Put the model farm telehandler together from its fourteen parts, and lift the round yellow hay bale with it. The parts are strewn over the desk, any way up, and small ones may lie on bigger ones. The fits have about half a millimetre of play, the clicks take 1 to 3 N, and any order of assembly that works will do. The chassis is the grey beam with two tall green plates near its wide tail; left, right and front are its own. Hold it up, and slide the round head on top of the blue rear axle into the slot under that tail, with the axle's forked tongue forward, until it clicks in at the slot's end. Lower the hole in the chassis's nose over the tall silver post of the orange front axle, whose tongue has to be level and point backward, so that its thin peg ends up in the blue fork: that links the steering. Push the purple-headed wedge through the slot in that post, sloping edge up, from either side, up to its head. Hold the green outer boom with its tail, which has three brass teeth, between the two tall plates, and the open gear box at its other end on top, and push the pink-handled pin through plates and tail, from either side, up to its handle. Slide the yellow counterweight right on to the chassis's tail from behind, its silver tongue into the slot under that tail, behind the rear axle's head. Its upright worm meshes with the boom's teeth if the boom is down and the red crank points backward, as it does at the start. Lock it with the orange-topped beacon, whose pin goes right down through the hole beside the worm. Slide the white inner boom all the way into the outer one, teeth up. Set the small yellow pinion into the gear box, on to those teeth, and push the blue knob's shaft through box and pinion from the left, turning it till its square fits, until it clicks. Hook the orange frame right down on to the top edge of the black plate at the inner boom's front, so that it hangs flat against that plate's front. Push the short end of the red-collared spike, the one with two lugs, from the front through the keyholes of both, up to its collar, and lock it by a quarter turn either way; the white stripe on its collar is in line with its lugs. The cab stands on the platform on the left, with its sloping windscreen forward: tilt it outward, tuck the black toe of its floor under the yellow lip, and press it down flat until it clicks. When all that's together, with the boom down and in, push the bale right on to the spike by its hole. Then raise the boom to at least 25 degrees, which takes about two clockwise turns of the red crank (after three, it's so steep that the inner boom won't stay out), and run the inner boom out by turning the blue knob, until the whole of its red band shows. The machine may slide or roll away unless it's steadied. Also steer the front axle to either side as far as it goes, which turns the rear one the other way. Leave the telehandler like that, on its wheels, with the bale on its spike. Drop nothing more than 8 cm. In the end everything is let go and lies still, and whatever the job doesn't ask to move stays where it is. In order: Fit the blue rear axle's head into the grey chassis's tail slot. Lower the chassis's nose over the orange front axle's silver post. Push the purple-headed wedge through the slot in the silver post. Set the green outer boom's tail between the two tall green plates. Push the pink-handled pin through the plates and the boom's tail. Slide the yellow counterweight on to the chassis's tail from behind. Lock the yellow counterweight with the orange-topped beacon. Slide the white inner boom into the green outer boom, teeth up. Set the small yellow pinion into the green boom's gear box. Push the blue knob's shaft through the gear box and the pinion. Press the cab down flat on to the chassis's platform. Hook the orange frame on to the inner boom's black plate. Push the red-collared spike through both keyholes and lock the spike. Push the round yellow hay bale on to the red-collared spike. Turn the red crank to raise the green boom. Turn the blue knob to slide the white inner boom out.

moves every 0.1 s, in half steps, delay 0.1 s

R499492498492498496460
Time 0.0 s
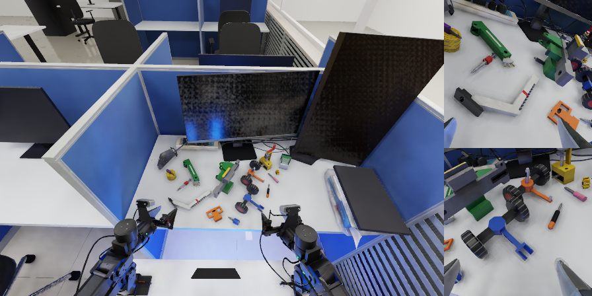C545 R553674330468534588594525524088 L448674334544531584585457471089

R496486495485496494460
R492474499477494490474
R490472503470492488493
R486470508467490487500
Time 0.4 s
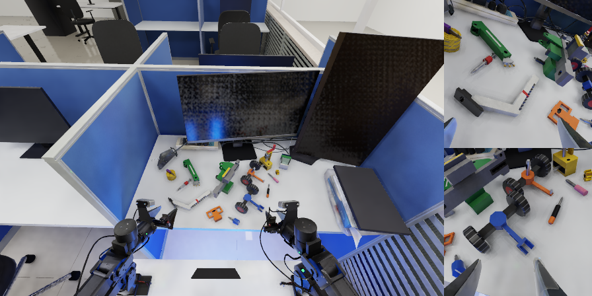C545 R552670331468549581595523523048 L448674334544531584585457471089

R483472514465490487500
R480478520465490487500
R480484526465490487500
R476492531463490488500
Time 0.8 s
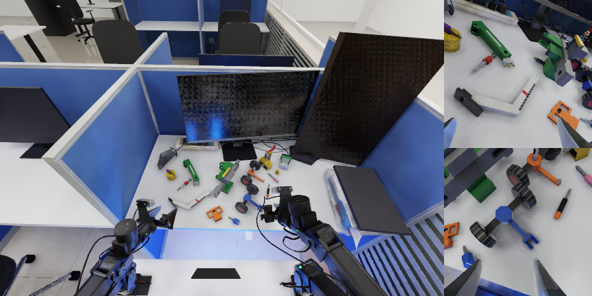C545 R548666335469569565595521523048 L448674334544531584585457471089

R475498537461490490500
R474506541461490490500
R470514543461488490500
R472526545461490490500
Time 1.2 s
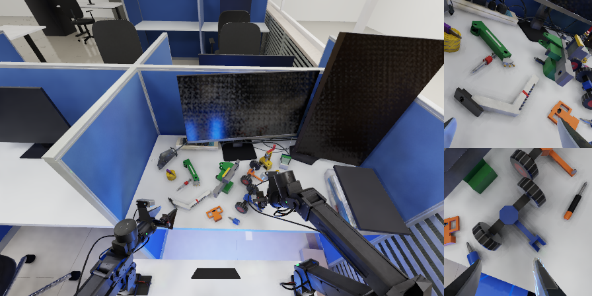C545 R542667344471585543595520524048 L448674334544531584585457471089

R472530542463490491500
R483522524475494494500
R487520515480494498500
R488522517482496496500
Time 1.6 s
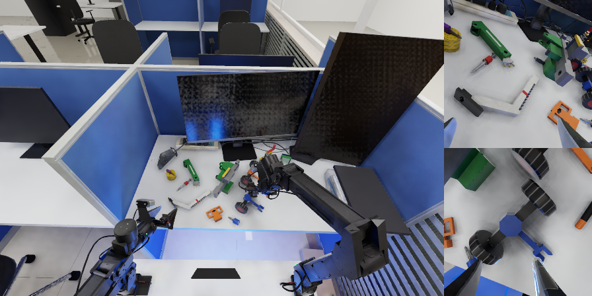C545 R538672351473593526595521524048 L448674334544531584585457471089

R488524517483496498500
R494512505489496499500
R494510499
R494512499
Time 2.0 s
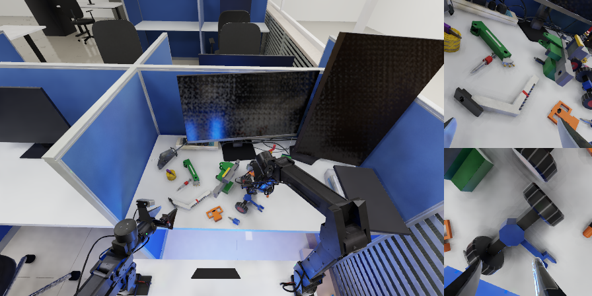C545 R537676354474595518595521524048 L448674334544531584585457471089

R494516502
R495516504
R496514501
R496512501
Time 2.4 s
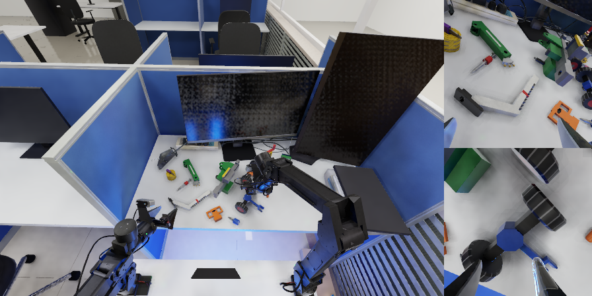C545 R536679355474595518595521524048 L448674334544531584585457471089

R494512502497500500500
R496508501
R497502500
hold
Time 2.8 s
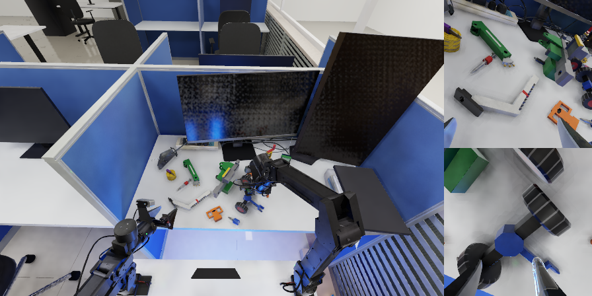C545 R536681355475595516595521524048 L448674334544531584585457471089

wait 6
R496512498
R493526498
R491536502
R492534506
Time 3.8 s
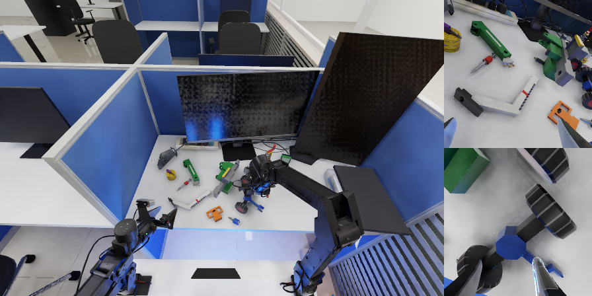C545 R534684355475595516595521524048 L448674334544531584585457471089

R493528508
R496516505
R498514504
R500516503
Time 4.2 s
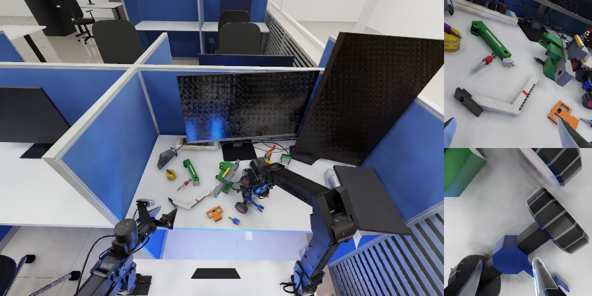C545 R533687356474595517595522524048 L448674334544531584585457471089

R498520501
R498516501
R498516504
R498516504
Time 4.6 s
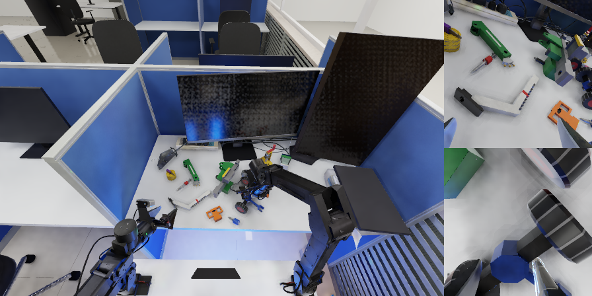C545 R532690356474595516595522524048 L448674334544531584585457471089

R500512503
R501508502
R503504500502500499460
R503504500502500499460
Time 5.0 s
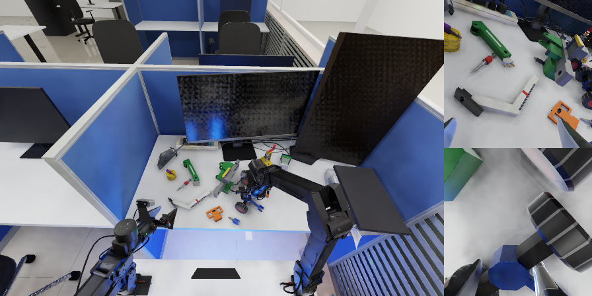C545 R532691357474595516595522524035 L448674334544531584585457471089

R503504500500500500466
R503504500502500499466
R502502499500500500466
hold
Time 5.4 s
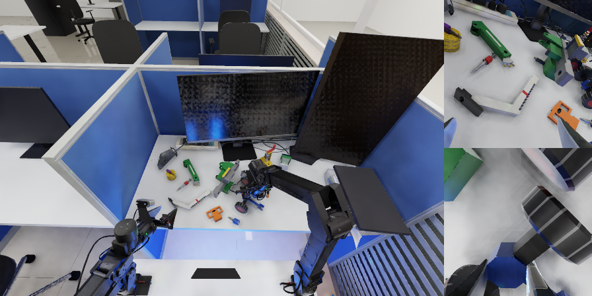C545 R532691357473595517595522524034 L448674334544531584585457471089

R502502499
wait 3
R502478499
R503452498499502498490
R505454496496516498490
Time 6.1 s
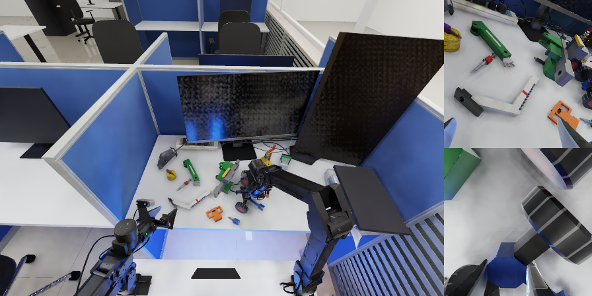C545 R533689356476596515595520523034 L448674334544531584585457471089

R506466501494530499490
R508484497492538499490
R508488497492542499490
R509490498493544501490
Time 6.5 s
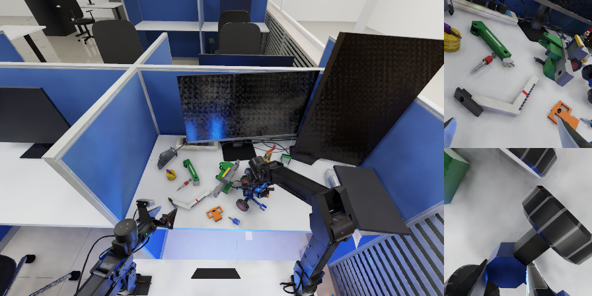C545 R535687355481597515598518502034 L448674334544531584585457471089

R508490501494544499490
R508490501494544499490
R510490500496546498490
R509492498496546498490
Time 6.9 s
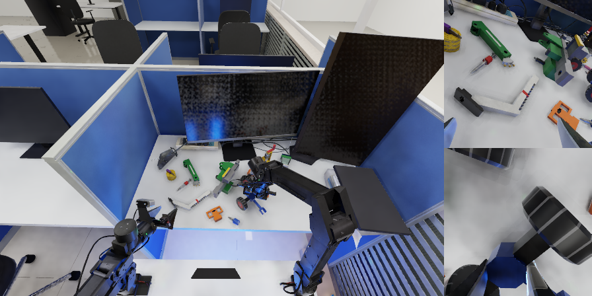C545 R537687355488598515595516475034 L448674334544531584585457471089

R510492497496546498490
R512492499497544500490
R512490499499546498490
R510490500500546497490
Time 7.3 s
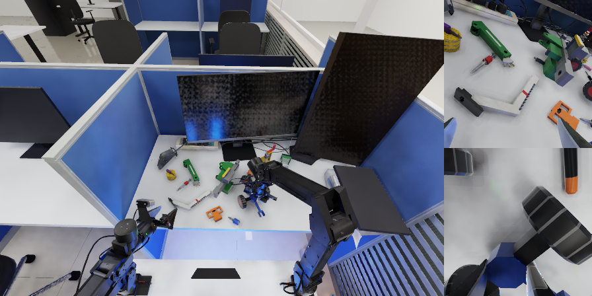C545 R540687354494599514585513449034 L448674334544531584585457471089

R512490499500546497490
R512488499500546497490
R514488499500546497490
R513488500502546496490
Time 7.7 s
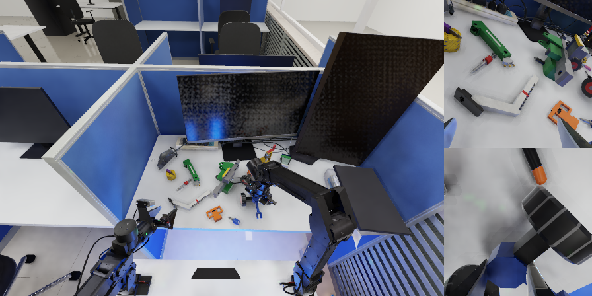C545 R542687353501599514568509428034 L448674334544531584585457471089

R513488500504546495490
R514488499505546496490
R513490497505546496490
R516490498505546496490
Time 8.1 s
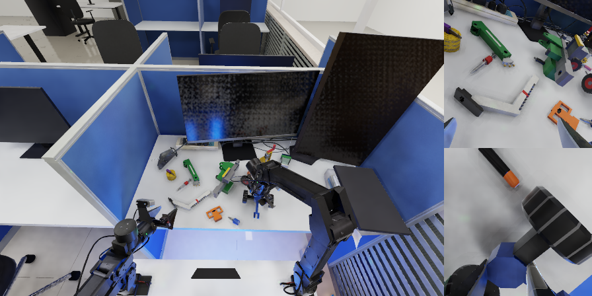C545 R545686353507599514546509412034 L448674334544531584585457471089

R516488498506544495490
R516488498508544494490
R516488498508546494490
R516486498509546495490
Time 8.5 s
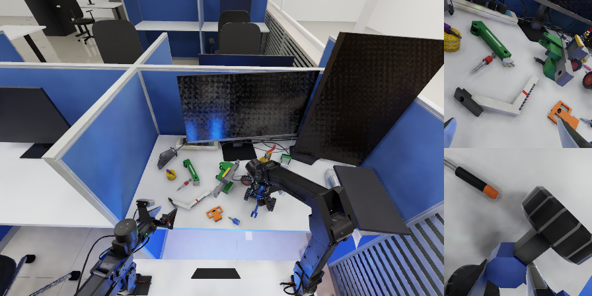C545 R547686352514598514521510403034 L448674334544531584585457471089

R516486498509546495490
R516486498511544494490
R516484498512544493490
R517486499512542493490
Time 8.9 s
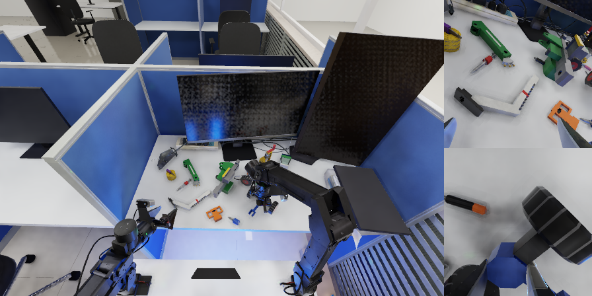C545 R550686351521597513495515401034 L448674334544531584585457471089

R516488501512540496490
R511496501509526495490
R507502499506514498490
R504508499503506498490
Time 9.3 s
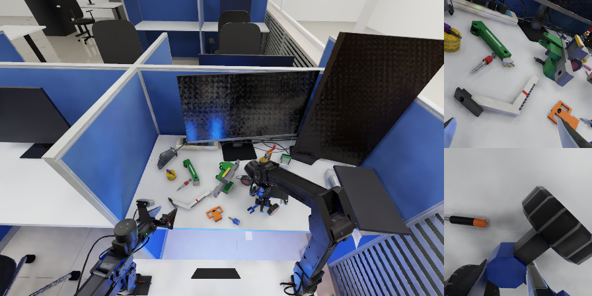C545 R551686351525596513478519404034 L448674334544531584585457471089

R502508503503504498490
R504508505503504498490
R504508502
R504502502
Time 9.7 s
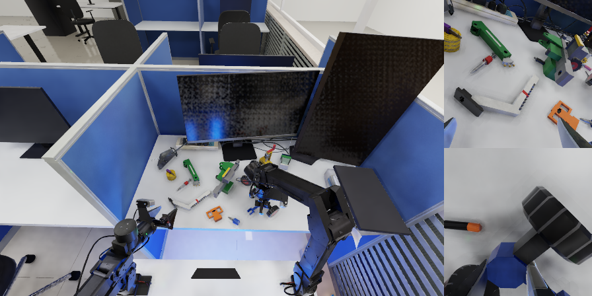C545 R551689351525596513477519405034 L448674334544531584585457471089

R504496505
R504494505
R502494503
R502494503
R502494503
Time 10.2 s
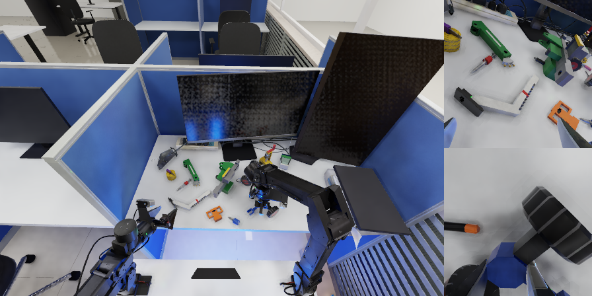C545 R552689351526596514477520405034 L448674334544531584585457471089

R502494503
R501496502
hold
hold
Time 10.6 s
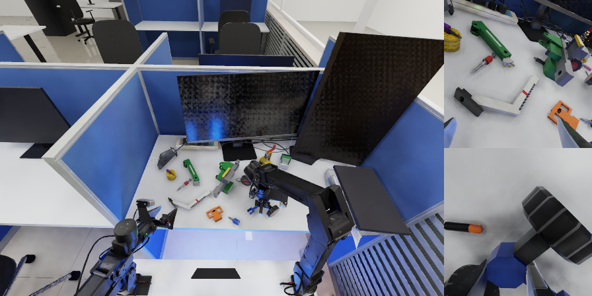C545 R552688352526595515476521405034 L448674334544531584585457471089

hold
R502506499504506495490
R500512497505510491490
R500516497507510489490
R502516499505506494490
R501514502
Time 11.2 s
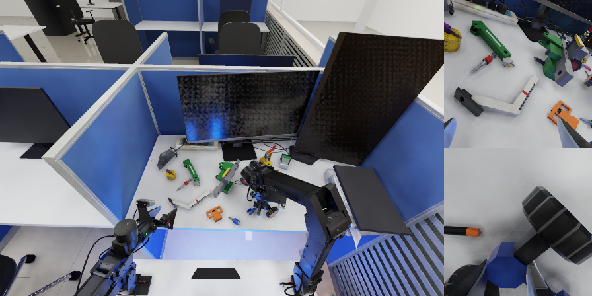C545 R552690351532594516473525407034 L448674334544531584585457471089

R501510502
R501508502
R502504499
R502504499
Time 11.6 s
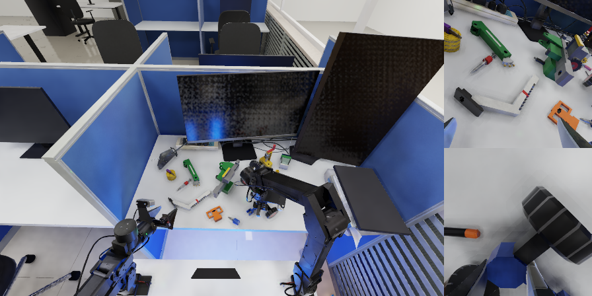C545 R552691351532593517473526407034 L448674334544531584585457471089

R502504499
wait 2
R500478500 L510486503499504493460
R500452500 L522472506498508484460
R490450503510498513490 L536448510499512473460
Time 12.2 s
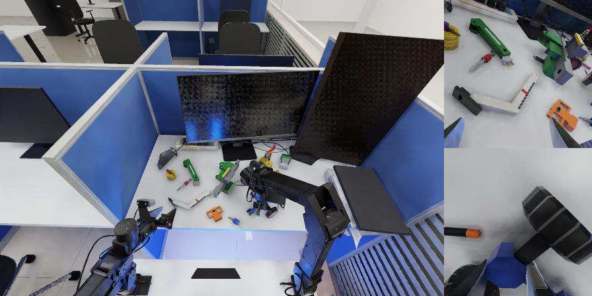C545 R552688352533593517473526407034 L450673334547531582583453470055

R480464503520494522490 L544434514500514467470
R468478507523490530490 L549428515499518463483
R461480515526488533490 L552426515499520463494
R470484513518492524490 L536448510500512474500
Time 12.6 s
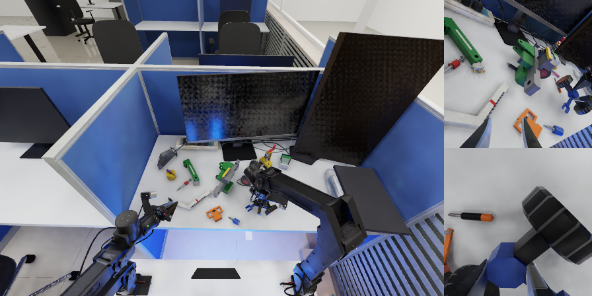C545 R548683352518593530471535411034 L458663337561523576568436465026

R470482513520490522490 L536450510499514476500
R469478512525488526490 L542446515494518469500
R461468515532484531490 L554436517493524465500
R456464519534484534490 L555436515493524465500
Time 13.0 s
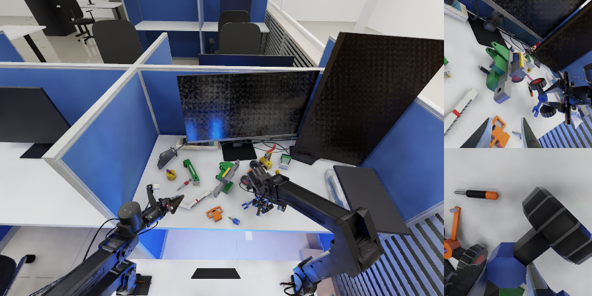C545 R544680353504590544471543415034 L466655339571515568552423463026

R455462520534482534490 L554442514491526466500
R453460521534482534490 L552446515490526467500
R452458522536482533490 L554452514489528470500
R452456522536484533490 L553458512489530470500
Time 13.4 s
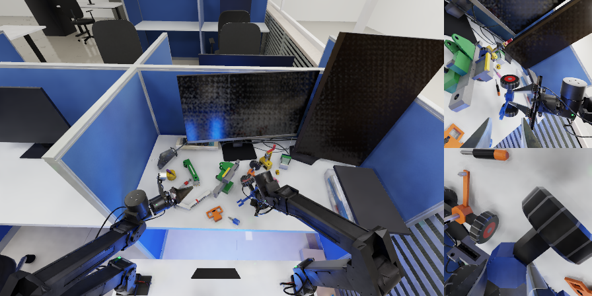C545 R538675354484579559469553421034 L476647343583506555530412463026

R452452522537484532490 L550466509486530473500
R450446521539482533490 L549470507488532474500
R452442517539480533490 L551478506486532478500
R451438512539480533490 L549486505484534479500
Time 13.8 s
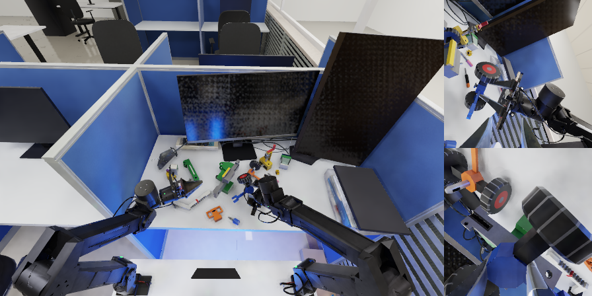C545 R532670356467562571465562430034 L486644346593497538509405470026

R455434507540480532490 L546496500484534482500
R458428502541480534490 L542504498484534482500
R462424494543478532490 L542512495483536485500
R465420487542478531490 L541518494483536488500
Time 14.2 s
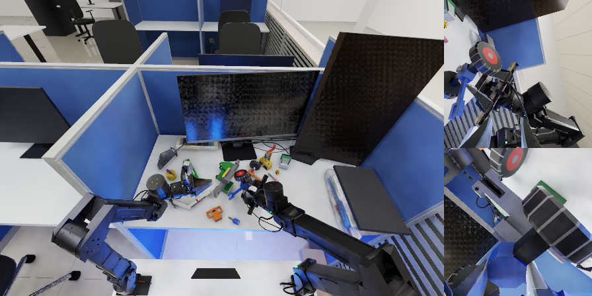C545 R527663356451540578460569439034 L494647347598491517494402482026

R471422482541480526490 L530516489487528493500
R475428481537482525490 L518510491492520496500
R481436482532484521490 L512506493496514498500
R485448487524486514490 L508504497499508498500
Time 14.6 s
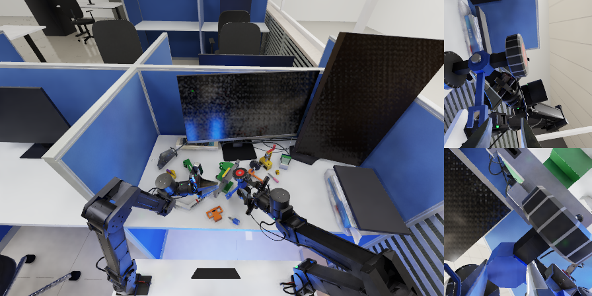C545 R524656353442520579456573448034 L499650345599489503489401491026

R487456490519488511490 L512500496
R487462490517490509490 L514498499499502498500
R489464489516492508490 L516498501
R490464490516492508490 L515500503499500498500
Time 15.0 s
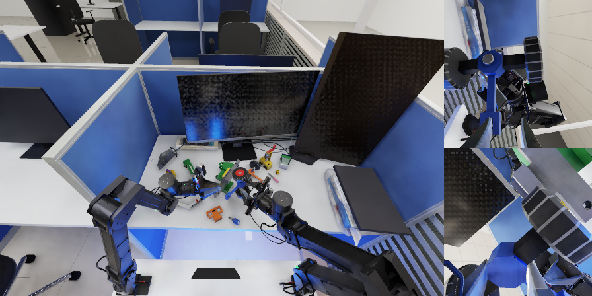C545 R523653351439514578455574451034 L501650344599488500489401493026

R491464492516492508490 L515498503
R491464489516492508490 L515498503499500498500
R491466492516492508490 L511498504
R491470495513492507490 L505500504
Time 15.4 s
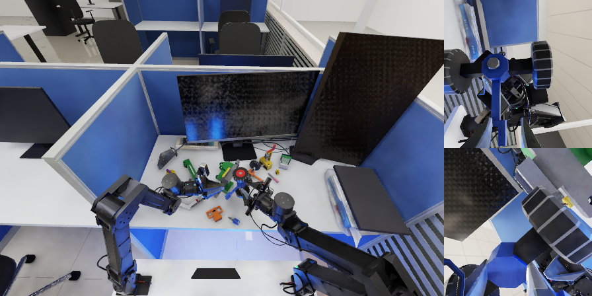C545 R523651350438510578454575453034 L504651344599488499488401493026

R491472495511492504490 L501498504
R491476495511494504490 L501498504
R492476496508494504490 L501498504
R495476496508494504490
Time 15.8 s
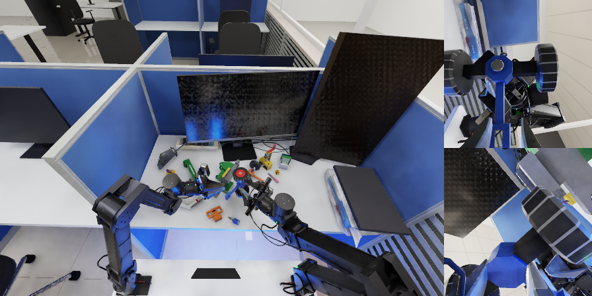C545 R523651350437509577454575453034 L504651345599488499488401493026

R495480496508494504490
R496486498507498502490
R498490501
hold
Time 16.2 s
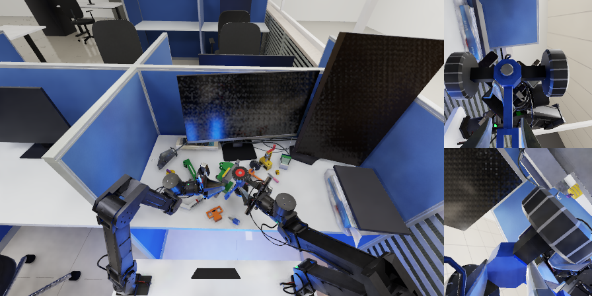C545 R522648350435505576453576455034 L504651345599488500488401493026

hold
hold
hold
L513500497
L526498495
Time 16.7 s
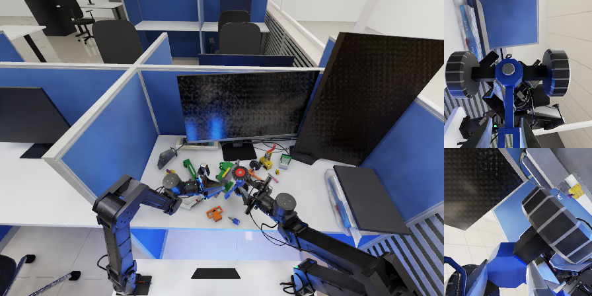C545 R522648350435505576453576455034 L505650345599488500488401493026

L535498496
L531498501
L527500502
L514502502
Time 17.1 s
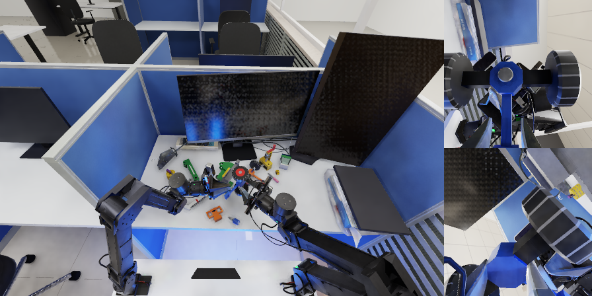C545 R522648350435505576453576455034 L511650344599488500488401494026

L513502500
L514500502
L516500501
L513500500
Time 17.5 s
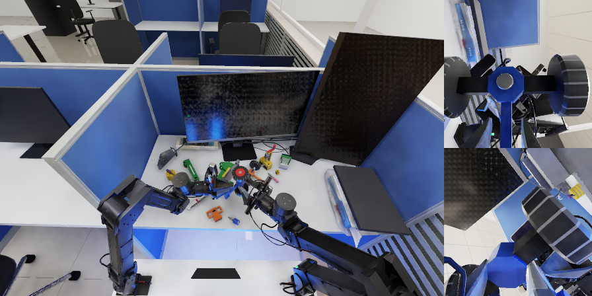C545 R522648350435505576453576455034 L514649344599488500488401494026

L513500500
L514500502
L510500500
hold
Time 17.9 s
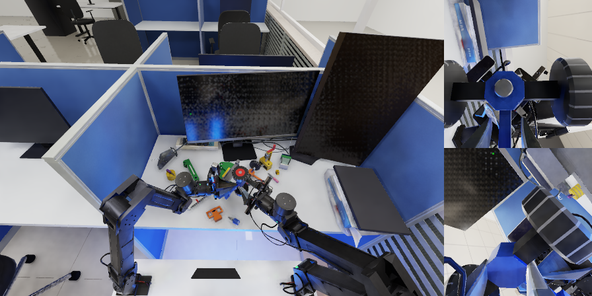C545 R522648350435505576453576455034 L516649344599488500488401494026

L500502500501500502474
L500500500501500502474
L500500500500500500488
L500500500500500500491
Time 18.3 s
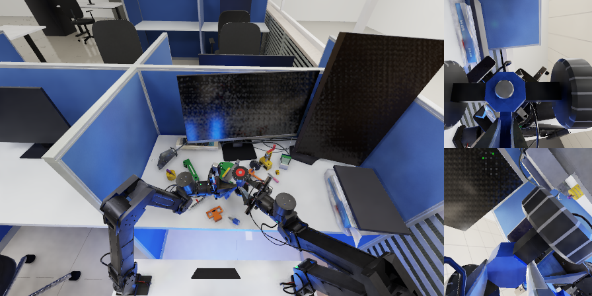C545 R522648350435505576453576455034 L516649344599488500488401494010

L499498498500500500491
L499500498500500500491
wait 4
R500500500500500500514
R500500500500500500509
R500500500500500500507
R502504499 L500496500
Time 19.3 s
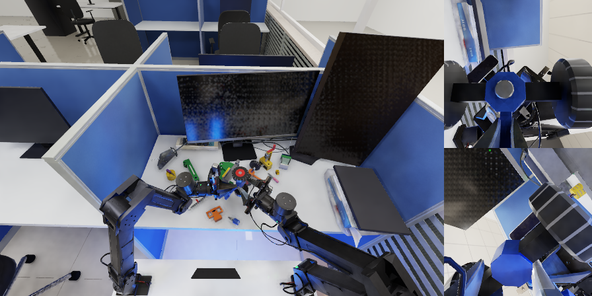C545 R522647350435504576453576456044 L516650344599489500489401495010

R500504497 L500496500
R499504498 L500496500
R508504491
R515504483
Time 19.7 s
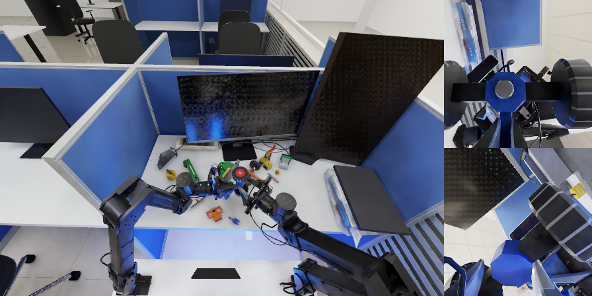C545 R522647349435504576453576456044 L516650344599489500489401494010

R523506472
R530508464
R529508465
R522514470493498498500
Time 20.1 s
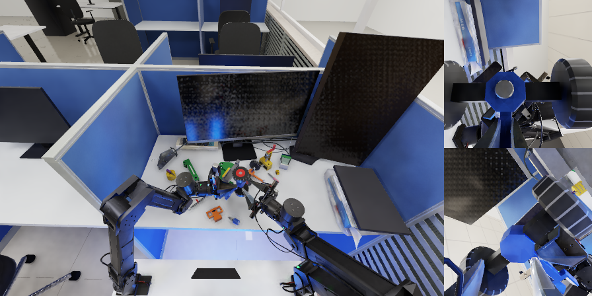C545 R527645344436502576452577458044 L517650344599488500488401494010

R526500485492502496500
R532482498493506498500
R540464499493510498500
R543458494493510498500
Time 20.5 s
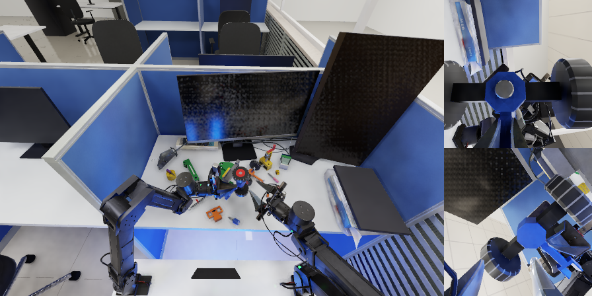C545 R534639342439502580450577460044 L517650344599488500488401494010

R537470492493508498500
R533480487492508499500 L511504504507496502490
R535478483492510499500 L523506507516492505490
R536472477492510499500 L536514510525486509491
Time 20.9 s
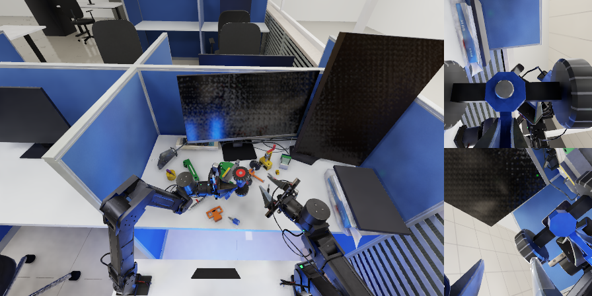C545 R542631340446502584448577464044 L518650345599489501490401490010

R532476473492508499500 L542520508530484512490
R516494482492504499500 L545524508534484517490
R502510493493500501500 L543526507536484520490
R500514500493498501500 L539530505538486523491
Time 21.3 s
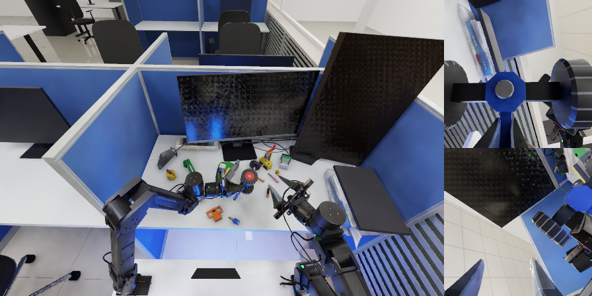C545 R547626337450503586446577466044 L526654345600498509501404471010

R498510501 L535528503540488522491
R497510500 L531528504540490522490
R497510500 L529528505540490522490
R497506500 L528536506540492525490
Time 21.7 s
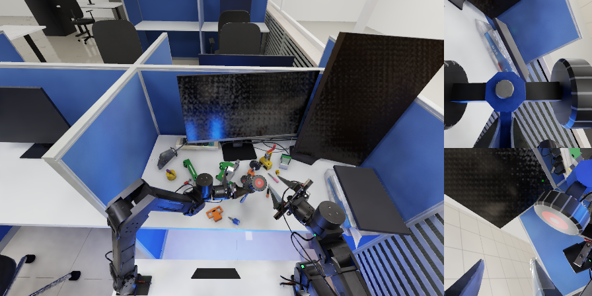C545 R547627337449504586446577465044 L532659346598509517516415450010

R500504500 L528542506538492526491
L525544506537494527490
L524542504535494526490
L522540503535494526490
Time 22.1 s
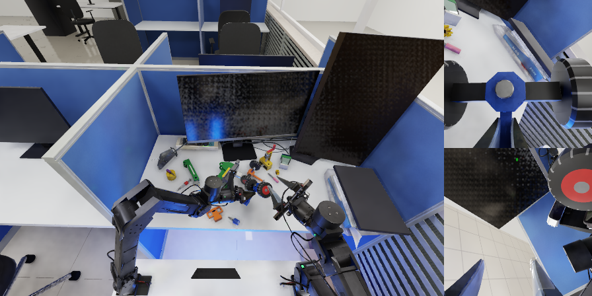C545 R546627336449505586446576464044 L537667347595520525532432434010

L521540504537496527490
L520540502537498527490
L517540502537498527490
L516540501535498529490
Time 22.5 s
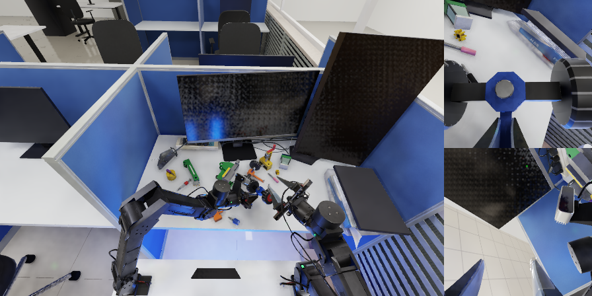C545 R546627336449505586446576463044 L540675347590530533544454423010

L514536499533500530490
L512536499533502530491
L510538497535502531490
L510538497532504531490
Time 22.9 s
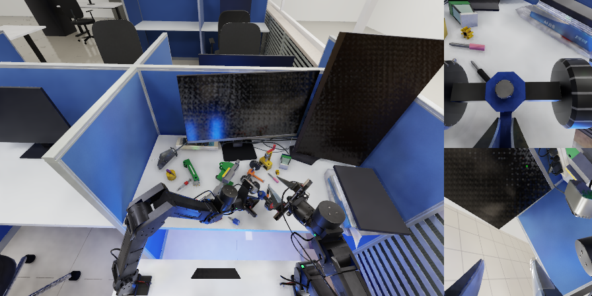C545 R546627336449505586446576463044 L543682347583539539550479416010

L508534497527504528490
L504522499519502518490
L503518500510502510490
L504516499506502505490
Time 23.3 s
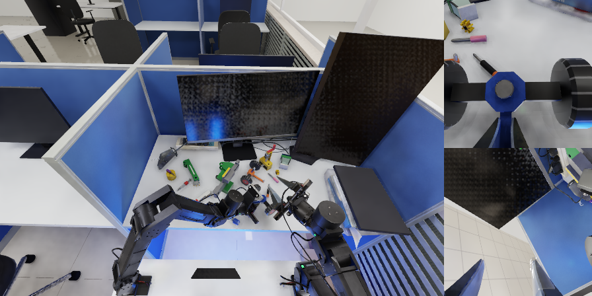C545 R546627336449505586446576463044 L543687347578545543550496413010

L504514499
L504512499
L504510499
L504512499504500499490
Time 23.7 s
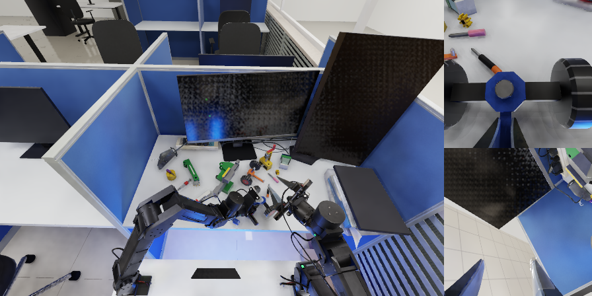C545 R546627336449505586446576463044 L544690347578545543549498413010

L503510498
L503504498
hold
hold
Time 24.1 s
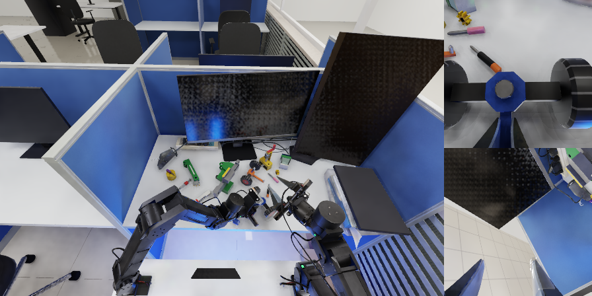C545 R546627336449505586446576463044 L544692347578545544550499413010

hold
L502504496
L502510496500504500490
L502514496
L500512497
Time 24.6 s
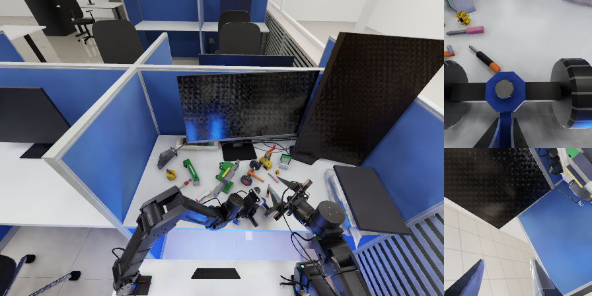C545 R546627336449505586446576463044 L544693346578545544549500413010

L502506499
L502504499
hold
hold
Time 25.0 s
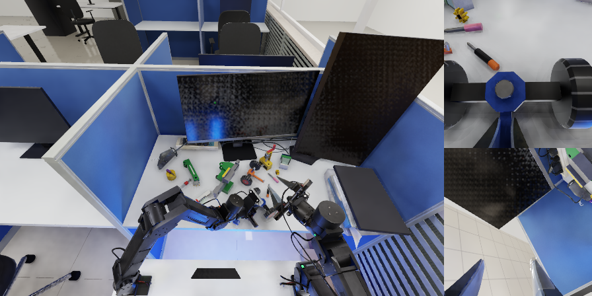C545 R546627336449505586446576463044 L544694346578545544549500413010

hold
hold
hold
hold
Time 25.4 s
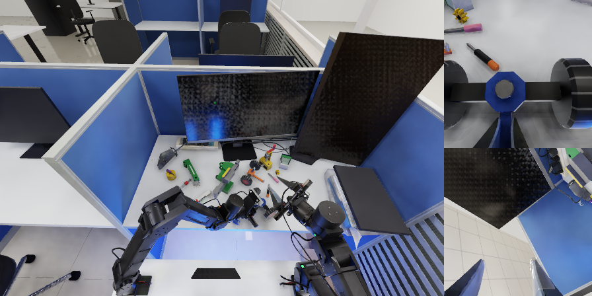C545 R546627336449505586446576463044 L544694346578545543549499413010

hold
L499502498500500500514
L499502498500500500512
L499502498498500501509
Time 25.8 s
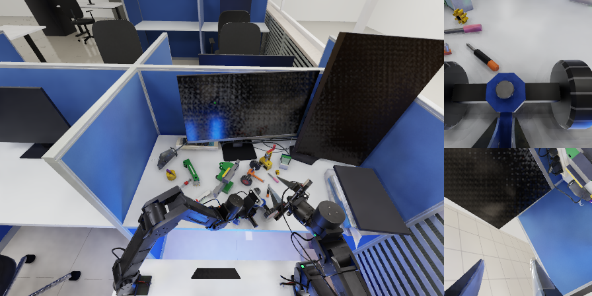C545 R546627336449505586446576463044 L544693346579544543548499412021

L499506498
L499506498
hold
R496498524505506494495 L480490488
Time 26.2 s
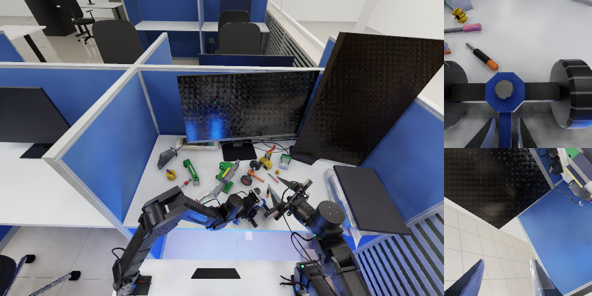C545 R546627336449505586446576463044 L544694346578545543548499412021

R493496549509510488495 L460478478
R490492569515516483500 L444464480502496499500
R488488573521518481500 L439458490503492498500
R488486565521516484500 L442464494503490498500
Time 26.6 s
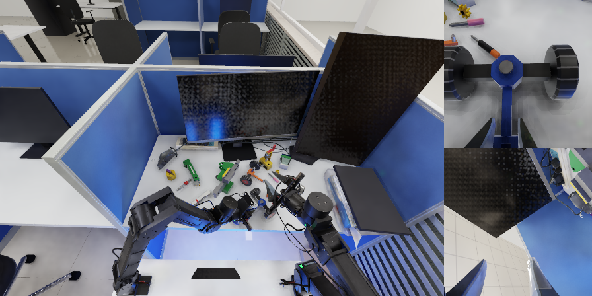C545 R544630346454507588451581467039 L536691342578546543548499413021

R483492559519518482500 L437470501502486499500
R475498560519518482500 L430474504502484499500
R472504562518520481500 L425476505502484499500
R487492538514514489500 L452484507500488497500
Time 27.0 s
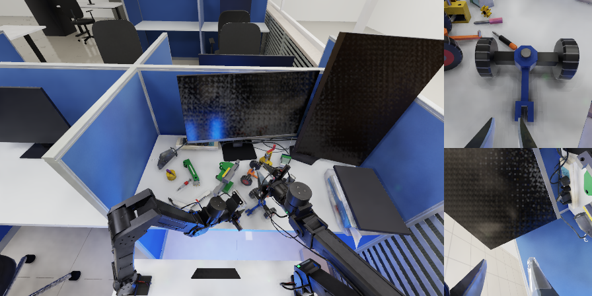C545 R538634360464506593460589479039 L521685341574546549555500417021

R482498529514514489500 L454486506500488497500
R469512535515516486500 L438488505499486498500
R461528541514518482500 L424486506502482499500
R481506525513514487500 L451490508502486499500
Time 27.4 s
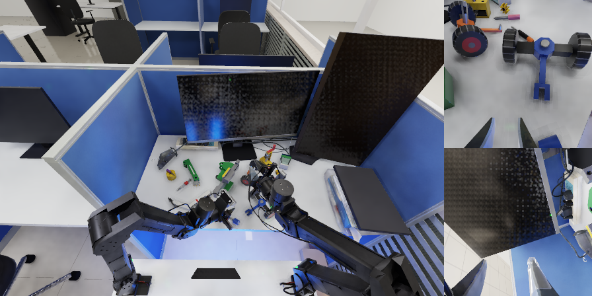C545 R531639366472505596467593486039 L510683341570546555562500421021

R479508516514514489500 L453498511502488499500
R468524515512516486500 L438502515502486499500
R459544516509518483500 L424502519500482500500
R465544507509520483500 L437502524502486499500
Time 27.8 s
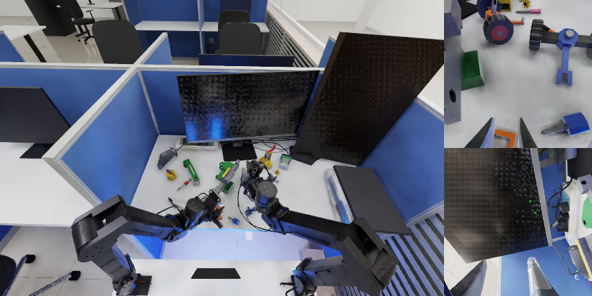C545 R525647369480503598476597492039 L499684343565546561568500427021

R468544497511520484500 L448506528502488499500
R470546491509520483500 L454510526500492497500
R485522494508514491500 L474504515
R490524487505514491500 L477504513502496499500
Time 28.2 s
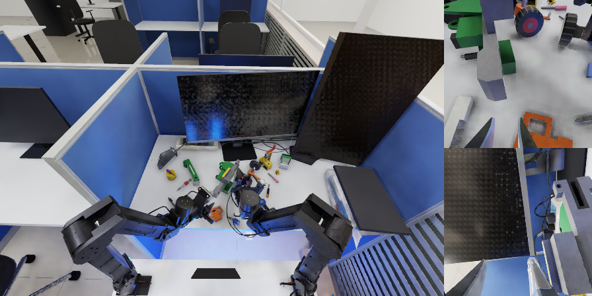C545 R518657368489502599487599497039 L490685348561545565574499432021

R484540479504516489500 L474506515
R480554475502516486500 L468510517501494502500
R491532482503512490500 L479506512
R499520486505510494500 L491502505
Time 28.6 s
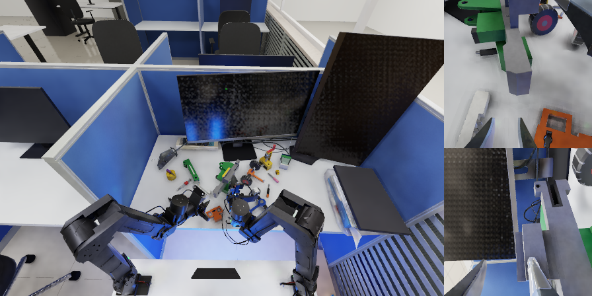C545 R514666365497501600494600499039 L486687351559545567575499434021

R499522486502510493500
R498524484502508493500
R499516488501506494500
R501508502
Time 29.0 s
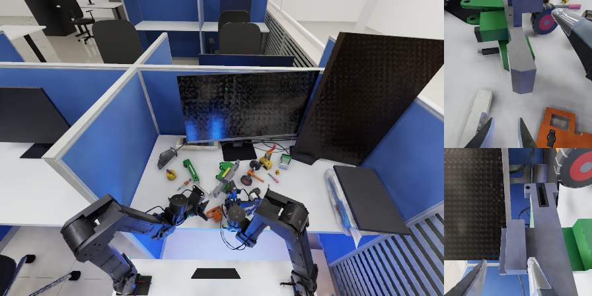C545 R514671362502500600498600500039 L485687351559545567575499434021

R502502509
R503504513
R501504514500502497500
R501504514
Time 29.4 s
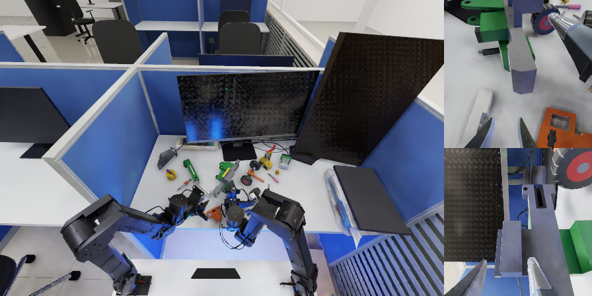C545 R514671365503500600498600500039 L485687351559545567575500434021

R501504514
R501502507
hold
hold
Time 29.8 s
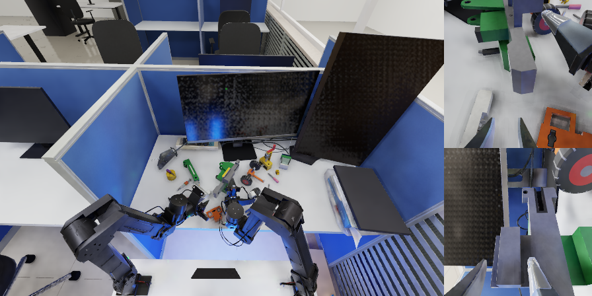C545 R514672367504500600498600501039 L485687351559545567575500434021

hold
hold
R501502512
R502500526
R501500534
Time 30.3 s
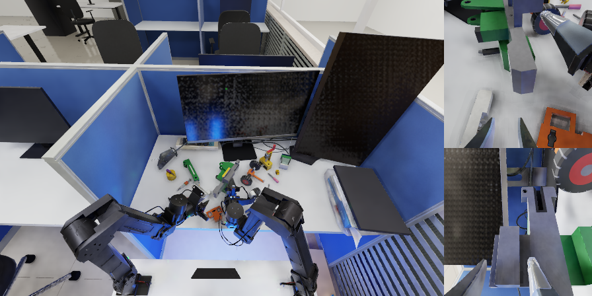C545 R514672368503500600499600500039 L485687351559545567575500434021

R500502533
R499502528
R497502515
R500502513
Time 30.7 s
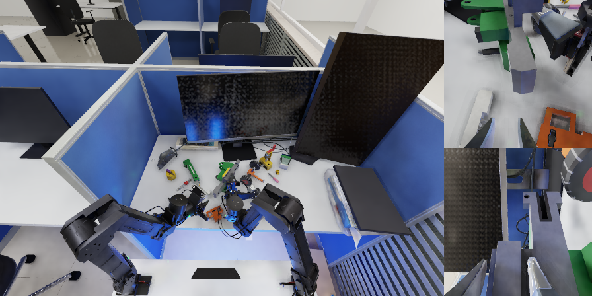C545 R514672374504500600499600500039 L485687351559545567575500434021

R500500513
R499500516
R501502514
R500502513
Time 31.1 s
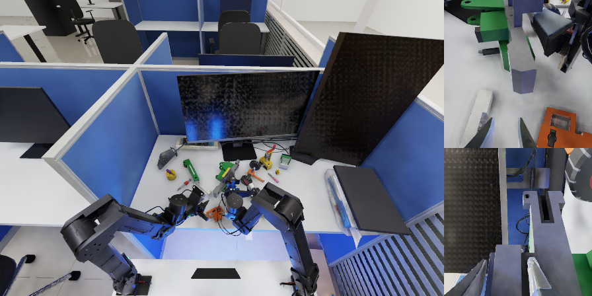C545 R514672377503500600500600500039 L485687351559545567575500434021

R501500514
R499500508
R498500504
R498500501500502500461
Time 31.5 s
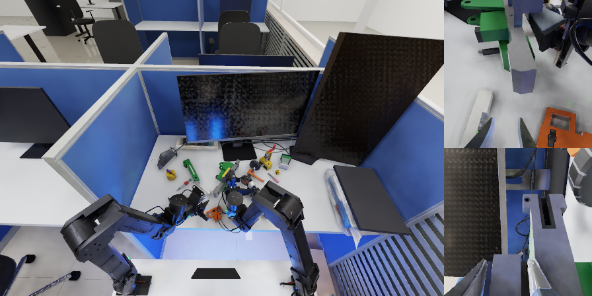C545 R515672378504500600500600500039 L485687351559545567575500434021

R500500500500500500461
R500502500500500500476
R500502500500500500478
R502500499500500500478
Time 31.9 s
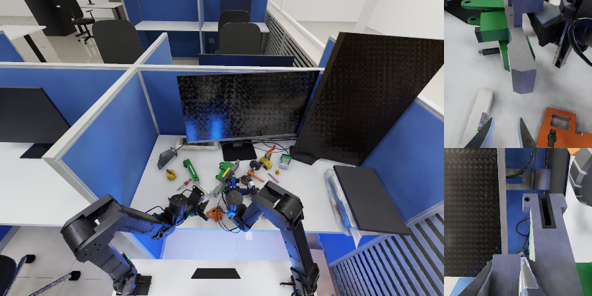C545 R514672379504500600500600500023 L485687351559545567575500434021

R502500499500500500478
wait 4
R500478500
R500454500
R499430493506504508490
R496406485516506521490
R496406485520504525490
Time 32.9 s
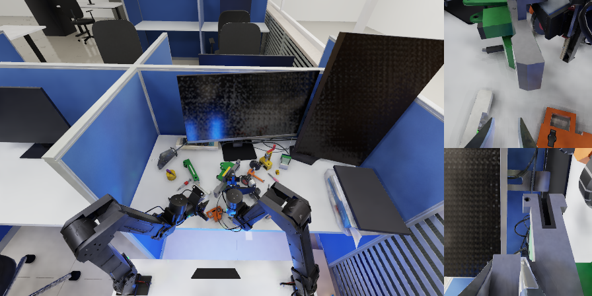C545 R514666377505502600502600498023 L485687351559545567575500434021

R498406481521506530490
R503404478520508532490
R503402475520506535490
R506400472520504538490
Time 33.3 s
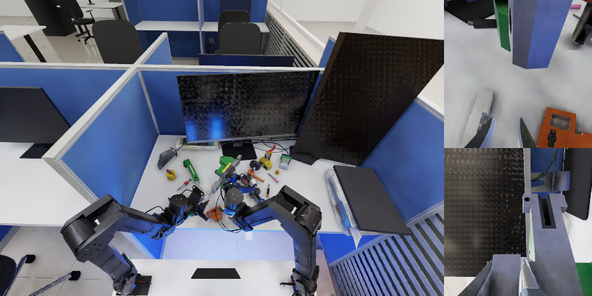C545 R515653373509495599491599505023 L485687351559545567575500434021

R508402468521506540490
R508414471517506535490
R510424474517504532490
R512426476516502533490
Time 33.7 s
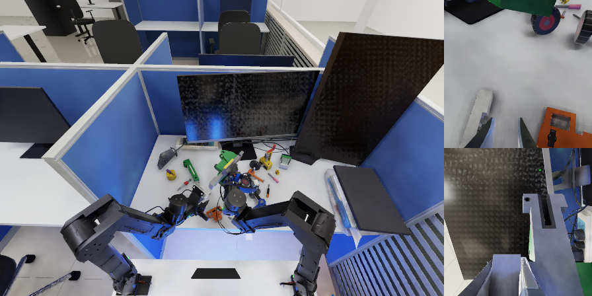C545 R516643368514491599478597512023 L485687351559545567575500434021

R510426474517502535490
R511428471516502533490
R506446482512500526490 L499486508494500495511
R502458493510498520490 L498470520485502491511
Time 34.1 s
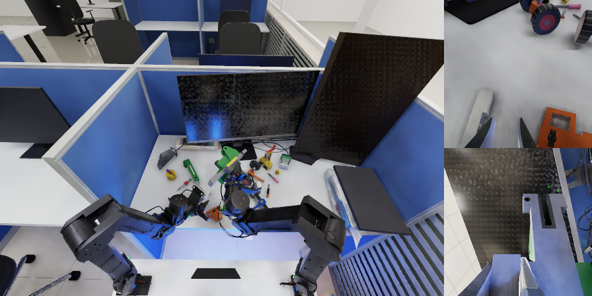C545 R518635363519489598468593517023 L485686351559545567575499434025

R500468500509496515490 L494448522476504486506
R497468500511496514490 L489440519468506482500
R497468500511496514490 L492466506475504487500
R499468498511496514490 L496464501473504485500
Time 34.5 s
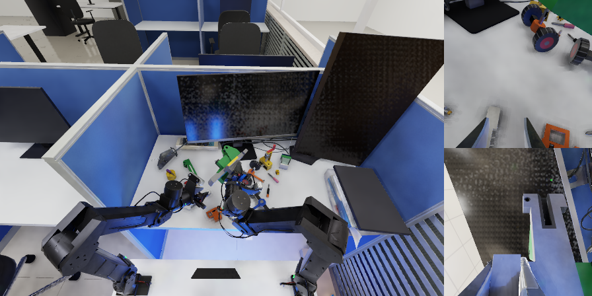C545 R518634363519488597466592518023 L483675357565547560573483434031

R497476500507496509490 L497448502468504482500
R497482500505496506490 L500430510464504477500
R497490500504496505490 L506440505460506475500
R497496500 L511450504459506476500
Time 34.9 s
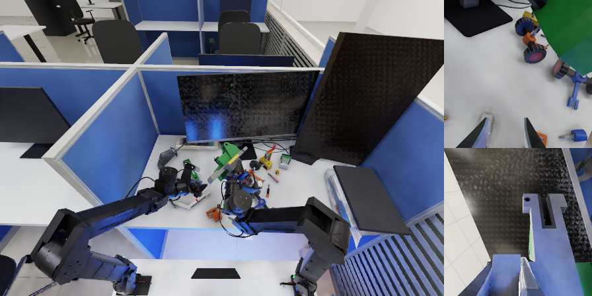C545 R518631363518486597461590520023 L483664359573548549568461438031

L515450506459506476500
L515448506459504476500
L515444506459504476500
L513438507459504476500
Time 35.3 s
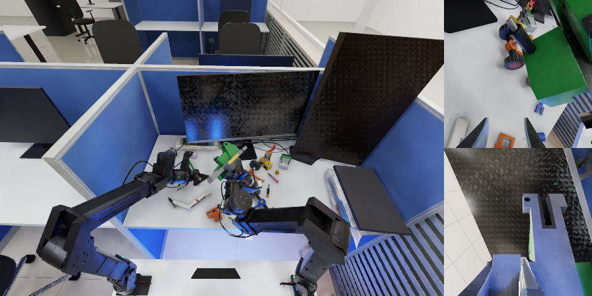C545 R518631363518486597461590520023 L486653362581547536559438448031

L513434507459504476500
L509430505460504478500
L507436502462504481500
L504454499471504485500
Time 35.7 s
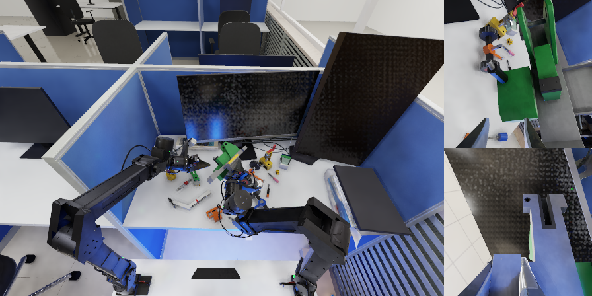C545 R518631363518486597461590520023 L488640366587542525548421463031

L505464496475504487500
L505464496477504490500
L505464496480502490500
L504472495483502491500
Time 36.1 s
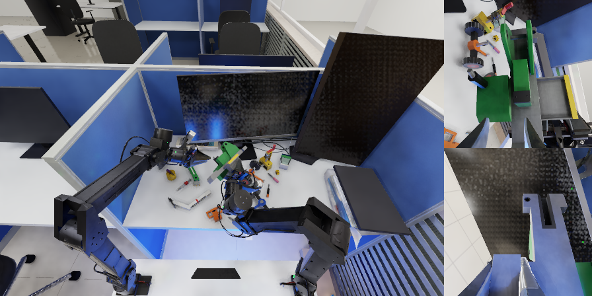C545 R518631363518486597461590520023 L489633366590539519543414472031

L508484497488502494500
L513492497492502496500
L516496498493502498500
L517494499495502496500
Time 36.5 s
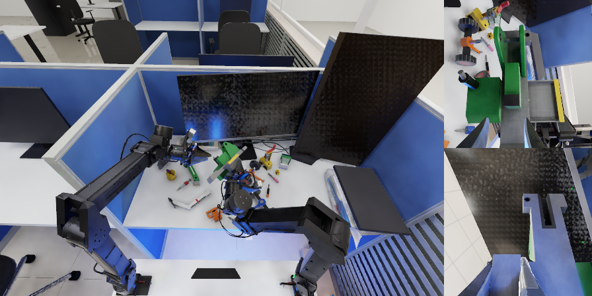C545 R518631363518486597461590520023 L490632367591538516541411477031

L516492501
L514492499
L509494498
L503494500
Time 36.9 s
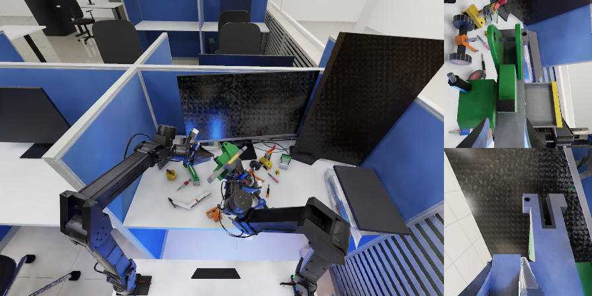C545 R518631363518486597461590520023 L493632367592537515539411478031

L501494502
L501496502
hold
L500496500
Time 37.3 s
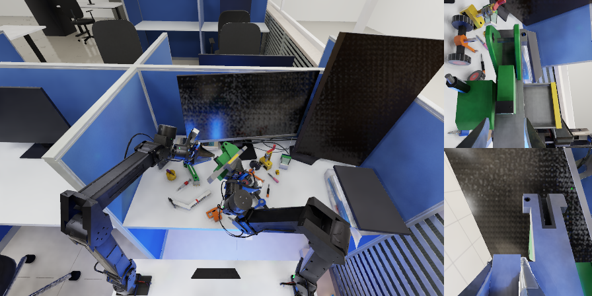C545 R518631363518486597461590520023 L493632367592537515539411478031

L500496500
hold
hold
hold
L502504499496500498500
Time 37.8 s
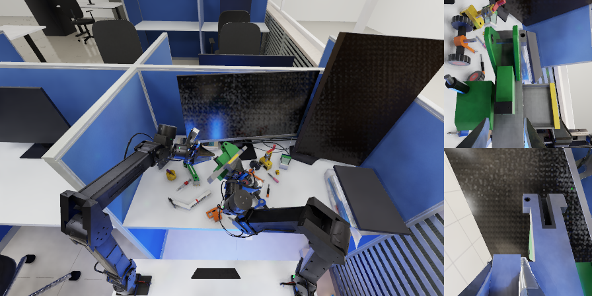C545 R518631363518486597461590520023 L493632367592536516539411478031

L504510499
L513514500
L520514502
L526514505
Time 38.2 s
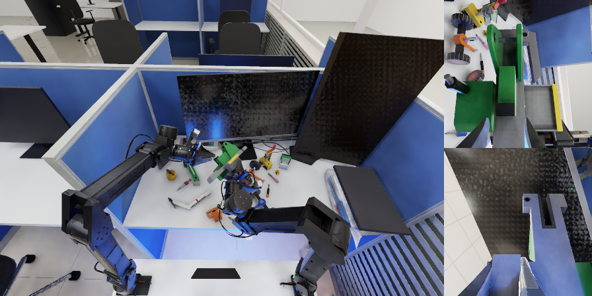C545 R518631363518486597461590520023 L495633367592536515539410480031

L528514506
L526512505
L516508505
L514506505
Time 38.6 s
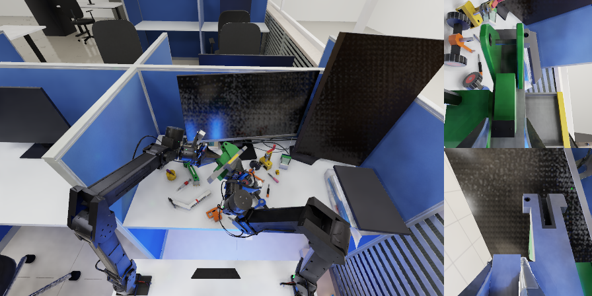C545 R518631363518486597461590520023 L499635368592536515539410480031

L514506505
L515506503
L512504503
L512504503
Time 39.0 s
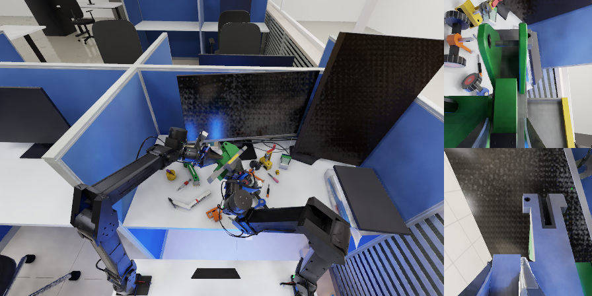C545 R518631363518486597461590520023 L502636368592536515539410480031

L514504505
L511502504
L505500504
L500498503502500499469
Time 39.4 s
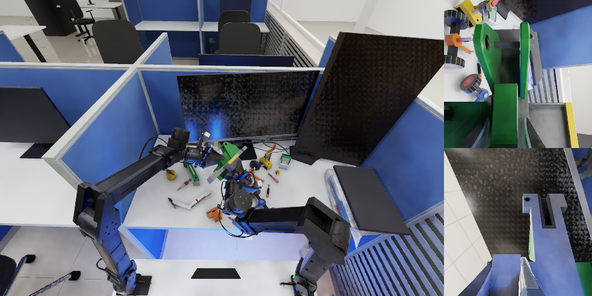C545 R518631363518486597461590520023 L503637368592536515539410480031

L501498502502500499469
L501498502502500499483
L501498502502500499482
L500500503502500499482
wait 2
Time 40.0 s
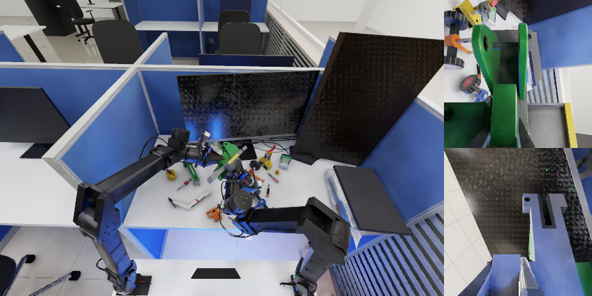C545 R518631363518486597461590520023 L503637368592536515539410480018

hold
hold
R500500500500500500514
R500500500500500500509
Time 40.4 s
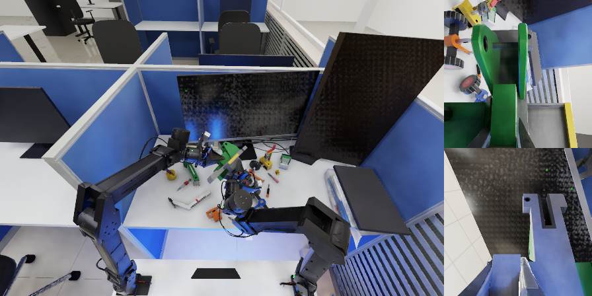C545 R518631363518486597461590520024 L503637368592536515538410480018

R500500500500500500506
R498506501
R497506500498500494500
R497506500
R495508491
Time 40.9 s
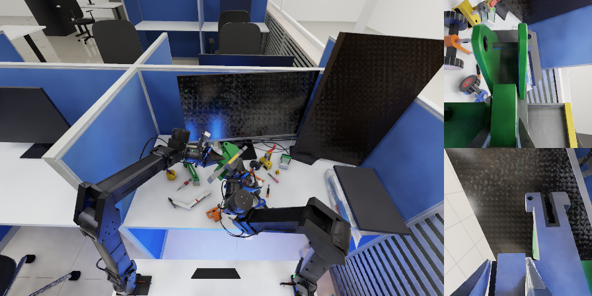C545 R518630363518485597459589521032 L504637368592536515538410480018

R494508479
R493512462
R496516452 L498496501
R501518456496506498500 L498496504
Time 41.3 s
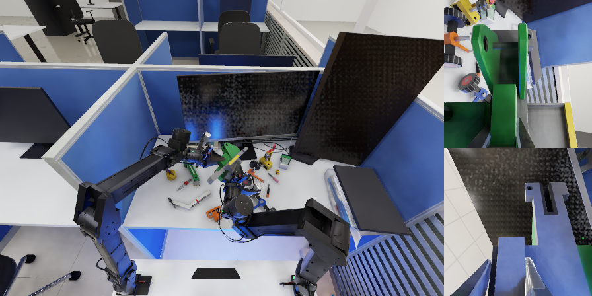C545 R515630357515484598459589521031 L504638368592536513538410480018

R505518464496508498500 L498496504
R507514479495508496500 L478492520500492500490
R509512493495506496500 L458488538500486500490
R512514499495506496500 L439486552503480500490
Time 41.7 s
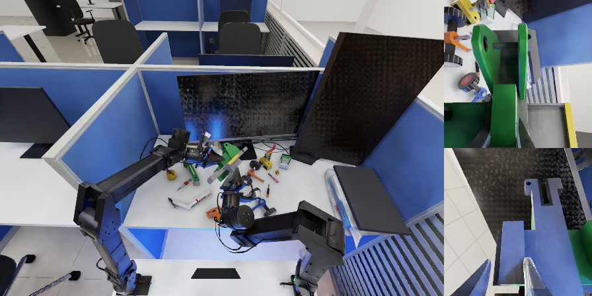C545 R514631352515484597459589521032 L502637369592536515538409482018

R513514500496508498500 L430484557503478500490
R510518503494506495500 L452474530502490496490
R504512512493502488500 L461466518501496494490
R500502520495498484500 L455466520499494493490
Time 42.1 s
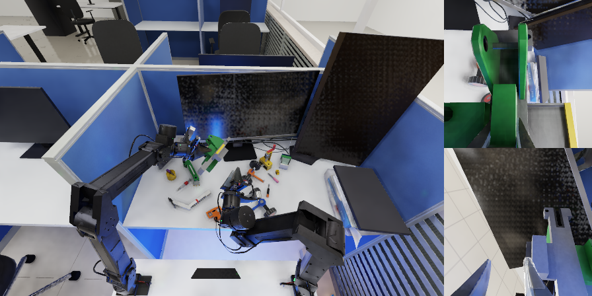C545 R515631352516485597460589521031 L488637381587539531544411488018

R494492525498492484500 L447466523502492493490
R492496516500494490500 L472472507501500492490
R490496523496490488500 L475470504501500492490
R492494532492486483500 L463466508501498492490
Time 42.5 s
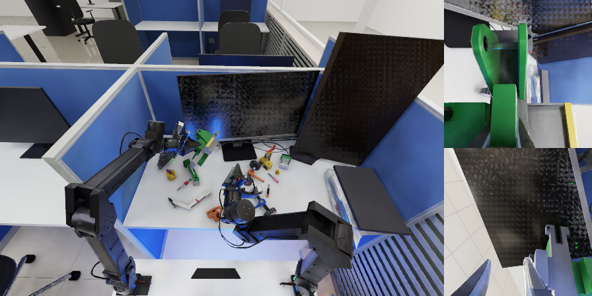C545 R515629356511484598465592519031 L478636387583539539545411492018

R491494535492484481500 L456466512501496492490
R493506536486480478500 L456468512502494493490
R497514538477476477500 L462468507501496494490
R506526531470476481500 L485472497502502493490
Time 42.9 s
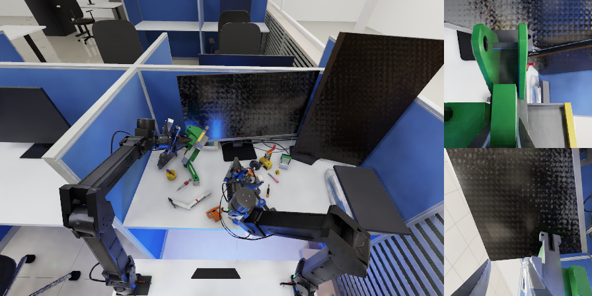C545 R515628363498491600475597508031 L466633392579539547546411497018

R513540523466476483500 L503476490502506493490
R521548511462480487500 L515478486502508493490
R525550503460482491500 L518478484502510493490
R530552497460486491500 L516480485502510493490
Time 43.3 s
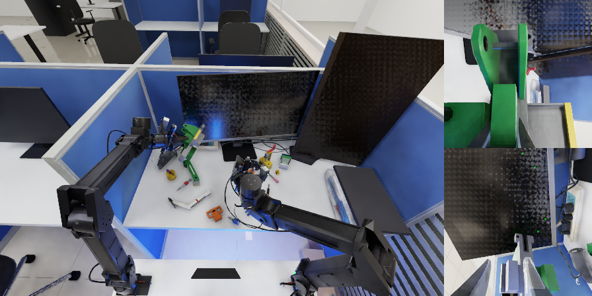C545 R518634366484514598484597483031 L464633393578539548546411497018

R532556493459488489500 L516478485502510493490
R531554491460488488500 L513480487502508493490
R529552492460490488500 L508484491501506494490
R525548493461488485500 L505490496
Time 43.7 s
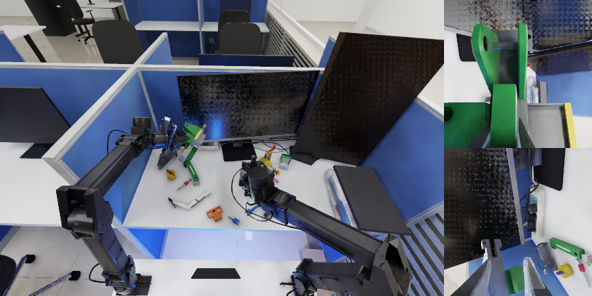C545 R524643365478539589493591458031 L466631391581537545543410495018

R526546495462488484500 L502496499
R524546499462486481500
R521546501462482481500
R521542501464480483500
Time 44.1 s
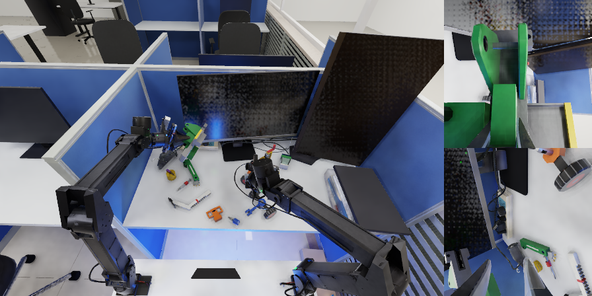C545 R528650365475561575505578438031 L467630391582536545543410494018

R521540501465478484500
R523536497465478487500 L521514494505504506490
R525532493463478491500 L543528487507506512490
R524528492465480494500 L557540479512510519490
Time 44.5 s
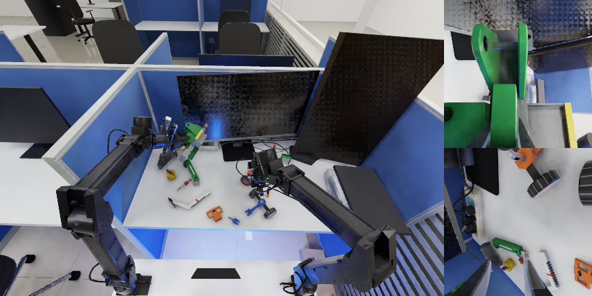C545 R532655365470577556518562424031 L470632389582537544545411492018

R521524488468482497500 L556546477514510522490
R517520489473486498500 L545540483513506520490
R519518492475486497500 L542540482516506521490
R523518497473486498500 L546542477517508522490
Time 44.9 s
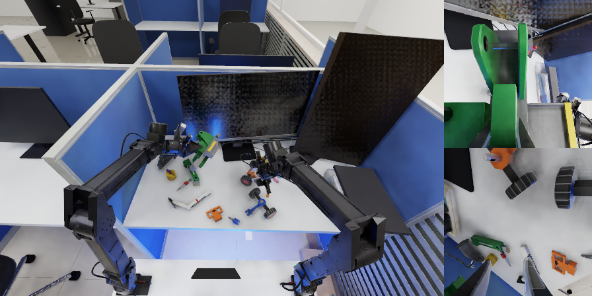C545 R535658365465585538526548416031 L481639384581543539553417482018

R523520497473486498500 L547542476517510522490
R523522497472486499500 L548542470517512522490
R527524499470486498500 L544542468520510522490
R527522499473488498500 L539540472520508522490
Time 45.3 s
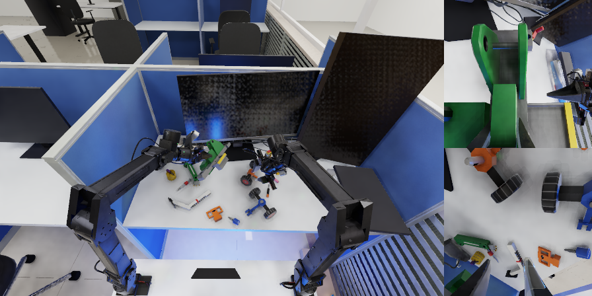C545 R539660366462590523531536412031 L491646378579549536559425471018

R528526501470486498500 L539540469520510522490
R530530502470484498500 L537540466522512521490
R530530499472486497500 L532536470519510521490
R530530497472486499500 L531536468522510521490
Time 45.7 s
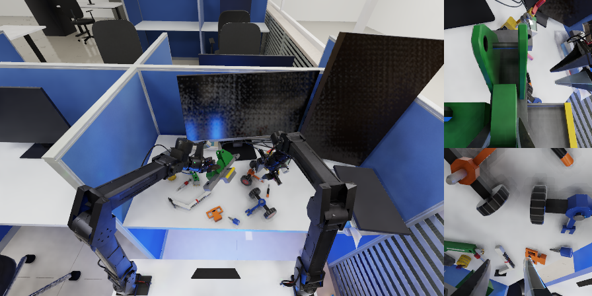C545 R545665369462592503539519410031 L500654368576556533564437457018

R533532497468484502500 L530538464523510523490
R531532494471486502500 L525536468520510520490
R523528487474488502500 L524534466520510520490
R519522488478490504500 L525534463524512522490
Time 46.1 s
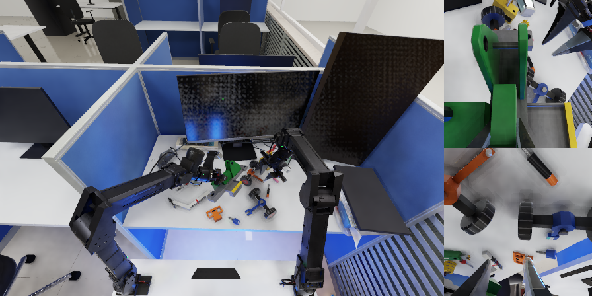C545 R550671370461591487546507411031 L507660359573560531565449444018

R514520489482492504500 L516530472522508518490
R502530486488496501500 L517532466522512518490
R491538482490498500500 L518534461524512522490
R492534486493498501500 L511528471522508518490
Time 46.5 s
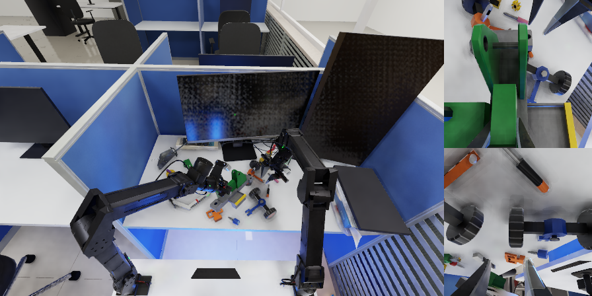C545 R551675369460589480548502413031 L511665351571564530564461434018

R495516494 L511528466522510518490
R501506494 L509532463529512521490
R502504493 L506524475524508517490
R502504493 L506526472521510517490
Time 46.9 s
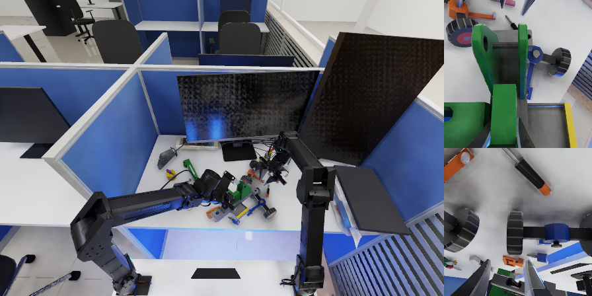C545 R550678369459589479549502413031 L516671340567568529558476422018

R502504493 L502526476524508517490
R502504493 L499528473524508517490
R502504493 L498522478522508516490
R501502494 L497516490520504512490
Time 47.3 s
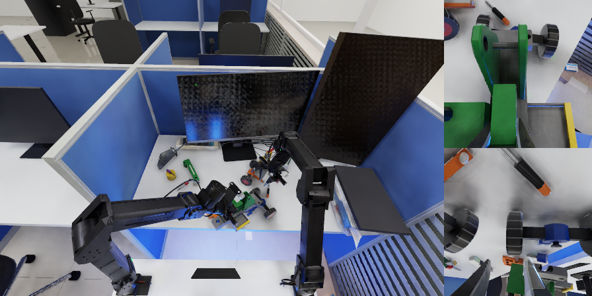C545 R550678368459589478549501413031 L517675333565570529551488415018

R501502494 L496514498519500511490
R500500497 L496516505515498509490
L500518513512496506490
L501520517509496505490
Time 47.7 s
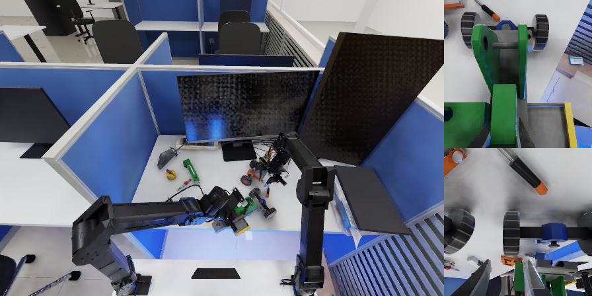C545 R550678368459588477549500413031 L519676331565570531548494413018

L497524515508494507490
L498524514509494508490
L501520514511496507490
L497516515509496505490
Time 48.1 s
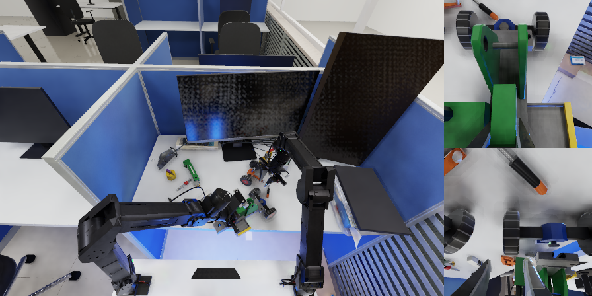C545 R550678368459588477549500413031 L520680330564571531548495412018

L494508515508494504490
L492506516508494504490
L489510516506492505490
L491510515506492505490
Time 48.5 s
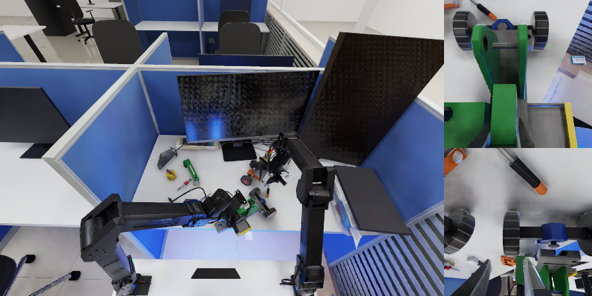C545 R550678368460589477549500413031 L520680331564570531547496412018

L491510515506492505490
L491508512504494505490
L494504505
L497502502
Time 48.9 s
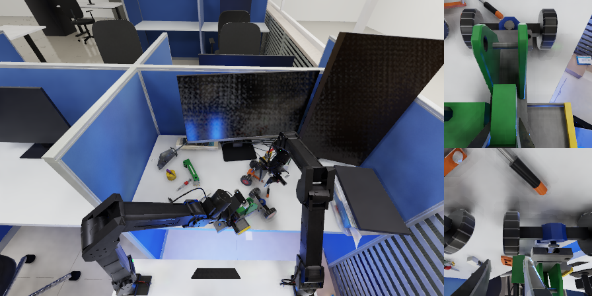C545 R550678368460589477549500413031 L520680332562570534550499413018

hold
hold
hold
hold
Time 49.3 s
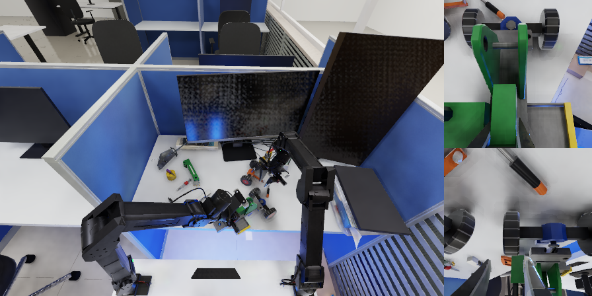C545 R550678368460589477549500413031 L519681332562571535550499413018

R496512495500502500500
R491526492
R488530494
R484526499
R486522501
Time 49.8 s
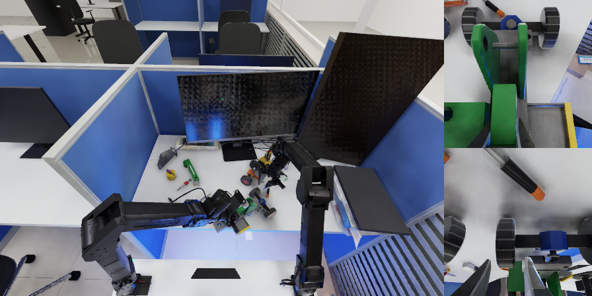C545 R549684366460588476549499413031 L519681332561571535550499413018

R491512502
R491508502
R492508499
R489510499
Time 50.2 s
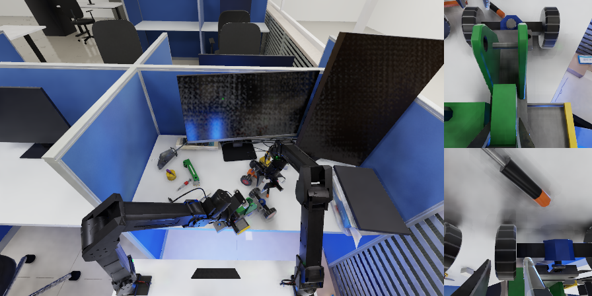C545 R547687365460589476549499413031 L519681332561571535550499413018

R490510500
R491510502
R490508500
R493504501
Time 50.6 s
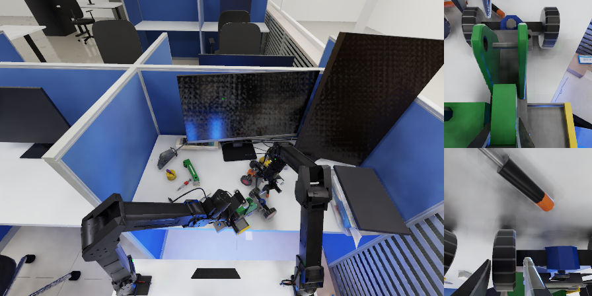C545 R546689365460589476549499413031 L519681332561571535550499413018

R494500502
R495496504503502500469
R497496502503502500469
R497498500501502502481
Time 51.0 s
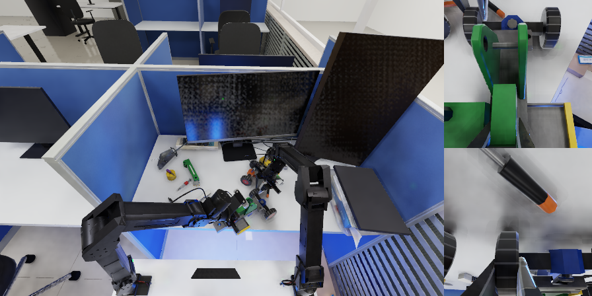C545 R546690365461589477549499413020 L519681332561571535550499413018

R496496501501502502481
R497498502501502502481
hold
hold
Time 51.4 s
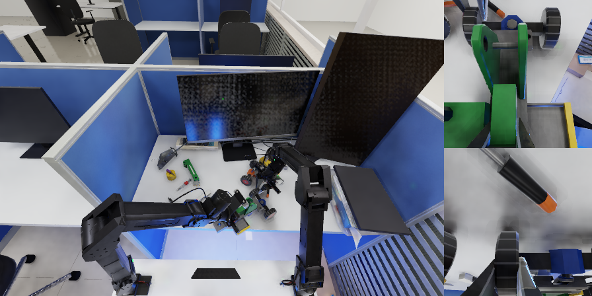C545 R546689365460589478548499412020 L519681332561571535550499413018

hold
hold
hold
hold
hold
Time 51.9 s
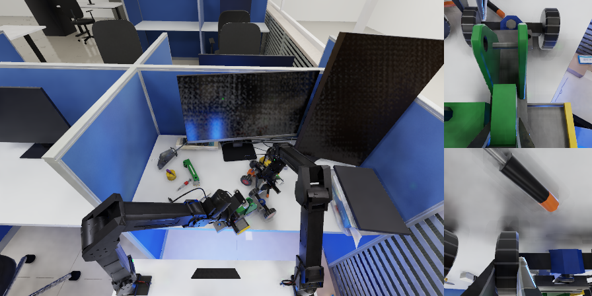C545 R546689365460589478548500412020 L519681332561571535550499413018

L497498502503504500490
L495494506503508500490
L498496504502508499490
L500496500
L503494498
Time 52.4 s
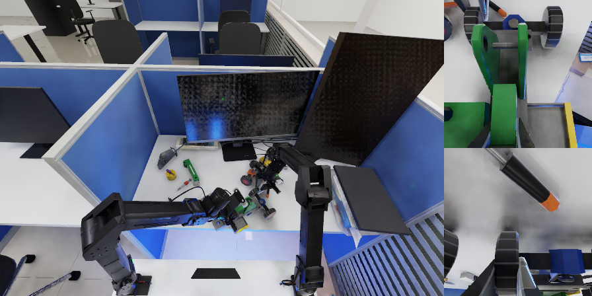C545 R546689365460589478548500412020 L518681334562571534548500412018

L505494496
L506496498
L510498500
L510502503
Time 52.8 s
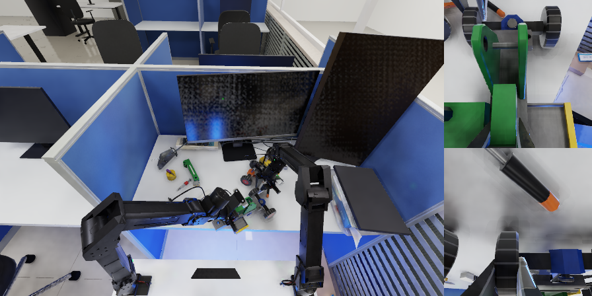C545 R546689365460589478548500412020 L519681334562571533547500412018

L510506503
L507508502
L507508502
L507506502
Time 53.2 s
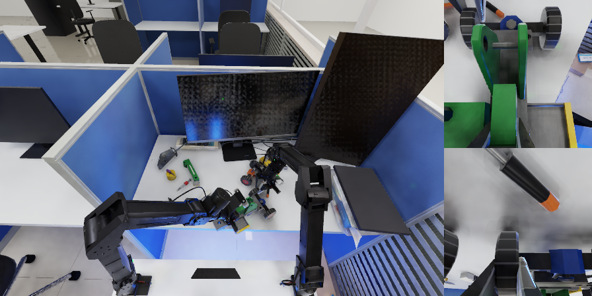C545 R546689365460589478548500412020 L520682334563570534547500412018

L506504501
L507504502
L511502504
R498498497 L514500505
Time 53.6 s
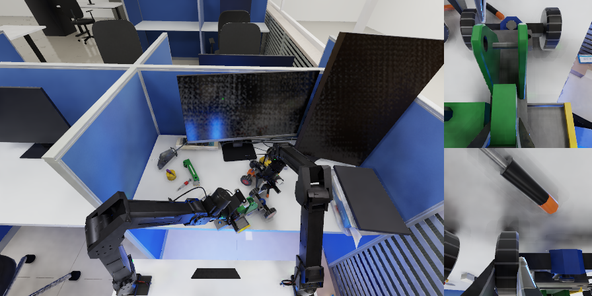C545 R546689365460589479548500412020 L521682335563570534547500412018

R496498495 L514498505
R498498497 L511498504
L509500505
L512498506
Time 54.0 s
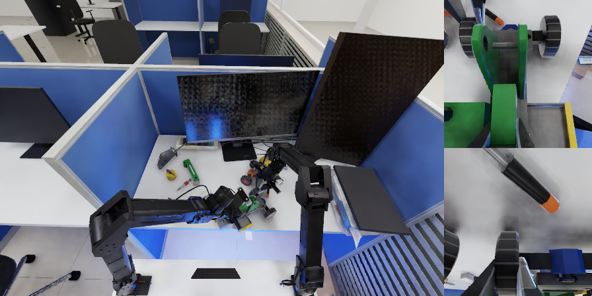C545 R546689365460589479548500412020 L523681336563570533547500412018

R498498497 L515498506
R496498495 L512498506
R495498496 L512500506
L513500507
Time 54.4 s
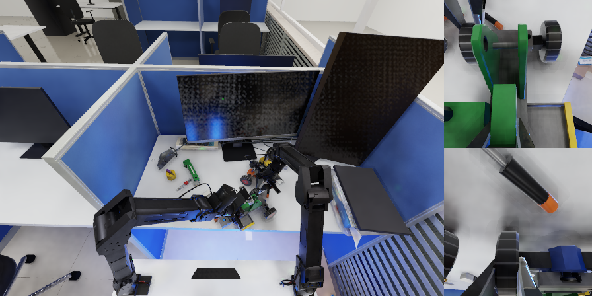C545 R545689365459588478548500412020 L525680337563570533547500412018

R504502502 L513502507
R508502504 L509504505
R508502504 L509504505
R508502504 L511504504
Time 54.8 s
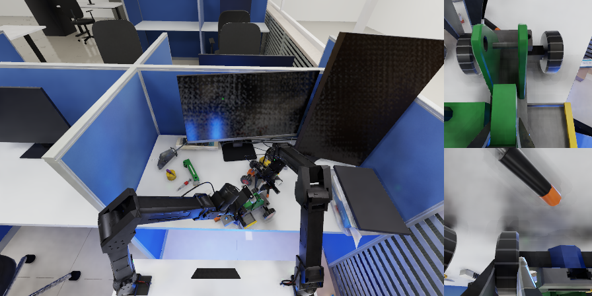C545 R545689364459588477548500412020 L528680338563570533547500411018

R505502504 L512504506
L513504507
L513506507
L506506505
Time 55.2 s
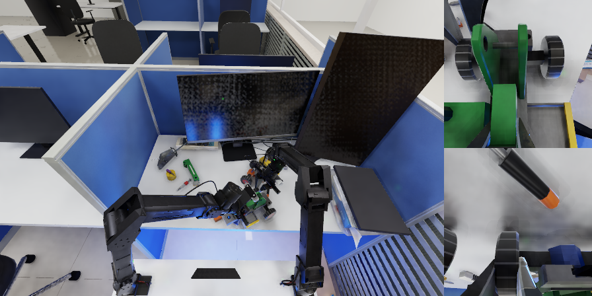C545 R545689365460589478548500412020 L530680339564570533546500411018

L505504504
L509504505
L512504506
L508504504
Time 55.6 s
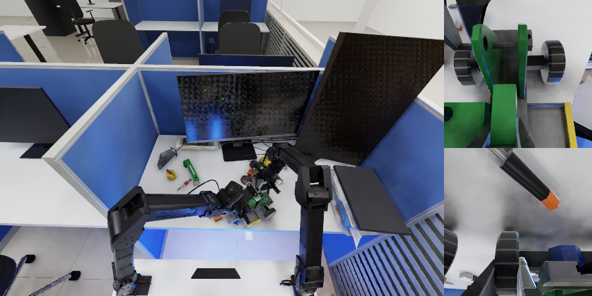C545 R545689365460589478548500412020 L532680340564570533546500411018

L508504504
L509504505
L513504507
R496498498 L509502505
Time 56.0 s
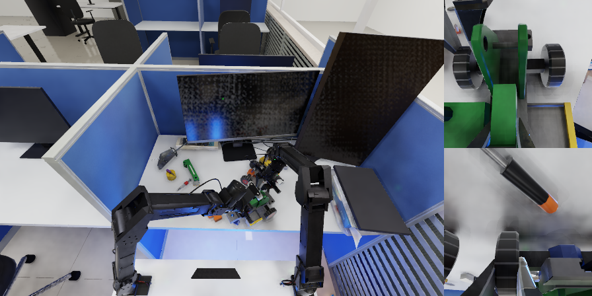C545 R546689365461589479548500412020 L534680341563570533546500411018

R495498496 L509502505
R495498496 L511502504
R498500497 L508502504
R495498496 L505502504
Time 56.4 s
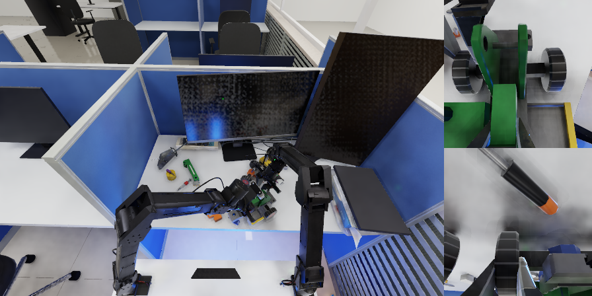C545 R546689365461590479548500412020 L535680342563571533546500411018

R494498495 L500504500
R494498495 L496504498
R495498496 L496504498
R495498496 L497502500
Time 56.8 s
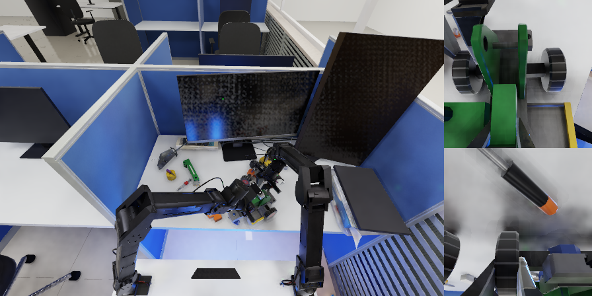C545 R546689365461590479548500412020 L535680342563570533546500411018

R495498496 L497502500
R495498496 L497504500
R495498496 L497502500
R495498496
R496498498
R496498498
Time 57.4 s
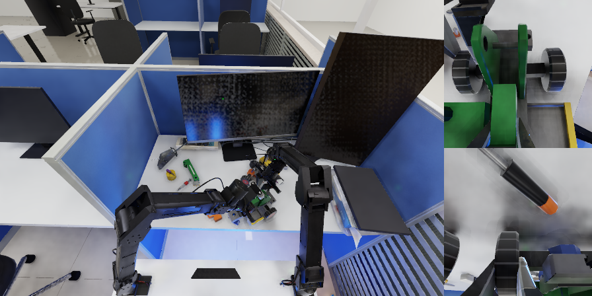C545 R546689365461589479548500412020 L535680342563570533546500411018

R496498498
R499500498
R500500500500500500490
R500500500500500500522
R501500502500500500522
R508504504504498495517
R531516514509498483500
R534518514508498481500
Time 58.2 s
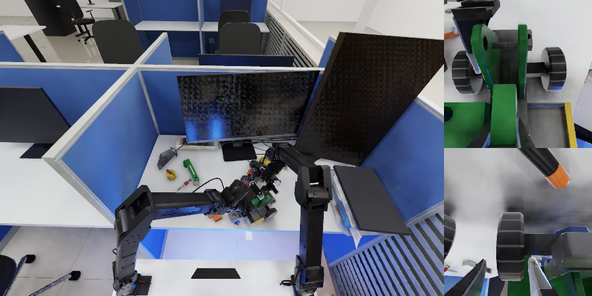C545 R542687363453585476547501412040 L535680341563570533546500411018

R534518514508496481500
R533518513508496481500
R531504514506496485500
R527490515505498491500
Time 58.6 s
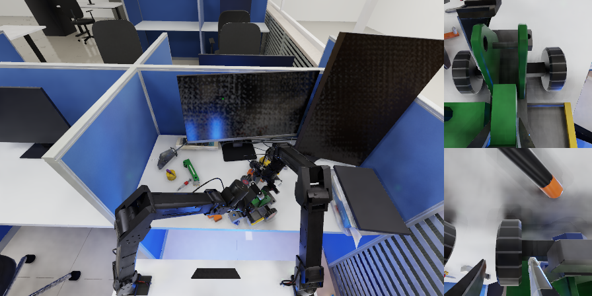C545 R544688364459588478548500412040 L535680341563570533546500411018

R525474513
R527464509
R526464508
R525472506
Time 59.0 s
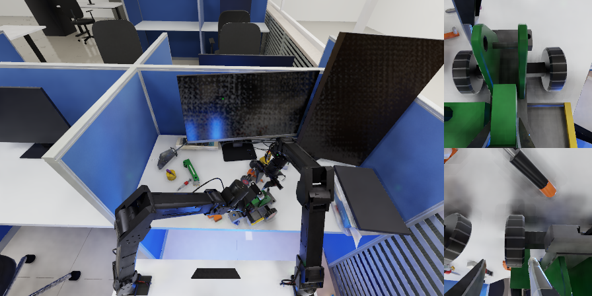C545 R548681367458589480547502412040 L535680342563570533546500411018

R516490508505492491485
R511502511511488489485
R509506521522484486491
R502504529531480484500
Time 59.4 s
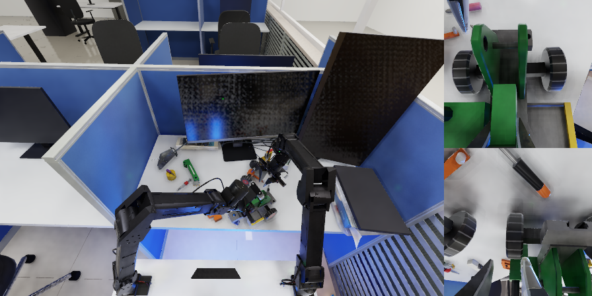C545 R549679368462590481551503414026 L535680342563570533546500411018

R501500534536478482500
R501498540538476480500
R503492543537478479500
R502490544538478478500
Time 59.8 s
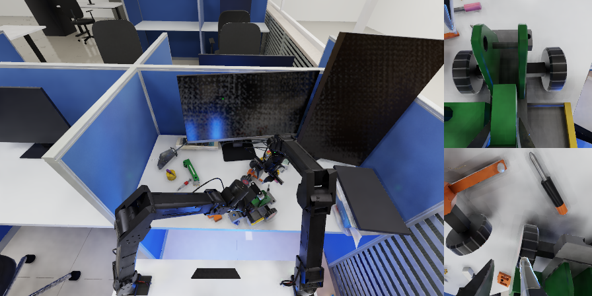C545 R548679373473596496564515425025 L535680342563570533546500411018

R500486546540480479500
R498482547540480479500
R498476550541482478500
R497472551541482478500
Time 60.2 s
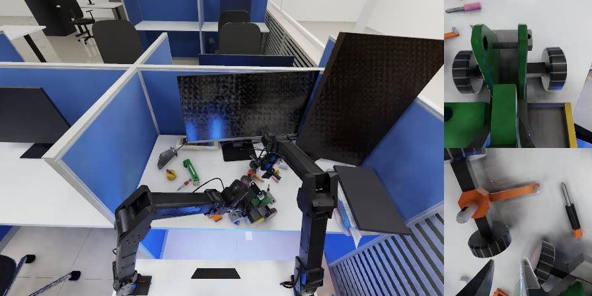C545 R546676379482597514575523438025 L535680342563570533546500411018

R497470551540484479500
R497472548538486480500
R500488538527492486500
R503500530518498491500
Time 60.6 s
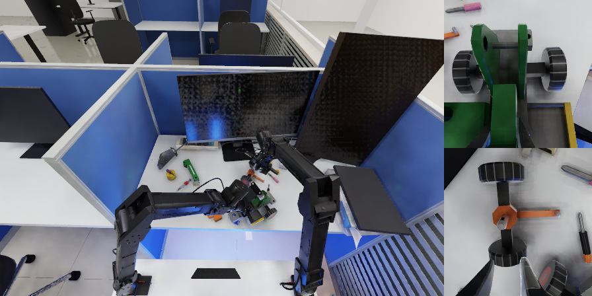C545 R543673385488594531582527450025 L535680342563570533546500411018

R506508524511500494500
R507508522508500494500
R504510522508500494500
R506514521508502494500
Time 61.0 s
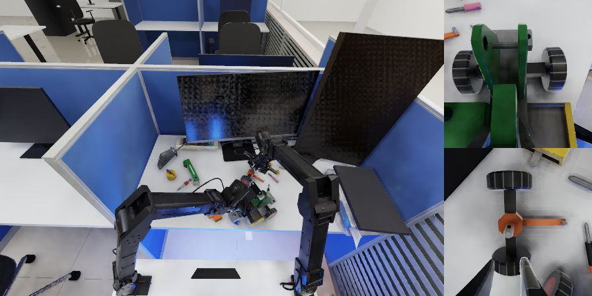C545 R543675387489594533583527451025 L535680342563570533546500411018

R505510519508502494500
R506504518506502495500
R507500515505502496500
R507500515505502496500
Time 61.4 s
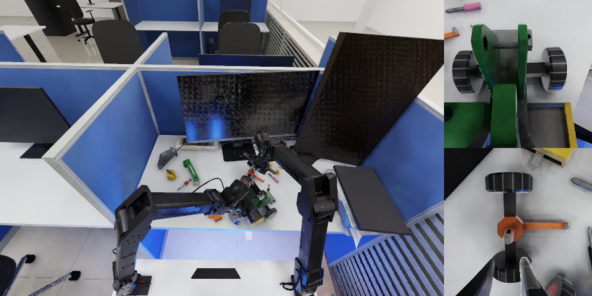C545 R543676387489594534583527451025 L535680342563570533546500411018

R505498514506502495500
R507498512506502495500
R506498511
R502498506
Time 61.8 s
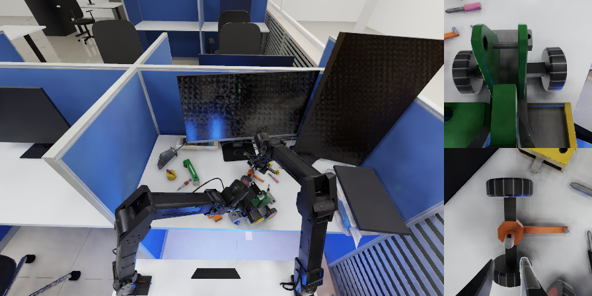C545 R544676389491593536583527451025 L535680342563570533546500411018

R502500503
hold
hold
hold
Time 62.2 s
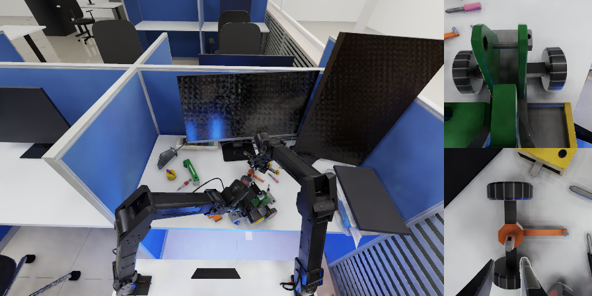C545 R544676389492593536583527451025 L535680342563570533546500411018

hold
R499512506
R497526512498498501500
R495534514
R494532512
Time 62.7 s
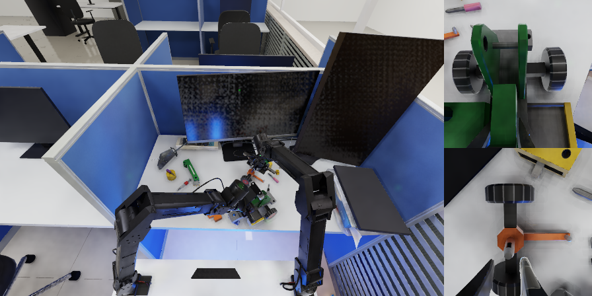C545 R543680391492593535583526451025 L535680342563570533546500411018

R496524511
R496514505
R496512505
R496512505
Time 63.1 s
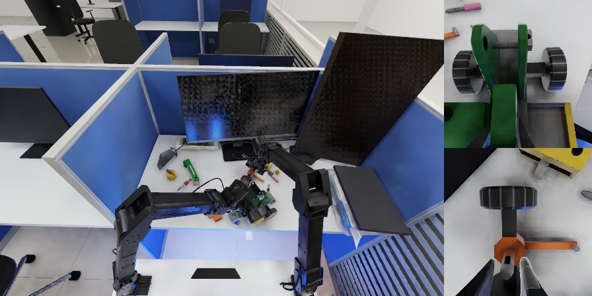C545 R543684392491593536584526452025 L535680342563570533546500411018

R496514505
R496512505
R497514502
R497514502
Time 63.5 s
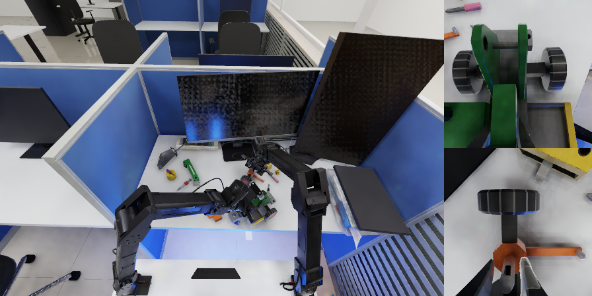C545 R543686393491593536584526452025 L535680342563570533546500411018

R497508502
R498504501
R497500500501500502475
R497500500501500502475
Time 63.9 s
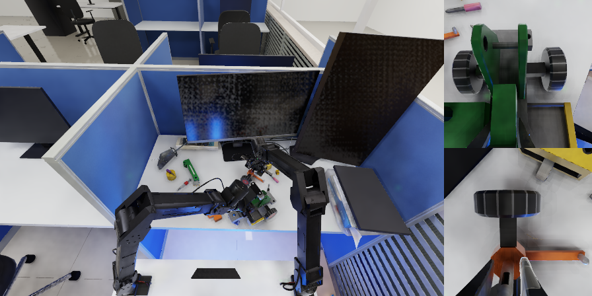C545 R543688394491593536584526452011 L535680342563570533546500411018

R499500498498500501489
R500498500498500501490
R499498498498500501490
R499500498500500500490
hold
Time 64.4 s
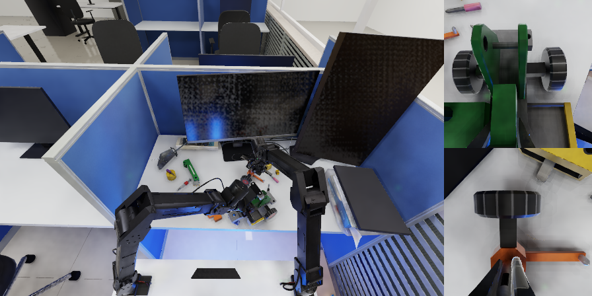C545 R543688394491593536584526452011 L535680342563570533546500411018

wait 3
L497476500
L496450501
L472444509500496500490
L456438519500494497490
L453440524501492494490
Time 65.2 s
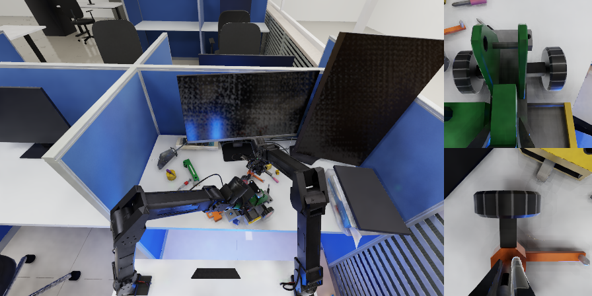C545 R543688394491593536584526452011 L529675343558574534549501413018

L448452518501494494490
L442460510500494497490
L441460508499496498490
L468464505
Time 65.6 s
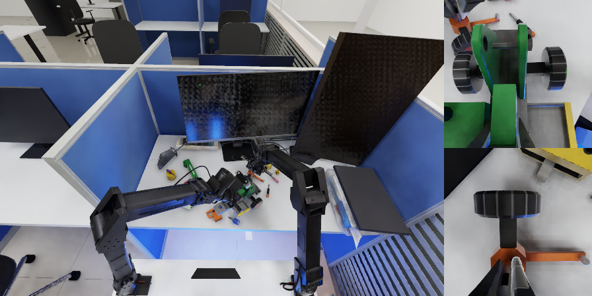C545 R543688394491593536584526452011 L516670347553576538556502417018

L466466501499498493490
L452468500499498493490
L439464500499496496490
L464470505
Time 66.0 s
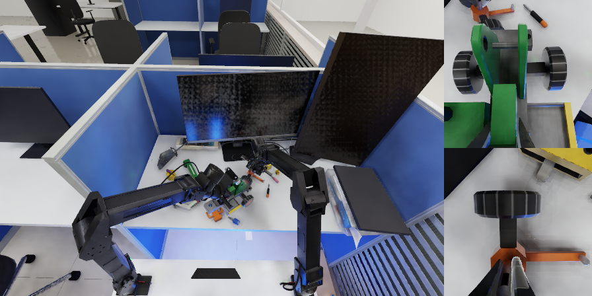C545 R543688394491593536584526452011 L505666348551576539560501420018

R499484498 L464474500502498496490
R497466500500498500490 L452474494499498496490
R497454500 L437470494498494497490
R496460505 L462476500
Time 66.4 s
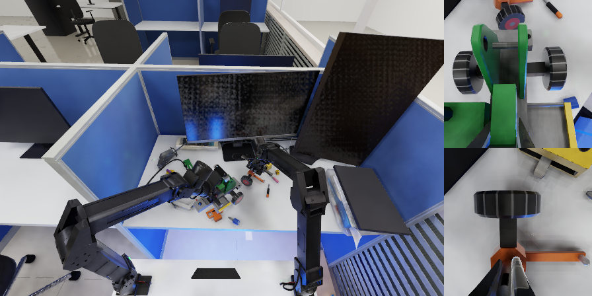C545 R543685393492594534584525451011 L494663349547578541564501424018

R480474498504490502490 L464480495500498497490
R463484491501480502490 L453480491499498496490
R449482487501474502490 L435476492498496497490
R465484494503482500490 L460482498
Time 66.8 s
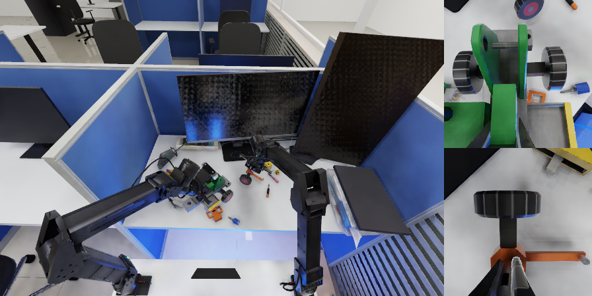C545 R537682391488594533588525459011 L483660349543579543569502428018

R467486493503480500490 L464484495499498496490
R459486489503476500490 L454484490498498494490
R452488487503472500490 L437480491498494497490
R461488492504480502490 L462484497
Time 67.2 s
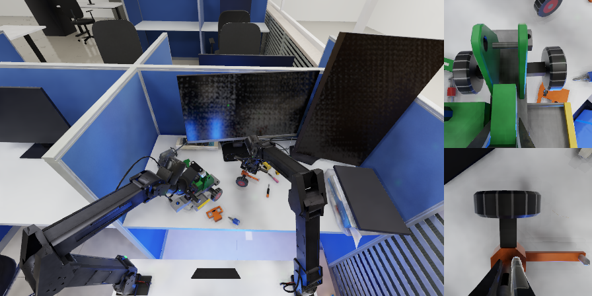C545 R531682388485594530592525471011 L471658348540580545573502432018

R463488491504480502490 L465484494499500496490
R459490486504476502490 L455482492499498496490
R454490483504472502490 L437478491498494497490
R463488488504480502490 L462486494
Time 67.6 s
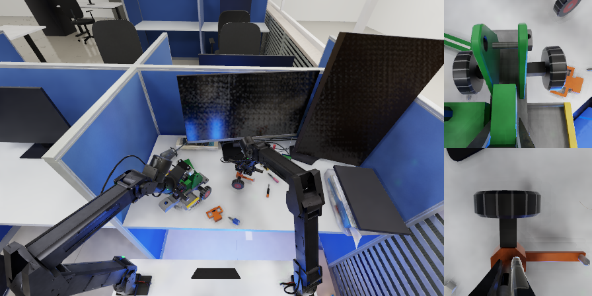C545 R525682385481594528595525482011 L462656348536581546577502436018

R456488483504476502490 L466486489499500496490
R448490475503468500490 L459478486499500493490
R453488478501472502490 L464480490
R446488473502470503490 L467484487499498496490
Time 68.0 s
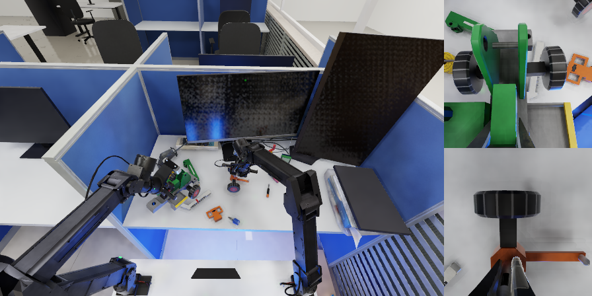C545 R515681380476594524597525500011 L449655346531583547581502442018

R445492472504468502490 L473480485499500493490
R458494479504474502490 L481480489501500492490
R460494478502476503490 L501484494502504493490
R467496480502478503490 L516488498504508492490
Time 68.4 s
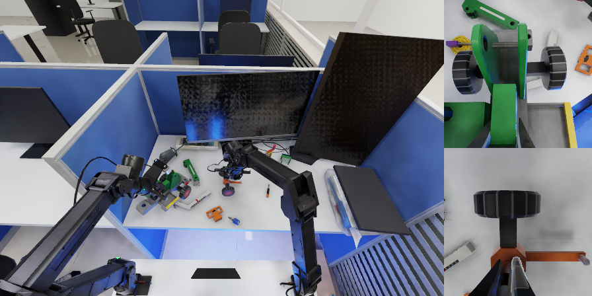C545 R508681375471594521595526515011 L443653344529584547583502445018

R471496482502480503490 L517488499503508490490
R469496483502482503490 L517488499503508490490
R478500492502488503490 L518490501503508490490
R485506497502492503490 L518490501504506492490
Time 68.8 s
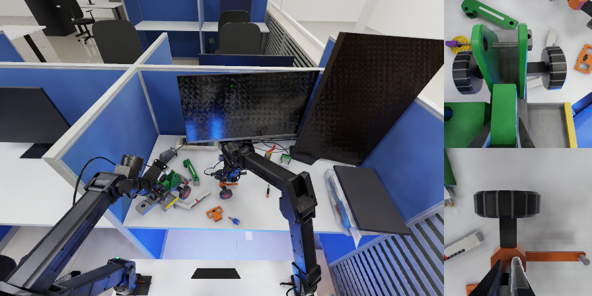C545 R504682372469594518593526525011 L444653344530583546582501443018

R490508500502494503490 L514490502502504493490
R488510501502496503490 L507492502
R486510501502496503490 L504496502
R486512501502496503490
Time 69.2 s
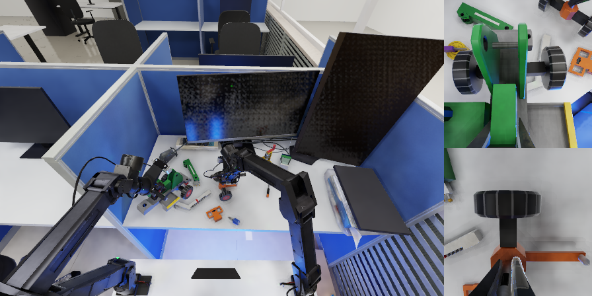C545 R504684371469594518593526526011 L445652344533582546582500442018

R490506503
R491500505
R491498505
R491498505
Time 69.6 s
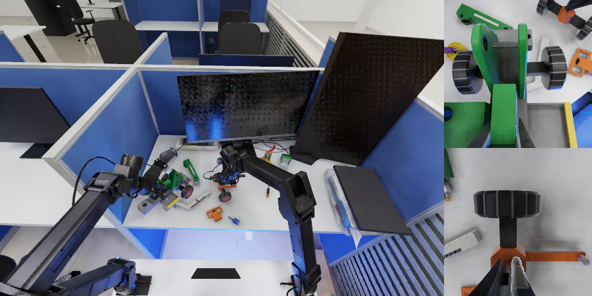C545 R503685371469593518593526527011 L445652344534582547581500442018

R491498505
R492498503
R492498503
R494496502
R497498502
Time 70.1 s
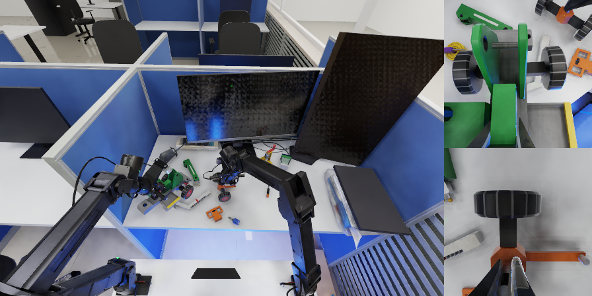C545 R502685371468593518592526528011 L445652344534582547581500442018

hold
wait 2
R500504500501498502490
R499510498
R500514497
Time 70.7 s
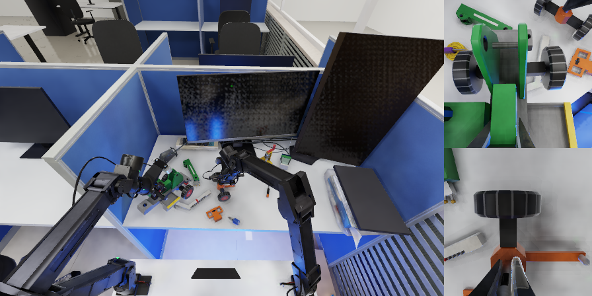C545 R502686371467593518592527529011 L445652344534582546581500442018

R502512499
R502508499
R502508499
R502506499
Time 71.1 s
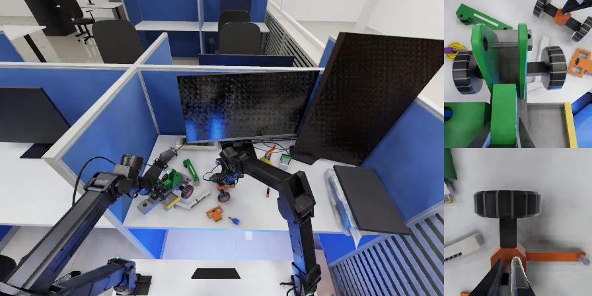C545 R502687371467592519592527529011 L445652344534582546581500442018

R502504499
R503504498
R503502498
hold
hold
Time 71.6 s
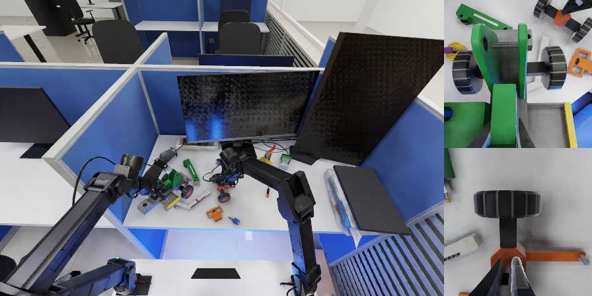C545 R502687371467593518592527529011 L445652344534582546581500442018

hold
R502500499500500500514
R500500500500500500512
R500498500500500500509
hold
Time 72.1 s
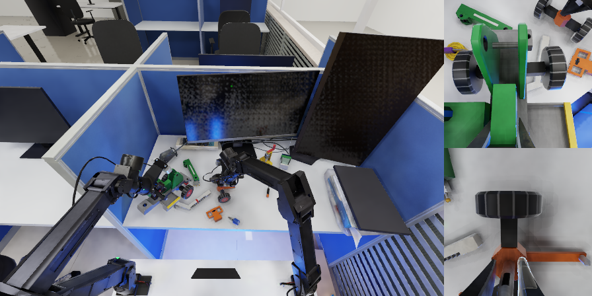C545 R502687371467593518592528529021 L445652344534582547581500442018

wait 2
R506490498
R509480495
R515464493
R518456491
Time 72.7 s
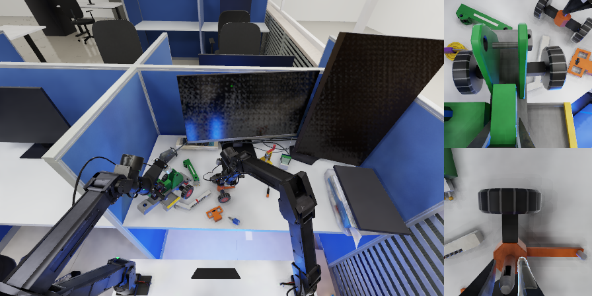C545 R503684370467592518592527529021 L445652344534582547581500442018

R517458489 L516490518500506500490
R514466489 L533480535500512500490
R517468489502498499500 L547476547500516500490
R524466489504496499500 L552480548500516500490
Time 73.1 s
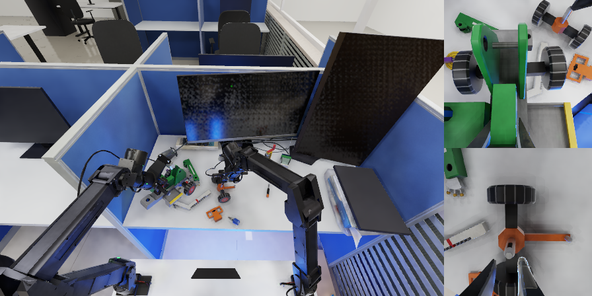C545 R506676369467592519592527529021 L450649351536582545578499438018

R524466489506496498500 L548484542498514501490
R531464484506496495500 L551490539498516501490
R539460482509494493500 L555492541500516503490
R544454481512494493500 L559494540498516501490
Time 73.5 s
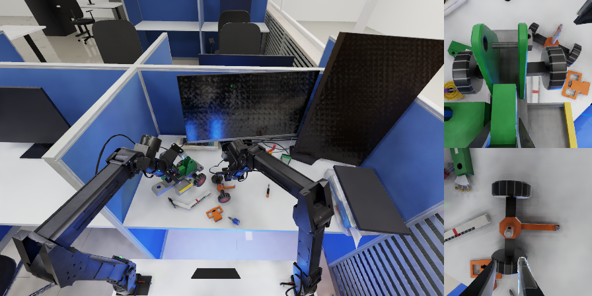C545 R511667367467591523591525534021 L461646360540582541572500430018

R529474488508496494500 L536496523498510501490
R531474484508496494500 L537500522498510501490
R542468475509494493500 L548504526498514504490
R549452472512494493500 L563506535500516503490
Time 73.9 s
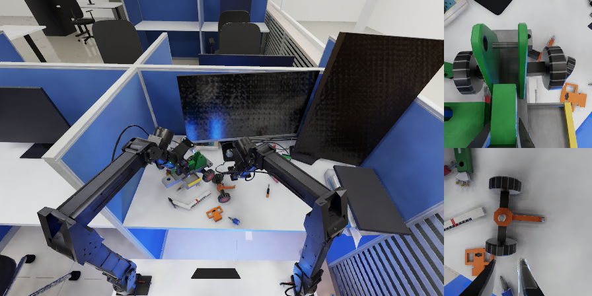C545 R517660363468590529590520539021 L470646367543582537566499425018

R533470484508496494500 L540504519500510503490
R532478480507496492500 L539506515500510503490
R542474472508494491500 L552508521500512503490
R550460466513494490500 L565512528500514503490
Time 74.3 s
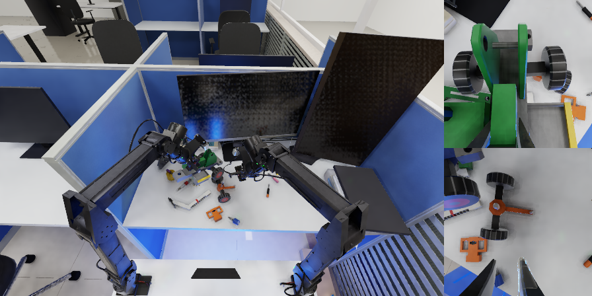C545 R523653360469589533589515542021 L478647372545583534561500421018

R534476479509496493500 L541510514498510501490
R530488479507496492500 L540512509498510501490
R532488475505496491500 L551514513500512503490
R538478473508496491500 L568520518501516502490
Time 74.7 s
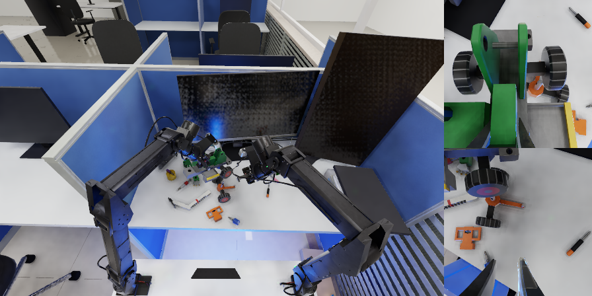C545 R530646354471587539588508547021 L490650377547583530555500416018

R525488483505498494500 L545514506500512503490
R522494486504498495500 L541514501498510501490
R524494482502498493500 L551518503498510501490
R528488478505498494500 L565526508501514502490
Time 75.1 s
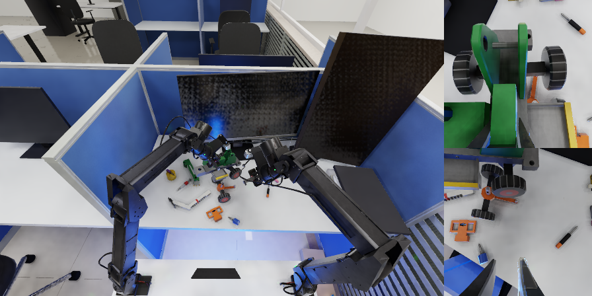C545 R535642350473586543587504548021 L501654380549583527549500413018

R519496485504498495500 L544520498500510503490
R509504495 L542518495500510503490
R503508500 L549520498501510502490
R501508502 L561530500501512502490
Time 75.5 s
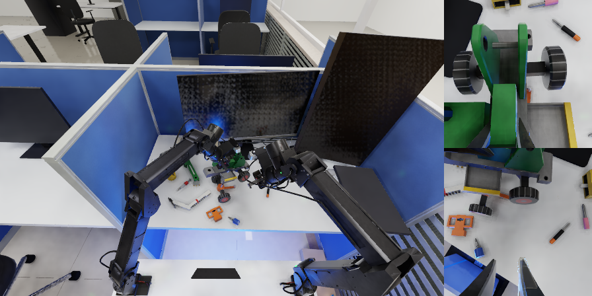C545 R537641348473585545587501549021 L511659381550583524543500410018

R501508502 L542522492498510501490
R501506502 L537520489498510501490
R501506502 L537518492501510502490
R501504502 L539522495503508500490
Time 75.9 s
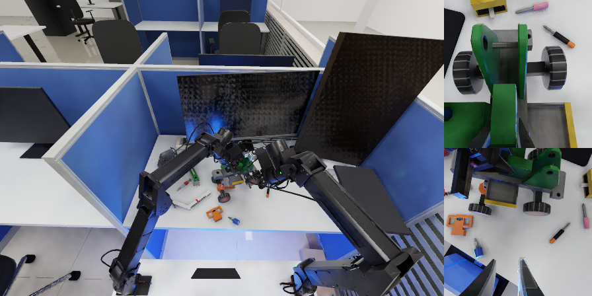C545 R537641348474586544587501549021 L520665380551583520537500407018

L534522489501508502490
L525512490501506502490
L515508496
L506508498
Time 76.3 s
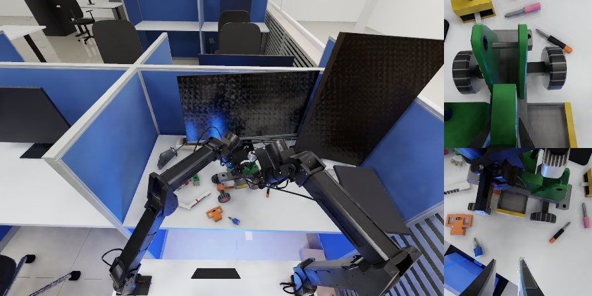C545 R537642349474586544587501549021 L526670379552584518533500406018

L503512498501502502490
L502514496
L502514496
L502514496
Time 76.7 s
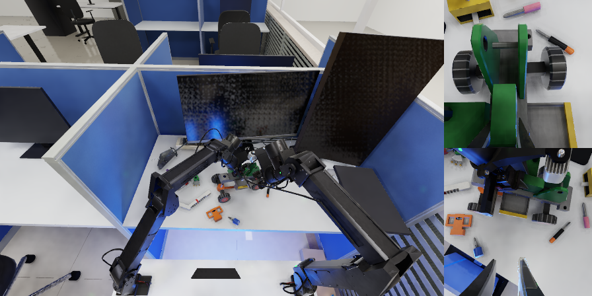C545 R537642349474586544587501549021 L527673379552584517533500405018

L502512496
L502506496
hold
L498498497
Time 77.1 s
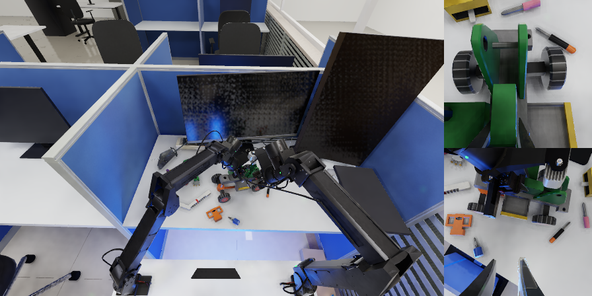C545 R537642349474586544587501549021 L527675379552584517532500405018

L498496497
L498496497
L498496497
L498496497
L498496497
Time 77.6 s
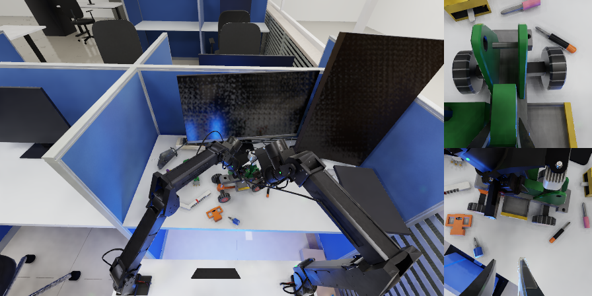C545 R537642349474586544587501549021 L527675379551584517532500405018

L499494498
L499494498
L500492500
L500494500
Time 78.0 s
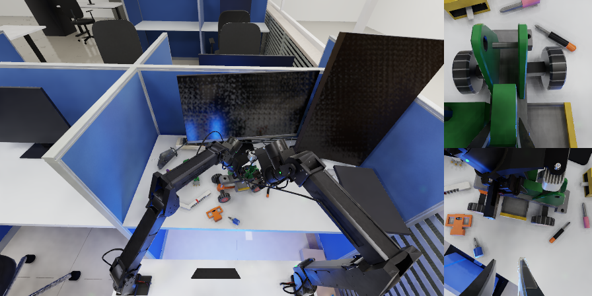C545 R537642349474586544587501549021 L527675378551584517532500405018

hold
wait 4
L500498503
L499494506500496500490
L499496506
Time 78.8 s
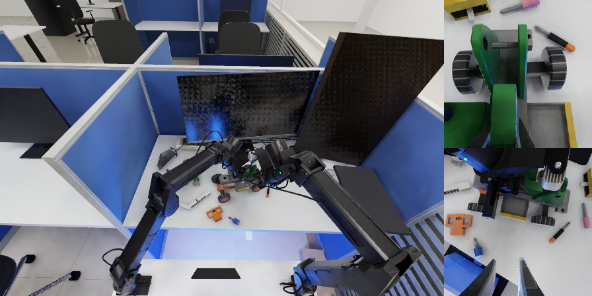C545 R537642349474586544587501549021 L527674378551584518532500405018

L498502504
L498506501
L498506501
L497510502
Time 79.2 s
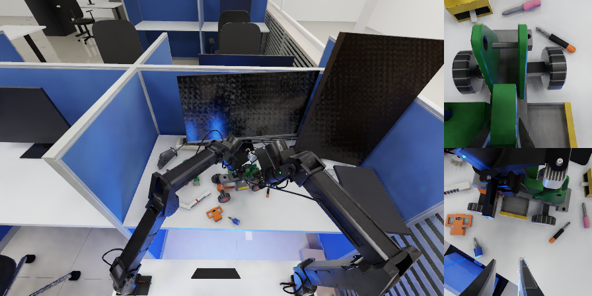C545 R537642349474586544587501549021 L527674379551584518533501405018

L498514504
L498512504
L495510504
L493510501502498496490
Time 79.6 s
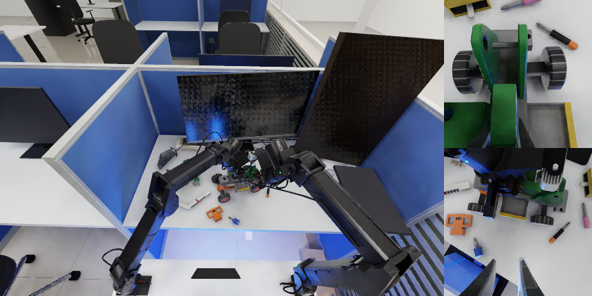C545 R537642349474586544587501549021 L526676378550584518533500406018

L491510502
L491508502502500493490
L490506500503500490490
L489508496501500489490
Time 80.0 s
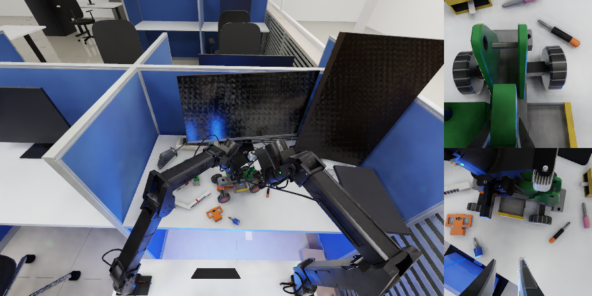C545 R537642349474586544587501549021 L524677378553582520533501406018

L490508497501500489490
L492508499503500488490
L492508499503502488490
L494508499503502488490
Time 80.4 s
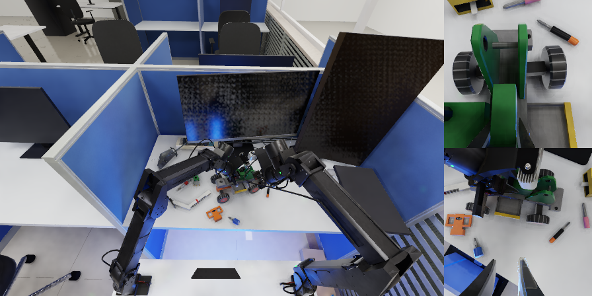C545 R537642349474586544587501549021 L522679377559578521533501406018

L493508498503500488490
L493508498503500488490
L494510499503500488490
L497510500502502486490
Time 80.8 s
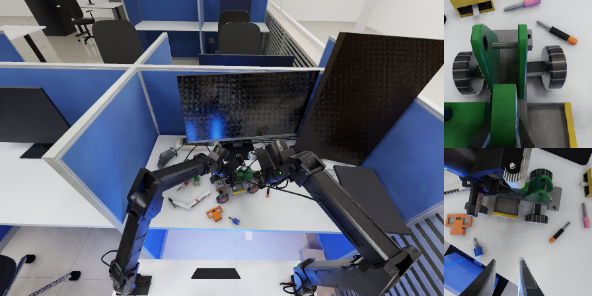C545 R537642349474586544587501549021 L520680376564573523533501406018

L500508500500502490490
L501504502
hold
hold
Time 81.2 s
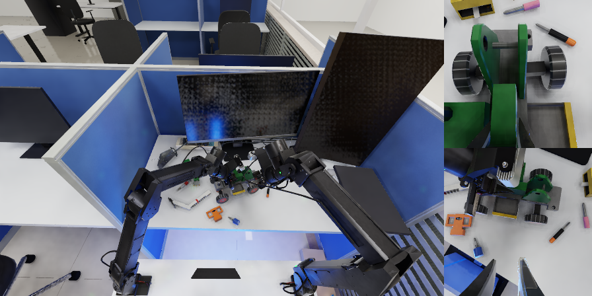C545 R537642349474586544587501549021 L520680376566571523533500406018

hold
hold
hold
hold
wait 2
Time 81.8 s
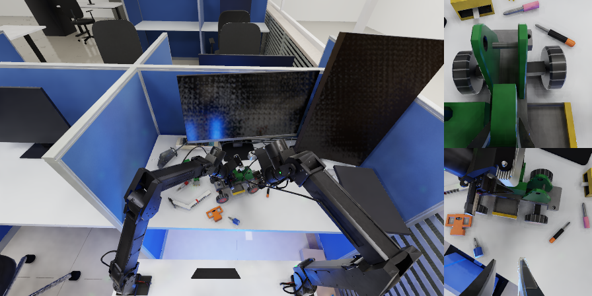C545 R537642349474586544587501549021 L520680376567571523533500406018

L500500500
L499496498
L499496498500500500514
L499496498500500500512
L498498497500500503509
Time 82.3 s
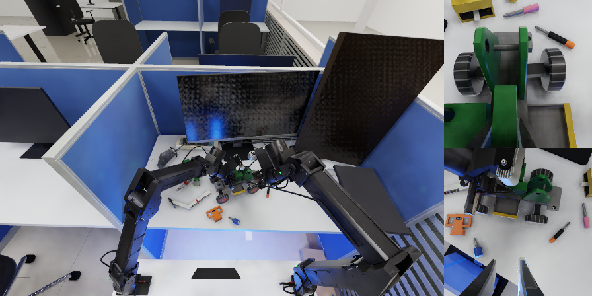C545 R537642349474586544587501549021 L521678377569569524532500405024

L487520493495498509500
L481532489491496512500
L481532489491496512500
L476520488494496512500
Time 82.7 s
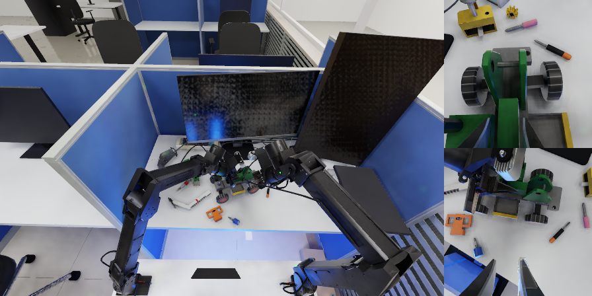C545 R537642349474586544587501549021 L521677377570567524532500405029

L474502490496498508500
L469482489
L464470490
L466472486
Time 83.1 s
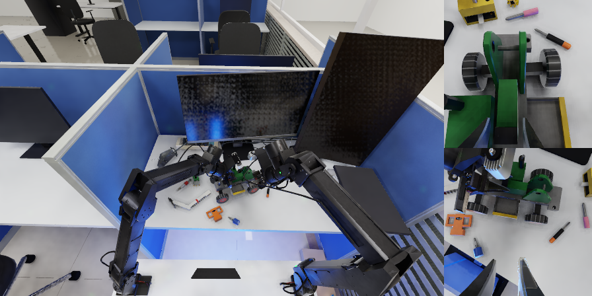C545 R537642349474586544587501549021 L516674376568570524533500406029

L472478484
L483492488
L492502493
L496508495
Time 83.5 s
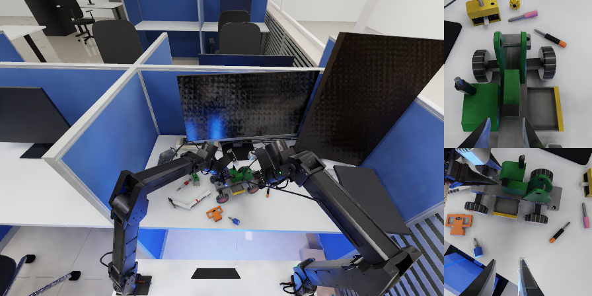C545 R537642349474586544587501549021 L513670375568569524533500406029

L498508494
L498506494
L496506495
L498504497
L499504498
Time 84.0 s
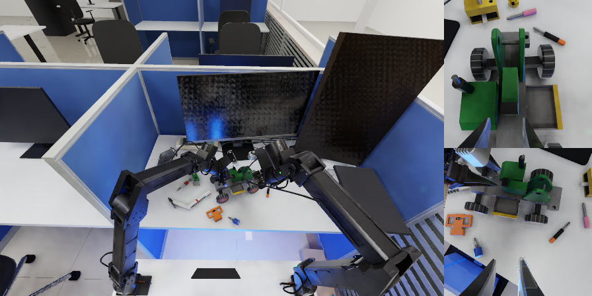C545 R537642349474586544587501549021 L513671374567570524533500406029

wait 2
L486504511505502509500
L472508522509504515500
L453512537516504523500
L440516544519506531500
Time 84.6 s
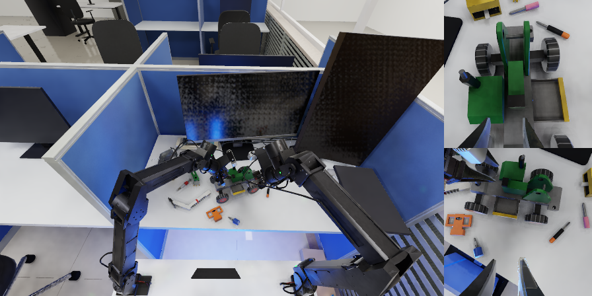C545 R537642349474586544587501549021 L508671377563573525530507405029

L432516543518510536500
L428516541518512536500
L451514525511510527500
L450512524509510528500
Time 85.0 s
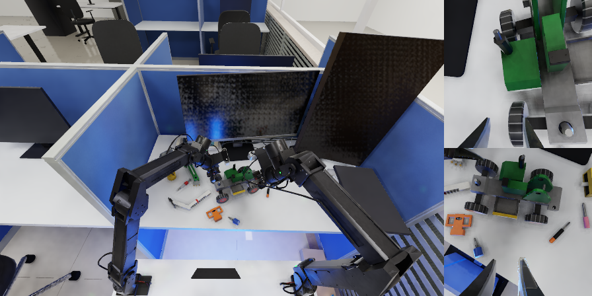C545 R537642349474586544587501549021 L496673385549582530522522405029

L440510527510514533500
L450510521507510525500
L442510520507510528500
L436510519507516532500
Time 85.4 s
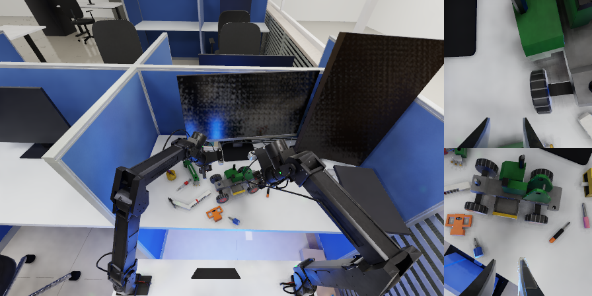C545 R537642349474586544587501549021 L487674389539587531511529405029

L450508514505512526500
L441508513504512528500
L433506514502516532500
L449506509501514524500
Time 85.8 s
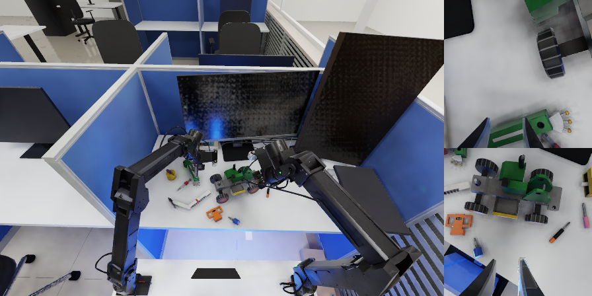C545 R537642349474586544587501549021 L477674392527591531496533406029

L441506508501514527500
L432504507500518533500
L448502505498514527500
L440502504495514526500
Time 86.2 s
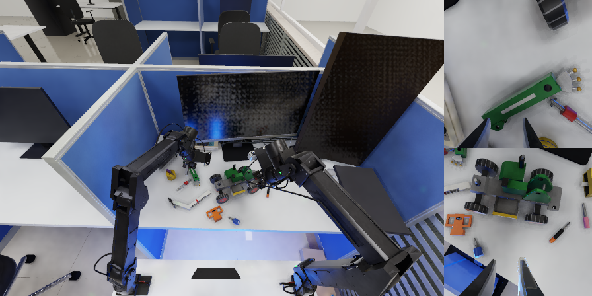C545 R537642349474586544587501549021 L466673394515594530483532407029

L430502501493520531500
L448502498496516524500
L442502497492516526500
L432498497491520530500
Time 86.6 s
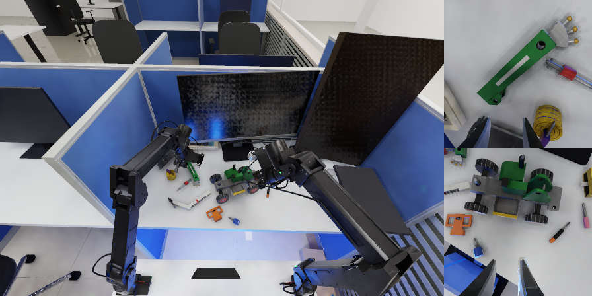C545 R537642349474586544587501549021 L457673394505596526469526409029

L448500495493516523500
L438500492490516526500
L437496491488520527500
L450498491490516523500
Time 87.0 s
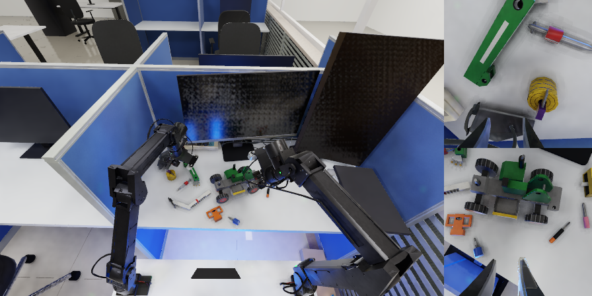C545 R537642349474586544587501549021 L448672394495597522457518412029

L450500491489514521500
L453500491489514519500
L456502489489514519500
L464502493492510516500
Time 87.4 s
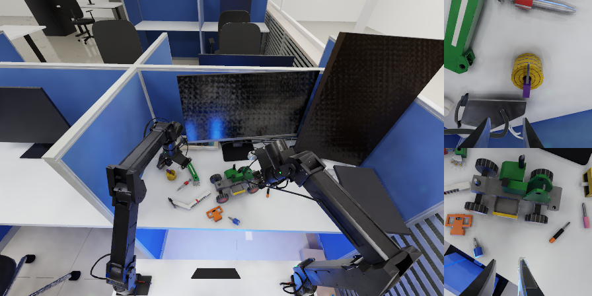C545 R537642349474586544587501549021 L438671393485597517446507416029

L476510496494506512500
L484516499495504506500
L487520500496502505500
L487520500
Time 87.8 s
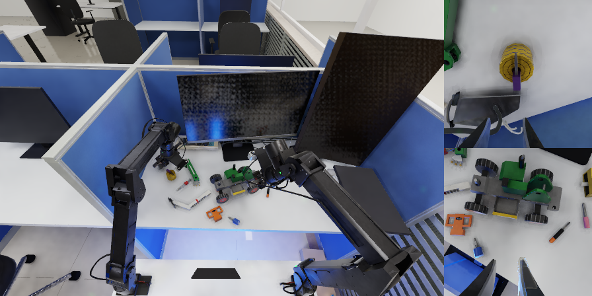C545 R537642349474586544587501549021 L435673392483597516443503418029

L488518501
L488516501498500504500
L488514501
L492510499
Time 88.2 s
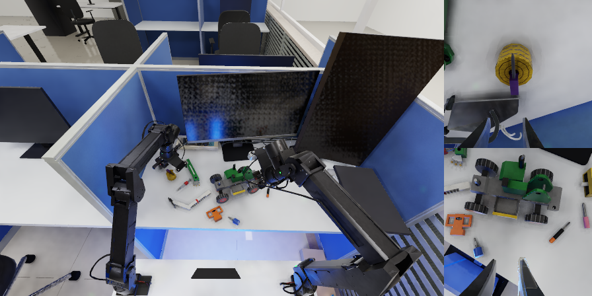C545 R537642349474586544587501549021 L434675393483597516443503418029

L494508499
L494506499
L496506498
L496504498
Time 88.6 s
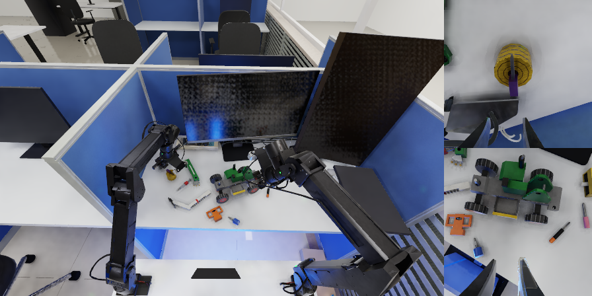C545 R537642349474586544587501549021 L434676393482597515443503418029

L494504499
L496502498
L496500498
hold
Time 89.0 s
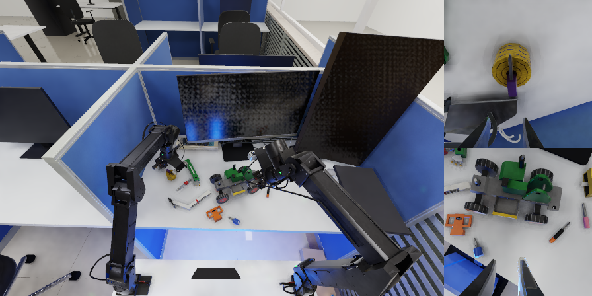C545 R537642349474586544587501549021 L434676393481597515443501418029

hold
hold
L497514500500498503500
L496528501500496503500
L494536502
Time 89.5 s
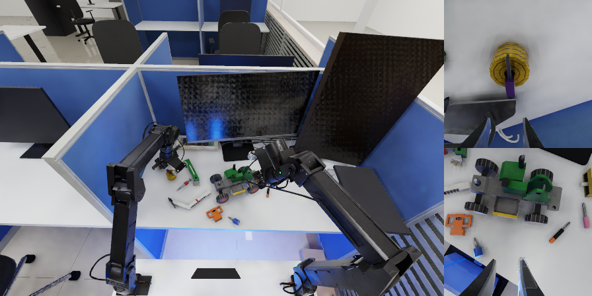C545 R537642349474586544587501549021 L433678392480597514443500418029

L495534506
L493528508
L495516506
L498514504
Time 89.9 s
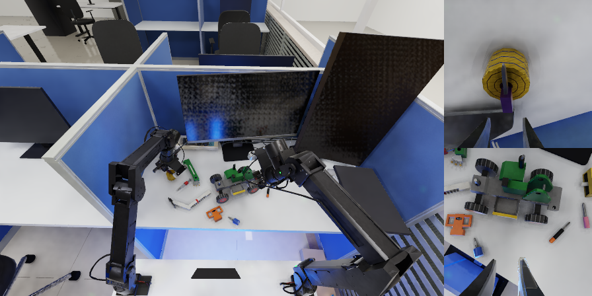C545 R537642349474586544587501549021 L432683393479597514444500417029

L498516504
L495518504
L495516504
L497516502
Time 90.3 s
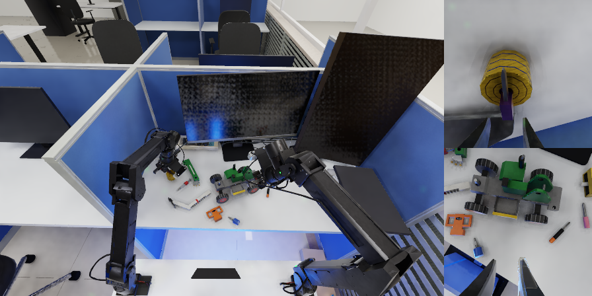C545 R537642349474586544587501549021 L432686394479597514445500417029

L497516502
L497512502
L498506501
L500504500500500500471
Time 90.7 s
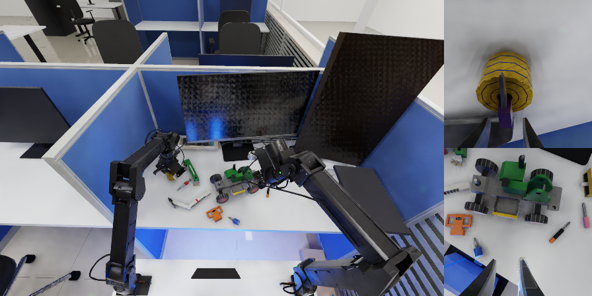C545 R537642349474586544587501549021 L431687394479597514445500417029

L500502500500500500471
L500502500500500500485
L500502500500500500491
L500502500500500500491
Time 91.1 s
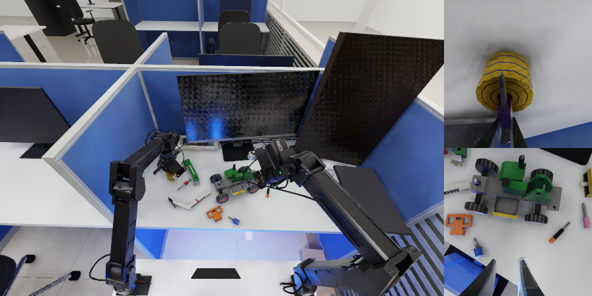C545 R537642349474586544587501549021 L431687394479597514445500417009

L500502500500500500491
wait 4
L503478500
L503452500
L530452497500510500491
L559466492498518501491
L568476490498520501491
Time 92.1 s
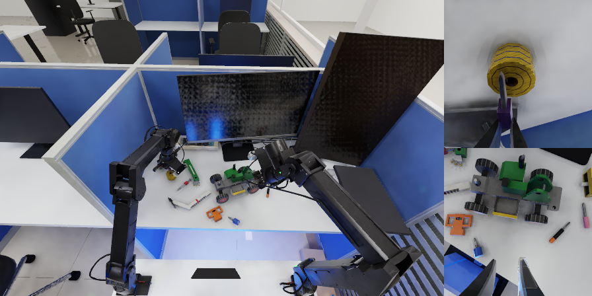C545 R537642349474586544587501549021 L436681394480597515441500420009

L569480492500520500491
L565488490498520501491
L571488490498520501491
L577488491498522501491
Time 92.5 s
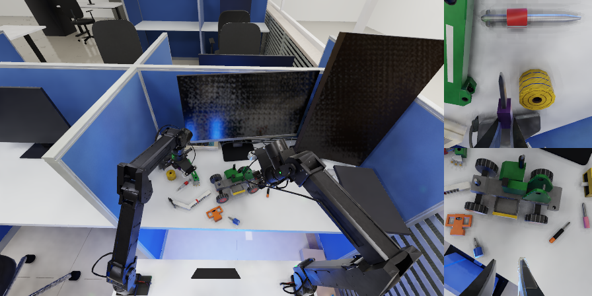C545 R537642349474586544587501549021 L450679393482597518430501428009

L575490492498524501491
L571492493498524501491
L572494495498524501491
L573494493498524501491
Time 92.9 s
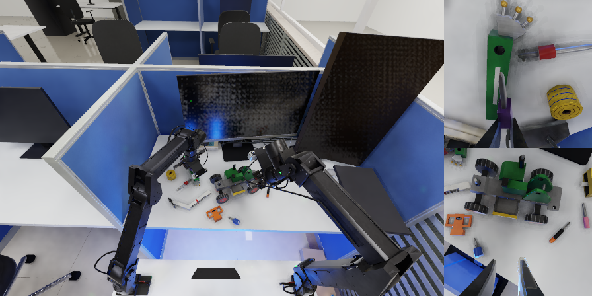C545 R537642349474586544587501549021 L465678392485597521420501440009

L574496491498524504491
L573498486498526504491
L571502483497526502491
L565502482498524501491
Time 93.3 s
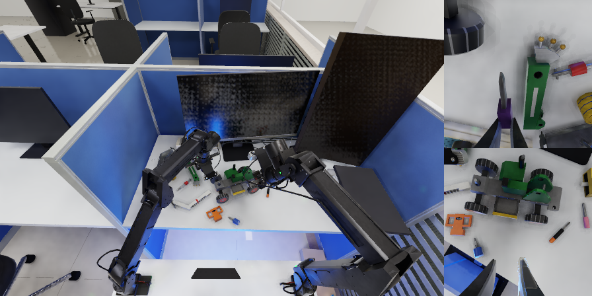C545 R537642349474586544587501549021 L480679391488597523411499454009

L540500486498516501491
L533498487498512501491
L533500487498512501491
L529502485498512501491
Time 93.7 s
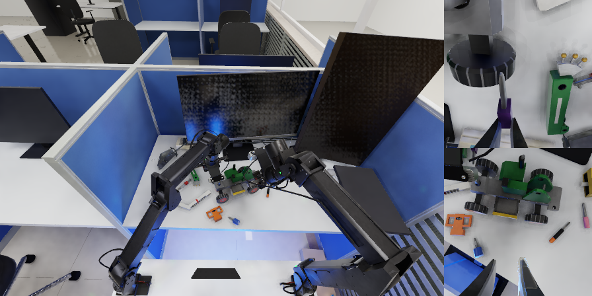C545 R537642349474586544587501549021 L488680389489597524407499463009

L523500487498510501491
L517496489500506500491
L513498487500504500491
L510496487500504500491
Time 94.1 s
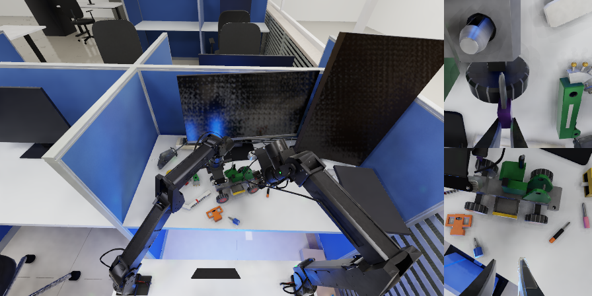C545 R537642349474586544587501549021 L492681387489596524406497467009

L515494486
L518496484498506497491
L521496481498506497491
L521496481498506497491
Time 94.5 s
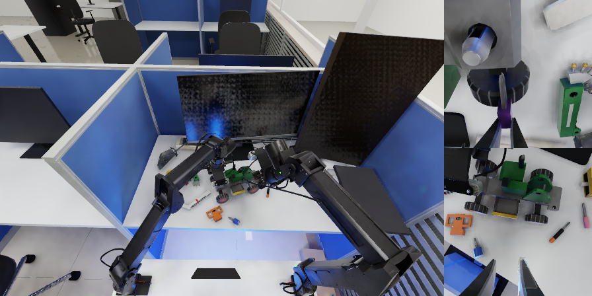C545 R537642349474586544587501549021 L493681386489596525405497468009

L516496485498506497491
L511496489496504495491
L510498487495502496491
L512498486495502496491
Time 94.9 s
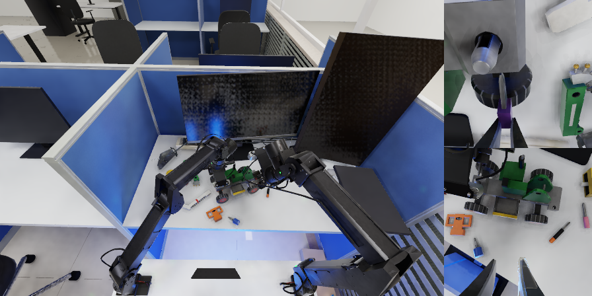C545 R537642349474586544587501549021 L494680386488596526405497470009

L510498487495502496491
L509498488495502496491
L504500492
hold
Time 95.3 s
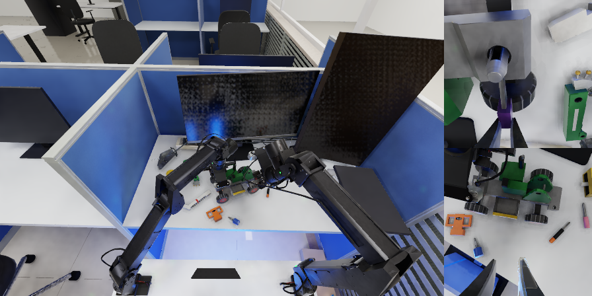C545 R537642349474586544587501549022 L496680383492597523404498472009

L493498508
L493498508
L495498506
L497500502
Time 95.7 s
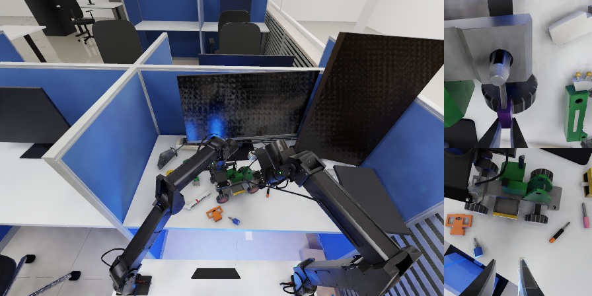C545 R537642349474586544587501549022 L496680383491597524404498472009

hold
hold
hold
L500498497503500498491
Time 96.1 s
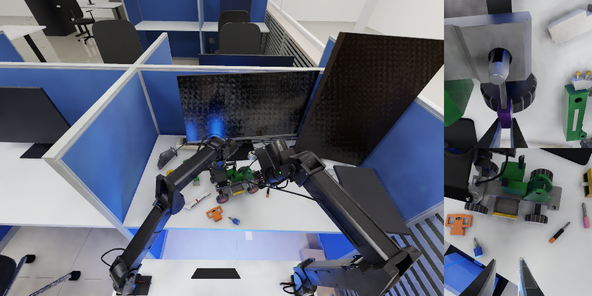C545 R537642349474586544587501549022 L496680383491597524404498472009

L499498493505498494491
L498498494
L502498499
hold
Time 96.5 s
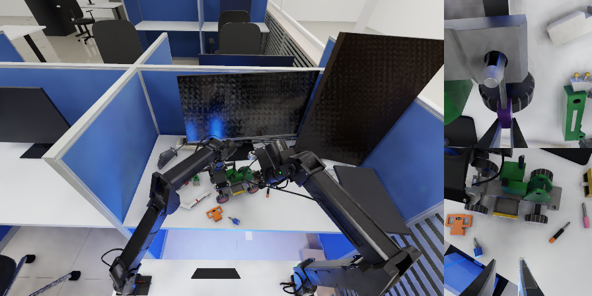C545 R537642349474586544587501549022 L495680383493596526404500471009

hold
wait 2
L504498499
L506498498
L504502499
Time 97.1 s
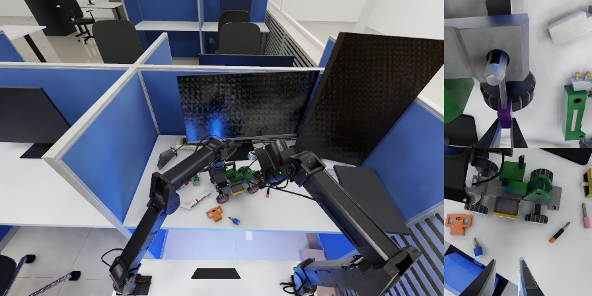C545 R537642349474586544587501549022 L495679383493596526404501471009

hold
hold
hold
hold
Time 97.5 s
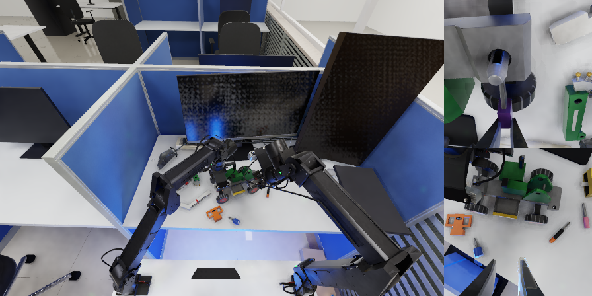C545 R537642349474586544587501549022 L496680383493596526404501471009

L502500496
L504500492
L506502488
L506500485
L506500482
L507500479
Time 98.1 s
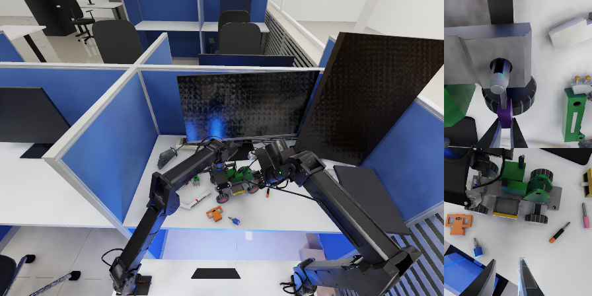C545 R537642349474586544587501549022 L496680381493596526404501471009

L508500481
L506500488
L505500486
L505500484
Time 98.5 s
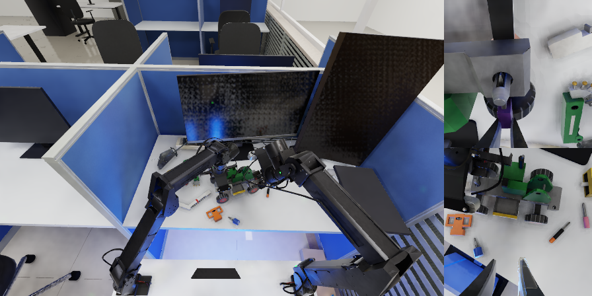C545 R537642349474586544587501549022 L497680379493596526404501470009

L508500481
L507500479
L507500479
L507500479
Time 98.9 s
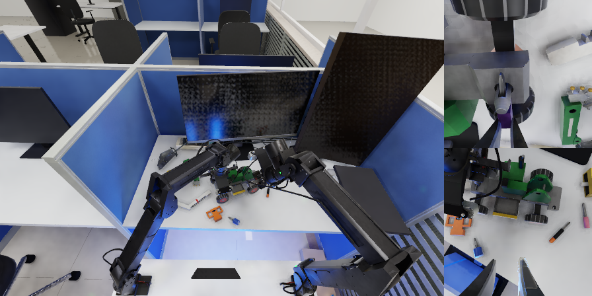C545 R537642349474586544587501549022 L498680376493596526404501471009

L505500486
L504500489
L504500489
L504500495
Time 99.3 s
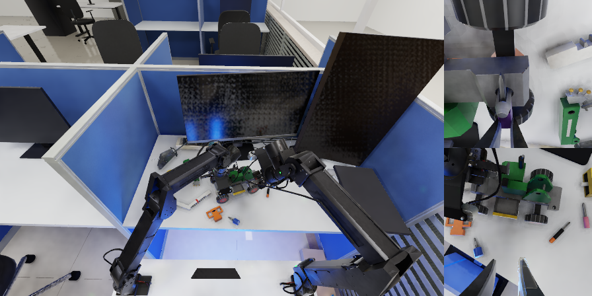C545 R537642349474586544587501549022 L498680375492596527405501470009

L502500499
hold
hold
hold
hold
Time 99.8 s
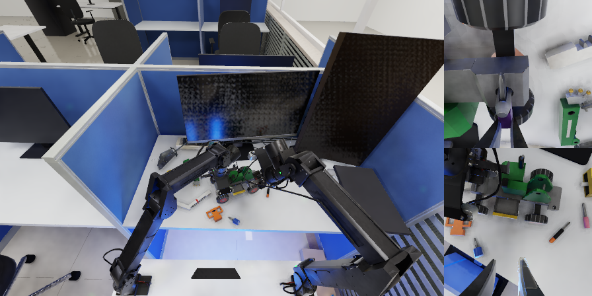C545 R537642349474586544587501549022 L498680375493596526405501470009

L502500499500502500514
L502500499500502500512
L502500499500500500509
hold
hold
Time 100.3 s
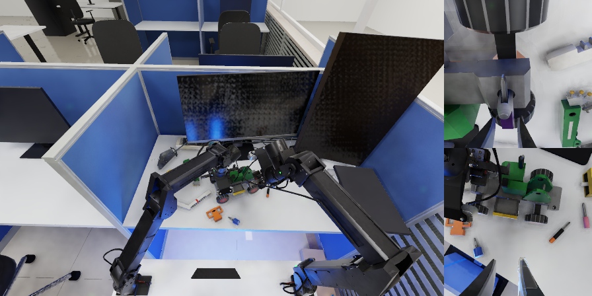C545 R537642349474586544587501549022 L498680375493596526404501471020

hold
L501476494
L501452489
L478444492500496500500
L449450497498488501500
L451464502498488501500
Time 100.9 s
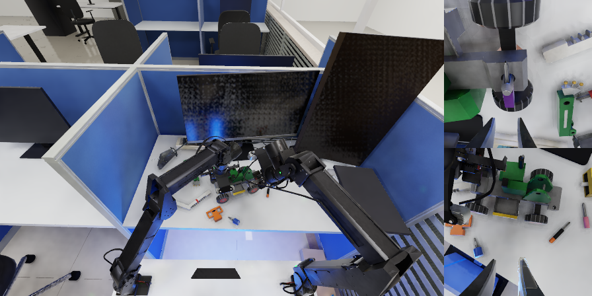C545 R537642349474586544587501549022 L496672374493596525405501469020

R490502513502500499519 L444476506500486500500
R478506527503500500519 L435486505500486500500
R473506537506500501510 L428484508502484499500
R464506545507502502500 L425486511503482498500
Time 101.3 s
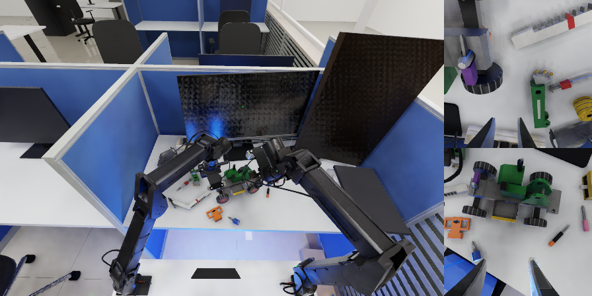C545 R535643352475586544587500550040 L483668375489597524408500461020

R458508553507502502500 L425492505502482499500
R453510557508502504500 L427494501502482499500
R449512555510502503500 L429496497502482499500
R446514555510502503500 L430498491503482498500
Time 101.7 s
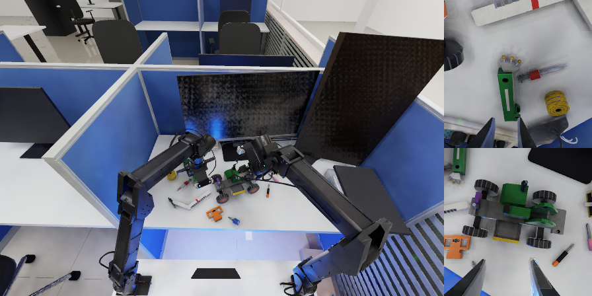C545 R526646362474584548587499549040 L469668374486597522413499451020

R445516553510502503500 L429498490503482498500
R465508537508502504500 L456496496503488498500
R463508534506502505500 L458500492502490499500
R454512541508502504500 L446506483502486499500
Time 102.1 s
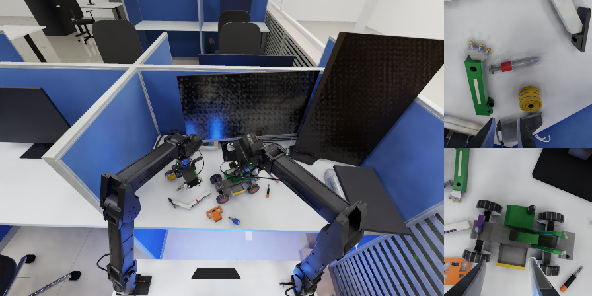C545 R519649369474582551587498549040 L458668373485596522417500444020

R440524547508502504500 L430504478502482499500
R461514531505502504500 L454500490503488498500
R462510530508502504500 L461504485503490498500
R451516535509502505500 L450508475502488499500
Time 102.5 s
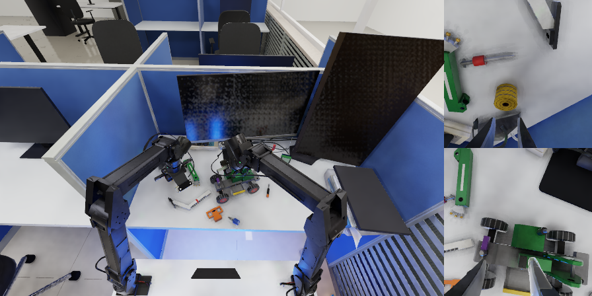C545 R510654376473580554587497548040 L447669369483596520423500437020

R438526541509502505500 L435508469502484499500
R460516526506502505500 L459504484502488499500
R461512525508502507500 L475506487502492499500
R449518529509502505500 L475508484502492499500
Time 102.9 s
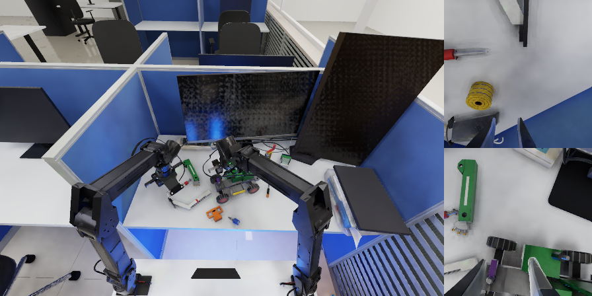C545 R501659382471577556588497548040 L438670364482596519428500431020

R436532532509502505500 L468508479502490499500
R458520520505502504500 L480504490502492499500
R460516521506504505500 L481504489502494499500
R450520524509504508500 L476508483502492499500
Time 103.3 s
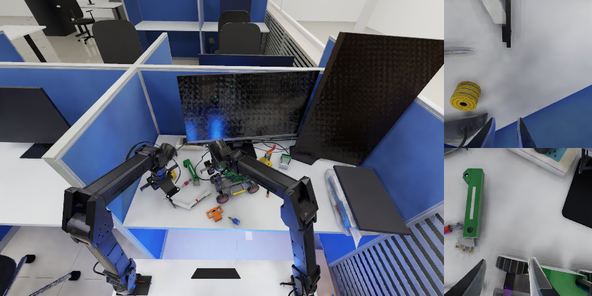C545 R492665386471575559588497548040 L434672361481596518431500428020

R436536522509502508500 L469510476502490499500
R458522515506502505500 L482506486502494499500
R459518516508502507500 L493502498
R449522519509502508500
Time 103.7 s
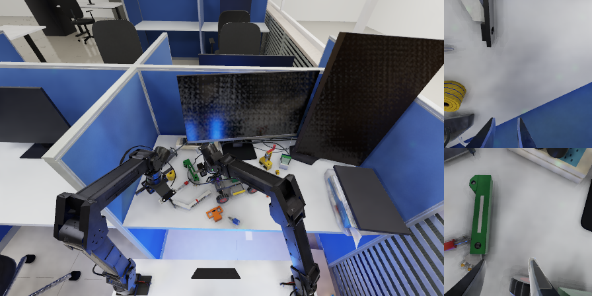C545 R483672389469572561588498547040 L430673358480596518433500425020

R437538516508502507500
R458526508505502504500
R465518510506502505500
R463518514509504508500
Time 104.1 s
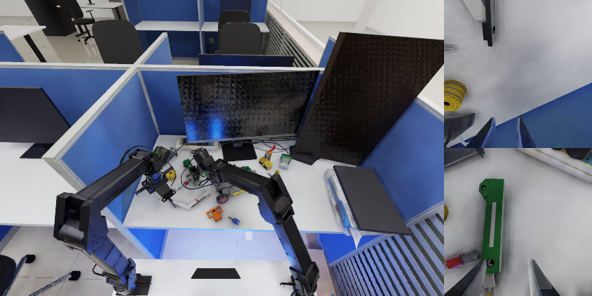C545 R474679390467570563588498547040 L430673358480596518434500425020

R460526511506502508500
R464524505505502506500
R473508508505502506500
R481504512505502504500
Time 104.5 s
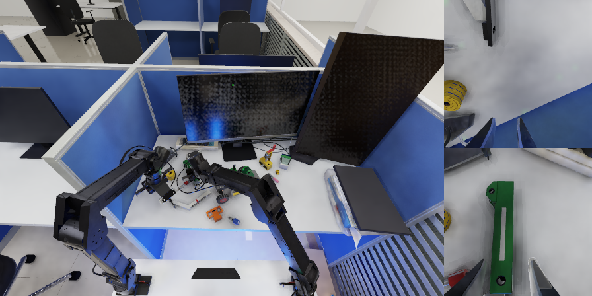C545 R468685391466568565588500547040 L430673358480596518434500425020

R485504514
R490506513
R491504512
R491504512
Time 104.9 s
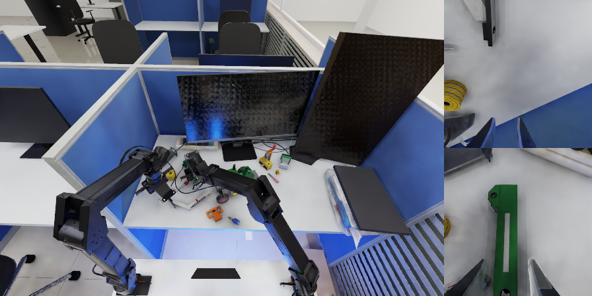C545 R466687393466567565588500547040 L430673358480596518434500425020

R491504512
R494506512
R496502508
R499498506
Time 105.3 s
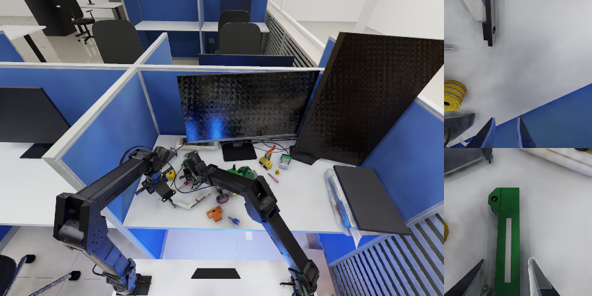C545 R465689395466567566589500546040 L430673358480596518434500425020

R500496503
hold
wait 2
R495508509
R488516517500500503500
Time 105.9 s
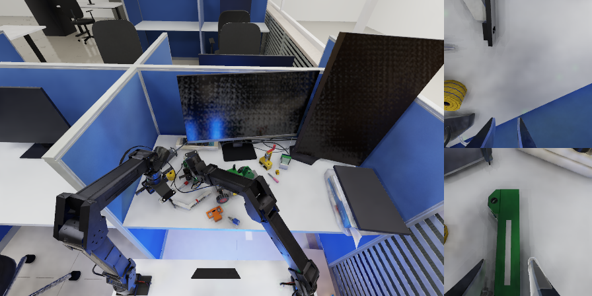C545 R464689396465566566589500546040 L430673358480596518434500425020

R488524520
R489522519
R489516516
R493510508
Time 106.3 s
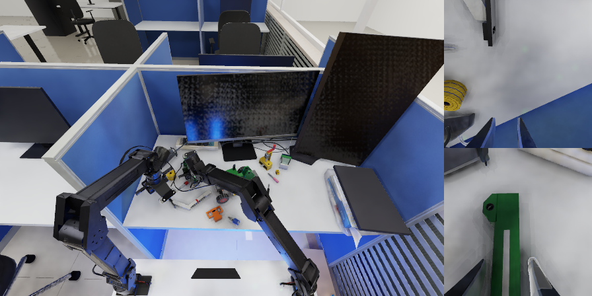C545 R462693400465566566589501546040 L430673358480596518434501425020

R495508506
R493508508
R492510509
R493510508
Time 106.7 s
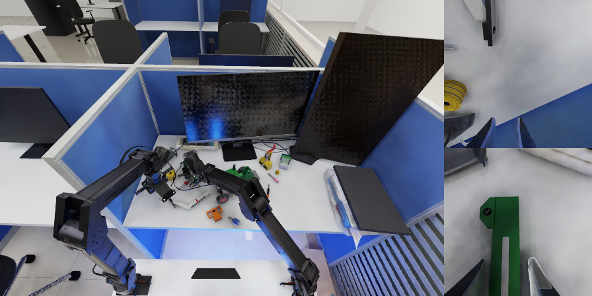C545 R461695402465566566589501546040 L430673358480596518434501425020

R495508506
R493508508
R495506504
hold
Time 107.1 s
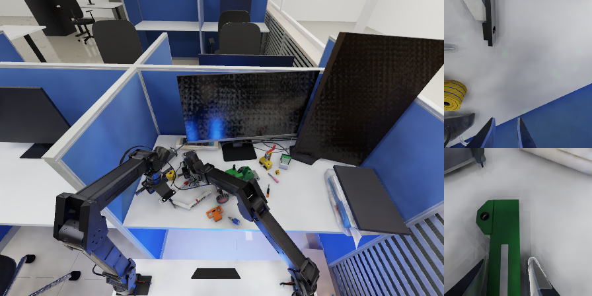C545 R460697403465566566589501546040 L430673358480596518434501425020

R499500498500498500460
R497498500500498500460
R499498498500498500475
R499500498500498500475
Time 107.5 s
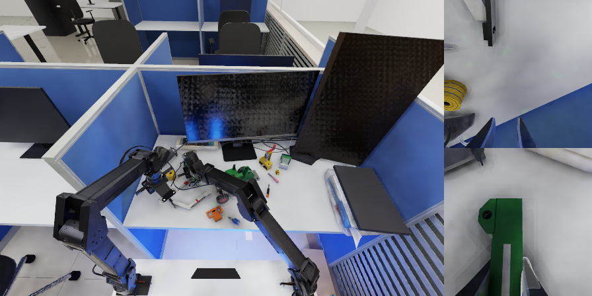C545 R460697403465567566589501546026 L430673358480596518434501425020

R499500498500500500475
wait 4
R499474498
R500448497499498498490
R512436483494486495490
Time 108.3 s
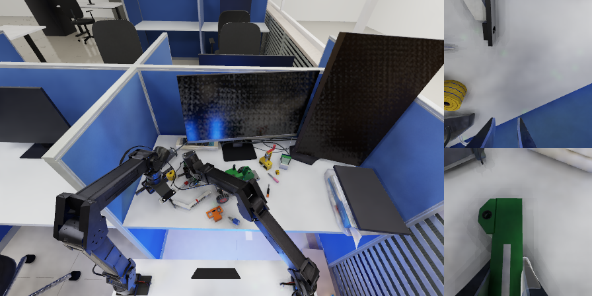C545 R461695402466569564589500546026 L430673358480596518434501425020

R521430471491476492490
R529434459488468491490
R535448450484466489490
R524468469489478493490
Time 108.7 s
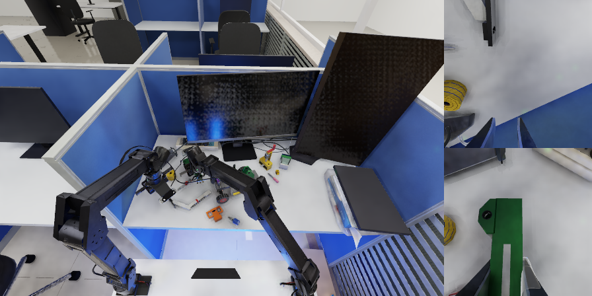C545 R465684395459576551579501561026 L430673358480596518434501425020

R524468466491478495490
R527464451488472494490
R524462459490476497490
R525458460492476499490
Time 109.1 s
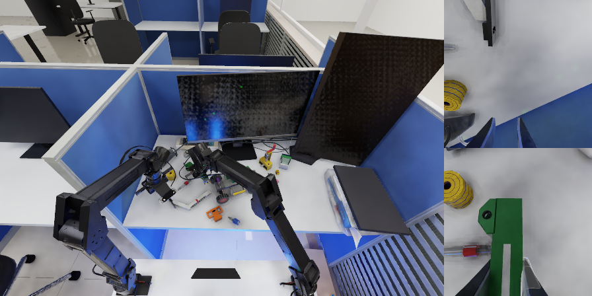C545 R470679388455580539570503572026 L430673358480596518434501425020

R530462451489474499490
R531464448489474499490
R528458448488476501490
R530460444488474501490
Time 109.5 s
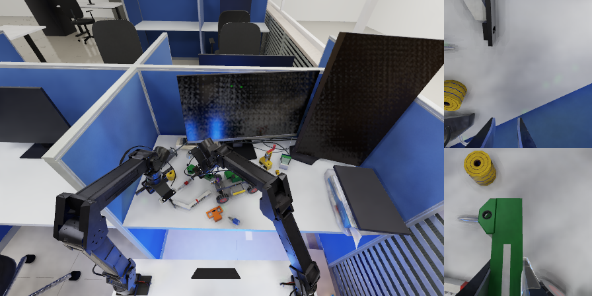C545 R476673379451583526558509581026 L430673358480596518434501425020

R532460440487474503490
R533458439488474504490 L507502502504498495524
R532458437488474507490 L511504504505496491524
R532458434488474507490 L516504508509494488513
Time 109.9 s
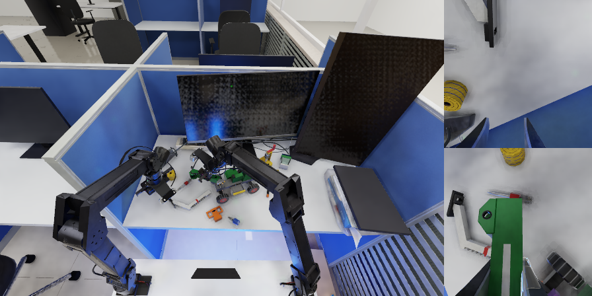C545 R482666368447584512545516588026 L430673358483597519434503425043

R520472457491484505490 L511502507507496492500
R518472455492484506490 L515502509509496488500
R524468446489482509490 L520504510511494484500
R530456434487478510490 L525506513514494479500
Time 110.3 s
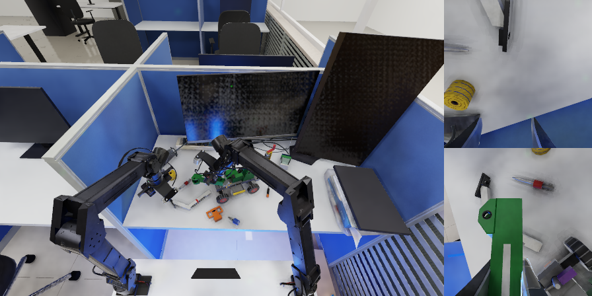C545 R487661359444583501535523591026 L433674359489597524437512423043

R518466455491486507490 L517504512509496485500
R518472455491486507490 L525500516512494480500
R522472447489484509490 L535500519518492471500
R525462440489482511490 L543498520523492464500
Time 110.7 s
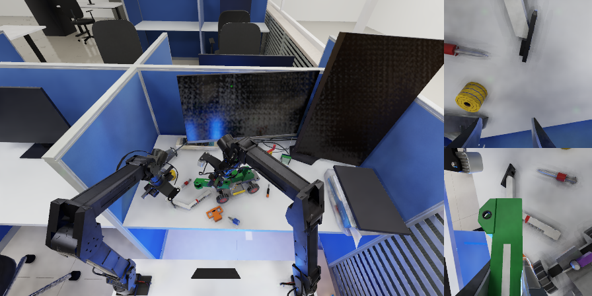C545 R491655350441580491526529592026 L437675361501595531443526422043

R523460442490484513490 L546494523523492462500
R515476463492490509490 L546488523523494462500
R504488482494494505490 L544484521522494460500
R499496493 L545480518522496460500
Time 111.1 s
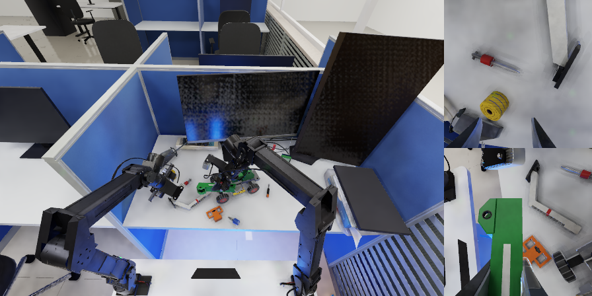C545 R494650344438577485519533592026 L445674363520588543455548425043

R498496494 L545476516522498460500
R498496497 L547472512522502460500
R498496497 L546468510522502460500
R498498497 L544464504521504458500
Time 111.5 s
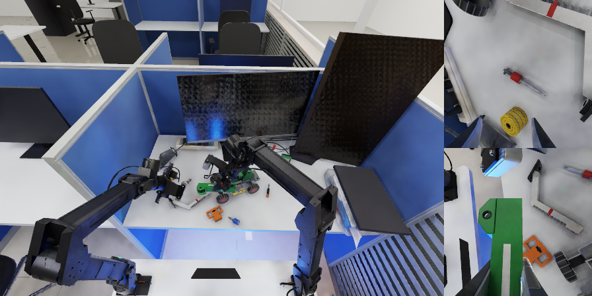C545 R494650343438577484518534592026 L452671364540575553469566431043

L543460500521506458500
L542456492521510458500
L540454489520512461500
L539452482520514461500
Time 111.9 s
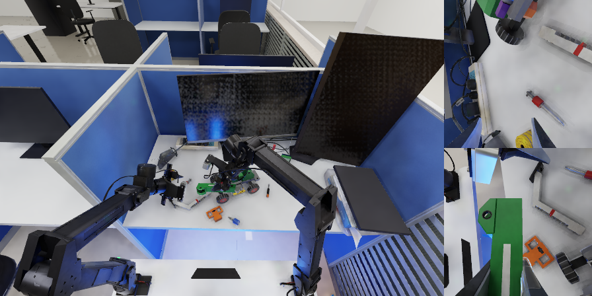C545 R494650343438576483518535592026 L459666361559556558484579440043

L537452476520516461500
L535450467519518462500
L533450461520520464500
L530452451520524464500
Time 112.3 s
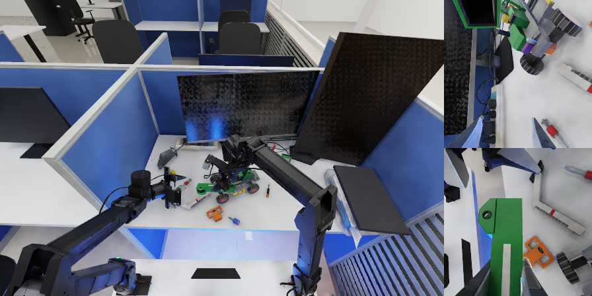C545 R494650343438576483517535592026 L465659355575535557498586450043

L527452443520526467500
L523456439518528471500
L520464441517526476500
L516472452514520482500
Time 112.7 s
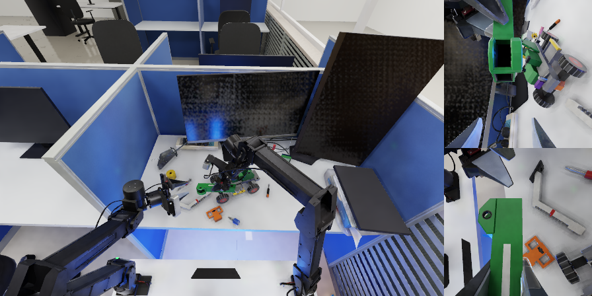C545 R494650343438576483517535592026 L469653344588515546507591458043

L513476462512516486500
L510482467510514490500
L508486471507512492500
L506490482506508495500
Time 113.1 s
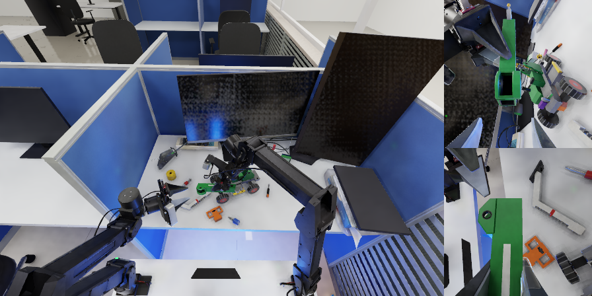C545 R494650343438576483517535592026 L470650337592506539510592462043

L511492494505506496500
L514494499
L517496499
L517494502503502498500
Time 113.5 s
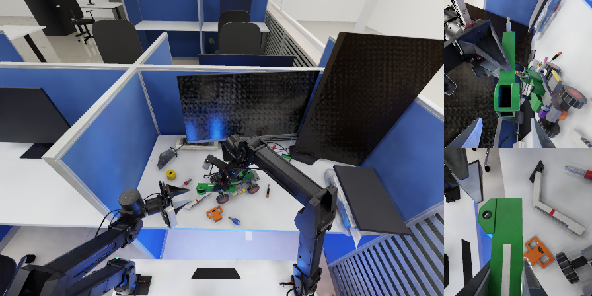C545 R494650343438576483517535592026 L473650336593505535509592463043

L515494503
L512494503
L506494505
L502494506
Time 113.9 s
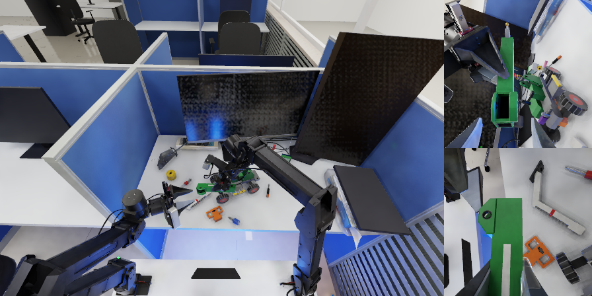C545 R494650343438576483517535592026 L475650335594504534510592463043

L501494504
L501494504
L501494504
L501494504
L501494504
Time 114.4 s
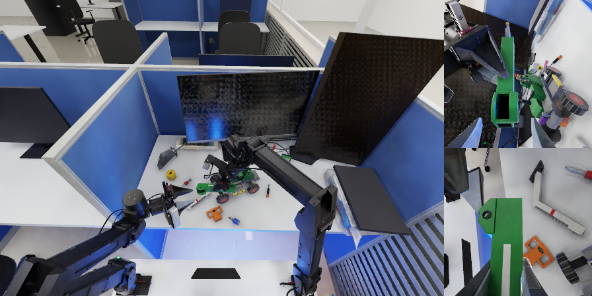C545 R494650343438576483517535592026 L475650336594504535510593463043

L500496503
hold
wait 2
L512500506
L524500512499500498500
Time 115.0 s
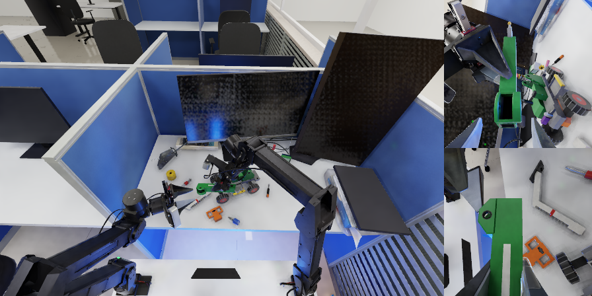C545 R494650343438576483517535592026 L476649336594504535510593464043

L529500515
L528498513
L524498512
L513498507
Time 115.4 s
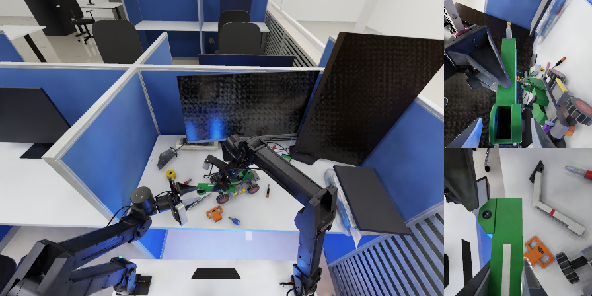C545 R494650343438576483517535592026 L481649338594503535510592463043

L511498507
L512500506
L515500506
L512500506
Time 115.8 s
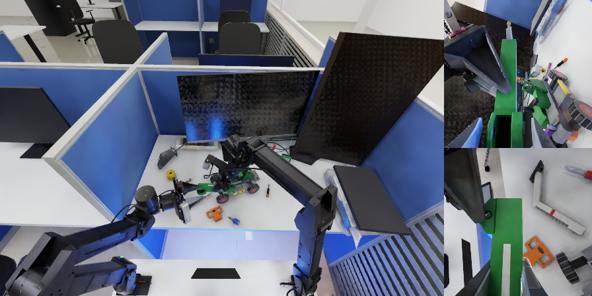C545 R494650343438576483517535592026 L484650340594503535510592463043

L512498506
L512498506
L508500504
hold
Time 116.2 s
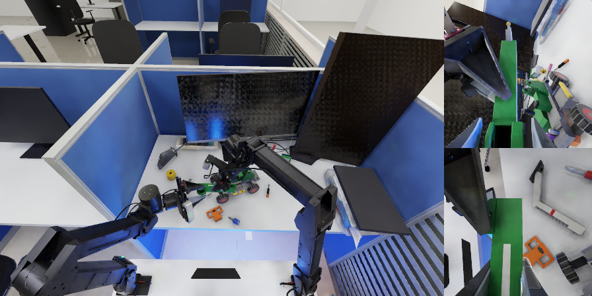C545 R494650343438576483517535592026 L486650341594503535510592463043

L500500500500500500460
L500498500500500500460
L500500500500500500471
L500500500500500500471
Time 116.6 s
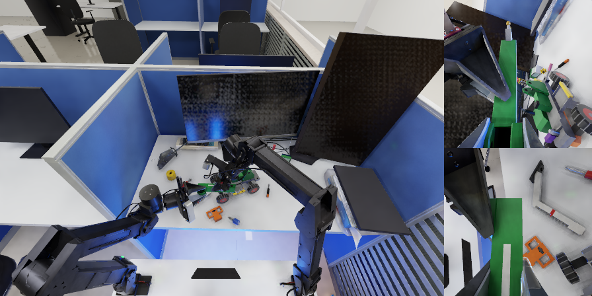C545 R494650343438576483517535592026 L486650341594503535511592463029

L500500500500500500471
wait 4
R500500500500500500514
R500500500500500500509
R500500500500500500507
hold
hold
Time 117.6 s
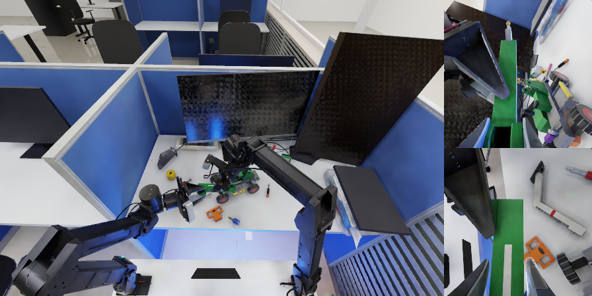C545 R494650343437576483517535592035 L486650341594503535510592463029

hold
R508492504
R516484505
R526474505
R533466507
R531468504
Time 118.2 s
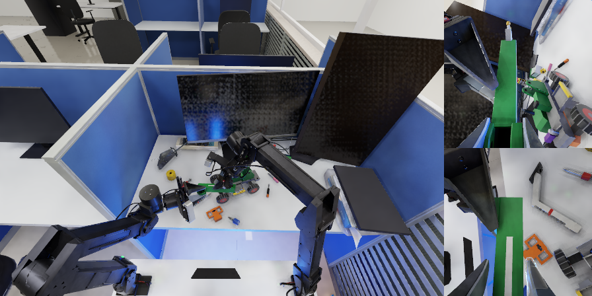C545 R497644344437576484517534592035 L486650341594503535510592463029

R527474502
R540480502497504500500
R554482504497510500500
R566478504499516498500
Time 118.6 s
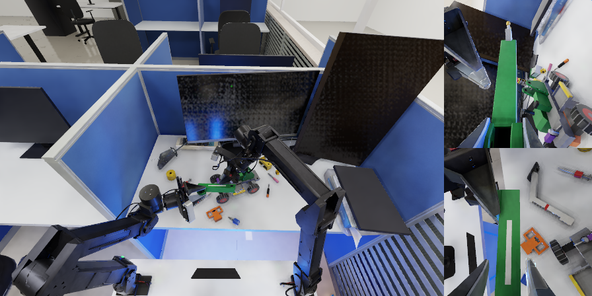C545 R505640346437576485520535592035 L486650341594503535510592463029

R571474500500516500500
R564478498500514500500
R556480494498512501500
R555482493497512500500
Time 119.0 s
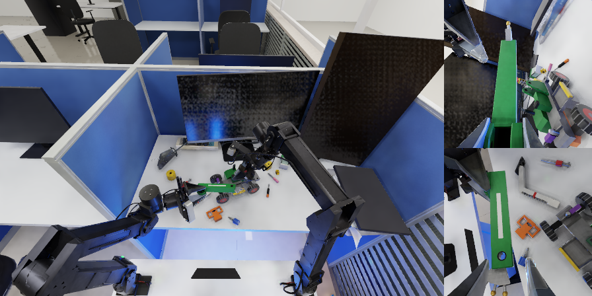C545 R516636347436576492529534589035 L486650341594503535511592463029

R535488493497508500500 L506498511492498499490
R512496493 L512498521483498498490
R501500494 L519500534472496499490
R501500494 L524504540463496501490
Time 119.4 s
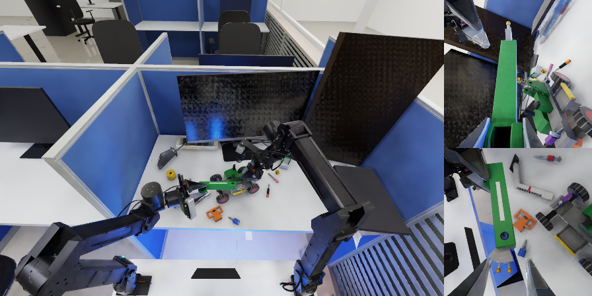C545 R522633347436576495534534588035 L488649344593505536512589456029

R502500496 L526506543457496500490
L526510543454496500490
L526510540454494500490
L526510540454494500490
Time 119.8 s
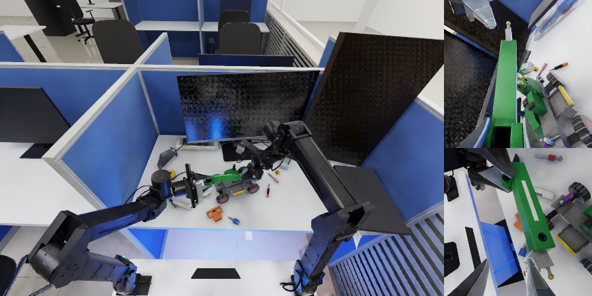C545 R522633346435576494534535587035 L494649353592514537514575435029

L527510538454492500490
L527510535456492502490
L527510532456492502490
L526512533456492502490
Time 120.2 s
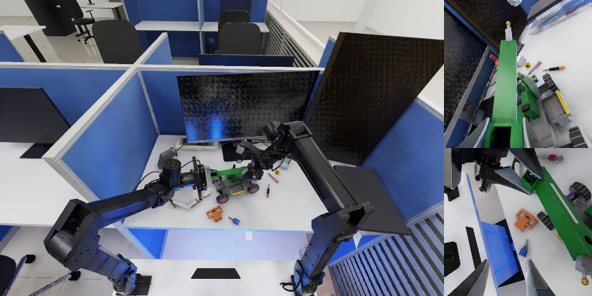C545 R522633346435576494533535588035 L499650361590524536518555419029

L525514529456490502490
L525514526456490502490
L526512523457490503490
L523512523457488503490
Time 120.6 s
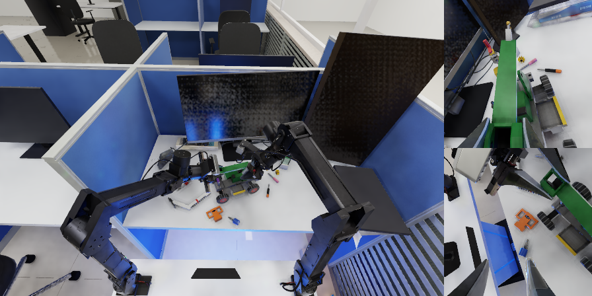C545 R522633346435576494533535588035 L504652367587535535523532408029

L523514520455488504490
L524516517457488506490
L512512506472492504490
L508512501478494502490
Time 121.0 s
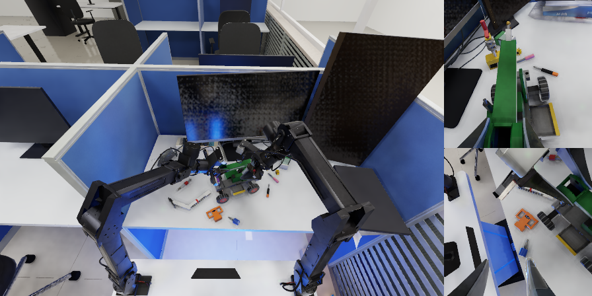C545 R522633346435576494533535588035 L508654371583545532530511405029

L511510504478494502490
L510514503484496502490
L504516499491498502490
L502516499494500502490
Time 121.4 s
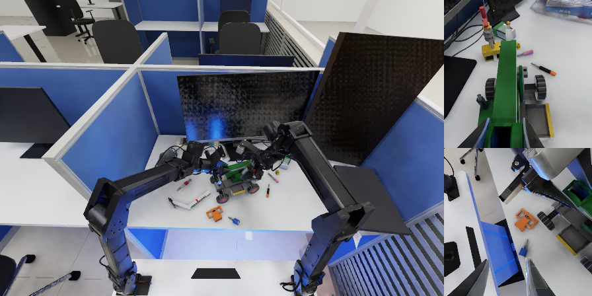C545 R522633346435576494533535588035 L510656372582549531534503406029

L502514499
L502514496497500500490
L503512498
L503508498
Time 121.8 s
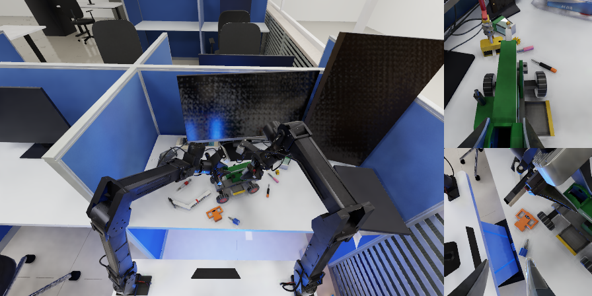C545 R522633346435576494533535588035 L510659372581550531535501406029

hold
hold
L502498496
L500500497
L502498496
L500498497
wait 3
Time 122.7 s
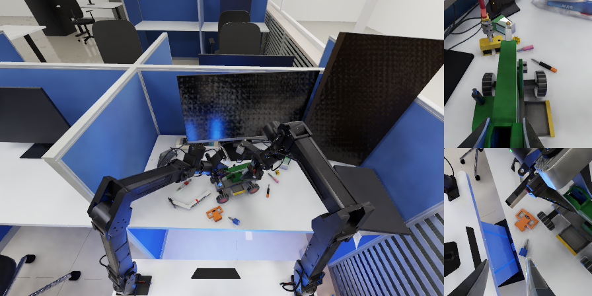C545 R522633346435576494533535588035 L510660372581550530534501406029

hold
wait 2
L499504498
L496508498
L497504500
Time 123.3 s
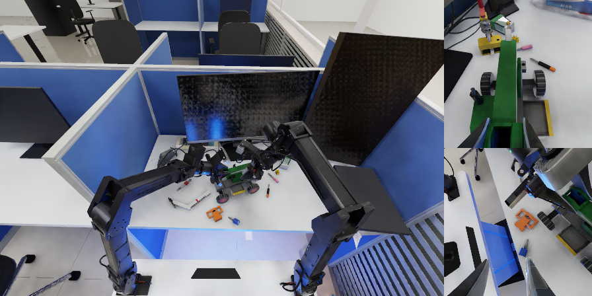C545 R522633346435576494533535588035 L510661372581550529534500406029

hold
hold
hold
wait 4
L497498502
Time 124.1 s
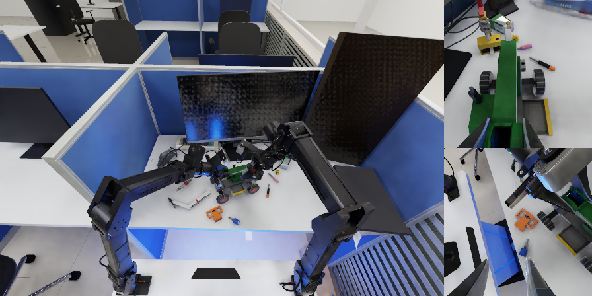C545 R522633346435576494533535588035 L510661372582549530534500406029

hold
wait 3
L502504499
L502508499
L501514502
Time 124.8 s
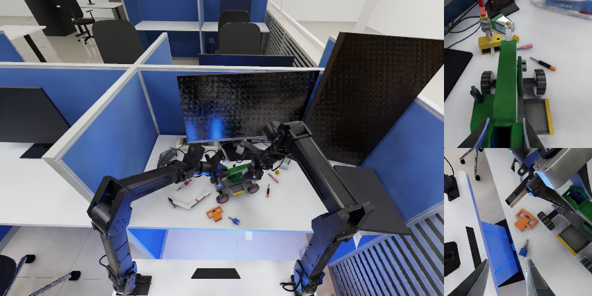C545 R522633346435576494533535588035 L509661372582549530534500406029

L501518502
L501522502
L500524500
L498520501
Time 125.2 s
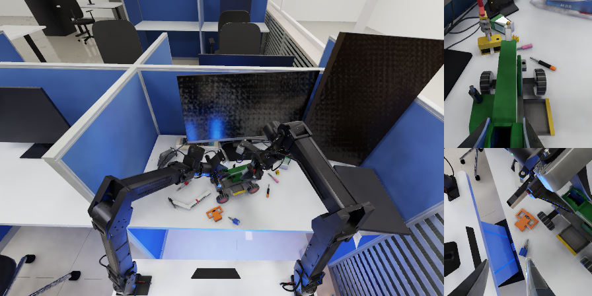C545 R522633346435576494533535588035 L510663372582549530534501406029

L500520503
L500522503
L498526501
L500522500
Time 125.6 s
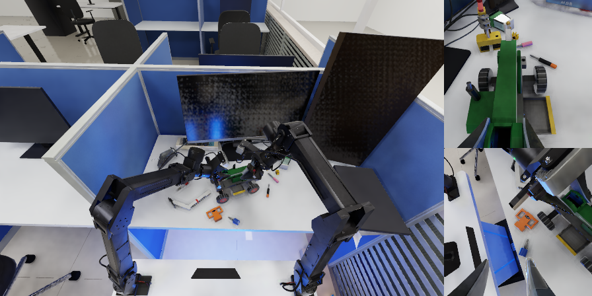C545 R522633346435576494533535588035 L510665372582549530534501406029

L501516502
L500512503
L500512503
L498512501
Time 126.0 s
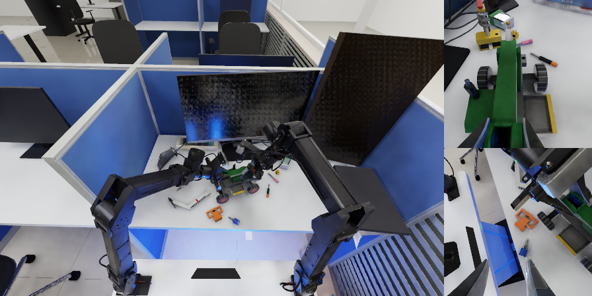C545 R522633346435576494533535588035 L510666372582549530534501406029

L498510501
L500510500
L500508500
L498504501
L500502503
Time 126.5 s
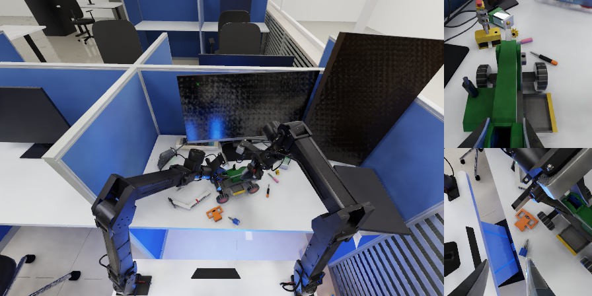C545 R522633346435576494533535588035 L510667372582549529534500406029

hold
R506514521504504502493
R514528540507510502493
R523538558511514504500
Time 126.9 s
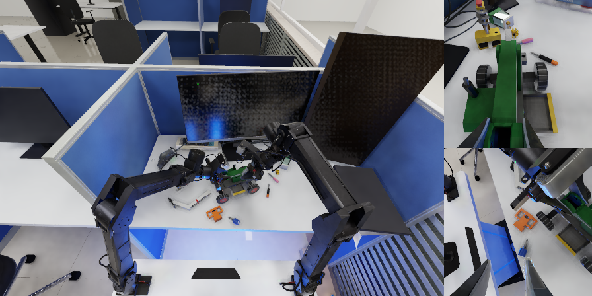C545 R523636349435576496535534587028 L510667372582549530534501406029

R526540563512514506500
R525534559512512506500
R526536556512512506500
R530542555514514505500
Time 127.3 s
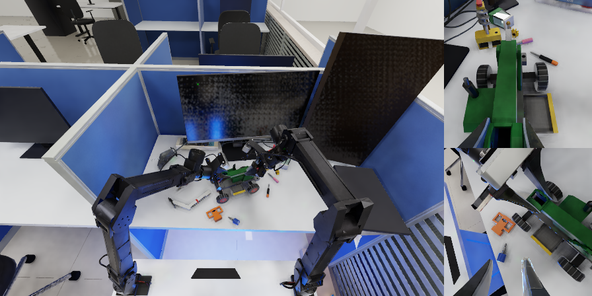C545 R528644358433574507542530585028 L510667372582549530534501406029

R535546559514514505500
R522524541511510504500
R524524537511510504500
R534536540510512503500
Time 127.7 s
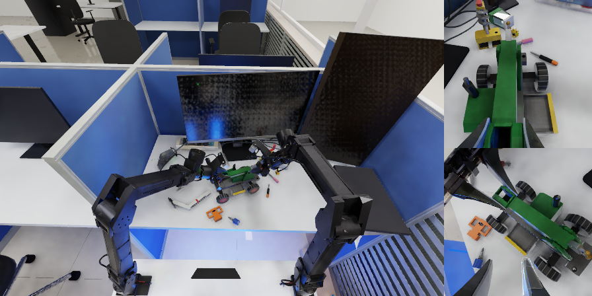C545 R534651366432572516548526584028 L510667372582549530534501406029

R546542546512516503500
R530526535510510503500
R529526531510510503500
R540534532512512503500
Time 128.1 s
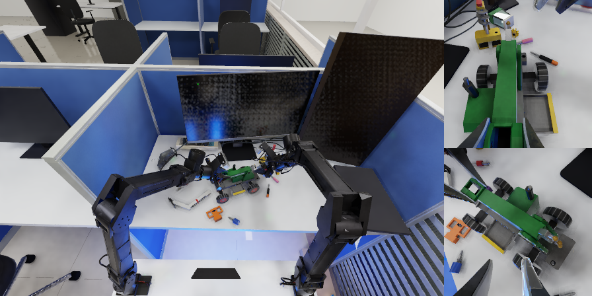C545 R541658372433570525554523581028 L510667372582549530534501406029

R554544537514516502500
R535524529511510501500
R533524523512510503500
R544536521512514503500
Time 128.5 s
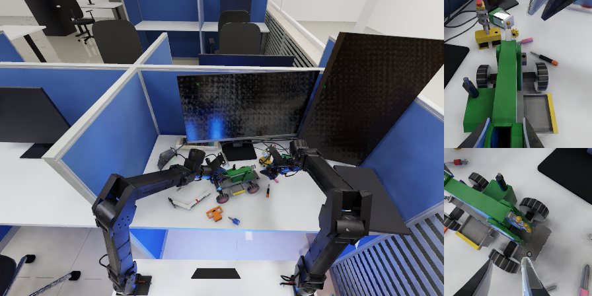C545 R549665376435568534560519578028 L510667372582549530534501406029

R558544526514518502500
R538520523513510500500
R538520516513510500500
R549532510514514502500
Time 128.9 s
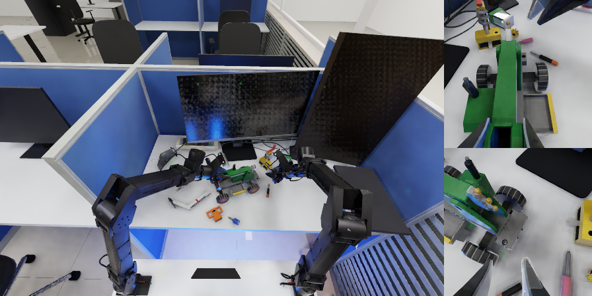C545 R558672378438565544567515573028 L510667372582549530534501406029

R561542510516518501500
R541520514514510499500
R539518508514510499500
R550532499514514499500
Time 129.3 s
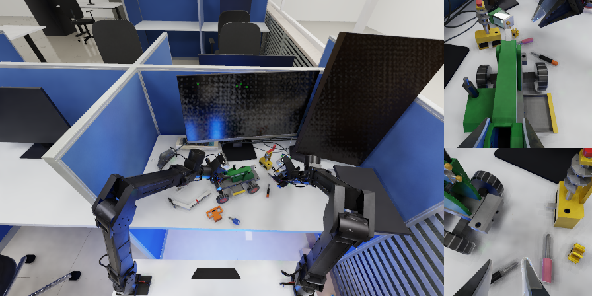C545 R567678378442562554573510568028 L510667372582549530534501406029

R560538496514518499500
R544520504513512497500
R534516501513510497500
R530518497512510499500
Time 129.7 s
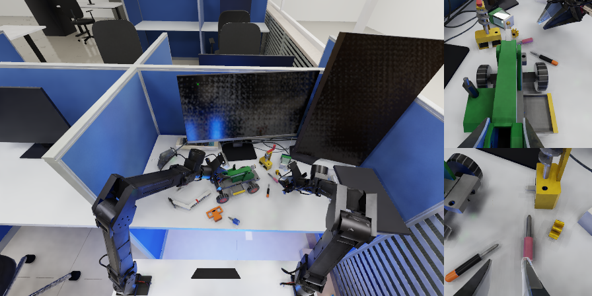C545 R576684376448558562579505561028 L510667372582549530534501406029

R532520495510510500500
R527514499509508498500
R517508502506504498500
R505508509
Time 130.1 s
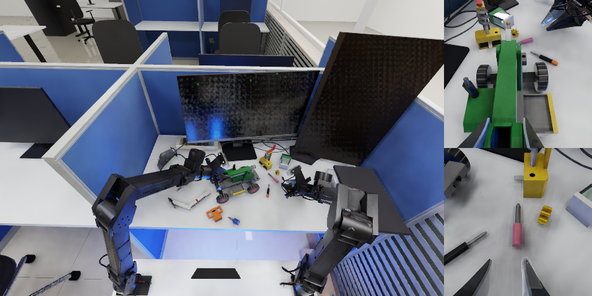C545 R580688375452556567582502557028 L510667372582549530534501406029

R498510514
R497512515503502500500
R498512514
R499512516
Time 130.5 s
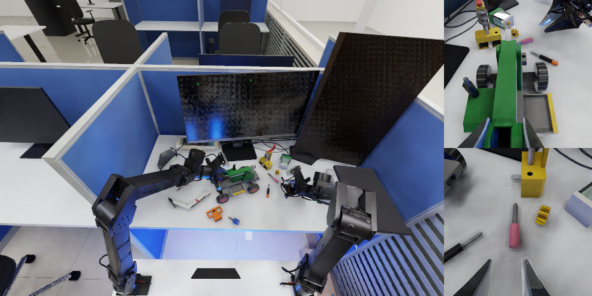C545 R580689376452555568582502557028 L510667372582549530534501406029

R499512516503504498500
R503510513
R505504509
R504504505
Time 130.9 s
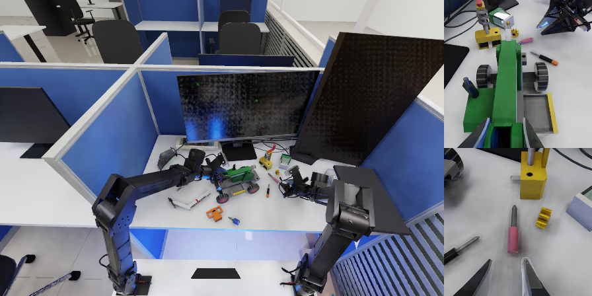C545 R579691378452554569582501557028 L510667372582549530534501406029

R504502505
R505502504
R506502505
R504502505
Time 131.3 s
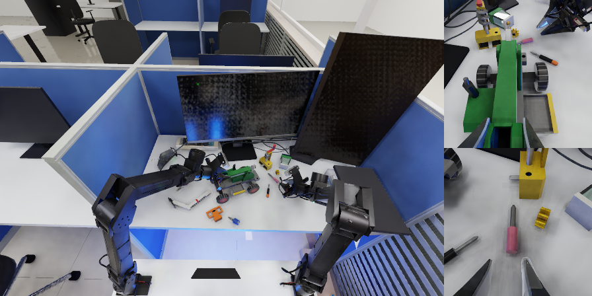C545 R579691378453555569583500556028 L510667372582549530534501406029

hold
hold
hold
hold
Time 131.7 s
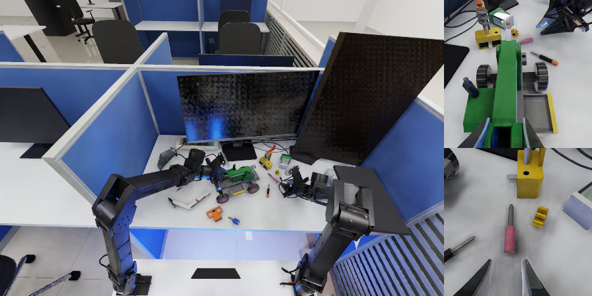C545 R580691378453555569583500556028 L510667372582549530534501406029

R493506511
R486514518
R482518522
R484516522
R489512521
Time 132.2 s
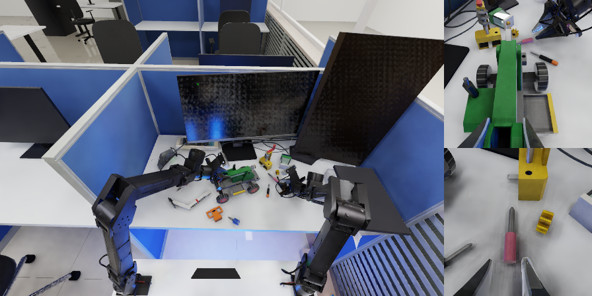C545 R577695382453555569583500556028 L510667372582549530534501406029

R495506514
R496506511
R493506511
R493508511
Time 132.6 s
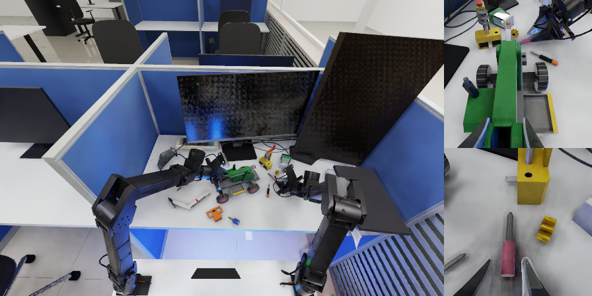C545 R576696384453555569583500556028 L510667372582549530534501406029

R493506511
R493508511
R493508511
R498504507
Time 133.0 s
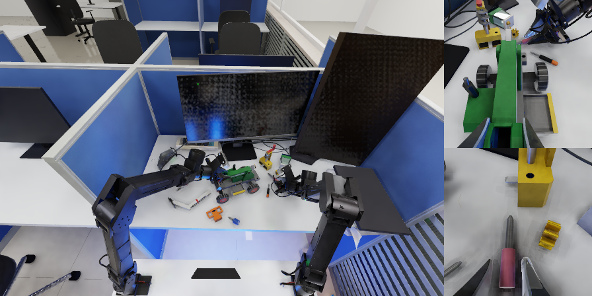C545 R574698386453555569583500556028 L510667372582549530534501406029

hold
R500500500500500500472
R500500500498500501472
R500500500498500501486
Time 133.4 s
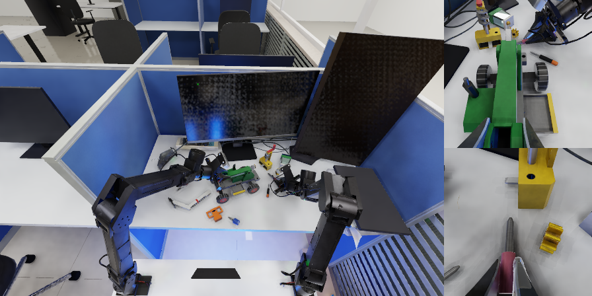C545 R574698387453555569583500556012 L510667372582549530534501406029

R499500498498500501489
R499502498498500501489
R499502498500500500489
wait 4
R499474498
R498448497
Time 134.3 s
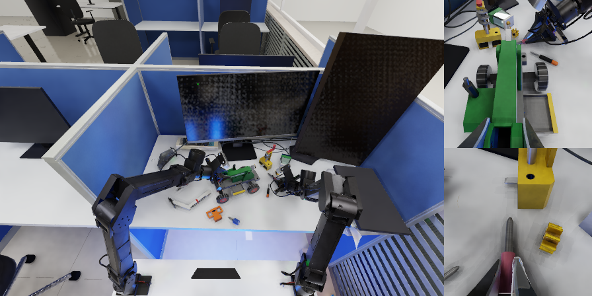C545 R574697386453555569583501556012 L510667372582549530534501406029

R473432478498506504490
R450432458496510511490
R441448447493512513490
R451462450494514512490
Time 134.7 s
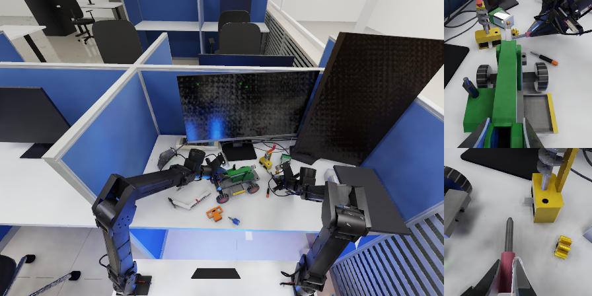C545 R565685380453554570585505553012 L510667372582549530534501406029

R456468450494514512490
R474478470499510508490
R471476472499512508490
R460476462497514510490
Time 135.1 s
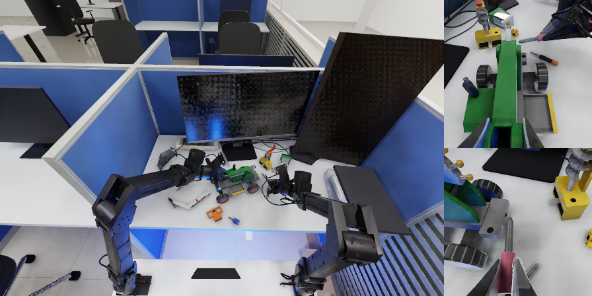C545 R559681372455554572588512546012 L510667372582549530534501406029

R451468457498514514490
R472480474499510511490
R471480479500512510490
R467478477499512508490
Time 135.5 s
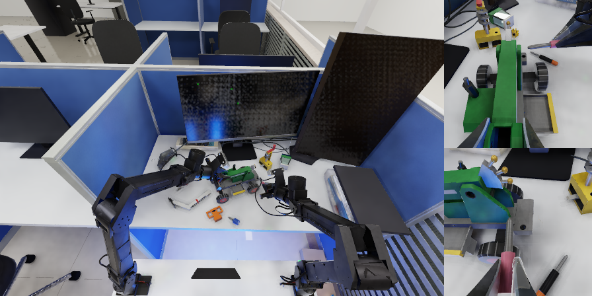C545 R551677365456552574590518540012 L510667372582549530534501406029

R463474478500512510490
R474480482499512508490
R482486486499510508490
R487488493499508506490
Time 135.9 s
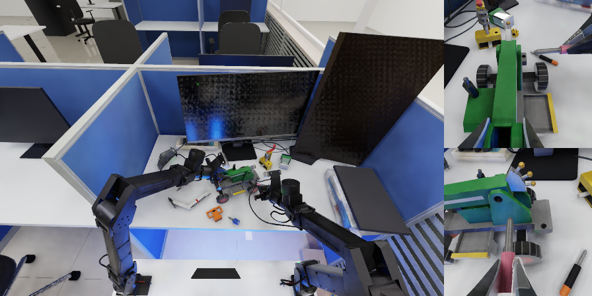C545 R544673360457549576590524536012 L510667372582549530534501406029

R488492501501506504490
R492492509
R491490515
R491486517504504502490
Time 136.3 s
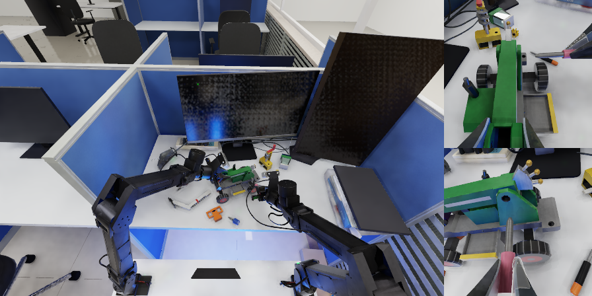C545 R542673360458550576591526534012 L510667372582549530534501406029

R489486519502504503490
R491486517
R495488514
R499490508
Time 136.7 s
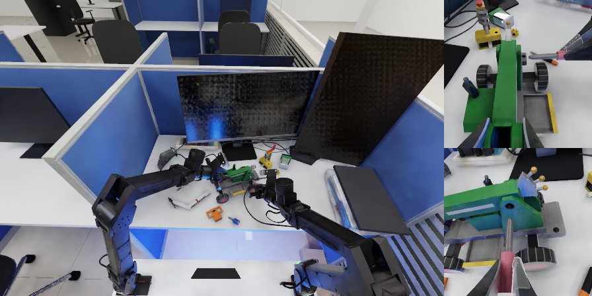C545 R540672362458550576591527533012 L510667372582549530534501406029

R501490507
R501490507
R501490507
R501490507
R501492504
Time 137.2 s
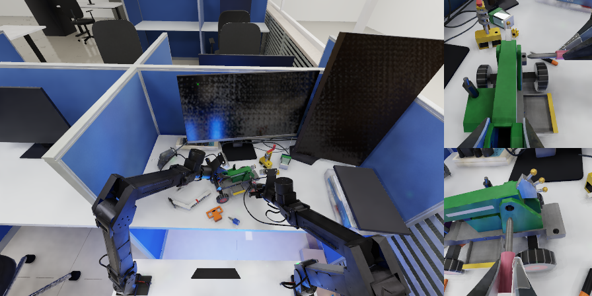C545 R540671363458549576591527532012 L510667372582549530534501406029

R500496503
hold
hold
hold
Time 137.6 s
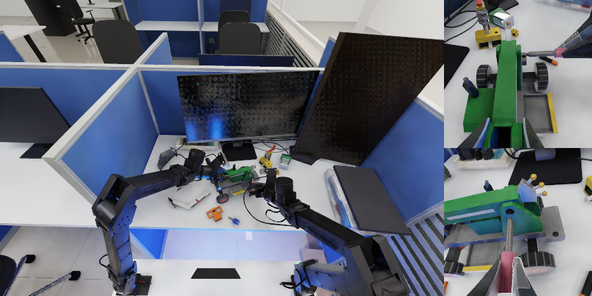C545 R540671363458548577591527532012 L510667372582549530534501406029

hold
R501498502
hold
R498500507
R496502511
R495500514
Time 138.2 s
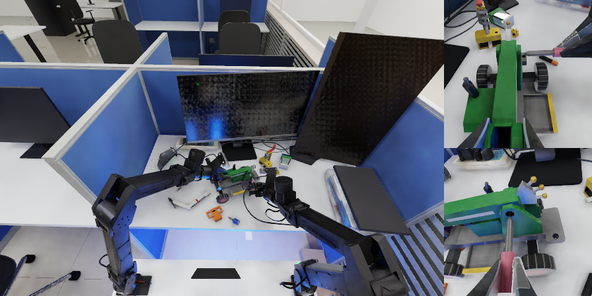C545 R540671364458549577591527532012 L510667372582549530534501406029

R496498511
R496498511
R495500514
R495500514
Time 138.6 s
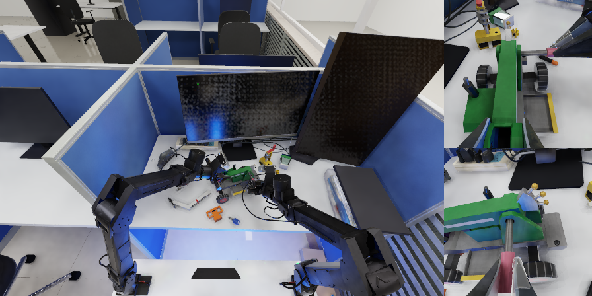C545 R539671366458548577591527533012 L510667372582549530534501406029

R495502514
R495502514
R495502514
R495502514
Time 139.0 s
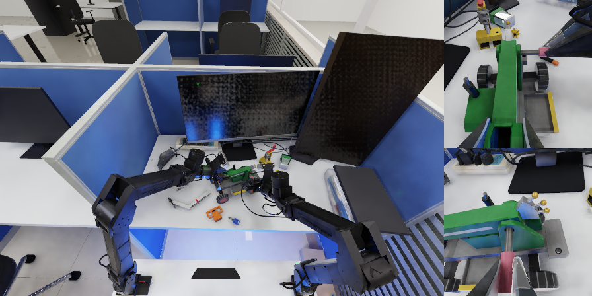C545 R538670369458548577591526533012 L510667372582549530534501406029

R495502514
R495502514
R497502510
R497502510
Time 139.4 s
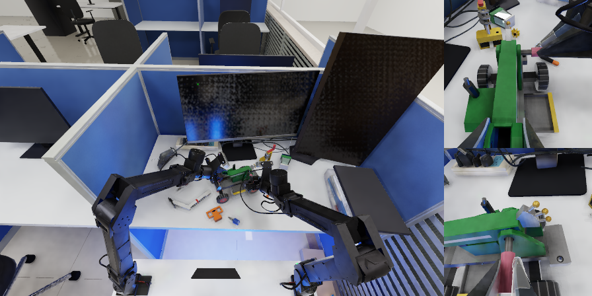C545 R537670372458548577591527533012 L510667372582549530534501406029

R494502512
R494502515
R496502511
R496502511
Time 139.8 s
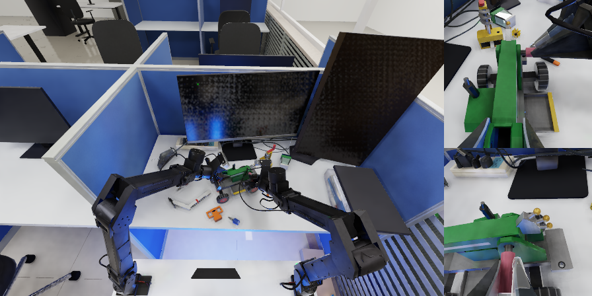C545 R536670374458548577591527533012 L509667373581549531535501406029

R495502514
R497502512 L502502496
R501502507 L504502492
R501502504 L505500491
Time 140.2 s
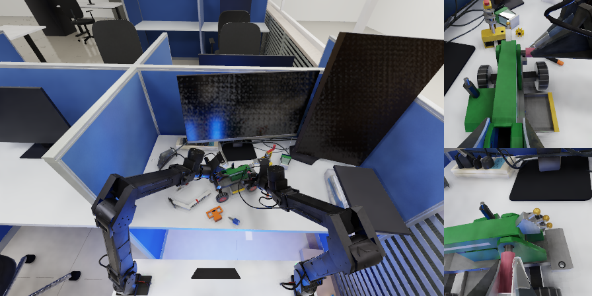C545 R535670376457548576590527534012 L508667374581549532536501407029

R503502498 L507500489
R505502494 L505500491
R505502494 L505500491
R505502496 L505500491
R503502498 L504500492
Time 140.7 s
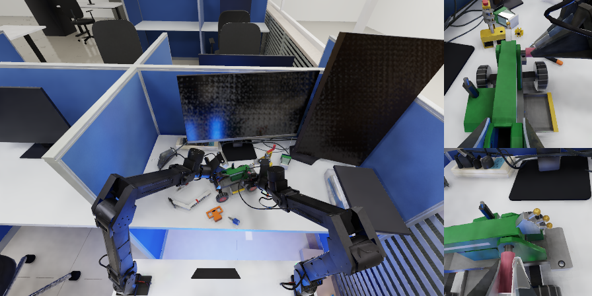C545 R535671375457548577590527533012 L509667373581549532536502407029

R503502498 L505500494
R503502498 L505500494
R503502498 L504500495
R503502498 L504500495
L504500495
L504500495
L502500496
R499500506498498501490 L502500496
R497500510497496500490 L502500496
R495500509 L502500496
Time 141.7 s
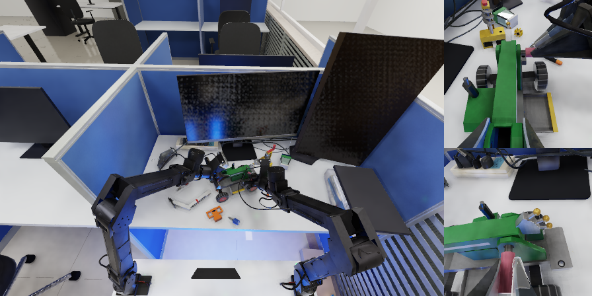C545 R535670375457549576590527533012 L509667373581549532536501407029

R493500508 L504500495
R495500506 L504500492
R495500514 L504500492
R494500518 L502500493
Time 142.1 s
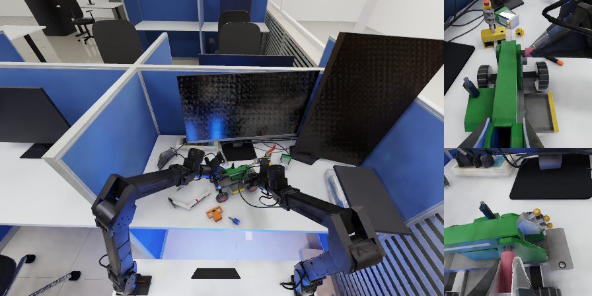C545 R535671376457549575590528534012 L509667374581549532536501407029

R493500521 L502500493
R494500515 L504500492
R496500511 L504500492
R497498510 L505500491
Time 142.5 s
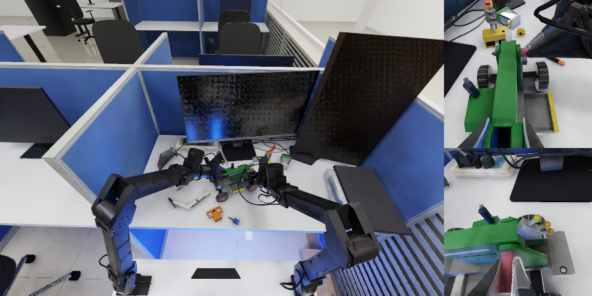C545 R534671378456550575590528534012 L508667374581549533537502407029

R501498504 L505500491
R503500498 L505500491497506500490
R504500495 L505500491
L505500491
L504500492
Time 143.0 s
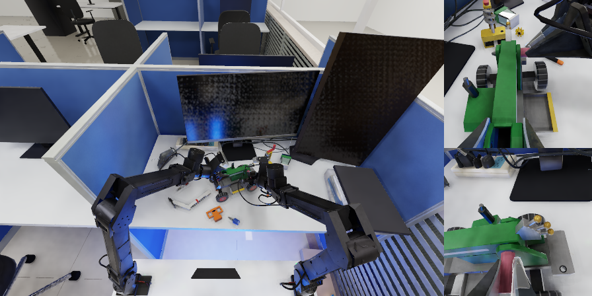C545 R535671377456549575590528534012 L509667374581550532536502407029

L502500493
L504500495
L504500495
L504500495
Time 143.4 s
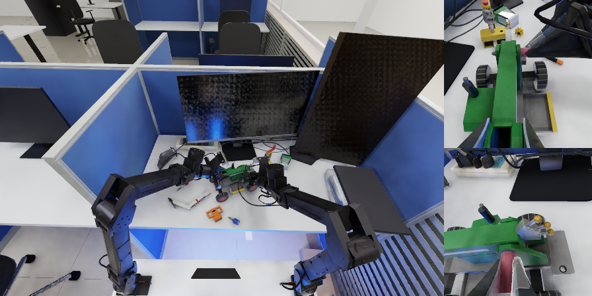C545 R535671377456549575590528534012 L509667374581550532536501407029

L504500495
L502500493
R500500500502498499514 L504500495
R500500500502498499512 L504500495
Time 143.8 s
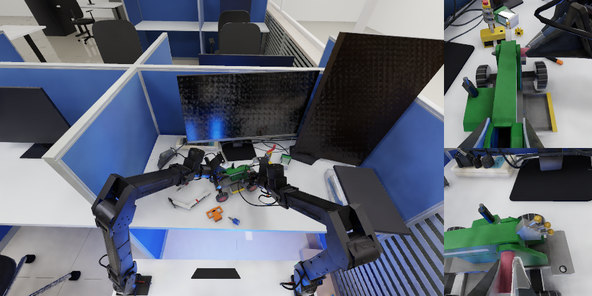C545 R535671377456549575590527534014 L509667373581550531535501406029

R498498501503500500509 L502500496
hold
hold
hold
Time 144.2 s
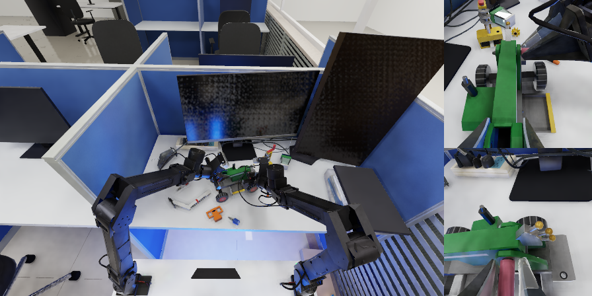C545 R535671377457549576590527534023 L509667373581550530534501406029

R509486483
R520474464
R542480480501494494500 L498500504
R559502505497488487500 L495500509
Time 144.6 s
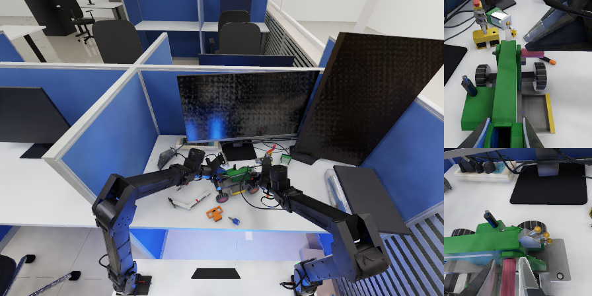C545 R538667375457547577590526535023 L510667371582549528532500405029

R560522525498486484528 L495500509501494502490
R549528533501482484528 L495500509501494502490
R545530538502482486515 L495500509501494502490
R547530537503484488500 L495500509501494502490
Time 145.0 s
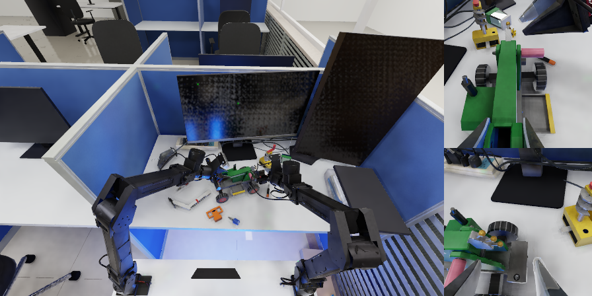C545 R551670382457550575590516541050 L510667371582549528532500405029

R547530534504484489500 L495500509
R549528533504486489500 L495500509
R552526531505486491500 L496500508
R552528528507486492500 L496500508
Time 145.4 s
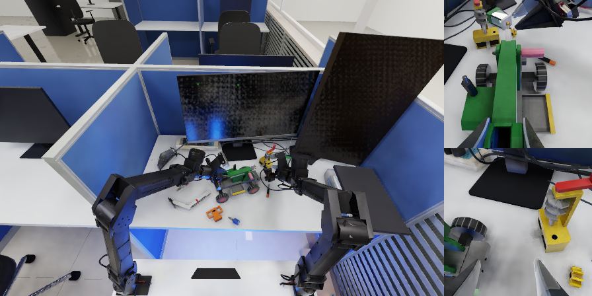C545 R563676390456551574588508546050 L510667372582549528533499406029

R550528525507486492500 L496500508
R528516513505488496500 L496500508
R520514510504490499500 L496500508
R520516510504490499500 L495502506
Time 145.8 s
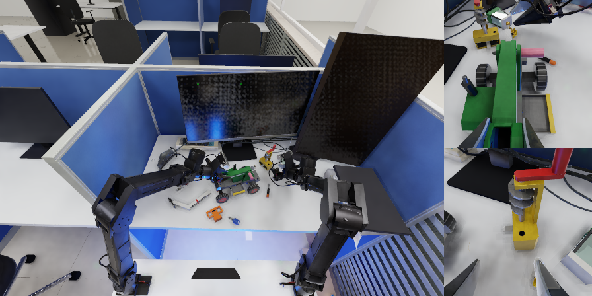C545 R571680394455550574586503550050 L510667372582549528533499406029

R522518508503492498500 L495500506
R516512505502492499500 L495500506
R501508507501494502500 L496502505
R489510509500494503500 L496500505
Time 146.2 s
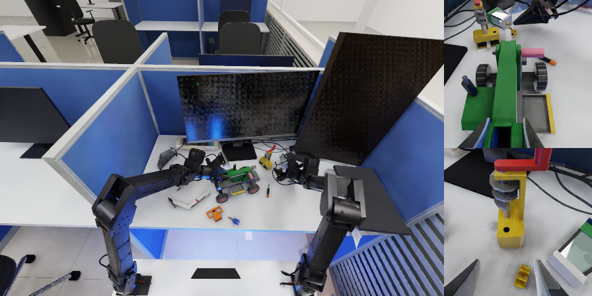C545 R576683396455549574585500552050 L510667372582549528533500406029

R486510508 L496500505
R488510507 L496500505
R488510507 L498500504
R489510509
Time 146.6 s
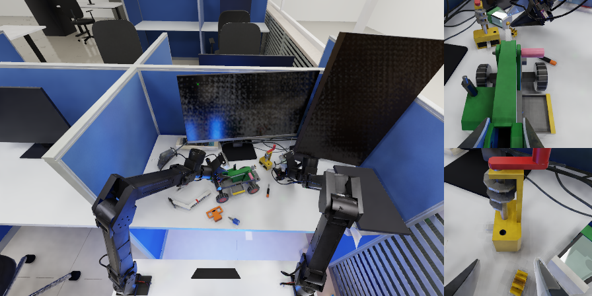C545 R575685398454549574585499553050 L510667372582550529533500406029

R491508507
R493504501
R495504496
R495502496
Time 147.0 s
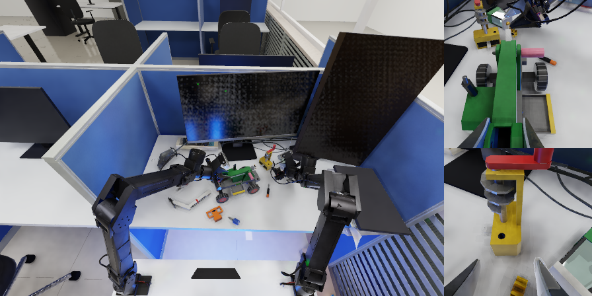C545 R574685400454549574585499553050 L510667372582550529533500406029

R495502496
R495504496
R495504496
R496502495
R498502497
hold
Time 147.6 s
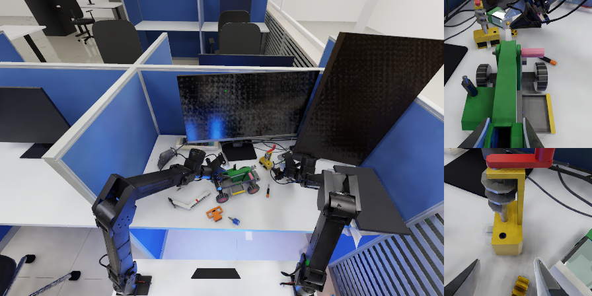C545 R574686399453549573585500553050 L510667372582550529533500406029

hold
hold
hold
R492506509
R485512519
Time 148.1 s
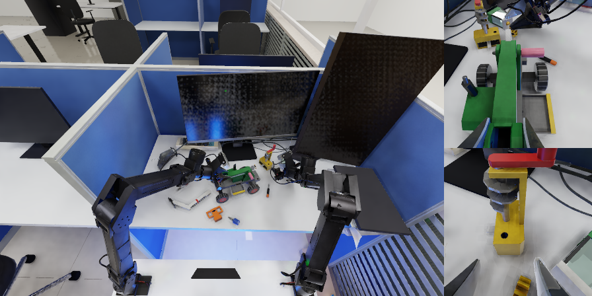C545 R573686400453549573584501554050 L510667372582550529533500406029

R482518526
R488514527
R493510523
R498504517
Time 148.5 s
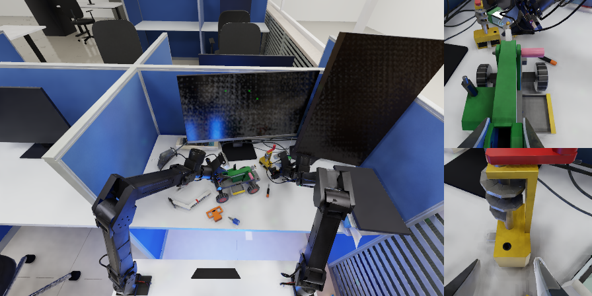C545 R570690404452550572584502555050 L510667372582550529533500406029

R498504514
R498504514
R497506515
R497504515
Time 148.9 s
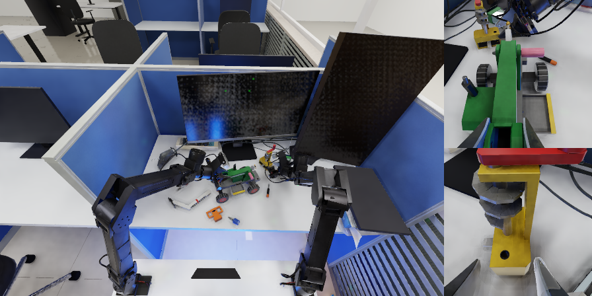C545 R569691406452550572584502555050 L510667372582550529533500406029

R498504514
R497504515
R501502512
R503500508
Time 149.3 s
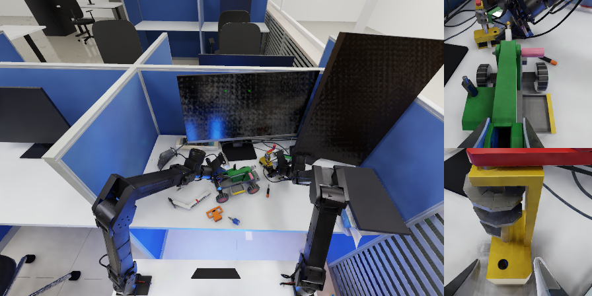C545 R567692407452550572584502555050 L510667372582550529533500406029

R504498505503502498460
R504498505503502498460
R502498503502500499464
R502498503502500499464
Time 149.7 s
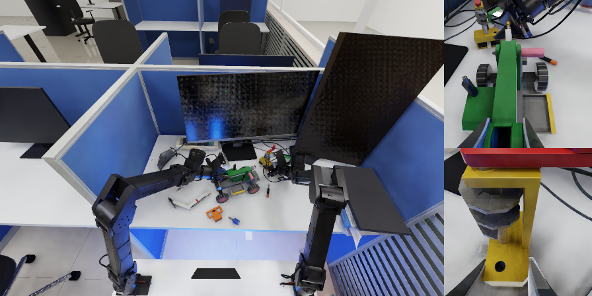C545 R567692408452550572584502554037 L510667372582550529533500406029

R501498502502500499464
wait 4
R501474502
R502450499
R498448468502512499490
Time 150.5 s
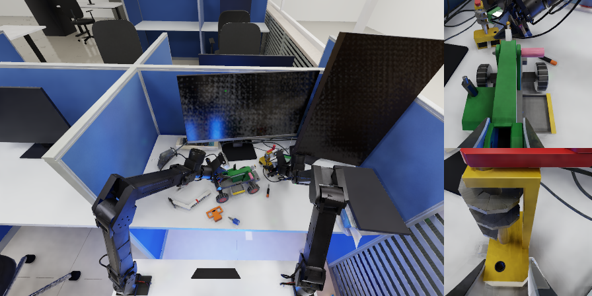C545 R568691407453552572585503553037 L510667372582550529533500406029

R494452447506520501490
R495464448506520501490
R494470454507518502490
R498472458510518503490
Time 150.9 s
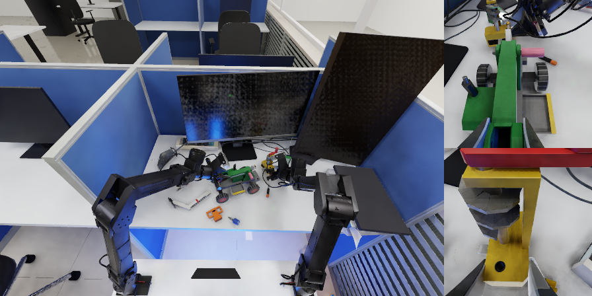C545 R567688397462554576590502544037 L510667372582550529533500406029

R499474466510516503490
R499474476510514503490
R498474484511508501490
R492476493511506501490
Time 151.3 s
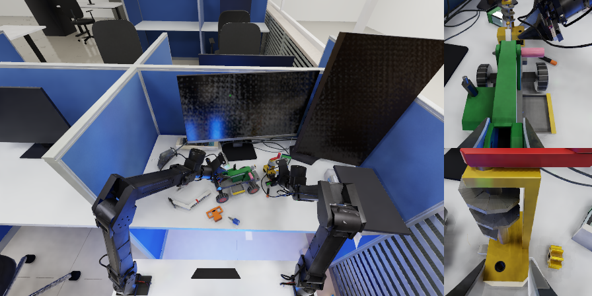C545 R567687388471553579594502533037 L510667372582550529533500406029

R488476497511502501490
R484476499510500503490
R486476501508502501490
R486476501508502501490
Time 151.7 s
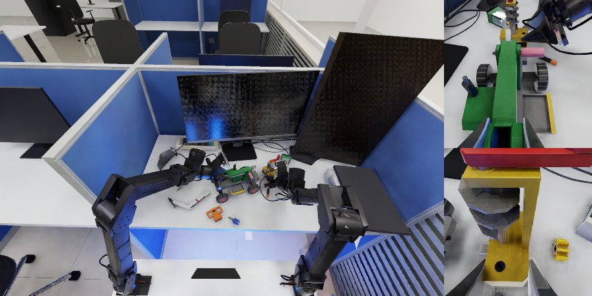C545 R565687386472553580595502532037 L510667372582550529533500406029

R486476498508502501490
R488478501510500503490
R494478505510500503490
R496478508510500503490
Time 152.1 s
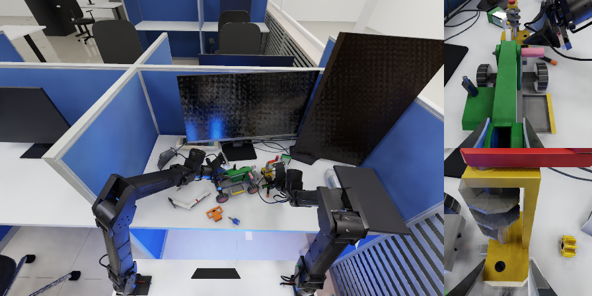C545 R563687384473553580595502531037 L510667372582550529533500406029

R497478510508500501490
R497476510508500501490
R497478510508500501490
R497478510508498501490
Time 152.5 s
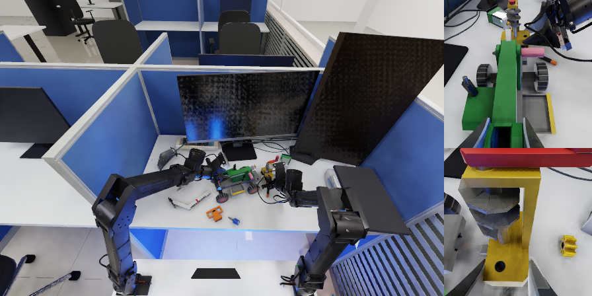C545 R563686384473552581595502530037 L510667372582550529533500406029

R498482507507498499490
R498486504
R498490504
R500496503
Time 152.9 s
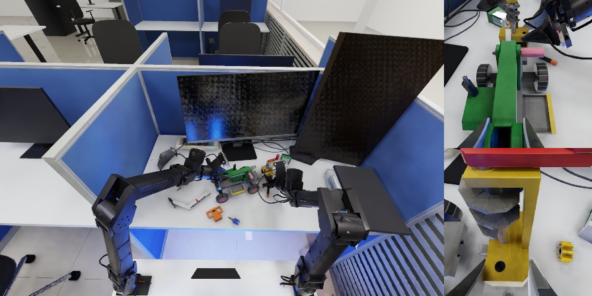C545 R563684385473550582595501531037 L510667372582550529533500406029

hold
hold
hold
hold
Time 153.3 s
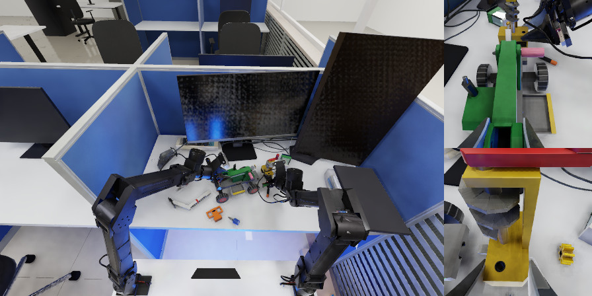C545 R563684385472550582595501531037 L510667372582550529533500406029

R500500500498498501490
R500498500498496501490
hold
R500504497
R495504496
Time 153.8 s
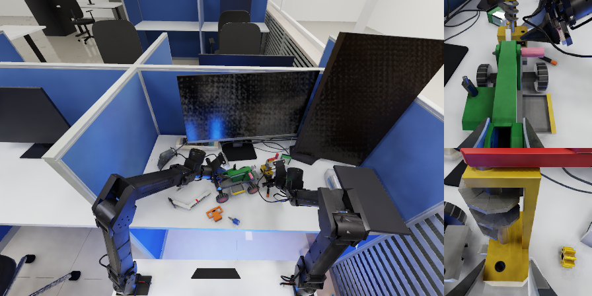C545 R562684385470550582594502533037 L510667372582550529533500406029

R489502496
R488500494
R487500493
R491500495498502501490
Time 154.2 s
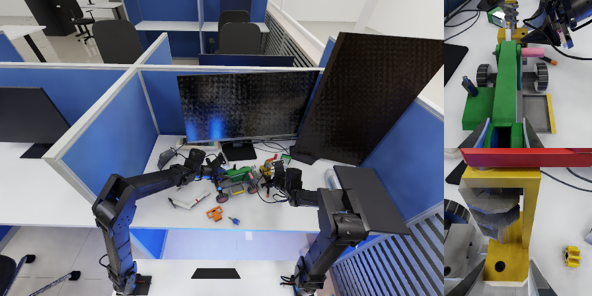C545 R560684385470550581594501534037 L510667372582550529533500406029

R491500495
R489500496498502504490
R488502494
R488502494
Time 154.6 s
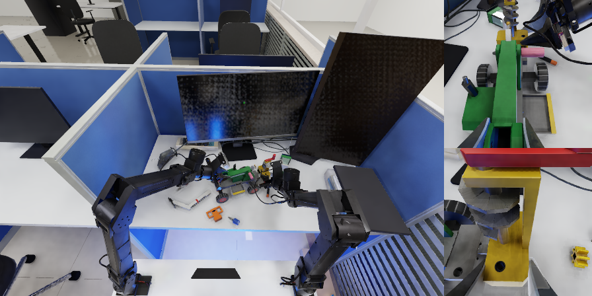C545 R558684384469550581594503534037 L510667372582550529533500406029

R488502494
R488498494
R486500495
R486500495500502503490
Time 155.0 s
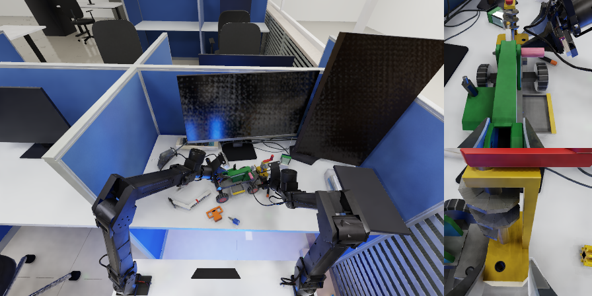C545 R555684383469550581594503534037 L510667372582550529533500406029

R489500496
R488500494
R485500494
R486500495
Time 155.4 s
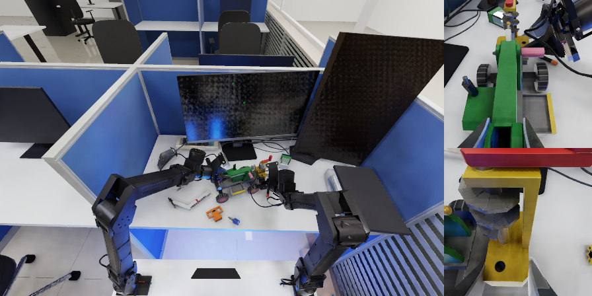C545 R553684382470550581594503533037 L510667372582550529534500406029

R485502494
R487502493
R487502493
R491502495
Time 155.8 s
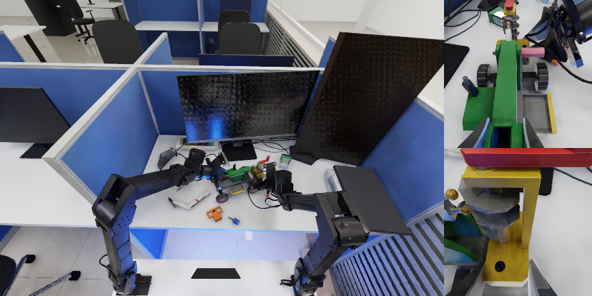C545 R550684381469550581594504534037 L510667372582550530534500406029

R495502496500502497490
R494500495501502494490
R491500495
R488500494
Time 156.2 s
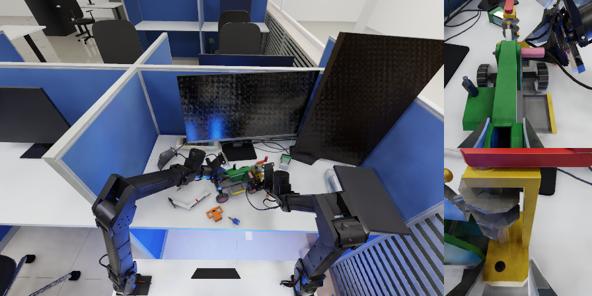C545 R548683381471550581594501533037 L510667372582550530534500406029

R484500492
R484500492
R484500492
R489502496498494504490
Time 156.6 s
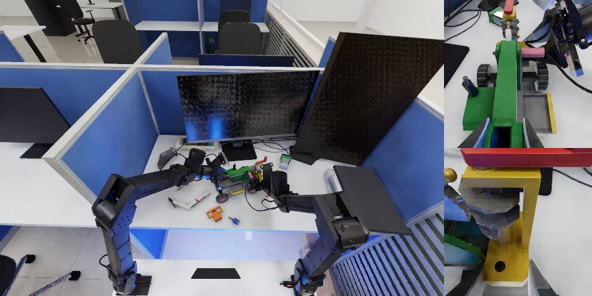C545 R548683381474550582595499531037 L510667372582550530534500406029

R495502496499494506490
R498502497499494506490
R496502498
R496502498
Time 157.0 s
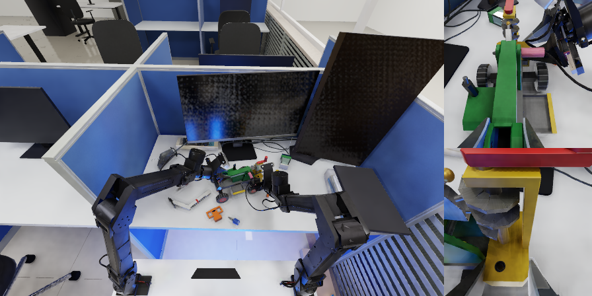C545 R549683381472550582595501532037 L510667372582550529534501406029

R496500498
R494502499
R494502499
R494500499
R496500498
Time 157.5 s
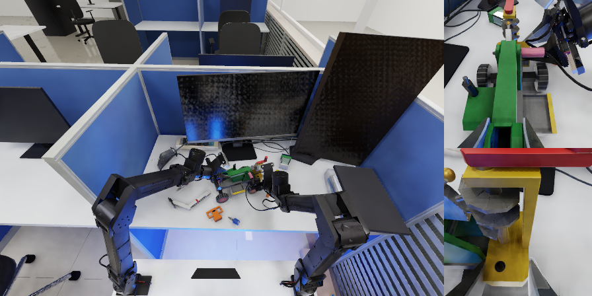C545 R548683381471550582595501532037 L510667372582550529534501406029

R496500498
hold
R496500498498498501514
R496500498500498500512
R496502498498500501510
R506508498
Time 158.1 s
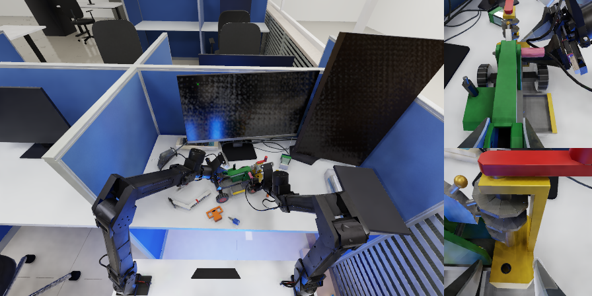C545 R547682381469548582594502535047 L510667372582550530534500406029

R508508497496504498500
R508508497496504498500
R516496478
R522484457
R522484447493512498478
R522492447490522497478
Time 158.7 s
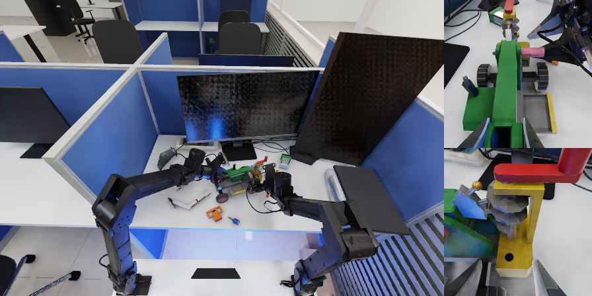C545 R549677375470548583595502533038 L510667372582550530534500406029

R524508459488534497488
R521518468489542499500
R521530468492546499500
R526534465494548499500
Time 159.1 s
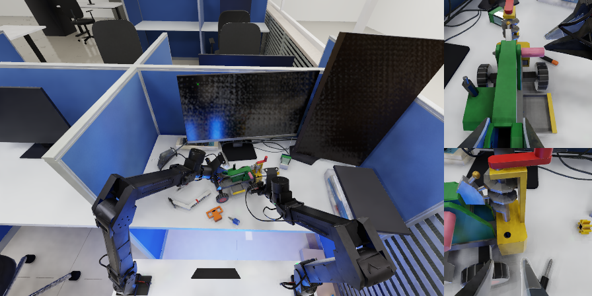C545 R550678369489551585599502511026 L510667372582550530534500406029

R530544457497548500500
R530544454499544498500
R525534468499532498500
R525526473502526499500
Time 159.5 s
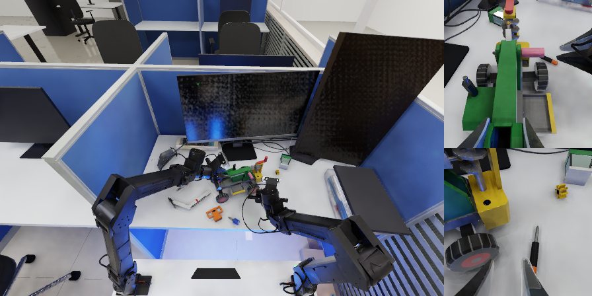C545 R553685361509552585599502488026 L510667372582550529534500406029

R525526473503524498500
R526528472502522496500
R521518481502518496500
R518514496500512497500
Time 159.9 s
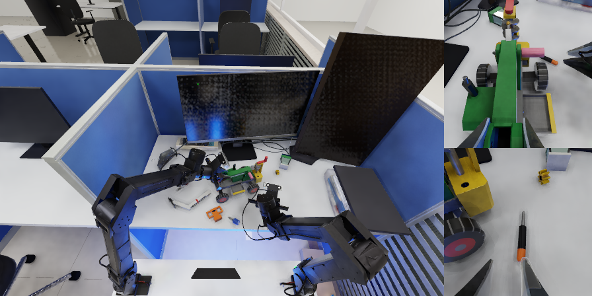C545 R555688357518550585597503477026 L510667372582550529534500406029

R516516505500508497500
R516516508499506496500
R515514509
R515514509
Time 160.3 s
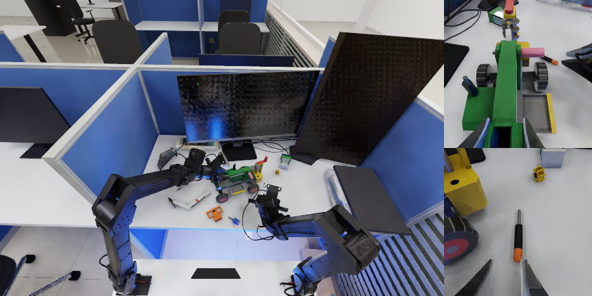C545 R557690359520550584597503475026 L510667372582550529534500406029

R513514510
R511512507
R508508501
R509506498
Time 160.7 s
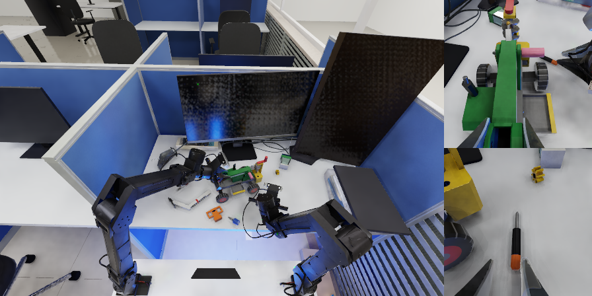C545 R557691361520549585597503475026 L510667372582550529534500406029

R508506497
R508506497
R508508497
R508506497
R506504498
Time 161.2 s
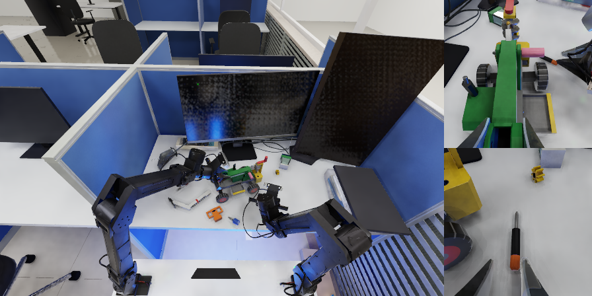C545 R558692361521550584597502475026 L510667372582550529534500406029

R505502496
R503502498
R503502498
hold
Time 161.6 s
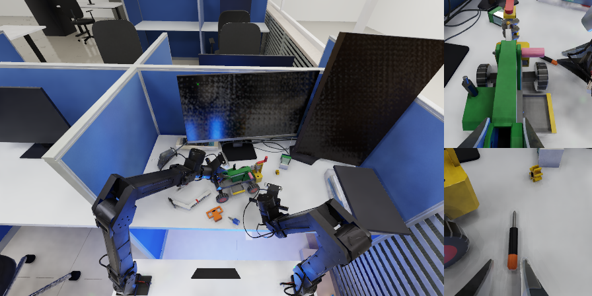C545 R558692361522550584597501474026 L510667372582550529534500406029

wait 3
R504508512502502499500
R509514521
R509514531
R503508533
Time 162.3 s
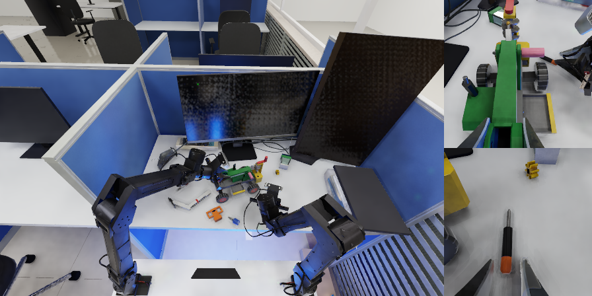C545 R561695363525550583596499472026 L510667372582550529534500406029

R498508530
R495504519
R497502515
R498504517
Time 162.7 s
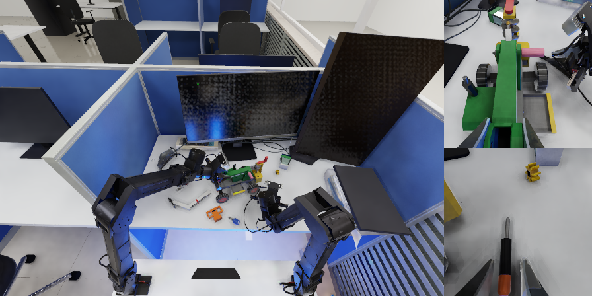C545 R561697367524550583596500472026 L510667372582550529534500406029

R498506517
R497504515
R496502518
R496504518
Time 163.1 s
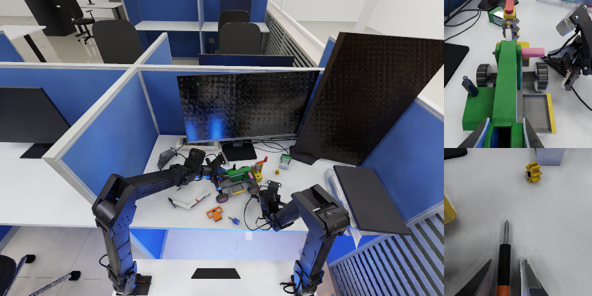C545 R562698369524550583596500472026 L510667372582550529534500406029

R496502511
R495500506
R494498505502498503474
R494498505502498503474
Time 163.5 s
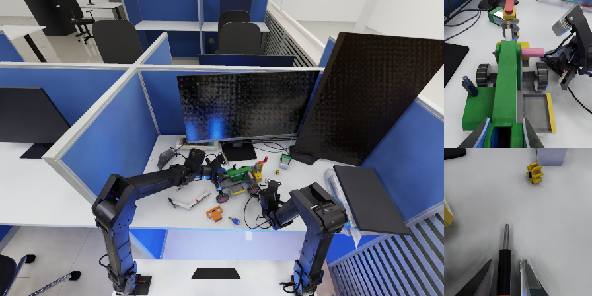C545 R562699370524550583596500472012 L510667372582550529534500406029

R495498504502498503488
R495498504501498502491
R495498504501500502491
R497498502501500502491
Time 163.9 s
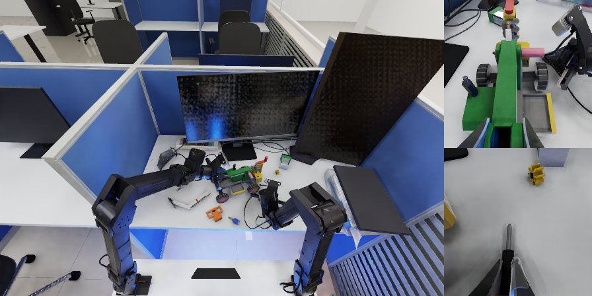C545 R562698371523549584596501473010 L510667372582550529534500406029

hold
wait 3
R500476500
R500450500
R501452504498506514491
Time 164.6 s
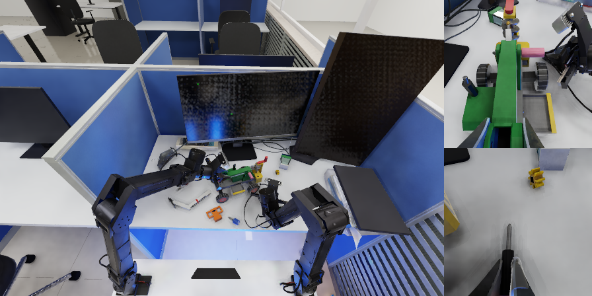C545 R561693371523548584596502473010 L510667372582550529534500406029

R501472504495510526491
R502488503493514536491
R501490504495516539490
R498488504495518539491
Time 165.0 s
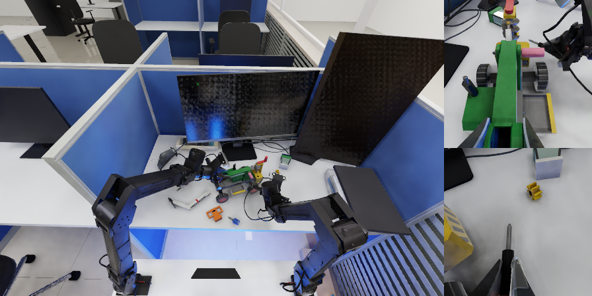C545 R561688373519554582592520465010 L510667372582550529534500406029

R500486503494518541490
R500484500494518541490
R502486499495518539490
R500484497494520538490
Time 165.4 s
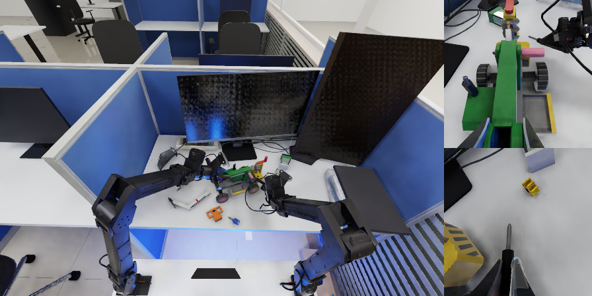C545 R562685373514560578579541454010 L510667372582550529534500406029

R502482496492520539491
R502480493492520539491
R503480490491520537491
R500480490491522537491
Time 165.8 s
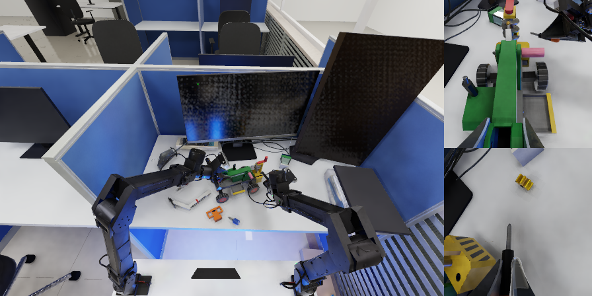C545 R562681373509566574561555443010 L510667372582550529534500406029

R500480490491522537491
R498480491491524537491
R496480495490524536490
R493482498490524536491
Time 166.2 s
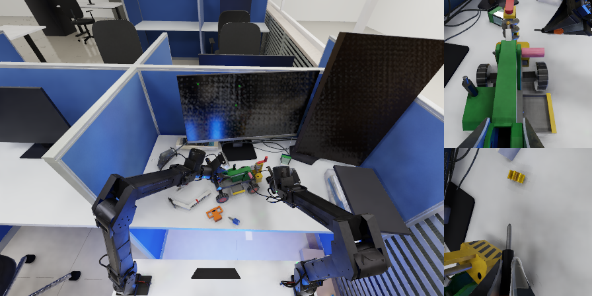C545 R562678372504571571541563434010 L510667372582550529534500406029

R490484497490524536490
R488486501490524536490
R488486504489524534490
R488488507487526533490
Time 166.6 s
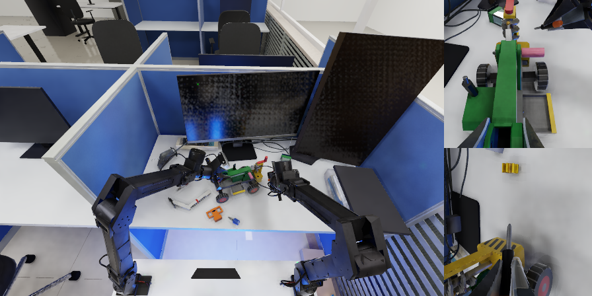C545 R560674374498575566512566426010 L510667372582550529534500406029

R485490507486526534490
R485492507486526534491
R484492505486526534491
R484490505485528532491
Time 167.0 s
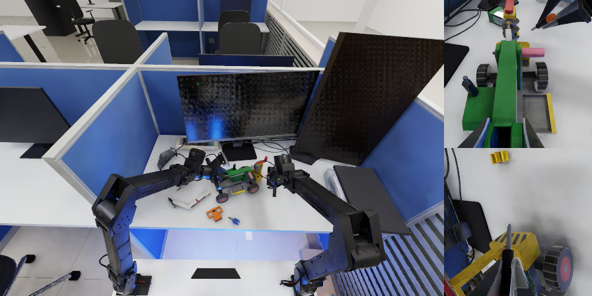C545 R557672376492578561486560421010 L510667372582550529534500406029

R484490505483528531491
R485490504483528531491
R487490503483528531490
R484490502483528531491
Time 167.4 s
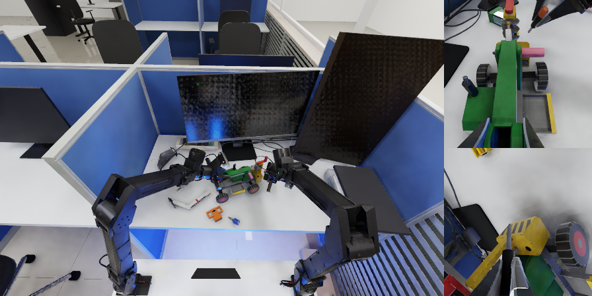C545 R554669378487582556461548421010 L510667372582550529534500406029

R486490501481528530490
R486490501481528530490
R486490498479530529491
R486488498479530529491
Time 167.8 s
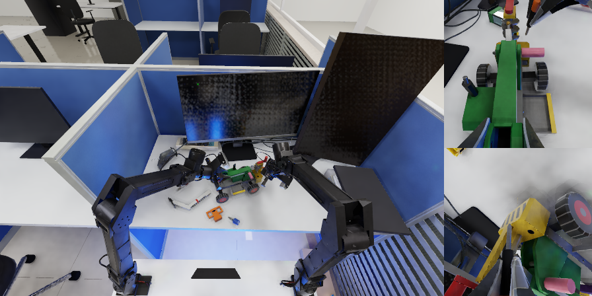C545 R552667380482584551440531426010 L510667372582550529534500406029

R485488497479530529491
R485490497478530527491
R485490497478530527491
R489494496482526522490
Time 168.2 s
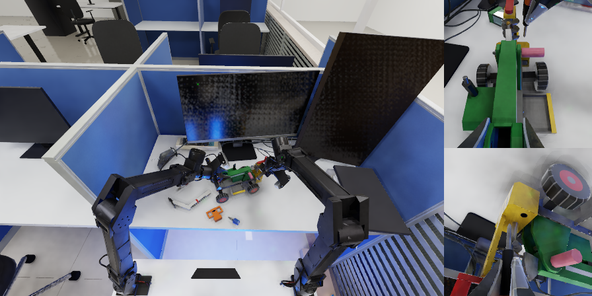C545 R549665381476586545423512437010 L510667372582550529534500406029

R491496495484520518491
R495506494489512511491
R497512492492506506491
R498516494494504505491
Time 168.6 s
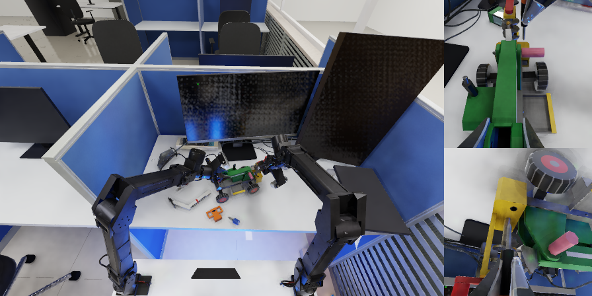C545 R548665381474587542417502444010 L510667372582550529534500406029

R498516497495502504491
R498516497
R498512497497502502491
R498506497
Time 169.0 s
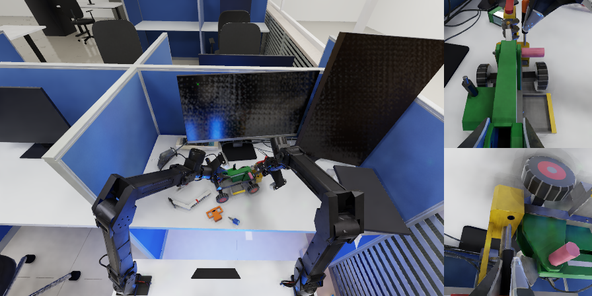C545 R548668381473587541416500445010 L510667372582550529534500406029

R499502496
R499502496
R499502496
R499500496
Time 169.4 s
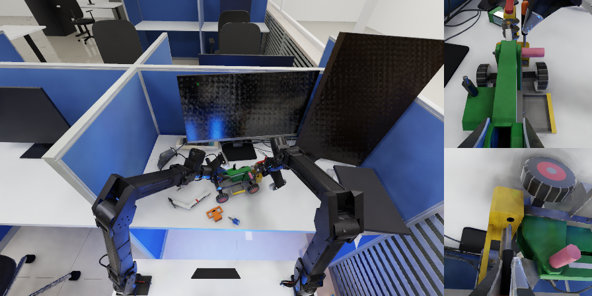C545 R548668381473587541416500446010 L510667372582550529534500406029

R499500496
hold
hold
hold
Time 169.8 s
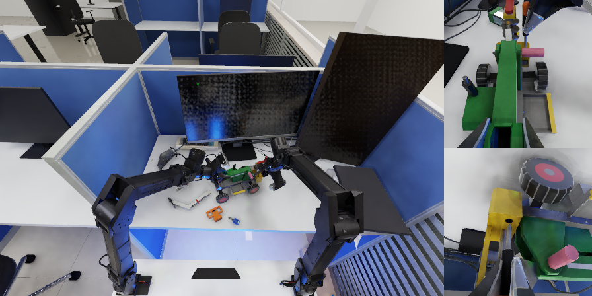C545 R548669380473587541416499446010 L510667372582550529534500406029

hold
R501498502
R502498503504502502490
R504498505
R501498504
R498502504
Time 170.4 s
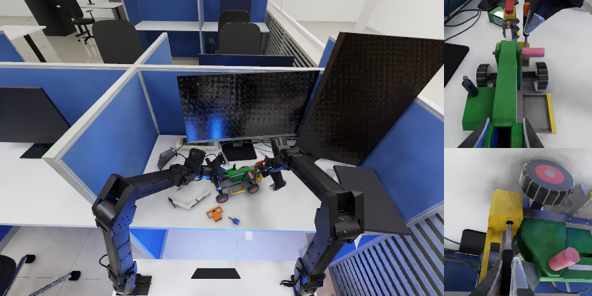C545 R548669380473587541416499446010 L510667372582550529534500406029

R500508503
R500512503
R498508504
R500510503
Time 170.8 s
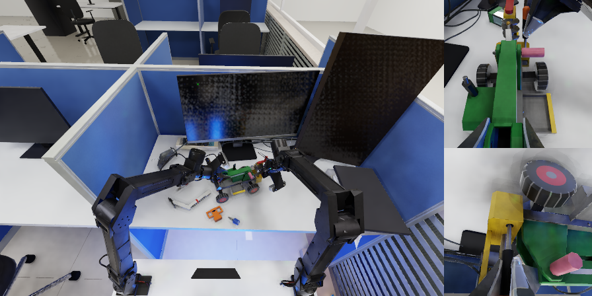C545 R548671380472586542416499446010 L510667372582550529534500406029

R501514502
R501518502
R501520502
R501520502
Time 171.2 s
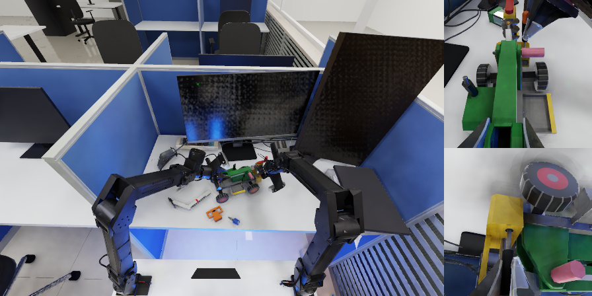C545 R548672380472586542416499446010 L510667372582550529534500406029

R501514502
R501514502
R501516502
R501520502
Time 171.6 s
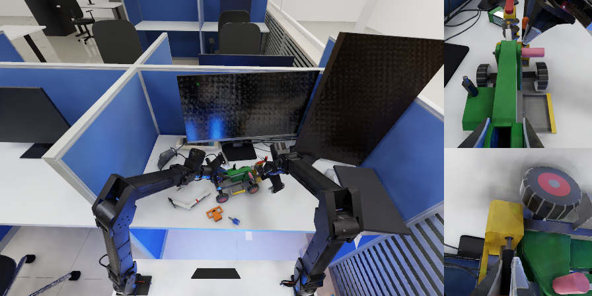C545 R548675381472586542416499446010 L510667372582550529534500406029

R501520502
R501514502
R501510502
R501510502
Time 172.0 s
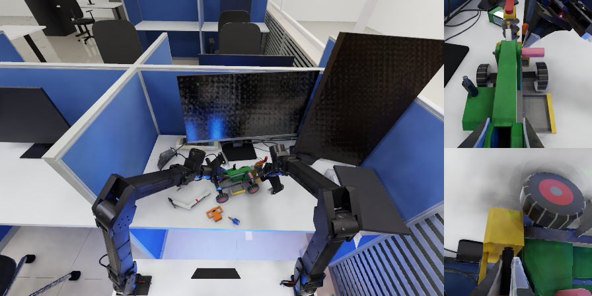C545 R548677381472586542416499446010 L510667372582550529534500406029

R501510502
R501506502
R501504502
R501504502
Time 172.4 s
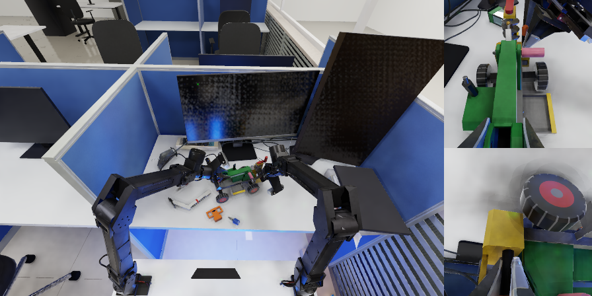C545 R548678381472586543416499446010 L510667372582550529534500406029

R503504500
R503504500
R503504500
hold
R500500500
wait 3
R503500500500500500514
R503500500500500500512
R500500500500500500509
hold
hold
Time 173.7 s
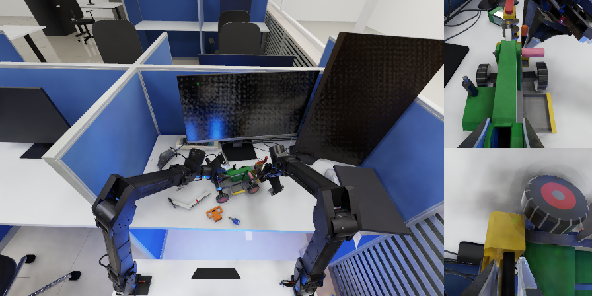C545 R548678381473586542415499447021 L510667372582550529534500406029

hold
R506476488
R513454477
R501436466500492497513 L500500500500500500522
R482434461498482494513 L500500500500500500522
R479450463498482494507 L500500500500500500518
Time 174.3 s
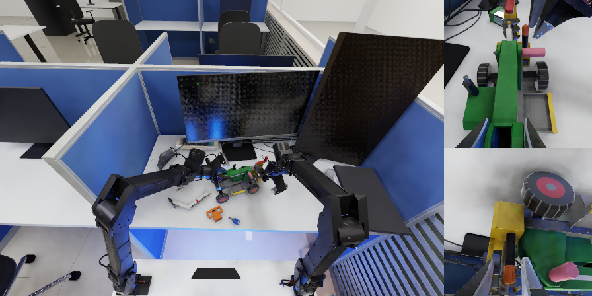C545 R549668376472586542417501444033 L509667372581550530535501406047

R466464463498478491500 L502498496
R453468463497472487500 L502498496
R455470469499474488500 L503498498
R454478470499472488500 L502496499
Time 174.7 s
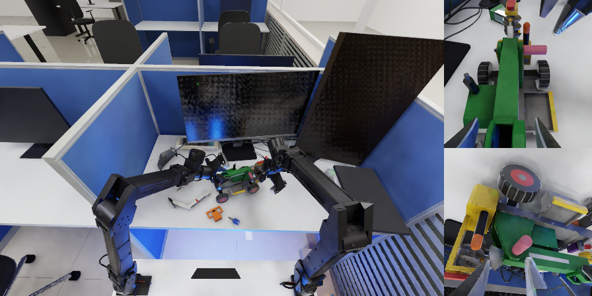C545 R540662370471588537428504431034 L509668372581550530535500406049

R444482470499468486500 L502496499
R456488476499476488500 L502496499
R453496476499474488500 L482484494
R448498475499470486500 L463474485
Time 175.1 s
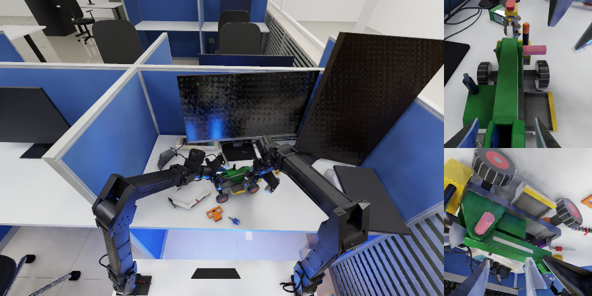C545 R531659366471590532440509420034 L509667372581550530534500406049

R454498480499474488500 L467476487
R460504481499476488500 L458482505500496500500
R455508482500474487500 L442488520500492500500
R455506482501474489500 L443486521500490500500
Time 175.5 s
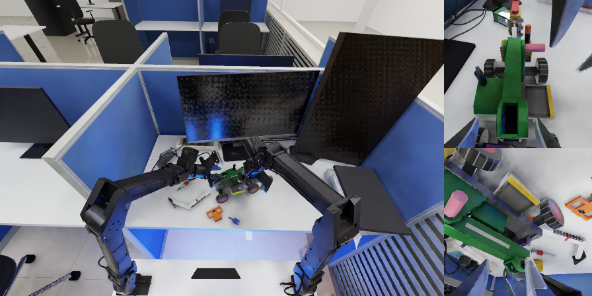C545 R521659362472592527456512411034 L500663373581550532537500407049

R461508485500476490500 L448490531501488502500
R460512488500476487500 L448496538500486503500
R456516486500474487500 L440496547500482500500
R474510490501482492500 L462496532500488500500
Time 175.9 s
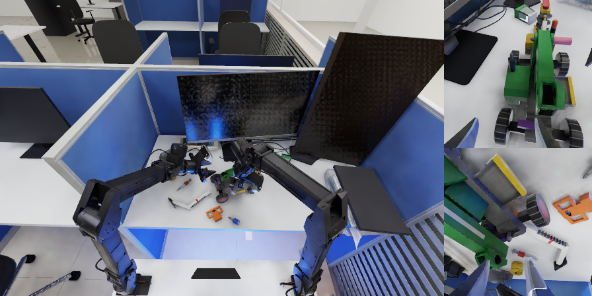C545 R511662360474594522472514405034 L489661380577550540546500411049

R477510493501482492500 L463498531500488500500
R467514493500478490500 L452498540500486500500
R457520490500474487500 L437500549498480501500
R473514491501482492500 L459500529498486501500
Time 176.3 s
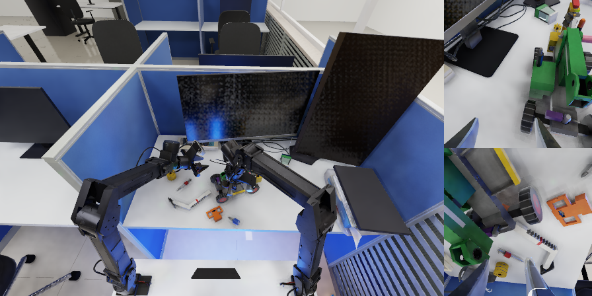C545 R505664359476595519485516402034 L480661387573549547554501416049

R477510493501482492500 L460502526498488501500
R469510496501478492500 L447500533500484500500
R459516494501472489500 L430500544500480500500
R475510491500482490500 L457498529500486500500
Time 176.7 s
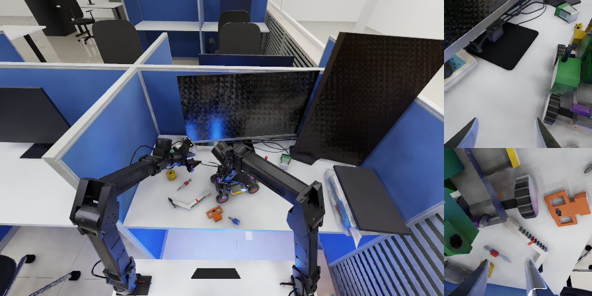C545 R498667358477596517499517401034 L470661392568550554562500421049

R478508494500482490500 L457498526500486500500
R472508497501478489500 L446498532500484500500
R464514493501472489500 L428496541501480502500
R478510492501480492500 L452498527501486502500
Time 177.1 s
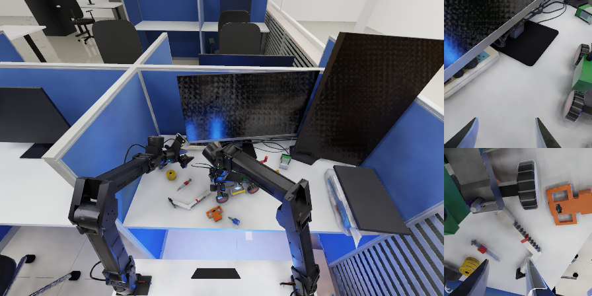C545 R491669357480597514512517402034 L460660398563550560569500428049

R475510494501478489500 L453500521500488500500
R461512495502470486500 L443500524500484500500
R469514489501474489500 L450498521500486500500
R472518484500472487500 L455496520500488500500
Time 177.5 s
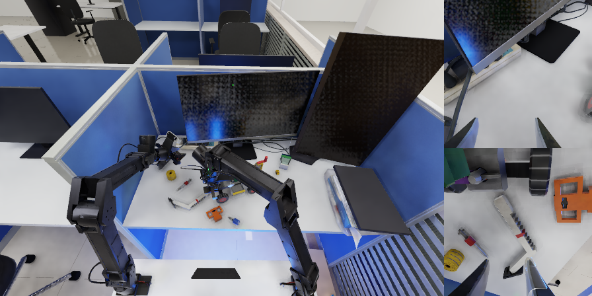C545 R484672356483598512528516405034 L450660402557550565575500434049

R463516488502466486500 L450496521500488500500
R454528480501458484500 L461500515498490501500
R457534470499456483500 L485502507
R466532473501460484500
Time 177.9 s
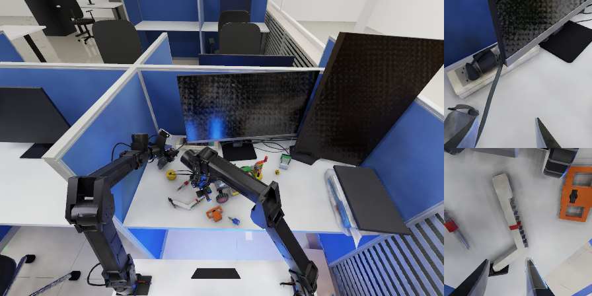C545 R475676353487599509550515415034 L444660404554550568578501438049

R477528477502468486500
R484522482501474489500
R491514489501482492500
R498516494499490493500
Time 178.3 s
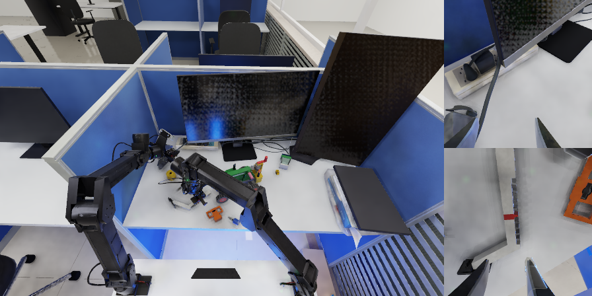C545 R470681350491599508564512424034 L445660404554550568578501438049

R503518498501496494500
R503518498
R500514500
R497506502503496500500
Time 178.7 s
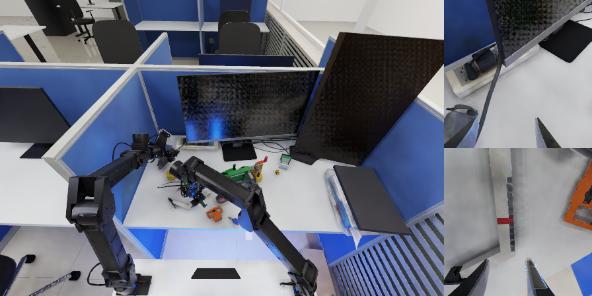C545 R470686349494600507566509425034 L445660404553550568578501438050

R497504502
R498506501
hold
hold
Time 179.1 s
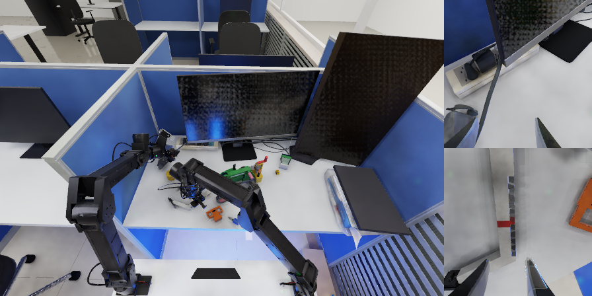C545 R470688349494600507566509426034 L445660404553550568578501438050

R501492502
R503492500
R503492500
R500494500
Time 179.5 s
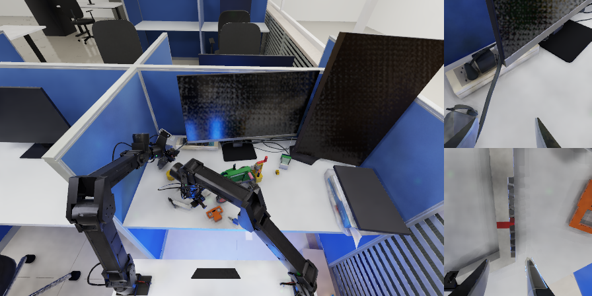C545 R470687349493600507567510426034 L445660404553550568578501438049

hold
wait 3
R497512502503498500500
R494524502
R491532505
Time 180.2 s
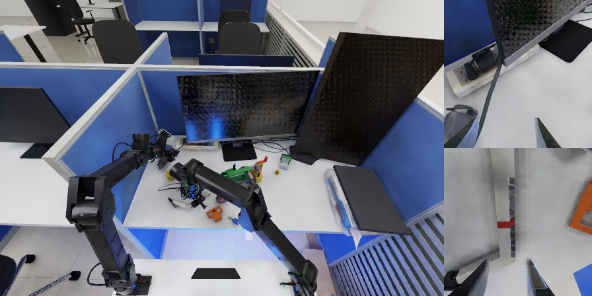C545 R470689349494599508567510427034 L445660404553550568578501438049

R491532505
R495532504
R497526502
R498524501
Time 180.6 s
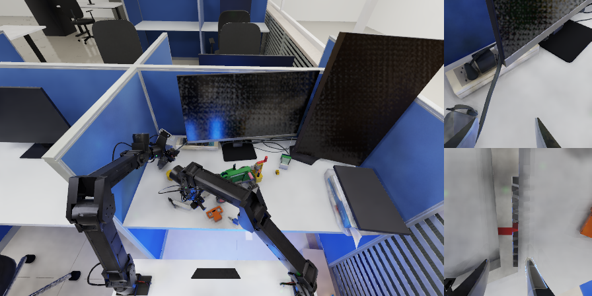C545 R469692350493599509568512427034 L445660404553550568578501438050

R498524501
R498528501
R498526501
R500526503
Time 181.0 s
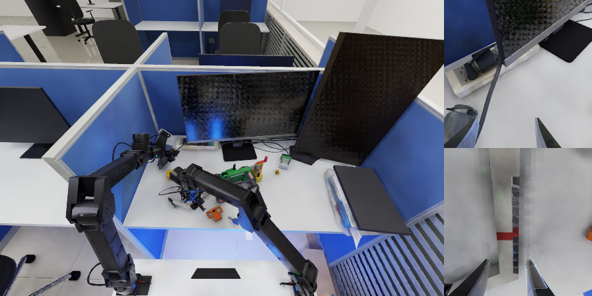C545 R468695350492599509568512427034 L445660404553550568578501438050

R500526503
R500522503
R501516502
R501512502499500498466
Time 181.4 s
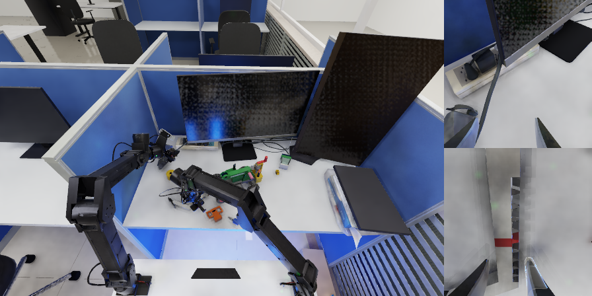C545 R468697350492599509568512427034 L445660404553550568578501438050

R501512502499500498466
R503512500499500498481
R503512500499500498483
R501512502500500500483
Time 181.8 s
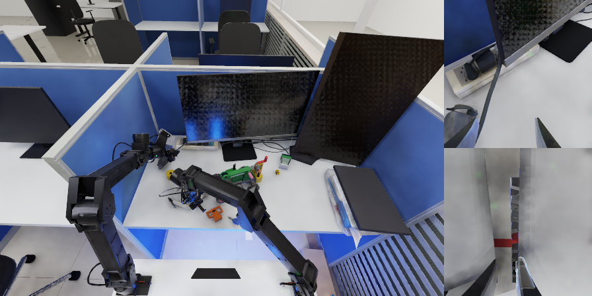C545 R468697350492599509568512427018 L445660404553550568578501438050

R501510502500500500483
R500510500
R500510500
R501510502
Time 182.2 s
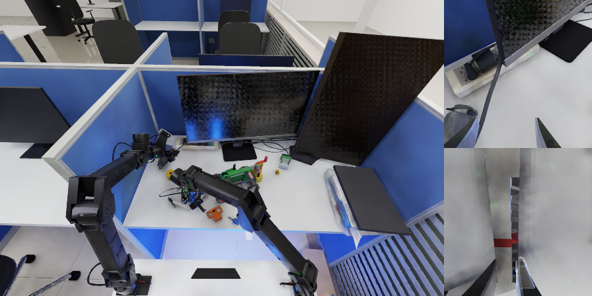C545 R468697350492599510568512428018 L445660404553550568578501438050

R501510502
R500510500
R500510500
R501510502
R501510502
R502484499
R502458499
R514436495492508503490
R523426487486516508490
R523430484485518509490
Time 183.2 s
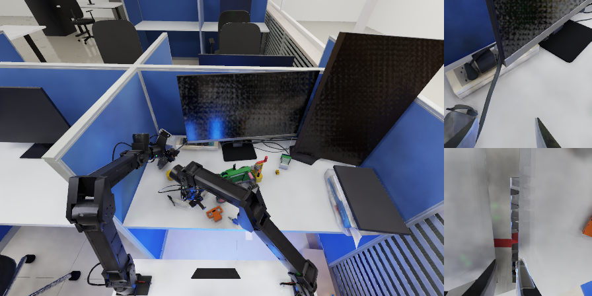C545 R469690350492599507566511426018 L445660404553550568578501438050

R523424484484520512490
R528424481483524514490
R524432479483522511490
R524436482480524513490
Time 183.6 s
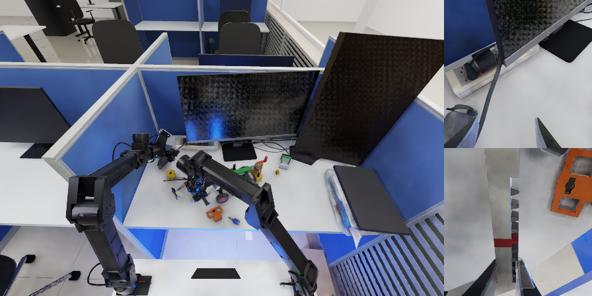C545 R475676348485599499554507416018 L445660404553550568578501438050

R529438482477528516490
R530442487475532520490 L511498494505504506480
R529450495475532520490 L520494487507510512480
R524464502475532520490 L531490478512516521489
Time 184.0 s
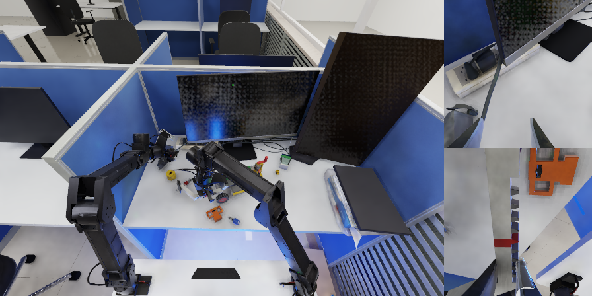C545 R481667347475596489537499407018 L446660404553551568577503437031

R521468507475530520490 L536484475515520526500
R514470512474530522490 L538486470516522531500
R515472516474530522490 L538488468517524532500
R513478520474530522490 L536488465517524532500
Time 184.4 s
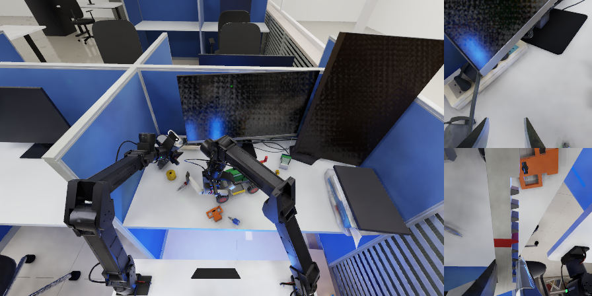C545 R486664351462591481519487403018 L454657399553554565566522428031

R512480521473530521490 L536488465517524532500
R509480518473530521490 L533488464517526532500
R508480514470530521490 L532490463517526532500
R507480509470528521490 L530490461516526531500
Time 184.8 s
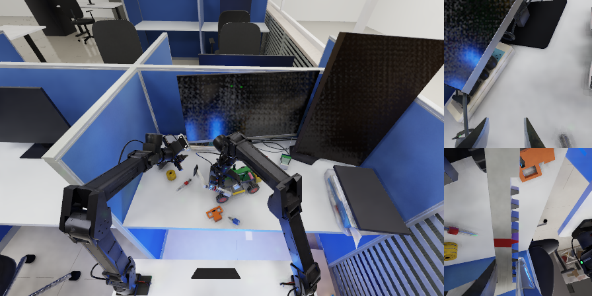C545 R490663356449583476502473404018 L461655392553557562547541422031

R506474508470528521490 L529490462518526529500
R504474505474522518490 L528492461518526529500
R501476502479518516490 L528492461519526531500
R500478500481516515490 L525492460519526531500
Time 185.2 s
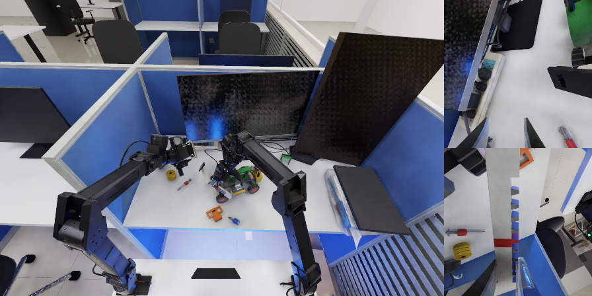C545 R492662358439575472490459410018 L467652386553560560525557422031

R501478502481514515490 L522492460518526529500
R497476500487510513490 L519492460516526531500
R495480494492504509490 L519492460516528531500
R495484494495502506490 L518494458518528529500
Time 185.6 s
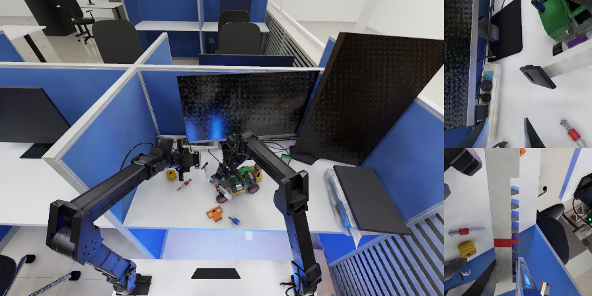C545 R493661359435570472486452413018 L472650378552563558500567426030

R494482492498500507490 L518494458518528529500
R494482492498500507490 L515494458518528529500
R492482493498500507490 L514494459518528529500
R494488495 L511496459518528529500
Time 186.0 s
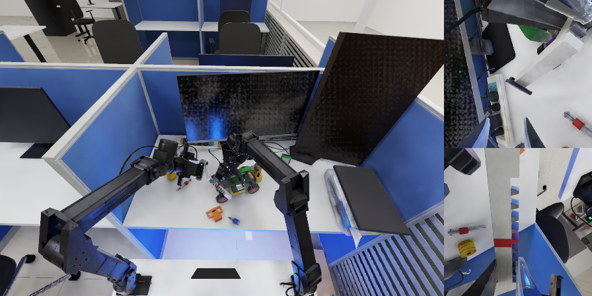C545 R493660359434569471487452414018 L475648371551565556475574437030

R498494497 L511496459518528529500
R499496498 L508496458518528529500
L508496458517528528500
L506498459517528528500
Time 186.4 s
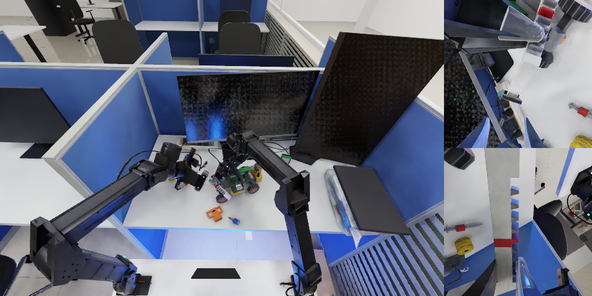C545 R493659358433568471487451414018 L478646363550568555453574452030

L506500462515526526500
L500502474512518519500
L500504480509514515500
L501504482508514514500
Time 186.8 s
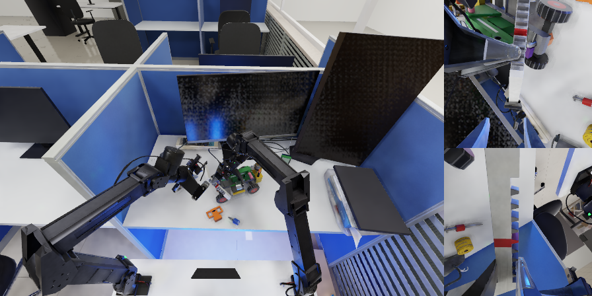C545 R493659358433568471487451414018 L479646358548569554438570465030

L504508489506512511500
L504512499503506508500
L506514505
L508516507502502503500
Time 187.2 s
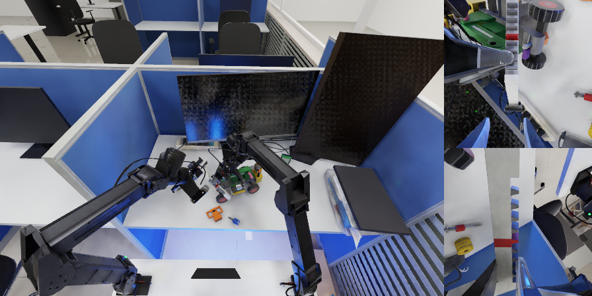C545 R493659358433568471487451414018 L480647357547570553433568470030

L509514505
L506510505
L504506502
L500504500
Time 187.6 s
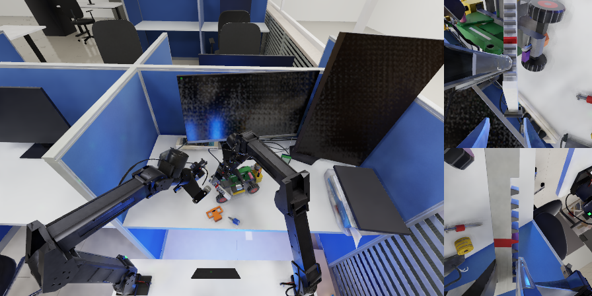C545 R493659358433568471487451414018 L482649358547570554433568471030

hold
hold
hold
hold
hold
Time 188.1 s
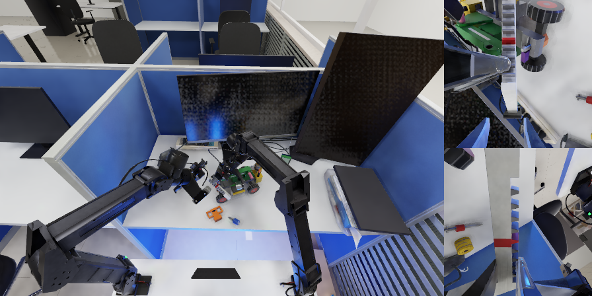C545 R493659358433568471487451414018 L482649358547570554433568471030

hold
L508508507
L514516515
L518524519
L516522518
L514518515
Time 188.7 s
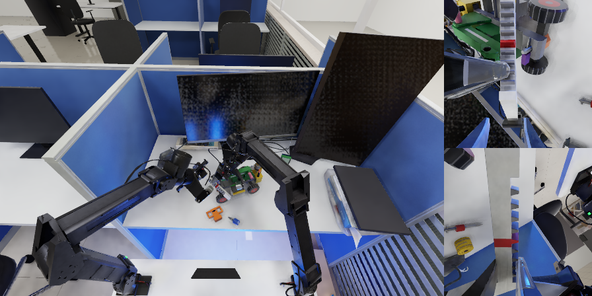C545 R493659358433568471487451414018 L484653361547570554432568471030

L509510508
L506508508
L506510508
L507512509
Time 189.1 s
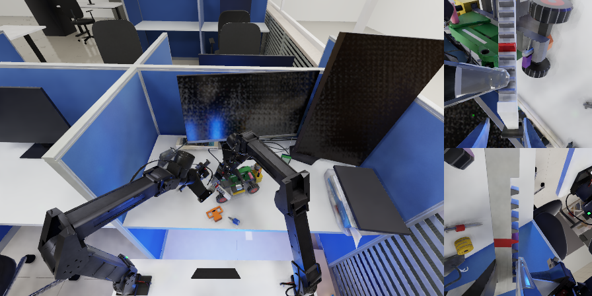C545 R493659358433568471487451414018 L486655362547570554432568472030

L506510508
L506510508
L507510509
L505508506
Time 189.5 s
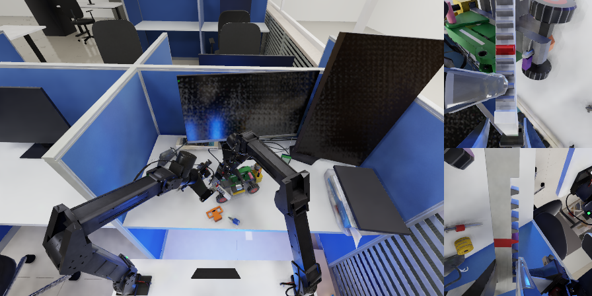C545 R493659358433568471487451414018 L487656364547570554432568472030

L502502503
L503498500500500500469
L500500500500500500469
L500500500499500498484
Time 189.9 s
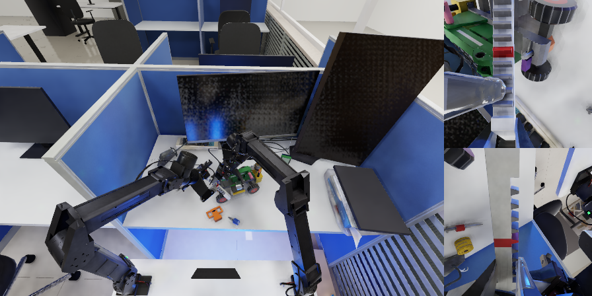C545 R493659358433568471487451414018 L487657364547570554432567471015

L503498500499500498486
L503498500499500498486
L503498500499500498486
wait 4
R499500498500500500514
R499500498500500500509
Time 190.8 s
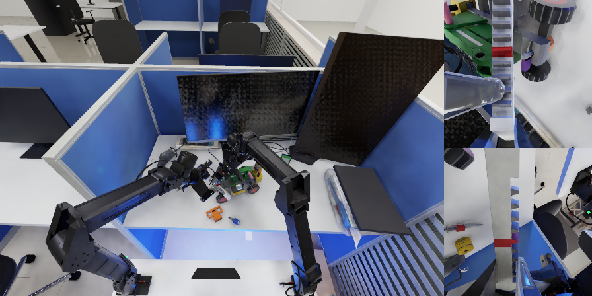C545 R493659358433568471487451414020 L487657364547570553432567471015

R500500500500500500506
hold
R504500502
hold
R509494505
R516486508
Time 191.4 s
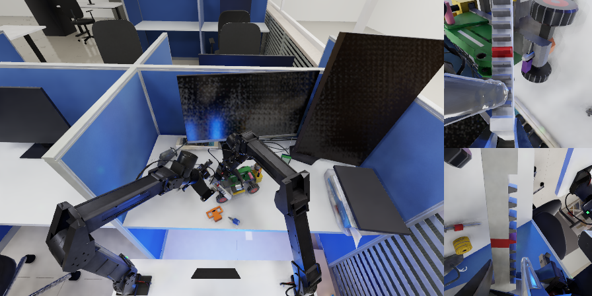C545 R492658358432568471488451414027 L487657364548570553433568470015

R526476510
R534476511
R533478510 L493506501494494499490
R528482506 L487512500488490494490
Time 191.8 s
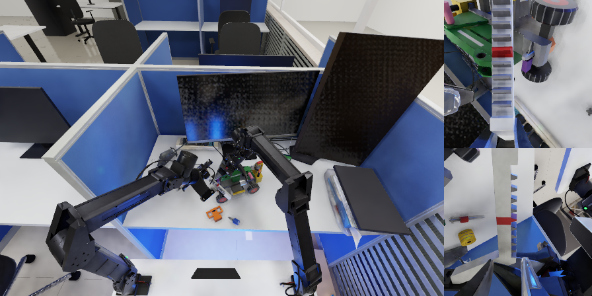C545 R498652361432568473487452413027 L487657364547570553433568470015

R520496502505494496522 L480520498478482492490
R513506497513490497522 L478526497472478487490
R514514499524484494512 L477530493468476485490
R517512502533480494500 L477528493468476485490
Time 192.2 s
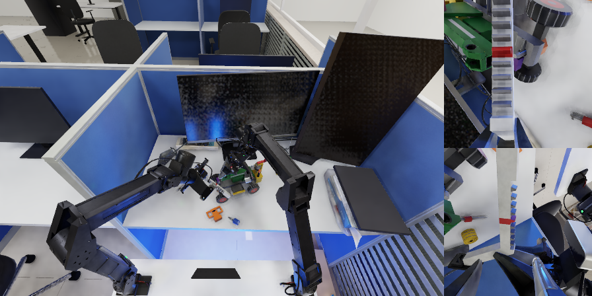C545 R501652361434570473490457410048 L483660365546574550442567453015

R521512504538478493500 L477528490466474486490
R522514506539478492500 L476526488465474484490
R525514506539476492500 L477524487465474484490
R525514506541476491500 L477524487465472484490
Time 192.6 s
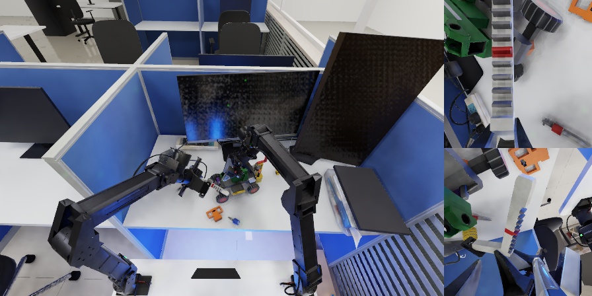C545 R505654361440578481502478402048 L478665364545579543457561433015

R525516506541474491500 L479524486466472486490
R526514508540474489500 L479522486468472485490
R526514508540474489500 L479522486468472485490
R527514509539476488500 L481520485466472486490
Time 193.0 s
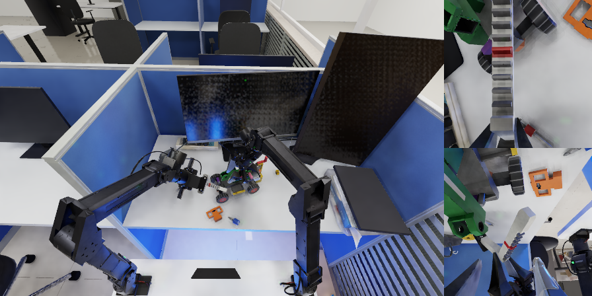C545 R510656361446584491516500401048 L474668363544582537476550417015

R527514509540476486500 L479522483465472487490
R529514508540474486500 L481518482466472486490
R529514511539474485500 L481518482466470486490
R530514512539474485500 L482516481466470486490
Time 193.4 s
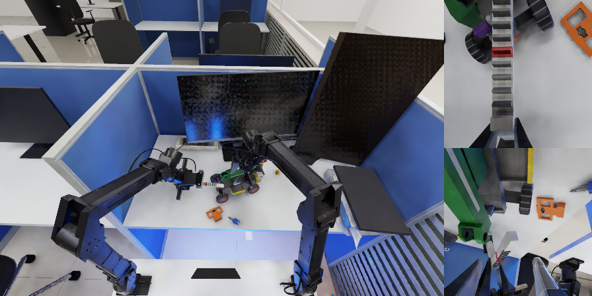C545 R515658361452588503532520407048 L469671362544585529496535406015

R530514512539474485500 L482516481466470486490
R530512512539474485500 L482514481466470486490
R528512513539474485500 L485512481466470486490
R529512515539474485500 L487512480466470486490
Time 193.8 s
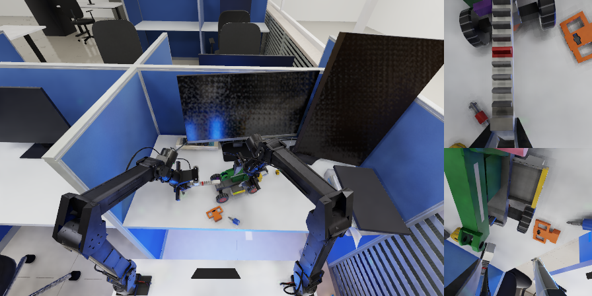C545 R520660360458590514548535420048 L465673360545586523516517403015

R529510515541476484500 L491510482472476487490
R531510517539476482500 L495508484477482490490
R529510518539476482500 L517504492481488492490
R529512518539476482500 L534504499485492494490
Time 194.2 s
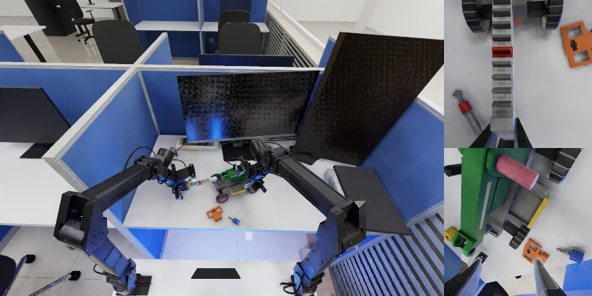C545 R525662360462588528563546437048 L464675359547586519530504405015

R529510518539476482500 L528502496491496495490
R530508519541476481500 L512502493493498498490
R530508519540476479500 L502502493
R532508521540476479500 L502502493
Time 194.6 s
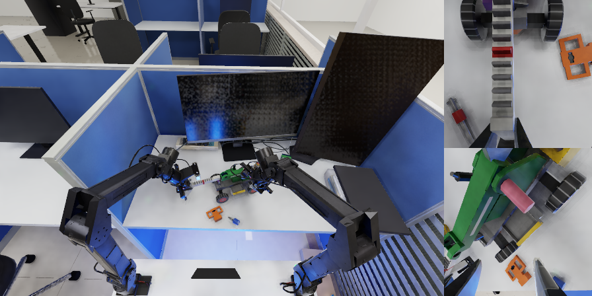C545 R530665361465585541575551458048 L468675360548586517531502405015

R532508521540476479500 L501504492
R530506519540478479500 L499504493
R530504519538478478500 L499502493
R530504519540480476500 L501502494
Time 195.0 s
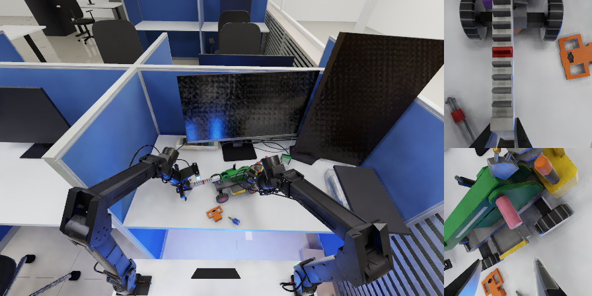C545 R536667361467578553585548481048 L467675359547587516531501405015

R532506518539480475500 L502500496
R532504518539480475500
R533504520539480475500
R533504520539480475500
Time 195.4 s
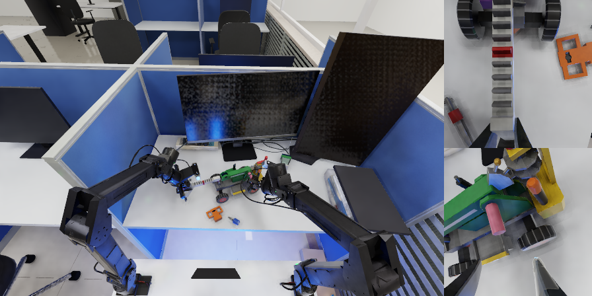C545 R542670362470570564592538502048 L468675359548586516531500405015

R530502519539482472500
R529502518539482472500
R532500518539484472500
R534500517539484472500
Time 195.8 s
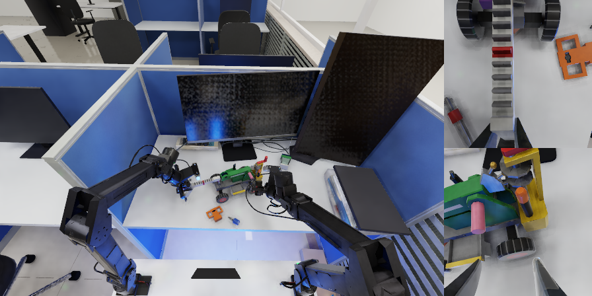C545 R548673363472561574596521519048 L468675359548586516531500405015

R528496516535484473500
R524496514533486474500
R513496520525492483500
R503498523514496492500
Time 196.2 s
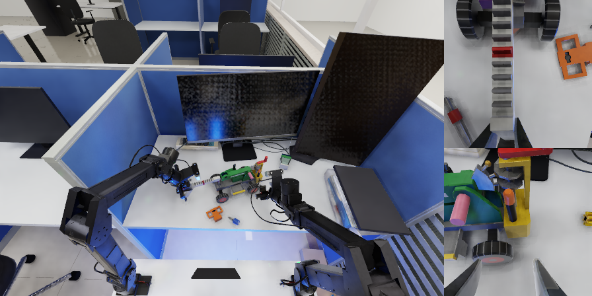C545 R552675364473552581596504529048 L468675359548586516531500405015

R498498524509498495500
R499500521508500497500
R498498524508500497500
R498498524506502498500
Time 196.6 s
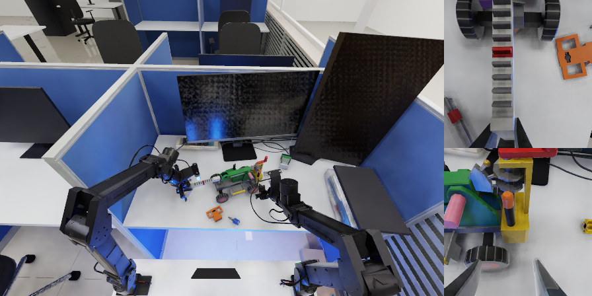C545 R552677367473551582595502530048 L468675359548586516531500405015

R500496520506502498500
R504494515506502498500
R504492512506502498500
R503492510506502498500
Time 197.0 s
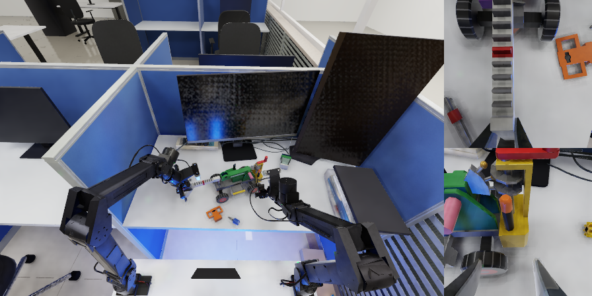C545 R552677368473551582595502530048 L468675359548586515531500405015

R503494510506502498500
R503494510
R502494506
R502496503
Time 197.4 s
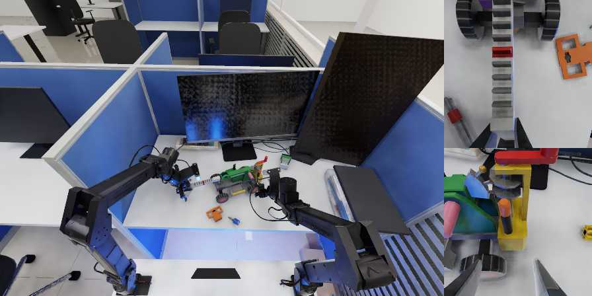C545 R552677369473549583595501530048 L468675359548586515531500405015

hold
hold
hold
hold
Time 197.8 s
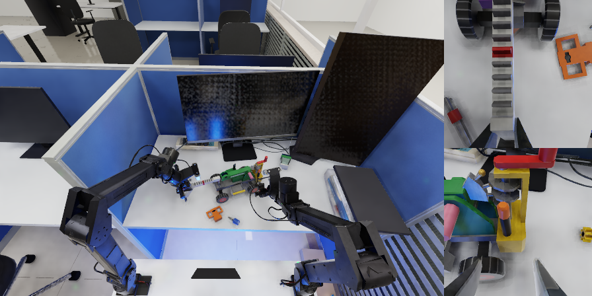C545 R552676370474549583595501530048 L468675359548586515531500405015

hold
R497508512
R494516522
R492518529
R491512527
R491508525
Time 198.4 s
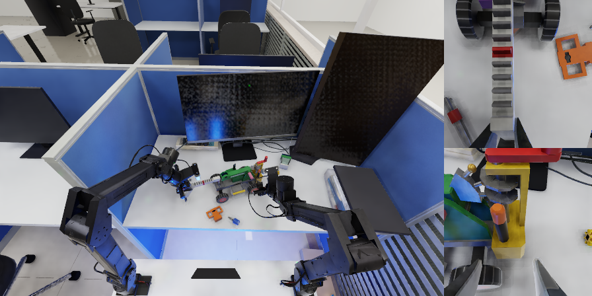C545 R551680374474549583595500530048 L468675359548586515531500405015

R494504515
R496504511
R496506511
R495506514
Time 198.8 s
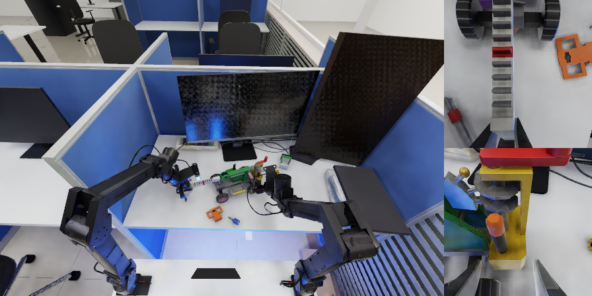C545 R550681377474549583595500530048 L468675359548586515531500405015

R494506512
R494504512
R494506512
R496504508
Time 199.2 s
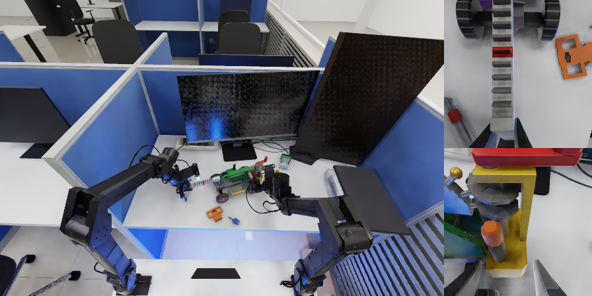C545 R549682379474549583595500530048 L468675359548586515531500405015

hold
R498498501500500503460
R500498500500500503460
R500500500501500502464
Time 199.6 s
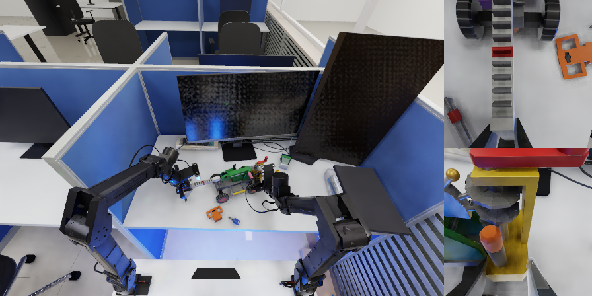C545 R549683380474549583595500530036 L468675359548586515531500405015

R499500498500500500464
R500500500500500500464
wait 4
L502502496500496500490
L501504492500494500490
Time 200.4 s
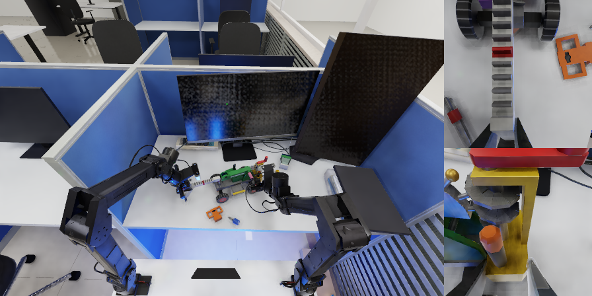C545 R549683380474549583595500530037 L468675358548586515532499405015

L499502496
L500500503
L499500506
L499500506
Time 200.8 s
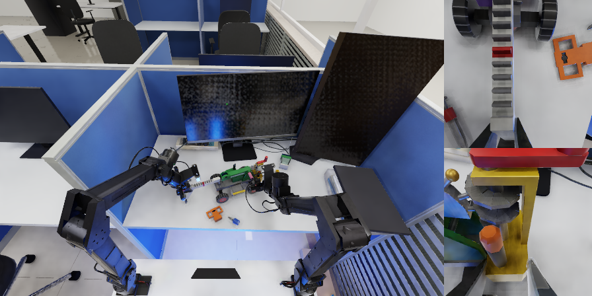C545 R549683380474549583595500530037 L468675357548586516533499406015

L502500506
L506500508
L508500507
L506500508
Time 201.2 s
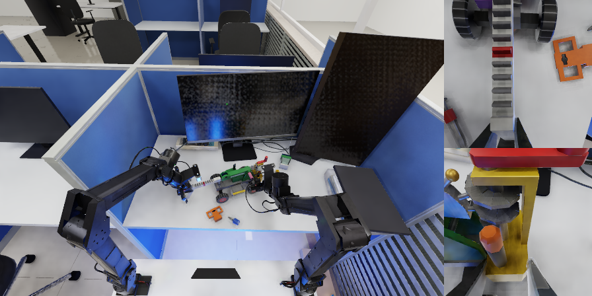C545 R549683380474549583595500530037 L469675357548586516533499406015

L503502508
L505502509
L505502509
L506500508
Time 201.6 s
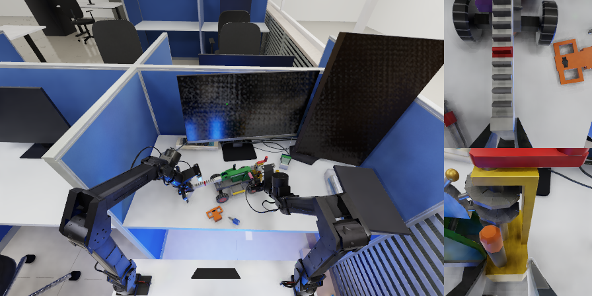C545 R549683380474549583595500530037 L470675358548586516534499406015

L506498508
L506496508
L508498507
L512502506
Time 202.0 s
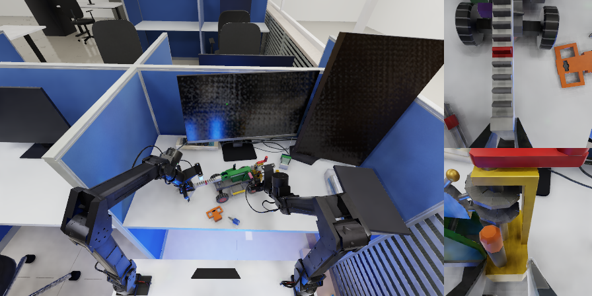C545 R549683380474549583595500530037 L471675359548586517534500406015

L511502507
L512500509
L512500509
L515502509
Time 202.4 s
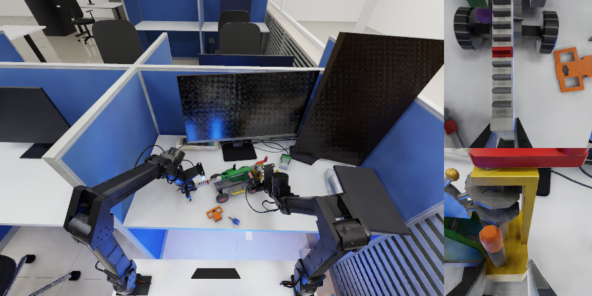C545 R549683380474549583595500530037 L473675359548586516534499406015

L516502511
L513500510
L512500509
L512500509
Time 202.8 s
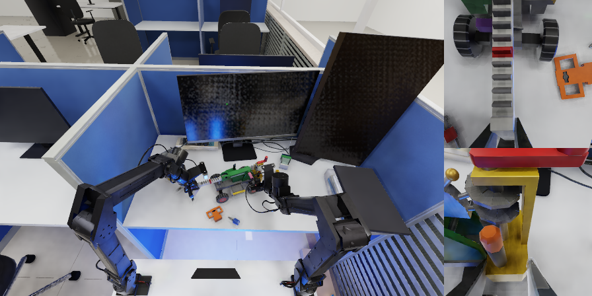C545 R549683380474549583595500530037 L476675360548586516534499406015

L515500509
L516502511
L512502509
L512500509
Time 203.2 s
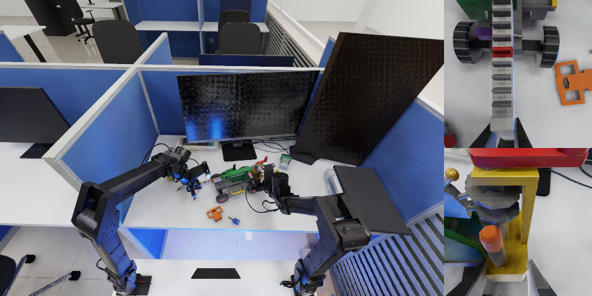C545 R549683380474549583595500530037 L478675361548586516534499406015

L513500510
L515500509
L515500509
L512500509
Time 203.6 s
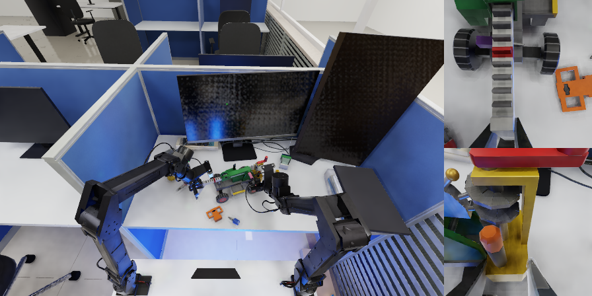C545 R549683380474549583595500530037 L481675362548586516534499406015

L513502507
L515502509
L516500511
L516500511
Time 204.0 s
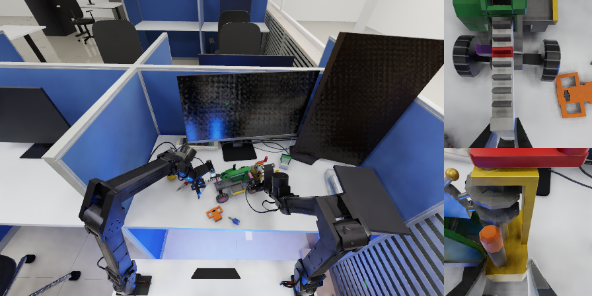C545 R549683380474549583595500530037 L483675363548586516534499406015

L512500509
L513500507
L513502507
L515502509
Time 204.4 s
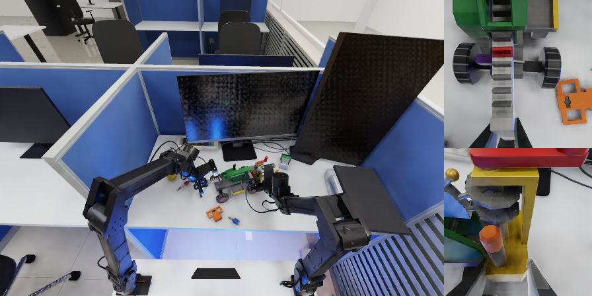C545 R549683380474549583595500530037 L486675364548586516534499406015

L515500509
L513500507
L513502507
L515502509
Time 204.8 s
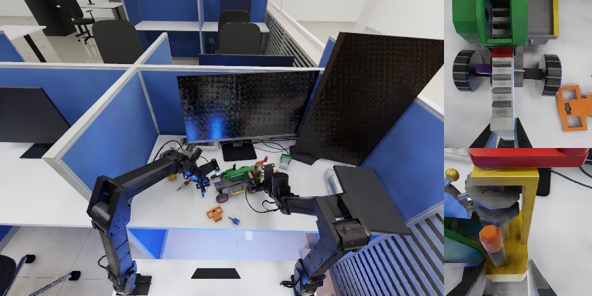C545 R549683380474549583595500530037 L488675365548586516534499406015

L516500508
L516500508
L513502507
L513502507
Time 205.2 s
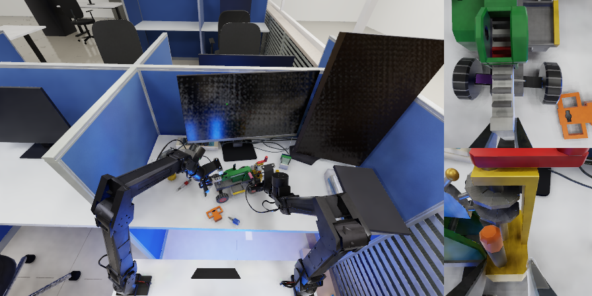C545 R549683380474549583595500530037 L491675366548586517534499406015

L513500507
L515500509
L515502509
L513502507
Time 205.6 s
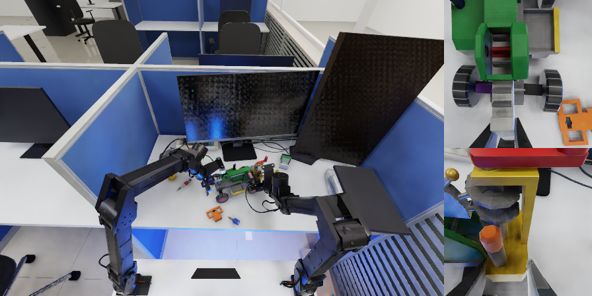C545 R549683380474549583595500530037 L493675367548586516534499406015

L513502507
L513502507
L513502507
L513500507
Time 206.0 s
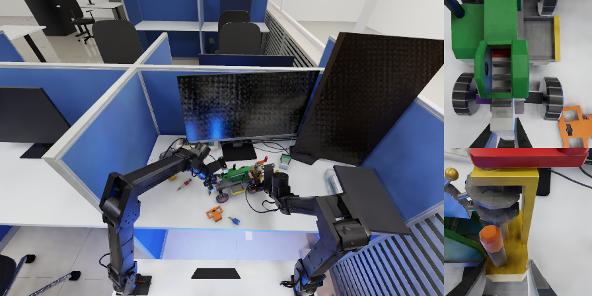C545 R549683380474549583595500530037 L496675368548586516534499406015

L512500506
L513502507
L516502508
L512502506
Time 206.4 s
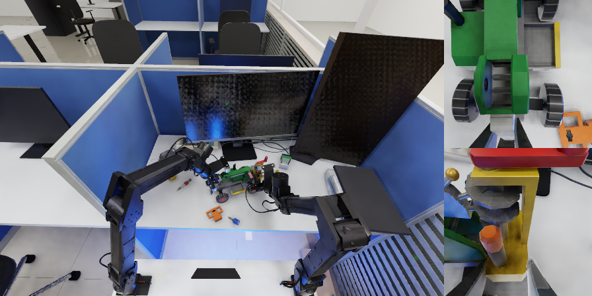C545 R549683380474549584596500529037 L498675368547587516534499406015

L509502505
R496500498 L506502505
R496500498 L502502503
R496500498 L496502501
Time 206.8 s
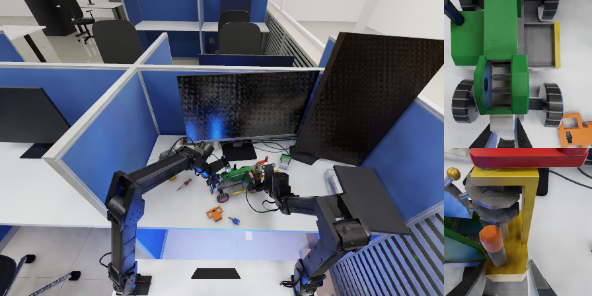C545 R550683380475549584596500529037 L498675368547587516534499406015

R496500498 L497502502
hold
hold
hold
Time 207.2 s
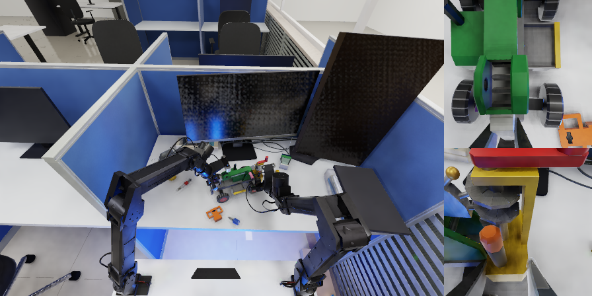C545 R550683380475549584596500529037 L498675368548586516534499406015

hold
hold
L498502501500500500514
L498502501500500500507
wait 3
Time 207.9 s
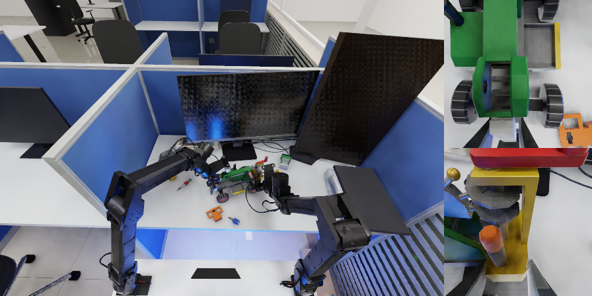C545 R549683380474549584596500529037 L498675368548586516534499406022

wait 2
L496490498
L489480496
R500500500501500502522 L481464492
R500500500500498500522 L477452490
R501498502500500500518 L480454490
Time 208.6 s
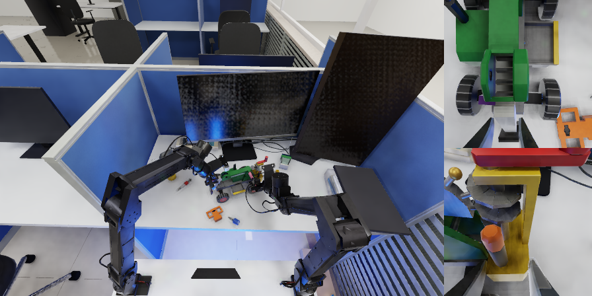C545 R548683379471549582595502533055 L495670368547586517535499406022

R512496506502506499500 L481462489
R513496507503506498500 L488478491
R508496507 L495490494
R511482484 L500496497
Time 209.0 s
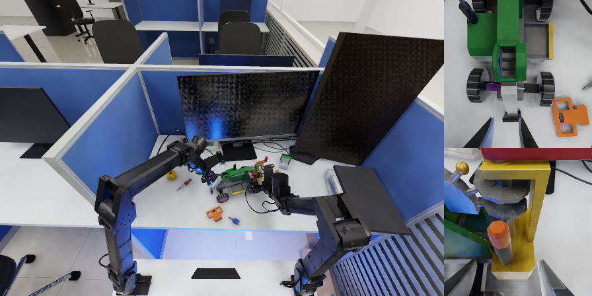C545 R548683379472549583595501531057 L493666367547587517535499406022

R518472461 L500496497
R544482468495506496472 L500496497
R565502485488510494472 L500496497
R551512493488508494484 L502496499
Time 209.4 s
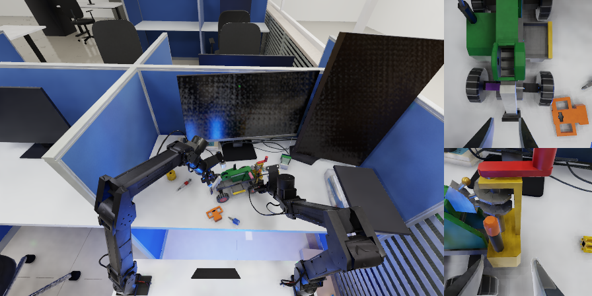C545 R556679375477550584596500526031 L493666367547587516534499406022

R546516507490506497500
R555520518490506497500
R568526526489510496500
R541520514490504497500
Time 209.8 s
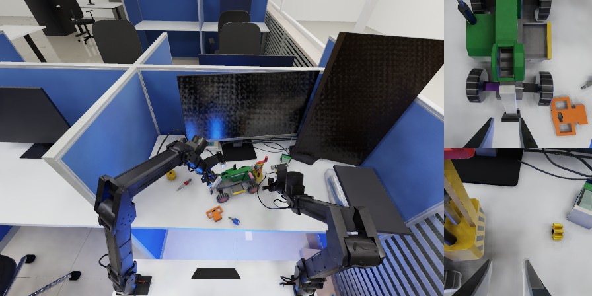C545 R567681378484555582598499520029 L493665367547586516534499406022

R537520512490504497500
R544522514492504499500
R548526513492506499500
R537522509492504499500
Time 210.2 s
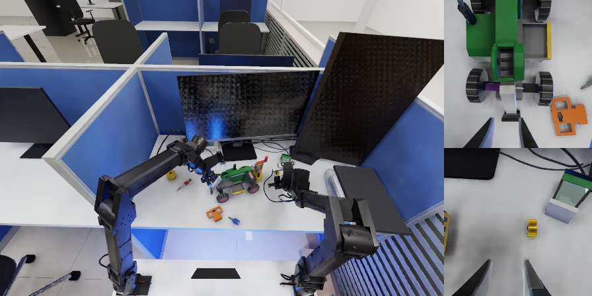C545 R576684381489558580599499515029 L493665367548586516534499406022

R526516508493502501500
R513516510
R504518512
R499518511
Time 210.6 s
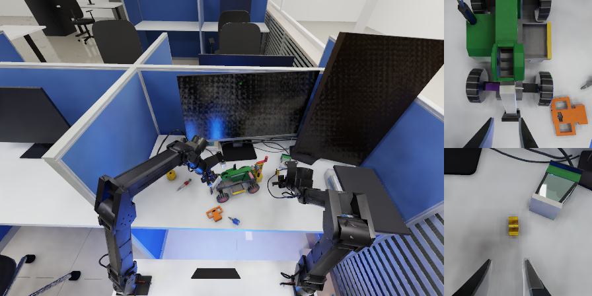C545 R580687384490561579599499513029 L493665367548586516534499406022

R500512513
R498508514
R498508514
R500510513
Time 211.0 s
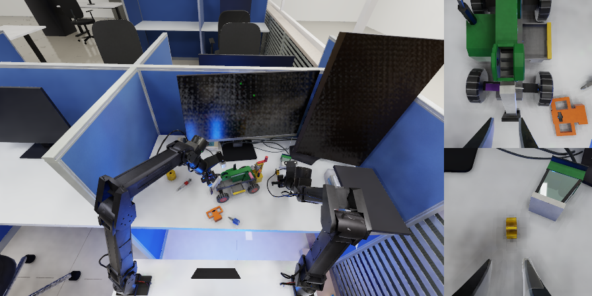C545 R580689386490561579599499513029 L493665367548586516534499406022

R499508506
R497502502
hold
hold
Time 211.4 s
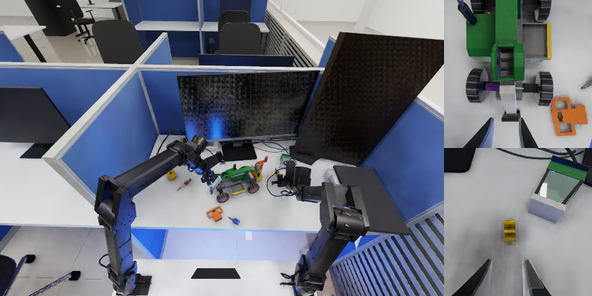C545 R580690387490561579599499513029 L493665367548586516534499406022

hold
R497510510
R496520521
R498522527
R497518525
R497514522
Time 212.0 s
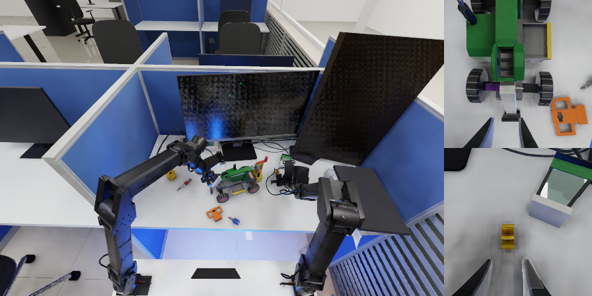C545 R580694391489561578599499514029 L493665367548586516534499406022

R498510514
R500508510
R501508512
R500510513
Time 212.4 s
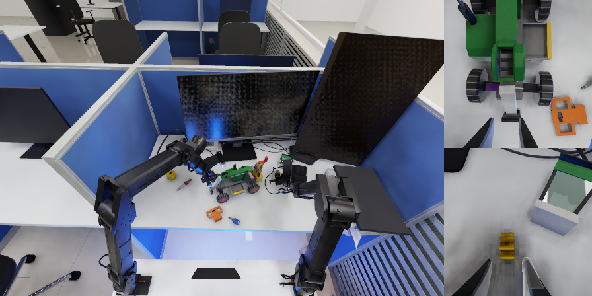C545 R580696394489561579599499515029 L493665367548586516534499406022

R499510511
R499508511
R501508512
R501506507
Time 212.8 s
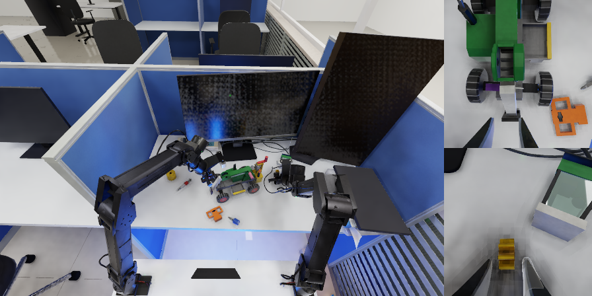C545 R579697396489561579599499515029 L493665367548586516534499406022

R501504502
R500500500500500500471
R501500502500500500471
R500500500500500500485
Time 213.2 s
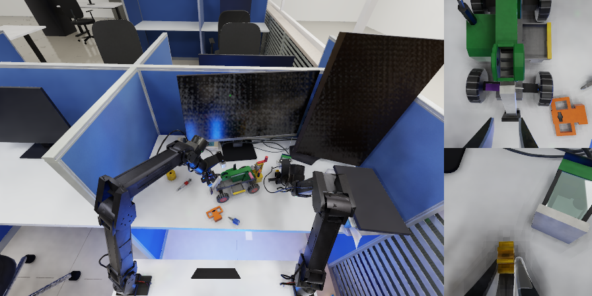C545 R579697396489561579599499515013 L493665367548586516534499406022

R500502500500500500488
R502502499500500500488
R502502499500500500488
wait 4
R497474500 L500500497498500491507
R497450500 L502500493496500482507
R482434486502492506490 L502498493496500475500
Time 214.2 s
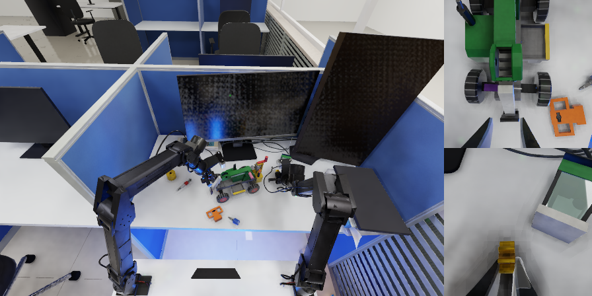C545 R579694396489561578599499515013 L493665366552584515533497406028

R466436473504486512490 L504496492498500474500
R461452467504484515490 L505494494498500474500
R459456464504484515490 L505494491498502474500
R455452459505482516490 L504492489498502471500
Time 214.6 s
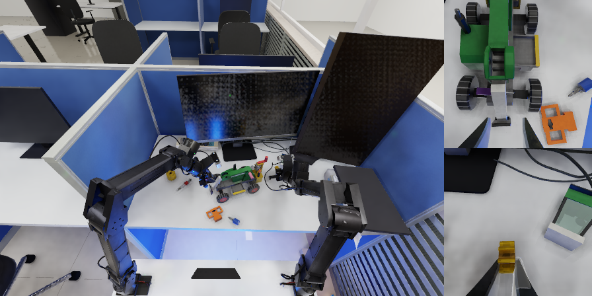C545 R573683391478556580597505523013 L493665364564575513532489406028

R453448456506480518490 L503492488498502471500
R471468472504486512490 L504492495500500480500
R468472469504486512490 L504492495500500480500
R460468458504484512490 L502492493499500476500
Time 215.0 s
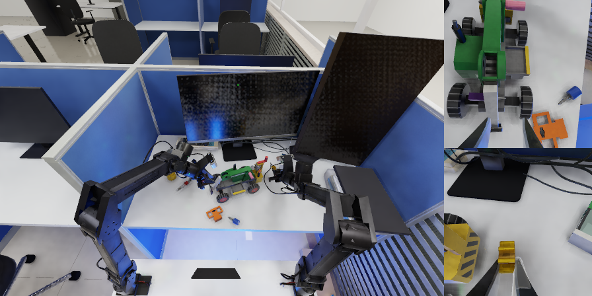C545 R567676385465551579594512533013 L493664362574566512530484406028

R450456453508480517490 L501492492498502471500
R467472470504486512490 L502492496499502483500
R465476469503486513490 L502490496501500482500
R456470460505484514490 L501492494499500476500
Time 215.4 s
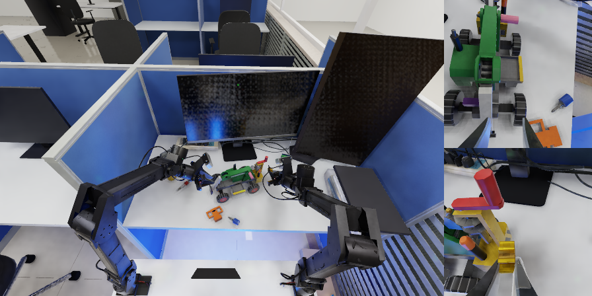C545 R560670378455545577589517542013 L492663361582557512527480406028

R443464450508478517490 L499490496498500471500
R442466451508476517490 L500488497499500470500
R440468453508476517490 L500484497499502470500
R440468453508478517490 L500484497499502470500
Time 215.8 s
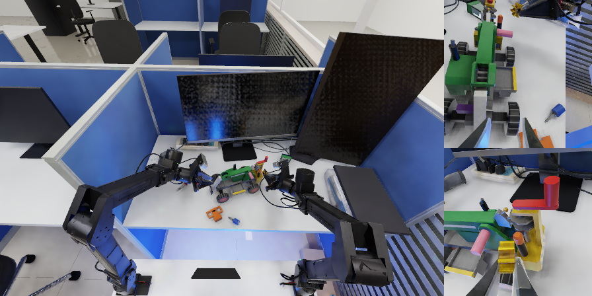C545 R550665370441537572581523554013 L492661359590543511524475406028

R439472451506478518490 L497486492499502470500
R439476451506478518490 L495486486499504470500
R440478453505478516490 L493482488499506470500
R440482455507476515490 L487482477501510472500
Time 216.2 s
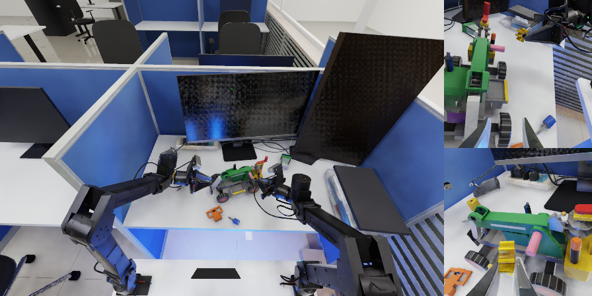C545 R537661359427527563568529568013 L491659357597523509516470406028

R439488454507476515490 L484486467499512473500
R442492454505476514490 L483492462499512476500
R437492465505474516490 L482492458501514479500
R429494474506470518490 L480494455501514482500
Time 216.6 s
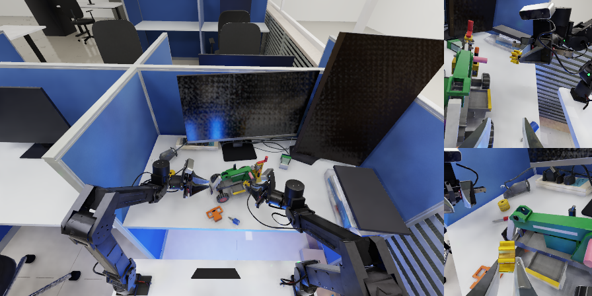C545 R526660351415518550553532579013 L487657350600508502504468405028

R452494484505478514490 L488496469499510488500
R456488486505476514490 L510498477499508493500
R449488487505470514490 L526502482499504496500
R461488490504478512490 L522504486
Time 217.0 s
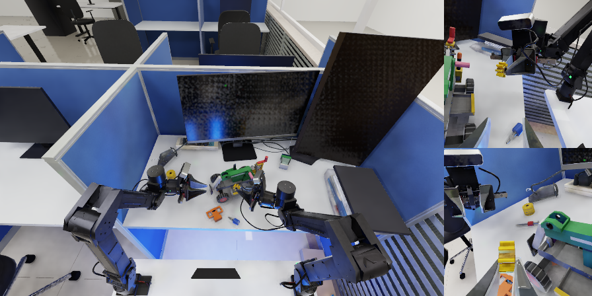C545 R515660348407509535535534587013 L488656344600501494495469405028

R467488490506478511490 L507504499
R465494491505478509490 L501506504
R465496487505476509490 L501506504
R473496488503480508490 L501506504
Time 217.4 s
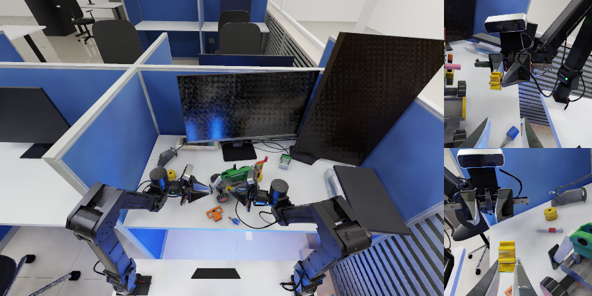C545 R509659346402503521521534592013 L489656343600501494494469405028

R479498489502484506490 L501506504
R483500491501486504490 L500506503
R489498496501492502490 L500504503
R492498496501494502490
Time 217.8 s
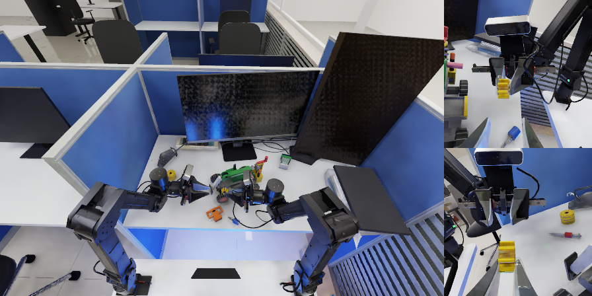C545 R506659344401500512511533594013 L489656344600501495496468405028

R488502494500492503490
R487504493501490504490
R487504493502490503490
R492500496501494502490
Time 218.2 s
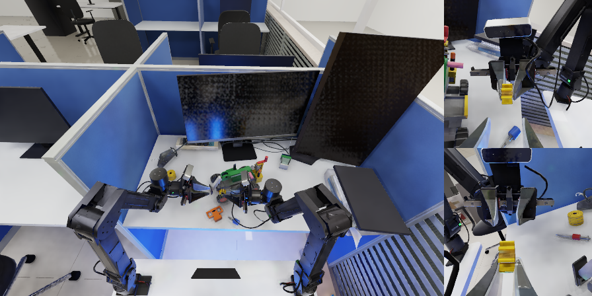C545 R504660343400498506505532595013 L489657344600501495496468405028

R496498498
hold
hold
L514500499
L527500499503496500500
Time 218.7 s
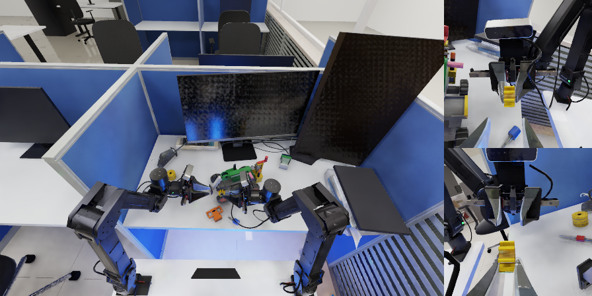C545 R503660342400498505504532595013 L490657344600501496496468405028

L534500499
L533500500
L528500501
L516502501
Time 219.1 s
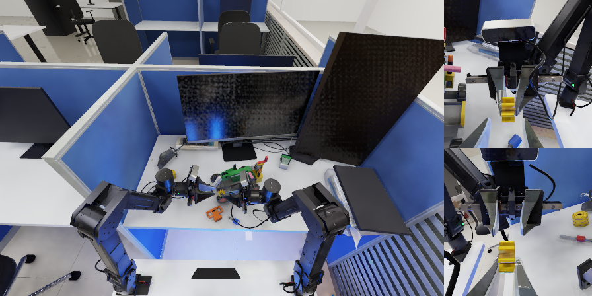C545 R503660342400497505504532595013 L496656344600501497497469405028

L511502501
L513500500
L516500501
L514502499
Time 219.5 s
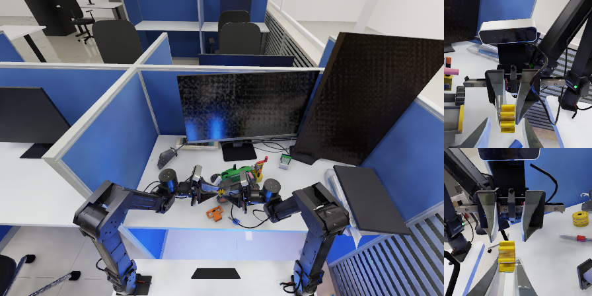C545 R503660342400498505504532595013 L499656344600501497498469405028

L516502501
L516502501
L508502501
hold
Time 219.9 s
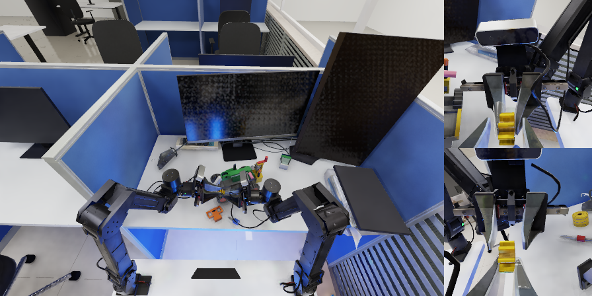C545 R503660342400498505504532595013 L501657344600501497498469405028

L500500500500500500472
L500500500500500500472
L500500500500500500485
L500500500500500500487
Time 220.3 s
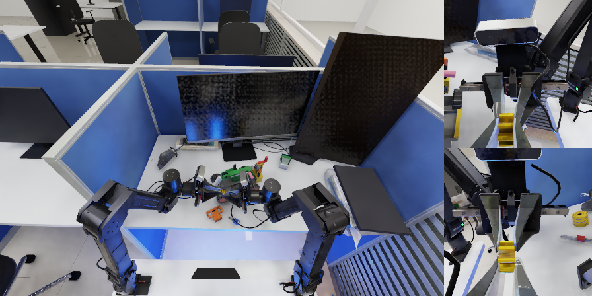C545 R503660342400498505504532595013 L501657343600501497498469405014

L500500500500500500487
L500500500500500500487
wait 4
R500500500500500500514
R500500500500500500509
R500500500500500500506
hold
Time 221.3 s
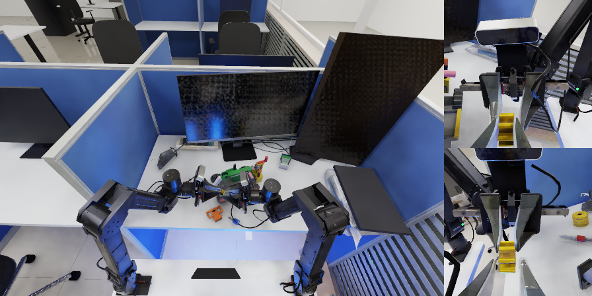C545 R503660342400498505504532595022 L501657344600501497498469405013

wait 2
R513500500
R523502500
R538502496
R548502496
R545500496
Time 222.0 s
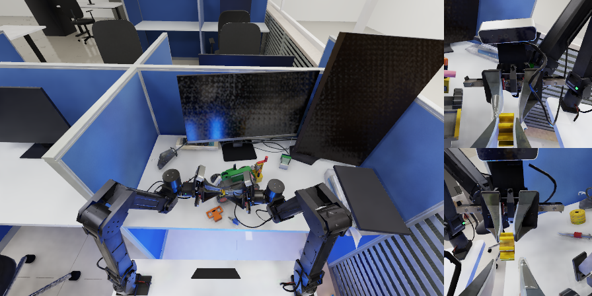C545 R509661342400498506504533594022 L501657344600501497498469405013

R538500493
R521500494 L510498523502494506490
R509500495 L517494545505488509490
L522494564507480515490
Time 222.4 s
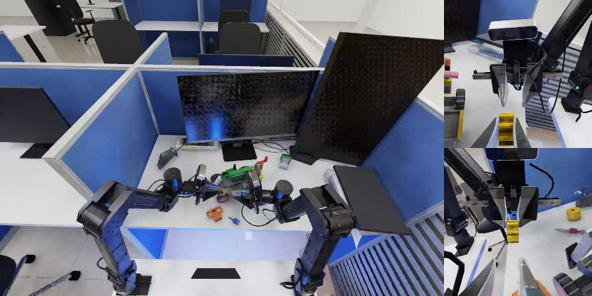C545 R514660342400497505504532595022 L503656348600504500502469405013

L524494570509478521490
L515498549508484517490
L512498544508486519490
L512494551510484525490
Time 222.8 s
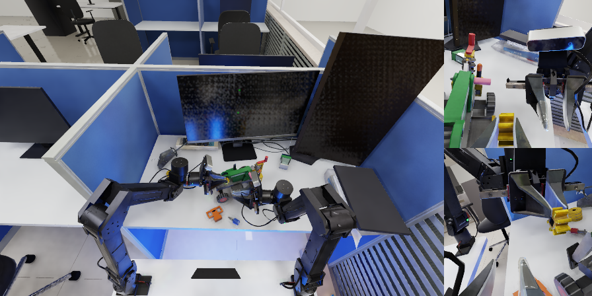C545 R514660342400497504503532595022 L507655358598515512516475405013

L508494539509486518490
L502500532507488522490
L501494534509488528490
L501492524509492521490
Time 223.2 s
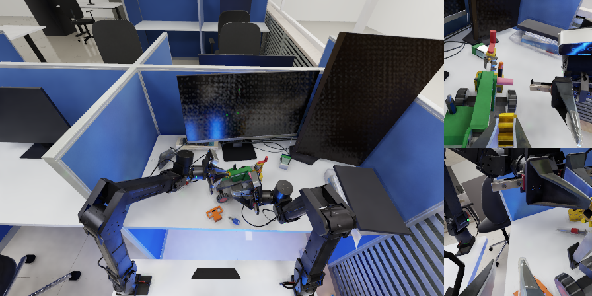C545 R514660341400497504503532595022 L508654367593529522528483405013

L496498518508494524490
L493494521509494528490
L495492516509496521490
L492502506505498519490
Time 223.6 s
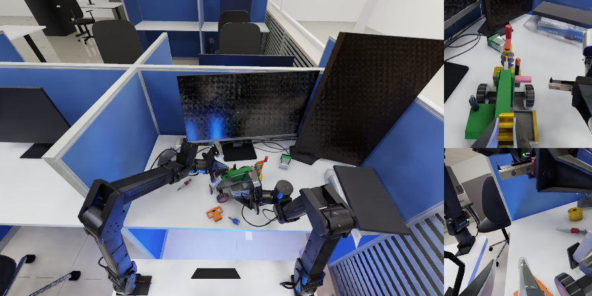C545 R514660341400497504503532595022 L507652371587540528533493406013

L492502506505498519490
L494506505505498514490
L497514502503500508490
L499518498
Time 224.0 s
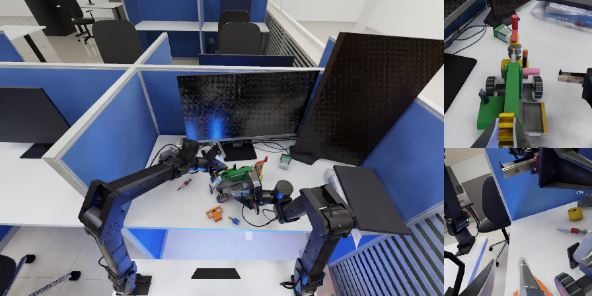C545 R514660341400497504503532595022 L506654372583547530535498406013

L499518498501500504490
L500514500
L501510502
L503504500
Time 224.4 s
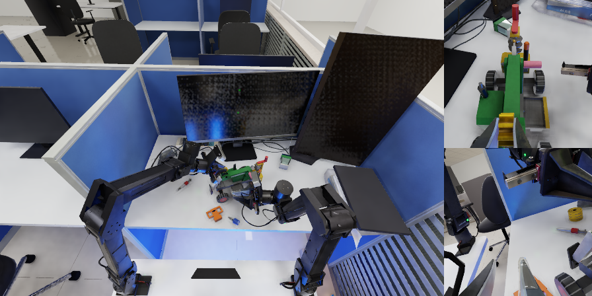C545 R514660341400497504503532595022 L506657372582549530535498406013

hold
hold
hold
hold
hold
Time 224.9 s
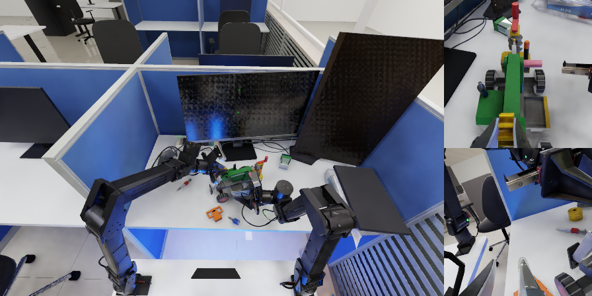C545 R514660341400497504503532595022 L506657372582549530535499406013

hold
hold
L499506498500502503490
L499512498
L499510498
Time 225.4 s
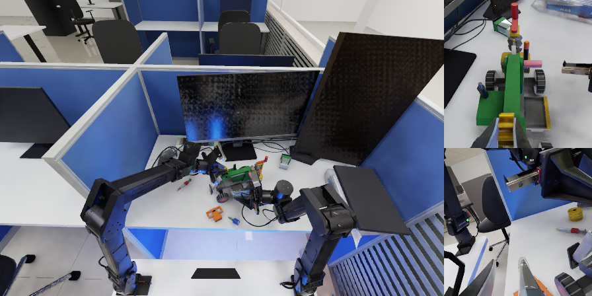C545 R514660341400497504503532595022 L506657372582549530534500406013

L499506498
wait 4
L500502497500502500490
L500500497
hold
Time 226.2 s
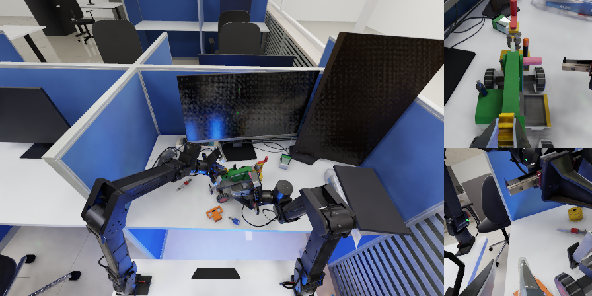C545 R514660341400497504503532595022 L506658372582550530534500406013

hold
hold
hold
hold
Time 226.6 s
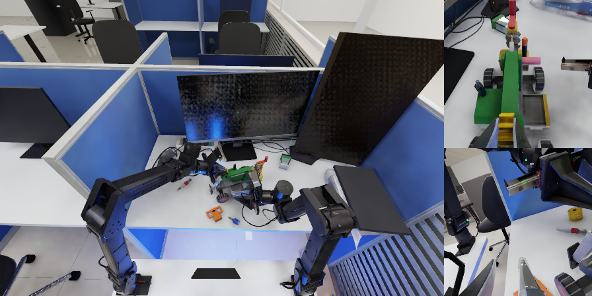C545 R514660341400497504503532595022 L506658371582550529534499406013

hold
L501500502
L500498503500500497490
hold
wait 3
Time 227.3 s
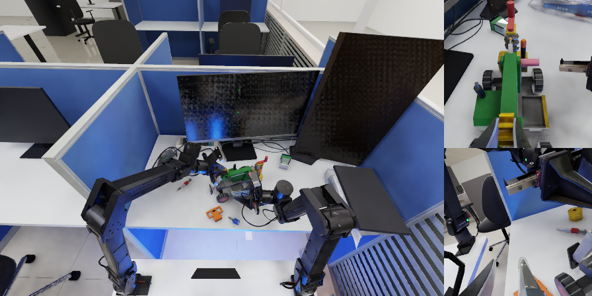C545 R514660341400497504503532595022 L507658371583549529533500406013

hold
L498506501
L500510503
L500514503
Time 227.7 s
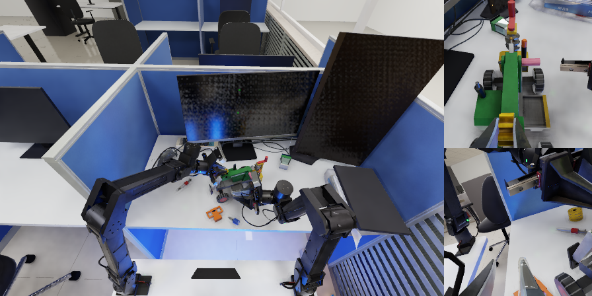C545 R514660341400497504503532595022 L506659371582549529533500406013

L500514500
L500510500
L500510500
L500512500
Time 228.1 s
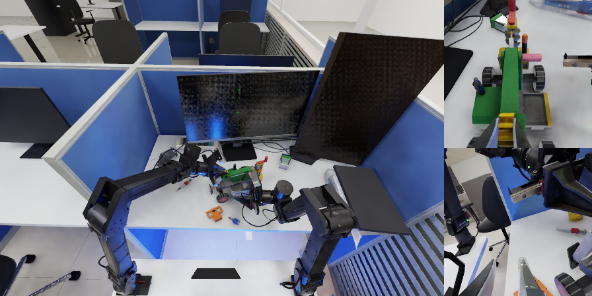C545 R514660341400497504503532595022 L506661372583549529533500406013

L500508500
hold
hold
hold
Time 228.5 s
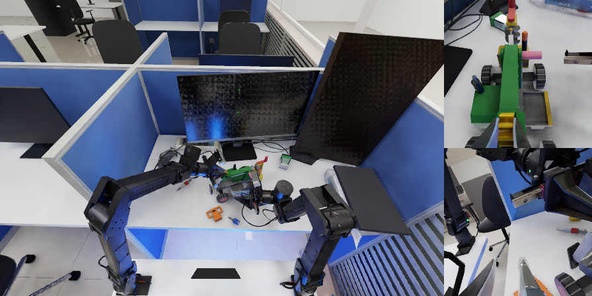C545 R514660341400497504503532595022 L506662371583549529533499406013

L500500500500500500514
L500500500500500500512
L500500500500500500509
hold
hold
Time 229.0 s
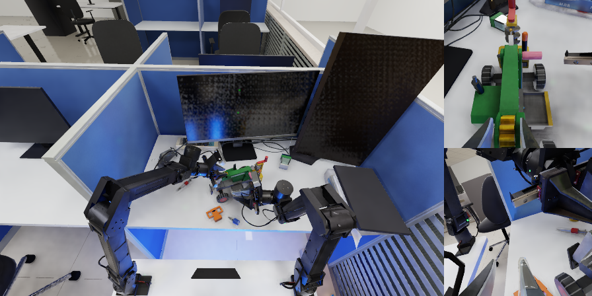C545 R514660341400497504503532595022 L506662372583549529533500406024

hold
R492496503498508497515 L490494497
R486492508495516496515 L482490494
R481496512493524491508 L467482487
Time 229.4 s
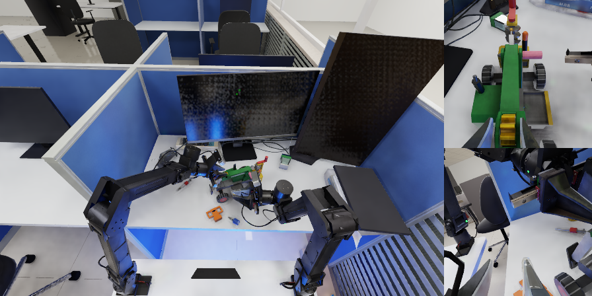C545 R513659342400498509508534594036 L505662371582549529534499406024

R481502512491530485500 L461474482
R488516504490532477500 L462476484
R494528499491530472500 L468482485
R503540490493526468500 L481492489
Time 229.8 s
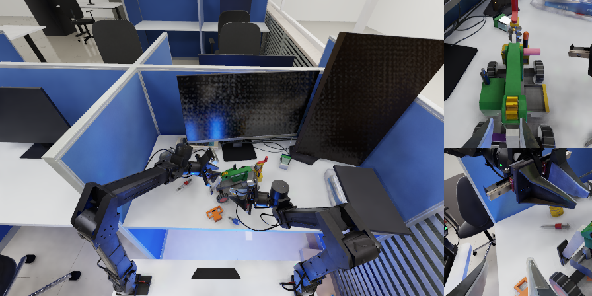C545 R510660342404511527529536589036 L498657369583548529534499406024

R511544484493524465500 L492498493
R517548476493522462500 L499500496
R522550473495518461500 L501500494
R531554468496514460500 L499500496
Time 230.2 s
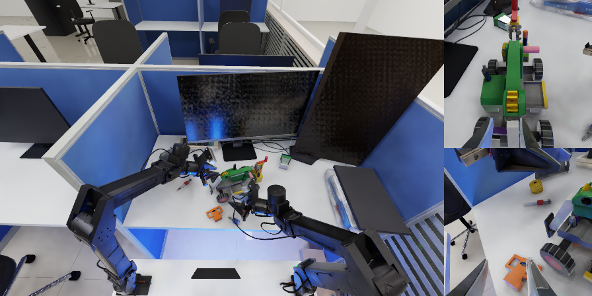C545 R512667338413532538548531582036 L497657369583548529534499406024

R536554465498512458500
R538554460500508457500
R542554460498506456500
R545550460498504458500
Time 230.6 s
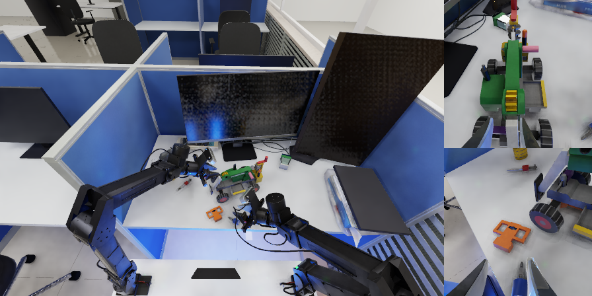C545 R519676331427553543559517579036 L497657369583549529533499406024

R545544463499502463500
R535536473499500470500
R528530478499498476500
R524524482500498480500
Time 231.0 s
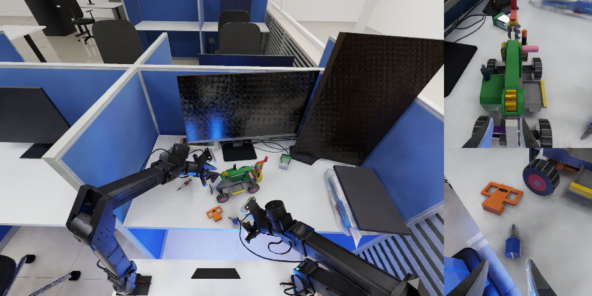C545 R526683325439566543562506578036 L497657368583549529533499406024

R519518485501498484500
R506516495500500490500
R497516502
R492514506
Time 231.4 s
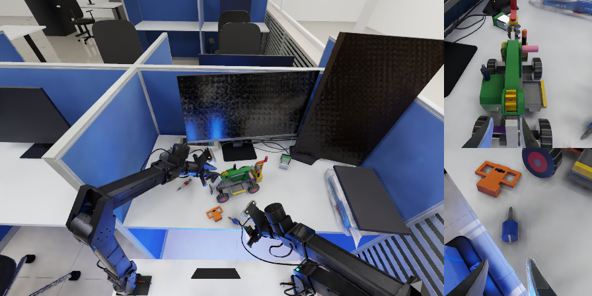C545 R527687323444571542562502579036 L497657368583549529533499406024

R491508507
R491506507503500500500
R492508509
R493506508
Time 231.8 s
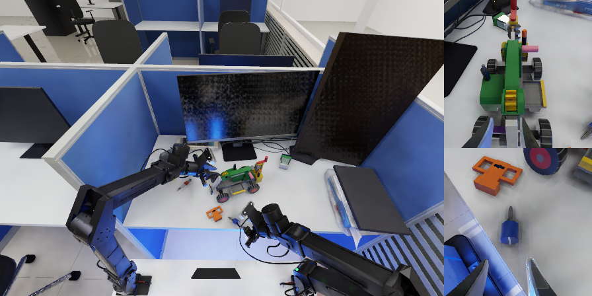C545 R526689324444571542561501579036 L497657368583549529533499406024

R495500504
R497498502
hold
hold
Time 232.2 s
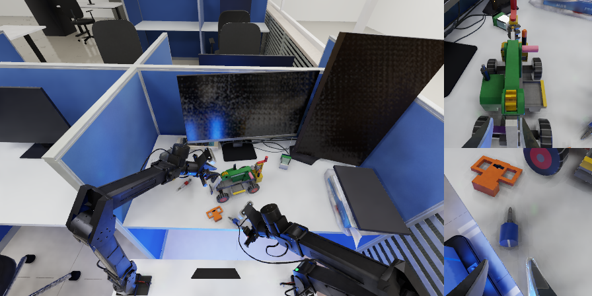C545 R526689325444571543561501579036 L497657368583549529533499406024

hold
R489508506
R481518512502498499500
R478520514
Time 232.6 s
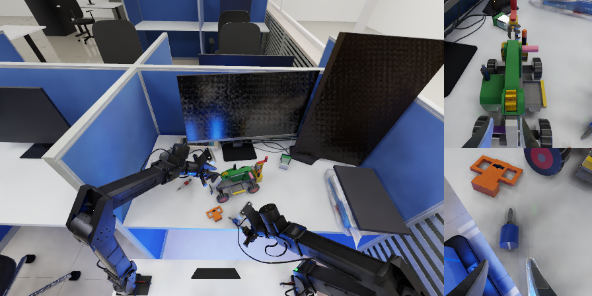C545 R524691326444572542561501579036 L497657368583549529533499406024

R479518516
R482514516
R490506510
R491504507
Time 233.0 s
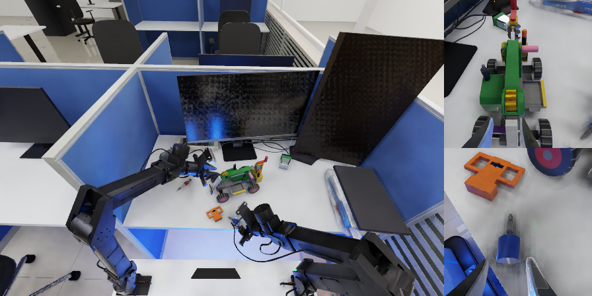C545 R521695328444572542561500579036 L497657368583549529533499406024

R491506507
R489508509
R490506510
R490504510
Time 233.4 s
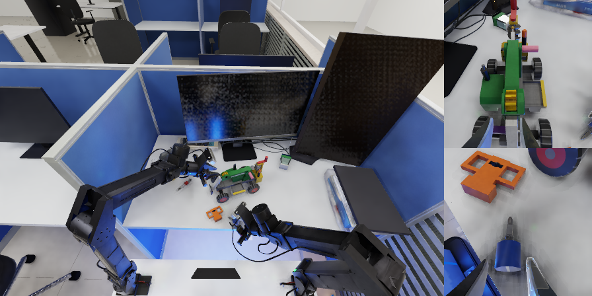C545 R520697329445572542561500579036 L497657368583549529533499406024

R490504510
R492502506
R495498504
R497496502500500500464
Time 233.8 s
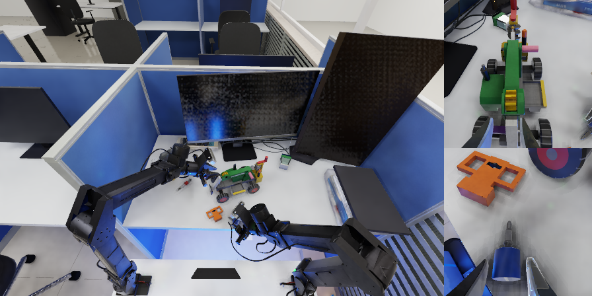C545 R519698329444571542561500579036 L497657368583549529533499406024

R497498502500500500464
R498500501500500500479
R500500500500500500480
R500500500500500500480
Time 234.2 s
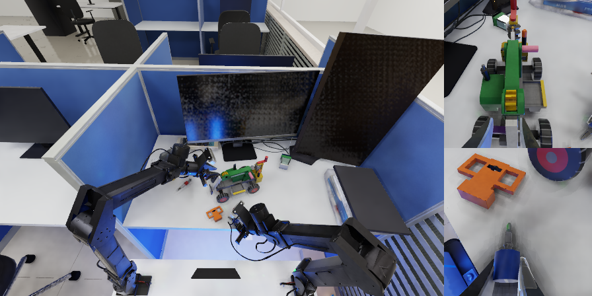C545 R518698330444571543561500579021 L497657368583549529533499406024

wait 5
R501474502 L495520506501500494529
R500450503498502501490 L487542513503500490529
R497450510496510508490 L478558514505500486516
R497470512493518513490 L473564511506500482500
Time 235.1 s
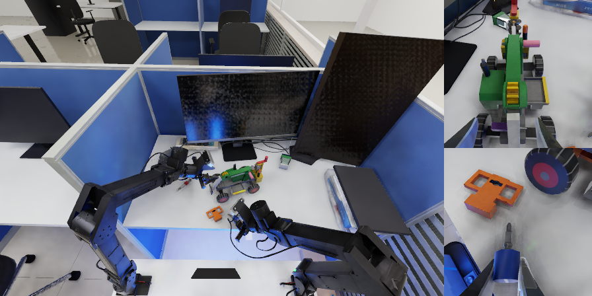C545 R518690331443569544562501578021 L494664369585545529533499406052

R497482512493518513490 L479548509508500484500
R493478521495518516490 L474542500508500484500
R491474525496520521490 L468544492509502483500
R490474526496520521490 L465552487508502484500
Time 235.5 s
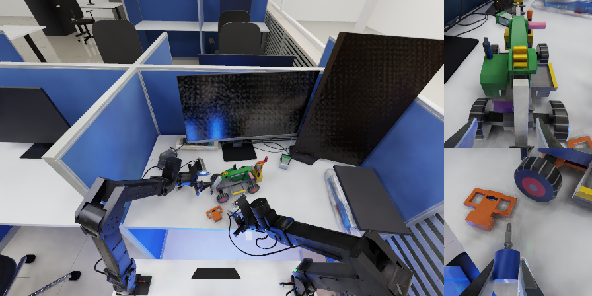C545 R517687334442566547570511570021 L488675368589535530533498405052

R489472529494522525490 L469542483509502485500
R489468531495526529490 L474532477509502485500
R489462534495528532490 L503524490507500489500
R489460534493528533490 L531518507505500494500
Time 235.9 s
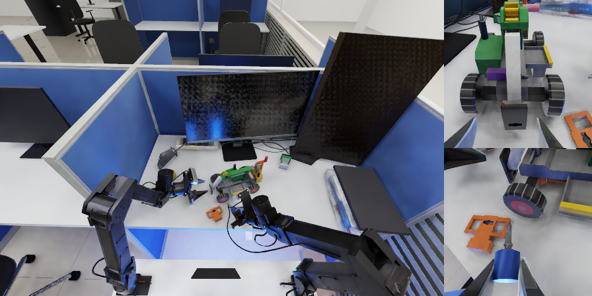C545 R515682338440559554577526558021 L484683365591527530532499405052

R491460535491528535490 L529508511
R491462535491526535490 L509502508
R493460533493526536490 L499502508
R492458532493524536490 L498504507
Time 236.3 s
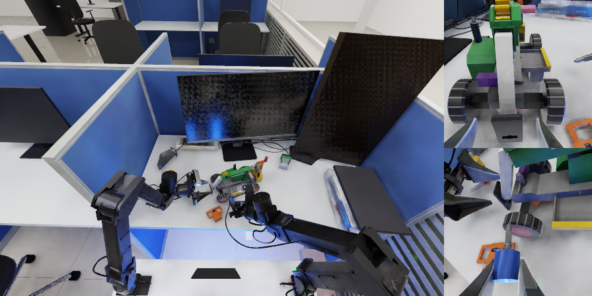C545 R513676344438550560578545543021 L488684365592525529530500405052

R495458532494524538490 L498504507
R495458532494522538490 L498504507
R497470522497514525490 L498502504
R496474518496512521490
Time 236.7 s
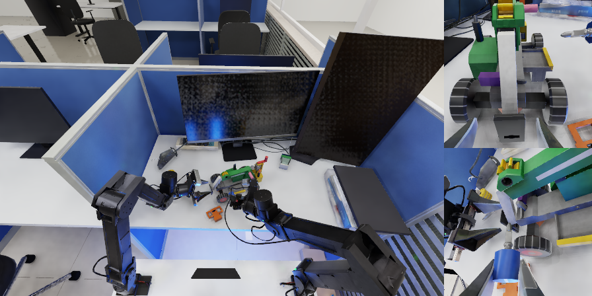C545 R512671349437540566572562530021 L488684366592525530531500405052

R496474518496512521490
R498478517499508516490
R496484518502504509490
R495488519
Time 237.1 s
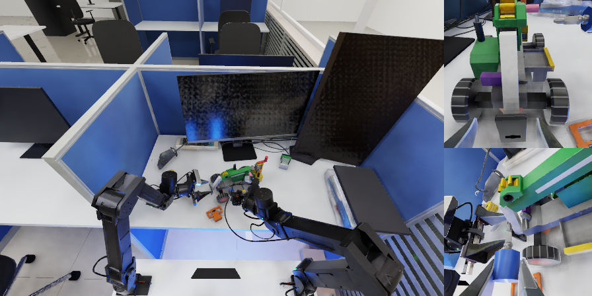C545 R512668351437537569568569525021 L488684366592525531532500405052

R495488519501502504490
R494490518
R494490518
R494490518504500505490
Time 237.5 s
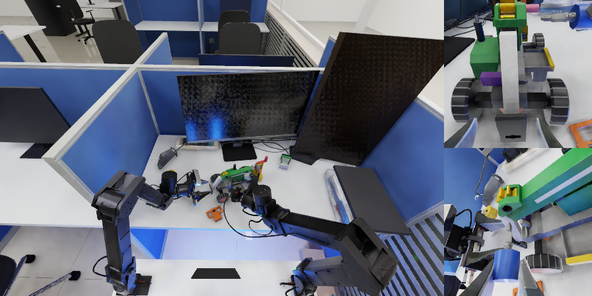C545 R511668354438537569567570524021 L488684366592525531532500405052

R494490512
R496492505
R498490504
R498490504
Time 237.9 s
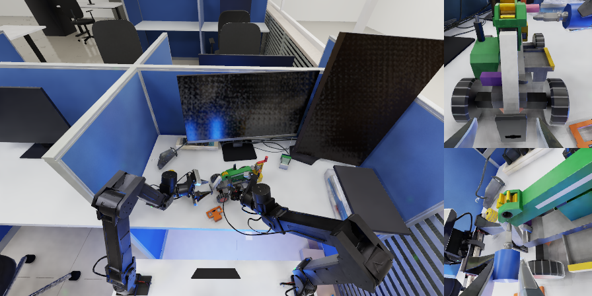C545 R511668355437536569567571524021 L488684366592525531532500405052

R498492504
R500492503
R498494501
R498496501
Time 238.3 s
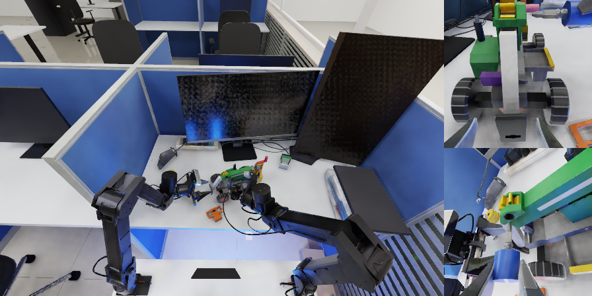C545 R511667356437535569566571524021 L488684366592525531532500405052

hold
hold
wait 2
L511504504
L525508509
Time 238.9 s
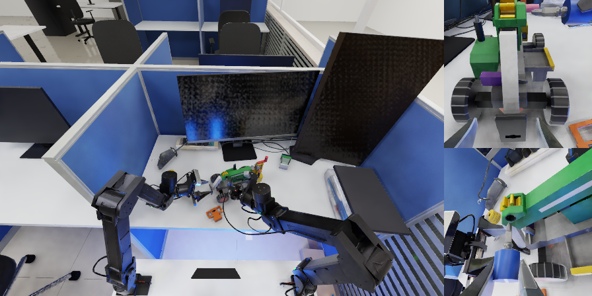C545 R510667356437534570566571525021 L488684366592525531532500405052

L534508511
L533506510
L526504510
L516500508
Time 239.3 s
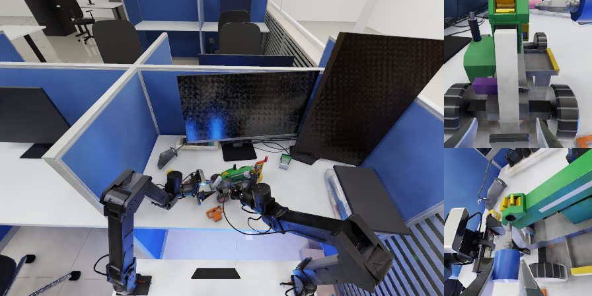C545 R510667356437534570566571525021 L493686368592526531532500405052

L513500507
L515502506
L516502505
L514500505
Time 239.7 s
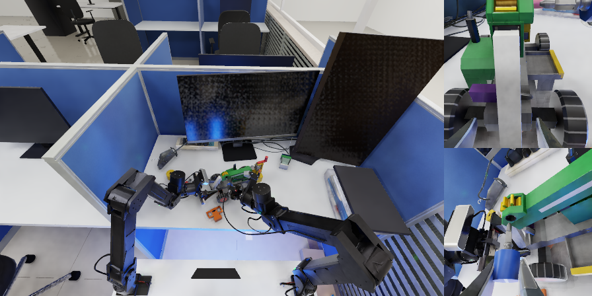C545 R510667356437534570566571525021 L496687369592526531532500405052

L515500506
L515500506
L511500504
L504498502
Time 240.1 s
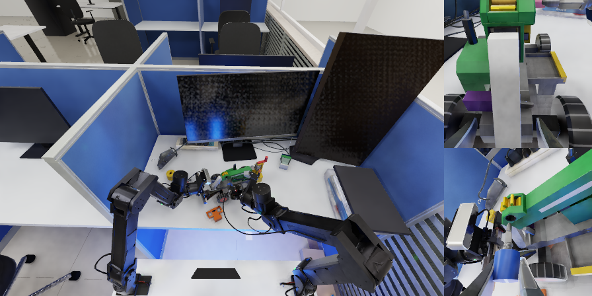C545 R510667356437534570566571525021 L498688369592526531532500405052

L503498500500500500460
L503496500500500500460
L501496502500500500461
L501498502500498500460
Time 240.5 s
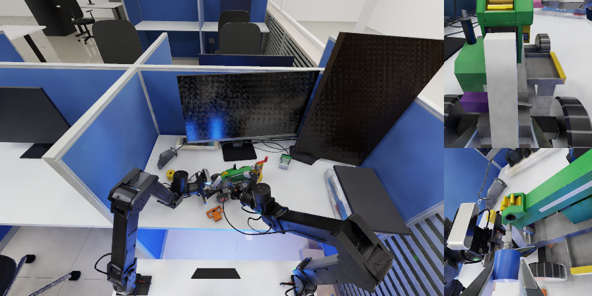C545 R510667356437534570566571525021 L498688369592526531532500405040

L501498502500498500460
L501498502
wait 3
R503500500500504500490
R503500500501508502490
R504500502501506502490
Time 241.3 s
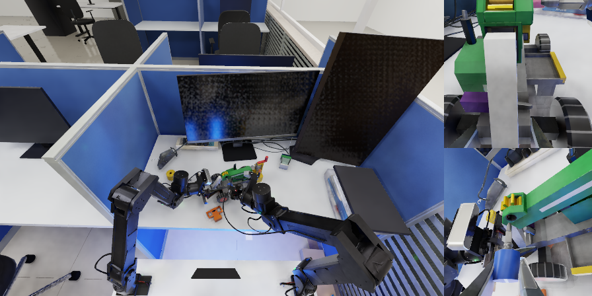C545 R511666356438534571566571524021 L498688369592526531532500405040

hold
R499504508
R495504514
R495502514
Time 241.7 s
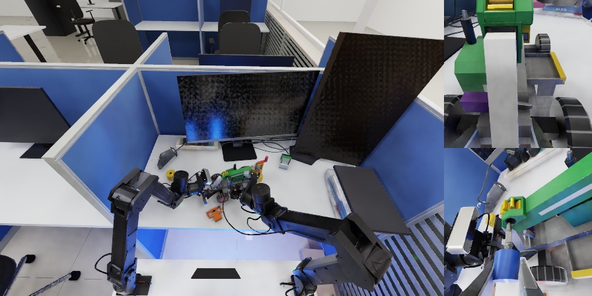C545 R510667357439534572567571524021 L498688369592526531532500405040

R495500514
R492502516
R494502512
R494502512
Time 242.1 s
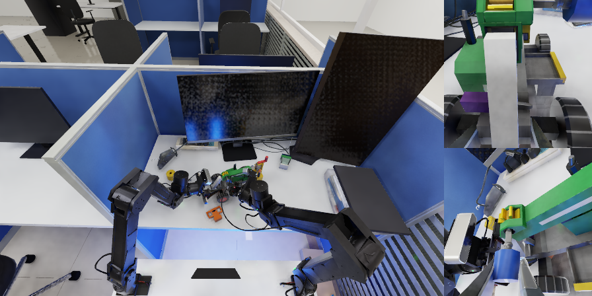C545 R509667360439534572566571523021 L498688369592526531532500405040

R492500516
R494500515
R496500511503500490490
R497500510507500479490
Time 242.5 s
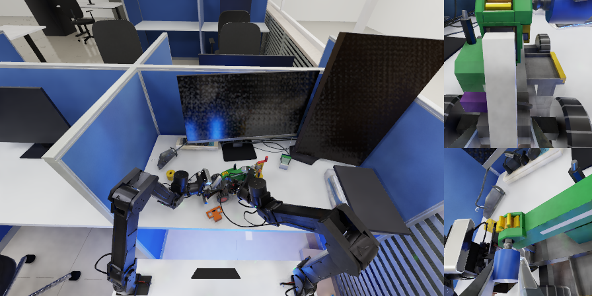C545 R508666363439534572567570524021 L498688369592526531532499405040

R499504511508502474490
R499504511509502473490
R499502511504502492490
R499502511496502511490
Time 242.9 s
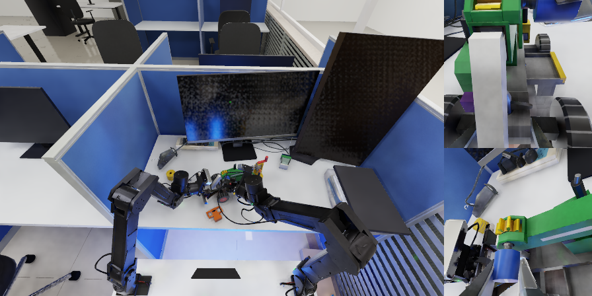C545 R508667365444538573576560527021 L498688369592526531532499405040

R494498512492500522490
R494498512490500526490
R495498509491500525490
R496498508493500523490
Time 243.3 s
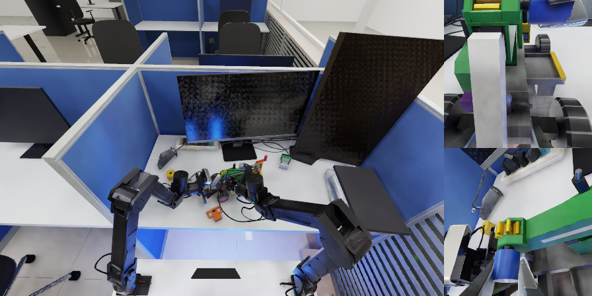C545 R507667367438534571566571523021 L498688370591526532534498406040

R498498507493500523490 L503498498
R498498507494502522490 L505498496
R498498507494502522490 L504500495
R496498508493502521490 L505500494
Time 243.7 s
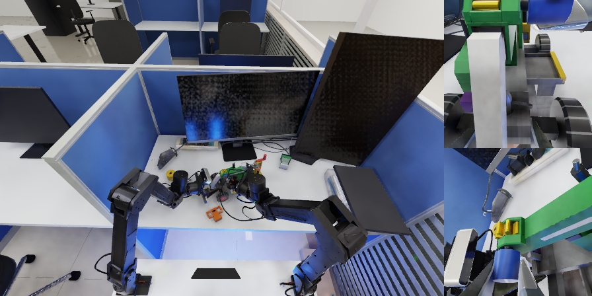C545 R506666367434529569556580520021 L497688371591526533535499406040

R499498508499502506490 L505498494
R499500508504502489490 L505498491502506499490
R502500509507504479490 L505500491502506499490
R503502510509506475490 L507498489502506499490
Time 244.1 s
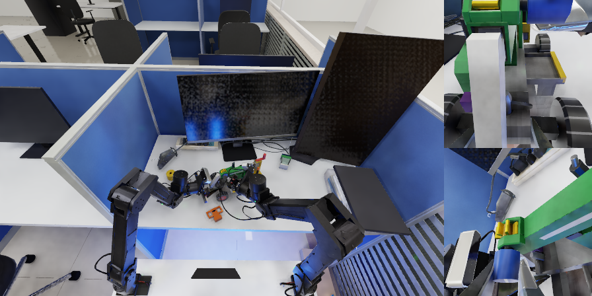C545 R506666368434529569557580520021 L497688371590526534535500406040

R503502510510504474490 L507498489500506497490
R503502508510504474490 L505498491498506497490
R503502508510504474490 L505498491499506498490
R505500509510504474490 L505498491499506498490
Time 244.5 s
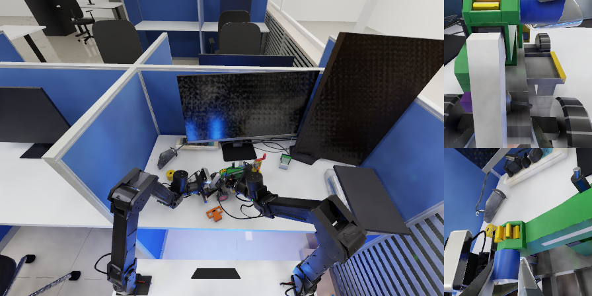C545 R506667369439535571568570524021 L497688371590526534535500407040

R503500508506502488490 L505498491499506498490
R503500508501502502490 L505498491499506498490
R501498507497502510490 L505498491499506498490
R498498507497502515490 L505498491499506498490
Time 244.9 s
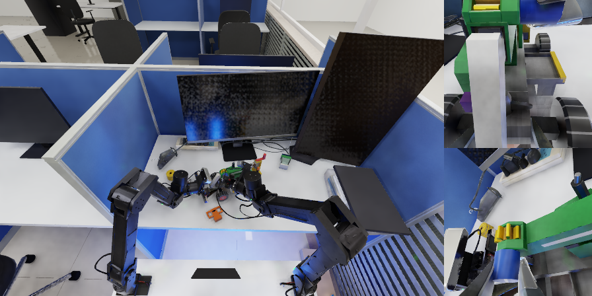C545 R506667369440536571569568525021 L497688371590526534535500406040

R500498500499502511490 L507498489500506497490
R504498495 L507498489500506497490
R504500489 L507498489500506497490
R507500487 L507498489499506498490
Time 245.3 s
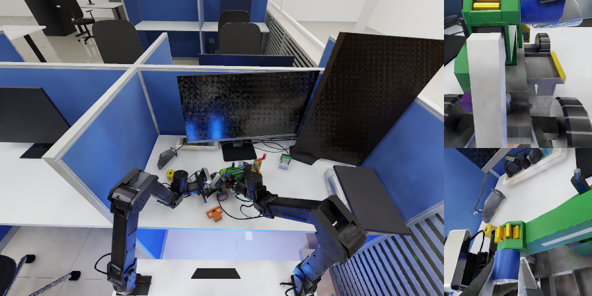C545 R506667368439534571567571524021 L497688371590526534535500406040

R509500485 L505498491499506498490
R505500491 L503500490498506497490
R504500495 L501500492
L499498496
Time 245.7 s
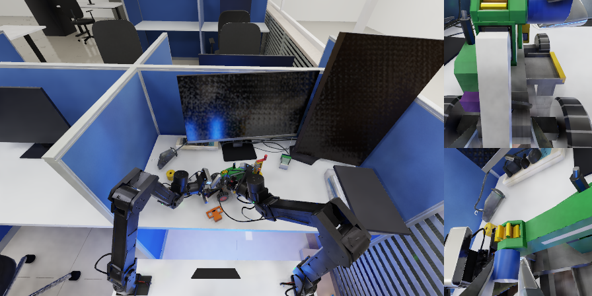C545 R507667367439533572567571524021 L498687370591526533534500406040

hold
hold
hold
hold
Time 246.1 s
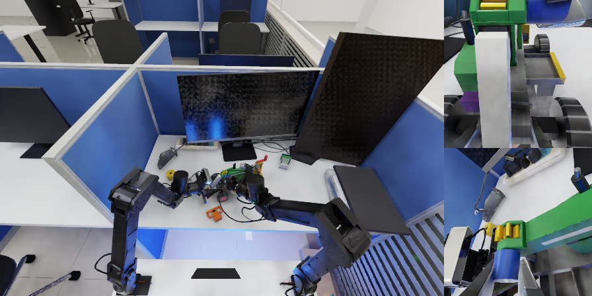C545 R507667366439533572566571524021 L498687370591525531533499405040

hold
hold
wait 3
R501502502499500498514
R501502502499500498512
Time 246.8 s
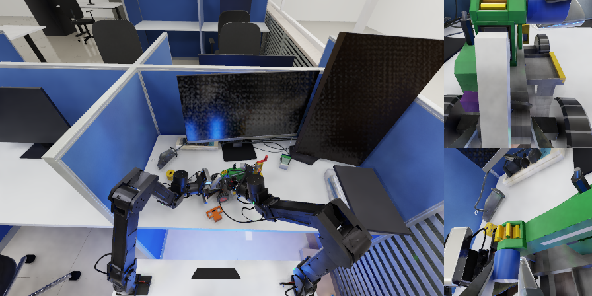C545 R507667366439533572566571523023 L498687370592525531532499405040

R500502500500500500509
hold
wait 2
R515492481
R530484461
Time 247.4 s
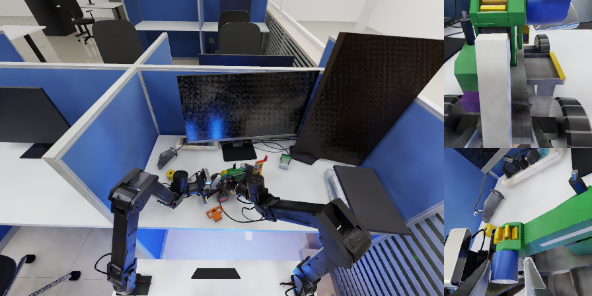C545 R508666365439533572567571523032 L498687370592525531532499405040

R552484472502504493526
R568494490502510486526
R562502498502512486514
R562506508502514483500
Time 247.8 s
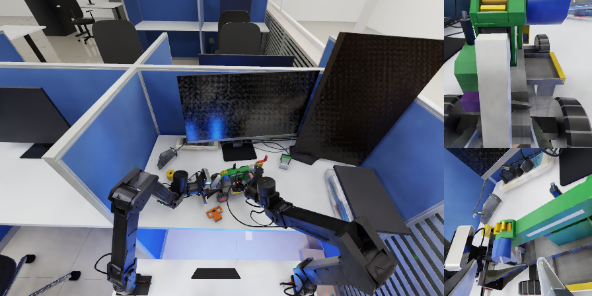C545 R520662362445533576570568521058 L498687370592525531532499405040

R569510517504516479500
R576510522504518476500
R576510519504518476500
R578510518502518476500
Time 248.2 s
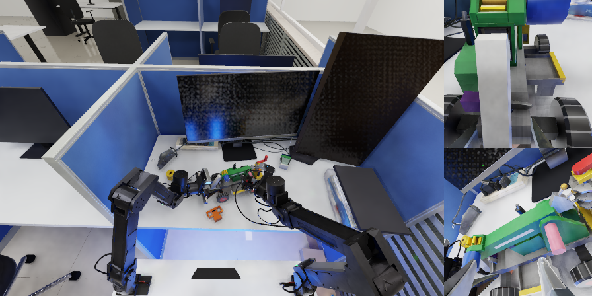C545 R533663366458537583580558515058 L498687370592525531532499405040

R575510518502518476500
R573512519502518476500
R572512525500520474500
R567510524500518477500
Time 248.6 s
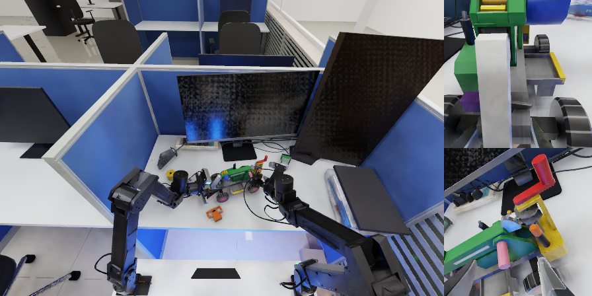C545 R547664370474540588589546505058 L498687370592525531532499405040

R565516528499518476500
R566520532499518476500
R564520534497518477500
R561520539500518477500
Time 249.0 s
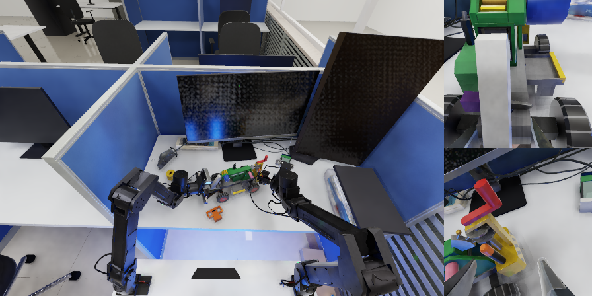C545 R558667375489544589594534495058 L498687370592525531532499405040

R556524543500516477500
R558528546497518477500
R536514530499512486500
R535520529499510486500
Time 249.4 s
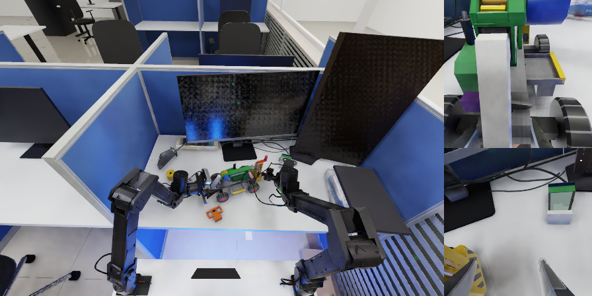C545 R569673383506546589596521483058 L498687370592525531532499405040

R541532536498512484500
R552542541497516480500
R534524527499510486500
R532522525499510486500
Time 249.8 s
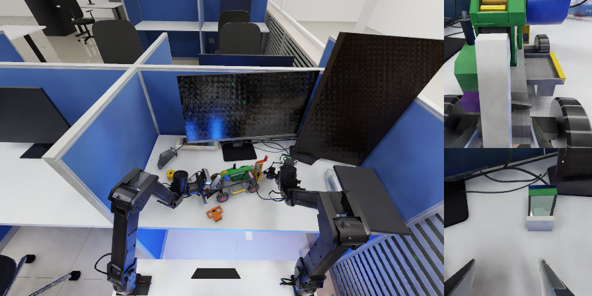C545 R576680389516547587596511476058 L498687370592525531532499405040

R537528527499510486500
R540534525496512485500
R533526520496508488500
R524516517498506491500
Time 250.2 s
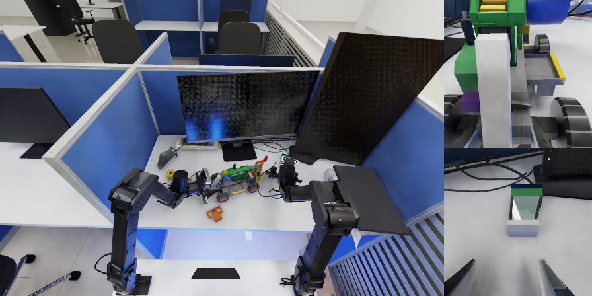C545 R582686394525548584596503471058 L498687370592525531532499405040

R518514516501504494500
R512512516
R509508515
R507508515
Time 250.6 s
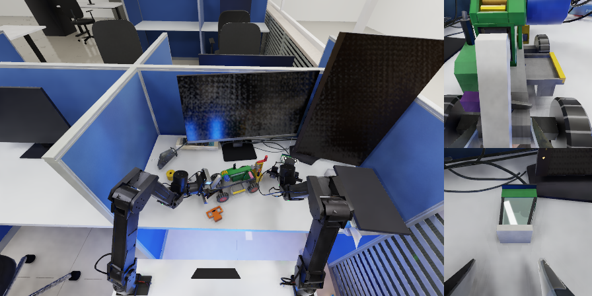C545 R585688397527547584595501469058 L498687370592525531532499405040

R505508514
R505510514499500498500
R505508514
R505506509
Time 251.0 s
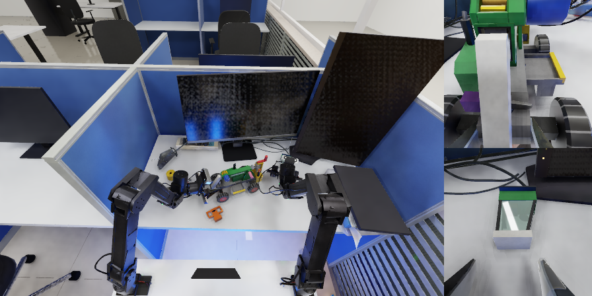C545 R586690399528547584595500468058 L498687370592525531532499405040

R502504503
hold
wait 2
R506510511
R510516520
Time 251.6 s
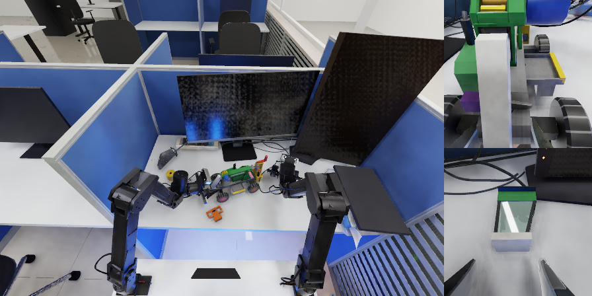C545 R586690400528547584595500469058 L498687370592525531532499405040

R512518526
R508514527
R506510524
R504506515
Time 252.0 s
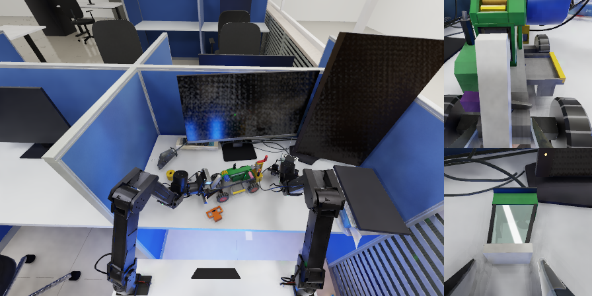C545 R588694405528547584595500469058 L498687370592525531532499405040

R504506512
R504506512
R504508512
R503506510
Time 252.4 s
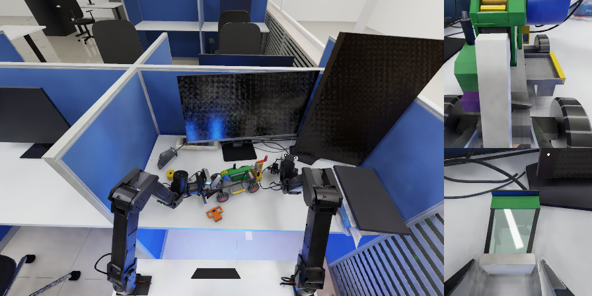C545 R589695407528547584595500469058 L498687370592525531532499405040

R503506510
R504506512
R503506508
R501504502
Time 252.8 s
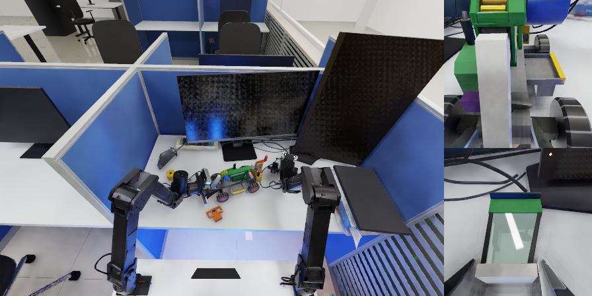C545 R590696409528547584595500469058 L498687370592525531532499405040

R500502500499500498460
R500500500499500498460
R500502500500500500460
R500500500500502500460
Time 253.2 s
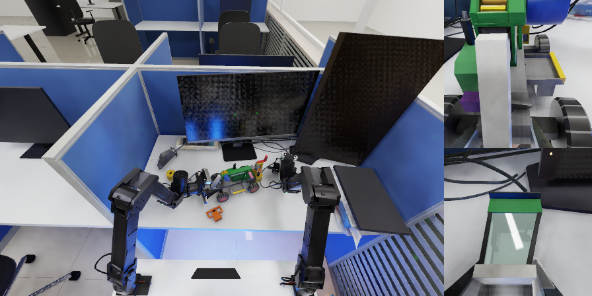C545 R590696409528547584595500469044 L498687370592525531532499405040

R500500500500502500460
hold
hold
hold
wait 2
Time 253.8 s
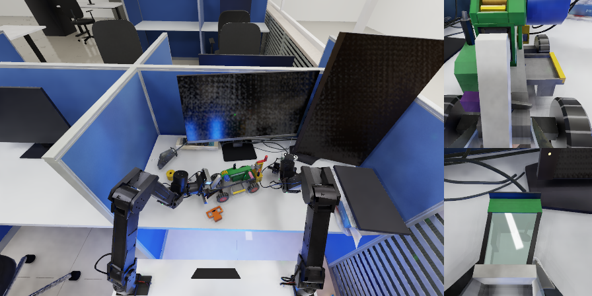C545 R590696409529547584595499468044 L498687370592525531532499405040

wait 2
R502474499
R502448499499498498490
R505426494496492485490
R508416491495488474490
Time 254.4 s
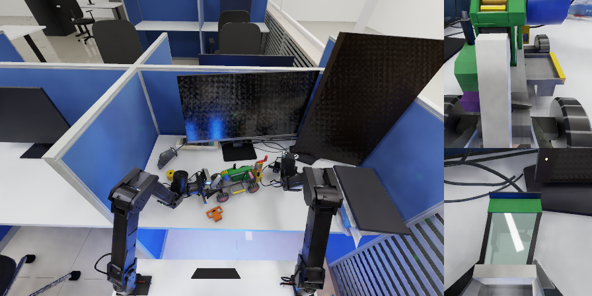C545 R590690408529548583595496469044 L498687370592525531532499405040

R515420483491484466490
R517426476489482463490
R518428474488482461490
R513432472486482460490
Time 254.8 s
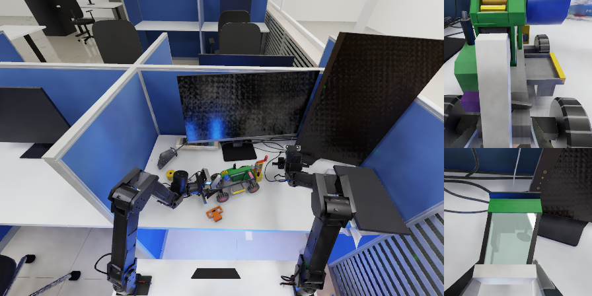C545 R594676404531547583594474479044 L498687370592525531532499405040

R513436467485482461490
R515436463485482461490
R515438461485482461490
R512440460485482461490
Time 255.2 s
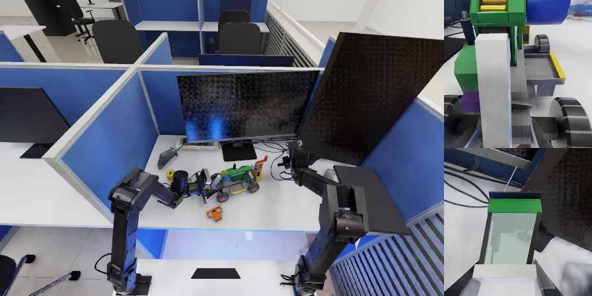C545 R596664398533547582587451493044 L498687370592525531532499405040

R510444457485482461490
R510444454485482461490
R510446451485482461490
R510448451485482461490
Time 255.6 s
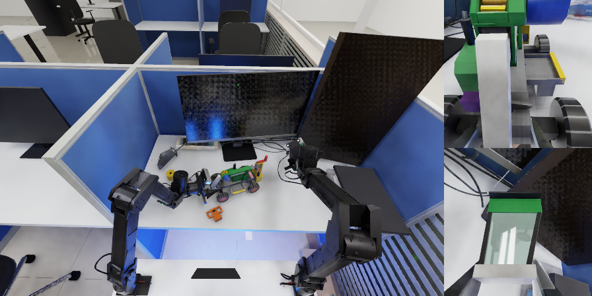C545 R598653390536546581573432507044 L498687370592525531532499405040

R506454452483482462490
R503458452482480464490
R496468455482478464490
R489476460481476466490
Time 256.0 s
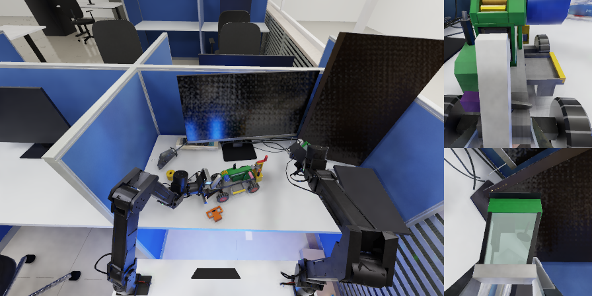C545 R600645380537546581554418522044 L498687370592525531532499405040

R478486469480474468490
R472492474481472469490
R466500479482470471490
R462506484482468474490
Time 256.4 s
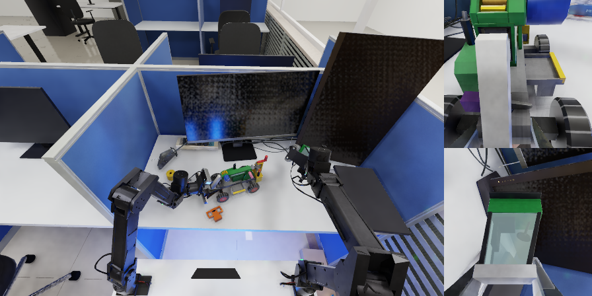C545 R596643374535549580532414539044 L498687370592525531532499405040

R457510490483466475490
R455512492483466475490
R454512490484464477490
R454512490484464477490
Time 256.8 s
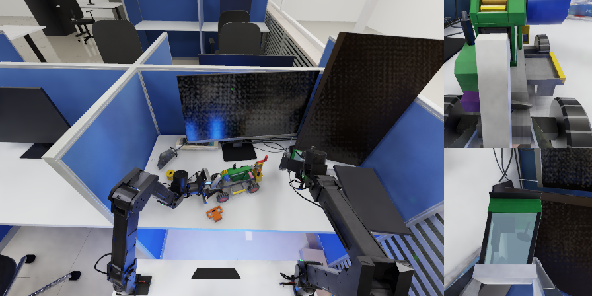C545 R589645372526554580510416553044 L498687370592525531532499405040

R453512488484464477490
R455514487484464477490
R456514486487464477490
R458514485487464477490
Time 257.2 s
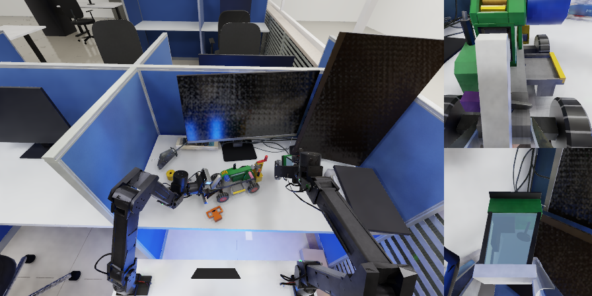C545 R581648370518558579485422561044 L498687370592525531532499405040

R456512483487464477490
R456512483489462476490
R458514482490462477490
R460514481490462477490
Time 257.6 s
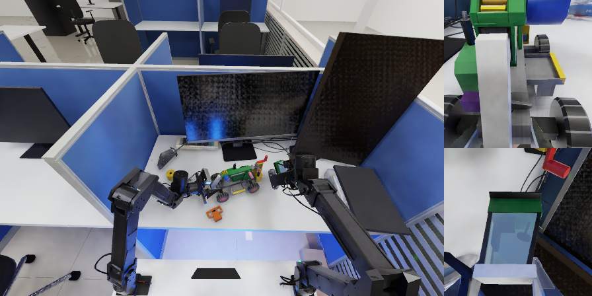C545 R574651367510563577461431561044 L498687370592525531532499405040

R458514479490462477490
R458514479490462477490
R460514478491460479490
R462514477491460479490
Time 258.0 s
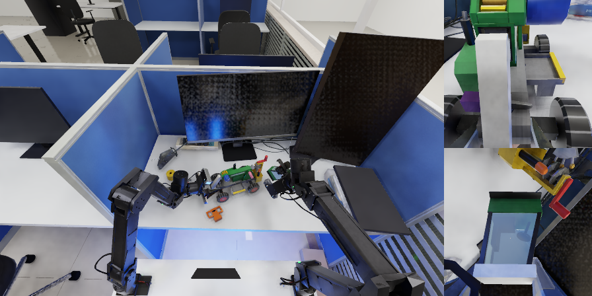C545 R568653363502567575439442554044 L498687370592525531532499405040

R460514475491460479490
R462514474491460479490
R462514471491460479490
R462514471494460479490
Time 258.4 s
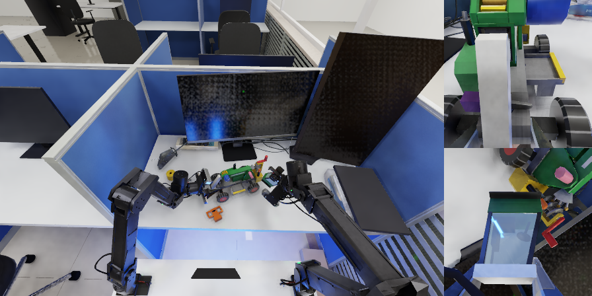C545 R562655359495570571423453542044 L498687370592525531532499405040

R464514470494458479490
R467514470494458479490
R467514470495458481490
R465516469494458482490
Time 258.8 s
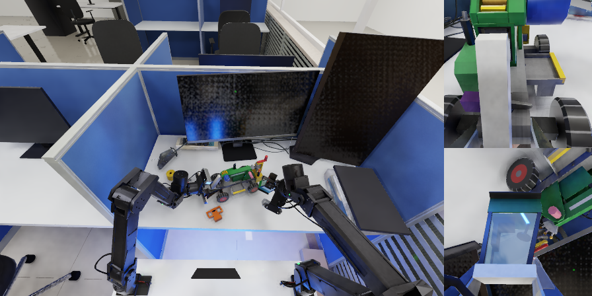C545 R556657354488574566408467520044 L498687370592525531532499405040

R467514467495458481490
R468514469495458481490
R464512477501458482490
R461512485504458482490
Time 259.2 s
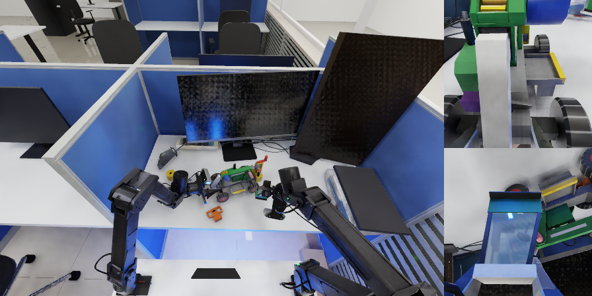C545 R551659349482577561403477500044 L498687370592525531532499405040

R447508511511462481490
R437506534518464484490
R435500550524476489490
R437494556527486492490
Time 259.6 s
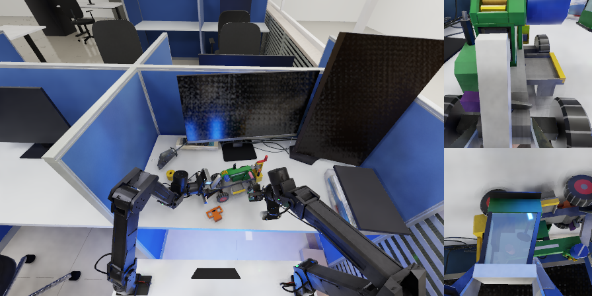C545 R541662352477576561403489477044 L498687370592525531532499405040

R442492553525490496490
R461490538519494498490
R466488531518496501490
R465492527516496501490
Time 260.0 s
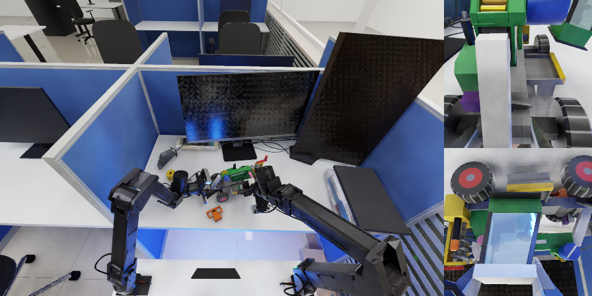C545 R532662360476568569404496471044 L498687370592525531532499405040

R466494524514496502490
R476494518511496501490
R483500514508498501490
R489506509506498501490
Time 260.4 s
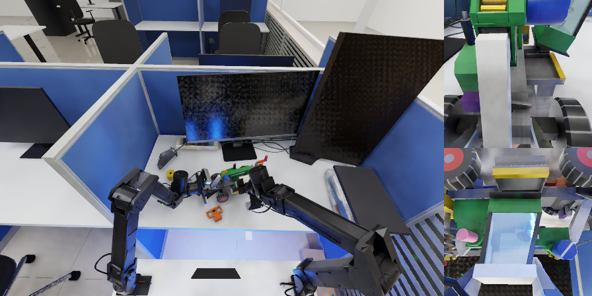C545 R527662363475564573405498469044 L498687370592525531532499405040

R491512505
R491510505
R489510506506498501490
R489510506506498501490
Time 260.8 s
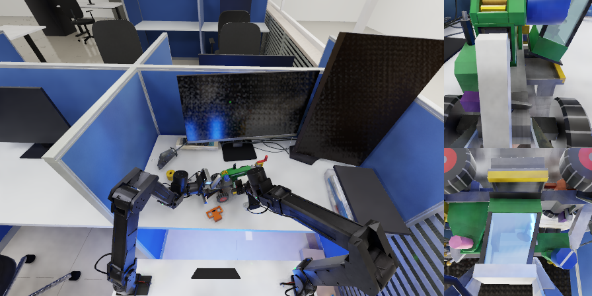C545 R526665364475564573405499469044 L498687370592525531532499405040

R491506505
R495500504
R497498502
R498498501
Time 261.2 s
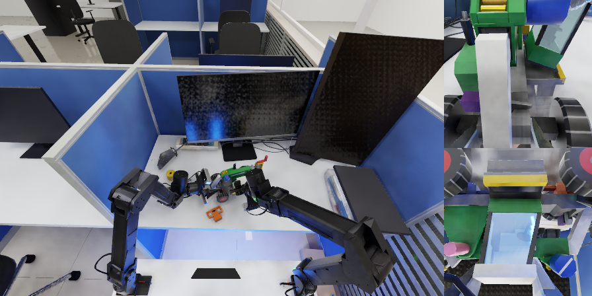C545 R525667364475563574405499469044 L498687370592525531532499405040

R497496500
R498498501
R498496501
R498496501
R497498500
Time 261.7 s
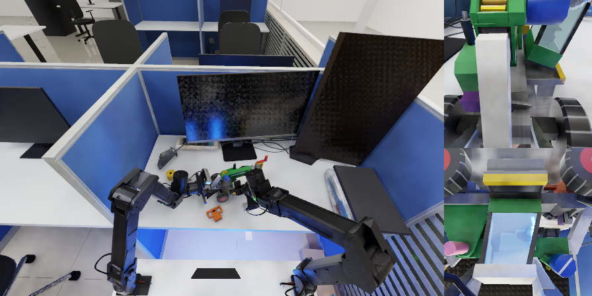C545 R525667364475562574405499468044 L498687370592525531532499405040

hold
R498498501499498498490
R497498502
hold
R500504500
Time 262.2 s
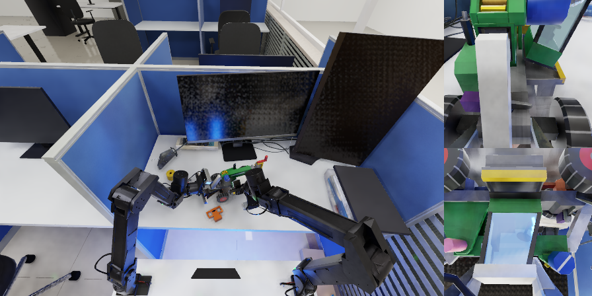C545 R525666365474562574405499468044 L498687370592525531532499405040

R502512499
R500516500
R500516500
R500514500
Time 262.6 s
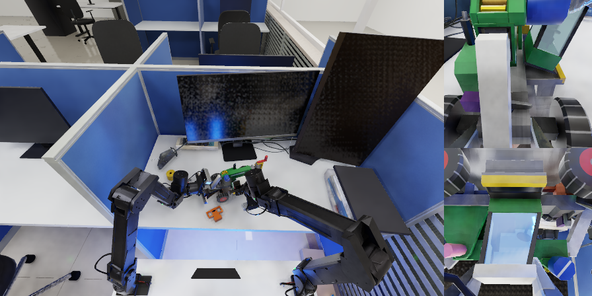C545 R525668365474563573405500467044 L498687370592525531532499405040

R500514500499500498490
R499514498
R500512497
R502510496497500500490
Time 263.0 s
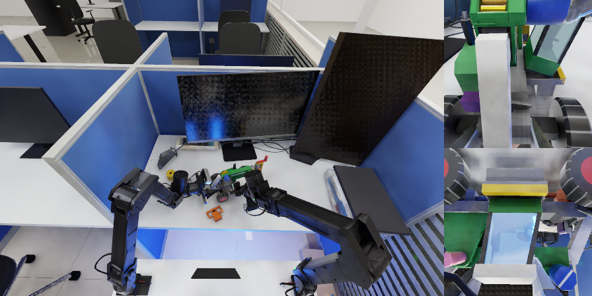C545 R525670365475564573405500467044 L498687370592525531532500405040

R502508493
R503510490
R503510488495500496490
R505510486492500496490
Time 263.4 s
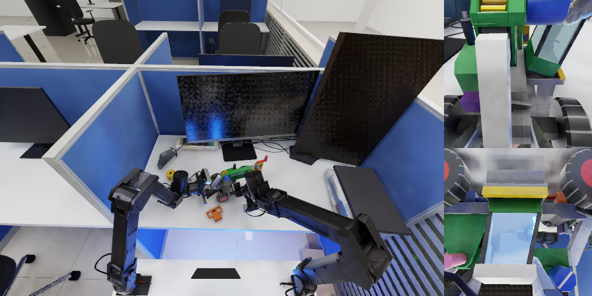C545 R525670364475563573405500467044 L498687370592525531532500405040

R503510490485500494490
R500510497478498492490
R500512503477500493490
R500512500479500493490
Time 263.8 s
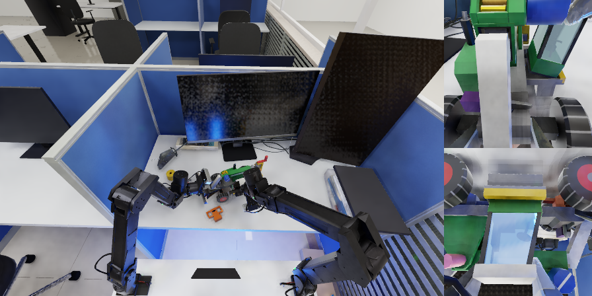C545 R525670365477570567406501467044 L498687370592525531532500405040

R500512500479500493490
R500512500479500493490
R500512500479500493490
R500512500481500495490
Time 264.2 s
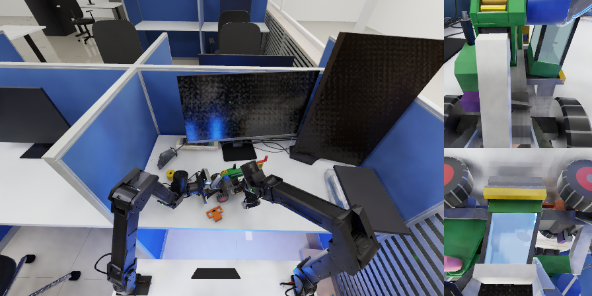C545 R524670366479577560406501467044 L498687370592525531532500405040

R500512500481500495490
R500512500479500493490
R501512502477502493490
R500512503477502493490
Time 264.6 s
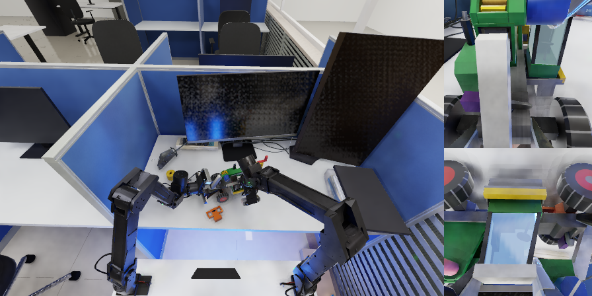C545 R523671368482583553406501466044 L498687370592525531532500405040

R500510500479500493490
R502512496486500495490
R505514491490500497490
R504514489493500498490
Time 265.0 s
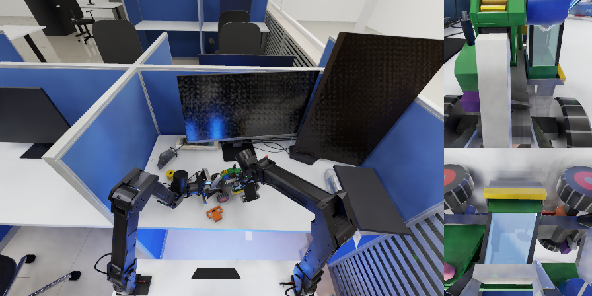C545 R523671369484588546406500467044 L498687370592525531532500405040

R504514489493500498490
R502508493496502498490
R502504496
R502502499499500498490
R500504497
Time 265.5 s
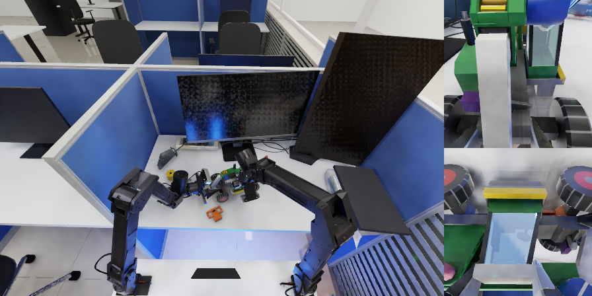C545 R523671370484588545406500467044 L498687370592525531532500405040

R500504497
R502504496
R502504496
R500504497
R500504497
R502504496
R502502496
R500502500
R500500500500500500490
R500500500500500500514
R500500500500500500512
R500500500500500500510
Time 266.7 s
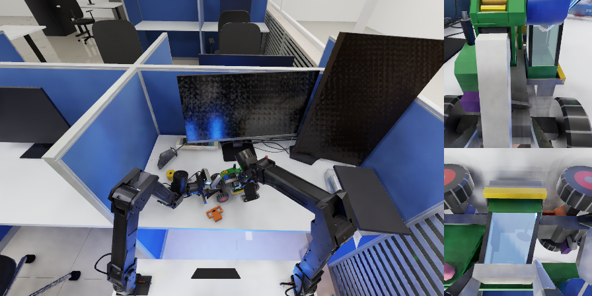C545 R523671369484588545406500467054 L498687370592525531532500405040

hold
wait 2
R504478489
R508458478
R531448491500506500500 L500502500500500500522
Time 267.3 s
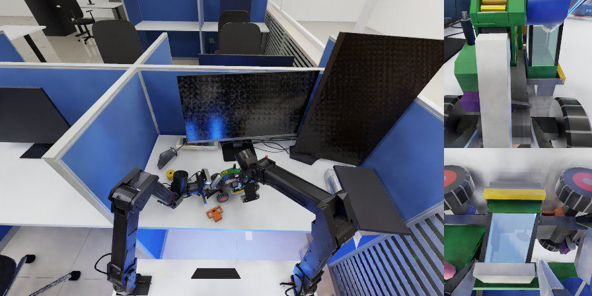C545 R523668368484588545406500466055 L498687370592525531532500405040

R550454509500514500500 L500500500500500500522
R565480528497520500500 L500502500501498502519
R564498536497520500500 L494510505498494504500
R557506537498518501500 L494510505498494504500
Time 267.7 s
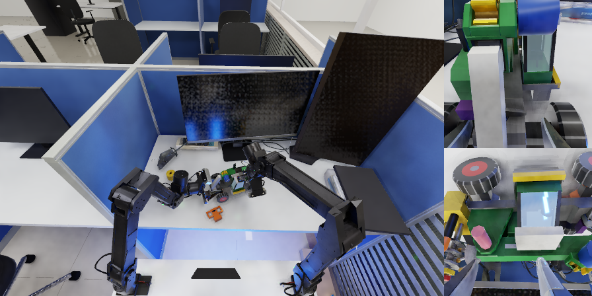C545 R534663373489587548403500477055 L499686369592524530531501405061

R549508533498514501500 L495508504
R526502523501508502500 L472500494
R506498511 L451490485
L447482488503502510500
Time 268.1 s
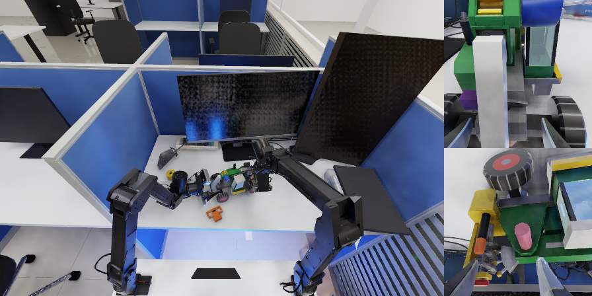C545 R541664377492587548401500484055 L494686368591525532533499406061

L458482492506506521500
L477486493509508531526
L490490490511512537526
L490490487511512540514
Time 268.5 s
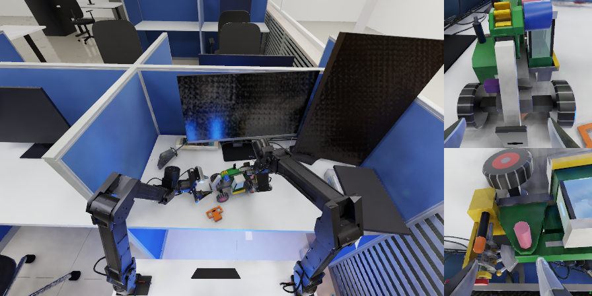C545 R540664377492587548401500484055 L488681368587537531529510405085

L488490479509514541500
L488492474508516542500
L489492470506518541500
L491496469506520541500
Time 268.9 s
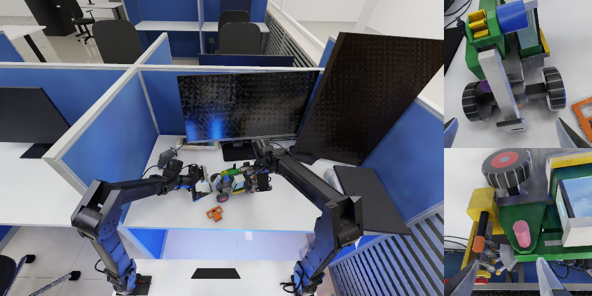C545 R540664377492587548401500484055 L487677365578556526516522404086

L494498469508520539500
L496502472508518539500
L499504476508518539500
L501506482508516539500
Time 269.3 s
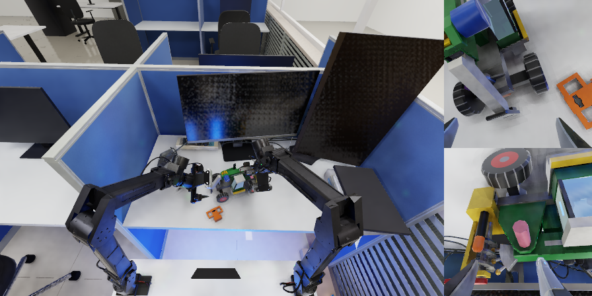C545 R540664377492587548401500484055 L487675360565573521498530405086

L503508485509516541500
L503510488511516540500
L499510486508518539500
L496506485510518538500
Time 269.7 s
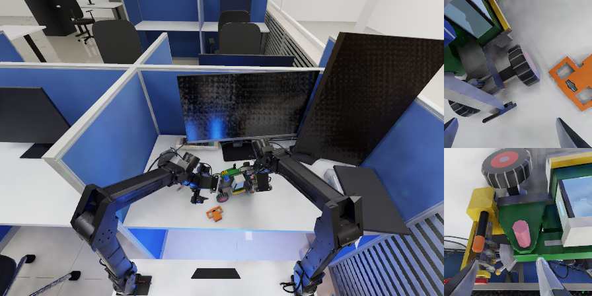C545 R540664377492587548401500484055 L489675358549585522480535408086

L496504482510518538500
L498502481508520539500
L495502481508520539500
L494504476508520539500
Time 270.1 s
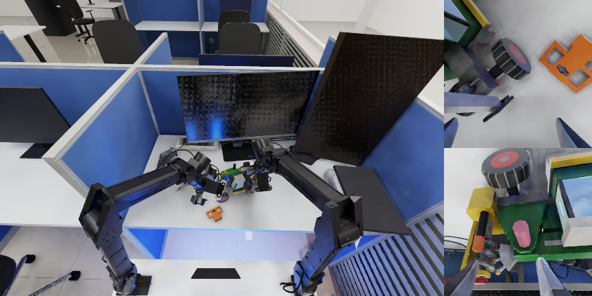C545 R540664377492587548401500484055 L490674355531592523461535414086

L494506476508520539500
L498508474510520538500
L496510472511520540500
L499512470511520540500
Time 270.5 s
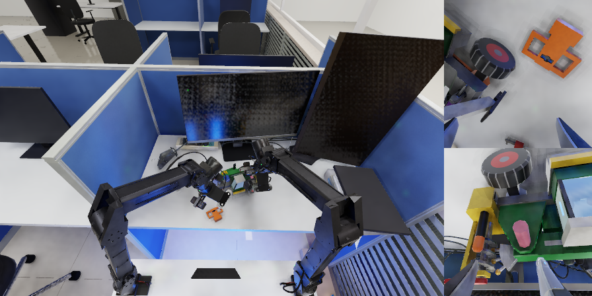C545 R540664377492587548401500484055 L491674350513595527443530423086

L501512469511518540500
L503514468511518540500
L505516468511520540500
L509518465512522539500
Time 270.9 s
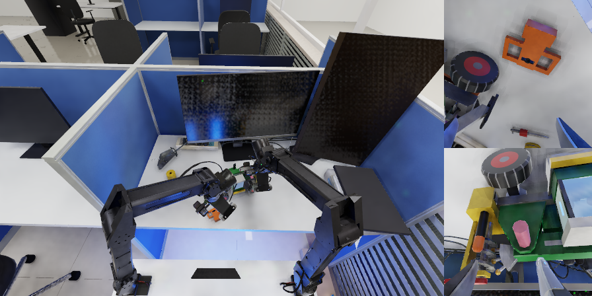C545 R540664377492587548401500484055 L493676344495594533428520433086

L513520465512522539500
L516524465511522537500
L514524466511520534500
L506516478510514525500
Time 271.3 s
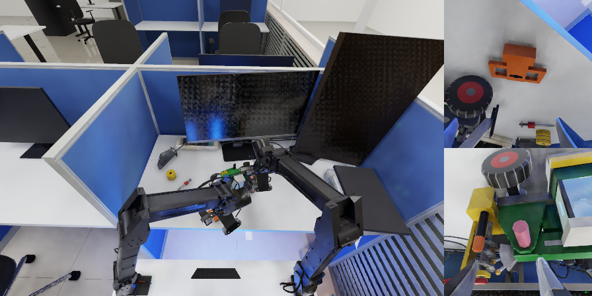C545 R540664377492587548401500484055 L498681336482589542416508446086

L503512485509510521500
L503512488508510519500
L498510491507508515500
L493512501503504510500
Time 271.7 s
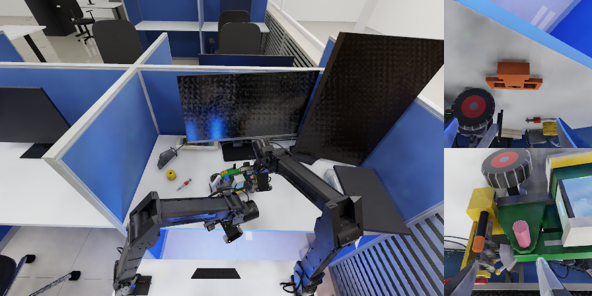C545 R540664377492587548401500484055 L500683333478586547412503453086

L487514510503500508500
L487518510503500508500
L489518509503502508500
L492516509502502506500
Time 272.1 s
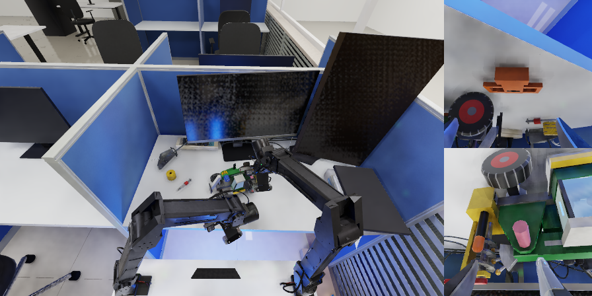C545 R540664377492587548401500484055 L499685334477585547412503452086

L490516510501502507500
L489514509501502507500
L491510505501502507500
L492504503502502506500
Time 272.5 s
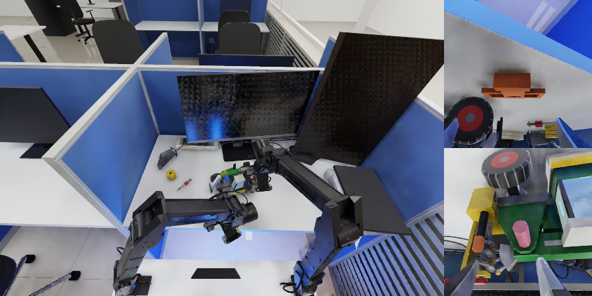C545 R540664377492587548401500484055 L499687336476585548412502453086

L493504501502502506500
L493502501502502506500
L493502501501502507500
L493502501
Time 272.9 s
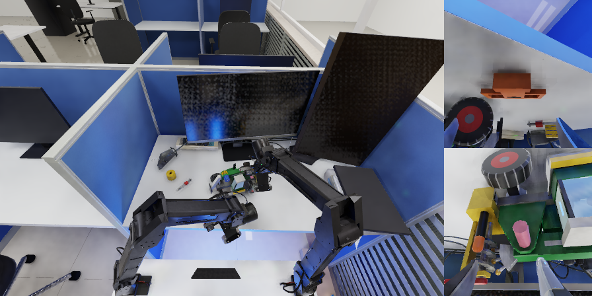C545 R540664377492587548401500484055 L499688336476584548412502453086

L496500501
hold
hold
hold
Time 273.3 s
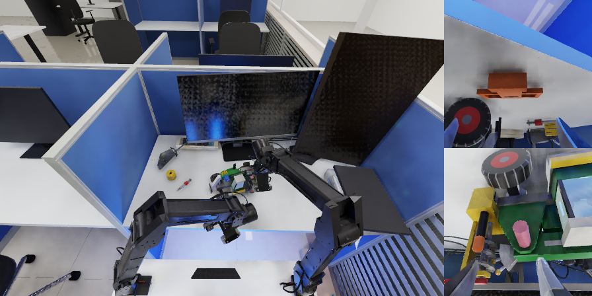C545 R540664377492587548401500484055 L498688336474584548411500454086

hold
L495512506
L491522515
L489530519
L492530519
L495526514
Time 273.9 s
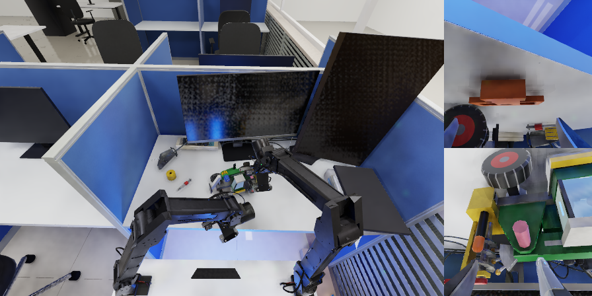C545 R540664377492587548401500484055 L496692338474584548412499453086

L499514508
L498512507
L498514507
L496516508
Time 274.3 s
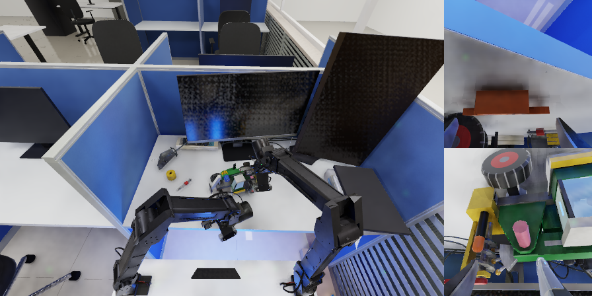C545 R540664377492587548401500484055 L496695340474584548411499454086

L496514508
L498512507
L498514507
L496510505
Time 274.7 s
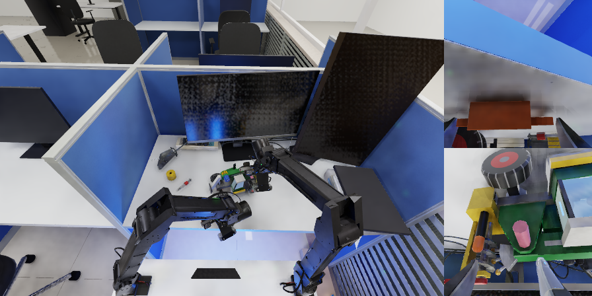C545 R540664377492587548401500484055 L495697342474584548411499453086

L498506501
L500502500502500499460
L500502500502500499460
L500502500499500498460
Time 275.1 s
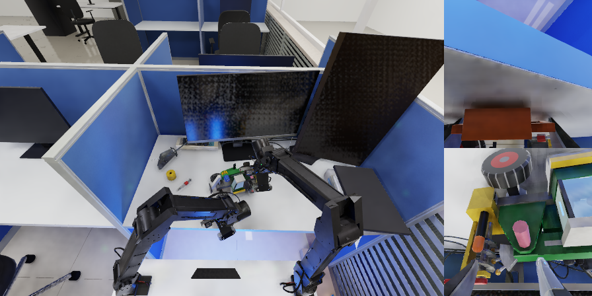C545 R540664377492587548401500484055 L495698342474583549411500454072

L502502499499498498460
L502502499499498498460
L502500499499500498460
L502502499
L500502497
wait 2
R502502499499506506494 L500476500
R503502498499512511494 L499450498499498498490
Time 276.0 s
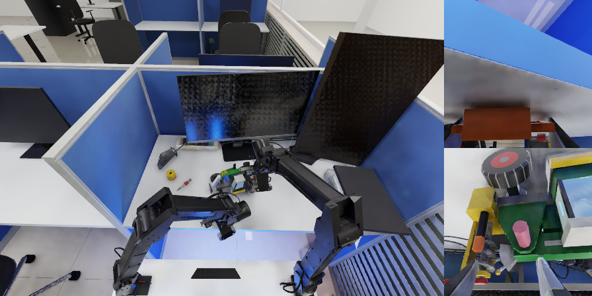C545 R540664377492587548401499484052 L495698342474584548411500454072

R506504498498522520500 L491446505497488490490
R507502499500528526500 L482460509495480481490
R507500499501532527500 L473476511492474476490
R506498498501532530500 L473482511490472475490
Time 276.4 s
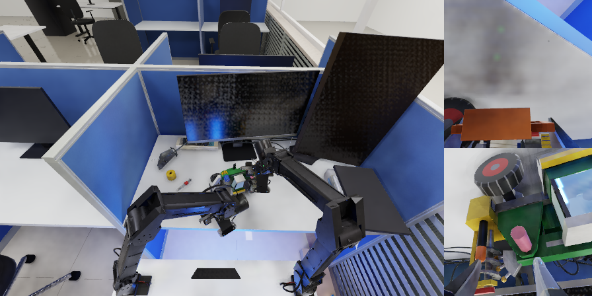C545 R541665376488587547401487499049 L492690343479589541417506445072

R506498498501532530500 L480486510491472472490
R506498498499534531500 L483488511492472471490
R504498499499534531500 L486492511492472471490
R504498499500534533500 L489494511492472471490
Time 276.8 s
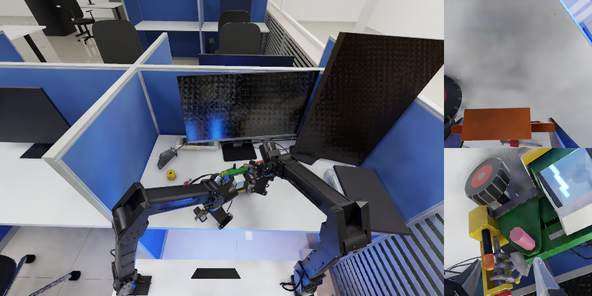C545 R543666375483585549407470520049 L488689344489594532431515430072

R504498499499532534500 L490494510492472471490
R504498499497532532500 L491494512492472471490
R505498496497532532500 L493494513492472471490
R505498496497532532500 L494496515491472469490
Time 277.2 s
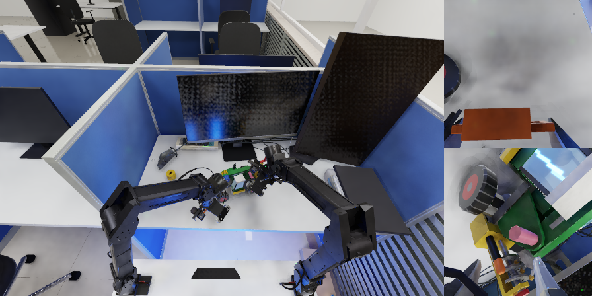C545 R544667374477583551420454539049 L485689346501597524448521417072

R505498496496532534500 L497496515491472469490
R503498498496532534500 L499494516493470468490
R503498498496532534500 L501494517493472468490
R503496498497532532500 L502494519493472468490
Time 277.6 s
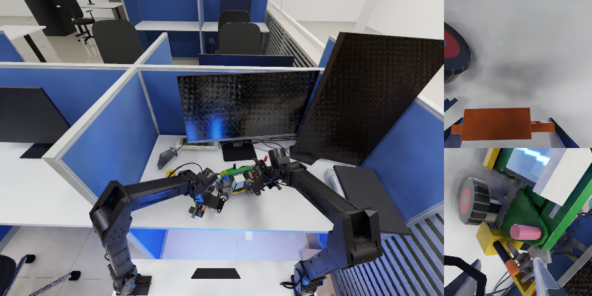C545 R546668372473580553439443555049 L483689348516597519468523408072

R504496499497532532500 L502494522493472468490
R504498499497532532500 L504494522493474468490
R503500500497534532500 L504492525491474466490
R503500500497534532500 L505490526491474466490
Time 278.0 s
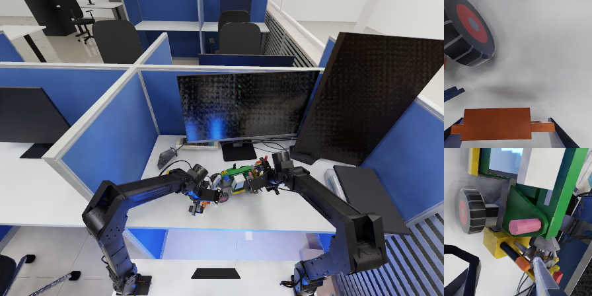C545 R547669371470577556463436567049 L482690352532593516489521403072

R502498503497534532500 L507486528491474466490
R502498503499534531500 L508482529493474465490
R502500503499534531500 L509480534493476465490
R504500502499534531500 L508478537493476465490
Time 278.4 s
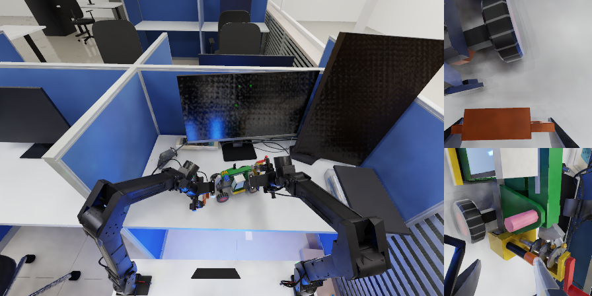C545 R547670371469573561490434574049 L482688356547586517510515402072

R507498502499534531500 L510478538492476463490
R507498502499534531500 L510480538490478465490
R508498504499534531500 L510482533492482471490
R507500502500534533500 L511482527495486474490
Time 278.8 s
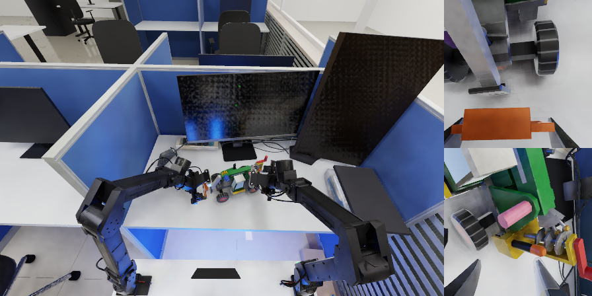C545 R548671370469570565517437576049 L482685363561577520526505404072

R507498502500534533500 L521498524496492482490
R507496502500532533500 L531512524497494487490
R507496502499532534500 L525508519499496493490
R508498501499532534500 L517494512504500495490
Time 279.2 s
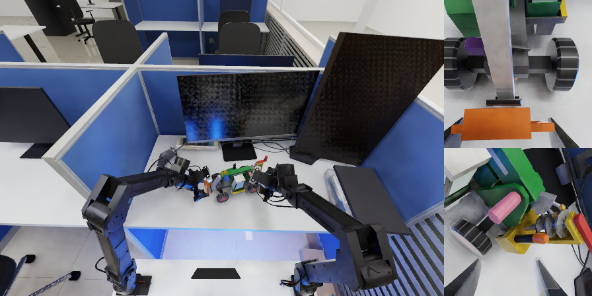C545 R550672369470565569543444571049 L485688366565573521531499405072

R507496499500532536500 L509490508505500496490
R507496499501532534500 L506492505
R507496499501530534500 L506494505
R507496499500530536500 L505494504
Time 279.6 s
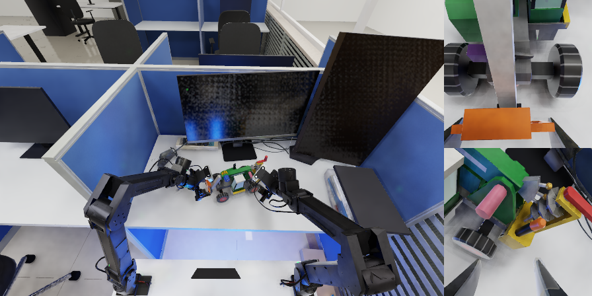C545 R550673368471562573563455563049 L486687366566572522531500405072

R509494498501530537500 L504494505
R509494498501528537500 L502496503
R509494498501528537500 L501496502
R506494498501528537500
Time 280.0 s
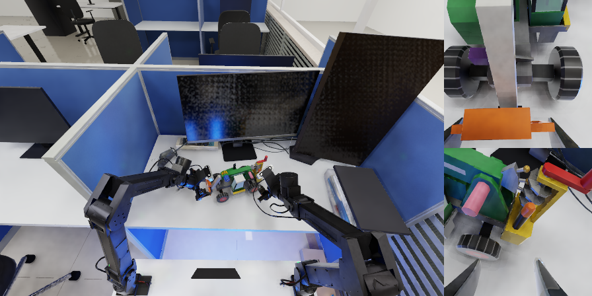C545 R552674367472557577583474549049 L486687367566571522531501405072

R506494498501528537500
R508494497501526537500
R506494501502522532500
R505494504502518526500
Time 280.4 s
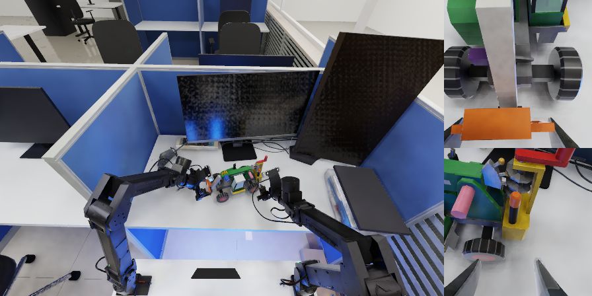C545 R553675365473553580593494536049 L486687367566571522531501405072

R500498513505512516500
R498502517505506509500
R498502517504504505500
R498500517
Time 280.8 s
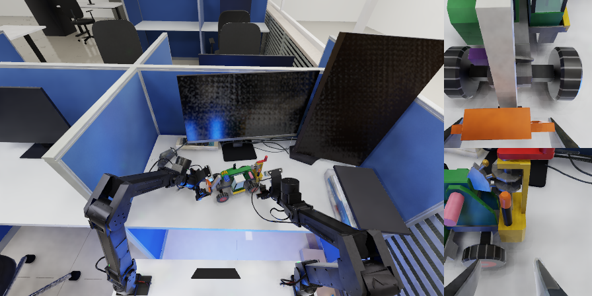C545 R553677367473551582595500531049 L486687367566571522531501405072

R498498520
R495496519507502502500
R495496516505502504500
R499492511
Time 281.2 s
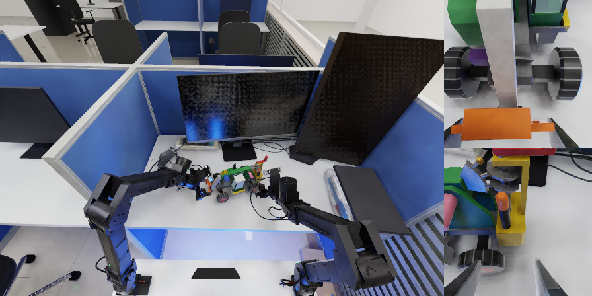C545 R552678370474551582595501530049 L486687367566571522531501405072

R501490507
R499490506
R499490506
R501492504
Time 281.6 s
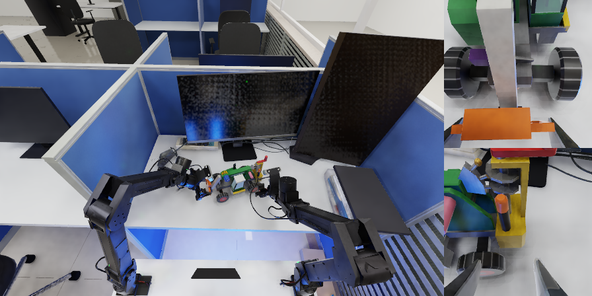C545 R552678370474551582595501530049 L486686367566571522531501405072

R501494504
R501496502
hold
hold
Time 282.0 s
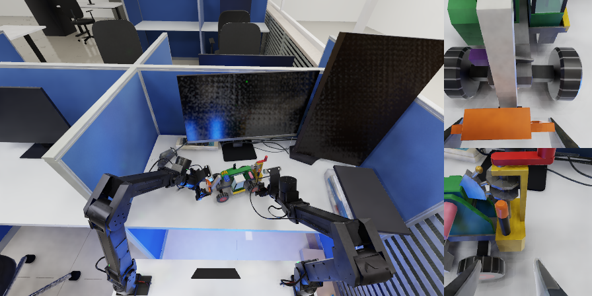C545 R552677371473549583595501530049 L486686367566571522531501405072

R496506511502498499500
R493512523
R491514530
R491510530
R491510525
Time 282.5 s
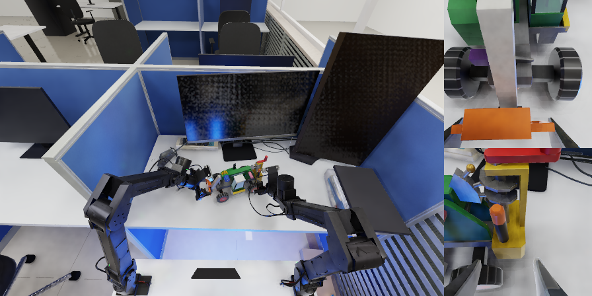C545 R551680375473549583595501530049 L486686367566571522531501405072

R495506514
R496504511
R495504514
R494506515
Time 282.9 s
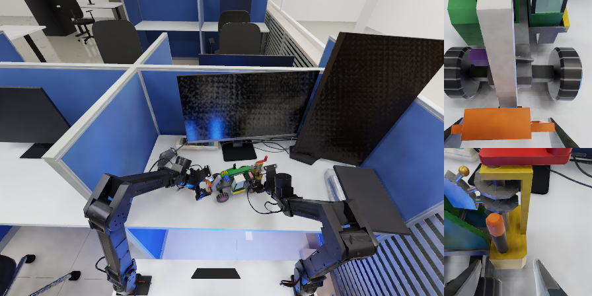C545 R550681378473549583595501531049 L486686367566571522531501405072

R497506512
R497506512
R495506514
R496504508
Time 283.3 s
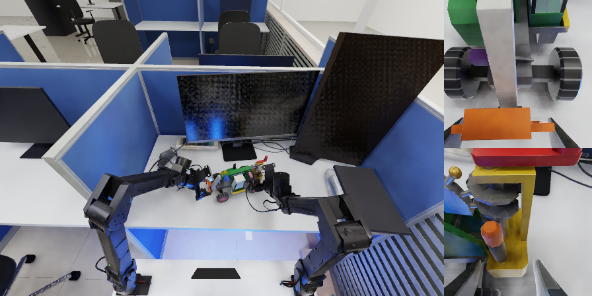C545 R549683380473549583595501531049 L486686367566571522531501405072

hold
R500500500501498502460
R500500500500498500460
R499502498498498501464
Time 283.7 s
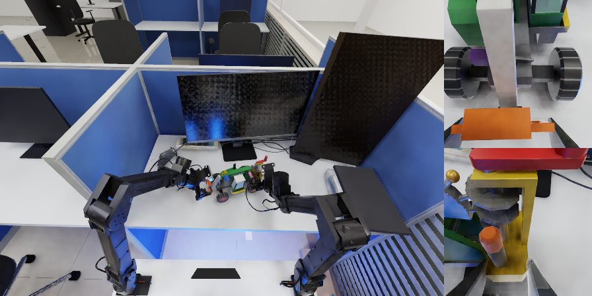C545 R549682381473548583595501531037 L486686367566571522531501405072

R497502500498498501464
R497502500498498501464
hold
hold
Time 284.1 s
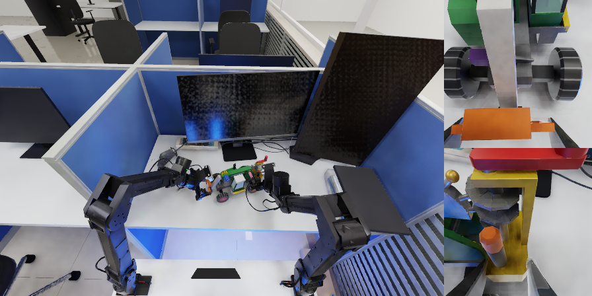C545 R549682381472548583595501531037 L486686367566571522531501405072

hold
hold
L502502499
L502504496499502498490
L502504496
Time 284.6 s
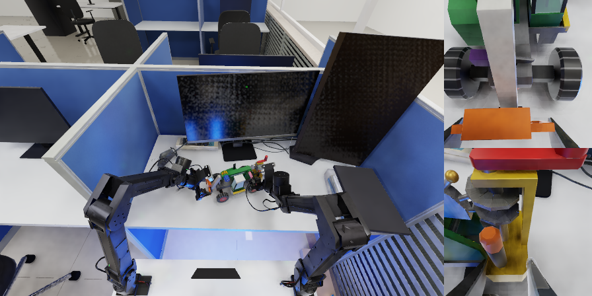C545 R549682381472549583595502531037 L487686367567571522531501405072

L500504497
L503506498
L507506499
L508508501
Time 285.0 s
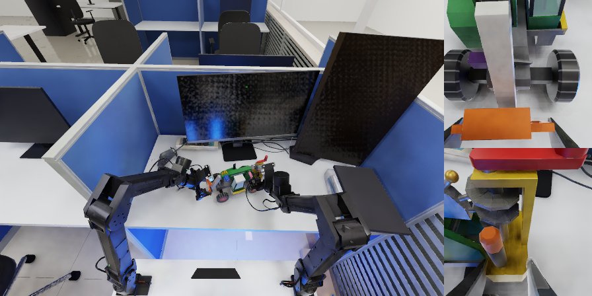C545 R549682381472549583595502531037 L487686367568571522530500405072

L507508502
L502510503
L502512503
L502516503
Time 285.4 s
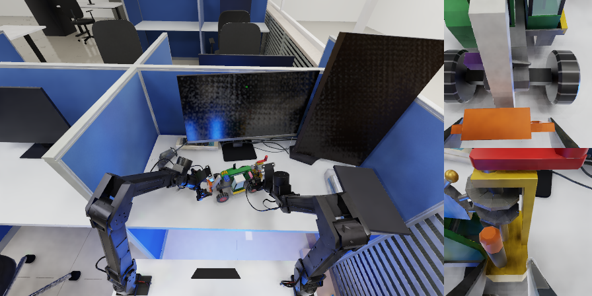C545 R549682381472549583595502531037 L488687367567571521530500405072

L501518502
L500520500
L499520498
L499518498
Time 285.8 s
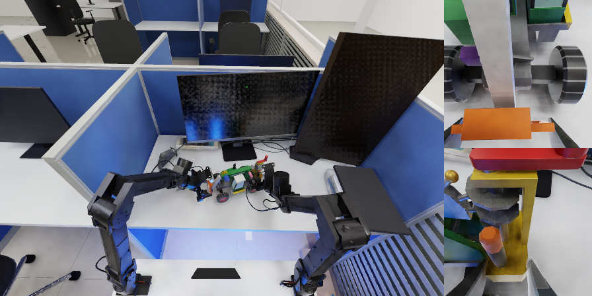C545 R549682381472549583595502531037 L488690367567571522531500405072

L496516498500500503490
L495512496498498504490
L496508498498498501490
L498502501
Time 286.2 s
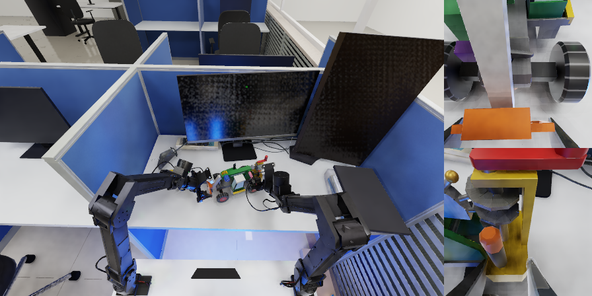C545 R549682381472549583595502531037 L487691366567571522531500405072

L498502501
hold
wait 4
L499502498500500500514
L499502498500500500512
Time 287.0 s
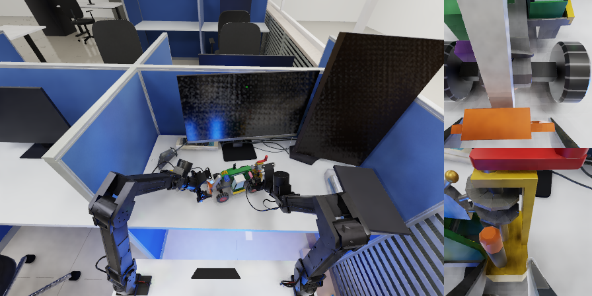C545 R549682381472549583595502531037 L487691367567571522531500405073

L499502498500500500510
hold
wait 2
L484482495
L467464490
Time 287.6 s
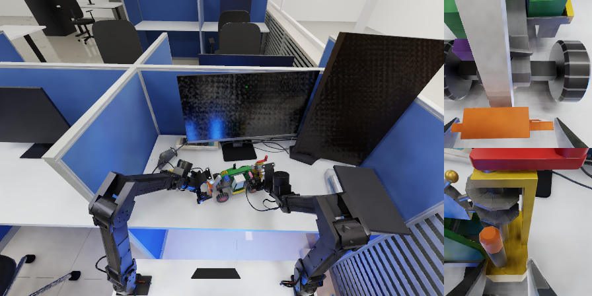C545 R549682381472549583595502531037 L487691366567571522531500405082

L446460496498492504460
L436466499493486508460
L453484498493490508462
L451494508493482511481
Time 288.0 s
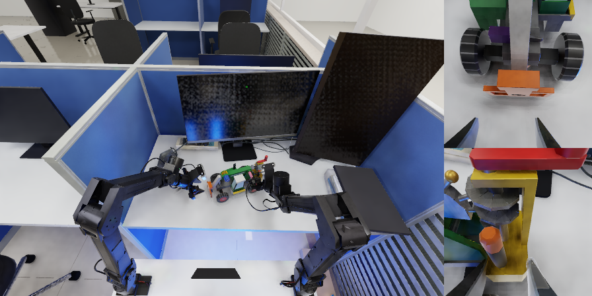C545 R549682381472549583595502531037 L476684366563573525538499408038

L438498518491474515493
L423496525489464516500
L422496523489462516500
L427498517488464514500
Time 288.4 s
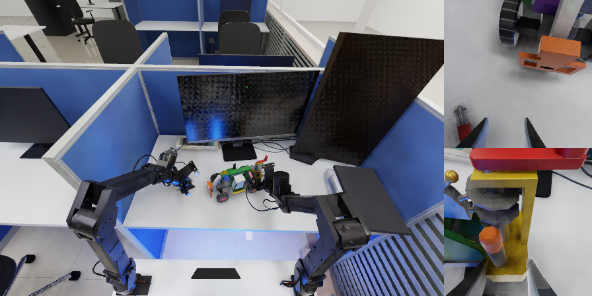C545 R549682381472549583595502531037 L464683370551580532555498416031

L434498513490468513500
L449498509493476511500
L459498506495480509500
L465498507496482508500
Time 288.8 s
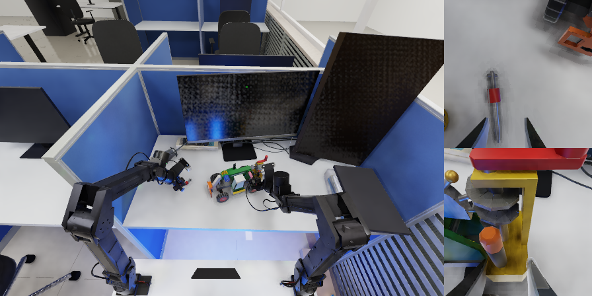C545 R549682381472549583595502531037 L454683372540585535568499427031

L474498505496486505500
L486506505498492504500
L496510508
L500514510
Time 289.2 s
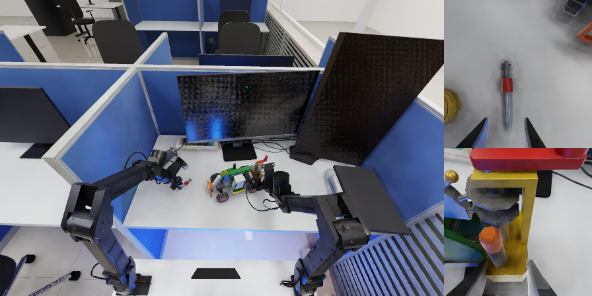C545 R549682381472549583595502531037 L451684373536586536572499431031

L502514509
L502514509
L502514509498498501500
L501512507
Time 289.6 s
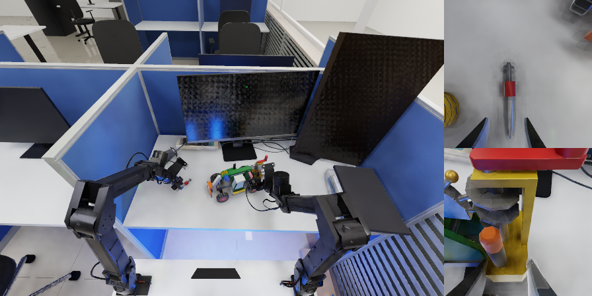C545 R549682381472549583595502531037 L452687374536586536573499431031

L500506503
hold
hold
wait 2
L503512508
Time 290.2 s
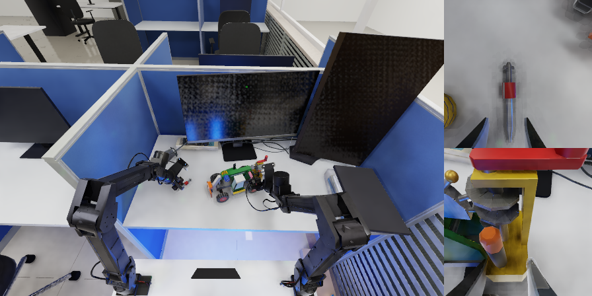C545 R549682381472549583595502531037 L452688375535586536573499432031

L509524511501498502500
L513530513
L510528513
L509526511
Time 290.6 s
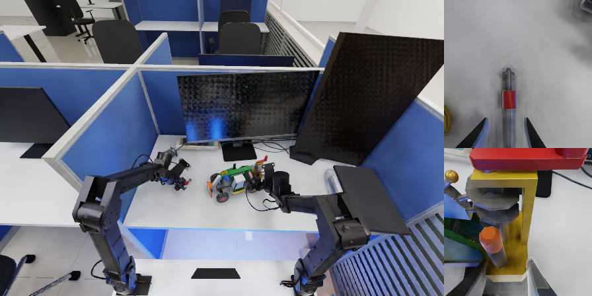C545 R549682381472549583595502531037 L454692377534586537573500432031

L505516506
L504512505
L504512505
L505516506
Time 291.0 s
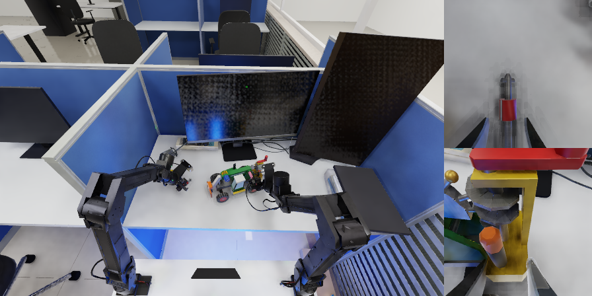C545 R549682381472549583595502531037 L455695378534586537573500432031

L505514506
L505512506
L503510508
L502506506
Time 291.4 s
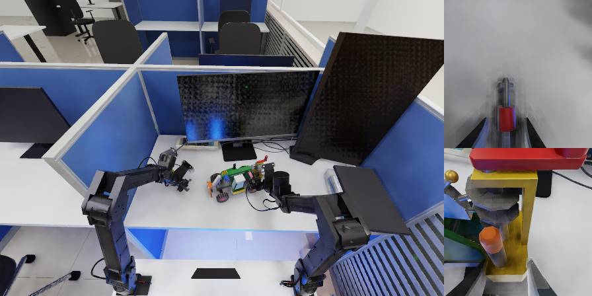C545 R549682381472549583595502531037 L456698379534587537573500432031

hold
L501500502501500502469
L500502500501500502469
L500500500500500500483
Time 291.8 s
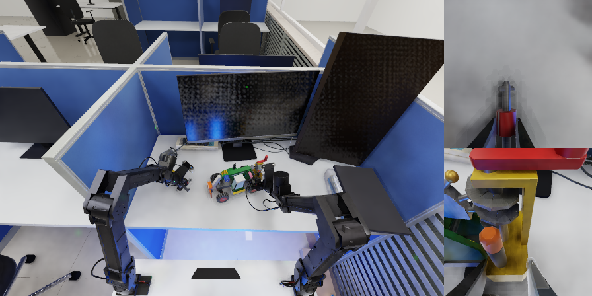C545 R549682381472549583595502531037 L456698379534586537573500432016

L500502500500500500485
L499502498500500500485
L499500498500500500485
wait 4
L500476497
L502452499497502500490
L511456494489510496490
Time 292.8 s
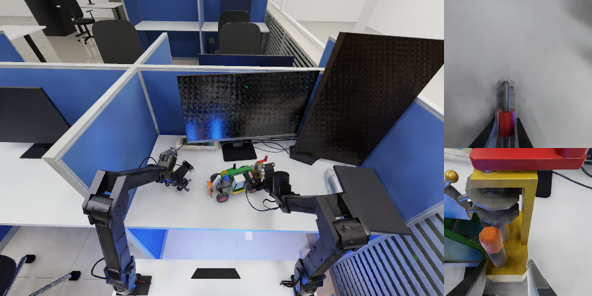C545 R549682381472549583595502531036 L456695379534587536573500432016

L520476487479518493490
L525498473469524489490
L525506468467526487490
L526500465468526485490
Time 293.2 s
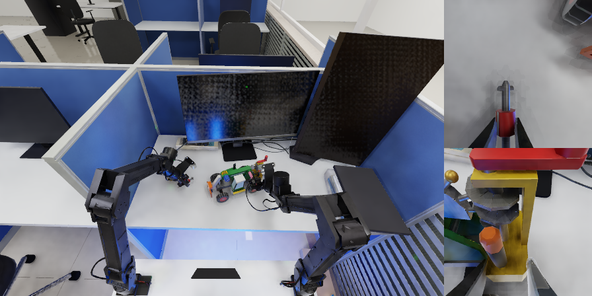C545 R549682381472549583595502531036 L460692377542589519564485425016

L529496465468526482490
L527494463467526480490
L525494460466524479490
L525494458466522479490
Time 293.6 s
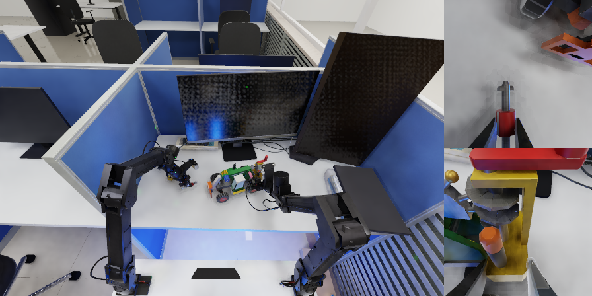C545 R549682381472549583595502531036 L465692372552585494550464421016

L525494458466522476490
L526496455466520473490
L524498456466518473490
L517494469478512482490
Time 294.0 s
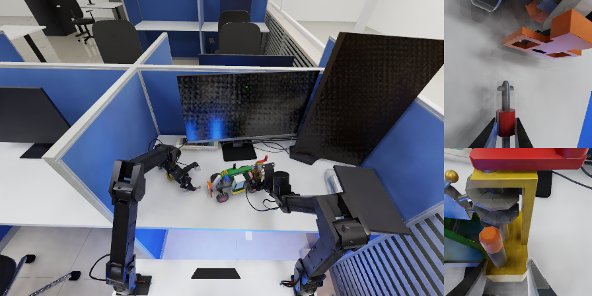C545 R549682381472549583595502531036 L469693365561574471534442426016

L516492475482510484490
L520490480481508482490
L516494482483506485490
L516492488490502490490
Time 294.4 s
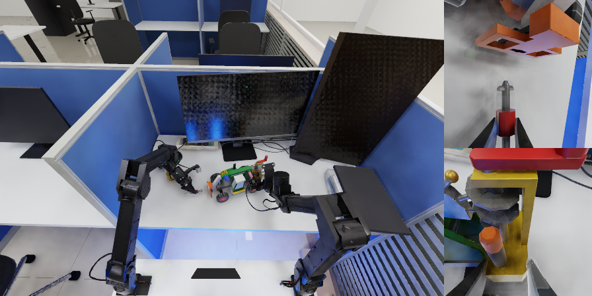C545 R549682381472549583595502531036 L471693363564566462527434430016

L518488496495500494490
L522490498495500494490
L522492498494500495490
L520494497492500496490
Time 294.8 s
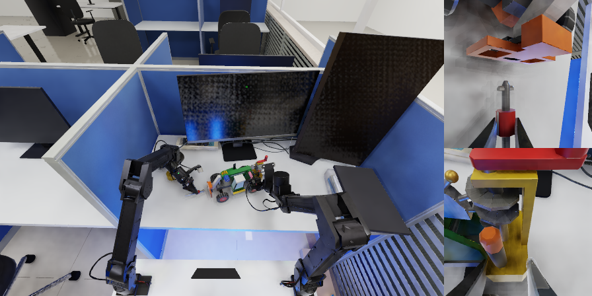C545 R549682381472549583595502531036 L473692363565564461524433430016

L519492498492500496490
L513492497494498495490
L509492495494498495490
L506494495495498496490
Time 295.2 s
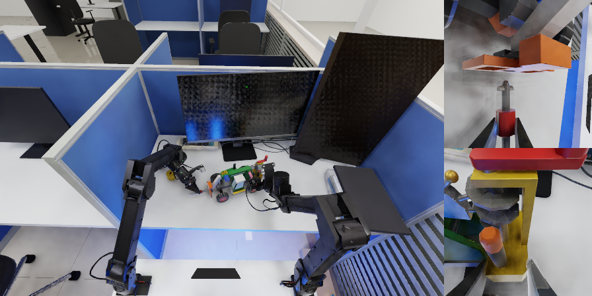C545 R549682381472549583595502531036 L476692363566563459523431431016

L504494495495498496490
L502494496495498496490
L505494496
L505494496
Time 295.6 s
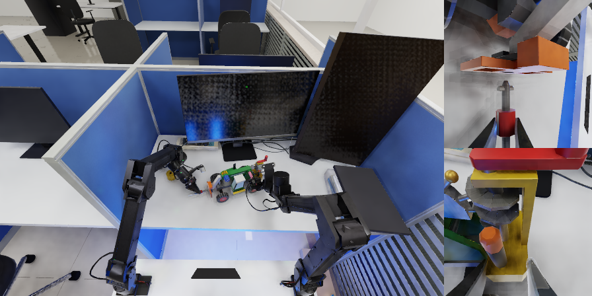C545 R549682381472549583595502531036 L476692363567562459523430432016

L502496499
hold
hold
hold
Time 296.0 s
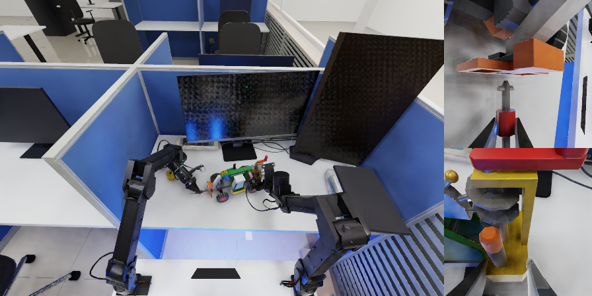C545 R549682381472549583595502531036 L476692363567561458523429433016

hold
L500502500
L500506500500502497490
L500506500
hold
L505498504
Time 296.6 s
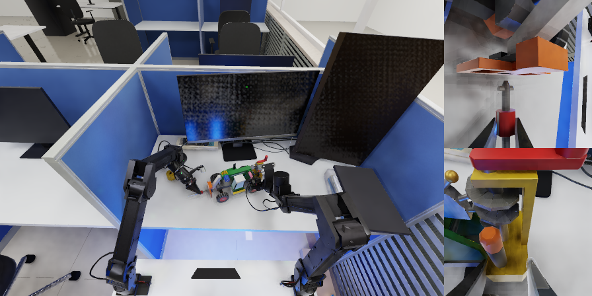C545 R549682381472549583595502531036 L476692362567561458522429433016

L511498504
L514500505
L515500503
L515500503
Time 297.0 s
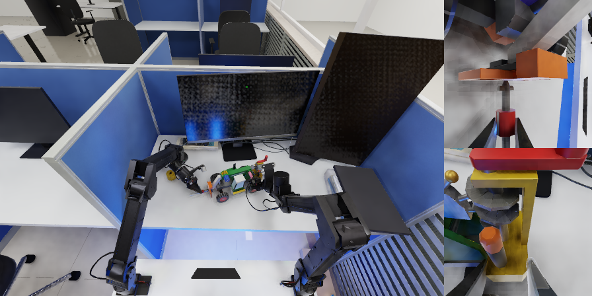C545 R549682381472549583595502531036 L478692363567561458521429432016

L515500506
L515500506
L515500506
L515500506
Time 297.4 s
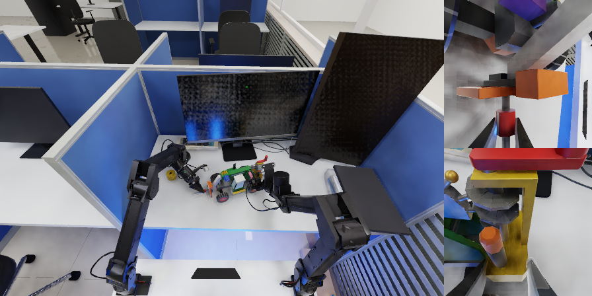C545 R549682381472549583595502531036 L481692364567561458521429433016

L515500506
L515500506
L514500505
L511500504
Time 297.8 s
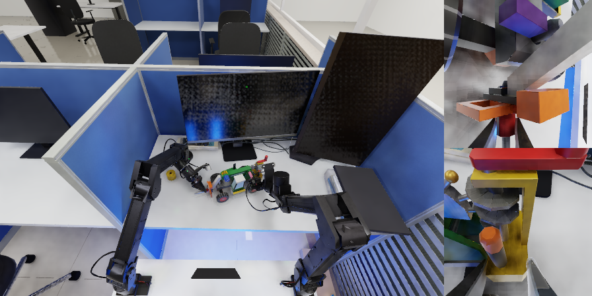C545 R549682381472549583595502531036 L484692365567561458521429433016

L508500504
L505500504
L501500502
L498500501
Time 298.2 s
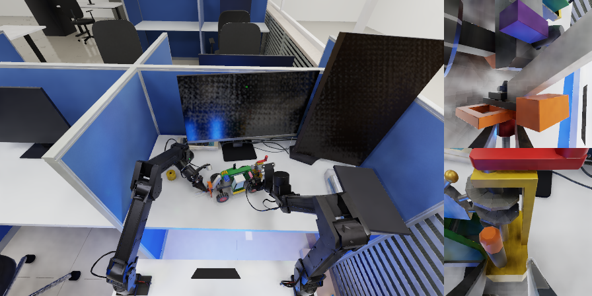C545 R549682381472549583595502531036 L484692365567560457522429433016

hold
hold
hold
hold
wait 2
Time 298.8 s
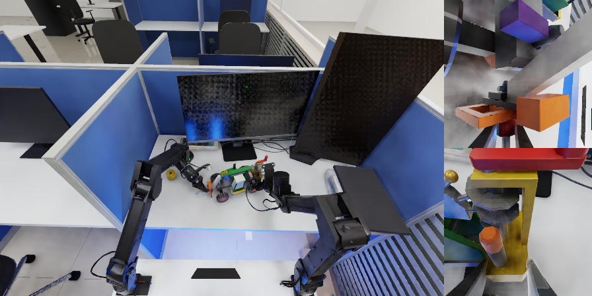C545 R549682381472549583595502531036 L484692365568560457521428434016

L500500503515500506490
L501500502526498510490
L501502504534498514490
L502502506534498514490
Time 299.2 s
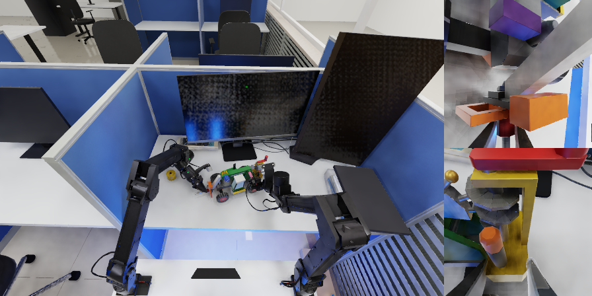C545 R549682381472549583595502531036 L484692365565568466524439424016

L502502509533496513490
L501502507533496513490
L499502508534496511490
L499502508535496513490
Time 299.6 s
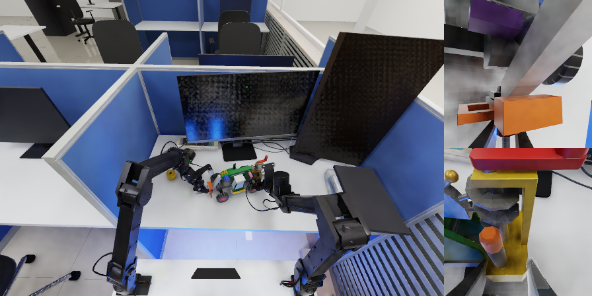C545 R549682381472549583595502531036 L484692364559578482529459413016

L500500510534496514490
L502500509533496513490
L502500509534496511490
L500500510534496511490
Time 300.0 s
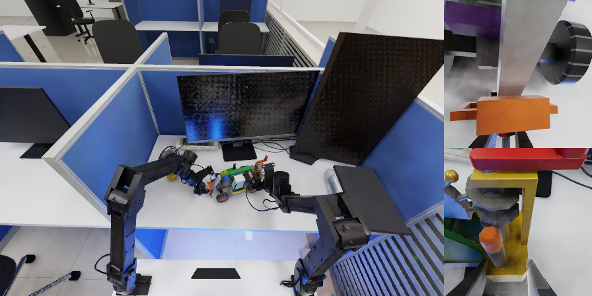C545 R549682381472549583595502531036 L484692364553585500532480407016

L500500510534496511490
L500500510534496511490
L501500512535494513490
L500500510534494511490
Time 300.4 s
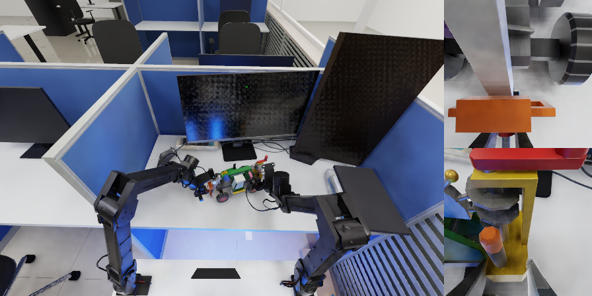C545 R549682381472549583595502531036 L484692364547586519533503406016

L500498510534496511490
L500500510534496511490
L500498510535496513490
L500498510535496513490
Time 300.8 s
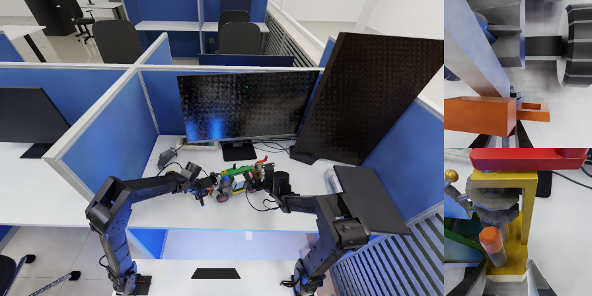C545 R549682381472549583595502531036 L484692365540583538533525409016

L500498510535496513490
L500498510536496510490
L499498508536496510490
L499496508536496510490
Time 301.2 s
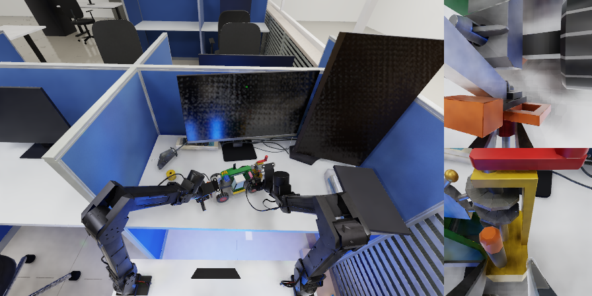C545 R549682381472549583595502531036 L484692365533576556532547417016

L499496508535496513490
L499496508535496513490
L501496507537496512490
L499496508536496510490
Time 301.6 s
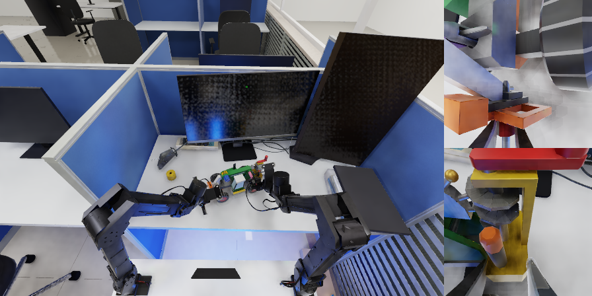C545 R549682381472549583595502531036 L484692365527565571528566430016

L499496508523496507490
L501496507511496501490
L501496507
L501496507
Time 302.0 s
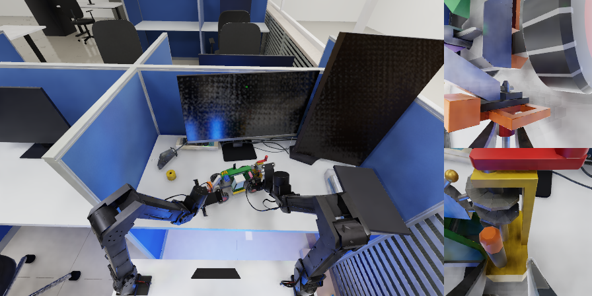C545 R549682381472549583595502531036 L484692365525559577525573436016

L499498506
L499498506
L501496504
L502498503
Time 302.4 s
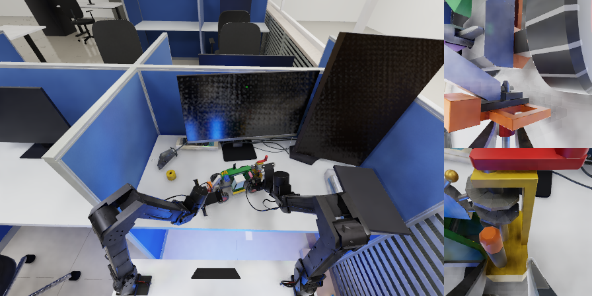C545 R549682381472549583595502531036 L484692365524558578526573437016

hold
hold
hold
hold
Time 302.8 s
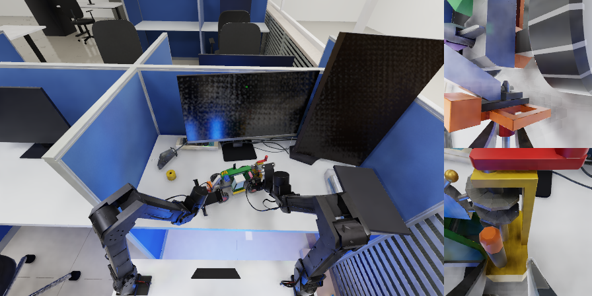C545 R549682381472549583595502531036 L484692365524558578526573437016

L501498502500500500522
L503498500500500500522
L502500499500502500517
L496504498
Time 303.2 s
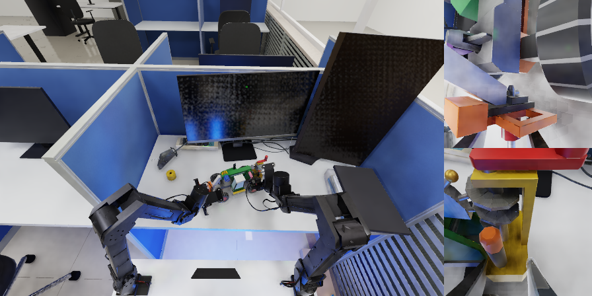C545 R549682381472549583595502531036 L485691366525557578527574438036

L496504498
L496502498
L496502498
L491488479
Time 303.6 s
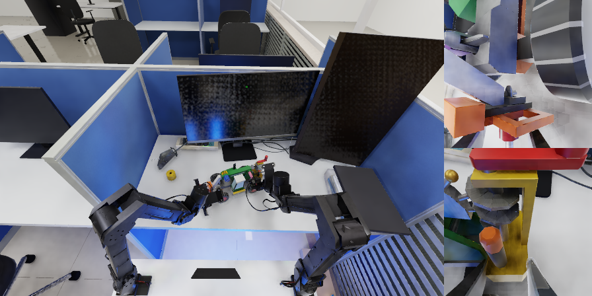C545 R549682381472549583595502531036 L485692365525557578526573437036

L486472460
L481462472495498509500
L474464492489496519500
L465470517482494529524
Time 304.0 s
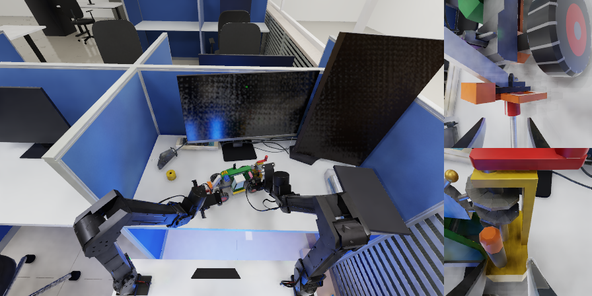C545 R549682381472549583595502531036 L482685361523561576523573435036

L460478534479496534524
L454480536475496537513
L452484532471498538500
L452488527470500536500
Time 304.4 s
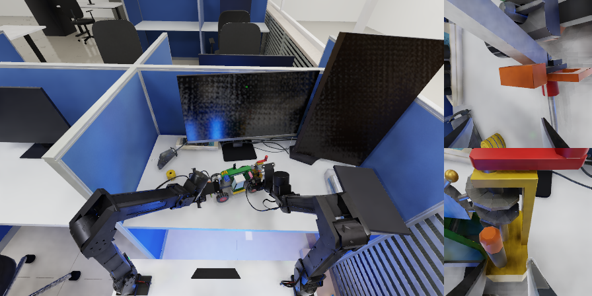C545 R549682381472549583595502531036 L475679369507573568511567427060

L453492524469500535500
L458498520467502536500
L459498519469502535500
L459502516467502533500
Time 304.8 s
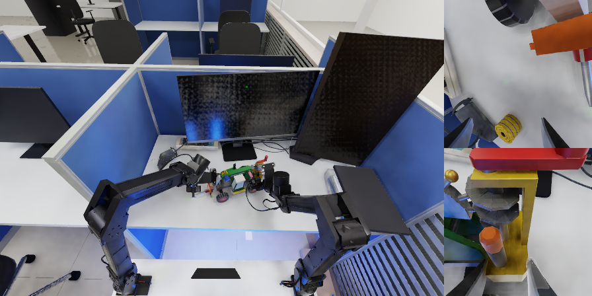C545 R549682381472549583595502531036 L469676376491584553499554416060

L457506516467500533500
L455508514466500534500
L454508513466502534500
L450508514467502533500
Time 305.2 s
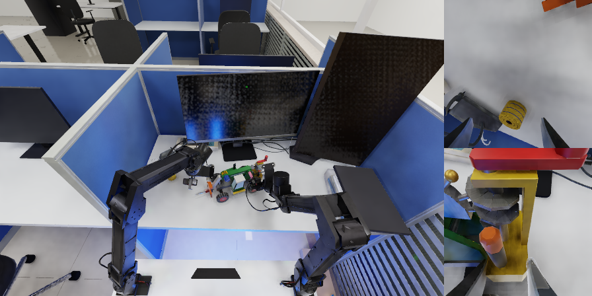C545 R549682381472549583595502531036 L463677380477589539491538408060

L443508514467502533500
L434512519465502533500
L432514520465502530500
L447510511474502522500
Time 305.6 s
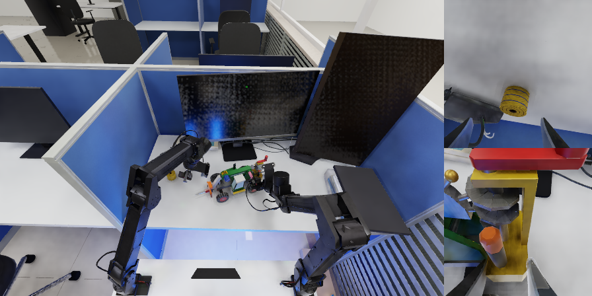C545 R549682381472549583595502531036 L453680387459589519486515402060

L457508503481504518500
L462508504485504514500
L464510505484502512500
L468512502489500509500
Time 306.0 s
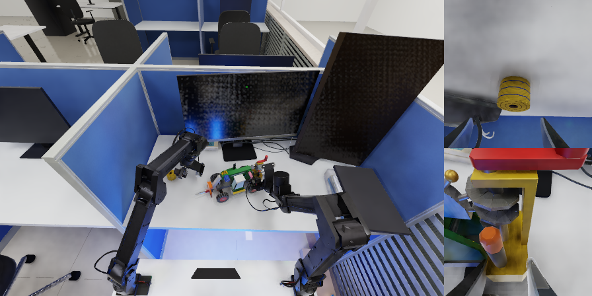C545 R549682381472549583595502531036 L447682390453588512484505401060

L476514496493502508500
L482512496496502505500
L487506500
L487500500
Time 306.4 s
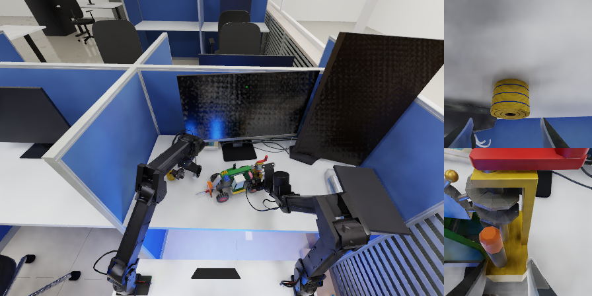C545 R549682381472549583595502531036 L444686390452587510484502401060

L484500499
L484502499
L489498499
L493492498
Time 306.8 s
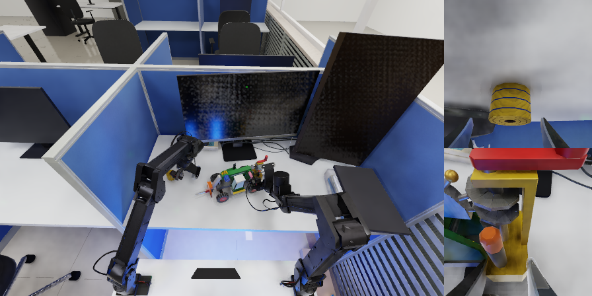C545 R549682381472549583595502531036 L442689390452587510484502401060

L493488498
L493490498
L495488496
L495488496
L495490496
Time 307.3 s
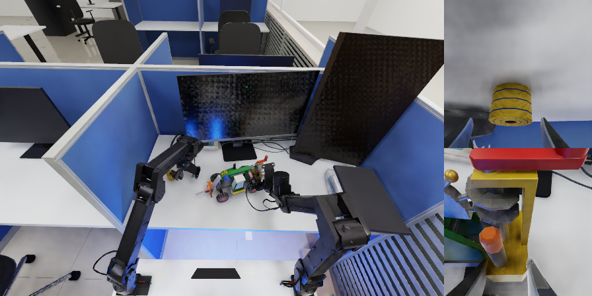C545 R549682381472549583595502531036 L442688390451587510483502401060

L496496498
hold
hold
hold
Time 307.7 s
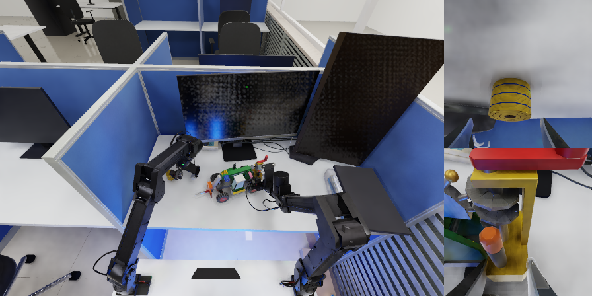C545 R549682381472549583595502531036 L442687390451587510483502401060

hold
L493512501498500501500
L484522502
L481530505
L483528508
L489522509
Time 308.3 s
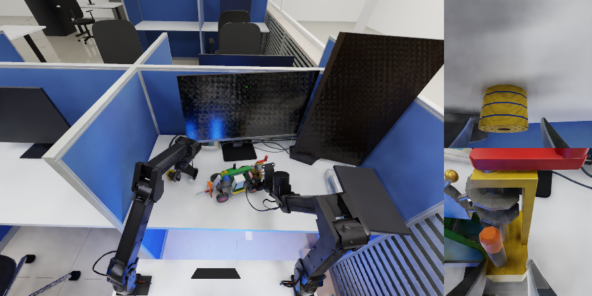C545 R549682381472549583595502531036 L438692390450586508484500401060

L495512506
L496510505
L496510505
L494512505
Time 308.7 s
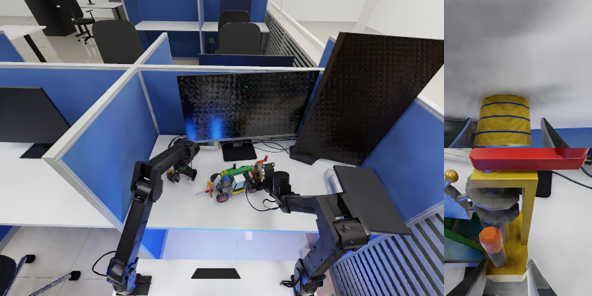C545 R549682381472549583595502531036 L437694390450586509483500401060

L494512505
L494512505
L494512505
L497510502
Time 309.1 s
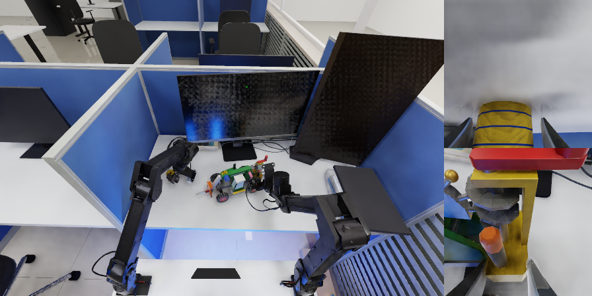C545 R549682381472549583595502531036 L436697391450586509483500401060

L500504503
L501502502500500500460
L501502502500500500460
L501502502499500498460
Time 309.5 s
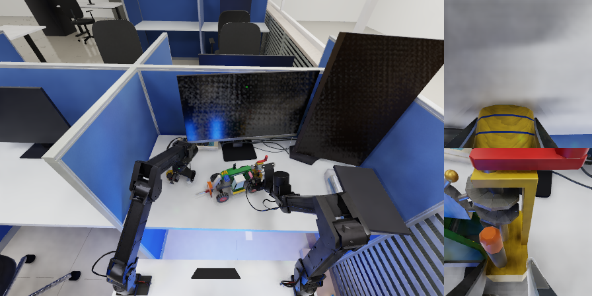C545 R549682381472549583595502531036 L435697391450586509483500401046

L501502502499500498460
L501504502499500498460
L502506499
L502504499
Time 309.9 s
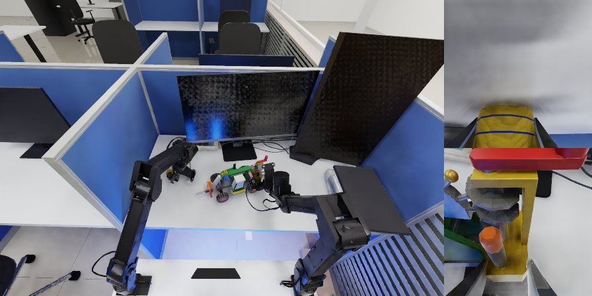C545 R549682381472549583595502531036 L435697391451586509483501401046

hold
hold
L500476500
L502450499
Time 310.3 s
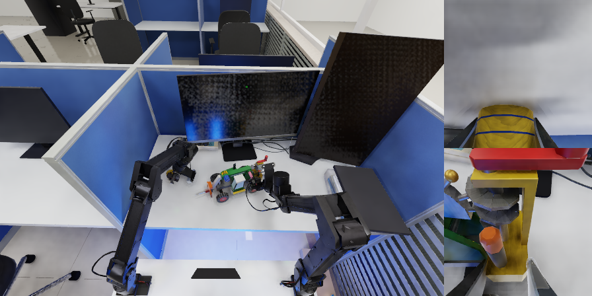C545 R549682381472549583595502531036 L436696391451587509483500401046

L508456497505494486490
L516472495510488474490
L522486498514484466490
L527494502516484462490
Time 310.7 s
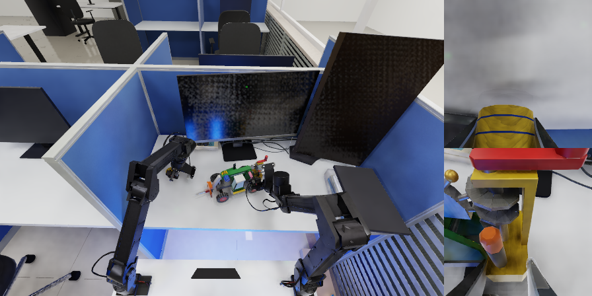C545 R549682381472549583595502531036 L437691390461592509489505401046

L531494501516486459490
L533492500518486458490
L536490497518486458490
L538490496518486458490
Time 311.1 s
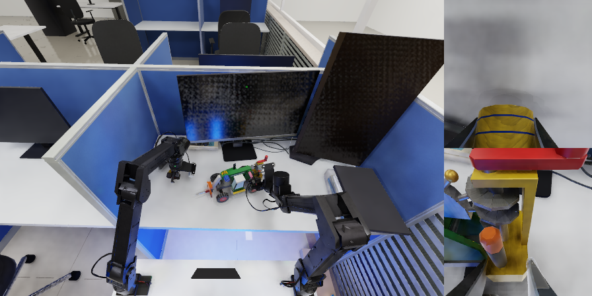C545 R549682381472549583595502531036 L442691388484598514500514401046

L539490492518488458490
L540488489517488456490
L542486485517490456490
L542486482518490455490
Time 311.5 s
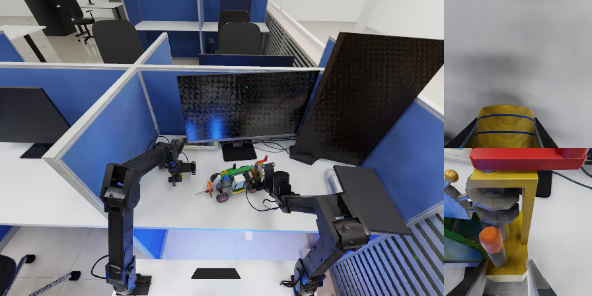C545 R549682381472549583595502531036 L448691384507598521511520403046

L546484477518492455490
L544482476517494454490
L545480470517496454490
L543478467517496454490
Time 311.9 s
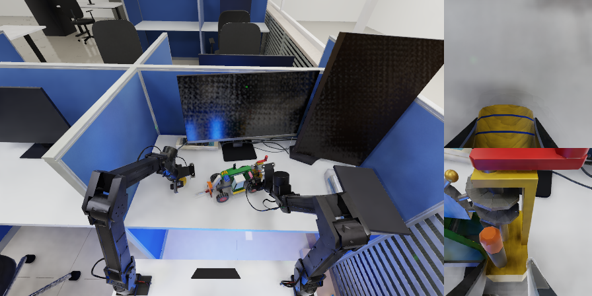C545 R549682381472549583595502531036 L454690376530591529521523405046

L541480465517498454490
L539482465516500452490
L534488466516502452490
L532492470516502452490
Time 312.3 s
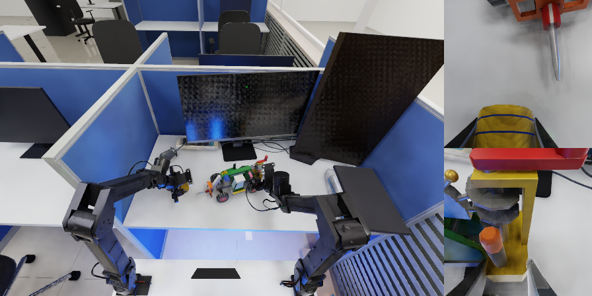C545 R549682381472549583595502531036 L459690366553577535529523407046

L526498475517504454490
L518502478517504454490
L514494492514504469490
L512492493512504473490
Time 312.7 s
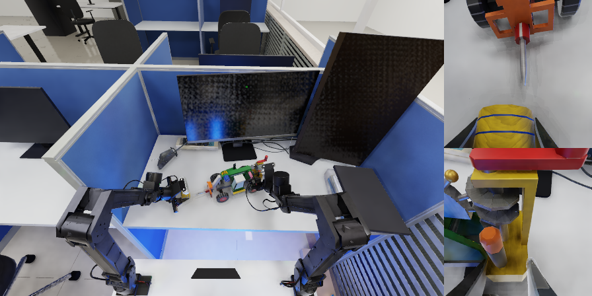C545 R549682381472549583595502531036 L461693361569561539534521408046

L510494487512506473490
L509498483509506475490
L516488495509504483490
L521486501507504489490
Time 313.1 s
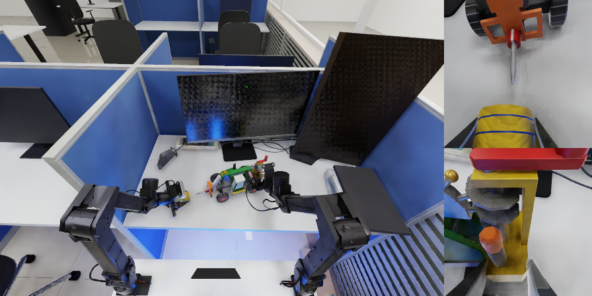C545 R549682381472549583595502531036 L462694359576551541535521409046

L522488503507504492490
L524492502504504492490
L522492503504502492490
L517492502504502495490
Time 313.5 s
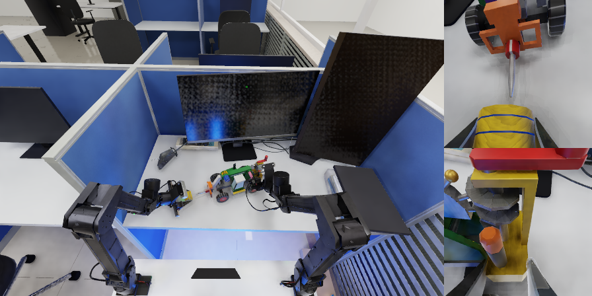C545 R549682381472549583595502531036 L465693359578548541535521409046

L510492503
L506494501
L504494502
L504494502
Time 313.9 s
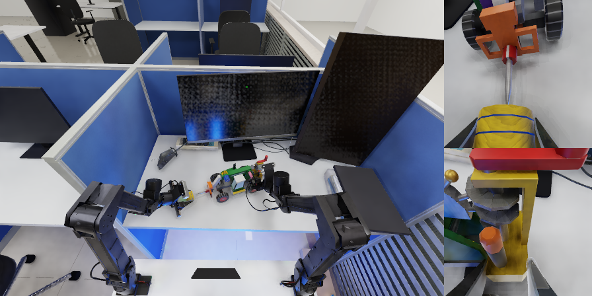C545 R549682381472549583595502531036 L466693359578548540535521409046

L504494502
L503496500
hold
hold
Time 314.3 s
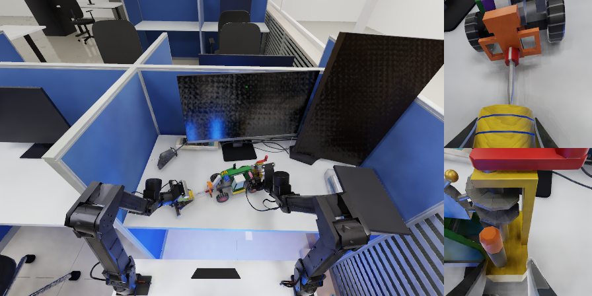C545 R549682381472549583595502531036 L466693359578547541535522409046

hold
L503502498496502495490
L502504496494502492490
L502502499496502495490
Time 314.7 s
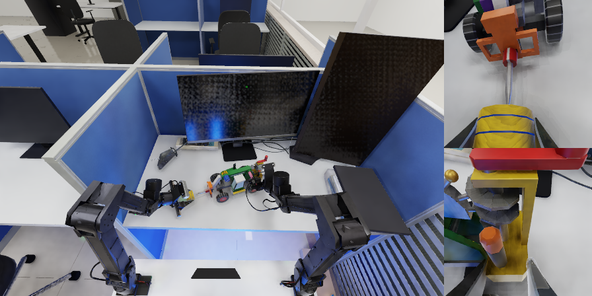C545 R549682381472549583595502531036 L467693359580546539534519408046

hold
L501498502
hold
L507500502
L512498506
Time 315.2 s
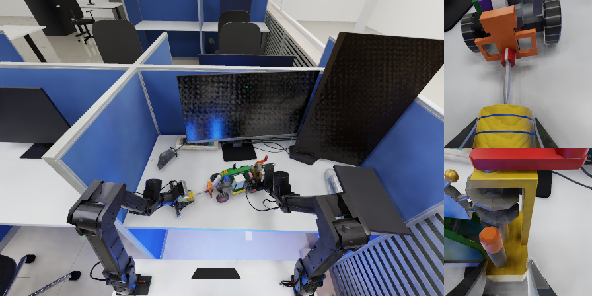C545 R549682381472549583595502531036 L467693359580545539534519408046

L515498509
L509500508
L509502508
L510500510
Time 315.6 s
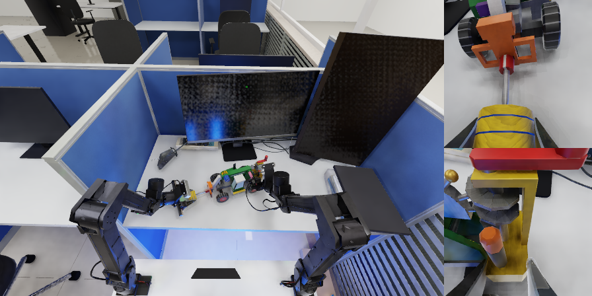C545 R549682381472549583595502531036 L470693359581545538534518408046

L513498510
L510500510
L510500510
L510500510
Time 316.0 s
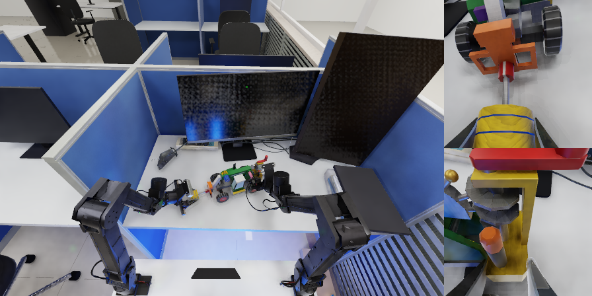C545 R549682381472549583595502531036 L472693360581545538534518408046

L513500510
L513500510
L511500511
L511500511
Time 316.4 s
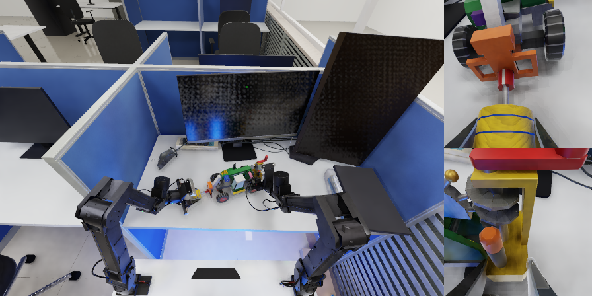C545 R549682381472549583595502531036 L475693361581545538533518408046

L511500511
L513498510
L507498509
L509500508
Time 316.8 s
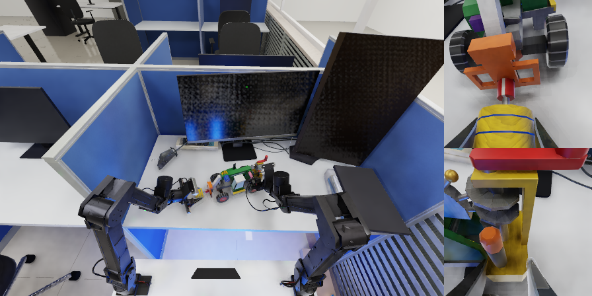C545 R549682381472549583595502531036 L478693362581545538533518408046

L509500508
L513498510
L511498511
L507500509
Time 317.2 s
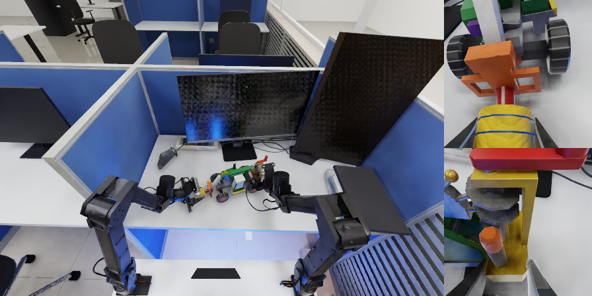C545 R549682381472549583595502531036 L480693363581545538533518408046

L507500509
L509498508
L508498507
L506498505
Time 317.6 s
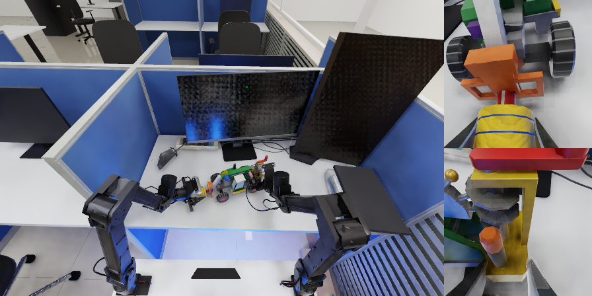C545 R549682381473549583595501531036 L481693364580546539534518408046

L501498504
L497498502
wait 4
L498498501502500499514
L498498501502500499512
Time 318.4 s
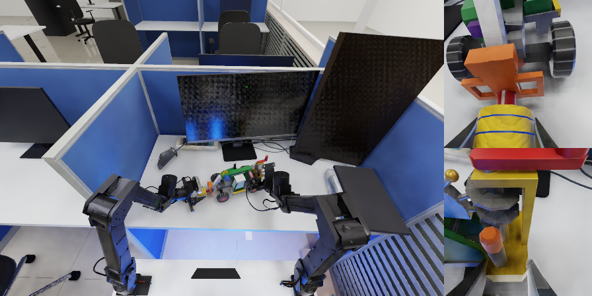C545 R550682381473549583595501530036 L481693364580546539534518408047

L500498500502500499510
hold
hold
hold
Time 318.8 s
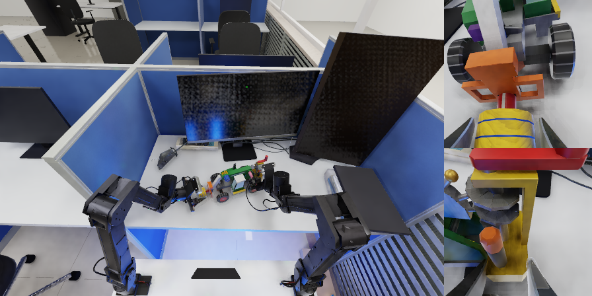C545 R549682381472549583595502531036 L481693364580545539534519408057

L479490489
L458478479
R500500500500500500522 L466464463499502508515
R500500500500500500522 L484458447499504516515
R500498500502502499518 L493470449499504518508
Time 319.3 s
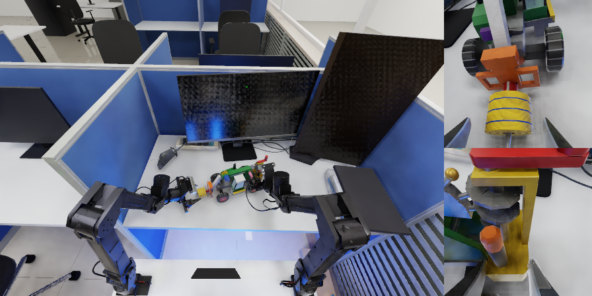C545 R548684379470551581594503533055 L475685358579547539533521408070

R507486509506504498500 L505484448501506527500
R509486511507504499500 L517488444503508536500
R507486509507504499500 L520494451506512541500
R503488508 L514504469508512542500
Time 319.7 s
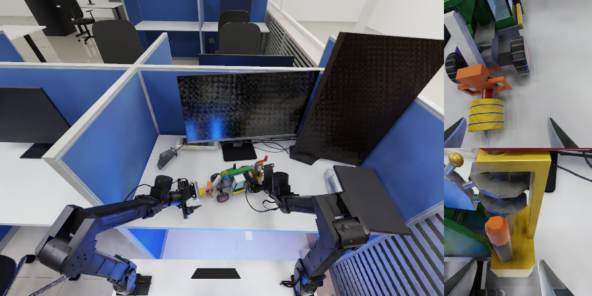C545 R548683380471549582595502532057 L479680348572559536522530407071

R509482483 L511510481509512544500
R515472461 L512510486510514543500
R520456464497500500473 L510508490511514540500
R523446477494498499473 L507510492508514537500
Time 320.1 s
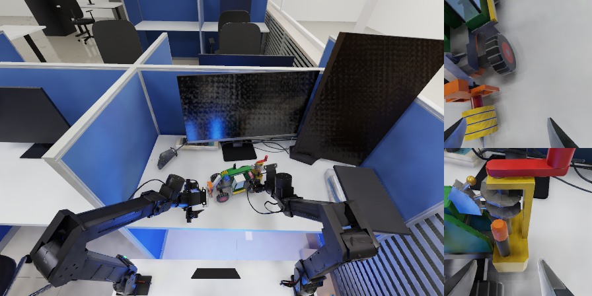C545 R551677376473547584595501530045 L482680345559573535505540408071

R517458486496498498485 L502510493507510528500
R513460497 L502508496507510525500
R513452507494498499500 L504506499505510526500
R517436515 L507506499507510528500
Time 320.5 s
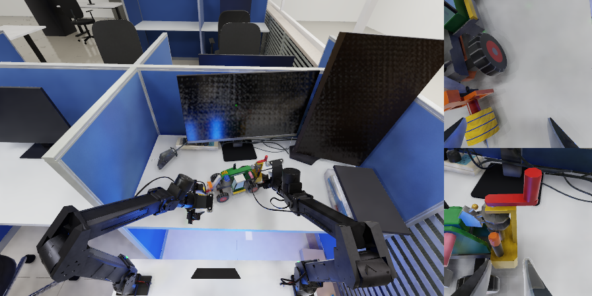C545 R554667376473548584595501530031 L484681344551579534493543410071

R516436511 L507508499509512531500
R515438503 L507508499510514535500
R510458500 L504504502508510527500
R501486512 L504504499508512529500
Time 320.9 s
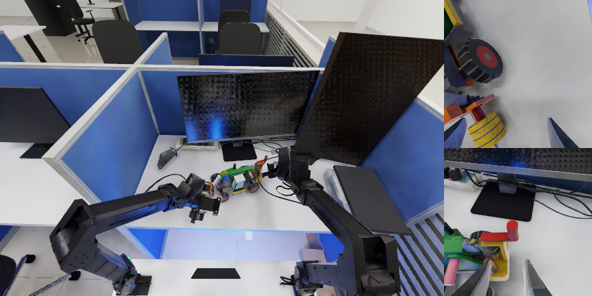C545 R558652379473547584595501530031 L487681344539585535476546414071

R494506525 L507502499510514535500
R492506519 L512500499512518539500
R495502506 L509500498514520540500
L508498497514520540500
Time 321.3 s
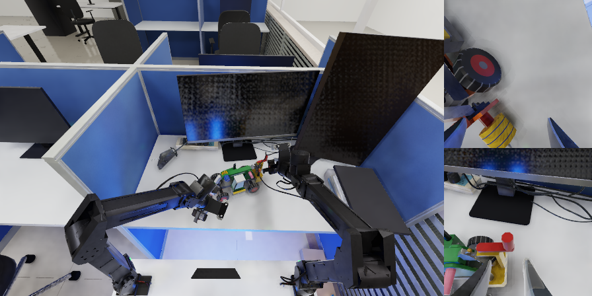C545 R558652382473548583595502530031 L491681344525589537457545422071

L508496497514520540500
L507494499515520539500
L508494501516520541500
L510494500516520541500
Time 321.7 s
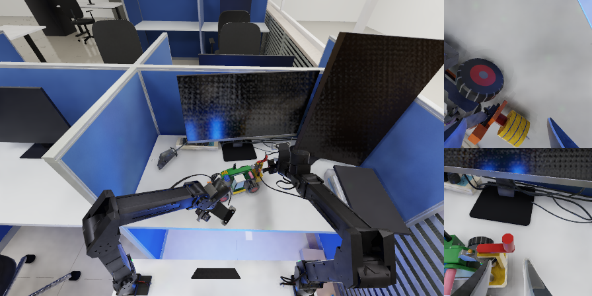C545 R558652382473549583595502530031 L495679344511590543438540433071

L510494500516522541500
L510494503516522541500
L512496506516522541500
L515496506516522541500
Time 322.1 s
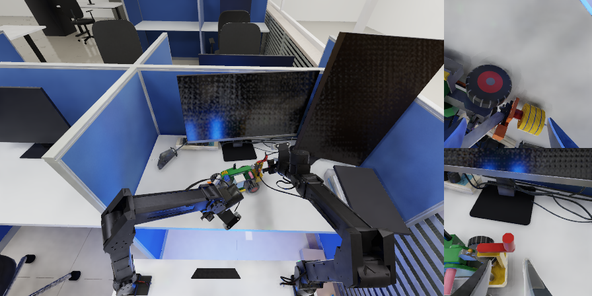C545 R558653382473549583595502530031 L500679343498586551421530447071

L516498505516522541500
L515496503518522539500
L515496503518522539500
L516496505518520539500
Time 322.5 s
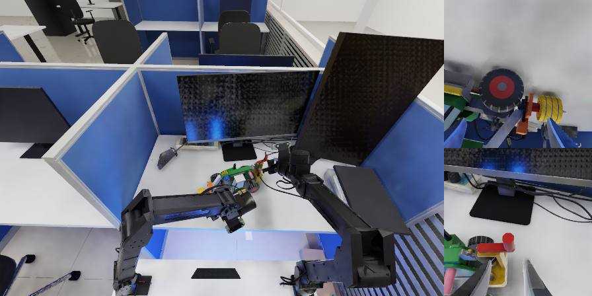C545 R558653382473549583595502530031 L505679344489580559409516461071

L516496505517520538500
L506496505512512526500
L496500511508506517500
L489504516506502511500
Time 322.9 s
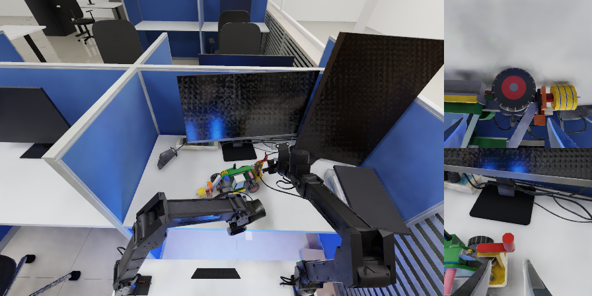C545 R558653382473549583595502530031 L509680344484574565405505470071

L489506516506502508500
L489506516505500506500
L491506517505500506500
L492508516505502506500
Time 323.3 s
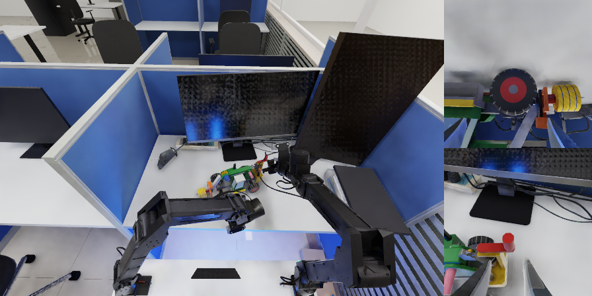C545 R558653382473549583595502530031 L508681346483574566405505471071

L491506512503502508500
L491502507503500508500
L491498505505500506500
L492496503505500506500
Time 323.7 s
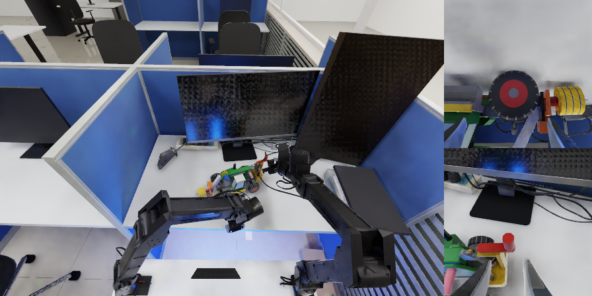C545 R558653382473549583595502530031 L508683347483573566404504471071

L492496503505500506500
L492496503505500506500
L496498501
hold
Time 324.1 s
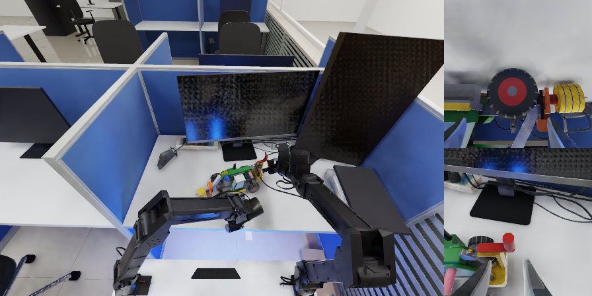C545 R558653382473549583595502530031 L507683348482572567404503471071

hold
hold
hold
L497508510
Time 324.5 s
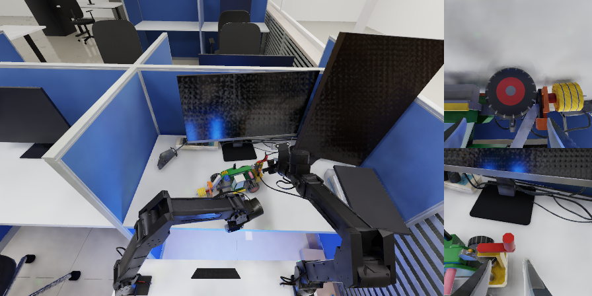C545 R558653382473549583595502530031 L507682348481572567404502472071

L494518518502504499500
L493526523
L494522525
L502514522
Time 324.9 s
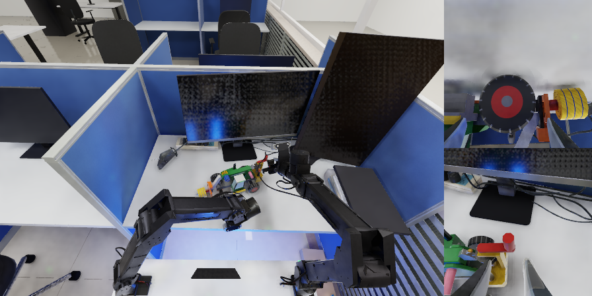C545 R558653382473549583595502530031 L505686351482571568404502473071

L501512512
L501514507
L499514508
L497516510
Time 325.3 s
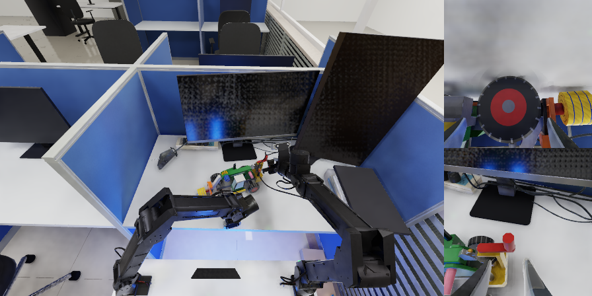C545 R558653382473549583595502530031 L506688353483570569404502473071

L499514508
L499514508
L499514508
L501512504
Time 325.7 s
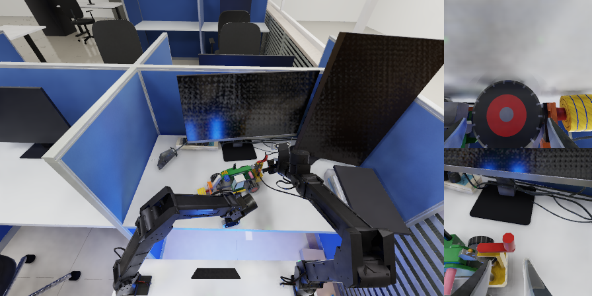C545 R558653382473549583595502530031 L505690356482570569404502473071

L503508500
L503506498496500498460
L503506498496500498460
L503504498496500498460
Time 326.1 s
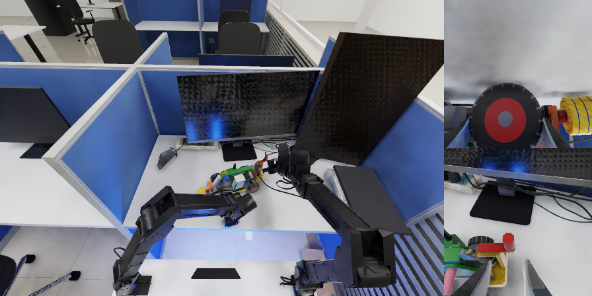C545 R558653382473549583595502530031 L505690356482570569404502473062

L503504498498500497460
L503504498498500497460
L503504498
L503504498
L503504498
L503504498
L503504498
L502504499
L502504499
L503504498
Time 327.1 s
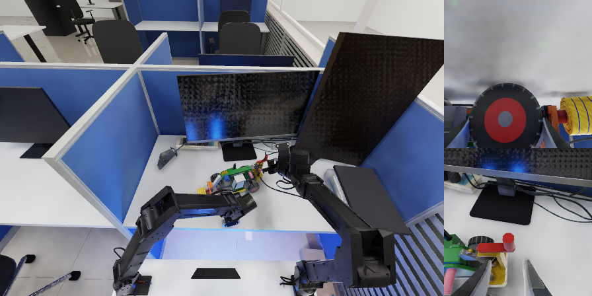C545 R558653382473549583595502530031 L505690356482570569404502473062

R496506511 L503504498
R490512520 L503504498
R489516529 L503504498
R494510528 L503504498
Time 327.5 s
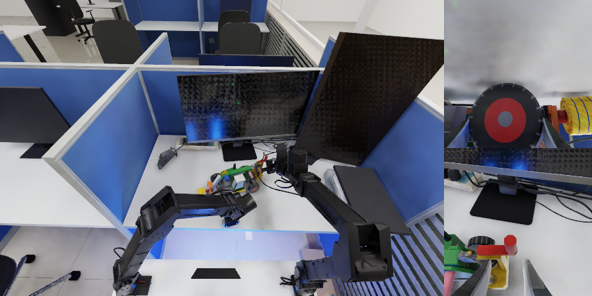C545 R556655385472550582595502532031 L505690356482570569404502473062

R497506525 L503504498
R498500517 L503504498
R499500516 L502504499
R499502516 L502504499
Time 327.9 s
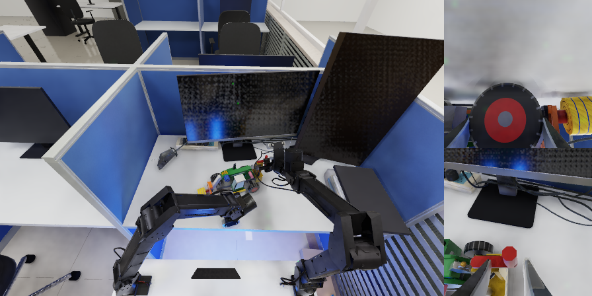C545 R555657388472550582595502532031 L505690356482570569404502473062

R499504516 L503504498
R498502514 L503504498
R498500514 L503504498
R498500514 L503504498
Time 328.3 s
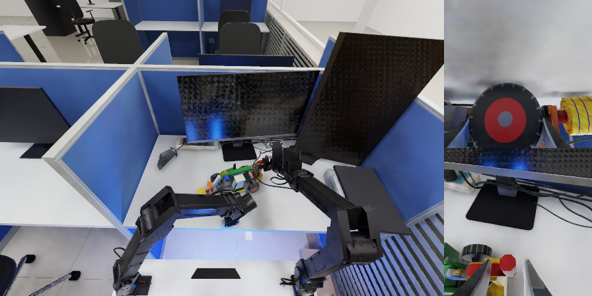C545 R554658390472550582595502532031 L505690356482570569404502473062

R500500510 L503504498
R502498506 L503504498
R502496503503502500469 L502504499
R502496503503502500469 L503504498
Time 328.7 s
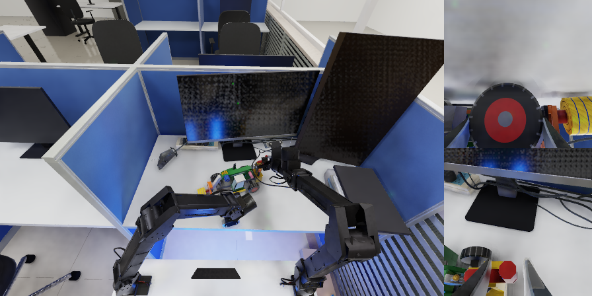C545 R554659391472550582595502532016 L505690356482570569404502473062

R502496503502502499484 L503504498
R501496502500502500488 L503504498
R501498502500502500488 L503504498
R501498502500500500488 L503504498
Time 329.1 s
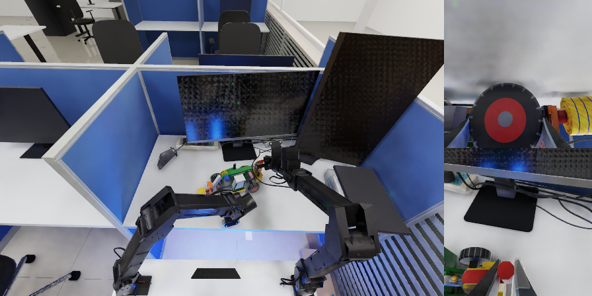C545 R554659391473550582595501531012 L505690356482570569404502473062

L502504499
L502504499
L503504498
L503504498
L503504498
L503504498
L503504498
L503504498
R501498494 L502504499
R503498488 L502504499
R502500476 L503504498
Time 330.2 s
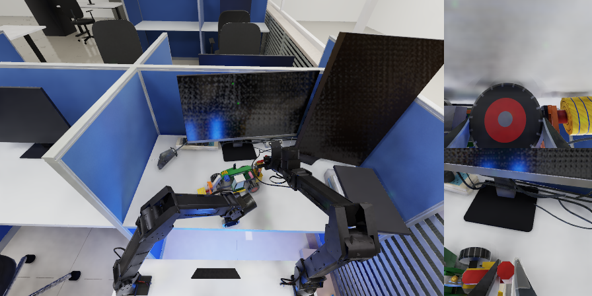C545 R554659391473550582595501531012 L505690356482570569404502473062

R501500469 L503504498
R493500462 L503504498
R484500457 L503504498
R475500461 L503504498
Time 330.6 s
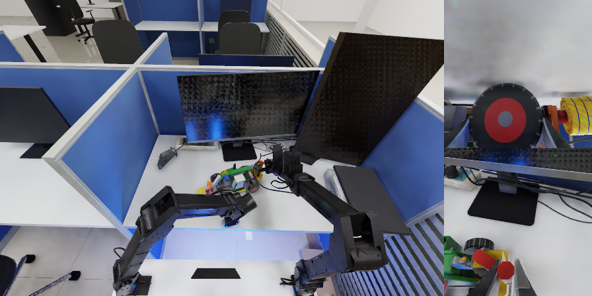C545 R554659384472550582595501531012 L505690356482570569404502473062

R467500467 L502504499
R460500478 L502504499
R455500484 L503504498
R453500498 L503504498
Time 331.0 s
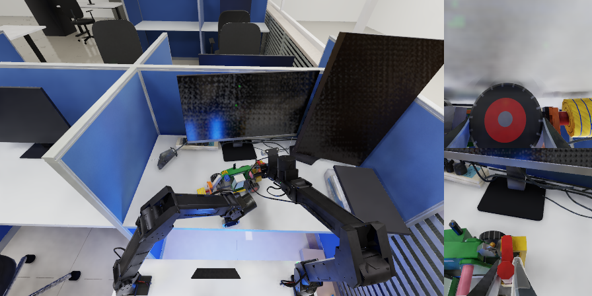C545 R547659380474550582595500530012 L505690356482570569404502473062

R449498507 L503504498
R457498523 L503504498
R463498531 L503504498
R474498538 L503504498
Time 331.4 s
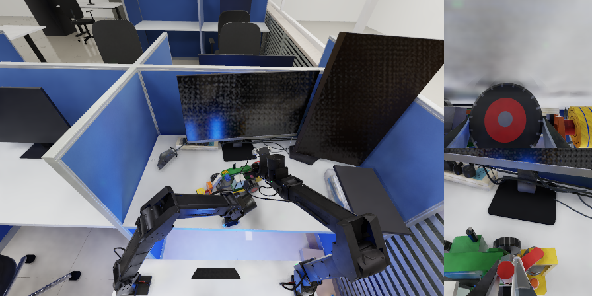C545 R538659383472550582595501532012 L505690356482570569404502473062

R483498544 L502504499
R496498546 L502504499
R506496546 L503504498
R515496542 L503504498
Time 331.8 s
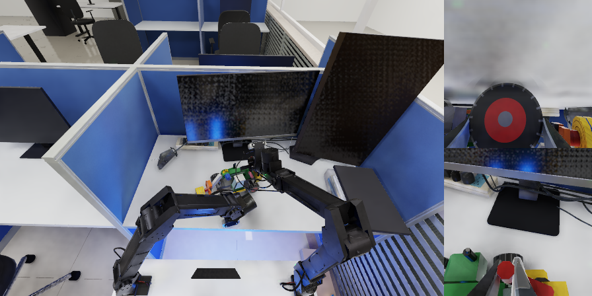C545 R537659391473550582595501531012 L505690356482570569404502473062

R522498538 L503504498
R532498531 L503504498
R538496523 L503504498
R545496513 L503504498
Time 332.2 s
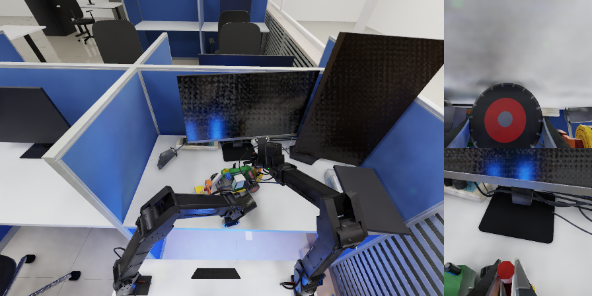C545 R541659397470550581594503533012 L505690356482570569404502473062

R555498505503504498490 L502504499
R561498493503508498490 L502504499
R558500480503508498490 L502504499
R545500467 L503504498
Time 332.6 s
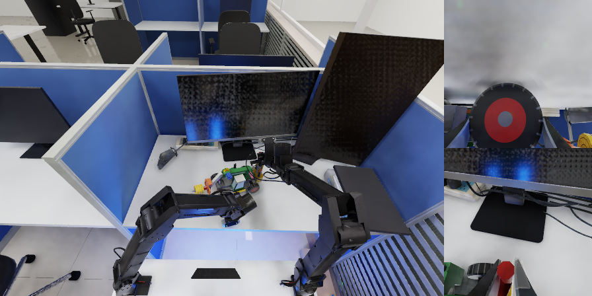C545 R549659396470549582594503533012 L505690356482570569404502473062

R536500462 L503504498
R521500456 L502502499
R509500453
R494500454 L502504499
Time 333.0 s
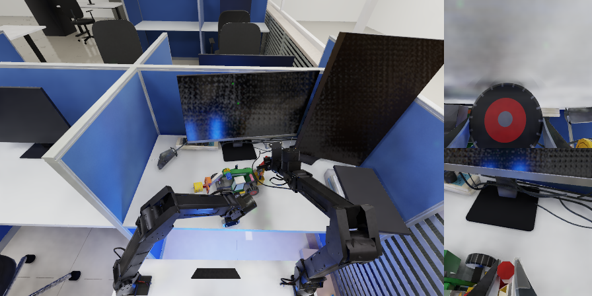C545 R555659388472549583595502531013 L505690356482570569404502473062

R486500455 L500504497
R466500460 L500502497
R448502462498494504490 L503502498
R430502468496488508490 L502504499
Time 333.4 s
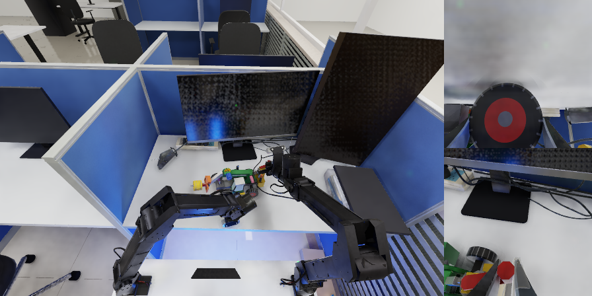C545 R556658383482549586597496522012 L505690356482570569404502473062

R415504475496482511490 L502504499
R401508483494478512490
R389510490493472513490 L502502499
R383514500491466515490 L503502498
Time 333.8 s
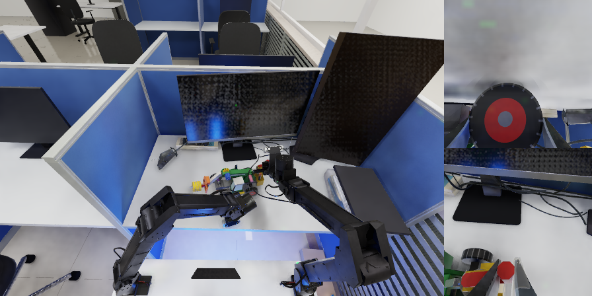C545 R553656384492546588599493513013 L504690356482571568405504470062

R380518505489460516490 L504502499497506502490
R386520510488458517490 L506502498497506502490
R397520511488460517490 L506504498
R445510520491476512490 L504504499
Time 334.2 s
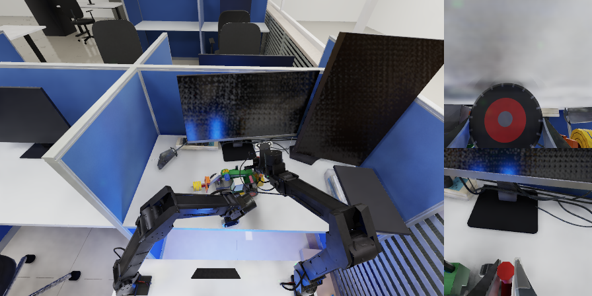C545 R539659388476550583596499528013 L504690356482571568404502473062

R494496541502494506490 L504502499
R504496538501494504490 L504502499
R515494536502494503490 L504502499
R528496526 L504502499
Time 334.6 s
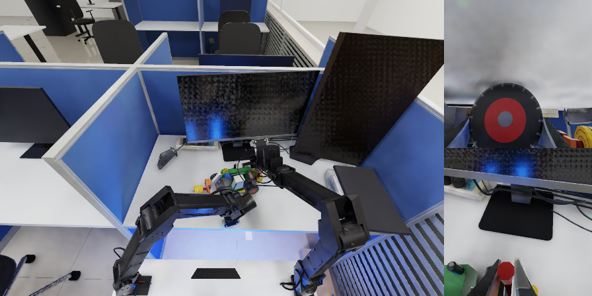C545 R540659395473550582595501530012 L504690356482571568404503472062

R537496522 L504502499
R544496511
R551498503
R541496501503506498490 L499502498
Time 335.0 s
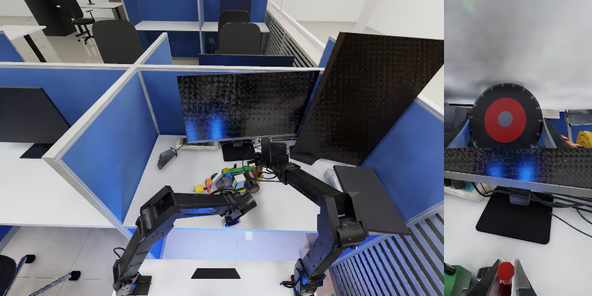C545 R545659397469549581594503534012 L505690356483571568404504473062

R537498492502508496490 L498502497
R533498484500506497490 L498502497
R536498485500506497490 L498502497
R530498487500506497490 L498502497
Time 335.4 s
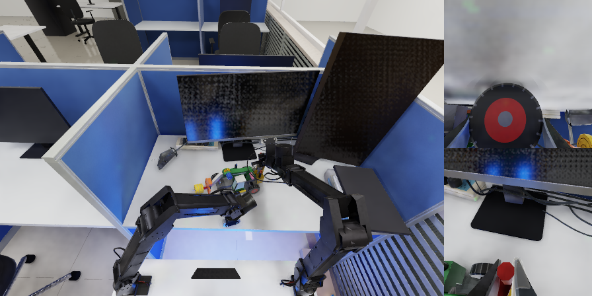C545 R550659395470549582594503533013 L505690356483571568404503473062

R523498487 L498502497
R519498485 L498502497
R519498485 L498502497
R517498486 L498502497
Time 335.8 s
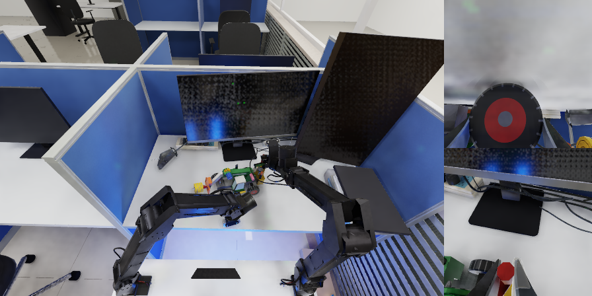C545 R551659393470549582594503533013 L505690356483571568404503473062

R517498486
R514498492
R512498496
R510498497
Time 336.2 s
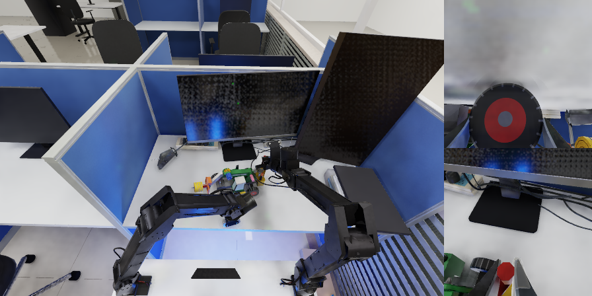C545 R552659391470549582594503533013 L505690356483571568404503473062

R510498497
R510498497
R510498500
R510498500
R508498501
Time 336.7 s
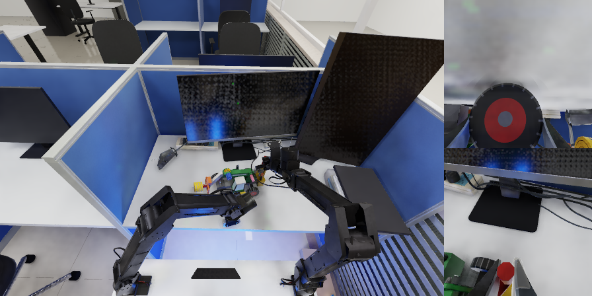C545 R553659391471549582595503532013 L505690356483571568404503473062

R508498501
R506498501
R506498501
R504498502
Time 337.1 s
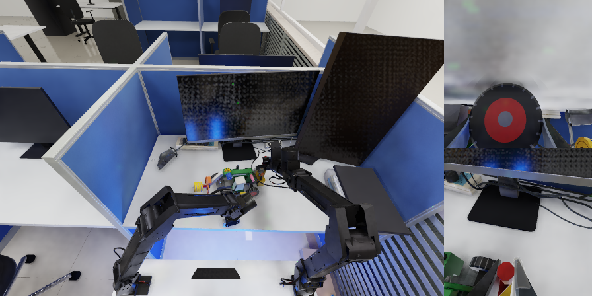C545 R553659391471550582595502532013 L505690356483571568404503473062

R504498502
R502498503
R502500503
R504498502
R502498503
hold
R504498502
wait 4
R504500495
R504500489
R504500479
R498500471
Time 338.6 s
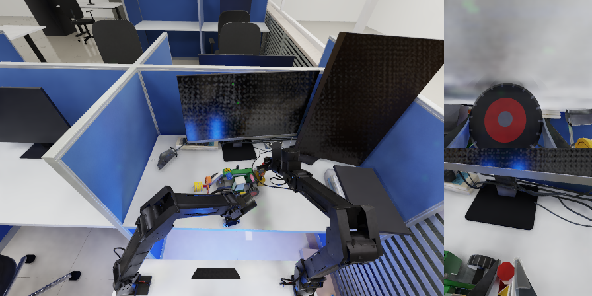C545 R555659389474550583596501529013 L505690356483571568404503473062

R483502462
R468502456500492503490
R452502458499490506490
R438502462498488507490
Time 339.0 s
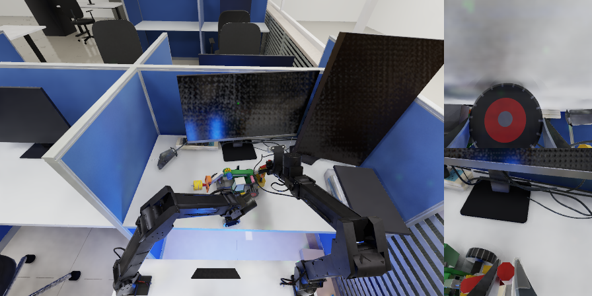C545 R556659383481549585597497524013 L505690356483571568404503473062

R422504472497484510490
R406504477496478511490
R392508485495472514490
R383514490491466515490
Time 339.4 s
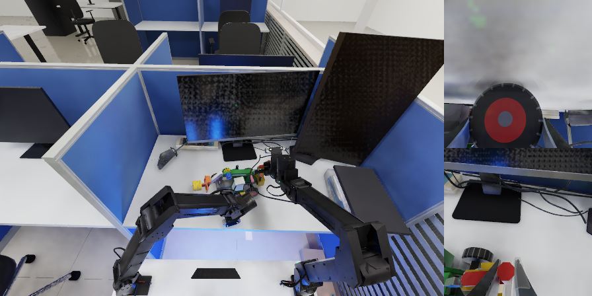C545 R555656383491547588599493514013 L505690356483571568404505471062

R378518499491462517490
R371522504489458519490 L499502498499504506490
R375524509488456517490 L499502498498504504490
R389522510486458518490
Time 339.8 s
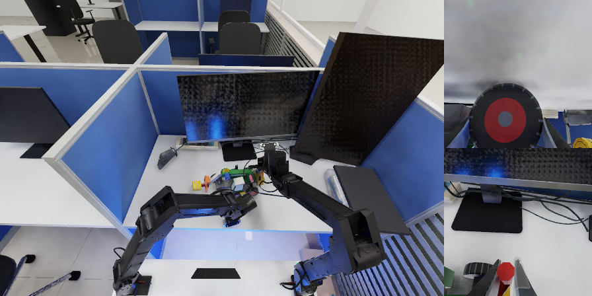C545 R548657388490546588599493515013 L505690356483571568404504472062

R435510520491470512490
R469498535499482508490
R482498532499482508490
R492498529499484508490
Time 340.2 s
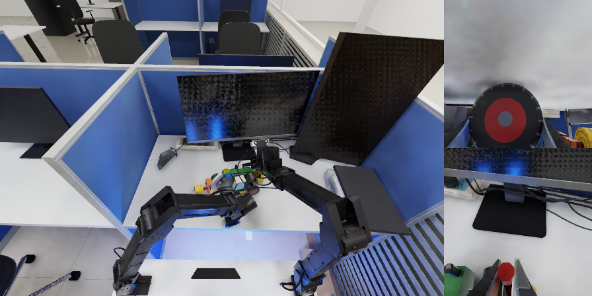C545 R541659395479550584597499525013 L505690356483571568404503473062

R504498522499486506490
R512498516501486504490
R519498505501488504490
R525500496501490502490
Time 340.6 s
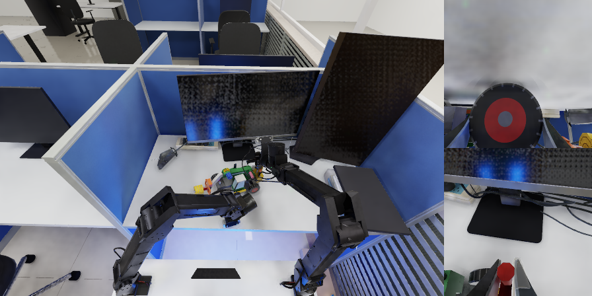C545 R547659398475550583596502528013 L505690356483571568404503473062

R526500485503492500490
R529498475502492499490
R520500464500492500490
R510500461500492500490
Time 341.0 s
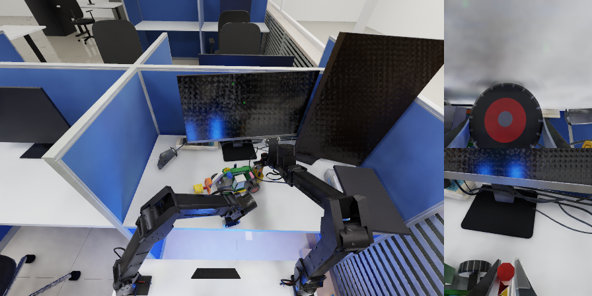C545 R554659395475550583596502528012 L505690356483571568404503473062

R499500470500492500490
R492500473501492502490
R489500473501494502490
R486500475500494503490
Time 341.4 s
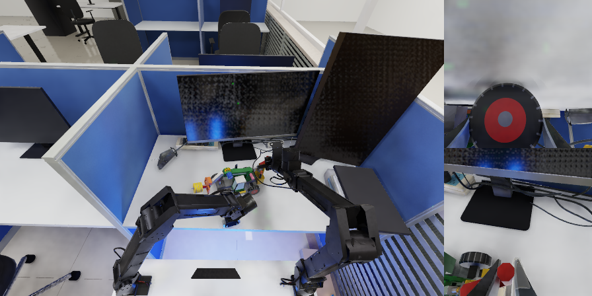C545 R556659390475549583596501528012 L505690356483571568404503473062

R484500479500492503490
R481500482500492503490
R478500482500492503490
R476502478500492503490
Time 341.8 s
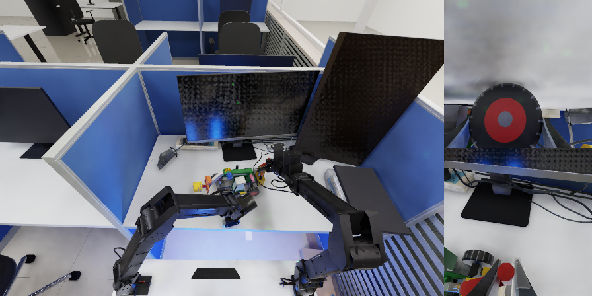C545 R556659387477549584596500527012 L505690356483571568404503473062

R473502478498490504490
R472502484499488506490
R471502489499488506490
R471502492499488506490
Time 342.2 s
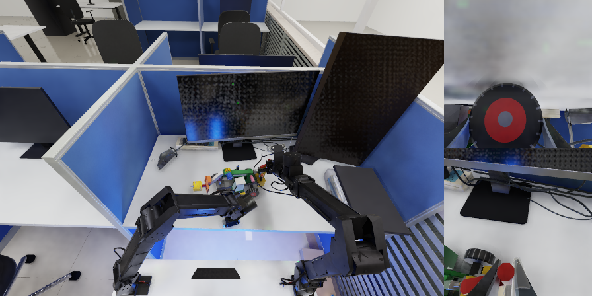C545 R556659386478549584597499526012 L505690356483571568404503473062

R473502491498488507490
R474502492498488507490
R473502491499488506490
R477502493499490506490
R477502493498490504490
R478502494498490504490
R479502493496490505490
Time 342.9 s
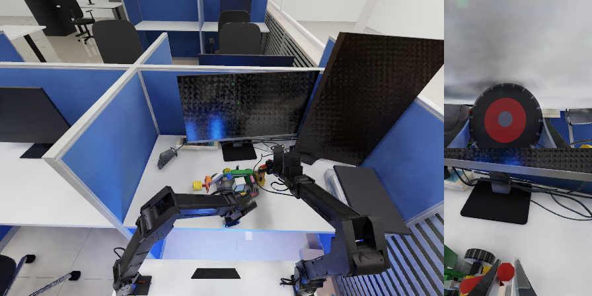C545 R556659385478549584596498527012 L505690356483571568404503473062

R482502494496492505490
R482502494496492505490
R484502495496492505490
R485502494496494505490
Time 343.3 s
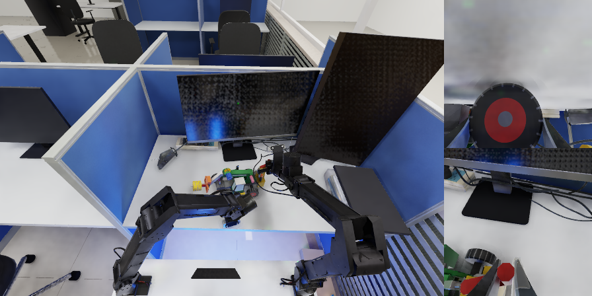C545 R556659385477549584596499528012 L505690356483571568404503473062

R486502495498494504490
R486502495498494504490
R496512495494496505490
R507524492490496503490
R507522489490496503490
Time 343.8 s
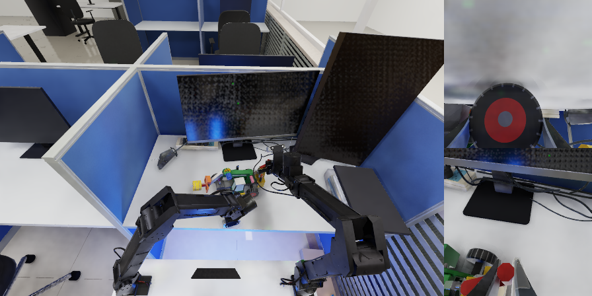C545 R556659385475549583596500529012 L505690356483571568404503473062

R506522488488500501490
R506522485490502500490
R508522481490502500490
R509522475491500502490
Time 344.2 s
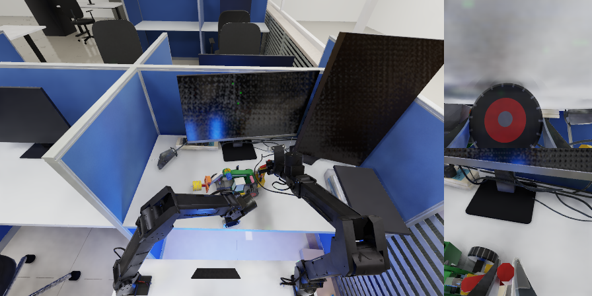C545 R556659384474550583595500530012 L505690356483571568404503473062

R506522472491500502490
R503522472491500502490
R501520472491500502490
R498520474491500502490
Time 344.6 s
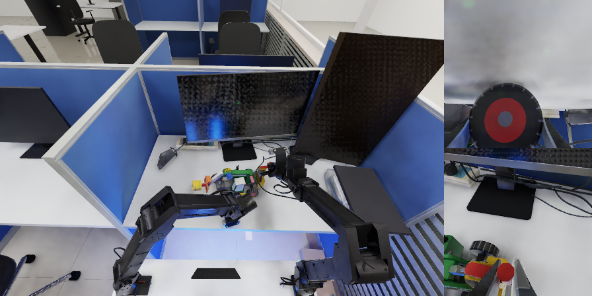C545 R557659381474550583595501530012 L505690356483571568404503473062

R496520475491498502490
R497520480491500502490
R495520481491500502490
R495518481493500501490
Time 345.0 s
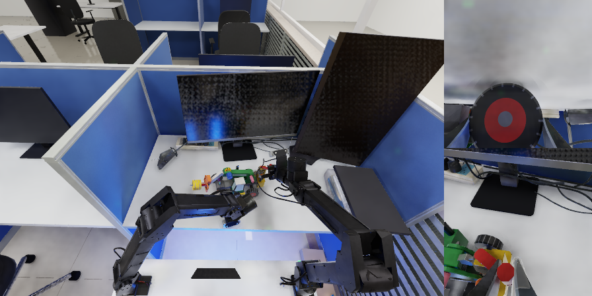C545 R556659378473550582595501531012 L505690356483571568404503472062

R496520485493500501490
R497520487493502501490
R496518485493502501490
R499518488493502501490
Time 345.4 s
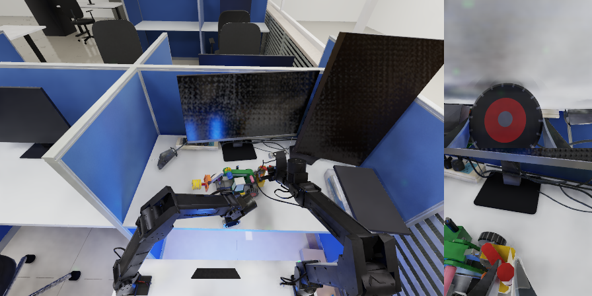C545 R555659376471550582595501532012 L505690356483571568404503472062

R502518493493504501490
R505518496494504499490
R505518496494504499490
R506518498494504499490
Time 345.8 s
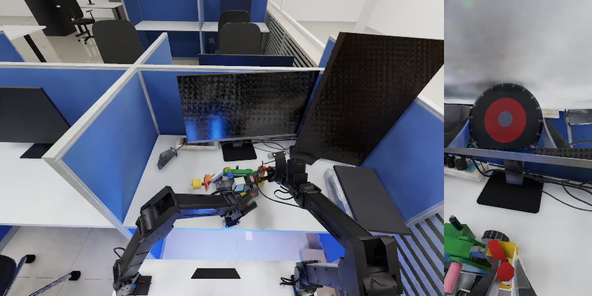C545 R554659375471551581594502533012 L505690356483571568404503472062

R506518498494504499490
R506518498494504499490
R506518498494504499490
R501518492494504499490
R493518485496506498490
R489518483496506498490
R493518488496506498490
R499518493495510496490
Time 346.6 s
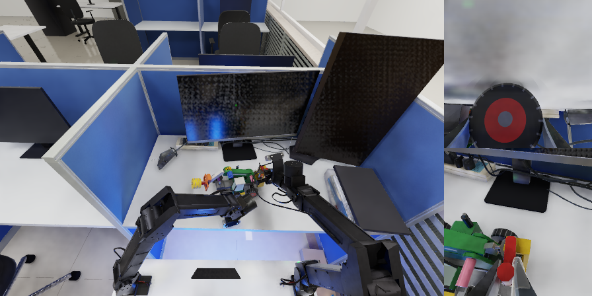C545 R549659372467550580593504536012 L505690356483571568404503472062

R502518493495512494490
R504518495494514492490
R498518494494512492490
R493518498494510495490
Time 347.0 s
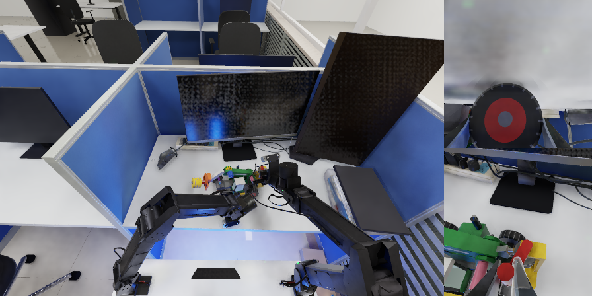C545 R546659372470550582594502533012 L505690356483571568404503473062

R488518501494506495490
R486518505495506496490
R486518508493506498490
R487516513493506498490
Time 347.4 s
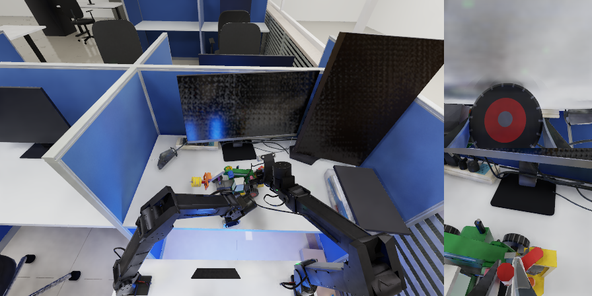C545 R542659374472549582595501532012 L505690356483571568404503473062

R488516514493504498490
R491516517493504498490
R492516519493504498490
R496518521495504496490
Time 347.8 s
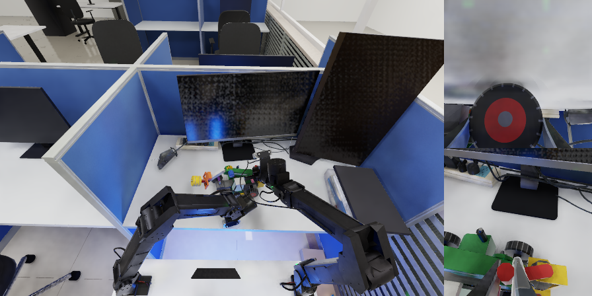C545 R539659378472550582595501531012 L505690356483571568404503473062

R499518521496504498490
R503516520496504498490
R505516519494504499490
R507518512494502499490
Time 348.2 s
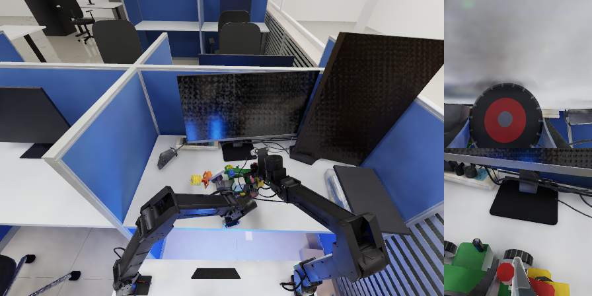C545 R539659382473550582595501530012 L505690356483571568404503473062

R507518509494502499490
R509518511
R510518513496502498490
R511518511
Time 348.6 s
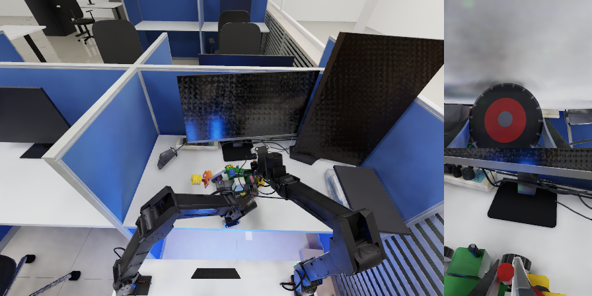C545 R539659384473550582595501530012 L505690356483571568404503473062

R511516511495502496490
R511518507495502496490
R510518503495504496490
R510518503496504498490
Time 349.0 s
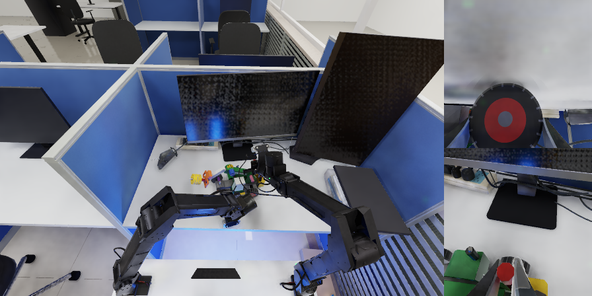C545 R539659385472550582595501531012 L505690356483571568404503472062

R510518503495504496490
R510518503496504498490
R511518501496504498490
R511518501496504498490
R510516503496504498490
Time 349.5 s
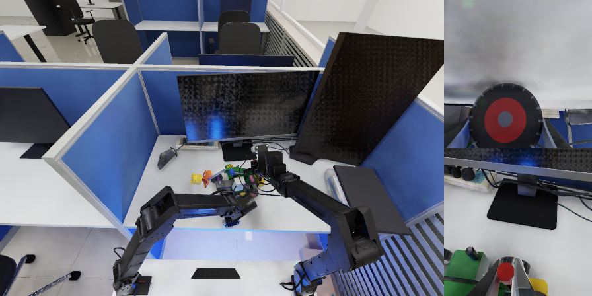C545 R539659385472550582595501531012 L505690356483571568404503472062

R512518506495504496490
R515518509495506496490
R520520512495506496490
R525518516496504495490
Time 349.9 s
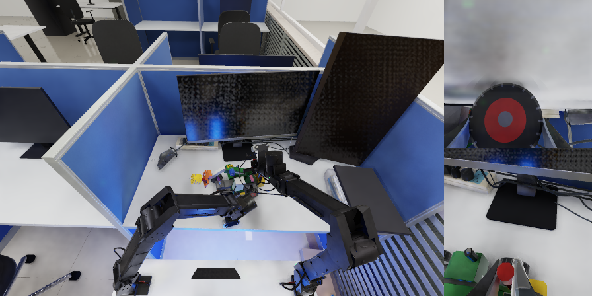C545 R540659386472551582595502531012 L505690356483571568404503472062

R532518518496504495490
R539520518496506495490
R545520516496508495490
R552520515497510492490
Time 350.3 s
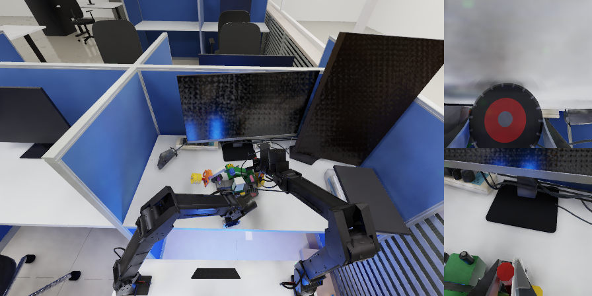C545 R542659388468550580594504535012 L505690356483571568404503472062

R559520510495514491490
R563520506496516488490
R567522501496516488490
R574522498496520488490
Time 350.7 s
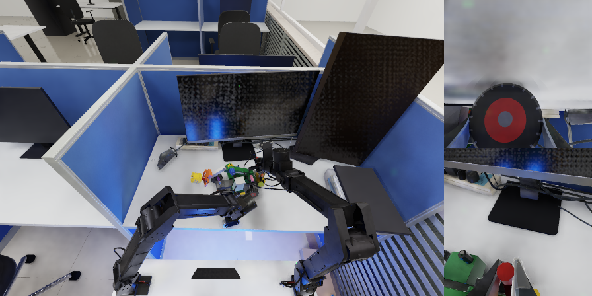C545 R543659388463549579592506540012 L505690356483571568404503473062

R570522499495522486490
R572524497493526488490 L497502502
R570524496493526488490 L494502502
R570522496493526488490 L494500502
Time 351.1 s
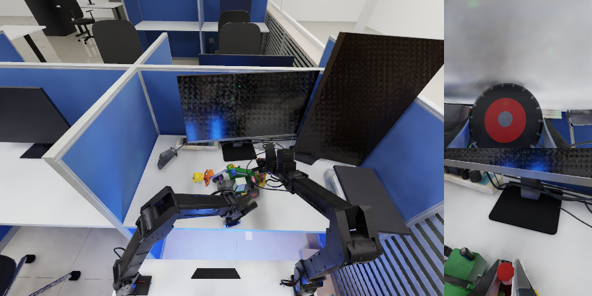C545 R545659387461548579591506541013 L506690356485571569404504474062

R570524496492526486490 L493500501
R571524493490526487490 L493502501
R570524496490526487490 L490500500
R566522497493526488490 L488500501
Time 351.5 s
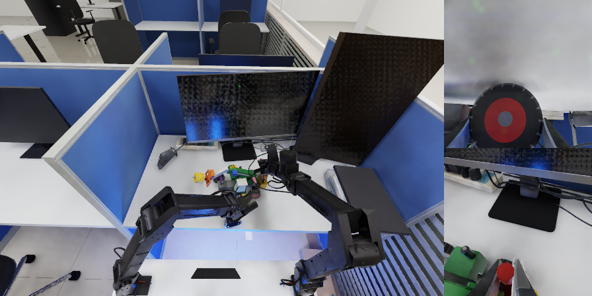C545 R547659385461548578591506542013 L507690355486572568403505475062

R564518498496526488490 L485500504
R561518500494526489490 L485500504
R561518503493526488490 L485500504501496504490
R559518505493526488490 L484500505501496504490
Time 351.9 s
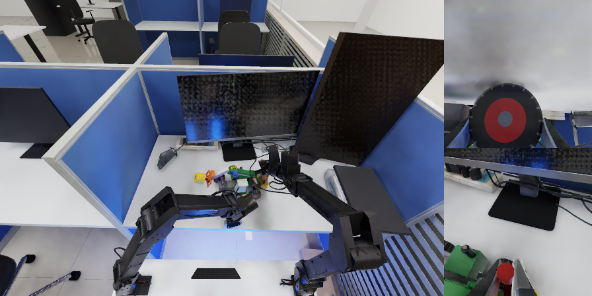C545 R547658385461548579591506542013 L507690355486572568403504476062

R559520505493526488490 L484502505501496504490
R559518505493526488490 L484500505501496504490
R559518505493526488490 L484500505502496503490
R559520505493526488490 L484500505501496504490
R559520505493526488490 L485500507501494504490
R559518505493526488490 L484500505501494504490
R559518505493526488490 L484500505502494503490
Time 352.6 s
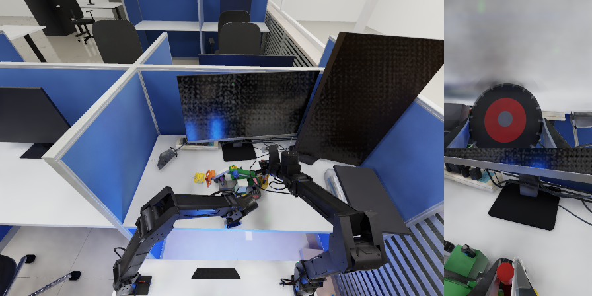C545 R547658385461548579591506542013 L508690355486572568403504476062

R559520505493526488490 L485500507502496503490
R546518507496524488490 L488500504
R536516507496520488490 L491500505
R535514509496520488490 L491500505
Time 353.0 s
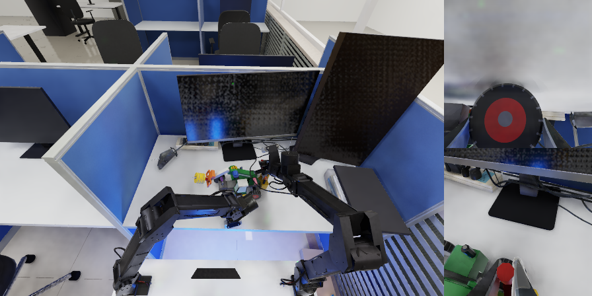C545 R547658385461548579591506541013 L508690355486572568403504476062

R530514509496516488490 L492498503501498502490
R529512511499516488490 L492498503
R526512510499514488490 L495498504
R521510511500514490490 L497498502
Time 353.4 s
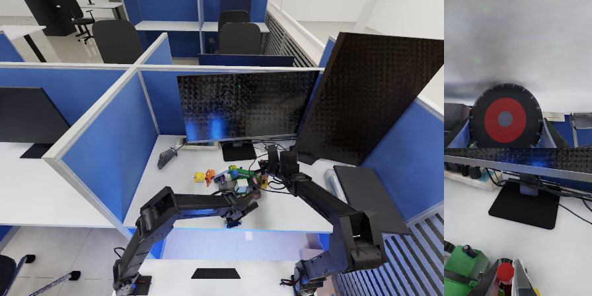C545 R546659384462549578591505541013 L508690355486573567403505475062

R520510512500512490490 L497498502501500502490
R517508512500510490490 L500496503
R519508511501510492490
R520508510501510492490
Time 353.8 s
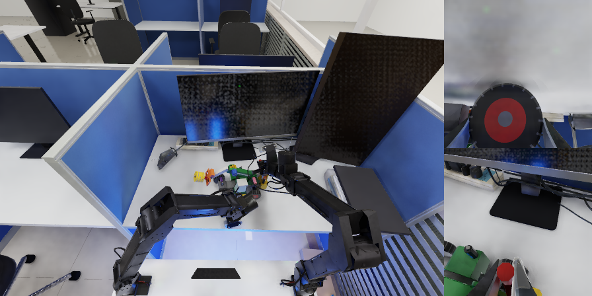C545 R545659385462549578591505542013 L507690355486573567403505475062

R521506511501512492490
R523508510501512492490
R523508510501512492490
R524508512501512492490
R523506510501510492490
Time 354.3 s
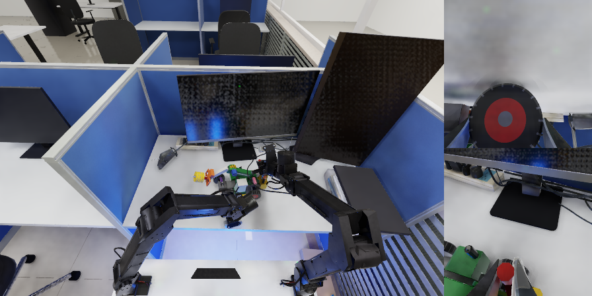C545 R545659385463549579591504541013 L507690355486573567403505475062

R521506507499508493490
R519506505501508494490
R515506503499506496490
R511506501499504496490
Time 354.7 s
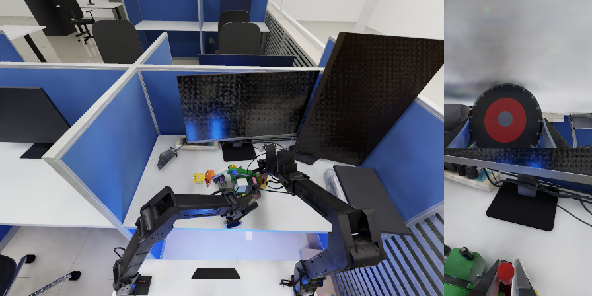C545 R546659386464549579592503539012 L507690355486573567403505475062

R508506501
R508506501
R507504499
R506504501
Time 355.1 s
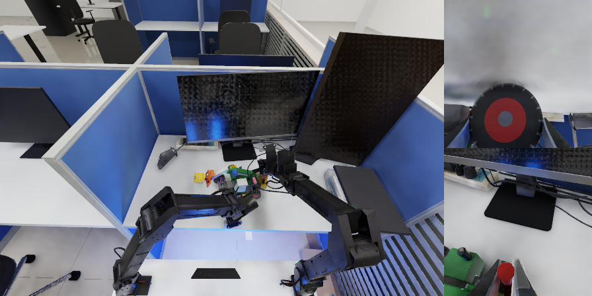C545 R546659386465549580592502539012 L507690355486573567403504475062

R504506499
R504504499
R504504499
R503504498
R503504498
R503504498
R503504498
R502504499
R502504499
R502504499
R502504499
R502504499 L496500501502508499490
L492500499502518499490
L489500499500522500490
L488500497498524504490
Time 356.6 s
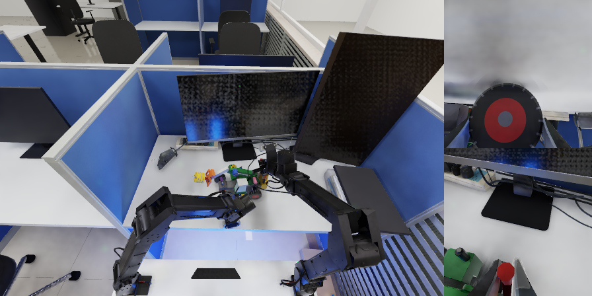C545 R547659386467549580593501538012 L506690355492571570402507483062

R498502497 L488500497498526504490
R496502498 L486500495498526504490
R496502498 L489500496497526502490
R498502497 L491500495497526502490
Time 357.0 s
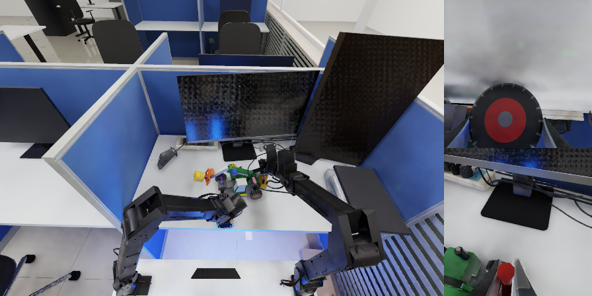C545 R547659386467550580593501538012 L504690355501571571400506496062

L494500495497528502490
L495500494496528501490
L498500494496524501490
L502500493496520501490
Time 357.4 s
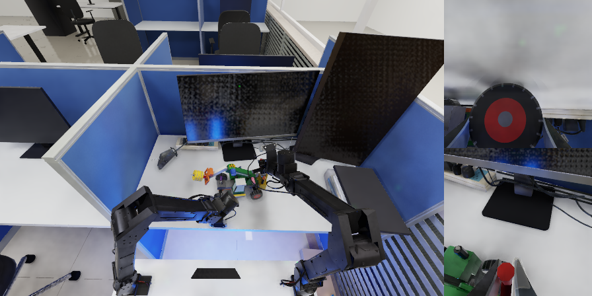C545 R547659386466550580592501538012 L500690356509571570400504509062

L507500492496518498490
L507500492496516498490
L507500492496516498490
L505500491496518498490
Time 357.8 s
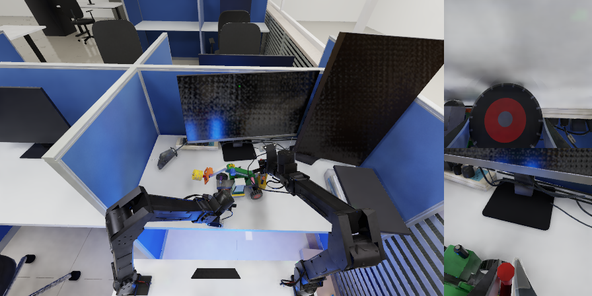C545 R547659386466550580592501538012 L499690356513571569401504515062

L505500491494518499490
L505500491496518501490
L508500491496518498490
L508500491495518496490
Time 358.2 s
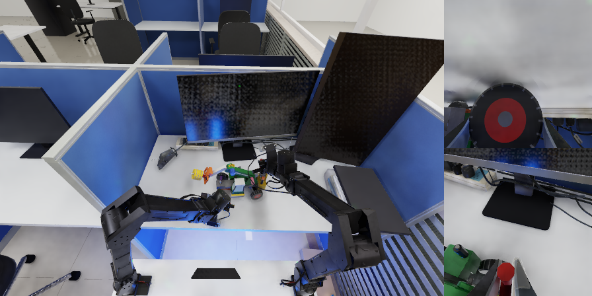C545 R547659386466550580592501538012 L498690356517571568402503521062

L510500490496514498490
L513500490496510498490
L514500489496508498490
L513500490496508498490
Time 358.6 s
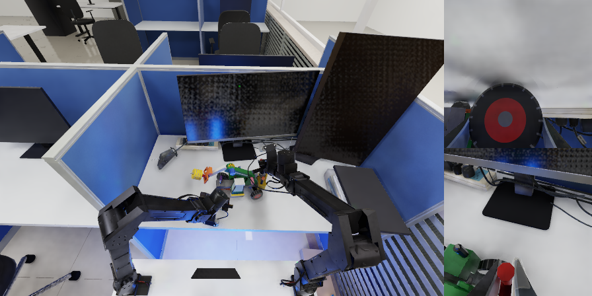C545 R547659386466550580592501538012 L498690357518571568403503523062

L513500490496508498490
L513500490496508498490
L513500490496508498490
L513500490496508498490
L513500490496508498490
L500500500500500500490
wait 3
L500500500500500500522
L500500500500500500522
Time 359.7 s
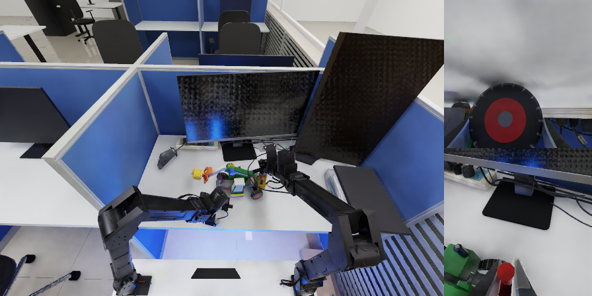C545 R547659386466550580592501538012 L498690356519571567403502524063

L498498501502498499518
L489486521509488498500
L490484520509488498500
L494488515506492498500
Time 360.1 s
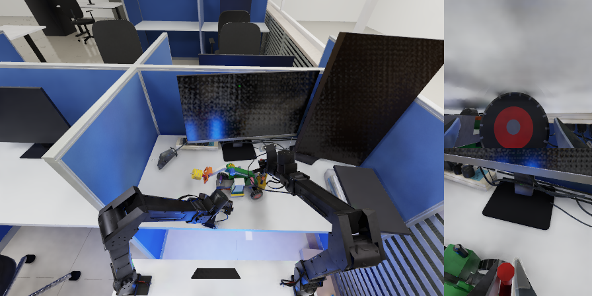C545 R547659386466550580592501538012 L498691355519573566404502527082

L497492510505494496500
L496476488
L490460467
L493452472511500501500
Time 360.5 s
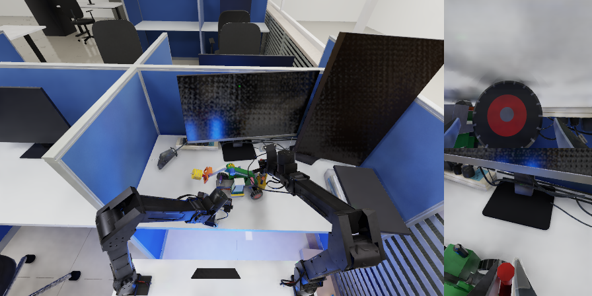C545 R547659386466550580592501538012 L498686354519571568403503524082

L497454490520500502500
L502460519531496501460
L509458541540496499460
L508476537528496501460
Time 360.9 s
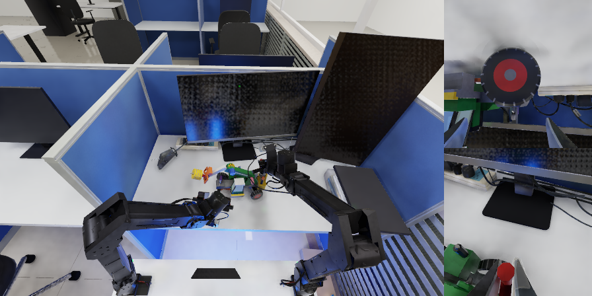C545 R547659386466550580592501538012 L498678355519557580403500523049

L505492526514498502465
L504502518507500502477
L504502518506500501491
L504502518506500501500
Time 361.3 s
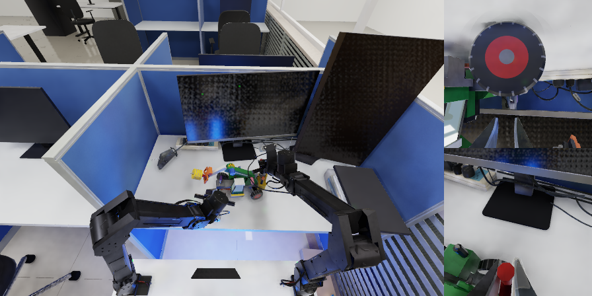C545 R547659386466550580592501538012 L499678359518552584402498522014

L502500516
L502500509
hold
hold
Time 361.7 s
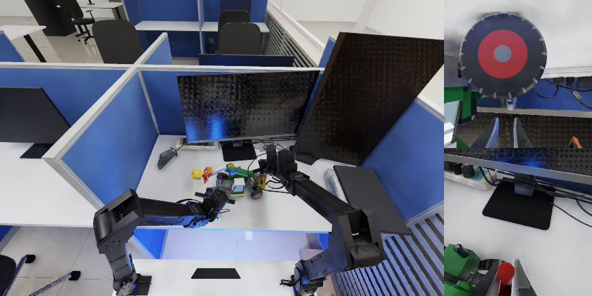C545 R547659386466550580592501538012 L499678361518551584402498522014

hold
L502504509502500499500
L501508517
L502510522
L506510521
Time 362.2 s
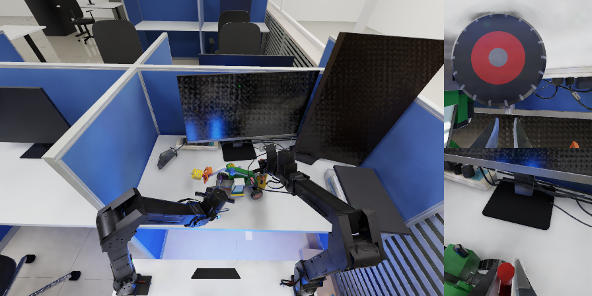C545 R547659386466550580592501538012 L499679364517550585402498521014

L507508515
L506506508
L506506508
L507506509
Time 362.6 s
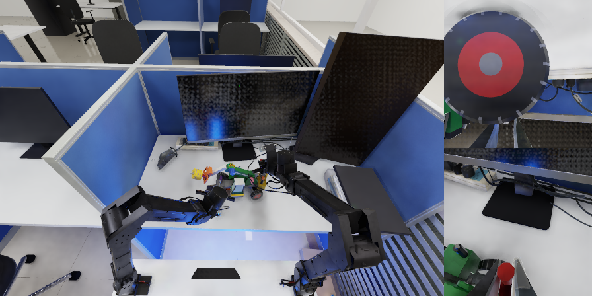C545 R547659386466550580592501538012 L499680366517550585402498521014

L506506511
L506506508
L506506508
L504504505
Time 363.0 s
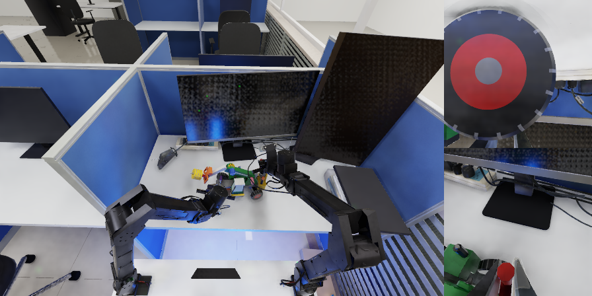C545 R547659386466550580592501538012 L500681368517550585402498521014

L504502502
L504502499499502498485
L503502500499502498485
hold
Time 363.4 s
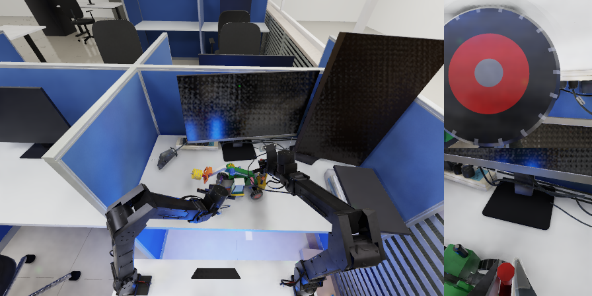C545 R547659386466550580592501538012 L500681368517550585402498521003

hold
hold
hold
hold
hold
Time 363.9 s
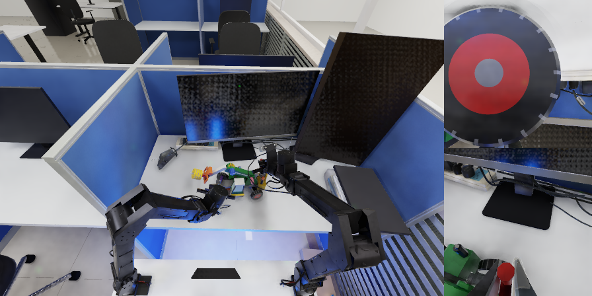C545 R547659386466550580592501538012 L500681368518550585402499521003

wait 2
L502500496
L501500494
L498502494
L497502492
L498502491
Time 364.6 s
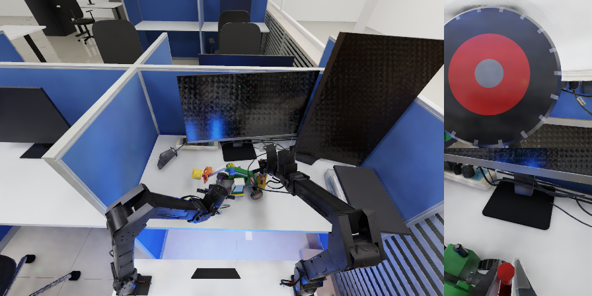C545 R547659386466550580592501538012 L500681368518549585402500521003

L497502490
L497502490
L497502490
L497502490
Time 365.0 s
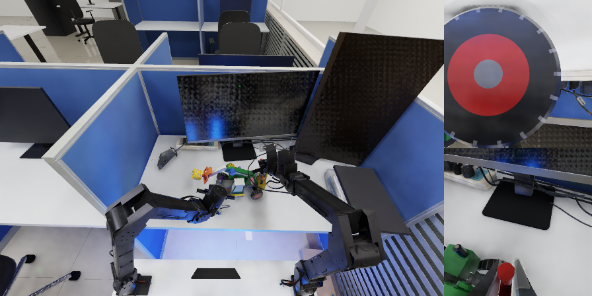C545 R547659386466550580592501538012 L500681368519549585402500522003

L497502490
L497502492
L498502497
hold
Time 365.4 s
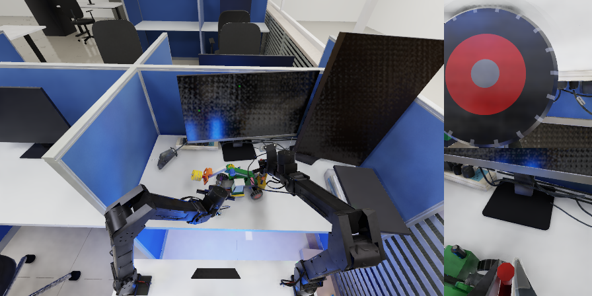C545 R547659386466550580592502538012 L500681367518550585402499522003

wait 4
L500500500
L502500499
hold
hold
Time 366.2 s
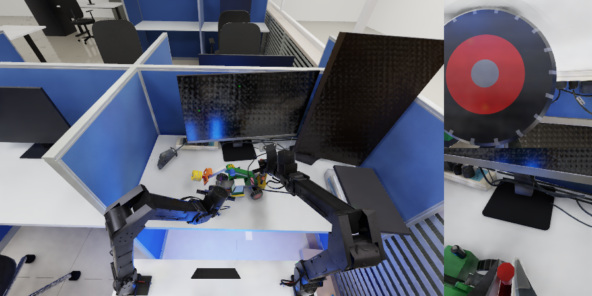C545 R547659386466550580592502538012 L500681366518550585402498521003

hold
L502500499
L500500497
L502500496
L501500494
L501500494
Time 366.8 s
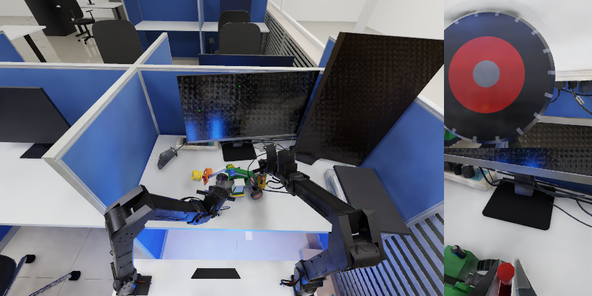C545 R547659386466550580592502538012 L500681366517550585402498521003

L502500496
L502500496
L502500496
hold
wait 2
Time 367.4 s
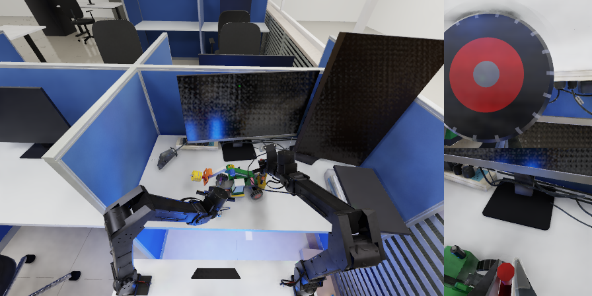C545 R547659386466550580592502538012 L500681365518550585402498521003

hold
L502498499500500500514
L500498500500500500512
L500498500499500498508
L496498505
L498498504
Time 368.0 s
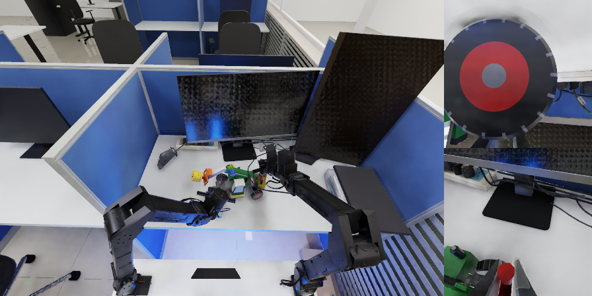C545 R547659386466550580592502538012 L500682364518551584403498522013

L498498504
L494486482
L489472460
L502460463507492489522
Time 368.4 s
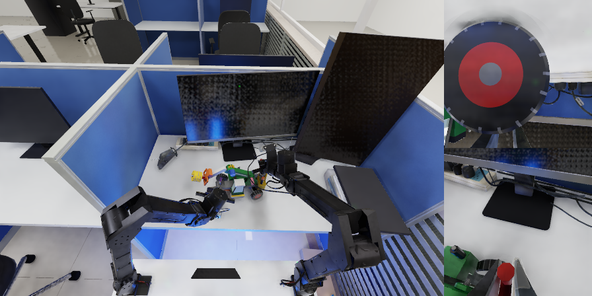C545 R547659386466550580592502538012 L499680361519551584403499523013

L513456477514484479522
L515458491518478471512
L518454496520476467500
L519456498520476464500
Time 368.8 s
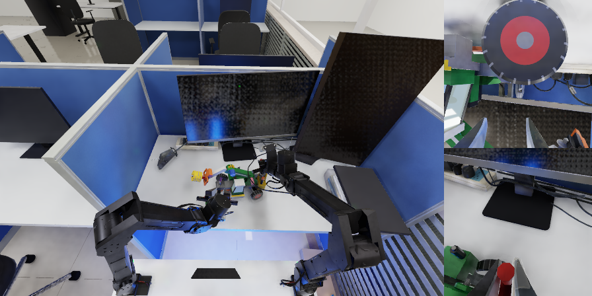C545 R547659386466550580592502538012 L502673357517541590402512513035

L520460497519476462500
L519460495518478461500
L517460492518478461500
L515460491516478459500
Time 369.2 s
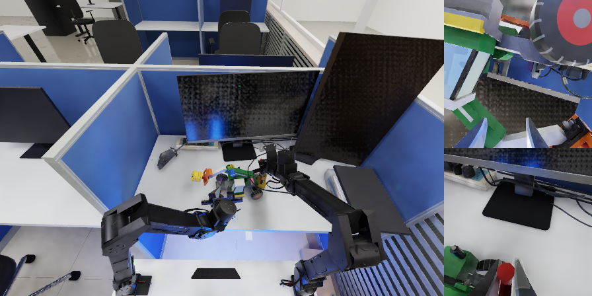C545 R547659386466550580592502538012 L506667356513528595405532504035

L514462492515478461500
L514464495515478461500
L514466495514480459500
L513466497515480458500
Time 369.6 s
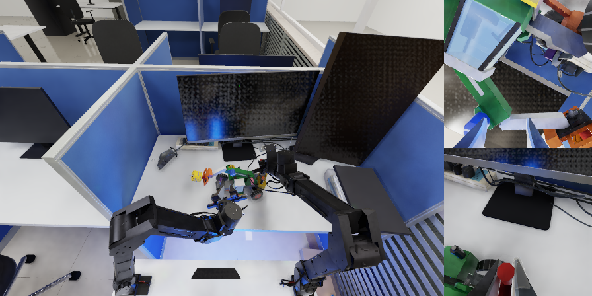C545 R547659386466550580592502538012 L509661354507518598415553496035

L514466499515480458500
L512468503514480459500
L512470503514480459500
L512472506512480457500
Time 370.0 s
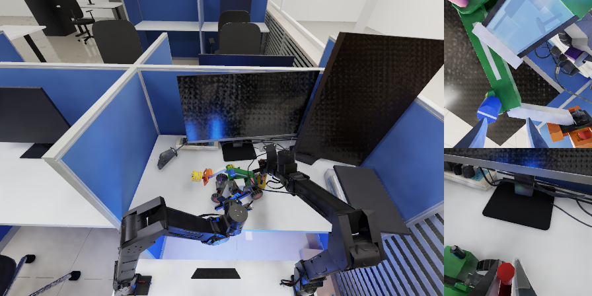C545 R547659386466550580592502538012 L512656355499509600431572493035

L512476506512480457500
L508480504510484464500
L506486501508486471500
L506488501508488474500
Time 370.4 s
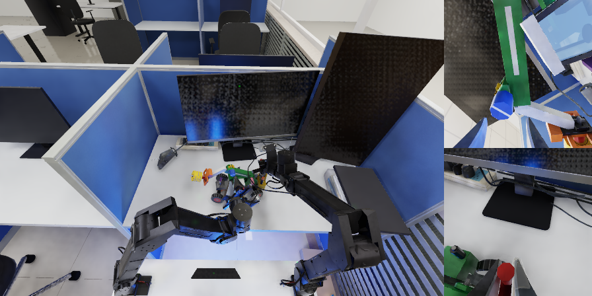C545 R547659386466550580592502538012 L514653356490504599448585492035

L506492501506490475500
L502494499507494457500
L502496499508496435500
L502498499513496403500
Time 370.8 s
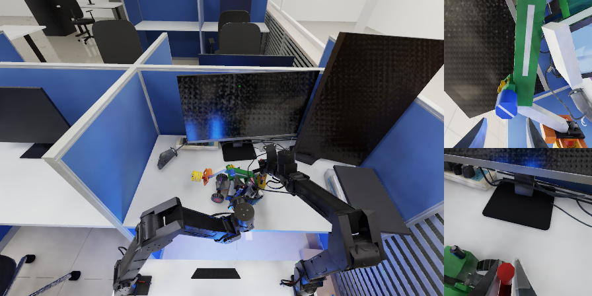C545 R547659386466550580592502538012 L515653356487503599470595493035

L502496499517496382500
L500494497519496371500
L500492497521496367500
L500492497520496366500
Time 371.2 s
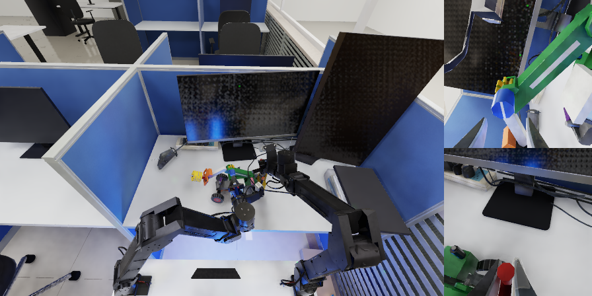C545 R547659386466550580592502538012 L515654356486503599541591503035

L500492497520496366500
L500494497518498367500
L500496497519498368500
L502494499519496368500
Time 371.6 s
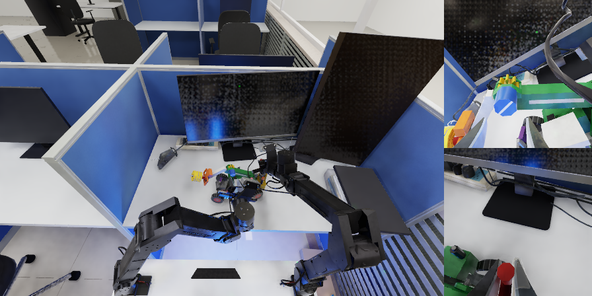C545 R547659386466550580592502538012 L515654356486503599590541511035

L502494499518498367500
L502494499519498368500
L502494499519498368500
L502494499521498367500
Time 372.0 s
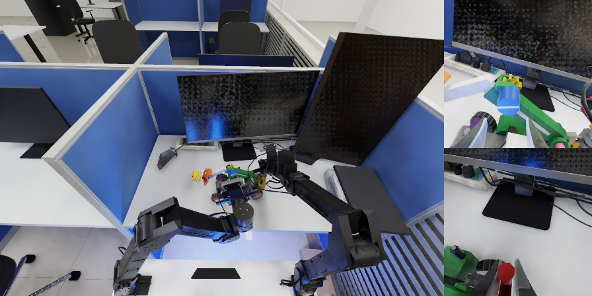C545 R547659386466550580592502538012 L515653356486502599587453513035

L502498499519498368500
L503498500519498368500
L503500500518498370500
L503500500516498386500
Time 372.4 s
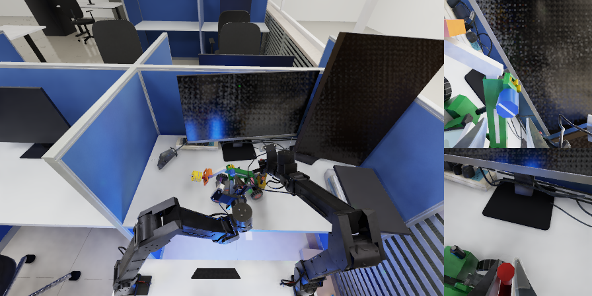C545 R547659386466550580592502538012 L515652356486502599523403505035

L502502499513498406500
L502502499511498426500
L503500500509500437500
L502500499505500461500
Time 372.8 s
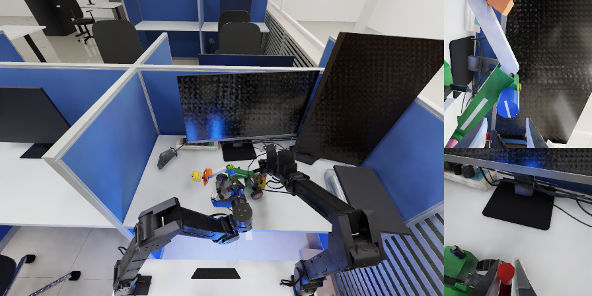C545 R547659386466550580592502538012 L515652356486502599473404499035

L502500499504500482500
hold
hold
hold
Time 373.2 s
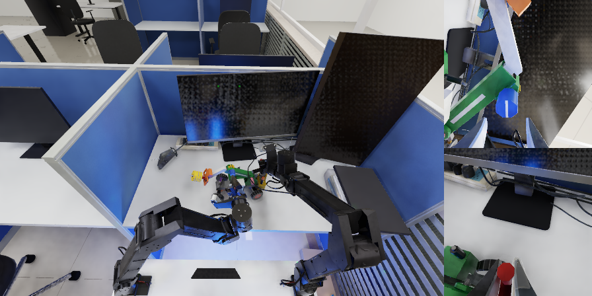C545 R547659386466550580592502538012 L515652356486502599465406497035

hold
hold
hold
hold
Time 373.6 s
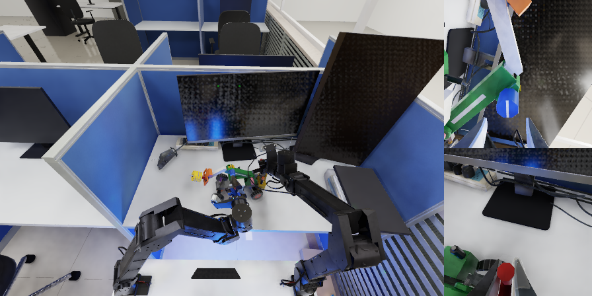C545 R547659386466550580592502538012 L515652356486502599466406497035

hold
L499502511502506503500
L496502521508512507500
L495500526506508505500
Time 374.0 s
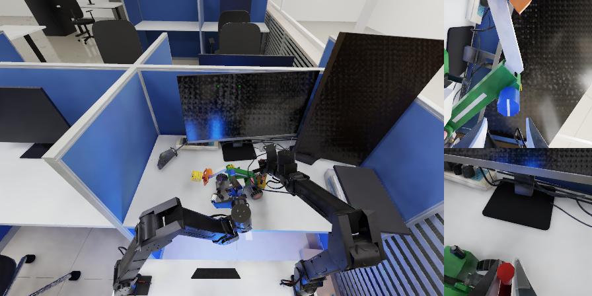C545 R547659386466550580592502538012 L515653357490500599468405497035

L497496525
L500496520
L503498513
L500500513
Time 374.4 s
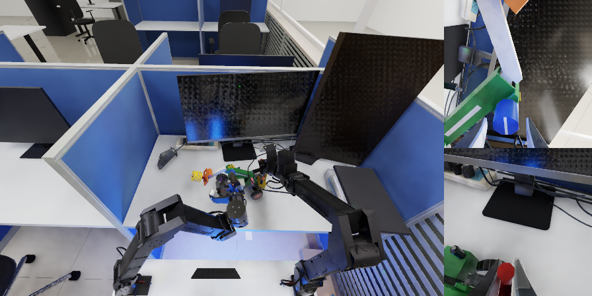C545 R547659386466550580592502538012 L514653361490499599469405495035

L501500514
L501498517
L501500514
L501500514
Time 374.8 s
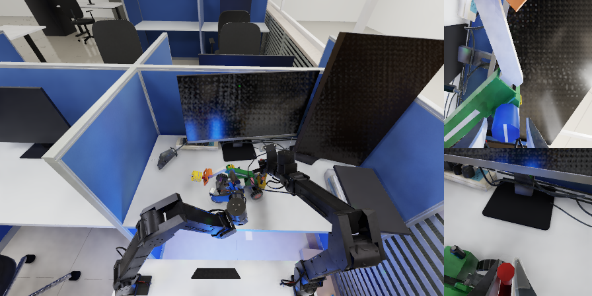C545 R547659386466550580592502538012 L514653364490499600469405496035

L502500509
L502498503
L501498502500502500465
L501500502500502500465
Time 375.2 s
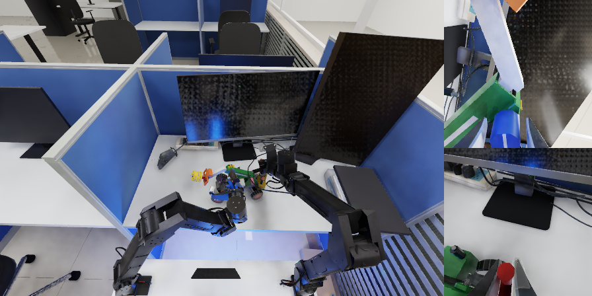C545 R547659386466550580592502538012 L514653365490499600469405496022

L501500502500502500479
L501500502500502500479
L501500502500502500479
hold
hold
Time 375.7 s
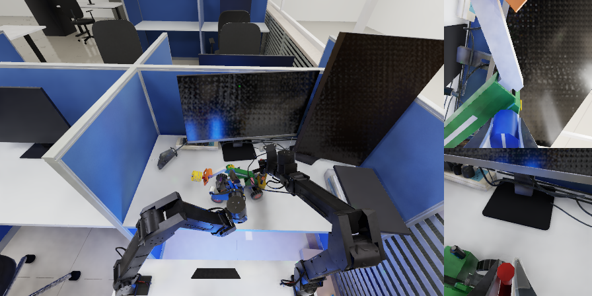C545 R547659386466550580592502538012 L514653365490499600468405496022

hold
hold
hold
L501500502498500517490
L501500502497500535490
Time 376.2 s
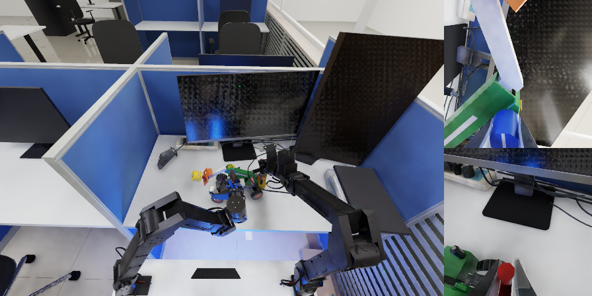C545 R547659386466550580592502538012 L514653365491499600471404496022

L502500499495500562490
L502500499493500579490
L500500500491498603490
L500500500489498620490
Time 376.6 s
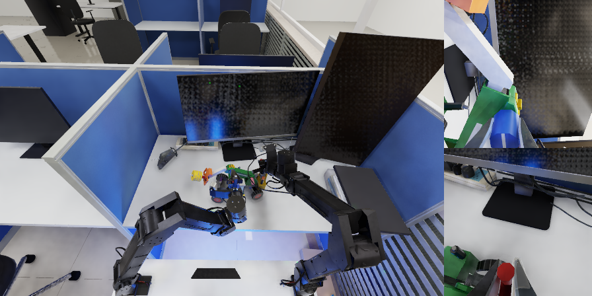C545 R547659386466550580592501538012 L514653365491499600516401500022

L500500500488496628490
L500500500488496631490
L500500500488496634490
L497502500488496634490
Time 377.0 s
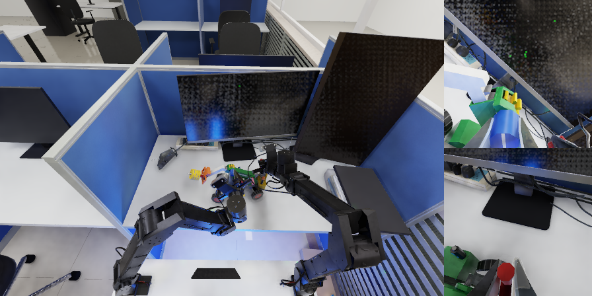C545 R547659386466550580592501538012 L514653365491498600581442506022

L497502500488496634490
L497502500488496634490
L497502500488496634490
L499502498488496634490
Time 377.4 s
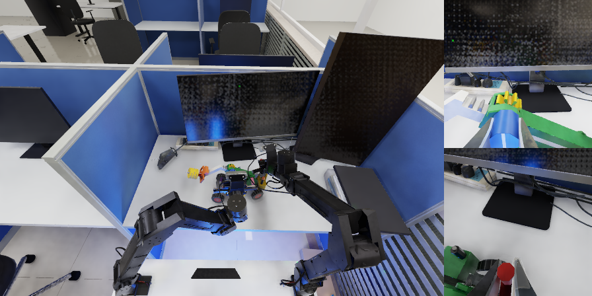C545 R547659386466550580592502538012 L514653365492499600598520508022

L499502498488496631490
L499502498488496631490
L499502498488496631490
L500502497488496631490
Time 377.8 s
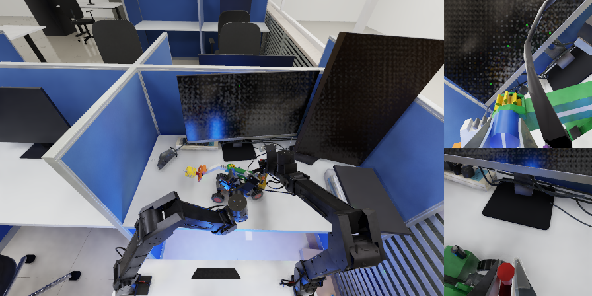C545 R547659386466550580592502538012 L513653365492499600552585505022

L500502497488496631490
L499502496488496631490
L499502496490496630490
L499502496490496630490
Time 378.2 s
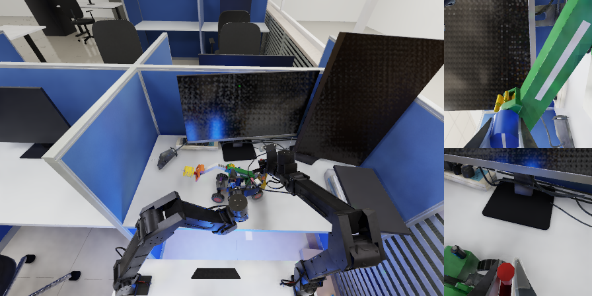C545 R547659386466550580592501538012 L513652365492499600473596499022

L499500496490496627490
L499500496489496623490
L500502497493496595490
L500502497494496568490
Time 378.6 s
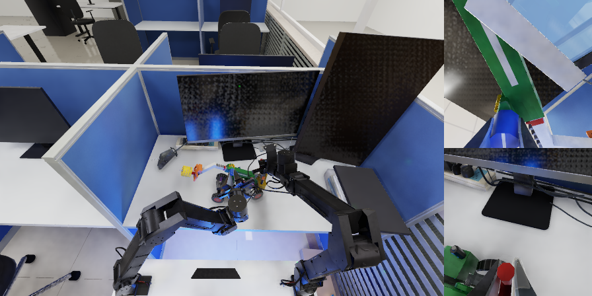C545 R547659386467550580593501538012 L514652365491499600416553493022

L499500496497498551490
L499502496496498546490
L500502497497498528490
L500500497500498513490
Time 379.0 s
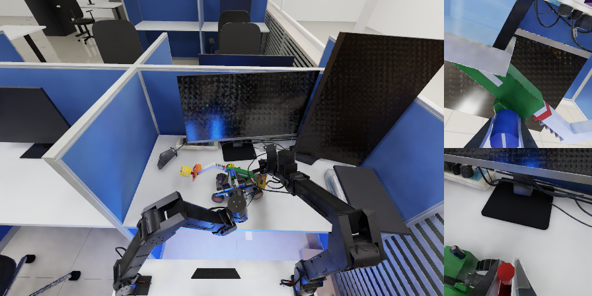C545 R547659386467550580593501538012 L514652365491499600405529492022

hold
hold
hold
hold
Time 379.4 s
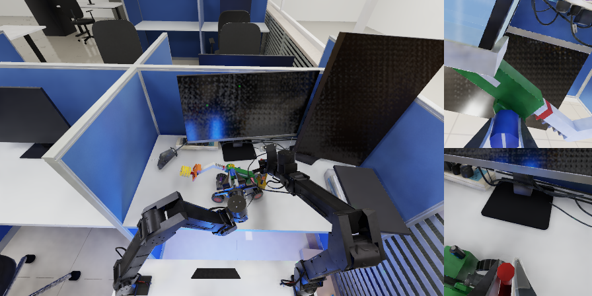C545 R547659386467550580593501538012 L514652365491498600404526492022

hold
hold
hold
hold
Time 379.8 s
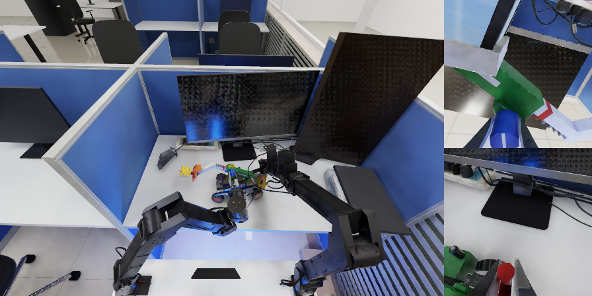C545 R547659386467550580593501538012 L514652365491498600404526492022

hold
hold
R496500501501498502522 L499502498499500498515
R496500501501498502522 L499502498499500498515
R493496501502498503517 L500500500500500500512
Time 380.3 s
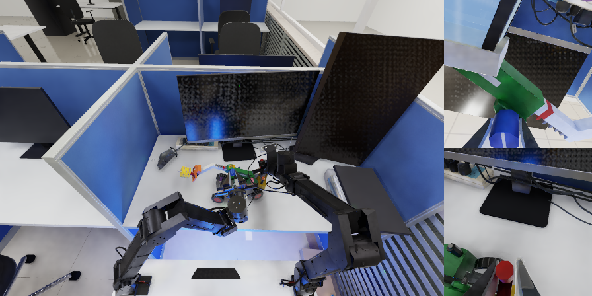C545 R549664384470556577593501535031 L514653364491499600404526492034

R486462511512494506500 L497498502
R487462513513496507500 L495498504
R489472509509496505500 L497498502
R494486505505498504500
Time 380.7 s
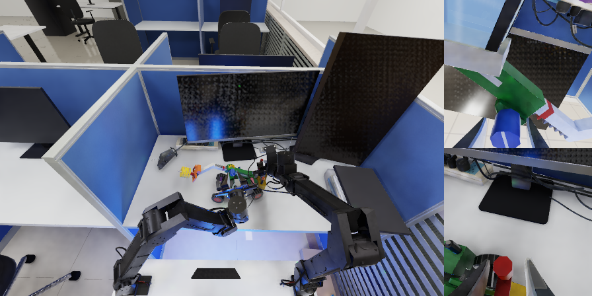C545 R548661386467551579593501537034 L514652365491498600404526492035

R503484488
R512478473
R519474452 L500500490
R523480442 L501500482
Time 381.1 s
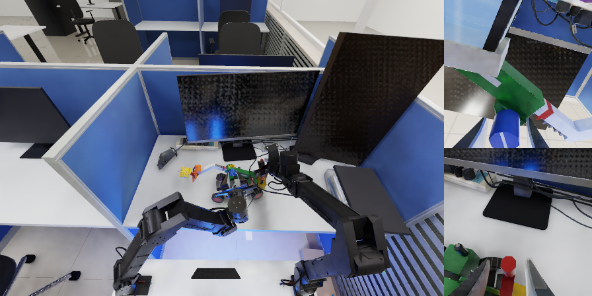C545 R549655382466548581593502538034 L514652364491498600404527492035

R517488456 L502500483
R515492463495500496500 L502498476
R513496462495500496500 L499498470
R511496469 L502498473
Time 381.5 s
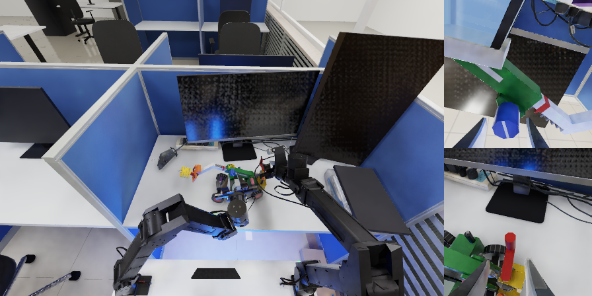C545 R552650374467548581593501537034 L515653360491498600404526492035

R505506484 L496496475
R501512494 L489496476
R500512497 L489494476
R500510497 L489494483
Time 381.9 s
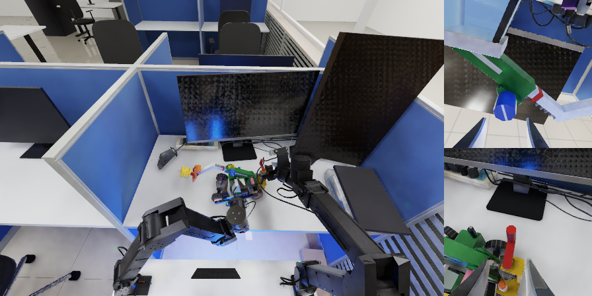C545 R553650372467549581593501537034 L514653355492499600404526492035

R500510497 L487496490
R500510497 L485496491
R500508497 L485496491
R502506499 L487496490
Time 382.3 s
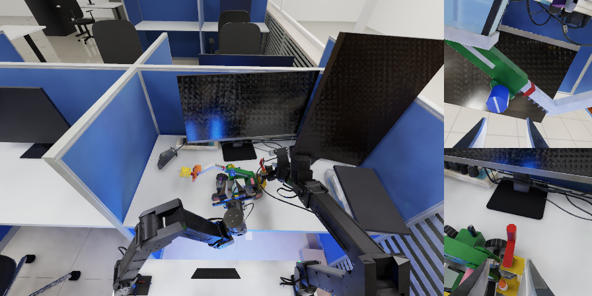C545 R553650372467549580593501537034 L512653354491499600404526492035

L489496493
L495494496
L498496497
L499496498
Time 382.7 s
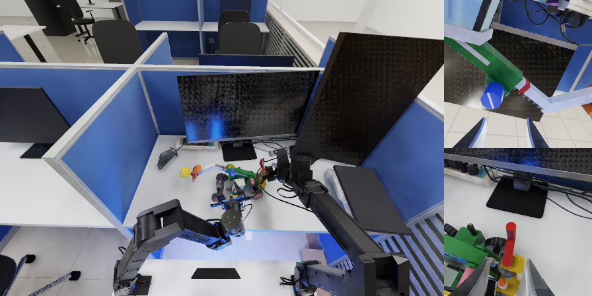C545 R553651372467550580593501537034 L510653353491499600404527492035

L499496498
L499496498
hold
hold
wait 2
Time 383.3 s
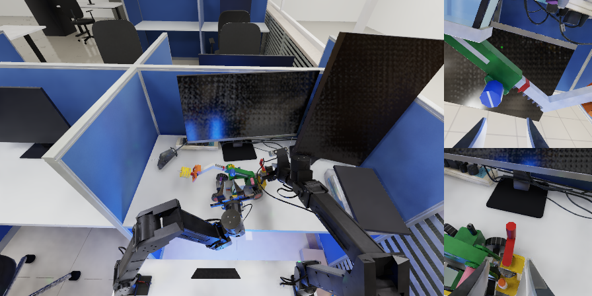C545 R553651372467550580593501537034 L510653353491499600404527492035

hold
hold
hold
hold
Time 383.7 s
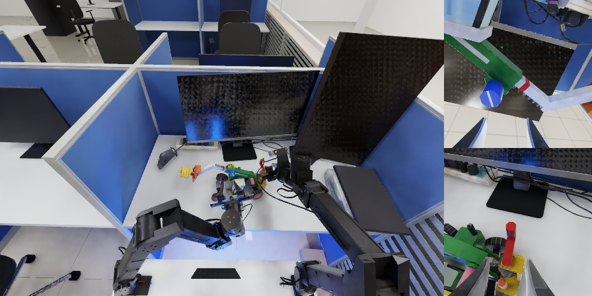C545 R553651372467550580593501537034 L510653353491499600404527492035

hold
hold
hold
hold
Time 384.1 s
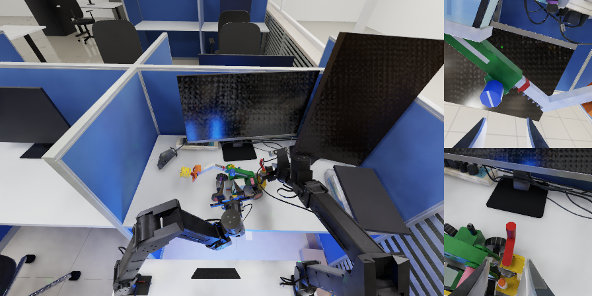C545 R553651372467550580593501537034 L510653353491499600404527492035

hold
hold
hold
hold
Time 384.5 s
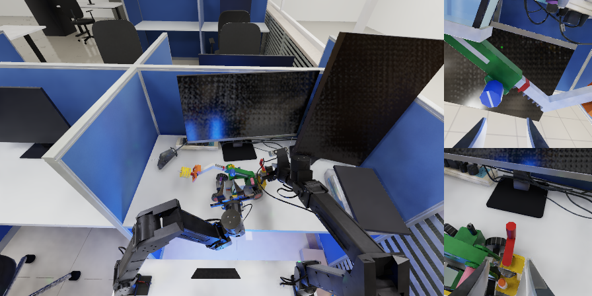C545 R553651372467550580593501537034 L510653353491499600404527492035

done
